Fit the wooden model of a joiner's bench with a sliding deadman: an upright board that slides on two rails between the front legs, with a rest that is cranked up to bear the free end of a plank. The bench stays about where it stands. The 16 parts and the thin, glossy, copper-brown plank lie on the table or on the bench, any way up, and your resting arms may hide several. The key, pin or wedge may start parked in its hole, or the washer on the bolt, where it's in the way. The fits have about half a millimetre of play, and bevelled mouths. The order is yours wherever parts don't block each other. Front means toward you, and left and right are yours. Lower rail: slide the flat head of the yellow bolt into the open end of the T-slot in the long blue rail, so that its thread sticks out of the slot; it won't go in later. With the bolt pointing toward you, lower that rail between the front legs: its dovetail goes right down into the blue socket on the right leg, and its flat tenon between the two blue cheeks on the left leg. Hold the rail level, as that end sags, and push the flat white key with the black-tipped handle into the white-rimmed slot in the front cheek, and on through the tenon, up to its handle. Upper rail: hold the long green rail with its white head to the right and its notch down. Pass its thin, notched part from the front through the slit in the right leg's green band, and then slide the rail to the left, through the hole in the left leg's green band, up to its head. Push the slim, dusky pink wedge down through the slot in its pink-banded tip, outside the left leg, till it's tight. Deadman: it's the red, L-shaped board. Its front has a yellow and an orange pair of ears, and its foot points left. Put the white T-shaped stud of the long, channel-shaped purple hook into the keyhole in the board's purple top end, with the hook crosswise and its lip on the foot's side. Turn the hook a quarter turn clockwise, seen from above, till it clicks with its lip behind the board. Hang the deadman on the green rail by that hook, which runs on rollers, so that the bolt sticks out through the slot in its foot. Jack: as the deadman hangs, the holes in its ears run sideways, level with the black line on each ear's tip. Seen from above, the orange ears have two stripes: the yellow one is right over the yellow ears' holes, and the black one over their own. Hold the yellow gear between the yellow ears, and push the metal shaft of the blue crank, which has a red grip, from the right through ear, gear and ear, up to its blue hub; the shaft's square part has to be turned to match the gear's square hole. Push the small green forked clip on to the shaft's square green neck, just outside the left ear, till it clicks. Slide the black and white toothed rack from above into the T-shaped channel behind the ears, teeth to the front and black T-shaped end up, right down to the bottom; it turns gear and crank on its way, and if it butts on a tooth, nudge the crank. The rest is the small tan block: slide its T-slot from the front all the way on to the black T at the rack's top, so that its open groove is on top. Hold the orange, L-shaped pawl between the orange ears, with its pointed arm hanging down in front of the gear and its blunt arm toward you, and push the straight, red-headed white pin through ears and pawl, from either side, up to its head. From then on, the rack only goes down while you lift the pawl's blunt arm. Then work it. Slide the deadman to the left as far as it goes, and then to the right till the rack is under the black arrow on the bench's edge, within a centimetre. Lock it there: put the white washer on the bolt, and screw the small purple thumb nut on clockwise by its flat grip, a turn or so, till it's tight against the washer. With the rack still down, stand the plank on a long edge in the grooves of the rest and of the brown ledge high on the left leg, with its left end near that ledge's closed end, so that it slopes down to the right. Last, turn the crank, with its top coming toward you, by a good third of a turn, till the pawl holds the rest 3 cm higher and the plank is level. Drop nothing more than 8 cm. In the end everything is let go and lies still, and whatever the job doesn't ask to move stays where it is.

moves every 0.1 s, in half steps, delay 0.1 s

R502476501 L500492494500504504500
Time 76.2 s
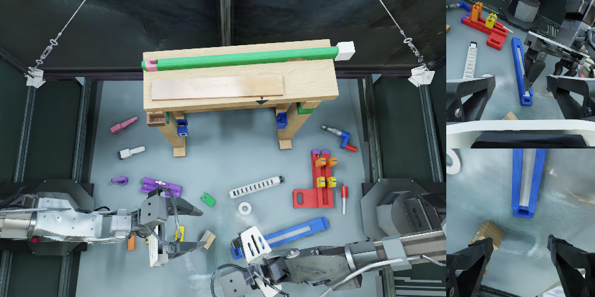C577 R507695226453588495537515408062 L488669246591542497485538591061

R505454498500502500500 L499488487501510509500
R510412497497506501500 L496466477502516511500
R508376495495506507500 L495448474503520514500
R520356493493506506500 L485438477508522518500
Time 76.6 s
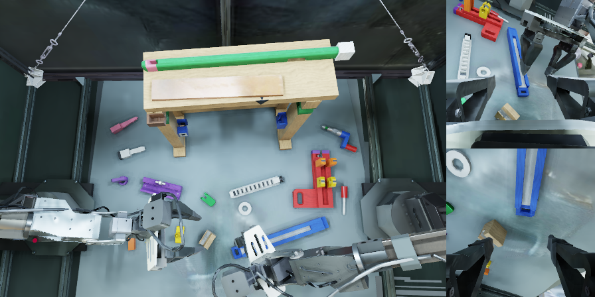C577 R509688227455589497536515408062 L486669242587549491489537592061

R531352491493506506500 L479432483509522521500
R542352490492504505500 L466430494511520521500
R552354492492504503500 L459428501513518522500
R562358496492504503500 L447428510515516523500
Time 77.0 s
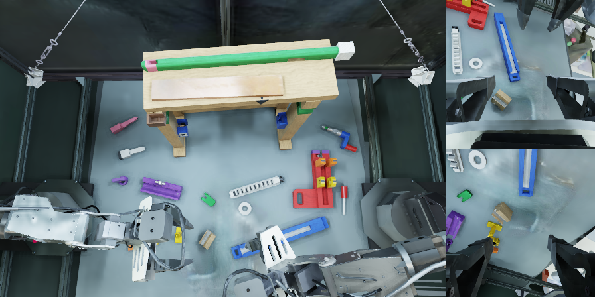C577 R515665227454589496533513406062 L481660238576562482497531595061

R569364498490502503500 L439426515517516523500
R577372499490502503500 L429424522517512523500
R583378502491500501500 L421424528517510523500
R593386503491498501500 L410424534519508524500
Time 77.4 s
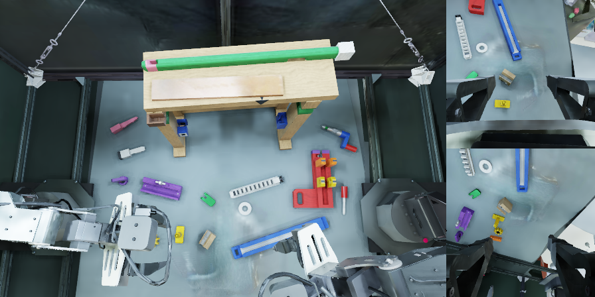C577 R528643228454588494531509405062 L470650239563576482503521598061

R596390507491498501500 L402424538519506524500
R603398509491498501500 L394426541519502524500
R607406511491496501500 L390430542519500524500
R607416511491496501500 L393438540517500523500
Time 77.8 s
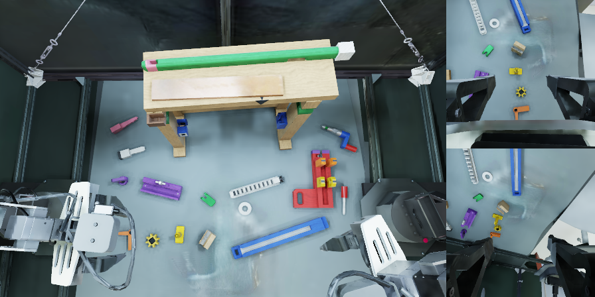C577 R545626230454588490531505405062 L452638245549586488504511599061

R606426513494496500500 L398440538514498520500
R594442512494496500500 L413450531511496517500
R579454511494494498500 L424460527510496514500
R559468508496496499500 L441468520507496511500
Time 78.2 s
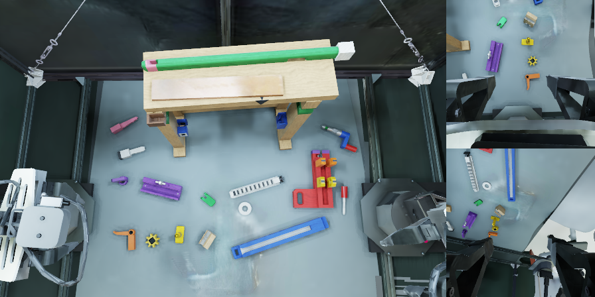C577 R564614233453587485534502406062 L435629250538593496503503600061

R547476507 L453474516505496508500
R523486502 L474484512502496505500
R508492497 L491490507
R500496496 L499494504
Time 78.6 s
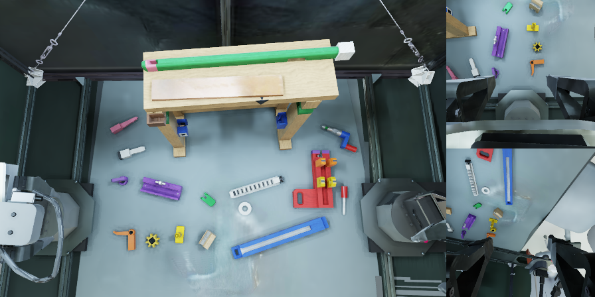C577 R571610235454587484535501406062 L428626252533594499502501600061

R498496495 L500494504
R495496496 L503496503
R495498496 L503496503
R495498496 L503496503
R495498496 L501496503
R495498496 L503494503
R495498496 L501496503
R495498496 L501496503
R493498495 L501496503
R496498494 L503496503
R496498494
R493498495
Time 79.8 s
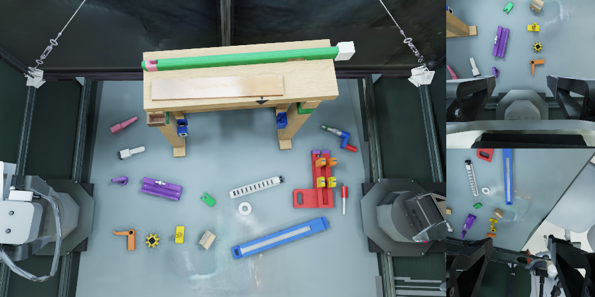C577 R572610235453587484535501406062 L427626253533594499501500600061

R495498496
R495498496
R495498496
R495498496
R495498496
R493498495
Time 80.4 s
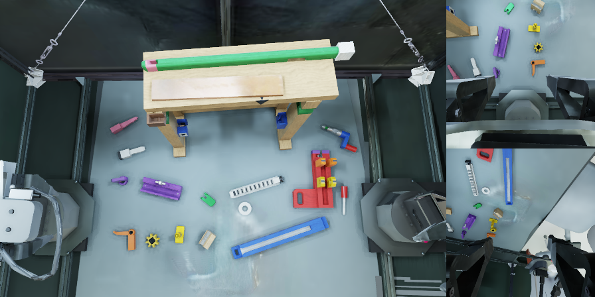C577 R572610235453587484535501406062 L428625253533594499501500600061

R495498496
R495498496
R495498496
R493498495
R476514491500498496483
R458528486500500496483
R431558480503500493490
R415580476504500491500
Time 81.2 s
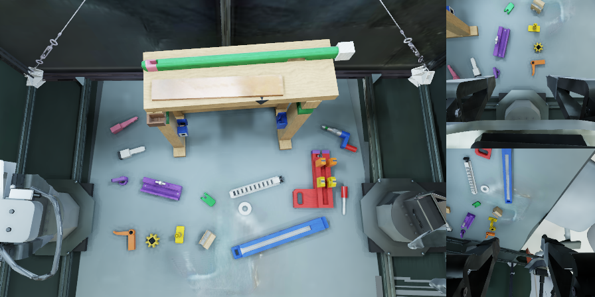C577 R568612234453587483535501406046 L428625253533594499501500600061

R407600480504500489500
R406612483505500487500
R413622488505500487500
R421624494502500488500
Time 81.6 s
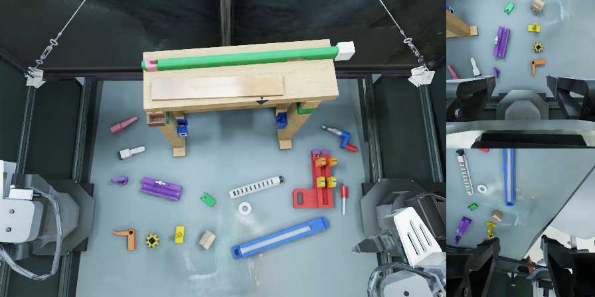C577 R553628231458590486535502406045 L428625253533594499501500600061

R432630498502502488500
R441632503502502490500
R452638508502502490500
R462640511502502488500
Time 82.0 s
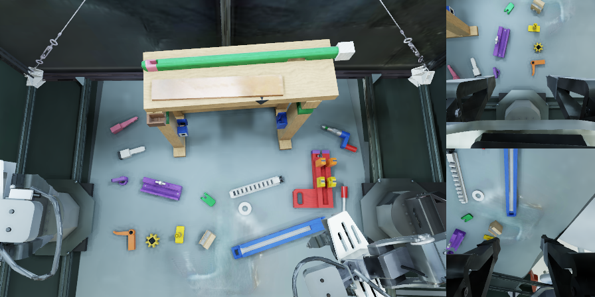C577 R541651231464592488535502406045 L428625253533594499501500600061

R475642516502504488500
R485642518502504488500
R498636523502504490500
R506630524502504490500
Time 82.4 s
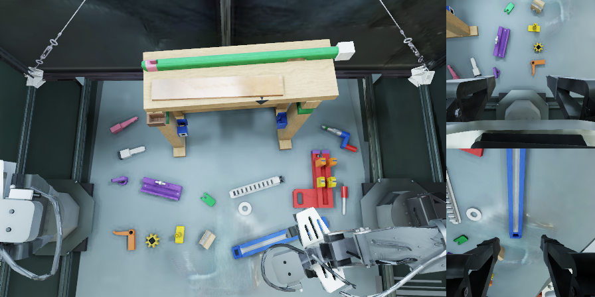C577 R537675234469595491534501406045 L428625253533594499501500600061

R513612522501504492500
R518594520501504492500
R518572515500504494500
R517556513500502494500
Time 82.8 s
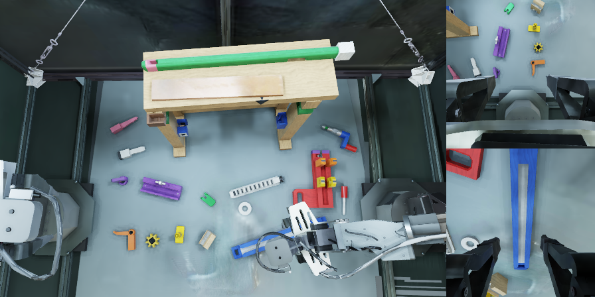C577 R539694238473596492532501405045 L428625253533594499501500600061

R511532506
R506516502
R504508500
R503506499
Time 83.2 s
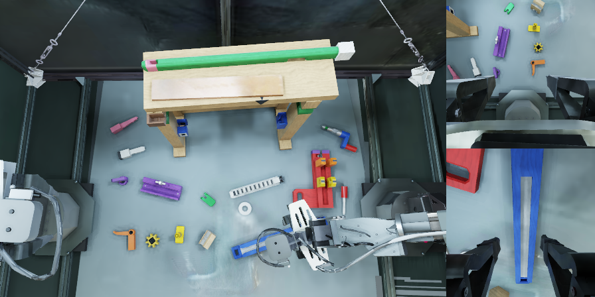C577 R540698239475596493531501405045 L428625253533594499501500600061

R502504501
R503504499
R503504499
R503504499
R503504499
R503504499
R503504499
R503504499
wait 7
R496516499
R493532495
R491542496
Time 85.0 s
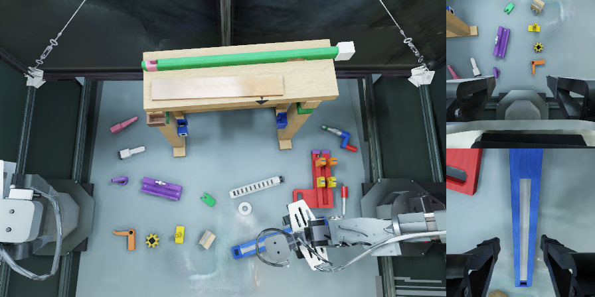C577 R540701239476597492531500405045 L428625253533594499501500600061

R489544494
R489538494
R491534495
R494520493
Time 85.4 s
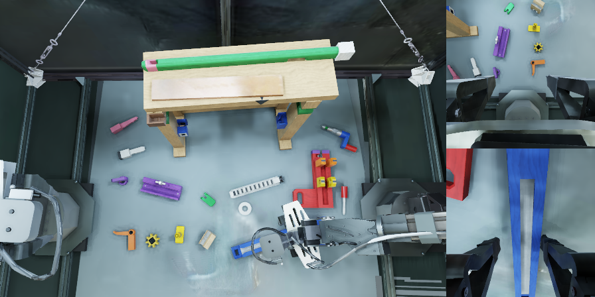C577 R539708239476597493530500405045 L428625253533594499501500600061

R495508496
R500502496
R500500496
R500500496
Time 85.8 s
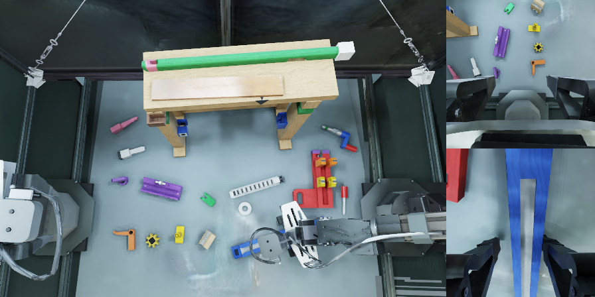C577 R538710239476597493530500405045 L428625253533594499501500600061

R500500496
R500500496
R500498496
R500498496
R500498496
R500498496
R500498496
R500498496
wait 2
R498500499500502500460
R500498500500502500460
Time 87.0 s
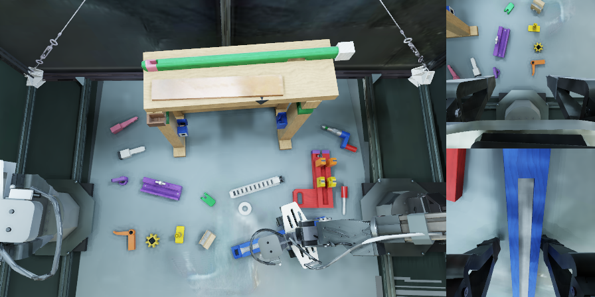C577 R538710238476597492531500405039 L428625253533594499501500600061

R499500502500500500468
R498500499500500500468
R500500500500502500468
R498482499
R500468500
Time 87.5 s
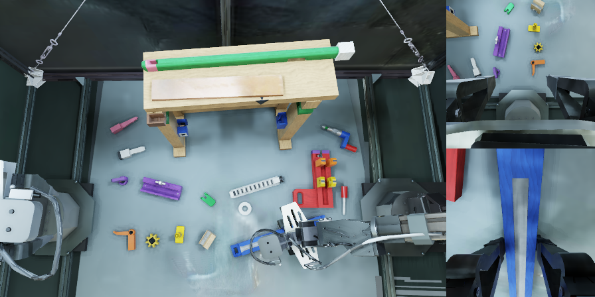C577 R538710238476597493531500405032 L428625253533594499501500600061

R496450500
R489440500
R487444499
R487452499
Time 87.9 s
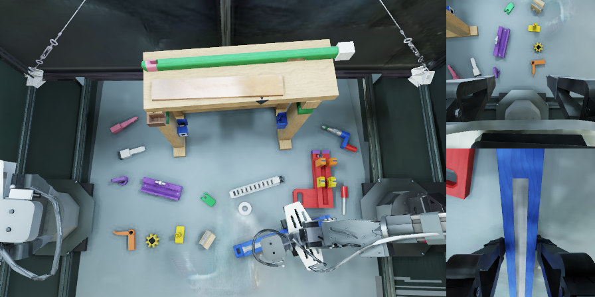C577 R540704238478597493531500405032 L428625253533594499501500600061

R487468499
R488480498
R488486498
R488488498
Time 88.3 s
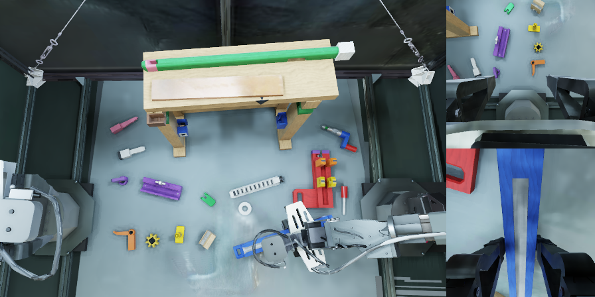C577 R540700238478597493531500405032 L428625253533594499501500600061

R488488498
R487488499
R487488499
R487488499
R487488499
R487488499
R487488499
R487488499
R487488499
R491490501
R494494500
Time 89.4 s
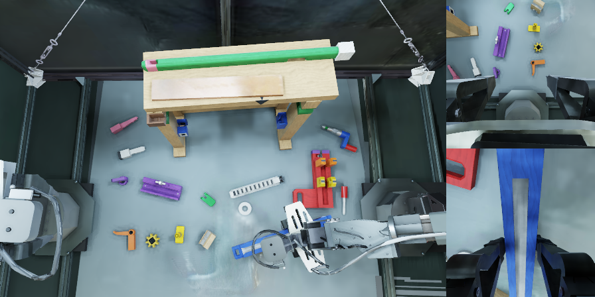C577 R539699238476597493531500405032 L428625253533594499501500600061

hold
hold
hold
L513510501500490504466
L523520502500480511466
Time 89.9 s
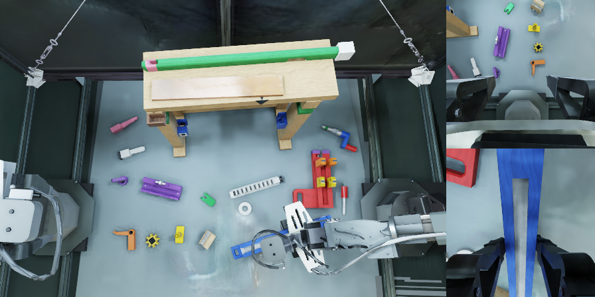C577 R538699238476597493530500405032 L428625253533594500500501600055

L543538499502464518478
L557550496502454522495
L566564491510446525500
L570572490514440525500
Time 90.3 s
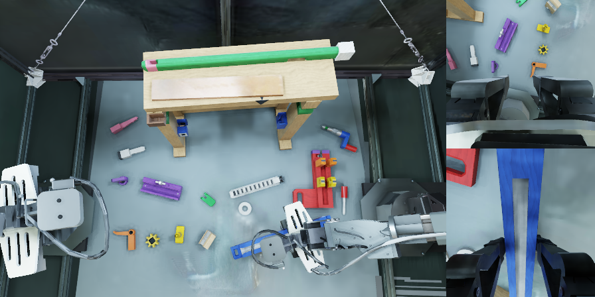C577 R538699238476597493530500405032 L435632253521597507475499597027

L568578485522440521500
L567580483526440516500
L562584477533442508500
L559586473538444506500
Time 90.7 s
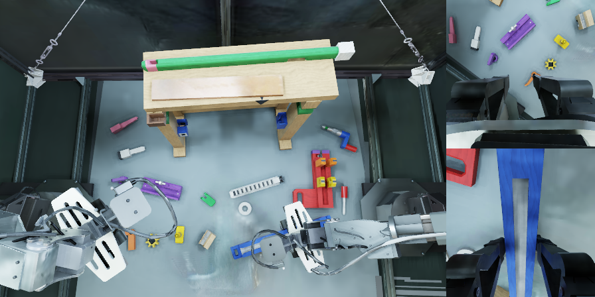C577 R538699238476597493530500405032 L447647250502597523439483578027

L554590469544448497500
L551592468548450492500
L546592464551456483500
L541594464553460479500
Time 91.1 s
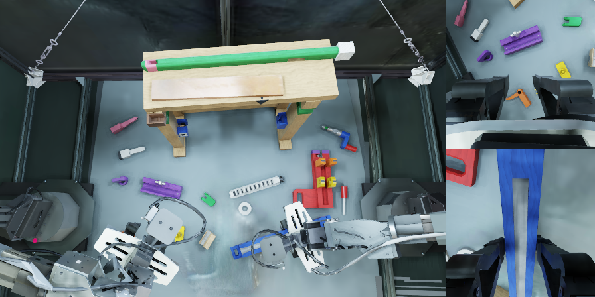C577 R538699238476597493530500405032 L457664245490588547417467544027

L538592461552468471500
L534594462552472464500
L528588461549480461500
L520580465545486459500
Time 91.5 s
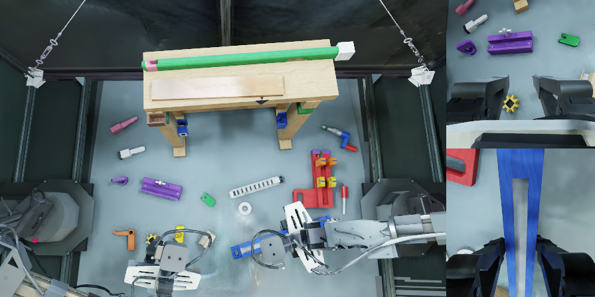C577 R538699238476597493530500405032 L464684238490571569404474513027

L516566470538492463500
L513554473530498466500
L508536479521500472500
L506524483517502477500
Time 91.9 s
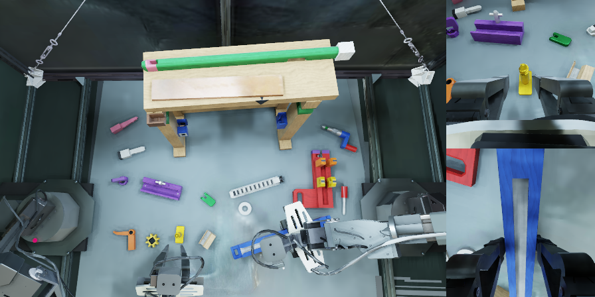C577 R538699238476597493530500405032 L466698233499556583400493503027

L504508489509502486500
L502496494505502493500
L501486496
L501484496
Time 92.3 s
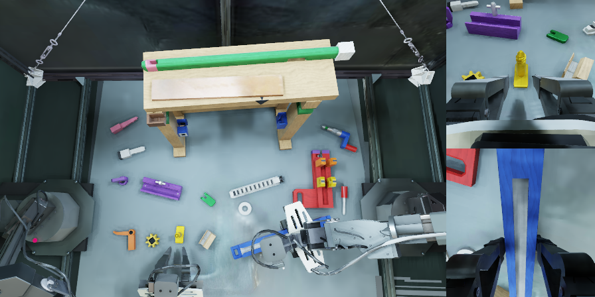C577 R538699238476597493530500405032 L467702231502551586400499503027

L501484496
L499484497
L499484497
L499484497
L499486497
L499484497
L499484497
L499484497
L499484497
L499484497
L499484497
L499484497
L499484497
L499486497
L498488499
L498490499
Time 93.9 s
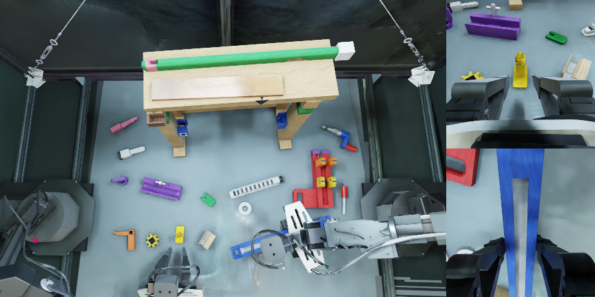C577 R538699238476597493530500405032 L467701231503551586400500503027

L500492500
L500490500
L500492500
L498494499
L498492499
L499500513501504498500
L498508527
L501516537
L503518544498502499500
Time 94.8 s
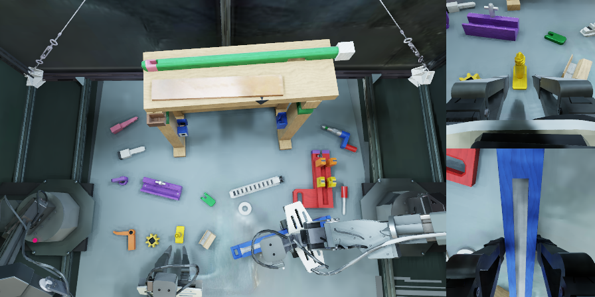C577 R538699238476597493530500405032 L467703233505550586400501505027

L502516546
L501512541
L500506528
L500500517
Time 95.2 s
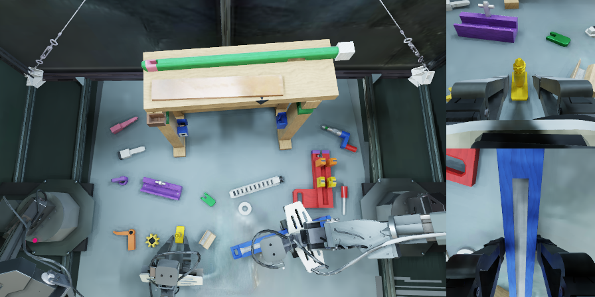C577 R538699238476597493530500405032 L467706239506551586400501506027

L498496510
L499496508
L499496508
L499494508
L497496507
L499496508
L499496508
L499494508
L499496508
L499496508
L499496508
L499496508
L497496507
L500496506
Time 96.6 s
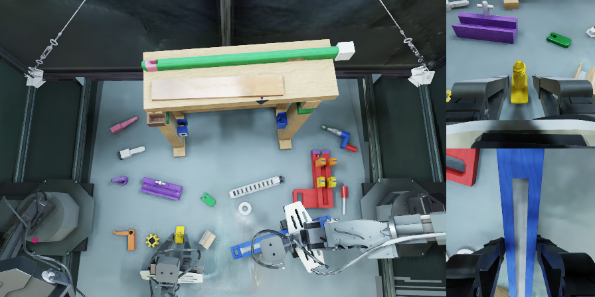C577 R538699238476597493530500405032 L467706240506551586400501506027

L499498504
hold
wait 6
L500500500500500500473
L500500500500500500473
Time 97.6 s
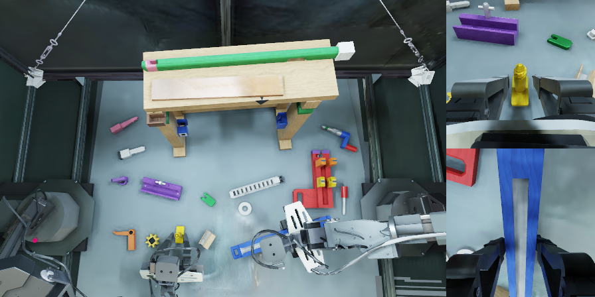C577 R538699238476597493530500405032 L467706240506551586400501506021

L500500500500500500486
L500500500500500500488
L500500500500500500488
L500500500500500500488
L500480500
L500460500
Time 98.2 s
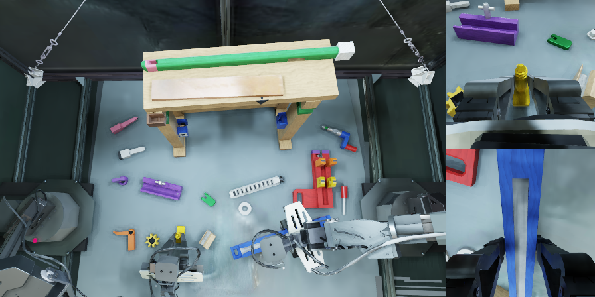C577 R538699238476597493530500405032 L467705240506551586400502506013

L499440502
L500434500
L508436497500512506490
L515440493500524511490
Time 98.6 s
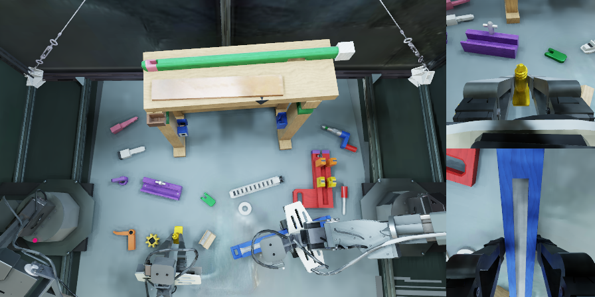C577 R538699238476597493530500405032 L467696240506551586400501507013

L525440484502540518490
L529442479505552521490
R482486508509492504490 L534440468510562525490
R465474519519486505490 L536438462513568527490
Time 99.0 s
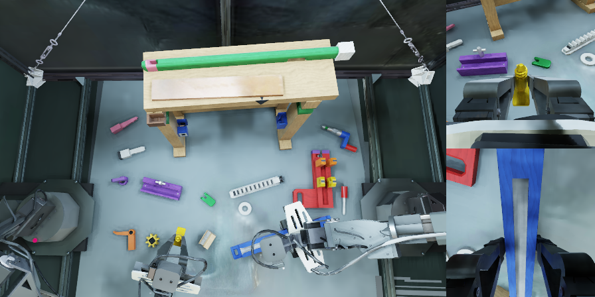C577 R538698239476597493531501405032 L471685240520551583405489529013

R437450530534482511490 L534434462518570526490
R420434540543480516490 L533432459520572525490
R413420542547480518490 L530434460522566521490
R413416544546484520490 L526436459525562518490
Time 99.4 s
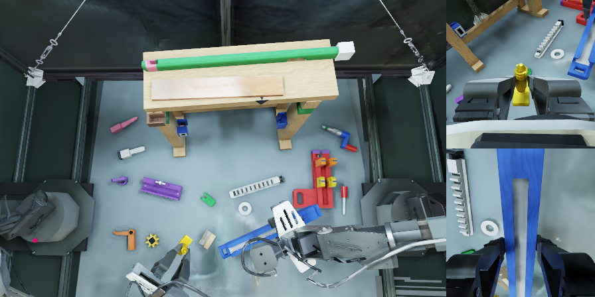C577 R528690244469595509540522411032 L476674235544549575428469562013

R424420537540490519490 L521444463525552514490
R435428531534494517490 L515452465522546510490
R451442522527496514490 L511464470518536509490
R462454516519498512490 L510470474516530508490
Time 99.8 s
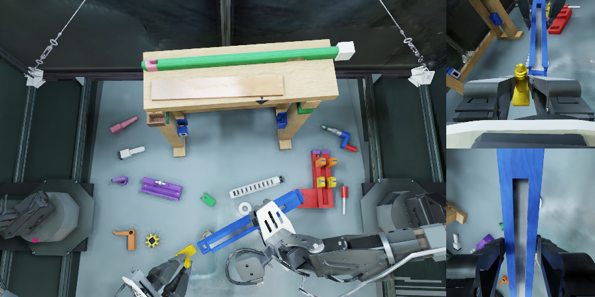C577 R516677250459587528542545422032 L479664230561544566452454575013

R477472509512498507490 L506484479509518504490
R486484503505500504490 L506492485504510500490
R493494502 L503498486503506499490
R496494500 L503500486
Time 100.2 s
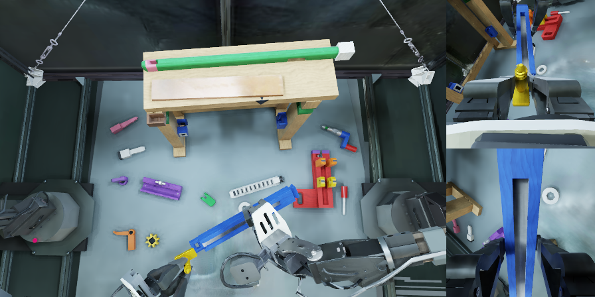C577 R513673251456583533542552426032 L480661229565542563460449576013

R496494500 L503500486
R496496500 L503500486
R494496500 L502500488
R496496500 L502500488
R496496500 L503500486
R496496500 L503500486
L503500486
R496498500 L503500486
L503500486
L504500489
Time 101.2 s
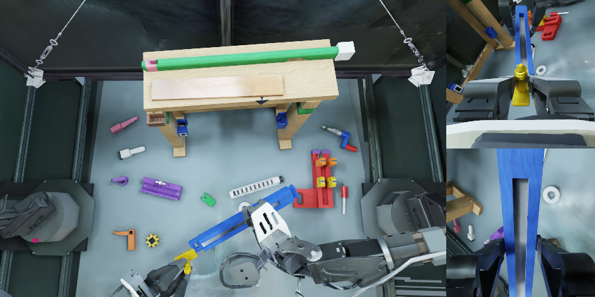C577 R512673251455583533542552426032 L480661228566542562460449576013

L505500493
L502502494
L503502497
L503502497
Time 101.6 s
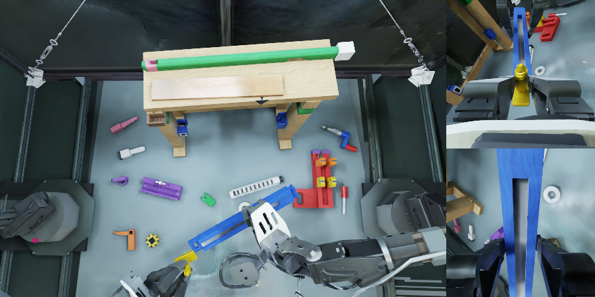C577 R512672251455583533541552425032 L480661228567542562461449577013

L503502497
L503502497
L503502497
hold
L503502497
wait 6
L499506504
L498516510503500497490
L497522514504502495490
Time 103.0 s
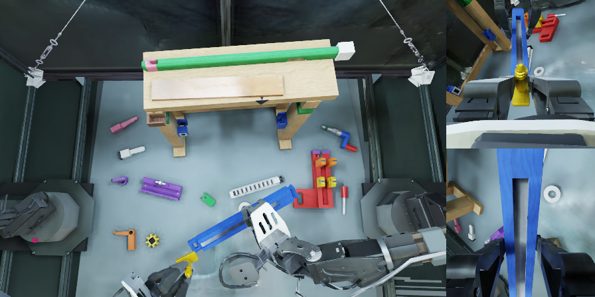C577 R512672251455583533541552425032 L481661227567541562461449577013

L496528516504502495490
L495528518
L495528519505500498490
L495520518
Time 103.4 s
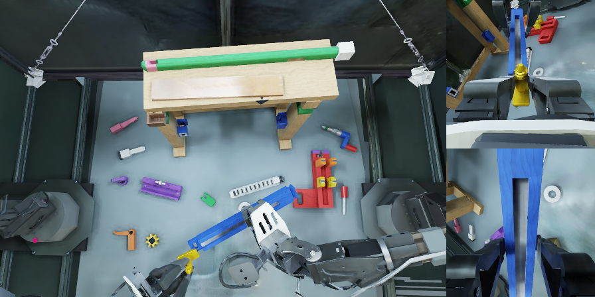C577 R512672251455583533541552425032 L481665228570538561461449577013

L496514516
L495508513
L495506513
L498504510
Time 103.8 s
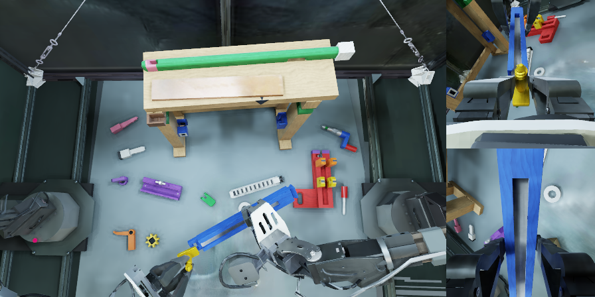C577 R512672251455583533541552425032 L480666229570537561461448576013

L499502508
L499502508
L499504508
L496504509
L496504509
L499502508
L499502508
L499504508
L499502508
L499502508
L499504508
L499504508
L496504509
L496504509
L499502508
L496504509
L499502508
L499502508
L499502508
L496504509
L496504509
L497502507
L500502506
L498502506
L498502506
L499502504
L499502504
L499502504
L499502504
L499502504
hold
L502500505
L507498509
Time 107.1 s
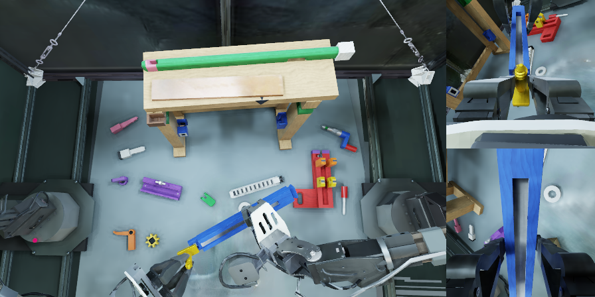C577 R512672251455583533541552425032 L480667230570537562460448576013

L510498508
L512498507
L515498506
L517498506
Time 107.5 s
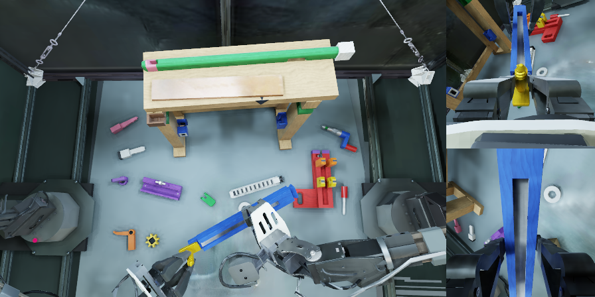C577 R512672251455583533541552425032 L482667232569537562460448576013

L518498509
L516498508
L519496507
L519496507
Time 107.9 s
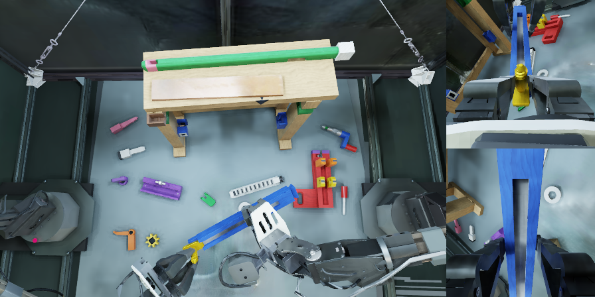C577 R512672252455583534541552425032 L483667233569537562460448576013

L521496508500498500490
L500500500
L500500500
R500498496
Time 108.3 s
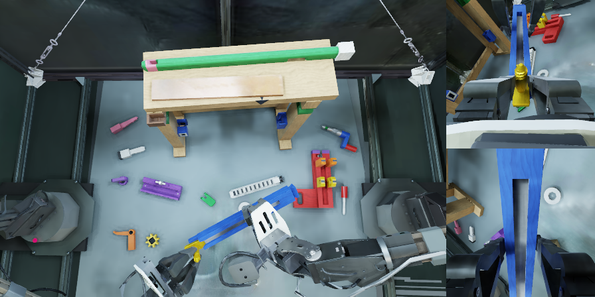C577 R512672252456583534541552425032 L484667234569537562460448575013

R499498497
R499498497 L504500500
R500500496 L507500503
R500500496 L511500504
L515498506
R500498496 L519496507
R497498497 L521496512
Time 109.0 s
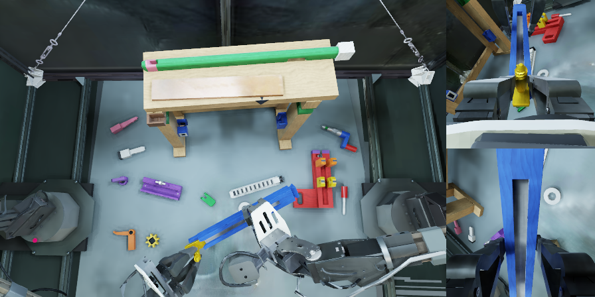C577 R512673252456583534541552425032 L485668234569537563460448575013

R498496495 L524494511
R497496497 L525492514
R497496497 L521492512
L516492508
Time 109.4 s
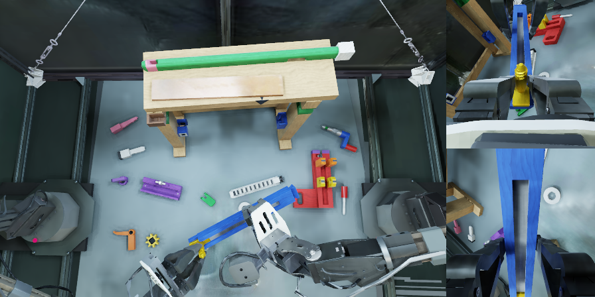C577 R512673252455583533541552425032 L487668236569537563460448575013

R499498497 L513494505
L510494502
L506494500
L506494500
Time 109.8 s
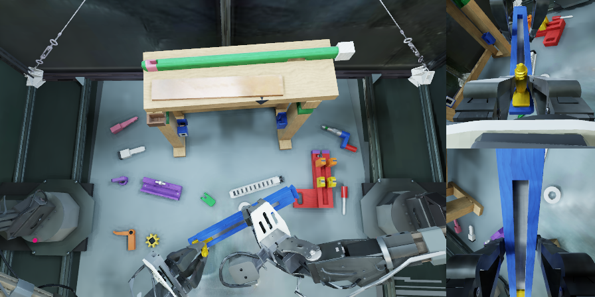C577 R512673251455583533541552425032 L489668236569537562460448575013

L506494502
L504494500
L504494500
L504494500
L504494500
L504494501
L504496500
L502496501
L503496499
L503496499
L503496499
hold
L503496499
hold
L507498503499500502507
L511498504
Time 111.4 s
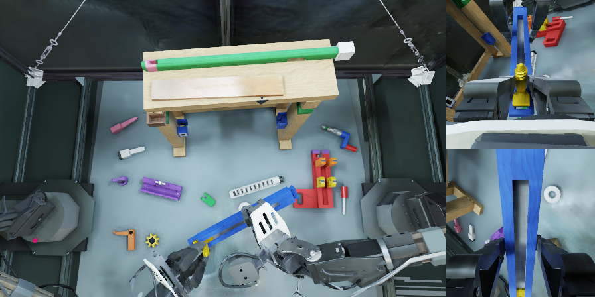C577 R512672251455583533541552425032 L489667236569537562460448575013

L511498506
L512500507
L514498508
L512500507
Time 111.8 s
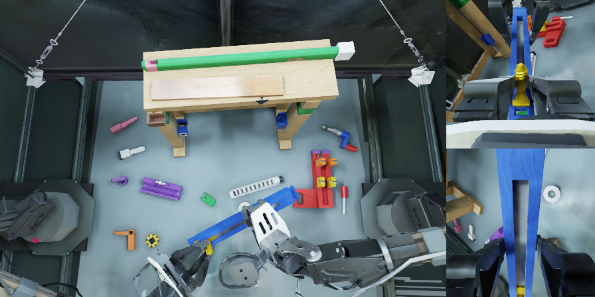C577 R512672251455583533541552425032 L491667237568538562460448575013

L512500507
L514498508
L512500509
L512498507
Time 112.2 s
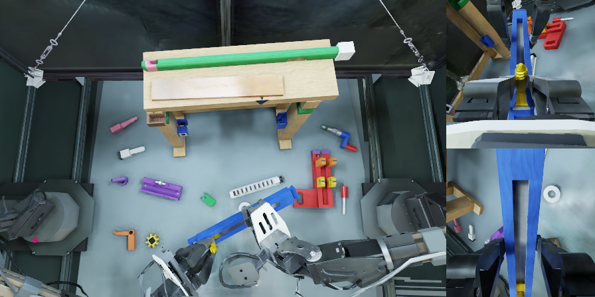C577 R512672251455583533541552425032 L493667238568538562460448575013

L514498509
L514500508
L517496513
L515498510
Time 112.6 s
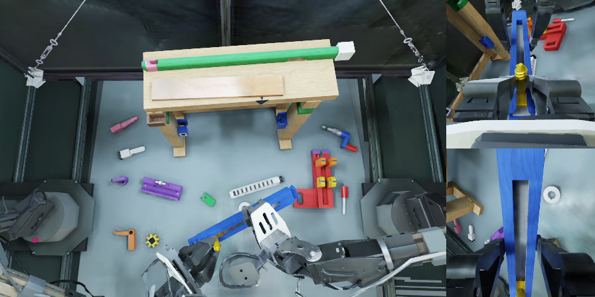C577 R512672251455583533541552425032 L495667239568538562460448575013

L512498509
L512498509
L514498509
L514500508
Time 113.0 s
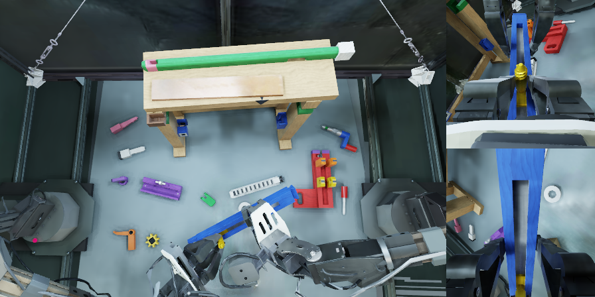C577 R512672251455583533541552425032 L498667241568538562460448575013

L514498508
L514500509
L511496506
L507498505
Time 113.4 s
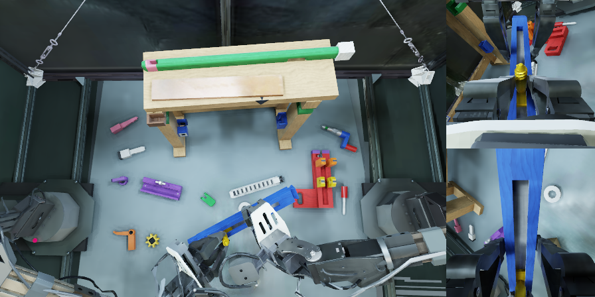C577 R512672251455583533541552425032 L500667242568538562460448575013

hold
hold
hold
hold
L500500500501500498514
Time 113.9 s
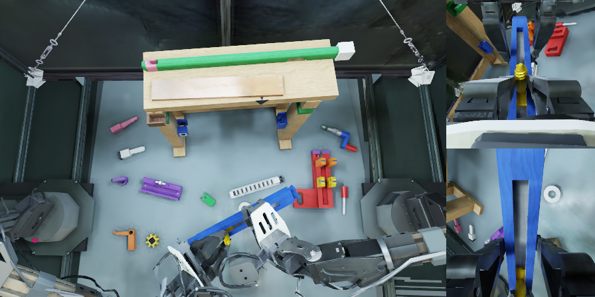C577 R512672251455583533541552425032 L501667242568538562460448575013

L500498500501500498508
hold
L497502497
L497502497
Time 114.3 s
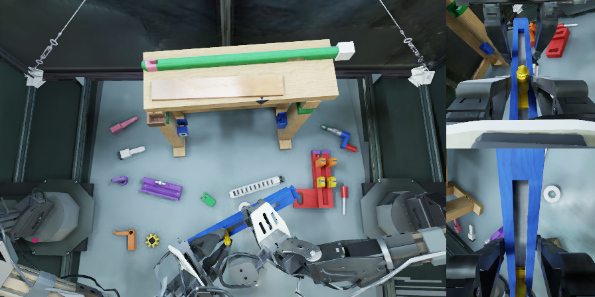C577 R512672251455583533541552425032 L501666243569537562460447575021

L497502497
L497504497
L484496485
L472488472
L458480463
L450472457496502500500
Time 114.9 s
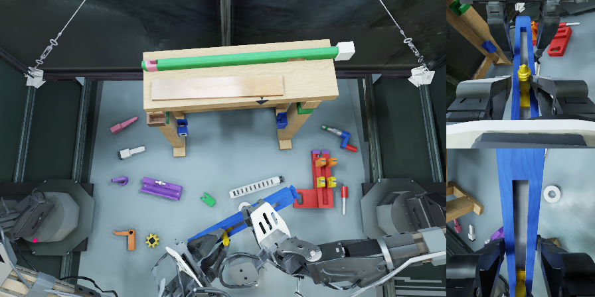C577 R512672251455583533541552425032 L499666242568537564459447574021

L448464497490500509515
L449460534485500516515
L445456571478500519509
L444456592473502520500
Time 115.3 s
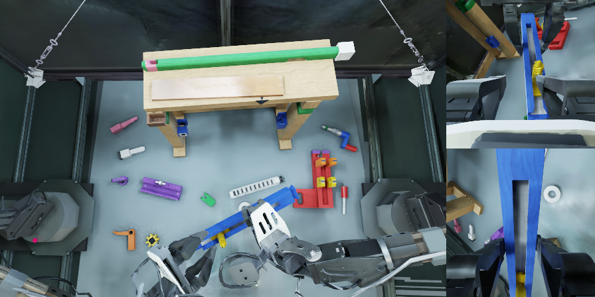C577 R512672251455583533541552425032 L491659242565544561463448577035

L434468599473506522500
L426480600473508522500
L421512596476508525500
L420536592479506526500
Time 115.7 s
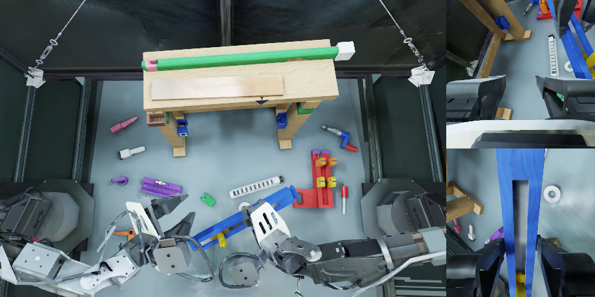C577 R512672251455583533541552425032 L480653261560561552473454585036

L419562583480506529500
L420576576480504529500
L419586568479504526500
L416590562478502524500
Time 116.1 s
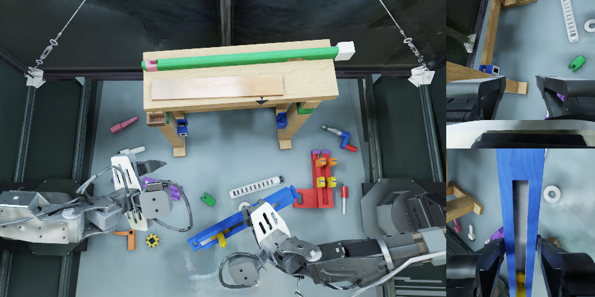C577 R512672251455583533541552425032 L466661278549575544484458589036

L417588554477500521500
L415586549476496519500
L414586540473492515500
L414586536472488513500
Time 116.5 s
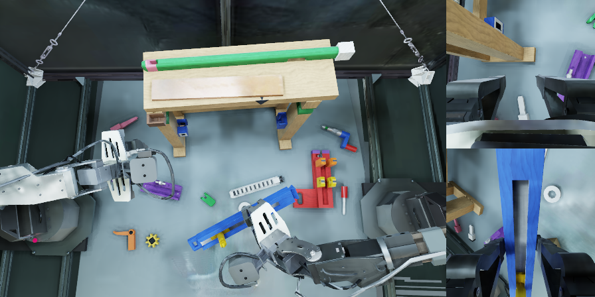C577 R512672251455583533541552425032 L451675290537586535489467594036

L415586527468484511500
L415584521466482511500
L420582508465480508500
L426574502466480504500
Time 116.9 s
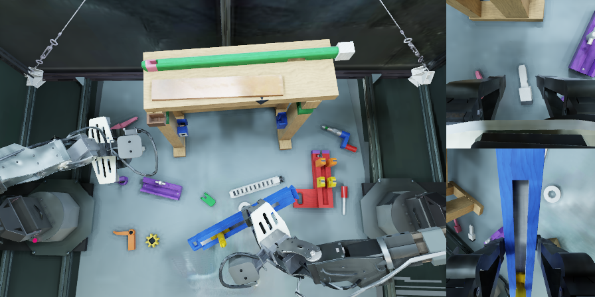C577 R512672251455583533541552425032 L435688296527593523484481597036

L440562494470482501500
L452552490475482499500
L466540487480486497500
L475532486484490498500
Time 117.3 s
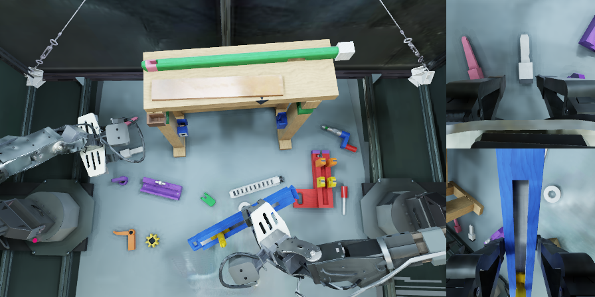C577 R512672251455583533541552425032 L424697298524596512474495596036

L488522487488494498500
L496516488492496499500
L501514487494498500500
L500512489
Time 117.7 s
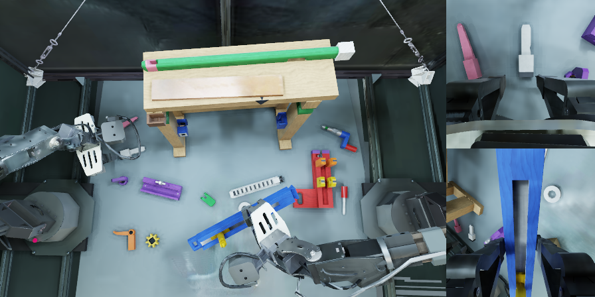C577 R512672251455583533541552425032 L421699297525596509471499596036

L500512489
L502510490
L502510490
L500510489
L502510490
L502510490
L502510490
L502510490
L502510490
L502510490
L502510490
L502510490
L502510490
L502510490
L502510490
L502510490
L502510490
L502510490
L502510490
L502510490
L502510490
L502508490
L500506489
L498506489
L499506491
L499506491
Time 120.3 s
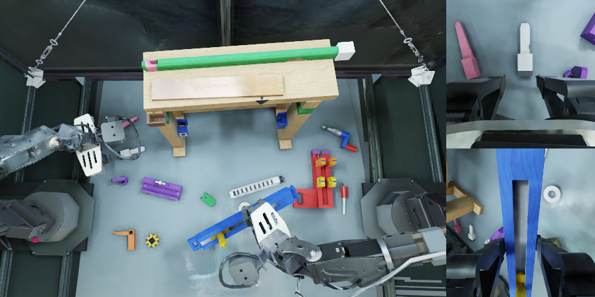C577 R512672251455583533541552425032 L421699297525597508471500596036

L501508492
L502506490
L502508490
L502508490
L501508492
L501508492
L501508492
L501508492
L501508492
L501508492
L501508492
L501508492
L501506492
L502506494
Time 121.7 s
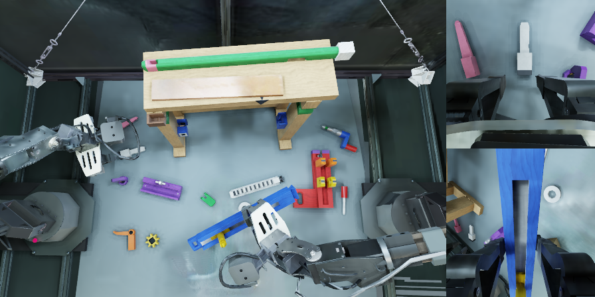C577 R512672251455583533541552425032 L421699297525597508471500596036

L502506494
L500506494
L502506494
L502506494
L502506494
L500506494
L500506494
L502504494
L502504494
L500506494
L504518495
L508530497
L510538497
L510540495
L511540493
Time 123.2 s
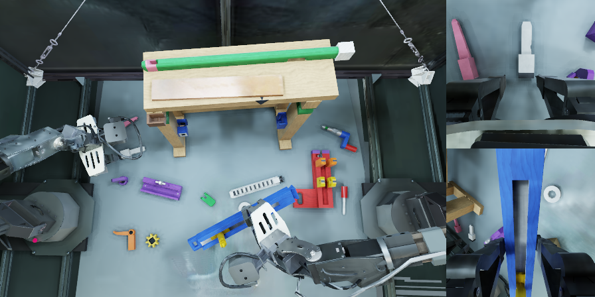C577 R512672251455583533541552425032 L421703297525597508470500595036

L514540492
L512536492
L510532491
L506522489
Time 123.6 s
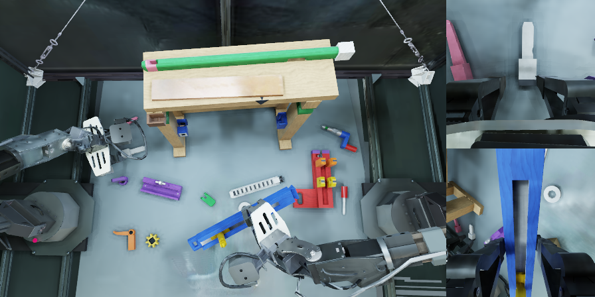C577 R512672251455583533541552425032 L423708298526596509469500595036

L502520488496502505500
L499520485494504504500
L499520485494504504500
L498520482494504504500
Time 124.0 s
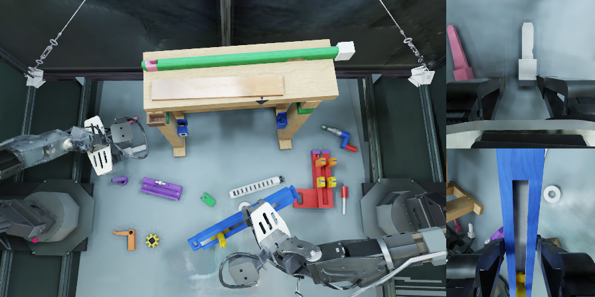C577 R512672251455583533541552425032 L424708299527596510469499595036

L498520482494502504500
L498520482494502504500
L498520482494502504500
L497520484494502504500
L497520484494502504464
L497520484494502504464
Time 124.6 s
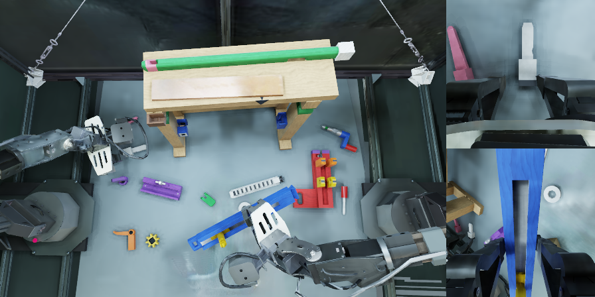C577 R512672251455583533541552425032 L424708299527596510470499595030

L494518483493502506477
L494518483494500504483
L494518483494502504483
L494518483494502504483
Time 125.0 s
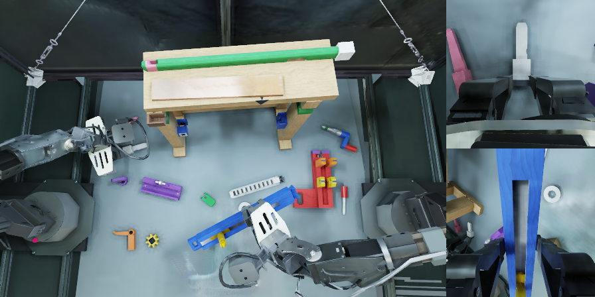C577 R512672251455583533541552425032 L425708299527596510470499595018

R506478496497504503490 L493502485494500504490
R514460492492508503490 L493488485494500504490
R525430484485512505490 L493472485494502504490
R531406480481516510490 L498458489497502503491
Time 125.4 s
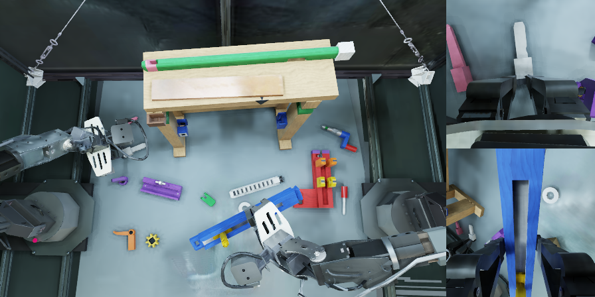C577 R514669251456584533539551423032 L423707297525597508470500596005

R544392474477516509490 L505454498
R554388469474514507490 L507460498
R500500500500500500490 L500500500
R500500500500500500490 L500500500
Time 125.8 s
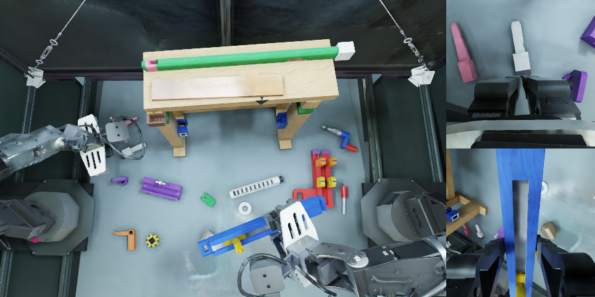C577 R521654247455585527530543415032 L423701297523597507471500596000

R500506500
R509490499 L500500496
R500492500
R498494499
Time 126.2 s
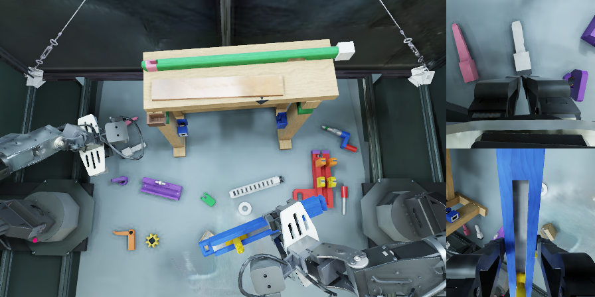C577 R521655247456586527531543415032 L422701297523597507471500596000

R496494500 L503500499500498500525
R496494500 L503500499500498500525
R497496501 L501502498499500502518
R496496499 L503500499
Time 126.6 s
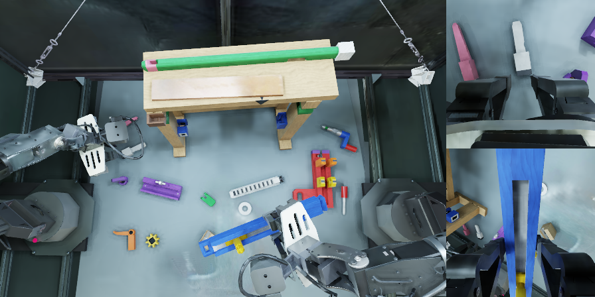C577 R522655247456586527531543415032 L422701297523597507470500595023

R496496499
R496496500 L505500498
R497496501 L504500500
R508478497495502502490 L501484498
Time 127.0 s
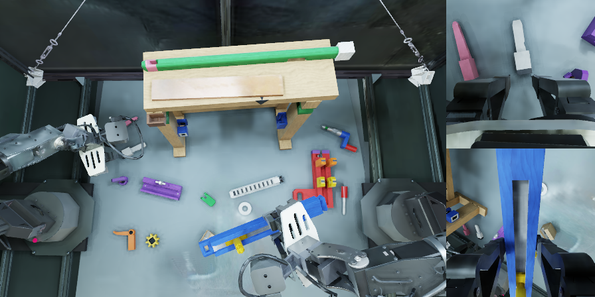C577 R522655247456586527531543415032 L422701297523597507470500595024

R519460490490506503490 L495466496
R537432482483506504490 L495448496
R550418474477506504490 L494440500
R566406467473506505490 L508434495501504498500
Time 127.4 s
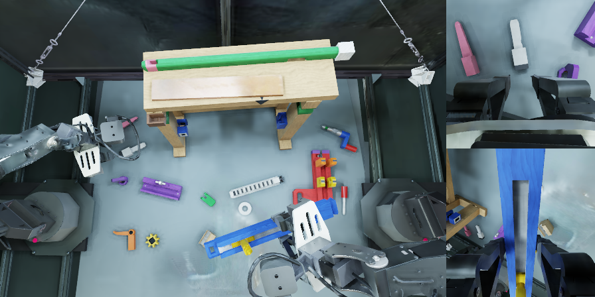C577 R526648246456587523527537411032 L421695295523597506471501596024

R577404467471504504490 L526430488501506498500
R586406466471500502490 L549416474501512496500
R588410465471498502490 L564406460501518496500
R593416469472494500490 L563398447503522499500
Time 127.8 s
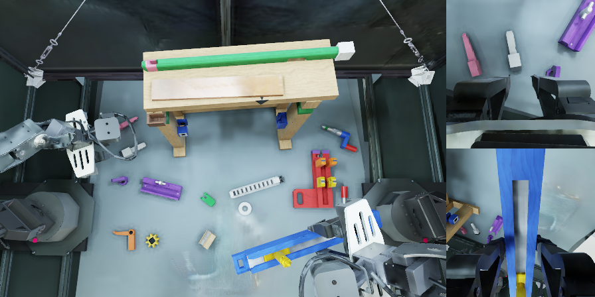C577 R540631241454588510525523406032 L425682293524597506474501597024

R598422469474490501490 L559394441503520499500
R595432474477488500490 L547394432503520497500
R591438475478488500490 L540394429503518497500
R578452480484488498490 L527392425501516496500
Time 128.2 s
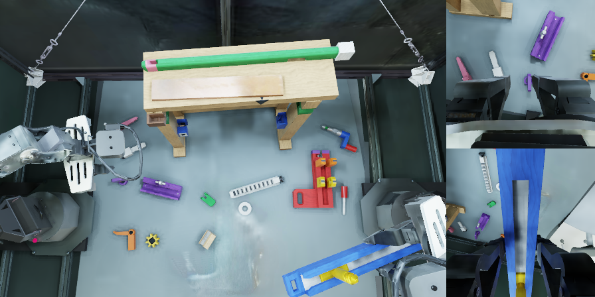C577 R558617237453588494529509405032 L434665282526597504485500599024

R567462483485488499490 L517392421501516496500
R548474486490490498490 L503392420502514494500
R537480488493492497490 L492394420502514494500
R517490489495494496490 L481400426502512494500
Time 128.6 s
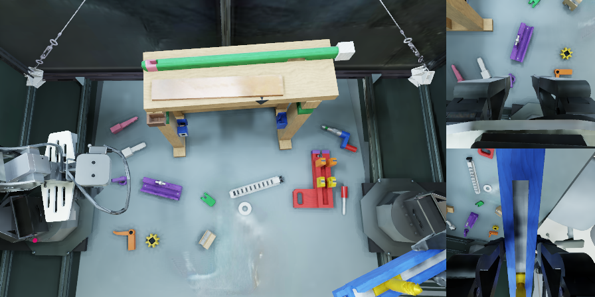C577 R570610235452586484534501406032 L436646268528596502493500600024

R502498490 L474408434500512494500
R492504493 L471422446500510496500
R491504495 L470436454500508496500
R489504494 L476452467
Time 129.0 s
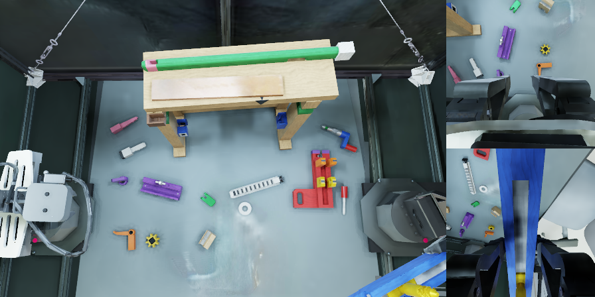C577 R573608235453586482535499406032 L431631257531595500499501600024

R489504496 L481462476
R489504494 L490478486
R489504496 L498490495
R489506494 L503496497
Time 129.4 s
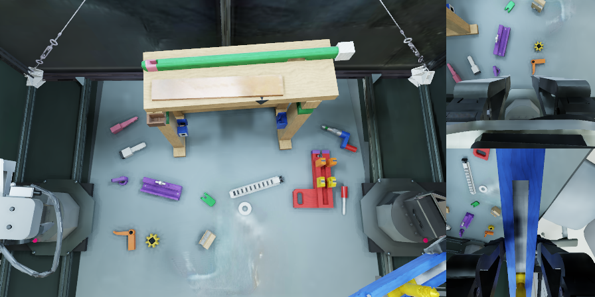C577 R573608235453586481535499406032 L427626253533595499500501600024

R489504496 L507496498
R489504496 L507496498
R489504496 L507498498
R489504496 L507500498
R489504494 L507498498
R489504496 L507498498
R493504495 L505500498
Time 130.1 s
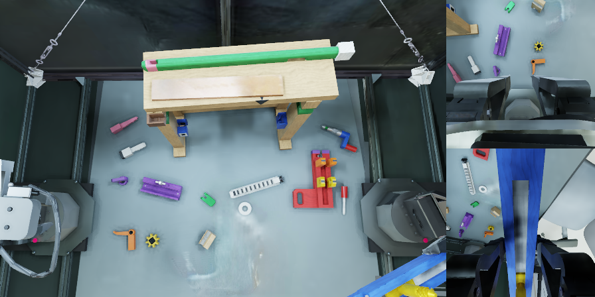C577 R572609234453586481536499407032 L427625253533594499500501600024

R497504497 L507498498
R496504499 L507500498
R496502499 L507498498
R494502498 L505500498
R496504499 L507498498
R495502496 L507498498
R497504497 L504500500
R496502499 L506498500
R494502498 L507498498
R496504499 L507498498
R497504497 L507500498
R496504499 L507500498
R496504499 L505500498
R496504499 L507498498
R497504497 L507498498
R497504497 L518518509500500500512
R496504499 L530536518501500503512
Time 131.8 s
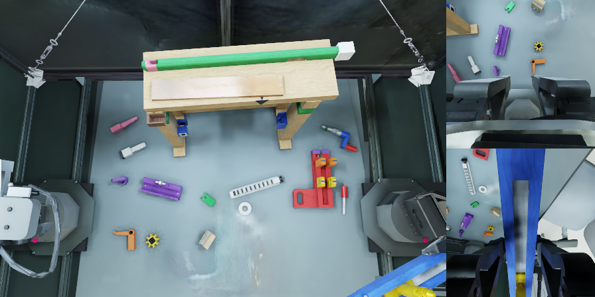C577 R572609234453587481536499407032 L427625253533594499501501600027

R496502499 L541570539502496505507
R497504497 L550594553503494508500
R496504499 L545612566503490510500
R496504499 L537620572503490510500
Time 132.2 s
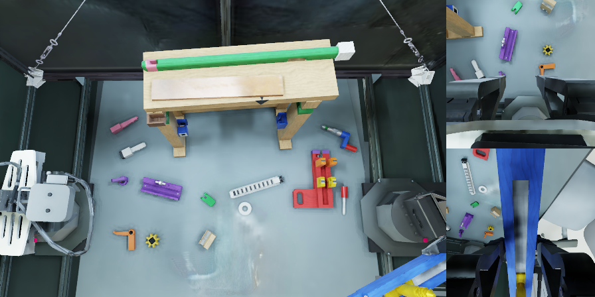C577 R572609234453587481536499407032 L433637260532595502499499600036

R496502499 L521626574501490509500
R496504499 L510626574502490507500
R496502499 L496626573500486506500
R494502498 L488628572498484506500
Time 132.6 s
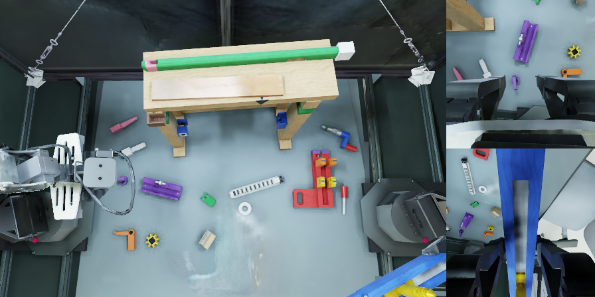C577 R572609234453587481536499407032 L436658273527596505493497600036

R497502497 L476628568496480505500
R496504499 L469628565497478503500
R496502499 L464620561496472500500
R496502499 L461616558496466500500
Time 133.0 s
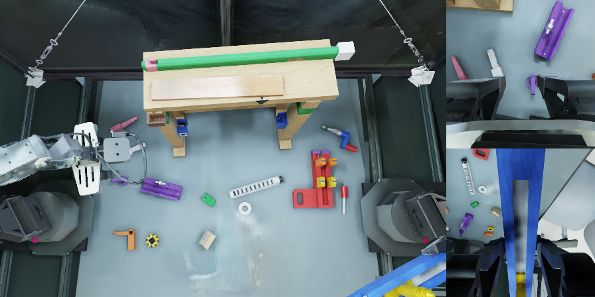C577 R572609234454587481536499407032 L432679285524597507482498598036

R496504499 L460600549496466500500
R496502499 L464586540496468500500
R496502499 L470566527496474499500
R496502499 L475552520496478499500
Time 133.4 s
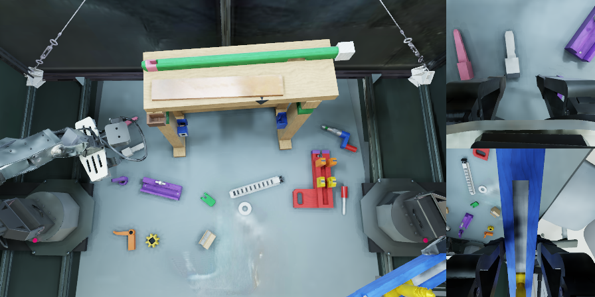C577 R572609234454587481536499407032 L425695294523597509463500593036

R496502499 L486530510498488499500
R496502499 L493516502
L497508497
L499506497
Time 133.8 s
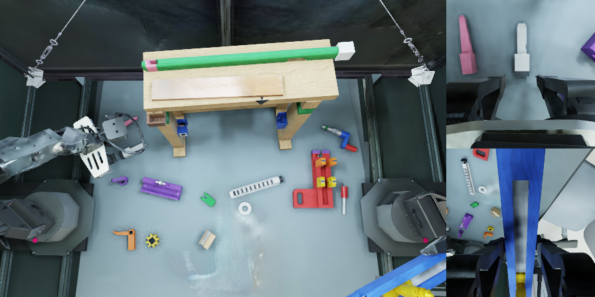C577 R572609234454587481536499407032 L423699296523597511456501590036

L500506496
L499506497
L499506497
L499506497
L500506496
L498508495
L499506497
L499506497
L500506496
L499506497
L499506497
L501506498
L499506497
L499506497
L499504497
L499504497
L500506496
L500506496
L499506497
L499504497
L499504497
L501518496
L506528502
L506538500
L508538501499504502500
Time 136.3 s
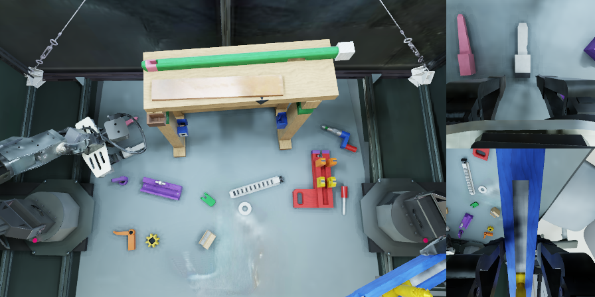C577 R572609234454587482536499407032 L423702297523597511455501590036

L509538499
L510538497
L508534495
L508530495
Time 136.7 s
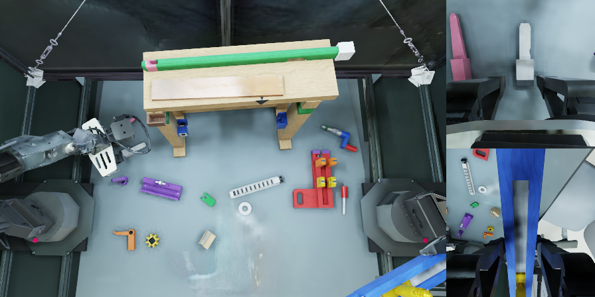C577 R572609234454587482536499407032 L424708298523597511456500590036

L505520493
L503512493
L503506493
L501506492
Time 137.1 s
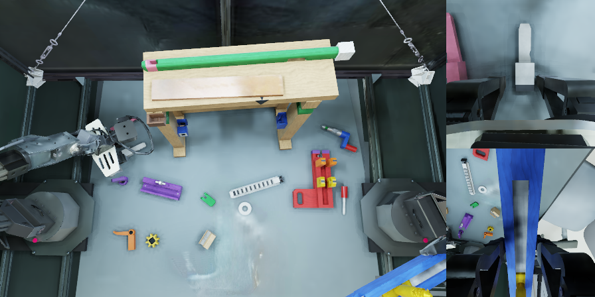C577 R572609234454587482536499407032 L425710298523597511456500590036

L500506494
L500506494
L501506492
L501506492
L501506492
L500506494
L501506492
L501506492
L500506494
L500506494
L500506494
L501504492
L501504492
L500504494
L501502496
L500504494
L500504494
L500504496
L501502496
L500502496
L500504494
L500504494497500501464
L500504496497500501464
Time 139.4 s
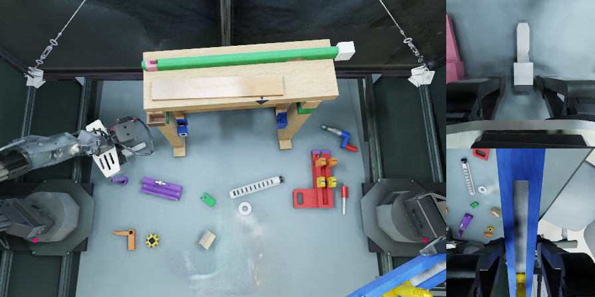C577 R572609234454587482536499407032 L425711298523597511456501590029

L500502496498500499478
L500502496498500499480
L500504496499500502480
L500504496499500502480
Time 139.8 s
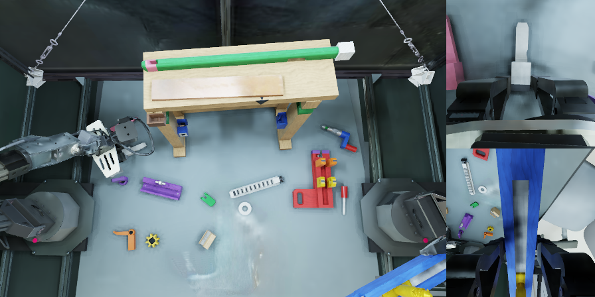C577 R572609234454587482536499407032 L425711297523597510457501590021

L500484496
L499466497
L506444496
L513434499501502498490
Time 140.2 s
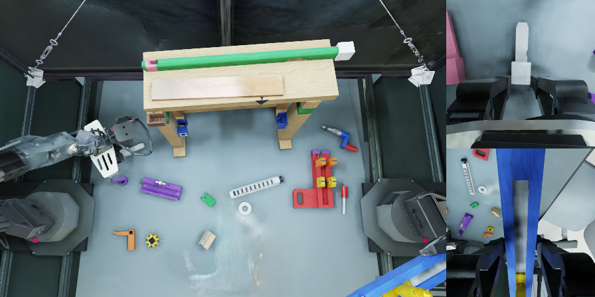C577 R572609234454587482536499407032 L424708297522597509456502590021

L538438484500510494490
L560446471499514491490
L588448450497520486490
L600448433496524483490
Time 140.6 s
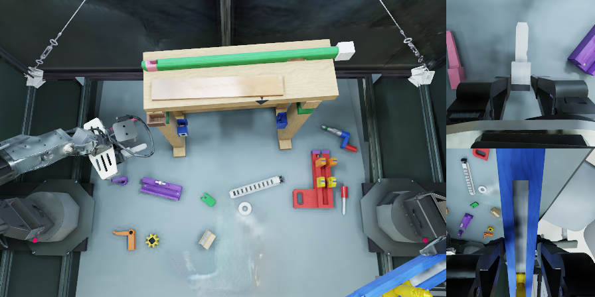C577 R572609234454587482536499407032 L431698293525596507461504592021

L606448418493526485490
L606448412492524486490
L606452408491524490490
L606458406491524495490
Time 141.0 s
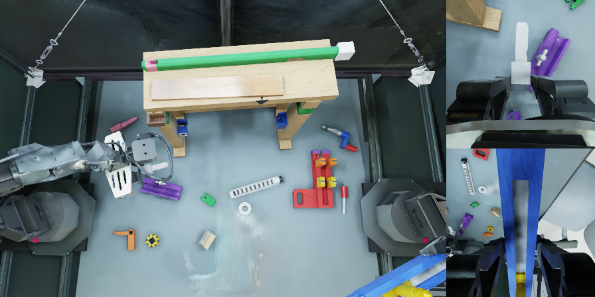C577 R572609234454587482536499407032 L448690279534594499475510596021

L608468406494522500490
L610478407497518503490
L611494410502516505490
L611502410506516507490
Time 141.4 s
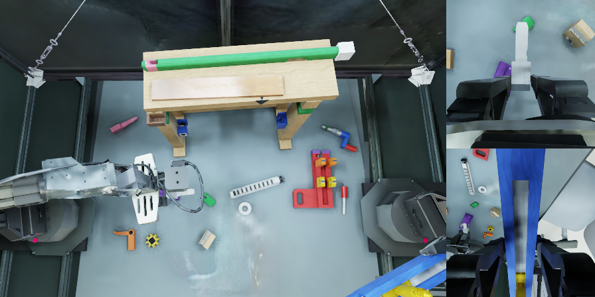C577 R572609234454587482536499407032 L466686263532594491486514598021

L607512404508514507490
L602518400509512505490
L592524394509512504490
L586526392509510504490
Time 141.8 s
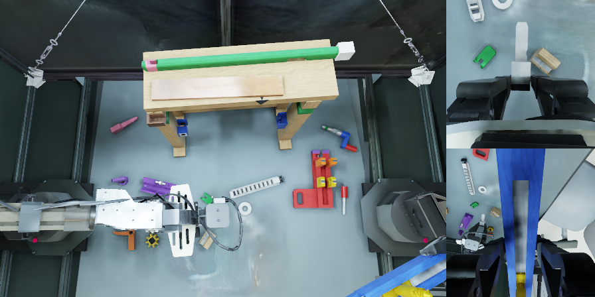C577 R572609234454587482536499407032 L483690246526596492492510599021

L575528387510510502490
L567530384511510500490
L552530396510508497490
L544526406508508495490
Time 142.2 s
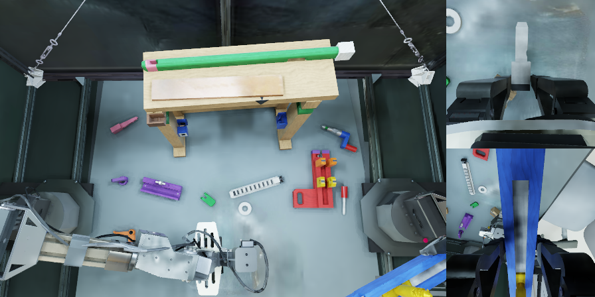C577 R572609234454587482536499407032 L495698227523597497496504600021

L533526431504506495490
L526526450502504494490
L519526473502500494490
L515524484500500494490
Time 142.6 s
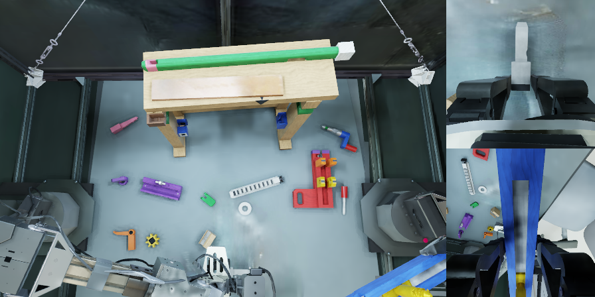C577 R572609234454587482536499407032 L499706216522598499499501600021

L512508490500500494490
L509496493
L505492493
L505490493
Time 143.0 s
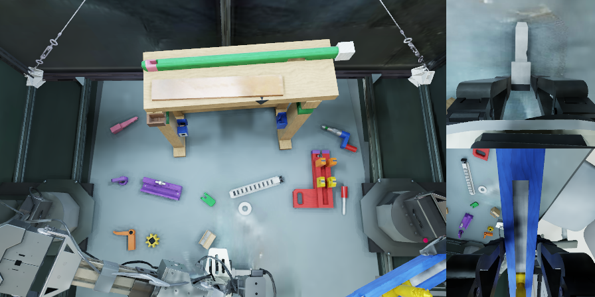C577 R572609234454587482536499407032 L500709215523597499499501600021

L504490495
L504488495
L504488495
L505488493
L505488493
L504488495
L504488495
L504488495
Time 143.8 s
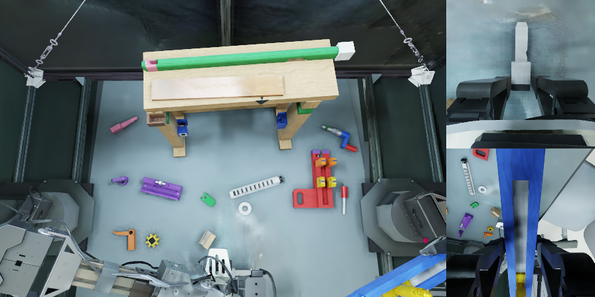C577 R572609234454587482536499407032 L500709215524597500499501600021

L503490497
L503488497
L503488497
L503488499
L503490497
L503490497
L503490499
L504490500
L503490499
L503490499
L503490499
L503490499
L503490499
L503492499
L503496499
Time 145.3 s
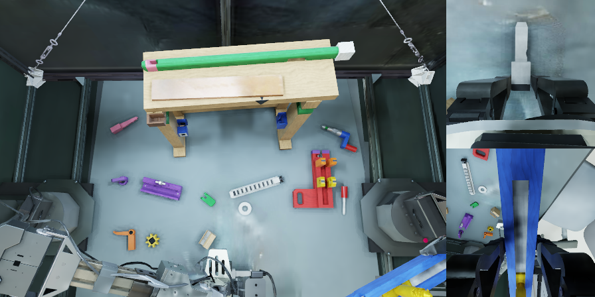C577 R572609234454587482536499407032 L500709215524597500499501600021

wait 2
L503502499
L504508500499500497490
L504512500
L503516503500500496490
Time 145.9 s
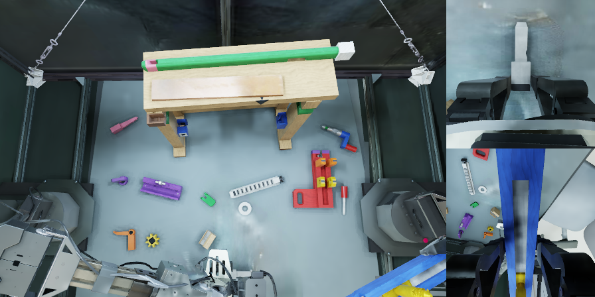C577 R572609234454587481536499407032 L501708215526597499499501600021

L497524503
L496526505
L494522504
L492522503
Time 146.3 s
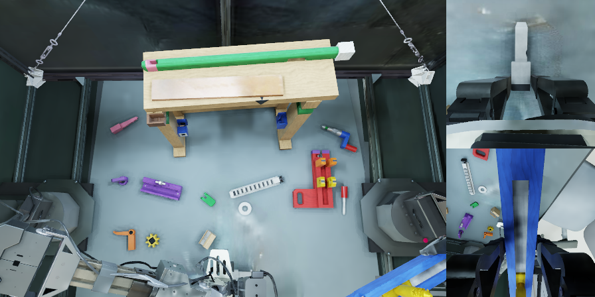C577 R572609234454587481536499407032 L502709214529596498499502600021

L490522505
L490520505
L490520505
L490522505
L492520505
L494518504
L495512502
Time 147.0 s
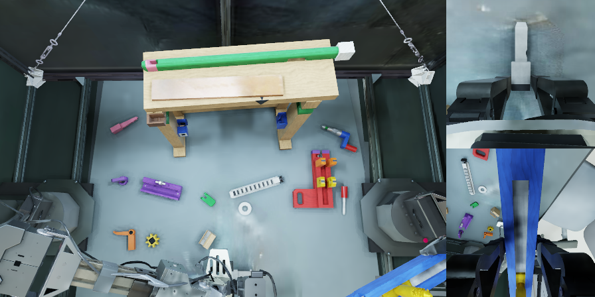C577 R572609234454587481536499407032 L502710215528596499499502600021

L499506502
L499506502
L498506499
L497504501
L499506502
L497506501
L498506499
L497506501
L498504499
L499504502
L497506501
L497504501
L497506501
L497506501
L498506499
L497504501
L497506501502500501514
L497506501500500500509
L497506501500500500507
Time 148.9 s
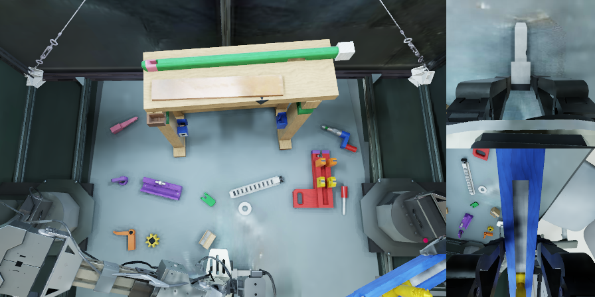C577 R572609234454587481536499407032 L502711215528596499499501600026

L497504501
hold
hold
L494486500
L492470499
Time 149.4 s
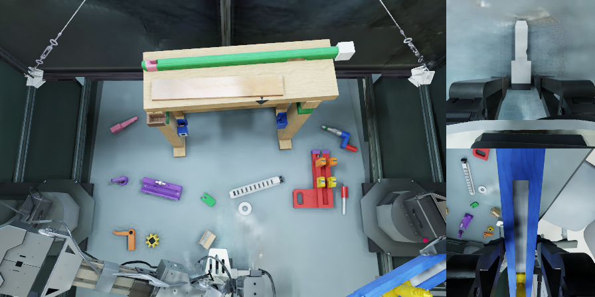C577 R572609234454587481536499407032 L501711215528596499499501600030

L487452501
L487442501
L490442498
L492450499
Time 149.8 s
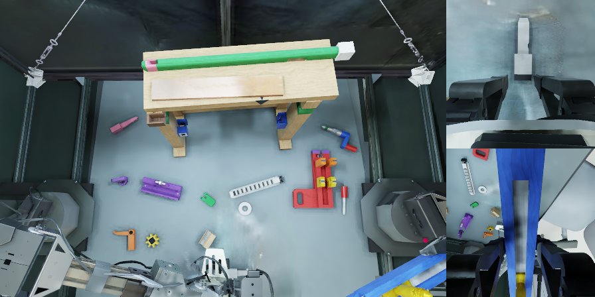C577 R572609234454587481536499407032 L499706215527596499498501600030

L494466498
L499476497
L501484498
L501484498
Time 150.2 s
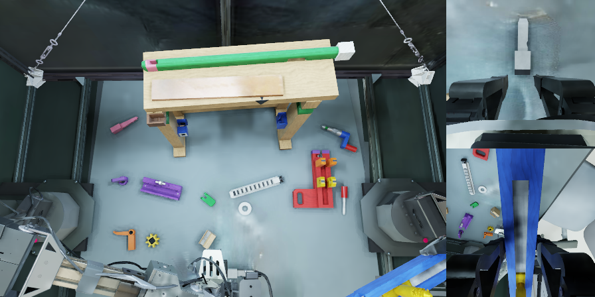C577 R572609234454587481536499407032 L498703215527596499498501600030

L501486498
L501486498
L501486498
L501486498
L501486498
L501486498
L501486498
L502488501
L502490501
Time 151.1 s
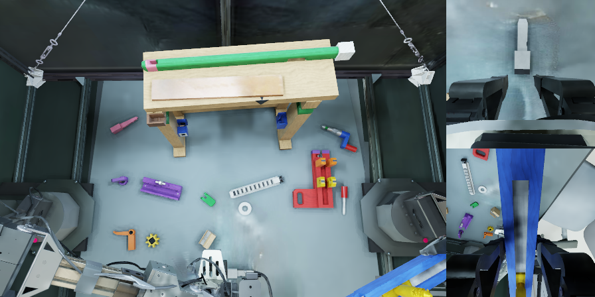C577 R572609234454587481536499407032 L498702215527596499498501600030

L500492500
L501492498
L502492501
L502492501
L502492501
L502492501
L502492501
L501492498
L501494498
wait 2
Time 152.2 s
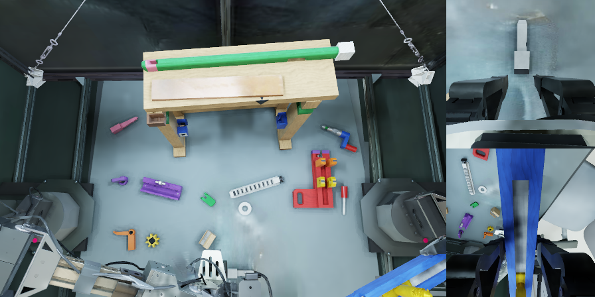C577 R572609234454587481536499407032 L498701215527596499498501600030

hold
L506490483492502493506
L513482466483502483506
L521468444468500471500
L524456430460498464500
L527444429455494455500
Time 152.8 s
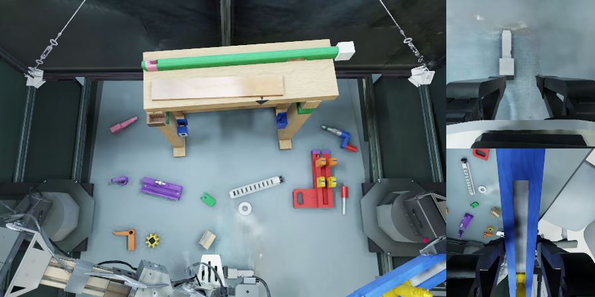C577 R572609234454587481536499407032 L500697209538591487500514599035

L526440433454492453500
L521446444458490454500
L515454454463488456500
L505474470473486460500
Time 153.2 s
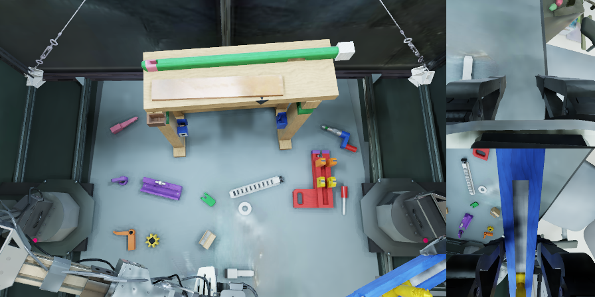C577 R572609234454587481536499407032 L505687197562571468503539592035

L499488480478484462500
L487512495488484463500
L477532504497484469500
L465554519508484473500
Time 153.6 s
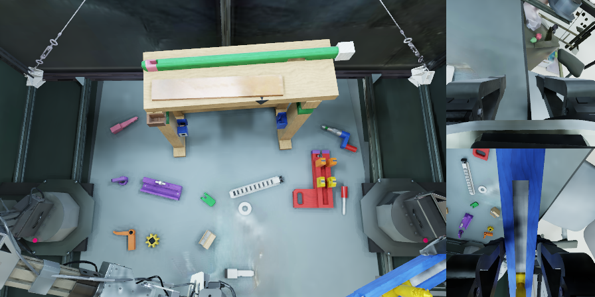C577 R572609234454587481536499407032 L504685194580550466506549587035

L455576528517484477500
L442586544527482478500
L434588554536484479500
L428582565543486482500
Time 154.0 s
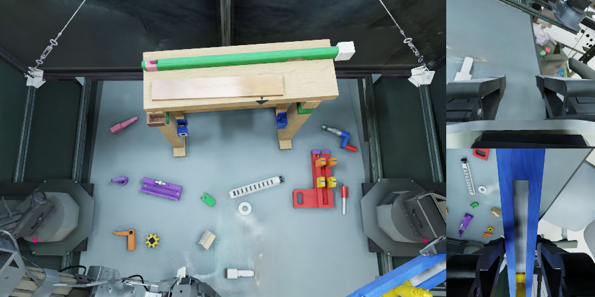C577 R572609234454587481536499407032 L496693199590538478505540592035

L427570568545486483500
L434554567544488485500
L440542563541492488500
L451530550534494489500
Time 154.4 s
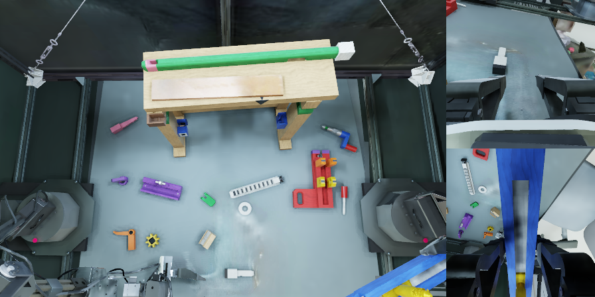C577 R572609234454587481536499407032 L485701208595530493502516599035

L460524543528496494500
L474520529518498498500
L484520520512498502500
L489522513509498504500
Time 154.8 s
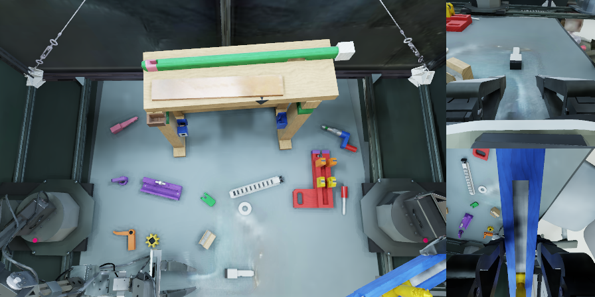C577 R572609234454587481536499407032 L480702213597525498501504600035

L489522511507500505500
L490520509505500504500
L491520512505500504500
L491520512505500504500
L492520510505500504500
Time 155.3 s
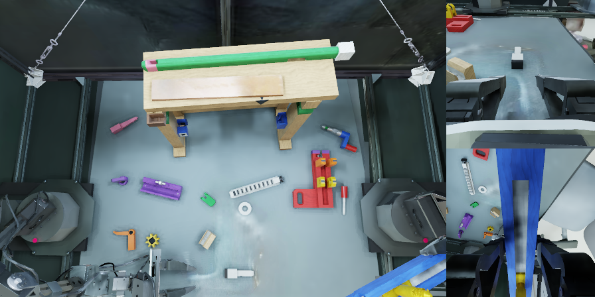C577 R572609234454587481536499407032 L480702213597525498501503600035

L492520510505498504500
L492520510505498504500
L492520510505500504500
L492518510505500504500
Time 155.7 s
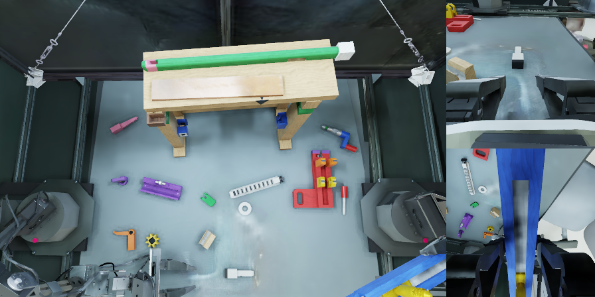C577 R572609234454587481536499407032 L480702214597525499501503600035

L492518510505500504500
L492518510
L492520510505500504500
L492518510
L491520512505498504500
L491520512505498504500
L492520510505500504500
L492520510505500504500
L492518510505498504500
L492520510505498504500
L492518510
L493518508
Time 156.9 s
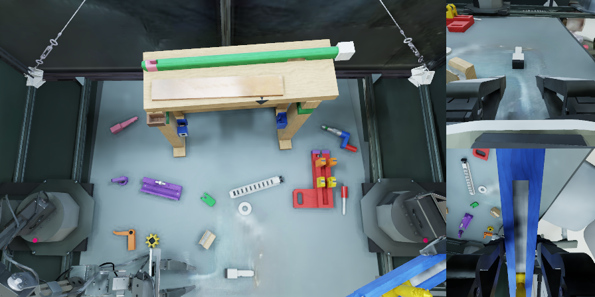C577 R572609234454587481536499407032 L480702214597525499500503600035

L493520508505500504500
L493518506
L495514507
L495512507
L493512506
L493510506
L495512507
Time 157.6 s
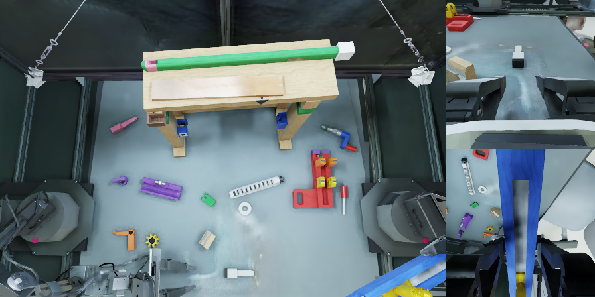C577 R572609234454587481536499407032 L480702214597525499501502600035

L495512507
L495510507
L495512507
L493512506
L495510507
L495512507
L495510507
L495512507
L495512507
L495512507
L495512507
L495510507
L496510505
L496510505
L496510505
L496510505
L497508503
L496510505
L496510505
L496510505
L496510505
L496510505
L496510505
L494520511
L490530515
L490526515
L492520514
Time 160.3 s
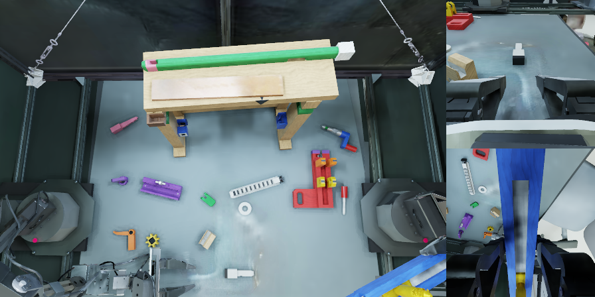C577 R572609234454587481536499407032 L479704214597525498501502600035

L500502506
L502492501
L502492501
L501494503
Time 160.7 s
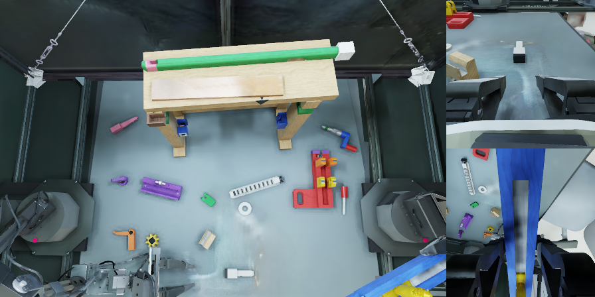C577 R572609234454587481536499407032 L479704214596526499501501600035

hold
hold
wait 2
L519506501
L535512503
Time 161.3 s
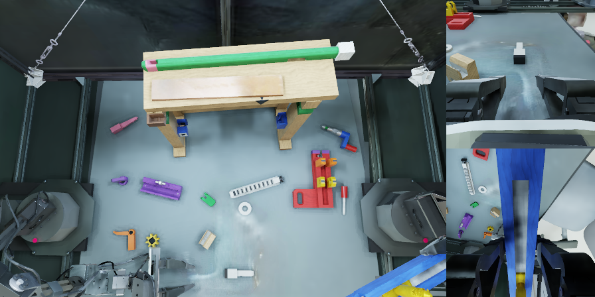C577 R572609234454587481536499407032 L480704214596526499501501600035

L549516506
L554522510
L557522507
L558522505
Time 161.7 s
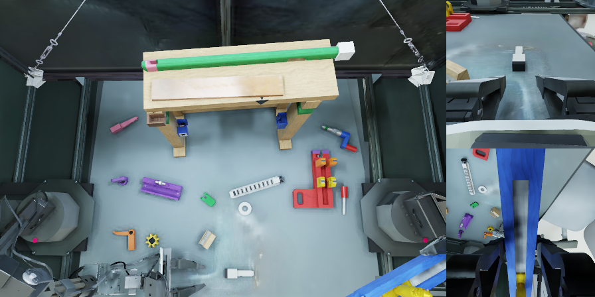C577 R572609234454587481536499407032 L487705214597526499501501600035

L558522505
L555522506
L552520505
L545518504
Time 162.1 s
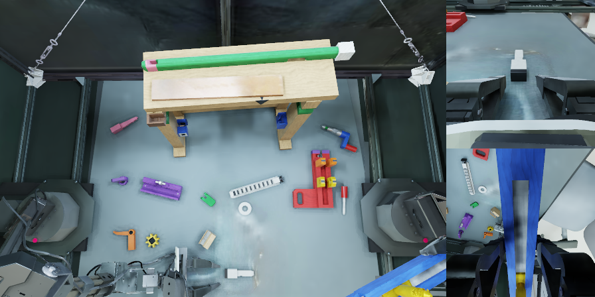C577 R572609234454587481536499407032 L497708214596526499501501600035

L531512503
L516508504
L507506505
L505506504
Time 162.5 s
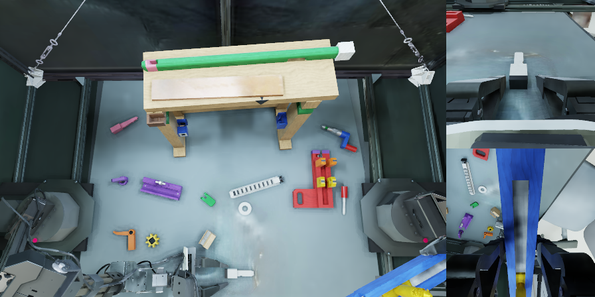C577 R572609234454587481536499407032 L501709214596527499501501600035

L502506505
L504506506
L504506506
L504506506
L504506506
L504506506
L504506506
L504506506
L504506506
L502506505
L502504505
L502504507
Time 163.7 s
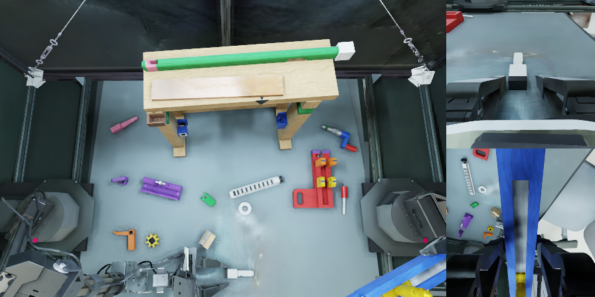C577 R572609234454587481536499407032 L502709214597526499501501600035

L500506506
L500504504
L500504504
L500506504
L500506504
L500504504
L500506504
L499504504
L499504504
L499504504499500502465
L499504504499500502465
L498504506500500500478
L498504506500498500480
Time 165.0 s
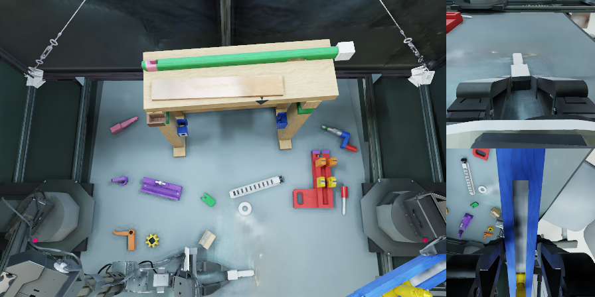C577 R572609234454587481536499407032 L502709214597526498501501600021

L498506506499498502480
L498504506499498502480
R481514510506510496490 L499486504
R464526521511518493490 L499466504
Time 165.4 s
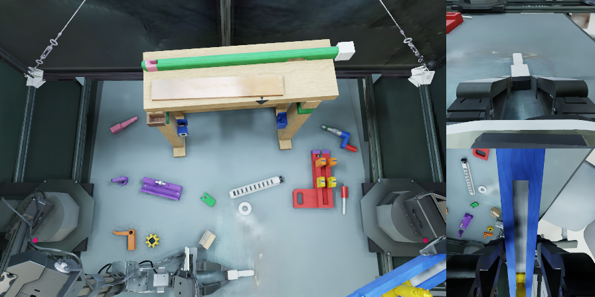C577 R571609234454587482535499406032 L502709214597526498501501600021

R442546540522530487490 L499446504
R426562553530540484490 L499430502
R420574570537548482490 L497434501
R417578582542550484490 L498442499
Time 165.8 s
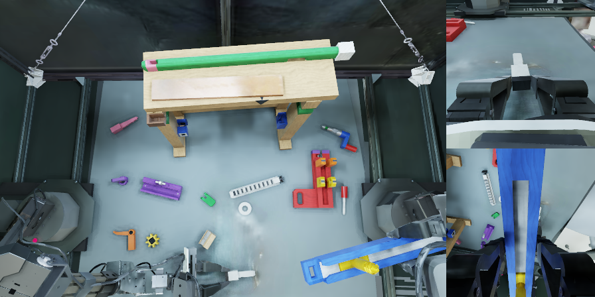C577 R561617241459591502518510402032 L502702214596527499501500600021

R421576594548548486490 L498462499
R426574598552546486490 L498476499
R432570605560544489490 L496486499
R435566608564540490490 L498486499
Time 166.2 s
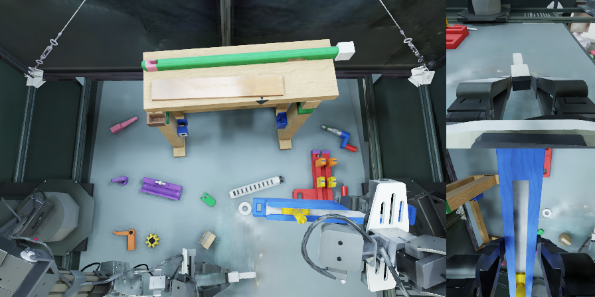C577 R547631255474589538493537407032 L502698215596527500500501600021

R437560611569532492490 L497488501
R437554611576528492490 L498488499
R434550606579516494490 L499486497
R432546600579508494490 L499486497
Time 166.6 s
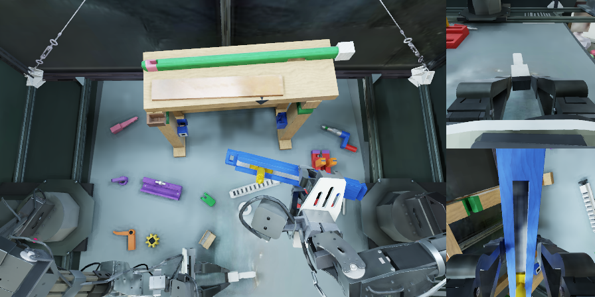C577 R534644273490567574481572433032 L502698215596528500500501600021

R425548589579494494490 L498486499
R421550579578484493490 L498486499
R420556557570472490490 L498486499
R422558541562466489490 L498488499
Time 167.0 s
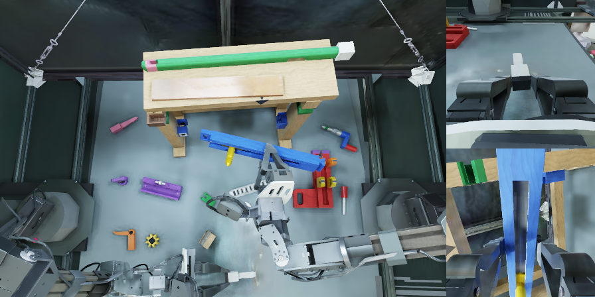C577 R520656287489529595488595470032 L502698215596528500500501600021

R434556528547466490490 L499486497
R447550522535468492490 L499490497
R467528526523478496490 L499492497
R482506532513486501490 L499490497
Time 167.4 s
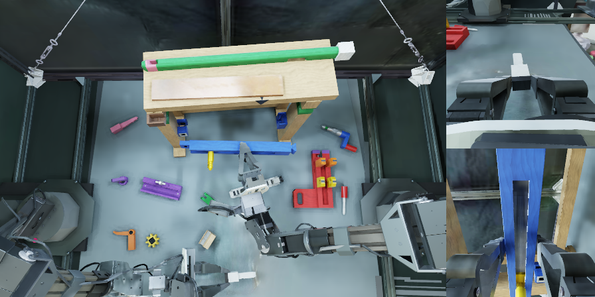C577 R509669292472506596500600494032 L502698215596527500500501600021

R493488523507494505490 L499490497
R501482513504498506490 L498494499
R503480503504498506490 L499494497
R504480501504498506490 L499494497
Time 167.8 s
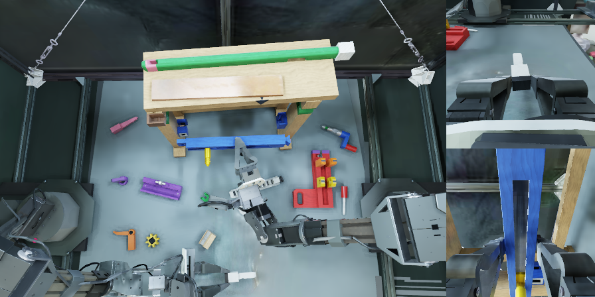C577 R507672296468504595502600497032 L502697215596527500500501600021

R504480501502500505490 L500494500
R504480500502500507490 L499496497
R504480500502500505490 L499496497
R504478500502500507490 L499496497
R506478502502500505490 L498496499
R506478502504500506490 L498496499
R504478500503500508490 L499496497
R504478500503500508490 L499494497
R504478500504500506490 L500494500
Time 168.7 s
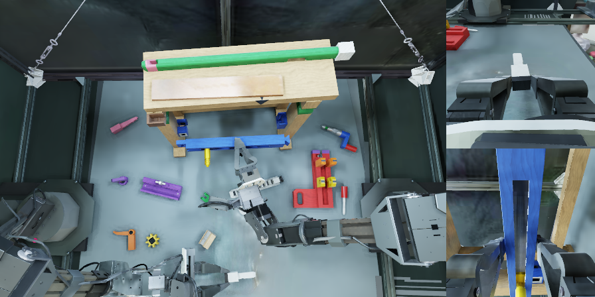C577 R507672296467504594502600497032 L502697215596527500500501600021

R504476500504500506490 L499496497
R506476502504500506490 L499496497
R506476502504500506490 L499496497
R506476502504500506490 L501496498
R506478500502500505490 L501496498
R504476500503500508490
R504476500503500508490
R506476500502500505490
R506476502502502505490
R504476500503500508490
R506476500503500508490
R504476500503500508490
R504476500504500506490
R504474500503500508490
R504476506503500508490
R506474513502500507490
R506474519502498507490
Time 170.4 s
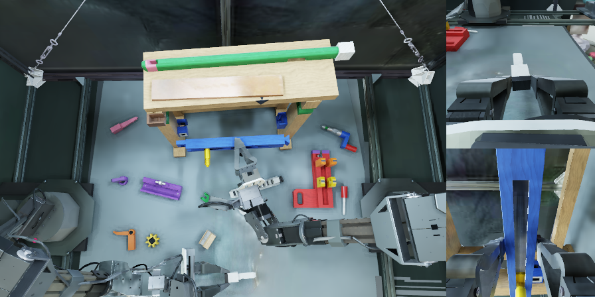C577 R507672296467504594502600497032 L502697215596527499500501600021

R507472522502498507490
R505468521503498510490
R505466515503498510490
R505464515502498511490
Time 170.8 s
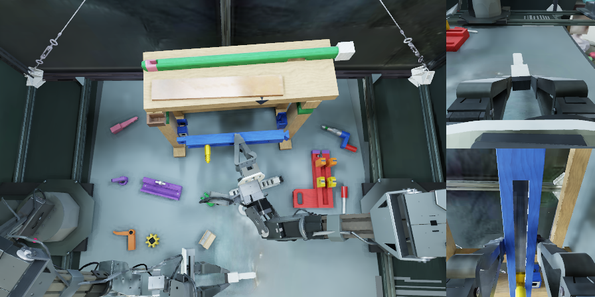C577 R507673299466505594504600496032 L502697215596527499500501600021

R504464517502500511490
R506462519502500511490
R507464522503500510490
R506462519502500511490
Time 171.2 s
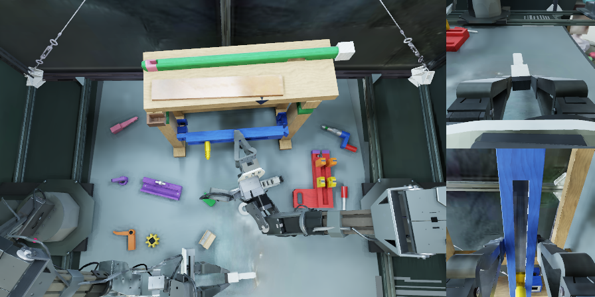C577 R506673301465505594504600496032 L502697215596527499500501600021

R506464517502500511490
R506464517503500510490
R504464517503500510490
R506464519503500510490
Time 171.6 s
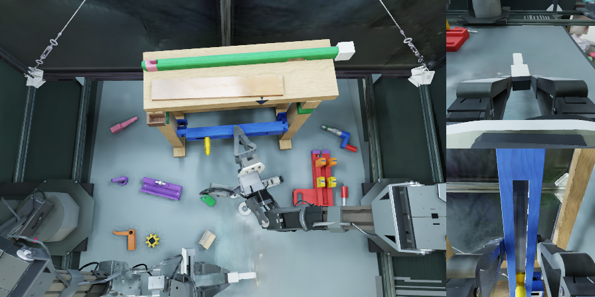C577 R506673304465505594503600496032 L502697215596526499500501600021

R507464522505500510490
R507464526505502510490
R510466525503502510490
R508466529503504510490
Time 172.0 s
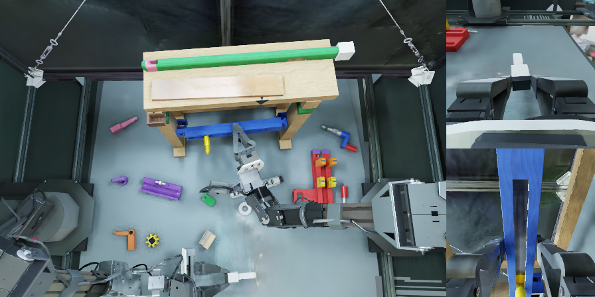C577 R506673305464505593503600496032 L502697215596526499500501600021

R508466531503504510490
R509468531503504510490
R509466533503504510490
R508466529503504510490
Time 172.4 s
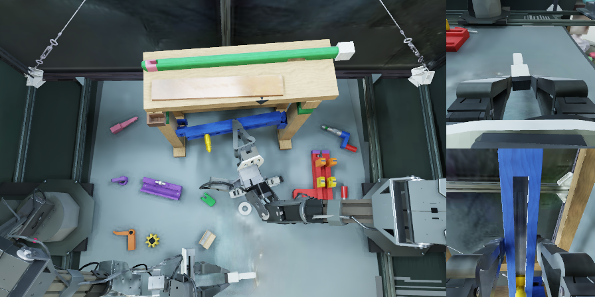C577 R505673308463505593503600496032 L502696215596526499500501600021

R510466525503504510490
R509466521503504510490
R510464519503504510490
R511466517503506510490
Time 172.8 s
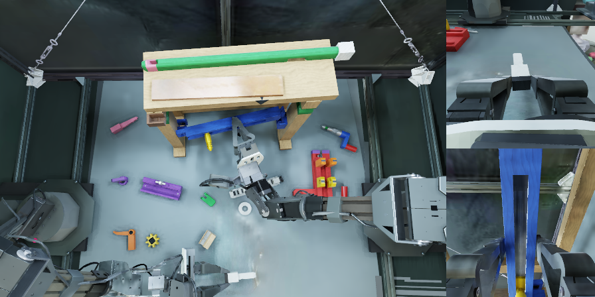C577 R505673309463505593503600496032 L502696215596526499500501600021

R510466514503506510490
R511464517503506510490
R510464514505504510490
R510464514505504510490
R510466514505504510490
R511466515503506510490
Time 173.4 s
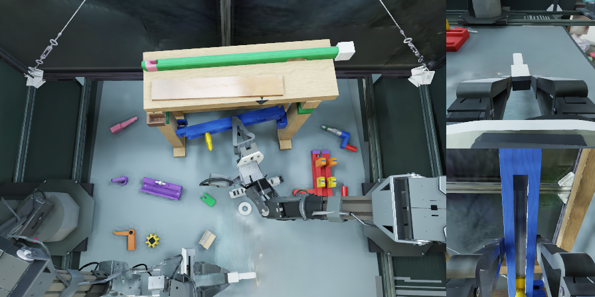C577 R505673309463505593503600496032 L502696215596526499500501600021

R510466512503504510490
R511466515503506510490
R510468512503504510490
R510466512503504510490
R510466512503504510490
R510468512503504510490
R510466512503504510490
R510466512503504510490
R511466515503506510490
R511468515503506510490
R511466515503506510490
R510466512503504510490
R510466514503504510490
R511468515503506510490
R511466515503506510490
R508474514503504510490
R503488514505504508490
R501496513505504508490
R502492511504502506490
R502490511502502505490
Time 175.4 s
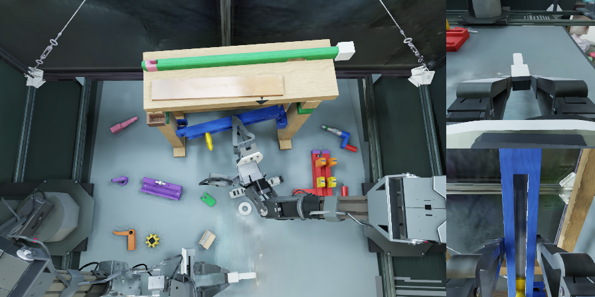C577 R505673310464502593502600498032 L502696215596526499500501600021

R502488511500502506490
R503490510
R503490510
R503490510
R503490508
R503490510
R503490510
R503490508
R503488510
R505490510
R503490510
R503490510
R505488510
R503490510
R503490508
R503488510
R503490510
R503488510
R503488510
R503488510
R503490510
R505490510
R503490510
R505482510501502509490
R505472510499502513490
R505474510499502513490
R503474510499502513490
R503474508499502513490
R505472510499502513490
R503474510499502513490
R505476510499502513490
R503474508499500513490
R503474510499502513490
R503474508499502513490
R503472508499502513490
R503472508499502513490
R503474508499502513490
R505474510499502513490
R502472507499500513490
R503472508499502513490
R503474508499502513490
R503472508499502513490
R503474508499502513490
R503474508499502513490
R503474508499502513490
R503472508499502513490
R503474508499502513490
R503474508499502513490
R503474508499502513490
R505474510499502513490
R506472513499508513490
R506470513499512515490
R506470513499516515490
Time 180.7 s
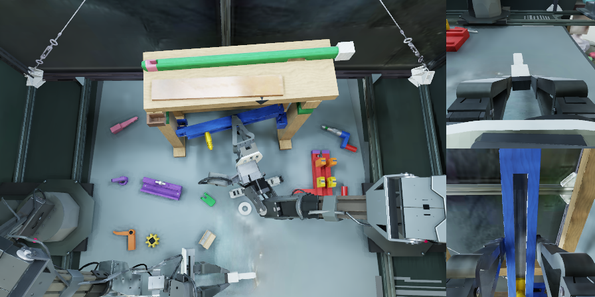C577 R505673310465502594500600498032 L502697215596526499500501600021

R508472514499518513490
R508472512499518513490
R508472507500516511490
R507474505502510511490
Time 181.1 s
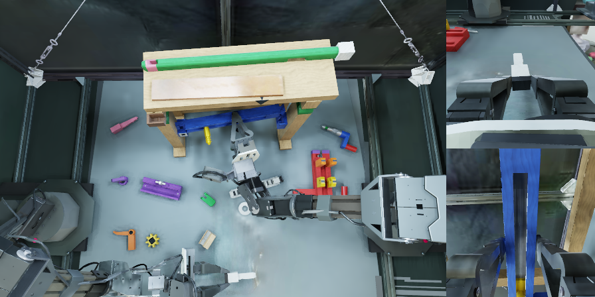C577 R505672312473503596497600497032 L502697215596526499500501600021

R506476502503506510490
R506476502501504509490
R504476500501502509490
R504474500501502509490
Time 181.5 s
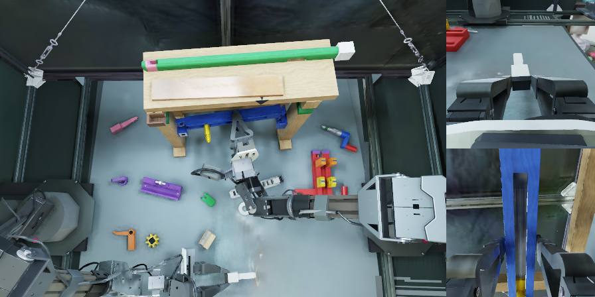C577 R506672312476502597497600497032 L502697215596526499500501600021

R504476500501502509490
R506474502501502509490
R504474501501502509490
R504476500501502509490
R504476500503502510490
R504474500503502510490
R504474501501502509490
R502476501501500509490
R504474501501502509490
R504476500503502510490
R504476500501500509490
R504476500501502509490
R504476500501502509490
R502474501503500510490
R504476501501502509490
R504476500501502509490
R504476500501502509490
R502474501503500510490
R504474501503502510490
R504476500501502509490
R504476500501502509490
R504476500501500509490
R504474500501502509490
R504476500501502509490
R504476500503500510490
R504474501503502510490
R504474501501502509490
R504476500501502509490
R504476500501500509490
R504474501503502510490
R504474501503502510490
R502476501501502509490
R504476500501502509490
R504476500503500510490
R503474499503500510490
R504476501501502509490
R504476500501502509490
R504474501503502510490
R503474499503500510490
R504476501501502509490
R504476501501502509490
R504476500503500510490
R506476502501502509490
R504476500501502509490
R504476500503500510490
R503474499503500510490
R504474500503502510490
R504476500501502509490
R504476501501502509490
R506474502503502510490
R504476501503502510490
R503476499501500509490
R503476499501500509490
R504476500503500510490
R504476500503500510490
R504476500501500509490
R504474500501502509490
R504476500501502509490
R503474499501500509490
R504474501503502510490
R503474499503500510490
R504476501501502509490
R504474500501502509490
R504474500503500510490
R503476499501500509490
R504476500501502509490
R504476500503500510490
R503474499503500510490
R504474500503500510490
R504476500501502509490
R504476500501500509490
R503476499501500509490
R504476500501500509490
R504476500503500510490
R504478501501504509490
R504480501501506509490
R504486501501506509490
R503488499501504509490
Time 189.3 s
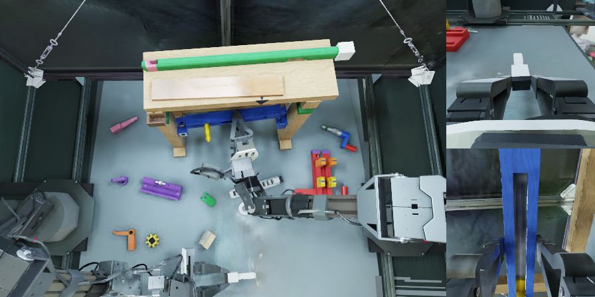C577 R506672313478502597497600497032 L502697215596526499500501600021

R503494499501500509490
R503500499500498504490
R501502498501498503490
R503506499500500500490
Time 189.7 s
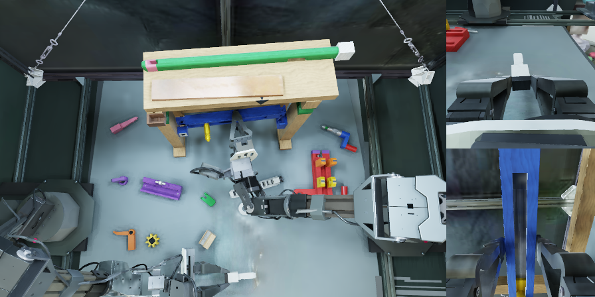C577 R506673313478501598498600498032 L502697215596526499500501600021

R503506499499500497490
R504508500500502496490
R504510500500500496490
R500500500500500500490
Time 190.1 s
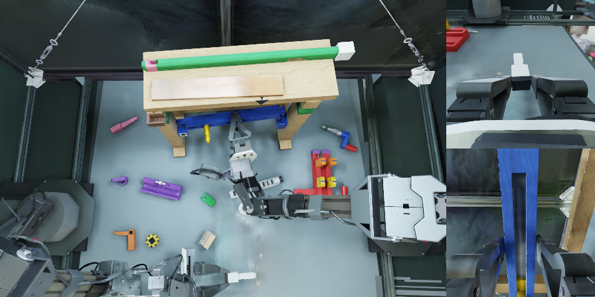C577 R505674313478501597502600500032 L502697215596526499500501600021

R500500500
R503498499
hold
R503498497
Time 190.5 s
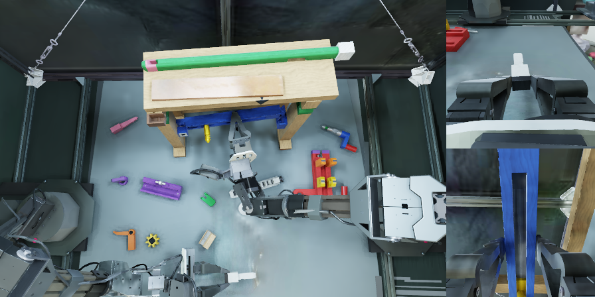C577 R505674313478500598502600500032 L502697215596526499500501600021

R503494497
R505494498
R505494498
R505498498
R505502498
R505506498
R505510498499500497490
R505514498
R505516498
R505520498
R503522497
R503526497
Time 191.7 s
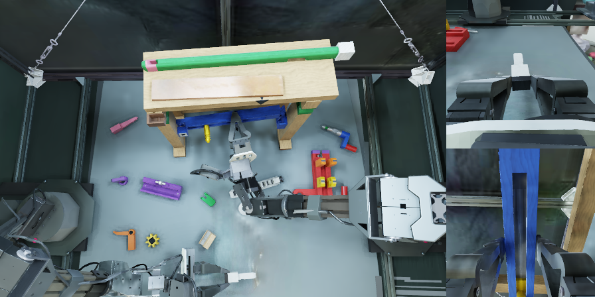C577 R505674313478499598502600502032 L502697215596526499500501600021

R503532497
R500500500500500500490
hold
hold
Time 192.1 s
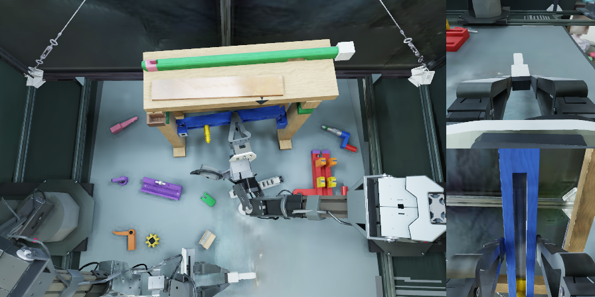C577 R505674313478498598502600503032 L502697215596526499500501600021

R501500496
R503498497
R503498497
R503498497
R505488493495502502490
R506478489492506503490
R507468488491508507490
R508462486492510510490
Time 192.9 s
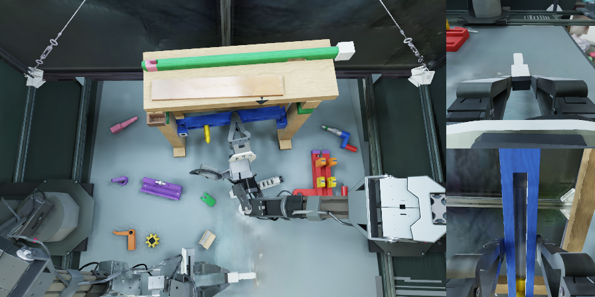C577 R505674312480500598503600500032 L502697215596527499500501600021

R505462487495506509490
R504464491498502510490
R500462494502500511490
R502462494502500511490
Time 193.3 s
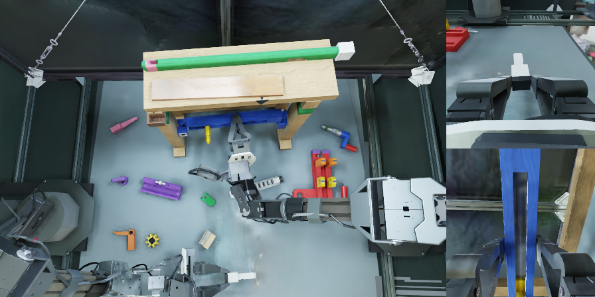C577 R506674311483505598504600496032 L502697215596527499500501600021

R500462494502500511490
R500464494502500511490
R502462494502500511490
R501462496502500511490
R500462494502500511490
R500462494502500511490
R501462496502500511490
R500462494502500511490
R500462494502500511490
R500462494502500511490
R500462494502500511490
R500462494502500511490
R500462496502500511490
R500462494502500511490
R500462494502500511490
R500462494502500511490
R500462494502500511490
R500462494502500511490
R500462494502500511490
R500462494502500511490
R500468496503500510490
R497476497503500510490
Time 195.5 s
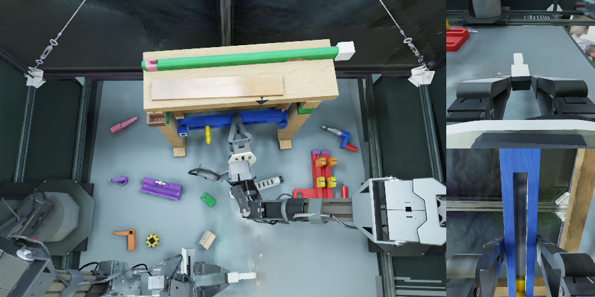C577 R506673311483505598503600496032 L502697215596527499500501600021

R496488499505500508490
R496494500505500508490
R496492500504500506490
R496488500502498505490
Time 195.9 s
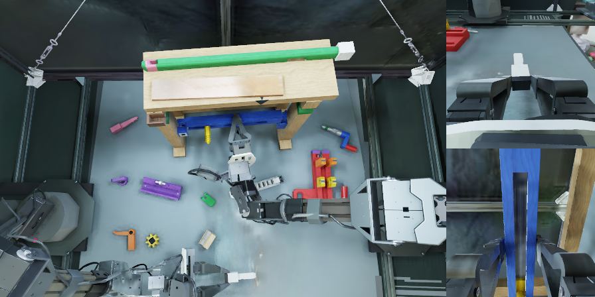C577 R506674311484504599502600496032 L502697215596527499500501600021

R497488501502498505490
R498486499502498505490
R497488501502500505490
R498486499502498505490
R497486501502500505490
R497486501502500505490
R497488501502500505490
R497488501502498505490
R498488499502498505490
R498488499
R498488499502500505490
R497488501
R498486499502498505490
R497486501502498505490
R499488502
R499488502
R499486502502500505490
R498486499502500505490
R499486502502500505490
R499488502
R498488499
R499486502502500505490
R497488501502500505490
R499488502502500505490
R498488499
R498488499
R499488502
R499488502
R499488502
R499488502
R499488502
R499488502
R498490499
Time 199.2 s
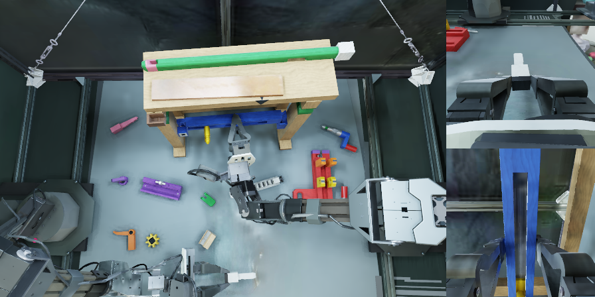C577 R506674311484503599501600497032 L502697215596527499500501600021

R498490499
R498492499
R498492499
R499492502
R498490499
R498492499
R498492499
R498492499
R500494500
R500494500
R502494501
R500494500
hold
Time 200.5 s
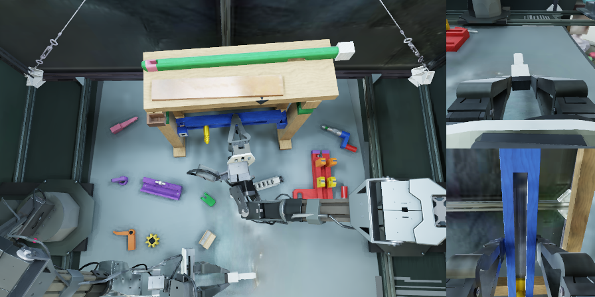C577 R506673311483503599500600497032 L502697215596527499500501600021

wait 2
R500502500
R502508501
R501512503
R502518501
R502522501
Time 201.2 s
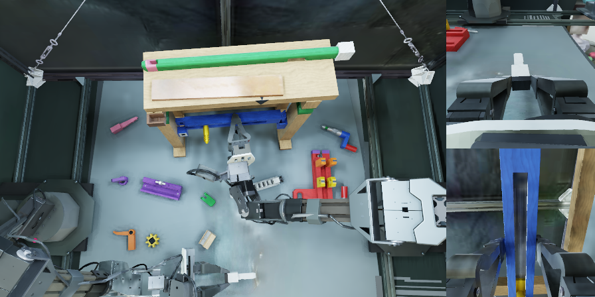C577 R505673311483502599498600497032 L502697215596527499500501600021

R500528500
R502530501
R502530501
R502532501
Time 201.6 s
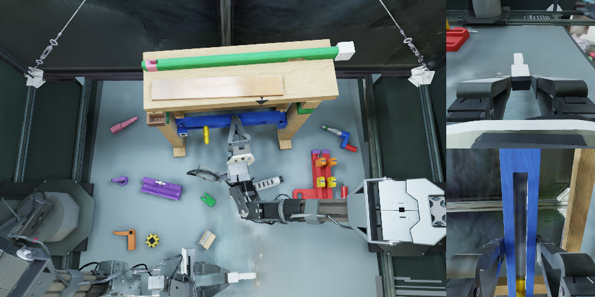C577 R505674311483502599498600498032 L502697215596527499500501600021

R502532501500502496490
R502532501
R502532501
R503532503
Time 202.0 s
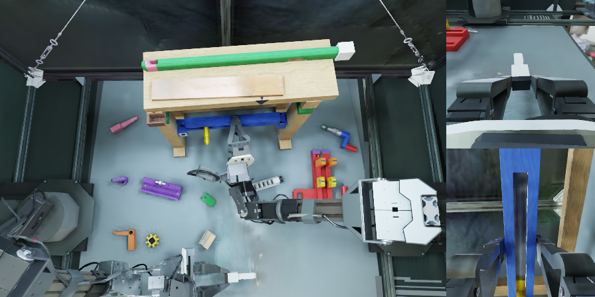C577 R505677311484502599498600498032 L502697215596527499500501600021

R502530501
R502530501
R502532501
R502528501
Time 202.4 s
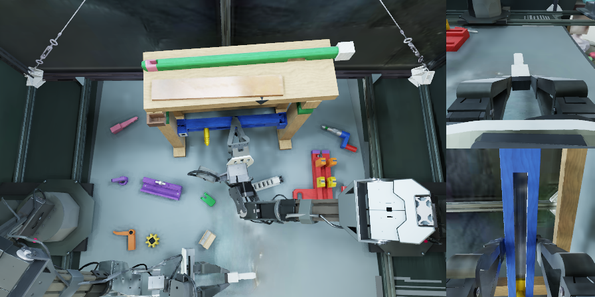C577 R505679311484502599499600498032 L502697215596527499500501600021

R502522501
R502520501
R502520501
R502520501
R502520501
R502520501
R502520501
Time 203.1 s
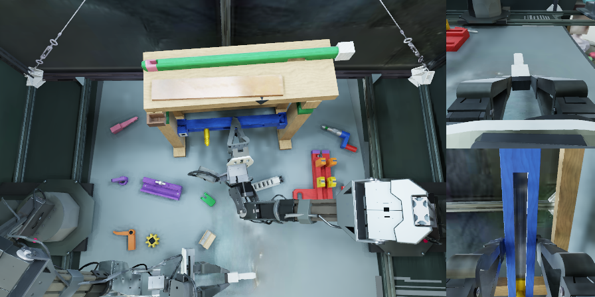C577 R505680311484502599499600498032 L502697215596527499500501600021

R502514501
R502512501
R502510501
R502510501
R502510501
R502512501
R502512501
R502510501
R504510501
R504510501
R504510501
R504508501
R504510501
R504510501
R504508501
R502508501
R502510501
R502508501
R502508501
R502508501
R502508501
R502508501
R502508501
R502508501
R502508501
R502508501
R502508501
R502508501
R502508501
R502508501
R502508501
R502508501 L497492507490492498490
R502506501 L492488516480484497490
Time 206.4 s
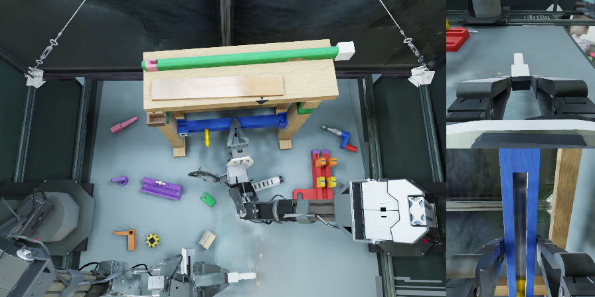C577 R505681311484501599500600499032 L502697215596527500500502600021

R502508501 L484478526467470492490
R502508501 L478472535459462489490
R502508501 L471468538453456484490
R502508501 L463470548451450483490
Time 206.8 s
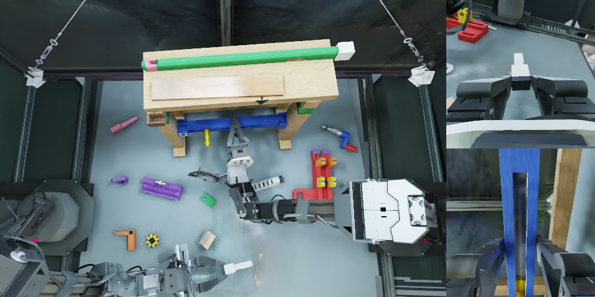C577 R505681311484501599500600499032 L499694221596524513482523596021

R502508501 L455474551451448482490
R502508501 L450476552451448482490
R502508501 L445480556452446480490
R502508501 L441484559453446478490
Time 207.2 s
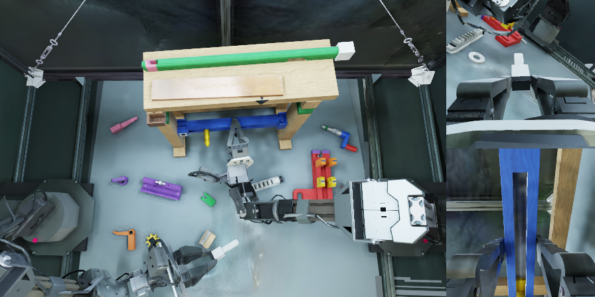C577 R505681311484501599500600499032 L492690230591521536458554573021

R502508501 L439488560456444475490
R502508501 L437490559461444474490
R502508501 L438492562466442472490
R502508501 L438494562466442470490
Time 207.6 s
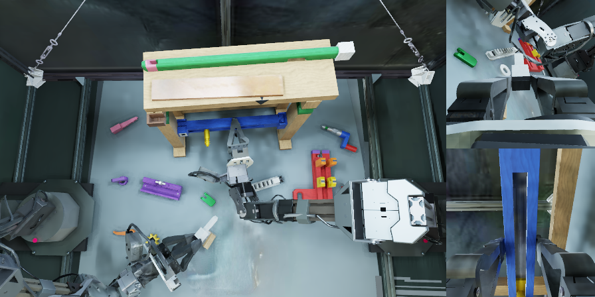C577 R505681311484501599500600499032 L481687241577521560450578538021

R502506501 L447492566472442466490
R502508501 L457490569477442464490
R502508501 L476488579486440458490
R502508501 L489490590493440457490
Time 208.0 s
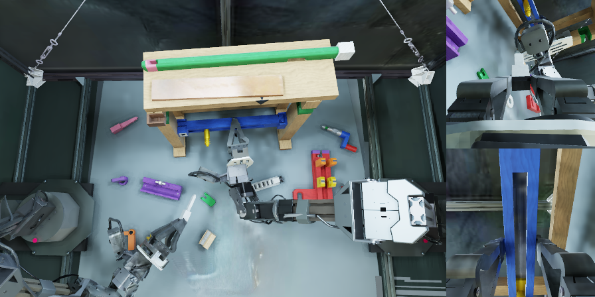C577 R505681311484501599500600499032 L473685252557518580462592506021

R502508501 L502490595502444456490
R502508501 L510490598506448455490
R502508501 L510492592510458463490
R502508501 L510494585511466470490
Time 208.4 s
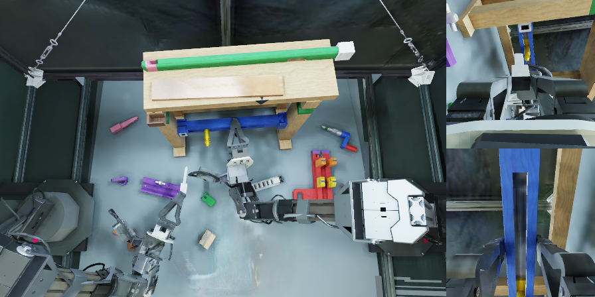C577 R505681311484501599500600499032 L473683268531506595490599497021

R502508501 L507496567509480482490
R502508501 L504500553505490491490
R500506500 L502502529
R502506501 L504504512
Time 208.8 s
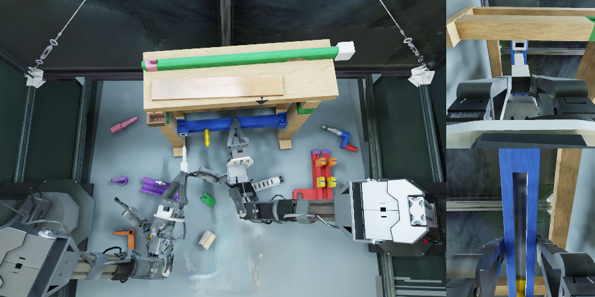C577 R505681311484501599500600499032 L474681279520499598502600500021

R502508501 L503506503
R502508501 L501508503
R502508501 L501506503
R502508501 L501506503
R500508500 L499506504
R502508501 L499508502
R502508501 L501508503
R502508501 L501506503
R502508501 L499506502
R502508501 L499508502
R502508501 L501506503
R502508501 L501506503
R502508501 L501506503
R502506501 L501508503
R502508501 L501508503
R502506501 L501506503
R502508501 L499506502
R502508501 L499506502
R502508501 L501506503
R502508501 L501506503
R502508501 L501506503
R502508501 L502506501
R502508501 L502506501
R502508501 L500506511
R502506501 L499506521501496503490
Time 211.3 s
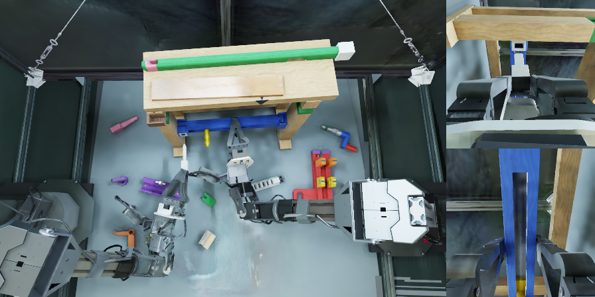C577 R505681311484501599500600499032 L474681280520499598503600500021

R502506501 L498506529501494503490
R502506501 L497506531503494503490
R502508501 L499506521
R502508501 L500506511
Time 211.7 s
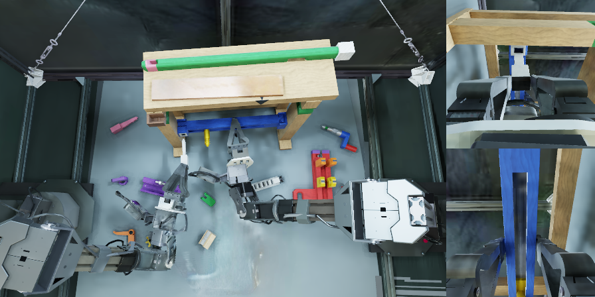C577 R505681311484501599500600499032 L474681284517498598503600501021

R502508501 L500506504
R502508501 L499506504
R502506501 L499506502
R502508501 L499506504
R502508501 L500506504
R500508500 L501506503
R502506501 L499506502
R502506501 L499506502
R502508501 L500506504
R502508501 L499506504
R502506501 L499506502
R502508501 L499506502
R502508501 L500506504
R502508501 L499506502
R502508501 L499504502
R502506501 L499504504
R502506501 L499504502
R502508501 L501504503
R502508501 L499504502
R502508501 L499504504
R502506501
R502508501
R502508501
R502508501
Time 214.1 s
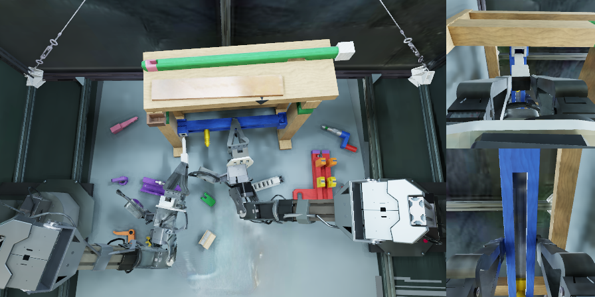C577 R505681311484501599500600499032 L474682284517498598502600502021

R502506501
R502508501 L500500506
R502508501 L500500511
R502508501 L496500516
R502508501 L496500516
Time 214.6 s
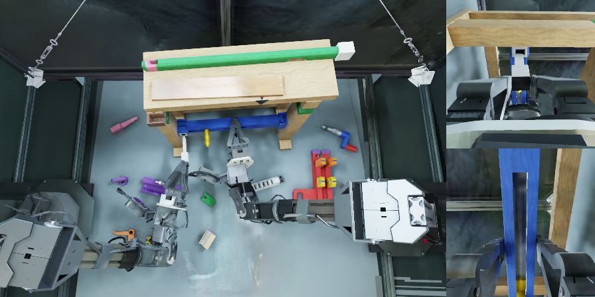C577 R505681311484501599500600499032 L474682286517498599502600502021

R502506501 L496500516
R502508501 L498498516
R502508501 L496500522
R500506500 L500500500500500500490
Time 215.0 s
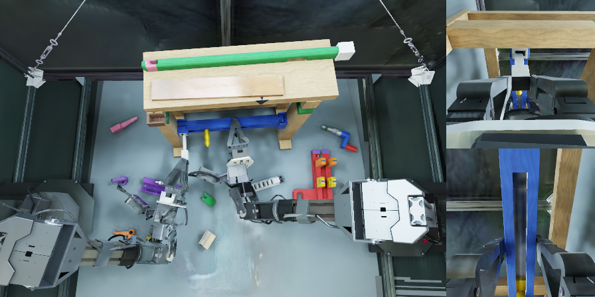C577 R505681311484501599500600499032 L474682287518497598501600502021

R502506501
R502508501
R502506501
R502506501 L500502506
R502508501 L498500510
R502506501 L497502514
R502508501 L497500518
R502508501 L498500523
R502508501 L494498528502496501490
R502506501 L488498532503492499490
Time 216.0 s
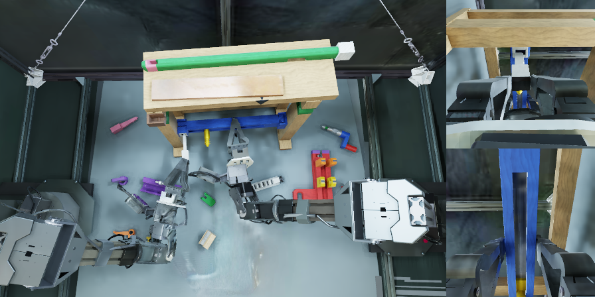C577 R505681311484501599500600499032 L474682287519497598501600503021

R502508501 L483496532503490499490
R502508501 L478498536500488500490
R502508501 L474498539500488500490
R502506501 L473498543500488500490
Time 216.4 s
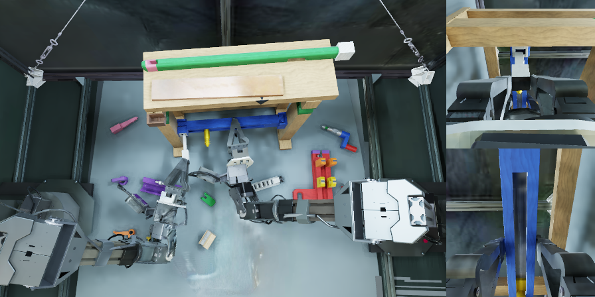C577 R505681311484501599500600499032 L474682287520497598501600503021

R502508501 L470496546501488498490
R502508501 L473498543500488500490
R502508501 L480496529500494500490
R502506501 L482496530
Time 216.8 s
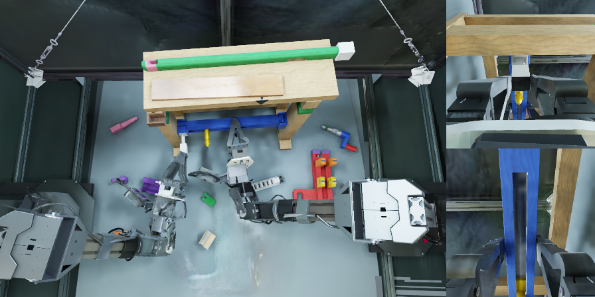C577 R505681311484501599500600499032 L473682291518496598501600504021

R502506501 L482496530500496500490
R502506501 L482496530
R502506501 L481496533
R502506501 L479496537499492497490
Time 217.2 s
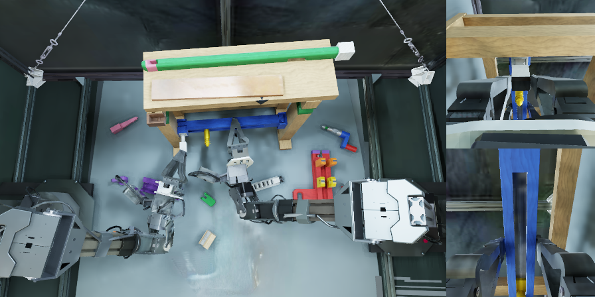C577 R505681311484501599500600499032 L473682292520496598500600504021

R502508501 L481496540501492498490
R502508501 L477494543501490498490
R502508501 L500500500500500500490
R502508501 L500500500
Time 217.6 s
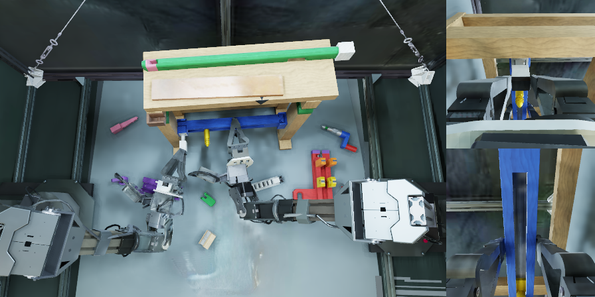C577 R505681311484501599499600499032 L472682293521496598501600504021

R502508501
R502508501
R502508501
R502508501 L497500507
R502508501 L498500510
R500508500 L497500514
R502508501 L496500516
R502508501 L497500518
R502508501 L497498520
R502508501 L496498522
R502508501 L496498522
R502508501 L495498524
R502508501 L495498524
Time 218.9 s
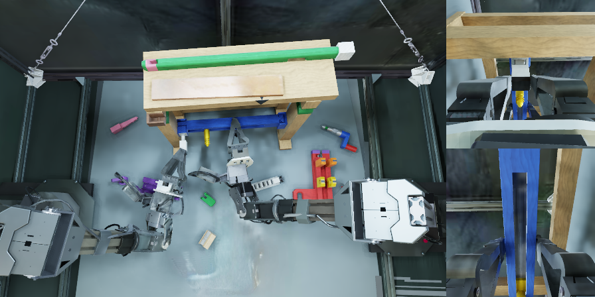C577 R505681311484501599499600499032 L473682293522496598500600504021

R502508501 L493498525
R500510500 L493498523
R502510501 L493498525
R502508501 L493498525
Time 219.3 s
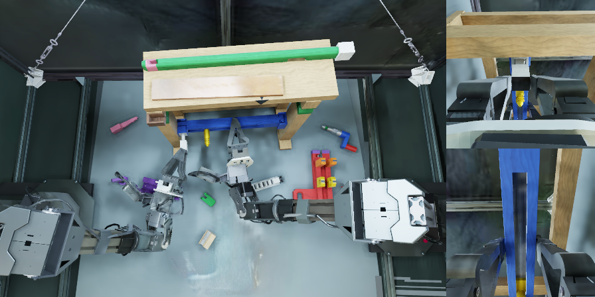C577 R505681311484501599499600499032 L473682293522496597500600504021

R502508501 L493498525
R502508501 L492498527
R502508501 L492498527
R502508501 L492498527
R502508501 L492498527
R502508501 L494498528
R503510499 L492498527
R502508501 L492498527
R502508501 L492498527
R503510499 L500500500500500500490
R502508501
R502510501
R502508501
R500508500
R502508501
R502508501
R502510501
R502508501
R502508501
R502508501
R502508501
R502510501
R502508501
R502510501
R502508501
R502510501
R502508501
R503510499
R502508501
R502508501
R502508501 L500500504
R502508501 L500500506
R502510501 L498500510
R503510499 L499500513
R502508501 L499500513
R502508501 L499500515
R502510501 L499500515
R502508501 L498500516
R502508501 L499500515
R502510501 L498500516
R502508501 L498500516
R502508501 L498500516
R502508501 L498500516
R502508501 L498500516
R502508501 L498500516
R503510499 L498500516
R502508501 L497500518
R503510499 L497500518
R502508501 L500498517
R502508501 L497500518
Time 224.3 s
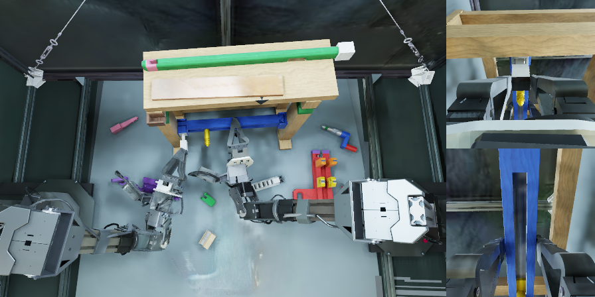C577 R505681311484501599499600499032 L473682293524495597500600505021

R502508501 L498500516
R503508499 L498500516
R502508501 L498500516
R502510501 L500500500500500500490
R503510499
R502510501
R502508501
R502508501
R502510501
R502510501
R502508501
R502510501
R502508501
R502508501
R502508501
R502508501 L500500494
R502508501 L500500489
R502508501 L501500487
R503510499 L503500482
R502508501 L505500474
R502508501 L508500473500502500490
R502508501 L516502470502506501490
R502508501 L521504467501508503490
R502508501 L524502466502508501490
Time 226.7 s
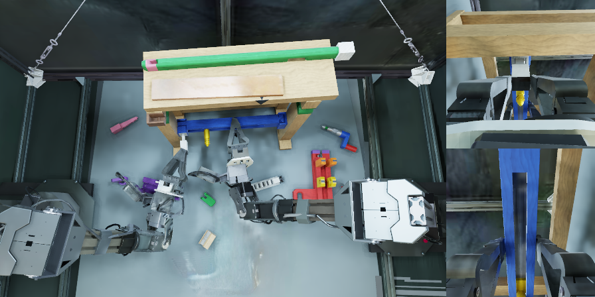C577 R505681311484501599499600499032 L473682293522495597500600505021

R502508501 L528504461500510500490
R502508501 L530502456500512500490
R502508501 L530500454501516498490
R502508501 L530502456501516498490
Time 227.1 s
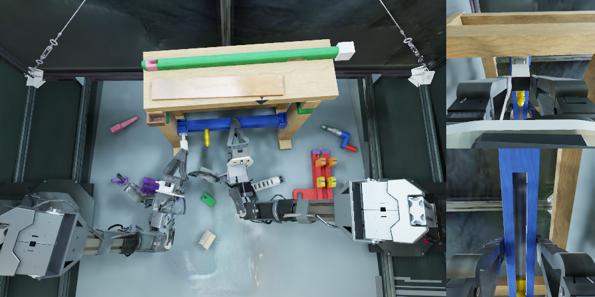C577 R505681311484501599499600499032 L473682293520495598500600505021

R502508501 L530502456500516500490
R502508501 L530502456500516500490
R502508501 L530500456501516498490
R502510501 L530500456501516498490
R502508501 L530502456500516500490
R502508501 L500500500500500500490
R502510501
R502508501 L504500495
R502508501 L504500495
R502510501 L505500482
R503510499 L504500472498504499490
R502508501 L507500460
R502508501 L506498451496504499490
R502508501 L508498441496506499490
R502508501 L508496434494508498490
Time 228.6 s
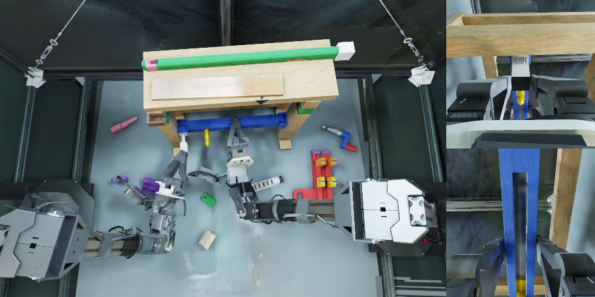C577 R505681311484501599499600499032 L473683291519495598500600505021

R502508501 L509496442495506496490
R502510501 L510494446497506497490
R502508501 L509492460499506497490
R502508501 L506490472
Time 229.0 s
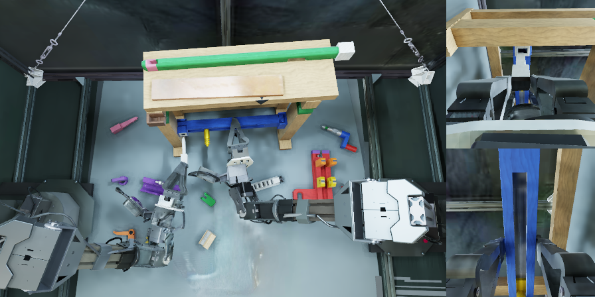C577 R505681311484501599499600499032 L473683284521498598500600502021

R502508501 L506492479
R502508501 L507492481
R502508501 L507490481
R502508501 L507490481
R502508501 L507490481
R502510501 L505492481
R502508501 L507492481
R502508501 L505490481
R502508501 L507490481
R502508501 L507490481
R502508501 L507492481
R503510499 L507490481
R502508501 L507490481
R502508501 L507490481
R502508501 L507492481
R503510499 L507490481
R502508501 L507490481
R502508501 L507492481
R502508501 L507490481
R502508501 L507490481
R502508501 L507490481
R502508501 L507490481
R502508501 L507490481
R503510499 L506490489
R502508501 L505490504501502496490
R502508501 L505490510
R502508501 L503492508
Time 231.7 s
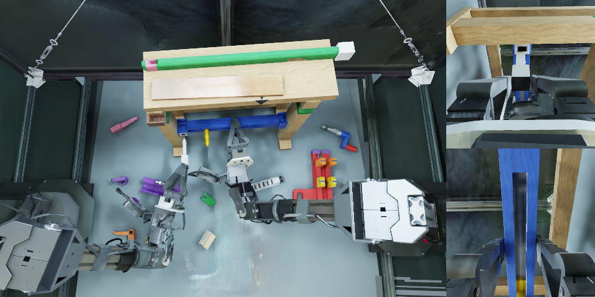C577 R505681311484501599499600499032 L474683285521498598500600503021

R502508501 L503492497
R502508501 L504492489
R502508501 L502492490
R502508501 L502492488
R502508501 L502492488
R502508501 L502492488
R502508501 L502492488
R502508501 L502492488
R502508501 L502492488
R502508501 L502494488
R502508501 L502494490
R502508501 L502494488
R502508501 L502494488
R502508501 L502494490
R502508501 L502494488
R502508501 L504494491
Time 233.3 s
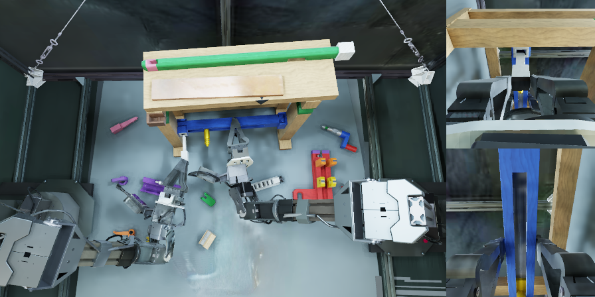C577 R505681311484501599499600499032 L474683286521497598501600502021

R502508501 L503496493
R502508501 L501498496
R502508501
R502508501
R502508501
R502508501
R502508501
R502508501
R502508501 L499500504498498499490
R502508501 L498502510498496499490
R502508501 L497502514
R502508501 L497504518
R502508501 L498504523
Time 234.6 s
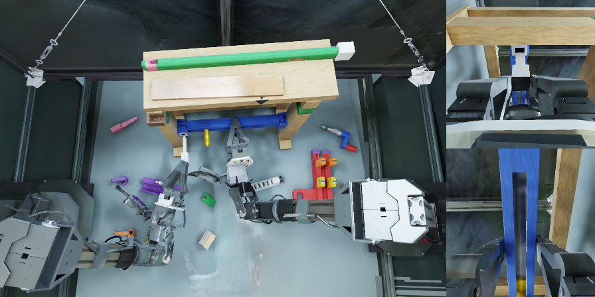C577 R505681311484501599499600499032 L474682286521497598501600503021

R502508501 L497502525
R502508501 L495504524
R502508501 L496502528
R502508501 L492502533
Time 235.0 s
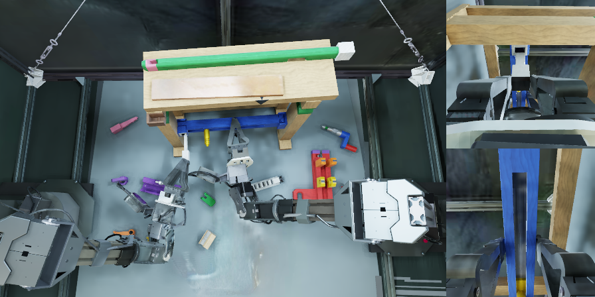C577 R505681311484501599499600499032 L475682287522497597502600502021

R502508501 L500500500500500500490
R502508501 L500500500500500500490
R504508501
R502508501
R500508500 L499502508
R502508501 L498500512
R502508501 L499502515
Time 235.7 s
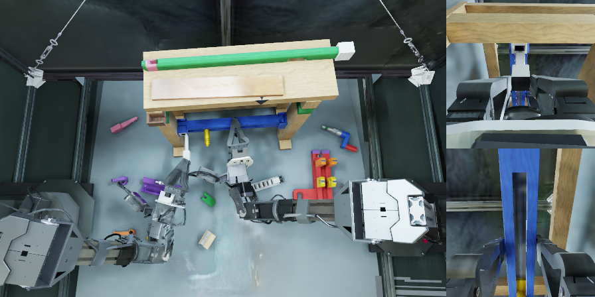C577 R505681311484501599499600499032 L475682287524497597502600503021

R502508501 L495502519
R502508501 L493502523
R502508501 L494502528
R502508501 L491504529
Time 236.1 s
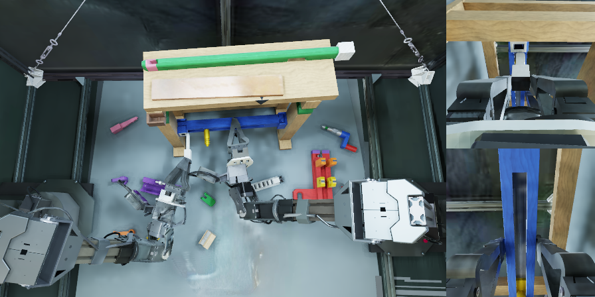C577 R505681311484501599499600499032 L476682287525497597502600503021

R502508501 L492504527
R502508501 L490504526
R504508501 L489504524
R502508501 L489504530
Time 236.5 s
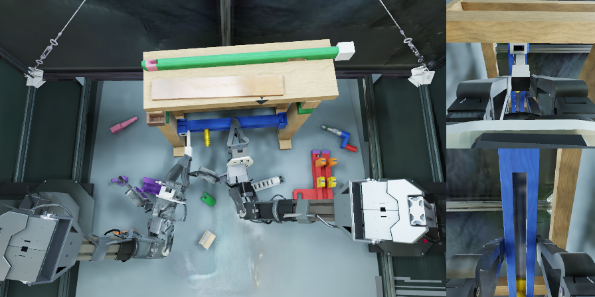C577 R505681311484501599499600499032 L476682289526497597502600503021

R502508501 L500500500500500500490
R502508501
R502508501
R502508501
R502508501 L497500507
R502508501 L498500512
R502508501 L497500514
R502508501 L497500518
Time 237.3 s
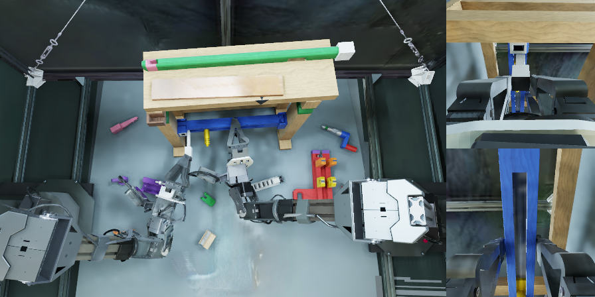C577 R505681311484501599499600499032 L476682289527497596502600503021

R502508501 L496500522
R502508501 L495502526
R502508501 L493502529
R502508501 L492502533
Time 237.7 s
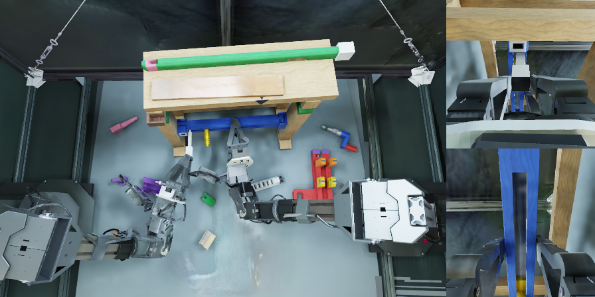C577 R505681311484501599499600499032 L477681289528496596503600503021

R502508501 L488502538500492500490
R502508501 L484500541500490500490
R502508501 L479500543500490500490
R502508501 L500500500500500500490
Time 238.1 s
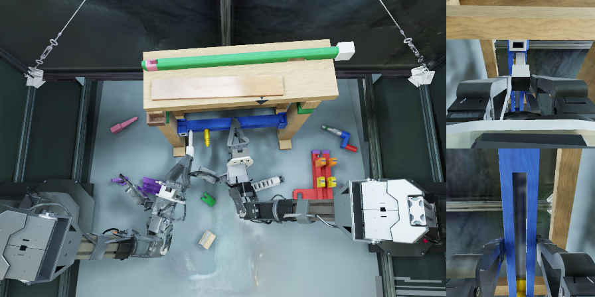C577 R505681311484501599499600499032 L477681289530496595503600503021

R502508501 L500500500
R502508501 L499500504
R502508501 L499500504
R502508501 L499500508
R502508501 L498500512
R502508501 L498500516
R502508501 L497500520
R502508501 L495500524
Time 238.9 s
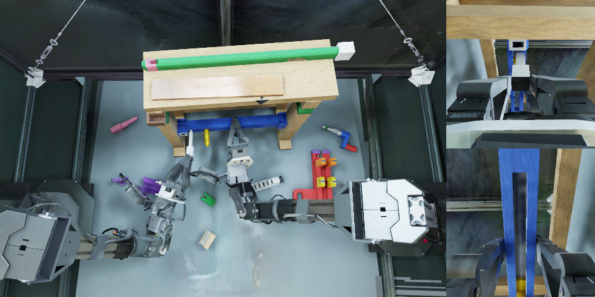C577 R505681311484501599499600499032 L477681289530496595503600503021

R502508501 L494500528
R502508501 L492500531
R501508498 L491502535500494500490
R502508501 L486502537500492500490
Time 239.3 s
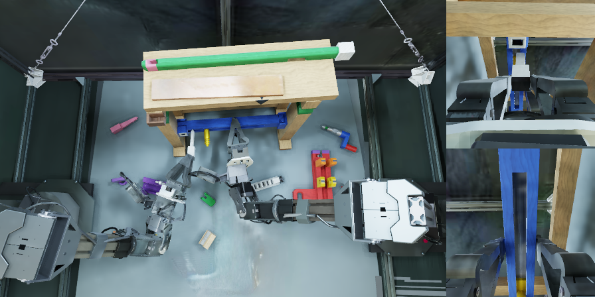C577 R505681311484501599499600499032 L478681289532496595503600503021

R502508501 L482502542500490500490
R502508501 L477502545497488501490
R502508501 L473502548499486502490
R502508501 L470502551499486502490
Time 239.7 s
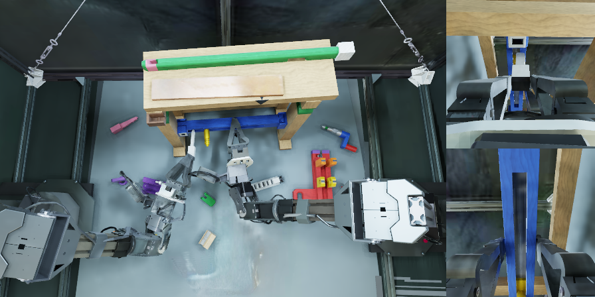C577 R505681311484501599499600499032 L478681289533496594503600503021

R502508501 L465502553500486500490
R502508501 L462502554500484500490
R502508501 L459502557499484502490
R502508501 L458502561497484501490
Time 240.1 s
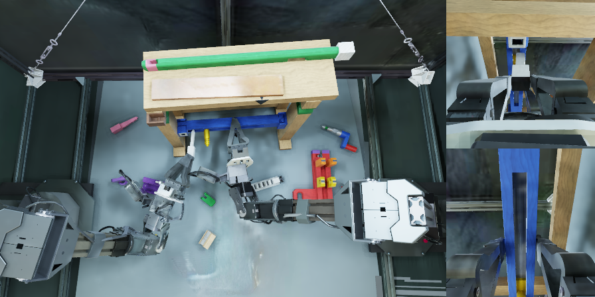C577 R505681311484501599499600499032 L477681289535496593503600503021

R502508501 L459504563497484501490
R502508501 L458504565497484501490
R504508500 L500500500500500500490
R503508497 L500500500
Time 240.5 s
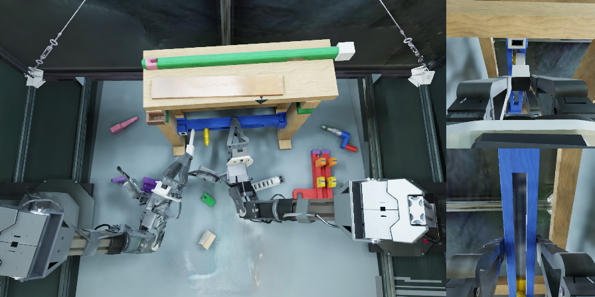C577 R505681311484501599499600499032 L477681290538496592504600503021

R503508499 L497500503
R504508500 L499502504
R503508499 L499502508
R504508500 L497502514
R503508499 L498502516
R503508499 L496502522
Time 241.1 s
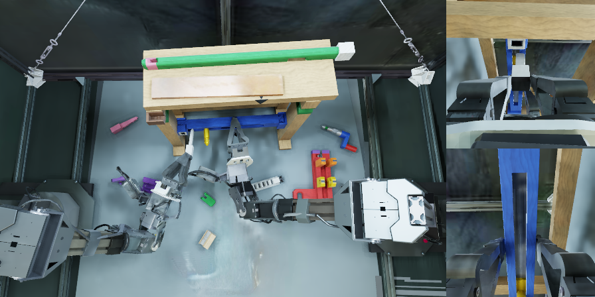C577 R505681311484501599499600499032 L476681290538496593504600503021

R503508499 L495502526
R503508499 L493502529
R504508500 L488502532
R504508500 L484504537499492502490
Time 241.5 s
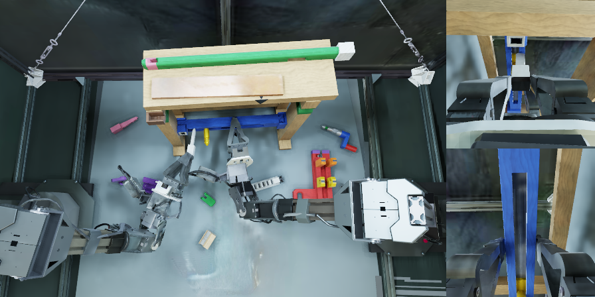C577 R505681311484501599499600499032 L477681290539496592504600503021

R504508500 L479504539499490502490
R503508499 L475504544500488500490
R504508500 L468506544498488499490
R503508499 L463504546499486502490
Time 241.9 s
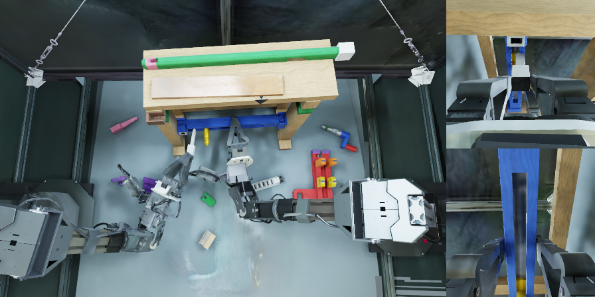C577 R505681311484501599499600499032 L477681290541496591504600503021

R503508499 L460506549499486502490
R504508500 L463506552499486502490
R503508499 L462506554499486502490
R504508500 L461506558497486503490
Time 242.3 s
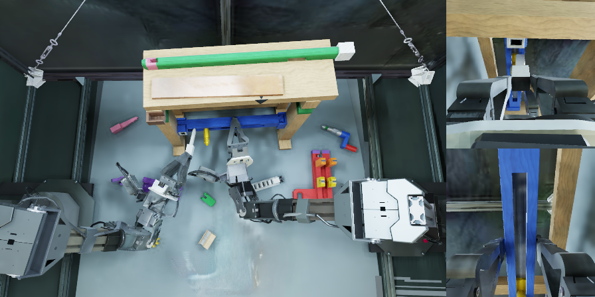C577 R505681311484501599499600499032 L476681290543495590505600503021

R504508500 L456506558497484501490
R503508499 L500500500500500500490
R503508497 L500500500500500500490
R504508500 L497500503
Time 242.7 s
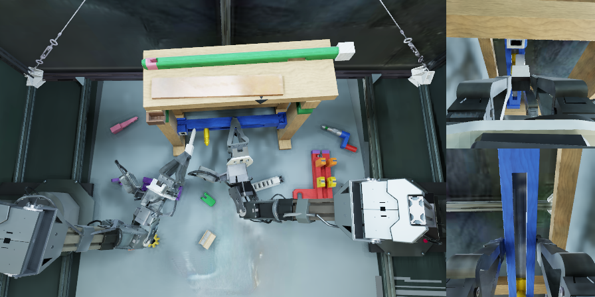C577 R505681311484501599499600499032 L476681290545496589505600502021

R504508500 L496502505
R504508500 L496502509
R504508500 L498500512
R504508500 L495502518
R504508500 L494502521
R504508500 L493502523
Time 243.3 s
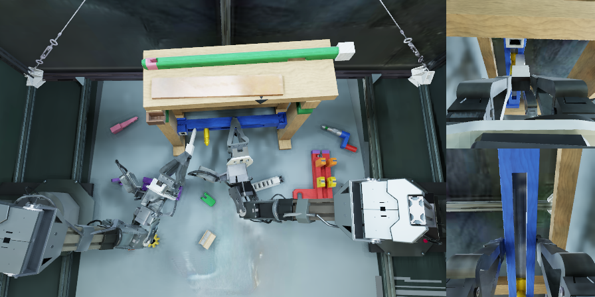C577 R505681311484501599499600499032 L476680290546495589505600503021

R503508499 L492502527
R503508499 L489504530
R504508500 L487504534499494502490
R504508500 L483504539499492502490
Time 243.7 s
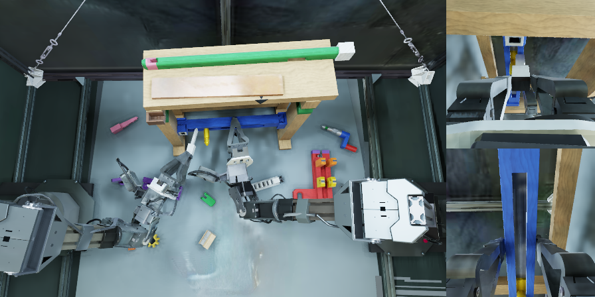C577 R505681311484501599499600499032 L477680291548495588505600503021

R503508499 L481502540499492502490
R503508499 L475502544498490499490
R503508499 L470502544498488499490
R503508499 L468502546500488500490
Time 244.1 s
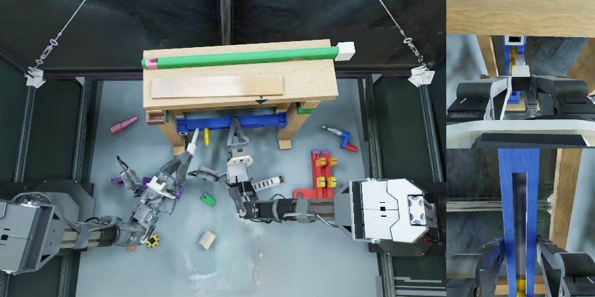C577 R505681311484501599499600499032 L477680291550495586505600502021

R504508500 L463502548499486502490
R503508497 L461502552499486502490
R504508500 L462502554497488501490
R503508499 L463504557497488501490
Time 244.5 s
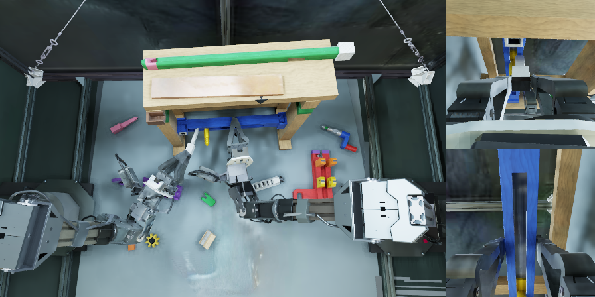C577 R505681311484501599499600499032 L476680291553495585505600502021

R503508499 L462504556497488501490
R504508500 L500500500500500500490
R503508499 L500500500500500500490
R504508500 L497502503
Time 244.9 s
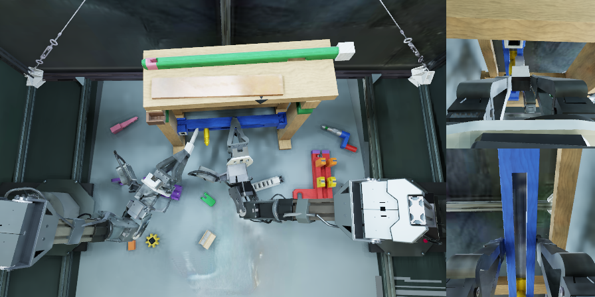C577 R505681311484501599499600499032 L476680291555496583506600501021

R503508499 L496502505
R504508500 L498502506
R504508500 L497500501
R503508499 L499500497
R503508499 L499502491
R504508500 L501504487
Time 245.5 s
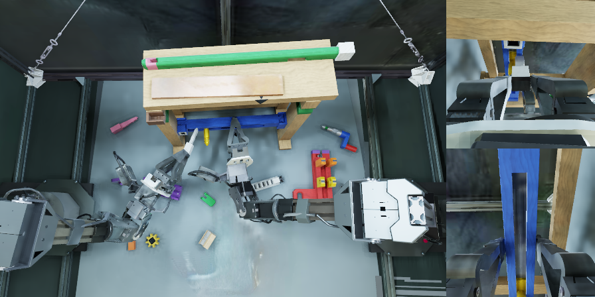C577 R505681311484501599499600499032 L475680291554496584506600501021

R504508500 L502502484
R504508500 L505502482
R503508499 L504502489
R503508499 L505502493
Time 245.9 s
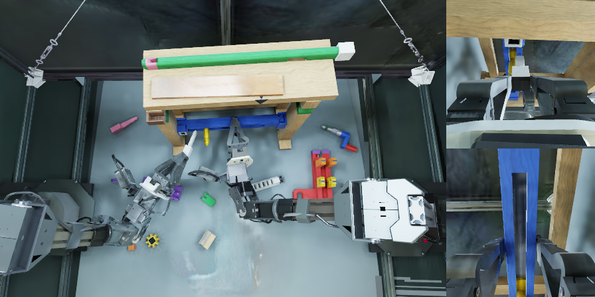C577 R505681311484501599499600499032 L475680289554496584506600501021

R504508500 L503502497
R503508499 L504504495
R503508499 L503504497
R503506499 L505502498
R504508500 L505502498
R504508500 L505502498
R503508499 L503504499
R503508499 L503504499
R503506499 L503504499
R504508500 L503504499
R503508499 L503504499
R503508499 L503504499
R503506499 L503504497
R503508499 L503504499
R504508500 L503504499
R503508499 L503504499
R503508499 L501504498
R504506500 L503504499
R503506499 L501506498
R503508499 L501504498
R503506499 L503504497
R503506499 L501504498
R503508499 L501506498
R503508499 L501506496501494503490
R504508500 L500508494501488503490
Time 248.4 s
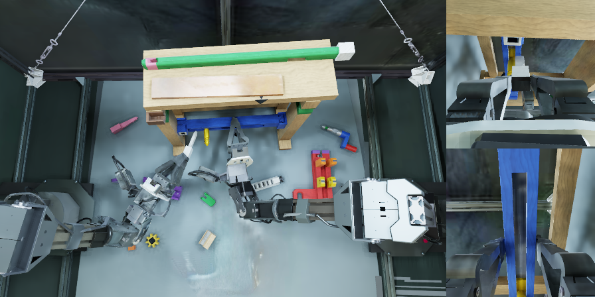C577 R505681311484501599499600499032 L475679289553496585506600501021

R503506499 L500510489500486504490
R503508499 L501510487499484504490
R503508499 L498508489499482504490
R503508499 L498510489501480503490
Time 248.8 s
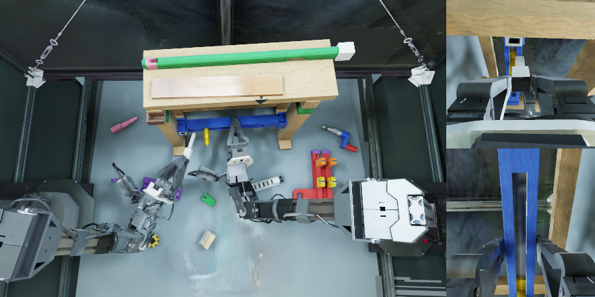C577 R505681311484501599499600499032 L475680288545496589505600502021

R504506500 L498510489501480503490
R504506500 L498510489500480504490
R503508499 L498508489499482504490
R503506499 L498508489499482504490
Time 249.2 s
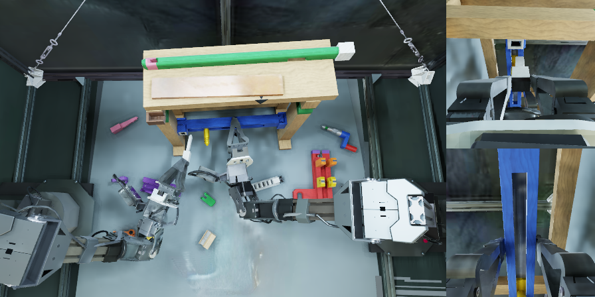C577 R505681311484501599499600499032 L474681286534497594504600502021

R503506499 L500510489500482504490
R503508499 L497510490501482503490
R504506500 L497508490501482503490
R503508499 L498510489499482504490
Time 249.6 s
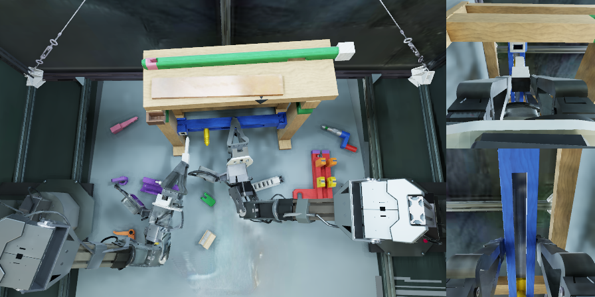C577 R505681311484501599499600499032 L474681285524497597502600503021

R503506499 L500510489499484504490
R503506499 L500508489501486503490
R503508499 L500506494501492503490
R503506499 L501504496
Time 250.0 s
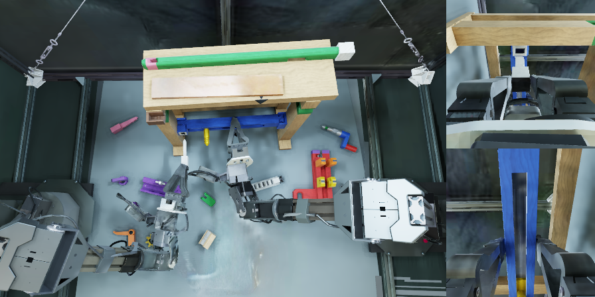C577 R505681311484501599499600499032 L473682283514497599501600503021

R504508500 L501502496
R504506500 L501504496
R504506500 L501504496
R503506499 L503504499
R503506499 L503504499
R503506499 L503504499
R503508499 L503504499
R503508499 L503504499
R503508499
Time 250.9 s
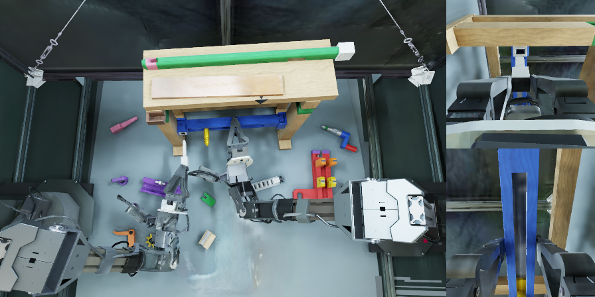C577 R505681311484501599499600499032 L473682283513497599500600503021

R504506500 L502500507498500499490
R503508499 L503496516
R503506499 L501496513
R504506500 L499496513
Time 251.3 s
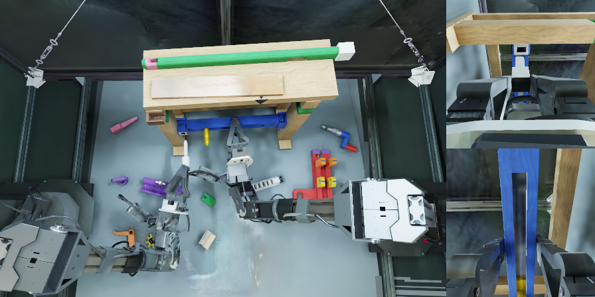C577 R505681311484501599499600499032 L474683283514497599500600503021

R503506499 L498494510
R504508500 L497494507
R504506500 L497496507
R503508499 L497494507
R503506499 L496496509
R504506500 L496494509
R504506500 L496494509
R503508499 L496496509
R503508499 L496496509
R503508499 L497496507
R503506499 L497496507
R503506499 L497494507
R503508499 L498494506
R504506500 L497498503
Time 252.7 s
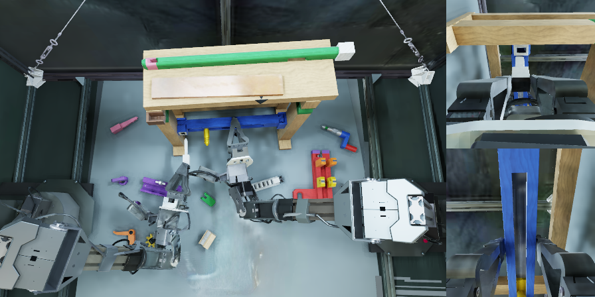C577 R505681311484501599499600499032 L474683284514498599500600502021

R503508499 L497496503
R503508499 L497498503
R504506500 L497498503
R503506499 L497498503
R504508500 L497498503
R503508499 L499498504
R503506499 L497498503
R503508499
R503506499 L497498503
R503506499 L497498503
R503506499 L497498503
R503506499
R504508500
R504506500
R503506499
R503508499
R503506499
R503506499
R504506500
R504506500 L497502501501498498490
R503506499 L496502500501496498490
R504506500 L497502501
R503506499
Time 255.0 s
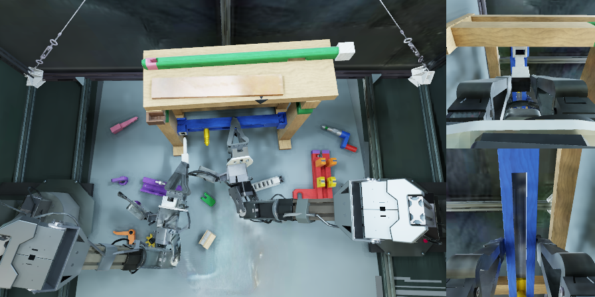C577 R505681311484501599499600499032 L474682285513498599501600502021

R503506499
R503506499
R503506499 L501504498
R504506500
R504506500
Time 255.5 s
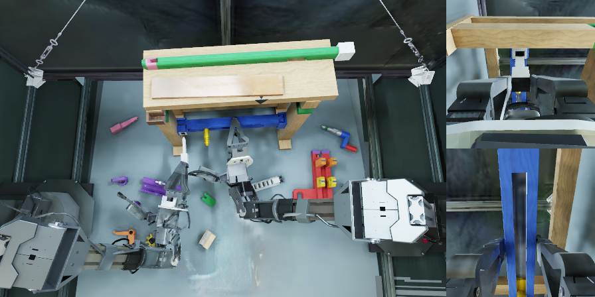C577 R505681311484501599499600499032 L473682285512498599501600502021

R503508499
R503508499
R503506499
R504506500
R503506499
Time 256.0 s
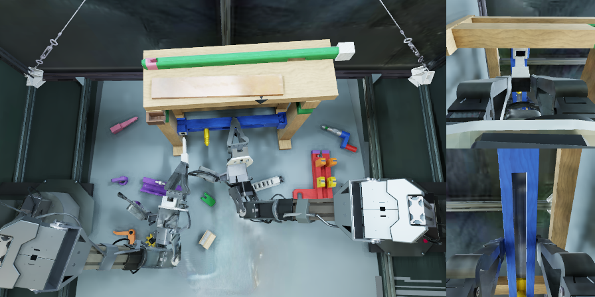C577 R505681311484501599499600499032 L474682285512497599501600502021

R503506499 L500500504
R503508499 L500500511
R503508499 L499500515
R503506499 L497500518
R504506500 L497500518
R503506499 L497502518
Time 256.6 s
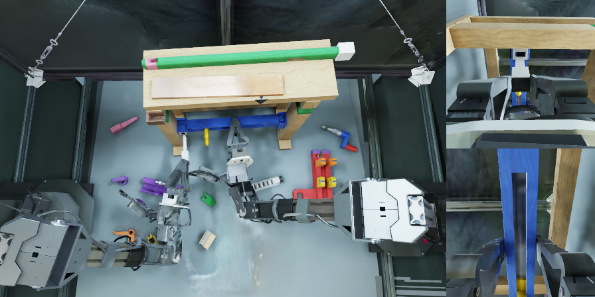C577 R505681311484501599499600499032 L474682287511497599502600503021

R503508499 L495500519
R503506499 L496500522
R503506499 L500500500
R504506500 L500500500
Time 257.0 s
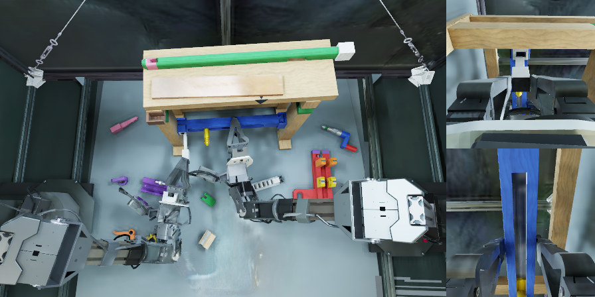C577 R505681311484501599499600499032 L474683287513497599502600503021

R503506499
R503506499
R503506499
R503506499 L500500506
R503506499 L498500510
R504506500 L499502515
R503506499 L497502518
R503506499 L496500522
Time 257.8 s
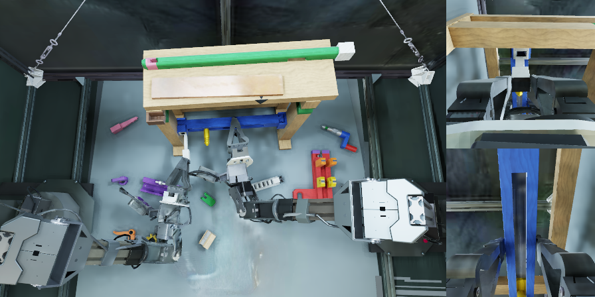C577 R505681311484501599499600499032 L474683287513497599502600502021

R504506500 L494500528
R504508500 L493500529
R504506500 L487500534
R504508500 L483498539502492501490
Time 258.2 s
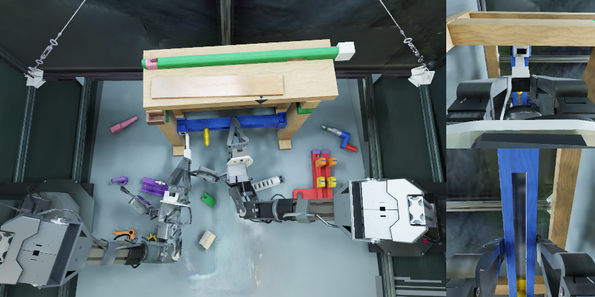C577 R505681311484501599499600499032 L475683287514497599502600503021

R503506499 L500500500500500500490
R503506499 L500500500
R503506499 L499500504
R504506500 L499502504
R503506499 L497500507
R503506499 L497500514
R503506499 L496500516
R504506500 L496500522
R504506500 L493500523
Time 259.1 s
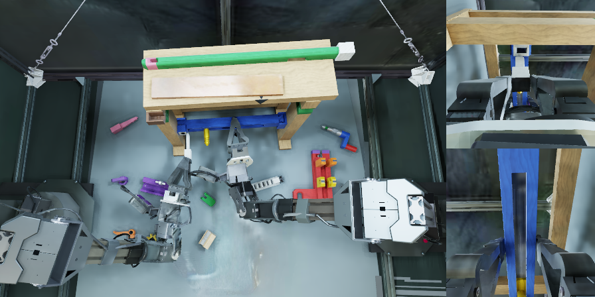C577 R505681311484501599499600499032 L475683288515497599502600503021

R504506500 L492500521
R503506499 L492502521
R504506500 L493500519
R503506499 L494500517
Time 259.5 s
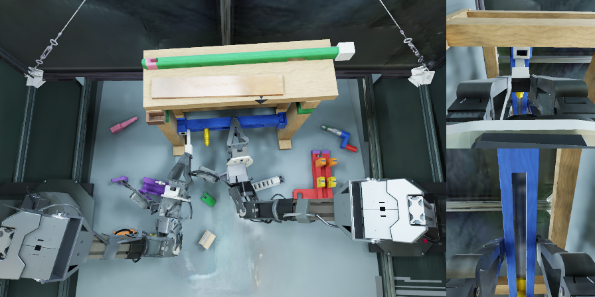C577 R505681311484501599499600499032 L476683291515497599502600503021

R503506499 L492500516
R504506500 L492500521
R503506499 L490498526
R503506499 L487496527
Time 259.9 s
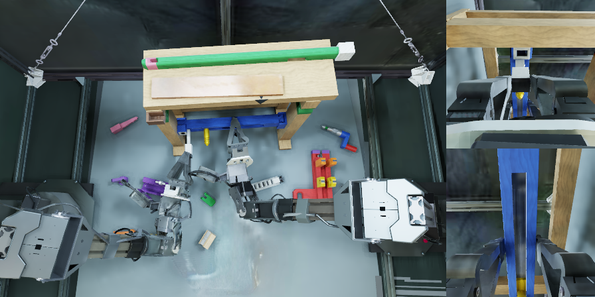C577 R505681311484501599499600499032 L475683291516496599502600503021

R503506499 L482494530500494500490
R503506499 L500500500500500500490
R504506500
R503506499
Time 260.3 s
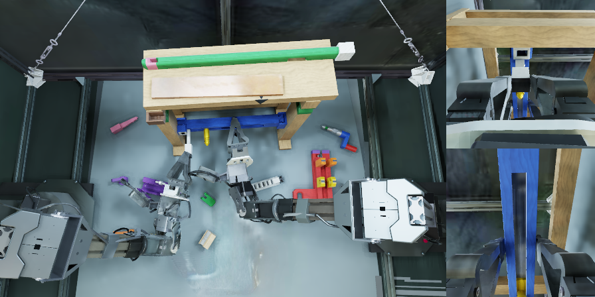C577 R505681311484501599499600499032 L475683291517496599501600503021

R503506499
R503504499 L497500503
R503502499
R504504500
R503506497
R503502499
R503502499
R504504500
R503502499
R503502499
hold
hold
R502502501499500502490
R500498500
hold
hold
hold
hold
hold
hold
R500498500
hold
hold
hold
R500500500
hold
hold
hold
hold
R500498500
R500496500
hold
hold
hold
R500496500
hold
R500498500500500504490
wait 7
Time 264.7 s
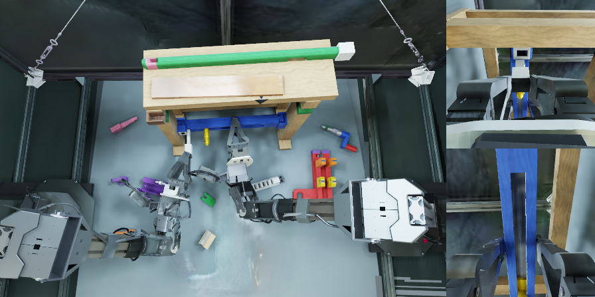C577 R505681311484501599498600498032 L475683291517497599501600503021

hold
hold
hold
R500500500500500496490
R502500501500500494490
hold
hold
R500500500499500497490
R500498500500500500490
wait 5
R500496500
hold
R500496500
R501496498
R499496497
R500496500
hold
R500496500
R500496500
R500496500
R500496500
R500496500
R500496500
L500502504
L499500508
L499500513
L496500516
L493498519
L489498524500496500490
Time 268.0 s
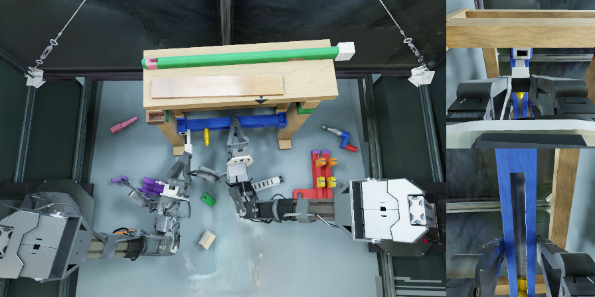C577 R505681311484502599498600498032 L475683291517497598501600503021

L486498527502494501490
L483500528502492501490
L479498533501492498490
L476498534501492498490
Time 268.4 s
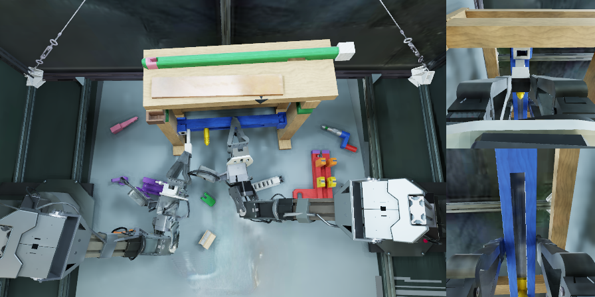C577 R505681312484502599498600498032 L475683291518497598501600503021

L475500538500490500490
L475500538499490502490
R500498496 L474500539499490502490
R500498496 L474500541498490499490
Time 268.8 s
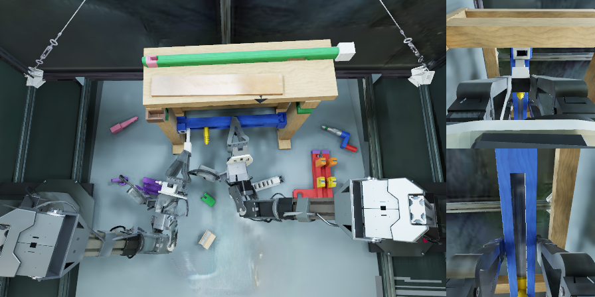C577 R505681312483502599498600498032 L475683292520497598501600503021

R500498496 L473500543500490500490
R500498494 L472500545500490500490
R501498492 L470500544500488500490
R499500491 L470502546499488502490
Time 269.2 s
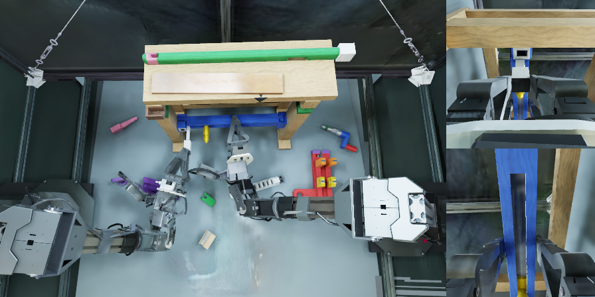C577 R505681313484502599498600498032 L475683294521497598501600503021

R500500489 L500500500500500500490
R500498489 L500500500
R499498487
R499498487 L497502503
R499498487 L497502503
R499498487 L496502505
R500498489 L495502507
R499498487 L497502507
R499498487 L496502511
R499498487 L495502513
R499498487 L495502513
R499498487 L494502515
R499498487 L496500516
R499500487 L494502515
R499500487 L494502517
R499498487 L495500518
R500498489 L496502516
R499498487 L496500516
R499500487 L494500517
R499498487 L494500515
R499498487 L494500517
R499498487 L495500518
R499498487 L496500516
R499496487 L495500518
R499500487 L495500518
R499500487 L494502517
R498498489 L500500500500500500490
R500500489
R499498487 L500502500
R499498487 L499502497
R499500487
R499498487
R499498487
R499498487
R499500487
R499498487
R499498487
R499498487
R499500487
R499498487
R500498489 L500500500
R499500487 L499500504
R499498487 L498502506
R499498487 L497502507
R499498487 L498502510
R499498487 L498500510
R499498487 L498500512
R499500487 L498500512
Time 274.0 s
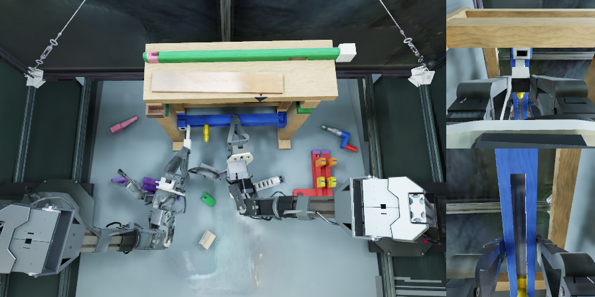C577 R505681313484502599498600498032 L474683294523498597501600502021

R499498487 L497500514
R499498487 L497500514
R500500489 L497500514
R498498489 L497500514
R499498487 L496500516
R499500487 L497502514
R499500487 L497500514
R499498487 L496500516
R499498487 L496500516
R499498487 L496500516
R499498487 L496500516
R499498487 L496500516
R499500487 L496500516
R499498487 L500500500500500500490
R499498487
R499500487 L500500500
R499498487 L499500497
R499498487
R499500487
R499500487
R500500489
R499498487
R499498487
R499498487
R499498487
R499498487
R500500489
R499498487
R499498487 L501500492
R499498487 L501500485
R498498489 L501500485
R499498487 L503502480
R499498487 L507502475500502500490
R499498487 L512500475499506502490
R499498487 L521502472499508502490
R498498489 L527502469499510502490
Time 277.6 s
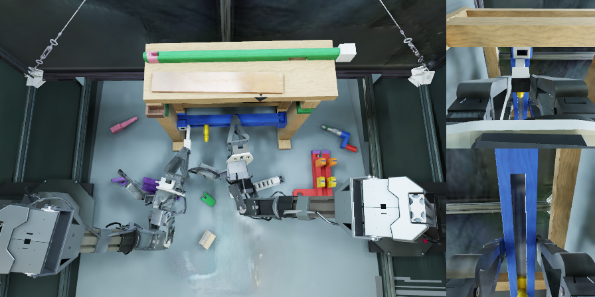C577 R505681313484502599498600498032 L475683294522498597501600501021

R499500487 L525502469500510500490
R499500487 L524502464500510500490
R499498487 L524504460500508500490
R498498489 L521504463501508503490
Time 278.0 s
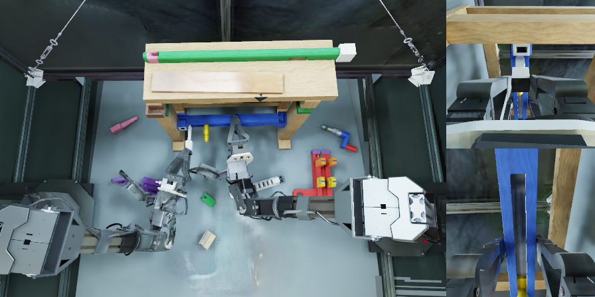C577 R505681313484502599498600498032 L476683293523499597501600501021

R499498487 L521504463501508503490
R499500487 L521504463502508501490
R499498487 L520504465502508501490
R498498489 L518504468502508501490
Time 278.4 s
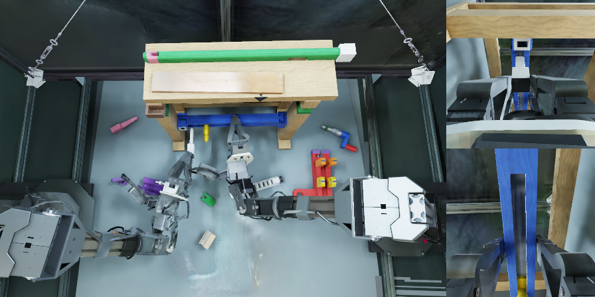C577 R505681313484502599498600498032 L477683291523499597501600501021

R498498489 L515504472502508501490
R500500489 L514502473502506501490
R498498489 L514502473501508503490
R499498487 L514502473501508503490
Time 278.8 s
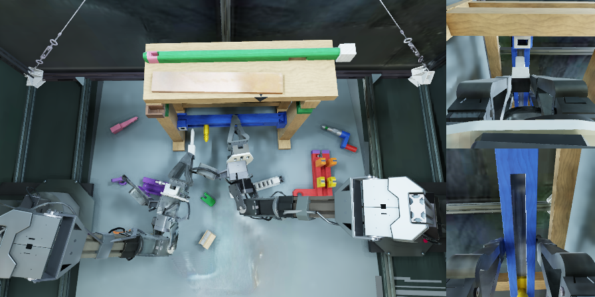C577 R505681313484502599498600498032 L477683291523499597501600501021

R499498487 L514502475502508501490
R499500487 L514502473502508501490
R499500487 L514502473502508501490
R499498487 L514504473502508501490
R498498489 L514504473502508501490
R499500487 L514504475502508501490
R499498487 L514504475502508501490
R499500487 L514504475502508501490
R499498487 L514502475502508501490
R499498487 L514502475502508501490
R499498487 L514502475502508501490
R500500489 L514502475502508501490
R499498487 L514502475502508501490
R499500487 L514502475502508501490
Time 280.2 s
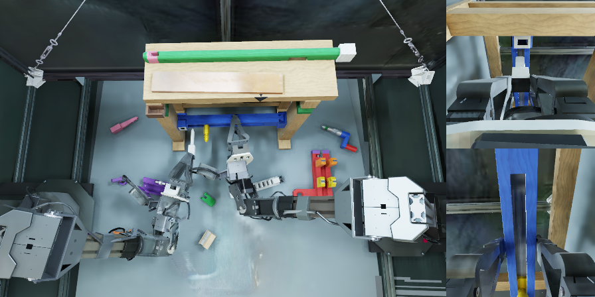C577 R505681313484502599498600498032 L477683290523499597501600501021

R499500487 L512502479500506500490
R499498487 L509502482
R500500489 L509502482
R499498487 L508502484
R499498487 L510502485
R499498487 L510502485
R500500489 L502500477502500501490
R499498487 L495500473502494501490
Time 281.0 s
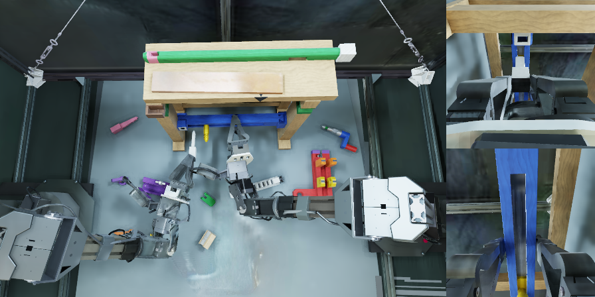C577 R505681313484502599498600498032 L478683289524499597501600501021

R498498489 L492500465503490499490
R499500487 L490500464503490499490
R499498487 L487500467503490499490
R499498487 L489500468502490501490
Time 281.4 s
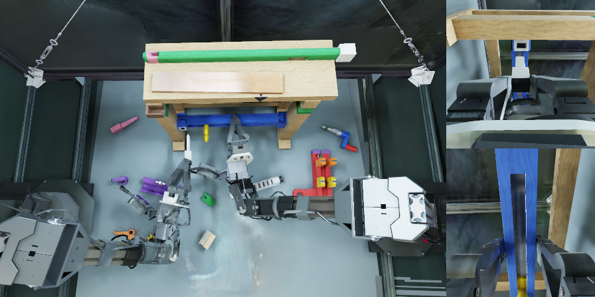C577 R505681313484502599498600498032 L475683286516498599502600502021

R499498487 L495500474
R499500487 L501502479
R499498487 L505502482
R499498487 L506502485
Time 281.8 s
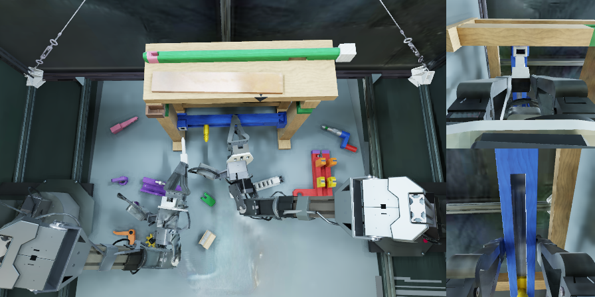C577 R505681313484502599498600498032 L473682285511498599502600502021

R499500487 L508502486
R500500489 L508500486
R499500487 L508502486
R499498487 L508500486
R499500487 L508502486
R499498487 L508502484
R499498487 L508502486
R499498487 L508502486
R499498487 L508500486
R499498487 L504500489
R498498489 L504500491
R500500489 L502500494
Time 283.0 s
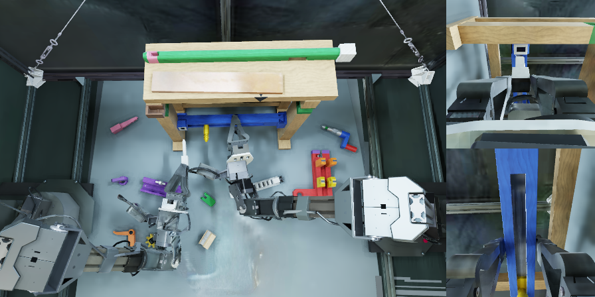C577 R505681313484502599498600498032 L474683283512498599501600502021

R498498489 L502500494
R499500487 L502500494
R499498487 L502500494
R499500487 L502500494
R499498487 L502500494
R499498487 L501500496
R499498487
R499498487 L500500504
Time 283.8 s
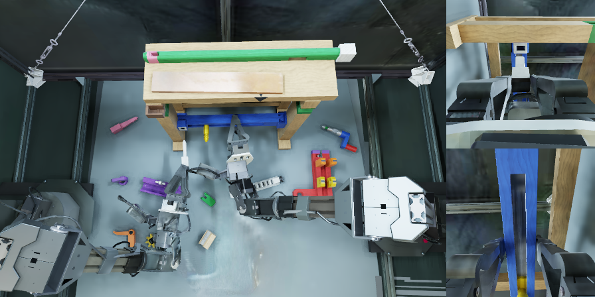C577 R505681313484502599498600498032 L474683283513497599501600503021

R499498487 L497500514500498500490
R499498487 L495498519
R499498487 L495500518
R499498487 L494498515
R499498487 L496498511
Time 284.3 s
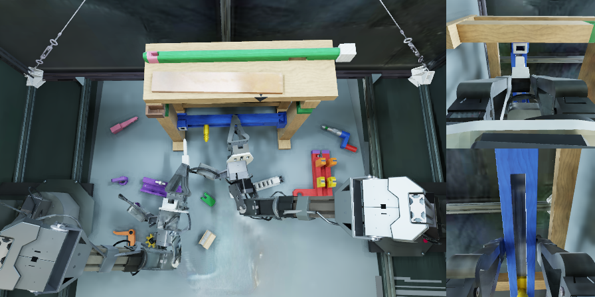C577 R505681313484502599498600498032 L474682284513497599501600503021

R498498489 L496498509
R499498487 L496498509
R499498487 L495500509
R498498489 L495500509
R499500487 L494500511
R499500487 L495500509
R499500487 L496498509
R499498487 L495498507
R499498487 L497498503
R499498487 L497498503
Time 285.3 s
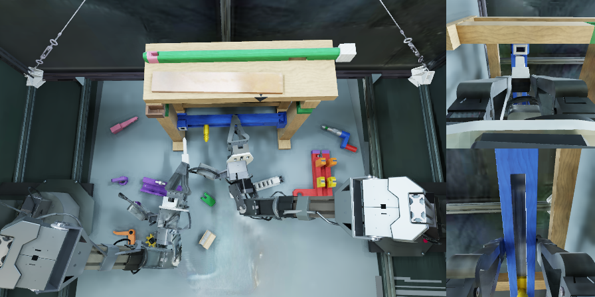C577 R505681313484502599498600498032 L474683285512497599501600503021

R499498487 L497498503
R499500487
R498498489 L497498503
R499498487 L497498503
R500500489 L497498503
R499498487
R499498487
R498498489
R500500489
R499498487
R499498487
R499498487
R499498487
R499498487
R499500487 L500500506
R499498487 L498500510
R499498487 L499500515
R499500487 L499500515
R498496489 L499500515
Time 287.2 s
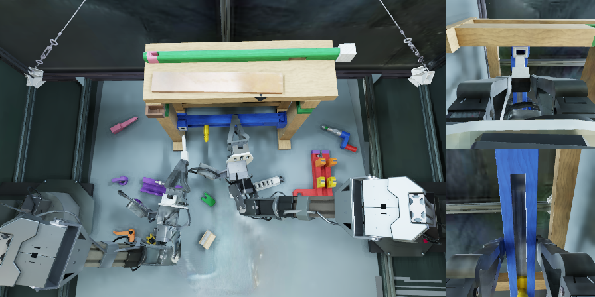C577 R505681313484502599498600498032 L473683287512498599501600502021

R499500487 L501500515
R499500487 L501500513
R498498489 L499500513
R499498487 L499500513
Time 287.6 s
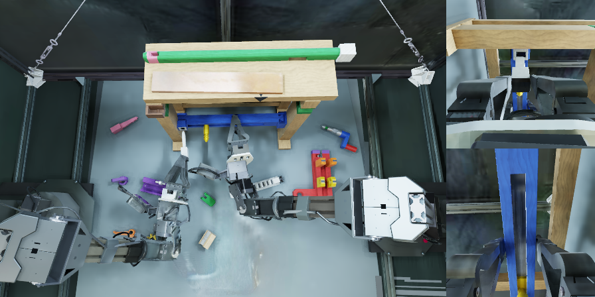C577 R505681313484502599498600498032 L473683289512498599501600502021

R499500487 L501500515
R499498487 L501500515
R499498487 L499500515
R498498489 L499500515
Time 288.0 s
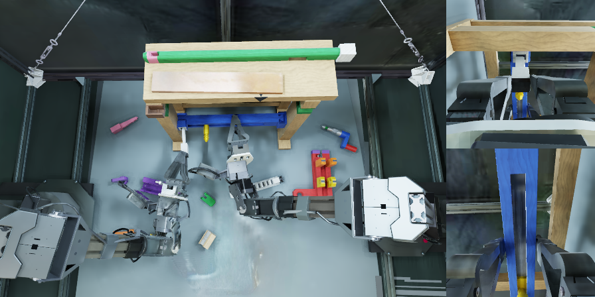C577 R505681313484502599498600498032 L473682292512498599501600502021

R499500487 L501500515
R499498487 L499502519
R499500487 L499500521500496500490
R499498487 L500500500500500500490
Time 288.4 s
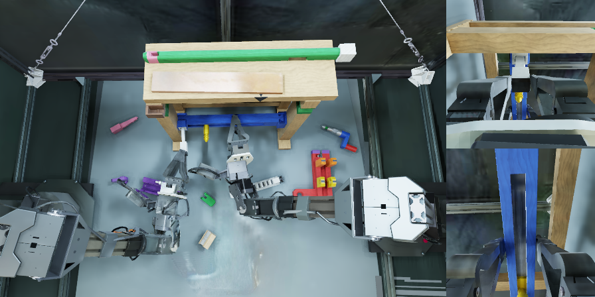C577 R505681313484502599498600498032 L473682293512497599501600503021

R499500487 L500500500
R499498487 L503502493
R498498489 L503500493
R499498487 L503502493
R500500489 L503502499
R499500487 L501502503
R499498487 L502500505
R499500487 L501500509
R499498487 L501502513
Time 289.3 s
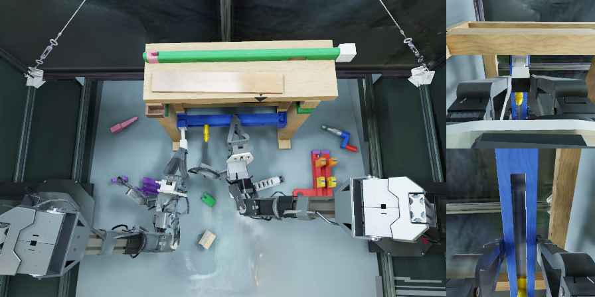C577 R505681313484502599498600498032 L472682294512497599501600502021

R499498487 L500502517
R500500489 L501502515
R499500487 L500500517
R499500487 L502500518
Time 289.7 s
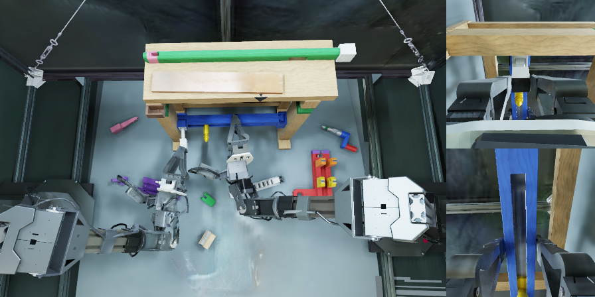C577 R505681313484502599498600498032 L472682294512497599501600503021

R499498487 L501500520
R499500487 L500500522
R499500487 L500500522
R499500487 L500500523
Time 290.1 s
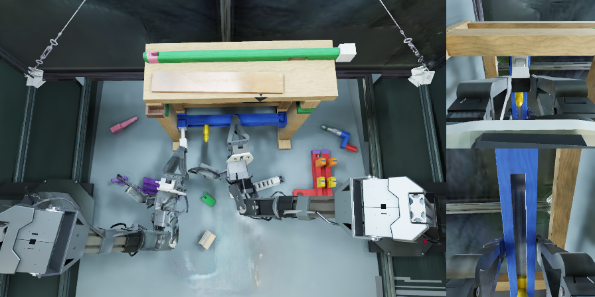C577 R505681313484502599498600498032 L472682295513497599501600503021

R498498489 L500500523
R499498487 L500500523
R498498489 L500500523
R499498487 L500500523
R499498487 L500502523
R498498489 L499502525
R500500489 L500500523
R498498489 L499502525
R499498487 L499500525
R498498489 L499502525
R498498489 L500500500500500500490
R499500487
R499500487
R499498487
R499498487
R499498487
R499498487
R499500487
R499500487
R500500489
R498498489
R499500487
R499498487 L500500506
R499500487 L498500510
R499498487 L499500513
R499500487 L500500517
R499500487 L499498521
R499500487 L498498523501496498490
R498498489 L495498526501492498490
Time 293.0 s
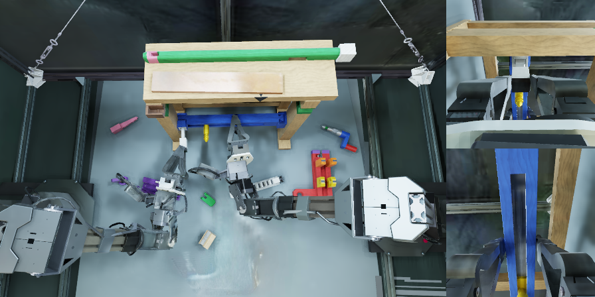C577 R505681313484502599498600498032 L472682295514497599501600502021

R499500487 L492498527501490498490
R499500487 L490498532501490498490
R499498487 L491500535501490498490
R497498486 L488498538501490498490
R499498487 L500500500500500500490
R499500487
R497498486
R499498487
R499500487
R499498487 L500500506
R499498487 L498500510
R499500487 L498500512
R497498486 L498500512
R499498487 L499498513
R497500486 L499498513
R499500487 L497498514
R499498487 L498498516
R499498487 L498498516
R497498486 L499500515
R499500487 L498498516
R499500487 L497498518
R497498486 L497498518
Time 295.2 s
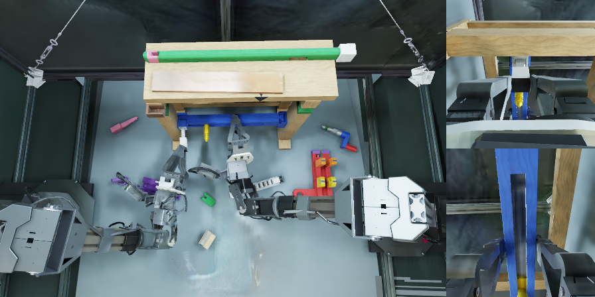C577 R506681313484502599498600498032 L472682295515498599501600502021

R499498487 L497498518
R499498487 L499500519
R499500487 L499500519
R499498487 L497500520
R499498487 L497500520
R499500487 L497498520
R499498487 L500500500500500500490
R499500487 L500500500
R499500487
R499498487
R497498486
R499498487
R499498487
R499498487
R499498487
R499498487
R497500486
R499500487
R499500487
R499500487 L500500504
R499498487 L500500506
R499498487 L501498509
R497498486 L500500511
R499498487 L499500513
R499498487 L499500515
R499498487 L499500515
R497498486 L499500515
R499500487 L499500515
R497500486 L499498515
R497498486 L498500516
R499500487 L498500516
R499498487 L498500516
R499498487 L500500517
R495498485 L498500516
R499500487 L498500516
R497500486 L498500516
R496498488 L499500519
R499500487 L497500518
R499500487 L500500500
R497500486
R495498485 L500500500
R497500486
R497500486
R497500486
R497500486
R497500486
R497500486
R495498485
R497500486
R497500486
R497500486
R497500486 L499500504
R497500486 L499500504
R497500486 L499500508
R497500486 L498500510
R497500486 L499500513
R497500486 L497500514
R497498486 L498500516
R497500486 L497500518
R497500486 L498500516
R495498485 L497500518
R497500486 L497500518
R497500486 L497500518
R497500486 L498500516
R497498486 L497500518
R497498486 L497500518
R495498485 L497500518
R497500486 L498500516
R497500486 L500500500
R497500486
R497500486 L500500500
R497500486
R497500486
R497500486
R497500486
R497500486
R497500486
R497500486
R497500486
R495498485
R495500485 L500500494
R497500486 L500500489
R497500486 L501500487
R495498485 L501502481499502502490
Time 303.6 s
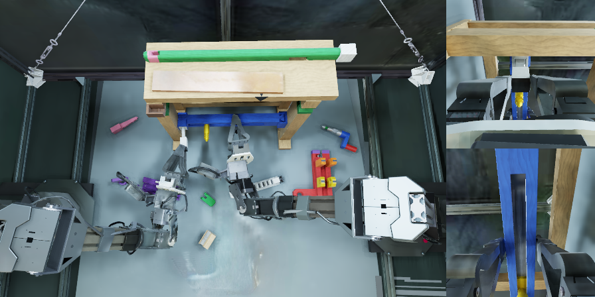C577 R506681313484502599498600498032 L472682295514498599501600502021

R497500486 L505502474
R497500486 L511502472501506503490
R497500486 L516504470503506503490
R497500486 L522504465503508503490
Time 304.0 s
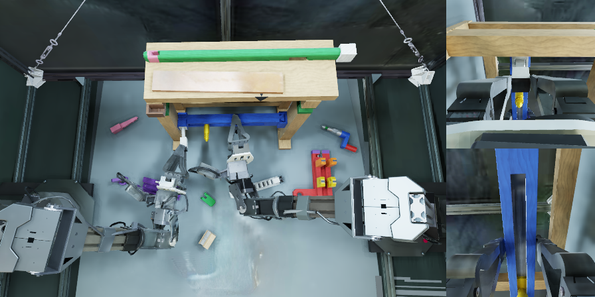C577 R506681313484502599498600498032 L472682295513498599501600502021

R497500486 L526504465501508503490
R496498488 L530502460501510503490
R496498488 L530502456499512502490
R496498488 L528500455500514500490
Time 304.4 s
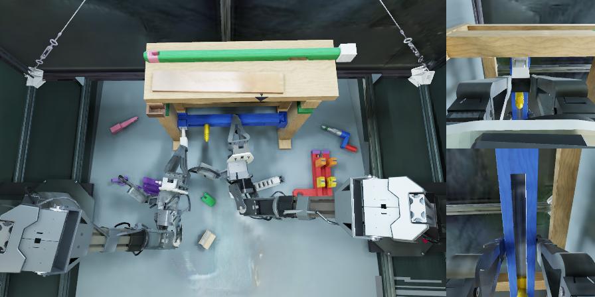C577 R506681313484502599498600498032 L473682295509497600501600503021

R496500488 L532500450503514499490
R496500488 L534502444503514499490
R496500488 L535502443503516499490
R495500490 L500500500500500500490
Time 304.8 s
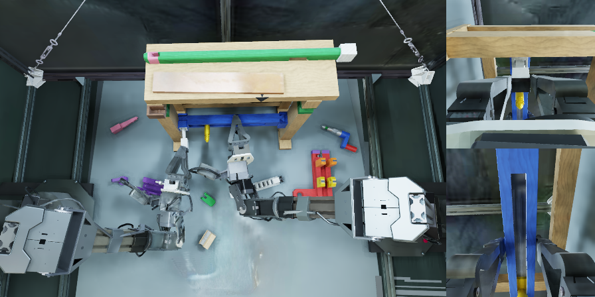C577 R506681313485502599497600498032 L473682295507495600501600505021

R495500492 L500500500
R495500492 L503500497
R495502492 L504500495
R495502492 L505500482
R495500492 L505500470498506499490
R495502492 L505500459498508499490
R495500492 L505500448498510499490
R495500492 L504500438496512500490
R494500493 L506500427496514500490
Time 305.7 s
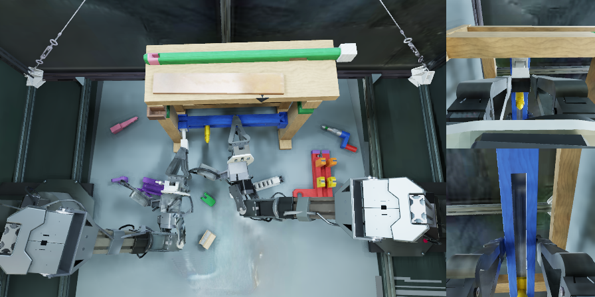C577 R506681313485502599497600498032 L473682293507495600501600505021

R494502493 L506498434496514500490
R494500493 L500496449498510499490
R494500493 L499494468498506499490
R496502494 L498494476
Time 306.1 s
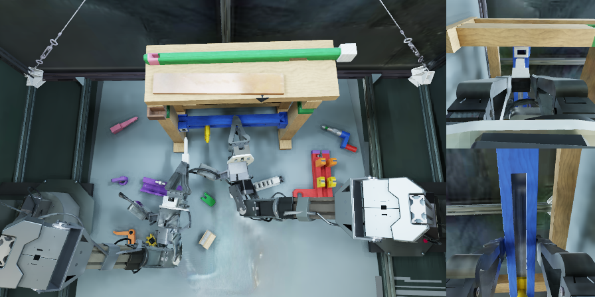C577 R506681313485502599497600498032 L474683284512497599502600503021

R496500494 L500496483
R494502493 L500496483
R494500493 L499496485
R494500493 L499496485
R496502494 L499496485
R497502492 L501494485
R496500494 L499494485
R496500494 L501496485
R494500493 L501494485
R494500493 L501496485
R494500493 L501496485
R494500493 L499496485
R494500493 L499494485
R494500493 L499496485
R494500493 L499496485
R494502493 L501494485
R494500493 L501496485
R494500493 L499496485
R494502493 L499496485
R494500493 L499496485
R494500493 L499494485
R494502493 L501494485
R496500494 L501496487
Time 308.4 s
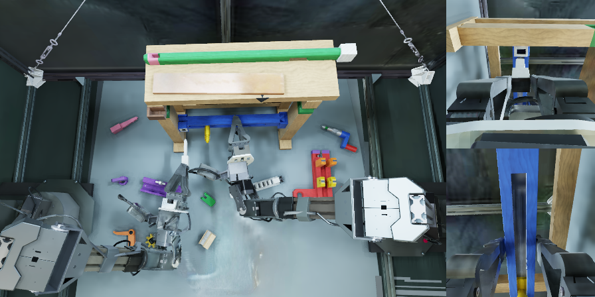C577 R506681313485502599497600498032 L474683283512497599502600502021

R494502493 L500498489
R494500493 L497498497
R494500493 L493498512
R494500493 L494498517501502503490
R494500493 L492498514
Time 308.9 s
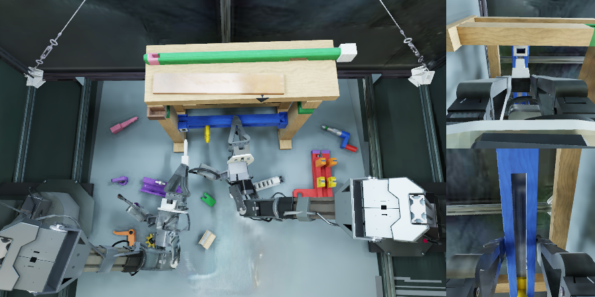C577 R506681313485502599497600498032 L473683284513497599502600503021

R496500494 L495500507
R494500493
R494502493
R494500493 L496498499
R494500493
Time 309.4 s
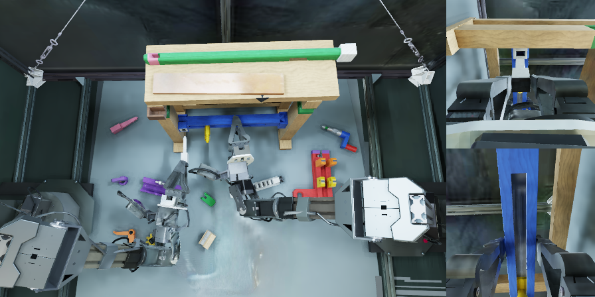C577 R506681313485502599497600498032 L473683286513497599502600503021

R494500493
R494500493
R496500494
R494500493
R494500493
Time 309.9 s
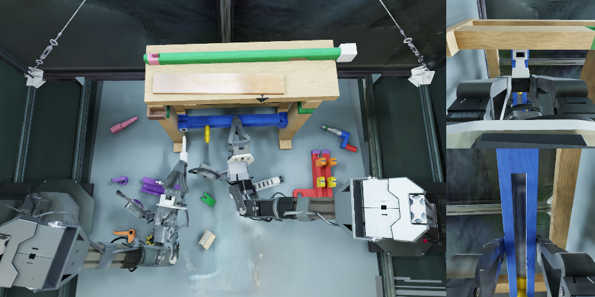C577 R506681313485502599497600498032 L473682286513497599501600503021

R496500494
R494500493 L501500496500496500490
R494502493 L500500496500492500490
R494500493 L500500496500494500490
R494500493 L503500497
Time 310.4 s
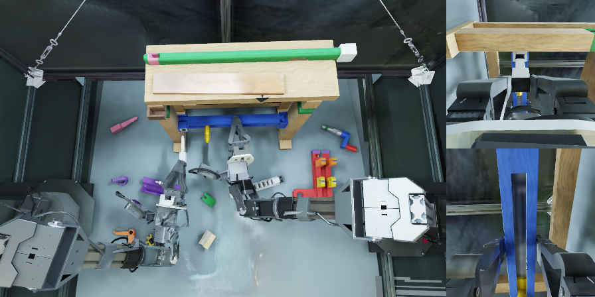C577 R506681313485502599497600498032 L472682286511497599501600502021

R494500493 L503504497
R496500494 L504504495
R494500493 L503504497
R494502493 L503502497
R494500493 L503504497
R496500494 L503504497
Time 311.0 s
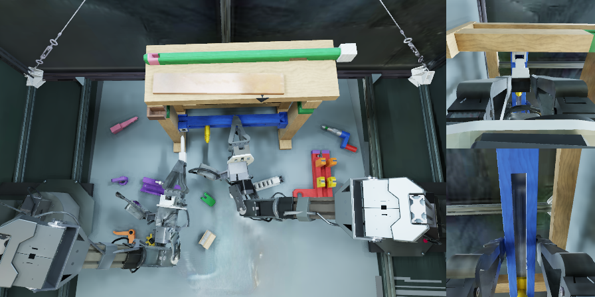C577 R506681313485502599497600498032 L472682286510497599502600502021

R494500493 L501504498
R494500493 L501502498
R494500493 L503502497
R494500493 L501502498
R494500493 L501502498
R494502493 L503502497
R494502493 L503502497
R494502493 L501504498
R494500493 L501502498
R494500493 L501502498
R494500493 L501504498
R494500493 L501502498
R494500493 L503502497
R494500493 L501502498
R494500493 L501504498
R496500494 L501504498
R494500493 L501504498
R496500494 L501504503
R494502493 L502504507500498500490
R494500493 L501504513
R496500494 L499504519
R494500493 L499504521
R494502493 L499504521
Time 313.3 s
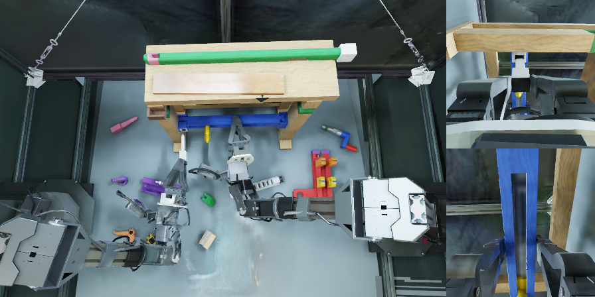C577 R506681313485502599497600498032 L472682287509497600502600502021

R496502494 L499506521
R496500494 L499504521
R494500493 L496504522
R494500493 L494504521
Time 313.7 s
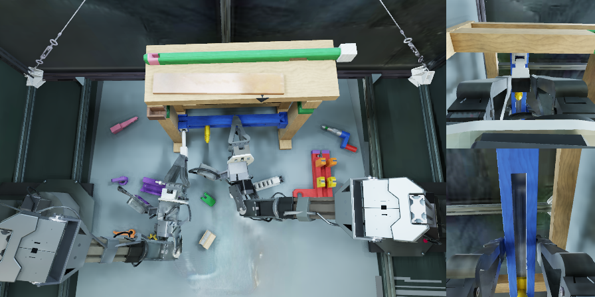C577 R506681313485502599497600498032 L473682289509497600502600502021

R496500494 L496504522
R494502493 L495502524
R496500494 L496500522
R496502494 L495502524
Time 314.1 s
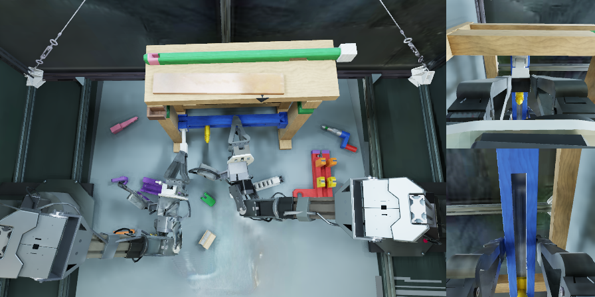C577 R506681313485502599497600498032 L473682292510497599502600503021

R494500493 L494500528500496500490
R494500493 L492500527
R494502493 L493502525
R494500493 L494500528
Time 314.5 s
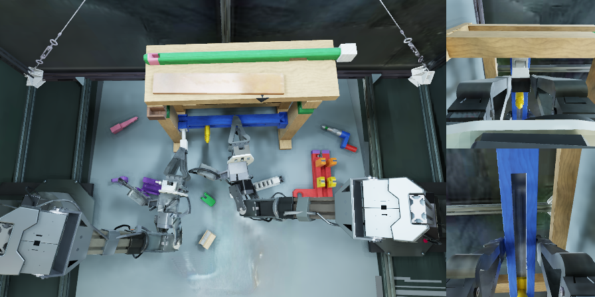C577 R506681313485502599497600498032 L472682294509497600501600503021

R496500494 L492500527
R494502493 L492500527
R496502494 L493500525
R496500494 L492500527
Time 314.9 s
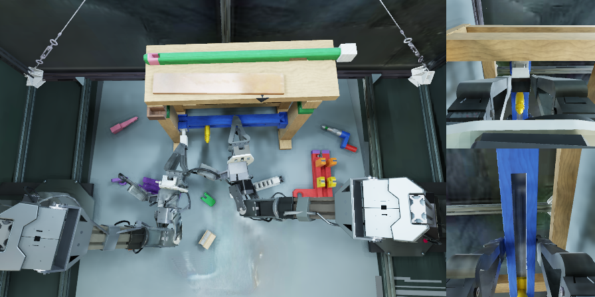C577 R506681313485502599497600498032 L472682297509497600501600503021

R496502494 L492500527
R494500493 L500500500500500500490
R494502493
R494500493
R494502493
R496500494
R494500493 L498502506
R494502493 L498502512
R496500494 L498502516
R494502493 L499500519
R494500493 L499500521
R494500493 L498500523
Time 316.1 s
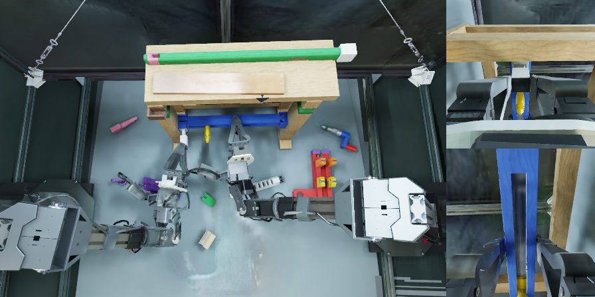C577 R506681313485502599497600498032 L472682297510497599501600503021

R496502494 L498500523
R494500493 L497500525
R494500493 L497500525
R494502493 L497500525
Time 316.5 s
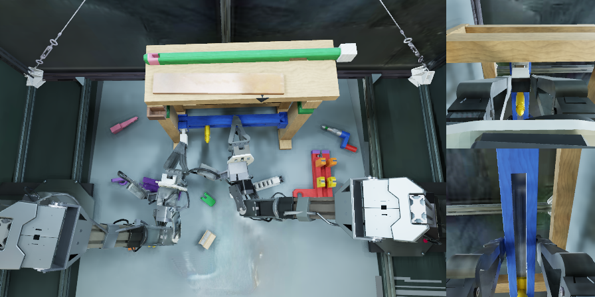C577 R506681313485502599497600498032 L472682298511497599500600503021

R496500494 L497500525
R494500493 L498498523
R496500494 L498500523
R494500493 L497500525
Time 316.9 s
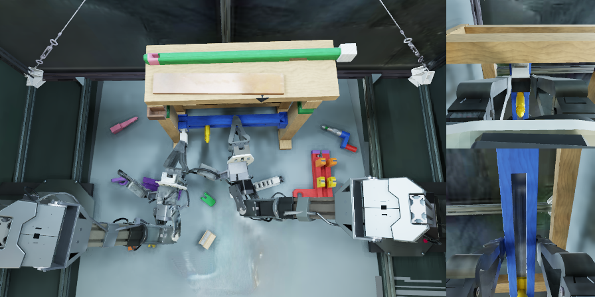C577 R506681313485502599497600498032 L472682298511497599500600503021

R496500494 L498500523
R494502493 L500500500500500500490
R494500493 L500500500
R494502493
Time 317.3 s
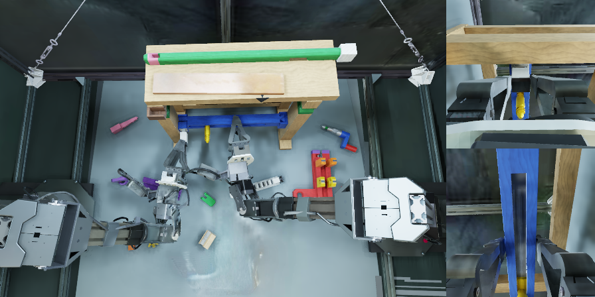C577 R506681313485502599497600498032 L472682299511497599500600503021

R494502493
R494502493
R494500493
R494502493
R494502493
R496500494
R494502493
R496500494
R494500493
R494502493 L500500504
R494502493 L499500508
R494502493 L499500513
R494500493 L498500516
R494502493 L498498516
R494502493 L497500520
R494502493 L495500518
R496502494 L498500512
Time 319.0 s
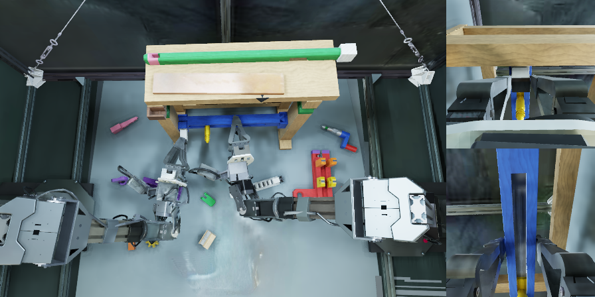C577 R506681313485502599497600498032 L472682301511497599501600503021

R496500494 L497500507
R496502494 L497500507
R494500493 L497500507
R494502493 L497500507
R494500493 L497500507
R496500494 L497500507
R494500493 L497500507
R494500493 L497500507
R494500493 L499500504
R496500494 L497500501
R494502493500498500514 L498500499502498501514
R496500494499498502511 L497500501500498500509
R494500493500498500509 L497502501499498502507
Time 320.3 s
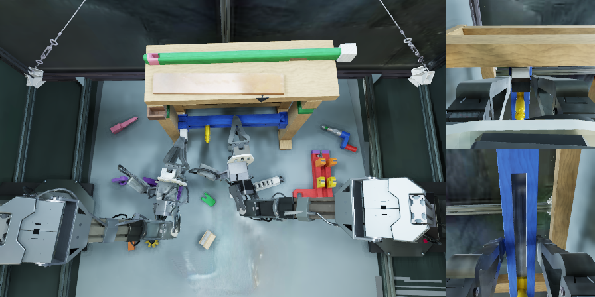C577 R506681312484502599497600498037 L472682301511497599501600503026

R502500507
R506500517
R507500520
R511500504 L497500484
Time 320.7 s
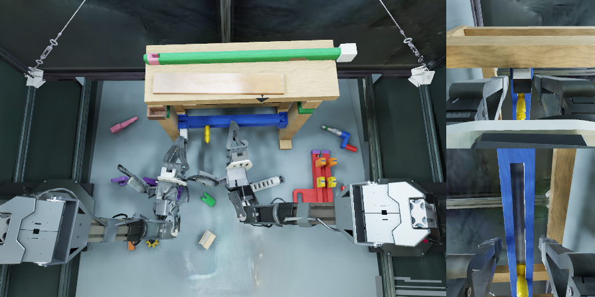C577 R504681309482502598497600497042 L472683301511498599501600502030

R514498490 L498500467
R514500473 L498498450
R514496464 L499500440
R513498471 L501500447
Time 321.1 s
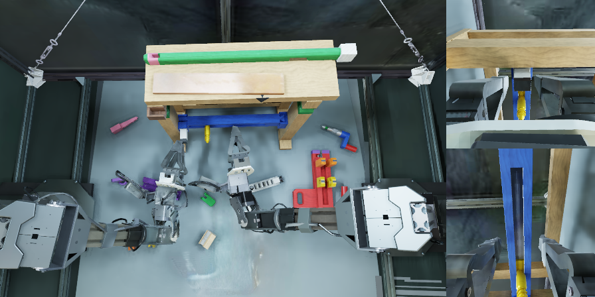C577 R505681304482502598497600498042 L470683297509498600500600502030

R514498480 L500500455
R511498498 L502500471
R510500508 L502500484
R507498515 L504500491
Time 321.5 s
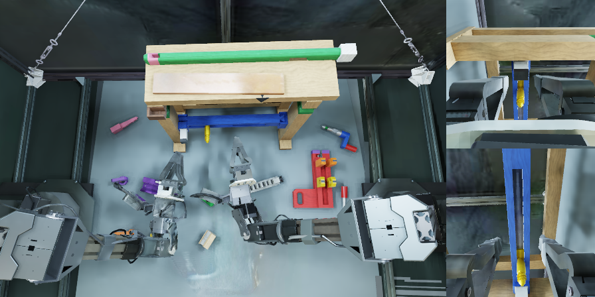C577 R506681298482502598497600498042 L470683291510498599500600502030

R508500518 L503500493
R508500518 L502502494
R506498519 L503502493
R506498519 L505500493
R506498519 L503502493
R506500517 L503502493
R504498517 L503500493
R504498517 L503500493
R504498517 L503502493
R506498519 L503502493
R506498519 L505500493
R504498517 L503502493
R505500515 L503500493
R505500515 L505500493
R505498515 L505502493
R505498515 L503502493
R504498517 L503500493
R505498515 L505500493
R505498515 L503502493
R505500515 L503502493
R505498515 L505502493
R505498515 L505500493
R504476512500504506500 L503502493
R501452509499506515500 L503500493
R502418501498508527488 L505502493
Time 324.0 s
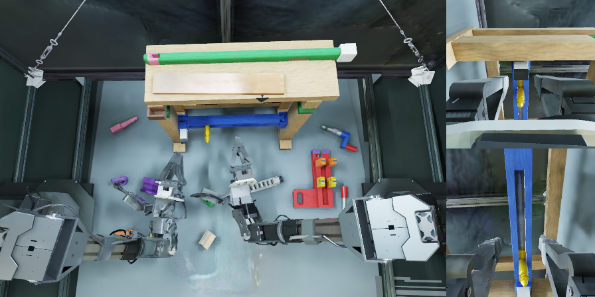C577 R507679298483502598495600497042 L470683291510498600500600502030

R503394497497512535488 L505500493
R507374492496512544492 L503500493
R512366490493512547500 L503500493
R524364492489516551500 L503500493
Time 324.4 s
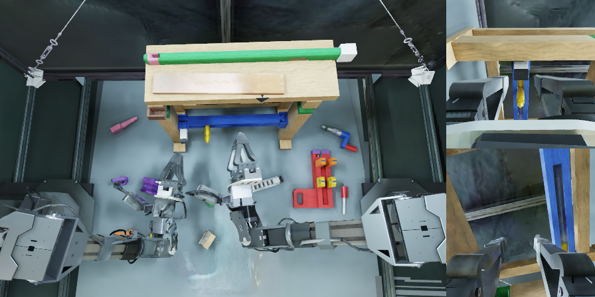C577 R508662296488501599475597496030 L470683291510498600500600502030

R532362495486518554500 L505502493
R540372502479520561500 L505502493
R547380511476524564500 L502502494
R546402520471526566500 L502502494
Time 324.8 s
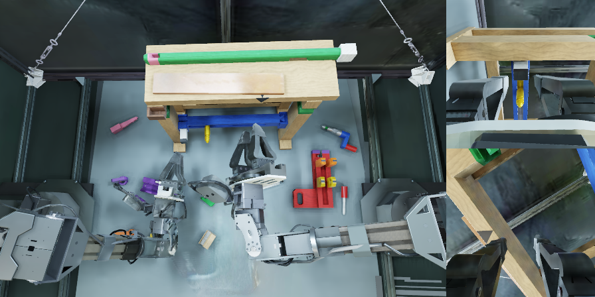C577 R514639294497509600444582491030 L470682291510498600501600502030

R546418526469528565500 L502502494
R539440532465528564500 L502502494
R535450537466530562500 L502502494
R526458538466530562500 L502502494
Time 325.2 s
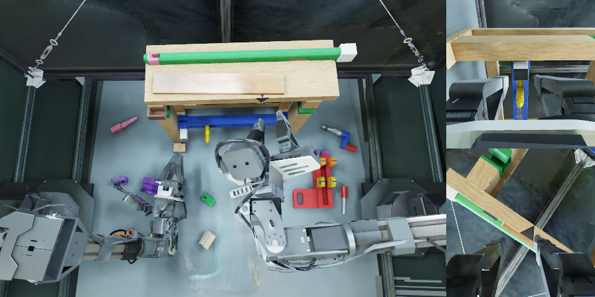C577 R521626296505529595415551488030 L470682291510498600501600502030

R521464536466530562500 L502502494
R515464534466530562500 L502502494
R511466532466530562500 L502502494
R508464531466530562500 L502502494
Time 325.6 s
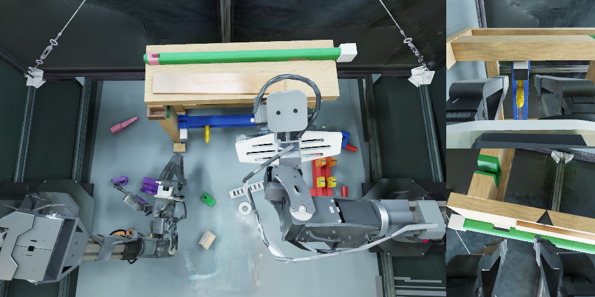C577 R525620300505552585401514498030 L470682291510498600501600502030

R505462527466530562500 L502502494
R503458527468530561500 L502502494
R499458525468530561500 L502502494
R499456525466530560500 L502502494
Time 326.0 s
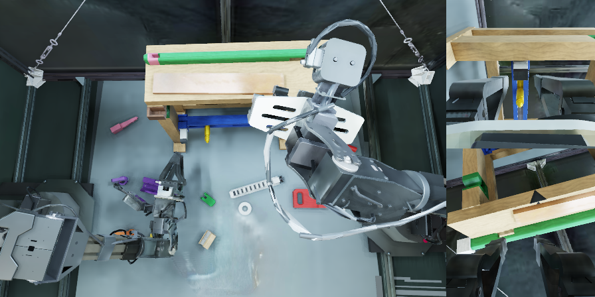C577 R526613302496570572404477517030 L470682291510498600500600502030

R496458526466530560500 L502502494
R495460526463532557500 L502502494
R492464527462532556500 L502504494
R487480534459534551500 L502502494
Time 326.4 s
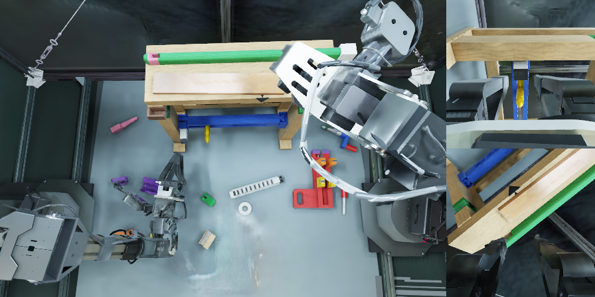C577 R527605304481580557424451543030 L470682291510498600500600502030

R481498538455534545500 L502502494
R478518547451534539500 L502502494
R478530554446536535500 L502502494
R481542561444538530500 L502502494
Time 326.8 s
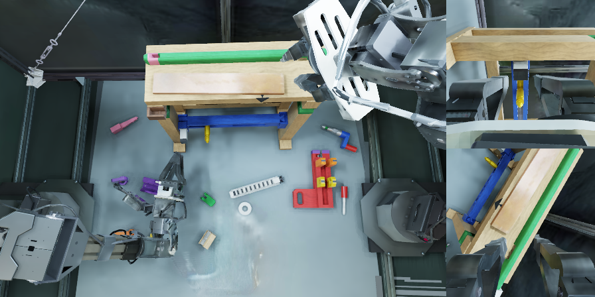C577 R525604307467587538452450572030 L470682291510498600500600502030

R482548564443538527500 L502502494
R485546567444536524500 L504502495
R492542567447534522500 L501502496
R496534562454530519500 L501502496
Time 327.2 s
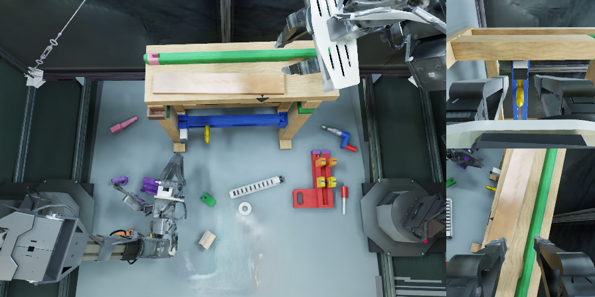C577 R523610316459590515478474594030 L470682290510497599500600503030

R500528558461526517500 L501504496
R501522548471518515500 L501504496
R503518544479514511500 L503502497
R500514534487510506500
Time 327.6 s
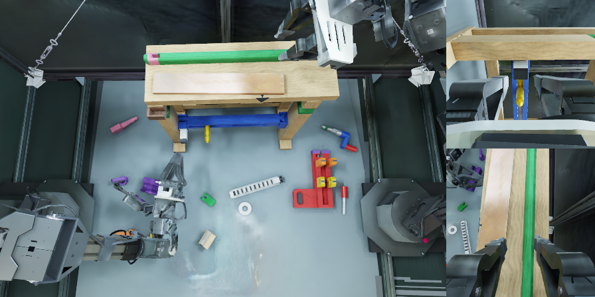C577 R523613322451587501494495600030 L470682290510497599500600503030

R498512527494506504500 L501502496
R499508521 L501502496
R500506522 L501502496
R502508522 L501502496
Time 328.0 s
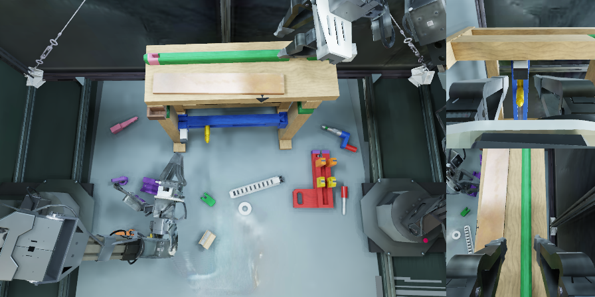C577 R523614323450586499496499600030 L470682290510497599500600503030

R502508522 L501502496
R501508520 L501502496
R502508522
R502508522 L503502497
R501508520 L501502496
R502508522 L501502496
R502508522 L501502496
R502510522
R502508522 L501502496
R502508522 L501504496
R500508522
R501508520
R499508515
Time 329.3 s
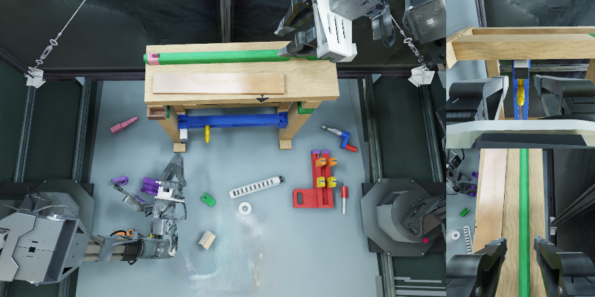C577 R523614324450586499497499600030 L470683290510497599500600503030

R499506515
R499506515
R499508515
R501508515
R499508515
R499506515
R501508513
R504512523
R508514531
R506512528
R503512520
R497506507
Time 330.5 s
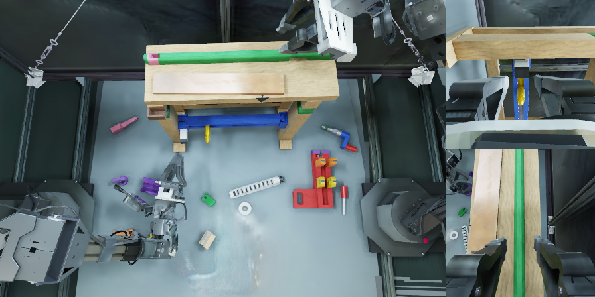C577 R524615326449586499498500600030 L470683290510497599500600503030

R494500500
R494500500
R495504502
R498504506
R500502506
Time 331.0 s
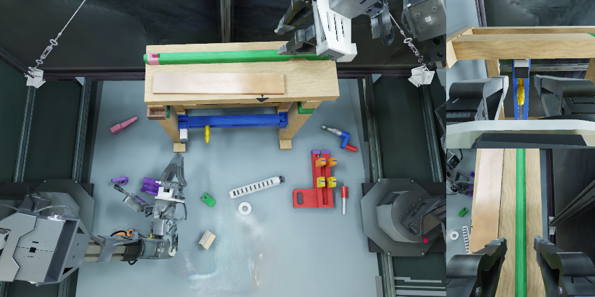C577 R523615325449586499498500600030 L470683290510497599500600503030

R500500506
R500502506
R500500506
R500500506
R500500506
R500502506
R498502506
R500500506
R500500506
R500500506
R500502506
R498502506
R500500506
R500500506
R500500506
R500502506
R499500508
R500500506
R499500508
R500502506
R498500506
R495510507
R489518507
R485524505
R483528504
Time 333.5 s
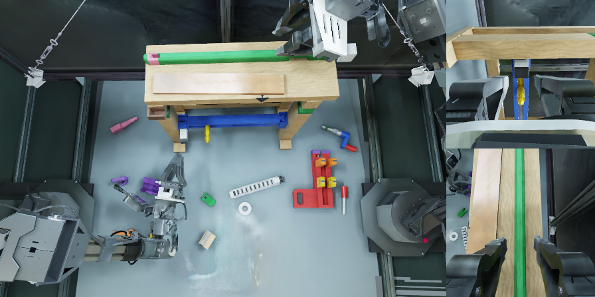C577 R522617326450586499498500600030 L470683290510497599500600503030

R485526505
R486522503
R492512503
R498504506
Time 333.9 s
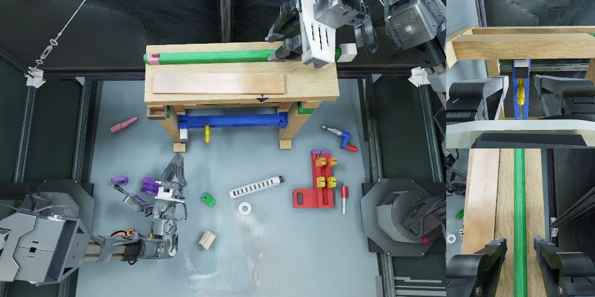C577 R520622325450586499499501600030 L470683290510497599500600503030

R500500504
R500500504
R500498506
R500498504
R500498504
R500498504
R500498504
R500500504
R502500505
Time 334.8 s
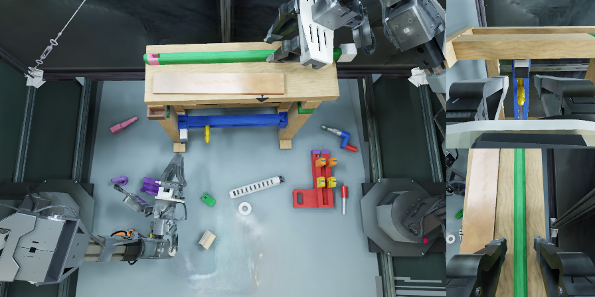C577 R519622325450586499498500600030 L470683290510497599500600503030

R500500504
R500498504
R500500504
R500500504
hold
R500498504
hold
R500500504
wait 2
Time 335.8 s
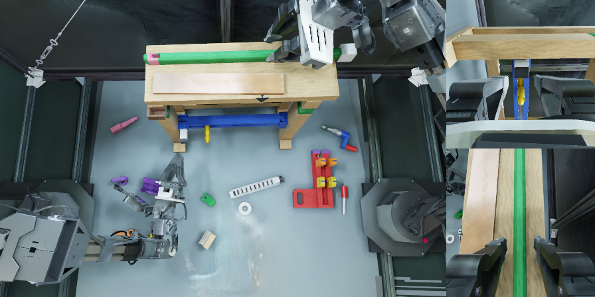C577 R519622326449586499498500600030 L470683290510497599500600503030

R503498503
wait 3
R497504501
R495510502
R494510500
R494512500
R493514497
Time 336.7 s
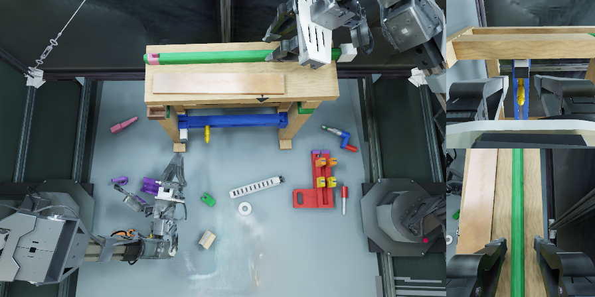C577 R519623326449586500498499600030 L470683290510497599500600503030

R495512496
R495506496
R495502496
R496502494
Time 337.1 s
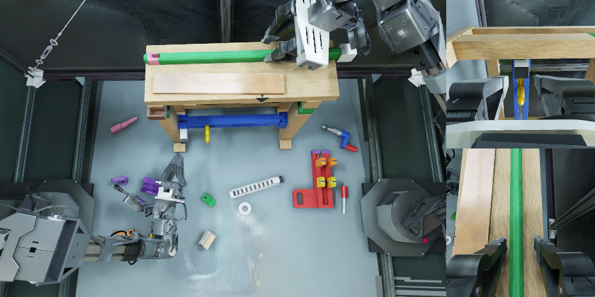C577 R518624326449586500498499600030 L470683290510497599500600503030

R496502494
R495502496
R495502496
R497502497
R497500497
R497504497
R497502497
R497502497
R497502497
R497502497
R497502497
R495500496
R497500497
R499504497
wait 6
R498498499498500499470
R498498499498498499470
R499498502500500500483
R497500503499500502485
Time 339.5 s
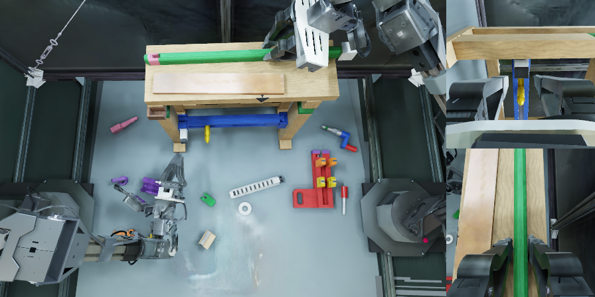C577 R518624325450586499497500600016 L470683290510497599500600503030

R496500505499500502485
R499502504499500502485
R499492504
R499482504
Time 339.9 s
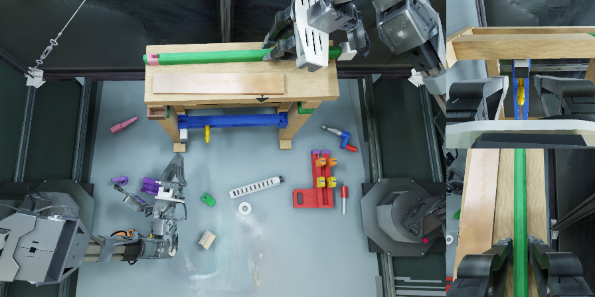C577 R518624325449586499497500600016 L470683290510497599500600503030

R498472506
R497472507
R498474506
R499476504
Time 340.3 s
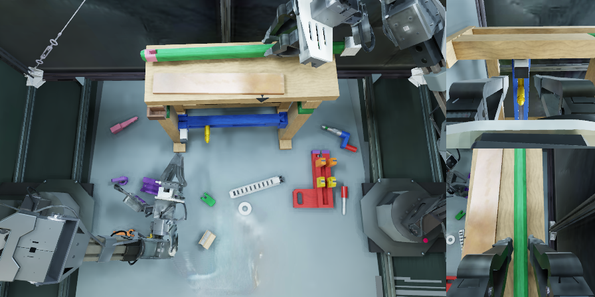C577 R518619325449586499496499600016 L470683290510497599500600503030

R499472487
R497472469
R496474464
R498470465
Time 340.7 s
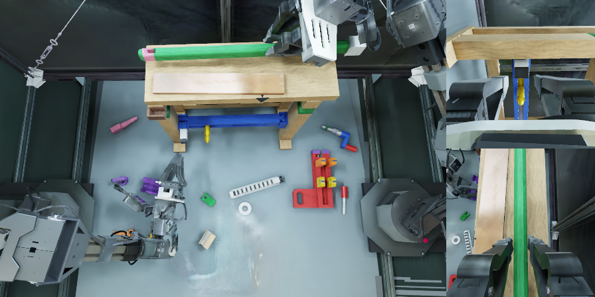C577 R518616322450586498497500600016 L470683290510497599500600503030

R501474479
R503482493
R503490499
R502490501
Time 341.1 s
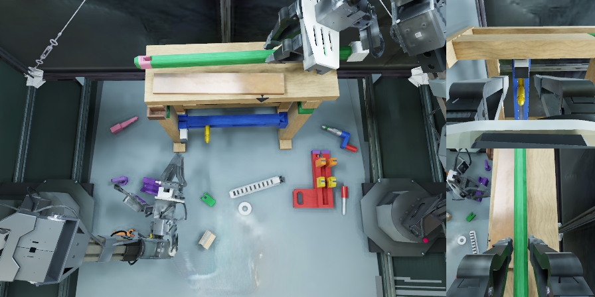C577 R518613318449586498496500600016 L470683290510497599500600503030

R502492501
R502494501
R501494503
R502492501
R501494503
R502492501
R500492500
R501492503
R501492503
R501494503
R501494503
R501492503
R502494501
R501494503
R500496500
R501494503
R501494503
R501496503
R499494502
R501494503
R501496503
R502494501 L522496493498512499500
R501496503 L545494489497524497500
R501496503 L577488472493542497500
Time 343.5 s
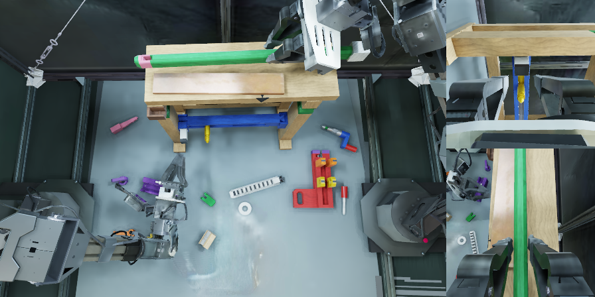C577 R518613318449586498496500600016 L473683290514498599500600502030

R502494501 L597480458491552496500
R501496503 L608474441490562498500
R501496503 L609470426492566499500
R500496500 L604466411495568502505
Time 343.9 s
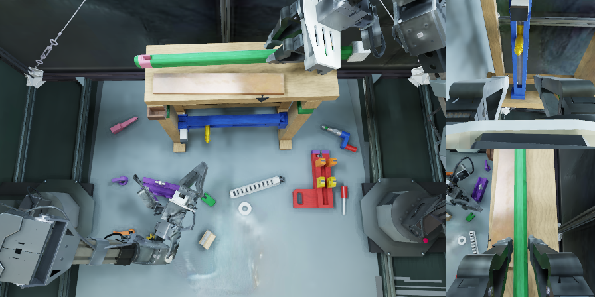C577 R518613318449586498496500600016 L489681282544503590502600496030

R501496503 L597464402499570504505
R501494503 L586464392502570505500
R502496501 L576462385503568508500
R499494502 L561462373507568509500
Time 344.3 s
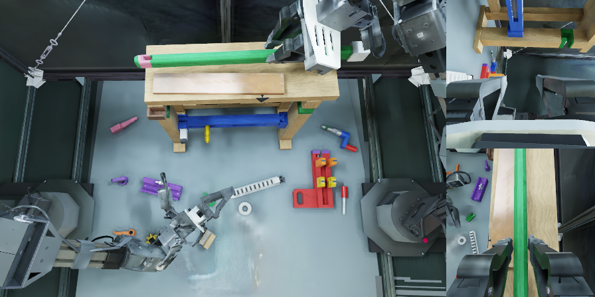C577 R518613318449586498496500600016 L506676265576506565497600495034

R501496503 L550464369509568510500
R488496481497498501490 L535466363511568511500
R476496461492496503490 L525470362515566512500
R460496425487490506490 L509474358518568513500
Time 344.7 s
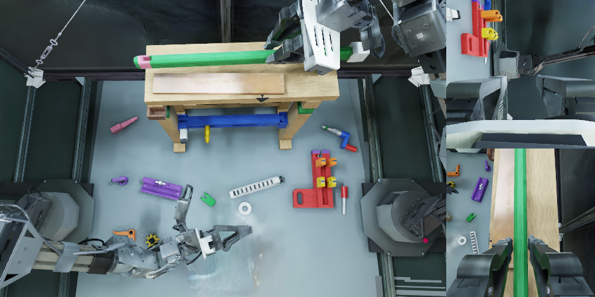C577 R517613317449586497496501600016 L514672242595510530489599502034

R450498400482486508490 L496478357522568515500
R449498380477482509490 L480484360526566516500
R451500370474482507490 L466492363529566520500
R457500366472482506490 L451500375535564520500
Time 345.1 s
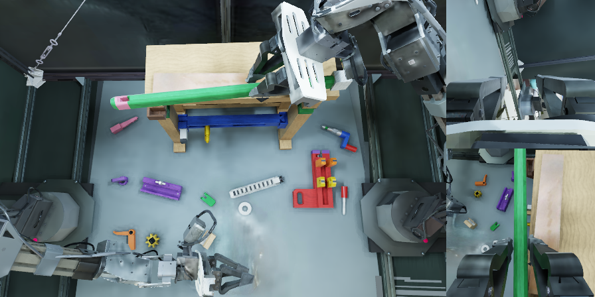C577 R509613300447583484486511598016 L513671218598520492482596521034

R462498364472482506490 L443502386537562521500
R471498363473484505490 L434506409543556521500
R477496363471484502490 L432510427548552520500
R485496359470484499490 L432510455555546519500
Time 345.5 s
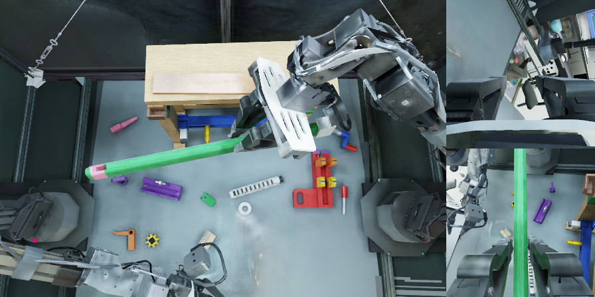C577 R503613276447577465475525594016 L501675199585540465481584551034

R493496360470484499490 L435510475558540516500
R502496360469484497490 L447502499555530512500
R503496409480490497490 L469492509543518506500
R505496408478490496490 L474488529551516500500
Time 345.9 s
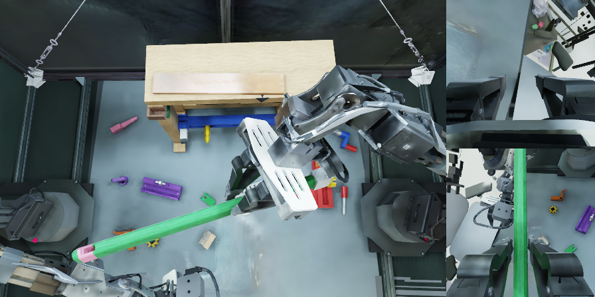C577 R502612252452571448466540585016 L489679196570562464487561578034

R511498397475490493490 L476476551563512496500
R520496369469486490490 L478466569570508495500
R528504359466482487490 L489446579568500490500
R533514363466482483490 L500434585563494486500
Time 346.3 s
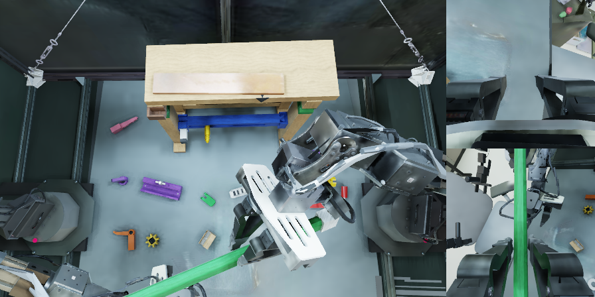C577 R504612233459564435461552576016 L484678205567572485493526596034

R525550383468484473490 L505428577552490481500
R517578399470486467490 L507428565544490480500
R510608423474490460490 L509436548532492482500
R506626434476490457490 L509444538523492485500
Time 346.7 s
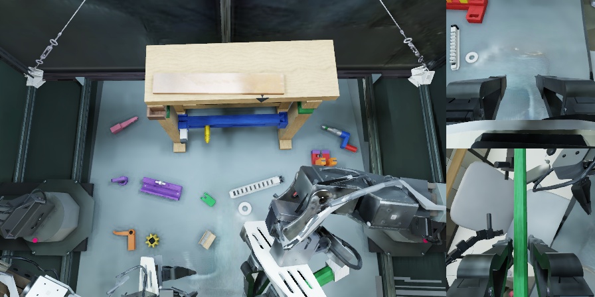C577 R509620213475556421462569562016 L484669218573567510491495599034

R497634458473500453490 L507460520511494489500
R490636475470510450490 L506472507503496493500
R478634507469528447490 L506482500
R469630531469538446490 L507484498
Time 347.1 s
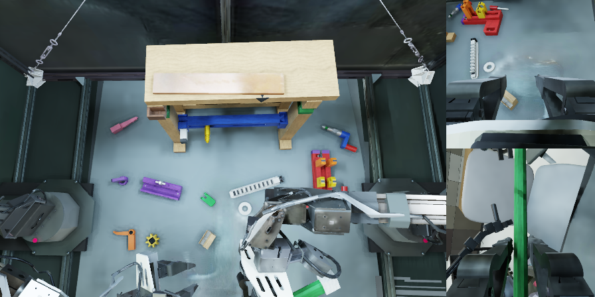C577 R510643206488549414483585550016 L484665222575563517488487599034

R459610553469546447490 L505484498
R451592563467550451490 L505484498
R449560560468546460490 L505484498
R448538559471542470490 L507486498
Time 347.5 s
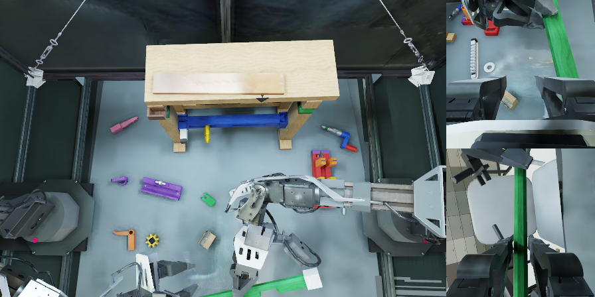C577 R504661213478539410518592535016 L484665222576563517488487598034

R456520549474534477490 L507486498
R462514543479528481490 L506486496
R476510525485516488490 L507486498
R486506514490508492490 L507486498
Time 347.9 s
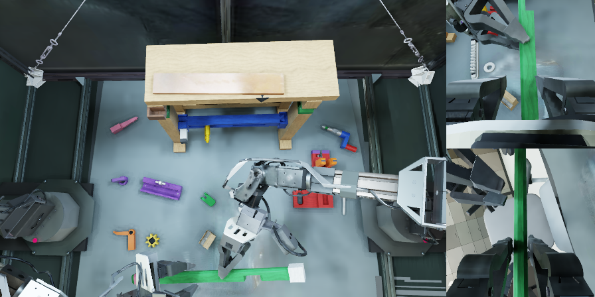C577 R497664221466531411532593520016 L484665222576563517488487598034

R493506506494504493490 L507486498
R495504507494504493490 L507486498
R495504507494504493490 L507486498
R494502504494504493490 L504490500
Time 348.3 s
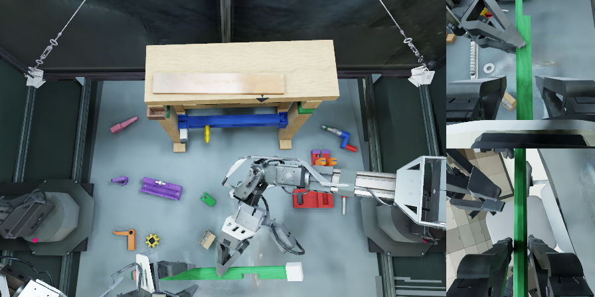C577 R497665222465531411533593519016 L484664222576563517488488599034

R495504507494504493490 L503494499
R495504507494504493490 L500496500
R496504505493504495490
R495504507494504493490
R495504507496504494490 L502496501
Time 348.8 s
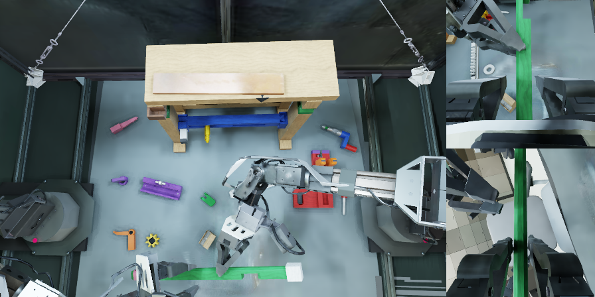C577 R497665222465530411533592519016 L485663222576562517487488599034

R495504507496504494490 L500498500
R495502507495504496490
R496504505495502496490
R499502504495502496490
R496502505495502496490
R496502505495502496490
R496502505495502496490
R496502505495502496490
R496504505495502496490
R496502505495502496490
R496500505
R496498505
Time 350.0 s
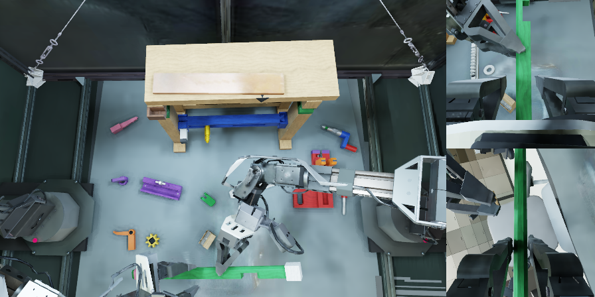C577 R496665222465530411534592517016 L485663222576562517487489599034

R499500504
R496500505
R497500503 L512510502
R497500503 L526520504
R497498503 L536530507502498501500
R497498503 L540534513
R497498503 L539532515
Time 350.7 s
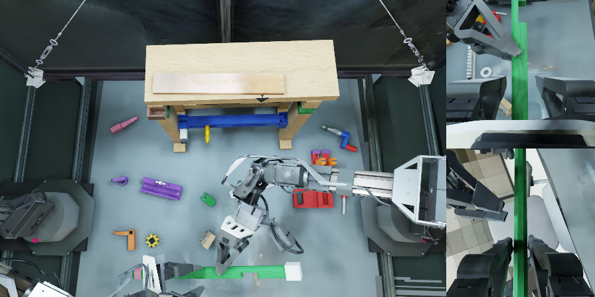C577 R496665222465529411535592517016 L488665221577562517488489599034

L536530514503498503500
L524520511
L513512511
L505506508
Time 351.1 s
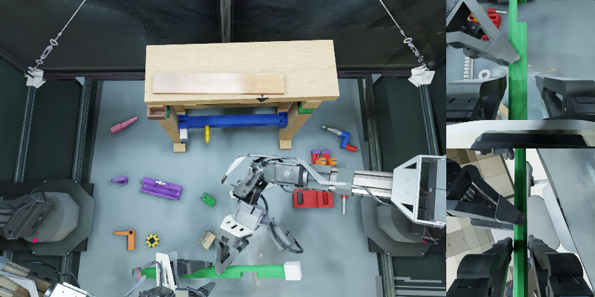C577 R496665222465529411536592516016 L493669222576562518487488598034

L503506508
L505506510
L503506508
L505506508
L503506508
L503506510
L505504510
L503506510
L503506508
L503504508
L503508508
L505506510
L503506510
L503506510
L503506510
L503506510
L503506510
L503506510
L503506508
L503506508
L503504508
L502504505
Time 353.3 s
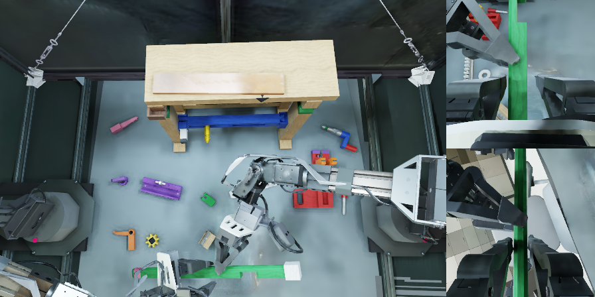C577 R496665222465529411536592516016 L493669222576562518487488598034

L502502505
L500502504500500500500
L500502504
L500502506
L500504506
L500502506
L500502506
L500502506
L500502506
L500502506
L500502506
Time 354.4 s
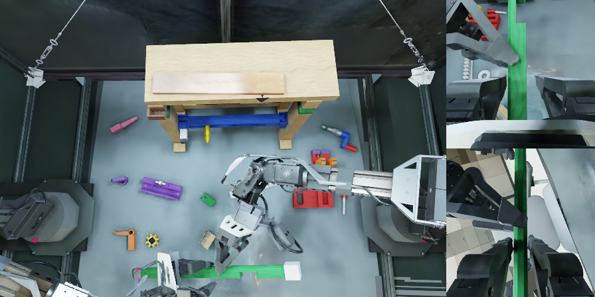C577 R496665222465529411536592516016 L493669222576562518487488598034

L499502504
L499502504
hold
hold
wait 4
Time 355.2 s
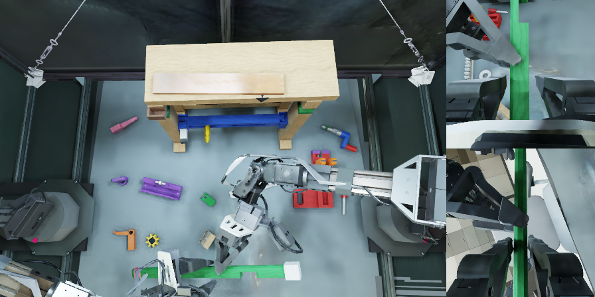C577 R496665222465529411536592516016 L493670223576562518487488598034

hold
L498500499500500500466
L500498500500500500466
L500498500500502500479
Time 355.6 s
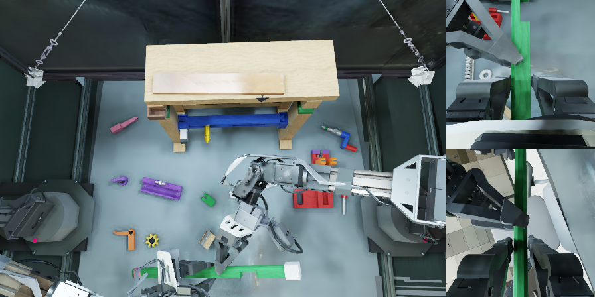C577 R496665222465529411536592516016 L493670223576563518487488598021

L499498497498502499479
L501498498501502498479
hold
hold
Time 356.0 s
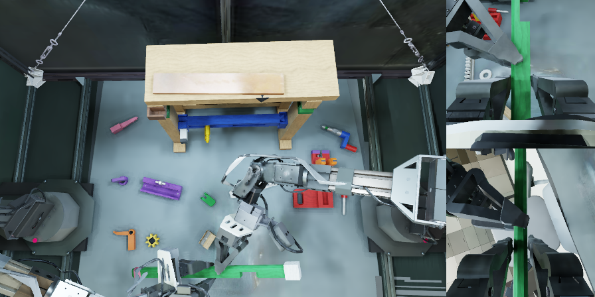C577 R496665222464529411536592516016 L493670224576562518487488598021

L501498496
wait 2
L500498496
L500498496
hold
R500500500500500500514
R500500500500500500509
R500502500500500500507 L501498496
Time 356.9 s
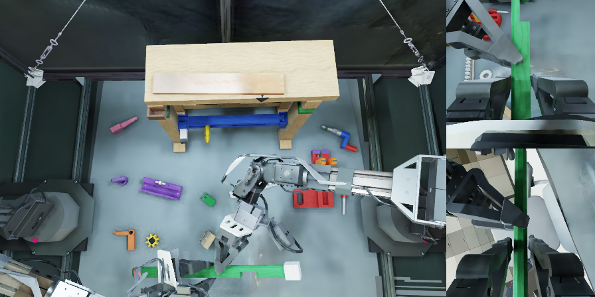C577 R496665222464529411536592516021 L493670224576562518487487598021

hold
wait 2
R507498515
R513494528
R519488541
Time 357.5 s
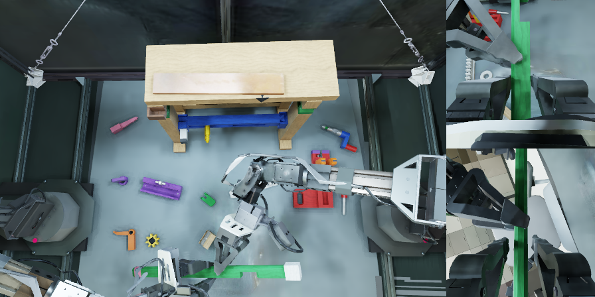C577 R496665223465529411536592515025 L493670224577562518487487598021

R518484549
R518482543
R519484535
R514488520
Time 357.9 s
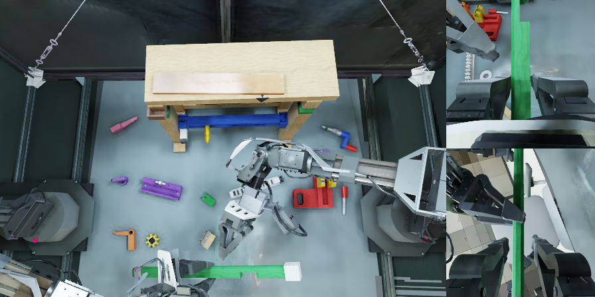C577 R499664231464528411536592515025 L493670223576562518487487598021

R507490509
R506492502
R504494500
R504494500
R504492501
R504492500
R504494500
R504492501
R504494500
R504492500
R504494501
R504494501
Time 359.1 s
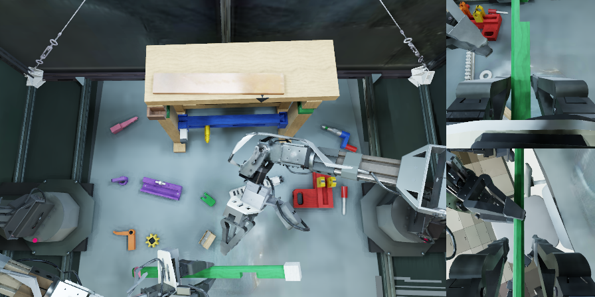C577 R499663232465529411536592515025 L493670223576562518487487598021

R502496501
R502496501
R502496501
R502496501
R502496501
R502496501
hold
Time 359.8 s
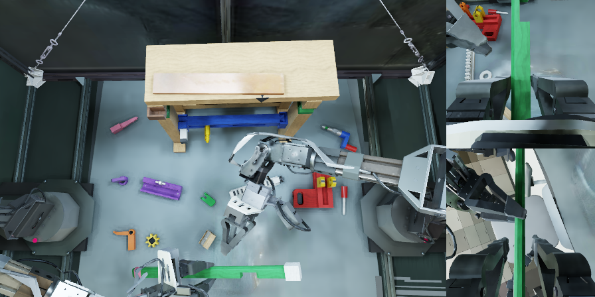C577 R500662232465529411535592516025 L493670223576562518487487598021

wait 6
R502494501507496509500
R504486500516492519500
R509474499528484534500
R509462499534478545500
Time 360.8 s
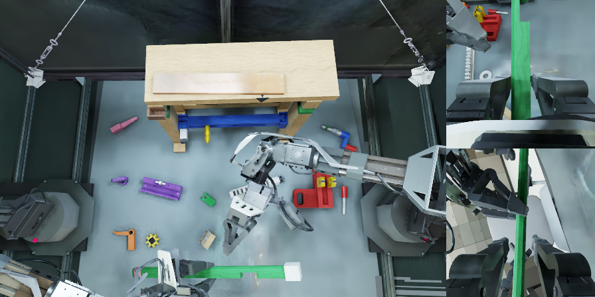C577 R501661232465532412529593522025 L493670223576562518487487598021

R512458496540472552500
R512454496543468555500
R516454491545466556500
R519452490543464555500
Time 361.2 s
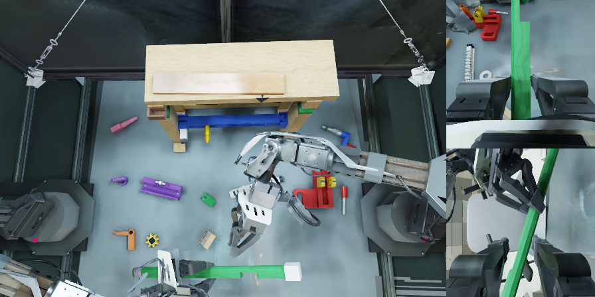C577 R503653233468543415495588546025 L493670223576562518487487598021

R521456489544464553500
R523456490544462553500
R523456490543460555500
R526458488542458552500
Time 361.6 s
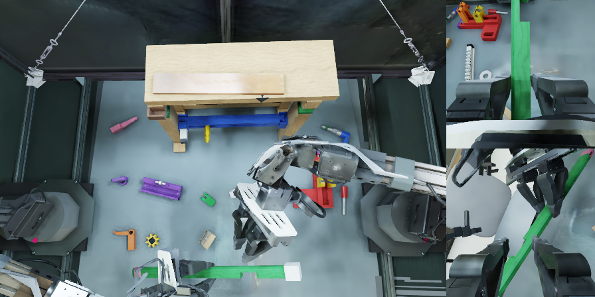C577 R507645232470554422457566562025 L493670223576562518487487598021

R529458485543456551500 L514498518511498500490
R532458484543456551500 L527492536522498500490
R535460481541454550500 L546486565538496502490
R537462482541452550500 L561480592551494502490
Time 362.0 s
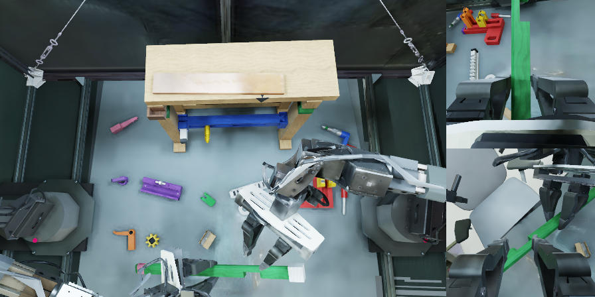C577 R513638230471564429426532560025 L496669226577560522488479597021

R539466483540448547500 L569474612559492503490
R539468481541448545500 L570470621562490504490
R541470483541448543500 L565466627566488508490
R543470482539446543500 L562462629565486510490
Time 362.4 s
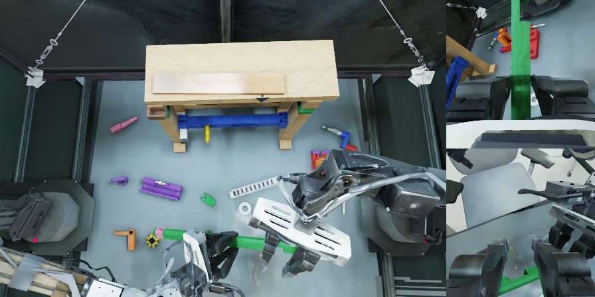C577 R521631227472572437407496537025 L508665243574550544487446583021

R547470484539444543500 L555460632566482512490
R546474485539442543500 L550456632565482514490
R547476488538442540500 L542454636565478516490
R547478488539442538500 L535450638566476517490
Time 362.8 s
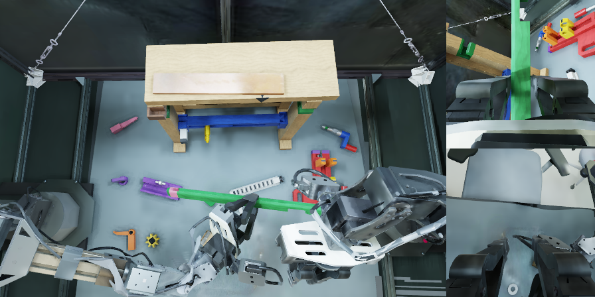C577 R531626224472579446405468501025 L518659264567533567489416553021

R548478492539440538500 L527450632562474517490
R550478493540440536500 L519452625558474518490
R548478499538440536500 L511456607547478516490
R547478501538440536500 L504462596540480513490
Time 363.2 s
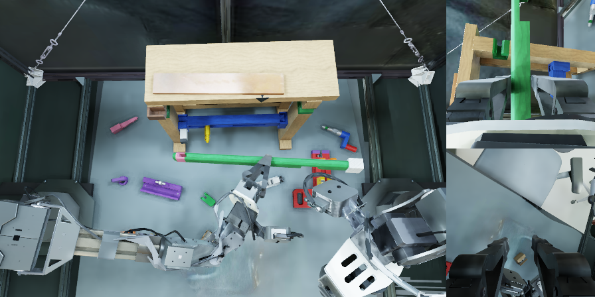C577 R541622223472584454421452461025 L524652284554512583496401517021

R545478504538440534500 L499470575525486507490
R547482505541438533500 L496480561515490501490
R546480509541438533500 L495484536505494498490
R546480513539438532500 L494486521
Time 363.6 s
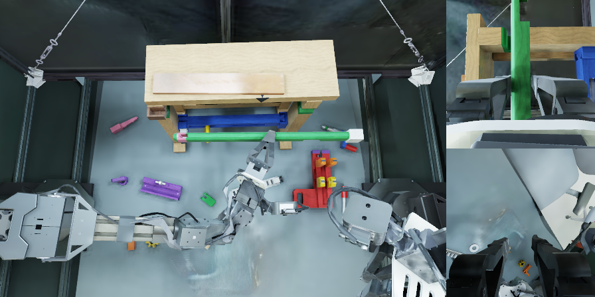C577 R552618224469588464453452426025 L525650296548502588501400502021

R540480518538442529500 L496488511
R538482519536446529500 L496488509
R528486515532454523500 L494488511
R520488514529460520500 L494488511
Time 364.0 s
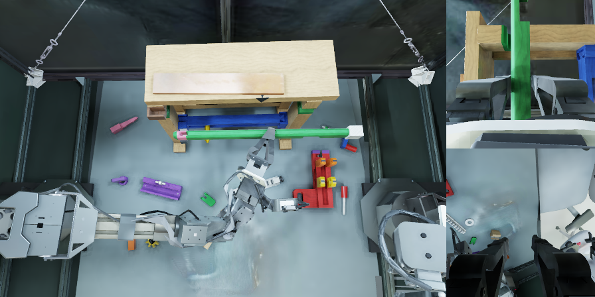C577 R562613227463589471489465407025 L525650296548502588501400502021

R512494513523468513500 L495488509
R505496508519474512500 L494488511
R497498503512484507500 L494488511
R490502498507490503500 L494488511
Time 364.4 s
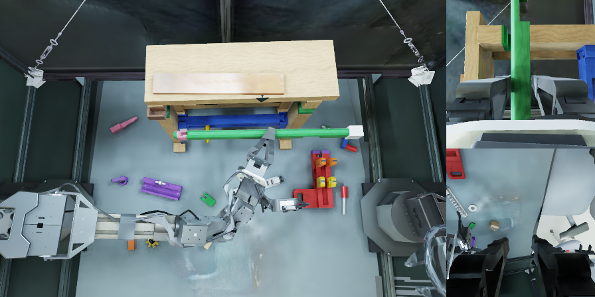C577 R567611230460588476508477403025 L525650296548502588501400502021

R485504499504494500500 L495488509
R484504498504496500500 L495488509
R482506495 L495488509
R482504495 L494488511
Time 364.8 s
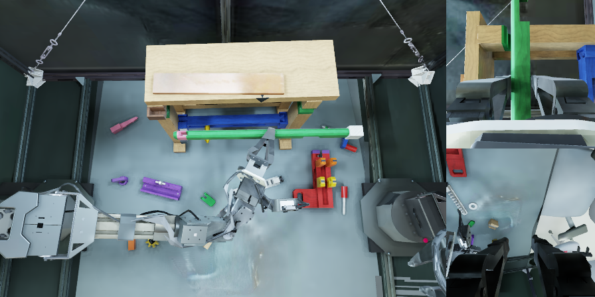C577 R567611230459588476510478403025 L525650296548502588501400502022

R482504495 L494488511
R482504495 L495488509
R482504495 L495488509
R482504495 L495488509
R482504495 L494488511
R482504495 L495490509
R482504495 L495488507
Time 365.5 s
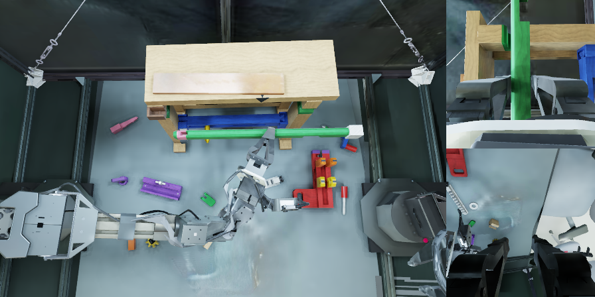C577 R567611230459588476510478403025 L525650297547502588501400501022

R482504495 L496490505
R482504495 L497490503
R485504494 L497490501
R489504496 L496488500
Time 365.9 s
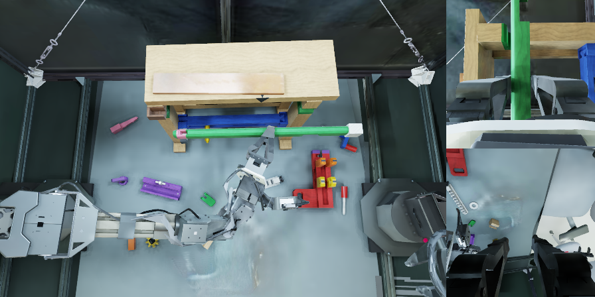C577 R566611230460588477510479403025 L525650297547502588501400501022

R493502497 L497490501
R492502499 L497490501
R492502499 L497490501
R494502498 L497490501
R493502497 L497490501
R494502498 L497490501
R494502500 L497494501
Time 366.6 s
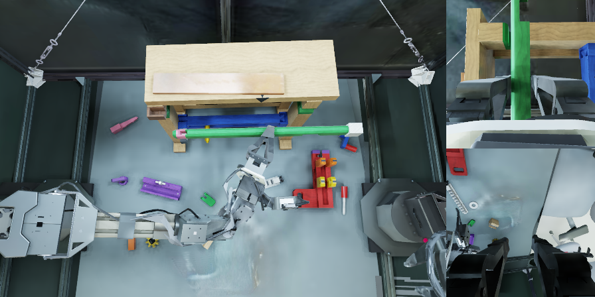C577 R566611230460588477510479403025 L524649297547502588501400501022

R493502497
R493502497
R492502499
R492504499
R493502497 L497500507
R493502497 L496498516
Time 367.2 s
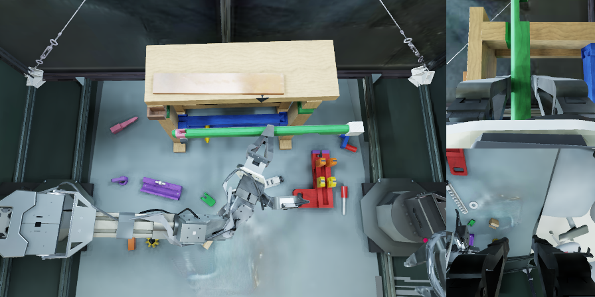C577 R566611230460588477510479403025 L524648298547501588500400501022

R493502497 L495498524
R494502498 L494500528
R492502499 L493502525501498503490
R494504498 L494502521
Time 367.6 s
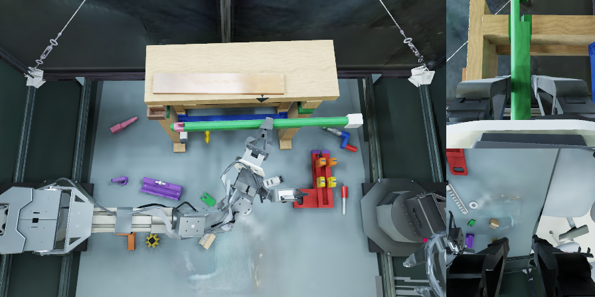C577 R566611230460588477510479403025 L523647302546501589499400501022

R494502498 L498504512
R494502498 L498504506
R496500499 L500506500
R496502499 L501506498
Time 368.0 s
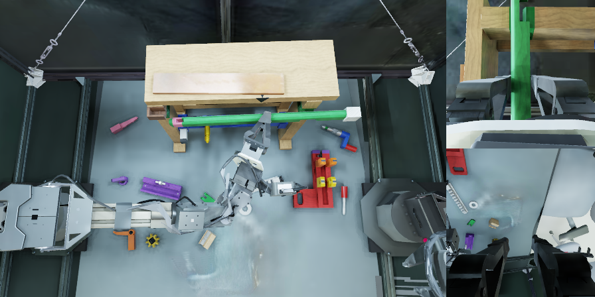C577 R566611230460588477510479403025 L523646304545500589499400501022

R496502499 L501506498
R496502499 L501508498
R496502499 L501508498
R496502499 L501506498
R496502499 L501508498
R496502499 L501506498
R496502499
R496500499 L501506498
R496502499
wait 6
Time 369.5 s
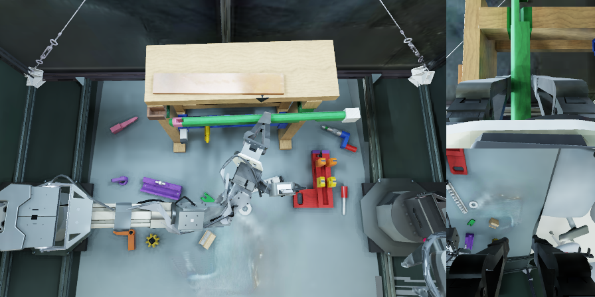C577 R565612230460589477511479403025 L523647304546501589500400501021

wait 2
L500502504
L500500511499500502490
L499500515
L497500518
L497498525
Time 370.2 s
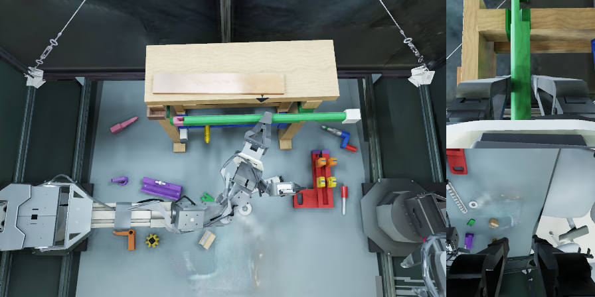C577 R565612230460589477511480403025 L523647304547501589501400501021

L498498523
L497496525
L497498525
L492498527
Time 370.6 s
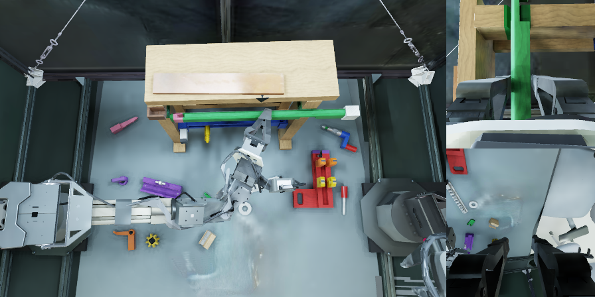C577 R565612230460589477511480403025 L523647306546501589501400501021

L500500500500500500490
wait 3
L500498489
L500500478
L501500468
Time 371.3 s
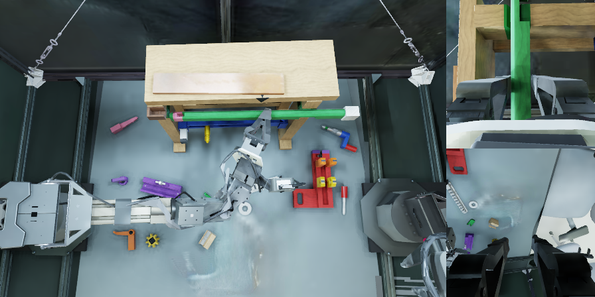C577 R565612230460589477511480403025 L523647306546502589502400501021

L502498462498498499490
L502496460
L503496465
L505496476
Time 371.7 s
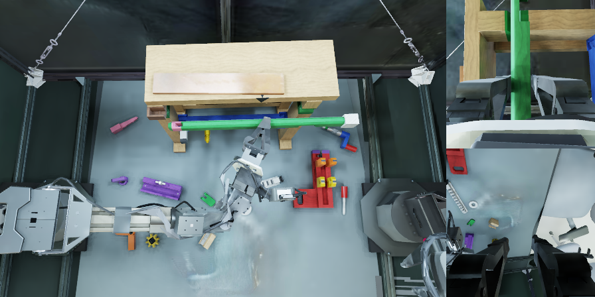C577 R565612230460589477511480403025 L522647301545502589502400501021

L504496489
L504498495
L503498497
hold
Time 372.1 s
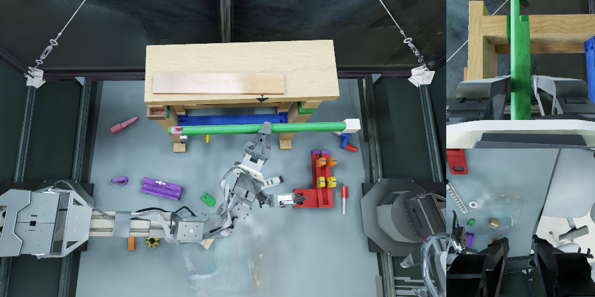C577 R565612230460589477511480403025 L523647299545502589502400502021

L503498497
L503498497
L503498497
L503500497
hold
L503502499
L500504500
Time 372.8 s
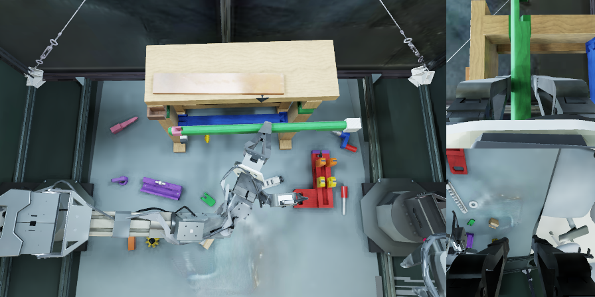C577 R565612230460589477511480403025 L523647299545502589501400502021

L501506498
L503504499
L503504499
hold
L502506501
L501506498
L501504498
hold
L501500509
L499502530
L500502540
L496502539
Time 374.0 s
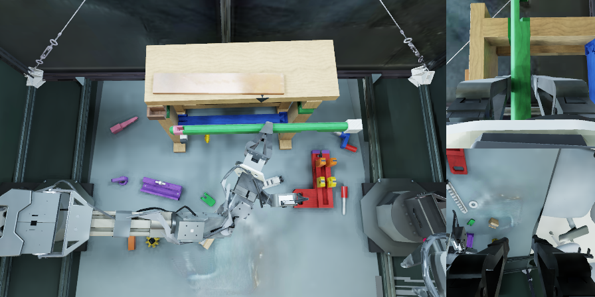C577 R565612230460589477511480403025 L524647299546502589501400502021

L494502528
L495502513
L498502506
L495502507
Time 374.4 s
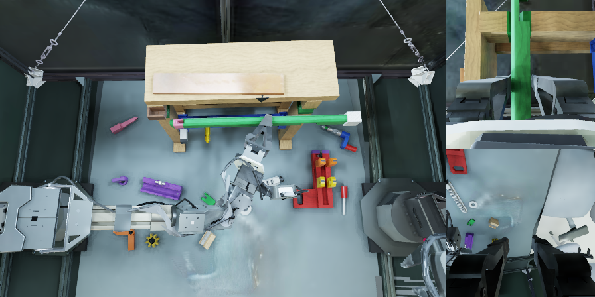C577 R565612230460589477511480403025 L523647303546502589501400502021

L495502507
L496504509
L495502507
L495500507
L495502509
L495502507
L495502509
L495502507
L498502506
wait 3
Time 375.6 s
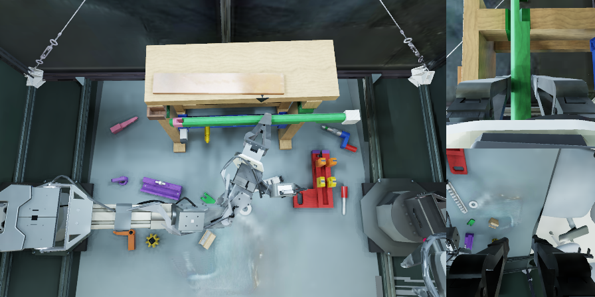C577 R565612230460589477511480403025 L523647304546502589501400502021

hold
L500500506
L499500513
L499498515
L498500516
L501500515
L499498515
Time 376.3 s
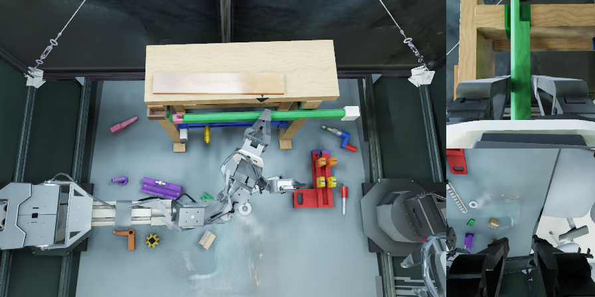C577 R565612230460589477511480403025 L523647306546502589501400502021

L501498515
L497500518
L494500521
L500500500
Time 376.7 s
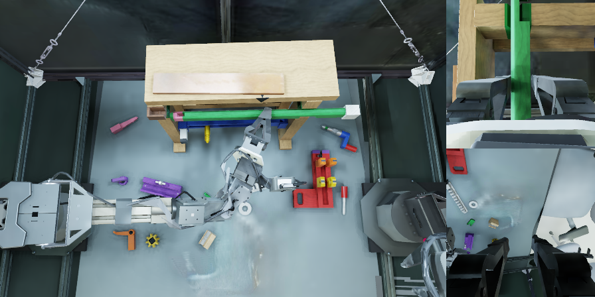C577 R565612230460589477511480403025 L523647307546502589501400502021

L500500500
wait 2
L500500489
L500502477
L501500464
L504500456500498500490
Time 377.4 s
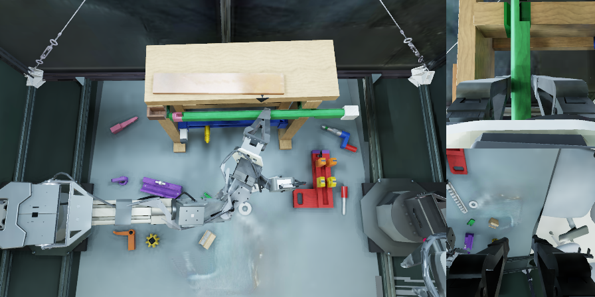C577 R565612230460589477511480403025 L522647306545502589501400502021

L505498453
L505498453
L506498468
L505496481
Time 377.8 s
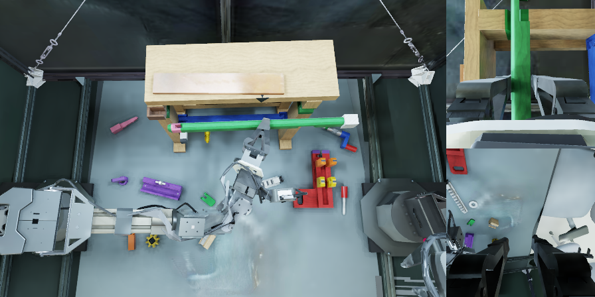C577 R565612230460589477511480403025 L522648300544502590501400502021

L507496488
L505498491
L505498491
L503496493
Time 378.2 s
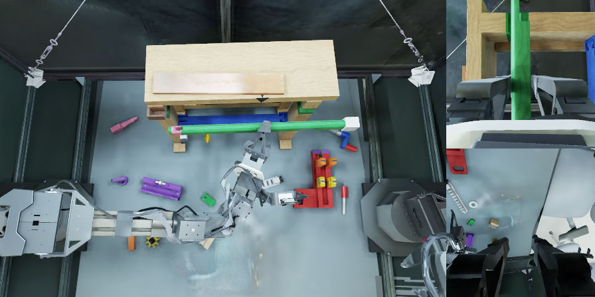C577 R565612230460589477511480403025 L522647299544502590501400502021

L503496493
L503498493
L505496491
L504496491
L504498491
L504498491
L504498491
L505498491
L503498493
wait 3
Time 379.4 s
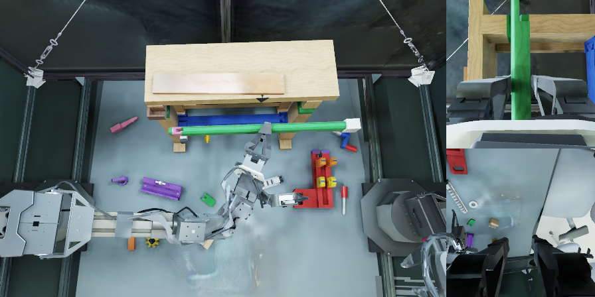C577 R565612230460589477511480403025 L523647299544502590501400502021

hold
L501500509
L501500532
L500500540
L494498538
L494498528
L497498514
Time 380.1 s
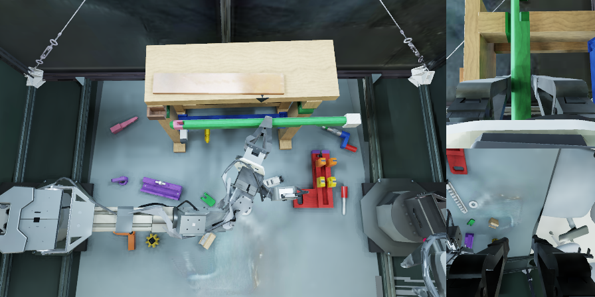C577 R565612230460589477511480403025 L523647302545502589502400501021

L497498507
L496498509
L496498509
L496498509
L496498509
L496498509
L496498509
L495498507
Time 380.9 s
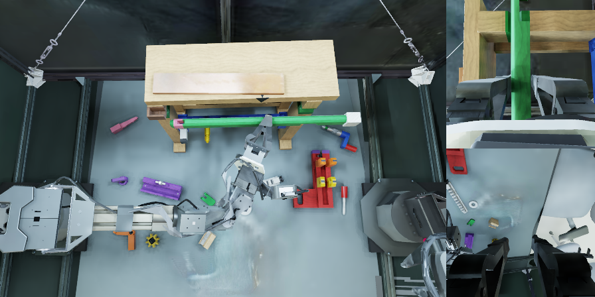C577 R565612230460589477511480403025 L523647303545502589501400502021

L497498503
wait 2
L500498506
L498498512
L498500516
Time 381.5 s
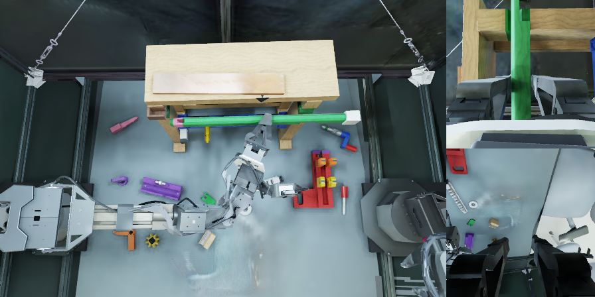C577 R565612230460589477511480403025 L523647304545502589501400502021

L497498518
L497498518
L498498516
L498498516
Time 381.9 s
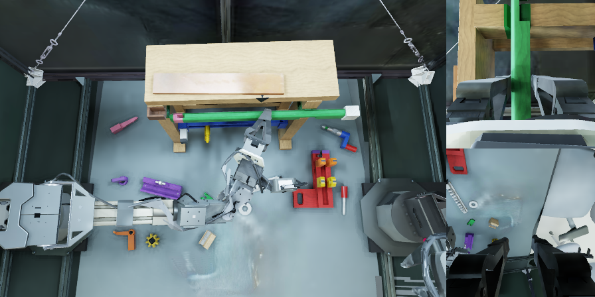C577 R565612230460589477511480403025 L523647306545502589501400502021

L497500520
L493498523
L500500500
hold
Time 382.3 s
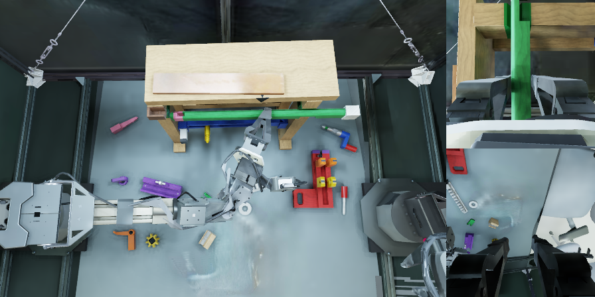C577 R565612230460589477511480403025 L523647307545502589501400501021

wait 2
L501500487
L500500477
L502500467
L504500456
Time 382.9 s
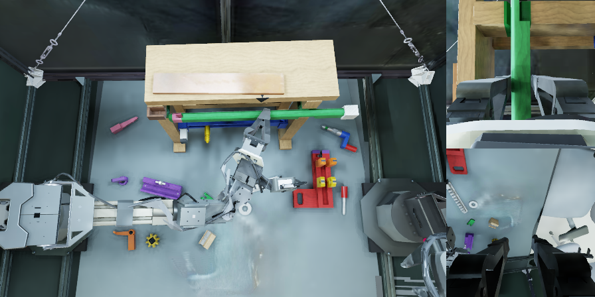C577 R565612230460589477511480403025 L522647306544502590501400502021

L504498455
L506498455500500500490
L505500470
L505500482
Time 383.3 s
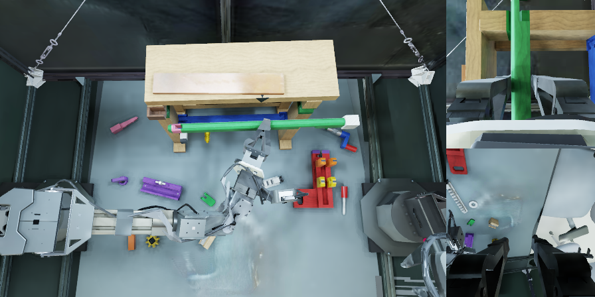C577 R565612230460589477511480403025 L522647300543502590501400502021

L505502491
L505500493
L505500493
L505500493
L505500493
L505500493
L505500493
L505500493
L505500493
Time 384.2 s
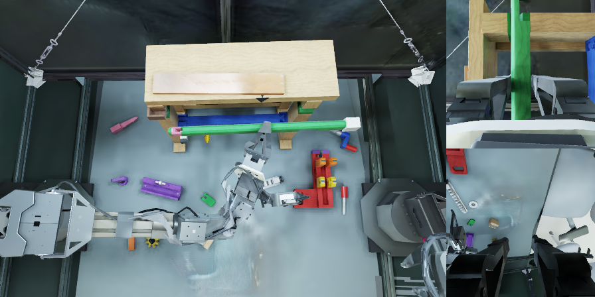C577 R565612230460589477511480403025 L522647299543502590501400502021

L502502494
hold
hold
L501502496
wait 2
L501502509
L500500523
L501502530
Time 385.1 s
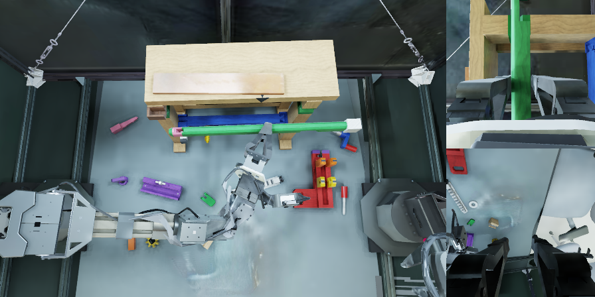C577 R565612230460589477511480403025 L523647298544502590501400502021

L498504540
L495502535
L496504522
L497502514
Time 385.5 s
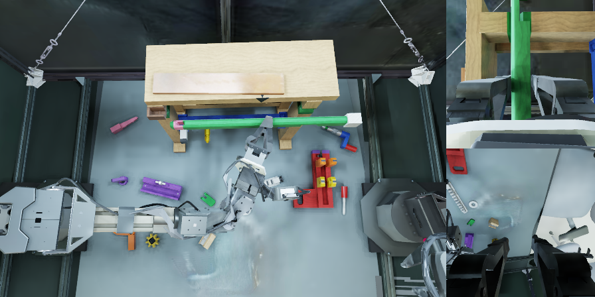C577 R565612230460589477511480403025 L523647302544502590501400501021

L496502509
L497502507
L496502509
L497502507
L497502507
L497502507
L497502507
L497504507
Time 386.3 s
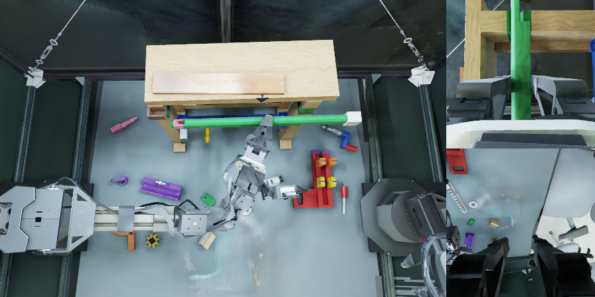C577 R565612230460589477511480403025 L523647303544502590501400502021

L499502504
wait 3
L500502506
L499502513
L499500515499502502490
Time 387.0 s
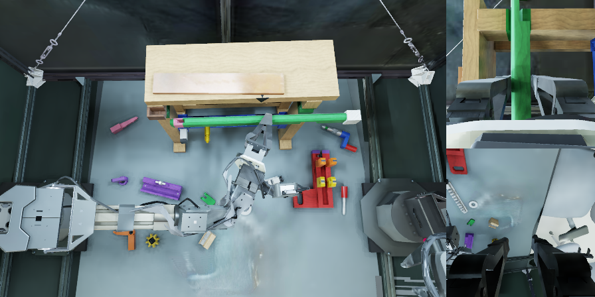C577 R565612230460589477511480403025 L523647304544502590501400502021

L498500516
L497498518
L496490516
L495492519
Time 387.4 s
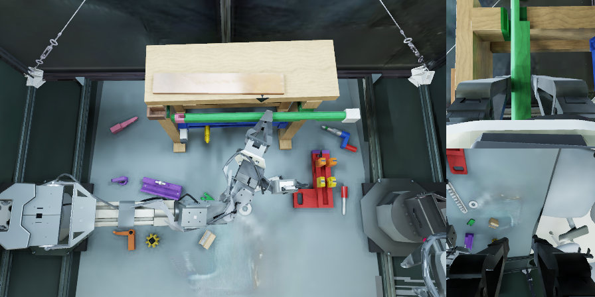C577 R565612230460589477511480403025 L524648306545503589502400502021

L493492525
L490492526
L490490531
L486490536501498498490
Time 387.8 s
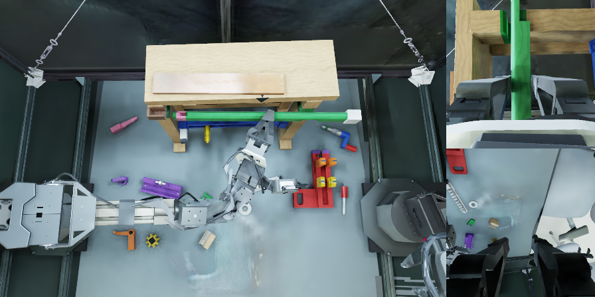C577 R565612230460589477511480403025 L525648306547503588503400502021

L485492539
L483488545499498497490
L480488548499498497490
L500500500500500500490
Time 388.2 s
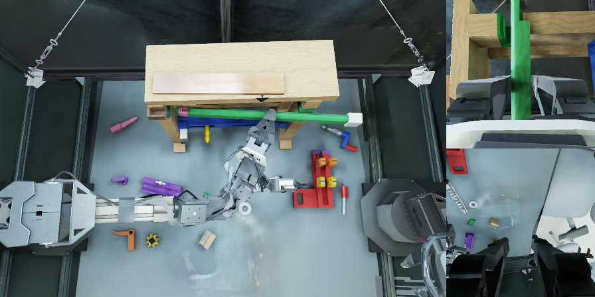C577 R565612230460589477511480403025 L526649307550503587503400502021

L500500500500500500490
L499500504
L498498506
L499498504
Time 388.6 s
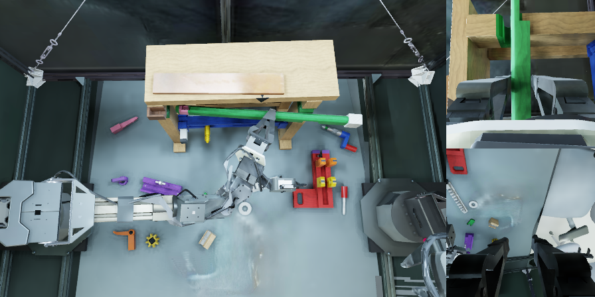C577 R565612230460589477511480403025 L526650307551503586503400502021

L495494492501494498490
L491490479501492498490
L489486468499488497490
L492482459499490497490
L493482457500490496490
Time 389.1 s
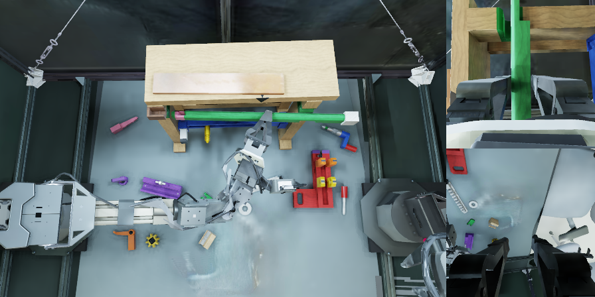C577 R565612230460589477511480403025 L523649305545503589503400502021

L496484456500492496490
L499486470
L501490481
L502490488
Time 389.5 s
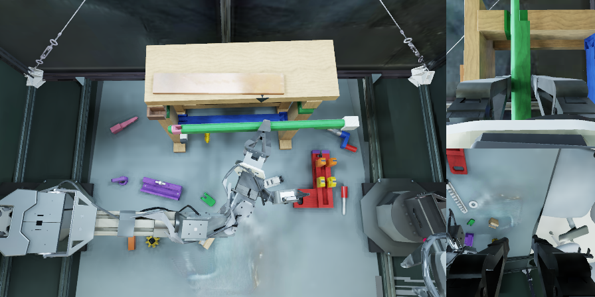C577 R565612230460589477511480403025 L522648300542503591501400503021

L504494491
L504494491
L504492489
L504492491
L504492489
L504492489
L504492489
L504492489
L504492489
L503494493
L502496494
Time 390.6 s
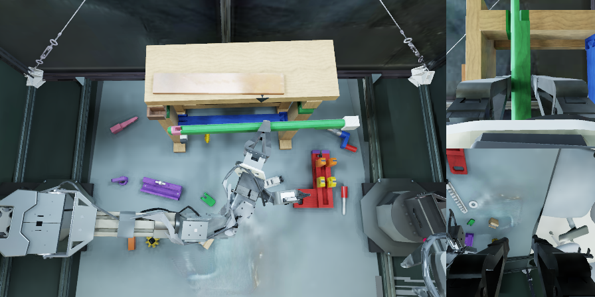C577 R565612230460589477511480403025 L522647300541503591501400503021

L501496496
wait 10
L501498509
L501498530
L500496539
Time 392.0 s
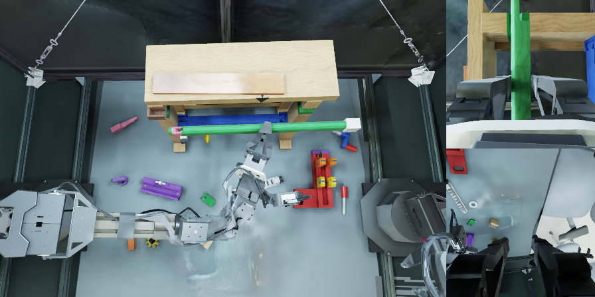C577 R565612230460589477511480403025 L523647299542503591501400503021

L497496537
L495496526
L498496512
L498496506
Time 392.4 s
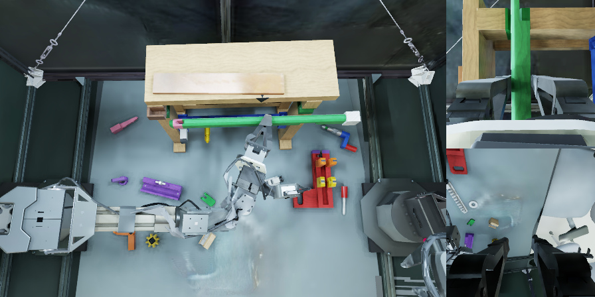C577 R565612230460589477511480403025 L523647303542503591501400503021

L497496507
L497496507
L497496507
L497496507
L497496507
L497498507
L497498507
L499498504
hold
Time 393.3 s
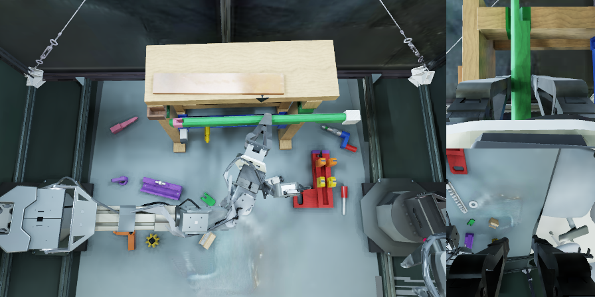C577 R565612230460589477511480403025 L523647303542503591501400503021

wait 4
L498496506
L496496511
L497496514
L497496514
L497496514
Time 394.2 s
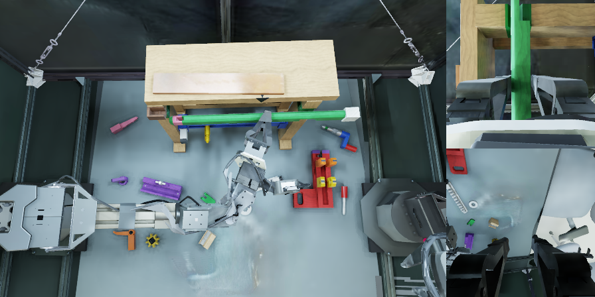C577 R565612230460589477511480403025 L523647305542503591501400503021

L497496514
L497496514
L498496512
L497496514
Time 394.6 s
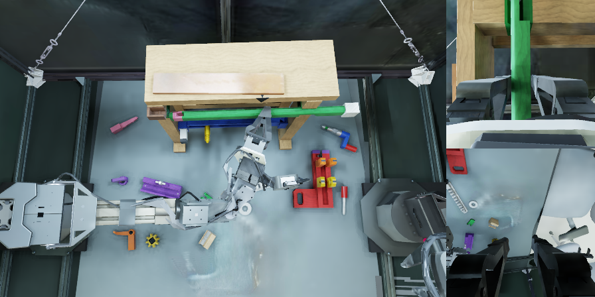C577 R565612230460589477511480403025 L523647308542503591501400503021

L497496514
L497496514
L498496512
L498496512
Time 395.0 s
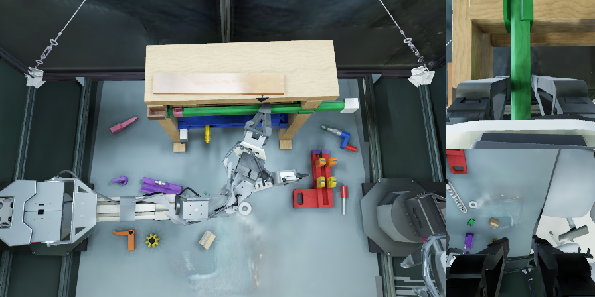C577 R565612230460589477511480403025 L523647310542503591501400503021

L497498514
L499496515
L499498513
L498498510
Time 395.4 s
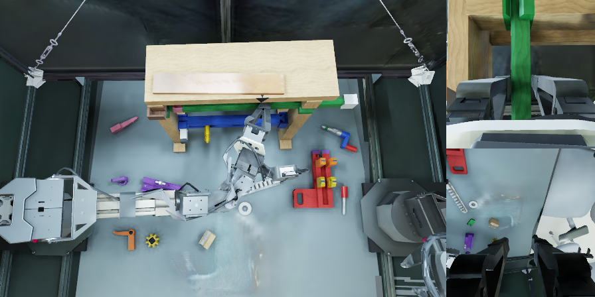C577 R565612230460589477511480403025 L522647312542503591501400503021

hold
hold
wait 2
L498498499500502500490
L498498499
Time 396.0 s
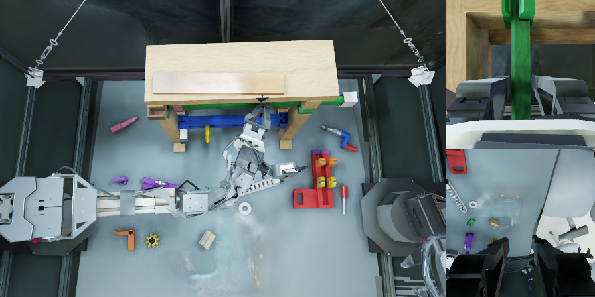C577 R565612230460589477511480403025 L523647313542503591501400503021

L497496501
L496498500
L496498500
L496498500
L496498500
L496498500
L493498502
L493498502
L494498500
L496498500
L496498500
L496498500
L496498500
L496498500
L496498500
L496498500
L495498502
L496498500
L496498500
L496498500
L496498500
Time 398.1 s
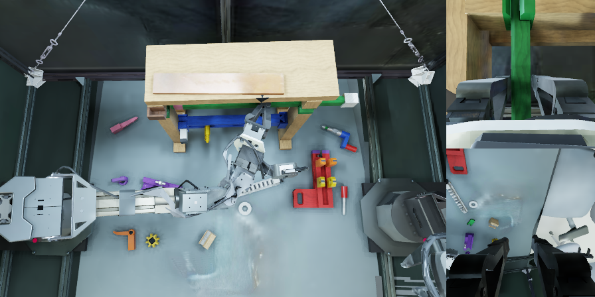C577 R565612230460589477511480403025 L523647313543503590501400503021

L496496500
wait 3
L499498502
L499498504
L498498506
L496498505
L492498505
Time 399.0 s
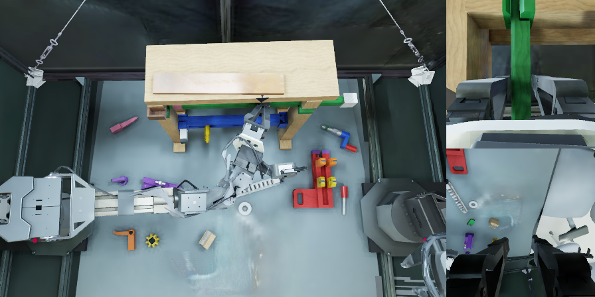C577 R565612230460589477511480403025 L522647313543503590501400503021

L492498503
L493500502
L491500501
L490500503
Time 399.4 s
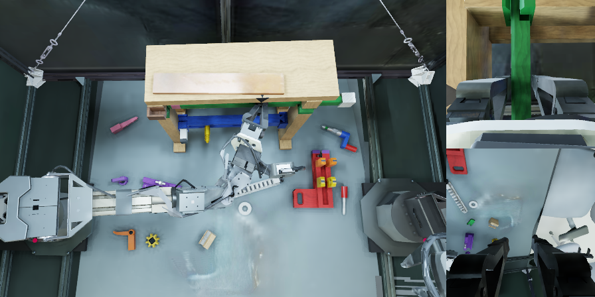C577 R565612230460589477511480403025 L521647314543503590501400503021

L490500503
L489498502
L489500502
L486498503
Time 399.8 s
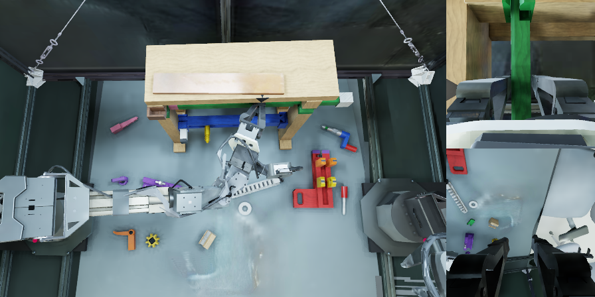C577 R565612230460589477511480403025 L520647313543503590501400503021

L484500503
L482498502
L481498504
L480498501
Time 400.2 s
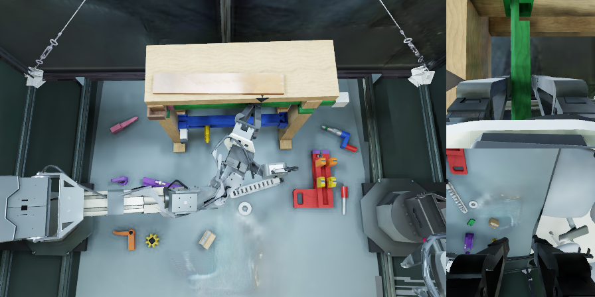C577 R565612230460589477511480403025 L518647313543503590501400503021

L480498503
L481498504
L482498502
L482498502
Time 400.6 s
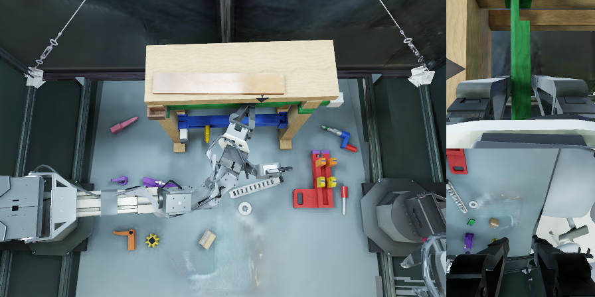C577 R565612230460589477511480403025 L515647313543504590501400503021

L480498501
L480498503
L480498503
L480498503
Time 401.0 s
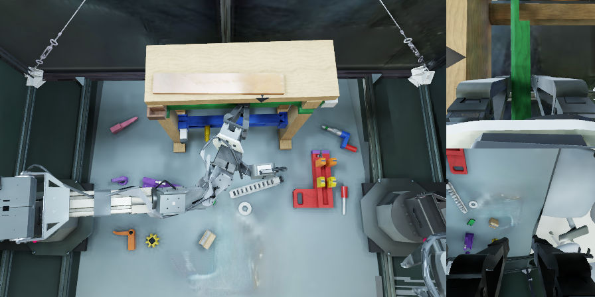C577 R565612230460589477511480403025 L512647313543504590501400504021

L480496501
L486496503
L486498503
L484498503
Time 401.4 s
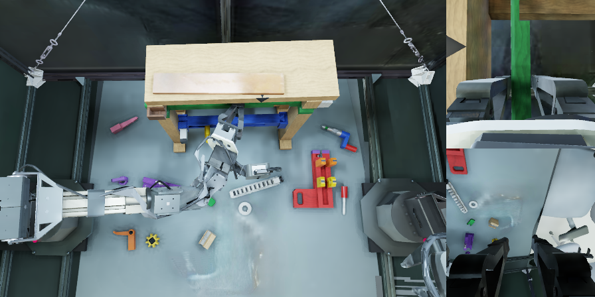C577 R565612230460589477511480403025 L509647313543504590501400504021

L486498503
L487498501
L484498503
L487498501
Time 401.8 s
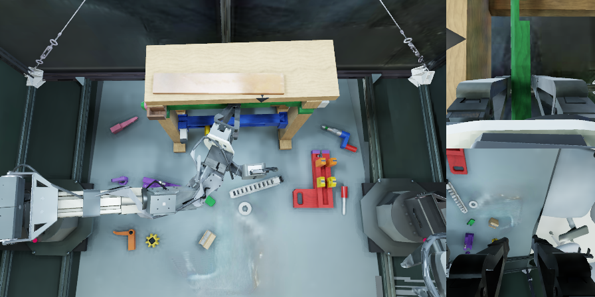C577 R565612230460589477511480403025 L507647313543504590501400504021

L500500500500500500490
L500500500
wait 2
L500500500500500500514
L500500500500500500509
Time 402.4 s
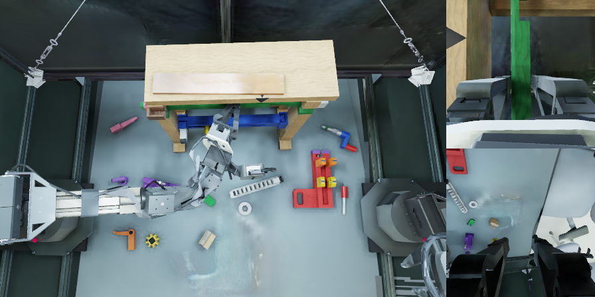C577 R565612230460589477511480403025 L507647313544504590501400503022

L500500500500500500507
L500508500
L500508500
L502510501
L494508483
L484506464
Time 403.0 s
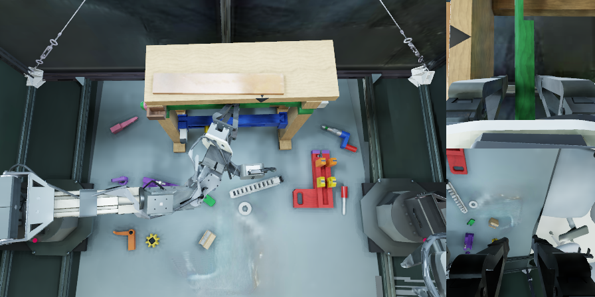C577 R565612230460589477511480403025 L507646313544503590500400503030

L485504445498502499500
L490498430495506496500
L523486429484514481500
L551476434473520470500
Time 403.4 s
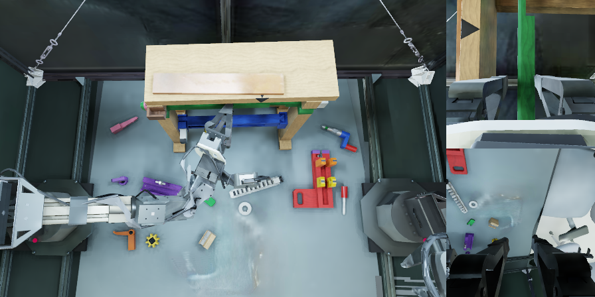C577 R565612230460589477511480403025 L503644307544504590497400505030

L576462441462526460500
L587442445456530451500
L577420461456528447500
L562404477456522447500
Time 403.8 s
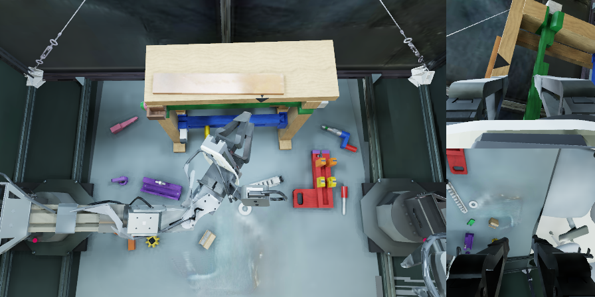C577 R565612230460589477511480403025 L514635298558509581474408529030

L519406522463506456500
L484416565472490466500
L451434595479476477500
L436446602484472485500
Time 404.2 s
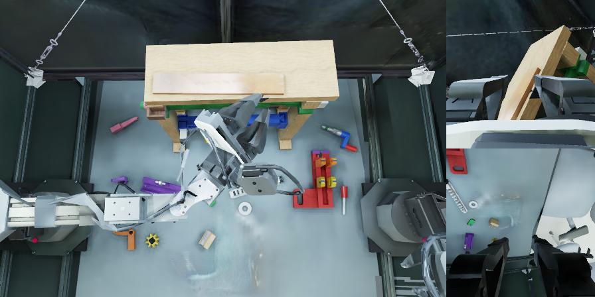C577 R565612230460589477511480403025 L515618303561509578452425546030

L424460598486470491500
L420468594487470495500
L413472589487468495500
L409472587487468495500
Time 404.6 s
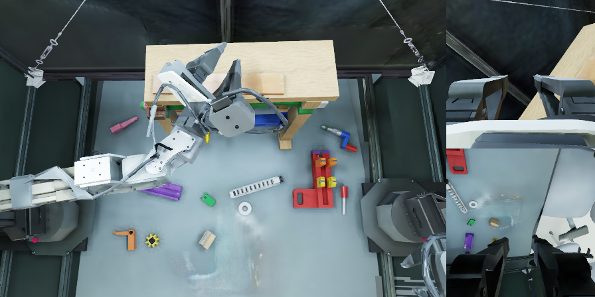C577 R565612230460589477511480403025 L500608321546512588438433541030

L403476581484470496500
L400478578484470496500
L396480572482470495500
L393484566482470495500
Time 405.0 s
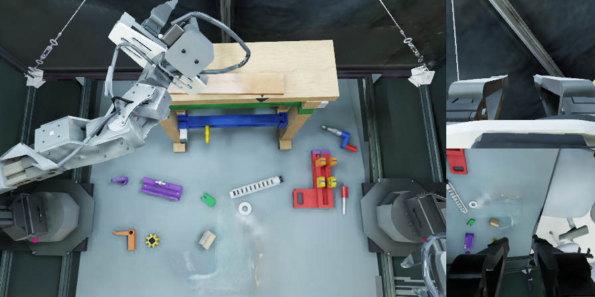C577 R565612230460589477511480403025 L481601335528518594428439533030

L390492559480470497500
L388496554479472499500
L390522548473474503500
L391544544468476505500
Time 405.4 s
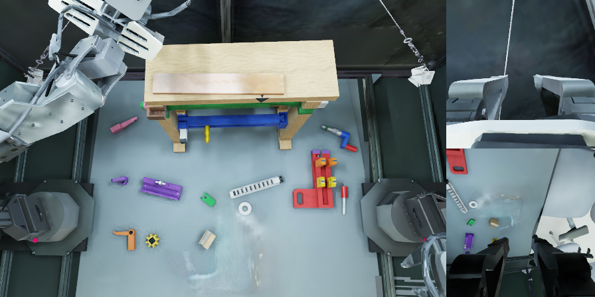C577 R565612230460589477511480403025 L458598346510528595421444525030

L413586538460480510500
L431616529456486515500
L455646517452492520500
L467656509451496522500
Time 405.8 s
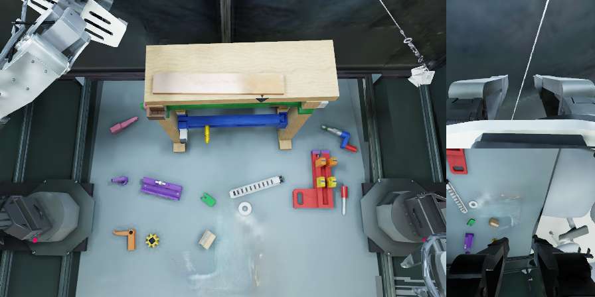C577 R565612230460589477511480403025 L440609351496548588420446526030

L474660501449498521500
L478666496449500521500
L475668488447500521500
L473666481446500518500
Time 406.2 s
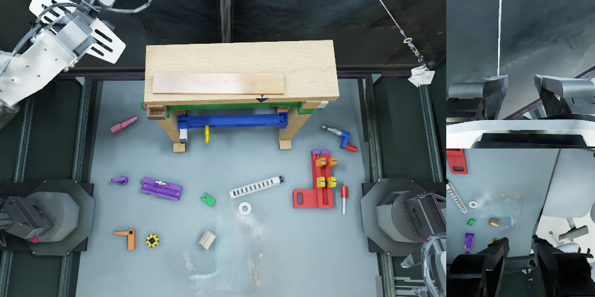C577 R565612230460589477511480403025 L432631350488569572424447538030

L471664470444500517500
L469662463445502515500
L473660453443504515500
L474658445441506514500
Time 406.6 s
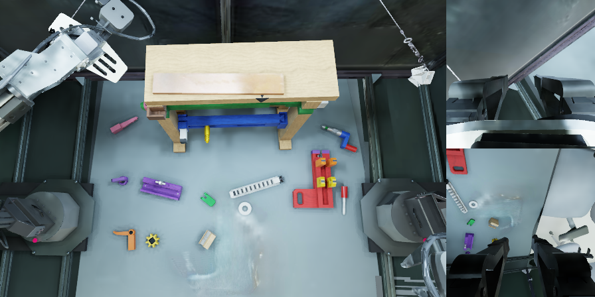C577 R565612230460589477511480403025 L426655344481585548428454553030

L482654435440510511500
L487650429439514509500
L495642423440520507500
L499634423440522505500
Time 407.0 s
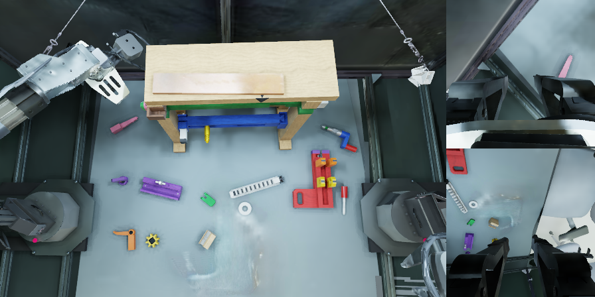C577 R565612230460589477511480403025 L421677334478595520435470570030

L504616427445522503500
L505602436452520501500
L505580446463516501500
L504566455470514499500
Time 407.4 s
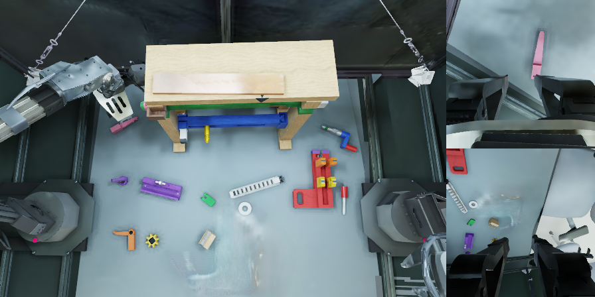C577 R565612230460589477511480403025 L421692323478598497445490583030

L503548469478508500500
L503536482487504501500
L500528489490502503500
L500526489491502501500
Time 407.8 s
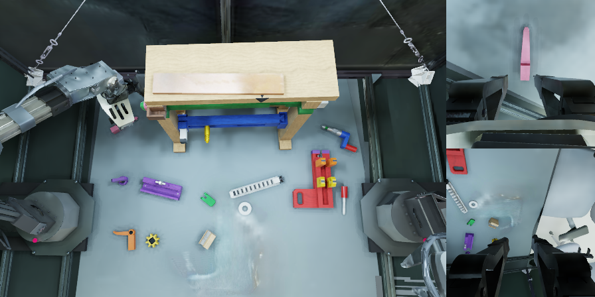C577 R565612230460589477511480403025 L422696320479597490448497586030

L500526489493502502500
L499524491493502502500
L501522492493502502500
L501522492493502502500
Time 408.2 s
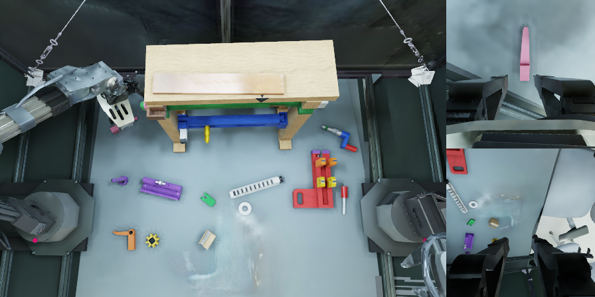C577 R565612230460589477511480403025 L422697320479597490449498586030

L501522492493500502500
L501522492493502502500
L501522492493502502500
L501522492493502502500
L501522492493502502500
L501522492492502503500
L501522492492502503500
L502522490493502502500
L502522494493500502500
L501522492493502502500
L501522492493502502500
L503522493493502502500
L501522492493502502500
L501522492493502502500
L501522492493502502500
L501522492493502502500
L501522492493502502500
L501522492493502502500
L503522493493502502500
L503524493493502502500
L502520494
L502516494
L502516494
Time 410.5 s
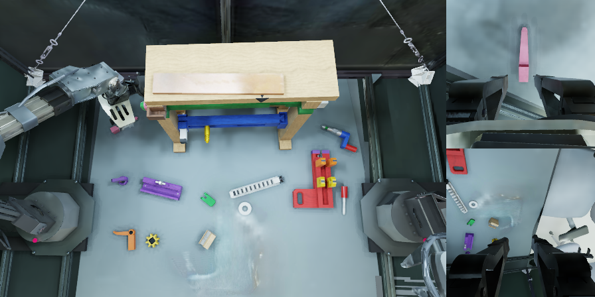C577 R565612230460589477511480403025 L422698319478597489449499586030

L502516494
L502514494
L500516494
L500516494
L500516494
L500516494
L501516492
L502510494
L501506496
hold
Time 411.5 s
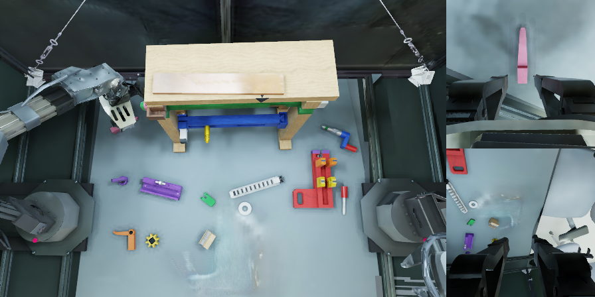C577 R565612230460589477511480403025 L422699319478597487449500586030

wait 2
L499516497
L495530496
L491542495
L489544496
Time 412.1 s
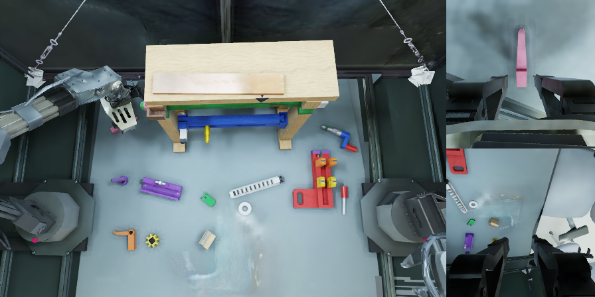C577 R565612230460589477511480403025 L421703318478597487449500586030

L489540496
L486536497
L490522498
L494510500
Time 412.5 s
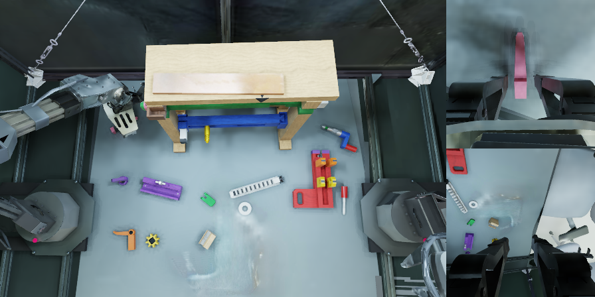C577 R565612230460589477511480403025 L420709317478597487450500586030

L496502500
L496502500
hold
L494502500
L496502500
L496500500
L496500500
L496500500
L496502500
L496500500
L496502500
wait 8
L500500500500500500470
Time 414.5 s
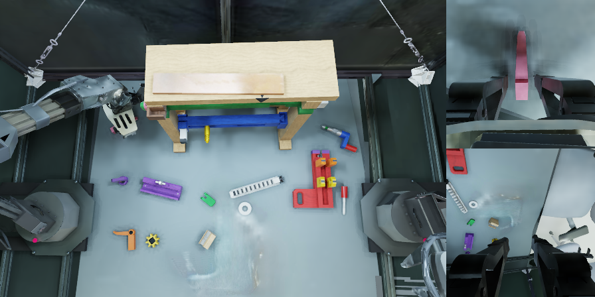C577 R565612230460589477511480403025 L420710317478597487450500586030

L500500500500500500470
L500500500500500500484
L500500500500500500486
L500500500500500500487
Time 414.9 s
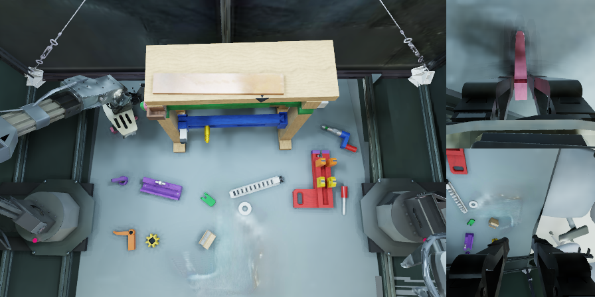C577 R565612230460589477511480403025 L420710317478597487450500586014

L500500500500500500487
R509496505507490505500 L500482500
R518492513514480509500 L500464500
R528488517518472513500 L500446500
R532486518520470514500 L506434507
R528488517520472514500 L505438508
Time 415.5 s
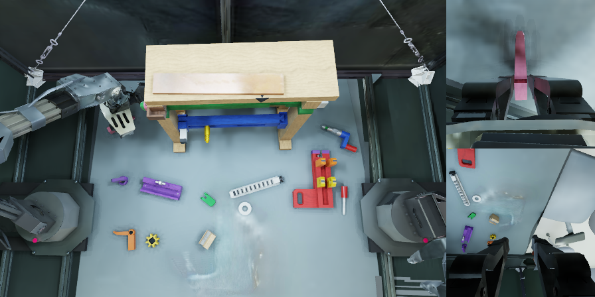C577 R568610232458588479523489403025 L418706316476596485449501586014

R524488516517476513500 L506446507
R514492509510486508500 L508464507
R507498505504494501500 L508478507
L508486507
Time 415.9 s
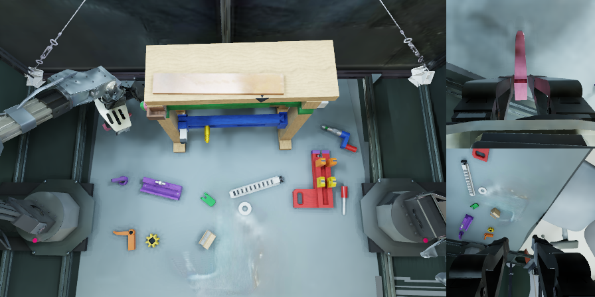C577 R571609234455587482535499406025 L418700316476596485449501586014

L508486507
L508486507
L506488507
L504492506
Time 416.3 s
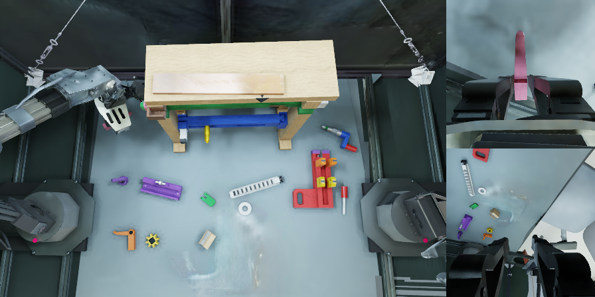C577 R572609234455587481536499407025 L419699317477596486449501586014

L505492504
L505492504
L505492504
L505492504
L505492504
L505492504
L505492504
L505492504
L505492504
L505492504
L505492504
L505492504
L503494503
L503494503
L504496501
L503496503
L503496503
L503496503
L489498496507498509490
L475500488516496519490
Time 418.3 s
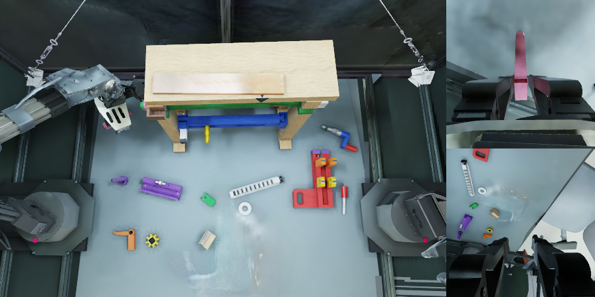C577 R572609234455587481536499407025 L419698317477596487449500586014

L457502477528496532490
L448502474538498540490
L453492467546506541490
L463482462551510541490
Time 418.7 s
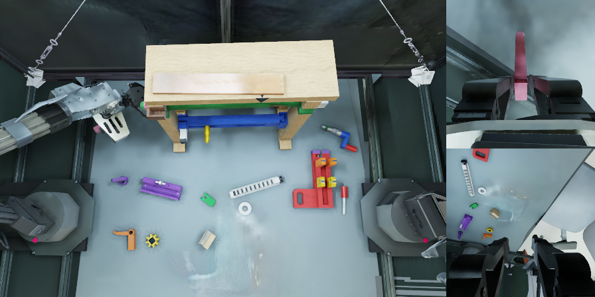C577 R572609234455587481536499407025 L411698314459591502446475581014

L494472442538516534490
L518466425523518530490
L537462414512518524490
L546460408507518520490
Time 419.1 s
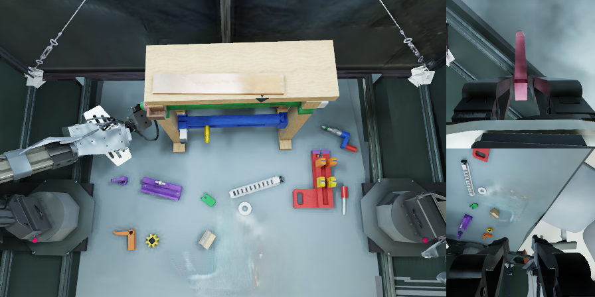C577 R572609234455587481536499407025 L411693304445580524459449576014

L570468424512518507490
L597474443519518494490
L619490464527514480490
L629504476531512473490
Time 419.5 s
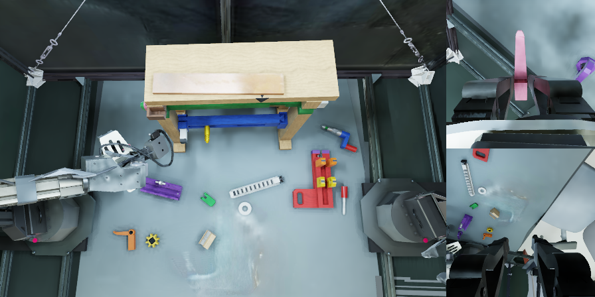C577 R572609234455587481536499407025 L424688291447576536467442575014

L634512485535510464490
L640514487535510460490
L641516485534510455490
L641516483532510454490
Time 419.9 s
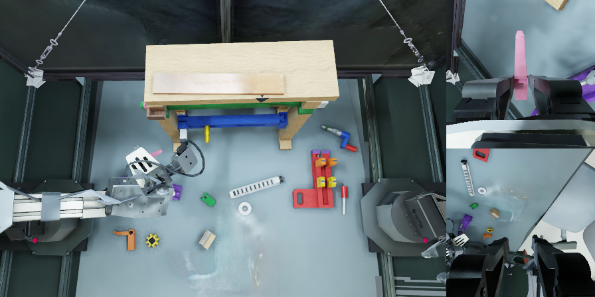C577 R572609234455587481536499407025 L447689288466578553456437564014

L643514479531512452490
L643510477530514449490
L643506473531516447490
L642504469531518447490
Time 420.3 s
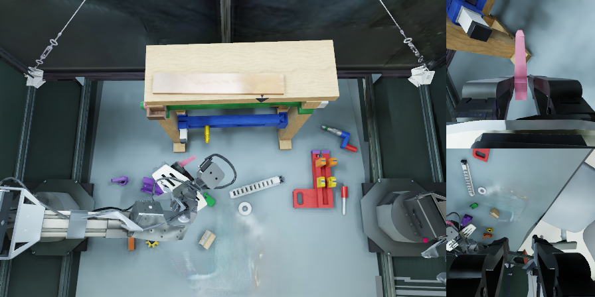C577 R572609234455587481536499407025 L471692285492573568439442555014

L641500462529522447490
L639498455524526447490
L635496442520528448490
L633494433518530447490
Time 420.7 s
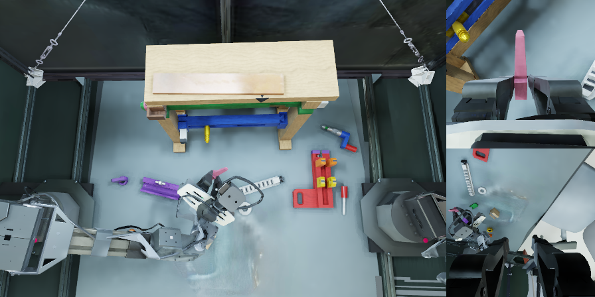C577 R572609234455587481536499407025 L494693279522560577428457554014

L625498419515534450490
L620498409510536452490
L611500399504538455490
L603500392501540458490
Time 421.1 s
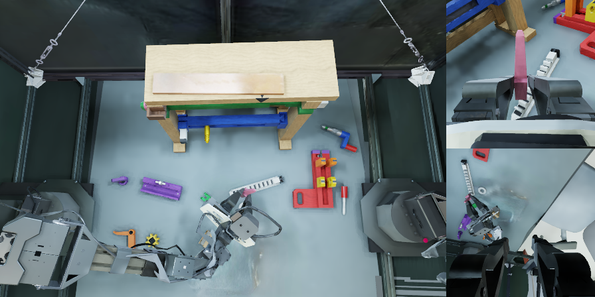C577 R572609234455587481536499407025 L515694266551544574428476565014

L590504387499540463490
L578508384498538467490
L561510395495534473490
L550512403495530479490
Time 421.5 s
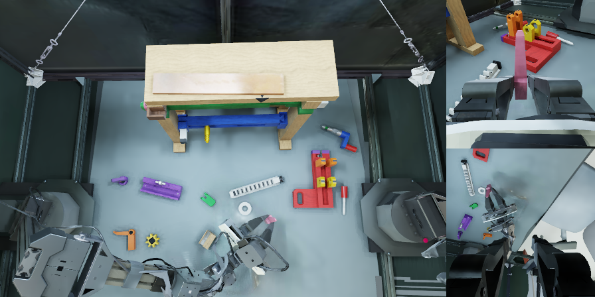C577 R572609234455587481536499407025 L529696248574532559439493579014

L535518425497524484490
L526524443498518489490
L516530463498512493490
L509532478500506496490
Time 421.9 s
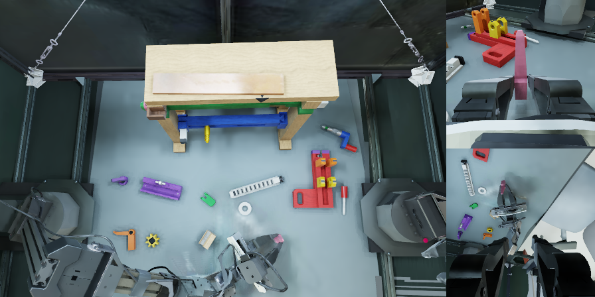C577 R572609234455587481536499407025 L535701238583528549449501586014

L504516484
L503502486
L504492489
L504492489
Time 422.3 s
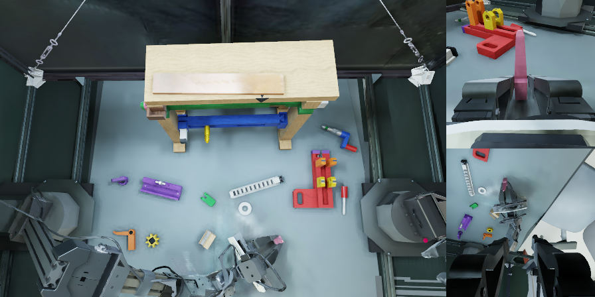C577 R572609234455587481536499407025 L535705237583528548450501586014

L502494488
L502492488
L504490489
L502492488
L502492488
L502492488
L502494490
L502492488
L502492488
L501494492
L501492492
L501492492
L502494490
L502492490
L501496492
L500496494
L501496496
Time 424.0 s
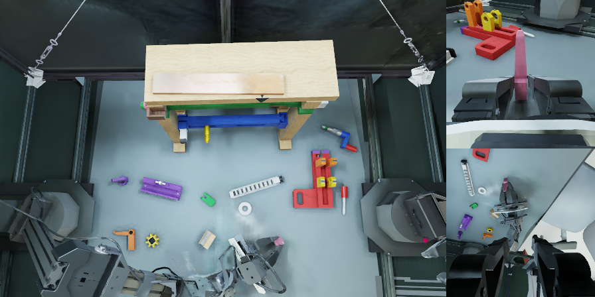C577 R572609234455587481536499407025 L535705236584527548450501587014

L501496496
L501496496
L501496496
L501496496
L500504496
L500510496
L499510497
L500512496
L499514497
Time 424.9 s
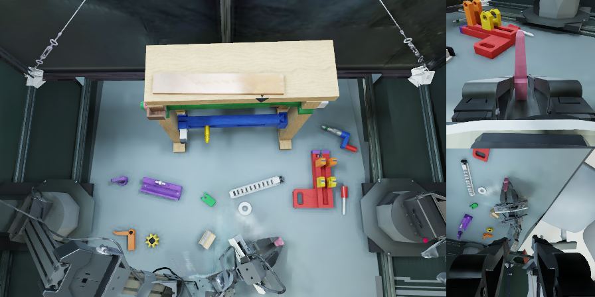C577 R572609234455587481536499407025 L535706236584527548450502587014

L499514497498500499490
L497514497
L497512497
L497514497
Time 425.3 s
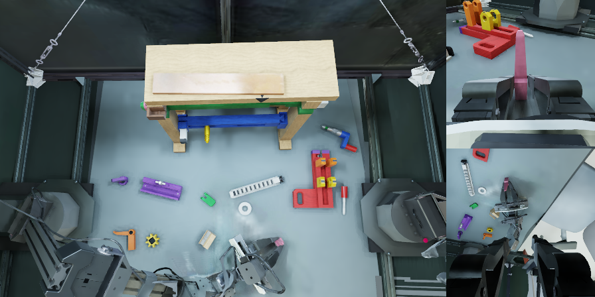C577 R572609234455587481536499407025 L536706236584526548450503587014

L497512497
L497512497
L497512497
L497512497
L494514498
L497512497
L500500500500500500490
L500500500
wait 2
L500500500500500500514
L500500500500500500509
L500502500500500500507
hold
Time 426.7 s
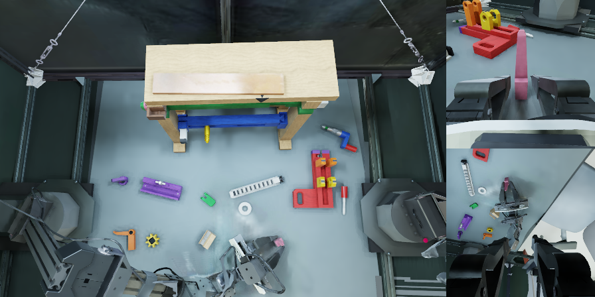C577 R572609234455587481536499407025 L536706236584526548450503587023

hold
hold
L486494492
L474490484
L462486477
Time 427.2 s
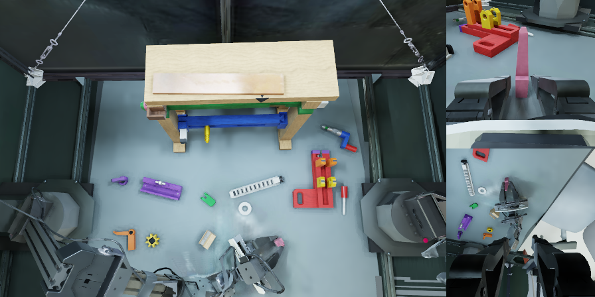C577 R572609234455587481536499407025 L535707235584526548450503587023

L457474473
L461472479
L466474483
L479478494
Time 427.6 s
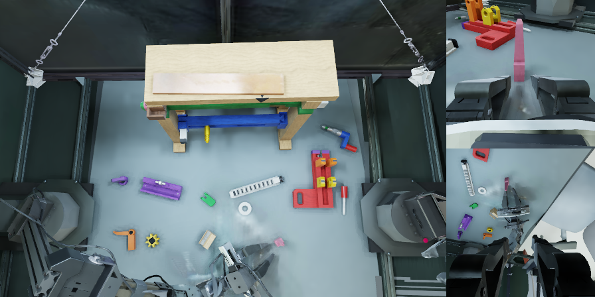C577 R572609234455587481536499407025 L528706230584526547451502587023

L489482502
L494486504
L496486505
L496486505
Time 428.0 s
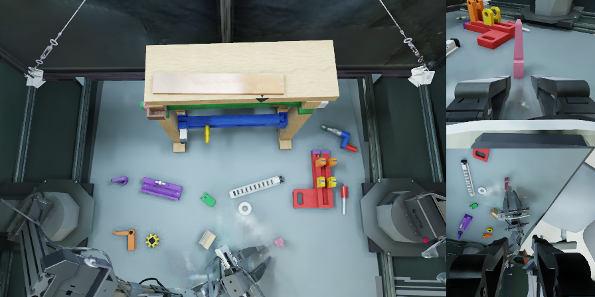C577 R572609234455587481536499407025 L527705229584526547451502587023

L496486505
L499484504
L498484506
L499488504
L499492504
L499492504
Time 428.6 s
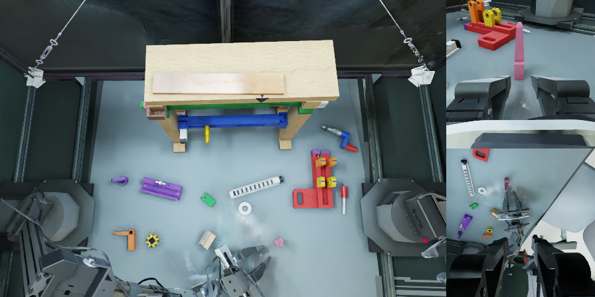C577 R572609234455587481536499407025 L526704229584526547451502587023

L499492504
L499490504
L499492504
L499492504
L499492504
L499492504
L499492502
L499494502
L499494502
L499494502
L499496504
L499494502
L499494502
L499494502
L498486512503494508500
L499476521510486514500
L494468528511480528500
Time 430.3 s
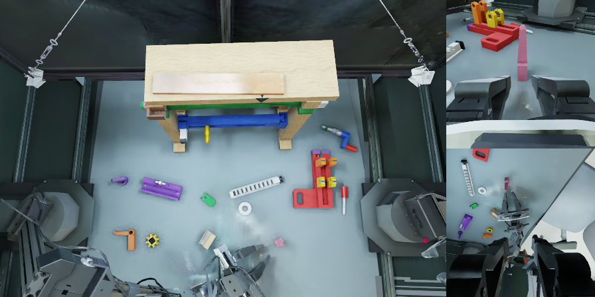C577 R572609234455587481536499407025 L526703231582527550449499586023

L492460531512478537500
L488460525506480547511
L483464521499484553511
L479474509491492558507
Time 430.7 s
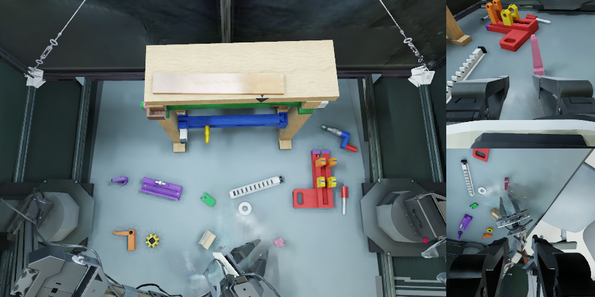C577 R572609234455587481536499407025 L523698234568542560444476579030

L478480502485500561500
L481490493479512561500
L482496487475520559500
L486502486470528555500
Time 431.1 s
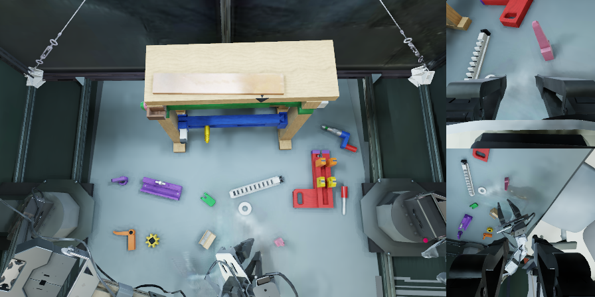C577 R572609234455587481536499407025 L518696234548568555461460583034

L487508489467534554500
L492512493463540546500
L496514499461542541500
L504514501456544530500
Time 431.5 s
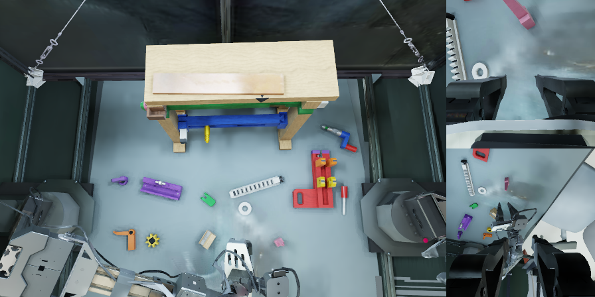C577 R572609234455587481536499407025 L513699232529590533497466594034

L507512503452546525500
L517506506450548513500
L522502509449548504500
L532498512450546492500
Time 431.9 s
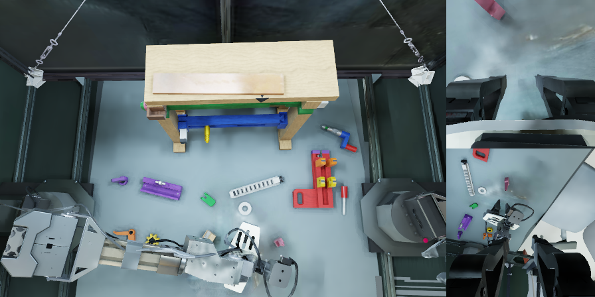C577 R572609234455587481536499407025 L513703233517599501533493594034

L539494517448542485500
L544494519450538474500
L545498522452536469500
L549500523455532461500
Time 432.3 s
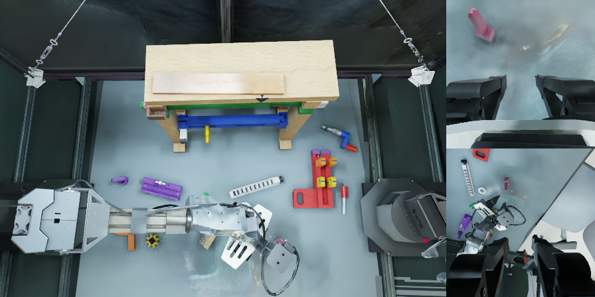C577 R572609234455587481536499407025 L518701235521592467561514578034

L546502524454530459500
L545506523457524456500
L544510525459518457500
L539512521464510461500
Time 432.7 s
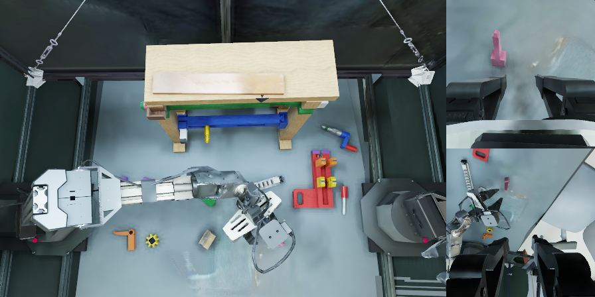C577 R572609234455587481536499407025 L525700238532574440581512558034

L535514522469506465500
L529508520477500470500
L523508519481498476500
L518508515488496487500
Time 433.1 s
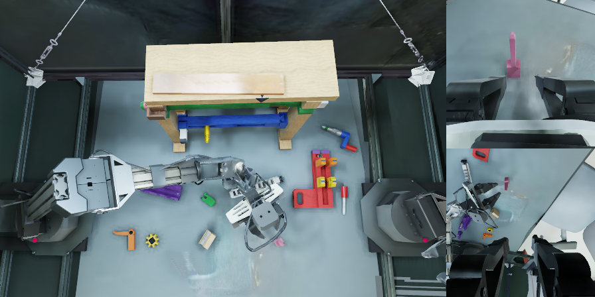C577 R572609234455587481536499407025 L530701241542556428586502551034

L508512512493494497500
L505510508496494500500
L505510508
L505510508
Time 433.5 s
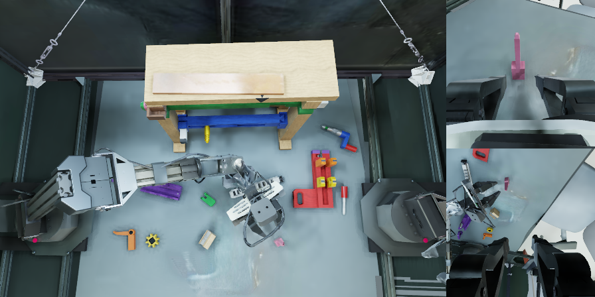C577 R572609234455587481536499407025 L531701241544552426586500551034

L505510508
L505508508
L505508508
L503508508
L504508506
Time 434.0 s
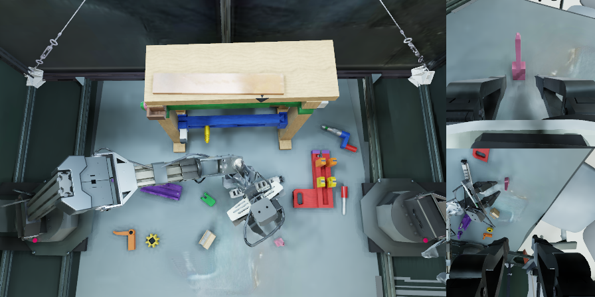C577 R572609234455587481536499407025 L531701241544551426586500552034

L503508508
L502508507
L502504507
L502504505
L502504505
L502504505
L502504505
L502504505
L501504503
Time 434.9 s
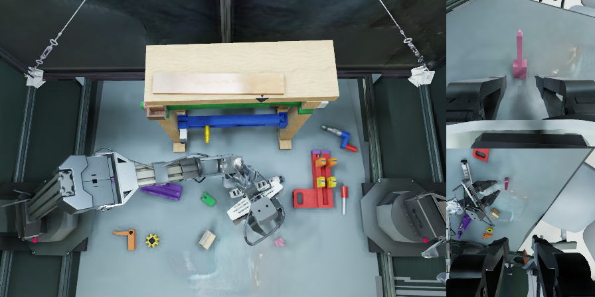C577 R572609234455587481536499407025 L531702242545551427585501552034

hold
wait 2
L508508490
L515516478500498500500
L522518465
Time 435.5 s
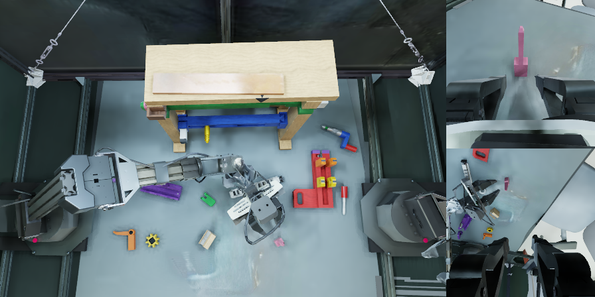C577 R572609234455587481536499407025 L532703242545551427585502553034

L524518454
L524514449
L522510455
L516504470
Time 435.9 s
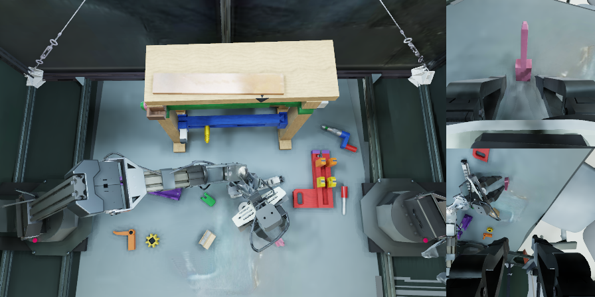C577 R572609234455587481536499407025 L535708237546551428584501554034

L508498479
L505494487
L504492489
L504494489
L502494488
L504494491
L502494488
L502494488
L502494488
L502494488
L504494491
L503492493
L503494493
L502494494
L503496493
L501494492
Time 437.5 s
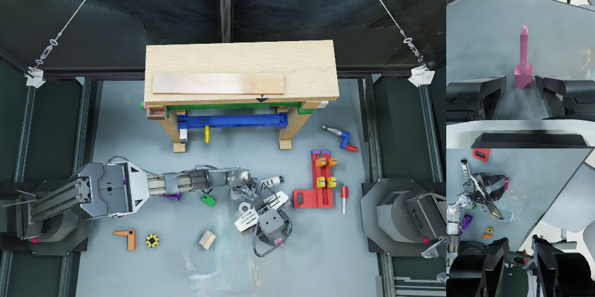C577 R572609234455587481536499407025 L536708235546551427584501554034

L502496494
L501496492
L501496492
L501498492
L501496492
L502496494
L502496494
L500498494
L501498492
L500498494
L500496494
L500498494
L500498496
L500498496
L500498496
L502494494
L501498496
L501498496
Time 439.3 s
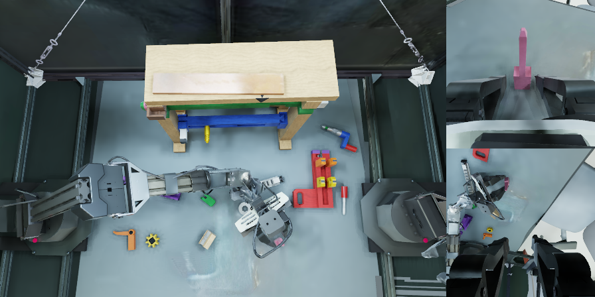C577 R572609234455587481536499407025 L536708235546551427584501554034

hold
hold
L499500497500500500466
L499500497500500500466
L500498500500500500480
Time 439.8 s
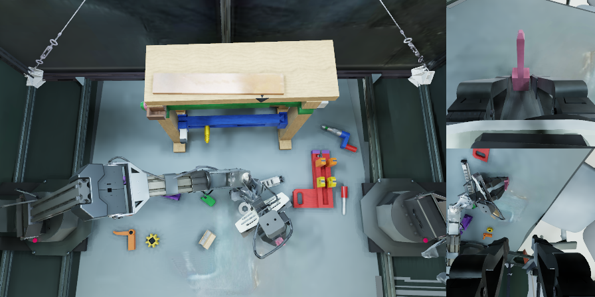C577 R572609234455587481536499407025 L536708234546551427584501554020

L500498500500500500482
L500498500500500500482
L500500500500500500482
L500478500
L499458497
L498434499
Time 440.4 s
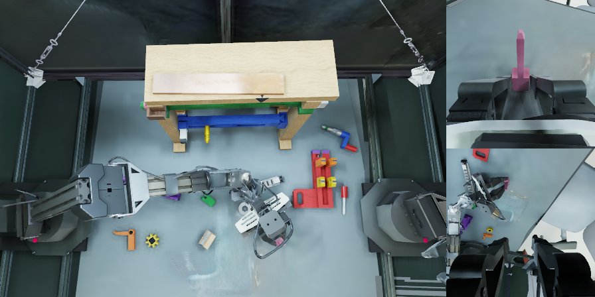C577 R572609234455587481536499407025 L536708234546551427584502554019

L502412501
L501406503500500496490
L501406503
L497402507493496495490
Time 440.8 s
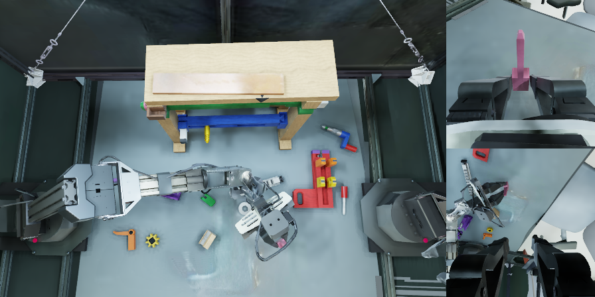C577 R572609234455587481536499407025 L536697234545551427584504554019

L495394509491492496490
L485376516484486498490
L476366523478482502490
L467356530473478503490
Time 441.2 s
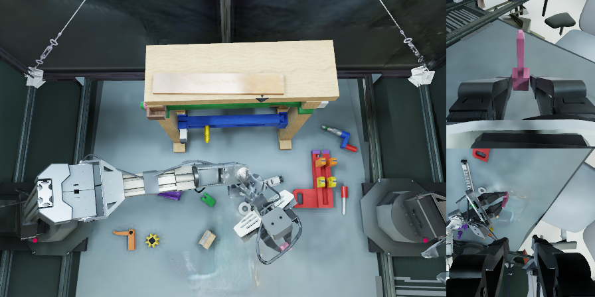C577 R572609234455587481536499407025 L535680234548546426581508558019

L460352532471478502490
L453356529470480501490
L447358527469482503490
L440366529466482504490
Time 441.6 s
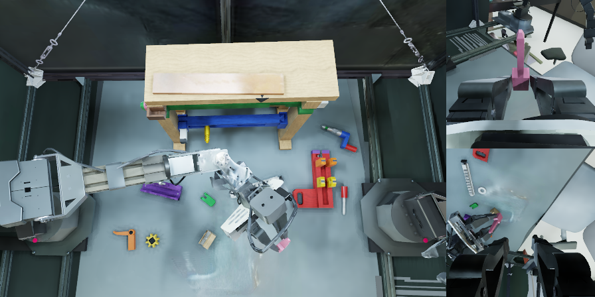C577 R572609234455587481536499407025 L528656237556534425573522564019

L435368531464482505490
L426378536460482510490
L420384540456482513490
L412398552448480519490
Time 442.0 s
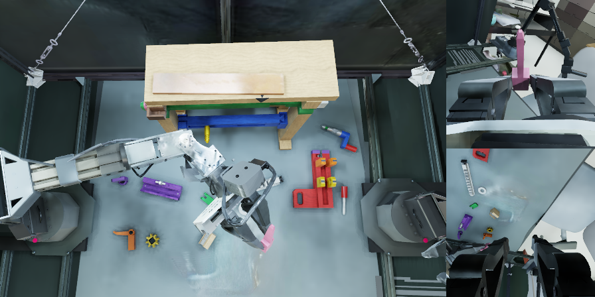C577 R572609234455587481536499407025 L517634241562520424565541564019

L408406561442480523490
L407424570436482527490
L408436572434482528490
L408448574431484529490
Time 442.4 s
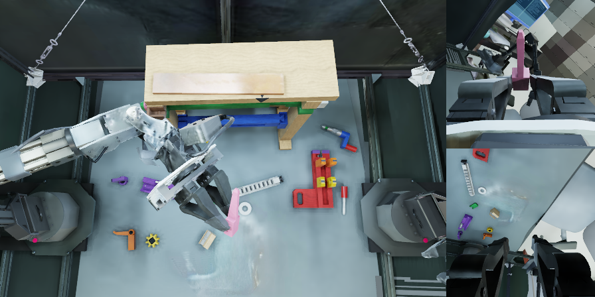C577 R572609234455587481536499407025 L501617250569503428549572550019

L410454573432486528490
L411462571431488525490
L412466569429490522490
L411470567426492521490
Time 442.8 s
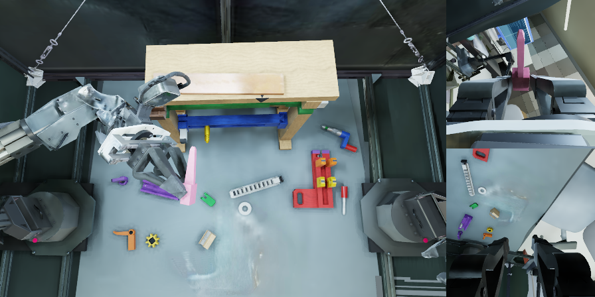C577 R572609234455587481536499407025 L485608261575486435531594516019

L411474567425494518490
L418480565426496515490
L423486563429498512490
L433494564428500509490
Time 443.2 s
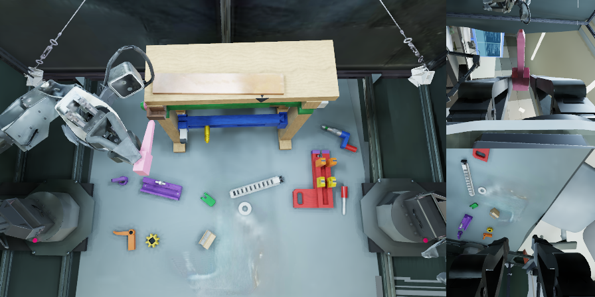C577 R572609234455587481536499407025 L470602271579469448519594472019

L439500565428500509490
L453512572426502510490
L463520580424504508490
L475532587424504508490
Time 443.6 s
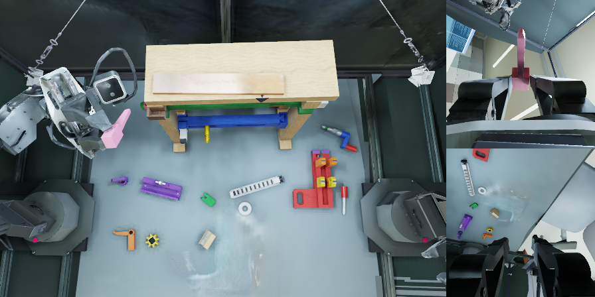C577 R572609234455587481536499407025 L460600281581454463512574434019

L486542593424504508490
L497550591429504507490
L503554589434504505490
L507558582440504505490
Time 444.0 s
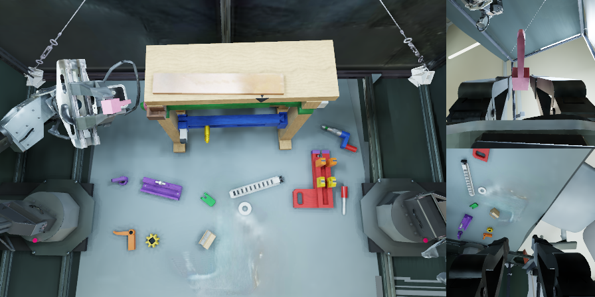C577 R572609234455587481536499407025 L458605294582445481506541409019

L507558578444502507490
L507560571451502505490
L507566567453500506490
L505564549466500504490
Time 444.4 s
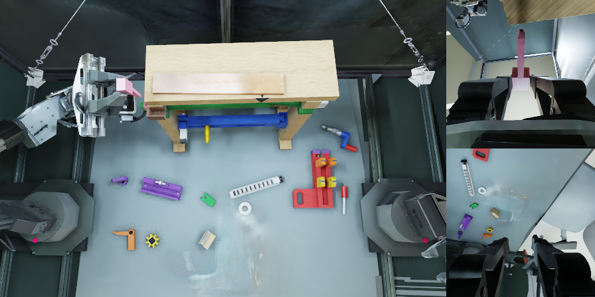C577 R572609234455587481536499407025 L459612304583444495502512401019

L502560533478500502490
L499544519489498502490
L498530512493498502490
L496520509495498502490
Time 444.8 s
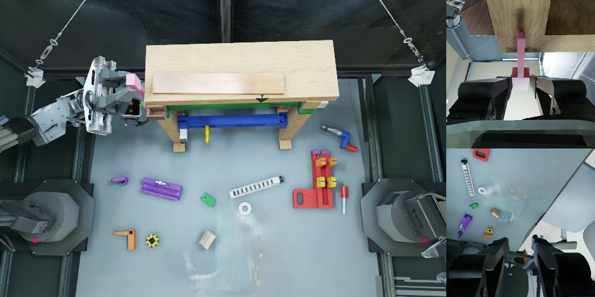C577 R572609234455587481536499407025 L460618308583444500501502400019

L498518510495498502490
L498518510495498502490
L498518510495498502490
L498518510495498502490
L496518509495498502490
L498518510495498502490
L498518510495498502490
L496518509493498502490
L498518510495498502490
L498518510495498502490
L498516510
L498518510
L498518510
L498518510495500502490
L497516507
L497516507
L496514509
L496514509
L496514509
L496516509
L496516509
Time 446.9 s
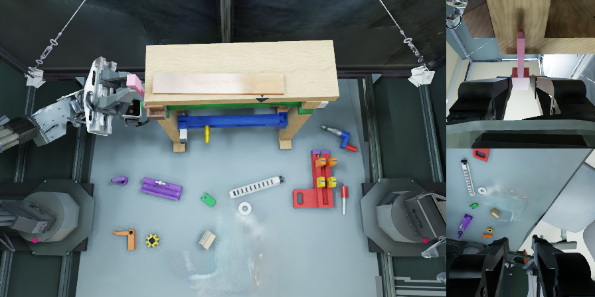C577 R572609234455587481536499407025 L460619309583444500501501400019

L497512507
L500508504
L499506502
hold
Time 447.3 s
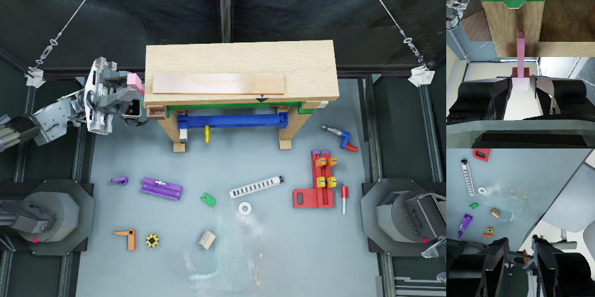C577 R572609234455587481536499407025 L460621310583445501502500400019

hold
L500512500
L501524496
L500528496498500499490
L500528496
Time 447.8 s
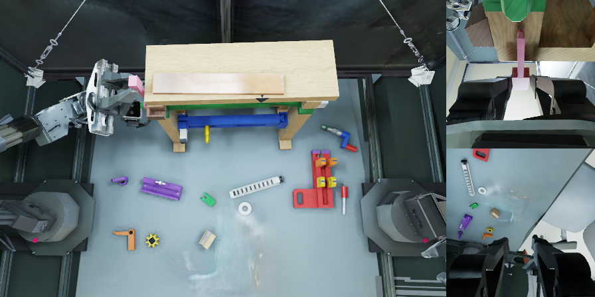C577 R572609234455587481536499407025 L460623310583445502502499400019

L501518496
L501508496
L501502496
L501500496
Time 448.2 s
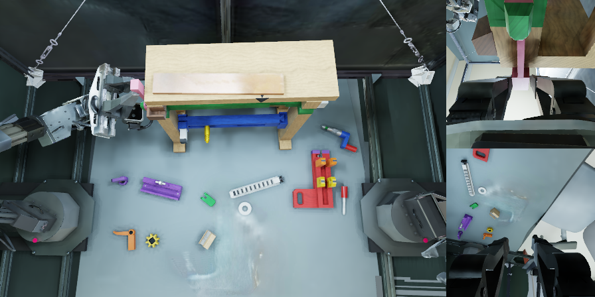C577 R572609234455587481536499407025 L460626309583445502502498400019

L503500497
L503500497
L503500497
L501500496
L501502496
L503500497
L501500496
L503500497
L503500497
L503500497
L501500496
L501500496
hold
L503500497
L503500497
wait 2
L501504496
L503512497499500502490
L503512499
L502514501
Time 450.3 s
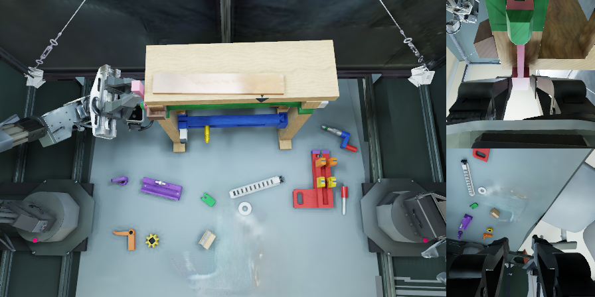C577 R572609234455587481536499407025 L460627309583445503502498400019

L501514498
L501514498
L501514496
L501514498
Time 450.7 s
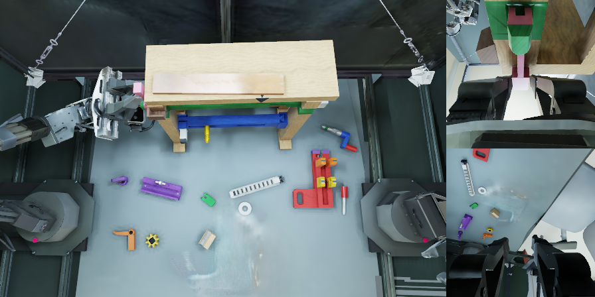C577 R572609234455587481536499407025 L460629309584445503502498400019

L501514498
L501514498
L501514498
L501514498
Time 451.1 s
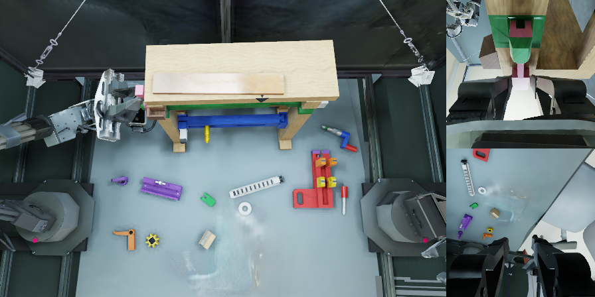C577 R572609234455587481536499407025 L460632309584445503502498400019

L500514500
L501514498
L501512498
L501512498
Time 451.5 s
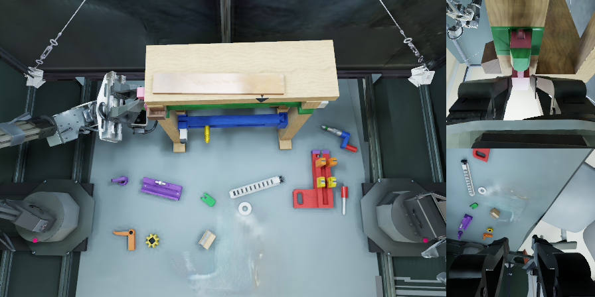C577 R572609234455587481536499407025 L460634309584445503502498400019

L501514498
L501514498
L501516498
L501514498
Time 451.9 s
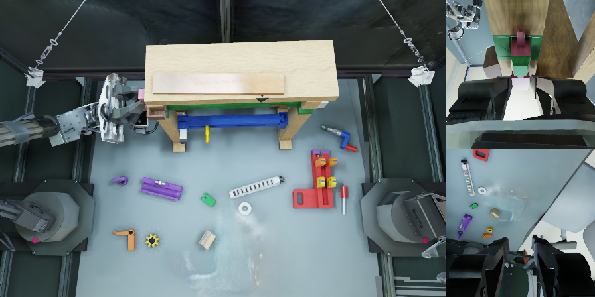C577 R572609234455587481536499407025 L460636309583445503502498400019

L501514498
L501514498
L501516498
L501516498
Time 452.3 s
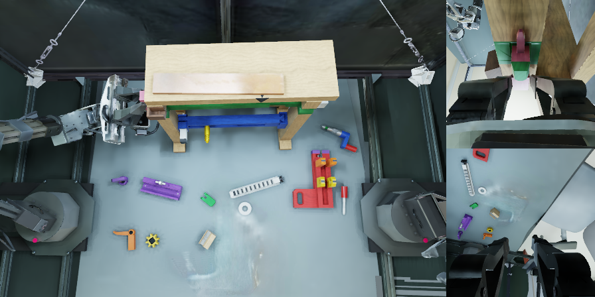C577 R572609234455587481536499407025 L460638309583444502502499400019

L503518499498500499490
L500500500500500500490
L500500500
hold
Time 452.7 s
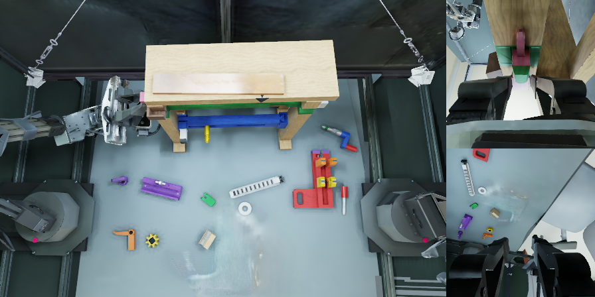C577 R572609234455587481536499407025 L460639309582443503502499400019

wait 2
L500504500
L500506500
L499510502
L502510501500500500490
L507514503
L513516505
L518516503
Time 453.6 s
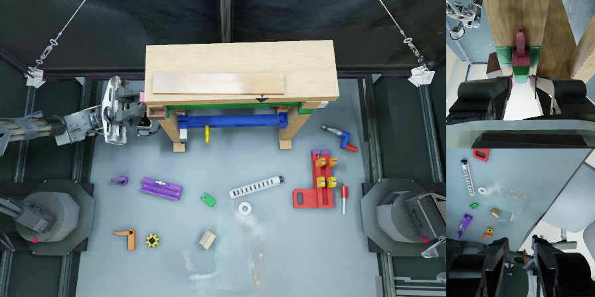C577 R572609234455587481536499407025 L460639309582442502502500400019

L516518504496500505490
L513524499495500507490
L507528494495500509490
L507526494495500507490
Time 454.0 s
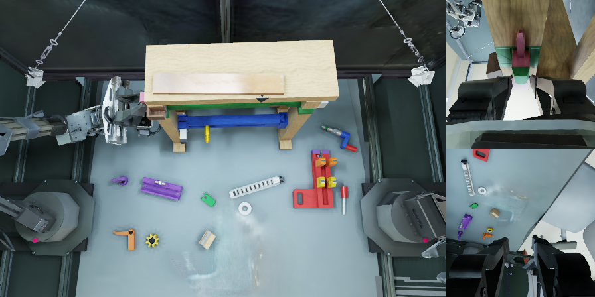C577 R572609234455587481536499407025 L460639309581442502502500400019

L508524497495500507490
L508524495495500507490
L508524495495502509490
L508524495495502509490
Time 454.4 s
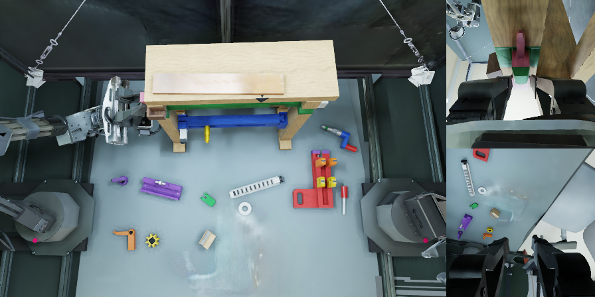C577 R572609234455587481536499407025 L460639309581442502503500400019

L508524495495502509490
L508524495495502509490
L508524497495502507490
L508512497495502507490
L508502497495502509490
L508504497495502509514
L508506497496502505509
L508506495499502504507
L502500494
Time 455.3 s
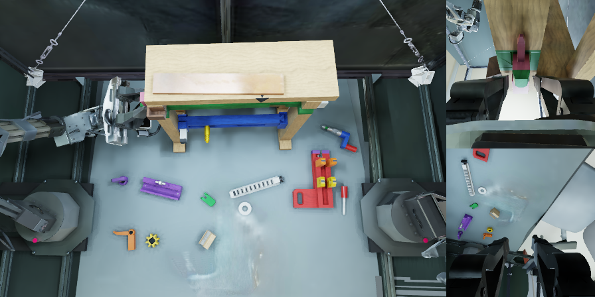C577 R572609234455587481536499407025 L461640309583445503503499400028

L501500496
L501500496
R485516505508494501536 L489508496
R470534510515486499536 L474518496
R450564524526478495524 L460524498
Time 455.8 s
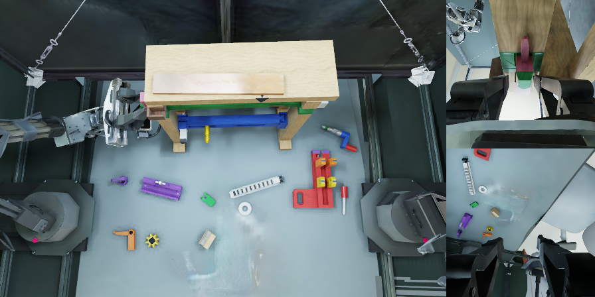C577 R571610235455587482539502408046 L461641308584445503502498400028

R438586534531474491506 L454526502
R435604546532468489500 L459524501
R440612552533464487500 L466522500
R449618560530464484500 L478514500
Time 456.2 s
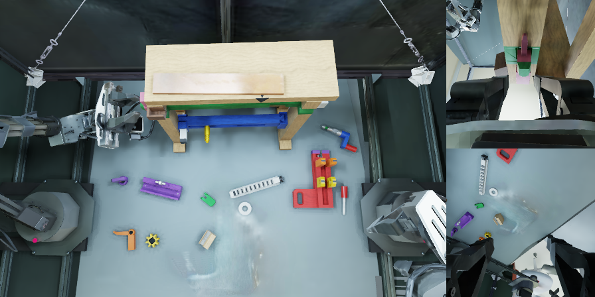C577 R560624240461592491557516419060 L454645308584445502502499400028

R461620564528462483500 L487506499
R476620570526462482500 L494502500
R486620572522462481500 L496500500
R498620572519460479500 L495500502
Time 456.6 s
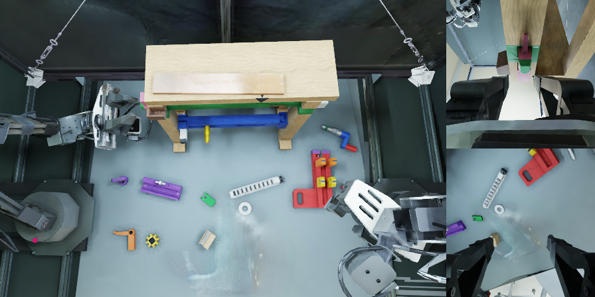C577 R553645252472596499577523441060 L453646308584445502501498400028

R509620572514460480500 L495500502
R525620569510460478500 L495500502
R535620565509460478500 L495500502
R545612556505460481500 L495500502
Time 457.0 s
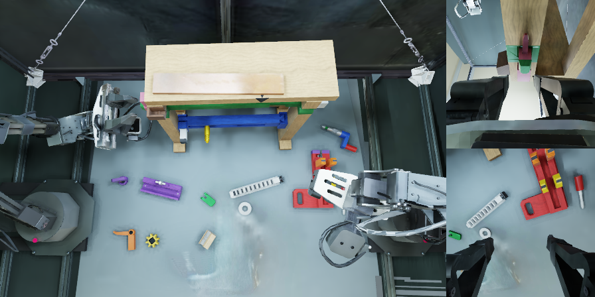C577 R554666264484599503593517466060 L453646308584445502501498400028

R552608550503460480500 L495500502
R554590538500466483500 L496500500
R553578529497472484500
R544556519498480489500
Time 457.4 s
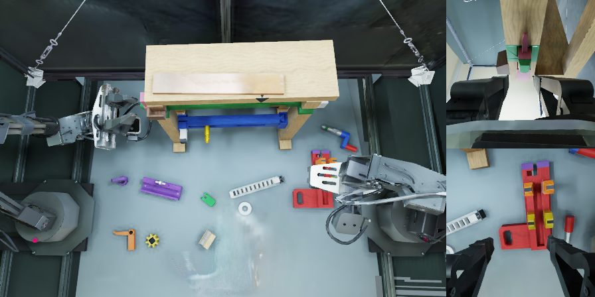C577 R562683273493600503599507491060 L452646308584445502502498400028

R536544512497486490500
R524526505498492495500
R515514501
R511504498
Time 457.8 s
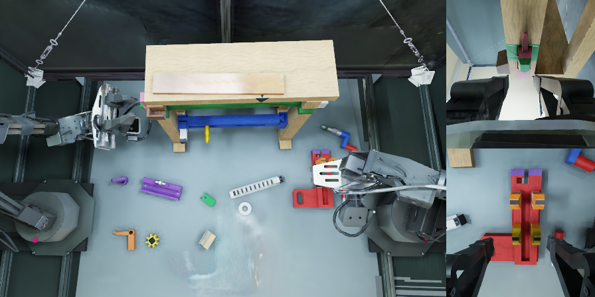C577 R566690275497600502600503499060 L452646308584445502502498400028

R510504497
R508502497
R510502497
R508502497
R510502497
R510502497
R508502497
R508502497
R510502497
R510502497
R508502497
R508502497
R508502497
R508502497
R510502497
R507502498
R507502498
R507502498
R505500498
R505500498
R505500498
R505500498
R504516500
R505530498
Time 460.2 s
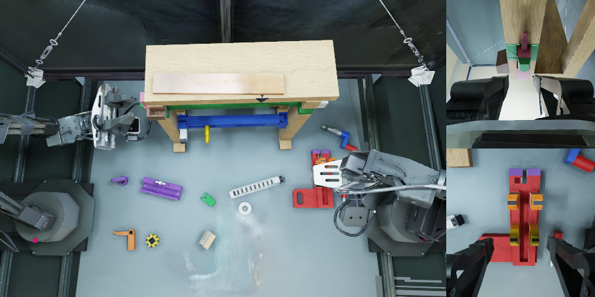C577 R567690275498600501600502499060 L452646308583445503502498400028

R504542500
R505548498
R504548500
R504548500
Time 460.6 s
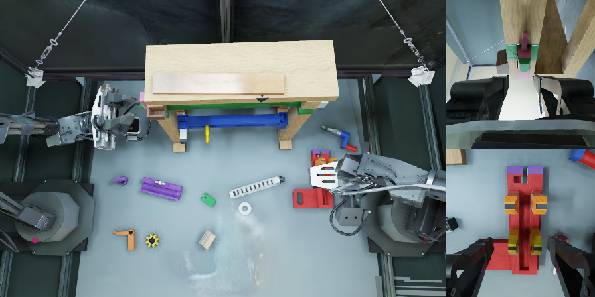C577 R566697275497600501600503499060 L452646308583445503502498400028

R504548500
R507550498
R506542500
R507536498
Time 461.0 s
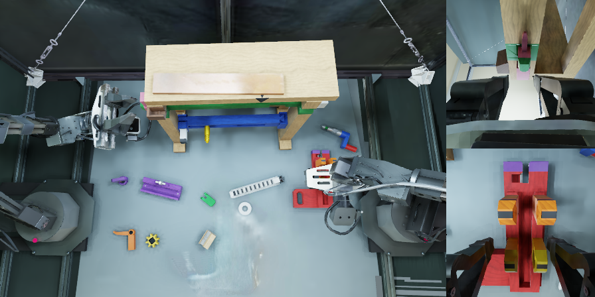C577 R566706275498600501600502499060 L452646308583445503502498400028

R506522500
R506510500
R507502498
R507502498
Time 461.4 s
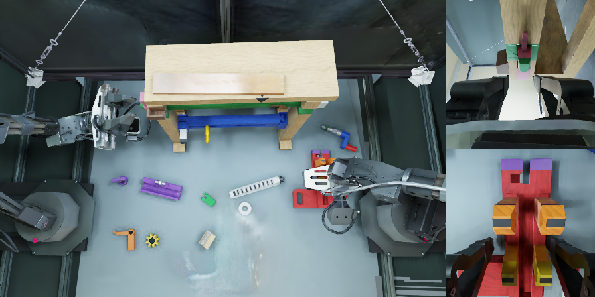C577 R566709275497600501600503499060 L452646308583445503502498400028

R507502498
R507502498
R507502498
R507500498
R507500498
R507500498
R509502499
R507500498
R506500500
R506500500
R506500500
R504500500
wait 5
R502500501501500498460
R503500499500500500460
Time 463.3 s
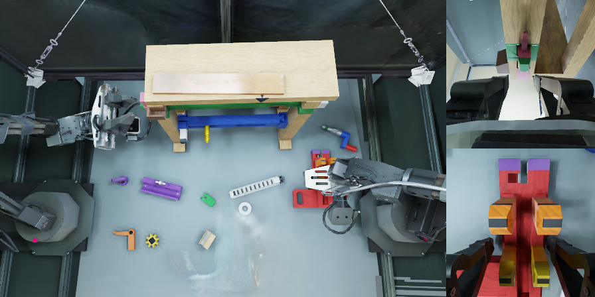C577 R567709275498600501600502499054 L452646308583445503502498400028

R500500500500500500460
R498500499500500500460
R498500499500500500460
R498484499
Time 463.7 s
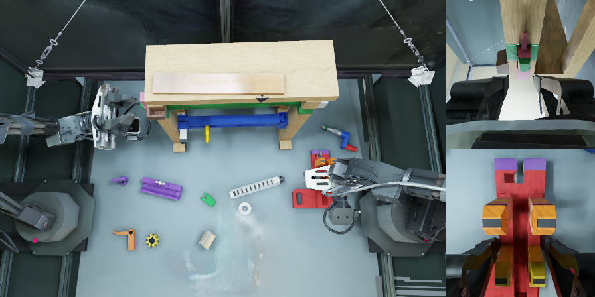C577 R567709275498600501600502499048 L452646308583445503502498400028

R500468500
R497454501
R490444503
R488448504
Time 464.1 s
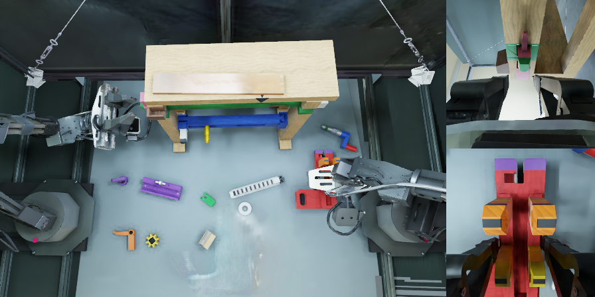C577 R569705275500600500600500499048 L452646308583445503502498400028

R488456504
R488472504
R487484501
R486488503
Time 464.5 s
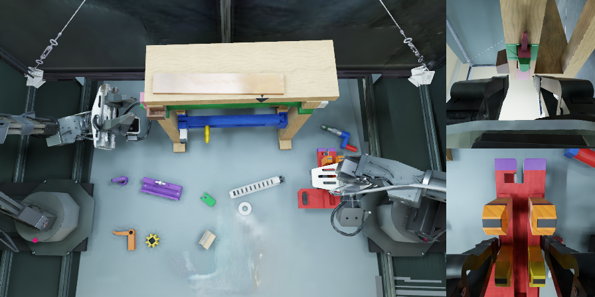C577 R569699275500600501600500499048 L452646308583445503502498400028

R486490503
R486490503
R486492503
R486492503
R486492503
R486492503
R488492504
R491496501
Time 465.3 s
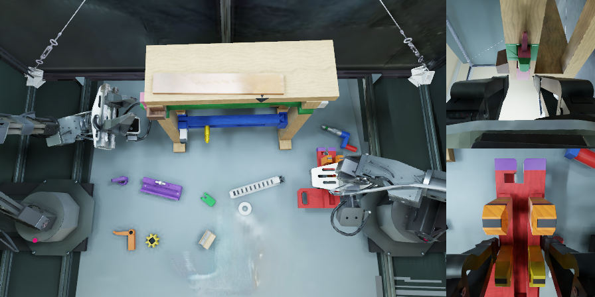C577 R568699275500600501600500499048 L452646308583445503502498400028

R494496500
R496498500
R496498500
R496498500
R496498500
R493496502
R496498500
hold
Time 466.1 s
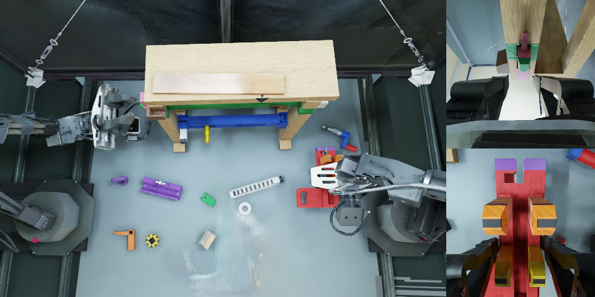C577 R568698275499600501600501499048 L452646308583445503502498400028

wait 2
L504480500510506497500
L509456499519514494500
L514426492537522493526
L516406485552528492526
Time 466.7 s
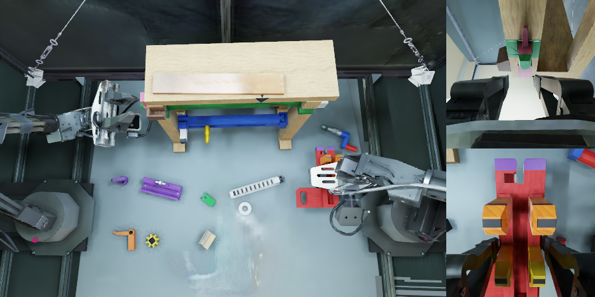C577 R568698275499600501600501499048 L453642308582444495497505400033

L516400474563530496516
L518400464570530501500
L516410457575528505500
L515420454576524508500
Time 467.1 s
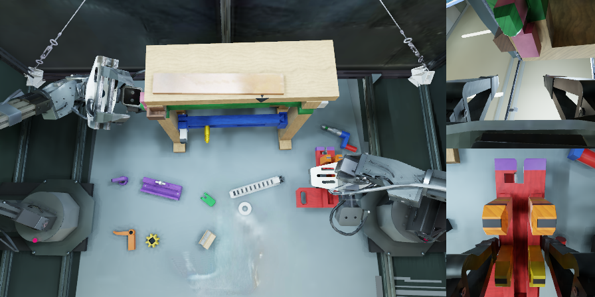C577 R567698275499600501600501499048 L455627303577450460479540410054

L515430448577520510500
L516440446579518511500
L518452442576518509500
L517462444573516511500
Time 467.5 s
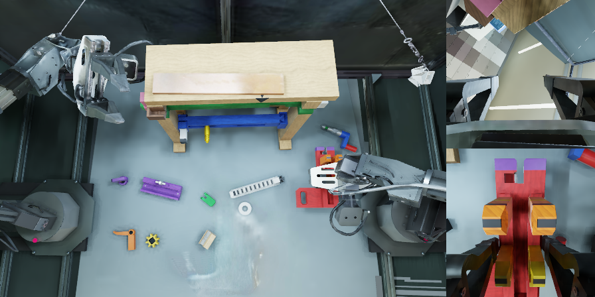C577 R567698275499600501600501499048 L457617295573479434466572439054

L518476442569518509500
L521484439566520506500
L525504428566526506500
L527522418566534506500
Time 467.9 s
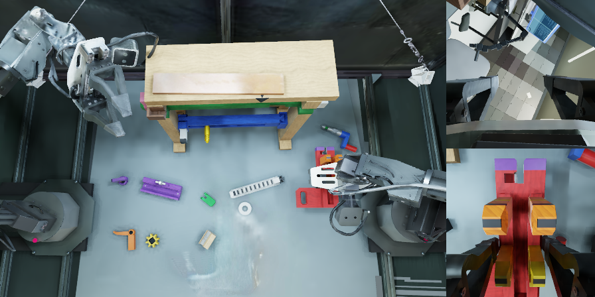C577 R567698275499600501600501499048 L460615286564512424454585475054

L526538414562540506500
L525548417557544507500
L523558429552542509500
L521562439548540510500
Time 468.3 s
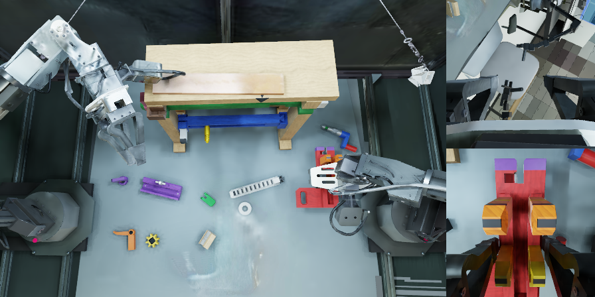C577 R567698275499600501600501499048 L463623271542543420448583517054

L522572455543538510500
L522580464540538513500
L521594474541540516500
L520602480541540516500
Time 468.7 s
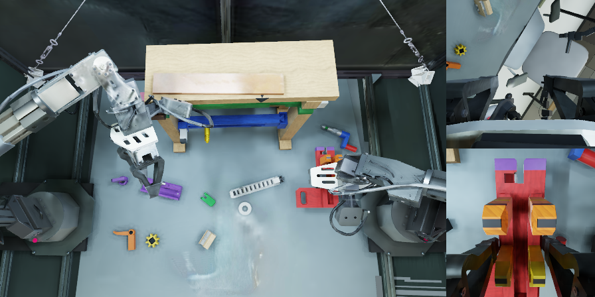C577 R567698275499600501600501499048 L465637263517565426448570549054

L518614487542542518500
L515620493542544518500
L511628500544550519500
L507634505543554521500
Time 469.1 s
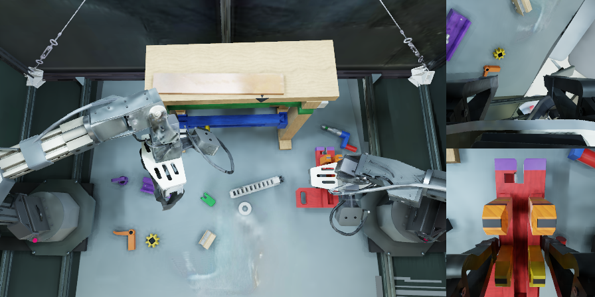C577 R567698275499600501600501499048 L467658261490582443458548577054

L500634511543558521500
L497632514541562522500
L496618516537564521500
L498606516536562518500
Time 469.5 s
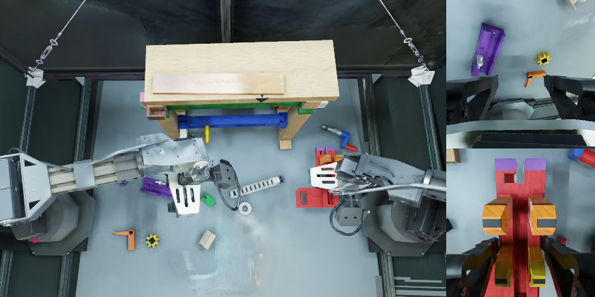C577 R567698275499600501600501499048 L466681263462589473484523596054

L500584517529554513500
L503568514524548511500
L504548512518538509500
L507534511513530505500
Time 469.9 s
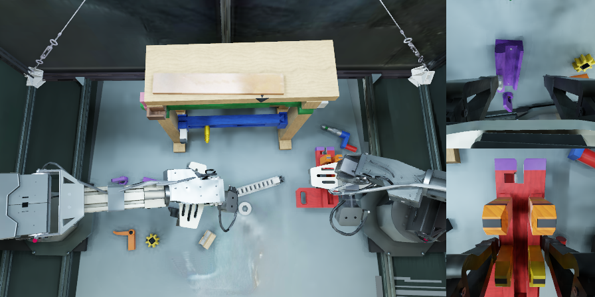C577 R567698275499600501600501499048 L465696265449586501514507599054

L507518505508516501500
L507506503505508498500
L508500501
L506500500
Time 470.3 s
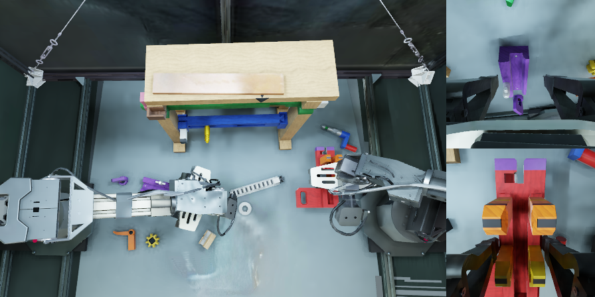C577 R567698275499600501600501499048 L465699266447584509523503597054

L507500498
L507500498
L506498500
L506498500
L506498500
L507498498
L507498498
L507498498
L507500498
L507498498
L507498498
L507498498
L505498498
L505498498
L507498498
L506498500
L505498498
L507498498
L505498498
L505498498
L505498498
L508500501
L514500508503500493500
L517502513504500491500
L514500509503500493500
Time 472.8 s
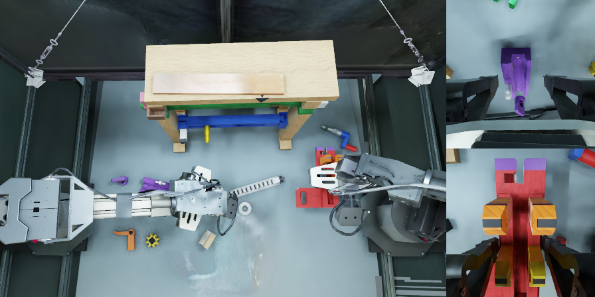C577 R567698275499600501600501499048 L466700267449585511523502597054

L508498507502500494500
L507496505
L507496503
L505496504
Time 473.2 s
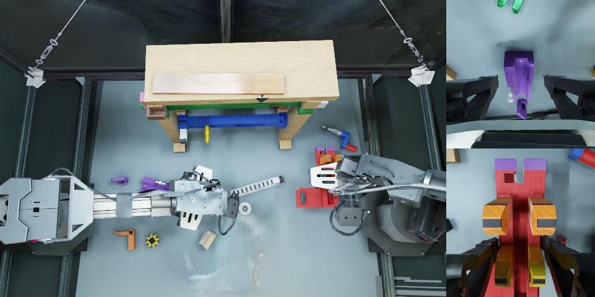C577 R567698275499600501600501499048 L467700268450586512524501597054

L505496504
L505496504
L505496504
L505496504
L505496504
L505496504
L505496504
L505496504
L503496503
L504496501
L503496503
L504496501
L503496503
L504496501
L503496503
L504496501
L502496501
L502496501
L501496503
L501496503
L502496501
L494512504
L486526503
L477540504500502500500
L470544506
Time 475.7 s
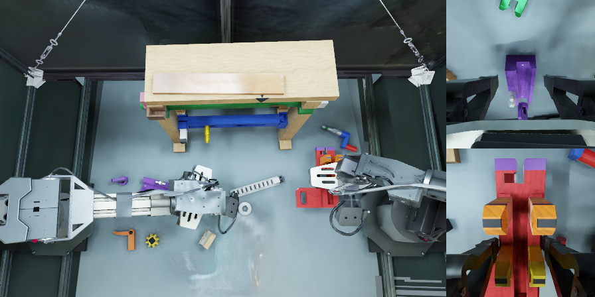C577 R567698275499600501600501499048 L466703268452587512524500597054

L472542506
L473540505
L481526504
L487514501
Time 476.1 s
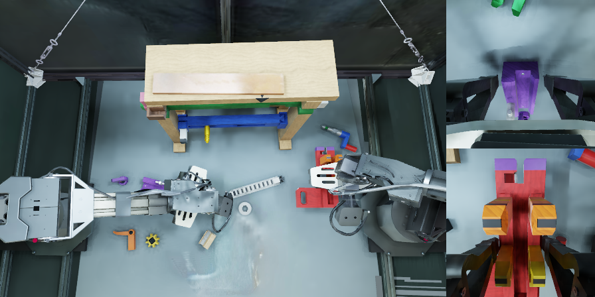C577 R567698275499600501600501499048 L463709269453587512525500597054

L489508500
L491506501
L491508501
L491508501
L491506501
L491508501
L491506501
L491506501
L491508501
L491506501
L492506499
L491506501
L492506499
L492506499
L492506499
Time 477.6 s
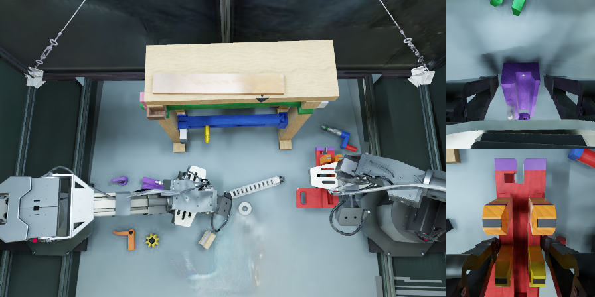C577 R567698275499600501600501499048 L462710269453587512525500597054

L493506502
L496504500
L497504501
hold
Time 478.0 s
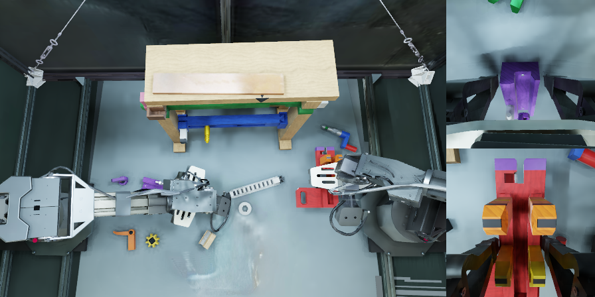C577 R567698275499600501600501499048 L462710269452587512525500597054

hold
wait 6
L498500499500500500460
L500498500500500500460
L500498500500500500460
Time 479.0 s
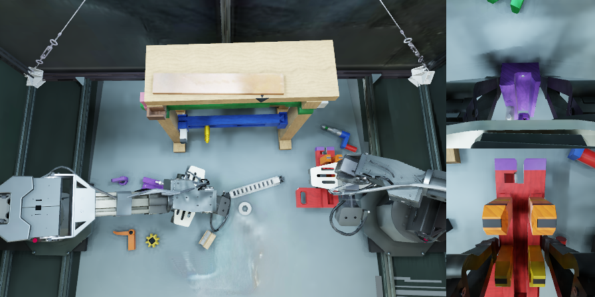C577 R567698275499600501600501499048 L461711269451587512525500597041

L500498500500500500461
L501500498500500500461
L502498501500500500461
L501478498
L501456498
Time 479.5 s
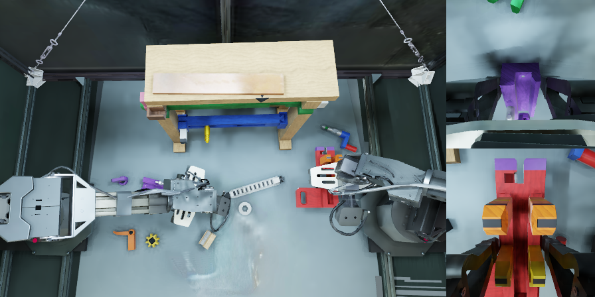C577 R567698275499600501600501499048 L461710269451586512525500597040

L503434499
L511420500
L521430506509510486490
L532444512518520481490
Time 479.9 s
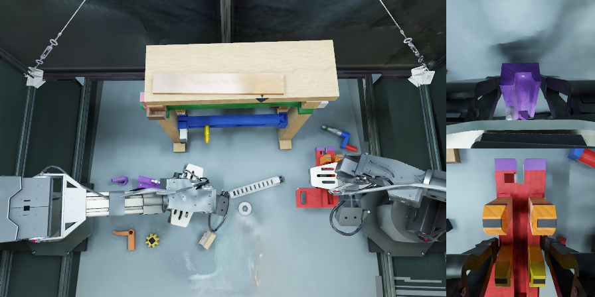C577 R567698275499600501600501499048 L460702270450585513525500597040

L551456513528536472490
L565464510532548467490
L578464502536556462490
L586460499536560460490
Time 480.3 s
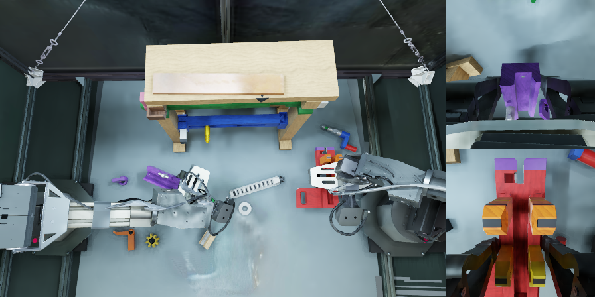C577 R567698275499600501600501499048 L468697273467588535542481588040

L592450484533564459490
L596444472530566460490
L597436453528568459490
L598432439526570461490
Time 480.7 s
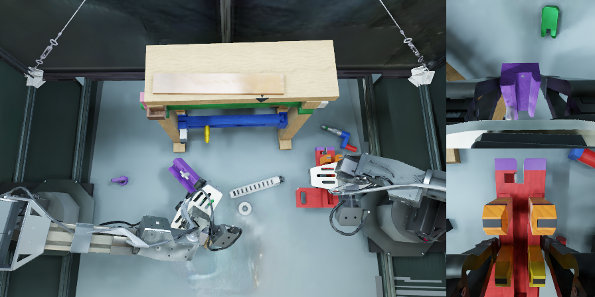C577 R567698275499600501600501499048 L483691271504582557564454562040

L593428420523572462490
L587426407521572463490
R479494492494510504490 L575424387519572467490
R460488482488520508490 L567426376517574468490
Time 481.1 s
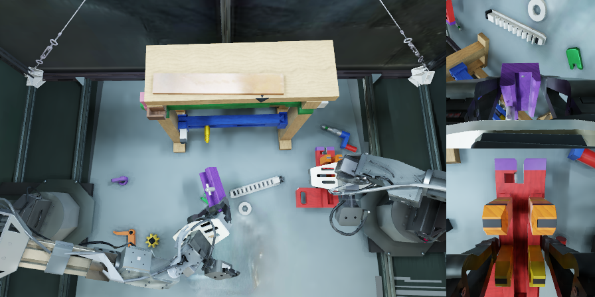C577 R567698275498600501600502499048 L498681258544569557571435525040

R428476470478536513490 L551428365515574472490
R409468459468546516490 L539432359514574473490
R390458452461552517490 L524436359511568476490
R381454446457554518490 L510444361510564480490
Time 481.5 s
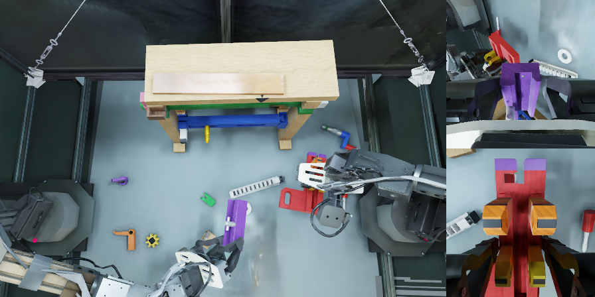C577 R555695270490599488597507476048 L507672236574556537564424488040

R378446445456552515490 L500452382508554484490
R378442445454550515490 L492458396508546486490
R379434447452548514490 L491466417504536489490
R380430450450546513490 L490470432504528491490
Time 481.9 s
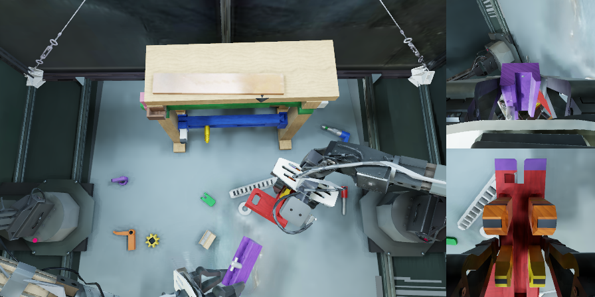C577 R535687261475591468583504445048 L507666217586549515551421465040

R382422449449544511490 L492476459500516494490
R384418450447540510490 L495482474498508495490
R386412450445536509490 L497482486498504495490
R387406453444536511490 L498484489
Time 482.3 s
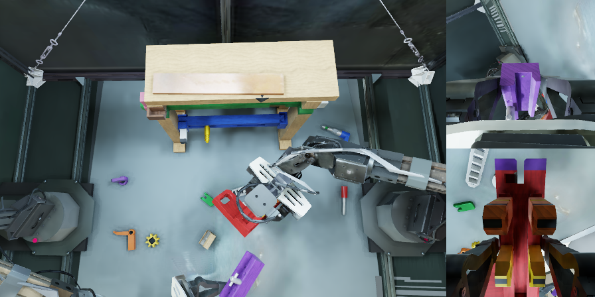C577 R516675253460578451566487426048 L506665212588547508546421460040

R391398454441532508490 L498484489
R395392456440530507490 L498482489
R402386454436526506490 L497484490
R406382454434522505490 L497484490
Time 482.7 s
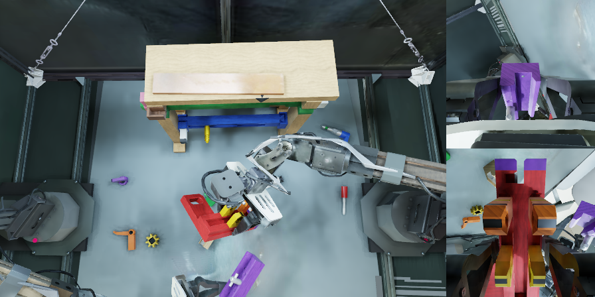C577 R498661245448557437551461423048 L506665212588547508546421459040

R420386450433514502490 L498482489
R434388447434508500490 L498482489
R453402448442500501490 L498482489
R466410455448498502490 L499484491
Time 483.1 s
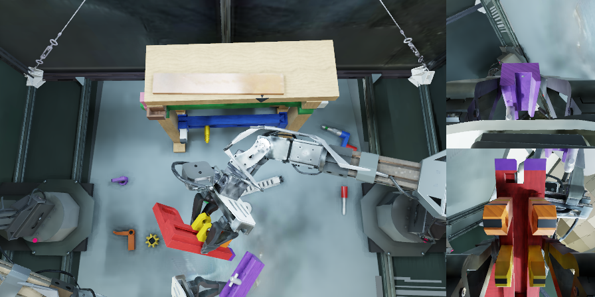C577 R485646237442531424543432440048 L506665212588547508546421459040

R480426462461496502490 L498482489
R488438474470496501490 L498486493
R495454485483498504490 L499486491
R498464493492498505490 L498486493
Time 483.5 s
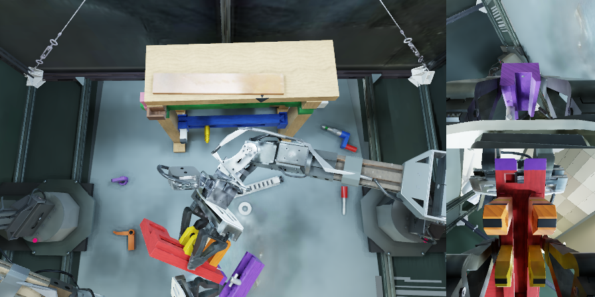C577 R481639231444515418541420457048 L506665211588547508545421460040

R500470496495500507490 L499488491
R501472498497500507490 L499490491
R501472498498500506490 L499490491
R501474498500500506490 L499490491
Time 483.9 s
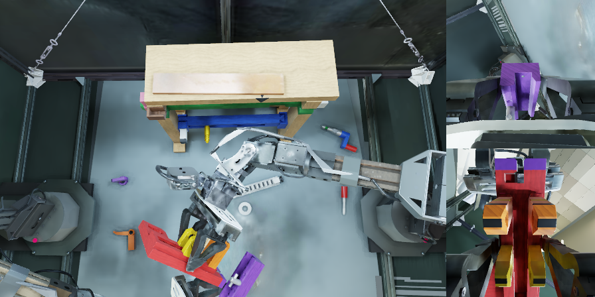C577 R481638231444513418541419459048 L506664211588546507545420460040

R501474498500500506490 L500490494
R503476499500500506490 L500488494
R503476499500500506490 L500492494
R501476496500500506490 L500492494
R503476499500500506490 L500492494
R503474499500500506490 L500490494
R501474498500500506490 L500492494
R501474498500500506490 L500492496
R501474498500500506490 L500492496
R503476499500500506490 L500492496
R503476499500500506490 L501494496
R503476499500500506490 L501492496
R503476499500500506490 L501494496
R501474498498500506490 L501496496
R503476499500500506490 L501494496
R501474498500500506490 L501494496
R503474499500500506490 L501492496
R503476499498500506490 L501494496
R501474498500500506490 L501492496
R503474499500500506490 L501492496
R501474498500500506490 L501494498
R503474499500500506490 L501492496
R503476499498500506490 L501492496
R503476499498500506490 L500494496
R501474498500500506490 L501494496
R501474496500500506490 L501494496
R503476499498500506490 L501494496
R503476499498500506490 L501492496
R503474499500500506490 L501494496
R501474498500500506490 L501494496
R503476499498500506490 L501492496
R503476499498500506490 L501492496
R501474496500500506490 L501492496
R503474499500500506490 L501492496
R503476499498500506490 L501492496
R503476499498500506490 L501496496
R503476499498500506490 L501496498
R501476498498500506490 L501496498
R503474499500500506490 L501496498
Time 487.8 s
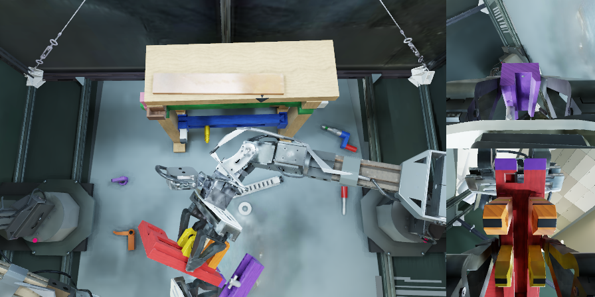C577 R481638231445513418541419459048 L505664211588546507545420460040

R503480499 L503496499
R503478499 L503494499
R503478499 L503496499
R503478499 L503496499
R501478496 L502496501
R503480499 L502496501
R503482499 L503496499
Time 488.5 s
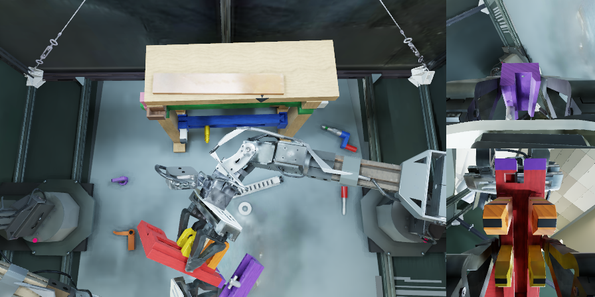C577 R480637231444513418542419459048 L505664211589546507545420460040

R503482499 L501496498
R503484499 L502496501
R503486499 L503496499
R503486499 L502496501
R503484499 L502496501
R503484499 L502496501
R503484499 L502496501
R503486497 L502496501
R503484499
R503486497 L501496498
R503486499 L501496498
R503486497
R503486497
R503486497
R503486499
R503488497
R503486497
R503488499
R503486499
R503486497
R503488499
R504486500
R503488499
R503488499
R503488499
R503488499
R502488501
R503488499 L490496503
R503490499 L482492508501500498490
R503494499 L477490510
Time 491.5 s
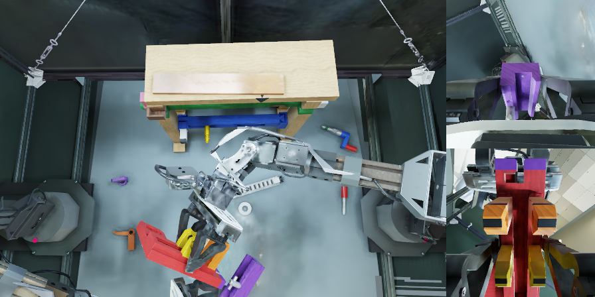C577 R481636231444512418543419459048 L505662210589545506544419461040

L473494513503502499490
L481500510
L488506508
L494510504
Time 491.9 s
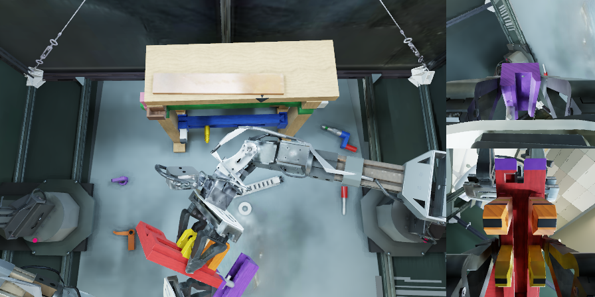C577 R481635231444512418543420459048 L502659212590543506542418460040

L494512504
L496512505
L497512503
L497512503
L496510505
L497510503
L497512503
L497510503
L497510503
L497510503
L496512505
L497510503
L497510503
L497510503
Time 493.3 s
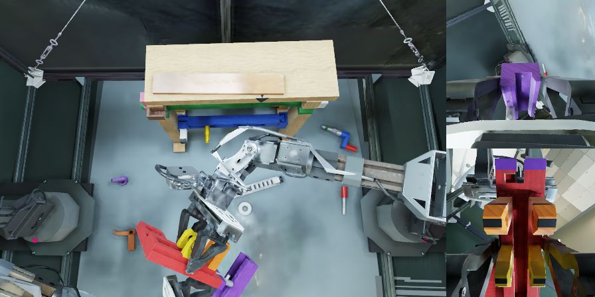C577 R481635231444512418543420459048 L502660212590544506542419460040

L497508503
L499508504
L497510503
L499506504
L497510503
L499508504
L497508501
L497508501
L497506501
L497506501
L497506501
L497506501
L497506501
L499508502
L497506501
L499506502
L499506502
L499506502
L499506502
L499504502
L499504502
L499504502
L499504502
L499504502
L499504502
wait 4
L500498500
L500496500
L501494498501500503490
L501490498
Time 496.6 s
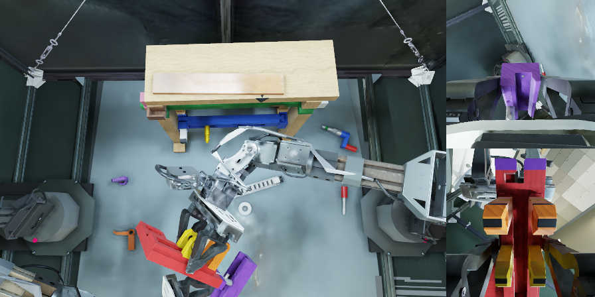C577 R481635231444512418543420459048 L501661212589545506543420459040

L503488499
L503484497
L505484498
L505484498
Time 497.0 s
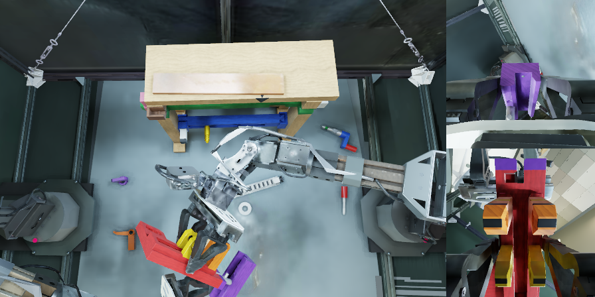C577 R481635231444512418543420459048 L501662212588546506545421459040

L505484498
L505484498
L505482498
L504484495
L503490499
L503490499
L503490499
L503490499
L503488497
L503488497
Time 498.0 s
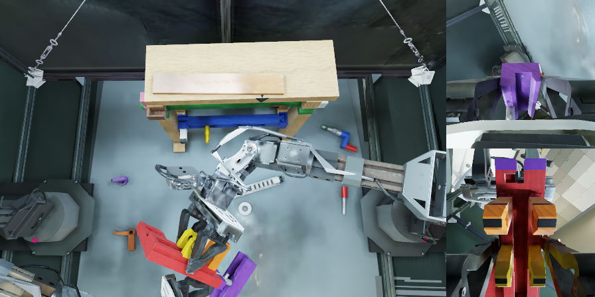C577 R481635231444512418543420459048 L501661212589546506544420459040

L503492499
L501496498
L500496500
L502494501
L503494499
L501496498
L501496498
L501496498
L502496501
L500496500
L500496500
L501496498
L503496499
hold
hold
hold
L501496498
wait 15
L497498503
L492496505
L491494507
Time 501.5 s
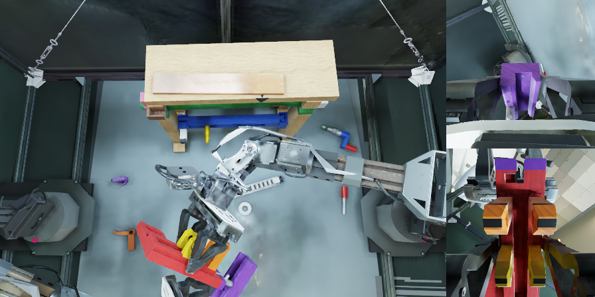C577 R481635230444512418543420459048 L501659212589545506543419459040

L489498507
L486502508
L486502510
L485500511
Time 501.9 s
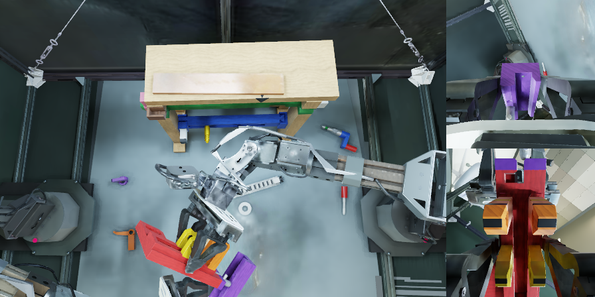C577 R481635231444511418543420459048 L500657212589545506543419460040

R501502496 L486496510503502503490
R501504498 L486494510
L486494508
R499502504 L488496510
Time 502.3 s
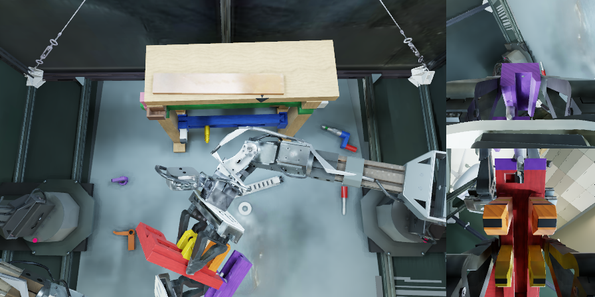C577 R481634230445512417544420460048 L498656213589546505544420459040

R497502503 L488496510
R496502505 L488494510
R496502505 L488496508
R496502505 L488498508
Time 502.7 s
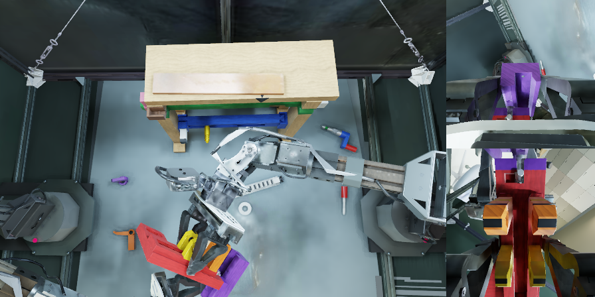C577 R481635230445512417544420460048 L497655214589546505544420460040

R495500507 L488496508
R496502505 L486496510
R499504504 L486494510
L500500500500500500490
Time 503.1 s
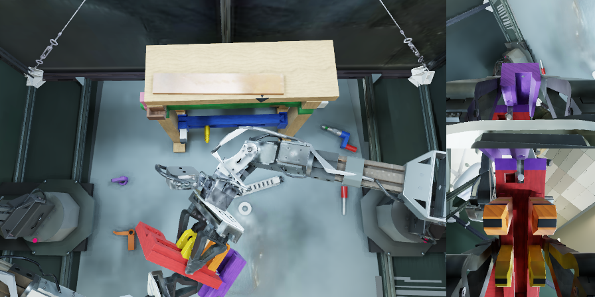C577 R481634231444511418543419460048 L495654215589546505544420459040

R502504501 L500500500
R503506499
R503506499
R503506499 L501502496491490507490
R501508498 L502504488480482514490
R501504496 L506504485472476517490
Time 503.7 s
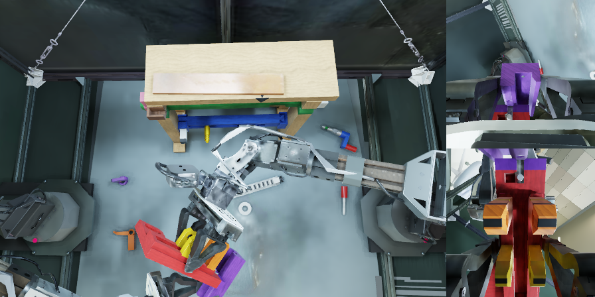C577 R481634231443511418543419459048 L495654215588548506547419464040

R501504496 L508500486469474518490
R501506496 L508498486471476519490
R501504498 L507496488471476521490
L506496489469476520490
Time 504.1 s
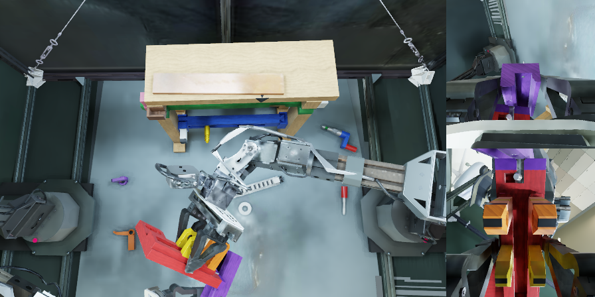C577 R481634231444511418543420459048 L496653214581558510559420487040

L507496492469474520490
L509496493469474520490
L511494493469476520490
L511496493469476520490
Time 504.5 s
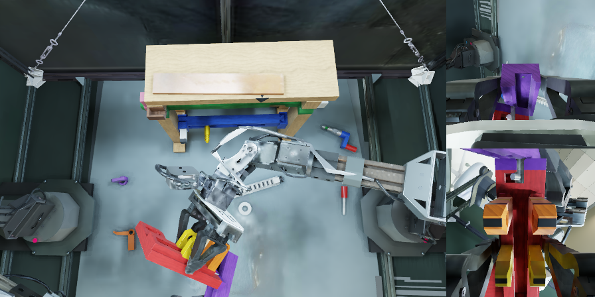C577 R481634230444511418543420459048 L497651213572569510568428511040

L510496495469476518490
L511494498469474518490
L511494498469474518490
L513496501468474518490
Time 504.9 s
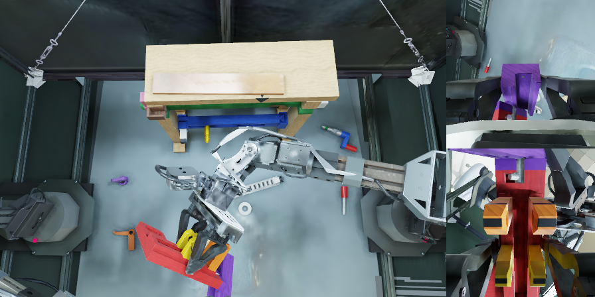C577 R481635230444512418543420459048 L499650212562578507572440534040

L513494501468474518490
R499502504 L512494502468474518490
R499502504 L512496502469472518490
R499502504 L513496505471472519490
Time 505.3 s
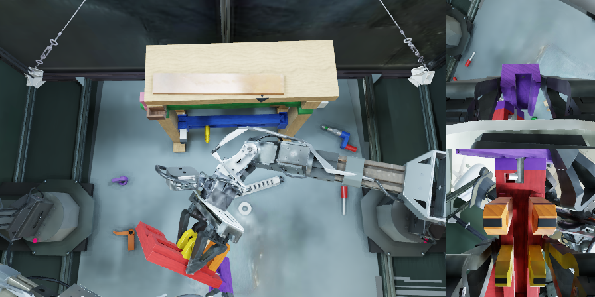C577 R481635230444512418543420459048 L500648213553585501571455554040

L513496505471474519490
L513498505469476518490
L514496508468474516490
L514498509468474516490
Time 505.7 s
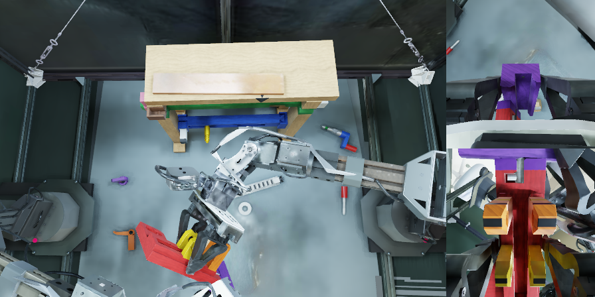C577 R481635230445512418544420459048 L502647213544590494564473572040

L514498509468474516490
L510502508479482509490
L506504507490492503490
L504504501
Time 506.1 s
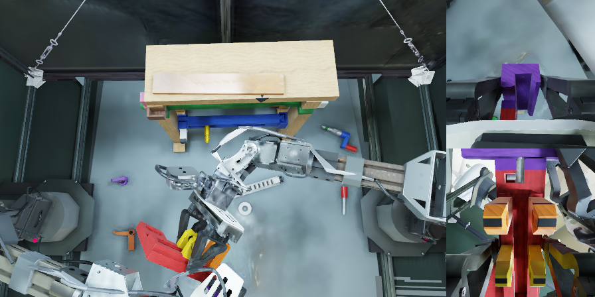C577 R481635230444512418544420459048 L503646215539591486556489582040

L504504501
L503504503
L501504503
L500500500500500500490
L500500500
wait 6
L500500500500500500514
L502500501500500500509
L501500498498500499508
hold
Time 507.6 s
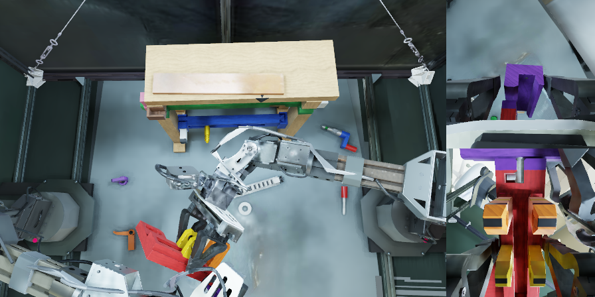C577 R481635231444512418543420459048 L503646215539591486556489582049

hold
hold
R513518494509494499490 L492486503
R525536486520486499490 L487474506
R546562479536474496490 L480458507
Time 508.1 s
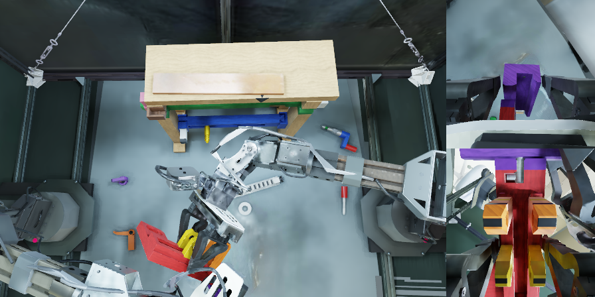C577 R482636230446514417544421457048 L503646215538591486556489582049

R562582479546468496490 L479446509
R577594482555460495490 L482450508
R587598486559456492490 L484456509
R594592495559454490490 L489472507
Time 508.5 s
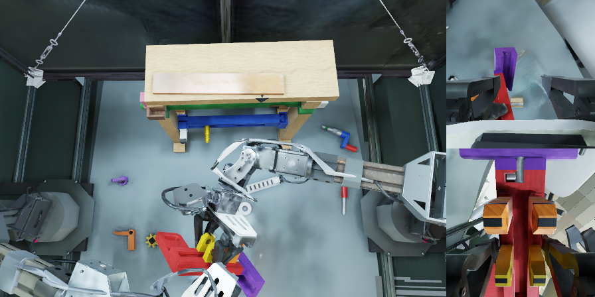C577 R492651228463539416552433446048 L500639215538591486556490582049

R597586505560454489490 L493480506
R597578515560454489490 L499490504
R594572523561454487490 L499492504
R589564536561454487490 L499492504
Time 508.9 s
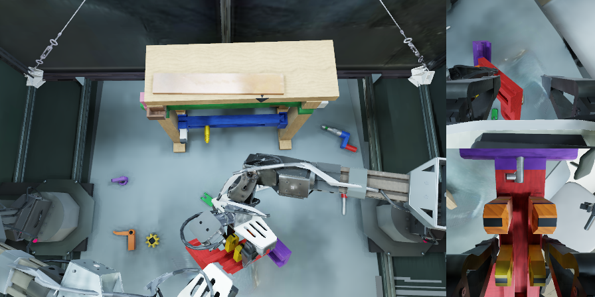C577 R507667229490569428563449442048 L499637216538591486556490582049

R587558546561454485490 L499492504
R581548557561456485490 L500490504
R576540563562458483490 L500490504
R568530573564458484490 L499492504
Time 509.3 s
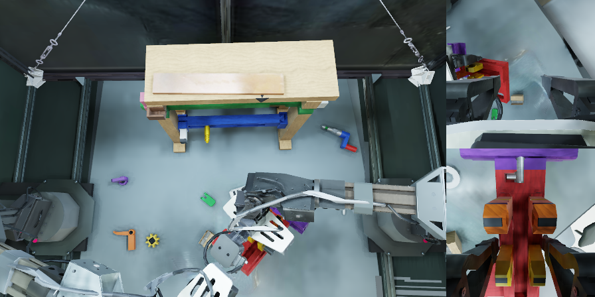C577 R521677237513590458575463445048 L499637216538591486556490582049

R564524580566460484490 L499494504
R553514586566462484490 L499494504
R545508590567462483490 L499494504
R535498594568464483490 L499494504
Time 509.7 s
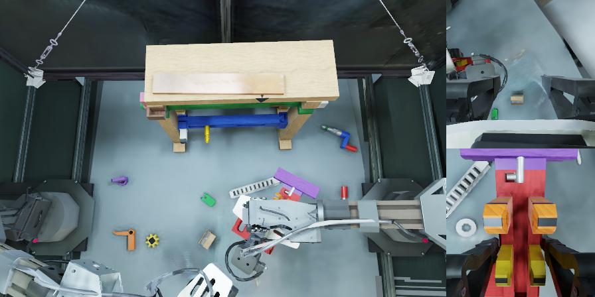C577 R531681250528596498584474452048 L499637216538591486556489582049

R526494594569464481490 L500496504
R514488593571466482490 L500498504
R506486592572466480490
R493482587573466483490
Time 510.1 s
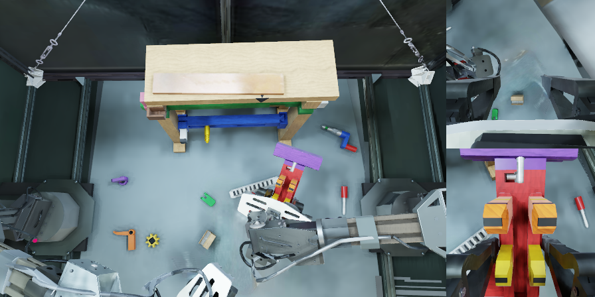C577 R534680265533585540591482462048 L499636216539591486556489582049

R482476581572468485490
R464472572573468489490
R451466567572466491490
R436464555572466495490
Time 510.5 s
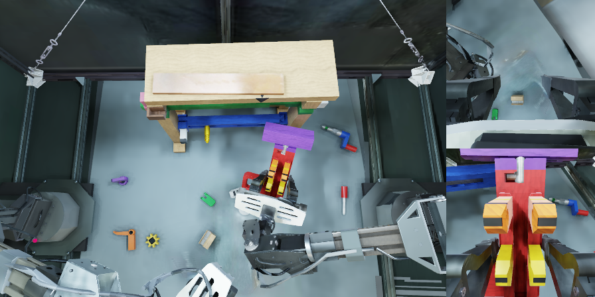C577 R531676277529560575596488473048 L499636216539591485556489582049

R425460546572466497490
R413460533570466503490
R403458525566464506490
R404462515557466509490
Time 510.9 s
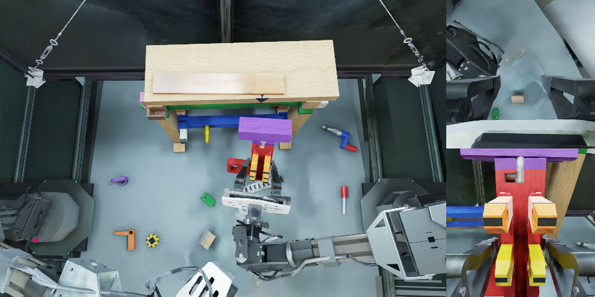C577 R519672284514526595599493487048 L499636216539591486555489583049

R412466512550470510490
R436472516535478509490
R460476526523486507490
R479480522515492506490
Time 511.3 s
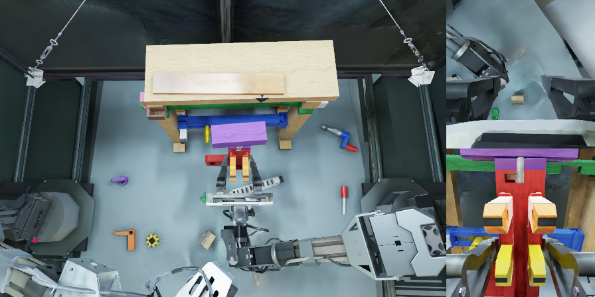C577 R507669287499504600600497501048 L499636216539591486555489583049

R488486515509494505490
R490486505507494505490
R491488501507494503490
R491486501507494503490
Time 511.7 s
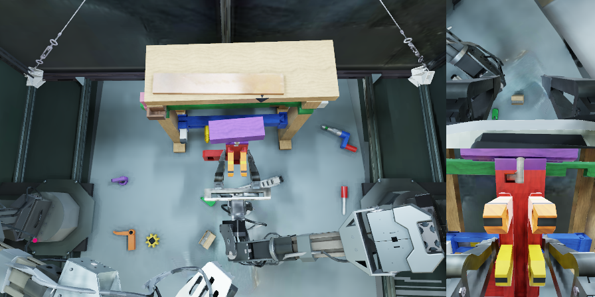C577 R506669289499502600600499502048 L499636216539591486555489583049

R491488501507496503490
R491488501506496502490
R491488501506496502490
R492486499507496505490
R491486501507496505490
R494488500506496502490
R491486501506496502490
R491486501506496502490
R492488499507496503490
R492486499507496505490
R491486501506496502490
R491488501506496502490
R494488500507496503490
R491486501507496505490
R491486501506496502490
R491486501506496502490
R492488499505494504490
R491488501505496504490
R494486500507496503490
R494486500507496503490
R491486507507498503490
R490486515509500504490
R490484522509502504490
R490484526509502504490
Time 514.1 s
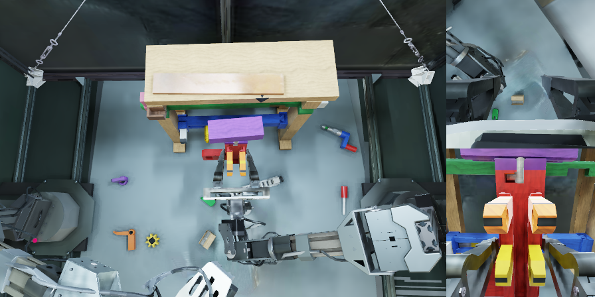C577 R505669290499501600600499501048 L499636216539591486555489583049

R491484518507500503490
R492484510507498503490
R490486503507496503490
R491486501507496503490
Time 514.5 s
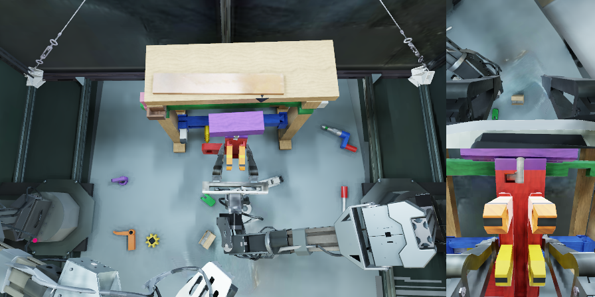C577 R505669293501501600600500499048 L499636216539591486555489583049

R491484501507496503490
R491484501507496503490
R489486500507496503490
R491486501507496503490
R491484501507496503490
R491486501507496503490
R491486501507496503490
R491484501507496503490
R491484501507496503490
R491484501507496503490
R491484501507496503490
R493484502507496503490
R496490500506496502490
R497494503
R497494501
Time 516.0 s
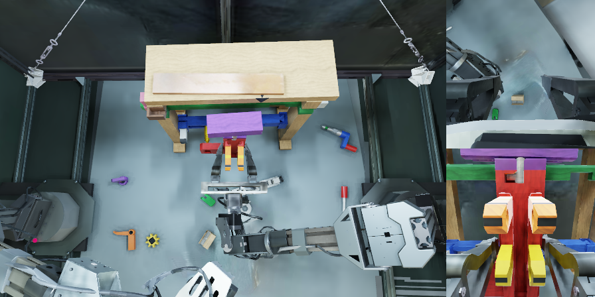C577 R504667293500498600600500500048 L499636216539591486555489583049

R499494502
R501496503
R499496502
hold
R499496502
R500496500
R499496502
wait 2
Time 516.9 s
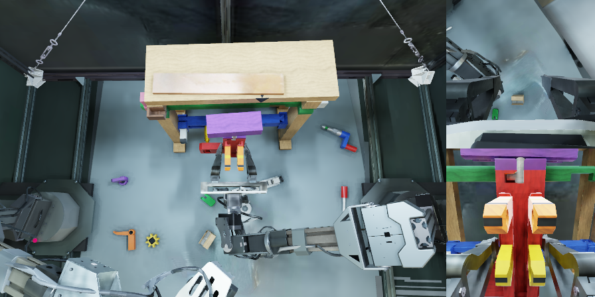C577 R504667293500498600600501500048 L499636216539591486555489583049

hold
hold
hold
hold
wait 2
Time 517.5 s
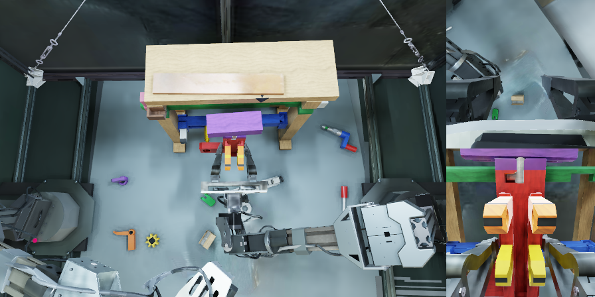C577 R504667293499497600600501501048 L499636216539591486555489583049

hold
R499498504
R498498510
R499498513
R503496516
R503496516498502499490
R499496513
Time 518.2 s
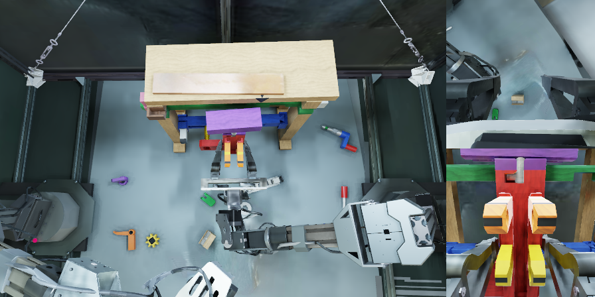C577 R504667295499497600600500501048 L499636216539591486555489583049

R499494515
R498494516
R499492515
R499492508
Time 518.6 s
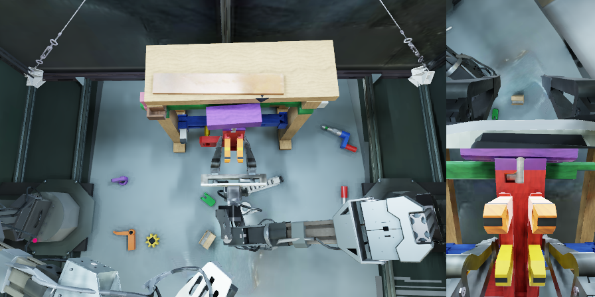C577 R504668297500498600600500500048 L499636216539591486555489583049

R501492503
R500492500
R498492499
R500492500
R500492500
R499492497
R498490499
R500492500
R500492500
R500492500
R500492500
R500492500
R499492497
R500492500
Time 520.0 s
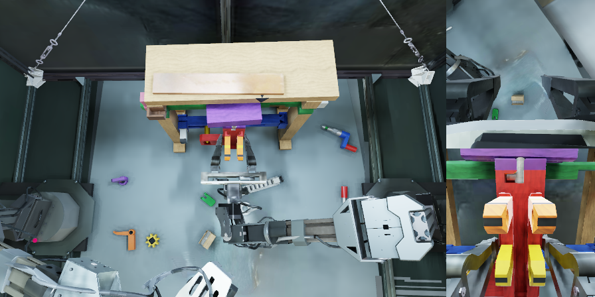C577 R504668298500498600600500500048 L499636216539591486555489583049

R500494500
R500494500
R499494497
R500494500
R500496500
R500496500
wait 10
R500498506
R499498513
R499498515
R500500517
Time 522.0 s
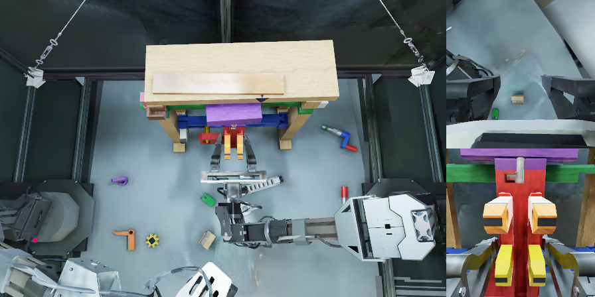C577 R504667299500498600600500500048 L499636216539591486555489583049

R500500517
R498500516
R498500516
R500502517
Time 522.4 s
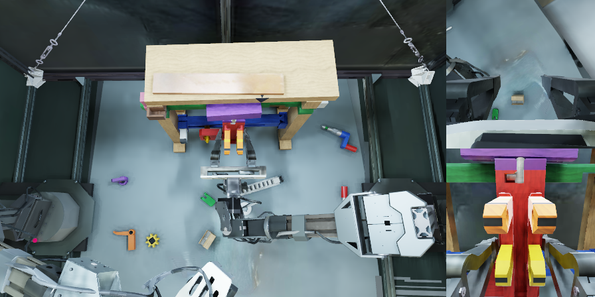C577 R504666302500498600600500500048 L499636216539591486555489583049

R500500517
R500500517
R500500517
R501502515
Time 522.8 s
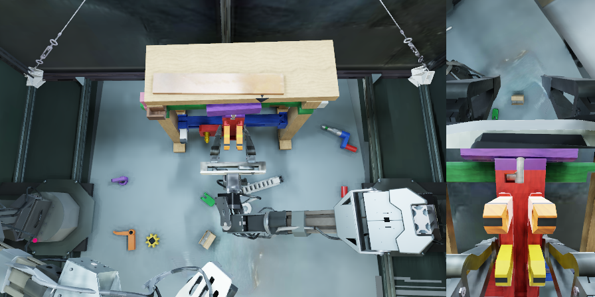C577 R504666304500498600600500500048 L499636216539591486555489583049

R500502511
R500500504
R500502504
R500502504
R500502504
R500500504
R500502504
R500502504
R500502504
R502500505
R500502504
R500500504
R502500505
R502500505
R502502505
R502500505
hold
R503502503
R502502505
R502500505
R502502505
R502502505
R502500505
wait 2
R503508503
R504512501
R504514501
R502520501502500501490
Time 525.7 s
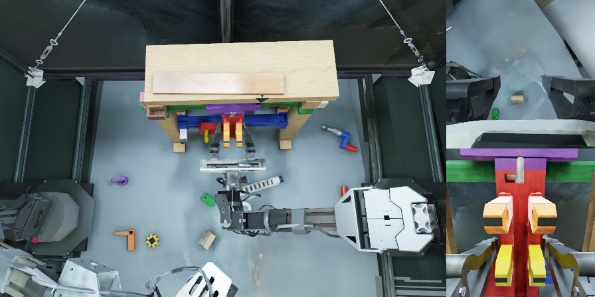C577 R504667305499498600600501501048 L499636216539591486555489583049

R502526501
R502528501
R504530501501498496490
R504532501
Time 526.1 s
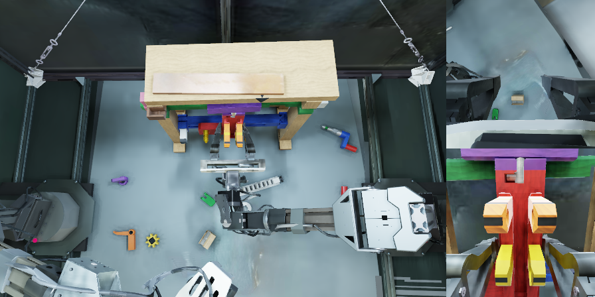C577 R503668306499497600600503501048 L499636216539591486555489583049

R503532499
R503528499
R503524499
R503522499
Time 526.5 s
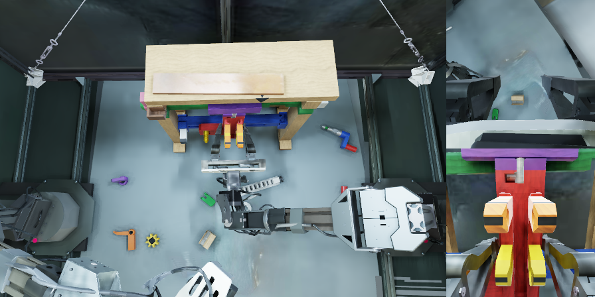C577 R504669306498497600600503502048 L499636216539591486555489583049

R503520499
R503520499
R503520499
R503520499
R503520499
R503522499
R503520499
R503520499
R503520499
R503520499
R503520499
R503522499
R503522499
R503520499
R503522499
R503520499
R503522499
R503522499
R503520499
R503522499
R503520499
R503522499
R503520499
R503522499
R503524499
R503524499
R503524499
R503524497
R503524497498498495490
R503524497498498495490
R503524497
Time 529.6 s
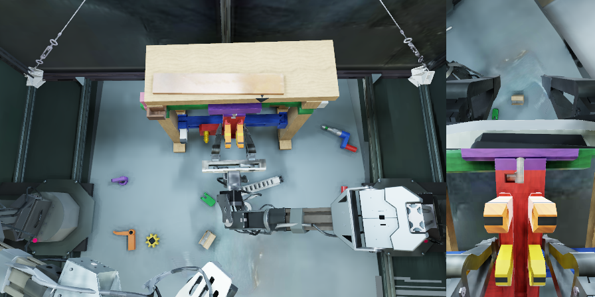C577 R504670306497497600600503503048 L499636216539591486555489583049

R503522497
R501520496495500496490
R501518496493500495490
R503520497492502493490
R504516495494504493490
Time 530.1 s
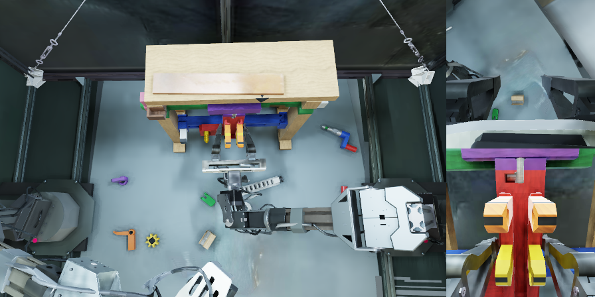C577 R504670306497497600600502503048 L499636216539591486555489583049

R502518494494502493490
R504518495496502494490
R501516496495502496490
R501516496
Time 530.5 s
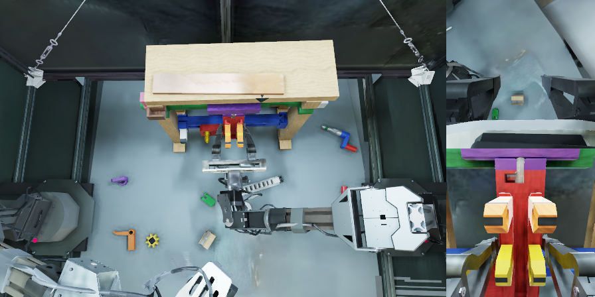C577 R504670306498498600600500502048 L499636216539591486555489583049

R500500500500500500490
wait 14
R500500500500500500514
R500500500500500500509
R500500500500500500507
R497500497
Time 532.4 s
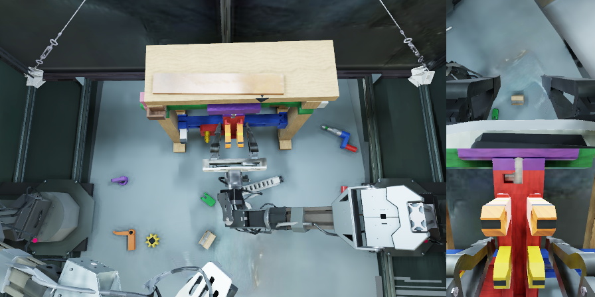C577 R505670307499498600600500501057 L499636216539591486555489583049

R497502492
R497502492
R495502473
R496504454
R495504434
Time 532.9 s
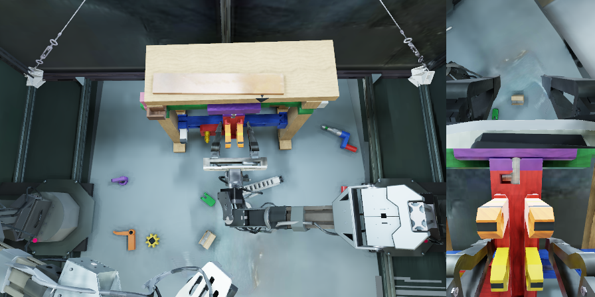C577 R505670307500499600600501500057 L499636216539591486555489583049

R494504421
R497506413497496501500
R504512412493498502500
R531530430473502509500
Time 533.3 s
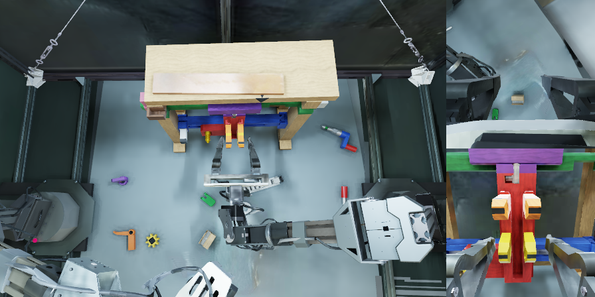C577 R506671296500500600600500500057 L499636216539591486555489583049

R556544449456506515500
R574554475442512517471
R580560486439518515471
R578564493439524515483
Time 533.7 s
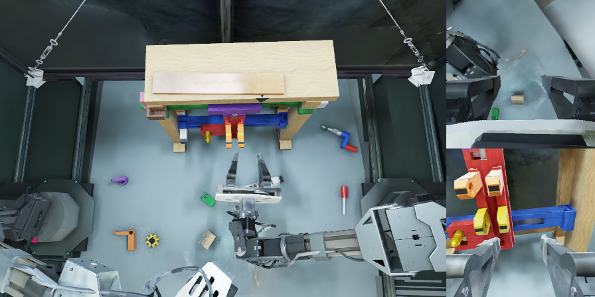C577 R515677289504527596599509493038 L499636216539591486555489583049

R575562494436528516500
R566560489437530519500
R558556483436530523500
R547552473438530523500
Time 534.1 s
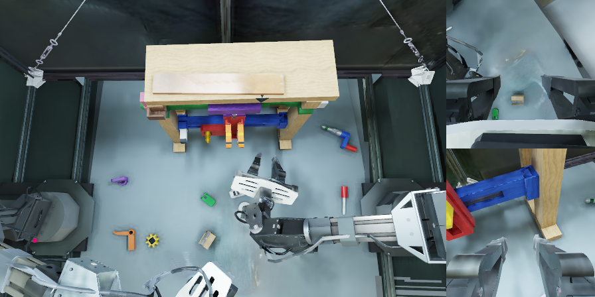C577 R527685289514562577595515471028 L499636216539591486555489583049

R543550467439530526500
R538546463441532527500
R533546457442534529500
R529544458444538530500
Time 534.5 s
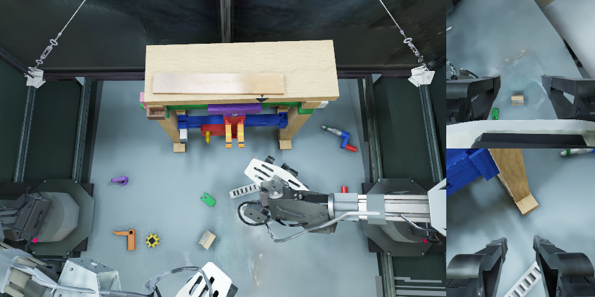C577 R534691285512587547584516448028 L499636216539591486555489583049

R525544456444538530500
R521540457447542531500
R516534459451544533500
R508526467456546532500
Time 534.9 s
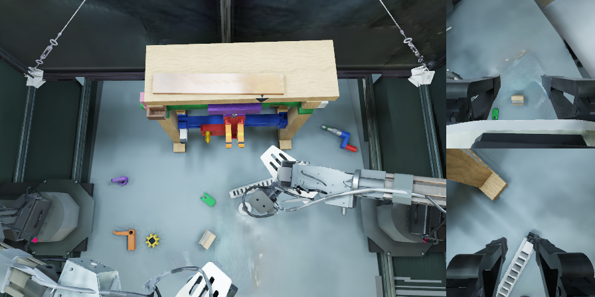C577 R539696280501599515565511425028 L499636216539591486555489583049

R501520475461544530500
R496514481469540527500
R494512487474536522500
R496512488481528516500
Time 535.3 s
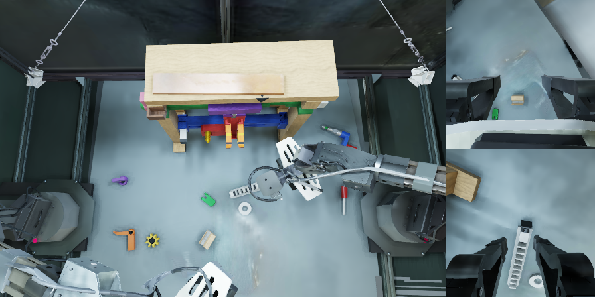C577 R539697278482598497543505410028 L499636216539591486555489583049

R497512490485522511500
R498514489489512507500
R502516490494506500500
R502516490
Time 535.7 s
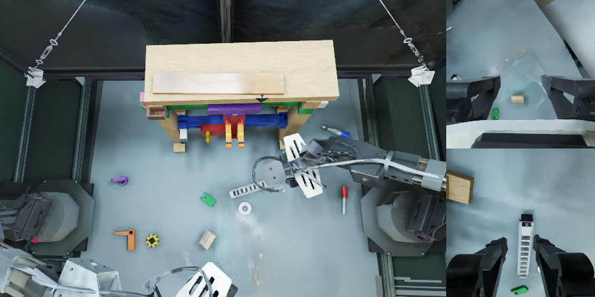C577 R539696279474596494532503405028 L499636216539591486555489583049

R502516488
R501516487
R501516487
R501516487
R500516489
R500516489
R500516489
R502516488
R502516488
R502516490
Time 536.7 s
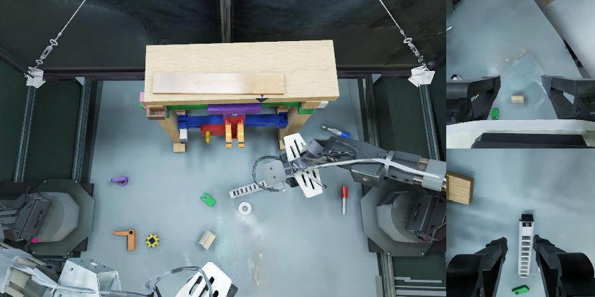C577 R539696279473596494531503405028 L499636216539591486555489583049

R500514489
R502514490
R502514490
R500516489
R502516490
R502514490
R501514487
R502516490
R502514490
R500514489
R500514489
R500514489
R500514489
R500514489
R499510491
R500508494
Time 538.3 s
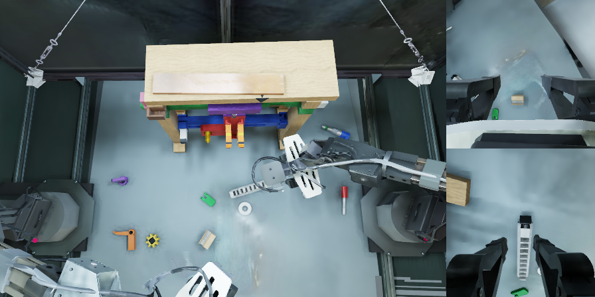C577 R539697278474596493531502405028 L499636216539591486555489583049

R500504496
R501506496
R500504496
R501504496
R500504496
R501506496
R501504496
R501506496
R501504496
R500504496
R501506496
R501506496
R501504496
R501504496
R500504496
R499504497
R501504496
R500504496
R500504496
R500504496
R500506494
R501506496
R501504496
R501504496
R501504496
R497518497
R493534495498498499500
R489544494
R489548494
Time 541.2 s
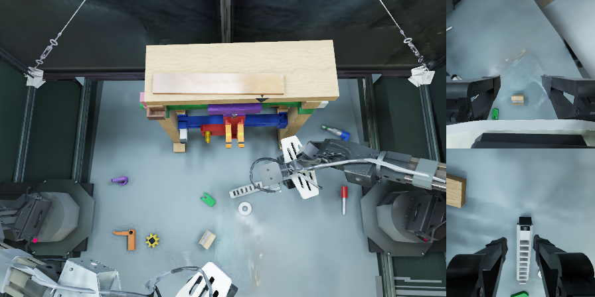C577 R538701278474596493531501405028 L499636216539591486555489583049

R489544494
R491538495
R498524495
R501512496
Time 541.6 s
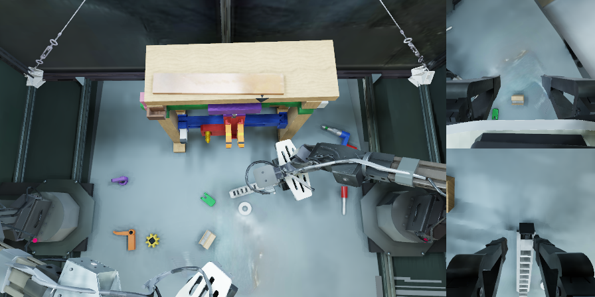C577 R536707277474596492531501405028 L499636216539591486555489583049

R501504496
R501504496
R501504496
R501502496
R501502496
R501502496
R503502499
R503504497
R501502496
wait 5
R503502499500500500471
R503502499500500500471
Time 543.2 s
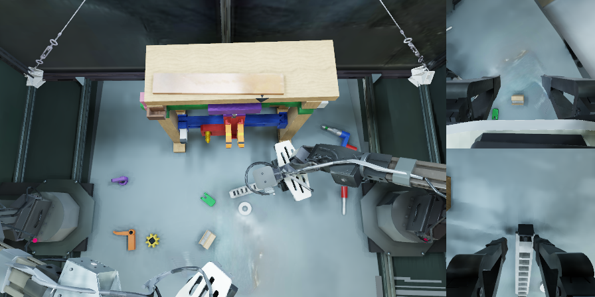C577 R536708277475596492531501405022 L499636216539591486555489583049

R500500500500500500484
R500500500500500500486
R500500500500500500486
R500500500500500500486
R500484500
R500468500
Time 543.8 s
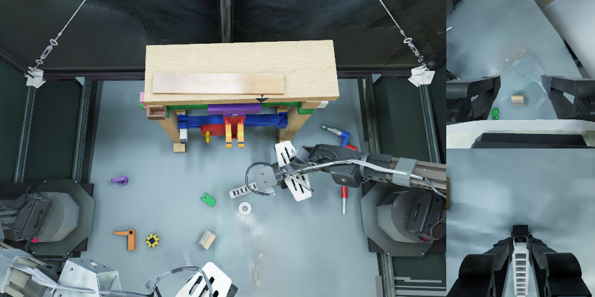C577 R536708277475596492531500405014 L499636216539591486555489583049

R497452501
R492440505
R489442507
R490450505
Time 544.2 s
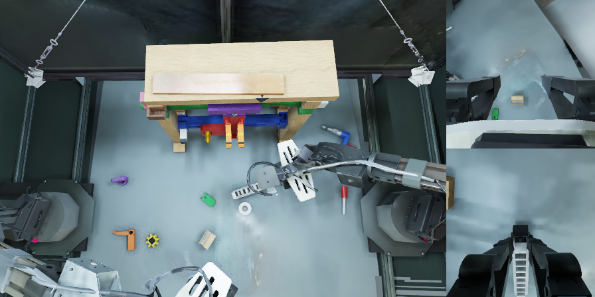C577 R537703276477597491532499405014 L499636216539591486555489583049

R490466505
R489476507
R490484505
R489486507
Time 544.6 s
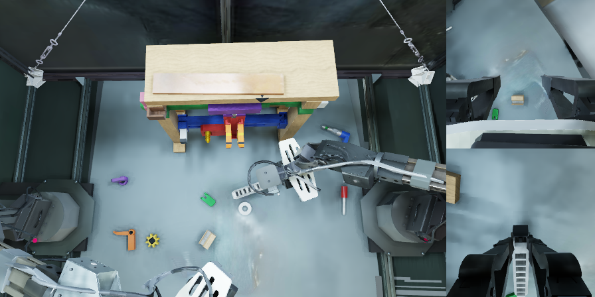C577 R537699276477597491532499405014 L499636216539591486555489583049

R489486507
R489486507
R489484507
R489486507
R489484507
R489486507
R489486507
R489486507
R489486507
R489486507
R492488505
R492490503
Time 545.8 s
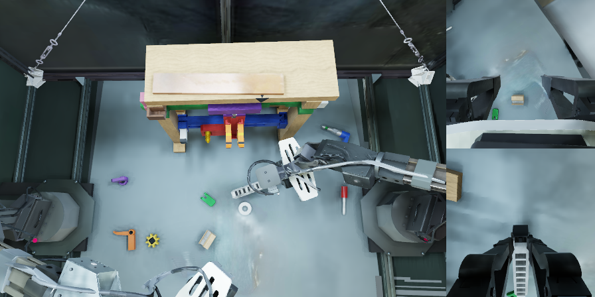C577 R537698276476597491532499405014 L499636216539591486555489583049

R492490503
R492490503
R493492506
R494494504
R497496501
R497498501
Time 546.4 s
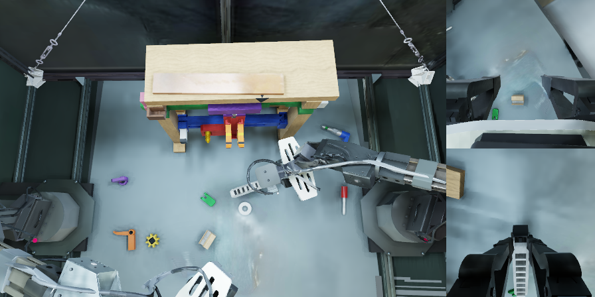C577 R536698276475597492532500405014 L499636216539591486555489583049

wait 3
R493486502507488498490 L485492511499496502500
R490476503512476496490 L470482527499492502500
R483458504523458491490 L447468548499486502500
R477446509528446487490 L430460561499482504500
R475428516538440484490 L413456572499478504500
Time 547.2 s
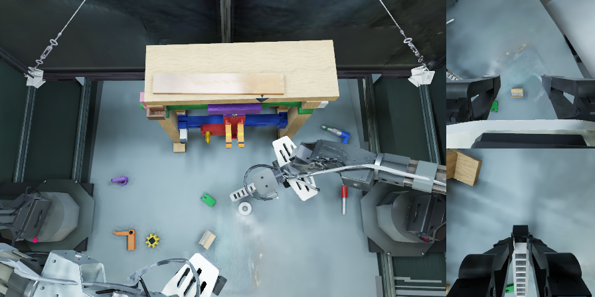C577 R534693277479598497547507412014 L493633221538591487552491585049

R473416522543440482490 L401460574496476505500
R470400529550444481490 L399468569496476505500
R470388534555446480490 L402476561496476505500
R469376535558452482490 L417484550498480506500
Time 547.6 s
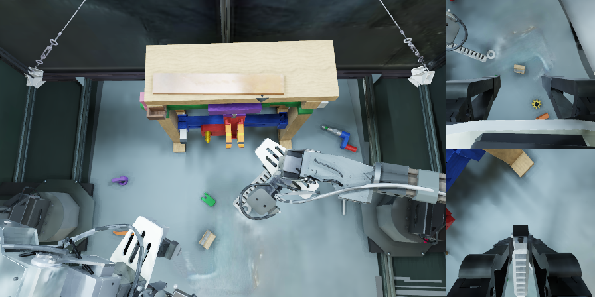C577 R529677281488598517576521438014 L477625233539592490539493592049

R471368536560458482490 L427492541498484506500
R469364535562466483490 L444500530500488506500
R467364537562472483490 L457502522500490506500
R459366536565476482490 L476506512500494504500
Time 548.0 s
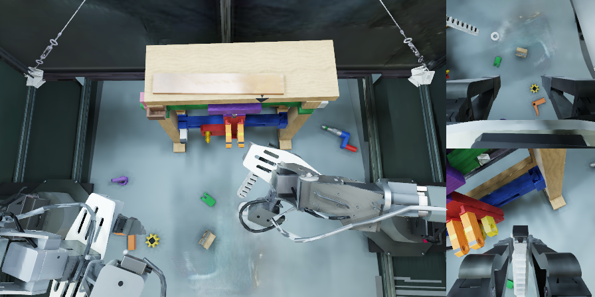C577 R523654286489587548590529468014 L464622240538592493531495595049

R453366533567480481490 L491508507
R445372526571484478490 L499512504
R443374521573486476490 L501510503
R447388516571490471490 L502510501
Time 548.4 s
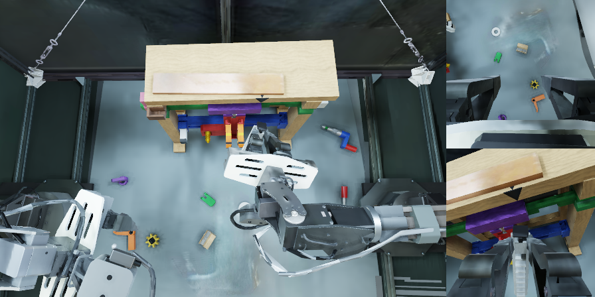C577 R515632291490563577596526491014 L462622241538592493529495595049

R455402513567494470490 L503508503
R464424510558498471490 L503508503
R469438508550500474490 L503508499
R480464514535500481490 L503508499
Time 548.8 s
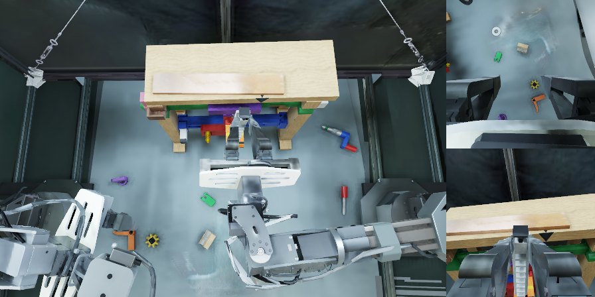C577 R507617292495533594600509502014 L462622241538592493529495596049

R487484518524500488490 L503508499
R494494517515500493490 L503508499
R498498512509502493490 L504508500
R501500509507502494490 L503508499
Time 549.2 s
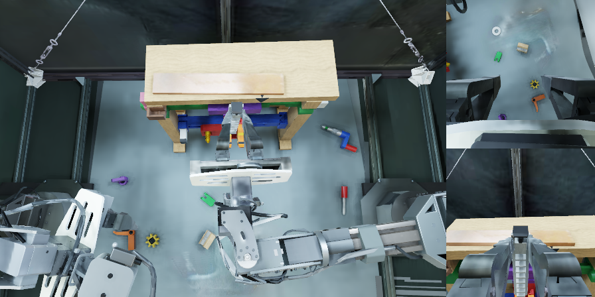C577 R504614293495522597600504504014 L462622241538592493529495596049

R503498510506502496490 L503508499
R503496510 L503506499
R503498510 L503506499
R503498510 L504506500
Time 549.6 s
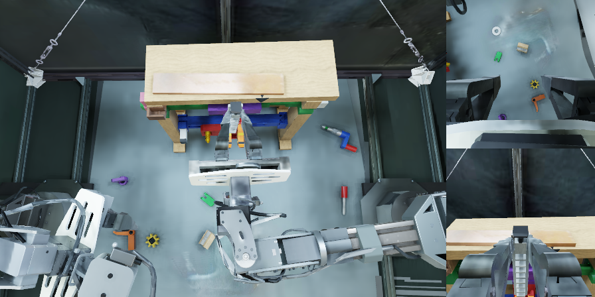C577 R504614294496521598600503504014 L462622241538592493529495596049

R503498508 L503508499
R503498508 L503508499
R503498510 L504506500
R503498508 L503506499
R503498508 L503506499
R503498508 L503506499
R503498510 L504506500
R502498507 L503508499
R503498510 L503508499
R502498507 L503506499
R503498508 L504506500
R503498510 L504506500
R503498508 L503506499
R503498510 L504506500
R503496508 L503506499
R503498508 L503506499
R503498510 L503506499
R502496507 L504506500
R504504517501502496490 L504506500
R503512525 L503506499
R506518530500500496490 L504506500
R507520533 L504506500
R509508523 L503506499
R510496514 L503506499
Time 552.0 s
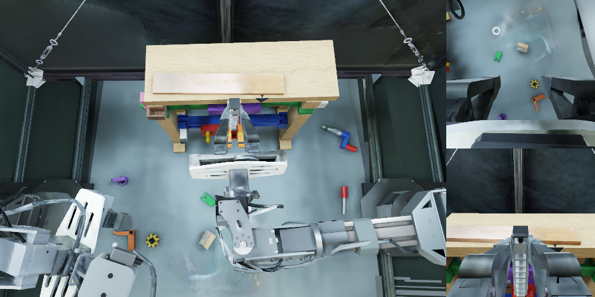C577 R504618297496523597600501504014 L462622241538592493529495596049

R509490510 L504506500
R510490508 L503506499
R510490508 L504506500
R510490508 L504506500
R510490508 L503506499
R510490508 L503506499
R510490508 L503506499
R510488508 L503506499
R510488508 L503506499
R510490508 L503506499
R508490507 L503504499
R508490507
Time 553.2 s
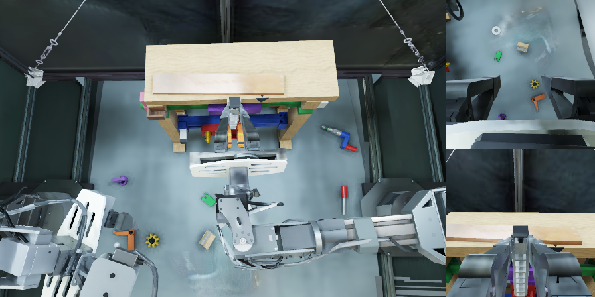C577 R504619298496523597600501504014 L462623241537593493529495596049

R508490507
R508490507
R508490507
R506490507
R506490507
R506490507
R506492507
R506490507
R505494504
R505494504
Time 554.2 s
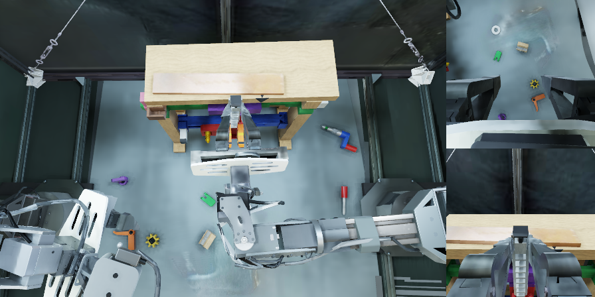C577 R504618298496523597600501504014 L463623241537593494529495596049

R505496504
R505494504
R503494503
R503496503
R503494503
R503494503
R505494504
R503494503
R505494504
R503496503
R503496503
R503494503
R503494503
R503494503
R503496503
R505494504
R503496503
R503498503
hold
R503496503
R503496503
R503496503
R503496503
R503496503
R504496501
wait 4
R499506504
R500510504503500499490
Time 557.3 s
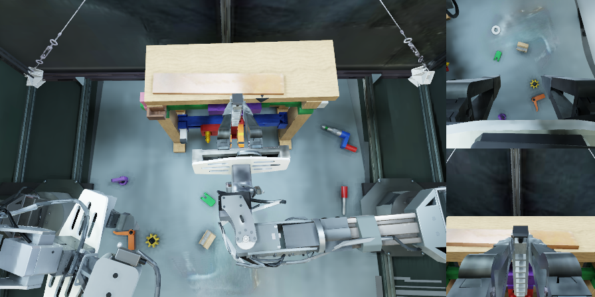C577 R505618299496522597600501504014 L463623241537593494529495596049

R498516506
R498518506
R498516506
R500518504
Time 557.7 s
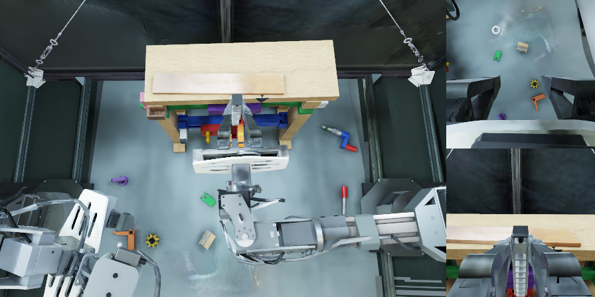C577 R505620299496521598600500504014 L463623241537593494529495596049

R500520504498502499490
R500518506496502499490
R500518506
R499522504494502500490
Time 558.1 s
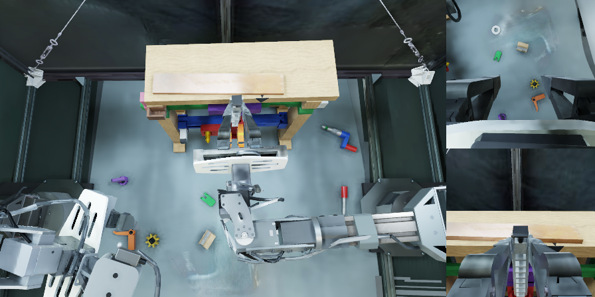C577 R505622300496522598600501504014 L463623241537593494529495596049

R499522504
R499522504
R496524500
R497526501
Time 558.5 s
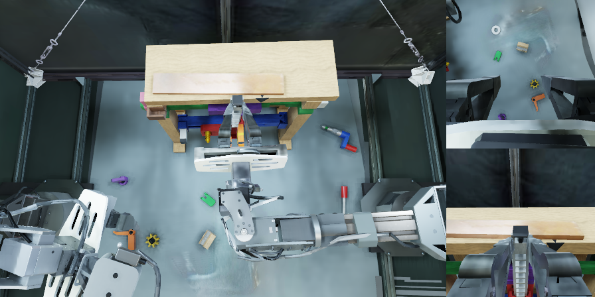C577 R505623300496524597600502503014 L463623241537593494529495596049

R497528501
R496528500
R496526500
R496528500
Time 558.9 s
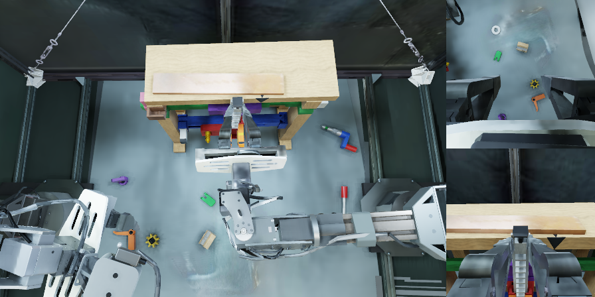C577 R505626300496524597600502503014 L463623241537593494529495596049

R496532500
R496530500
R496530500
R494532500
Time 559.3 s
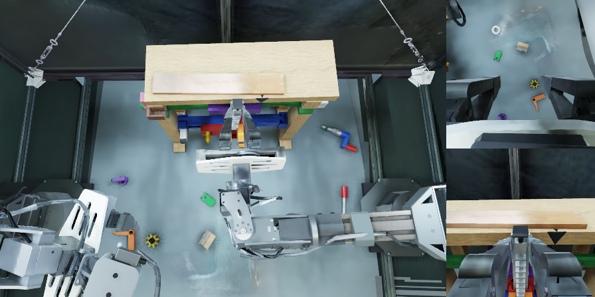C577 R505628300496524597600502503014 L463623241537593494529495596049

R495532502
R496532500
R496532500495500496490
R496534500493500495490
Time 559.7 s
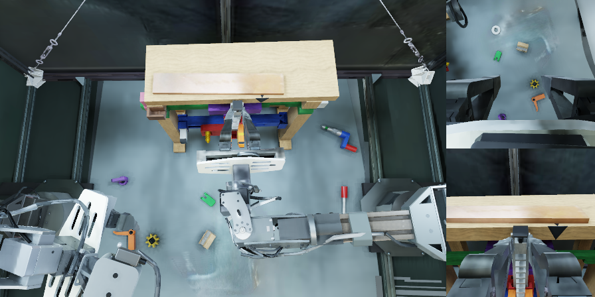C577 R505630300496524597600503503014 L463623241537593494529495596049

R496536500493502495490
R500500500500500500490
hold
hold
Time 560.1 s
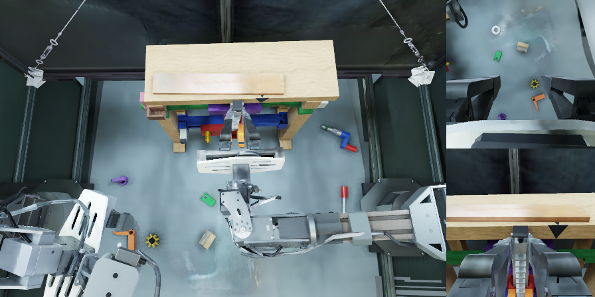C577 R505630301496524597600503503014 L463623241537593494529495596049

R498504499
R494504498501500496490
R491502495505500493490
R491504495505500493490
R491506495505500493490
R490508498502500494490
R490508498500500494490
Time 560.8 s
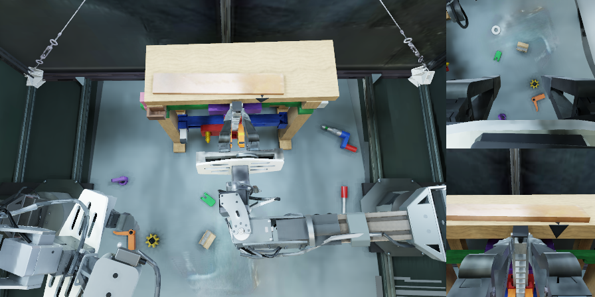C577 R505630300496523597600501504014 L463623241537593494529495596049

R491508501498500495490
R492510503495500496490
R497510503
R499512502497502501490
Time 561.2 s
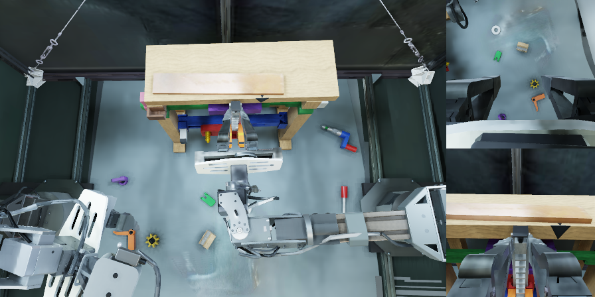C577 R505631301496524597600500504014 L463623241537593494529495596049

R500510500
R501510498500500504490
R500514494502500501490
R499510491504500500490
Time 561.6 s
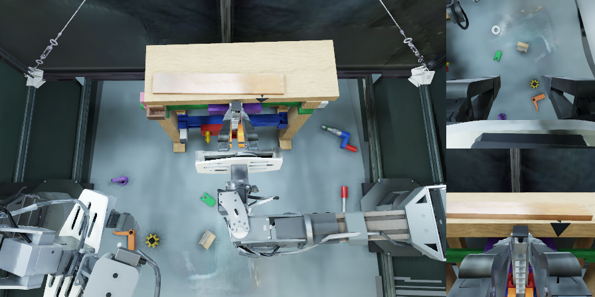C577 R505632301497524597600501503014 L463623241537593494529495596049

R497506492
R494506493504500495490
R491508496503500493490
R490510498501500492490
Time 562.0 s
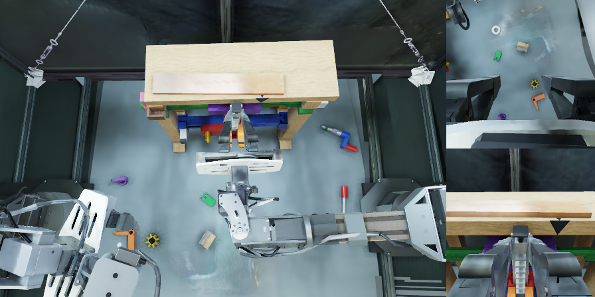C577 R505632300497523597600501503014 L463623241537593494529495596049

R490510503498500493490
R492510503495500496490
R496510505494500498490
R499510504493500502490
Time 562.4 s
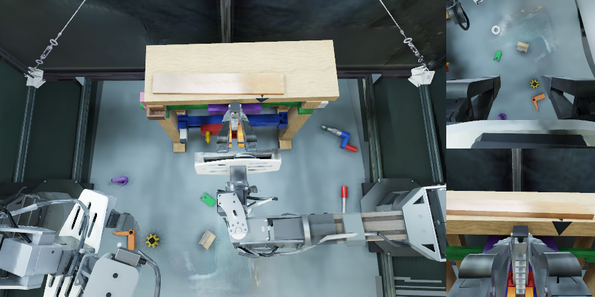C577 R504632301497523597600499504014 L463623241537593494529495596049

R501510503497500503490
R504506500500500506490
R502506494503502503490
R498506493
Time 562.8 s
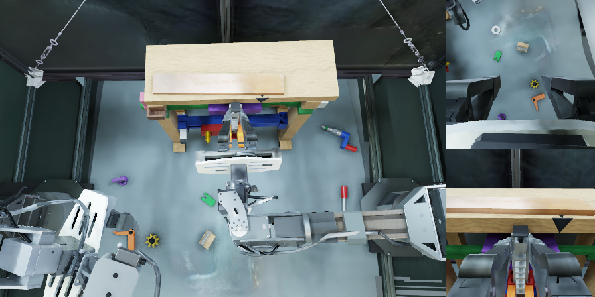C577 R505634301496524597600501504014 L463623241537593494529495596049

R498506495503500497490
R495508496
R494510498
R495512496
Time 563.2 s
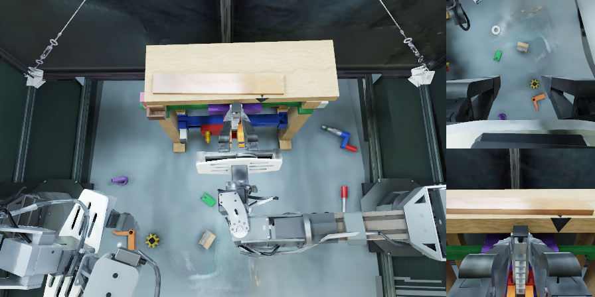C577 R505633301496523597600501503014 L463623241537593494529495596049

R495512496
R493512495
R494514498
R494516498
R500500500500500500490
R500500500
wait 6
R500504500
R500508500
R500514500
R498518499
R498520499496502499490
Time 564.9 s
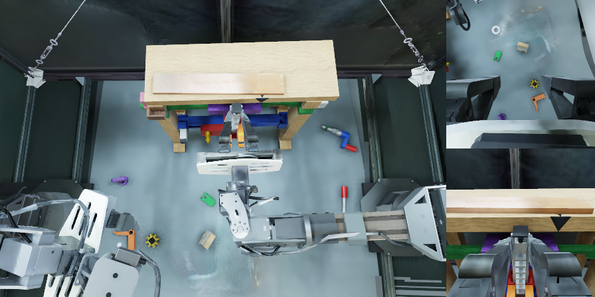C577 R505634301496523597600502504014 L463623241537593494529495596049

R497526501493502497490
R499530502493502497490
R498532499493502497490
R498534499495502496490
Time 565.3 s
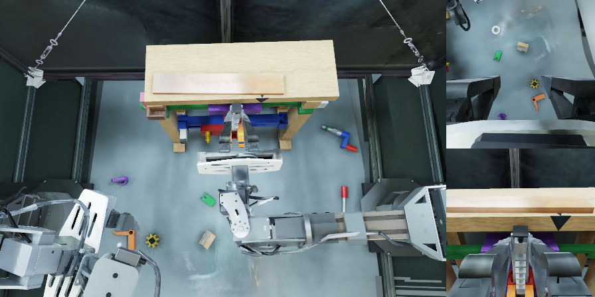C577 R505634301496523597600502504014 L463623241537593494529495596049

R498538499496502494490
R497542497498502495490
R497544497497502492490
R500500500500500500490
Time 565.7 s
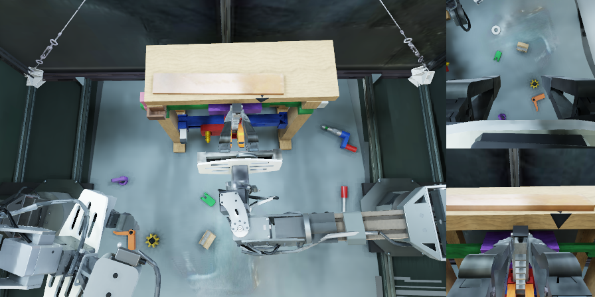C577 R505636301496524597600502503014 L463623241537593494529495596049

R500500500
hold
hold
R496500499501500498490
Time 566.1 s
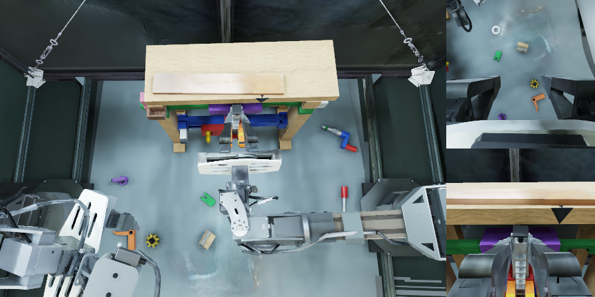C577 R505637301496524597600501503014 L463623241537593494529495596049

R494502498500502494490
R493502497
R493504495502500494490
R492508499
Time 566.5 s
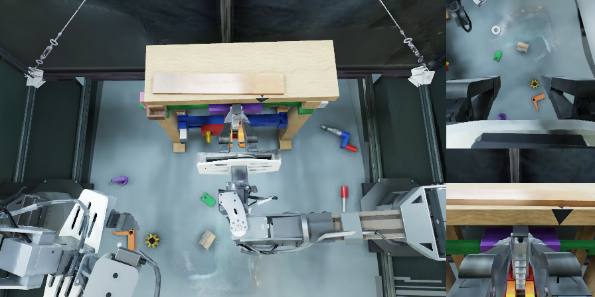C577 R505636301497524597600500503014 L463623241537593494529495596049

R492508499500500494490
R493510502498500495490
R495510502
R497510503496500499490
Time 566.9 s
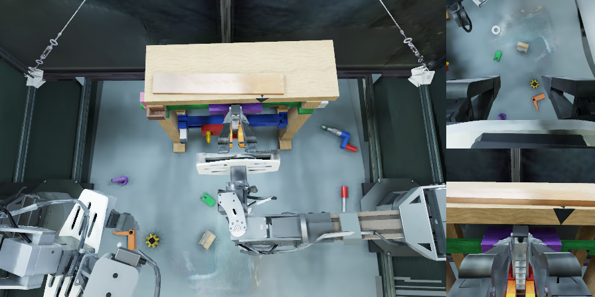C577 R505637301497524597600499503014 L463623241537593494529495596049

R499508504496500500490
R501508503497502501490
R503508499499502504490
R503508497501502503490
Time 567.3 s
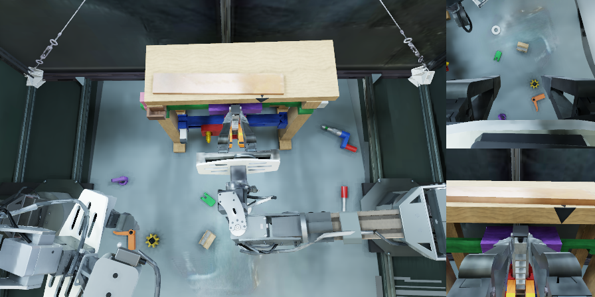C577 R505637301497524597600500503014 L463623241537593494529495596049

R502508494504500500490
R496508494
R496506494504500495490
R493508497503500493490
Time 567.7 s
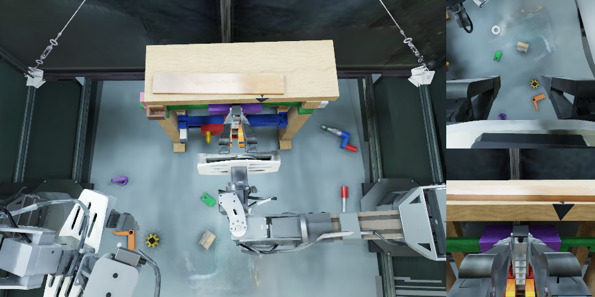C577 R505638301497523597600501503014 L463623241537593494529495596049

R492508499501500492490
R492510503497500492490
R492510505494500493490
R497510507494502498490
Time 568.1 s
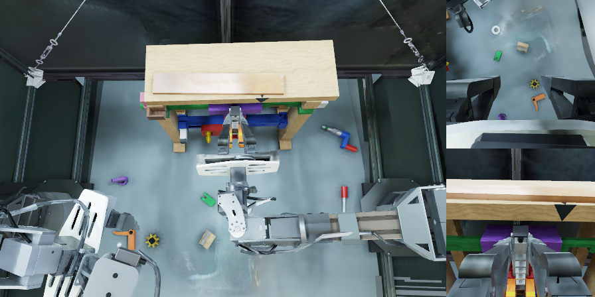C577 R505638301497523597600499504014 L463623241537593494529495596049

R500512506493502502490
R503512503497502503490
R506510502498502506490
R504510500502502501490
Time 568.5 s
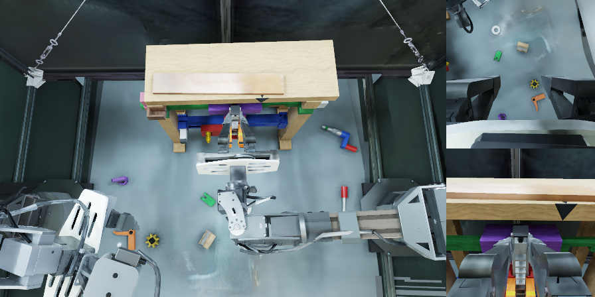C577 R505638301497525597600500503014 L463623241537593494529495596049

R501506498
R499506497
R496508499501500496490
R496510499
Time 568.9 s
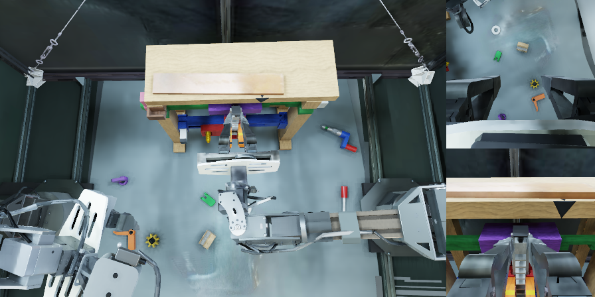C577 R505639301497524597600501503014 L463623241537593494529495596049

R496510499
R496510499
R496512499
R496512499
R496512499
R500500500500500500490
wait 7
R500504500
R500510500
R500514500
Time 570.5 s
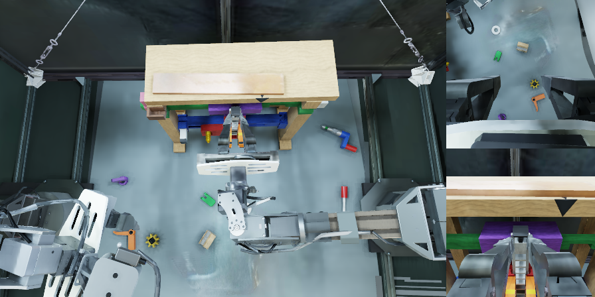C577 R505640301497524597600501503014 L463623241537593494529495596049

R500514500
R498516499
R498518499
R498520499
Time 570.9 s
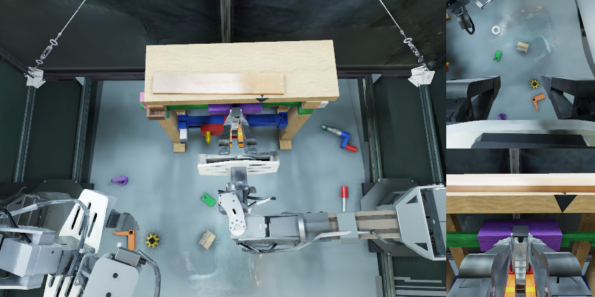C577 R505641301497524597600501503014 L463623241537593494529495596049

R498524499
R497526501499502497490
R497530501496502494490
R500532500495502492490
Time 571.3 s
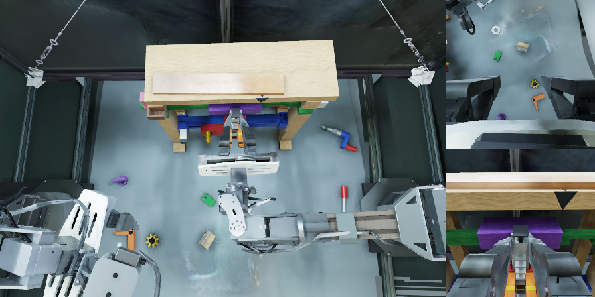C577 R505642301497524597600501503014 L463623241537593494529495596049

R498528499496500494490
R498528499
R498526499
R500528500
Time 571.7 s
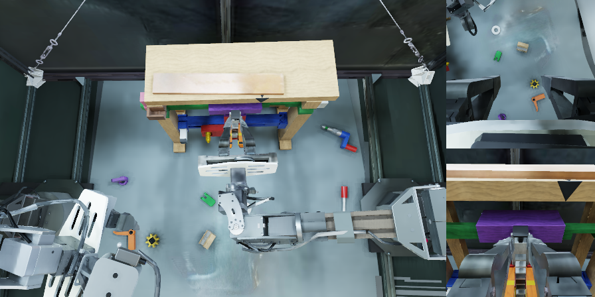C577 R505645301497525597600500503014 L463623241537593494529495596049

R500528500
R500528500
R500526500
R498526499501502498490
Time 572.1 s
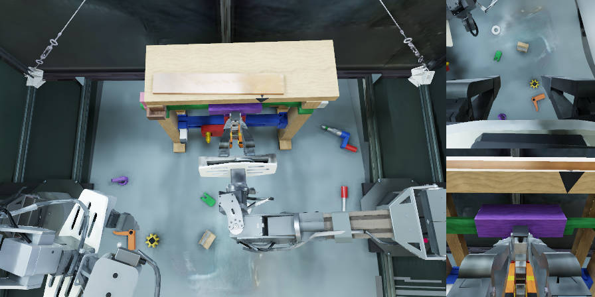C577 R505647301497525597600500503014 L463623241537593494529495596049

R498528499
R500528500
R500526500
R498526499
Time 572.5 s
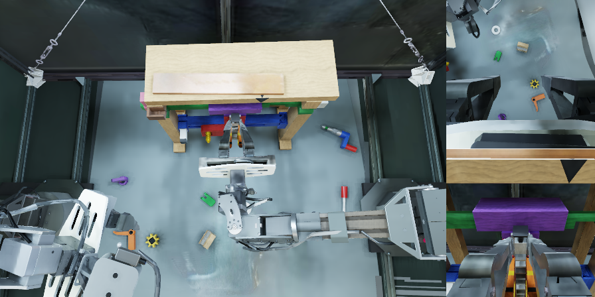C577 R505649301497525597600500503014 L463623241537593494529495596049

R498526499
R498524499
R500524500
R500526500
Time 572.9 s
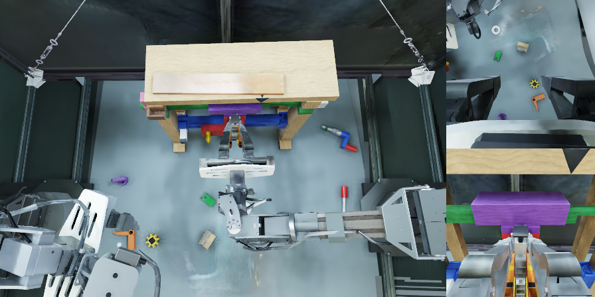C577 R505652301497525597600500503014 L463623241537593494529495596049

R500526500
R500526500
R500524500
R500524500
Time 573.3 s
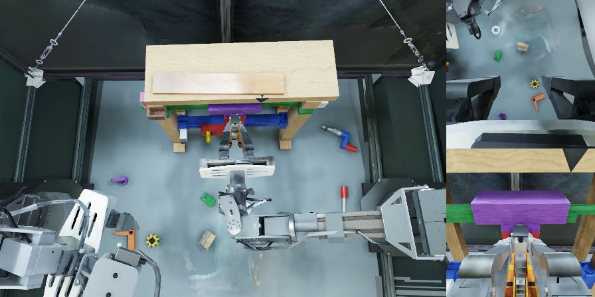C577 R505652301497523597600501503014 L463623241537593494529495596049

R500524500
R500526500
R500524500
R502524501
R501526498
R501524498
R500524500
R501526498
R500524500
R500524500
R500524500
R502526501
R501526498
R501524498
R500524500
R500526500
R500526500
R502526501
R500524500
R500524500
R500524500
R502526501
R502526501
R500524500
R500524500
R500524500
R502526501
R502526501
R500524500
R500524500
R500524500
R500524500
R500524500
R502526501
R502526501
R500524500
R500524500
R501526498
R502526501
R501526498
R500526500
R500526500
R500528500
R500528500
R500528500
R500528500
R500528500
R500530500
R500530500
R500528500
R500528500
R500528500
R500528500
R500500500500500500490
R500500500
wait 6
R500496500
R500490500
R502486501
R500482500
R500476500
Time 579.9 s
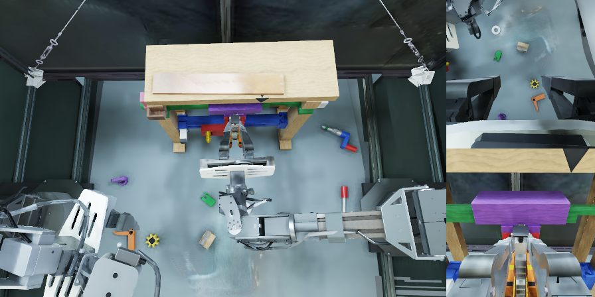C577 R505652301497523597600500503014 L463623241537593494529495596049

R500474500
R499472502
R499468502502500505490
R499470502
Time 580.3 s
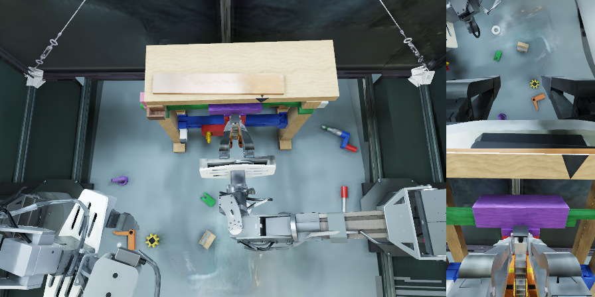C577 R505650301497524597600499504014 L463623241537593494529495596049

R499468502
R497466501
R497466501
R500468500
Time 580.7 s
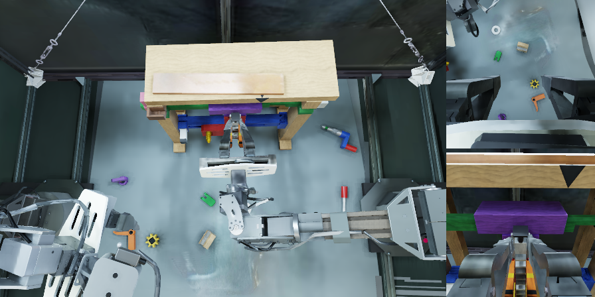C577 R505648301496523597600500504014 L463623241537593494529495596049

R500466500
R499466502
R499466502
R499468502
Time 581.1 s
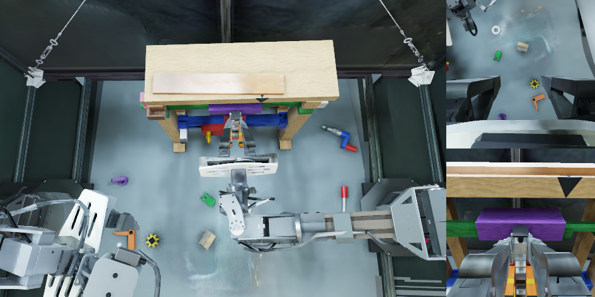C577 R505645301496523597600500504014 L463623241537593494529495596049

R499468502
R499468502
R497466501
R499468502
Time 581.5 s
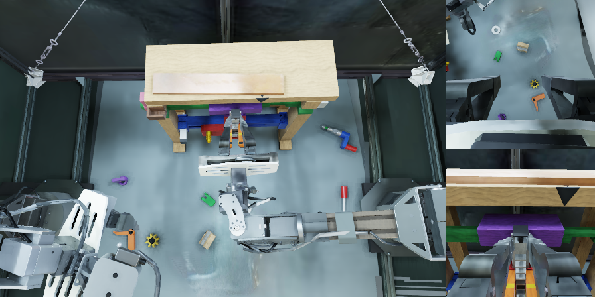C577 R505642301496523597600500504014 L463623241537593494529495596049

R501468503
R499466502
R500468504
R500468504
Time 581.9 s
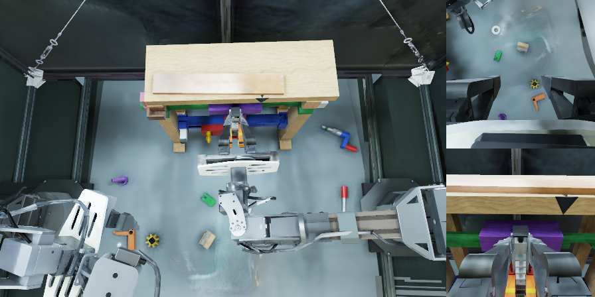C577 R505640301496523597600500504014 L463623241537593494529495596049

R500464504
R499466502
R501466503
R499466504
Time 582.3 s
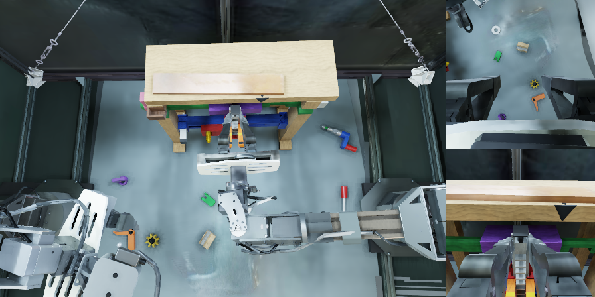C577 R505638301496523597600500504014 L463623241537593494529495596049

R500466504
R500464504
R500464504
R502464505
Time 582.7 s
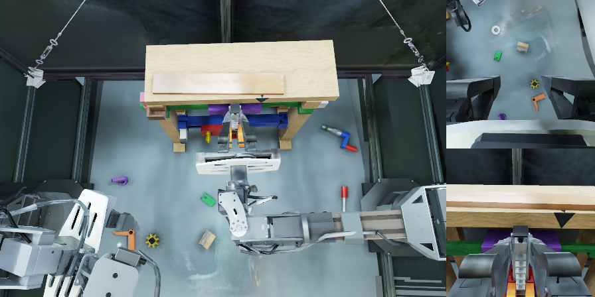C577 R504635301496523597600500504014 L463623241537593494529495596049

R500464504
R500464504
R502466505
R502464507
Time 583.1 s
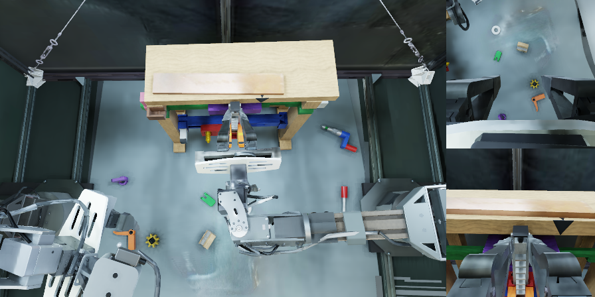C577 R504633301496523597600500504014 L463623241537593494529495596049

R502464505
R503462508
R502464505500502504490
R502462505498502506490
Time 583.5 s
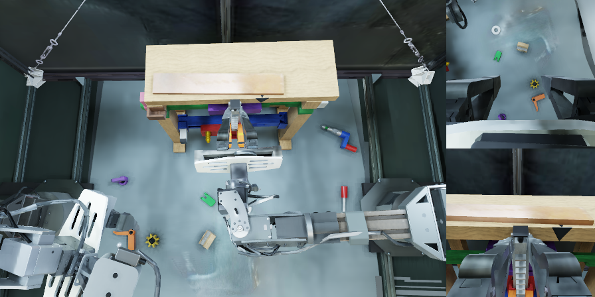C577 R504630301496524597600500504014 L463623241537593494529495596049

R502464505
R504466506
R502466505
R502468505
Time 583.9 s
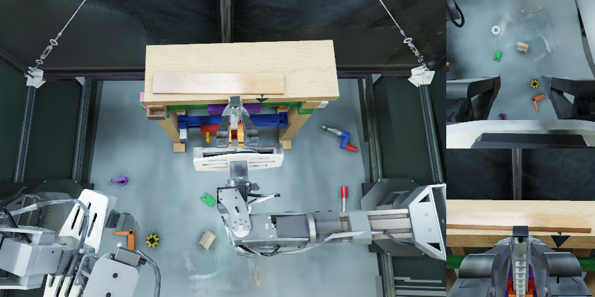C577 R504627301496525597600500504014 L463623241537593494529495596049

R502466505
R502466505
R503466503
R503472503
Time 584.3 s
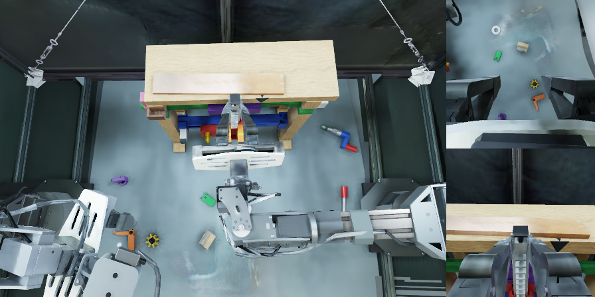C577 R504625301496525597600500504014 L463623241537593494529495596049

R503476503
R503480503
R503480503
R503480503
R503482503
R501480503
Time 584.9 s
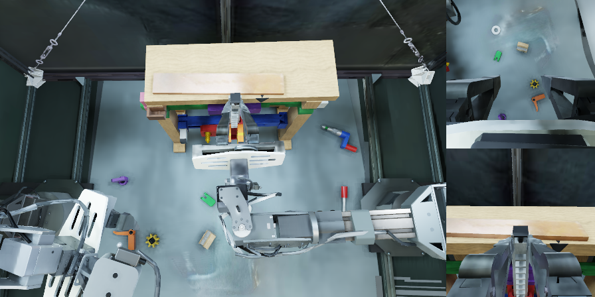C577 R504624301496525597600500504014 L463623241537593494529495596049

R500482504
R500486504
R501488503
R503488503
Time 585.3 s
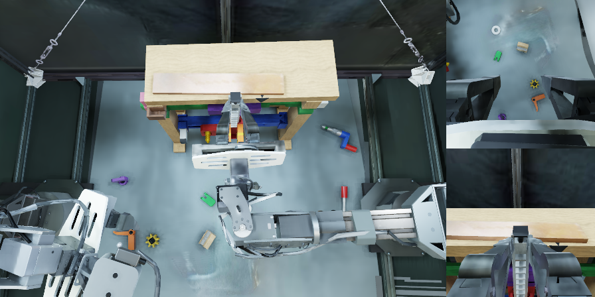C577 R504623301496525597600501504014 L463623241537593494529495596049

R501488503
R501488503
R501488503
R503490503
R503490503
R503490503
R501490503
R501488503
R502492505
R501492503
R501492503
R501492503
R501492503
R501492503
R501480496503500499490
R504468491
R503462486504502500490
R501464481504500500490
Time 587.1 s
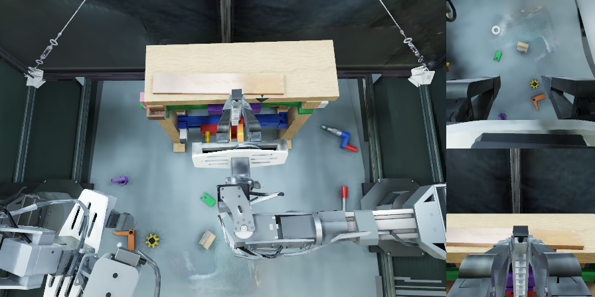C577 R505619301497523597600501503014 L463623241537593494529495596049

R498480482
R495494485
R494500487
R495504490
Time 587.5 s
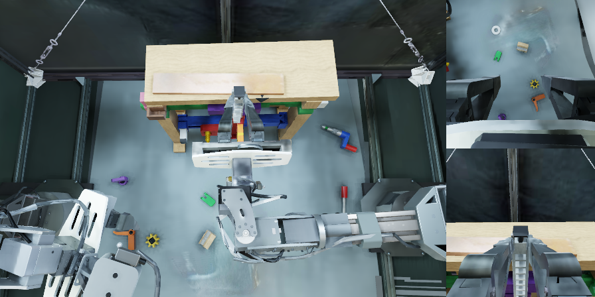C577 R506615301498521598600501502014 L463623241537593494529495596049

R496504488
R495504490
R493506489
R495504490
R493506489
R493504489
R493506489
R493506489
R493504489
R493506489
R493506489
R493506489
R493506489
R493504489
R493506489
R493506489
R493506489
R495504490
R494504487
R493506489
R493506489
R493510491
R494518493
R495524496496498499490
R496522494
R498518495
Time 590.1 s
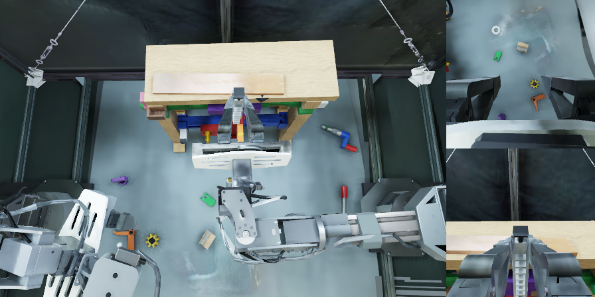C577 R506616300498522598600501502014 L463623241537593494529495596049

R495516496
R495516496
R497514497
R495516496
R497514497
R497514497
R497514497
R497514497
R497516497
R495516496
R497516497
R497510497
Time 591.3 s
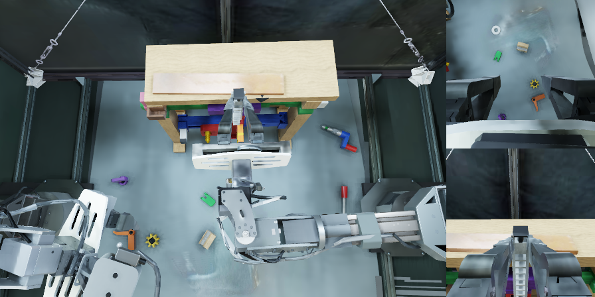C577 R505616300497522597600501502014 L463623241537593494529495596049

R497512497
R497510497
R497510497
R497510497
R497510497
R497510497
R497506497
R497506497
R497506497
R497504497
R497504497
R497504497
R496504499
R497504497
R496504499
R498504499
R498504499
hold
R499504497
hold
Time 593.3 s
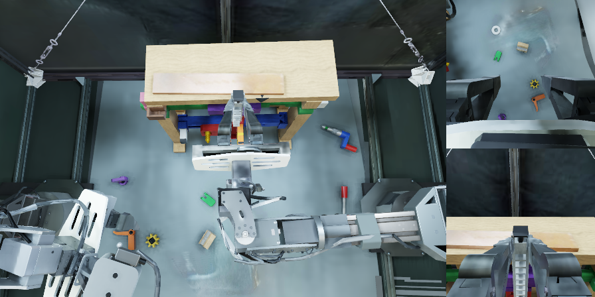C577 R505617300497523597600500503014 L463623241537593494529495596049

R498502499
R498502499
hold
R496504499504500500490
R495504496506498500490
R495504496507498498490
R496502499
hold
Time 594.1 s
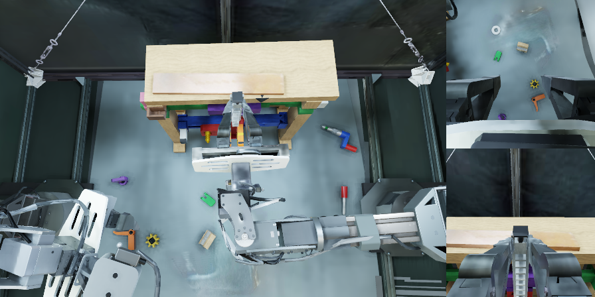C577 R505618299496521598600500504014 L463623241537593494529495596049

hold
hold
hold
hold
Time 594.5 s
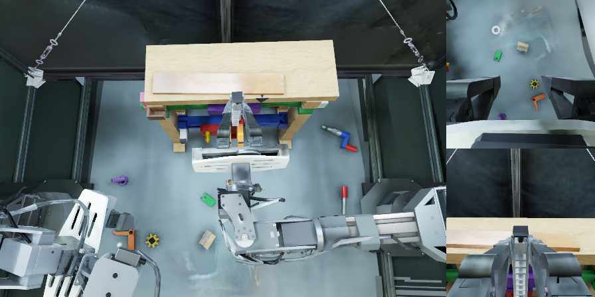C577 R505618299496520598600500504014 L463623241537593494529495596049

R497508501
R499514502
R499514504
R499514504
R500516506
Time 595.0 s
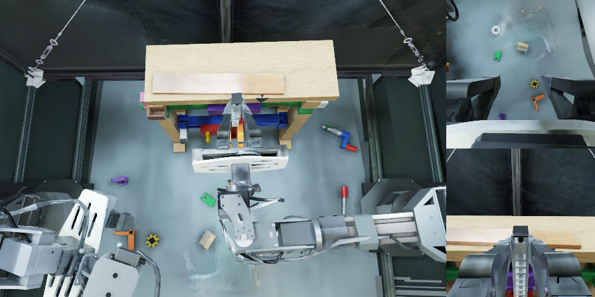C577 R505619299496520598600500504014 L463623241537593494529495596049

R502516507
R501518509
R501518509
R501516509
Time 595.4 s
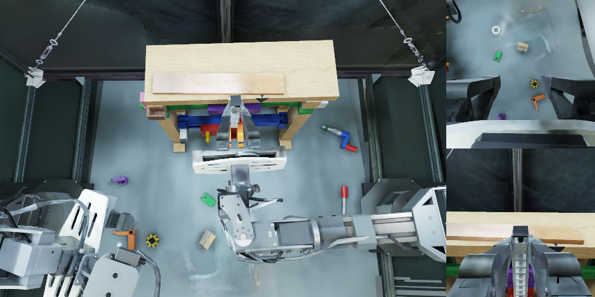C577 R504622299495519598600500505014 L463623241537593494529495596049

R502518507498502499490
R502522507
R503520508
R502522507
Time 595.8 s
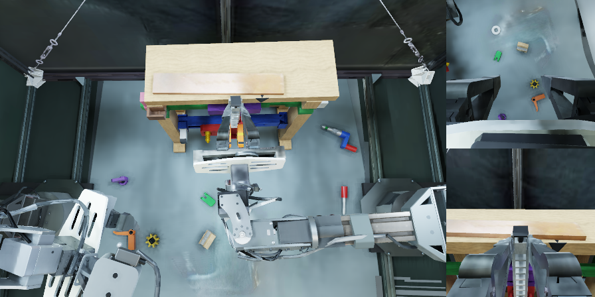C577 R504624300496519598600501504014 L463623241537593494529495596049

R500520504
R500520504
R502520505
R500522504
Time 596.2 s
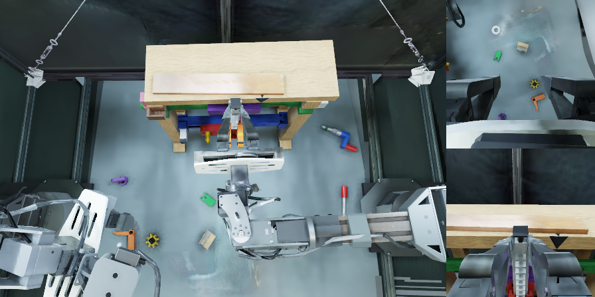C577 R504626300496519598600501504014 L463623241537593494529495596049

R500522504496502499490
R502526507494502498490
R500500500500500500490
hold
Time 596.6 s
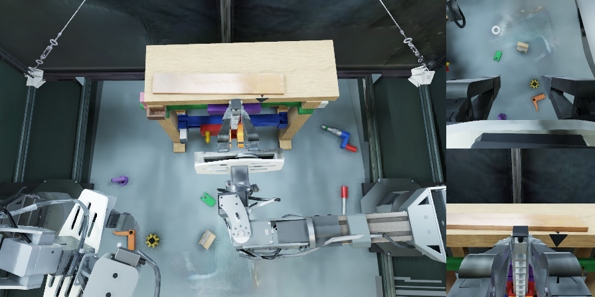C577 R505627300496519598600501504014 L463623241537593494529495596049

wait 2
R498502506497502497490
R495502507495504496490
R493504506495504496490
R497502503
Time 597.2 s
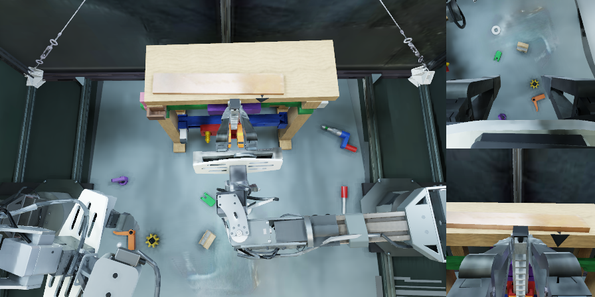C577 R504627300497520598600499504014 L463623241537593494529495596049

R497498503499502497490
R496498505499500497490
R500498506496500499490
R500498506495500502490
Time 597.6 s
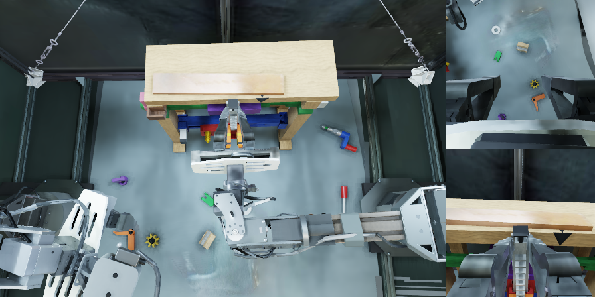C577 R503628300497521598600497503014 L463623241537593494529495596049

R502498505494502504490
R504498506494502504490
R507496503498500506490
R508496501500500506490
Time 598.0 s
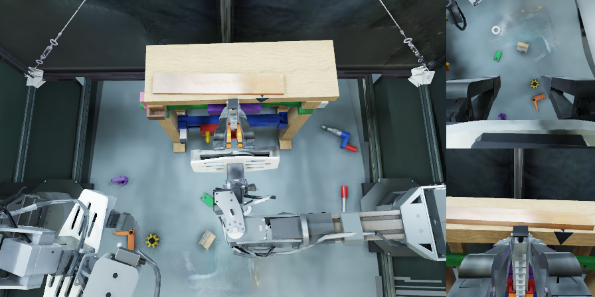C577 R503629301498522597600497503014 L463623241537593494529495596049

R507498498502500507490
R505494498503502503490
R503492497
R500492496504500500490
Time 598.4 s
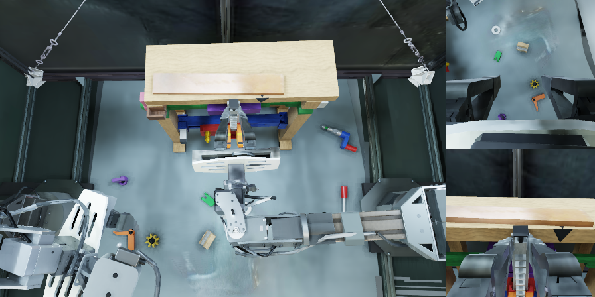C577 R504630301497521598600499503014 L463623241537593494529495596049

R496496499501500496490
R493500502
R496498505497500497490
R499498508494502500490
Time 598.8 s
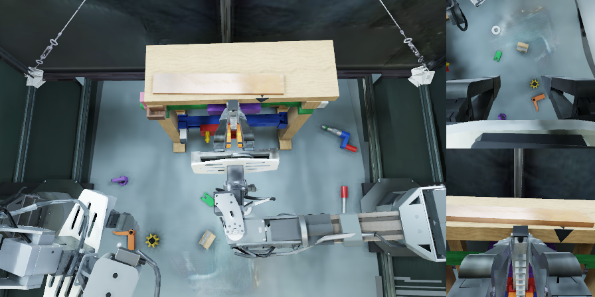C577 R503630300497521598600497503014 L463623241537593494529495596049

R503498510493502502490
R505500508494500504490
R507500505497500507490
R511498504499502508490
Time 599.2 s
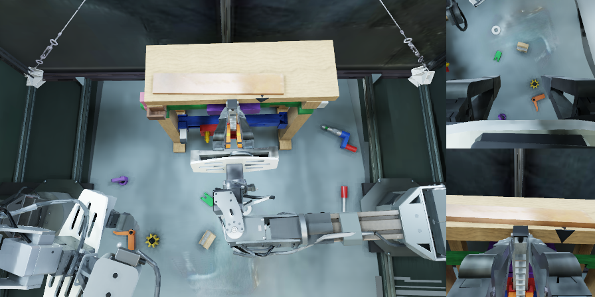C577 R503630301497522597600498503014 L463623241537593494529495596049

R510500502
R505496498502500501490
R503494499
R502494501
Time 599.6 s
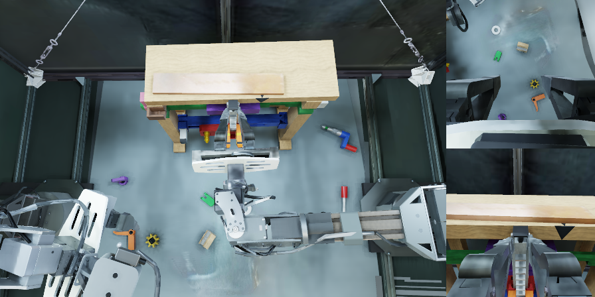C577 R503631301497522597600499503014 L463623241537593494529495596049

R504494501
R504496501
R504496501
R504498501
hold
R502496501
R500500500
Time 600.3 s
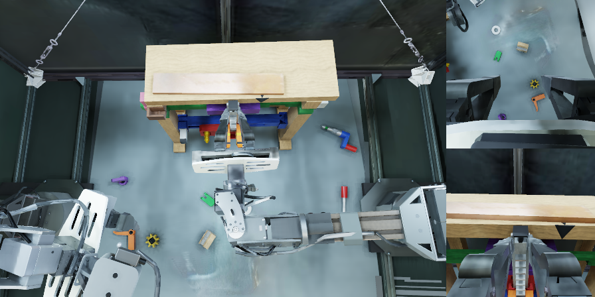C577 R503631301497522598600499503014 L463623241537593494529495596049

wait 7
R499504502
R502510501
R500514500
R500514500
R499514502
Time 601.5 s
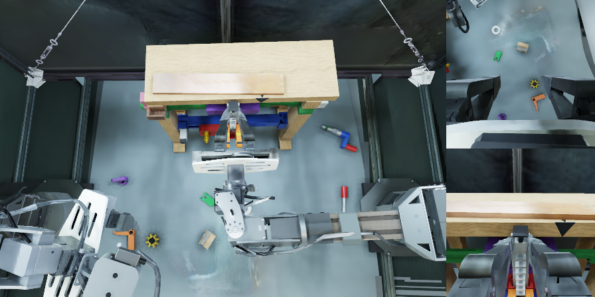C577 R504632301497522598600500503014 L463623241537593494529495596049

R499518502
R500516500
R500516500
R502516501
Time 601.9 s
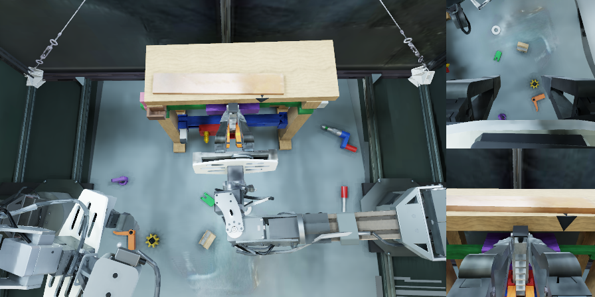C577 R503634301497522598600500503014 L463623241537593494529495596049

R500516500
R499518502
R499516502
R500516500
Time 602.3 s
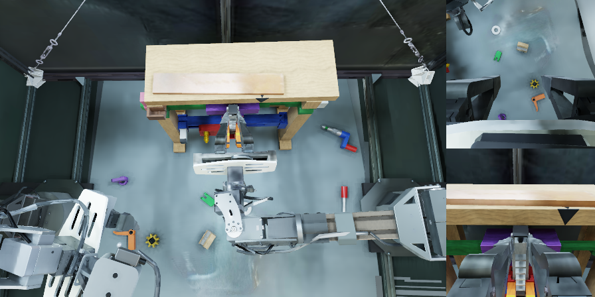C577 R503637301497522598600500503014 L463623241537593494529495596049

R500516500
R500518500
R500518500
R502516501
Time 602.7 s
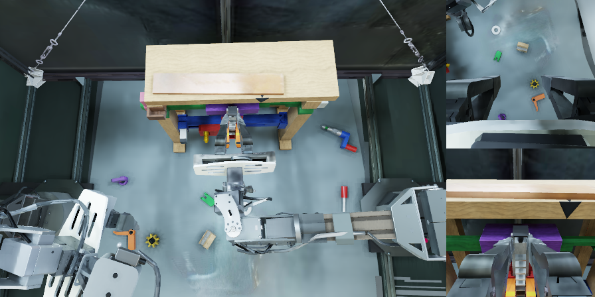C577 R503639301497522598600500503014 L463623241537593494529495596049

R502518501
R500516500
R500518500
R501516503
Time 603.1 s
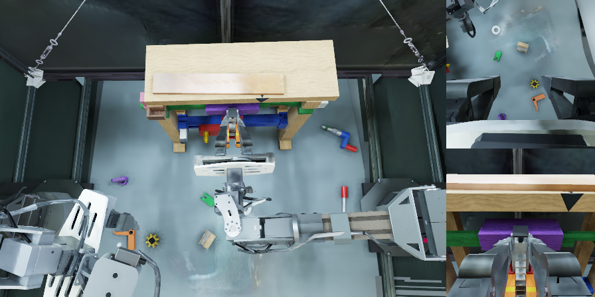C577 R503641301497522598600500503014 L463623241537593494529495596049

R502516501
R502516501
R502516501
R500518500
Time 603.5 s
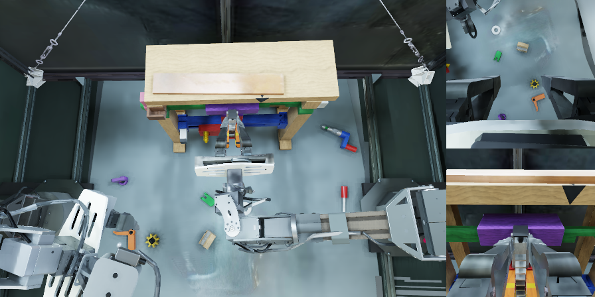C577 R503643301497522598600500503014 L463623241537593494529495596049

R502518501
R502518501
R502518501
R502518501
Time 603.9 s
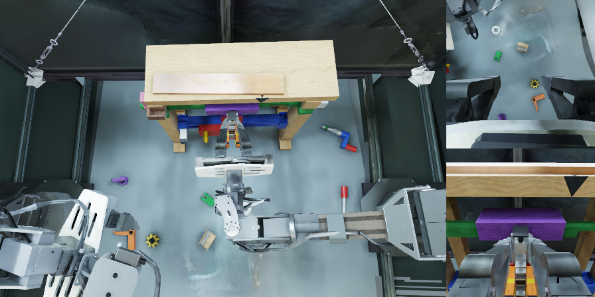C577 R503646301497522598600500503014 L463623241537593494529495596049

R502518501
R502516501
R502516501
R502516501
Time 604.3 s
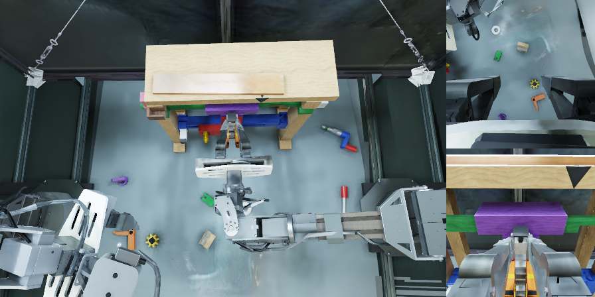C577 R503648301497522598600500503014 L463623241537593494529495596049

R502518501
R502518501
R502518501
R502518501
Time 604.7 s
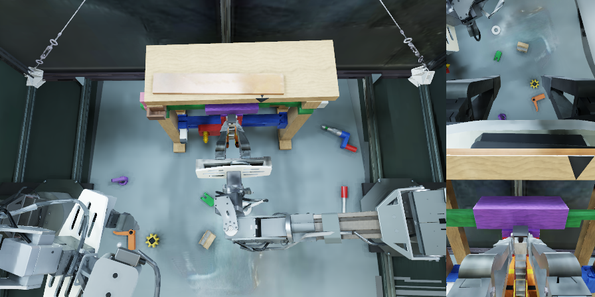C577 R503650301497522598600500503014 L463623241537593494529495596049

R502518501
R504518501
R502516501
R502522501
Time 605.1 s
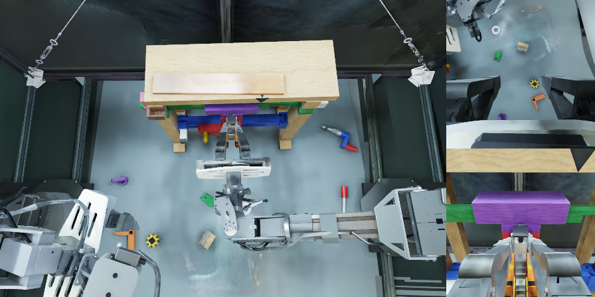C577 R503652301497521598600500503014 L463623241537593494529495596049

R503524499496500494490
R504524501495500496490
R503522499495500496490
R503522499495500496490
R500500500500500500490
R500500500
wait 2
R502508501
R502512501
R500516500
R500518500
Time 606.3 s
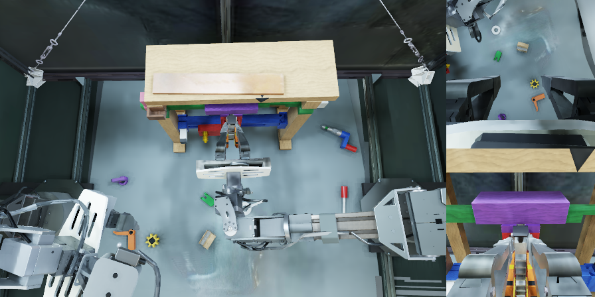C577 R503652301497520598600501503014 L463623241537593494529495596049

R500524500497500497490
R502526501496500494490
R501526498496500494490
R501524498496500494490
R501526498495500496490
R500500500500500500490
R500500500
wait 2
R500508500
R500512500
R500516500
R500520500
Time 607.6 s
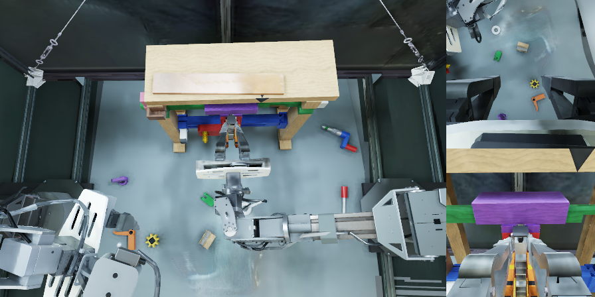C577 R503652301497519598600501503014 L463623241537593494529495596049

R500524500497500497490
R501528498496500494490
R501528498494500493490
R501526498494500493490
R503526499496500494490
R503526499496500494490
R501526498496500494490
R501524498496500494490
R501526498494500493490
R501526498494500493490
R503528499494500493490
R503526499494500493490
R503528499494500493490
R501524498495500496490
R501526498494500493490
R501526498494500493490
R501528498494500493490
R501528498494500493490
R503526499494500493490
R503528499494500493490
R501528498494500493490
R501524498495500496490
R501524498495500496490
R501528498494500493490
R502528501494500493490
R502526501494500493490
R501526498496500494490
R503526499494500493490
R503528499494500493490
R501526498494500493490
R501526498493500495490
R503526499494500493490
R503526499494500493490
R503526499494500493490
R501524498495500496490
R503526499493500495490
R501526498494500493490
R501526498494500493490
R503526499494500493514
R501526498494500493509
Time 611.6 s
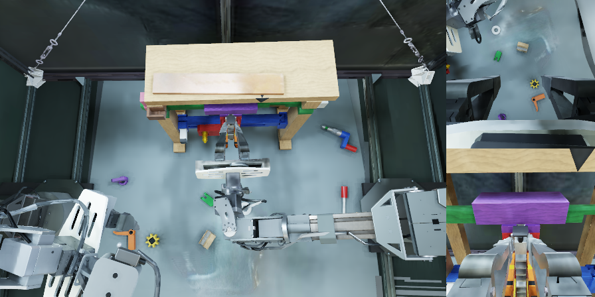C577 R502652301497518598600501503015 L463623241537593494529495596049

R503526499495500496506
R502512501
R503512499
R504510500
R505508481
R505504464
R504502444496500494500
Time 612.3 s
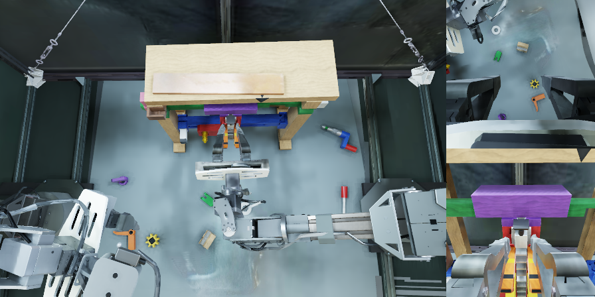C577 R502654300497520598600501503022 L463623241537593494529495596049

R500500432494496493500
R492514426483488489500
R482528423473480487500
R474548405461468485531
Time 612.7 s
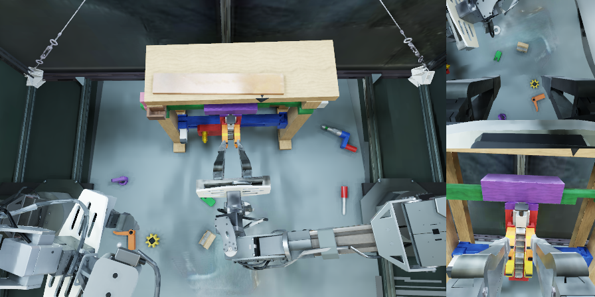C577 R502656290495525597600496506022 L463623241537593494529495596049

R470568388452458480531
R476566384452454480520
R479568387452454480500
R483574387455454478500
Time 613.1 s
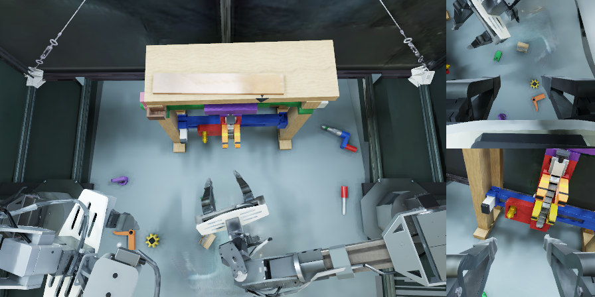C577 R497668272478551583594489532053 L463623241537593494529495596049

R488576384457454479500
R494578386460456482500
R498580386461456483500
R501576391463458486500
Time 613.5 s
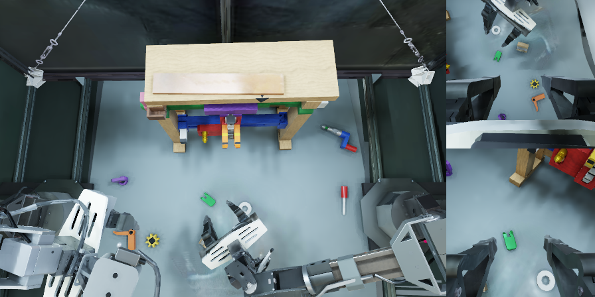C577 R494683253466573560580489559053 L463623241537593494529495596049

R505572397466460487500
R507562413472468489500
R510554423476472491500
R510546440479478492500
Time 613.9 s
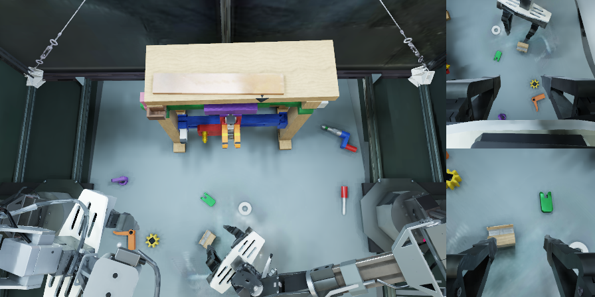C577 R494694237460584537564497576053 L463623241537593494529495596049

R510540450483482494500
R510524469491490496500
R509514482495494496500
R508508490
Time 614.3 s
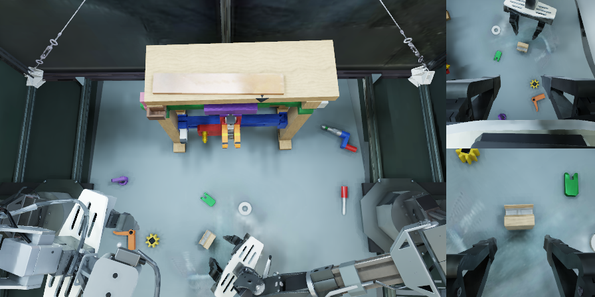C577 R494699230459587527557502582053 L463623241537593494529495596049

R507506494
R507506494
R506506496
R506506496
R506506496
R506506496
R506504496
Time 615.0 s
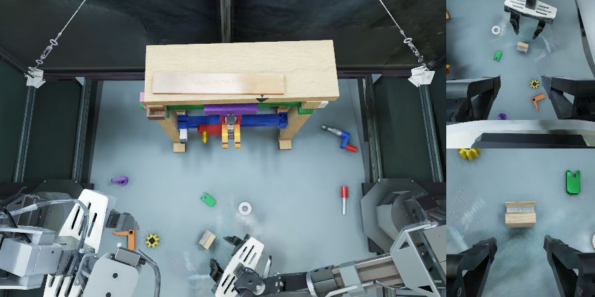C577 R495699230460588526557502582053 L463623241537593494529495596049

R503502497
R503502497
hold
hold
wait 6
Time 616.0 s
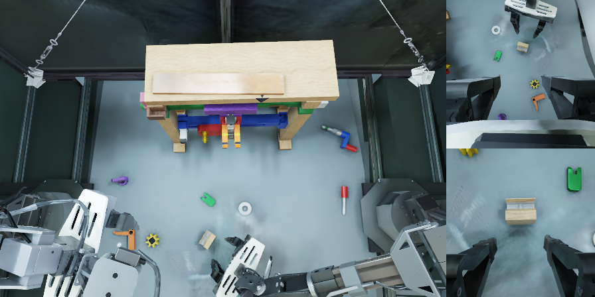C577 R495700229460588526556501583053 L463623241537593494529495596049

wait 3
R497496503501502503500
R491488507504500506500
R488486508506502507500
R493490508504502506500
R495492502
R496494500
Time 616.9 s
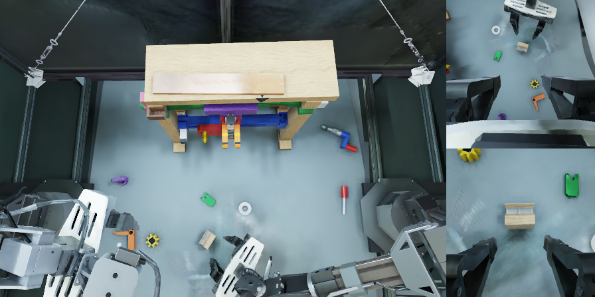C577 R494699230458587528556500583053 L463623241537593494529495596049

R497494501
R497494501
R496494499
R497494501
R497496501
R497494501
R497494501
R497494501
R497494501
R497494501
R497494501
R497494501
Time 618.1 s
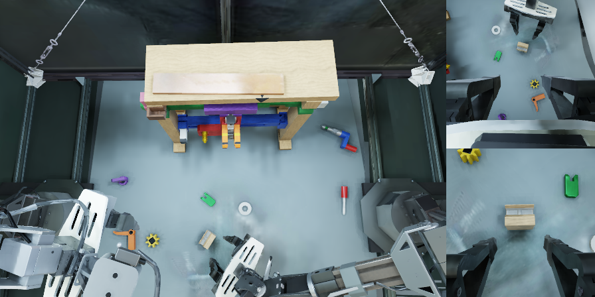C577 R494699230458586528557501582053 L463623241537593494529495596049

R497496501
R497496501
R497496501
R498496499
R497496501
hold
R492514505
R483528511
R477544515
R474552522499500497500
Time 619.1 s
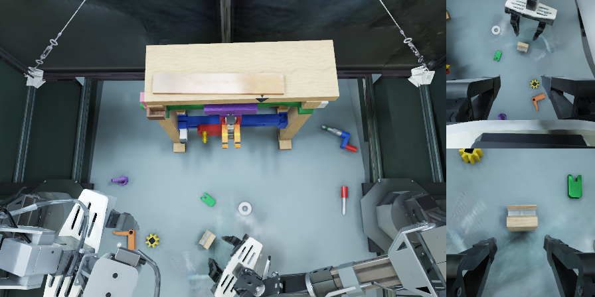C577 R493701230457586528556501583053 L463623241537593494529495596049

R473546522
R475542520
R481528512
R489516507
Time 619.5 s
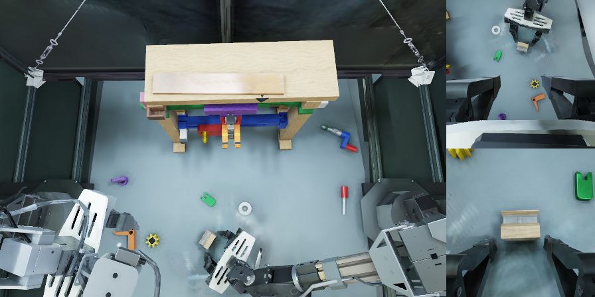C577 R490708233458587527556501583053 L463623241537593494529495596049

R492506503
R494504504
R494504504
R494504504
R494504504
R494506504
R494504504
R494506504
R493504506
R494504504
R494504504
R493504506
R496504505
R496506505
R496504505
R496504505
R494504504
R494504504
R497504503
R497504503
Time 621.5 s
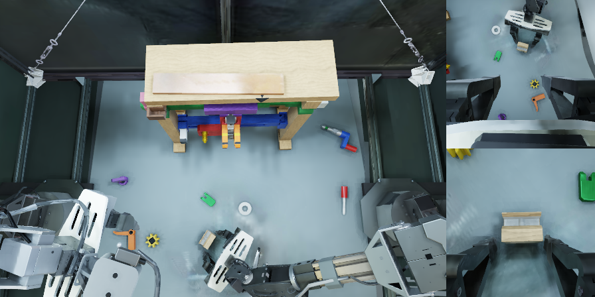C577 R489709233458587527556502583053 L463623241537593494529495596049

R496504505
R498504506
R497502503
R496506505
R495508509
R493506508
R493504508
R497500503
R499500502
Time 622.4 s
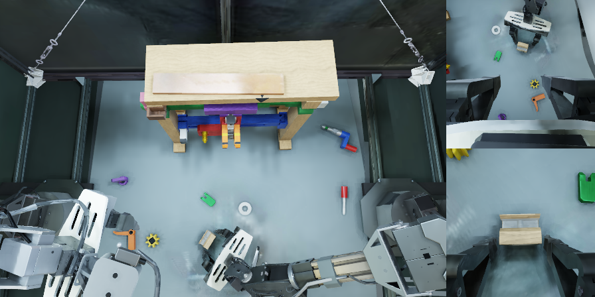C577 R489710234458587527556501583053 L463623241537593494529495596049

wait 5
R498500499502500501460
R500500500500500500460
R500500500500500500460
R500500500500500500461
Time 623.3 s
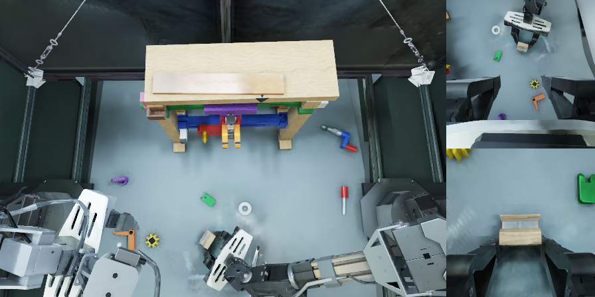C577 R488709234458586528556501583040 L463623241537593494529495596049

R500500500500500500461
R501500498500500500461
R500480500
R500458500
R500436500
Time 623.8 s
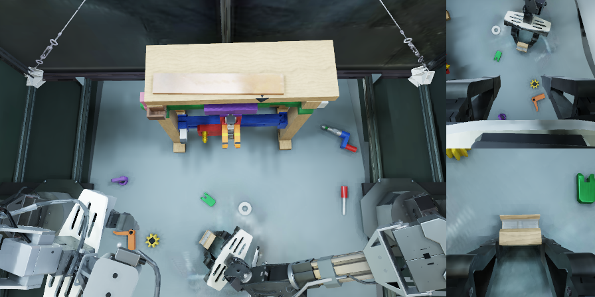C577 R489709234459587528556500583040 L463623241537593494529495596049

R496420499
R496418509499506504490
R495420519499512504490
R498416540499524502490
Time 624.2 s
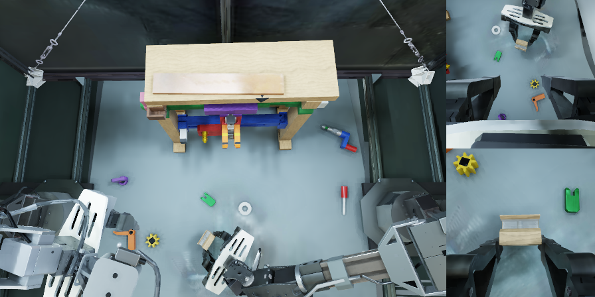C577 R489698235459587529557500582040 L463623241537593494529495596049

R497408559501534503490
R504396579501544503490
R511388590499550504490
R521386598497554503490
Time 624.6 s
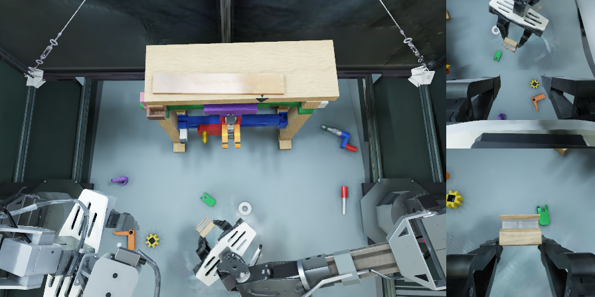C577 R489684245466586537572499569040 L463623241537593494529495596049

R527386598497558503490
R536392602497558501490
R539396600499558504490
R543406602499556504490
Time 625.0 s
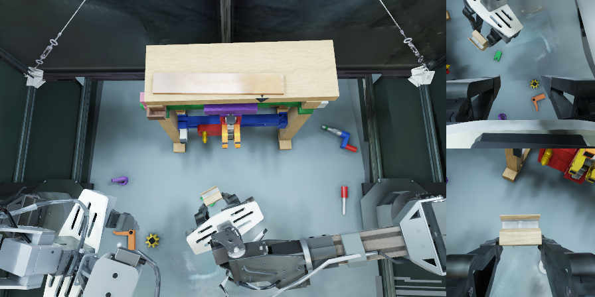C577 R494666262480587546591499541040 L463623241537593494529495596049

R544414602499554504490
R540430592499546504490
R534442579500538504490
R522462560501524503490
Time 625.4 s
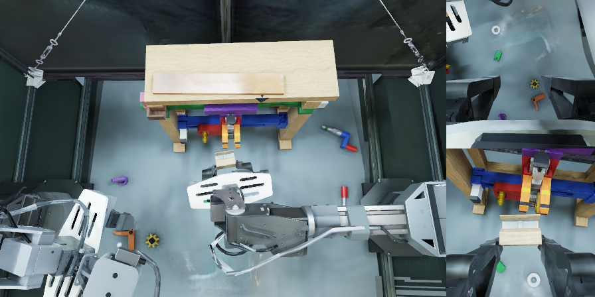C577 R500654279494587549599500512040 L463623241537593494529495596049

R514476548499514502490
R504488529499506502490
R501494515
R499500504
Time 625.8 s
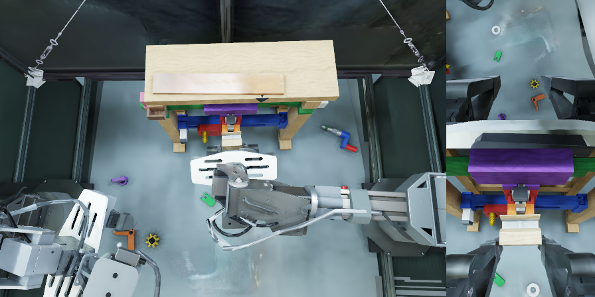C577 R503650287498587550600501503040 L463623241537593494529495596049

hold
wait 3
R498500510500502500490
R497498518
R499498525498506499490
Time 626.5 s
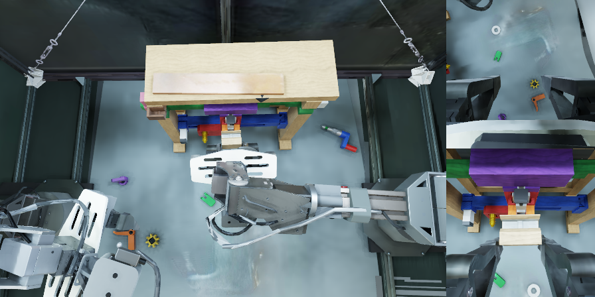C577 R503649287497587550600501503040 L463623241537593494529495596049

R500498528498506499490
R503500520
R503500510
hold
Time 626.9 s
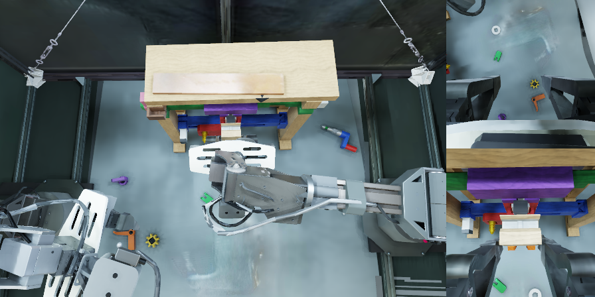C577 R503649291499587549600501501040 L463623241537593494529495596049

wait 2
R500500506
R500500511503502499490
R503502516
R502502518
R501500520
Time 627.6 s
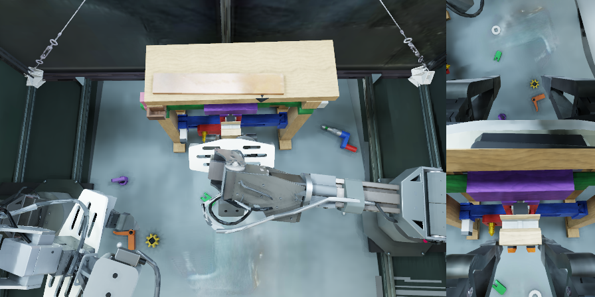C577 R503649292499587549600501500040 L463623241537593494529495596049

R501500520
R499500519
R500500517
R500500517
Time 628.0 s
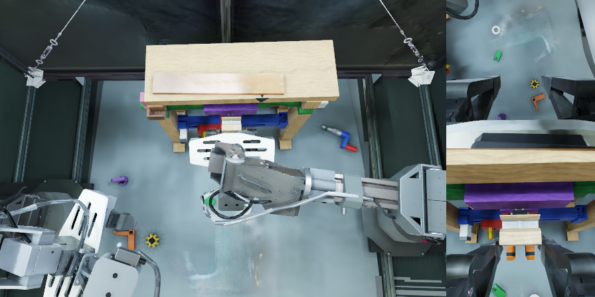C577 R503649295500587550600500500040 L463623241537593494529495596049

R499500519
R499500519
R499500521
R500500522
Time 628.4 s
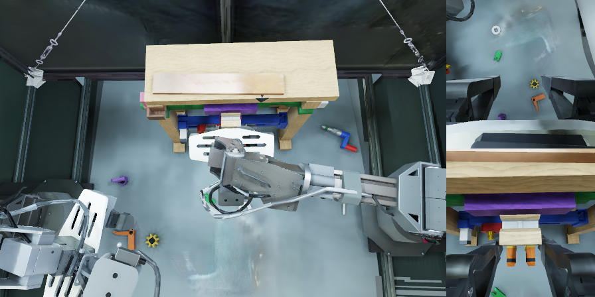C577 R502649297500587550600500500040 L463623241537593494529495596049

R502500524
R502500522
R504500519
R503500514
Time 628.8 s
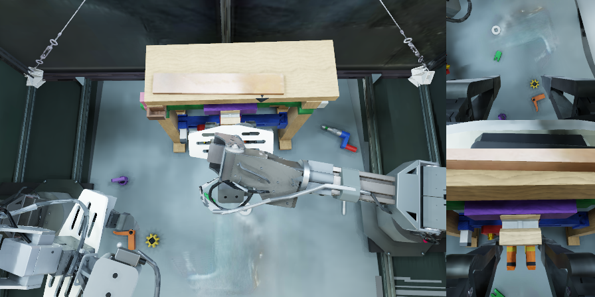C577 R502649298499587549600500501040 L463623241537593494529495596049

R503500514
R503500514
R503498514
R503500514
R503498514
R503500514
R504498512
R504498512
R500500500500500500490
R500500500
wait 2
R500502504
R500500511
R499502513
R500500517
R499500519
R500500517
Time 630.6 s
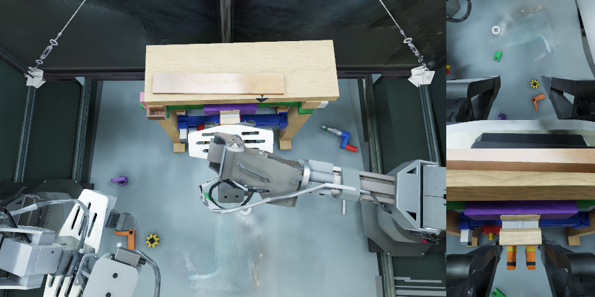C577 R502649298499587549600500501040 L463623241537593494529495596049

R500500517
R504502519
R503502516
R504502519
R504500519
R504500519
R503502516
R503502510
R504502501
R504502501503502499514
R504502501503502499509
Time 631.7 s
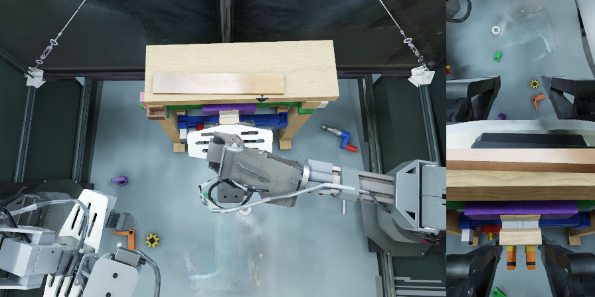C577 R502649298499587549600500502040 L463623241537593494529495596049

R505502504503502499507
R501504492
R498506482
R497506480
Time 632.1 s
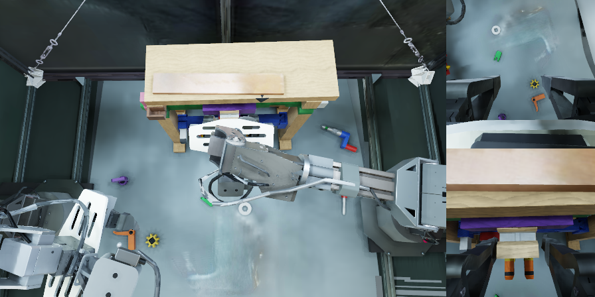C577 R502649301500587550600501500048 L463623241537593494529495596049

R499488470
R498472461
R498456454
R498450450497498501500
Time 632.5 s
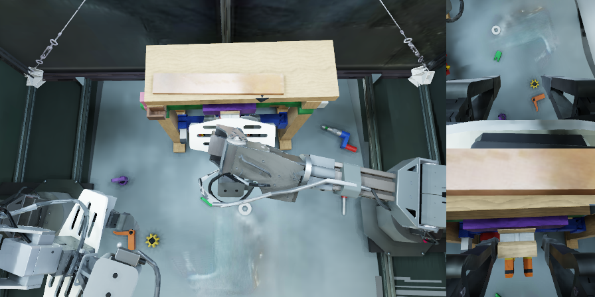C577 R503646300500586550600501498048 L463623241537593494529495596049

R513440460500510511500
R527434474502522518500
R550416491504536529513
R566404506504546536513
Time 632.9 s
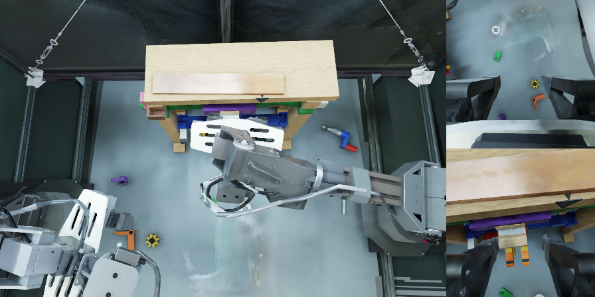C577 R506637298500586551599507488050 L463623241537593494529495596049

R579410522503554537508
R588422538503558537500
R596434551502560535500
R602448558501558532500
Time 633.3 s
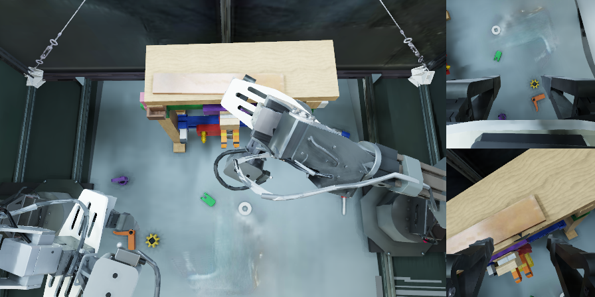C577 R520621305498584554585530456060 L463623241537593494529495596049

R608460560499558532500
R608466558499558532500
R609472552499558532500
R609474546501558532500
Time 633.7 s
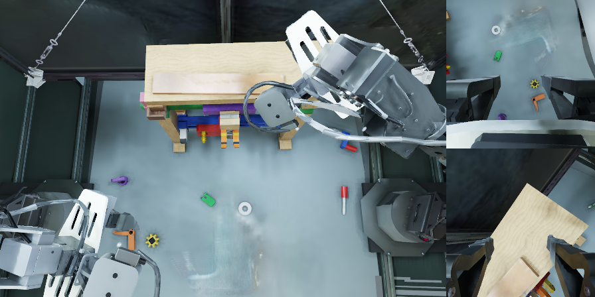C577 R540613318502583555555545430060 L463623241537593494529495596049

R612476538501560532500
R616478533502560533500
R619484526502562533500
R619488519504562534500
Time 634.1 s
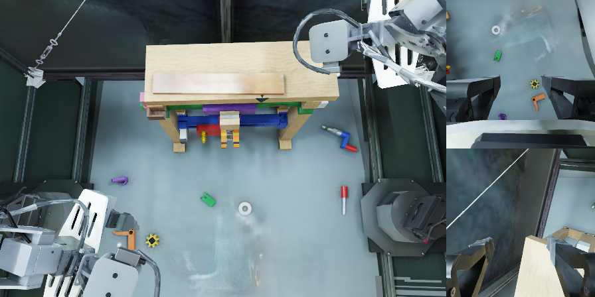C577 R562607327507583556513555417060 L463623241537593494529495596049

R606524513496558528500
R596556513490552526500
R557602507478532519500
R525630503471516515500
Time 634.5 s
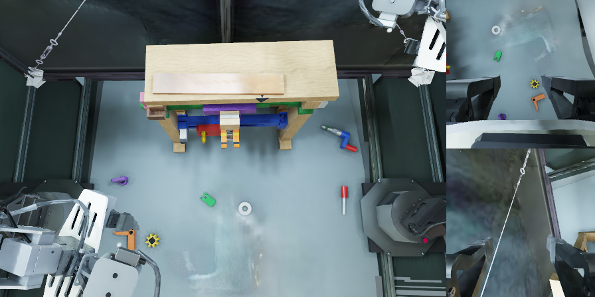C577 R583610331512585552474553419060 L463623241537593494529495596049

R502646494465504512500
R495650485463502512500
R497648475465504514500
R498648467465504514500
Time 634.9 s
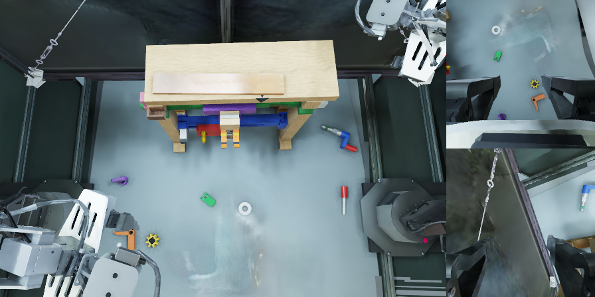C577 R588633332508593535465535413060 L463623241537593494529495596049

R498646461465508514500
R496646454465508512500
R488644448466508506500
R482646446468508501500
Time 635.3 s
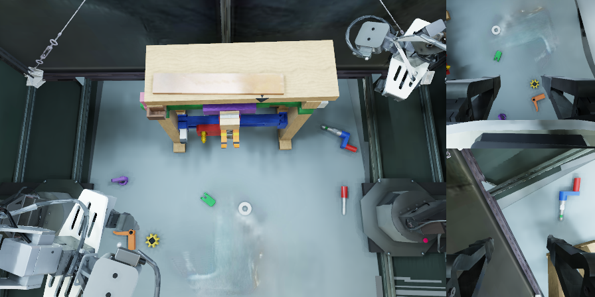C577 R590656327503598517458517411060 L463623241537593494529495596049

R477644442469506492500
R472642438471502487500
R473634430473498481500
R480626428476496478500
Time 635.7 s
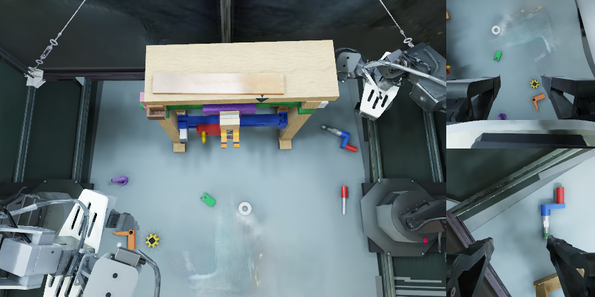C577 R588679320508600502454505412060 L463623241537593494529495596049

R487606433481494478500
R490592436484492479500
R495570445487492482500
R497556452488494487500
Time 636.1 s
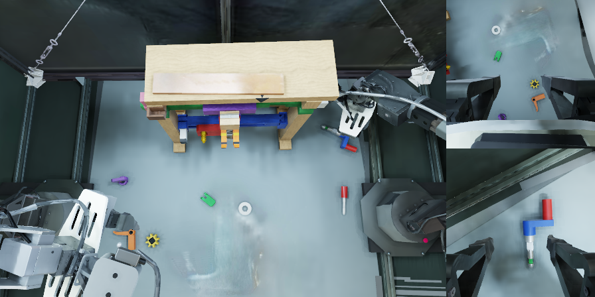C577 R587696311519598494456503410060 L463623241537593494529495596049

R498534465490496492500
R498520471493498495500
R496512477495498496500
R496512477495498496500
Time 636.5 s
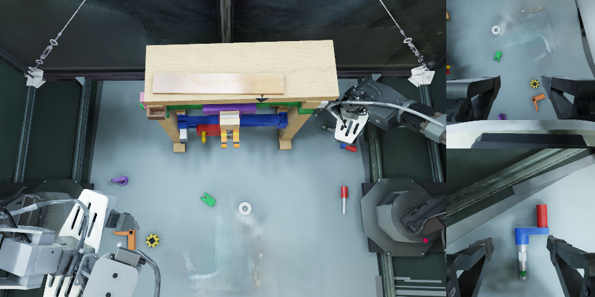C577 R587700309523597492457503410060 L463623241537593494529495596049

R496512477494498498500
R495510479494498498500
R495510479494496498500
R496510477494498498500
R496510477494498498500
R496510477494498498500
R495510479494498498500
R497508480494498498500
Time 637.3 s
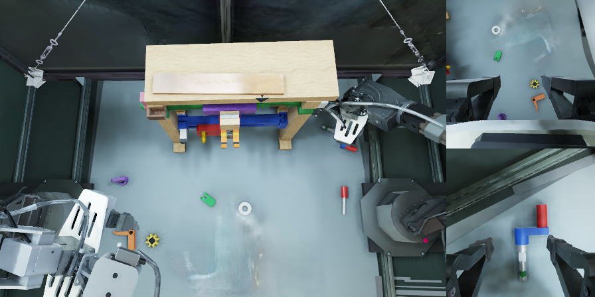C577 R587700309523597492457503410060 L463623241537593494529495596049

R496508483
R497508484
R497508484
R497506486
R497506486
R497506486
R497506486
R497506486
R497506486
R497506486
R497506486
R496506488
R497506486
R495506485
R492506486494498498500
R490506486494496498500
R492506488
R491504490
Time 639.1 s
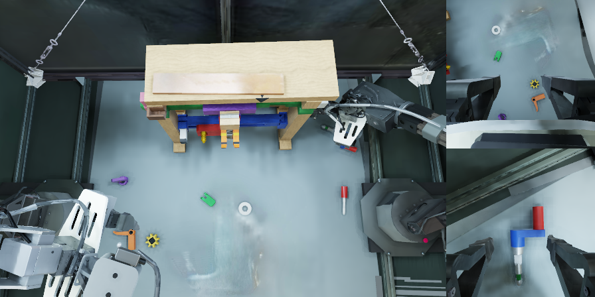C577 R587701307524597490458502409060 L463623241537593494529495596049

R493502491
R493502491
R493502491
R492502493
R493502491
R494502493
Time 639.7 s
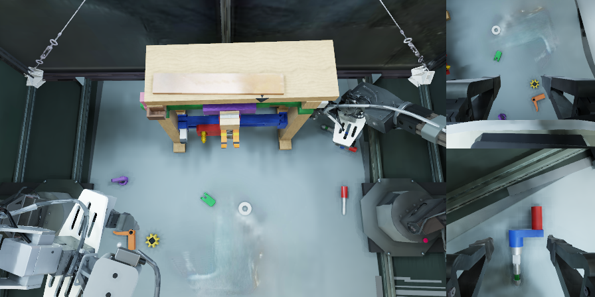C577 R586701307524596490458501409060 L463623241537593494529495596049

R495502496
hold
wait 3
R504518500
R508534497502502501500
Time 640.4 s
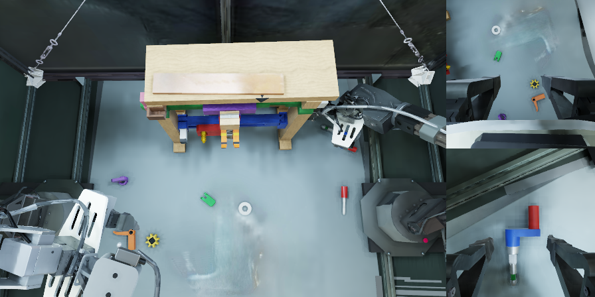C577 R586702306525596489459500409060 L463623241537593494529495596049

R513544494
R518544492
R515528493
R513516494
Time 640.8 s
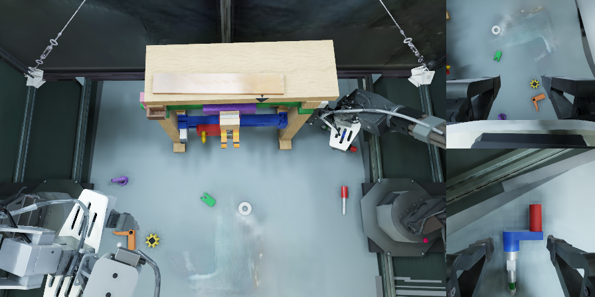C577 R586708306524597491459501409060 L463623241537593494529495596049

R512508496
R513506494
R512504496
R510504495
R510504495
R510504495
R510502495
R510502495
R510504495
R510504495
R510504495
R510504495
R510502495
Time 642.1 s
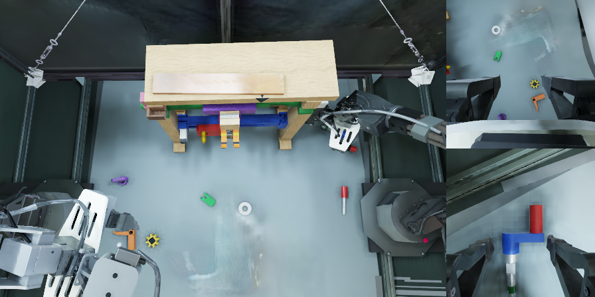C577 R586709306524597490459501409060 L463623241537593494529495596049

R510502497
R505502498
R504500500
hold
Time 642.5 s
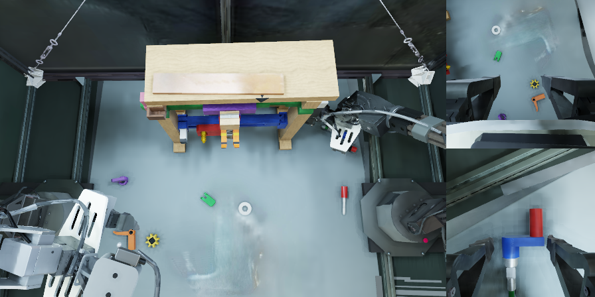C577 R587709305524597490459501409060 L463623241537593494529495596049

R503500499
R503500499
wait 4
R503502499500500500460
R503500499498500499460
R502500501500500500460
R500500500499500502460
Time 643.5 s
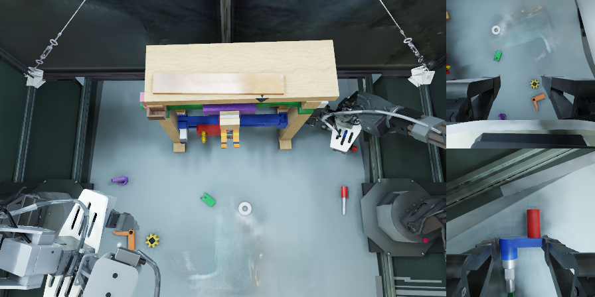C577 R587709305524596490458501409048 L463623241537593494529495596049

R500500500500500500460
R500478500
R500458500
R499438504502502501490
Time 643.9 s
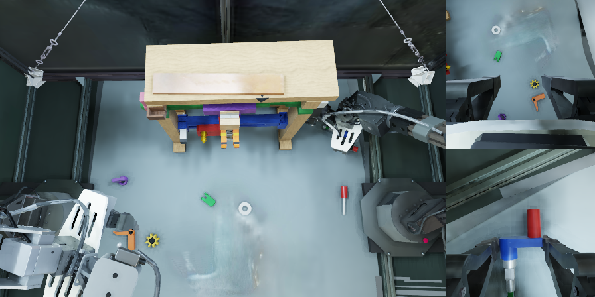C577 R588708305525596489458500409048 L463623241537593494529495596049

R494428511505504504490
R492420521511512504490
R493412529518522503490
R495394536527536502490
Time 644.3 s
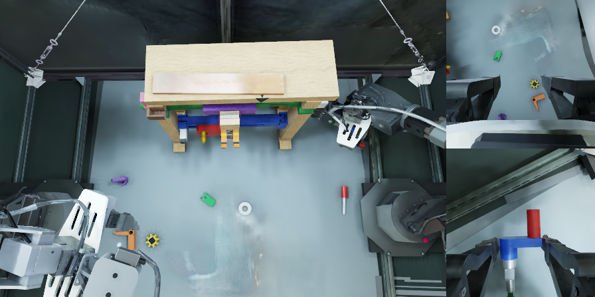C577 R588697306524597490453503412048 L463623241537593494529495596049

R498376540533546502490
R497360535538552506490
R495354530542554507490
R486352520543554512490
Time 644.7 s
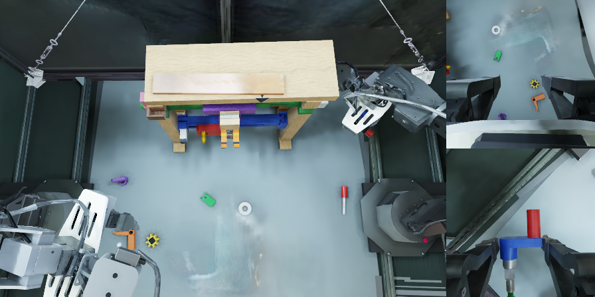C577 R588677311522598502429517432048 L463623241537593494529495596049

R476352512544552514490
R462354498543548521490
R454356491544546525490
R445358481540542530490
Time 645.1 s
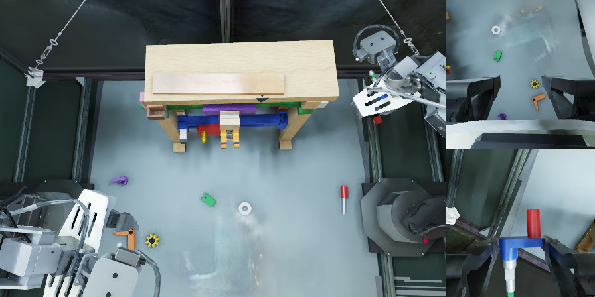C577 R585653311517597519409523466048 L463623241537593494529495596049

R442362474538540534490
R428380460527530540490
R413398448520520544490
R395438439505500538490
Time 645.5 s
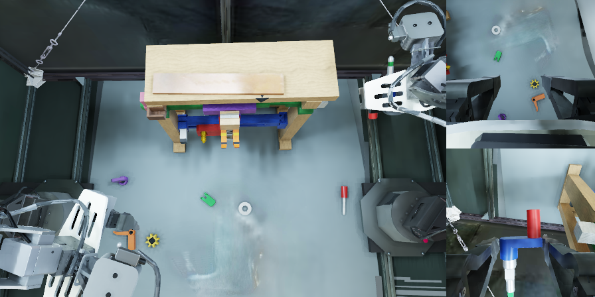C577 R574632305504594534400506494048 L463623241537593494529495596049

R383470432495482530490
R377498430487472523490
R377516425484468520490
R382528421482470514490
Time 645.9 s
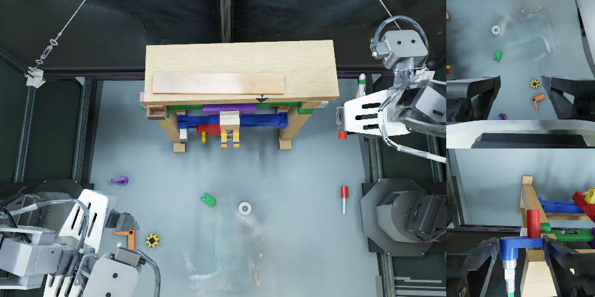C577 R555628293485594530402489486048 L463623241537593494529495596049

R385534415480470514490
R392546412479476509490
R399552412478480507490
R407566411478488502490
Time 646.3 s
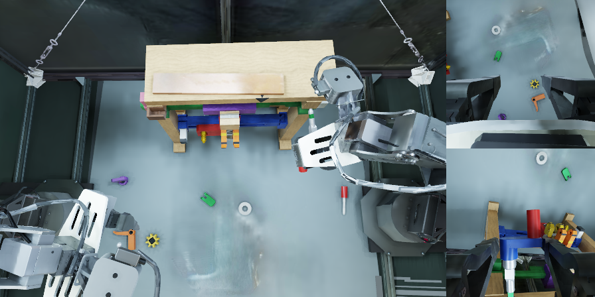C577 R537636279476596514406480474048 L463623241537593494529495596049

R416576410475492499490
R426586408476496495490
R434590409477500493490
R444594406478502491490
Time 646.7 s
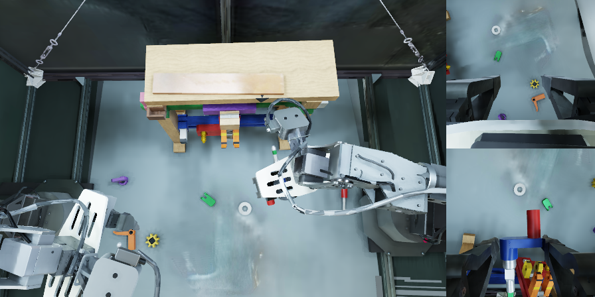C577 R523650264477597499406478475048 L463623241537593494529495596049

R450596406478504490490
R459600405479506488490
R466600404480508486490
R478602402482510485490
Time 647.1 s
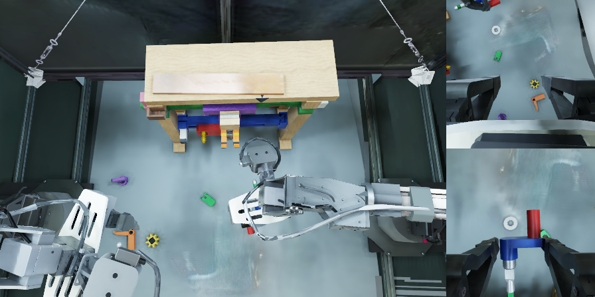C577 R515668249484598487403482483048 L463623241537593494529495596049

R484600402482512485490
R494596404484512485490
R499596408485512484490
R505584420489510485490
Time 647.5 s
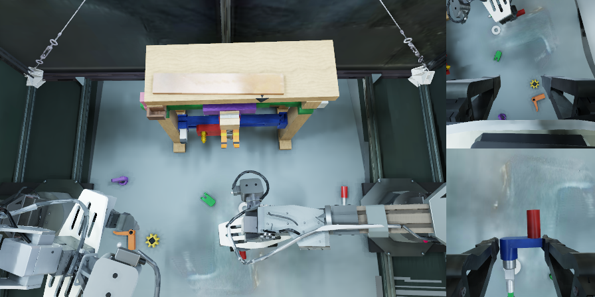C577 R513686233493597478401491493048 L463623241537593494529495596049

R507576432492508486490
R508562452495506492490
R505554464496504494490
R501546479
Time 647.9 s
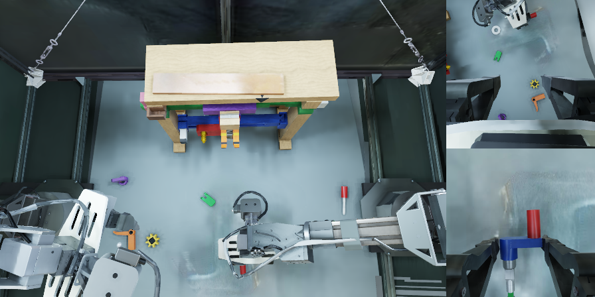C577 R514700223500596473400500499048 L463623241537593494529495596049

R501540485
R499522491
R499508491
R499498491
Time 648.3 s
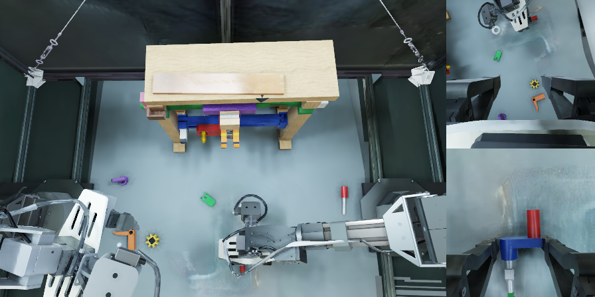C577 R514706222501596473400501501048 L463623241537593494529495596049

R501498492
R501496492
R501496492
R499494491
R499494491
R499496491
R499496491
R501496492
R501496492
R501496492
R499494491
R499494491
R497492492
R498494493
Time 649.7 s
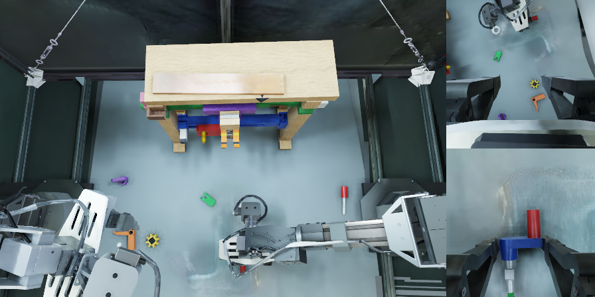C577 R514707222501596473400501501048 L463623241537593494529495596049

R498494493
R498494495
R497494497
R496494499
R496494499
R496496499
R498496499
R496496499
R496502499
R496506500497502503490
R498510499
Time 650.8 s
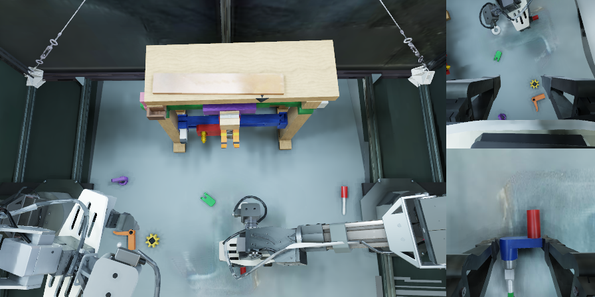C577 R514706221500596472400500500048 L463623241537593494529495596049

R501516503
R500520506498502499490
R502522505
R503518508
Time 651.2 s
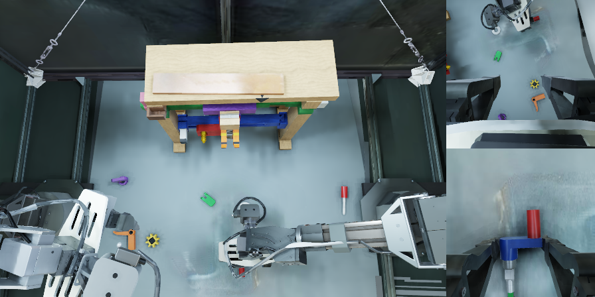C577 R514708220499596471400498499048 L463623241537593494529495596049

R505512508
R503508508
R503510508
R504510506
R503508508
R504508506
R503508508
R503508508
R502506505
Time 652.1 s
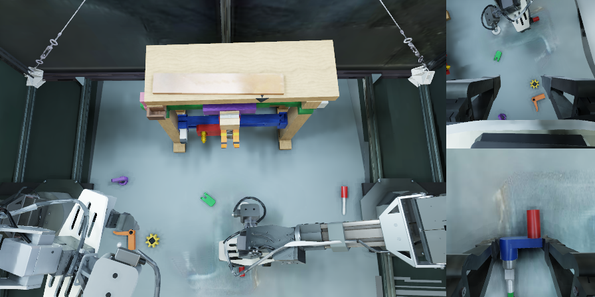C577 R514709221499595470400499500048 L463623241537593494529495596049

R500500500500500500490
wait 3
R500500500500500500514
R500500500500500500509
R498498499500500500507
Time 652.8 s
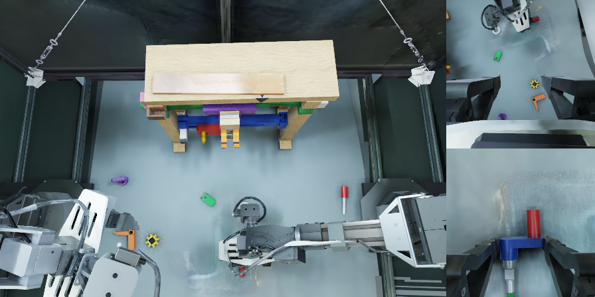C577 R514709221499595470400499500052 L463623241537593494529495596049

hold
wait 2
R499484504
R501468509
R497452514
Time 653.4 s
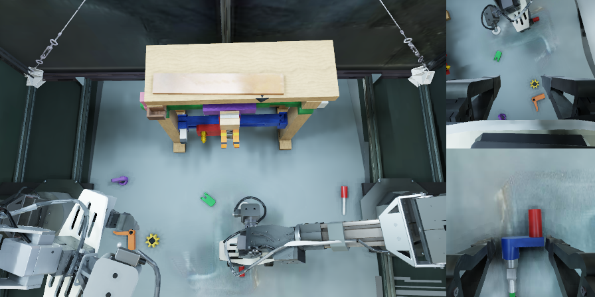C577 R515709221500596470400500500057 L463623241537593494529495596049

R491438514
R491442514
R489448511
R491462507
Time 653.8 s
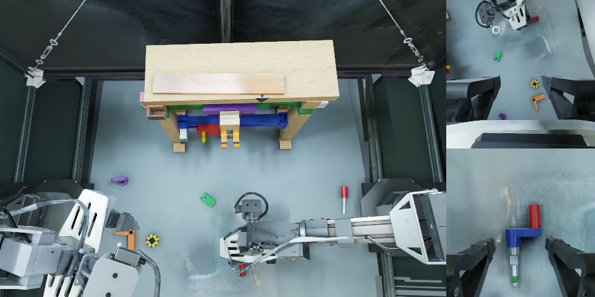C577 R515702223501595470400501499057 L463623241537593494529495596049

R491474501
R490482498
R490482498
R490484498
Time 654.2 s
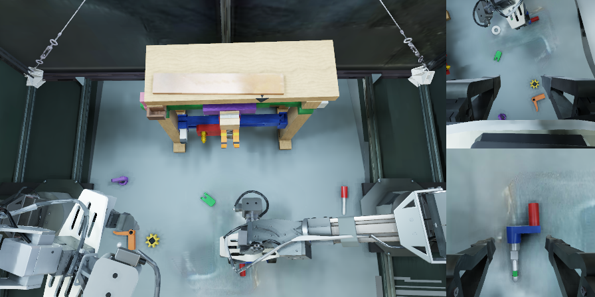C577 R515700224501595470400501499057 L463623241537593494529495596049

R490484498
R489484500
R490484498
R489484500
R492484499
R490484498
R494488500
R494488500
R494488500
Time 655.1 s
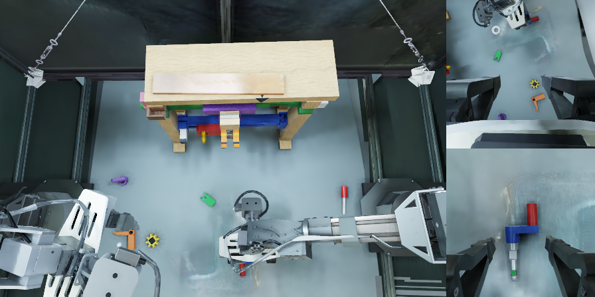C577 R515699224500595470400500500057 L463623241537593494529495596049

R494488500
R493490502
R494490500
R494490500
R494490500
R494490500
R494490500
R494490500
R496490500
R494490500
R494490500
R497492497503496503504
R498494493506492502500
R498492493504494501500
R497492490
R497494492
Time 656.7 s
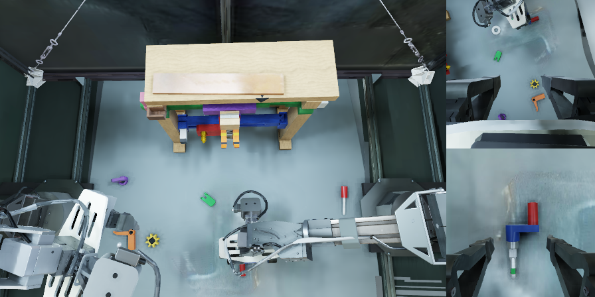C577 R515699224501596472400500497060 L463623241537593494529495596049

R496494494
R498496493
R498496493
R496496494
R498496495
R498498495
R498498495
R500498496
R498498495
R498498495
R497498497
R498498495
R498496495
R500498496
hold
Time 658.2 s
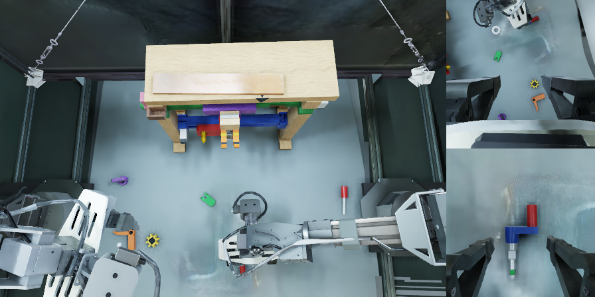C577 R514699223501596472400500497060 L463623241537593494529495596049

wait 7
R499514497
R500528494
R502544490
R509558488
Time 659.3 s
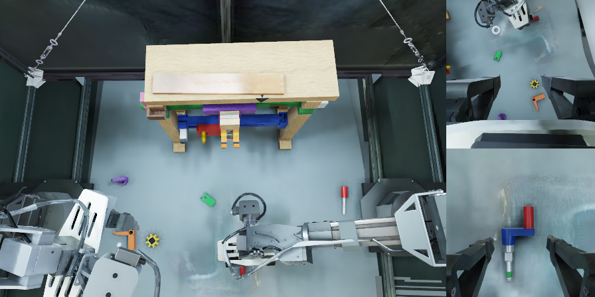C577 R513700222499596472400498497060 L463623241537593494529495596049

R511556489
R512552490
R513538494
R513524499
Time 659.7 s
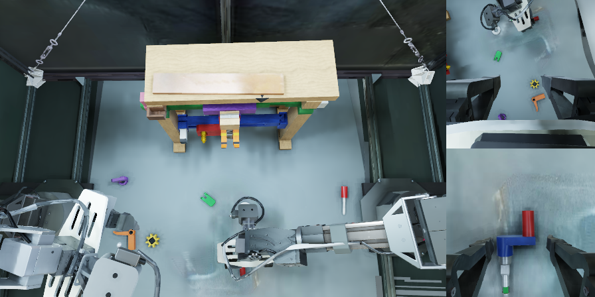C577 R513706221498596472400498498060 L463623241537593494529495596049

R513516499
R513516499
R513518501
R513516501
R513514501
R513516501
R513516501
R513516501
R513516501
R513516501
R511510500
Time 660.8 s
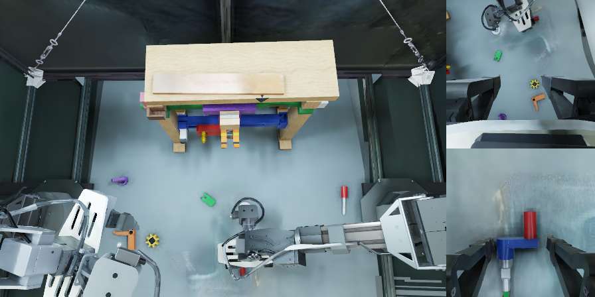C577 R513708220499596472400499497060 L463623241537593494529495596049

R506506500
R503504499
R502504501
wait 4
R502500501501500498460
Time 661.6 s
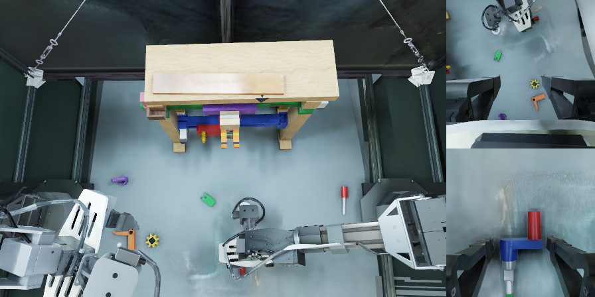C577 R514709220501596473400500497060 L463623241537593494529495596049

R502500501501500498460
R500500500502500501460
R500500500502502501460
R500500500500500500460
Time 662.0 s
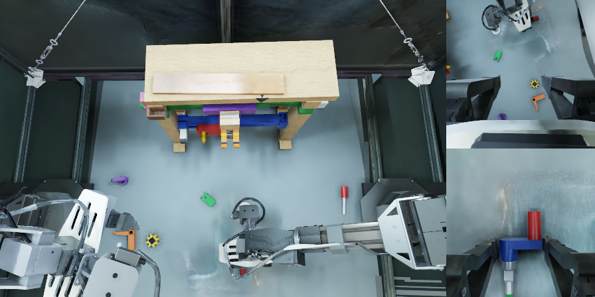C577 R514709220501596473400500497048 L463623241537593494529495596049

R501480498
R501458498
R497436501
R491418501
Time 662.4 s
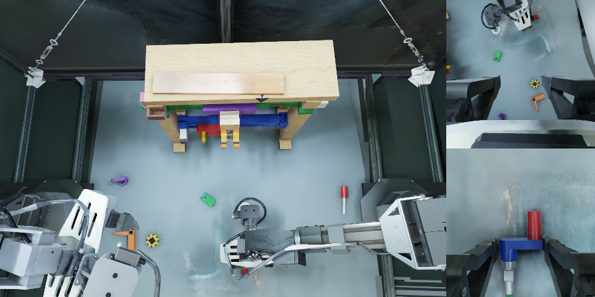C577 R516707220503596473400502496048 L463623241537593494529495596049

R487454501500506506490
R485496505500508506490
R486522503499508504490
R494534504
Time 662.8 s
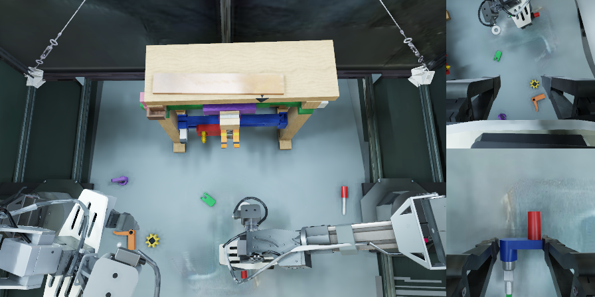C577 R514702220501596472400500498048 L463623241537593494529495596049

R498526506
R498512506
R498502506
R500502506
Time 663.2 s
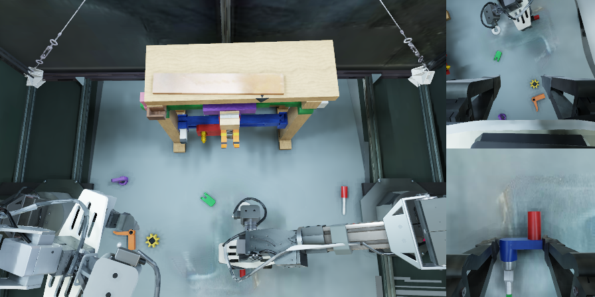C577 R514706220501596472400500500048 L463623241537593494529495596049

R500500506
R498500506
R498500506
R500500506
R498500506
R500500506
R498498506
R498498506
R498498506
R498498506
R498498506
R498498506
R498500506
R498498506
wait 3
R500504500
R499510502
R499512502
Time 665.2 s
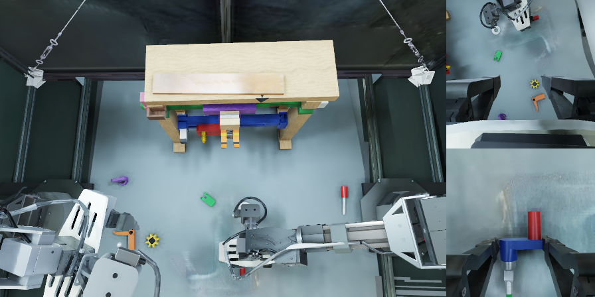C577 R514706221500596472400500500048 L463623241537593494529495596049

R499516502497500501490
R500518500
R499518502
R499510502
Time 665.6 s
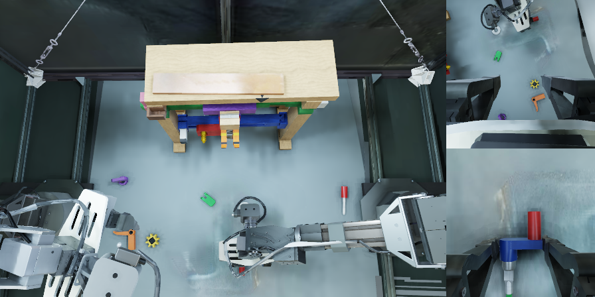C577 R514708221500596471400500500048 L463623241537593494529495596049

R502506501
hold
hold
R500500500
R500500500
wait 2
R502500501500500500514
R502502501500500500509
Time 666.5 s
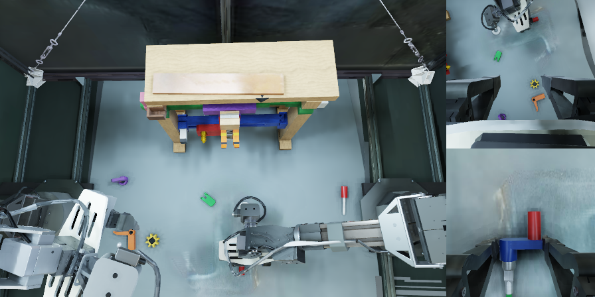C577 R514709221500596471400500500048 L463623241537593494529495596049

R501502498500500500507
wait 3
R499484502
R499468508
R499452513
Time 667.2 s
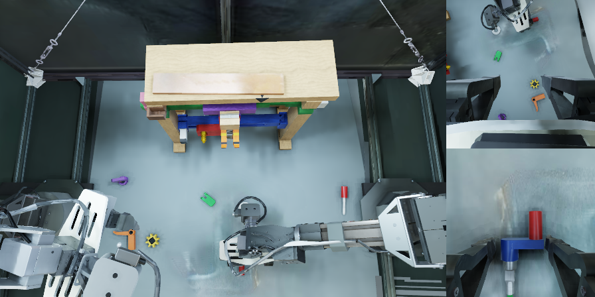C577 R515709221500596471400500500056 L463623241537593494529495596049

R494438517
R490442515
R489448513
R489464507
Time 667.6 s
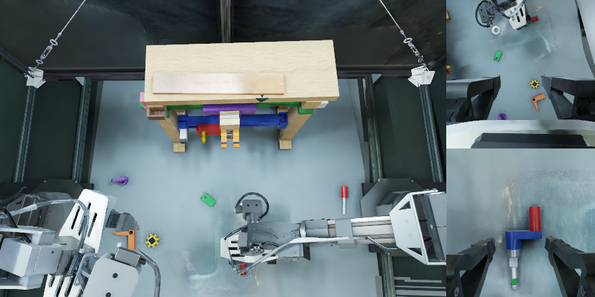C577 R515702223502596471400502500056 L463623241537593494529495596049

R489474502
R489482502
R489482502
R489482502
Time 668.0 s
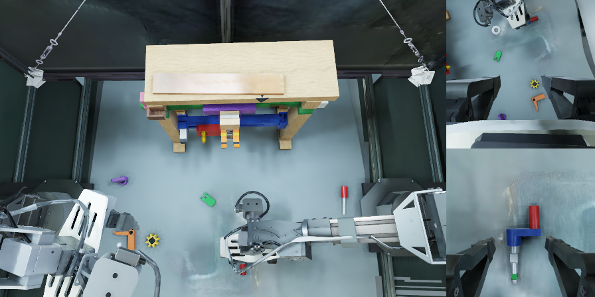C577 R515700224502596471400502500056 L463623241537593494529495596049

R489482502
R490484503
R489484502
R490484503
R489482502
R489484502
R491484501
R489482502
R490484503
R491484501
R489484502
R491484501
R489484502
R489484502
R491484501
R489484502
R489484502
R489484502
R491484501
R491484501
R492484499503498503505
R496486499505496504505
R494484498505496504500
R493484495
R494486493
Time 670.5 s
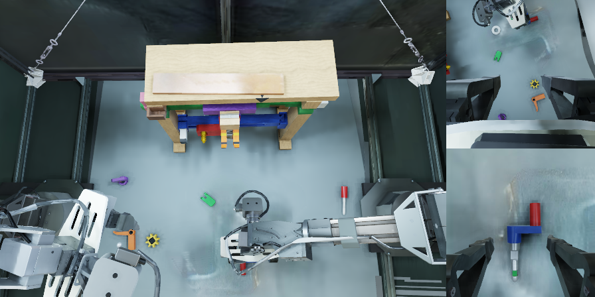C577 R516701224502596473400502498060 L463623241537593494529495596049

R491484495
R491484495
R491484495
R491484495
R491484495
R493488495
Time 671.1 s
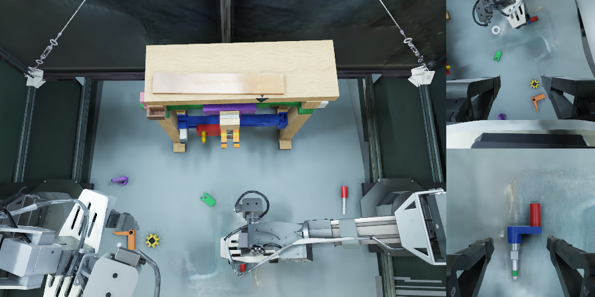C577 R516700224502596473400502498060 L463623241537593494529495596049

R493488495
R494490498
R494490498
R494490498
R494490498
R494490498
R495490496
R494490498
R494490498
R494490498
R494490498
R494490498
R494490498
R495490496
R494490498
R494492498
R497496497
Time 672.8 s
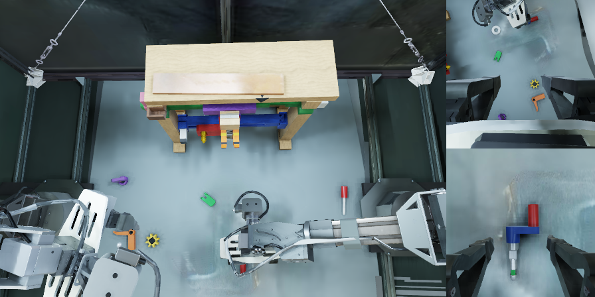C577 R515699224501596473400500498060 L463623241537593494529495596049

hold
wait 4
R501514496
R501530492
R502544488
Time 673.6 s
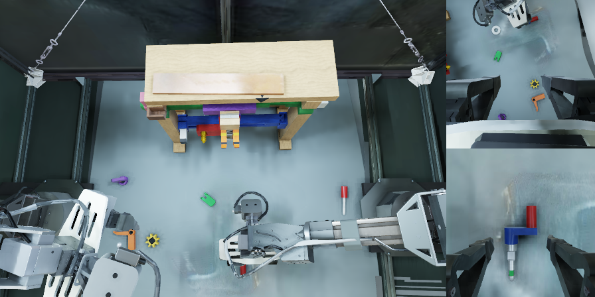C577 R514699223500596473400499498060 L463623241537593494529495596049

R509560488
R512560490
R512554490
R513540494
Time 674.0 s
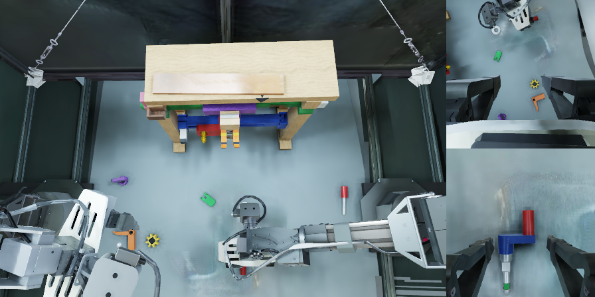C577 R513705221498596473400498499060 L463623241537593494529495596049

R514528497
R513520501
R513518501
R515520501
R513518501
R513518501
R513518501
R513518501
R513518501
R513518501
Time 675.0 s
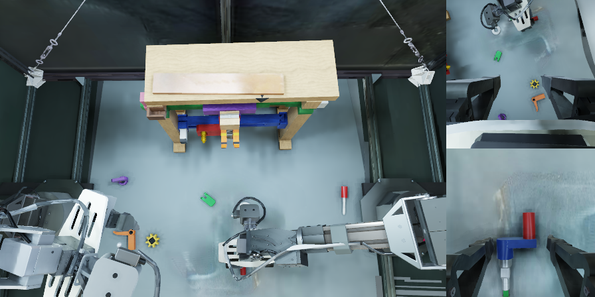C577 R513707221499596473400498499060 L463623241537593494529495596049

R510514502
R508514501
R508512501
R508512501
R508510501
R506510500
R508510501
R508510501
R508510501
R508510501
R506510500
R508510501
R504506500
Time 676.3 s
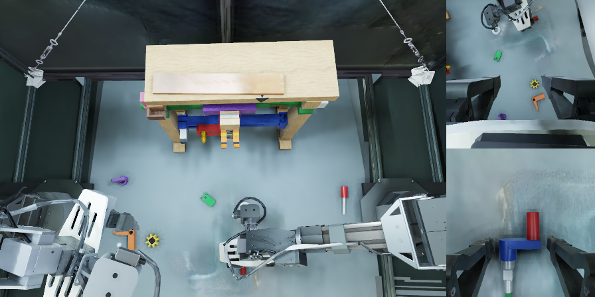C577 R514708221500596473400500498060 L463623241537593494529495596049

R502504501
hold
R502502501500500500460
R502502501500500500460
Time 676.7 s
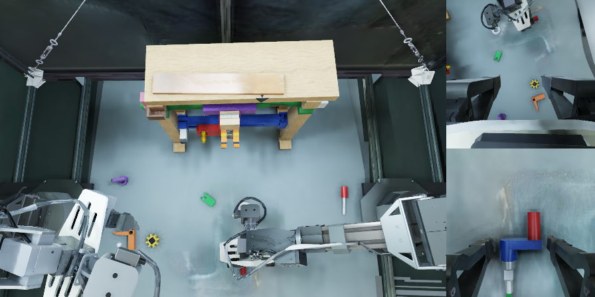C577 R515709221500596473400500498054 L463623241537593494529495596049

R502502501500500500460
R502504501499500497460
R502502501498500499460
R502482501
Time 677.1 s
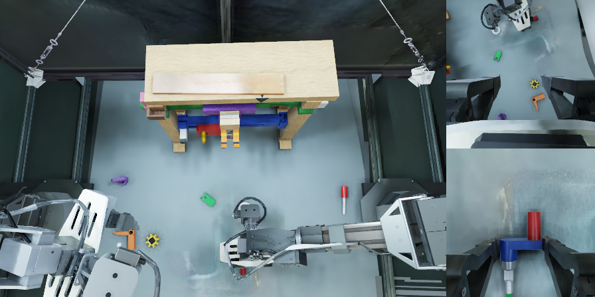C577 R515709221500596473400500498048 L463623241537593494529495596049

R501462503
R499438502
R494424504
R487458501500504504490
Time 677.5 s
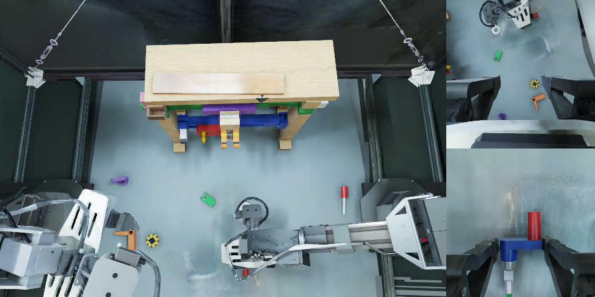C577 R516704220503596472400502497048 L463623241537593494529495596049

R484500503502506505490
R484524503500506504490
R491536501
R497528501
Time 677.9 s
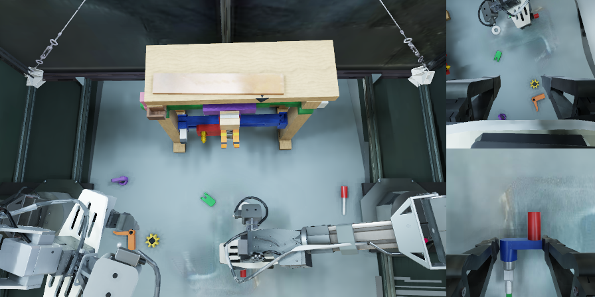C577 R514703221500596473400500500048 L463623241537593494529495596049

R499514502
R499504502
hold
R501504503
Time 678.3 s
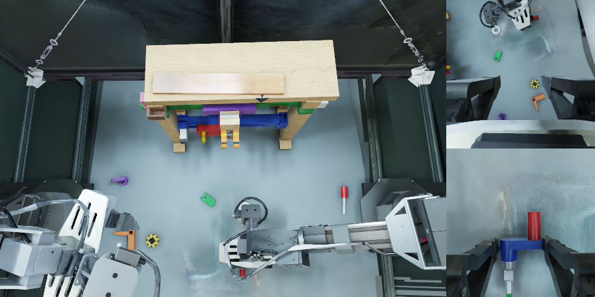C577 R514706221500596473400500500048 L463623241537593494529495596049

R501504503
R501504503
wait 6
R499506502
R500512500
R499512502
R499512504498502499490
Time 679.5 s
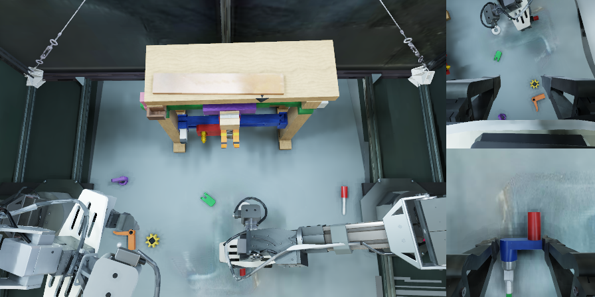C577 R514707221500596473400500500048 L463623241537593494529495596049

R499514502
R497512503
R499508504
R500500500
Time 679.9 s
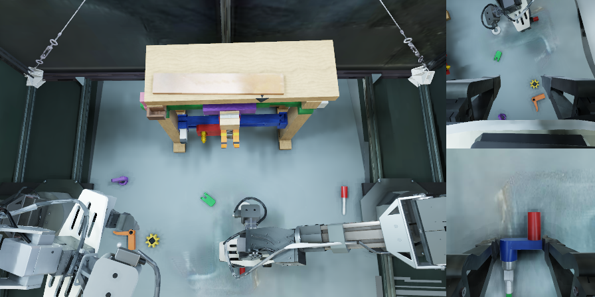C577 R514709220500596472400500500048 L463623241537593494529495596049

hold
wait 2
R500500500500500500514
R500500500500500500509
R500502500500500500507
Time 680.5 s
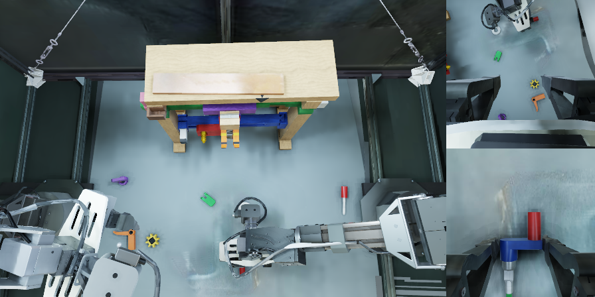C577 R514709220500596472400500500052 L463623241537593494529495596049

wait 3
R500486504
R501468509
R497452514
R492438516
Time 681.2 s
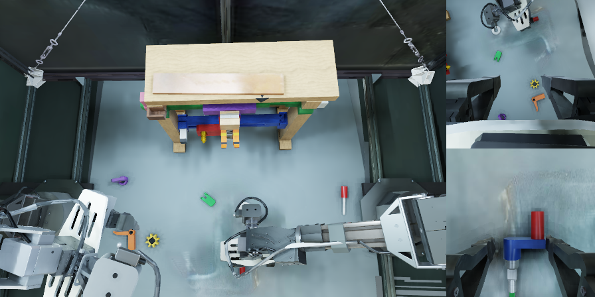C577 R516708221502596472400502500056 L463623241537593494529495596049

R487440517
R486446514
R488462508
R486472503
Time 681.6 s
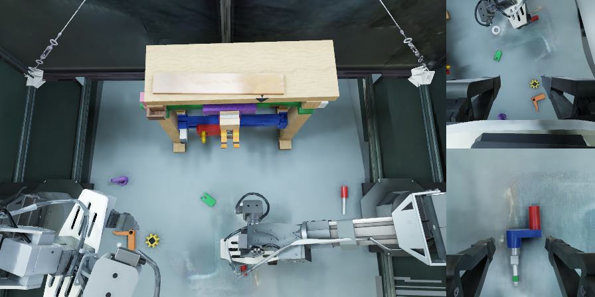C577 R516701223502596472400502499056 L463623241537593494529495596049

R488480504
R489482502
R489482502
R489482502
R488482504
R489484502
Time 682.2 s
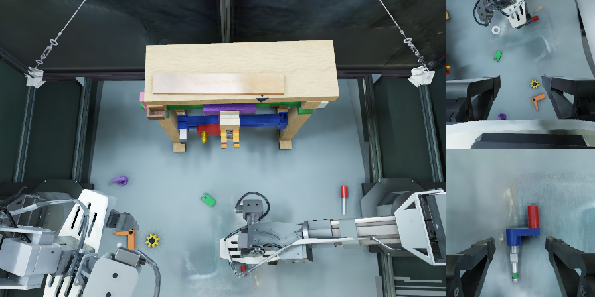C577 R515700223502596472400502500056 L463623241537593494529495596049

R491490501
R497496501
hold
hold
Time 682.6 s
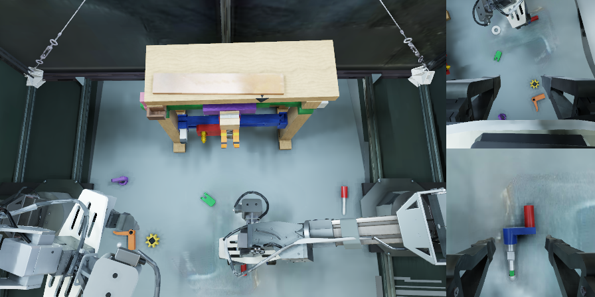C577 R514698223500596472400500500056 L463623241537593494529495596049

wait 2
R503500499502496501505
R505502498504492501505
R505502498502494501500
R506502496
R507504494
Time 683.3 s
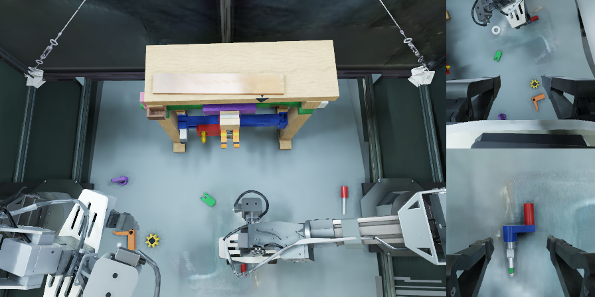C577 R514698224500596473400500499060 L463623241537593494529495596049

R504502495
R504502495
R506504496
R505502493
R504502495
R507504494
R507504494
R504502495
R506504496
R504502495
R504502495
R507504494
R504504495
R504502495
R507504494
R504502495
R504502495
R507504494
R504504495
R504502495
R507504494
R504504495
R504518491
R505534487
R506548483
R512558479
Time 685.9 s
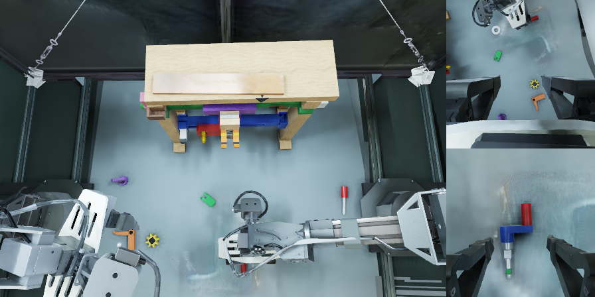C577 R513699224498596473400498499060 L463623241537593494529495596049

R514558480500496496500
R513554482500496496500
R512540485500496496500
R512526490501496496500
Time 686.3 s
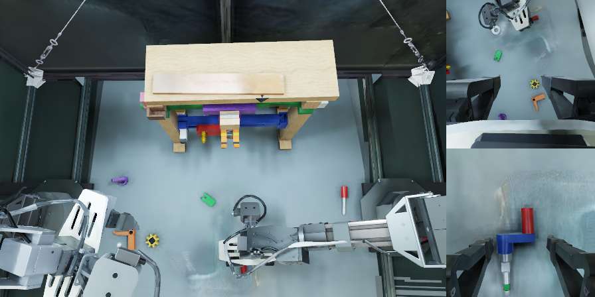C577 R513706222498596473400498499060 L463623241537593494529495596049

R514518492502496494500
R514518492500496494500
R514518492500496494500
R513516494
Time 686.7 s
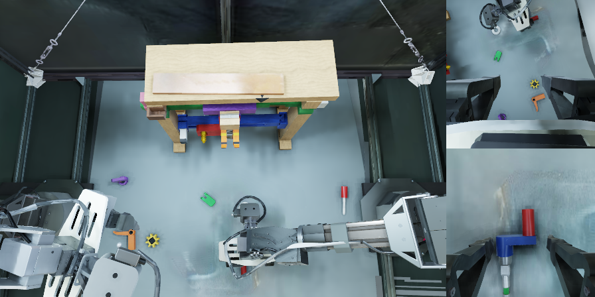C577 R514707221498596473400498499060 L463623241537593494529495596049

R509514493
R511516493
R509514493
R509514493
R509512493
R509512493
R509514493
R508510495
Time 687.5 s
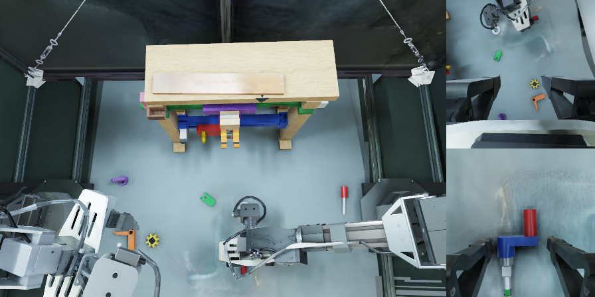C577 R514708221500596473400499498060 L463623241537593494529495596049

R505506498
R505506498
R505506498
R505506498
R505506498
R504506500
R504504500
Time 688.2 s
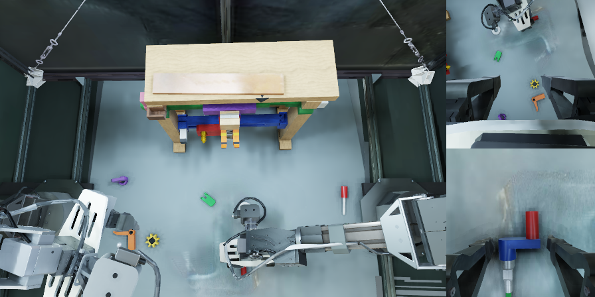C577 R515708221500596473400500498060 L463623241537593494529495596049

R504502500
hold
R504502500
hold
R503502499500500500460
R502502501500500500460
R500500500499500502460
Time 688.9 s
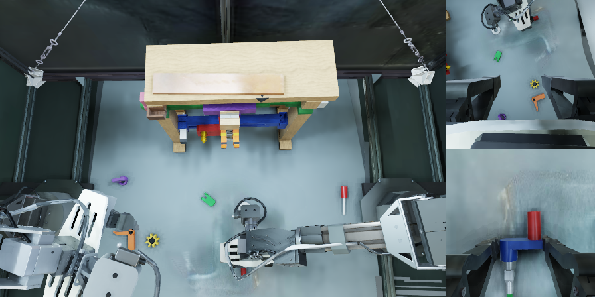C577 R515709221501596473400500498048 L463623241537593494529495596049

R500500500500500500460
R499500502500500500460
R499478502
R502458501
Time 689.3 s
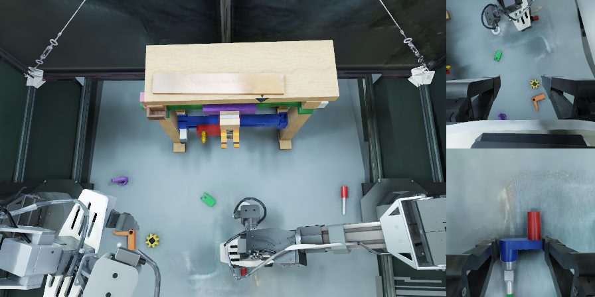C577 R515709220501596473400500497048 L463623241537593494529495596049

R497436501
R489418502500502506490
R482454502500506506490
R478498502500510506490
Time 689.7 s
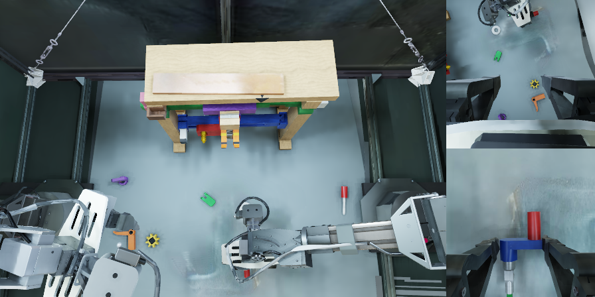C577 R517702221503596473400502497048 L463623241537593494529495596049

R480522501500508506490
R486534503
R493524502
R497512503
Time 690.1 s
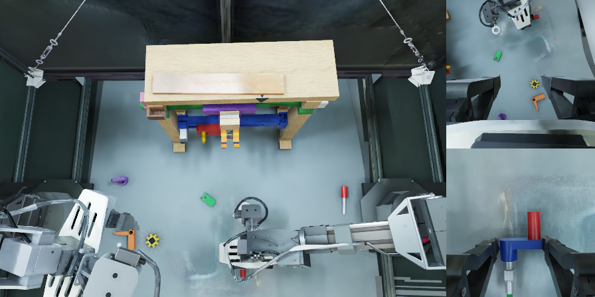C577 R514705220500596473400500500048 L463623241537593494529495596049

R497504503
R499502504
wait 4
R497498503
R499500504
hold
R499506502
R499512502498500499490
R497512503
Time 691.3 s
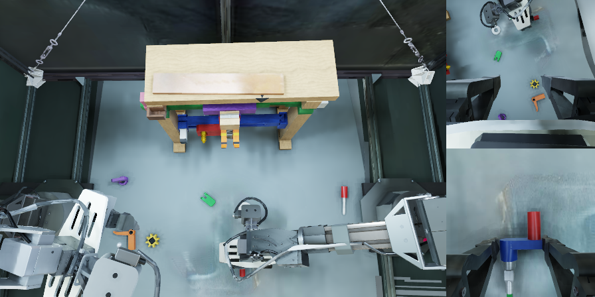C577 R514706220500596472400500500048 L463623241537593494529495596049

R499514504496502499490
R498516506
R498516506
R498508506
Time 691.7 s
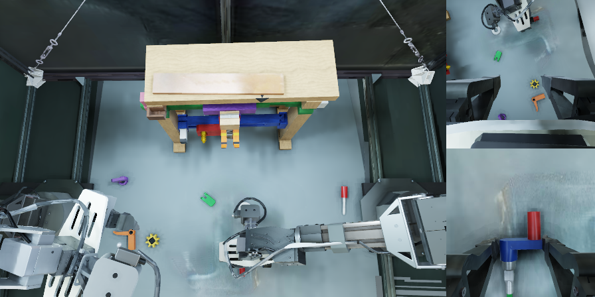C577 R514708220500596471400500500048 L463623241537593494529495596049

R499504504
R500500500
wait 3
R499500502500500500514
R499500502500500500509
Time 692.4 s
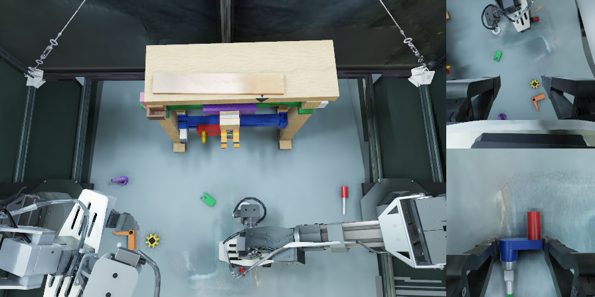C577 R514709220500596471400500501048 L463623241537593494529495596049

R501500503500500500507
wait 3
R498484506
R498468510
R496452516
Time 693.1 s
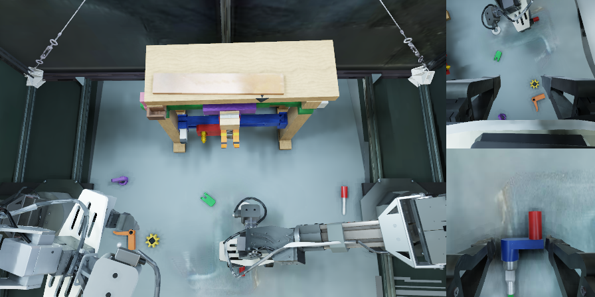C577 R515709220501596471400501500056 L463623241537593494529495596049

R491440518
R488442515
R489448513
R488462508
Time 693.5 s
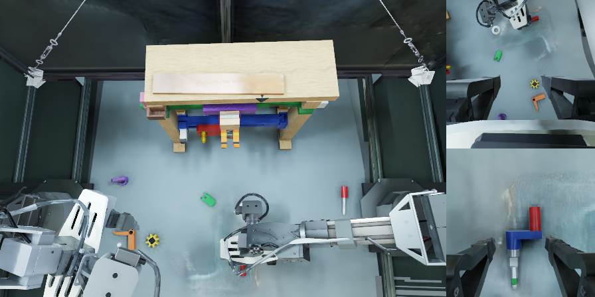C577 R515702222502596470400502500056 L463623241537593494529495596049

R487474506
R488482504
R488484504
R490484503
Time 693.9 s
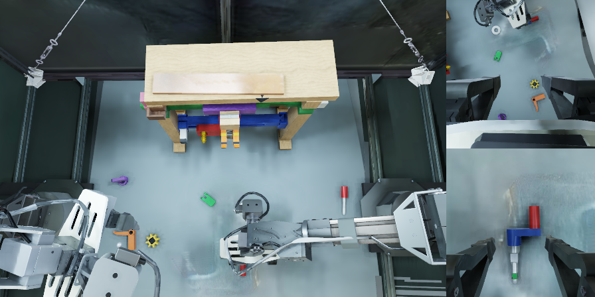C577 R515700223502596470400502500056 L463623241537593494529495596049

R488486504
R488486504
R488484504
R488486504
R488484504
R488486504
R489486502
R493488502
R495492502
R497494501
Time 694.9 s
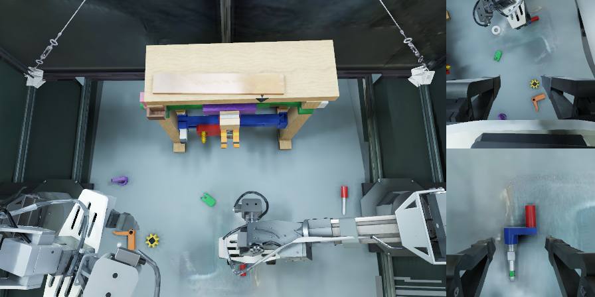C577 R514699223500596470400501500056 L463623241537593494529495596049

hold
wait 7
R501502498502498501505
R503504497506496500505
R505504498504496500500
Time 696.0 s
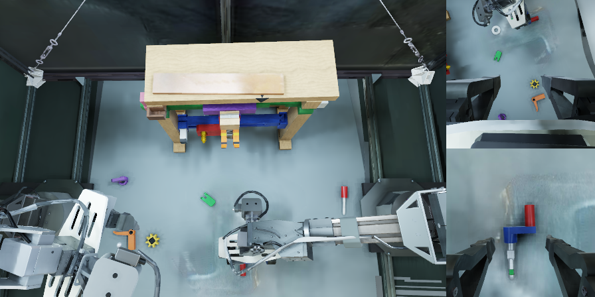C577 R514698224500596471400500500059 L463623241537593494529495596049

R504502495
R502502494
R502502494
R502502494
R502502494
R502500494
R502502494
R501502496
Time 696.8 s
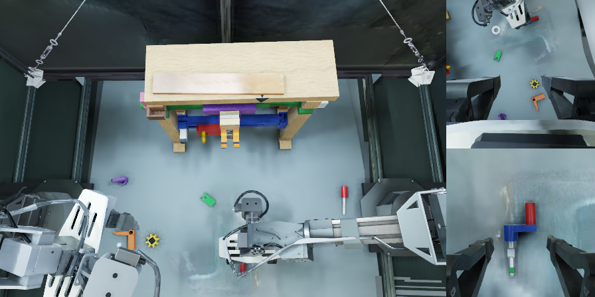C577 R514698224500596473400500500060 L463623241537593494529495596049

hold
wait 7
R501516496
R501532492
R502546488
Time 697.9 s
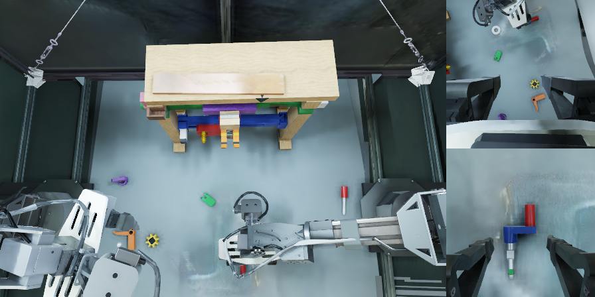C577 R514699223499596473400499499060 L463623241537593494529495596049

R509556488
R511554489
R512550492
R512534496
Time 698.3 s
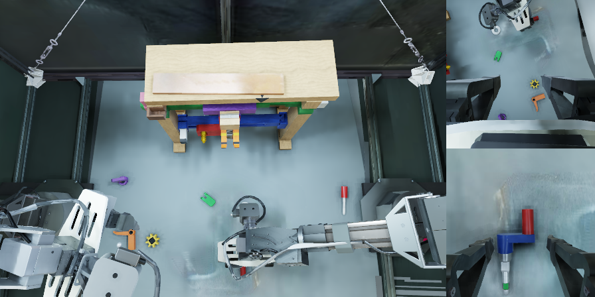C577 R513705221498596473400498499060 L463623241537593494529495596049

R513522501
R511516500
R513514501
R513514501
R513512501
R513512501
R511514500
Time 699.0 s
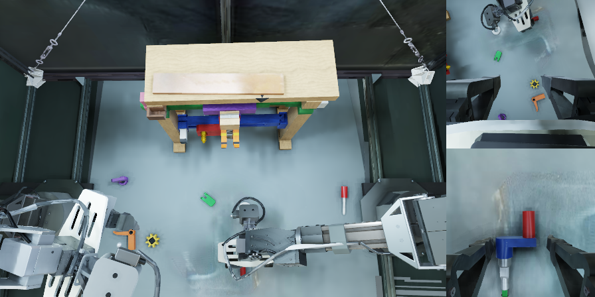C577 R513707221499596473400498499060 L463623241537593494529495596049

R508510501
R506508500
R504504501
R504506500
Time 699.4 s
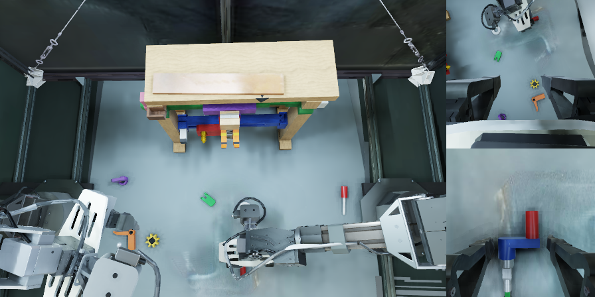C577 R514708221500596473400499499060 L463623241537593494529495596049

R504504501
R504506500
R504504501
R504504501
R504504501
R504504501
R504504501
R504504501
R504504501
R504504501
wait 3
R502502501500500500460
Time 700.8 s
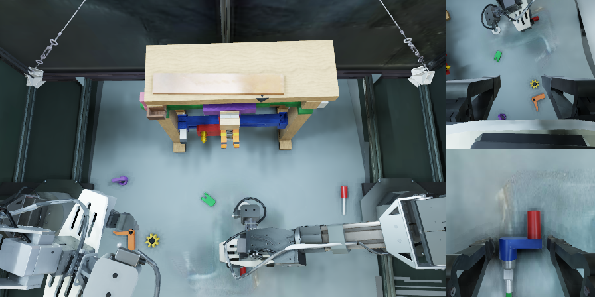C577 R514709221500596473400500499060 L463623241537593494529495596049

R500500500500500500460
R500500500500500500460
R498500499500500500460
R500500500500500500460
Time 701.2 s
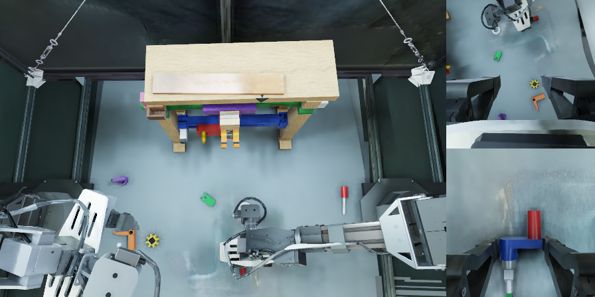C577 R515709221500596473400500499048 L463623241537593494529495596049

R500480500
R500458500
R497438501
R491420501
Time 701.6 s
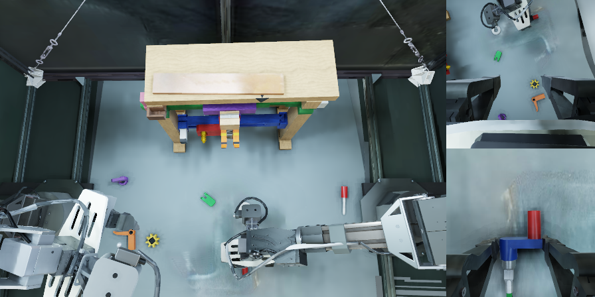C577 R516707221503596473400502498048 L463623241537593494529495596049

R484456503500504506490
R483496506500506506490
R483520506500506504490
R490532505
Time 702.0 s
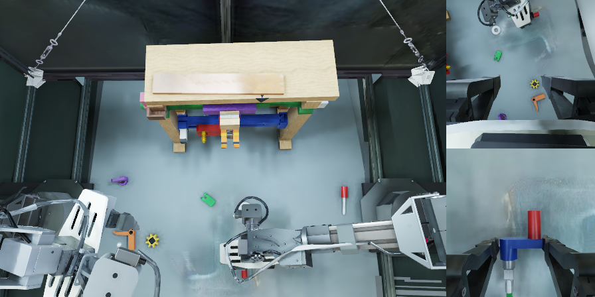C577 R515702221501596473400500499048 L463623241537593494529495596049

R496522505
R499512504
R499504504
R499500504
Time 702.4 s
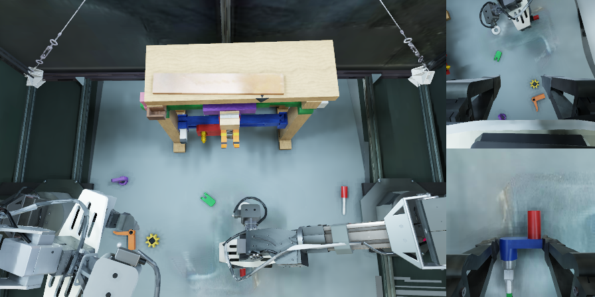C577 R514706221500596473400500500048 L463623241537593494529495596049

R499500504
R498500506
R498500506
R497500503
R497500503
R499498504
R496498505
R497498503
R496498505
R496498505
R497498503
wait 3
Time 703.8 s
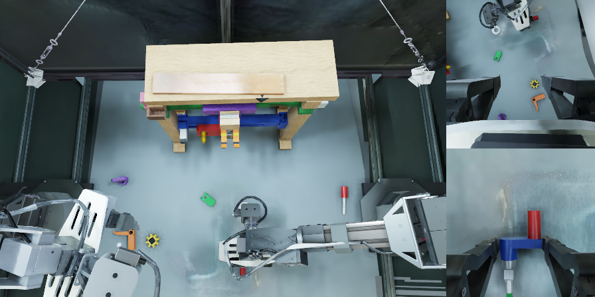C577 R514706221500596473400500500048 L463623241537593494529495596049

R497504501497502501490
R497510501
R499512502
R504516501498500499490
R504518500
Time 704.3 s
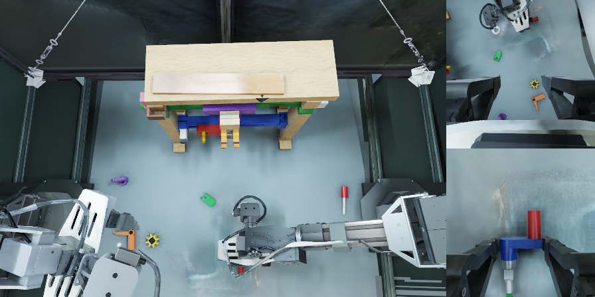C577 R513707221499596472400499501048 L463623241537593494529495596049

R504518501
R504512501
R504506501
R504504501
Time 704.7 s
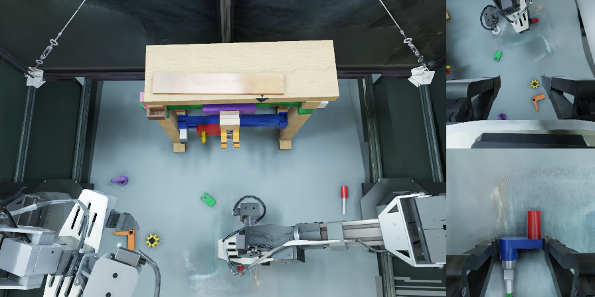C577 R513709221499596471400499501048 L463623241537593494529495596049

R504504500
R504504500
R504504500
R504504500
R506504500
R504504500
R500500500
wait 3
R502502501500500500514
R500500500500500500509
R500500500500500500507
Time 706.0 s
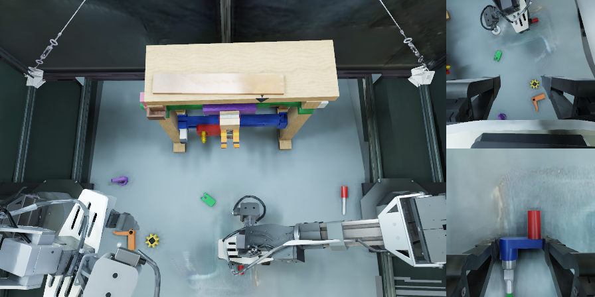C577 R513709221499596471400499501052 L463623241537593494529495596049

hold
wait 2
R500484504
R499468508
R499452513
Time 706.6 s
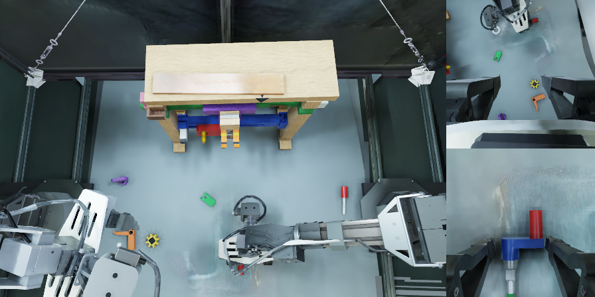C577 R514709222500596471400501501056 L463623241537593494529495596049

R492440516
R489440513
R489444511
R488460508
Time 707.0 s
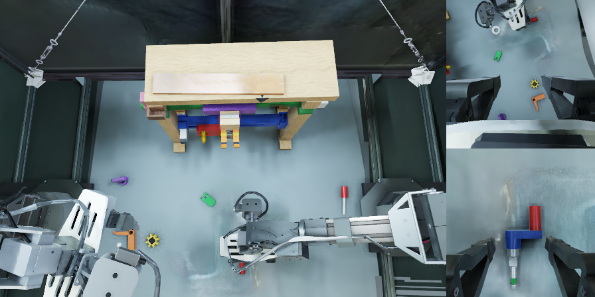C577 R515703224502596471400502500056 L463623241537593494529495596049

R488472504
R486480503
R489480500
R489482500
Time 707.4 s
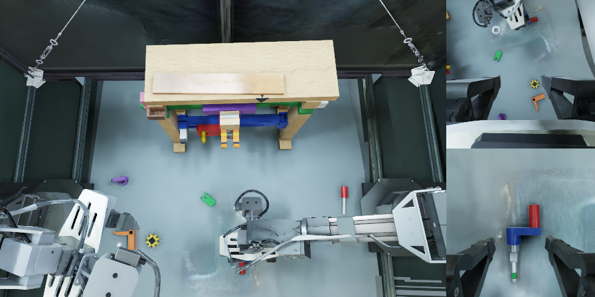C577 R515700224501596471400501500056 L463623241537593494529495596049

R492486499
R491488501
R493490502
R494488500
R493488502
R493488502
R493490502
R491488501
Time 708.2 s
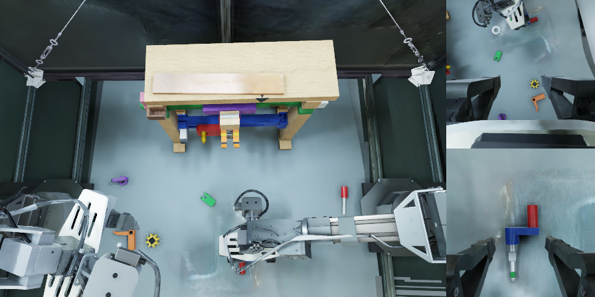C577 R514700224501596471400501501056 L463623241537593494529495596049

R496492500
R496494500
R498496499
hold
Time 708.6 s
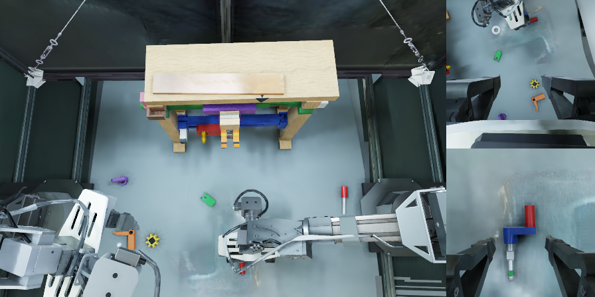C577 R514699224499596471400500501056 L463623241537593494529495596049

hold
R503498499502498501505
R508502497504498500505
R507500494
R507502494
R507504492
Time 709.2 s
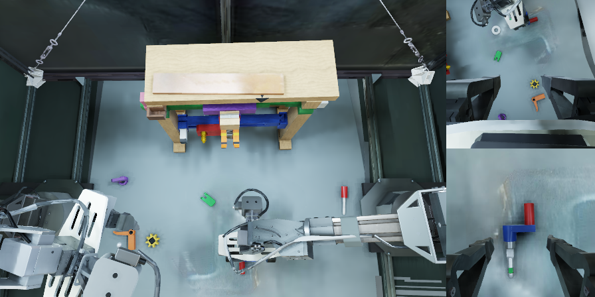C577 R514698225499596472400499502060 L463623241537593494529495596049

R507502494
R507504494
R507504494
R507504494
R507504494
R507504494
R507504494
R507504494
R505502493
R505502493
R507504494
R507504494
R505502493
R507504494
R507504494
R507504494
R507504494
R507504494
R507504494
R507504494
R507504494
R507502494
R506504496
R505504498
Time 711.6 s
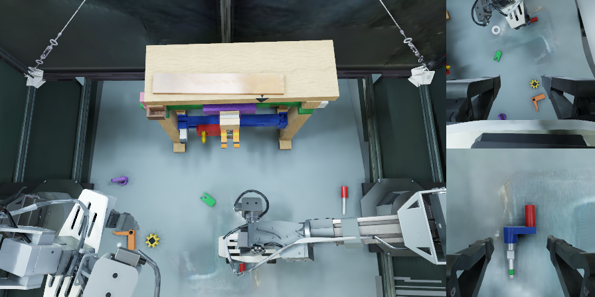C577 R514698224499596473400499501060 L463623241537593494529495596049

R504502500
R504502500
R503518497
R503532493
R504546489
R508556486
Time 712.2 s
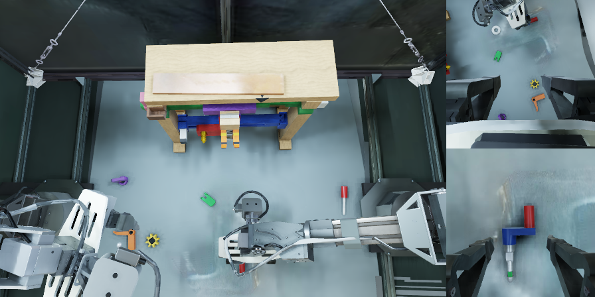C577 R514700224498596473400498501060 L463623241537593494529495596049

R508554486
R507548488
R507534494
R508524497
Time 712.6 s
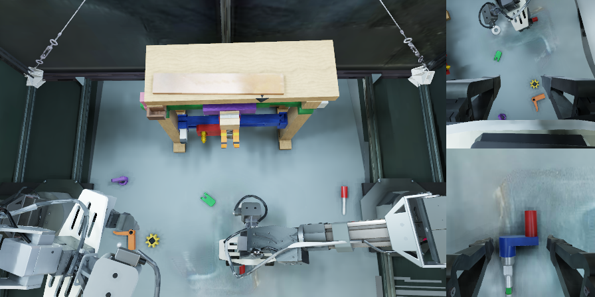C577 R513707222498596473400498501060 L463623241537593494529495596049

R507516498
R507514498
R509516499
R507514498
R509514499
R509514499
R509514499
R507512498
R507512498
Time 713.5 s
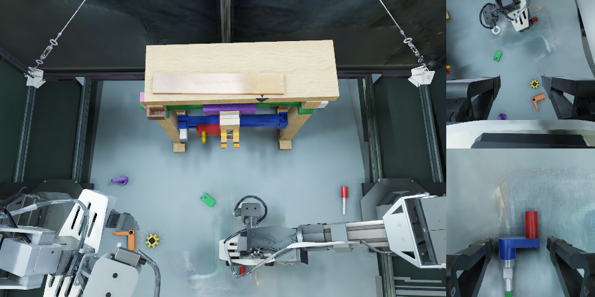C577 R514708222498596473400498501060 L463623241537593494529495596049

R504510500
R504508500
R504508500
R504508500
R504506500
R504508500
R504508500
R504508500
R504508500
R504508500
R504508500
R504508500
R504506500
R504506500
R504506500501500498460
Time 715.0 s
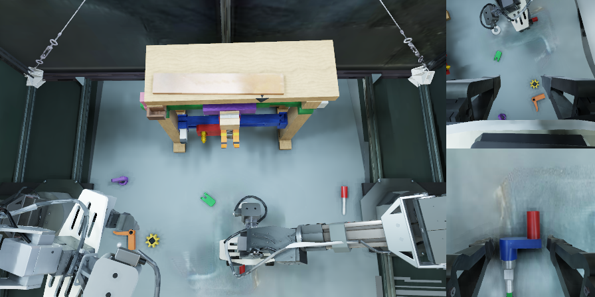C577 R514708222499596473400499501060 L463623241537593494529495596049

R503504499501500498460
R501502498501500498460
R500502500501502498460
R500502500500500500460
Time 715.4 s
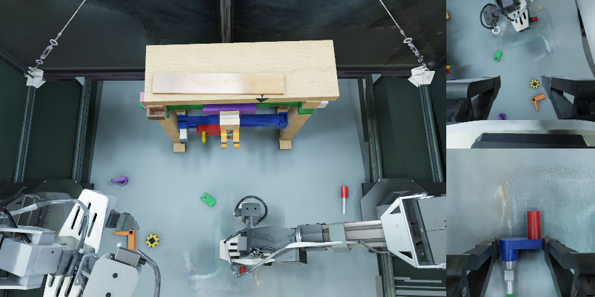C577 R514709222499596473400499501048 L463623241537593494529495596049

R499482497
R501462498
R501440498
R492422499
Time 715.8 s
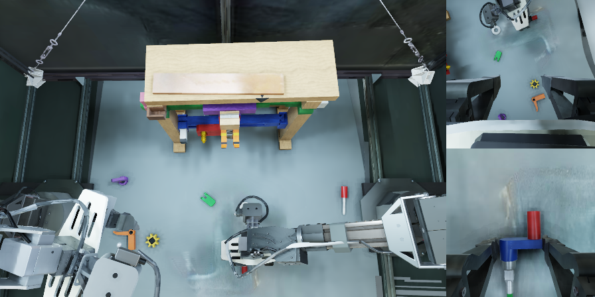C577 R516707221502596473400502500048 L463623241537593494529495596049

R486456497
R487494495
R489518496
R491530496
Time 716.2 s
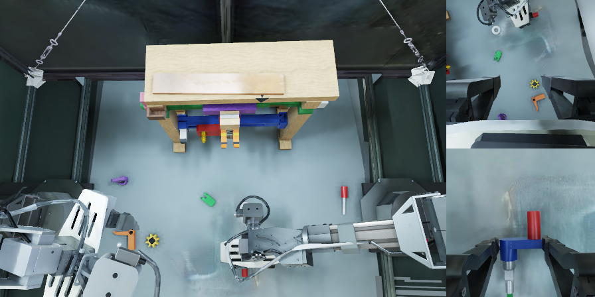C577 R515702221500596473400501500048 L463623241537593494529495596049

R498524499
R500512500
hold
hold
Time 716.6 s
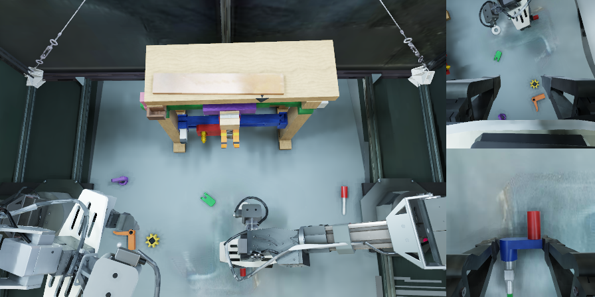C577 R514705221500596473400500501048 L463623241537593494529495596049

hold
R500506500496500499490
R498510499494500500490
R497512503492502499490
R496514505492502499490
R495512507494504500490
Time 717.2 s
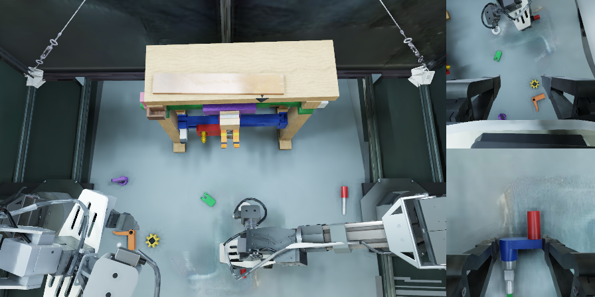C577 R514707220500595470400500499048 L463623241537593494529495596049

R497514507494504500490
R498508506
R497506507
R500500500500500500490
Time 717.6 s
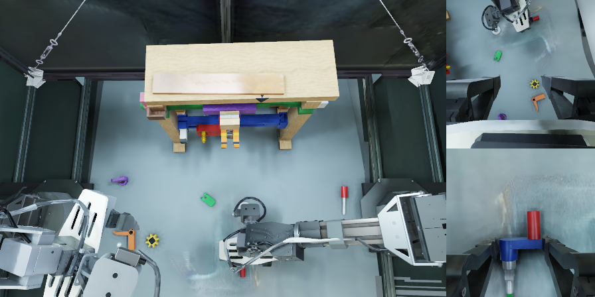C577 R514708220500594466400500500048 L463623241537593494529495596049

hold
hold
hold
R500500500500500500514
R500500500500500500509
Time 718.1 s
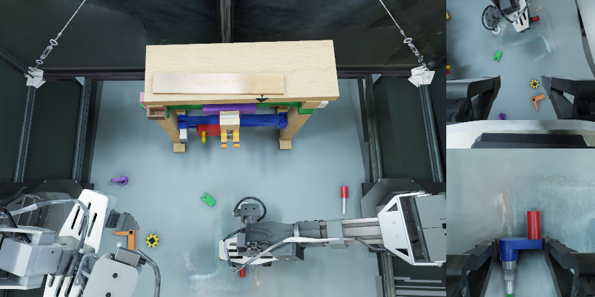C577 R514708220500594466400500500048 L463623241537593494529495596049

R499500502500500500507
hold
hold
hold
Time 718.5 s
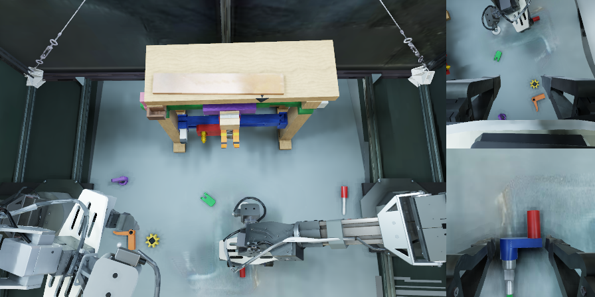C577 R514709220500594466400500500056 L463623241537593494529495596049

R499484508
R500470511
R498454516
R491440522
R488440521
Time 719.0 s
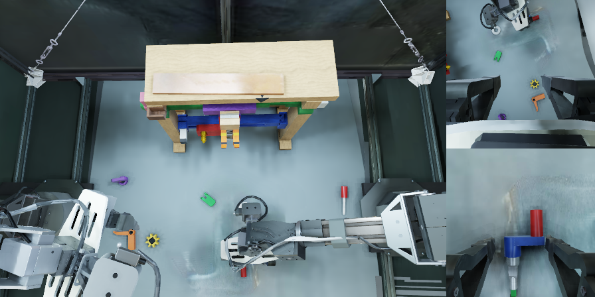C577 R516706221503594466400502498056 L463623241537593494529495596049

R487446517500504506500
R488462510
R487472506
R487480506
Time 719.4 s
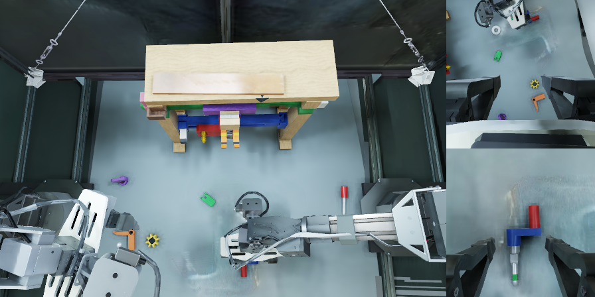C577 R516701223502594466400502499056 L463623241537593494529495596049

R488480504
R487482506
R490482505
R490482505
R488480504
R488482504
R488482504
R488482504
R487482506
R492486505
R495492502
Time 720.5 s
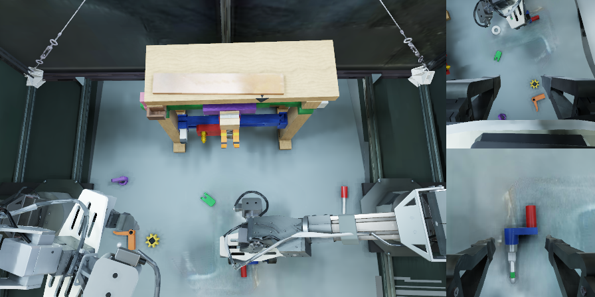C577 R515699223501594466400500499056 L463623241537593494529495596049

R496494500
R496494500
R496494500
R496494500
R497494501
R497494501
R496494500
R497496501
R497494501
R497496501
R497496501
R500496500504500500505
R501498498508498501505
R502498494510498502500
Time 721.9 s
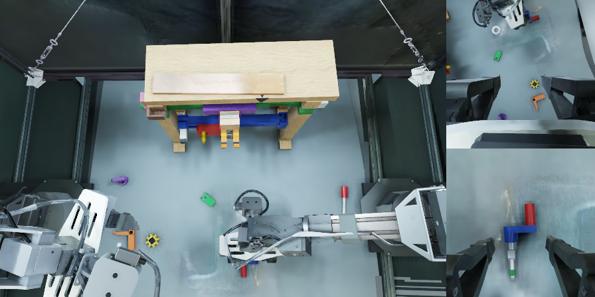C577 R515699224500595468400501500059 L463623241537593494529495596049

R502496488510496502500
R502496490506496500500
R499496491
R498496495
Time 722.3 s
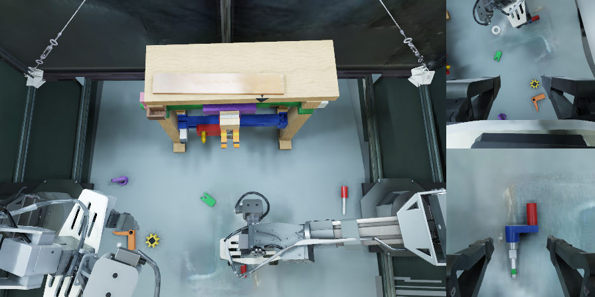C577 R515699223501596472400501499060 L463623241537593494529495596049

R500498496
R498498493
R500498496
R498498493
R500498496
R500498494
R498498493
R500498496
R500498494
R500498494
R500498494
R500498494
R500498494
R500498494
R500500496
hold
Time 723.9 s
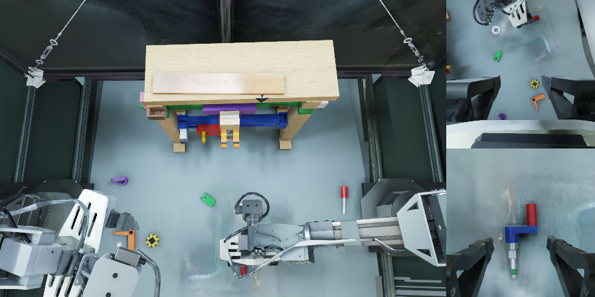C577 R515699223501596472400501499060 L463623241537593494529495596049

hold
hold
R498514495
R497528490
R501544487
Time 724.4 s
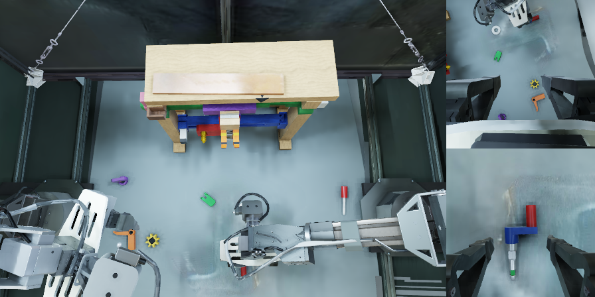C577 R515699222500596473400500499060 L463623241537593494529495596049

R505556487
R511556489
R512552490
R512538496
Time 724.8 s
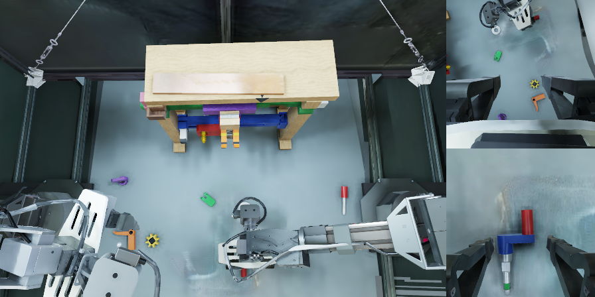C577 R513705220499596473400498499060 L463623241537593494529495596049

R513528499
R510518502
R512518502
R513518501
R513518501
R513518501
R512518502
R513518501
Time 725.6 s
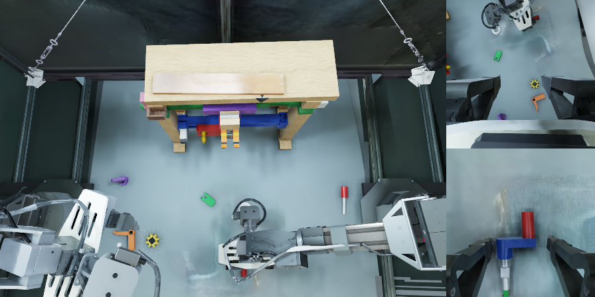C577 R514707220499596473400499499060 L463623241537593494529495596049

R508514501
R508510501
R508510501
R506508500
R506508500
R508510501
R506508500
R506508500
R506508500
R506508500
R506508500
R506508500
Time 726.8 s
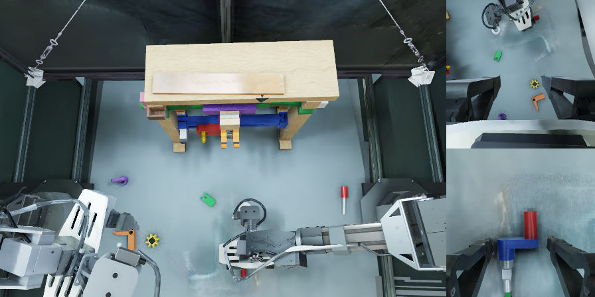C577 R514708220500596473400500499060 L463623241537593494529495596049

R504506501
R504504501
hold
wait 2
R500500500499498502460
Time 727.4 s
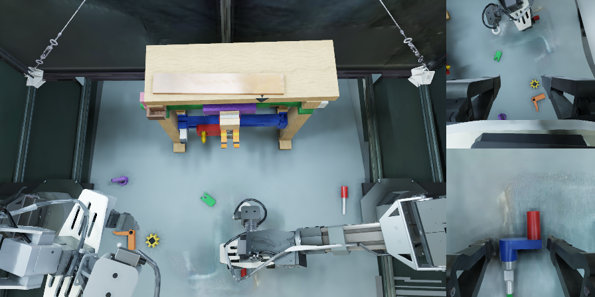C577 R515709220501596473400500499060 L463623241537593494529495596049

R502500501500500500460
R500500500500500500460
R499498502500500500460
R499498502500500500460
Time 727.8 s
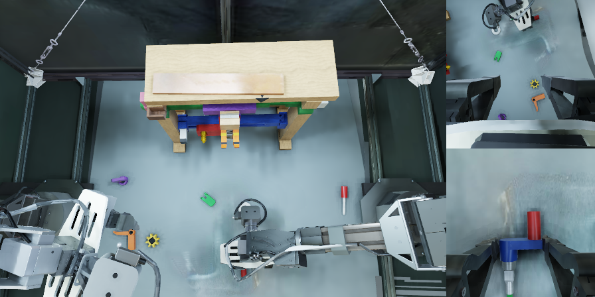C577 R515709220501596473400500498048 L463623241537593494529495596049

R500478500
R499456502
R497434503
R489418502
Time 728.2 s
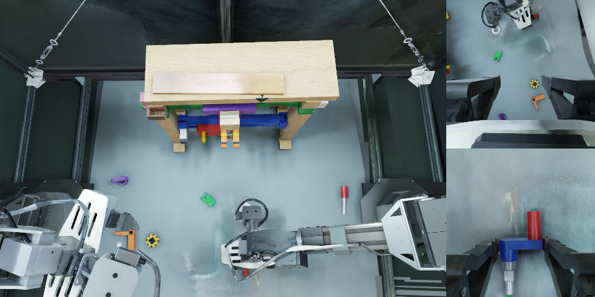C577 R516707220503596472400502497048 L463623241537593494529495596049

R483456504500506506490
R481500512500508506490
R482524508500508504490
R488536508
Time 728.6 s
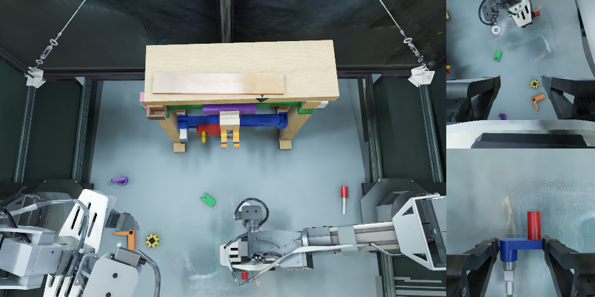C577 R515702220501596472400500499048 L463623241537593494529495596049

R495528507
R497514507
R498502506
R497502507
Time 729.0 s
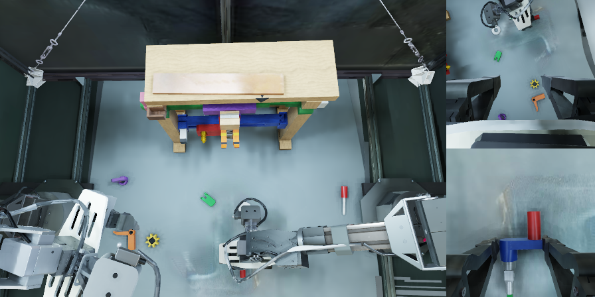C577 R514706220500596473400500500048 L463623241537593494529495596049

R497500507
R500502506
R497500507
R497500507
R500500506
R495498507
R497498507
R497498507
R495498507
R497500507
R496498505
R496498505
R498500506
R495498507
R497498507
R498500506
R497500507
R498500506
R497500507
R498500506
R498500506
R499498504
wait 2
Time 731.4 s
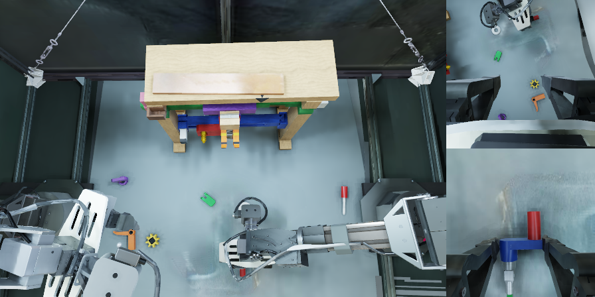C577 R514706221500596473400500501048 L463623241537593494529495596049

hold
R499506504497500501490
R499512502
R499512504496502500490
R499514502
R500516500
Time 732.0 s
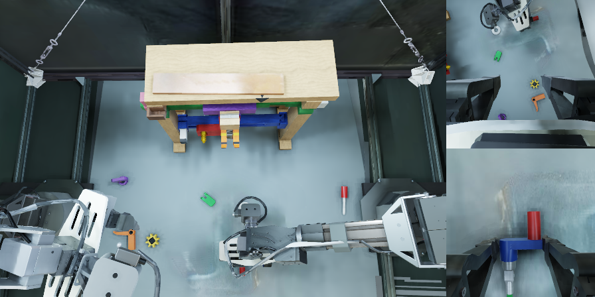C577 R514707221499596471400500501048 L463623241537593494529495596049

R500514500496502499490
R500508500
R501506503
R501506503
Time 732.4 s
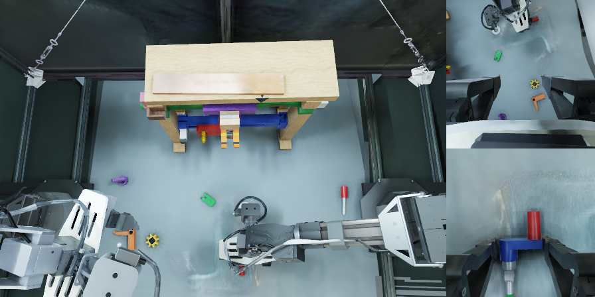C577 R514709221499595469400500502048 L463623241537593494529495596049

R501504503
R502504501
R501504503
R500500500
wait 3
R498500499500500500514
R499500502500500500509
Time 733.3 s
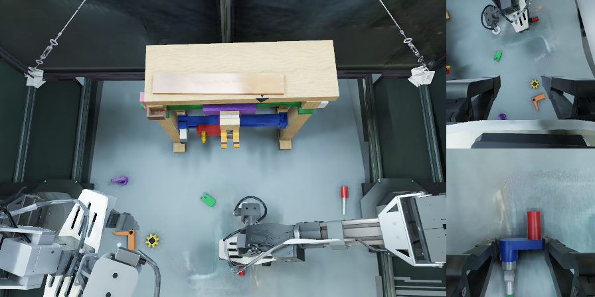C577 R514709221499595469400500502048 L463623241537593494529495596049

R497498501499500502507
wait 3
R500484504
R500470511
R499452515
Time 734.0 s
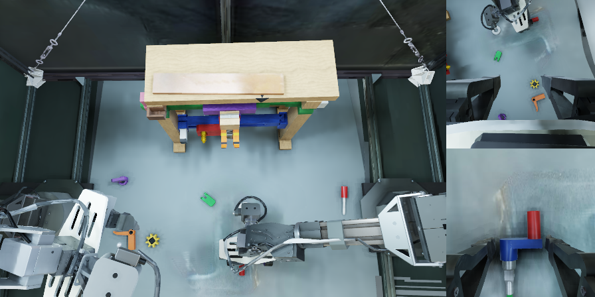C577 R514708221500595469400500502056 L463623241537593494529495596049

R496442516
R492444514
R489450513
R490464509
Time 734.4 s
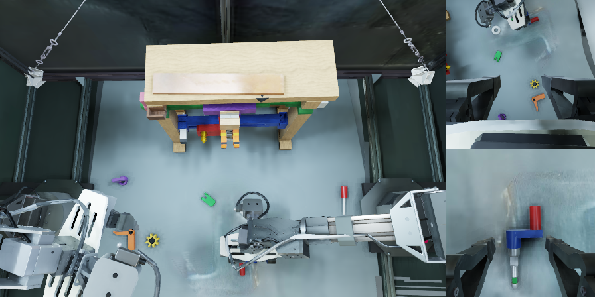C577 R515702223501595468400501501056 L463623241537593494529495596049

R490476505
R489482500
R489484500
R489484500
R491486501
R489484500
R491486501
R491486501
R489486500
R489486500
R491486501
R491484501
R491484501
R489484500
R491486501
R491486501
R489486500
R492486499
R491486501
R489486500
R489486500
R489486500
R491486501
R491484501
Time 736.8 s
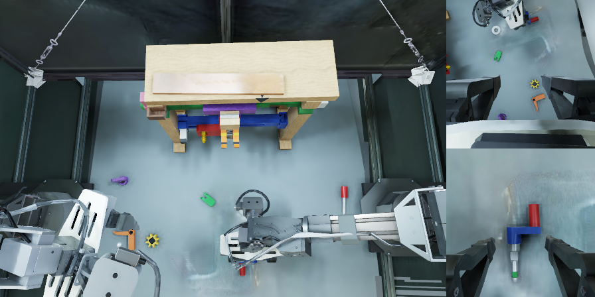C577 R515700224501595468400501501056 L463623241537593494529495596049

R491488501
R494490500
R494490500
R494490500
R497468497502490507500
R498446493503478514500
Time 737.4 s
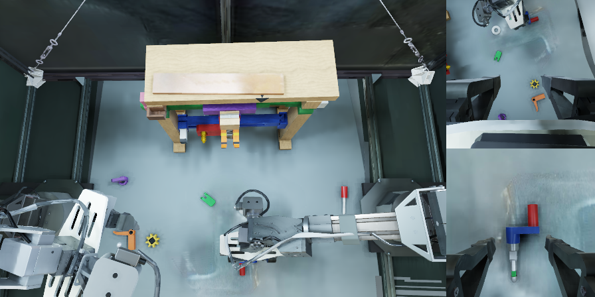C577 R515699224500595468400501501056 L463623241537593494529495596049

R505410487504458523500
R512388481506444530500
R522370476509436533500
R531364480510434536500
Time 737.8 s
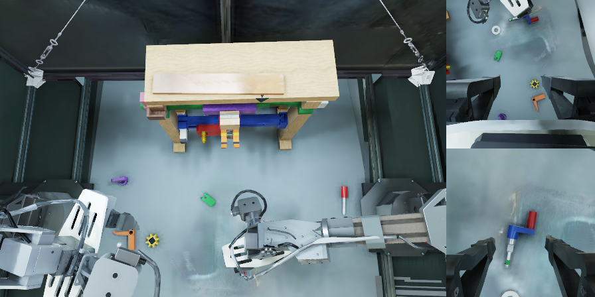C577 R517685223496596471404488476056 L463623241537593494529495596049

R541362483512432537500 L517512494494488504513
R545364487514432535500 L535524488488478508513
R554366493514432535500 L563540481481460512508
R562370496516432536500 L579552477475448514500
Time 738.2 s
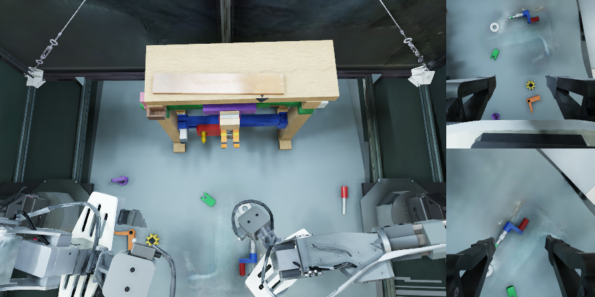C577 R525662221487596474426474438056 L466626240533594493519501598060

R570376501517434534500 L593568475471440519500
R573380506519436535500 L595574474471436519500
R579386511521438534500 L595582476473434520500
R582392516521440534500 L592586477475434520500
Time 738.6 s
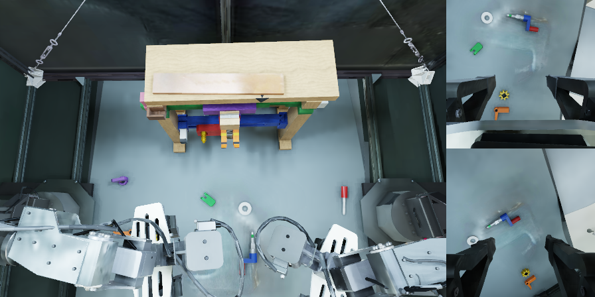C577 R538640222477595478464470412056 L481640234525596488480517597061

R585404519523444530500 L587592480476434523500
R583412523521448529500 L582596482478432524500
R573430521519456524500 L577600484481432523500
R563440520517462522500 L572602485483432523500
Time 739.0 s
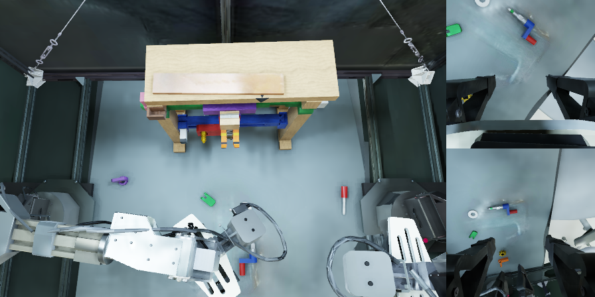C577 R553623227466592480501479402056 L495658229515597483439522576061

R546460515514472514500 L567604487483430523500
R532470510511478511500 L562608489484430524500
R514486503507488505500 L556606493487434523500
R501496498504494501500 L548602492489438524500
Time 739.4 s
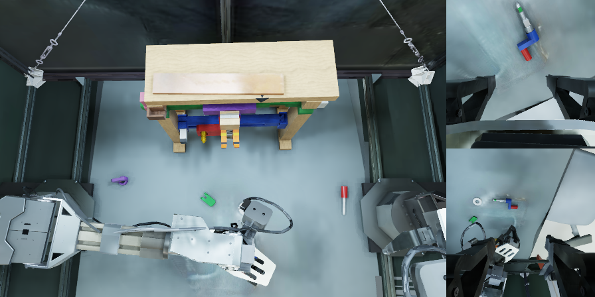C577 R563616230460590482518488402056 L506680226506597479410515541061

R491500495 L540584496490446520500
R489502494 L532572499492454516500
R489502494 L525550503496464511500
R489502494 L518534503497472507500
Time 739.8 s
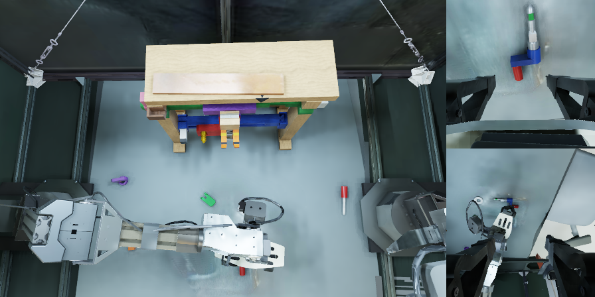C577 R564615231459590482519489402056 L512697224500597475400502509061

R489502494 L512510502497484503500
R489504494 L509492504498492499500
R489502494 L508484507
R489502494 L506482507
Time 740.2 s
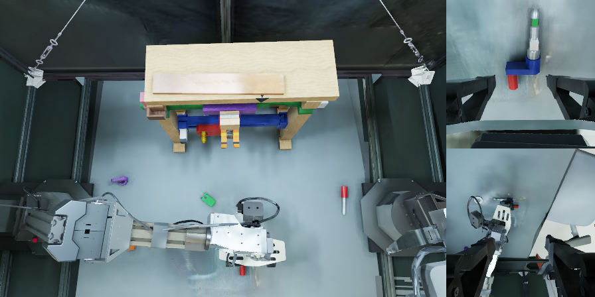C577 R564615231459590482519489402056 L513702223499597474400499501061

R491502495 L506482507
R491504495 L506482507
R491504495 L506482507
R491504495 L506482507
R491504495 L504482506
R491504495 L504482506
R493502495 L506482507
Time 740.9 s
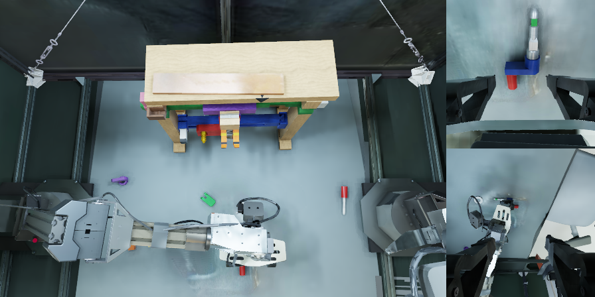C577 R563616230460590482519489402056 L513702223499597474400499500061

R497500497 L504482506
L504482506
L504482506
L505482508
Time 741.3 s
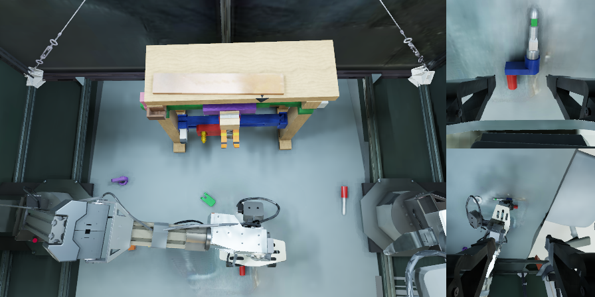C577 R563616230460590482520489403056 L513702223499597474400499500061

L505482508
L504482506
L503482503
L506482502
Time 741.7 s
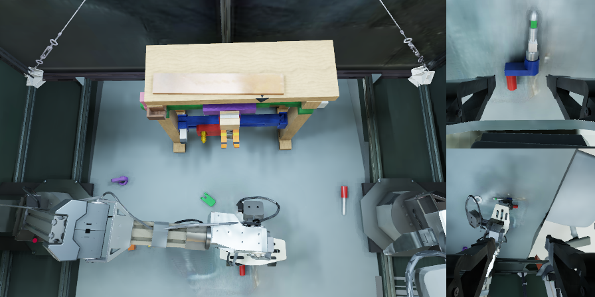C577 R563616230460590482520489403056 L513702223499597474400499500061

L506484502
L503482503
L503484503
L503484503
L503484503
L503484503
L503500499
L504514495
L502528490
L497538486
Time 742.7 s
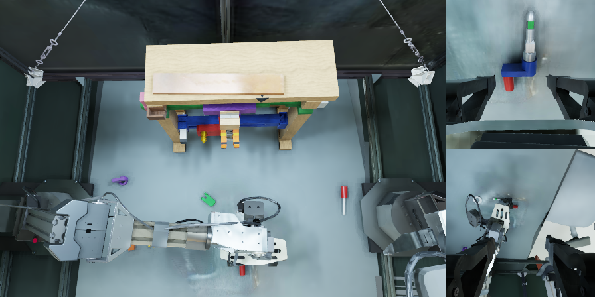C577 R562616230460590482520489403056 L514704223500597474400500499061

L497534486
L496530483
L494516483
L494504487
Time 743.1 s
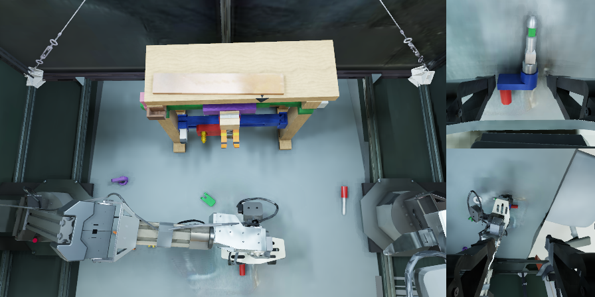C577 R562616230460590482520489403056 L515710223501597474400500498061

L495500492
L497496492
L497496492
L495496492
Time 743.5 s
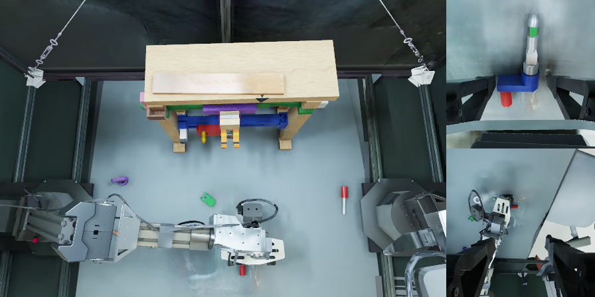C577 R562616230460590482520489403056 L514711222500597474400500498061

L497494492
L497494492
L497494492
L497494492
L497492492
L497492492
L497492492
L497492492
L497492492
L495494492
L498492495
L498494495
L498492495
L498494495
L497494492
L498492493
L498494495
L497494492
L498492495
L496494494
L496494494
L496492494
L497492492
L497492492
L498492495
L498492495
L496492494
L496492494
L498492495
L498492493
L498492495
L498492495
L496492494
L496492494
L498492495
L498492495
L498492495
L498492495
L495496496
L496492494
L496492494
L498494495
L498494495
L497492492
L496492494
L496492494
L498492495
L498492493
L493490489
L492486488
L494486487
L495488490
L500490496
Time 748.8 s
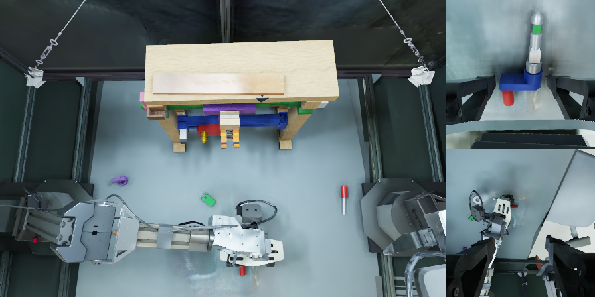C577 R562616230460590482520489403056 L514711222500597474400500498061

L502494501
L503494499
L503492499
L503492499
L503492499
L501494498
L503494499
L503492499
L503494497
L503492499
L503492499
L503494499
L503494497
L503494499
L501496498
L503494499
L503492499
L503494499
L503494497
L501494498
L501494498
L503494499
L503494499
L501496498
L503494499
L503494499
L508484495
L511476493
L509480493
L504490495
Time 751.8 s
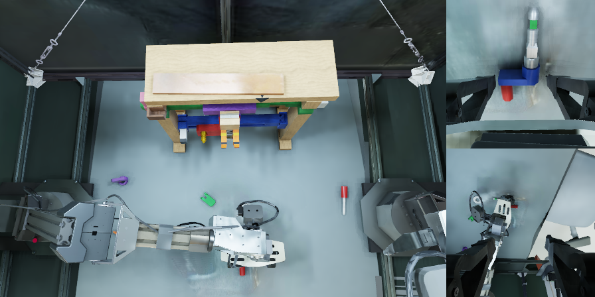C577 R563616230460590482520489403056 L514709221500597474400500499061

L499504497
L495512502
L496512500
L497504501
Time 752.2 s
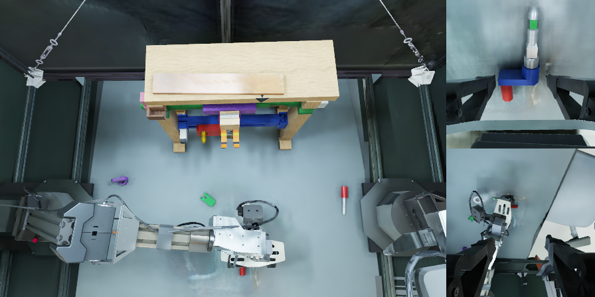C577 R563616230460590482520489403056 L514710221500597474400500499061

hold
hold
hold
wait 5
L500498500501498498460
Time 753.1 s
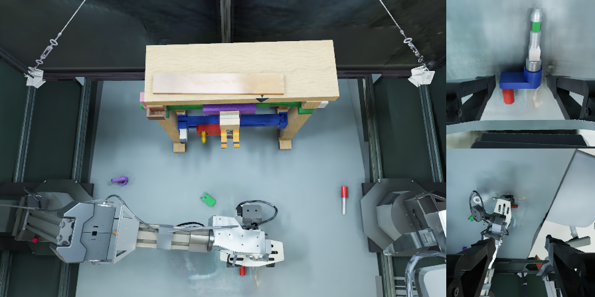C577 R563616230460590482520489403056 L514711221500597474400500499061

L501498498501500498460
L503494499501500498460
L502494501500500500460
L501494498500500500460
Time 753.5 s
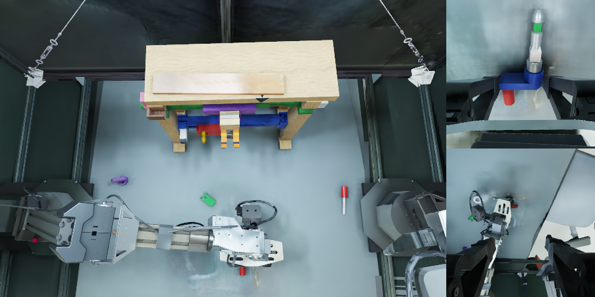C577 R563616230460590482520489403056 L514711221500597474400500499047

L502494501501500498460
L502472501
L502450501
L503430499
L507416498
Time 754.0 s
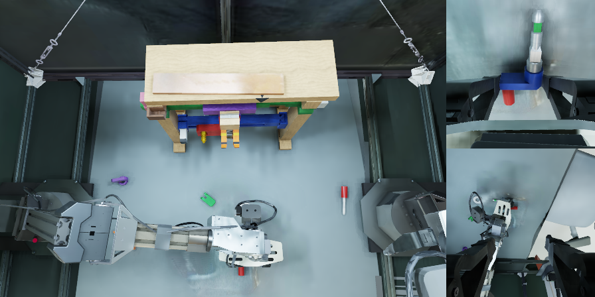C577 R563616230460590482520489403056 L513708222499597474400499499047

L507414494494494498490
L505416487490488498490
R496518494493506491471 L501428475477476500490
R493536489488512481471 L501436464466466500490
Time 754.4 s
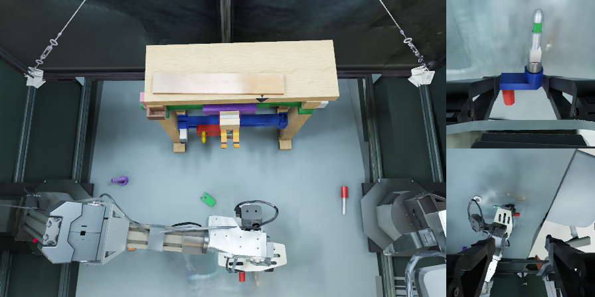C577 R563616229460590481520489403051 L513697219499596470400498495047

R489566483480526462482 L502442462456454503490
R488584481475534452500 L503444469450444507490
R489590479469538446500 L505442474447440510490
R491590479466542442500 L510438480447438510490
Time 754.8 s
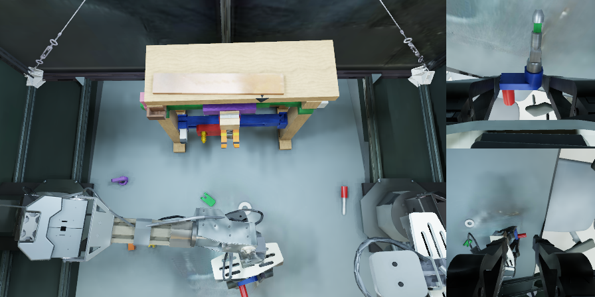C577 R561625226476594474502474403027 L512688211507585448405490471047

R493582480464546443500 L512436490448436512490
R494574481466546444500 L517436496449436515490
R496564483465546446500 L518440509449436517490
R496558483463546445500 L518440515448438519490
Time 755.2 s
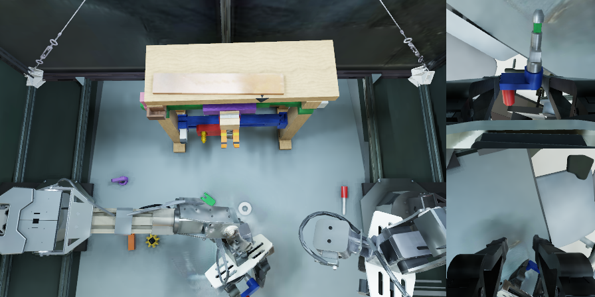C577 R559639223498591458465460415027 L513678208523568431423470444047

R492550486462548447500 L520444527450436519490
R492544488462548447500 L521448536451436522490
R488536491462548447500 L519454546451436522490
R486530492462550449500 L516460553450436524490
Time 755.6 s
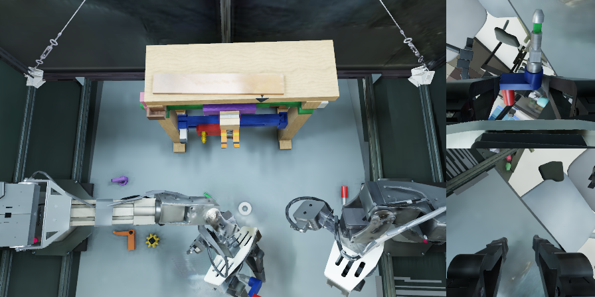C577 R557647221510578438431461440027 L516670211543552426451444433047

R484524498462550449500 L513468563450436526490
R481520499462550449500 L511474566450436526490
R477516504459550450500 L506482575450436526490
R476514508458550452500 L502486580450438526490
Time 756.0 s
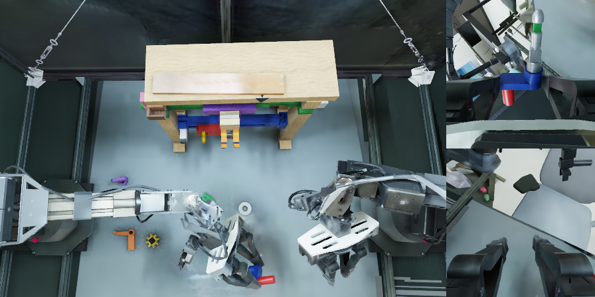C577 R553651221509559420407476472027 L518665221563540433485422439047

R472510513458550452500 L497494582451440526490
R469508518456550451500 L492502583451442526490
R470506523456550453500 L489508573457450522490
R466504528453550454500 L488512566463456518490
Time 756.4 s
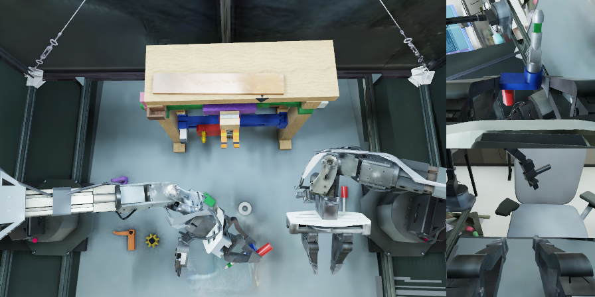C577 R547654223496538407400502505027 L517664233578535448515409462047

R464504533453550454500 L491512552471466515490
R462504537451548456500 L492512544476472512490
R463504542451548456500 L496506528484482509490
R463506546448548457500 L500504517490490505490
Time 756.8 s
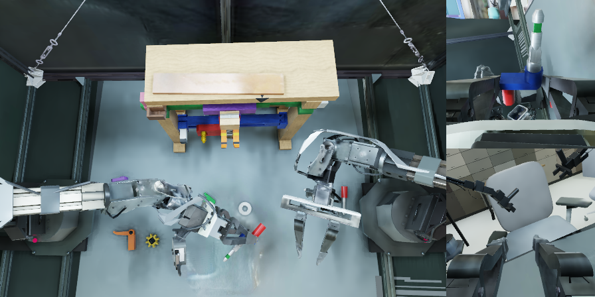C577 R540655229475516404410533529027 L514665240584534458528406479047

R464506549447548459500 L501504513492494503490
R465508553445548458500 L502504511495496502490
R467510554447544460500 L502504511495496502490
R471512553448542463500 L502504511495496502490
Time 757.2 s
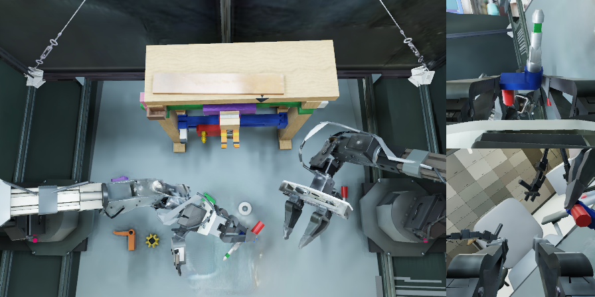C577 R533657238451497413432563537027 L514665241584535459529406480047

R476516553450540464500 L504504512495496502490
R478516552451538466500 L503504510495496502490
R484518547456534470500 L504504512495496502490
R491518541461530474500 L505504510495496502490
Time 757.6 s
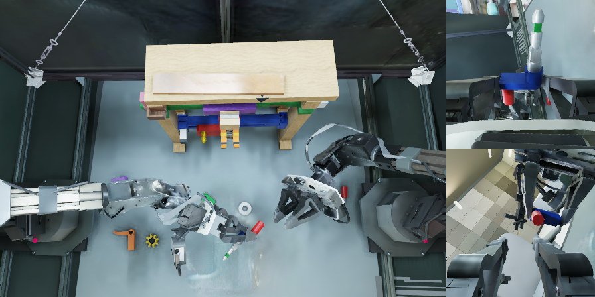C577 R527660247431488429455584529027 L514665241584535459529406480047

R495516535467524479500 L503504510
R498514527474518484500 L503504510495498502490
R503508516482512491500 L503504508495498502490
R506504507489506496500 L503502510496498500490
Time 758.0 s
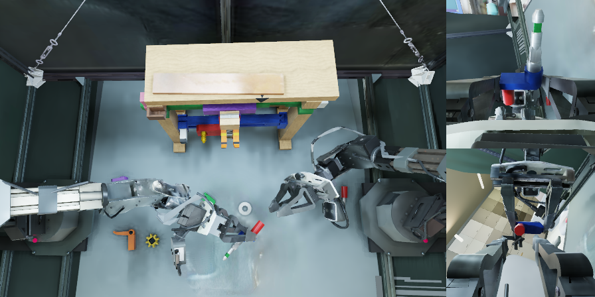C577 R525663253421485441468592520027 L514666241584535459529406480047

R507500503493502497500 L505500510494496500490
R508498501493502497500 L505502510494496500490
R509498499494502498500 L505504510495496502490
R509498499494502498500 L503506508
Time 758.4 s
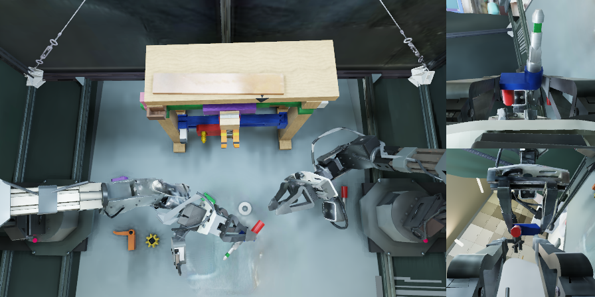C577 R525663253420485442469593519027 L514665241584534459529406481047

R510498497494500498500 L503506510
R509496499 L503504510
R509496499 L503504510
R509496499 L503504508
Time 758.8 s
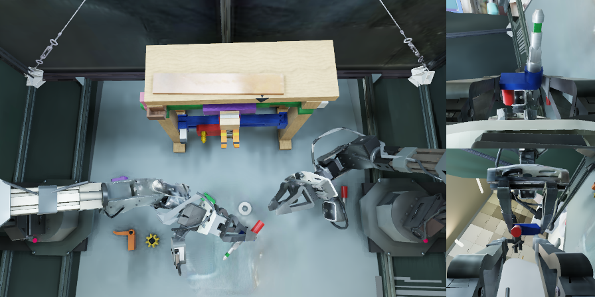C577 R525664253420485442469593519027 L514665241584535459529406481047

R509496499 L503504508
R509496499 L503502510
R507496498 L503504508
R504496500 L503504508
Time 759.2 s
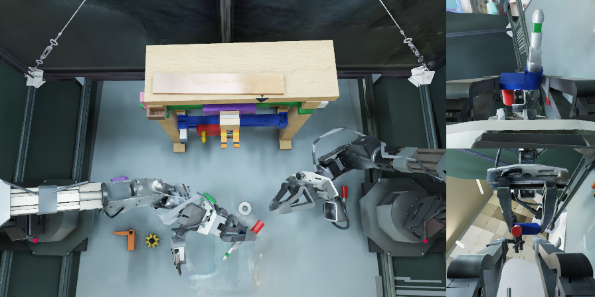C577 R525664254420485442470594518027 L514665241584535459529406481047

R505496498 L503504508
R504496500 L503502510
R504498500 L503504508
R504496500 L503504508
R503496499 L503502508
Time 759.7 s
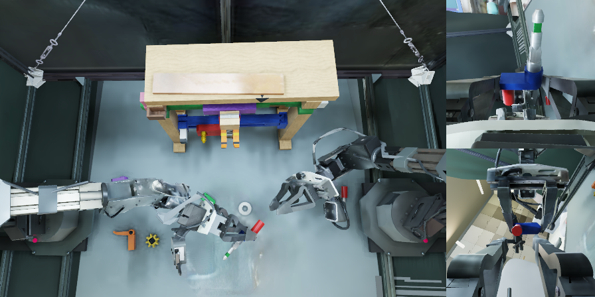C577 R526664254420485442470594517027 L514665241584535459530406481047

R504496500 L503504508
R504496500 L503502508
R504496500 L503502508
R503496499 L503504508
R504496500 L503502508
R504496500 L503502508
R504496500 L503502508
R503496499 L503502508
R503496499 L503502508
R504496500 L503502503
R504496500 L503502503
R503496499 L502504501
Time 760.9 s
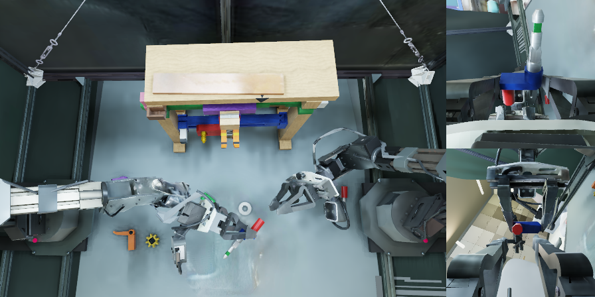C577 R526664253420485442470594517027 L514665242585535460530406483047

R503496499 L504502501
R503496497 L502504501
R503496497 L502504501
R504496500 L502504501
R503496499 L502504501
R503496499 L502504501
R503496499 L502504501
R503496499 L502504501
R503496499 L502504501
R503498499 L502504501
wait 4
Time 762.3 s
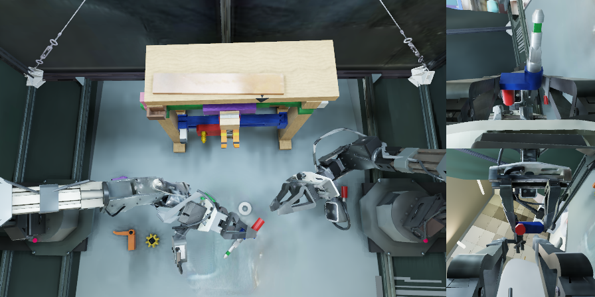C577 R526663253420485443470594517027 L514666242585535459531406483047

hold
R492498493
R483496487
R475494482
R470496478
R467494481501498503500
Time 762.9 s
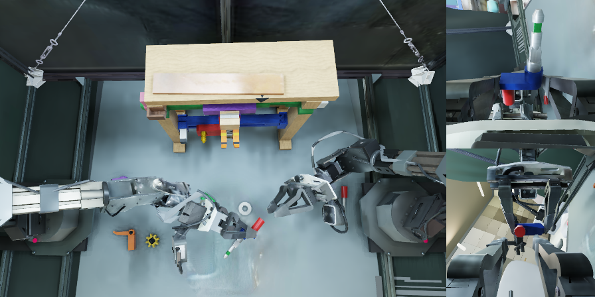C577 R524663252419485443471594516027 L514666242585535459531406483047

R465492480
R467494481
R468496483
R476498489
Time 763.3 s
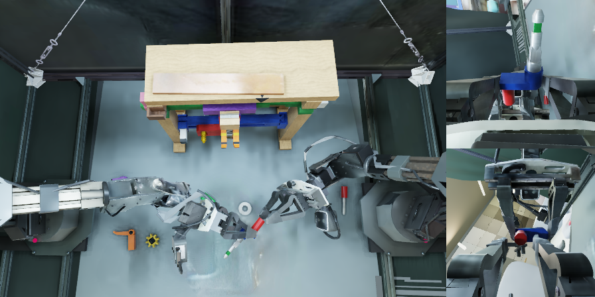C577 R519662248419484443470594516027 L514666242585535459530406483047

R484500496
R490500498
R492500499
R494500500
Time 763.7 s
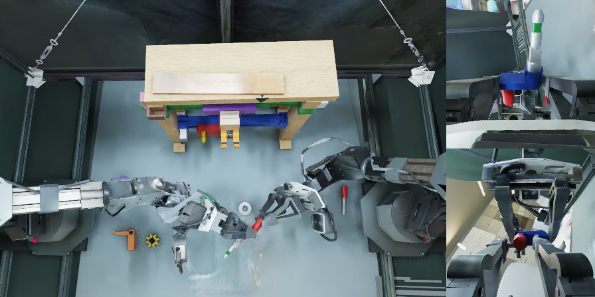C577 R517662247419484443470594516027 L514666242585535459530406483047

R494500500
R494500500
R494500500
R494500500
R494500500
R494500500
R494500500
R494500500
R494500500
R494500500
R494500500
R494500500
R494500498
R497500497
hold
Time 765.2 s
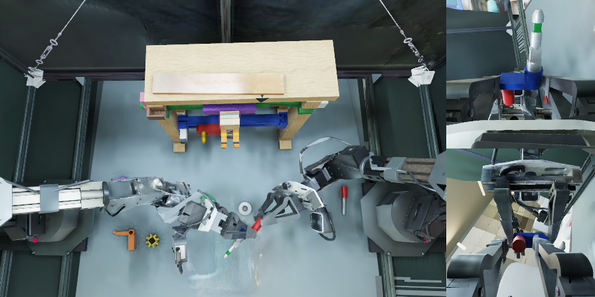C577 R517662248420484443469594516027 L514666242585535460530406483047

R499500497499498502472
R499500497500498500472
R498500499500500500485
R498500499500500500486
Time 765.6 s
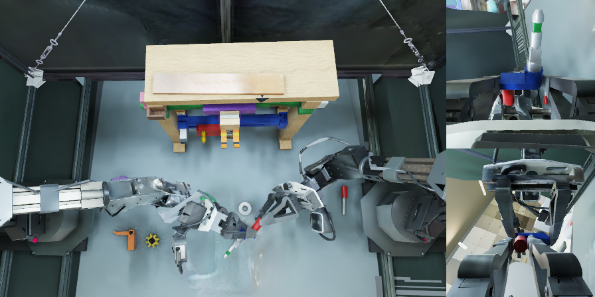C577 R517662248420483443469594516015 L514666242584535459531406483047

R498502499500500500486
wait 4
L501498498501500498514
L501498498501502498509
L500498500500500500507
hold
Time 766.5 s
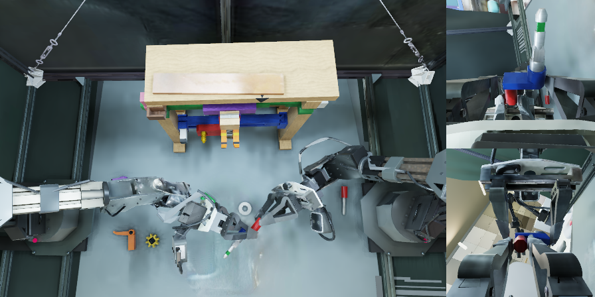C577 R517662248420483442469594516015 L515666242585534459530406483056

hold
hold
L485496505
L473488513
L460486521
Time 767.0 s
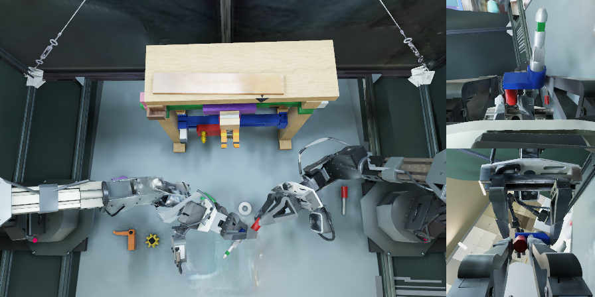C577 R516662248420483443469594516015 L514665243585535459530406483055

L453484523
L456486520
L462496516
L476502508
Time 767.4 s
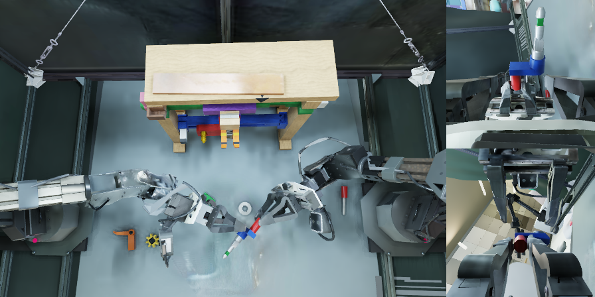C577 R516662248420483443469594516015 L508661246585534460529406483055

L484508503
L492512499
L493512497
L494510500
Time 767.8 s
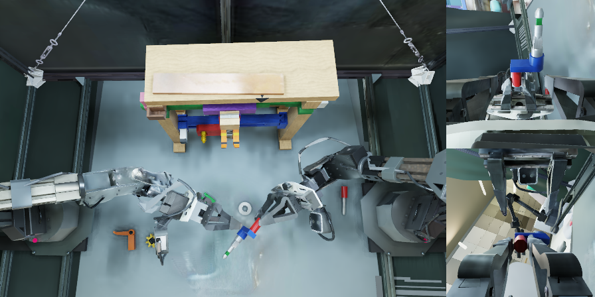C577 R516662247420483442469594516015 L506661247585534460529406482055

L494510500
L494510498
L494510500
L494510500
L494510500
L494512500
L494510500
L496508500
L497504501
hold
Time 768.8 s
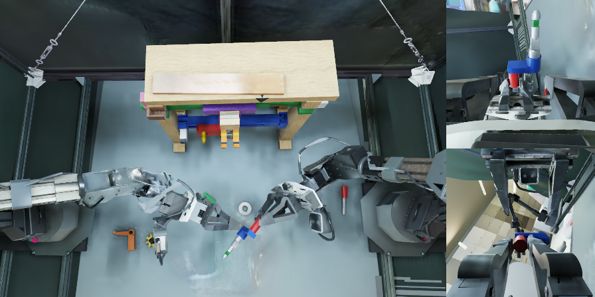C577 R516662247420483442469594516015 L505662247585535459530406483055

L497504501
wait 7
L503496503512498496494
L506492502524496492494
L508488501543496488500
L511486493556496487500
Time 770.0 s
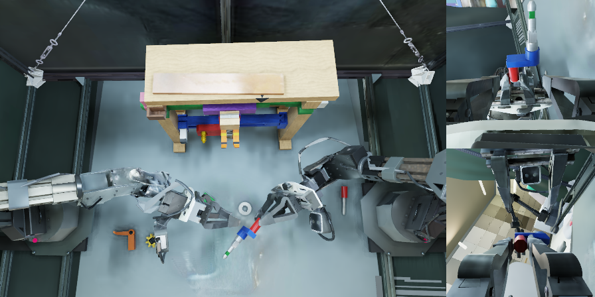C577 R516662247420483442469594516015 L506661249587536465528407474050

L510486491566496491500
L511484489569496492500
L510484485572498495500
L512482481574500498500
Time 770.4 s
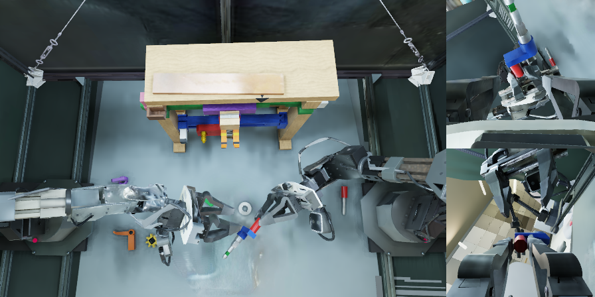C577 R516662247420483442469594516015 L507659249589541483523424439050

L507484475573504504500
L504482472572506508500
L496486466572510512500
L490484464573512517500
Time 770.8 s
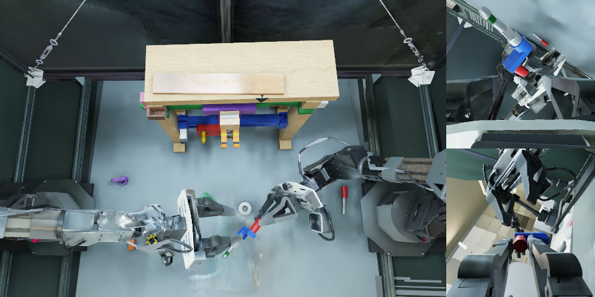C577 R516662247420483442469594516015 L507658246588548501523461411050

L481490461569514522500
L473490458567516526500
L465494457564520529500
L459498455563522532500
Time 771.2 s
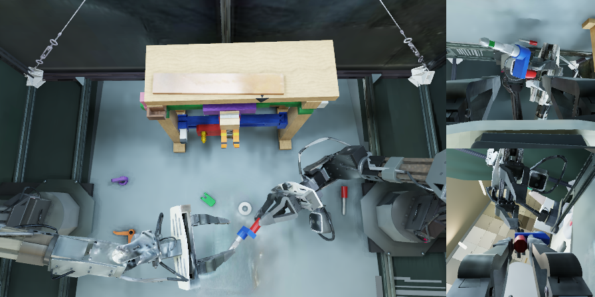C577 R516662247420483442469594516015 L502659240580558516516505401050

L454510457561526536500
L450518457560528540500
L449534459556532543500
L448548461553532546500
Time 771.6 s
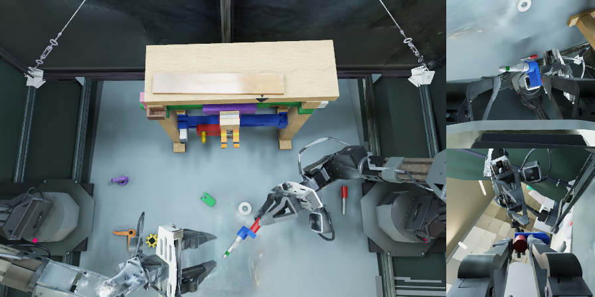C577 R516662247420483442469594516015 L493661233569567526495541409050

L450560464551534547500
L448566467550536549500
L449570472549538551500
L446574478547540550500
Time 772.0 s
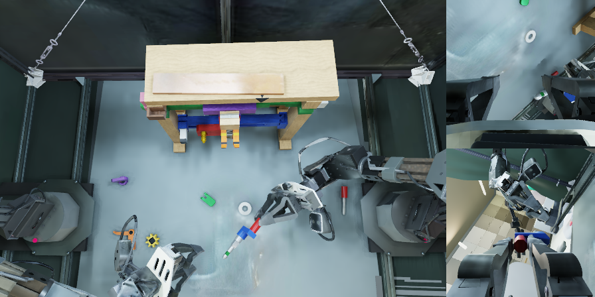C577 R516662247420483442469594516015 L483672228554577535463559428050

L443574481547540552500
L439576485547540552500
L434576492546540554500
L431574495545542556500
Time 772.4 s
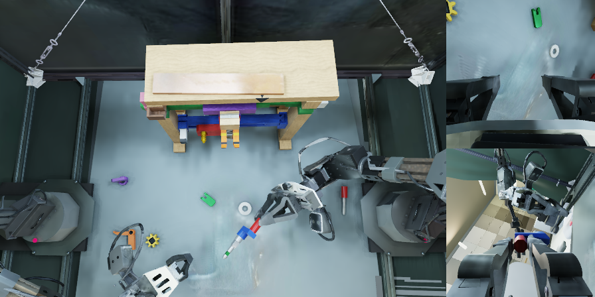C577 R516662247420483442469594516015 L473685225539581544431557456050

L431568502543542557500
L428562505543540557500
L431552508541538556500
L432548510540538554500
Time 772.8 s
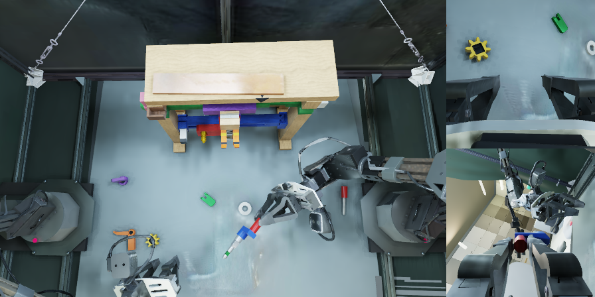C577 R516662247420483442469594516015 L461696226523580555408536486050

L443538510533532547500
L452528509528526539500
L462518511524522533500
L466514511520518527500
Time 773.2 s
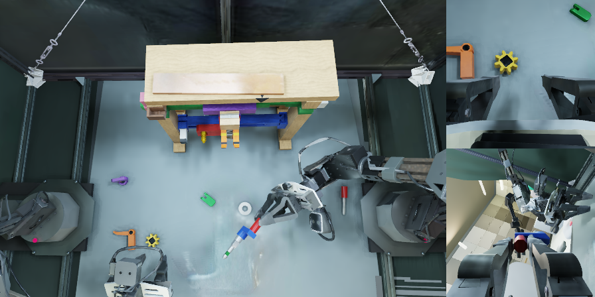C577 R516662247420483442469594516015 L452701227513576564401512506050

L478508507515512516500
L487504506512508509500
L494502504509506505500
L496502505507506505500
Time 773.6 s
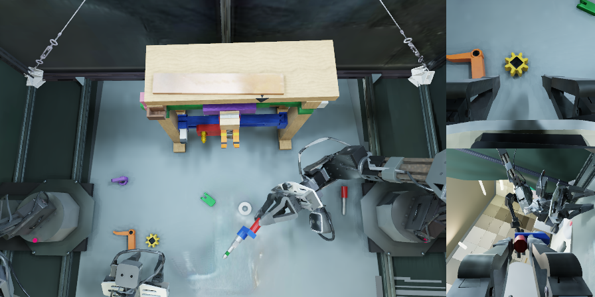C577 R516662247420483442469594516015 L449703227510574567401504511050

L498500506507506503500
L496500505507506503500
L496500505507506503500
L499500504507506503500
L499500504506506502500
L499500504506506502500
L499500504506506502500
L499500504507506503500
L499498504507506503500
L498498506507506503500
L497500503507506503500
L497500503507506503500
L499500504507506503500
L498500506507506503500
L498498506507506503500
L498498506507506503500
L499498504506504502500
L499498504506504502500
L499498504507506503500
L499498504507506503500
L499498504507506503500
L499510515507506503500
L502520524506506502500
L502530533506506502500
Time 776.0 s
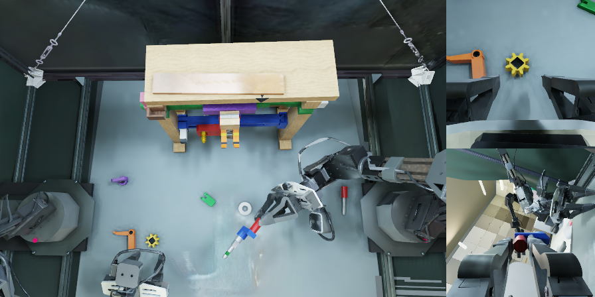C577 R516662247420483442469594516015 L449704228510573567401503512050

L506532541506504502500
L504530540507504503500
L504528536507504503500
L501518526507504503500
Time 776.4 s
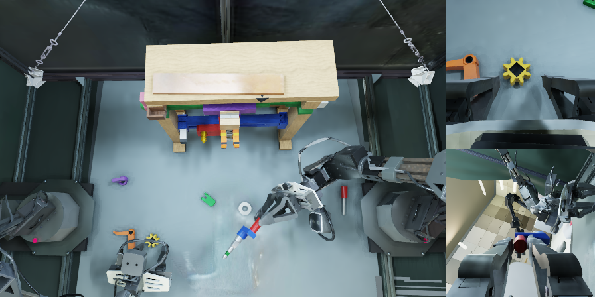C577 R516662247420483442469594516015 L450709233511573567401503513050

L501508515506502502500
L500502511506502502500
L498500510506502502500
L498500510506502502500
L500500511506502502500
L498500510506502502500
L499500508506504502500
L499500508506504502500
L498500510507504503500
L499500508506504502500
L499500508506502502500
L499500508506504502500
L499500508506502502500
L499500508506502502500
L499500508506502502500
L499500508506504500500
L498500510506502502500
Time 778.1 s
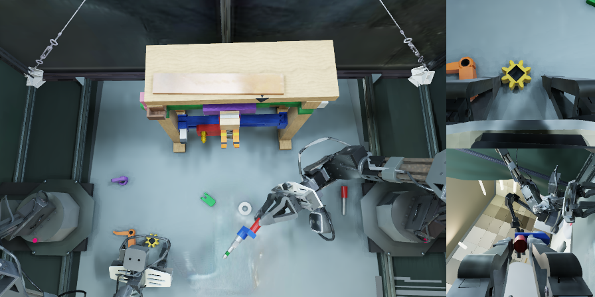C577 R516662247420483442469594516015 L450710234511573567401503513050

L499500508506504502500
L499500508507504503500
L499500508507502503500
L499500508506504502500
L498500510506504502500
L499500508506504502500
L499500508506502502500
L500500506506504502460
L500500506506504502460
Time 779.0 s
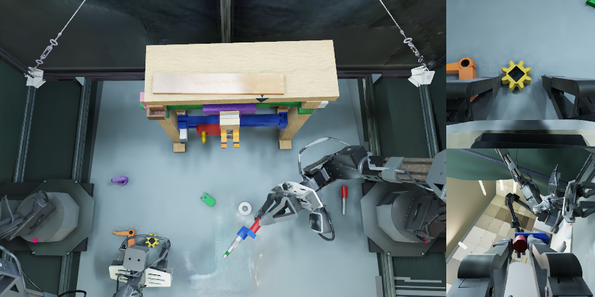C577 R516662247420483442469594516015 L450710234511573567401503513043

L499500508506504502464
L500500506506504502467
L500500506506504502467
L500500506506504502467
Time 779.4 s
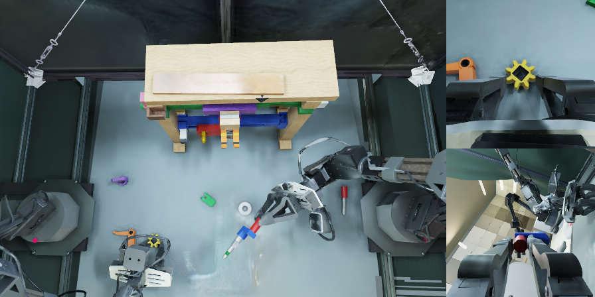C577 R516662247420483442469594516015 L450710234511573567401503513034

R504490484508494507490 L499482508506504502490
R508480467517486513490 L499464508506504502490
R514466446528476523490 L499448508506502502490
R516458435533470532490 L500440506506502502490
R523454428539466538490 L502446505
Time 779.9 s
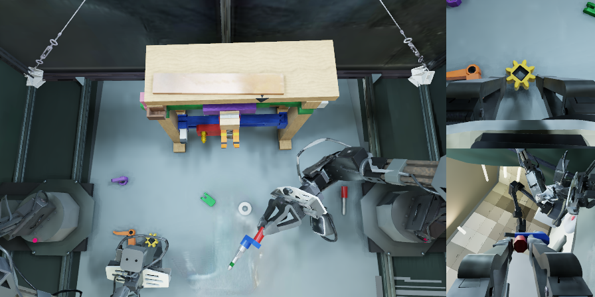C577 R518659241427484434460589522015 L449705235510573568401502513034

R530452421541462543490 L503452503
R536454422542460546490 L505470504
R541456426542460546490 L505482504
R542464435539464545490 L505490504
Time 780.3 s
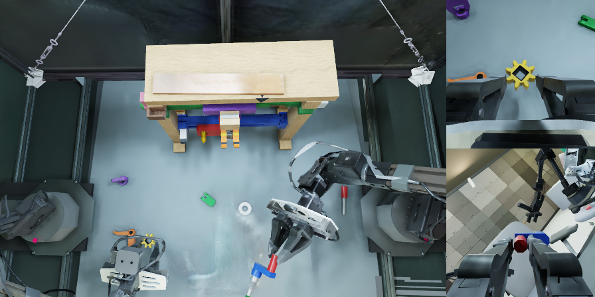C577 R524652228448487416434569530015 L449699235510572568401502513034

R539468442535466543490 L506492502
R534474455529472537490 L505492504
R528478466525476531490 L505492504
R520482476520482527490 L505492504
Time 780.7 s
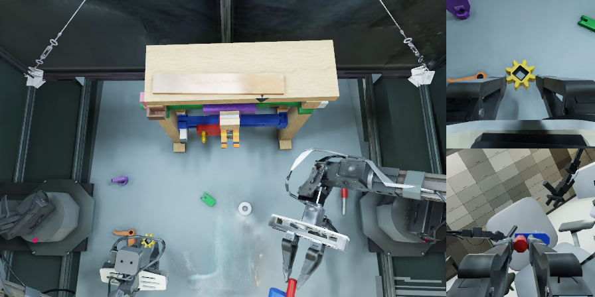C577 R531648218468496405416547526015 L449699235510573568401502513034

R517484477516484525490 L506492502
R509488486511490517490 L505492504
R502490494505496510490 L506494502
R496492499502498507490 L506494502
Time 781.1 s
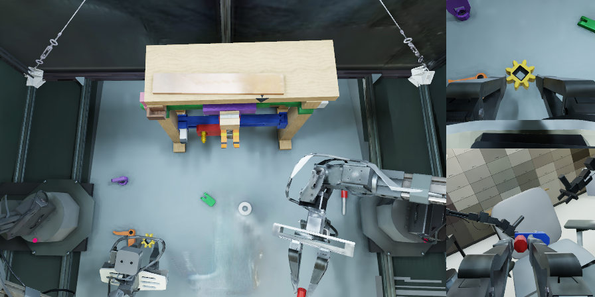C577 R535646215476501403410537523015 L449699235510572568401501513034

R496492500502500507490 L506494502
R495492502502500507490 L506494502
R493492502 L506494502
R493490502 L504496501
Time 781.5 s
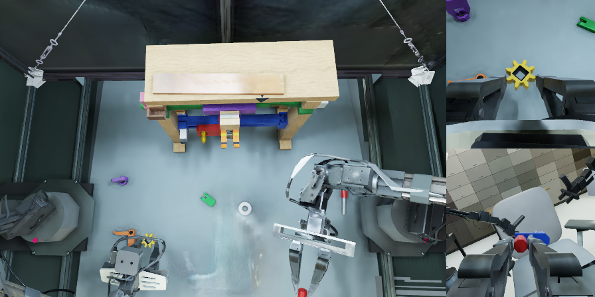C577 R535646215477501403409536522015 L449699235510572569401501513034

R493492502
R494492500
R494492500
R494492500
R496494500
R493492502
R496494500
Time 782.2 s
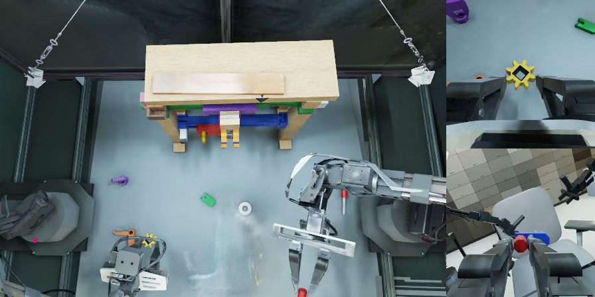C577 R535646215477501403409535522015 L449698236511571569401501514034

R496494500
R496494500
R496494500
R496496500
R496494500
R496494500
R496496500
R496496500
R496496500
R496496500
R496494500
R498494499 L517496513502496488490
R496496500 L535492526505490474490
R496496500 L561484547507484458490
R496494500 L576480563510482446490
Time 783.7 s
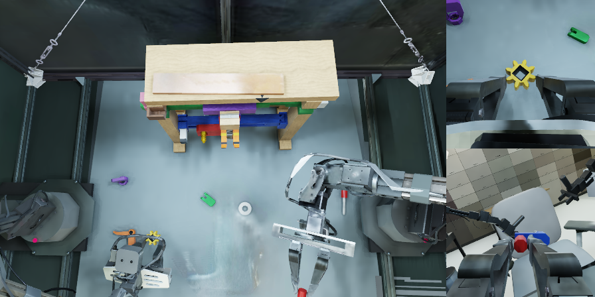C577 R535646215477501403409535522015 L454697238516569571401512510034

R496496500 L587472574511480438490
R496496500 L592470580510482433490
R496496500 L594466580507486430490
R496496499 L592464580505488429490
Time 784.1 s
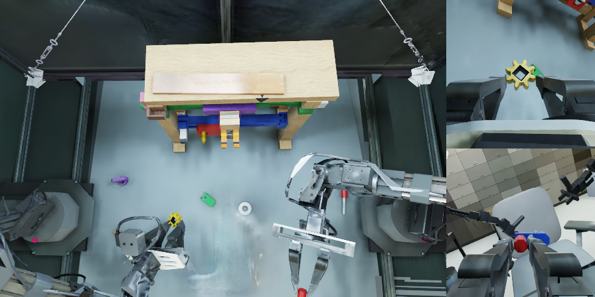C577 R535646215477501403409535522015 L470691250532556577414551498034

R496496500 L589462575504492429490
R496496500 L588460572501496430490
R496496500 L583460568497502430490
R496496500 L581458567494506431490
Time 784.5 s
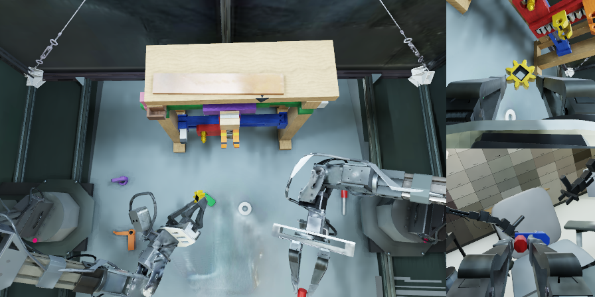C577 R535646215477501403409535522015 L486683263549537579448585492034

R496494500 L574464558490512436490
L569468554489514440490
L555476547487516450490
L546484541487516461490
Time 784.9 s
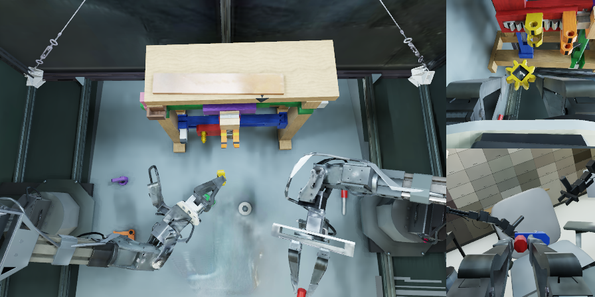C577 R534645215477501403409534522015 L499675274564519574488598485034

L529494537491512477490
L516504536497508490490
L507508520
L502508507
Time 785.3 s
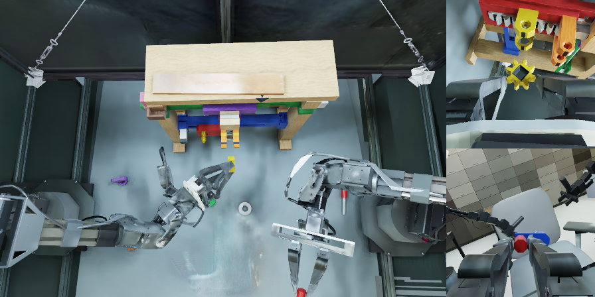C577 R534645215477501403408533522015 L504672281571512570503598480034

L501510498
L499512497
L499510497
L501510498
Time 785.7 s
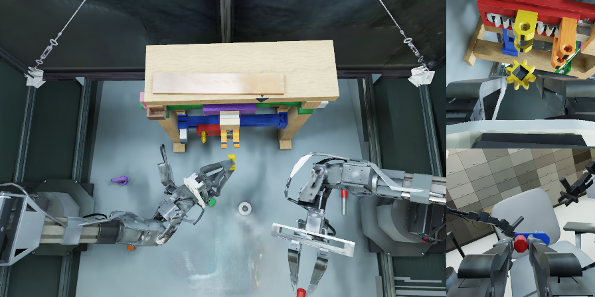C577 R534645215477501403408533522015 L504672282571512569503598481034

L499510497
L500508500
L501508498
L499512497
L500508500
L498510499
L499508497
L499510497
L498510499
L501510498
L500508500
L501508498
L501510498
L499508497
L501508498
L501506498
L499504497
L498504499
hold
L499504508499498502490
L498504516499494502490
L498502523497492501490
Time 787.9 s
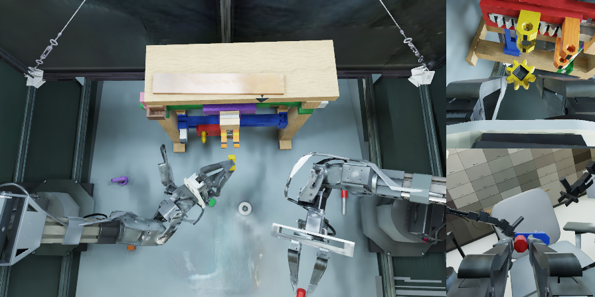C577 R534645215477501403408533522015 L504673282571512569502598480034

L499500525497490501490
L500498517500494500490
L502500507
L504498501
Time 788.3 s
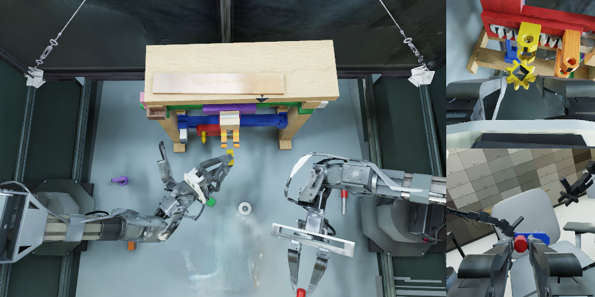C577 R534645215477501403408533522015 L504674285568514572502598479034

L504496501
L504494500
L504496501
hold
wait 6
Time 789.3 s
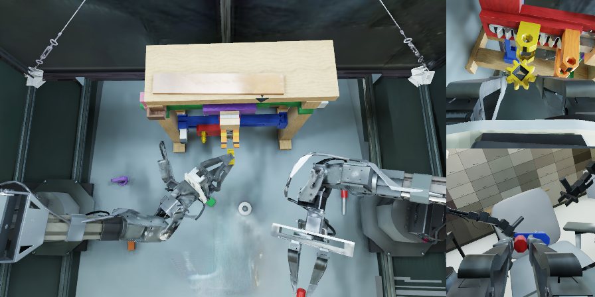C577 R534645215477501403408533522015 L504673285568513572502598480034

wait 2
L500500504
L498500510498498499490
L499500515
L499502515
L499502515
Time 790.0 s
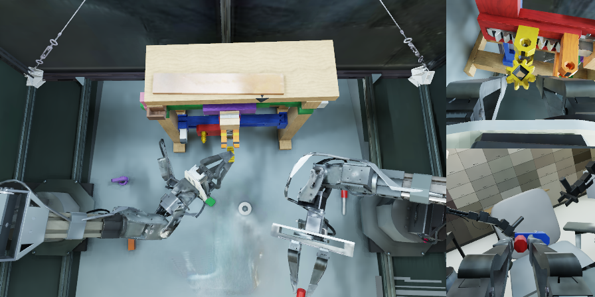C577 R534645215477501403408533522015 L504673287567513573502598480034

L499502513
L501500513
L499500515
L499500515
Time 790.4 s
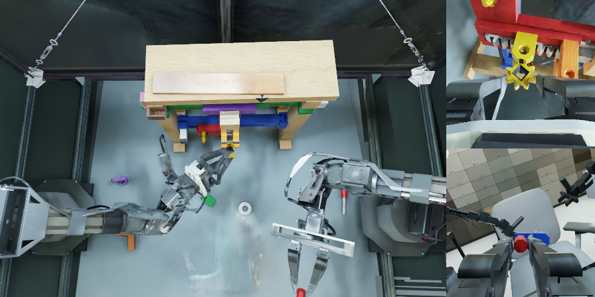C577 R534645215477501403408533522015 L504673290567513573502598480034

L499500515
L498502516
L500500500500500500490
L500500500
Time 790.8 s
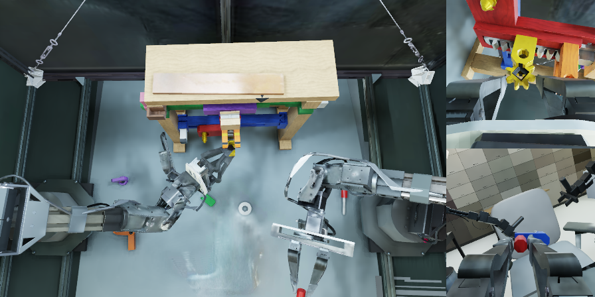C577 R534645215477501403408533522015 L504673291568513572502598480034

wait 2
L498500506
L498500510
L499500513
L498500516
L495498519
L489498524
L500500500500500500490
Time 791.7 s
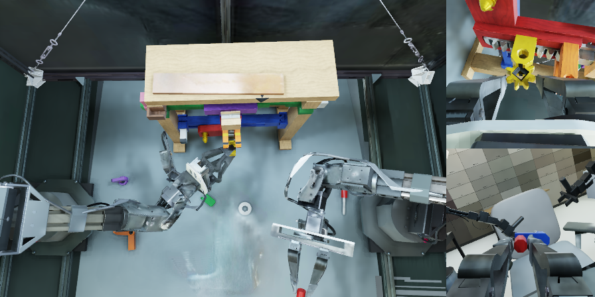C577 R534645215477501403408533522015 L505673291569513571502598480034

L500500500
hold
hold
hold
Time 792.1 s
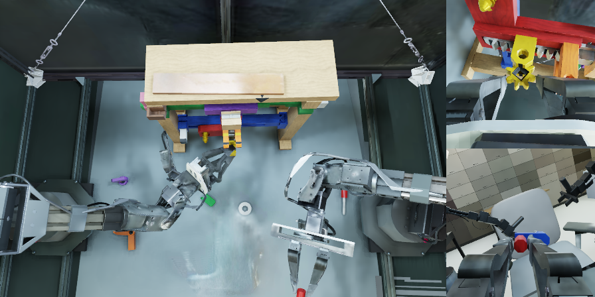C577 R534645215477501403408533522015 L505673291569513571502598480034

L496502500
L496502500
L493502502
L495502502
L494502504
L495502507
L494502511
L493502512
L492502514
L494502517
L492502521
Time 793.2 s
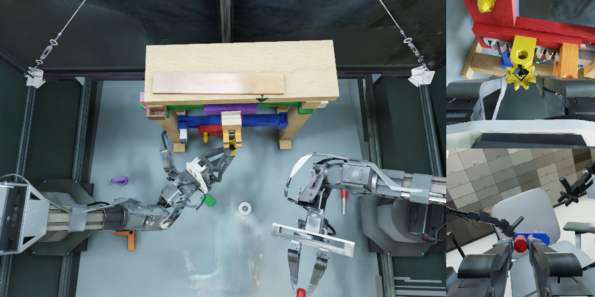C577 R534645215477501403408533522015 L505673291569513571502598481034

L500500500500500500490
L500500500
L498500499
hold
L496502499498502499490
L496502494496504499490
L494504493496506499490
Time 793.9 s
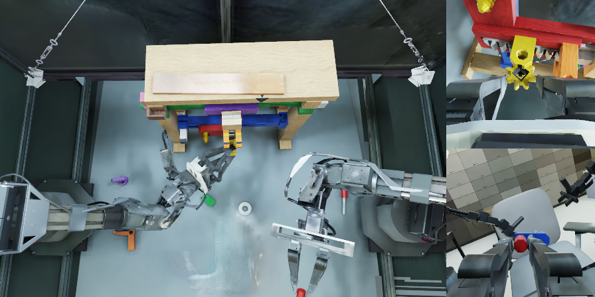C577 R534645215477501403408533522015 L505673291570512571502598481034

L493502495
L496500494
L496500494
L496498494
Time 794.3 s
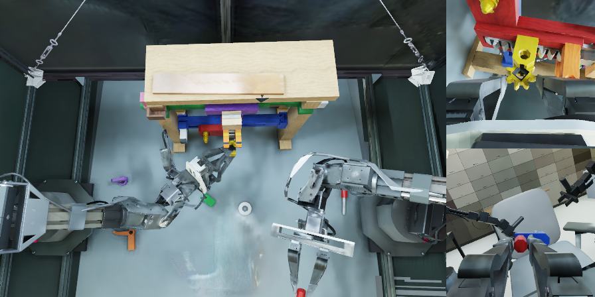C577 R534645215477501403408533522015 L505674291571513569502598480034

L496498494
L495498496
L497496497
L497496497
L499494497
L497496497
L497496497
L497496497
L497496497
L499496497
L497496497
L497496497
L499496497
L499496497
L497498497
L497496497
L497496497
L499496497
L497496497
hold
L499496497
L499496497
L499496497
hold
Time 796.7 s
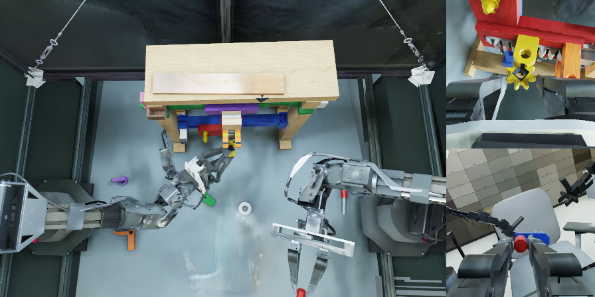C577 R534645215477501403408533522015 L504674290571513569501598480034

hold
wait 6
L499500502
L500500504
L499502508
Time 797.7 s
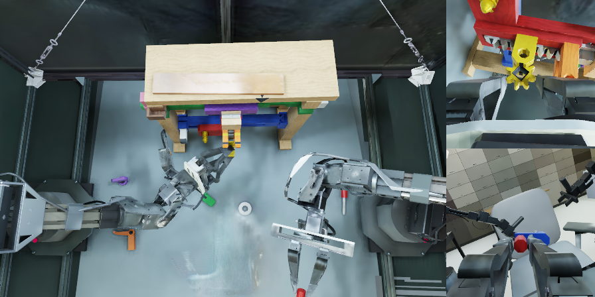C577 R534645215477501403408533522015 L504673290572513569502598480034

L497502514
L498500516
L497500518
L498500516
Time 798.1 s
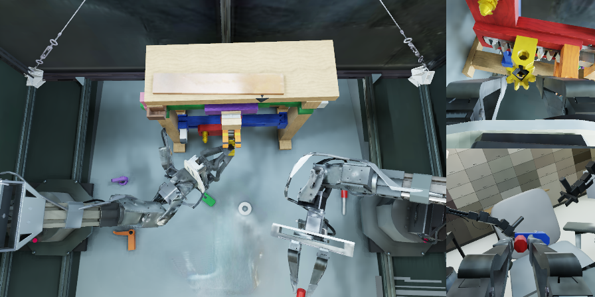C577 R534645215477501403408533522015 L504673291572513568502598480034

L498502516
L498500516
L498500516
L498500516
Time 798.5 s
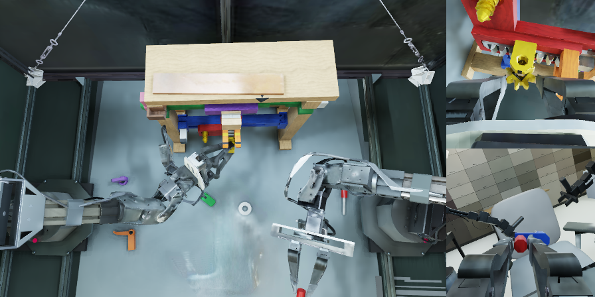C577 R534645215477501403408533522015 L504673293572513568502598480034

L497500518
L497500514
L498500510
L498502510
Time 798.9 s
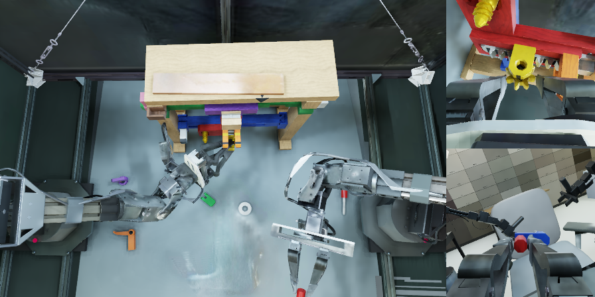C577 R534645215477501403408533522015 L504673294572513568502598480034

L498500510
L499500508
L497500507
L497502507
L497502507
L497502507
L498502506
L497502507
L497502507
L497500507
L498502506
L497502507
L497502507
L497502507
L498502506
L497502507
L498502506
L499502504
hold
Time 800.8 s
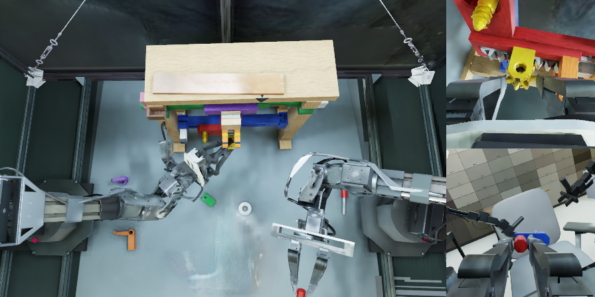C577 R534645215477501403408533522015 L504673295572513568502598479034

hold
hold
hold
L501504503
hold
hold
L500502500
L501500498
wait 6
L501496496
L502496494
L503496497
L503496497
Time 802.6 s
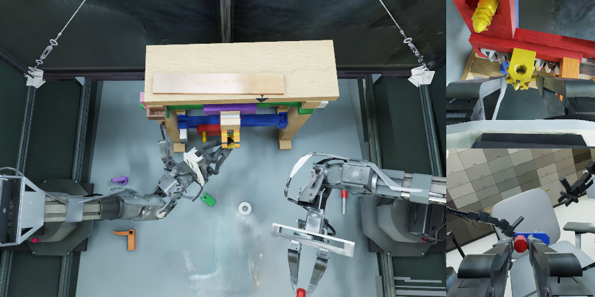C577 R534645215477501403408533522015 L504674295571513569501598480034

L503496497
L503500499
hold
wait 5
R491502518494510493490
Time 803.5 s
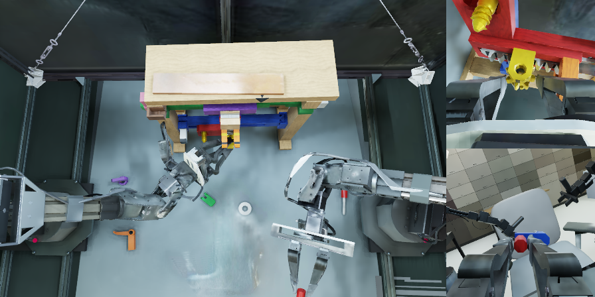C577 R534645215477501403408533522015 L504673295571513569502598479034

R484504537489520489490
R471510570481538482490
R463516597475552476490
R465520619468560473490
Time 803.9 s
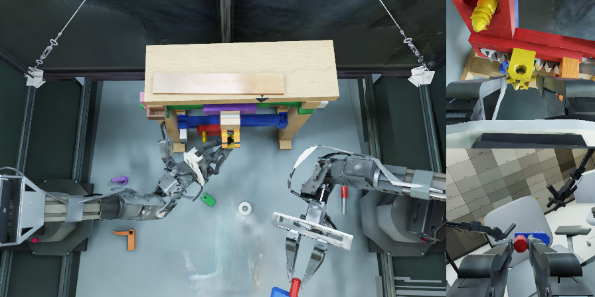C577 R531645222463495407414540532015 L504673295571513569502598479034

R470524630466564472490
R480528636463564473490
R489532637461564474490
R502536640460566476490
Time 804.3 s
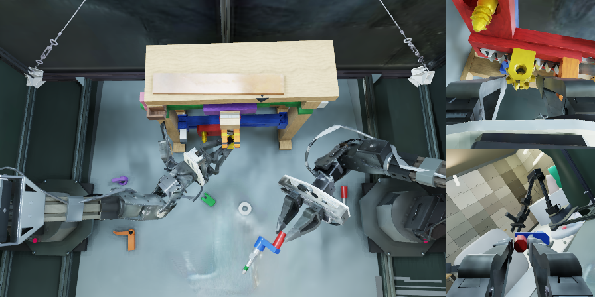C577 R526649244431487429437560550015 L504674295571513569502598479034

R511538639459566478490
R525542638461566483490
R535546633463566486490
R543546623469564490490
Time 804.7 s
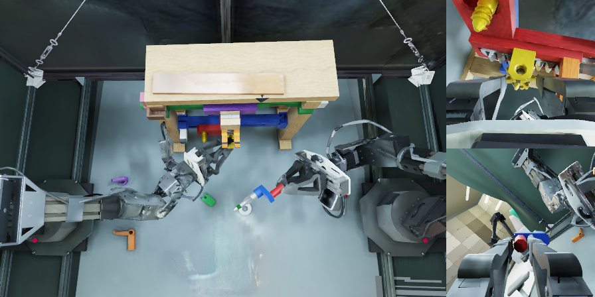C577 R528654268408483465465576554015 L504674295571513569502598479034

R547548614474564495490
R544546594486556497490
R542542576494550498490
R533534553499538497490
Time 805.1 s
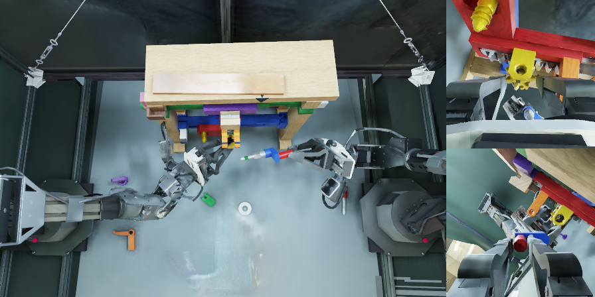C577 R535661287402483502487583555015 L504674295571513569502598479034

R529528537499528497490
R519520518499516497490
R512512507496508499490
R507508498
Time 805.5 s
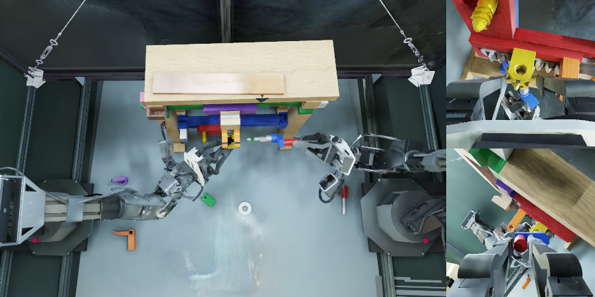C577 R539664294403483518496582557015 L504674295571513569502598479034

R506508496
R505508493
R505508493
R505508493
R505506493
R505506491
R505508493
R505506493
R505506493
R505506493
R505506493
R505506493
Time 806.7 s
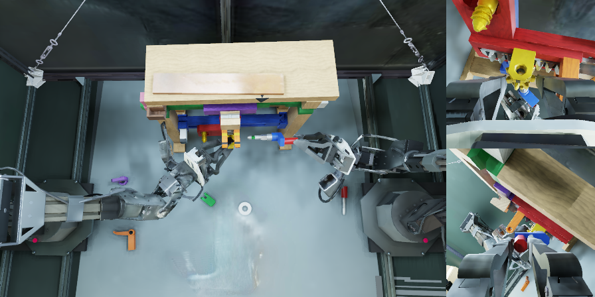C577 R539665294403483519497582557015 L504674295571513569502598479034

R502504494
R503504499
R503502499
R503504499
R501504498
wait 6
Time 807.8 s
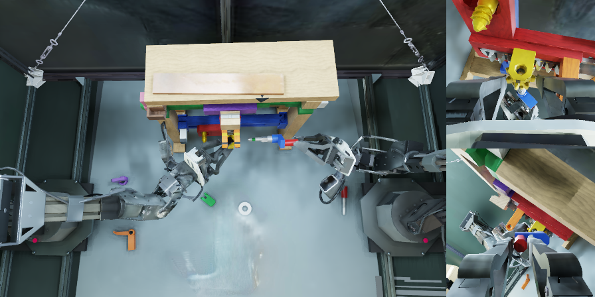C577 R539665293403484519497583556015 L504674295571513569502598479034

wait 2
R492500499
R477500498500498500490
R467500496
R475500497
R485498501
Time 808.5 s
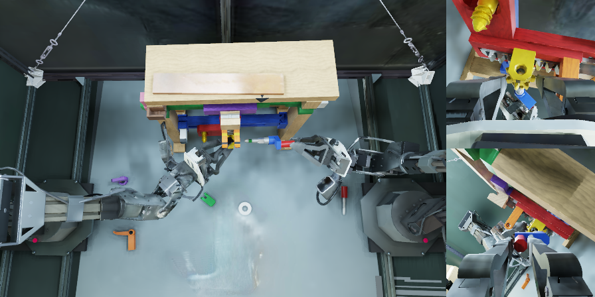C577 R537666293403484518497583555015 L504674295571513569502598479034

R492496505
R494496504
R494496504
R495496502
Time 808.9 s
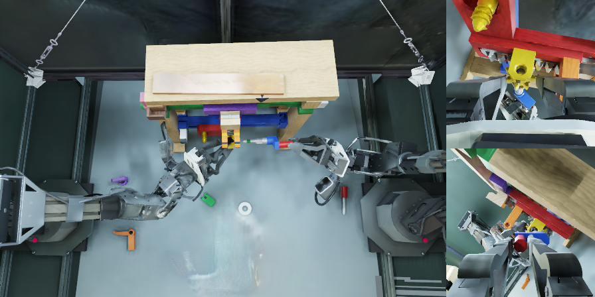C577 R536666293403485519497583555015 L504674295571513569502598479034

R495494502
R495494502
R495496502
R495494502
R495494502
R493494502
R495494502
R495494502
R495494502
R495496502
R495494502
R495494502
R495494502
R495494502
R495494502
R495494502
R495494502
R495494502
R495494502
R495494502
R496496500
R496496499
R498498499
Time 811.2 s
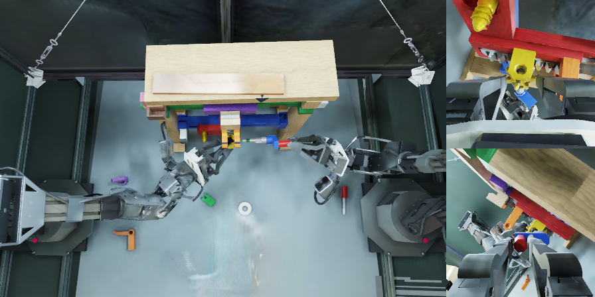C577 R536666293403484518497583556015 L504674295571513569502598479034

hold
hold
hold
R497496501
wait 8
R496500500
R492500499499498502490
R489500500
R489502500
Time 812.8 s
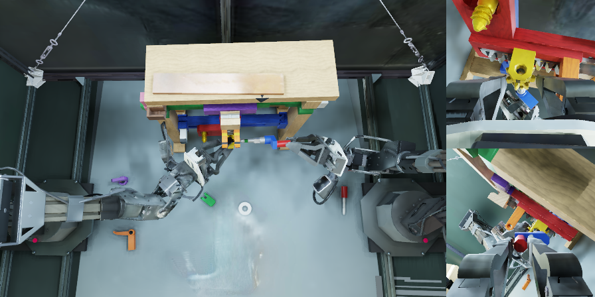C577 R535665293403483517496583556015 L504674295571513569502598479034

R489504500
R489504502
R489504500
R489504502
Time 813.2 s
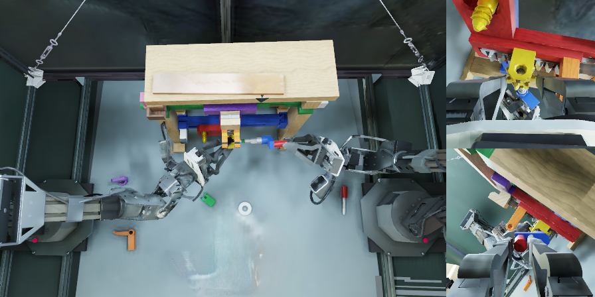C577 R533665293403483517495583556015 L504674295571513569502598479034

R487504499
R487502501
R487502499
R487502501
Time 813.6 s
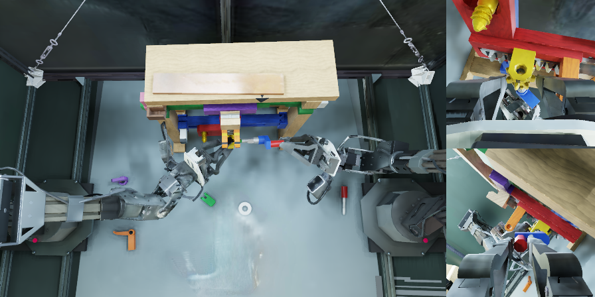C577 R531665293403483517495583556015 L504674295571513569502598479034

R485504501
R485502501499500497490
R484502496
R485500499
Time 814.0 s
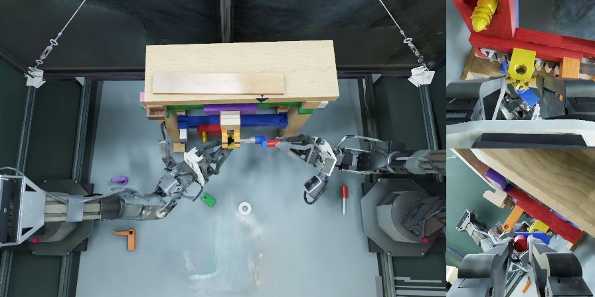C577 R529666293403484517496583556015 L504674295571513569502598479034

R485498499
R485500499
R485500499
R484500498
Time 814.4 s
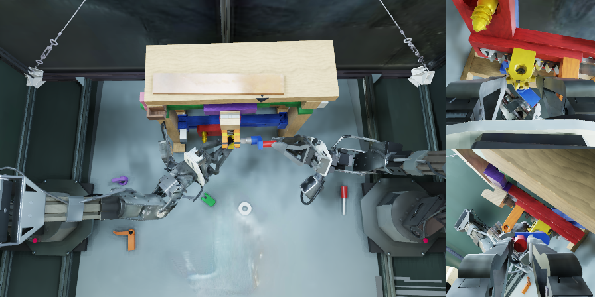C577 R526666293403484518497583556015 L504674295571513569502598479034

R484502498
R483500500
R482500497
R484500498501502498490
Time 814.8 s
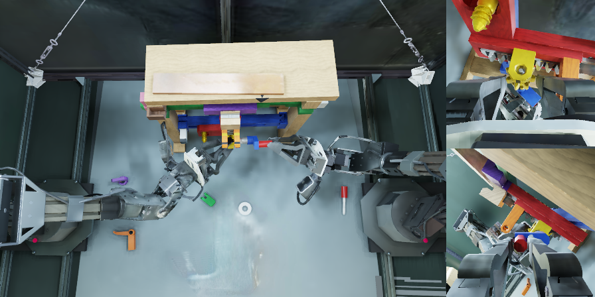C577 R524666293403485518497583556015 L504674295571513569502598479034

R483500500
R484500498
R484502498
R484500498
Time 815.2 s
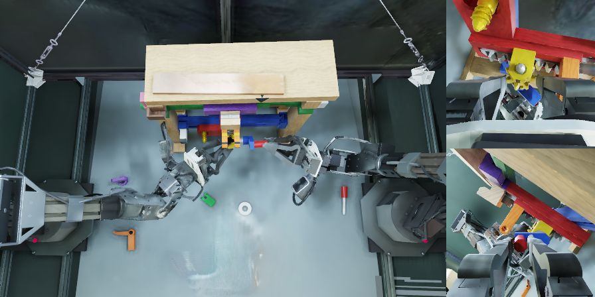C577 R522666293403485519498583555015 L504674295571513569502598479034

R500500500
R500500500
R500500500
hold
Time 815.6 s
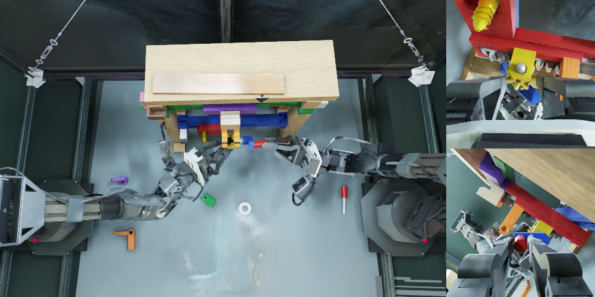C577 R521666293403485519498583555015 L504674295571513569502598479034

R502500501494500500490
R499498502489500502490
R497498501485502501490
R494496500487504499490
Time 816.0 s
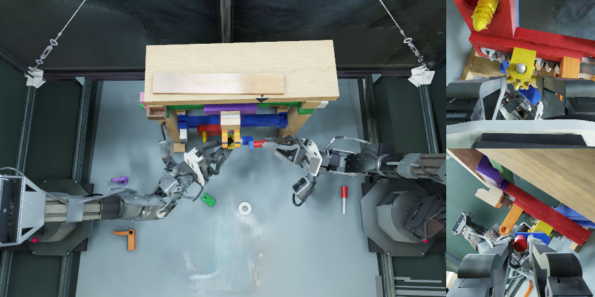C577 R521666293403486519498586551015 L504674295572513569502598479034

R493496502491502496490
R491496501495500496490
R493496502
R491496501503496499490
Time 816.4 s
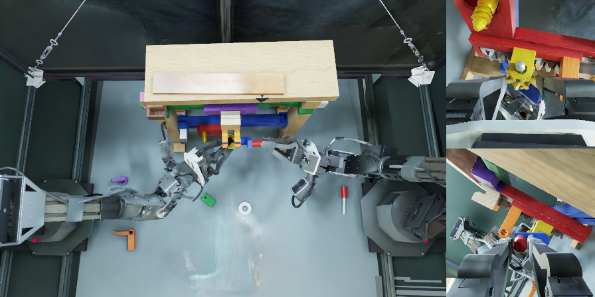C577 R520665293403488521500588547015 L504674295572513568502598479034

R493500502508496501490
R493502502514494503490
R494504500518496505490
R494504498519498507490
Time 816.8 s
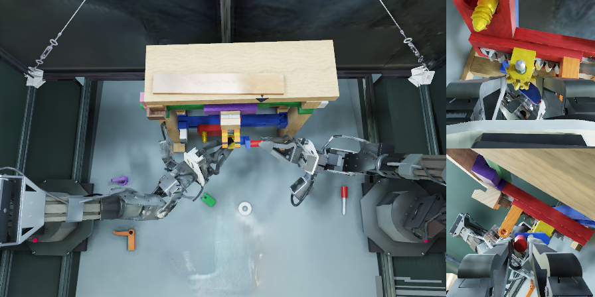C577 R519665293403487518498586551015 L504674295572513569502598480034

R493506495519502507490
R494508493519506505490
R492504493517506500490
R495504492514506497490
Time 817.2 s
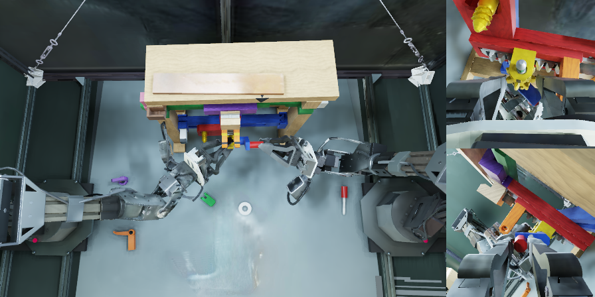C577 R519666292403482518496581559015 L504674295571513569501598480034

R498500495508504495490
R500498494507502492490 L503498499
R503496497503498493490 L503498499
R503498499498496493490 L503498499
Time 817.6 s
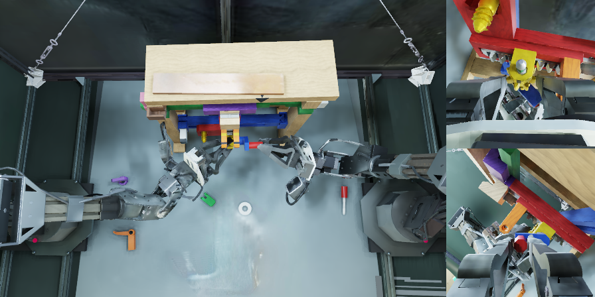C577 R519666292403483519499579562015 L504674295571513569501598480033

R502498505493494495490 L503496499
R499498508487492499490
R495502507486494503490
R493504506485496505490
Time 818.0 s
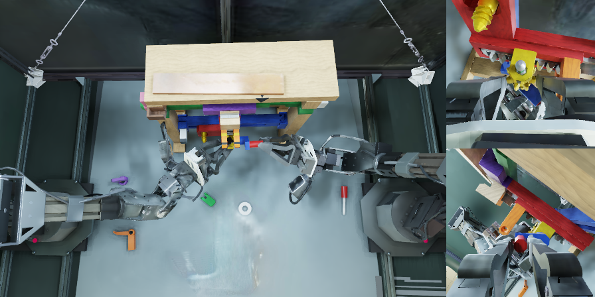C577 R519665293402486517498582557015 L504674295571513569501598480033

R492504503483502504490
R494502500484504503490
R497502497498504499490
R501502496511502498490 L503498499
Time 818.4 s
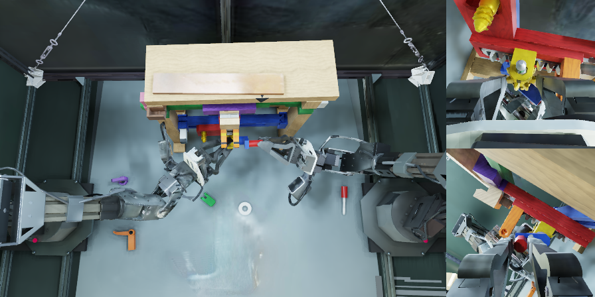C577 R519665293403485519496586551015 L504674295571513569502598479033

R503502497511502498490 L503496499
R505504498507502498490
R504504500 L503496499
R503504499 L503498499
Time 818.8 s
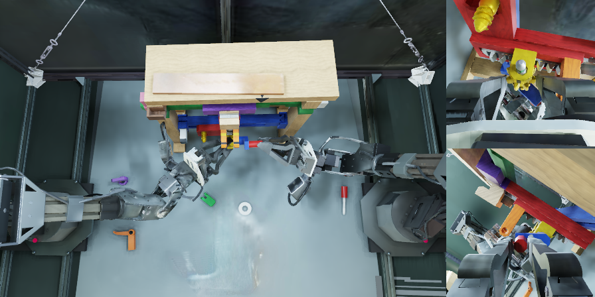C577 R519665293403485519497584554015 L504674295571513569502598479033

R501504498
R498504499
R500500500500500500490
hold
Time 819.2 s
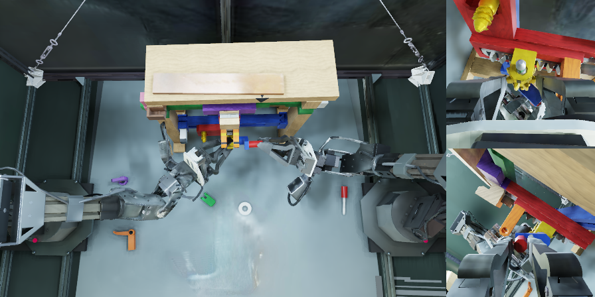C577 R519665293403485519498584554015 L504674295571513569502598479033

R501502498
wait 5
L503498497
hold
hold
R503502499500500500514 L501498498502500501514
R503502499500500500511 L501498498502502501509
R503502499500500500509 L503498499503502499508
hold
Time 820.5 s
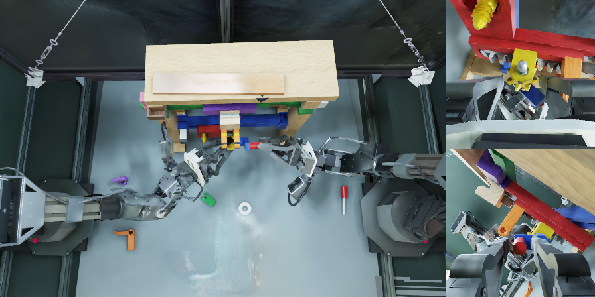C577 R519665293403485519497584554025 L504674295572513568501598480042

hold
L496502505
R517504496 L482498491
R534506496 L469496475
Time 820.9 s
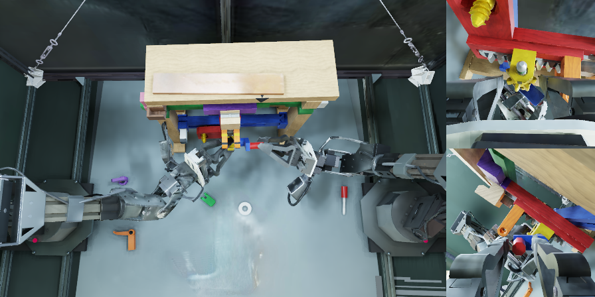C577 R519665292403484518497584554025 L504673295572512568502598480042

R545508494 L466496455499502504500
R553506496 L473492443500508504500
R547506494 L508508434501520515500
R541506494 L539520431502530522500
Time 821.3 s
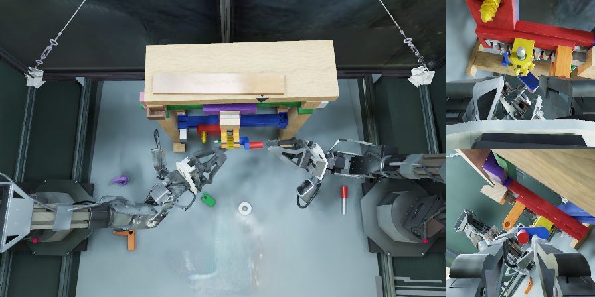C577 R525666291403484518497584554025 L500673288574514566499598480042

R527504497 L566532416507546533500
R515502499 L584532402511556538500
R508502501 L585540393516562542494
R504502500 L581544388519564541494
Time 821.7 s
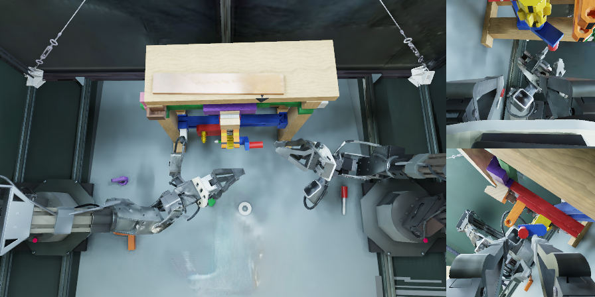C577 R529666290403484518496584554025 L511677275585527546476596489041

R506502500 L565542390521566540500
R506502500 L555540395524566539500
R506502500 L540540402528566539500
R504504501 L532538405529566537500
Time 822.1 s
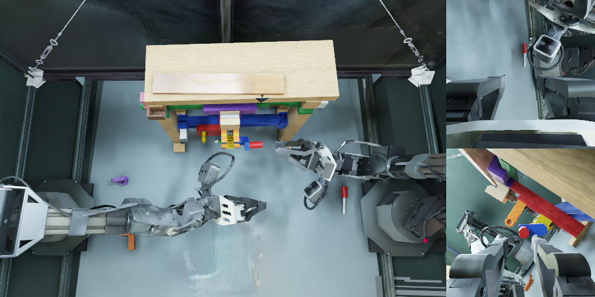C577 R529666290403484518496584554025 L522684257588544516454587516036

R504504501 L517538417531564535500
R504502501 L508536422532564534500
R504502501 L500534432532564534500
R504504501 L493532440532564534500
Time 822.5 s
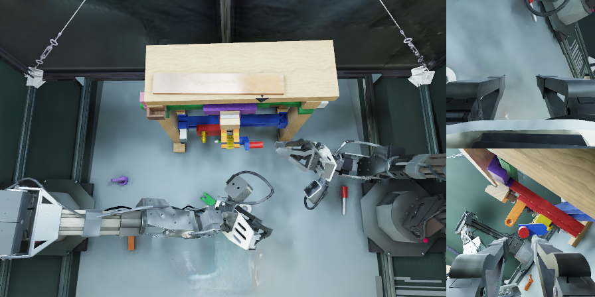C577 R529666290403484518496584554025 L525691244579562494450569552036

R504502501 L484530453532562534500
R504504501 L478528462535562532500
R504504501 L471528474535562532500
R504504501 L468524482535562532500
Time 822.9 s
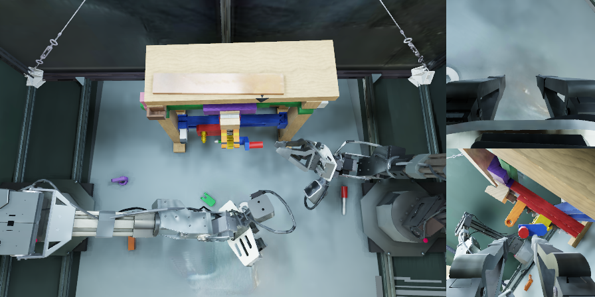C577 R529666290403484518496584554025 L522697238559579483464545582036

R504504501 L463518497536560535500
L460514504536560535500
L455512513534558539500
L454510521534556541500
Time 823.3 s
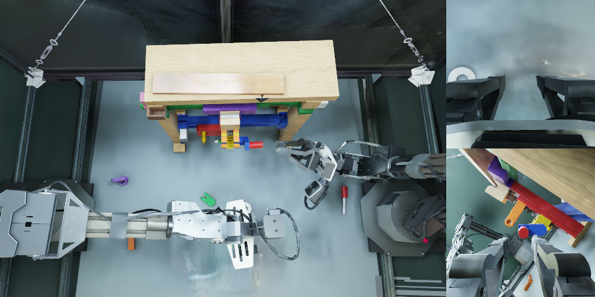C577 R529666290403484518496584554025 L515702239534593485492519598036

L453504529533554543500
L450502535532554544500
L448498540531552548500
L447496544530550550500
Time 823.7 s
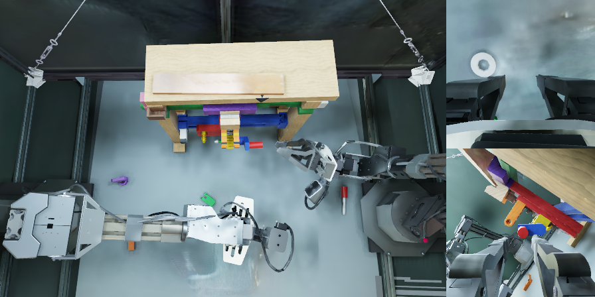C577 R529666290403484518497584555025 L507704246505600499524500597036

L449490543528544551500
L452486542526540550500
L459486536523532547500
L467484526519526541500
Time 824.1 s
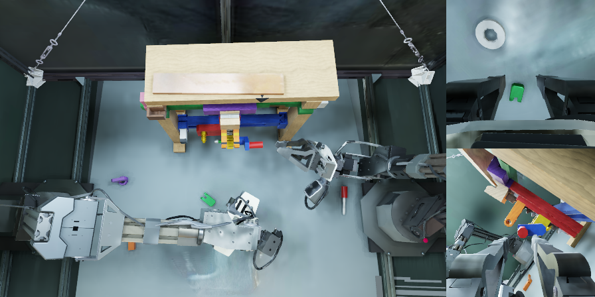C577 R530666290403484518497584555025 L498703255476595519551495586036

L475484516513518533500
L479484509510514525500
L489486502506508513500
L495490496502504505500
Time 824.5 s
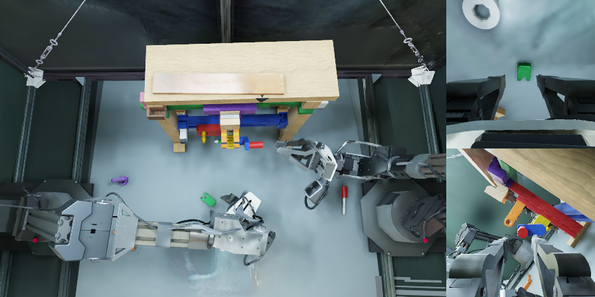C577 R530666290403484518497584555025 L494702260462587531561499579036

L499492491
L500492489
L499494491
L499494491
L499494491
L499492491
L499494491
L499494491
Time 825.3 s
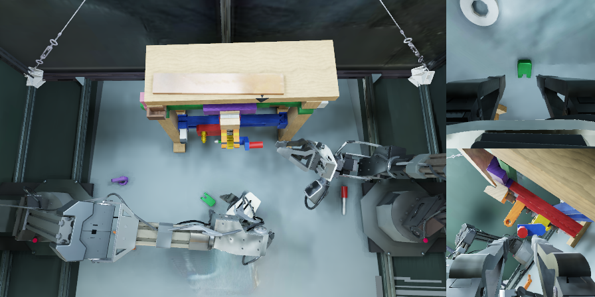C577 R530667290403485518497584555025 L494702260461586532562499578036

L500496494
L501496496
L501494498
L501496498
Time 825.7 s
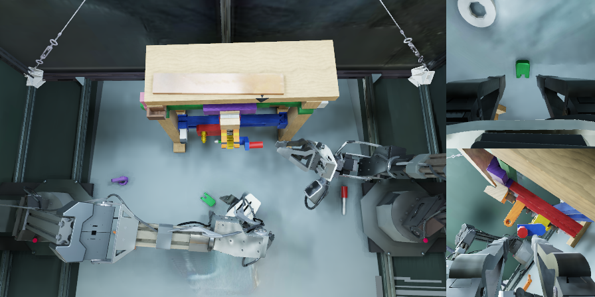C577 R530667290403485518497584555025 L494701259461586532562499578036

L501496498
L501496498
L501496498
L501496498
L501496498
L501496498
L501496498
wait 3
L494510504
L488522508
L482534513
L481536516
L480532518
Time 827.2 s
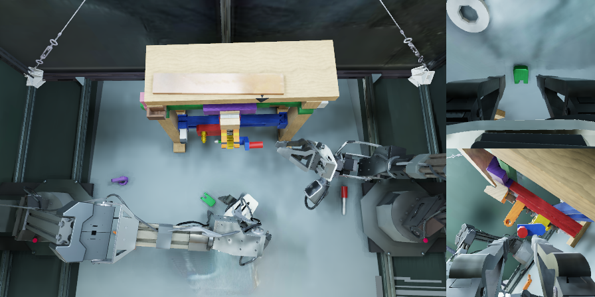C577 R530667290403485518497584555025 L492706259461586532563500577036

L481528521
L488514521
L494502517
L494498515
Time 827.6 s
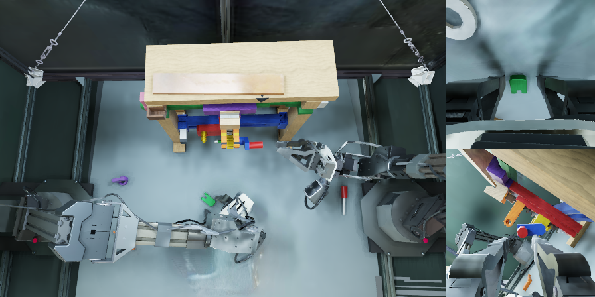C577 R530667290403485518497584555025 L490711260461586532564500577036

L494496515
L496498516
L497496514
L497496514
L494498515
L494498515
L494498515
L494498515
L494496515
L495496513
L494498515
L494498515
L494498515
L494498515
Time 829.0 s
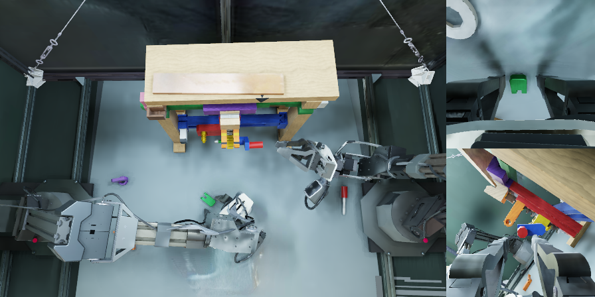C577 R530667290403485518497584555025 L490711260461586532564500577036

L498498512
L500496506
hold
hold
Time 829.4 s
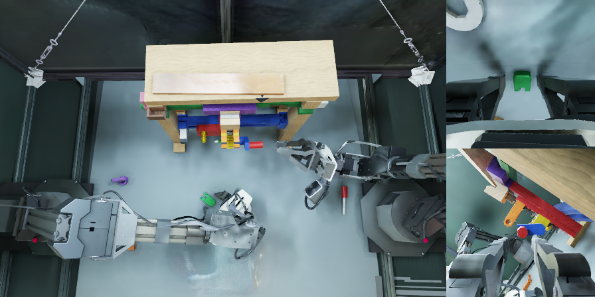C577 R530667290403485518497584555025 L489711262461586532562500578036

hold
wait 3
L501498498500502500464
L501500498500502500464
L501500498500502500478
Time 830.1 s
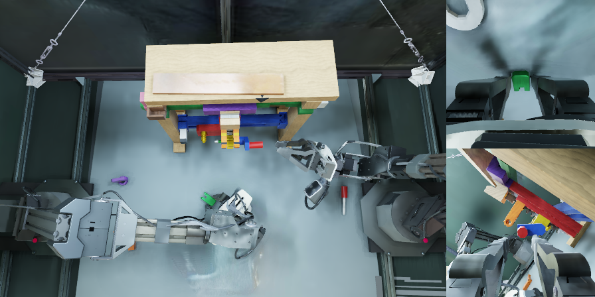C577 R530667290403485518497584555025 L489711262461586532562500578022

L499500497500502500480
L501500498500502500480
L501500498500502500480
L501478498
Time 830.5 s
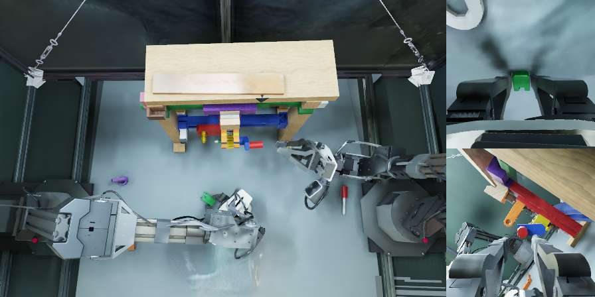C577 R530667290403485518497584555025 L489711262461586532562500578021

L501456498
L501438498
L503428497
L505426504506502496490
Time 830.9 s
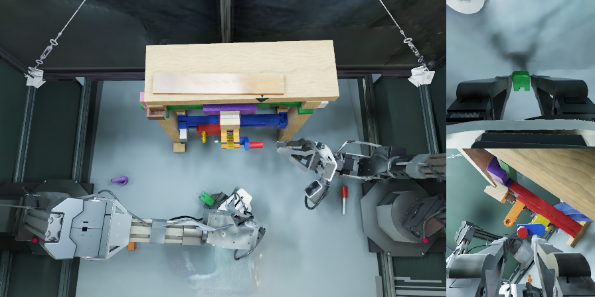C577 R530667290403485518497584555025 L489704262460586532562500578021

L505428510515502495490
L506430524530504490490
L507430533544506485490
L508422540558510477490
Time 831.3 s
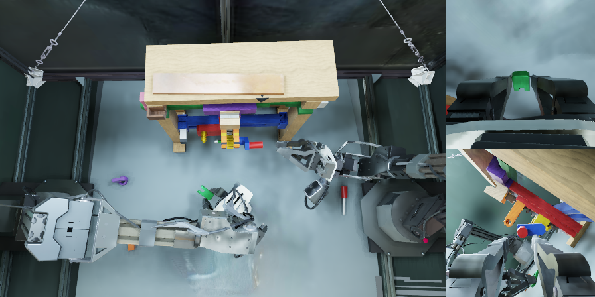C577 R530667290403485518497584555025 L489692266464583542562488578021

L509414544566512474490
L515402544570516469490
L519398541570516467490
L523394535569520464490
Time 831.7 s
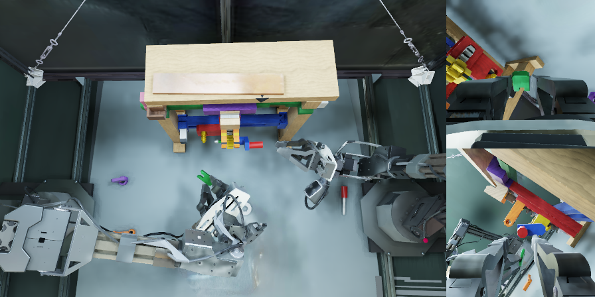C577 R530667290403485518497584554025 L490676274480566573561450562021

L525392529567522464490
L526394521568524462490
L528398517568526462490
L529408509567530464490
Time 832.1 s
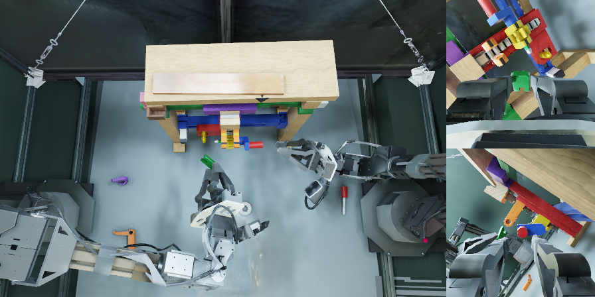C577 R530667290403485518497584555025 L494658280502534594550418529021

L531418503567532465490
L532438499565536469490
L534456496566540474490
L538488491564548479490
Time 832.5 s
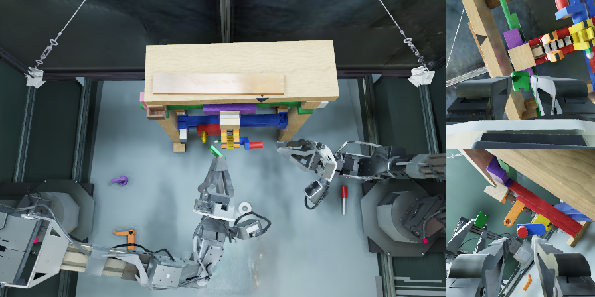C577 R530667290403485518497584555025 L498644281523494597531406487021

L539516493559552486490
L536562496550556498490
L529590496543560506490
L517606496530556511490
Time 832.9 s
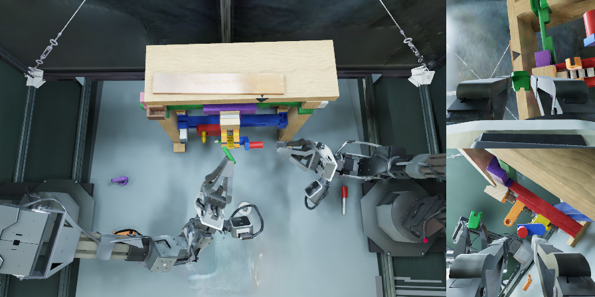C577 R530667290403485518497584555025 L504646279550462578510413451021

L506610500518550515490
L492614505507542520490
L482616508502538522490
L473608513496532522490
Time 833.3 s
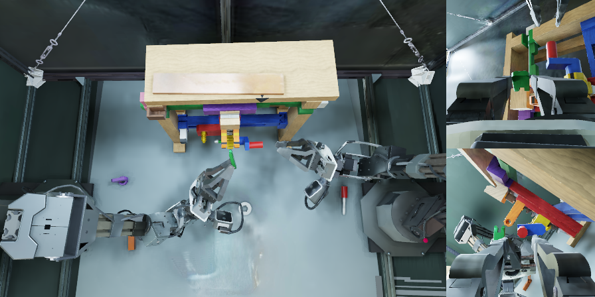C577 R530667290403485518497584555025 L504662280572460556499419442021

L466602517492526521490
L469584514491518518490
L472572511492512514490
L483548506496506509490
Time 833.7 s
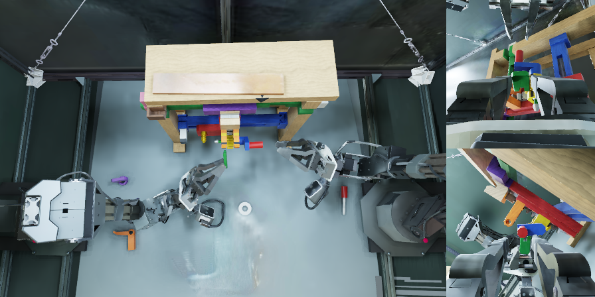C577 R530667290403485518497584555025 L499675283583469546498416446021

L488536504499504508490
L493526502498502506490
L492526503
L495524502
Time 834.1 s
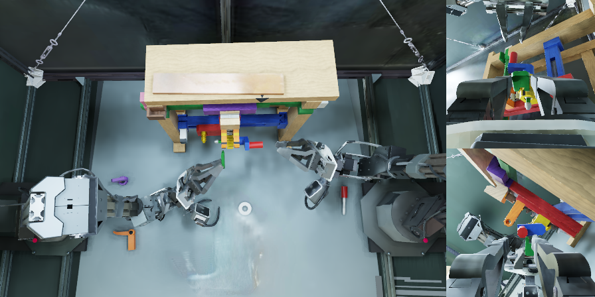C577 R530667290403485518497584555025 L498677283585470544498415447021

L494522504
L495524502
L495524502
L494524504
L495524502
L495516502
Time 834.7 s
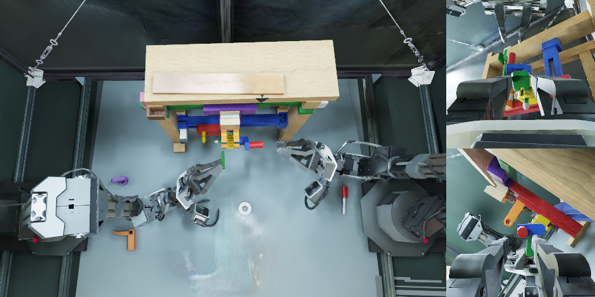C577 R530667290403485518497584554025 L498679283585471544499415447021

L497510503
L499504504
L499504502
L499504502
L499504502
L499504502
hold
L499504502
hold
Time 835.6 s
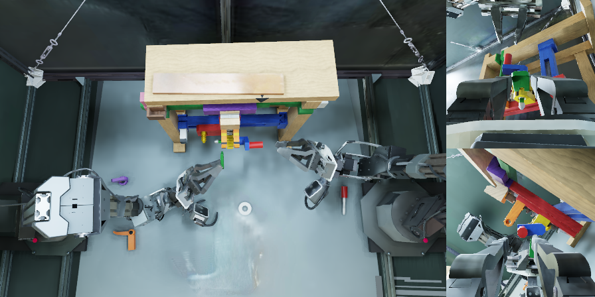C577 R530667290403485518497584554025 L498680283585472544500415447021

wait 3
L497494507500498500490
L496490516501498498490
L495484519
L494482521503496499490
L498484512
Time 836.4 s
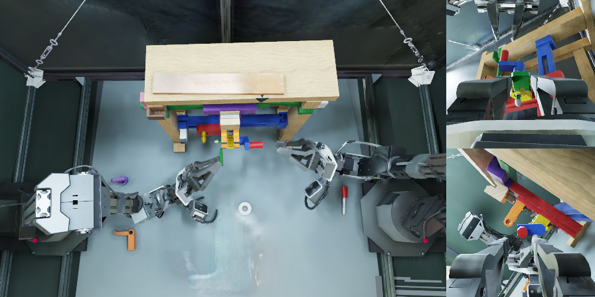C577 R530667290403485518497584554025 L497680286585472545501415447021

L500484504
L500488500
L500486500
L503488499
L500486500
L500488500
L501488498
L501486498
L500488500
L501488498
L500490500
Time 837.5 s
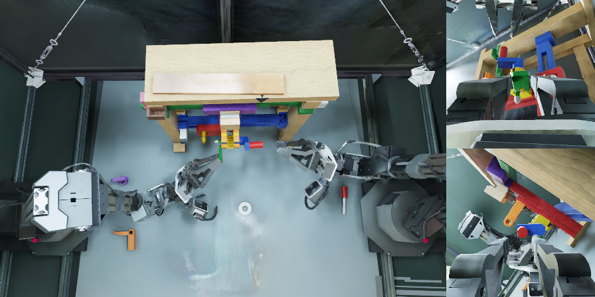C577 R530667290403485518497584554025 L497679287584472546501415447021

L500490500
L500492500
L500492500
L500492500
L500492500
L501496498
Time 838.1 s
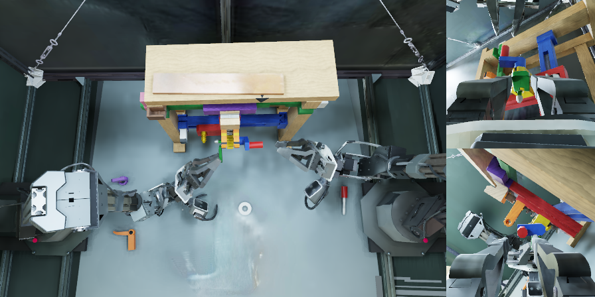C577 R530667290403485518497584554025 L497679287584472546501415447021

hold
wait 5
L500494504
L501494509
L499490513
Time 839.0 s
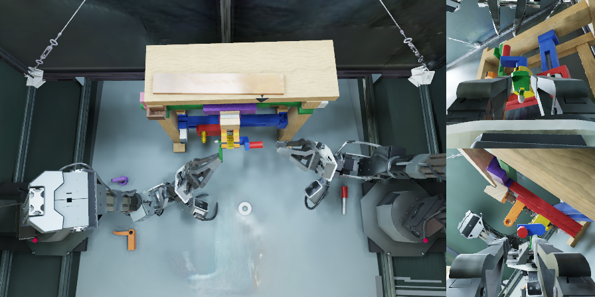C577 R530667290403485518497584554025 L497678287584472546501416446021

L499492515
L497490518
L497490520
L495488524
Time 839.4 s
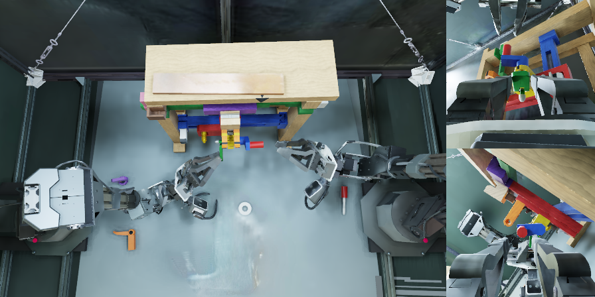C577 R530667290403485518497584554025 L497677288585472545501416446021

L497490520
L498490516
L497488520
L495486524
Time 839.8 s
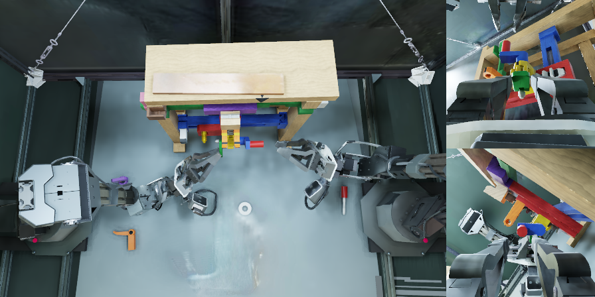C577 R530667290403485518497584554025 L497676290585473544501416447021

L495486526
L497490518
L497492514
L494492515
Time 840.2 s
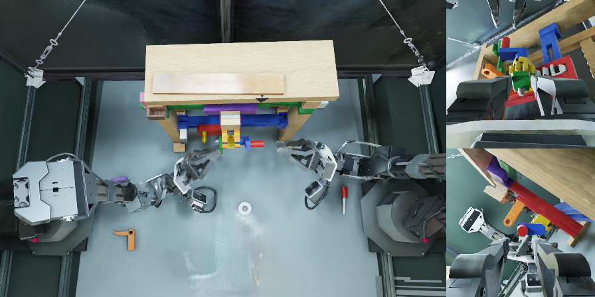C577 R530667290403485518497584554025 L497675291585473544501415447021

L497492514
L495492513
L495492513
L495492513
L497492514
L495492513
L495492513
L495492513
L497492514
L494492515
L495492513
L497494514
L495492513
L495492513
L495492513
L495494513
L495492513
L495492513
L495494513
L500500500500500500490
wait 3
L499498504
L499494508
L499494513
L499492515
L497492514
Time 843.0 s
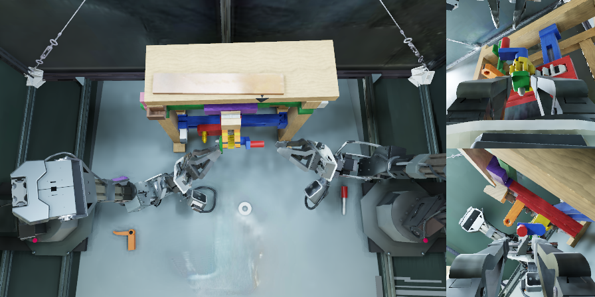C577 R530667290403485518497584554025 L497675291586473543501415447021

L497494514
L497492514
L497492514
L498494512
L497494514
L497494514
L497494514
L497494514
L497494514
L497494514
L497496507
L497500501
L497500501501496498514
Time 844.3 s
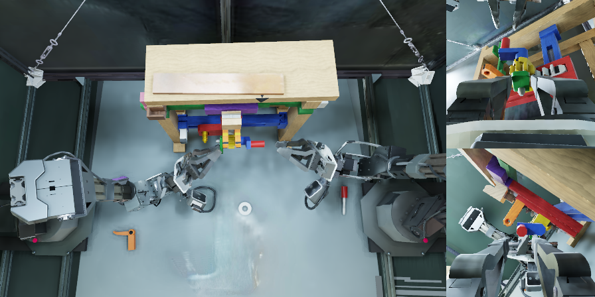C577 R530667290403485518497584554025 L497675291586474543501415447021

L497502503501498498509
L499502504501498498507
L504506495
L508508486
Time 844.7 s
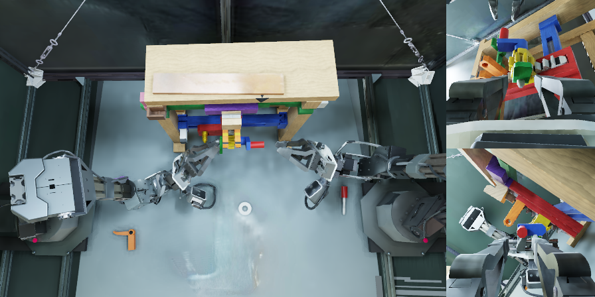C577 R530667290403485518497584554025 L496674294584472546501416446030

L508508484
L492514476
L474520467
L460524459500502504500
L458528454502498507500
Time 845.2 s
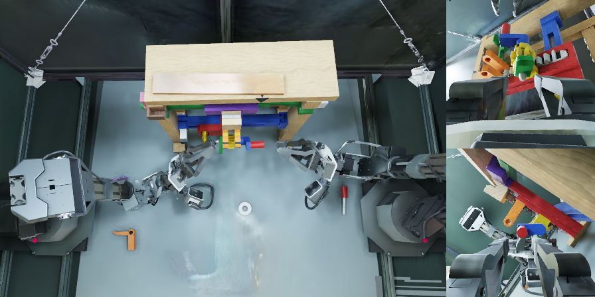C577 R530667290403485518497584554025 L492673294583470547501416445030

L468516460508484512500
L480500469513470516500
L479490477513456522500
L476486478510448525500
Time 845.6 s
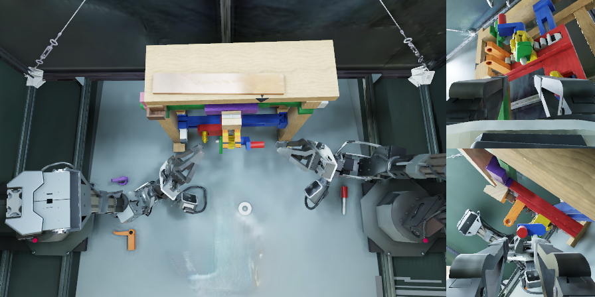C577 R530667290403485518497584554025 L485673291576471558515421441030

L468496473499448530500
L462506466492450531500
L455522455481456533500
L450532447473458537500
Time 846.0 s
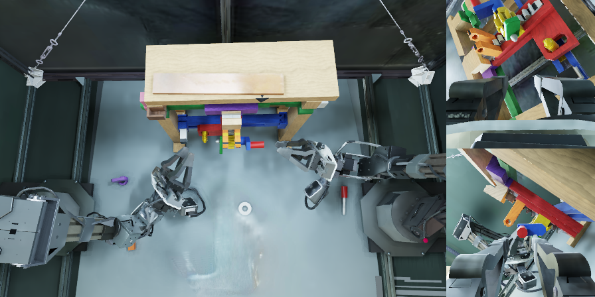C577 R530667290403485518497584554025 L478670289556482581548428450030

L447548431465466540500
L443560419458472542500
L441574403451482545500
L439578391448488547500
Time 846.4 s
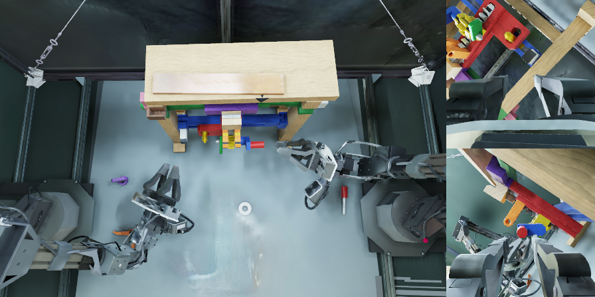C577 R530667290403485518497584554025 L466677280535511593575437479030

L438578382446494546500
L438576376445498543500
L438572370445502543500
L439566368446506541500
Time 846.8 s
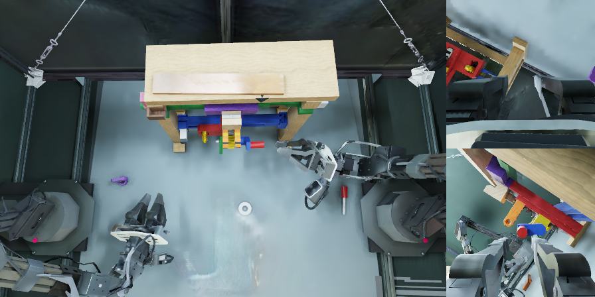C577 R530667290403485518497584554025 L454689263520548585590457503030

L441556368449508538500
L444550372452510537500
L452538385458510531500
L460530397463510524500
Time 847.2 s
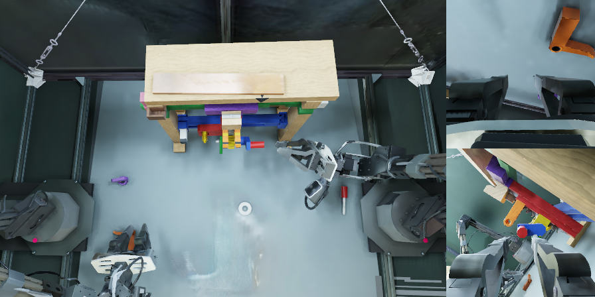C577 R530667290403485518497584554025 L442698243506575566598482511030

L469520418472510517500
L477516431478510513500
L490510453488510508500
L498508471494508504500
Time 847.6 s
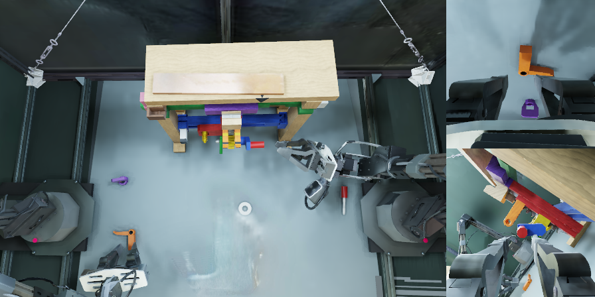C577 R530667290403485518497584554025 L436701233498585553599495512030

L505506481497508501500
L506506483500508500500
L506506483500508500500
L506506485500508500500
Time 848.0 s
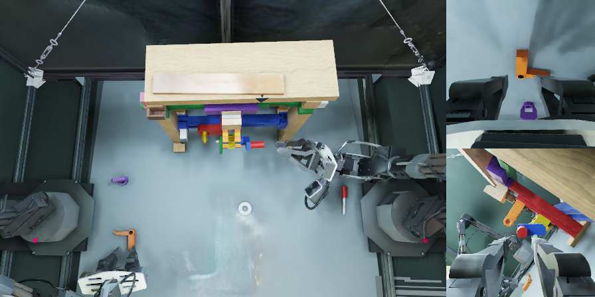C577 R530667290403485518497584554025 L436701231497586552599496512030

L506506485500508500500
L506506485500508500500
L506506485500508500500
L506506485500508500500
L506508485500508500500
L506508485500508500500
L505506487500508500500
L505508487500508500500
L505508487500508500500
L503506486500508500500
L505506487500508500500
L503506486500508500500
L505506487500508500500
L505508487502508501500
L502508488502508501500
L503508486500508500500
L503508486500508500500
L503508486502508501500
L502508488502508501500
L502506488502508501500
L500504489499510502500
L497502490501510503500
L497504490501510503500
L499506491501508503500
L498508493501508503500
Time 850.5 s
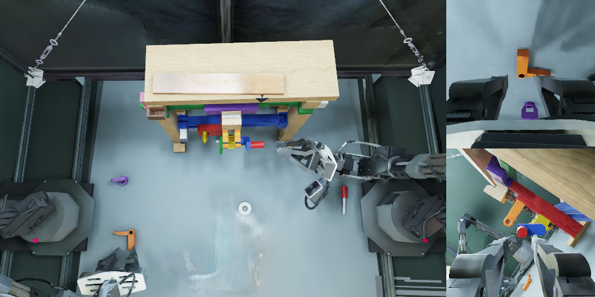C577 R530667290403485518497584554025 L436700231498586551599496511030

L499508491502508501500
L498508493502508501500
L499508491502508501500
L499508491504508501500
L502510490502508501500
L500508489502508501500
L500508489502508501500
L501510492504508501500
L501508492502508501500
L500510489502508501500
L500510489502508501500
L499508491502508501500
L499508491502508501500
L499508491502508501500
L500508489502508501500
L502508490502508501500
L501510492503508503500
L500508489502508501500
L502510490502508501500
L502510490502508501500
L500508489502508501500
L500508489502508501500
L500510489502508501500
L501516479502508501500
L502524467502508501500
L501524470503508503500
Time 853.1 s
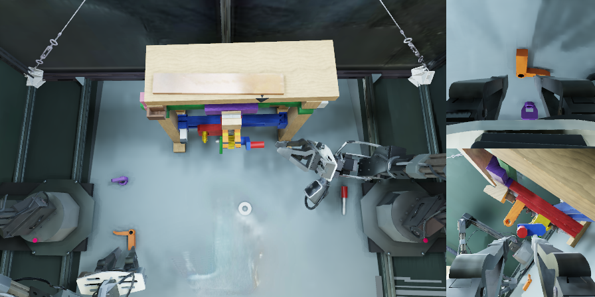C577 R530667290403485518497584554025 L436700231498586551599496510030

L503518475502508501500
L504504495502506501500
L503494508502508501500
L503496508502506501500
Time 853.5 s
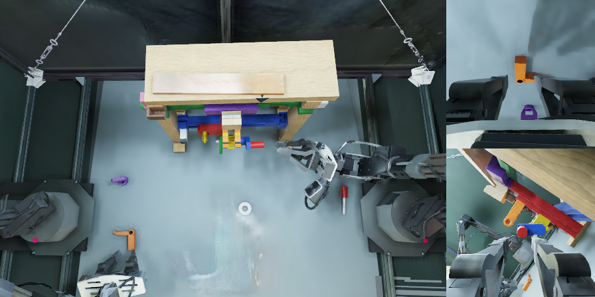C577 R530667290403485518497584554025 L436701229498586551599496510030

hold
L501506498502506501500
L501508496502506501500
L502508494502508501500
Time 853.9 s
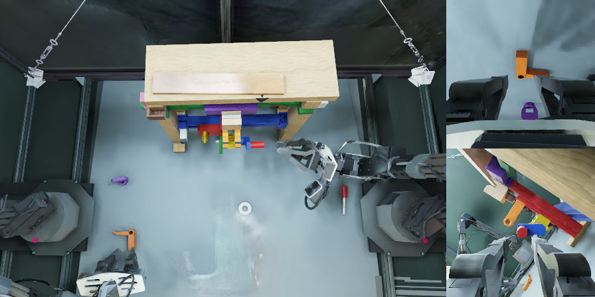C577 R530667290403485518497584554025 L436700230498586551599496510030

L502508494502506501500
L502508494502506501500
L500508496501506503500
L502508494502506501500
L502510494502506501500
L501510496504506501500
L500510496503506503500
L500508494504506501500
L500510494502506501500
L502510494502508501500
L500510494501506503500
L502508494501506503500
L502508494502506501500
L502508494502506501500
L500508494502506501500
L500508494502506501500
L500510494502506501500
L500510494504506501500
L503508493502506501500
L500508494502506501500
L507520477502506501500
L510532461502506501500
L510528463502508501500
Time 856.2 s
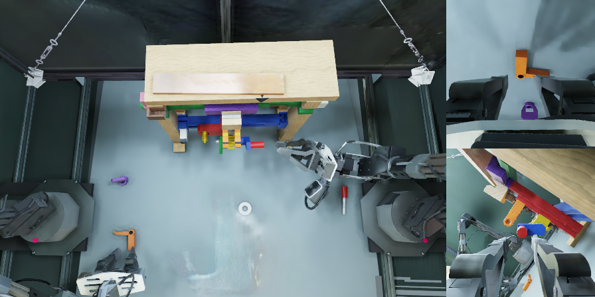C577 R530667290403485518497584554025 L436701230498586551599496510030

L506520472502508501500
L499502497502508501500
L494490515502506501500
L495490513502506501500
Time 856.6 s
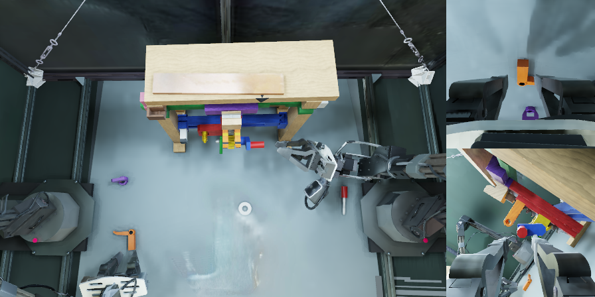C577 R530667290403485518497584554025 L436702228498586551599496510030

L499498508502506501500
L500506500501506503500
L501508496501506503500
L501508496502506501500
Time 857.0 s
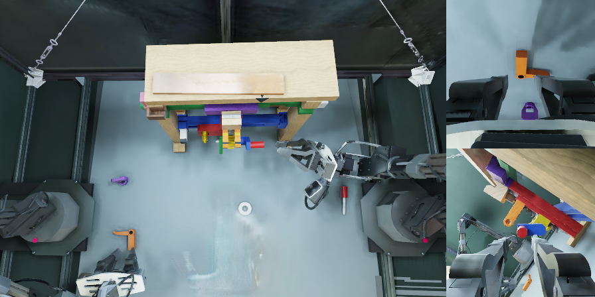C577 R530667290403485518497584554025 L436700230498586551599496510030

L500508494502506501500
L500508494502506501500
L503508493502508501500
L500510494502508501500
L500508494502506501500
L500508494502506501500
L500508494504506501500
L502508494504506501500
L503508493502506501500
L501510492502506501500
L503510493502506501500
L501508492502506501500
L501508492502506501500
L501508492502506501500
L501510492502506501500
L503510493502506501500
L503508493502506501500
L500508494501506503500
L500508494501506503500
L500508494502506501500
L501520503504506501500
L500534511503506503500
L500544517
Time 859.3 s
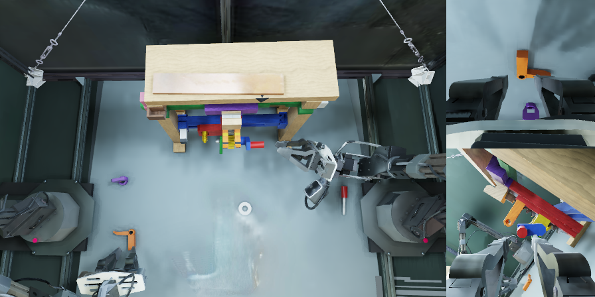C577 R530667290403485518497584554025 L436701231499586551600496508030

L499548521
L501544520
L500540517
L498528512
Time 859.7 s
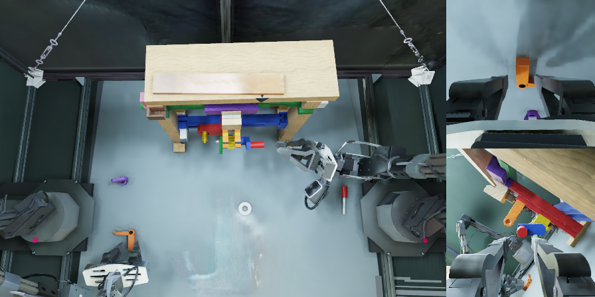C577 R530667290403485518497584554025 L436707234499586551600497508030

L498518506
L497512503
L497510501
L497510501
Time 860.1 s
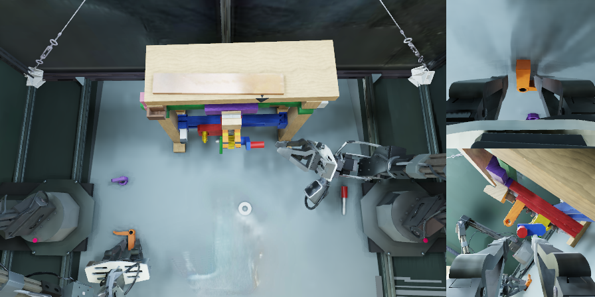C577 R530667290403485518497584554025 L436709235499586551600496508030

L497510501
L497510501
L497510501
L497510501
L497510501
L500510500
L497510501
L497510501
L497510501
L497508501
L497510501
L497510501
L498508499
L497510501
L497510501
L497508501
L497510501
L497510501
L499508502
L497510501
L497514501
L497518501
L497518501
L497514501
L497506501
L498500499
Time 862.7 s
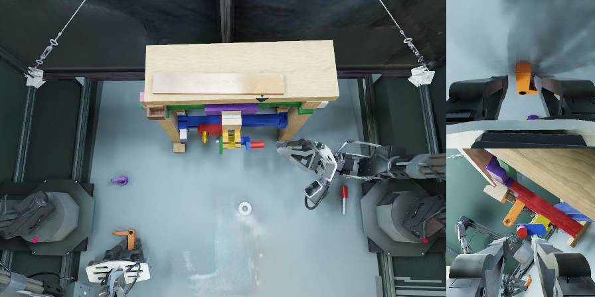C577 R530667290403485518497584554025 L436710235499586551600496508030

hold
hold
hold
hold
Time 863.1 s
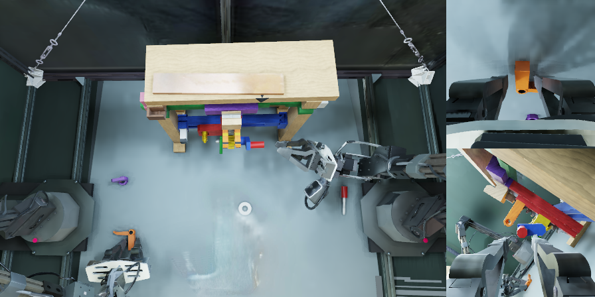C577 R530667290403485518497584554025 L436710236499586551600497508030

hold
L501504498
hold
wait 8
L501500498501500498470
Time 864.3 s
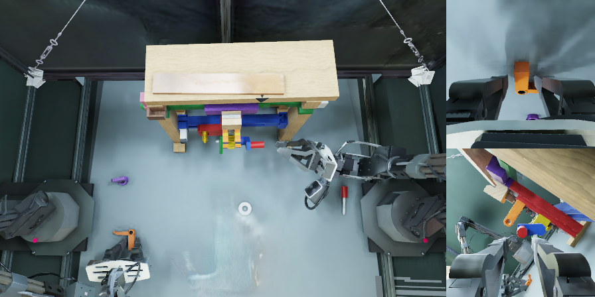C577 R530667290403485518497584554025 L436710236498585552600498507030

L501500498501500498470
L501500498500500500484
L500500500498498499485
L500500500498498499485
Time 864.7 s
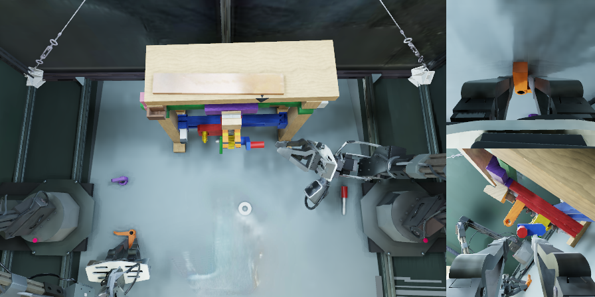C577 R530667290403485518497584554025 L436710235499585552600497506015

L500500500498498499485
R497498492511496498505 L500482500
R496498483526492495505 L500466500
R494496470543486493500 L500452500
R495492464554484493500 L502446501
R495490457563480496500 L502450501
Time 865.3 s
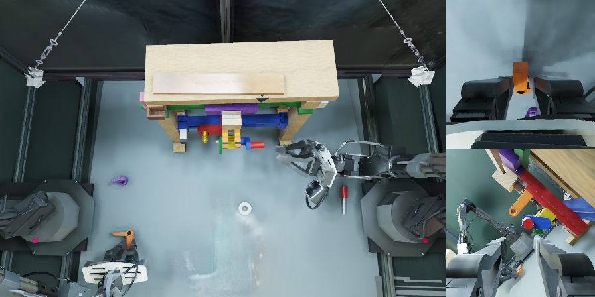C577 R529667286401486510496573568029 L436705235499585552600498506015

R496492454570476497500 L502458501
R499496452573476500500 L500474500
R501496451574476502500 L500486500
R505500448573474504500 L502494501
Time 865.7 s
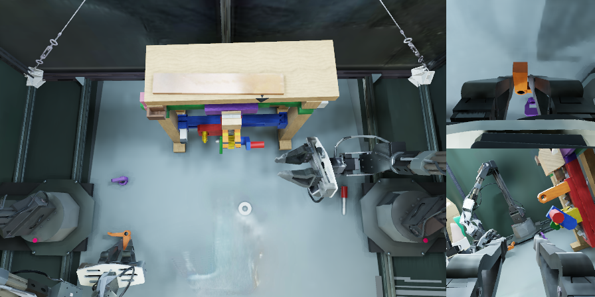C577 R529666277401488490486539591029 L436700235499585552600498506015

R507502449573472506500 L502494501
R510506450571470510500 L502494501
R513506449570470512500 L503494499
R517510451572470514500 L503496499
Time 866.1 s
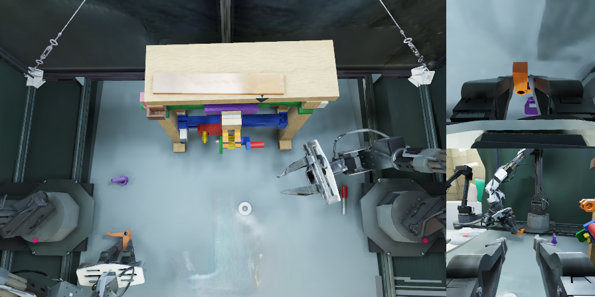C577 R531667267405493468468497595029 L436699235499585552600498506015

R518512451571468516500 L503494499
R522516453569466520500 L502496501
R525516456569466522500 L502496501
R528518459565464525500 L502496501
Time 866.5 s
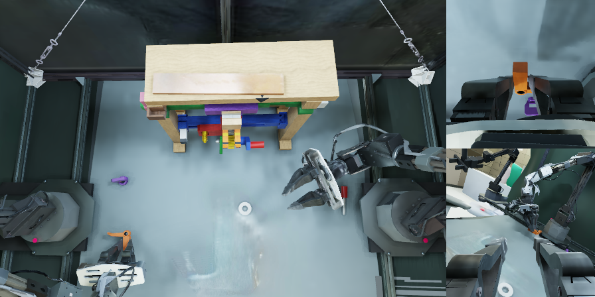C577 R535670257415502448453456576029 L436699235499585552600498506015

R529520462565464525500 L502496501
R532524467564462529500
R534526468564460529500 L502496501
R536526473561458532500 L502496501
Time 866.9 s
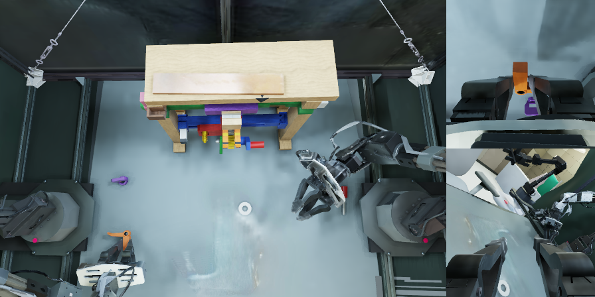C577 R541674250427513432448425542029 L436699235499585552600498506015

R537528476561456532500
R538530480558454533500
R541530483556452534500
R540530492555452536500
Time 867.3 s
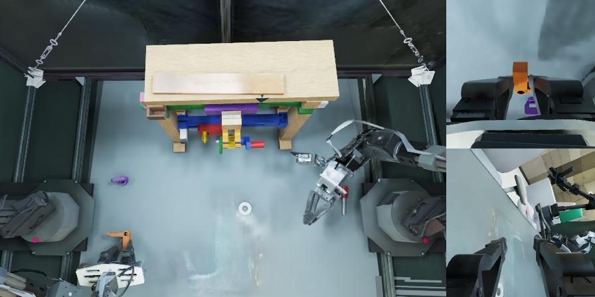C577 R548680245444526422458409500029 L436699235499586551600497506015

R543532495553450535500
R542534501550448536500
R542534507549446536500
R542532514546444537500
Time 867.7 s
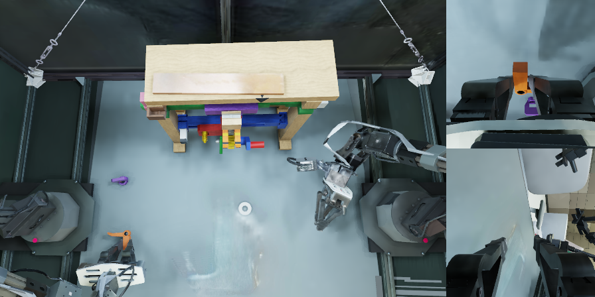C577 R556685244462541417483409463029 L436699235499586551600497507015

R540532518546444537500
R539532526542442537500
R540532530542440535500
R537530538538438534500
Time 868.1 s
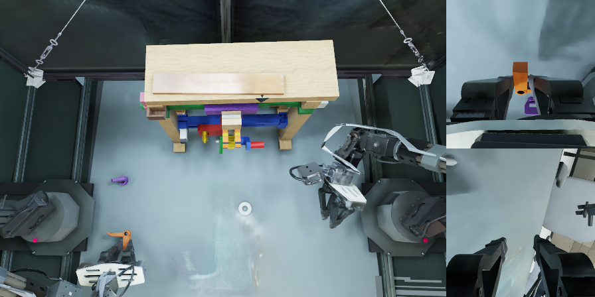C577 R565691246480556420518421441029 L436699235499586551600497507015

R536528541537436533500
R535526548535434532500
R534524551533434532500
R531522559530432528500
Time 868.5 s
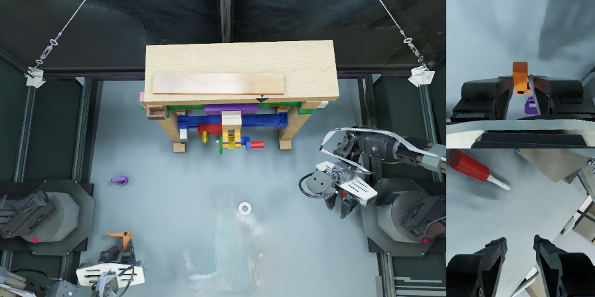C577 R572696253498570428555441441029 L436699235499586551600497507015

R530522563528432528500
R525518563525434524500
R521514562524436522500
R514508554519444518500
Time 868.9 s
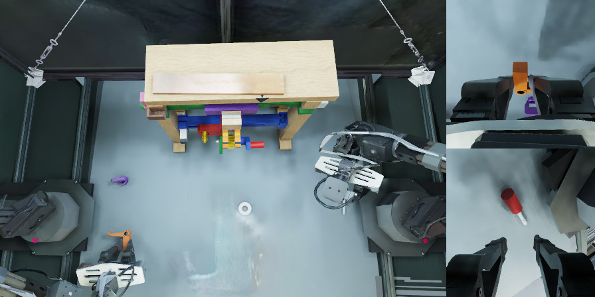C577 R579700263514581442583459462029 L436699235499586551600497507015

R509506550516452515500
R505502543513462511500
R503502537510468508500
R498500523506480507500
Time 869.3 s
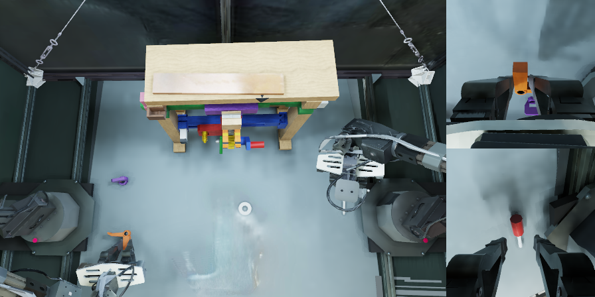C577 R582701270522586454593467484029 L436699235499586551600497507015

R494500515505490504500
R490500509503496503500
R491498507
R492498505
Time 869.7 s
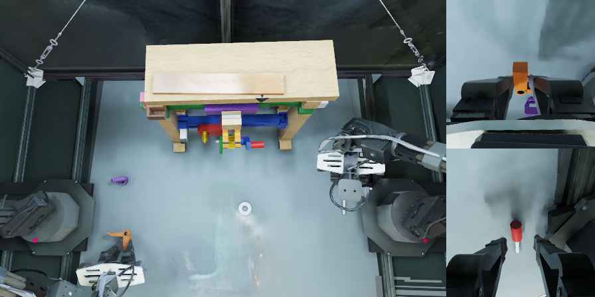C577 R582701271524587457594468488029 L436699235499586551600497507015

R491498507
R492498505
R492498505
R491498507
R492500505
R492500505
R492500505
R492500505
R492498505
R492498505
R492498505
R494500504
R494500504
R494500504
R494500504
R494500504
R495500502
hold
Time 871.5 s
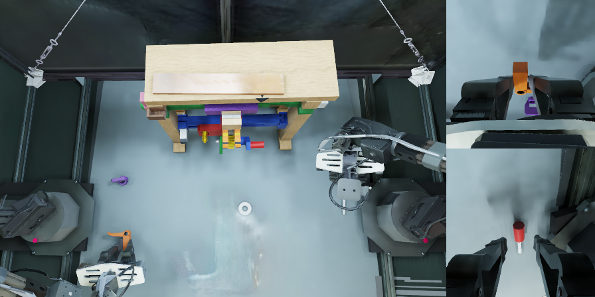C577 R581701272523587458595469489029 L436699235499586551600497507015

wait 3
R503512497498500499500
R507524492497500497500
R509532486
R514536480
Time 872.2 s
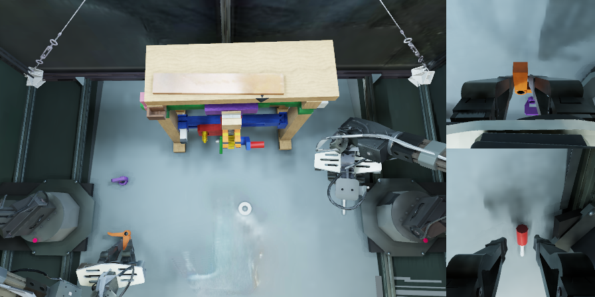C577 R581703272523588458595470489029 L436699235499586551600497507015

R515532478
R514528480
R512518485
R511508489
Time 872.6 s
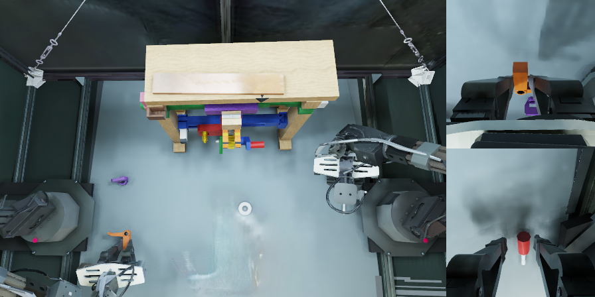C577 R582708270523588458595469489029 L436699235499586551600497507015

R510504491
R510502491
R509502493
R507502492
R507502492
R509502493
R507502492
R507500492
R507502492
R507500492
R509502493
R507502494
R508500495
R509500493
R507502492
R509502493
R509502493
R509502493
R507500494
R507502492
R509502493
R509500493
R509502493
R507500494
R507500494
R507500494
R507500492
R507500492
R507500494
R507500492
R507500494
R504500495
R503500497
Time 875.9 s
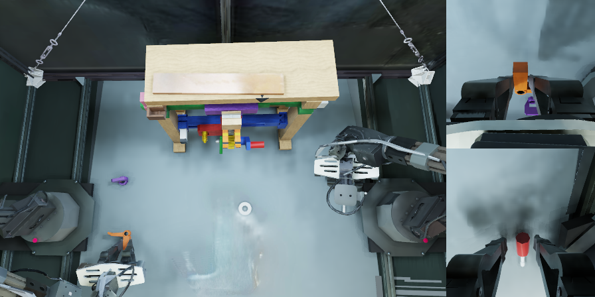C577 R582709269524587457594469489029 L436699235499586551600497507015

R503500497
R503500497
R503500497
R503500497
R503500497
R503500497
R503500497
R503500497
R503500497
R503500497
R503502497
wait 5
R500500500500500500470
R500500500500500500470
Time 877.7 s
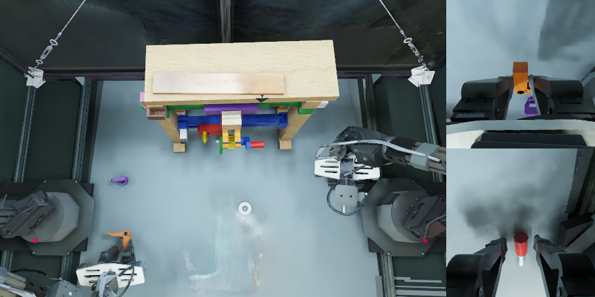C577 R583709269524587457594468489023 L436699235499586551600497507015

R500500500500500500483
R500500500500500500484
R500500500500500500484
R500484500 L519494512504496489490
R500468500 L538490523509492478490
R500454500 L569482543512486462490
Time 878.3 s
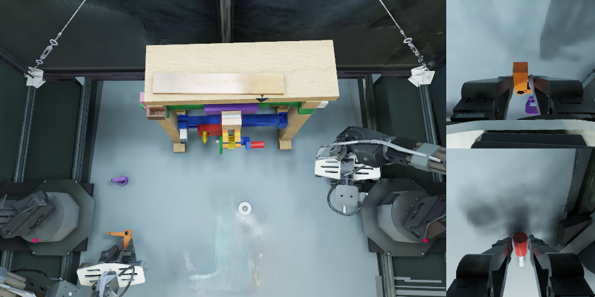C577 R583708269524587456594468489017 L437698236501585553599494508015

R499448504 L590474556516484453490
R496452505 L606464564516484442490
R495458507 L614456565516484435490
R493474508 L614448565513488432490
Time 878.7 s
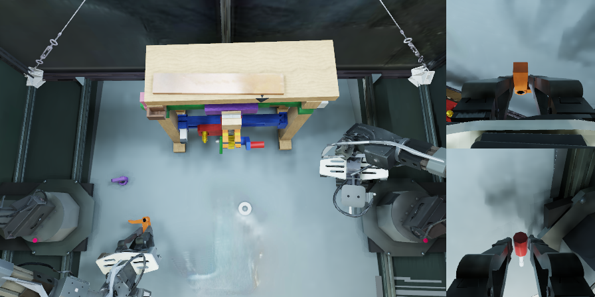C577 R584700268525586456594468490017 L452693246520577561592463516015

R492486510 L616442566513490432490
R493494508 L613434562509494431490
R495494509 L614430560507496430490
R495494509 L612422555505502429490
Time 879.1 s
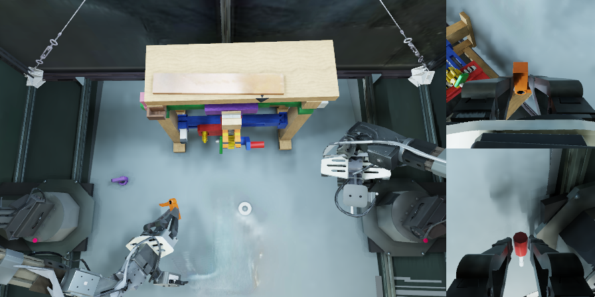C577 R584698268525586456594468490017 L471684257544560567567429520015

R495494509 L610420553504506429490
R493496508 L607416545499512429490
R493496508 L604416542498516431490
R493496508 L592422533497520439490
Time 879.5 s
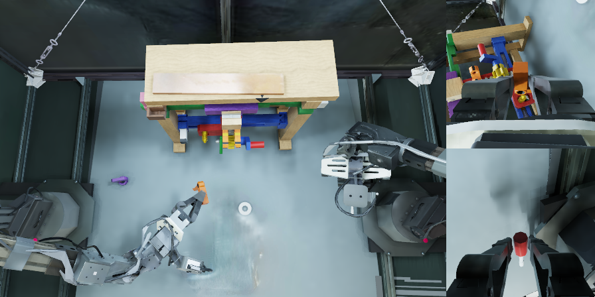C577 R584698268525586456594468490017 L489671266567536565531407520015

R493496508 L582428527496524447490
R493496508 L562442522496524460490
R493496508 L550454521495520468490
R493496508 L531470525497514480490
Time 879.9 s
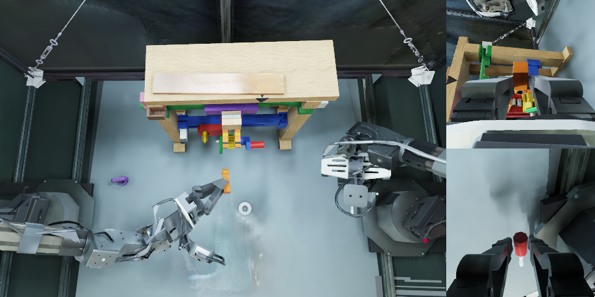C577 R584698268525586456594468490017 L502661271582517555505403522015

R493496508 L520480527498508489490
R493496508 L509490521500504494490
R496496505 L505492510
R496496505 L503494503
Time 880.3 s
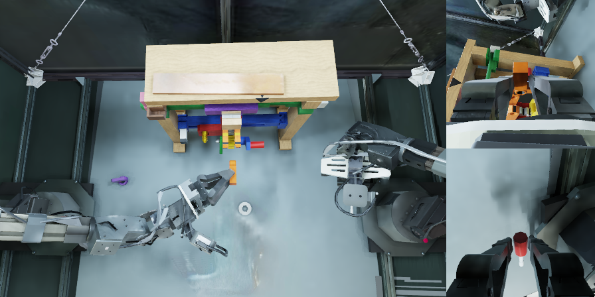C577 R583698268525586456594468490017 L505658275585512551500403523015

R496496505 L502496501
R496498505 L501496503
R496496505 L502496501
R496498505 L502496501
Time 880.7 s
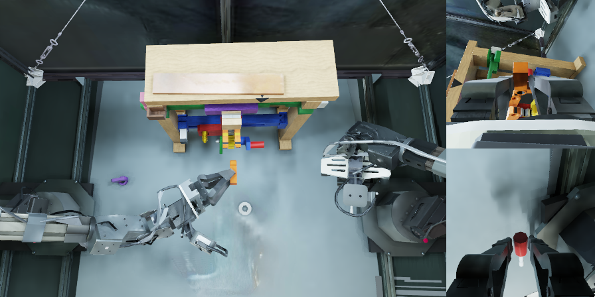C577 R583698268524586456594468489017 L505658275586512550500403523015

R496498505 L501496503
R496498505 L502494501
R496496505 L501496503
R499496504 L501496503
R496496505 L502496501
R496498505 L502496501
R496498505 L502496501
R496496505 L501498503
R496498505 L501494503
R496498505 L501494503
R497498503 L501494503
R496498505 L501494503
R496498505 L501494503
R498498506 L499496502
R497498503 L502494501
R499498504 L501494503
R499498504 L499496502
R499498504 L499496502
R497498503 L499496513498496499490
R499498504 L500496523498494499490
R499498504 L497496535498490499490
R499498504 L499496536500490500490
R499498504 L500496523
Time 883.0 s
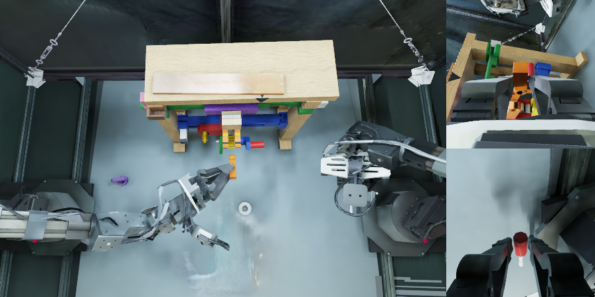C577 R583698268524587456594468489016 L504658279584512553499403524015

R499498504 L502498511
R497498503 L501496503
R499498504 L503496499
L503496499
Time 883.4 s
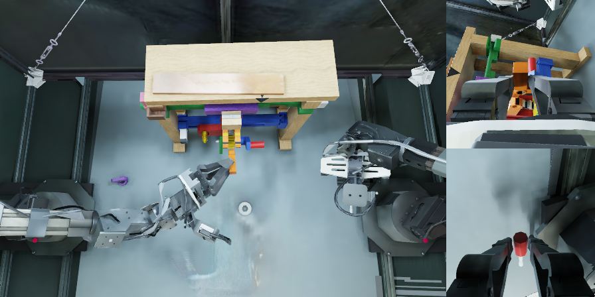C577 R583698269524587457594468490016 L504658281583513555499403524015

L503496499
L503496499
L503496499
L503496499
L503496499
L502496501
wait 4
L500500504
L499498508
L498498510
L498500512
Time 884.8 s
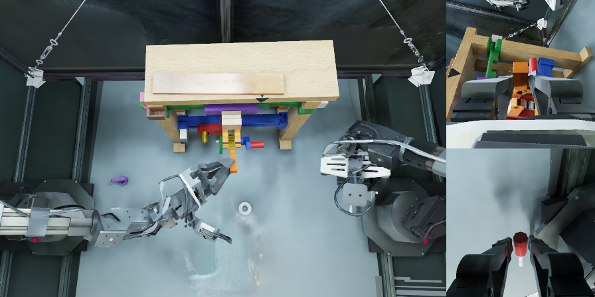C577 R583698269524587457594468490016 L505658281583512555499403523015

L498498510
L498500510
L498498512
L498498512
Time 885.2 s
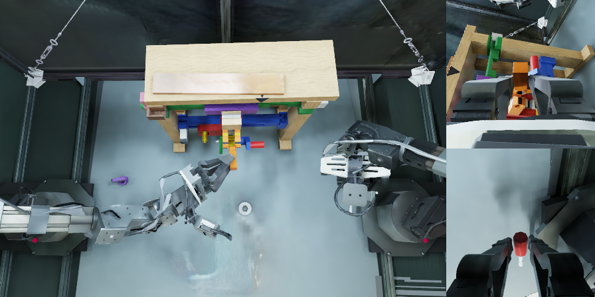C577 R583698269524587457594468490016 L505658283583512555499403523015

L497498514
L496500516
L500500500500500500490
L500500500
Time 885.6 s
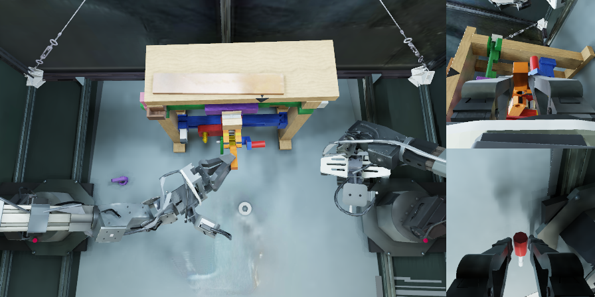C577 R583698269524587457594468490016 L505658283583512554499403523015

L497500501
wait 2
L497500497496496499490
L497500497494494498490
L498498495
L501498492
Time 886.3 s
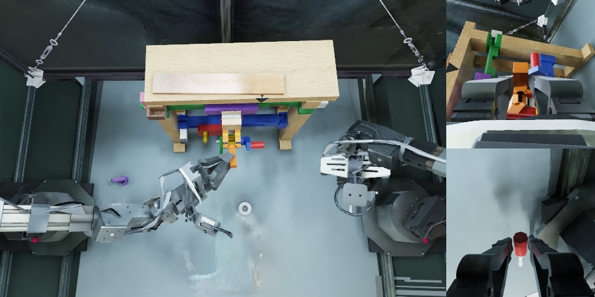C577 R583698269524587457594468490016 L504658284582513556498403525015

L501498492
L501498492
L501498492
L501498492
L501498492
L501498492
L501500492
L500500494
L500500494
L500500494
L500500494
L501500496
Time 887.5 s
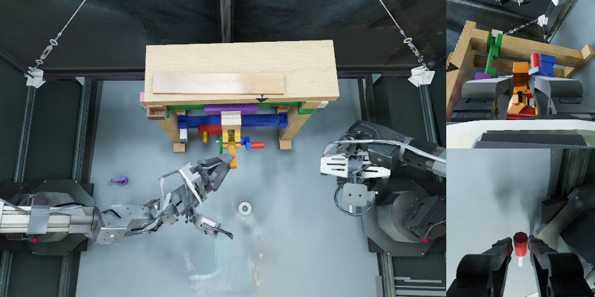C577 R583698269524587457594468490016 L504658284582513556498403525015

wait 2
L501500496
L501500496
hold
L500500500
L499500502
L498500506
L498500506
L497500507
L497500514
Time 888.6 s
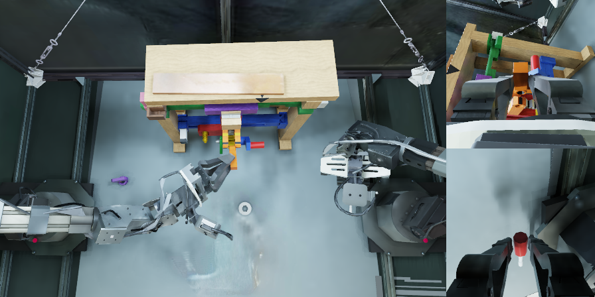C577 R583698269524587457594468490017 L505658283582513555498403525015

L496502516
L495500518
L495500519
L500500500500500500490
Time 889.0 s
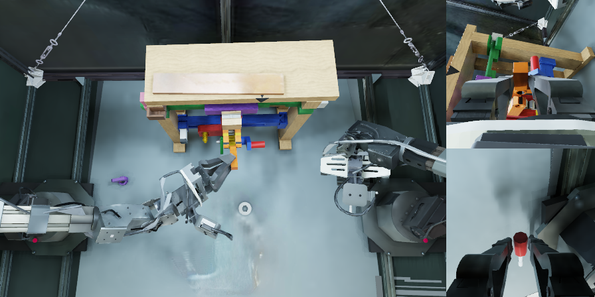C577 R583698269524587457594468490017 L505658283583513555498403525015

hold
L497500501
hold
L496500500
L495502496497498501490
L493502495
L494500498
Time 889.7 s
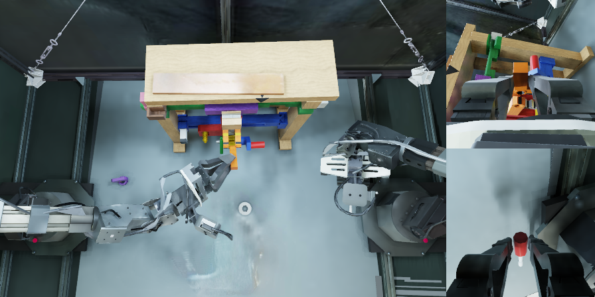C577 R583698269524587457594468490017 L505658283582513555499403526015

L497498497
L496498499
L496498499
L497496497
L497496497
L496496499
L498496499
L496496500
L496496500
L497496501
L496496500
L496496499
L496496499
L496498500
L498496499
L497496501
L496496500
L497496501
L496496499
L496494499
L498496499
L496496500
L497496501
L497496501
L497496501
L496496500
L496496499
L496496499
L496496500
L497496501
hold
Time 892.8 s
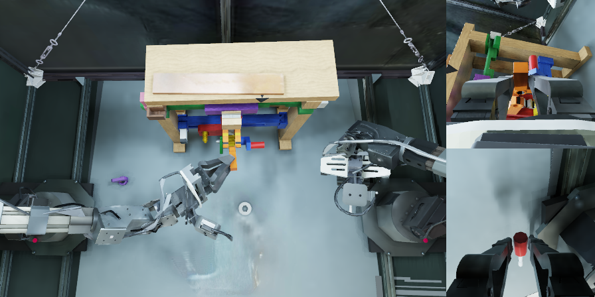C577 R583698269524587457594468489017 L505658283582514555499403526015

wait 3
L497500501
L497498503
L496498505
L496500509
L497500514
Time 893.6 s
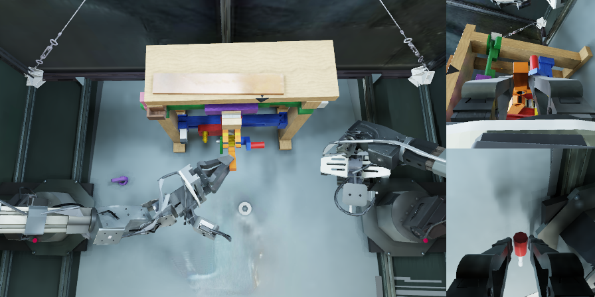C577 R583698269524587457594468489017 L504658282583513555499403525015

L497500518
L497502518
L497502520
L497500518
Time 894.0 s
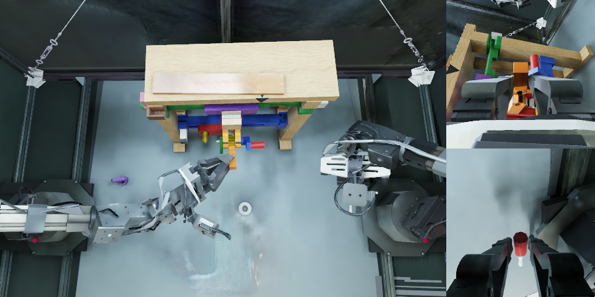C577 R583698269524587457594468489017 L504658283583513554499403525015

L497500520
L497500518
L496500516
L497500514
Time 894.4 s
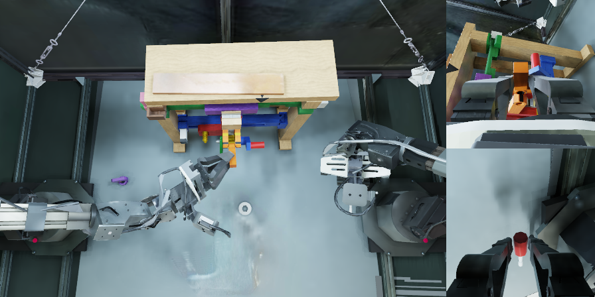C577 R583698269524587457594468489017 L504658284583514554499403525015

L498500512
L498500512
L498500512
L498500512
L498500510
L497500507
L498498506
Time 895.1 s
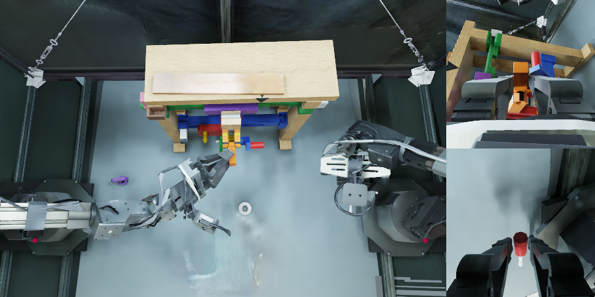C577 R583698269524587457594468489017 L504658285583514555499403526015

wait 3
L499498502
L500496504
L500498504
hold
L501498498
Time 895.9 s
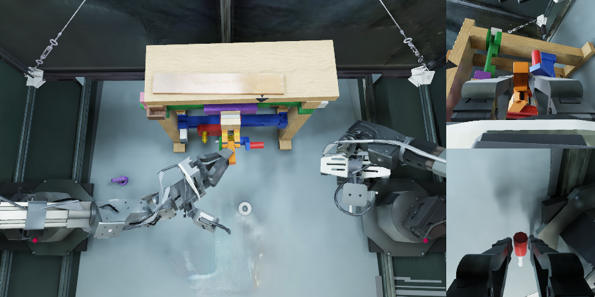C577 R583698269524587457594468489017 L504658286582514555499403526015

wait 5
R492498510511506500490
R485498518522512498490
R468492533538522502490
R458486542548526503490
R445476550553532512490
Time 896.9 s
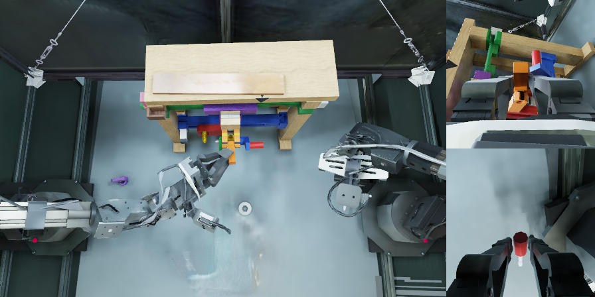C577 R580697272521592467592470474017 L504658286582514555499403526015

R436470551556536517490
R428458548552540526490
R423450544550542532490
R420440540543544538490
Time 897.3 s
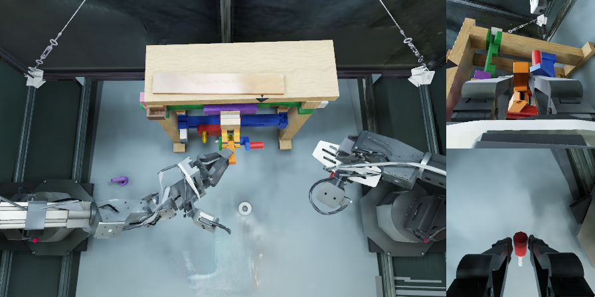C577 R571691280507600494582491444017 L504658286582514555499403526015

R416432535539544543490
R415424527533542549490
R412418522529542554490
R413414520523542558490
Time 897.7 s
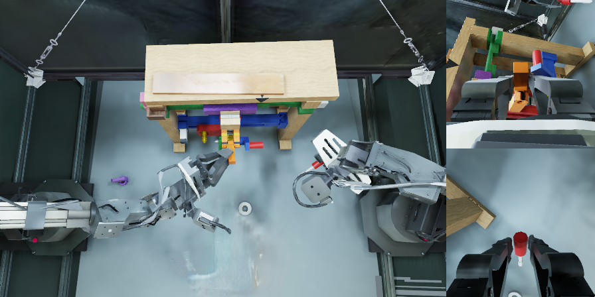C577 R558681285485597517560523424017 L504658286582514555498403526015

R413410520520540559490
R419418523513538556490
R420424525509536555490
R424438527506532547490
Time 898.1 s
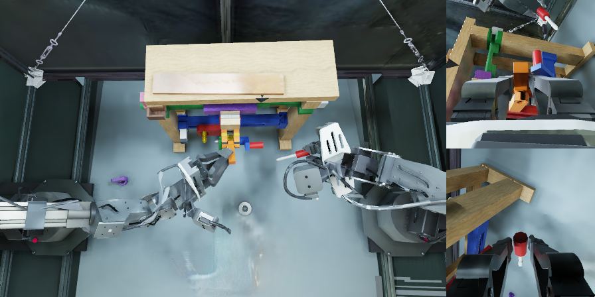C577 R546668288462586534526545415017 L504658286582514555498403526015

R425446523503526542490
R433462513503514527490
R442474506504506517490
R461484500503500510490
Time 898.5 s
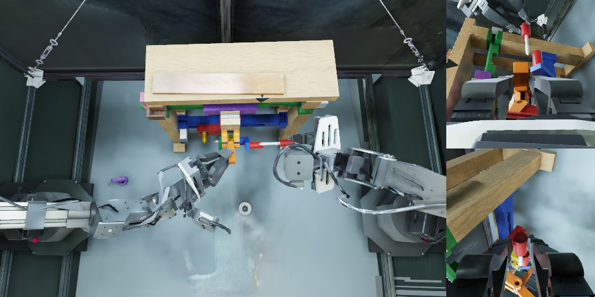C577 R536661292452577541503549413017 L504658286582514555499403526015

R475488499502498507490
R483486500502498505490
R485486501
R485488499
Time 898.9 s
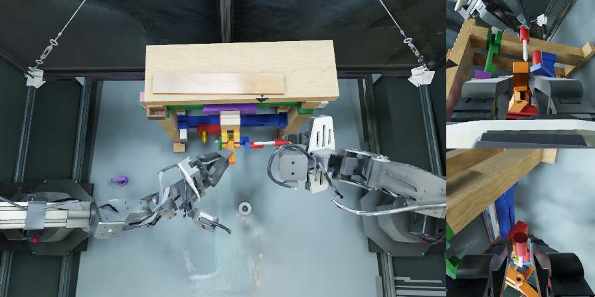C577 R533661292451576542502549413017 L504658286582514555499403526015

R487488499
R487490499
R487490499
R487490499
R487490499
R487490499
R488488498
R487490499
R487490499
R488488498
R487490499
R487488499
R487490499
R487488499
R487490499
R487488499
R487488499
R487490499
R487488499
R487490499
R477488498502498507490 L500502500498498499490
R467488498502498507490
R461488496502498507490
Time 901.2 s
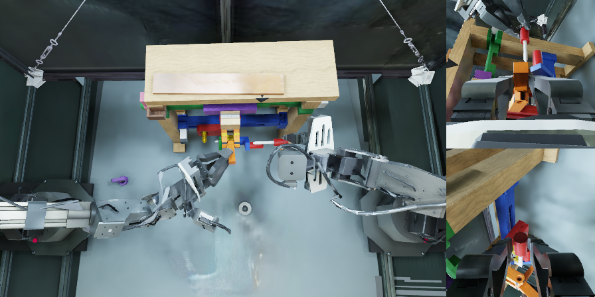C577 R533661292451576542502549413017 L504658286582514555498404526015

R459486495502496507490
R469488497502496507490
R479488499502498507490
R484486498502498505490
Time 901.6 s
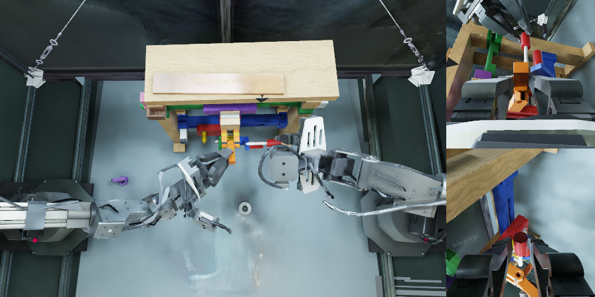C577 R529661292450576542503549413017 L504658286582514556498404527015

R486488497
R485488499
R485486499
R486488497
R486488497
R487488499
R485488499
R485488499
R488488498
R485486499500500506490
R485486499500500506490
R487488499
R487488499
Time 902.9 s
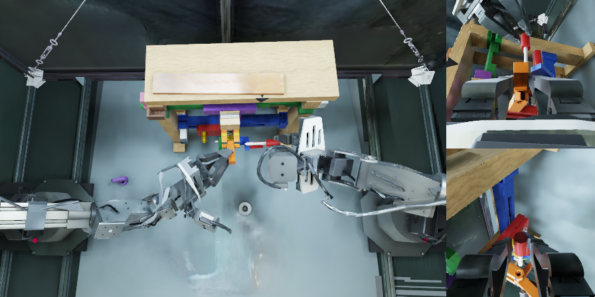C577 R528661291450576542503550413017 L504658286582514556498404527015

R487488499
R487488499
R487488499
R488488498
R487488499
R487488499
R487488499
R487488499
R487488499
R487488499
R487488499
R489488500
R490490498
R494494498
R494496498
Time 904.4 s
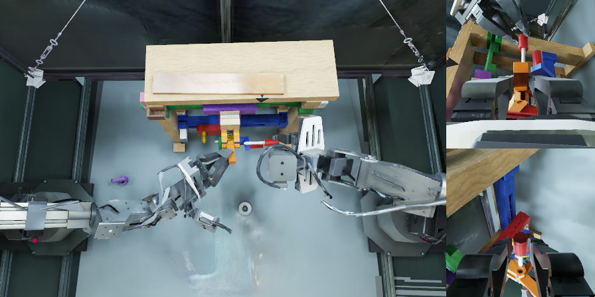C577 R527660291448575542502550413017 L504658286582514556498404527015

R494496498
R494496498
R494496498
R494496498
R496496499
R494496498
R496496499
R496496499
R496496499
R496498499
R496496499
R496498499
R496498499
R498496499
R496496499
R496496499
R498496499
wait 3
R493498497
R488496498
R486496497
R485496499
R485498501
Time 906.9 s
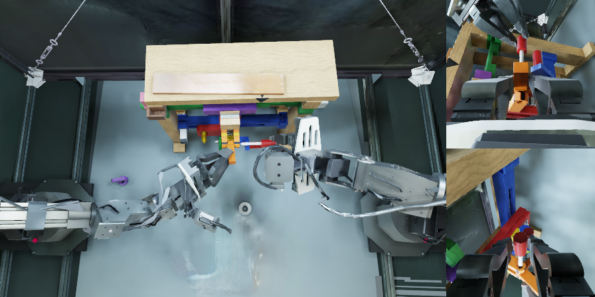C577 R525659291448574541502550413017 L504658286582514556498404527015

R485500501
R485500499
R485498499
R483498500
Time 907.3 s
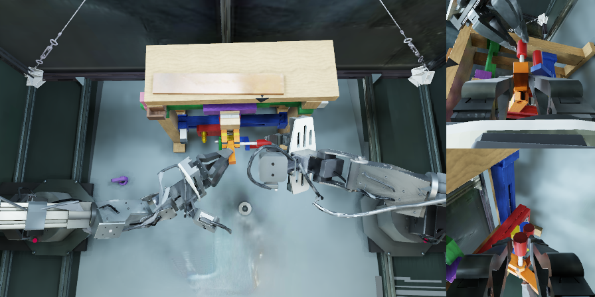C577 R523660291448575542502550413017 L504658286582514556498404527015

R483498500
R484498498
R484496498
R500500500
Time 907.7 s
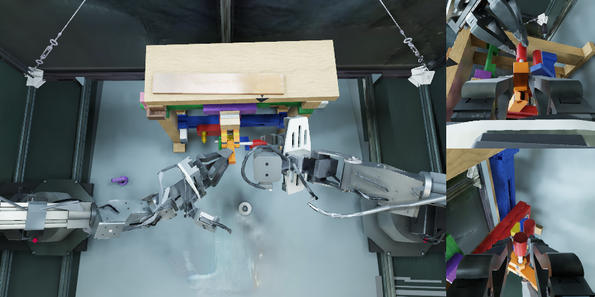C577 R521659291448575542502550413017 L504658286582514556498404527015

R500500500
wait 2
R498500499489500500490
R498500499480502501490
R499500497475504499490
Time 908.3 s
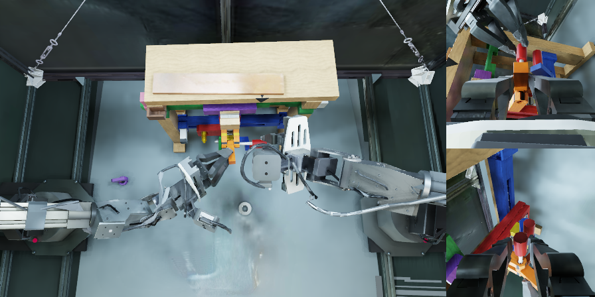C577 R521659291449576539501547412017 L504658286582514556498404527015

R497500497475504497490
R496498499482500495490
R497498503489498496490
R494498504498494499490
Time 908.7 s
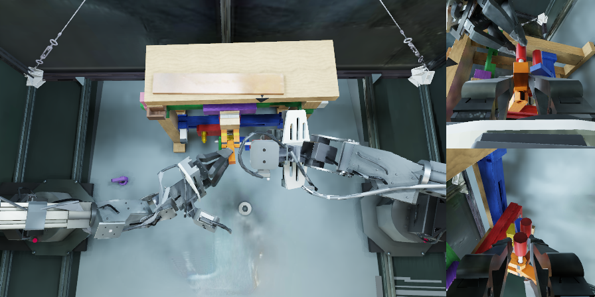C577 R521659291451581531501536407017 L504658286582514556498404527015

R494500504504492501490
R494502504512494507490
R497504503520496510490
R499504502525500512490
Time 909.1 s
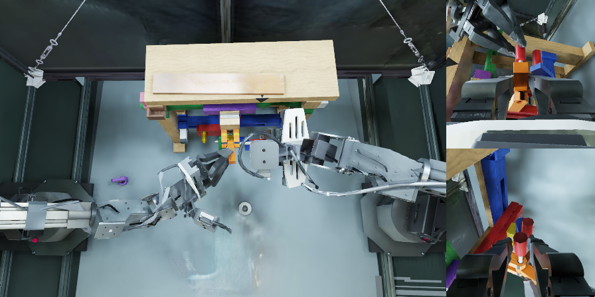C577 R520659291449580532504539408017 L504658286582514556498404527015

R503504499529504509490
R503502499530506505490
R501500498532508499490
R501496498528506494490
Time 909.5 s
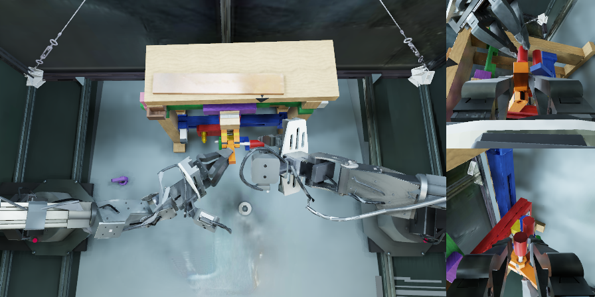C577 R519660291447571545498552415016 L504658286582514556498404527015

R499496497525504490490
R497496501515498489490
R495496502509494488490
R494496504498490493490
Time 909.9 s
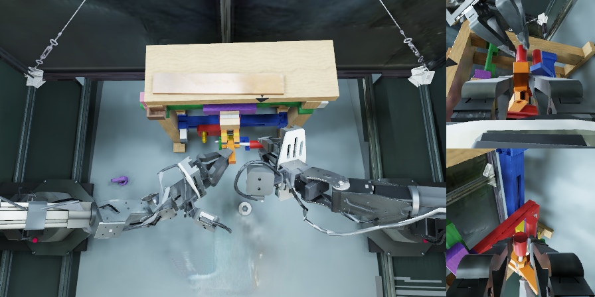C577 R519659291451568555499562422016 L504658286582514556498404527015

R494498504491488496490
R494502504481490504490
R495504502475492510490
R496506499470498512490
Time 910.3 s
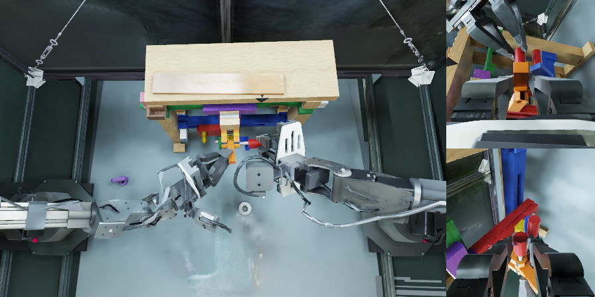C577 R518659291449572547506558419016 L504658286582514556498404527015

R497506497468502511490
R498502495470508506490
R498500495472510500490
R497496497497506497490
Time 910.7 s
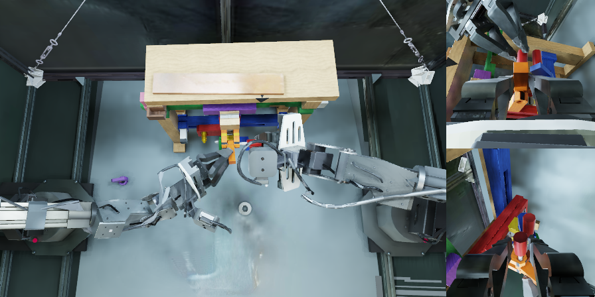C577 R518660291446576535502543410016 L504658286582514556498404527015

R496496500521504495490
R496496500520500497490
R497498501513498499490
R496502499
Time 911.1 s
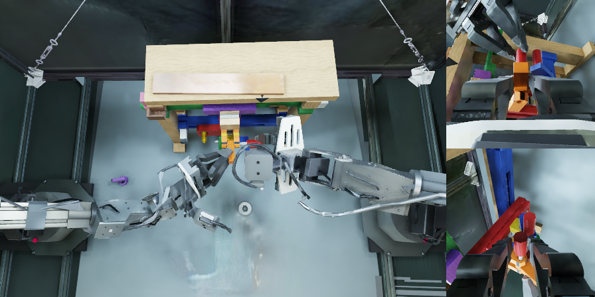C577 R517659291449576541502548413016 L504658286582514556498404527015

hold
hold
R498500499
R500500500
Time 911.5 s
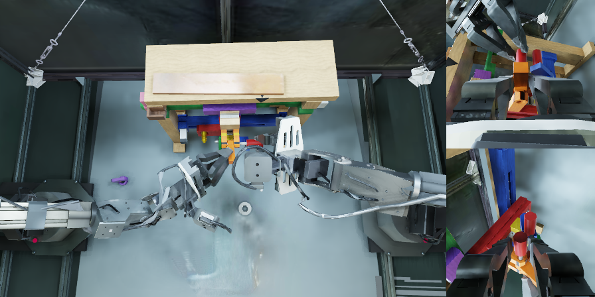C577 R517659291449575542502550413016 L504658286582514556498404527015

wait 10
L500500500
L500502500
hold
hold
hold
hold
R502500501490502498490
R500498500478502500490
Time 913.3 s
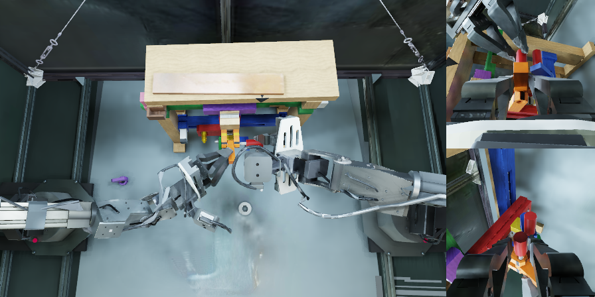C577 R517659291449575541502549413016 L504658286582514556498404527015

R499498497475502499490
R494498498475504497490 L499504502
R496500499482502495490
R494498500487500495490
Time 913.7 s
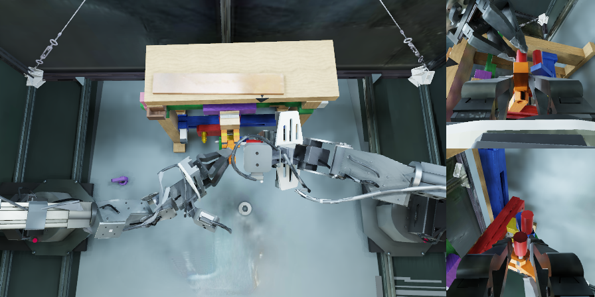C577 R517659291450580532502539408016 L504658286582513556497404527015

R494500500496498499490
R495500502503496499490
R495502502512496502490
R495502502519496505490
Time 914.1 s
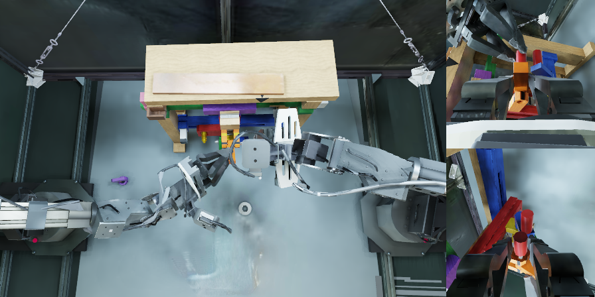C577 R517659291450581531503537407016 L504658286582513556497404527015

R497502501527500508490
R498502499529502507490
R498502499531504503490
R500500500530504501490
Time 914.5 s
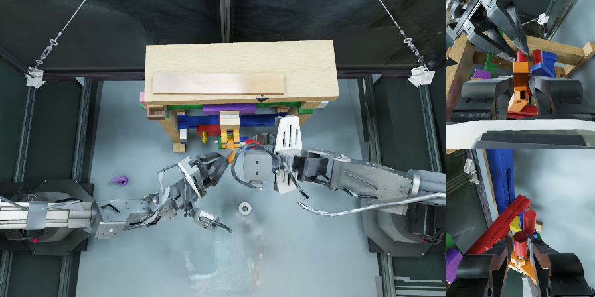C577 R517660291448574542501550413016 L504658286582513556497404527015

R500498500527504497490
R500498500524504494490
R500498500514500492490
R499498502508498490490
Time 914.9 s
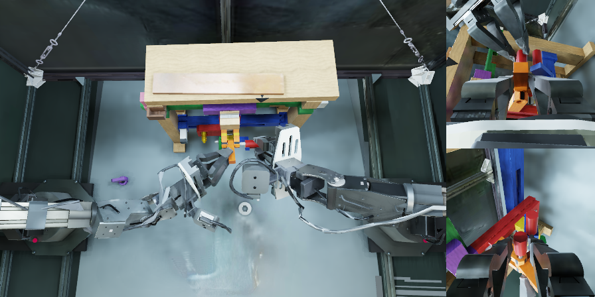C577 R517659291450568554500562421016 L504658286582513556498404527015

R499498502498494493490
R497500503491492496490
R495502502482494502490
R495502502474496505490
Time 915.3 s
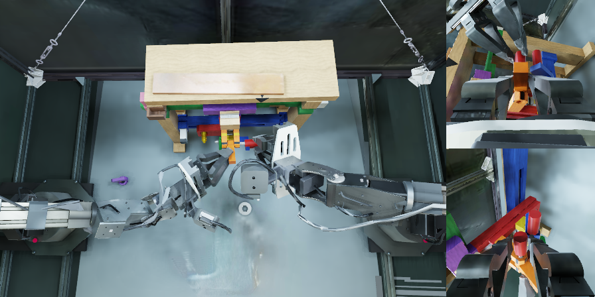C577 R516659291449570551505561421016 L504658286582513556498404527015

R496502499472500506490
R494500498469504508490
R494500498471506502490
R494498498470508499490
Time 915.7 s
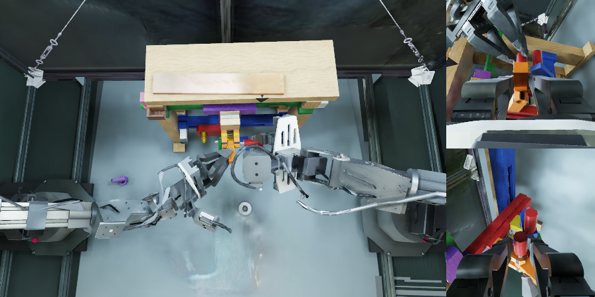C577 R516660291447575539503548412016 L504658286582513556498404527015

R494496500497506497490
R494496500520502497490
R495498502522500498490
R497500503513498499490
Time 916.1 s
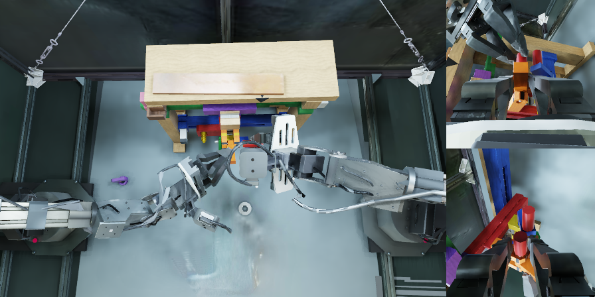C577 R515659291449576539501547412017 L504658286582513556498404527015

hold
R499500502
R499500502
R495498502
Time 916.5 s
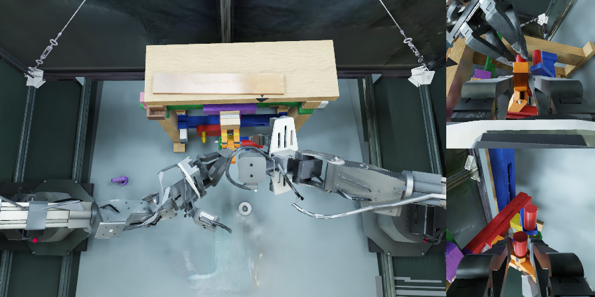C577 R514659291449575542502550413017 L504658286582513556498404527015

R500500500
hold
hold
hold
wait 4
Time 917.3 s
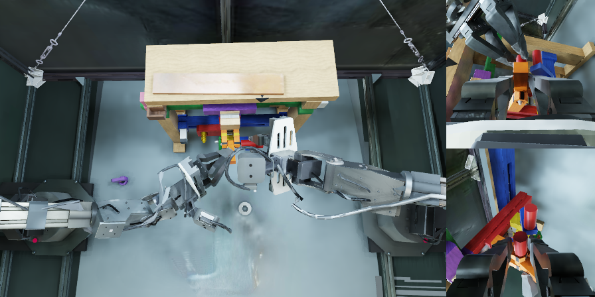C577 R514659291449575542502550414017 L504658286582514556498404527015

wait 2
R496500500
R494500500
R491500501
R489500500
R487500499
R489498500
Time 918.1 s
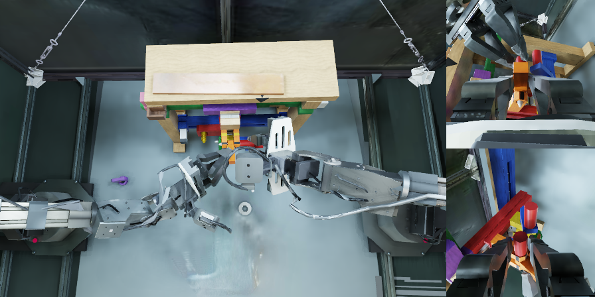C577 R513659291449575542502550414017 L504658286582514556498404527015

R491498501
R500500500
R500500500500500500490
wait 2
R500502500500500500514 L499500497500500500517
R500502500500500500511 L500500500501500498517
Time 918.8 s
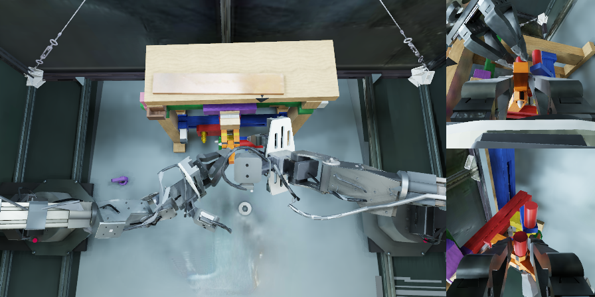C577 R513659291450575542502550413017 L504658286582514556498404527016

R500502500500500500509 L501500498501500498514
hold
hold
hold
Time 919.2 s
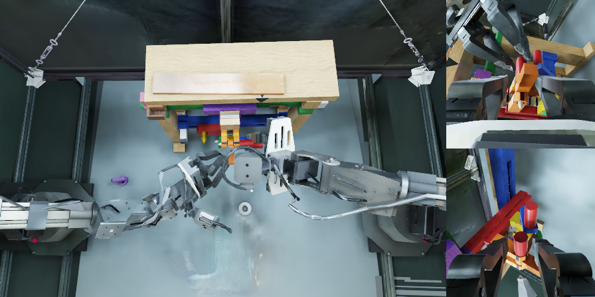C577 R513659291450575542502550413026 L504658286582513556497404526031

hold
R509488493 L486498491
R516478487 L472496483
R525466480 L461492474
R526460476 L457486473
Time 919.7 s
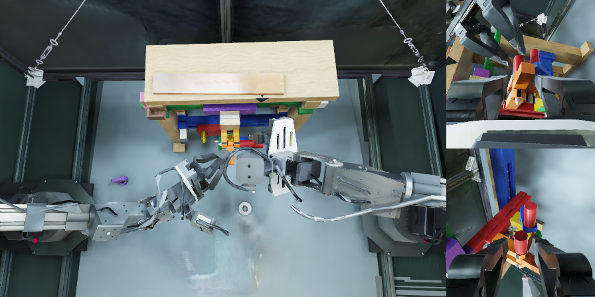C577 R515658290450575543502550413026 L501658284582513556497404527031

R525464480 L460488476
R521468484 L465488480
R512478490 L478492490
R506486496 L489494496
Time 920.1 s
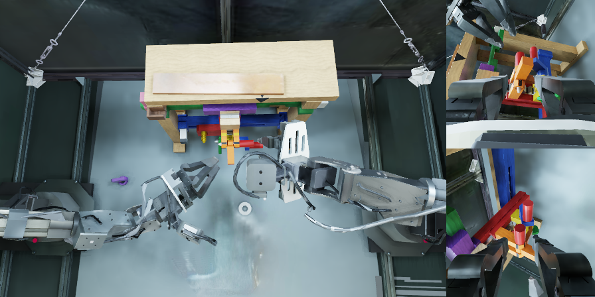C577 R519653287450576543502550413026 L496657280582513556497404527031

R499490497 L493496502
R500492500 L494496504
R500492500 L495496502
R498490499 L495496502
R498490499 L497496503
R498490499 L497496503
R498492499 L497498503
R498492499 L497496503
R498492499 L496496500
R498492499 L497496503
R498492499 L497496503
R498492499 L497496503
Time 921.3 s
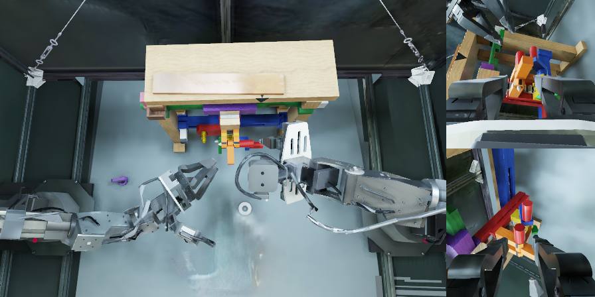C577 R519652286450576543502550413026 L495657280582513556497404527031

R500494500 L497498501
L497496503
L497496503
L497496501
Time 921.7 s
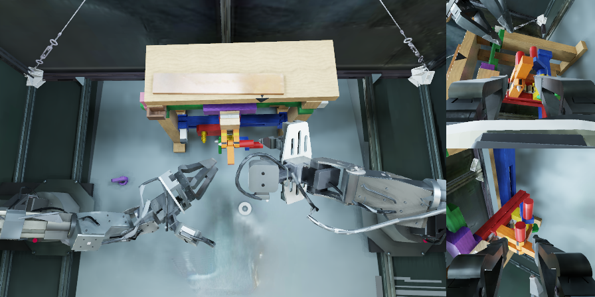C577 R519651286450575542502550413026 L495657280582513556497404527031

L497496501
L497496503
L497496503
L497496501
L496496500
L497496503
L497496503
R499502502508496490523 L489474513498492495500
R497504503516492480523 L481454521493484489500
R490508503528486466513 L466426534488470481500
R488508504538482457500 L455406541482460474500
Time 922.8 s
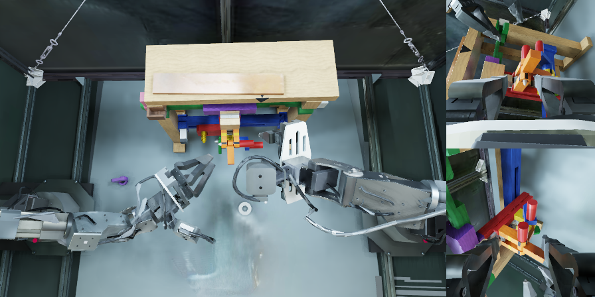C577 R519651287454576546508555417048 L493654282578512561492405529031

R487502506544482451500 L432400543472450472500
R486496508550482448500 L416404541463446473500
R485492507552484447500 L406430526457450479500
R484486509552486447500 L406450516452454486500
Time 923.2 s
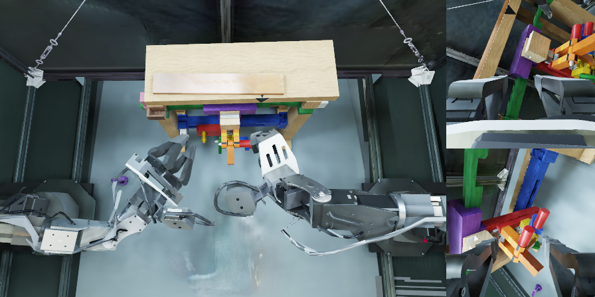C577 R516650288470573561535568436048 L481638289559514580469413538031

R483484506551488449500 L419470499453466493500
R483484506551488451500 L433482490456476496500
R483486504549488450500 L450490485464484499500
R481486504549488450500 L464492486472490500500
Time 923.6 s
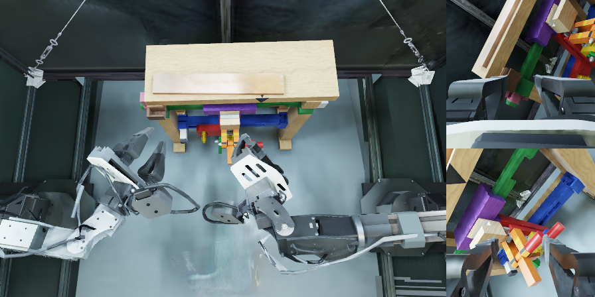C577 R513648288484559579562569462048 L466634290542534584457426552031

R483488504550490448500 L483494489485496501500
R480490503550490446500 L496492494494500500500
R480496503550490442500 L503494497
R477500500548490441500 L504492500
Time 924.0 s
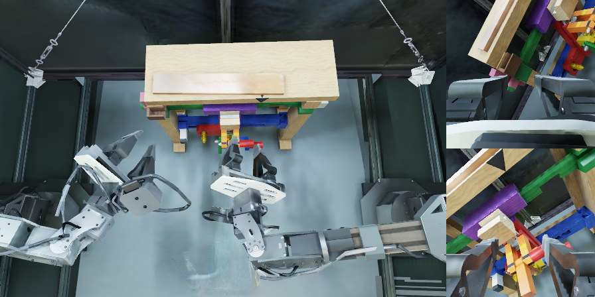C577 R509647289493538592584552485048 L462634288538542582455431557031

R475502497545492442500 L504490500
R476504495545494444500 L504492500
R479504494537494452500 L506490500
R481504493533496459500 L506490500
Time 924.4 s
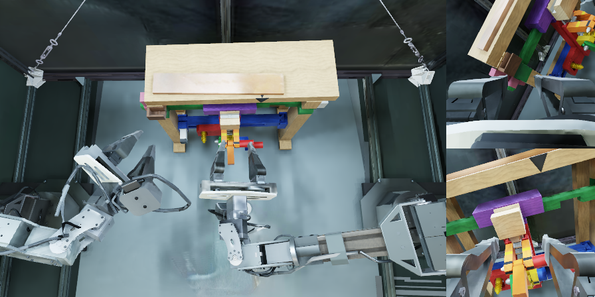C577 R505648289497515599598522499048 L462634288538543582455431557031

R486502492527496469500 L504490500
R489500494523498474500 L504490500
R496498494515498484500 L506490500
R500496496507500492500 L506492500
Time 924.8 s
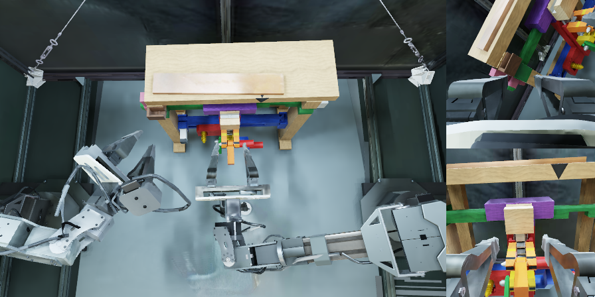C577 R502650288497502600600504503048 L462634288538543582455431557031

R501496496 L504492500
R503496497 L506492500
R501496496 L506492500
R503496497 L506492500
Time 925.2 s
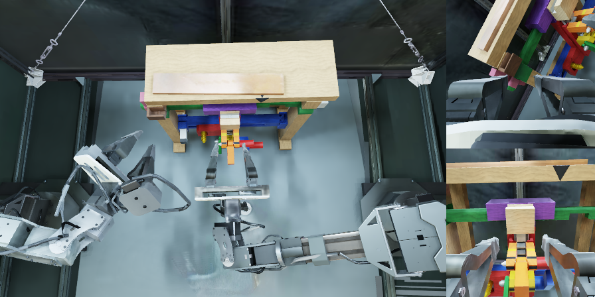C577 R502650288497501600600502503048 L462634288539542582455431557031

R501496496 L506492500
R501496496 L504492500
R501496496 L504494500
R503498497 L504496501
R503496497 L504496501
R501496496 L502494501
R501496496 L504496500
R503498497 L502494501
R503498497 L502496501
R503498497 L502496501
R503498497 L503496499
R503498497 L503496499
R501498496 L502496501
L502496501
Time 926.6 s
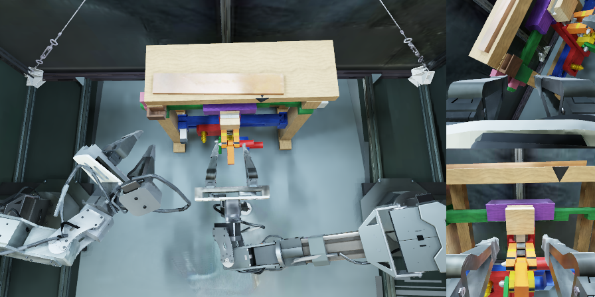C577 R502649288497501600600502503048 L463633288539542582455431557031

L502496501
L502494501
L502496501
L503496499
L502498501
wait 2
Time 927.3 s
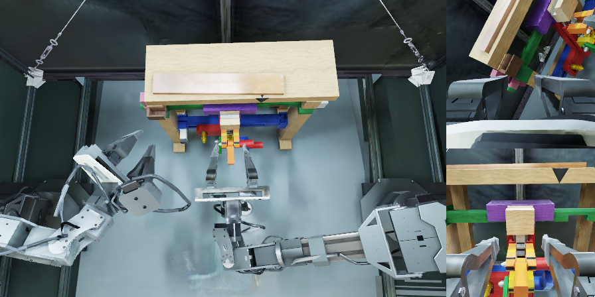C577 R502649288497500600600502503048 L463633288539542582455431557031

hold
R500500517
R501500532
R499500547
R500496556
R502492552
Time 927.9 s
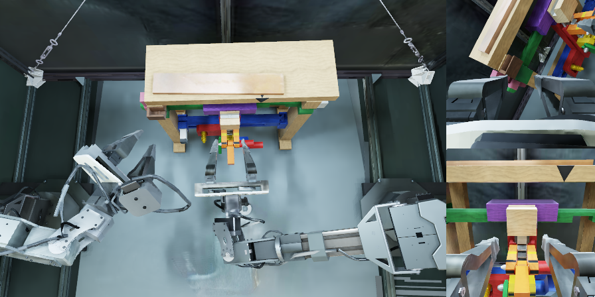C577 R502650292496499600600500504048 L463633288539542582455431557031

R502492546
R502490529
R503490516
R503490508
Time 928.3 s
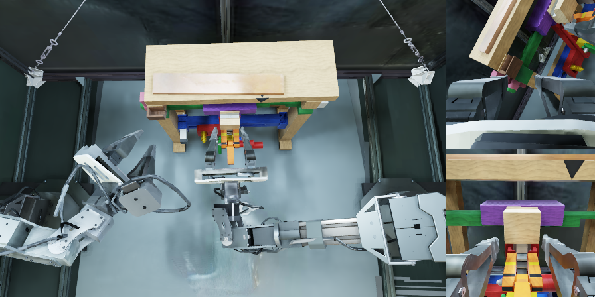C577 R502651298497499600600500503048 L463633288539542582455431557031

R503488508
R503488508
R503488508
R503488508
R503488508
R503488508
R503488508
R504490506
R503492503
hold
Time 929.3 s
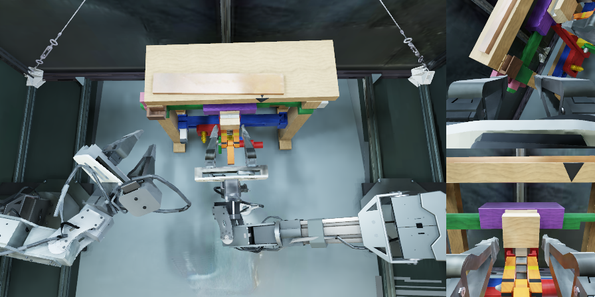C577 R502650299497500600600501503048 L463633288539542582455431557031

R493498502
R489498502
R483496500
R481500499501500503500
R478506500
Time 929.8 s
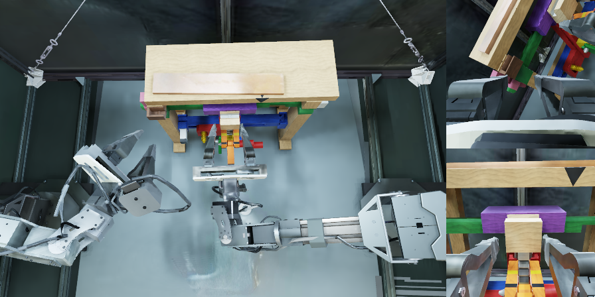C577 R501648299497500600600502503049 L463633288539542582455431557031

R477506500
R480506501
R483504500
R485506501
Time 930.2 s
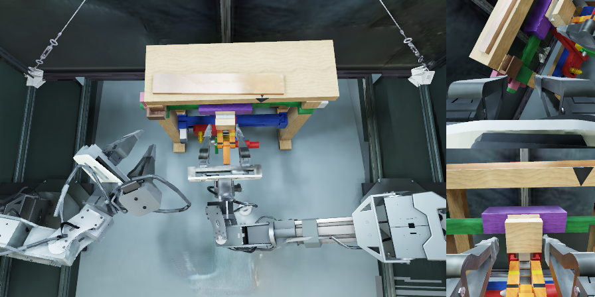C577 R498648299497499600600502503049 L463633288539542582455431557031

R483506500
R483508500
R485506501
R485506501
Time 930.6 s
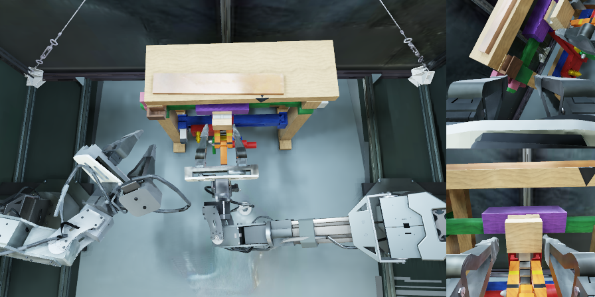C577 R497648299497499600600502503049 L463633288539542582455431557031

R485506501
R485506501
R487506499
R489506500
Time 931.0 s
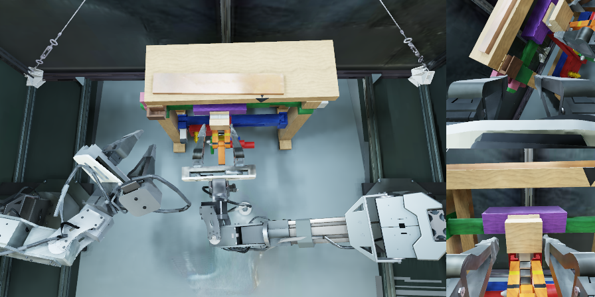C577 R495648299497499600600502503049 L463633288539542582455431557031

R491506501
R491506501
R492508499
R496506499
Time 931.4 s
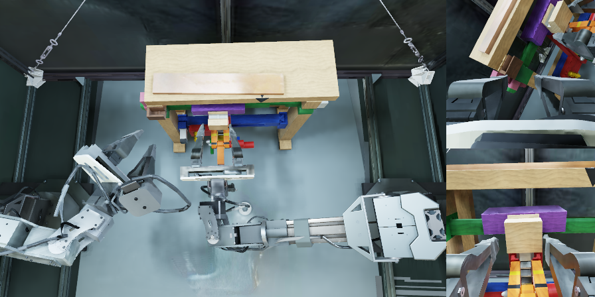C577 R495648299497499600600502503049 L463633288539542582455431557031

R500500500
R500500500
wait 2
R513502501
R525502501
R536500501
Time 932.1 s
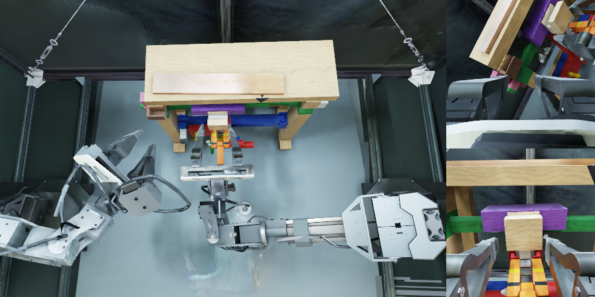C577 R495649299497499600600501503049 L463633288539542582455431557031

R543492499
R548490499
R549492500
R551494500
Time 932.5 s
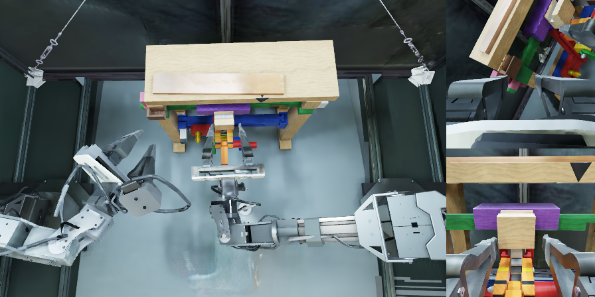C577 R501650299496499600600501504049 L463633288539542582455431557031

R552494498
R554496499
R555496497
R556496498
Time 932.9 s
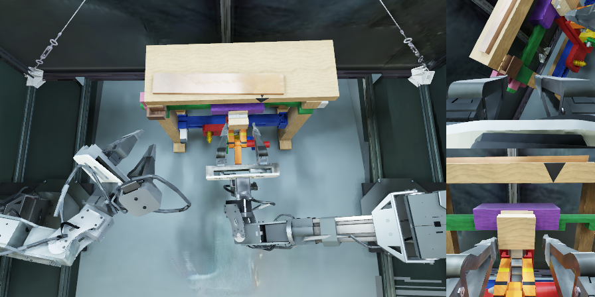C577 R508650299496499600600501504049 L463633288539542582455431557031

R556496498
R552498498
R548498499
R533498498
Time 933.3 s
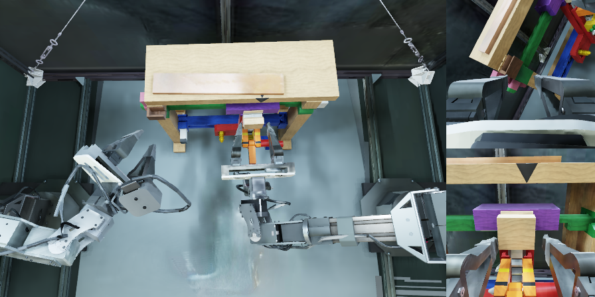C577 R516649300496499600600501504049 L463633288539542582455431557031

R522498500
R513498499
R510498497
R511498498
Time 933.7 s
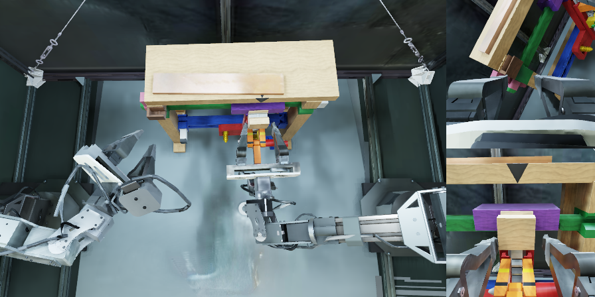C577 R518649300496499600600501504049 L463633288539542582455431557031

R511498498
R511498498
R511498498
R511498498
R511498498
R511498498
R511498498
R510498497
R505498498
hold
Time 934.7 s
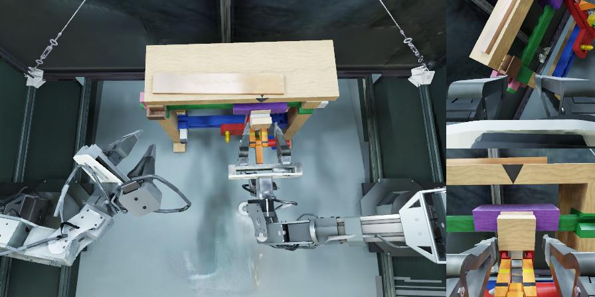C577 R519649300497499600600502503049 L463633288539542582455431557031

hold
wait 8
R501500481499500497512
R500502461501500498512
R500502444498500499507
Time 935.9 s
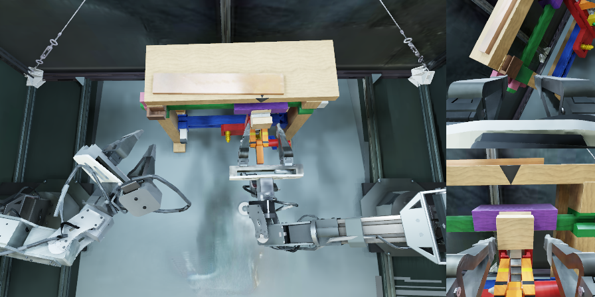C577 R520649298498499600600502502057 L463633288539542582455431557031

R496504437494502500500
R496518443476508502500
R495530451460512500500
R492544452444512496489
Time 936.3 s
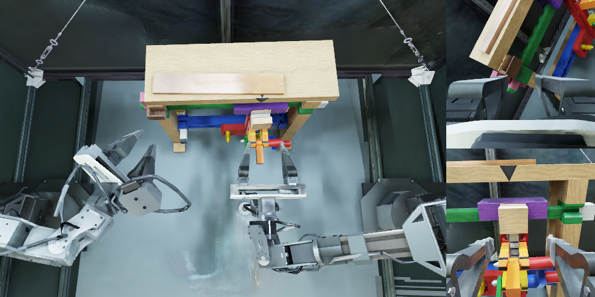C577 R521650288501508600600503499060 L463633288539542582455431557031

R491554452436510495489
R486562448433504492493
R484568447430498486500
R484578447430492482500
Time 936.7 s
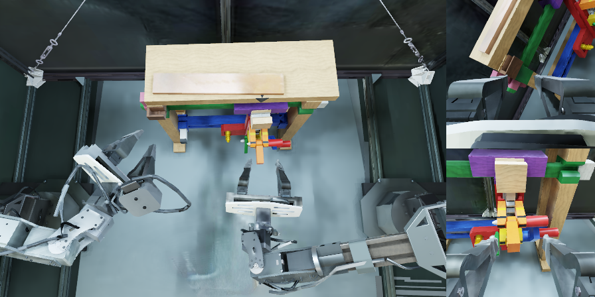C577 R521660280508543590600495493050 L463633288539542582455431557031

R484584447428488481500
R486590452427484483500
R485592454429482484500
R482590451428480488500
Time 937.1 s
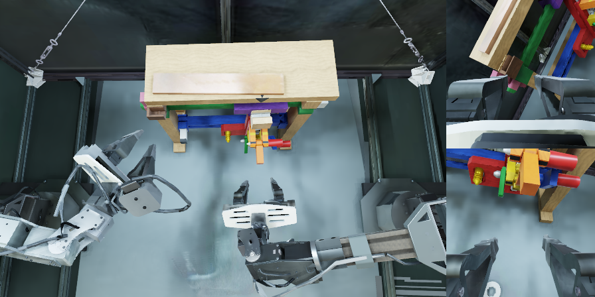C577 R519675271510575566598481507050 L463633288539542582455431557031

R484592447428478492500
R481586450430478499500
R480580452435480503500
R477564459444484507500
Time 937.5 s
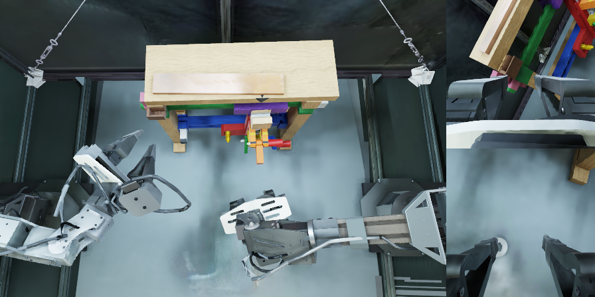C577 R517689262507595531594483529050 L463633288539542582455431557031

R477554465452488509500
R478544473464492510500
R480534480470496510500
R487524489483500506500
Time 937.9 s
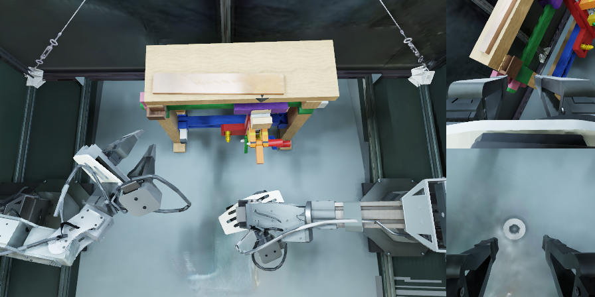C577 R514696257500600506591497540050 L463633288539542582455431557031

R491516496490502503500
R496514499
R498512499
R496510500
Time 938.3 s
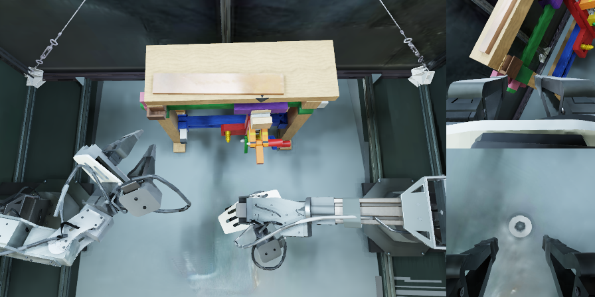C577 R513698255498600501591501541050 L463633288539542582455431557031

R497512501
R497510503
R497512501
R497512501
R497512501
R497512503
R496510500
R495510502
R495510502
R497512501
R495510502
R496510500
R496510500
R495510502
R495510502
R497510503
R496510500
R496510500
R497512501
R496510500
R495524502
R497538501498504499500
R497550501
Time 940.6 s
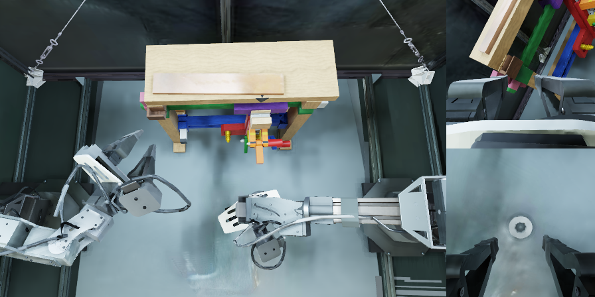C577 R513699255498600501591501540050 L463633288539542582455431557031

R499554502
R499550502
R499544502
R499530502
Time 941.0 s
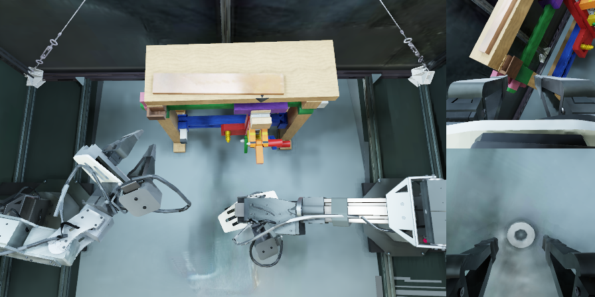C577 R513707255499600501592501540050 L463633288539542582455431557031

R499518502
R499510504
R499508502
R499508502
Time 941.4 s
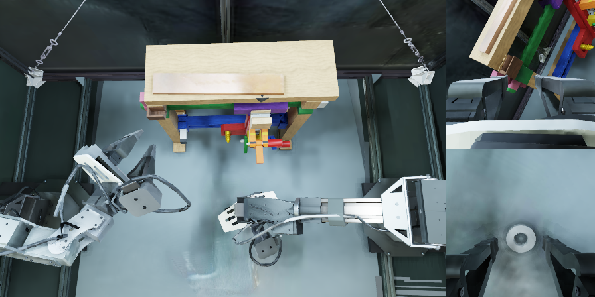C577 R512709256499600501592501540050 L463633288539542582455431557031

R499506502
R499506502
R499506502
R499508502
R499506502
R499508502
R499506502
R499506502
R499506502
R499506502
R499508502
R500506500
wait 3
R500502500500502500460
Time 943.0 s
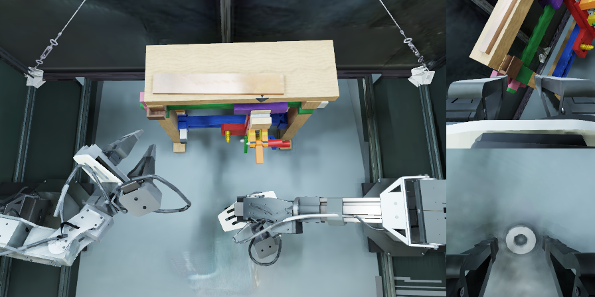C577 R512710256499600500592501539050 L463633288539542582455431557031

R500502500500502500460
R498500499500500500463
R500500500500500500465
R500502500500500500465
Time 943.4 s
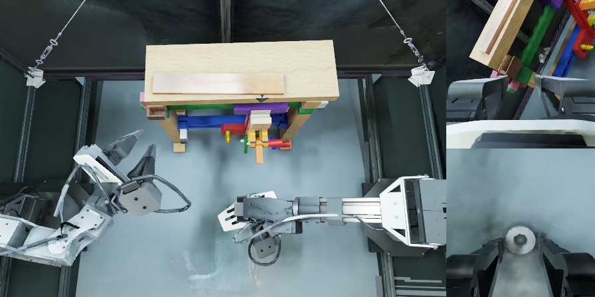C577 R512710256499600500592501539035 L463633288539542582455431557031

R500502500500500500465
R500480500
R500458500
R497436501
R490418503503500503490
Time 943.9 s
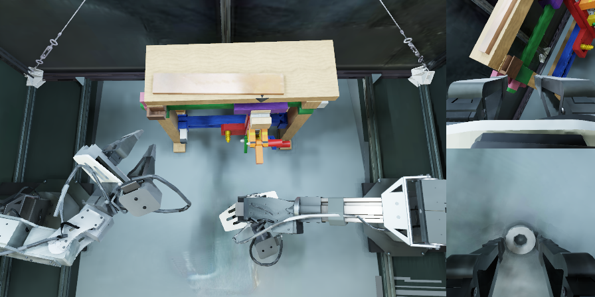C577 R514708256501600500592499539035 L463633288539542582455431557031

R493434519515508499490
R495454535527516495490
R493474551545522494490
R492484561556524493490
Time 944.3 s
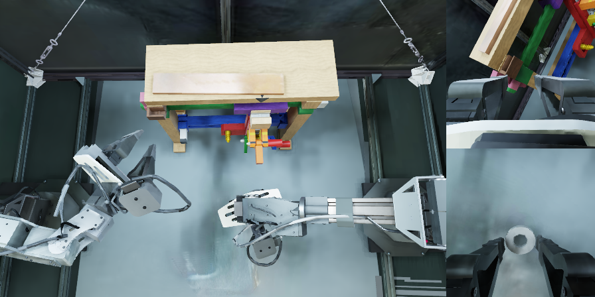C577 R514699261505599511595492530035 L463633288539542582455431557031

R488486566565526497490
R480482569570528503490
R476474568571526510490
R471466564573524515490
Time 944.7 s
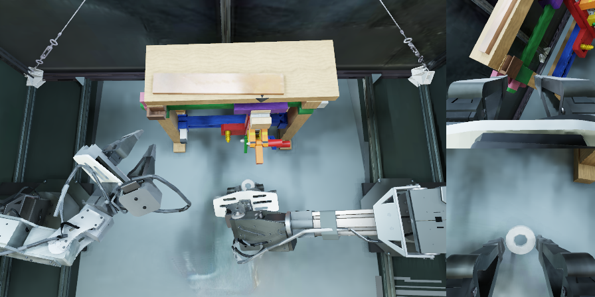C577 R514698272513588545599483505035 L463633288539542582455431557031

R470460557573520521490
R468456550572518525490
R465452540572514530490
R467450537571510533490
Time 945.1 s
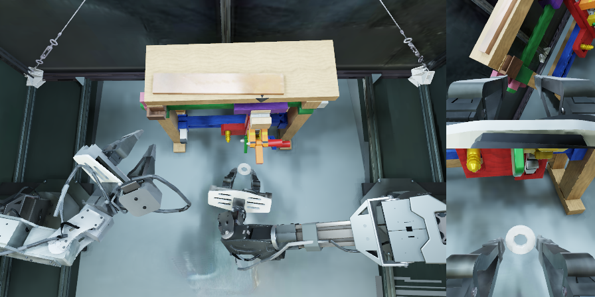C577 R511694282514563576599498484035 L463633288539542582455431557031

R465448523569504537490
R464448516567500538490
R466454506560496538490
R466456500555492536490
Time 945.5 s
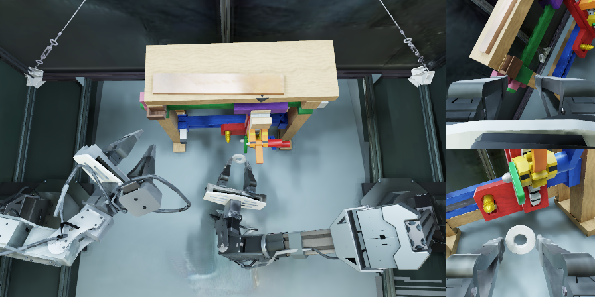C577 R508688287509531595595526483035 L463633288539542582455431557031

R471460498546490532490
R471464498540488530490
R476470506530490522490
R482476514521490517490
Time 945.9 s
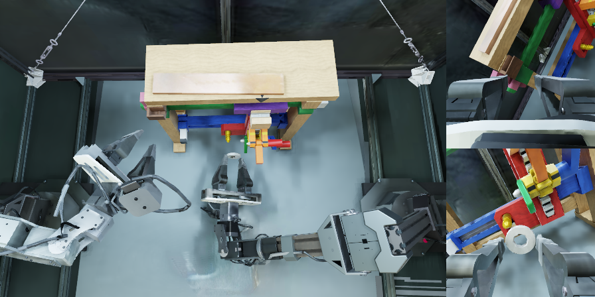C577 R504684288502507600589546495035 L463633288539542582455431557031

R487482512512494509490
R495486509507498505490
R497490503
R496488500
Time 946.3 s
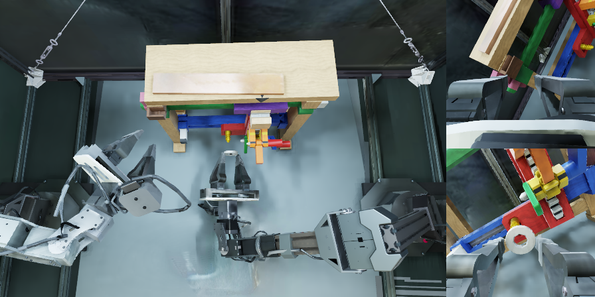C577 R503682290499501600587550500035 L463633288539542582455431557031

R496490500
R496488500
R496488500
R496490500
R497494501
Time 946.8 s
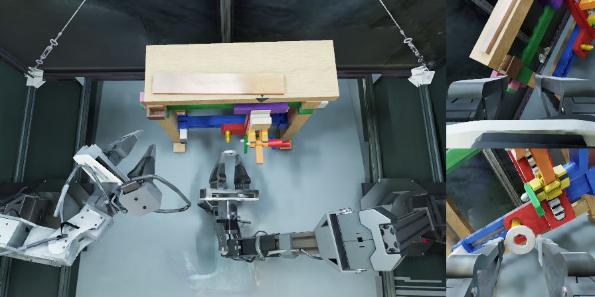C577 R502682290498500600586550501035 L463633288539542582455431557031

R497494501
R498494499
R498494499
R498496499
hold
R498496499
R498496499
hold
R498496499
R498496499
R498496499
R498496499
R498496499
R498496499
R498494499
hold
R496496509497498501490
R495498518
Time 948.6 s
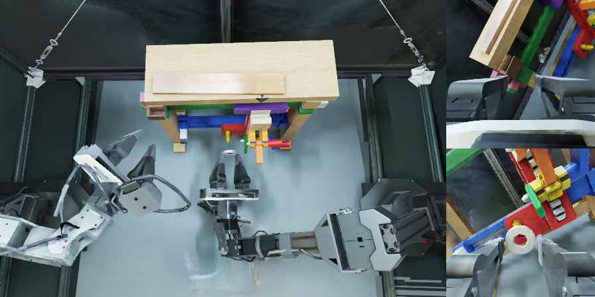C577 R502682290498500600586550502035 L463633288539542582455431557031

R495496524496498500490
R495494526
R496492516
R498490506
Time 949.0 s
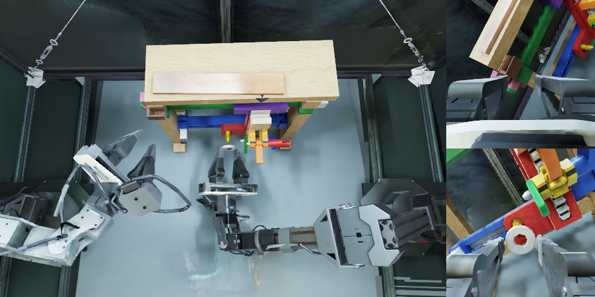C577 R501683293498501600586551501035 L463633288539542582455431557031

R499490497
R498490499
R501490498
R501492498
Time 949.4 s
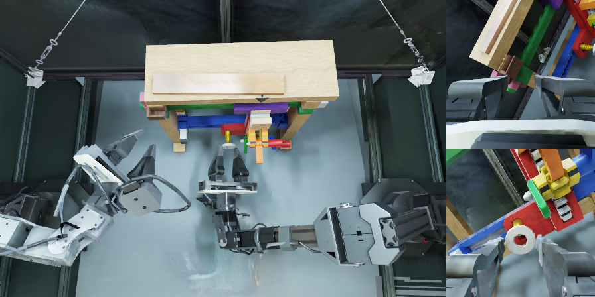C577 R501682294498502600586551501035 L463633288539542582455431557031

R499492497
R499492497
R499492497
R501492498
R499492497
R499494497
hold
R499496497
R500496500
R499496497
R499496497
R499496497
hold
R500496500
R501496498
R499496497
R499496497
R499496497
R500496500
R499496497
hold
R499496497
R499496497
R500496500
R500496500
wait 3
R500498504
R499498508
R499500513
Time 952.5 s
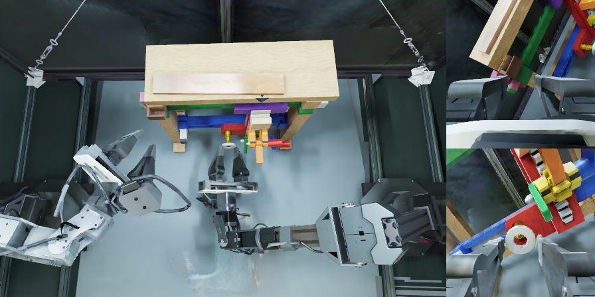C577 R501681294497502600586551501035 L463633288539542582455431557031

R500498517
R501498520
R500498517
R501500515
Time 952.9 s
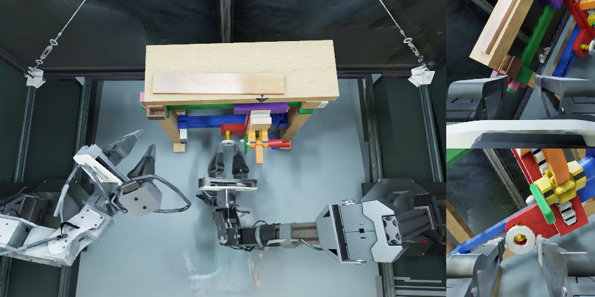C577 R501681296497502600586551501035 L463633288539542582455431557031

R499498515
R500500517
R502498518
R502500518
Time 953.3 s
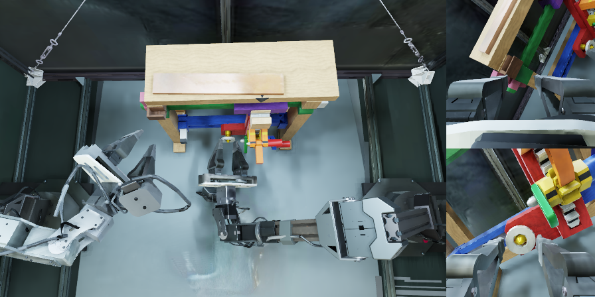C577 R501681299497502600586551502035 L463633288539542582455431557031

R502500518
R500500517
R500498517
R499500513
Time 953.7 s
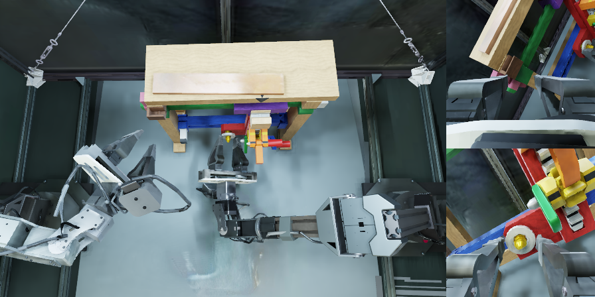C577 R501681301497502600586551502035 L463633288539542582455431557031

R500500506
R500500504
hold
hold
R500500504
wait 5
R500500500500500500514
R500500500502500501509
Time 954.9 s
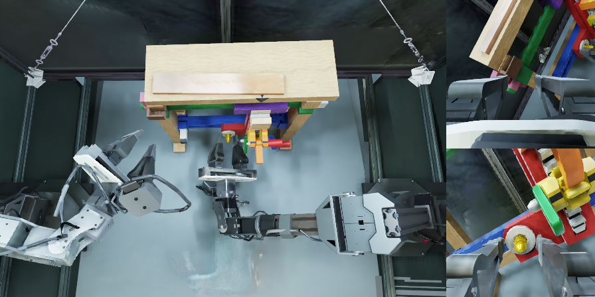C577 R501681302497502600586551501035 L463633288539542582455431557031

R500500500500500500507
hold
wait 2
R502502484 L491522507495498509491
R502500467 L481542512489496517491
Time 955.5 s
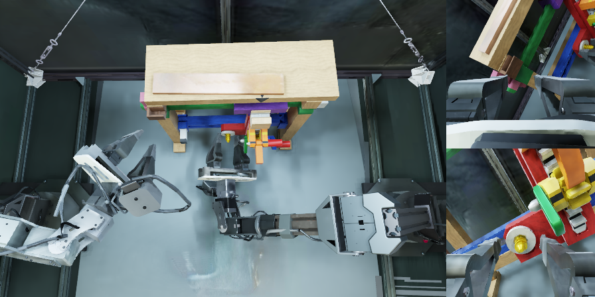C577 R501681302497502600586551502044 L463633288539542582456431557029

R502500449 L462576520480494529495
R498500437 L447600527474494539500
R499500429 L435618525465494542500
R499498425 L426624519460492543500
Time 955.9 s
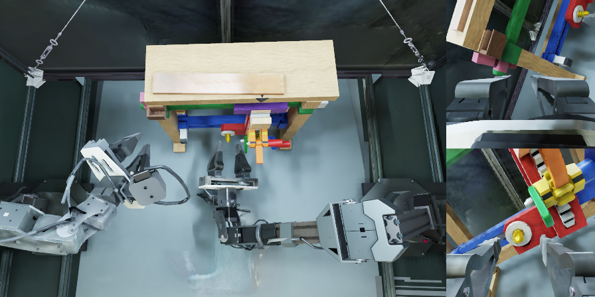C577 R502681295498502600586551501043 L457645291529558577468430564023

R499498425 L419624505453492540500
R499500425 L416624496449494538500
R499504440 L415620481443494532500
R498508450 L416616468439492526500
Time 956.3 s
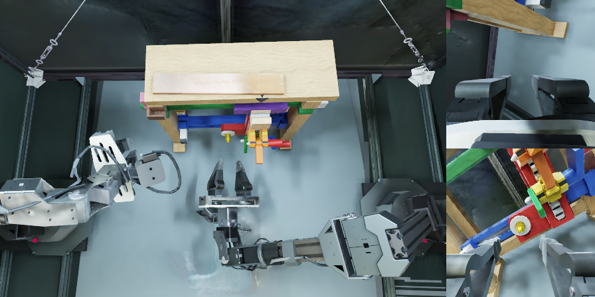C577 R502679284497502600586552501043 L444666292509581558484444581023

R499510470 L422608453436492516500
R497510484 L427602444434490509500
R499512491 L444582445440490501500
R497512490 L459566446448488495500
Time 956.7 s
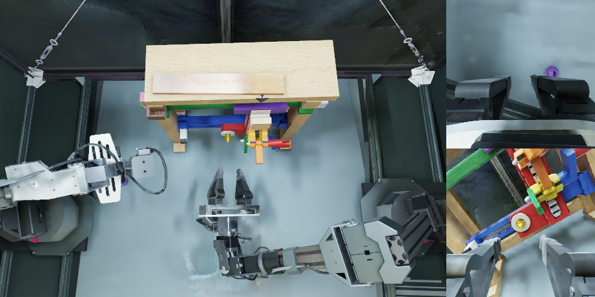C577 R502679280498502600586552501043 L431685285497597525488475596023

R498512493 L473546453460490493500
R497510490 L483534461469490492500
R497510490 L491520477481492495500
R497510492 L496512488491494496500
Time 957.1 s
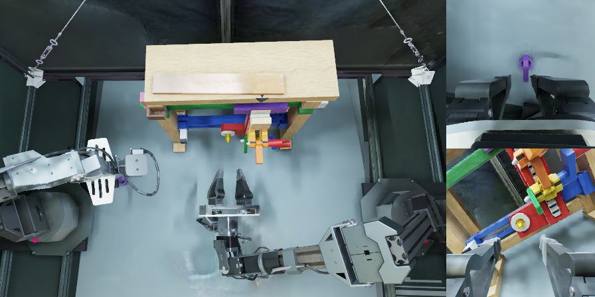C577 R502679280498502600586552501043 L426692278499600503484497599023

R497510492 L498506495494496498500
R497510492 L498504495
R497510492 L497504497
R497510492 L497504497
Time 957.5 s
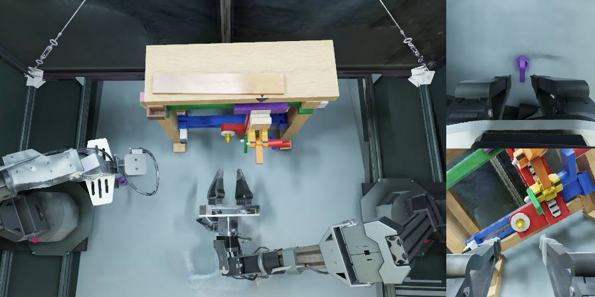C577 R502679280498502600586552501043 L426693278500600501483499598023

R498510493 L497504497
R498506493 L496504499
R498508493 L494506498
R498506493 L496504499
R498508493 L497504497
R498508493 L497504497
R498506493 L497504497
R498506493 L497504497
R498506493 L497504497
R498506493 L497504497
R498508493 L497504497
R498506493 L497504497
R498506495 L497504497
R500504496 L497504497
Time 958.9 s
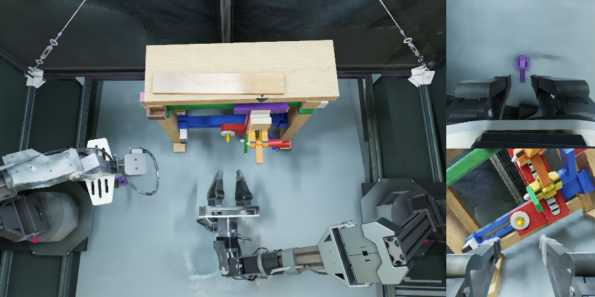C577 R502680279498502600586551501043 L426693278500600501483499598023

R500504496 L497504497
R500504496 L497504497
R500504496 L497504497
R500504496 L497504497
R500504496 L497504497
R499504497 L497520497498500499500
R500504496 L496536499498504499500
R500504496 L498546499
L498550499
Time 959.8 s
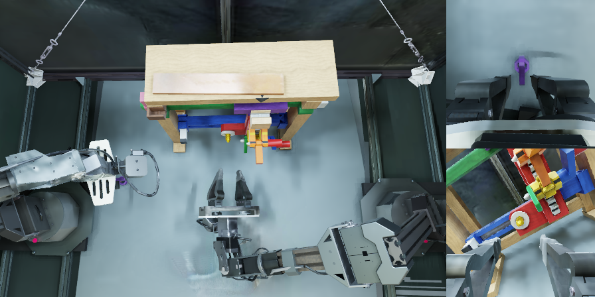C577 R502680279497502600586551501043 L426696278500600500485500599023

L498546499
L496542499
L496528499
L496514499
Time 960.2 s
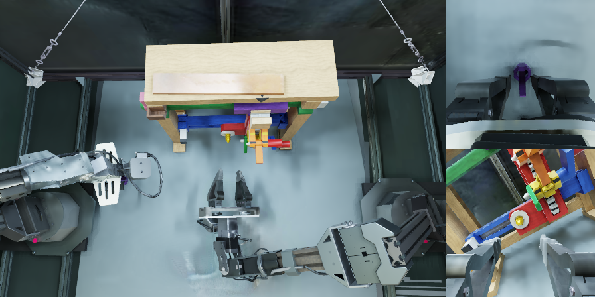C577 R502681279497502600586551501043 L426703278500600500485500599023

L494506498
L494504498
L494504498
L496504499
L496504499
L496504499
L496504499
L496504499
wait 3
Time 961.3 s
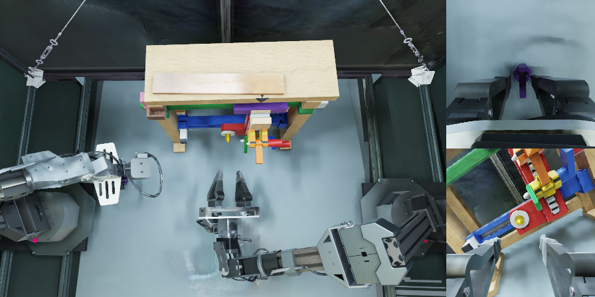C577 R502681279497502600586551501043 L426704278500600500485500599023

L499502497
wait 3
L498502499500500500477
L498502499500500500477
L500500500500500500490
L500500500500500500494
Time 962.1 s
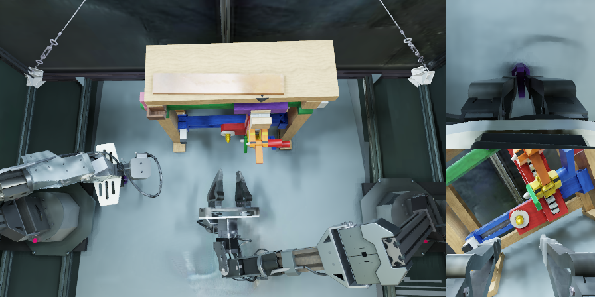C577 R502681279497502600586551501043 L426704278500600500485500599007

L500500500500500500494
L500500500500500500494
R508482497493504506500 L500484500
R514466490486508514500 L500468500
R528436483477512528500 L502452501
R537416476469516535500 L507442505
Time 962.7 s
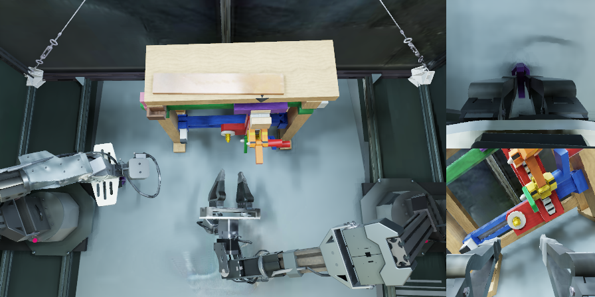C577 R504679278500507600584554496043 L425702277499600499484501599007

R549404467461518541500 L507448505
R557404462456518543500 L507456503
R561406457451518544500 L509470504
R565414454450516541500 L507482503
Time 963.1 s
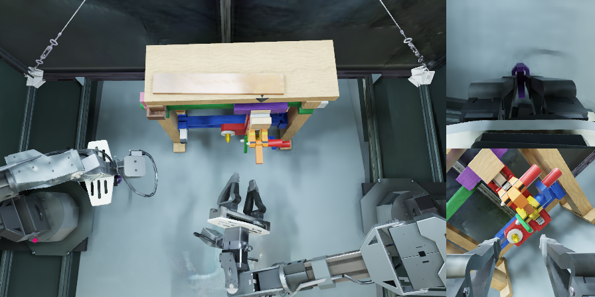C577 R512664272506530595569568474043 L424695277499600499484501599007

R562422455452514537500 L509490504
R559428456453510533500 L509490504
R551442462459508529500 L509490504
R544450468465506525500 L509490505
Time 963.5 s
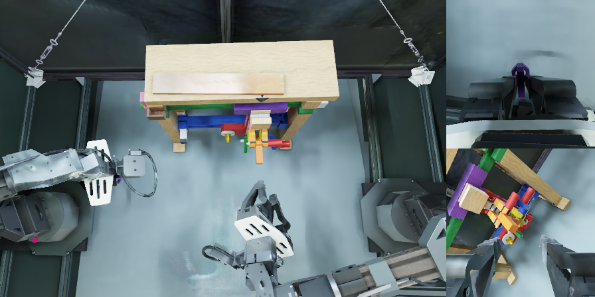C577 R522650264504557582552569450043 L424694277499600499484501599007

R534464472473504520500 L509492504
R526472478479502516500 L509492504
R516484487488502510500 L507492503
R508494497494502504500 L507492505
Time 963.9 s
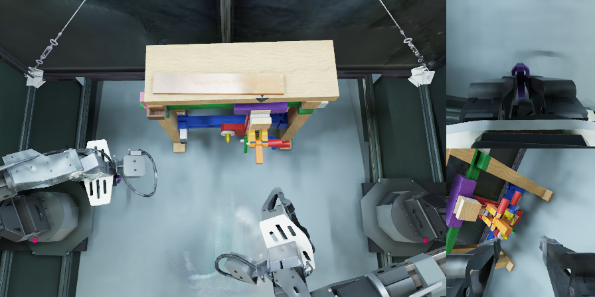C577 R528644260499569572544565438043 L424694277499600499484501599007

L509492504
L509492504
L509492504
L507492503
L509492504
L507492503
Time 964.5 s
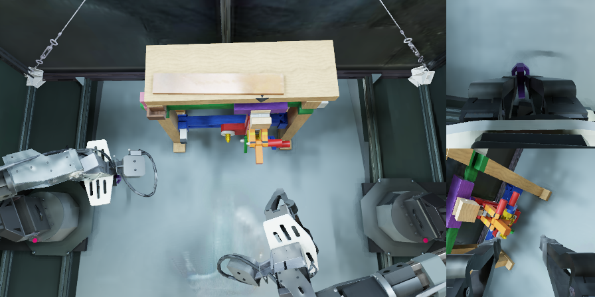C577 R528644259499570571543565437043 L424694277499600499484501599007

L509492504
L509492504
L507492503
L509490504
L507492503
L509492505
L509492504
L509492504
L509492504
L509492504
L509492504
L506494502
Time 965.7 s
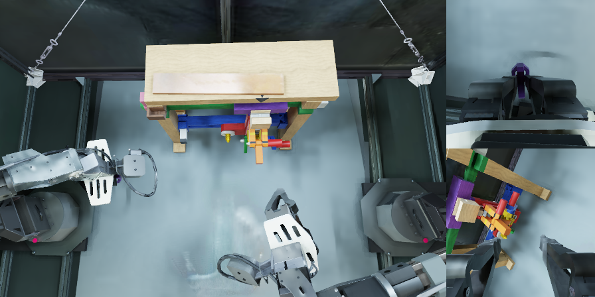C577 R529643259499570571543565437043 L425694277499600499484501599007

L504496501
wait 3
L524500494498494493494
L547500488497490486494
L582502476492480476494
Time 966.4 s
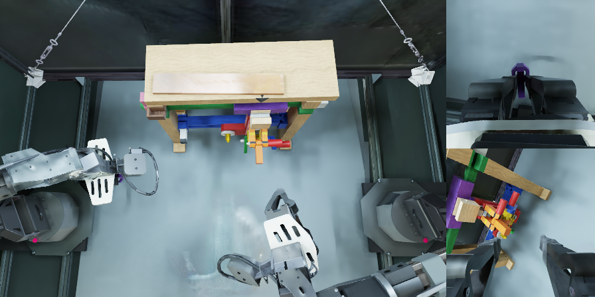C577 R528643259499570571543565437043 L427693277502600499482501598007

L605504465489474468494
L625500458484468462494
L633496454481464461494
L636492451476458461494
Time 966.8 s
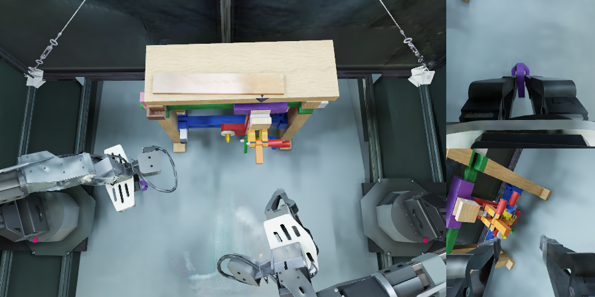C577 R528643259499570571543565437043 L445693271522597494466514593007

L635488449474456462494
L636484447471452463494
L634482446469450465494
L631480449466446466494
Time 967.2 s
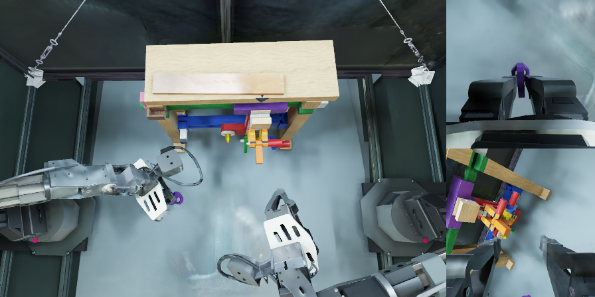C577 R528643259499570571543565437043 L469692262546588488447538576007

L626478450464444465494
L618480455463444467494
L610482458462442471494
L599484465461442472494
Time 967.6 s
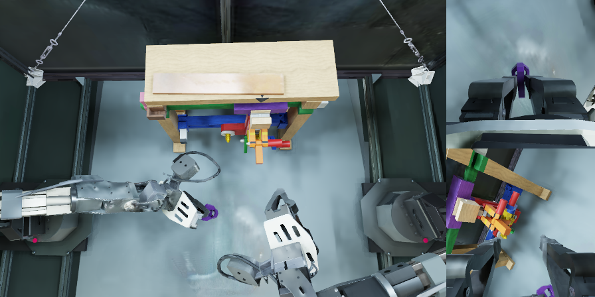C577 R528643259499570571543565437043 L490689254566574490435563542007

L593486469461442472494
L584490476463440473494
L575492482462438475494
L566496491464438476494
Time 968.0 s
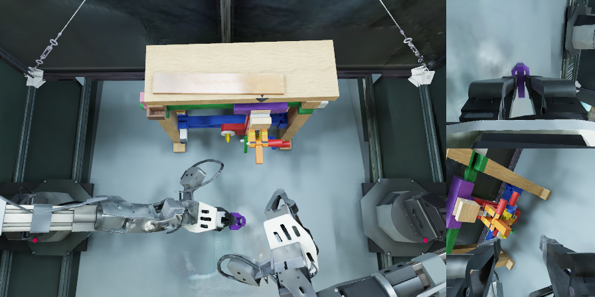C577 R528643259499570571543565437043 L506687249579562501438579499007

L558498499469438475494
L548500508471436474494
L541500516474436473494
L532498527479434471494
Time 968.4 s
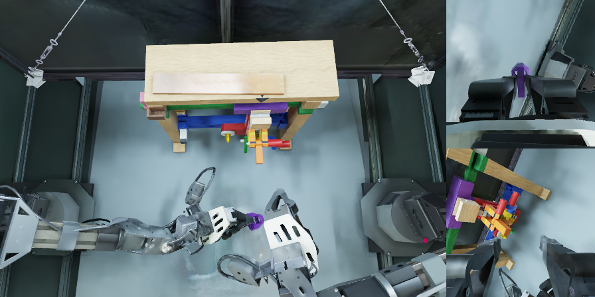C577 R528643259499570571543565437043 L516688249583552521459582460007

L527496536482434469494
L518492548487432467494
L512490554491432467494
L501486560498432467494
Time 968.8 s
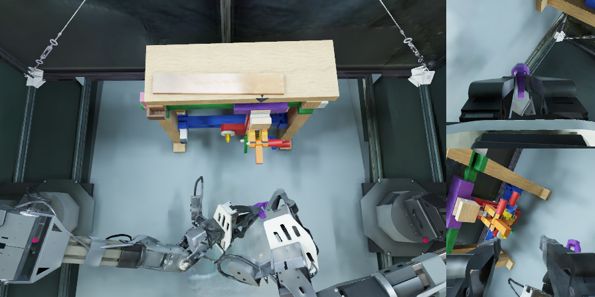C577 R528643259499570571543565437043 L521688256576541550496580440007

L491482563500434466494
L480480565507434464494
L471476564510432463494
L461476558514432464494
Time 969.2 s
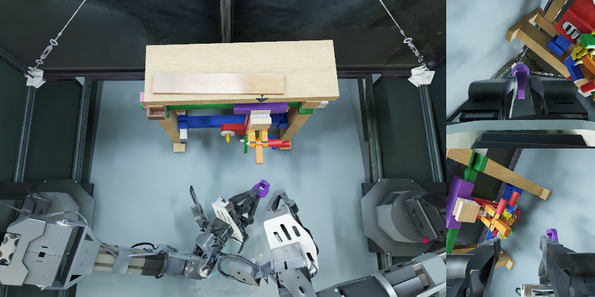C577 R528643259499570571543565437043 L520687268556527578537576447007

L453474551515434465494
L444478541517438468494
L440476533518440468494
L443480527519448473494
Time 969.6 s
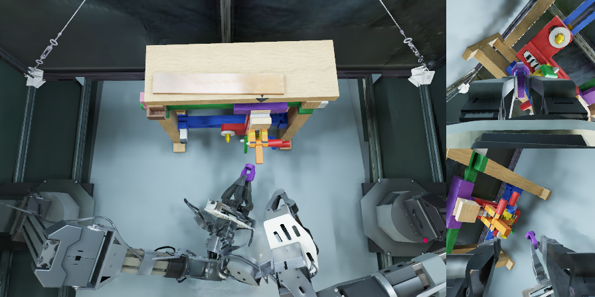C577 R528643259499570571543565437043 L512685277525511596568569475007

L445484526517454477494
L460484532512468485494
L473486537508478490494
L487486527504488495494
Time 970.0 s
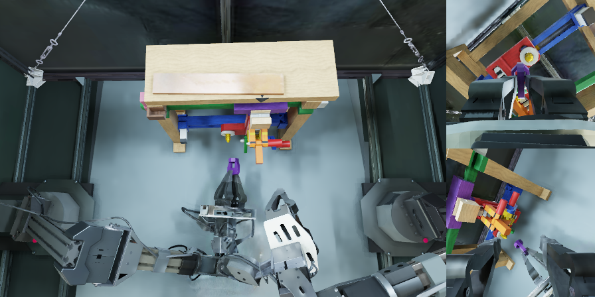C577 R528643259499570571543565437043 L504684281502501600579561498007

L493488519503494497494
L497486507
L499486504
L499486504
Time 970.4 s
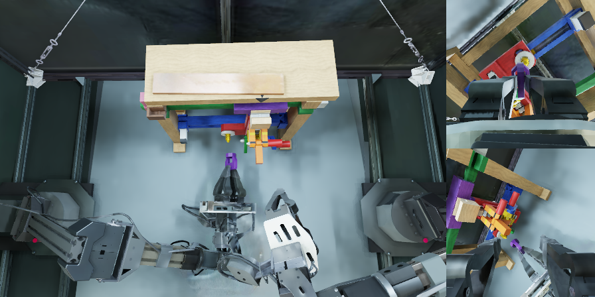C577 R528643259499570571543565437043 L503684283498500600580560501007

L499488504
L499486504
L499486504
L499488504
L499488504
L499486504
L499486504
L499486504
L499486504
L499484504
L499488504
L499488504
L499488504
L499488504
L499488504
L499490504
L499490504
L499492502
L499492502
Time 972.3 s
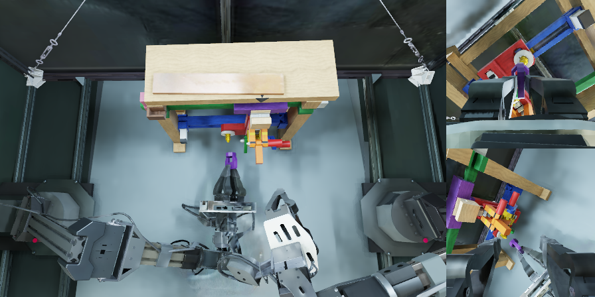C577 R528643259499570571543565437043 L503683283498499600580560502007

L500492500
L497494501
L496494509
L493494519
L493498525502498501494
L494498528
L496498516
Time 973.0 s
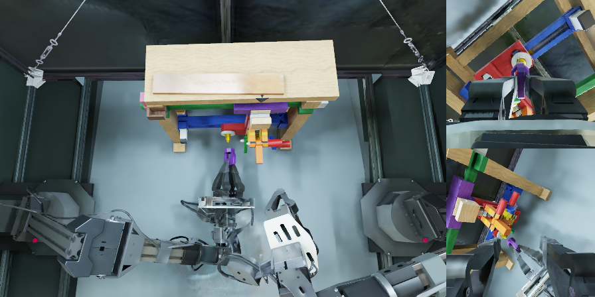C577 R528643259499570571543565437043 L502683286497498600580560503007

L499498508
hold
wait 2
L499496502
L500498506
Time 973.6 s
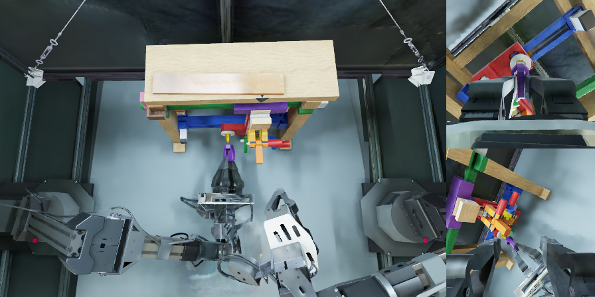C577 R528643259499570571543565437043 L502683288497498600580560504007

L500496511
L499496513
L499498515
L499498513
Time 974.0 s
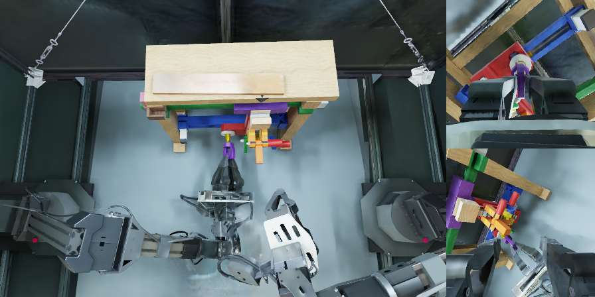C577 R528643259499570571543565437043 L502683290497498600580560503007

L500498511
L499498513
L499496513
L500498511
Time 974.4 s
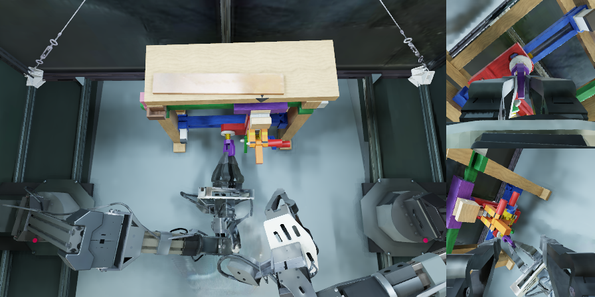C577 R528643259499570571543565437043 L502683292497498600580560503007

L499496513
L499496513
L499498515
L500500500
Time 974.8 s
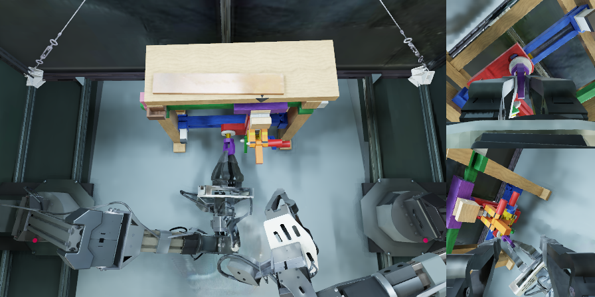C577 R528643259499570571543565437043 L502683292498498600580560503007

L500500500
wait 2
L499502497499498515494
L498502495499496530494
L496502499500496539494
L499500502500498540494
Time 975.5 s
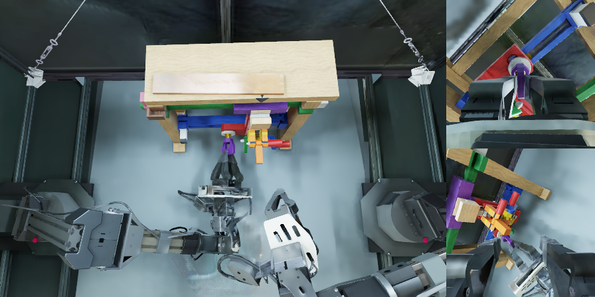C577 R528643259499570571543565437043 L501683292497498600572569504007

L500502500500498540494
L499502502500500540494
L500500504500500540494
L499500508500500540494
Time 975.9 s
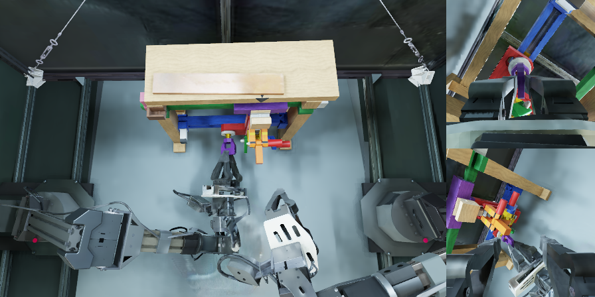C577 R528643259499570571543565437043 L501683292497497600553585504007

L499500508500500540494
L500498506498500540494
L500498506498498540494
L498498506500500540494
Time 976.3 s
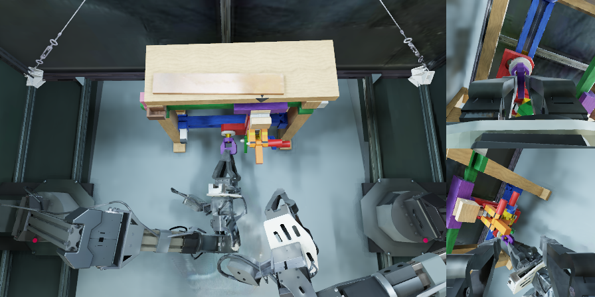C577 R528643259499570571543565437043 L501683293497497600531595504007

L500498506500500540494
L500498506500500540494
L500496506500500540494
L500498506500500540494
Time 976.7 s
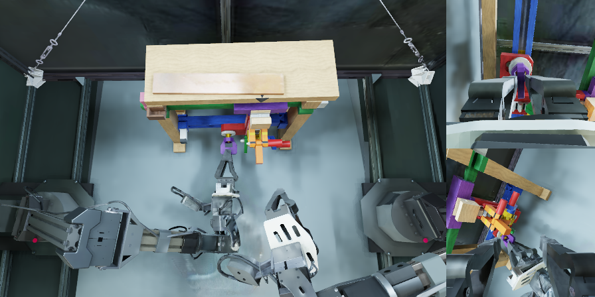C577 R528643259499570571543565437043 L501683293498496600506600504007

L499498508500500540494
L499498508500500540494
L499498508500500540494
L500498511500498540494
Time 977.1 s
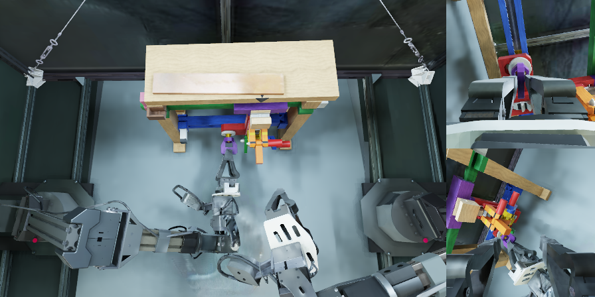C577 R528643259499570571543565437043 L501683293499496600482598504007

L500498511500498540494
L500496511498498540494
L500496511498500540494
L500496511498498540494
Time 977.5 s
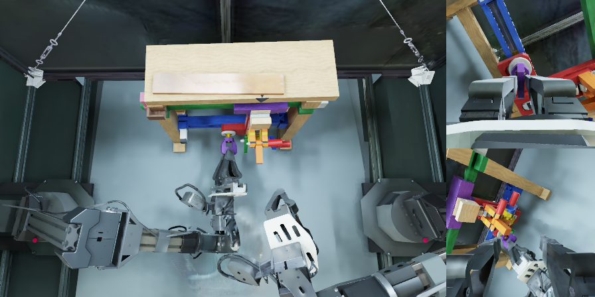C577 R529643259499570571543565437043 L501682293499496600457590503007

L502498511498498540494
L500498511500498540494
L502498511498498538494
L502498511498500538494
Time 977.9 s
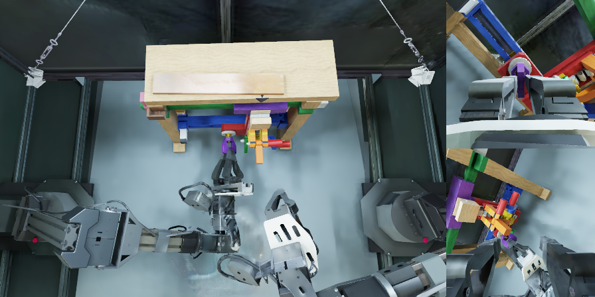C577 R529643259499570571543565437043 L501682293500496600436577503007

L502498511500500523494
L500498511500498511494
L500498511
L500498511
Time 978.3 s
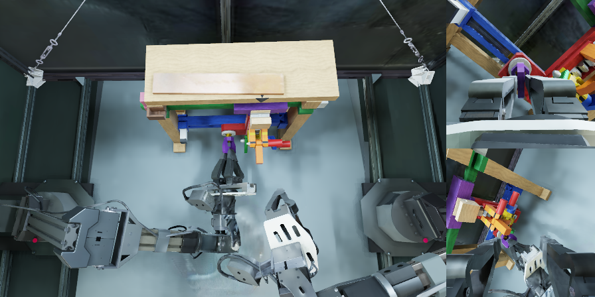C577 R529643259499570571543565437043 L501682293500496600427568503007

L500500511
L499500513
L500500500500500500494
L500500500
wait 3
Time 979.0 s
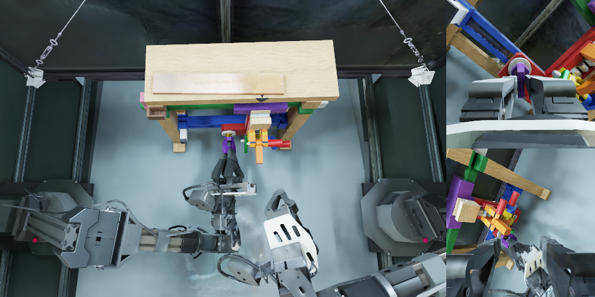C577 R529643259499570571543565437043 L501682293500496600427568503007

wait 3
L498500499496500516494
L497500497492502531494
L497500497491500540494
L499498497494500538494
L501498498498500540494
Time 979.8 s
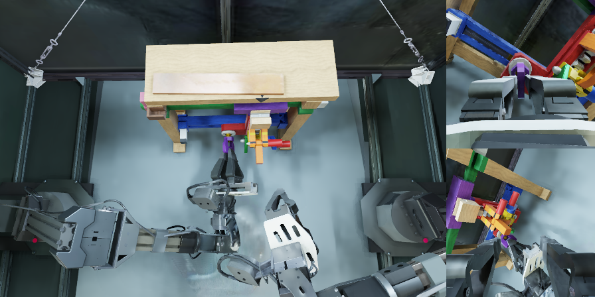C577 R529643259499570571543565437043 L501682293501499600416553501007

L502500501498500538494
L501500503498498538494
L502498505498498538494
L502500505498498538494
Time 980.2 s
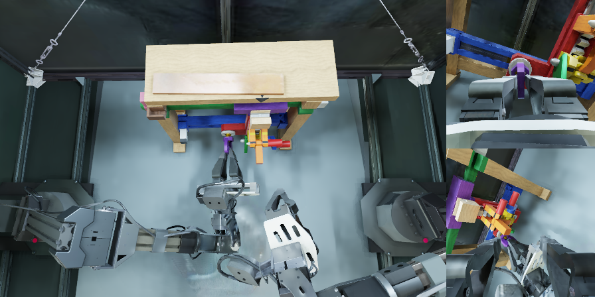C577 R529643259499570571543565437043 L501681293502500600405531502007

L502502507498498538494
L502504507498498538494
L502502505498498538494
L502502507500498539494
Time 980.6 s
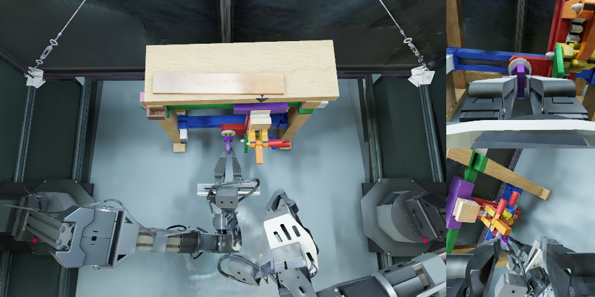C577 R529643259499570571543565437043 L501681294502501600400506502007

L501504509498496538494
L503506508500498539494
L503506508500498539494
L503504508500498539494
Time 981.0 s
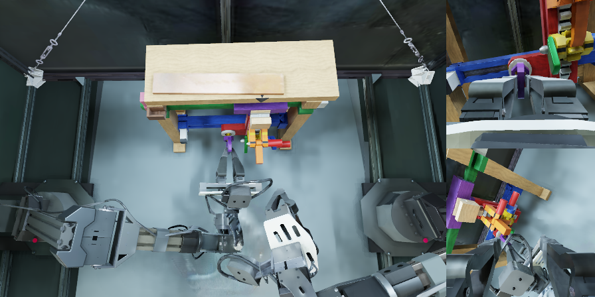C577 R529643259499570571543565437043 L501680294501502600402481501007

L503504510501496537494
L503506510501496537494
L503504510501498537494
L503504510500498539494
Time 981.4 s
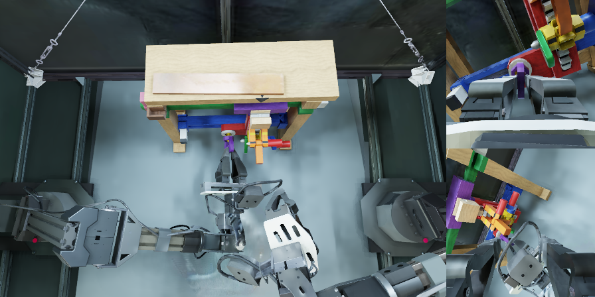C577 R529643259499570571543565437043 L502680294500503600409458501007

L503504510500498539494
L503506508501498537494
L503506510501498537494
L503506510501498537494
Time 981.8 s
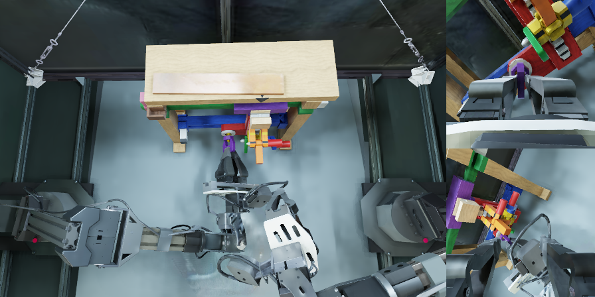C577 R529643259499570571543565437043 L502680294500503600423436502007

L503506508501498537494
L503504508501498537494
L503506508501498537494
L503506508502498522494
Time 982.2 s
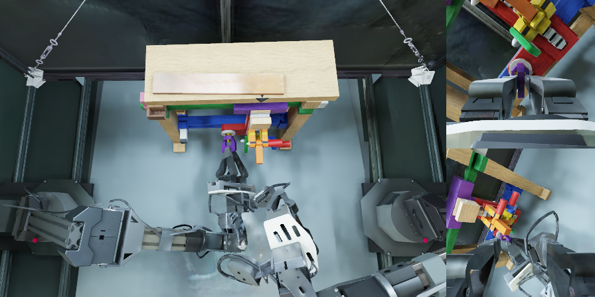C577 R529643259499570571543565437043 L502680294499503600441419502007

L502506507502498507494
L503504508
L502504507
L502504507
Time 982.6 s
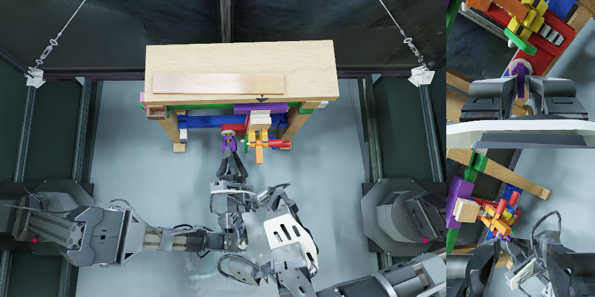C577 R529643259499570571543565437043 L502680294499503600447415501007

L502504507
L500500500500500500494
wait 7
L499504497499498515494
L500508496499494530494
L500508496499494536494
L500508496499496536494
L498506499499498536494
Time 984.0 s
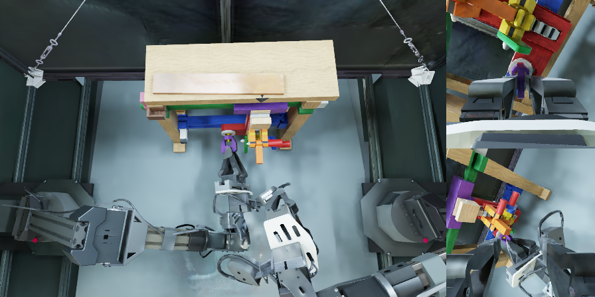C577 R529643259499570571543565437043 L502680294496502600463407501007

L499508504501498537494
L498506506501498537494
L498506506501498537494
L498506506499498536494
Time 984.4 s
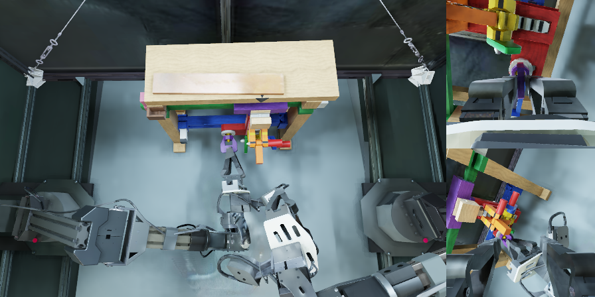C577 R529643259499570571543565437043 L503681294496502600485401501007

L498508506499498536494
L498506506501498537494
L498506506501498537494
L498506506500498539494
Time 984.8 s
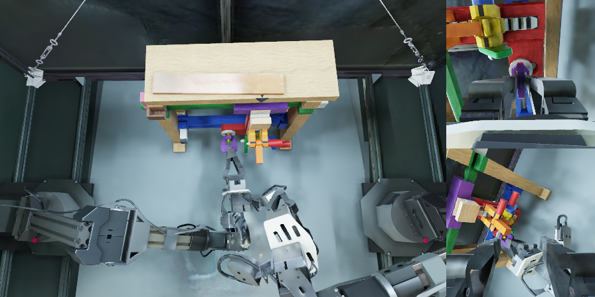C577 R529643259499570571543565437043 L503681294495501600509400501007

L499506504500498539494
L498506506501498537494
L499506504501498537494
L498506506501498537494
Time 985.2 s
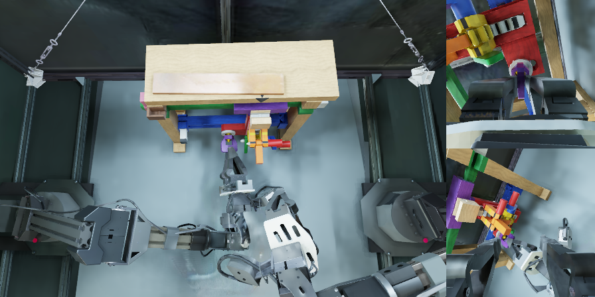C577 R529643259499570571543565437043 L503681294495500600532405502007

L498504506501498537494
L498504506502500524494
L498504506502498511494
L499504504
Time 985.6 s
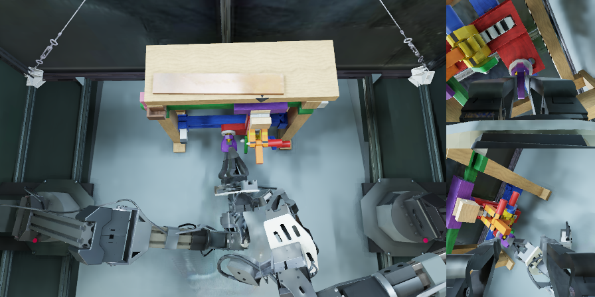C577 R529643259499570571543565437043 L503681294494500600549413502007

hold
L499504504
L499502504
L500500500
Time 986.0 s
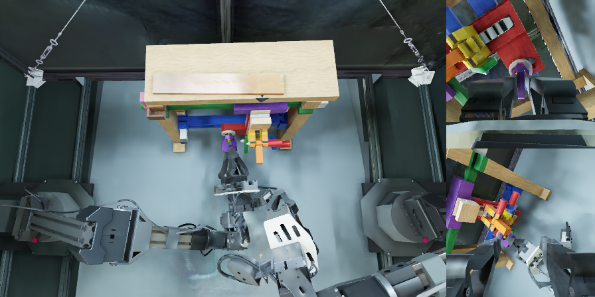C577 R529643259499570571543565437043 L503681294494499600550413502007

hold
hold
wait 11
L500500500500502500518
L500500500500502500518
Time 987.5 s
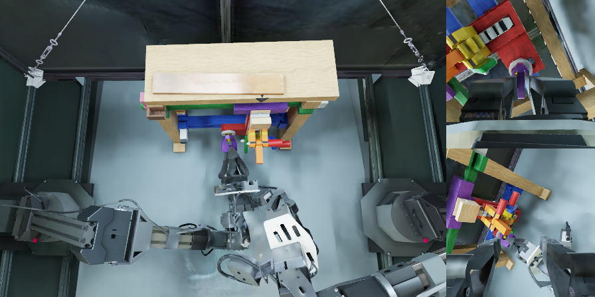C577 R529643259499570571543565437043 L503682294494498600550413502008

L500500500500500500514
L502500494
L504502491
L504502489
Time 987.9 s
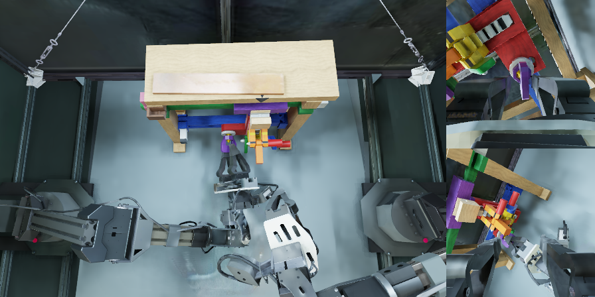C577 R529643259499570571543565437043 L502681296493498600550413502023

L504502489
L502500473497508497500
L503498454494512493500
L503496454496510477500
L504490455498510461500
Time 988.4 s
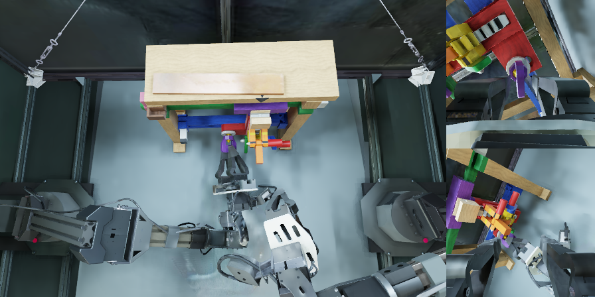C577 R529643259499570571543565437043 L502682294494499600548412502023

L502492471500506444500
L501490481500504434500
L502490484500504416500
L501488485501504402500
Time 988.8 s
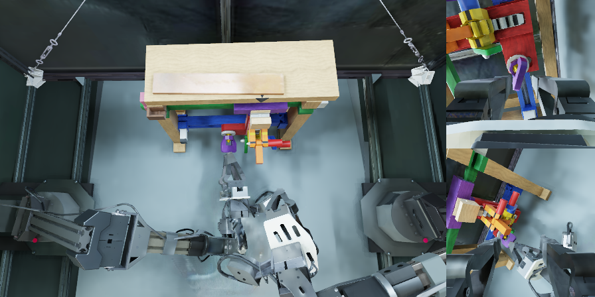C577 R529643259499570571543565437043 L502683291496500600514401500023

L505490482501504389500
L505490482502504383500
L506488485501504379500
L504486484501502379500
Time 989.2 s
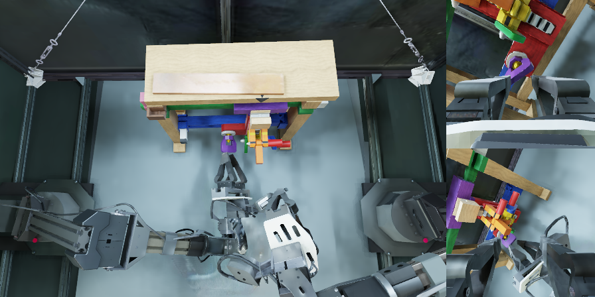C577 R529643259499570571543565437043 L501683291497500600447415499023

L504488484501504379500
L504490484503504379500
L504490484502504381500
L503490486502502383500
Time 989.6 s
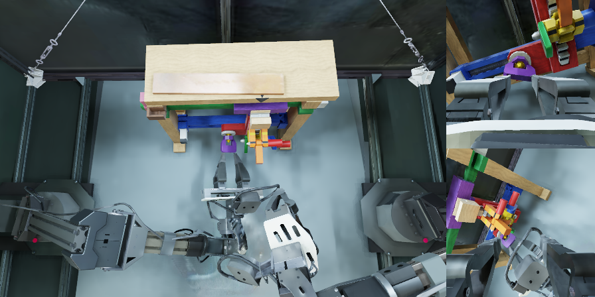C577 R529643259499570571543565437043 L501683291497500600402478497023

L502490484503504392500
L502490484502504400500
L502492484501504413500
L502494484500504421500
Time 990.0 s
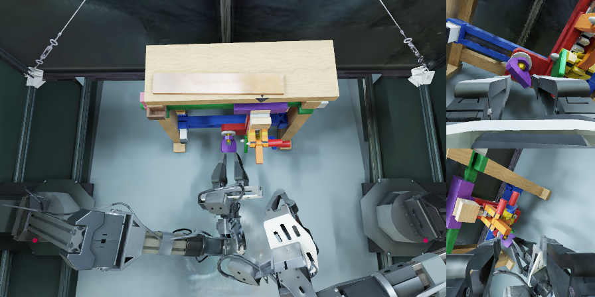C577 R529643259499570571543565437043 L502683291497499600411547498023

L502494484500504432500
L503494482500504438500
L501494492499504452500
L499496502500504461500
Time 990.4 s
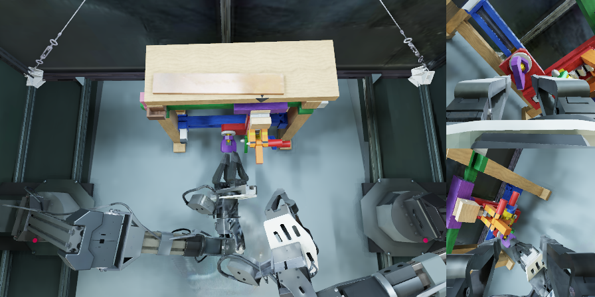C577 R529643259499570571543565437043 L502683291497499600441580499023

L501496513500504478500
L501496526498504493500
L499496521
L498494510
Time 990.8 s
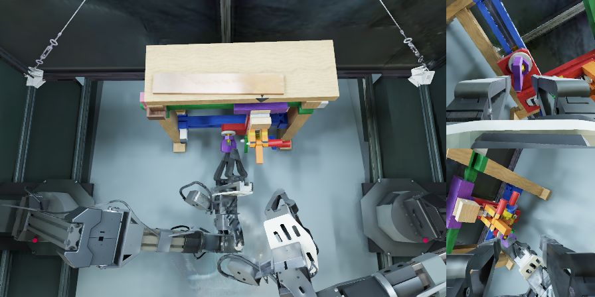C577 R529643259499570571543565437043 L503683294498499600452588500023

L501494496
L501494492
L501496492
L501494492
L501494492
L501496492
L501494492
L501494492
L501494492
L501496492
L501496492
L501496492
L501496492
L501496492
L501496492
L501496492
L501496492
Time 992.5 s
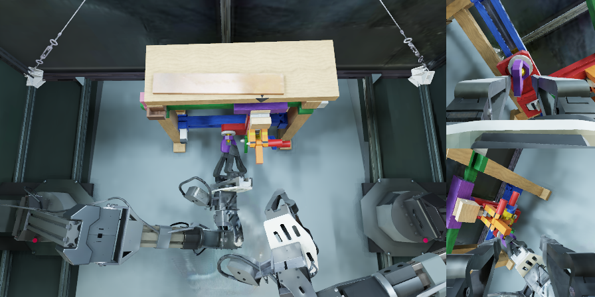C577 R529643259499570571543565437043 L502683296498500600452588499023

L501498492
L501498492
L501498492
L500500494
L502498494
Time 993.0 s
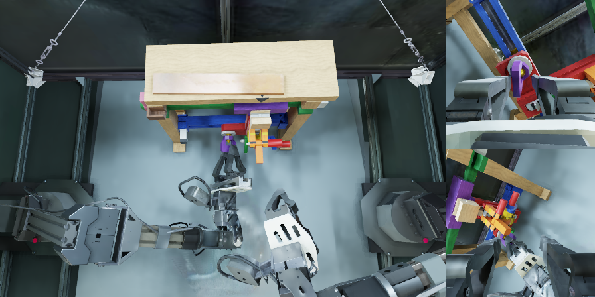C577 R529643259499570571543565437043 L502683295499500600452588499023

L501500496
L501500496
L502500494500500500476
L501500498500500500476
L501500498500500500489
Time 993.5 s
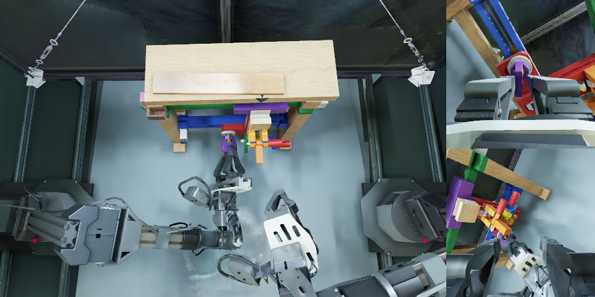C577 R529643259499570571543565437043 L502683295499500600452588499009

L503500499502500501494
L503500497502500501494
L501500498500500500494
L502500507500502545494
L503500510497502591494
L502500511499502615494
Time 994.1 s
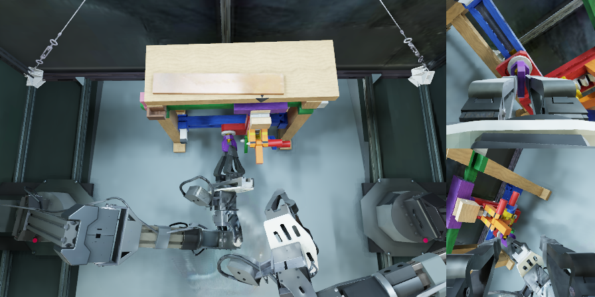C577 R529643259499570571543565437043 L502683295499500600437577500007

L502498511498500619494
L501496513500500618494
L501500515498498617494
L503500516500498618494
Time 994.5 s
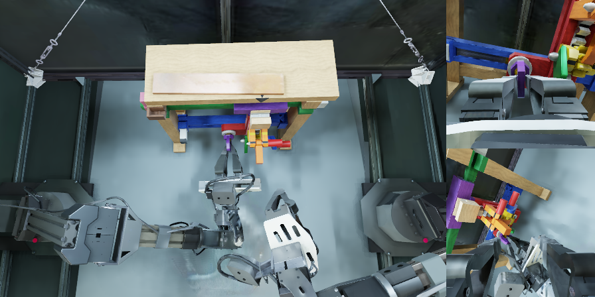C577 R529643259499570571543565437043 L501682296500501600401511500007

L503500514500500618494
L503500516502500618494
L503502514502500618494
L503502514500500618494
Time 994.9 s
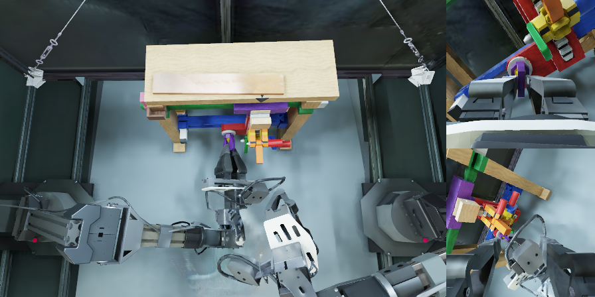C577 R529643259499570571543565437043 L501681296500502600423437501007

L503502514500500618494
L503502514501500616494
L504500517501500616494
L503502514501500616494
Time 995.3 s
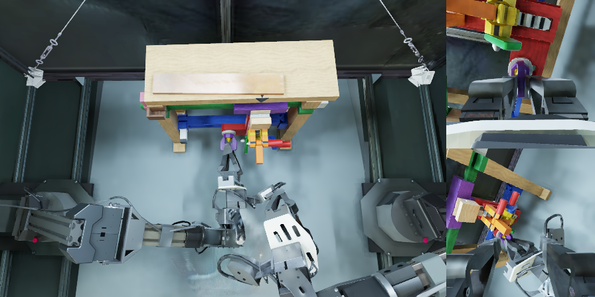C577 R529643259499570571543565437043 L501681296499502600491400502007

L503502514501500616494
L501502513503500572494
L502502511504500529494
L502502511504500506494
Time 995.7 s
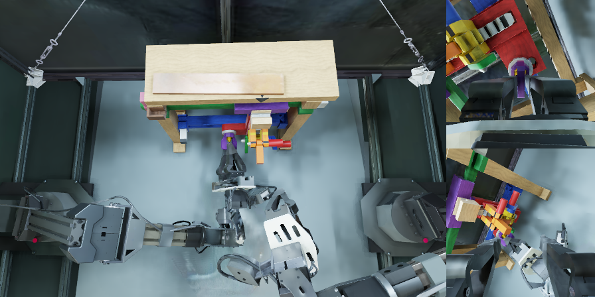C577 R529643259499570571543565437043 L502681297498502600548412503007

L502502511
L502502511
L502502511
L500500500500500500494
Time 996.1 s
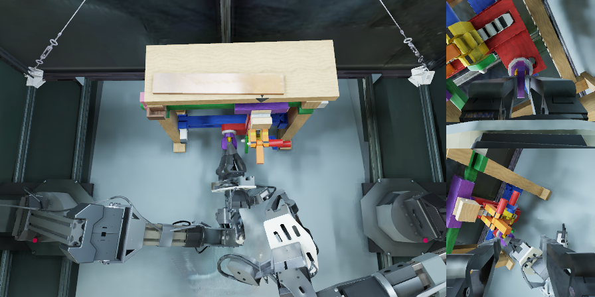C577 R529643259499570571543565437043 L502681297498502600549413502007

L500500500
hold
hold
hold
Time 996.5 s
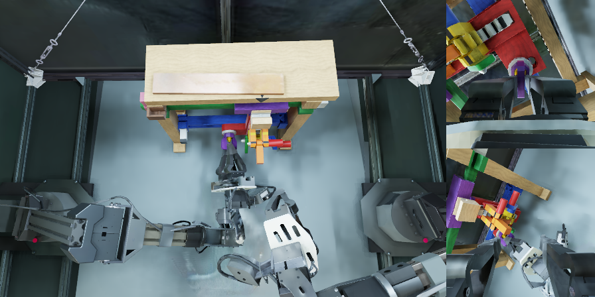C577 R529643259499570571543565437043 L502681297498502600550414502007

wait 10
L500498500501500498518
L500498500500500500518
L500500500500500500514
hold
hold
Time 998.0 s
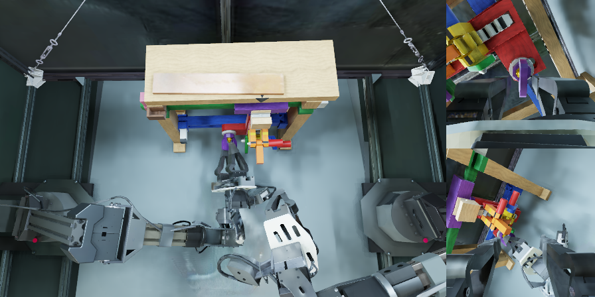C577 R529643259499570571543565437043 L502681297498502600550413502023

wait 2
L501500481503500499500
L501500464503498497500
L502504460505500482500
L502510462503500469500
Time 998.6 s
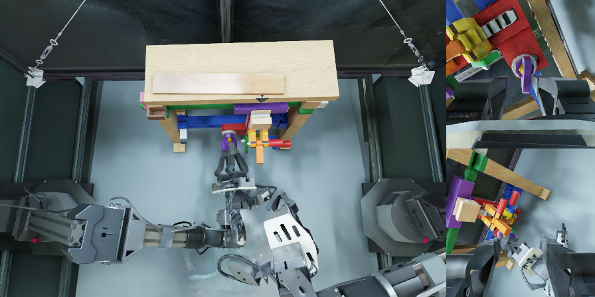C577 R529643259499570571543565437043 L502679295497501600546411502023

L501516475503500452500
L499516485501500441500
L500514489502500422500
L502514490503502409500
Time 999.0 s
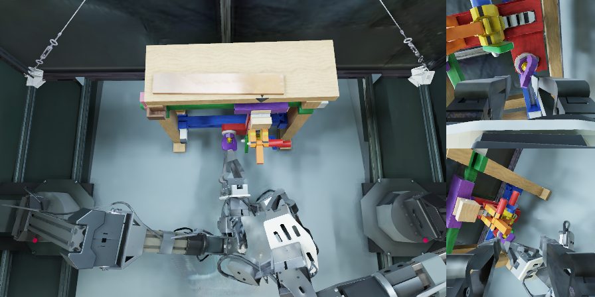C577 R529643259499570571543565437043 L502679292497501600512401501023

L501514492505500397500
L501512492503500390500
L501512492505502386500
L502512490505502386500
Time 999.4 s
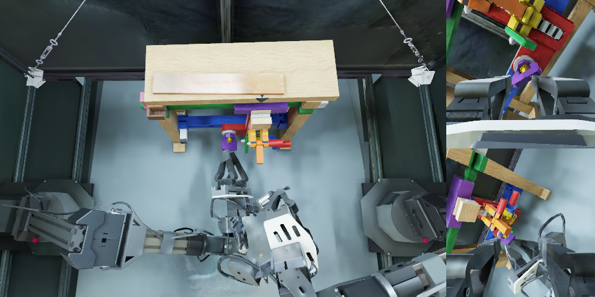C577 R529643259499570571543565437043 L502680292497501600445416499023

L501510492505502386500
L499506491503502386500
L499506491502502387500
L498502493504500388500
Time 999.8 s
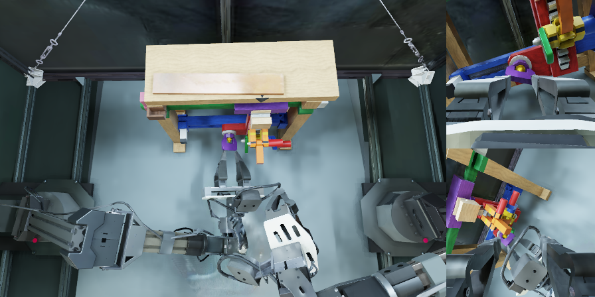C577 R529643259499570571543565437043 L502682292498500600402479498023

L497502492503500396500
L497504490502500405500
L495504492502502415500
L495504492503502424500
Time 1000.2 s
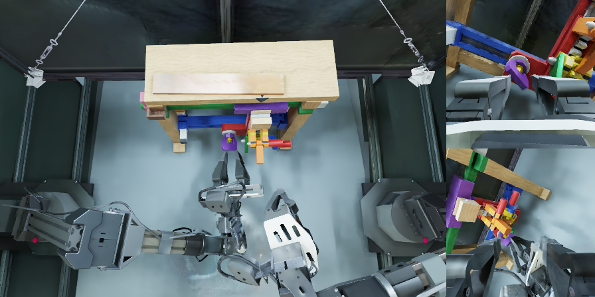C577 R529643259499570571543565437043 L502682292498500600412547498023

L497504492503502437500
L499504491502502445500
L498506499501502458500
L496504509500502466500
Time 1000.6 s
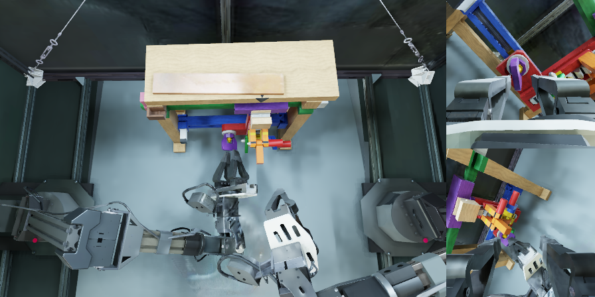C577 R529643259499570571543565437043 L503682292498500600441581499023

L497504520500502483500
L494504532
L493504529
L492506516
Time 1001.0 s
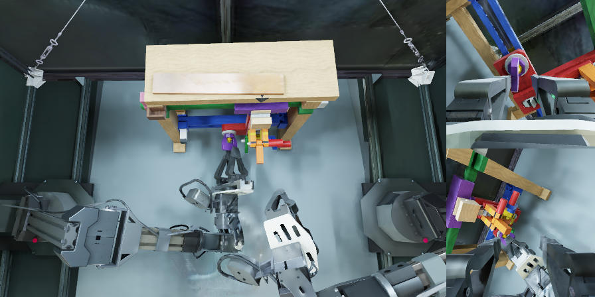C577 R529643259499570571543565437043 L503682295499500600453588500023

L494504504
L496506500502500505500
L496506500502500505500
L496504500
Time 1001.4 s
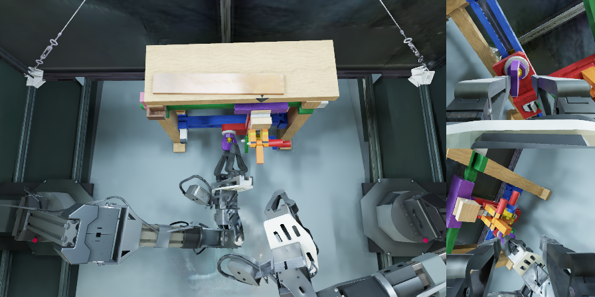C577 R529643259499570571543565437043 L503682296499500600453588500023

L496506499500500506500
L496506500500500506500
L494508500502500507500
L494508500502500507500
L496508499500500506500
L494506500500500506500
L496506499500500506500
L494508500500500506500
L494508500500500506500
L494508500500500506500
L494506500500500506500
L494506500502500507500
L494506500500500506500
L496506499500500506500
L496506499500500506500
L494508500502500507500
L496508500500498506500
L494508500500498506500
L494506500500500506500
L496506499502500507500
L494508498501500509500
L494508500501500509500
L494510500501500509500
L494506498501500509500
L494508500501500509500
L494508498499500508500
L494508498499500508500
L496506500499500508500
L496508499501500509500
L496508500501500509500
L494506498500500506500
L494506498500500506500
L496508500502500507500
L494508500501500509500
L494506498500500506500
L494508498500500506500
L494508498502500507500
L494508498502500507500
L494508500500498506500
L494508500500500506500
L496508499500500506500
L494506498500500506500
L496508499500500506500
L494508498502500507500
L496508499500500506500
L496506499500500506500
L496508500500500506500
L496508499500500506500
L494506498500500506476
L495506502500500506476
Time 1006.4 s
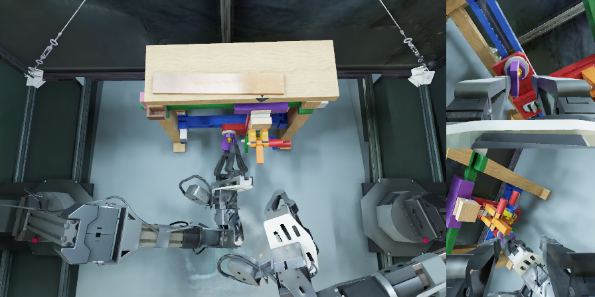C577 R529643259499570571543565437043 L503682296499500600453588500017

L495508502502500507489
L497504503502500507494
L497504503502500507494
L497504503502500507494
L497504503501500530494
L496504505500500551494
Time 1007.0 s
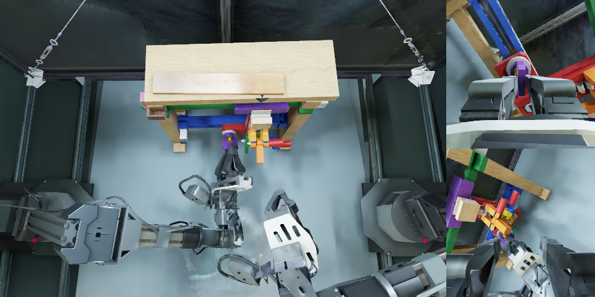C577 R529643259499570571543565437043 L503682296499500600450587499007

L497506507499500564494
L497502507500500566494
L496502509500500566494
L499502508500500566494
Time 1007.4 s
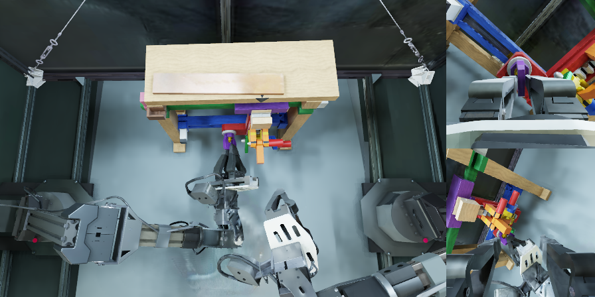C577 R529643259499570571543565437043 L502682296500500600423564499007

L499502508500500566494
L499502508500500566494
L498502510500500566494
L498502510502498567494
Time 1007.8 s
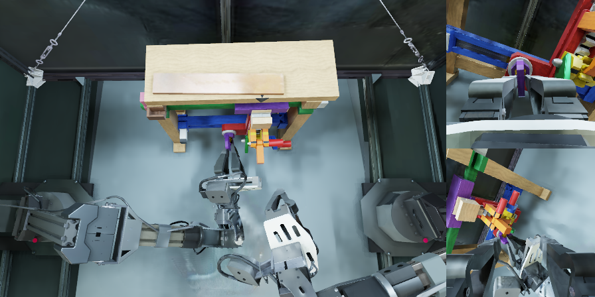C577 R529643259499570571543565437043 L502682296500502600405530499007

L500500500500500500494
L500500500500500500494
hold
L499498502500500511494
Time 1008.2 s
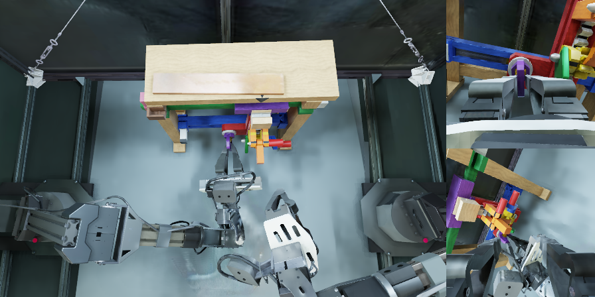C577 R529643259499570571543565437043 L502682296499502600402520499007

L500498500500500506494
L500498500502500507494
L500498500501502526494
L500498504500502545494
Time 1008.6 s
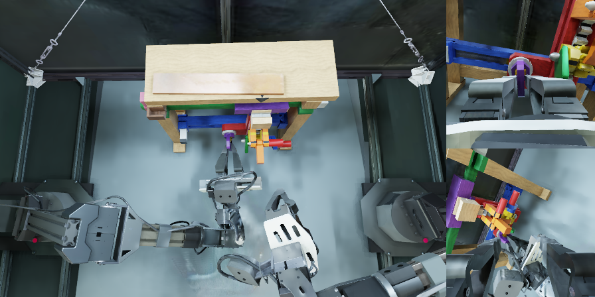C577 R528643259499570571543565437043 L502682296499502600401516499007

L500500506500502558494
L500500506501502560494
L502500507501502560493
L500500500500500500493
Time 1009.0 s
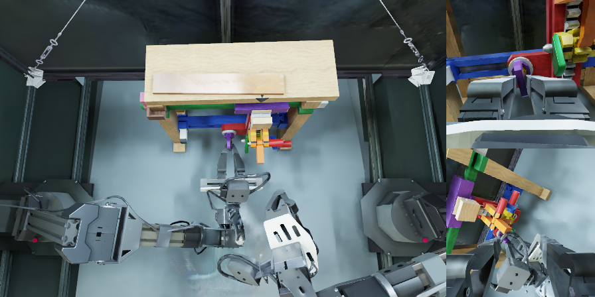C577 R528643259499570571543565437043 L501682296500503600401487500009

L500500500500500500492
hold
L500500500500500511493
L500502500500500511493
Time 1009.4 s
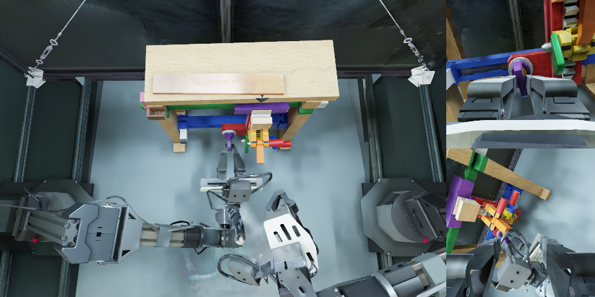C577 R528643259499570571543565437043 L501682296500503600401486500008

L500500500501502509493
L500500500501502509515
L500502500501500509515
L500502500500500506511
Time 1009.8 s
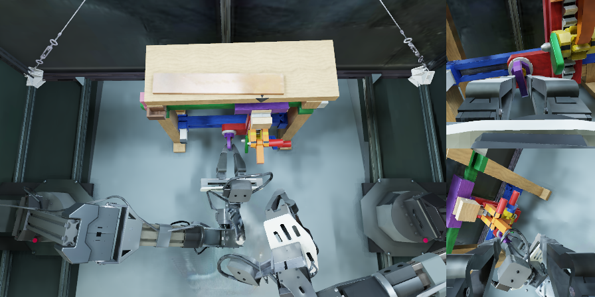C577 R528643259499570571543565437043 L502682296500503600401485500015

hold
hold
hold
hold
R510490491492500505500 L497502484
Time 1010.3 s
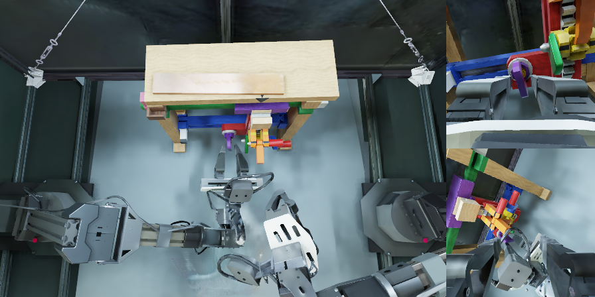C577 R528643259499570571543565437043 L502681296500503600401484500022

R522482487481502510500 L499500468
R540464474468504518500 L501500451
R551456466459504523500 L504502439
R564446456451502526500 L505504442
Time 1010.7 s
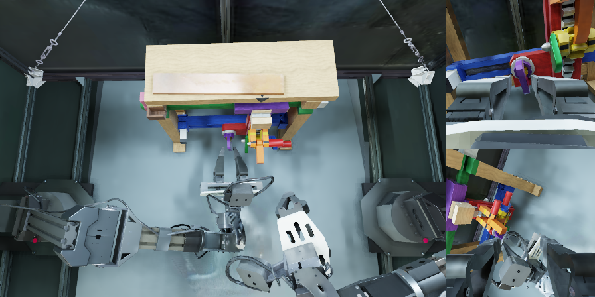C577 R533640257494578562538559429043 L501681293498503600401483499022

R570440450446498529500 L503508454
R573446449448496525500 L502510471
R569450447451494522500 L500512483
R560460454459494517500 L500512489
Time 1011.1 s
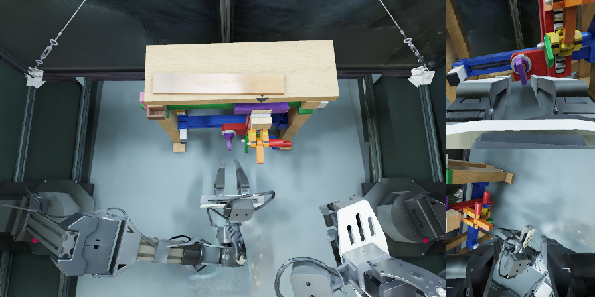C577 R545629249480591536529540413043 L502680286499503600401484500022

R550468459466494515500 L502514490502502505500
R538478467475494510500 L501514492
R530486473480494507500 L501514492
R513496482489496502500 L501514492
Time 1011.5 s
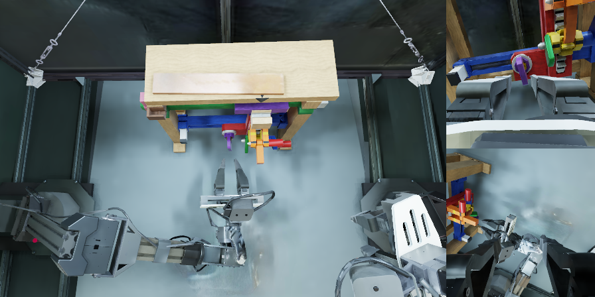C577 R554622244469594517527526407043 L501680286499503600401484499022

R503504486494496500500 L500514494
R498506489 L501514492
R497508492 L501514492
R497508492 L501512492
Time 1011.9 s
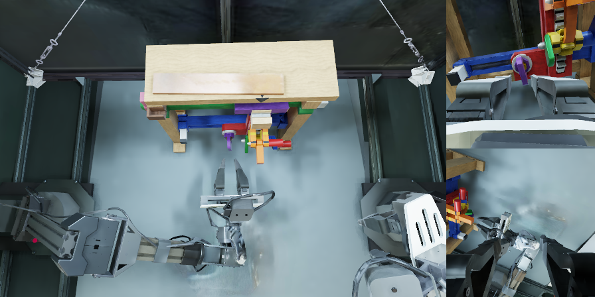C577 R556621243467594514528523407043 L501680286499503600401484499022

R497508492 L500510494
R497508492 L500504494
R494510493 L501504496
R495510492 L501504498
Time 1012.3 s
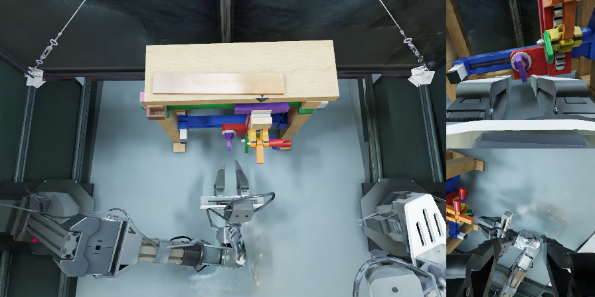C577 R556620243467594513528523407043 L501681286499503600401483499022

R496508494 L501504496
R498506495 L499504497
R496506494 L501504498
R496508494
R496508494
R498506495 L501502496
R496508494
R496508494
R496508494
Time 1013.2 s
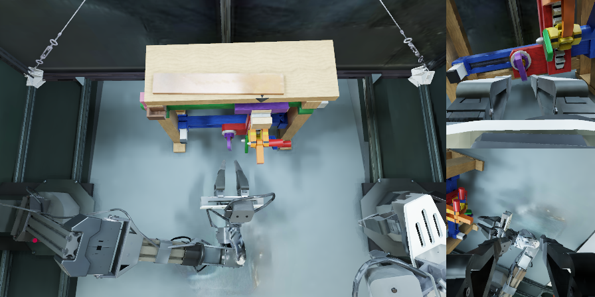C577 R556621243467594513528523407043 L502681286499503600402482500022

R496508494
R496508494
R497504497
R497502497
hold
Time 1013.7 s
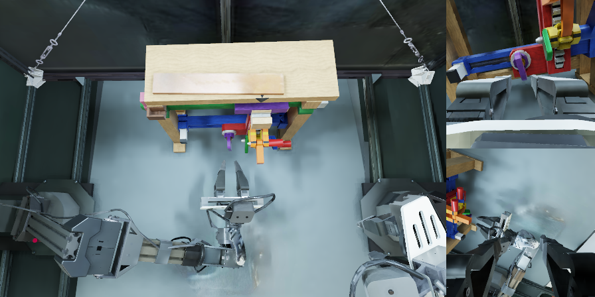C577 R555621242468594513529523407043 L502681286499502600402482500022

hold
L521492491494508493500
L539484481488516487500
L572466468481526476500
L593446458476534467500
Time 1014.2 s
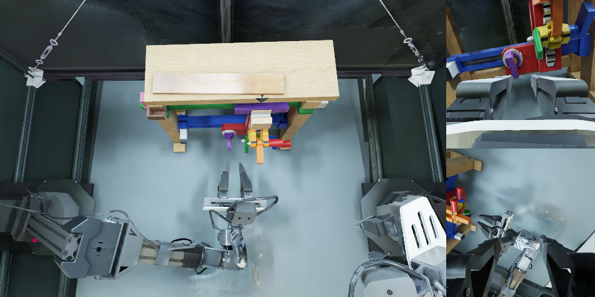C577 R555621242468594513529523407043 L506682284505506600401486506022

L606422452472538461536
L608410453471540459536
L604402463474540460523
L598398473478538462505
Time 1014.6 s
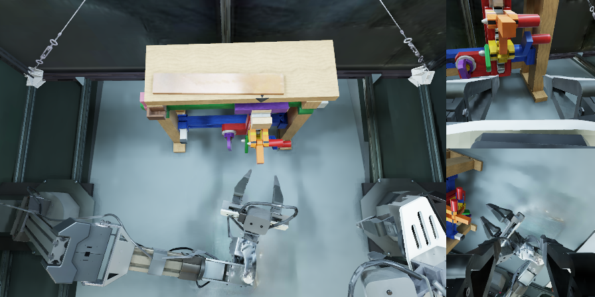C577 R555621242468594513529523407043 L524673276529518594404507529055

L593388497483536461500
L592376516485534460500
L580366548491532462500
L572362570495528464500
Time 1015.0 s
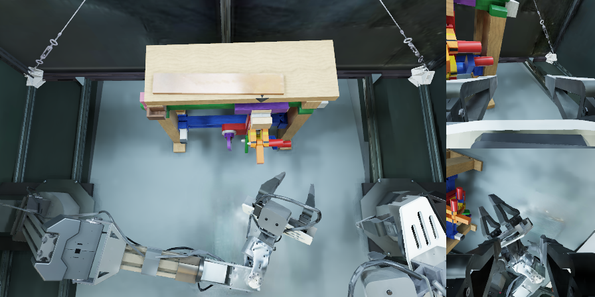C577 R555621242468594513529523407043 L541658273554520582417529547057

L563356575502530467500
L560356574508532469500
L554346561513540471500
L552340550518544470500
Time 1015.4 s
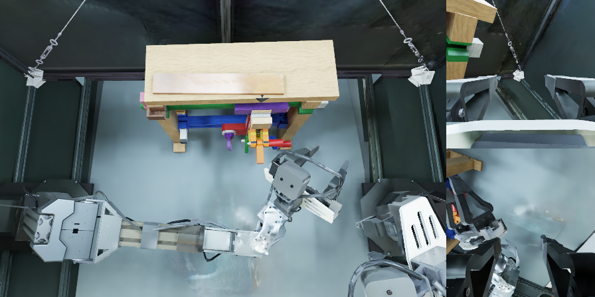C577 R555621242468594513529523407043 L554640283571509570433542562057

L542336529521552474500
L534342511523556479500
L520356497525556486500
L509364488527556491500
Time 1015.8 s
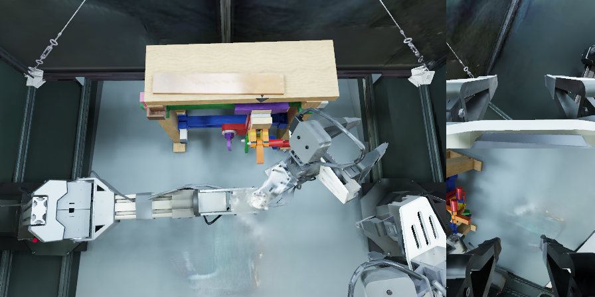C577 R555621242468594513529523407043 L564619287589494544461539583057

L487386484528550489500
L480410490514534486500
L479438499504516489500
L485464501500504494500
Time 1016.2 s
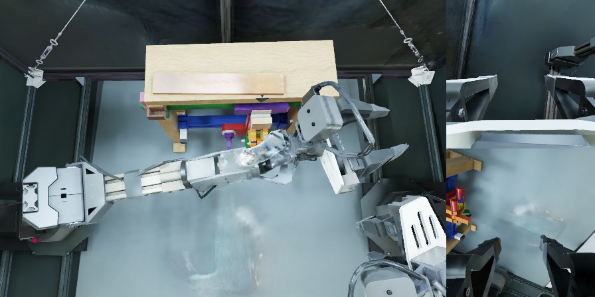C577 R555621242468594513529523407043 L565607285597488519485528595057

L487470501
L487474501
L487474501
L487474501
L487472501
L487470501
L487470501
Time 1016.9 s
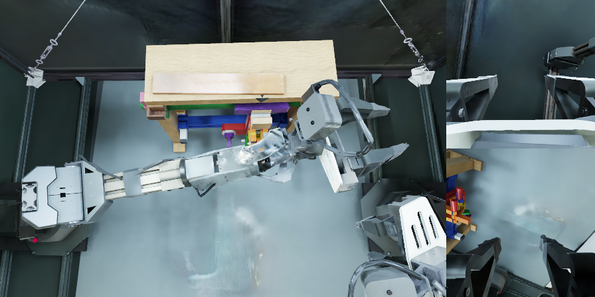C577 R555621242468594513529523407043 L565607285597487518485527595057

L487472501
L487472501
L487470501
L487472501
L487472501
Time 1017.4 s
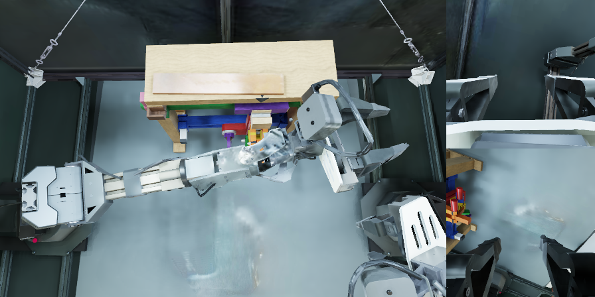C577 R555621242468594513529523407043 L565607285597487518485527595057

L487472501
L487472501
L487470501
L489476502
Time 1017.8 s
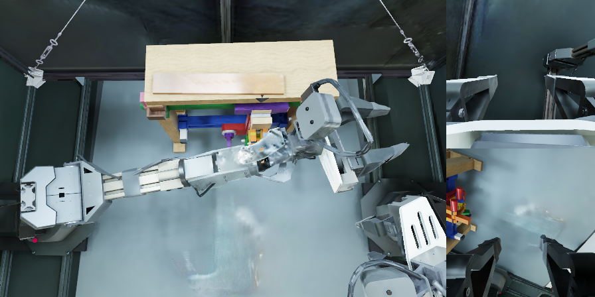C577 R555622242468594513529523407043 L565605285597487518486527595057

L492484503
L492482503
L492482503
L492482503
L492484503
L492484503
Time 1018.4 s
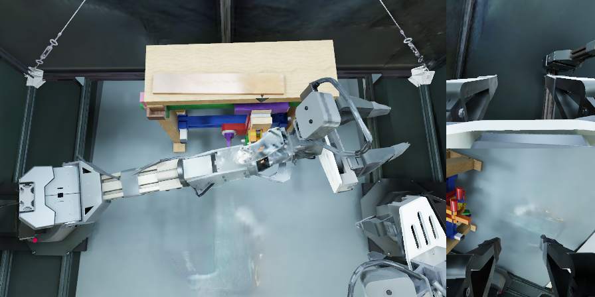C577 R555622242468594513529523407043 L564604284597486518486527595057

L494490504
L491474501506508496500
L488458493514518492500
L476440489521526491500
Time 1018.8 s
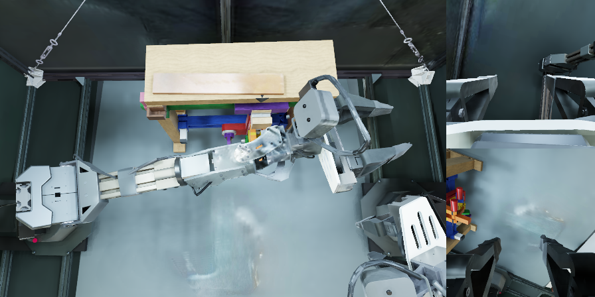C577 R555622242468594513529523407043 L564601283598484514490526596057

L470432484524532492500
L462438481529534498500
L460450481532534501500
L456472486531530510500
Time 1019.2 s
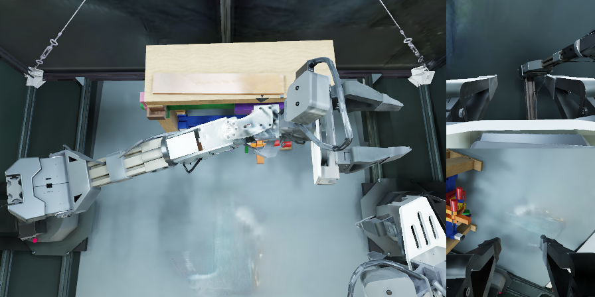C577 R555622242468594513529523407043 L559592280598481492510513599057

L455488489528528515500
L450502496528524523500
L447516505528520528500
L442528518526516533500
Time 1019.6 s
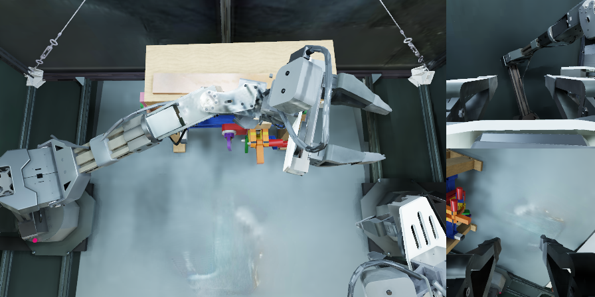C577 R555622242468594513529523407043 L551591278596495473527498596057

L439536526524512539500
L434544539520506542500
L430548544520502544500
L430548550516496542500
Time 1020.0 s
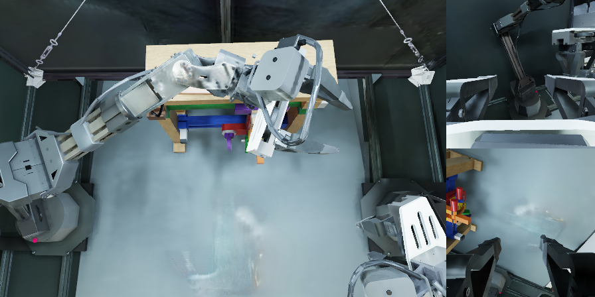C577 R555622242468594513529523407043 L540599282592523467536493593057

L431546553514494542500
L429542557510490540500
L429538558508486540500
L427532558507484537500
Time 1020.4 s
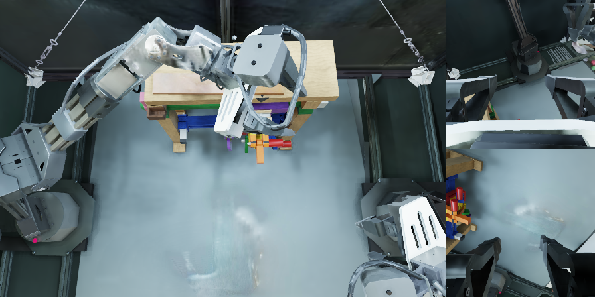C577 R555622242468594513529523407043 L527607291583549473534495594057

L425530557507482537500
L423530556505480536500
L424528554504478536500
L421524556502476533500
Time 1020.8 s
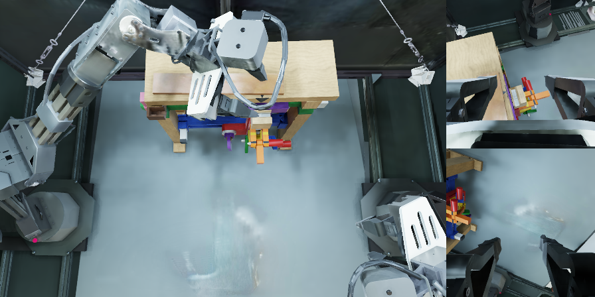C577 R555622242468594513529523407043 L513613301571568484524498597057

L420522553502476533500
L427516547501476530500
L433514541500478528500
L445510533500482522500
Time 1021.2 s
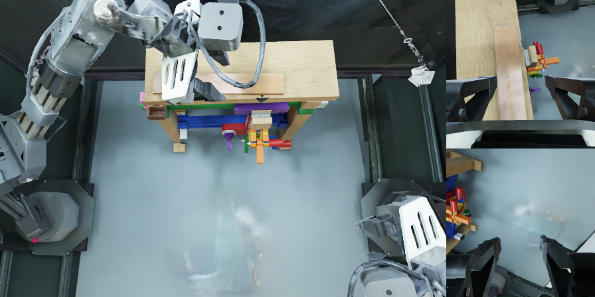C577 R555622242468594513529523407043 L499616309558582495510500600057

L454514532499484519500
L473510520498490510500
L491506512499494504500
L502506505
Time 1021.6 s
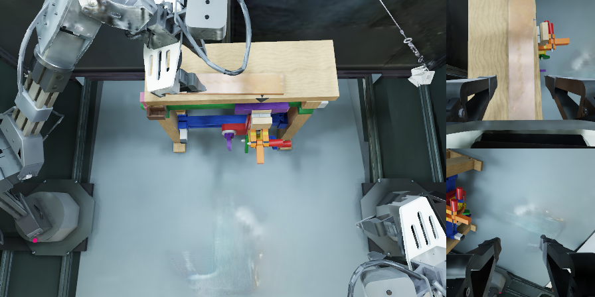C577 R555622242468594513529523407043 L491617313549587500502500600057

L506506502
L506506502
L508506501
L507506503
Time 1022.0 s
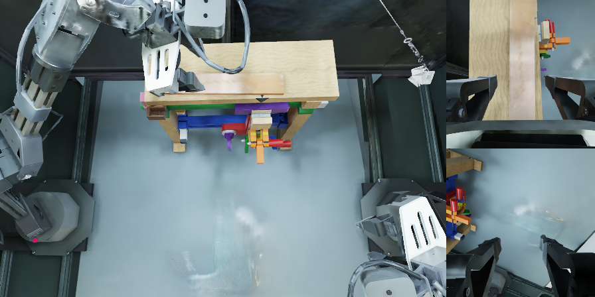C577 R555622242468594513529523407043 L491617313549587500501500600057

L507508503
L507508503
L507506503
L507506503
L507508503
L507508503
L507506503
L507506503
L510508502
L507508503
L508508501
L507510503
L507510503
L507508503
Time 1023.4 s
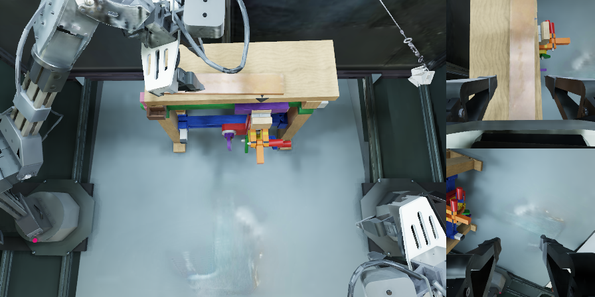C577 R555622242468594513529523407043 L491616313549587500501500600057

L507510503
L507508503
L507508503
L507506503
L510514502
L515518501
L515518501
L515520501
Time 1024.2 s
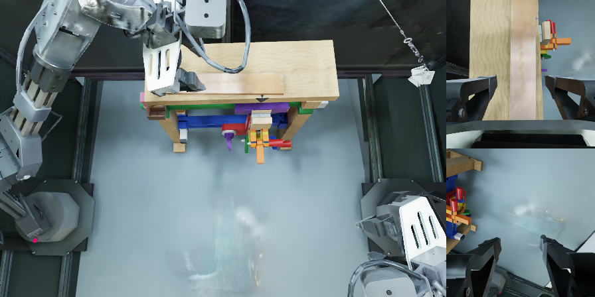C577 R555622242468594513529523407043 L491617314549587500500500600057

L515522499
L516520497
L517522496
L519522496
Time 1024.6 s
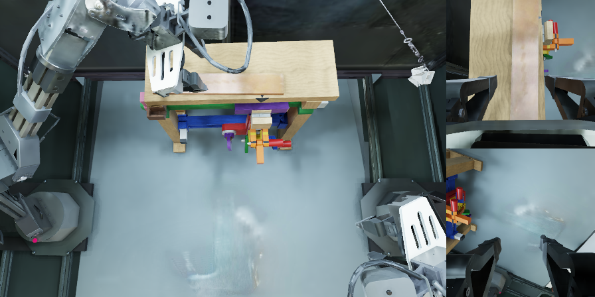C577 R555622242468594513529523407043 L492619315549587500499500600057

L519522494
L519522494
L520524493
L519524494500502500500
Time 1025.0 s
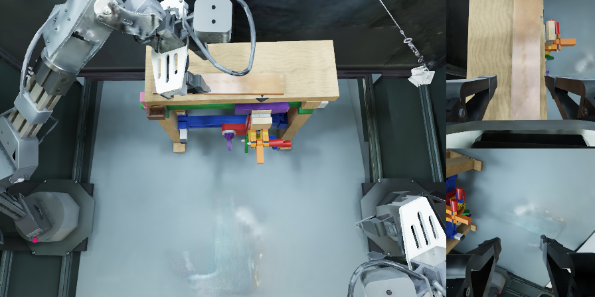C577 R555622242468594513529523407043 L493622315549587501499500600057

L519522494
L520522493
L520522493
L519522494
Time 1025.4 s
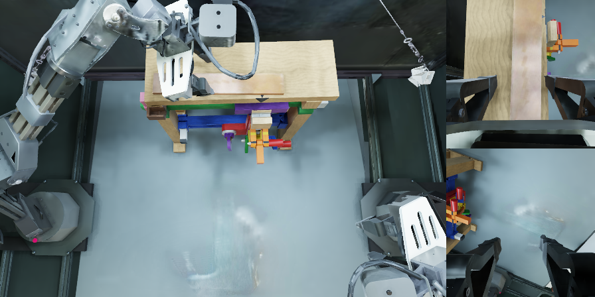C577 R555622242468594513529523407043 L494624315549587501498500600057

L519522494
L517516494
L514512492
L512508492
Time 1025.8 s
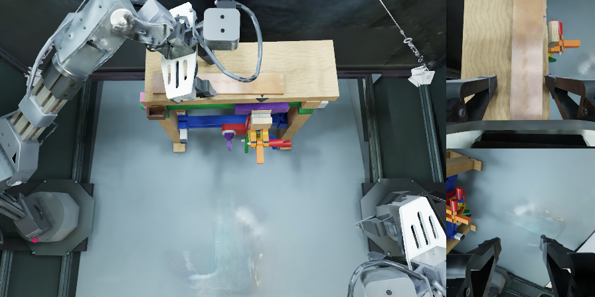C577 R555622242468594513529523407043 L495626315549587501498500600057

L512510492
L511510493
L511510493
L511508493
L511508493
L511508493
L511508493
L511508493
L511508493
L511508493
L511508493
L511508493
L511510493
L511510493
L511508493
L511508493
L511508493
L511510493
L511508493
L511506493
L510506495
L510508497
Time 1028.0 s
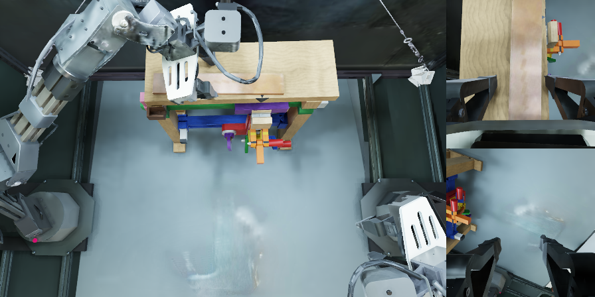C577 R555621242468594513529523407043 L496626314549587501499500600057

L508506497
L513512494
L517514489
L520518486
L515516489
L513514494
L508510497
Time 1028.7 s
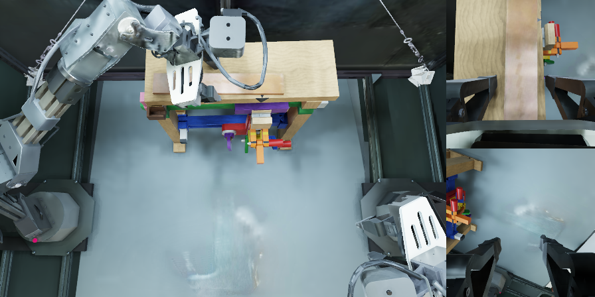C577 R555621242468594513529523407043 L497627313549587501500499600057

L507508498
L507508498
L508508497
L508508497
L508508497
L508508497
L507508498
L508508497
L508508495
L508508495
L508508497
L508508497
L508508497
L506508500
L507508498
L507508498
L507508498
L505508498
L507508498
L505510498
L505508498
L505508498
L504508500
L505508498497500501460
L505508498497500501460
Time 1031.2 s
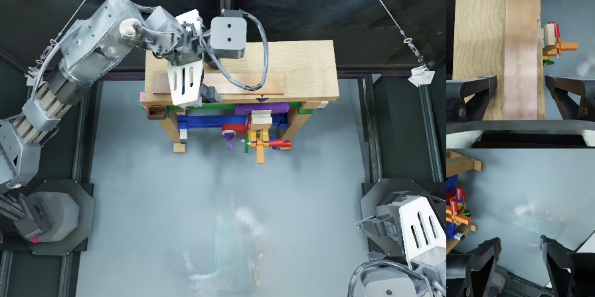C577 R555621242468594513529523407043 L498627313549587501500499600051

L504506500498500499460
L504506500498500499461
L505508498497500501461
L503508499497500501461
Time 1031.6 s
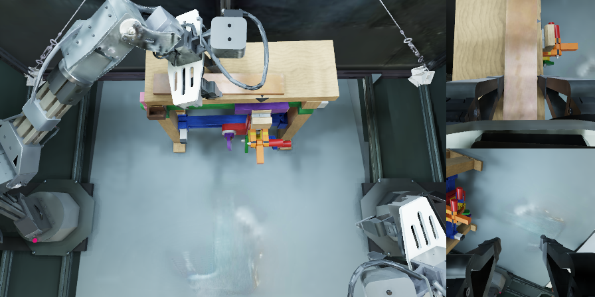C577 R555621242468594513529523407043 L498627313550587501499499600039

L503500499
L503492497
L504484500
L506486500
L506488500
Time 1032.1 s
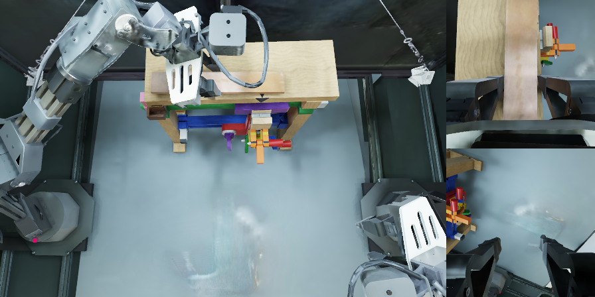C577 R555621242468594513529523407043 L497625312549587501499500600039

L506488500
L506490500
L506496500
L506502500
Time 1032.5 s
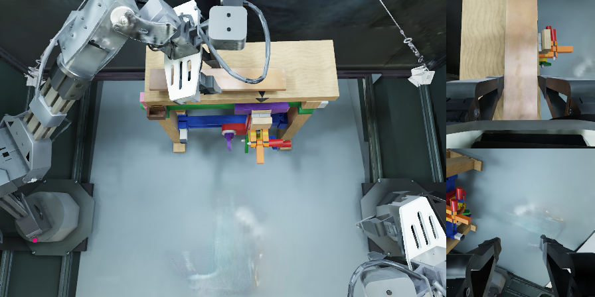C577 R555621242468594513529523407043 L498622312549587501499500600039

L506506500
L506508500
L506508502
L506506500
L506508502
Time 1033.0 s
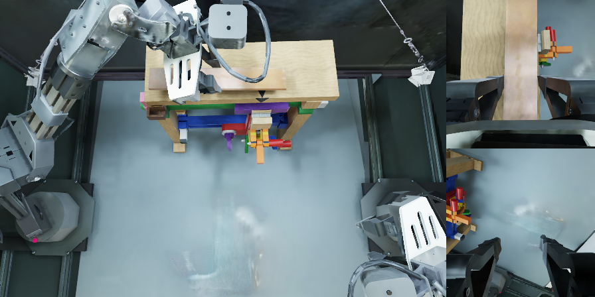C577 R555621242468594513529523407043 L498621312549587501499500600039

L506508502
L506508502
L506508500
L506508500
L506508500
L506510502
L506510502
L504506501
L504506500
L504506501
L504506501
L504506501
L504506501
L504504501
L504506501
L504506500
L504504501
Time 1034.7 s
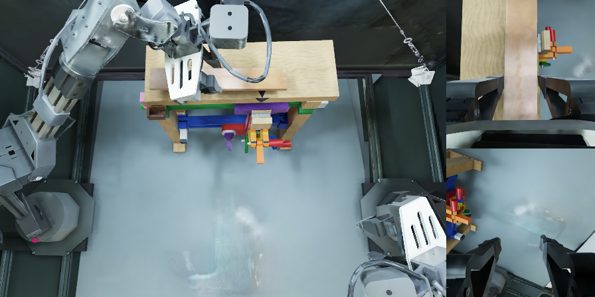C577 R555621242468594513529523407043 L498621312549587500499500600039

L504504501
L504506501
L502498494508492501490
L498490489516484504490
L487468478529474502490
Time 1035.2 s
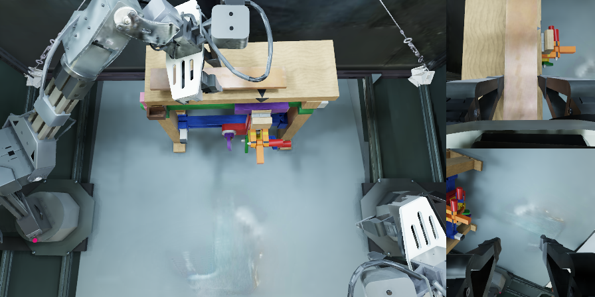C577 R555621242468594513529523407043 L498622313548588504496498600039

L479450471539468500490
L465428474550464493490
L458422475556464489490
L453418482561470487490
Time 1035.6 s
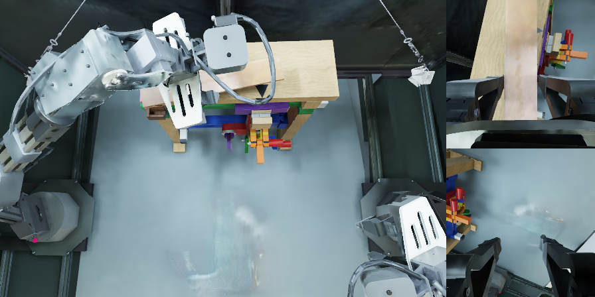C577 R555621242468594513529523407043 L494614308545583533476476594039

L452418486563474486490
L459434491564482488490
L466448494567486493490
L485480494566494506490
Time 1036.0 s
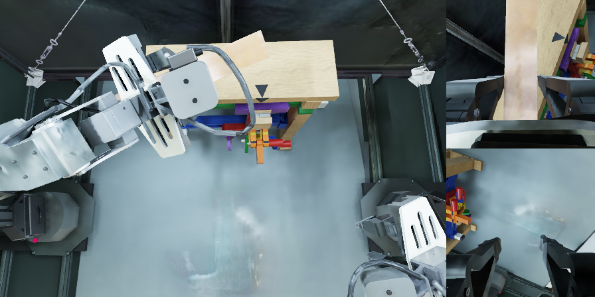C577 R555621242468594513529523407043 L487600304545561566460448575039

L500506494565498516490
L517542494564504529490
L526560493563506537490
L532576489562510545490
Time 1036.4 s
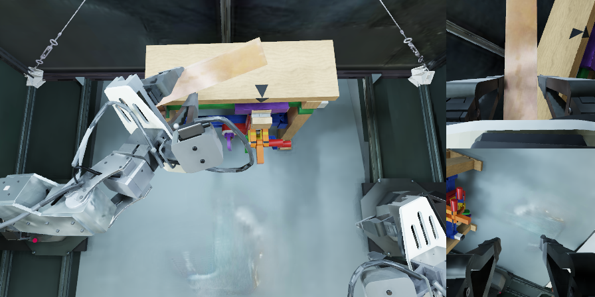C577 R555621242468594513529523407043 L487603302540537584467421551039

L536586484561514549490
L539590476555516547490
L539588472550518543490
L533578476543518538490
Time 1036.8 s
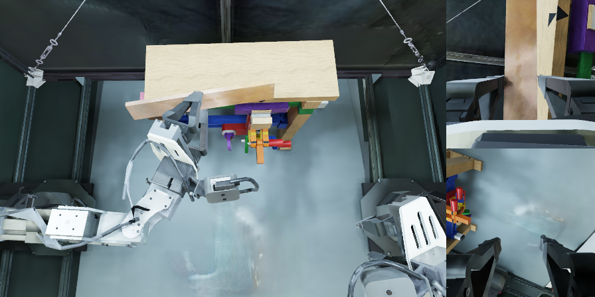C577 R555621242468594513529523407043 L492616299540518590493403523039

L527570480537518531490
L517554500526512523490
L511540515516508515490
L507524515508504507490
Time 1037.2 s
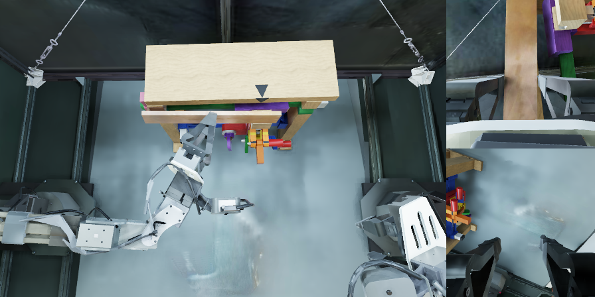C577 R555621242468594513529523407043 L496626295548509588510401504039

L503516516505500504490
L502510511
L501508509
L501510509
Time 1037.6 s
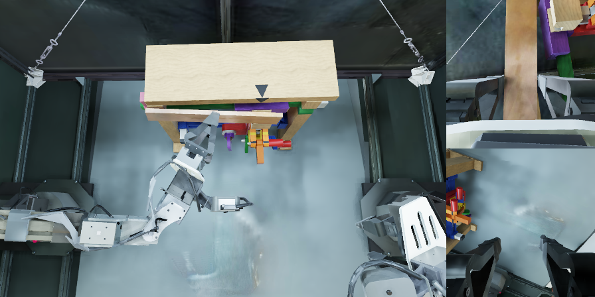C577 R555621242468594513529523407043 L496627296549508587512401503039

L501510509
L501510509
L498508510
L498510510
L499508508
L500506506
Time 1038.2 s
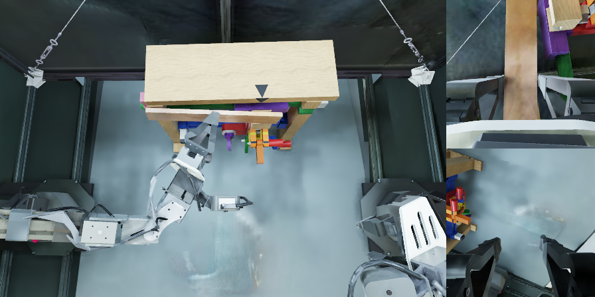C577 R555621242468594513529523407043 L496628297549508587512401502039

L500506506
L500506506
L500504506
L500506506
L500506506
L500506506
L500506506
L500504506
L499502504
L499504502
hold
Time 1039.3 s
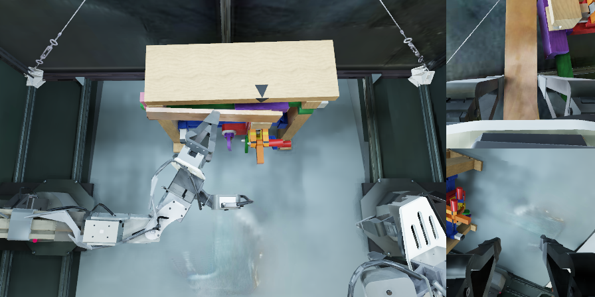C577 R555621242468594513529523407043 L496628297548508587512401502039

hold
hold
L499502504
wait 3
L500506511
L503512527502498501490
L502516533
L500510523
L501504509
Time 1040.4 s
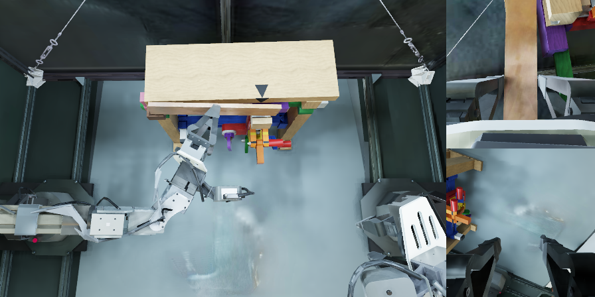C577 R555621242468594513529523407043 L496630302547507588513401501039

hold
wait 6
L501504498
L500510500501500503490
L500516500
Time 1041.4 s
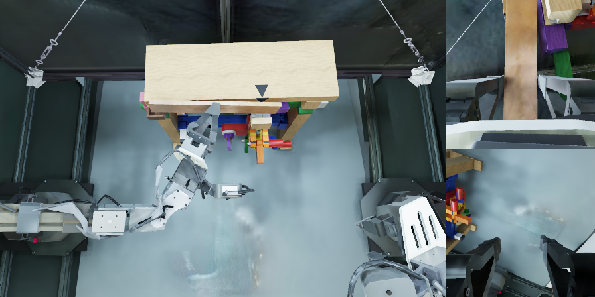C577 R555621242468594513529523407043 L497631302547507588513401501039

L499518497
L498516499
L501516498
L498516499
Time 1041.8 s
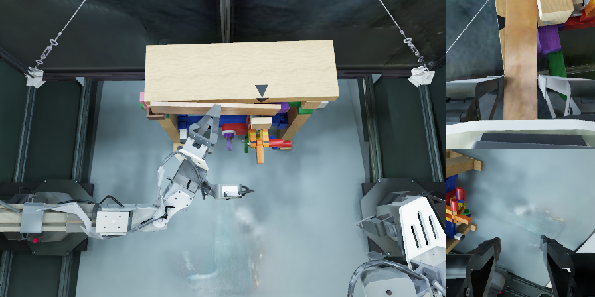C577 R555621242468594513529523407043 L497633302547507588514401501039

L498516499
L498518499
L498522499
L498518499
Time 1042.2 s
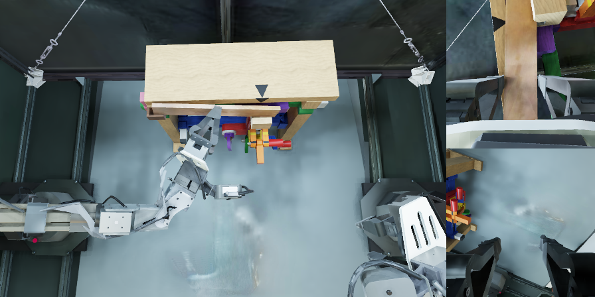C577 R555621242468594513529523407043 L497635302547507588514401500039

L498508499
L498506499
L498504499
L498506499
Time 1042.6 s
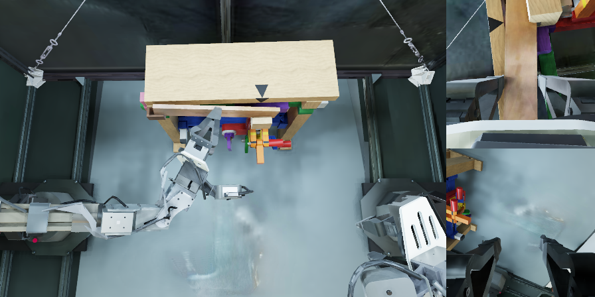C577 R555621242468594513529523407043 L497636302547507588514401500039

L498504499
L497504501
L498506499
L498504499
L498506499
L498506499
L498504499
L498504499
L498506499
L498504499
L498504499
L498504499
L498506499
L498504499
L498504499
hold
L498504499
L498504499
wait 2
L500504500499502502514
L500504500499502502509
L500502500497500501507
L501496498
L500494500
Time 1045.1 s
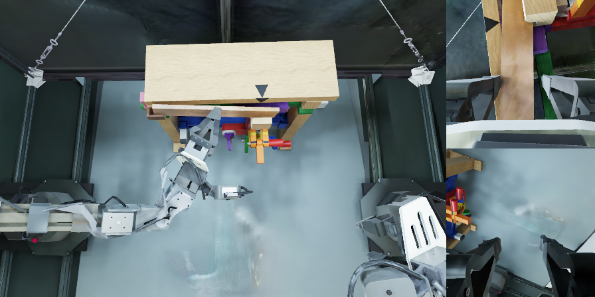C577 R555621242468594513529523407043 L497637302547508588515401501048

L500496500
R503516503494510493486 L494494483
R504534506490520488486 L483492466
R508560512481536478492 L473490453
R511574515473546470500 L469488447498500499500
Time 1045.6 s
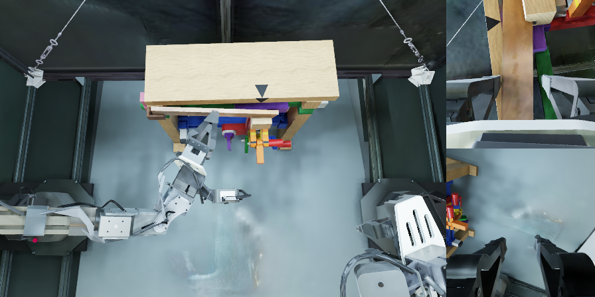C577 R556625242473596511524517404030 L495638299547508588515401501048

R512580513467554468500 L450474457488492493500
R515580512463558467500 L436462467477486487500
R517574506461560468500 L414456472460478482500
R518568505460560470500 L402460471448474480500
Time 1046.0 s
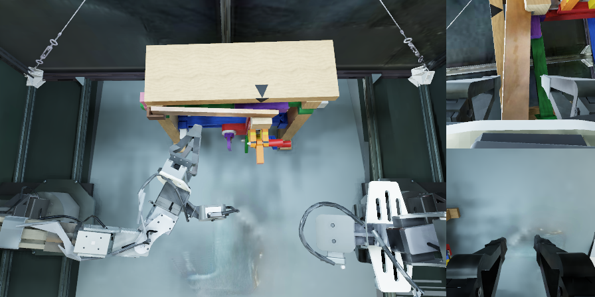C577 R557638244493600497493496400030 L486635292541516590511401513048

R514560503459560472500 L400466460438478483500
R513554501461560472500 L401474452433482485500
R509546499461562474500 L404484442429488490500
R510540497458562475500 L406490437428492492500
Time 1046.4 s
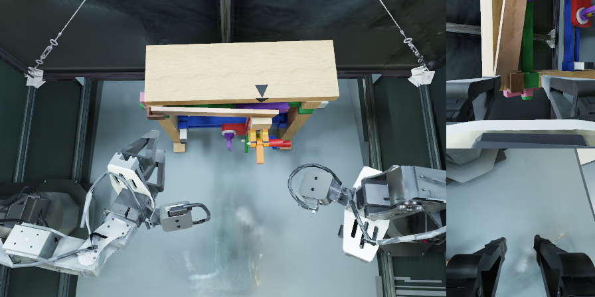C577 R559648245504596474455479413030 L467632286531547583498413550048

R504532500458562475500 L409492431429496496500
R500528500457562477500 L410492427428500498500
R496522500457562479500 L413488426428504498500
R492518503457562479500 L413484426428504498500
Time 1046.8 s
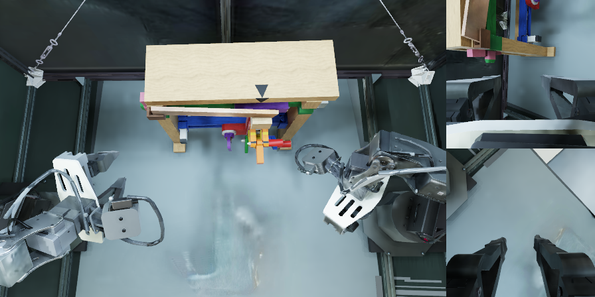C577 R560654246503586450423470444030 L450632273528578555495443582048

R489512507456562481500 L417476432432506498500
R488508510455562483500 L421472432437506497500
R484504513454562485500 L437470440448508495500
R482500519454564485500 L448470446457510494500
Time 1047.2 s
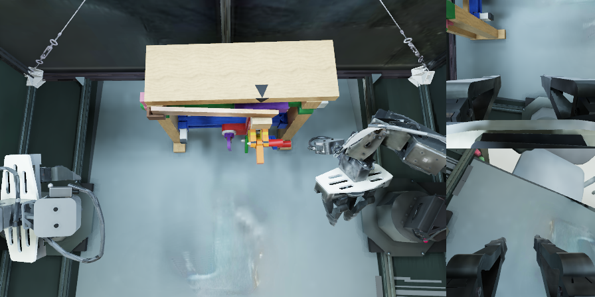C577 R558656248489572431406471484030 L434629261529594519497481598048

R480498524454564487500 L464474459470510495500
R479494528453562489500 L477478470478508496500
R478492535452562490500 L493484485489506496500
R479492539452562492500 L502490494
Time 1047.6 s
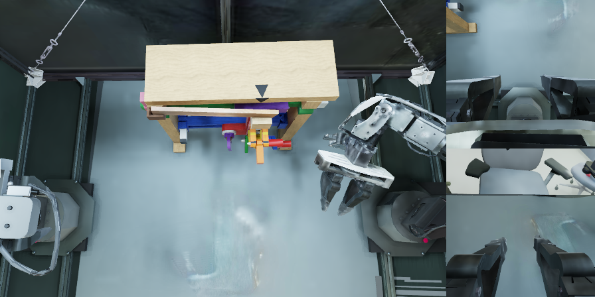C577 R554656253466554423406481528030 L426625254532595500500500600048

R478490545449562493500 L508494501
R479490550449560493500 L509496504
R479490554448560497500 L511496504
R481492557448560497500 L511496504
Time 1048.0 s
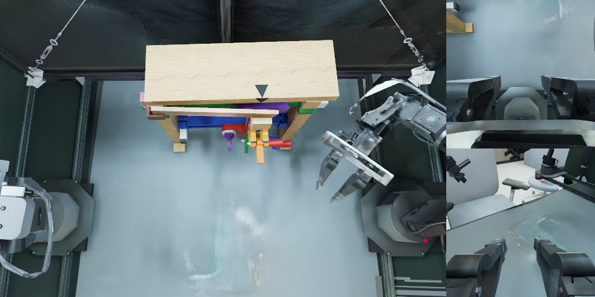C577 R550655262440535428423499563030 L425625253533594498501502600048

R479494561445558498500 L509496504
R480496563442556500500 L511496504
R483502562442556500500 L511496504
R485508563441554499500 L509496504
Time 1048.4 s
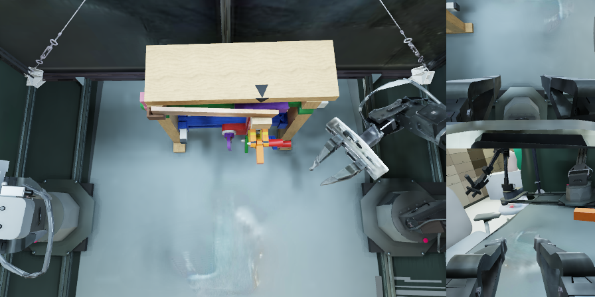C577 R547655272419515444448525582030 L425625253533594498501502600048

R487516563439554498500 L511496504
R489522562439552498500 L511496504
R494528560439548498500 L511496504
R498532555441546497500 L511496504
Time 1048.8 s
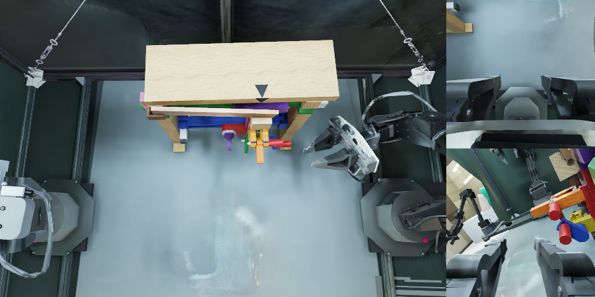C577 R544658283405502469475554580030 L425625253533594498501502600048

R504532546449540498500 L511496504
R507530537456534496500 L509498504
R508526529465526497500 L507500503
R509522523471522498500 L506500502
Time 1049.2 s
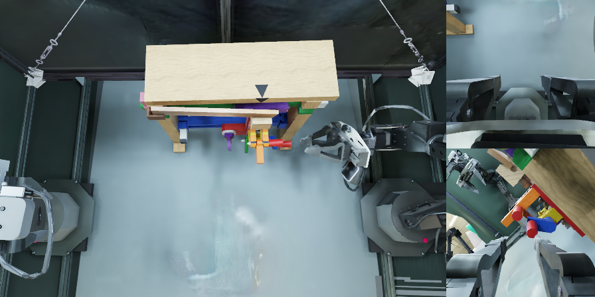C577 R544664291401499490493575566030 L426624253533594498502502600048

R508512514483514500500 L506500502
R507506505489508500500 L506500502
R506500500493504502500 L506500502
R505500498495504502500 L506500502
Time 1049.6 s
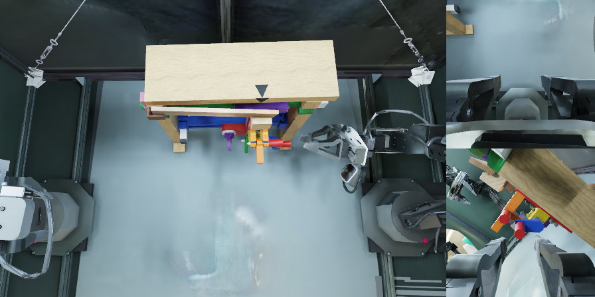C577 R544666293400500496498580560030 L426624253533594498502502600048

R505500498495504502500 L506500502
R505500498495502502500 L506500502
R503498497 L506500502
R503498497 L506500502
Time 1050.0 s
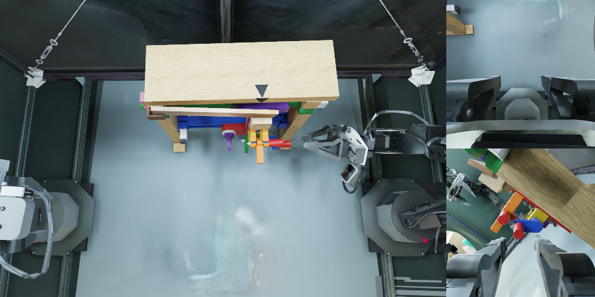C577 R545666293400500497498581559030 L426624253533594498502502600048

R504498495 L506500502
R504498495 L506500502
R505498498 L506500502
R504498495 L506500502
R503496497 L506500502
R503496497 L504500501
R506496496 L504500501
R503496497
R503496497 L504500501
R505496498 L504500501
R504498495
R504498495
R503496497
R505496498
R503496497
R505496498
R503496497
R494496498
R484498496
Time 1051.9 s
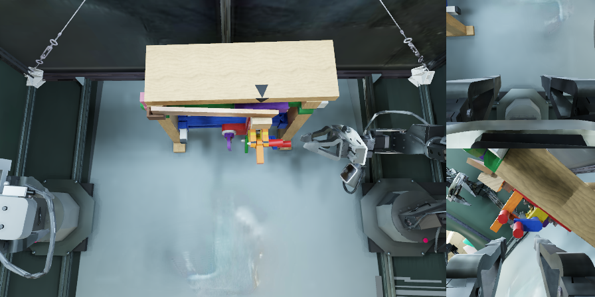C577 R545667293400500497498581559030 L426624253533594498502501600048

R474498495
R468496494
R467494498
R466494500
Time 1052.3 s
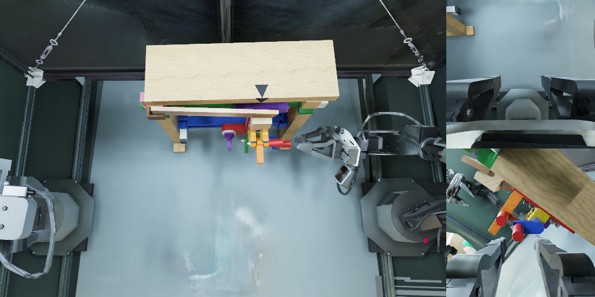C577 R540667293400500497498582558030 L427624253533594498502501600048

R468494499
R472494500
R483494500
R493494502
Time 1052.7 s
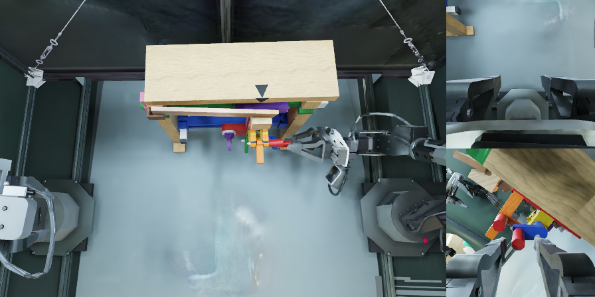C577 R535667292400500497498582558030 L427624253533594498502501600048

R499494502
R502494501
R500494500
R500492500
R500494500
R502494501
R502492501
R501494498
R502492501
R500492500
R501494503
R500492500
R500494500
R502494501
R502494501
R501492498
R502494501
R502492501
R502492501
R500492500
R500494500
R501492498
R502494501
R500492500
R500492500
R499492502
R501492503
R500492500
R500492500
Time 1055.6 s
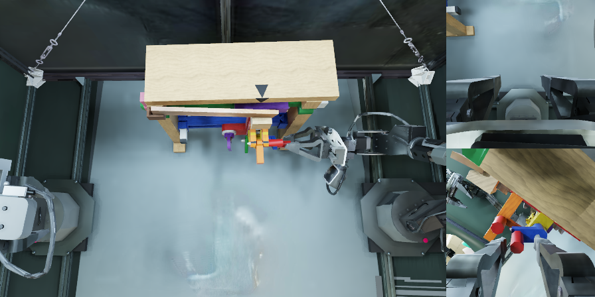C577 R534667293400500498499581558030 L427624253533594498502501600048

R502492501
R502492501
R501492498
R501494498
R501492498
R502492501
R503494499
R501492498
R500492500
R503492499
R503492499
R501490498
R501492498
R502492501
R502492501
R500492500
R502492501
R502492501
R501492498
R501492498
R502492501
R502492501
R501494498
R503488499
R504486500
R504484500
R503488499
R503494499
R500498500
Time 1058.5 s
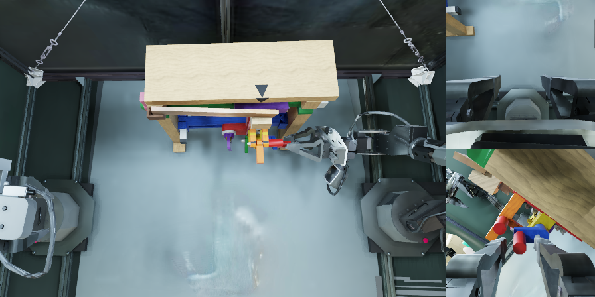C577 R534666293400500497498581558030 L427624253533594498502501600048

hold
R501494503
R502492501
R501492498
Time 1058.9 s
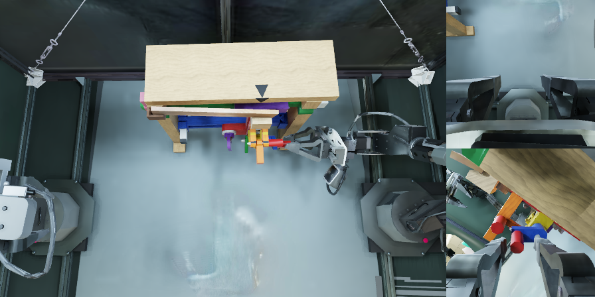C577 R534667293400500498499582558030 L427624253533594498502501600048

R501492498
R501492498
R502492501
R503494499
R501494498
R501494498
R501494498
R503494499
R503494499
R502496501
R501496498
R501494498
R502496501
R502496501
R500496500
R501496498
R501496498
R503494499
R502496501
R501494498
R502496501
R501496498499500502470
R501496498499500502470
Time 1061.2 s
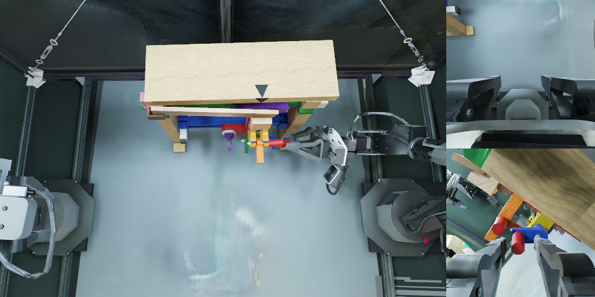C577 R534666293400499498498582558023 L427624253533594498502501600048

R501496498499502502483
R502500501497502501485
R501498503497502501486
R502500501498502499486
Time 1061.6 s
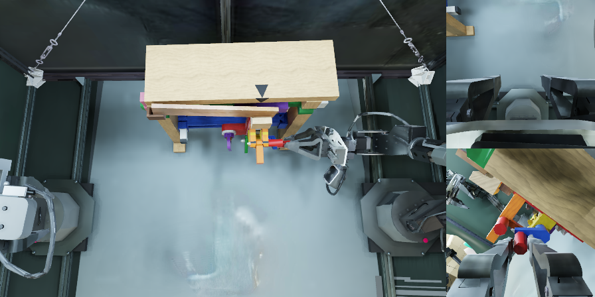C577 R534666293400499497498582558015 L427624253533594498502501600048

R503502499511502500490
R501502496521502501490
R501506496532502501490
R502506494535502503490
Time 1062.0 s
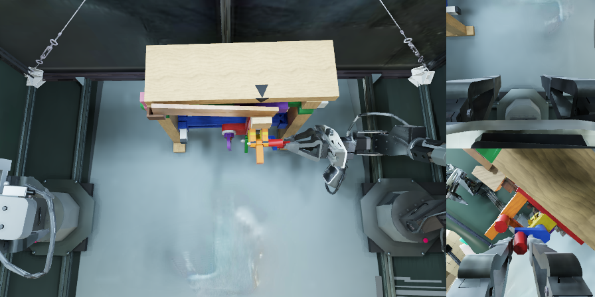C577 R534666292400499497497576565015 L427624253533594498502501600048

R502508494535504503490
R501508496533504502490
R503508497533504502490
R503508497533504502490
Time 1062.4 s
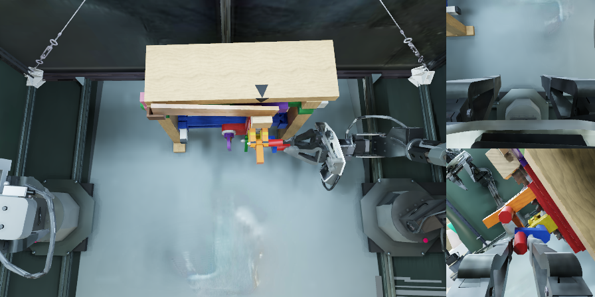C577 R534668291400499497497558581015 L427624253533594498502501600048

R503510499535504503490
R503510499535504503490
R502510501534504500490
R502510501534504500490
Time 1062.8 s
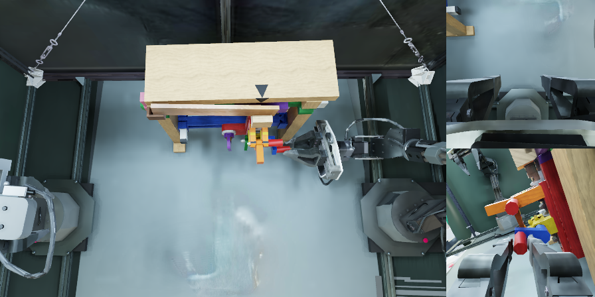C577 R534669290400498496496538593015 L427624253533594498502501600048

R502512501536504501490
R501512503536504501490
R502512501535504503490
R503512503536504501490
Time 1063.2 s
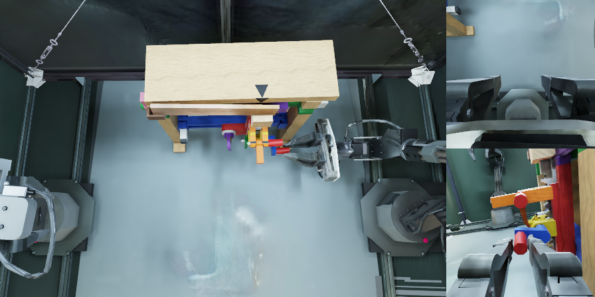C577 R534671289400499496496515599015 L427624253533594498502501600048

R500500500500500500490
R500500500500500500490
hold
hold
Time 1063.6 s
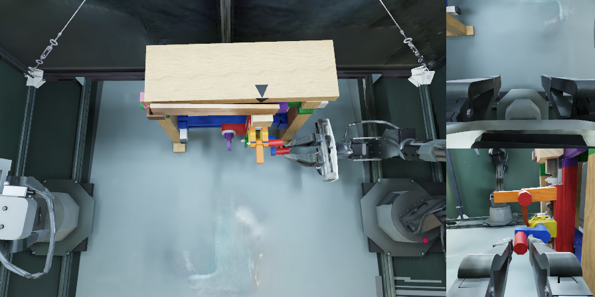C577 R534671289400498496496508600015 L427624253533594498502501600048

hold
hold
R500504500513500501490
R500508500523500500490
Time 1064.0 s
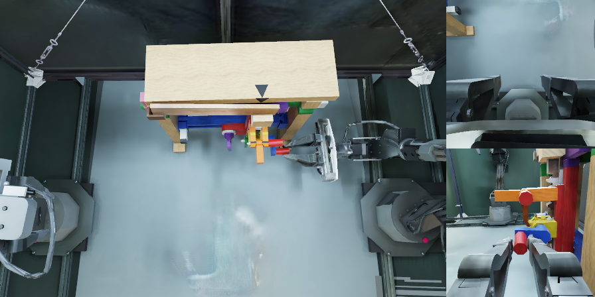C577 R534671289400498496496505600015 L427624253533594498502501600048

R501508503533502502490
R499510502536502501490
R499510502536500501490
R500510504536500501490
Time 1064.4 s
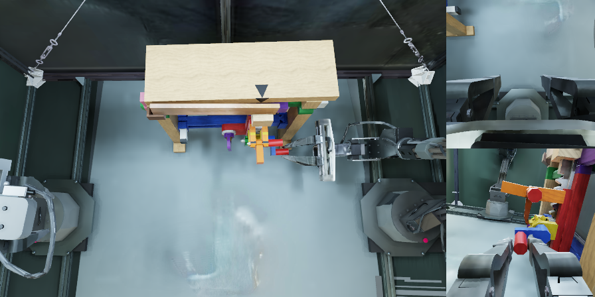C577 R534673289400499496496484599015 L427624253533594498502501600048

R500510504538502502490
R500510504538502502490
R500510506538500502490
R501510509537502499490
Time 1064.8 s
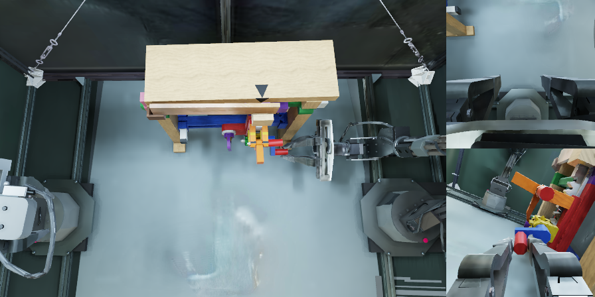C577 R534675289400499495496461592015 L427624253533594498502501600048

R500508506539502500490
R500510506539500500490
R501508509538500502490
R501508509538500502490
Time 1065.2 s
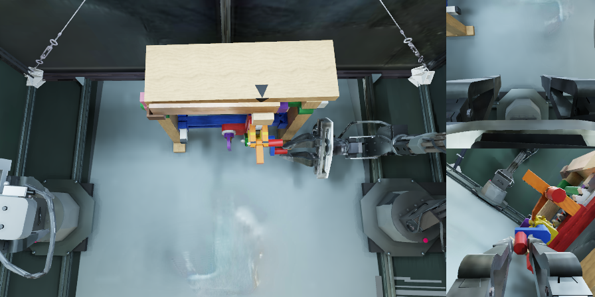C577 R534677290400500495496440580015 L427624253533594498502501600048

R498508510538502502490
R500508511539502500490
R500506511539502500490
R500506511539502500490
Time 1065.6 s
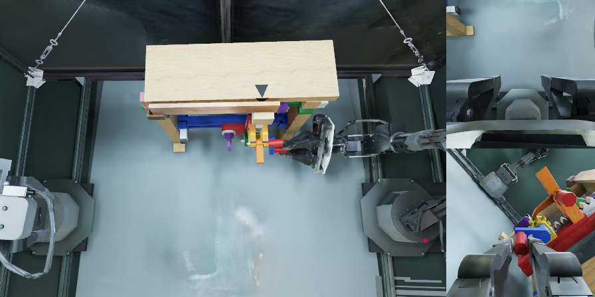C577 R534678291400500495497423564015 L427624253533594498502501600048

R499506513540502502490
R499506513540500502490
R499504515538500502490
R499502515539502500490
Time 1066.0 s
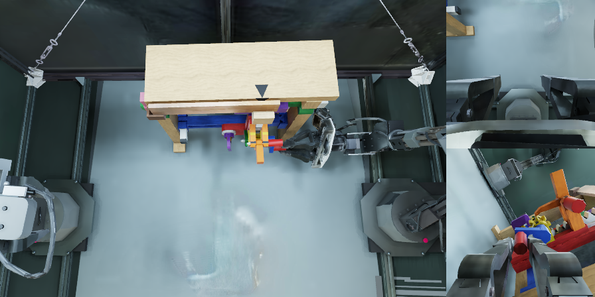C577 R534679292400500495498410544015 L427624253533594498502501600048

R501502515540502500490
R501502515540502500490
R499502513530502501490
R500500511521502501490
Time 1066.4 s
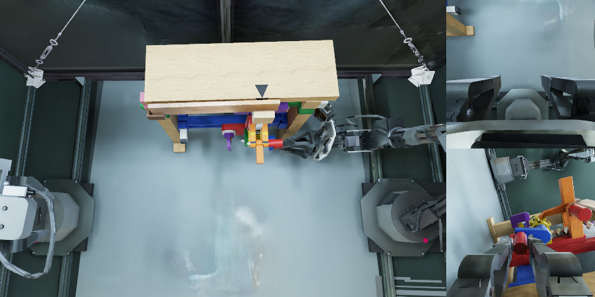C577 R534680294400501495498402522015 L427624253533594498502501600048

R500498504502502501490
R500498500487500499490
R501498498481500499490
R500498500479502499490
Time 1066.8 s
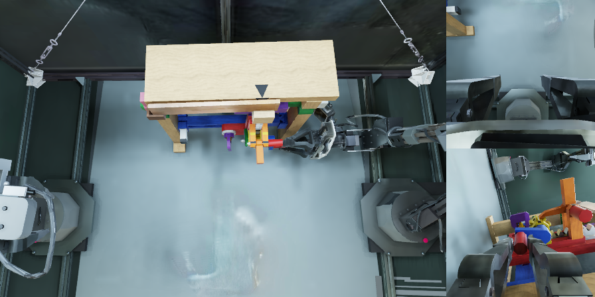C577 R534680294400500495498402522015 L427624253533594498502501600048

R500496500477502500490
R501498498475502499490
R501496498477504498490
R501496498479504499490
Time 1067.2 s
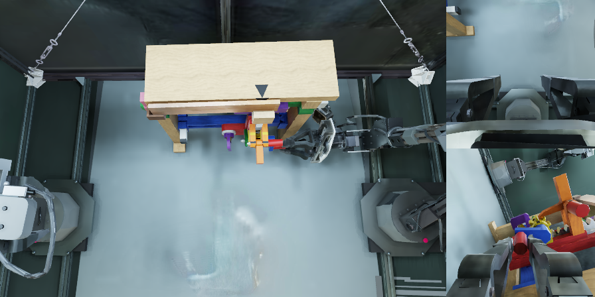C577 R534680293400500494498406534015 L427624253533594498502501600048

R502498501485504499490
R502500501492502499490
hold
hold
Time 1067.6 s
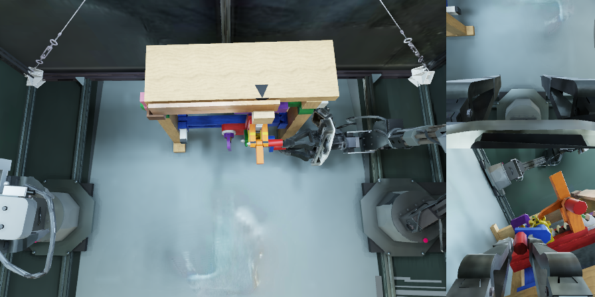C577 R534679292400500494498409541015 L427624253533594498502501600048

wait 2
R500500504
hold
R501498503500504500514
R501500503498504499511
R501498503498502499508
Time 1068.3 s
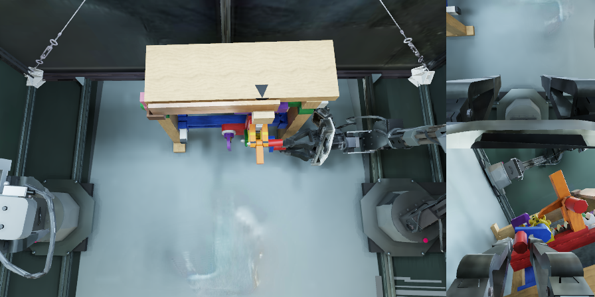C577 R533680293400501495498409541020 L427624253533594498502501600048

R501496498
R501496496
R501496496
R518496498
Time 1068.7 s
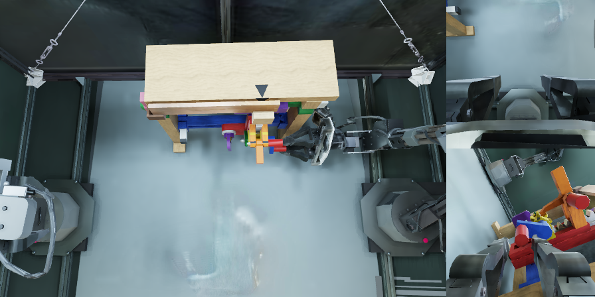C577 R533680293400501496497409542025 L427624253533594498502501600048

R533494498
R547494501
R553492501
R547478490508496501500
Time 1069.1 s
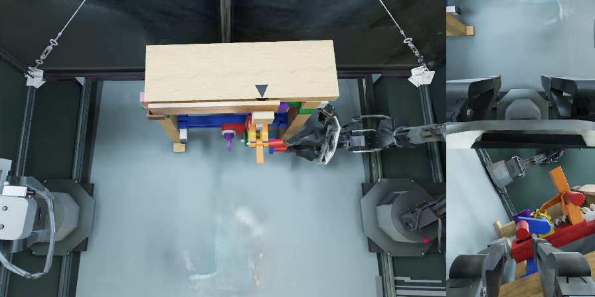C577 R538681294400502495496410543025 L427624253533594498502501600048

R541466483513492501500
R527448469520484499500
R515436461525478497500
R510434452529476492500
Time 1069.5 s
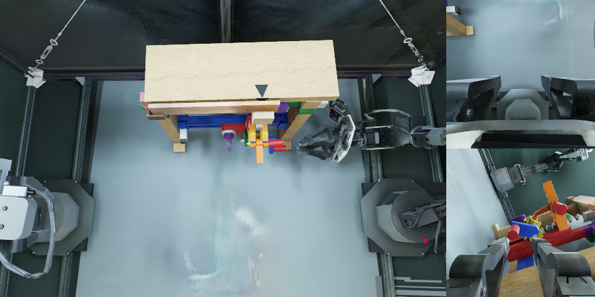C577 R544675291401503489493407535025 L427624253533594498502501600048

R509434454533476491500
R509438454537476486500
R511442455540478485500
R510444450545476483500
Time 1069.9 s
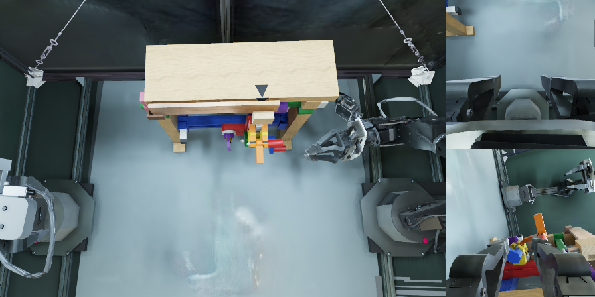C577 R546664284404513477483403516025 L427624253533594498502501600048

R511446449550476481500
R509446442555472478500
R510442435560466478500
R510446429559460480500
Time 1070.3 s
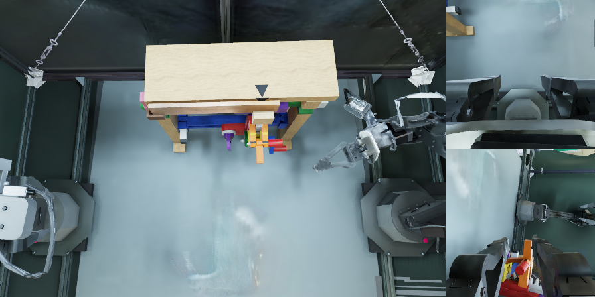C577 R548655274411533469470406484025 L427624253533594498502501600048

R511448425555456480500
R514454418550448481500
R516456412548442480500
R524460415544442480500
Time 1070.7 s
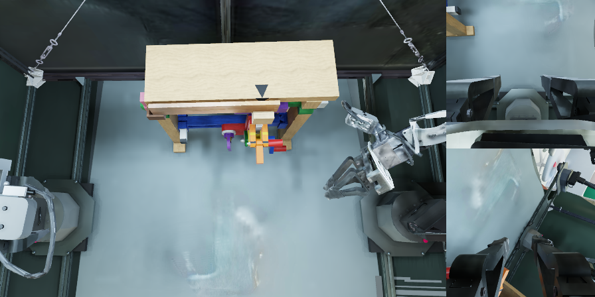C577 R550647260427556460469421447025 L427624253533594498502501600048

R528460421543442482500
R530460432542446486500
R532458439542450490500
R534454449541454494500
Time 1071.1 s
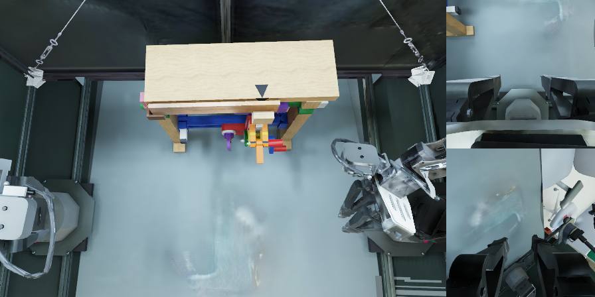C577 R555641246451574454485441421025 L427624254533594498502501600048

R535448458542456497500
R534444468542462501500
R534440472541464505500
R532434478540468509500
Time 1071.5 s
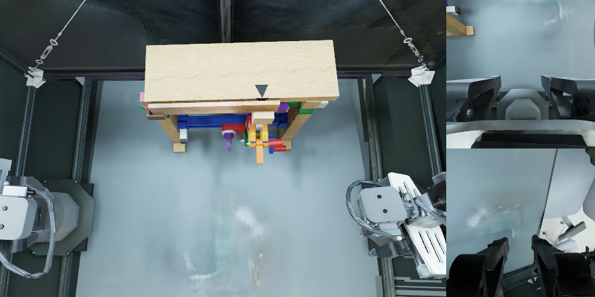C577 R562632238464586463507463407025 L427624254533594498502501600048

R530428484537472514500
R528428489532476517500
R526428493527480519500
R522434498521486519500
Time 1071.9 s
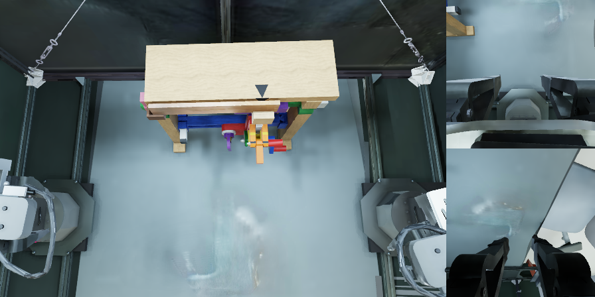C577 R568621234463590476526485405025 L427624254533594498502501600048

R517440500517490517500
R510452502512494513500
R508462501508496512500
R501478503503500508500
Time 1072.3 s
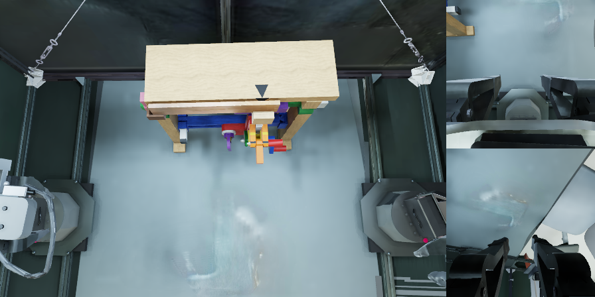C577 R571612234457588482535498406025 L427624254533594498502501600048

R497488501
R495494502
R495496502
R496494500
R494496500
R494496500
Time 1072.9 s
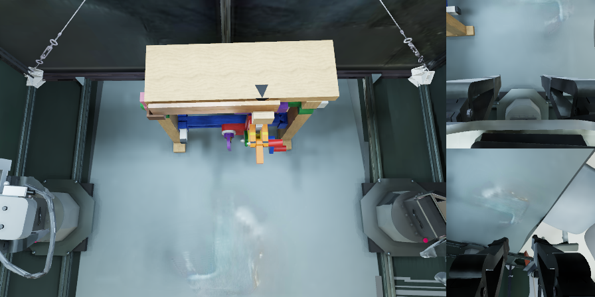C577 R572610234455588483536500407025 L427624254533594498502501600048

R494496500
R494496500
R494496500
R494496500
R494496498
R494496500
R496498500
hold
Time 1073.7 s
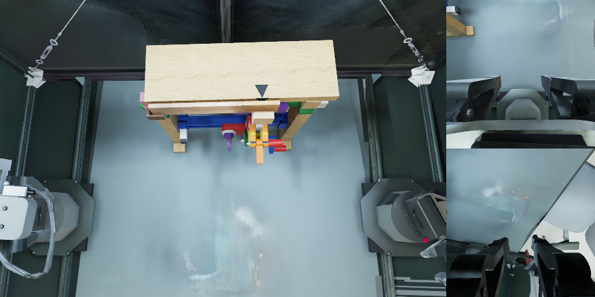C577 R572609234455587483535500406025 L427624254533594498502501600048

hold
hold
hold
hold
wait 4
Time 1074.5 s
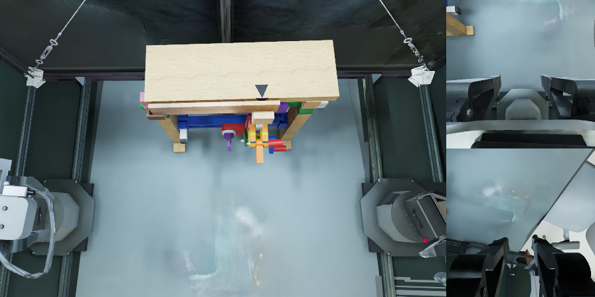C577 R571609234454587483535500406025 L427624254533594498502501600048

hold
hold
hold
hold
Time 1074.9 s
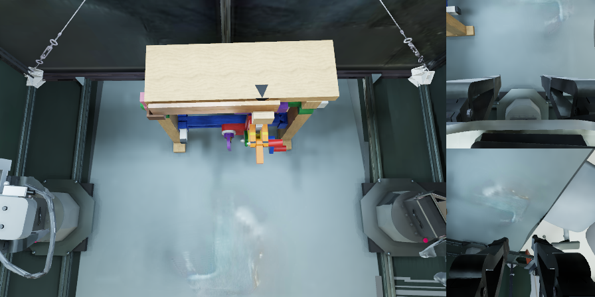C577 R571609234454587483535500406025 L427624254533594498502501600048

done
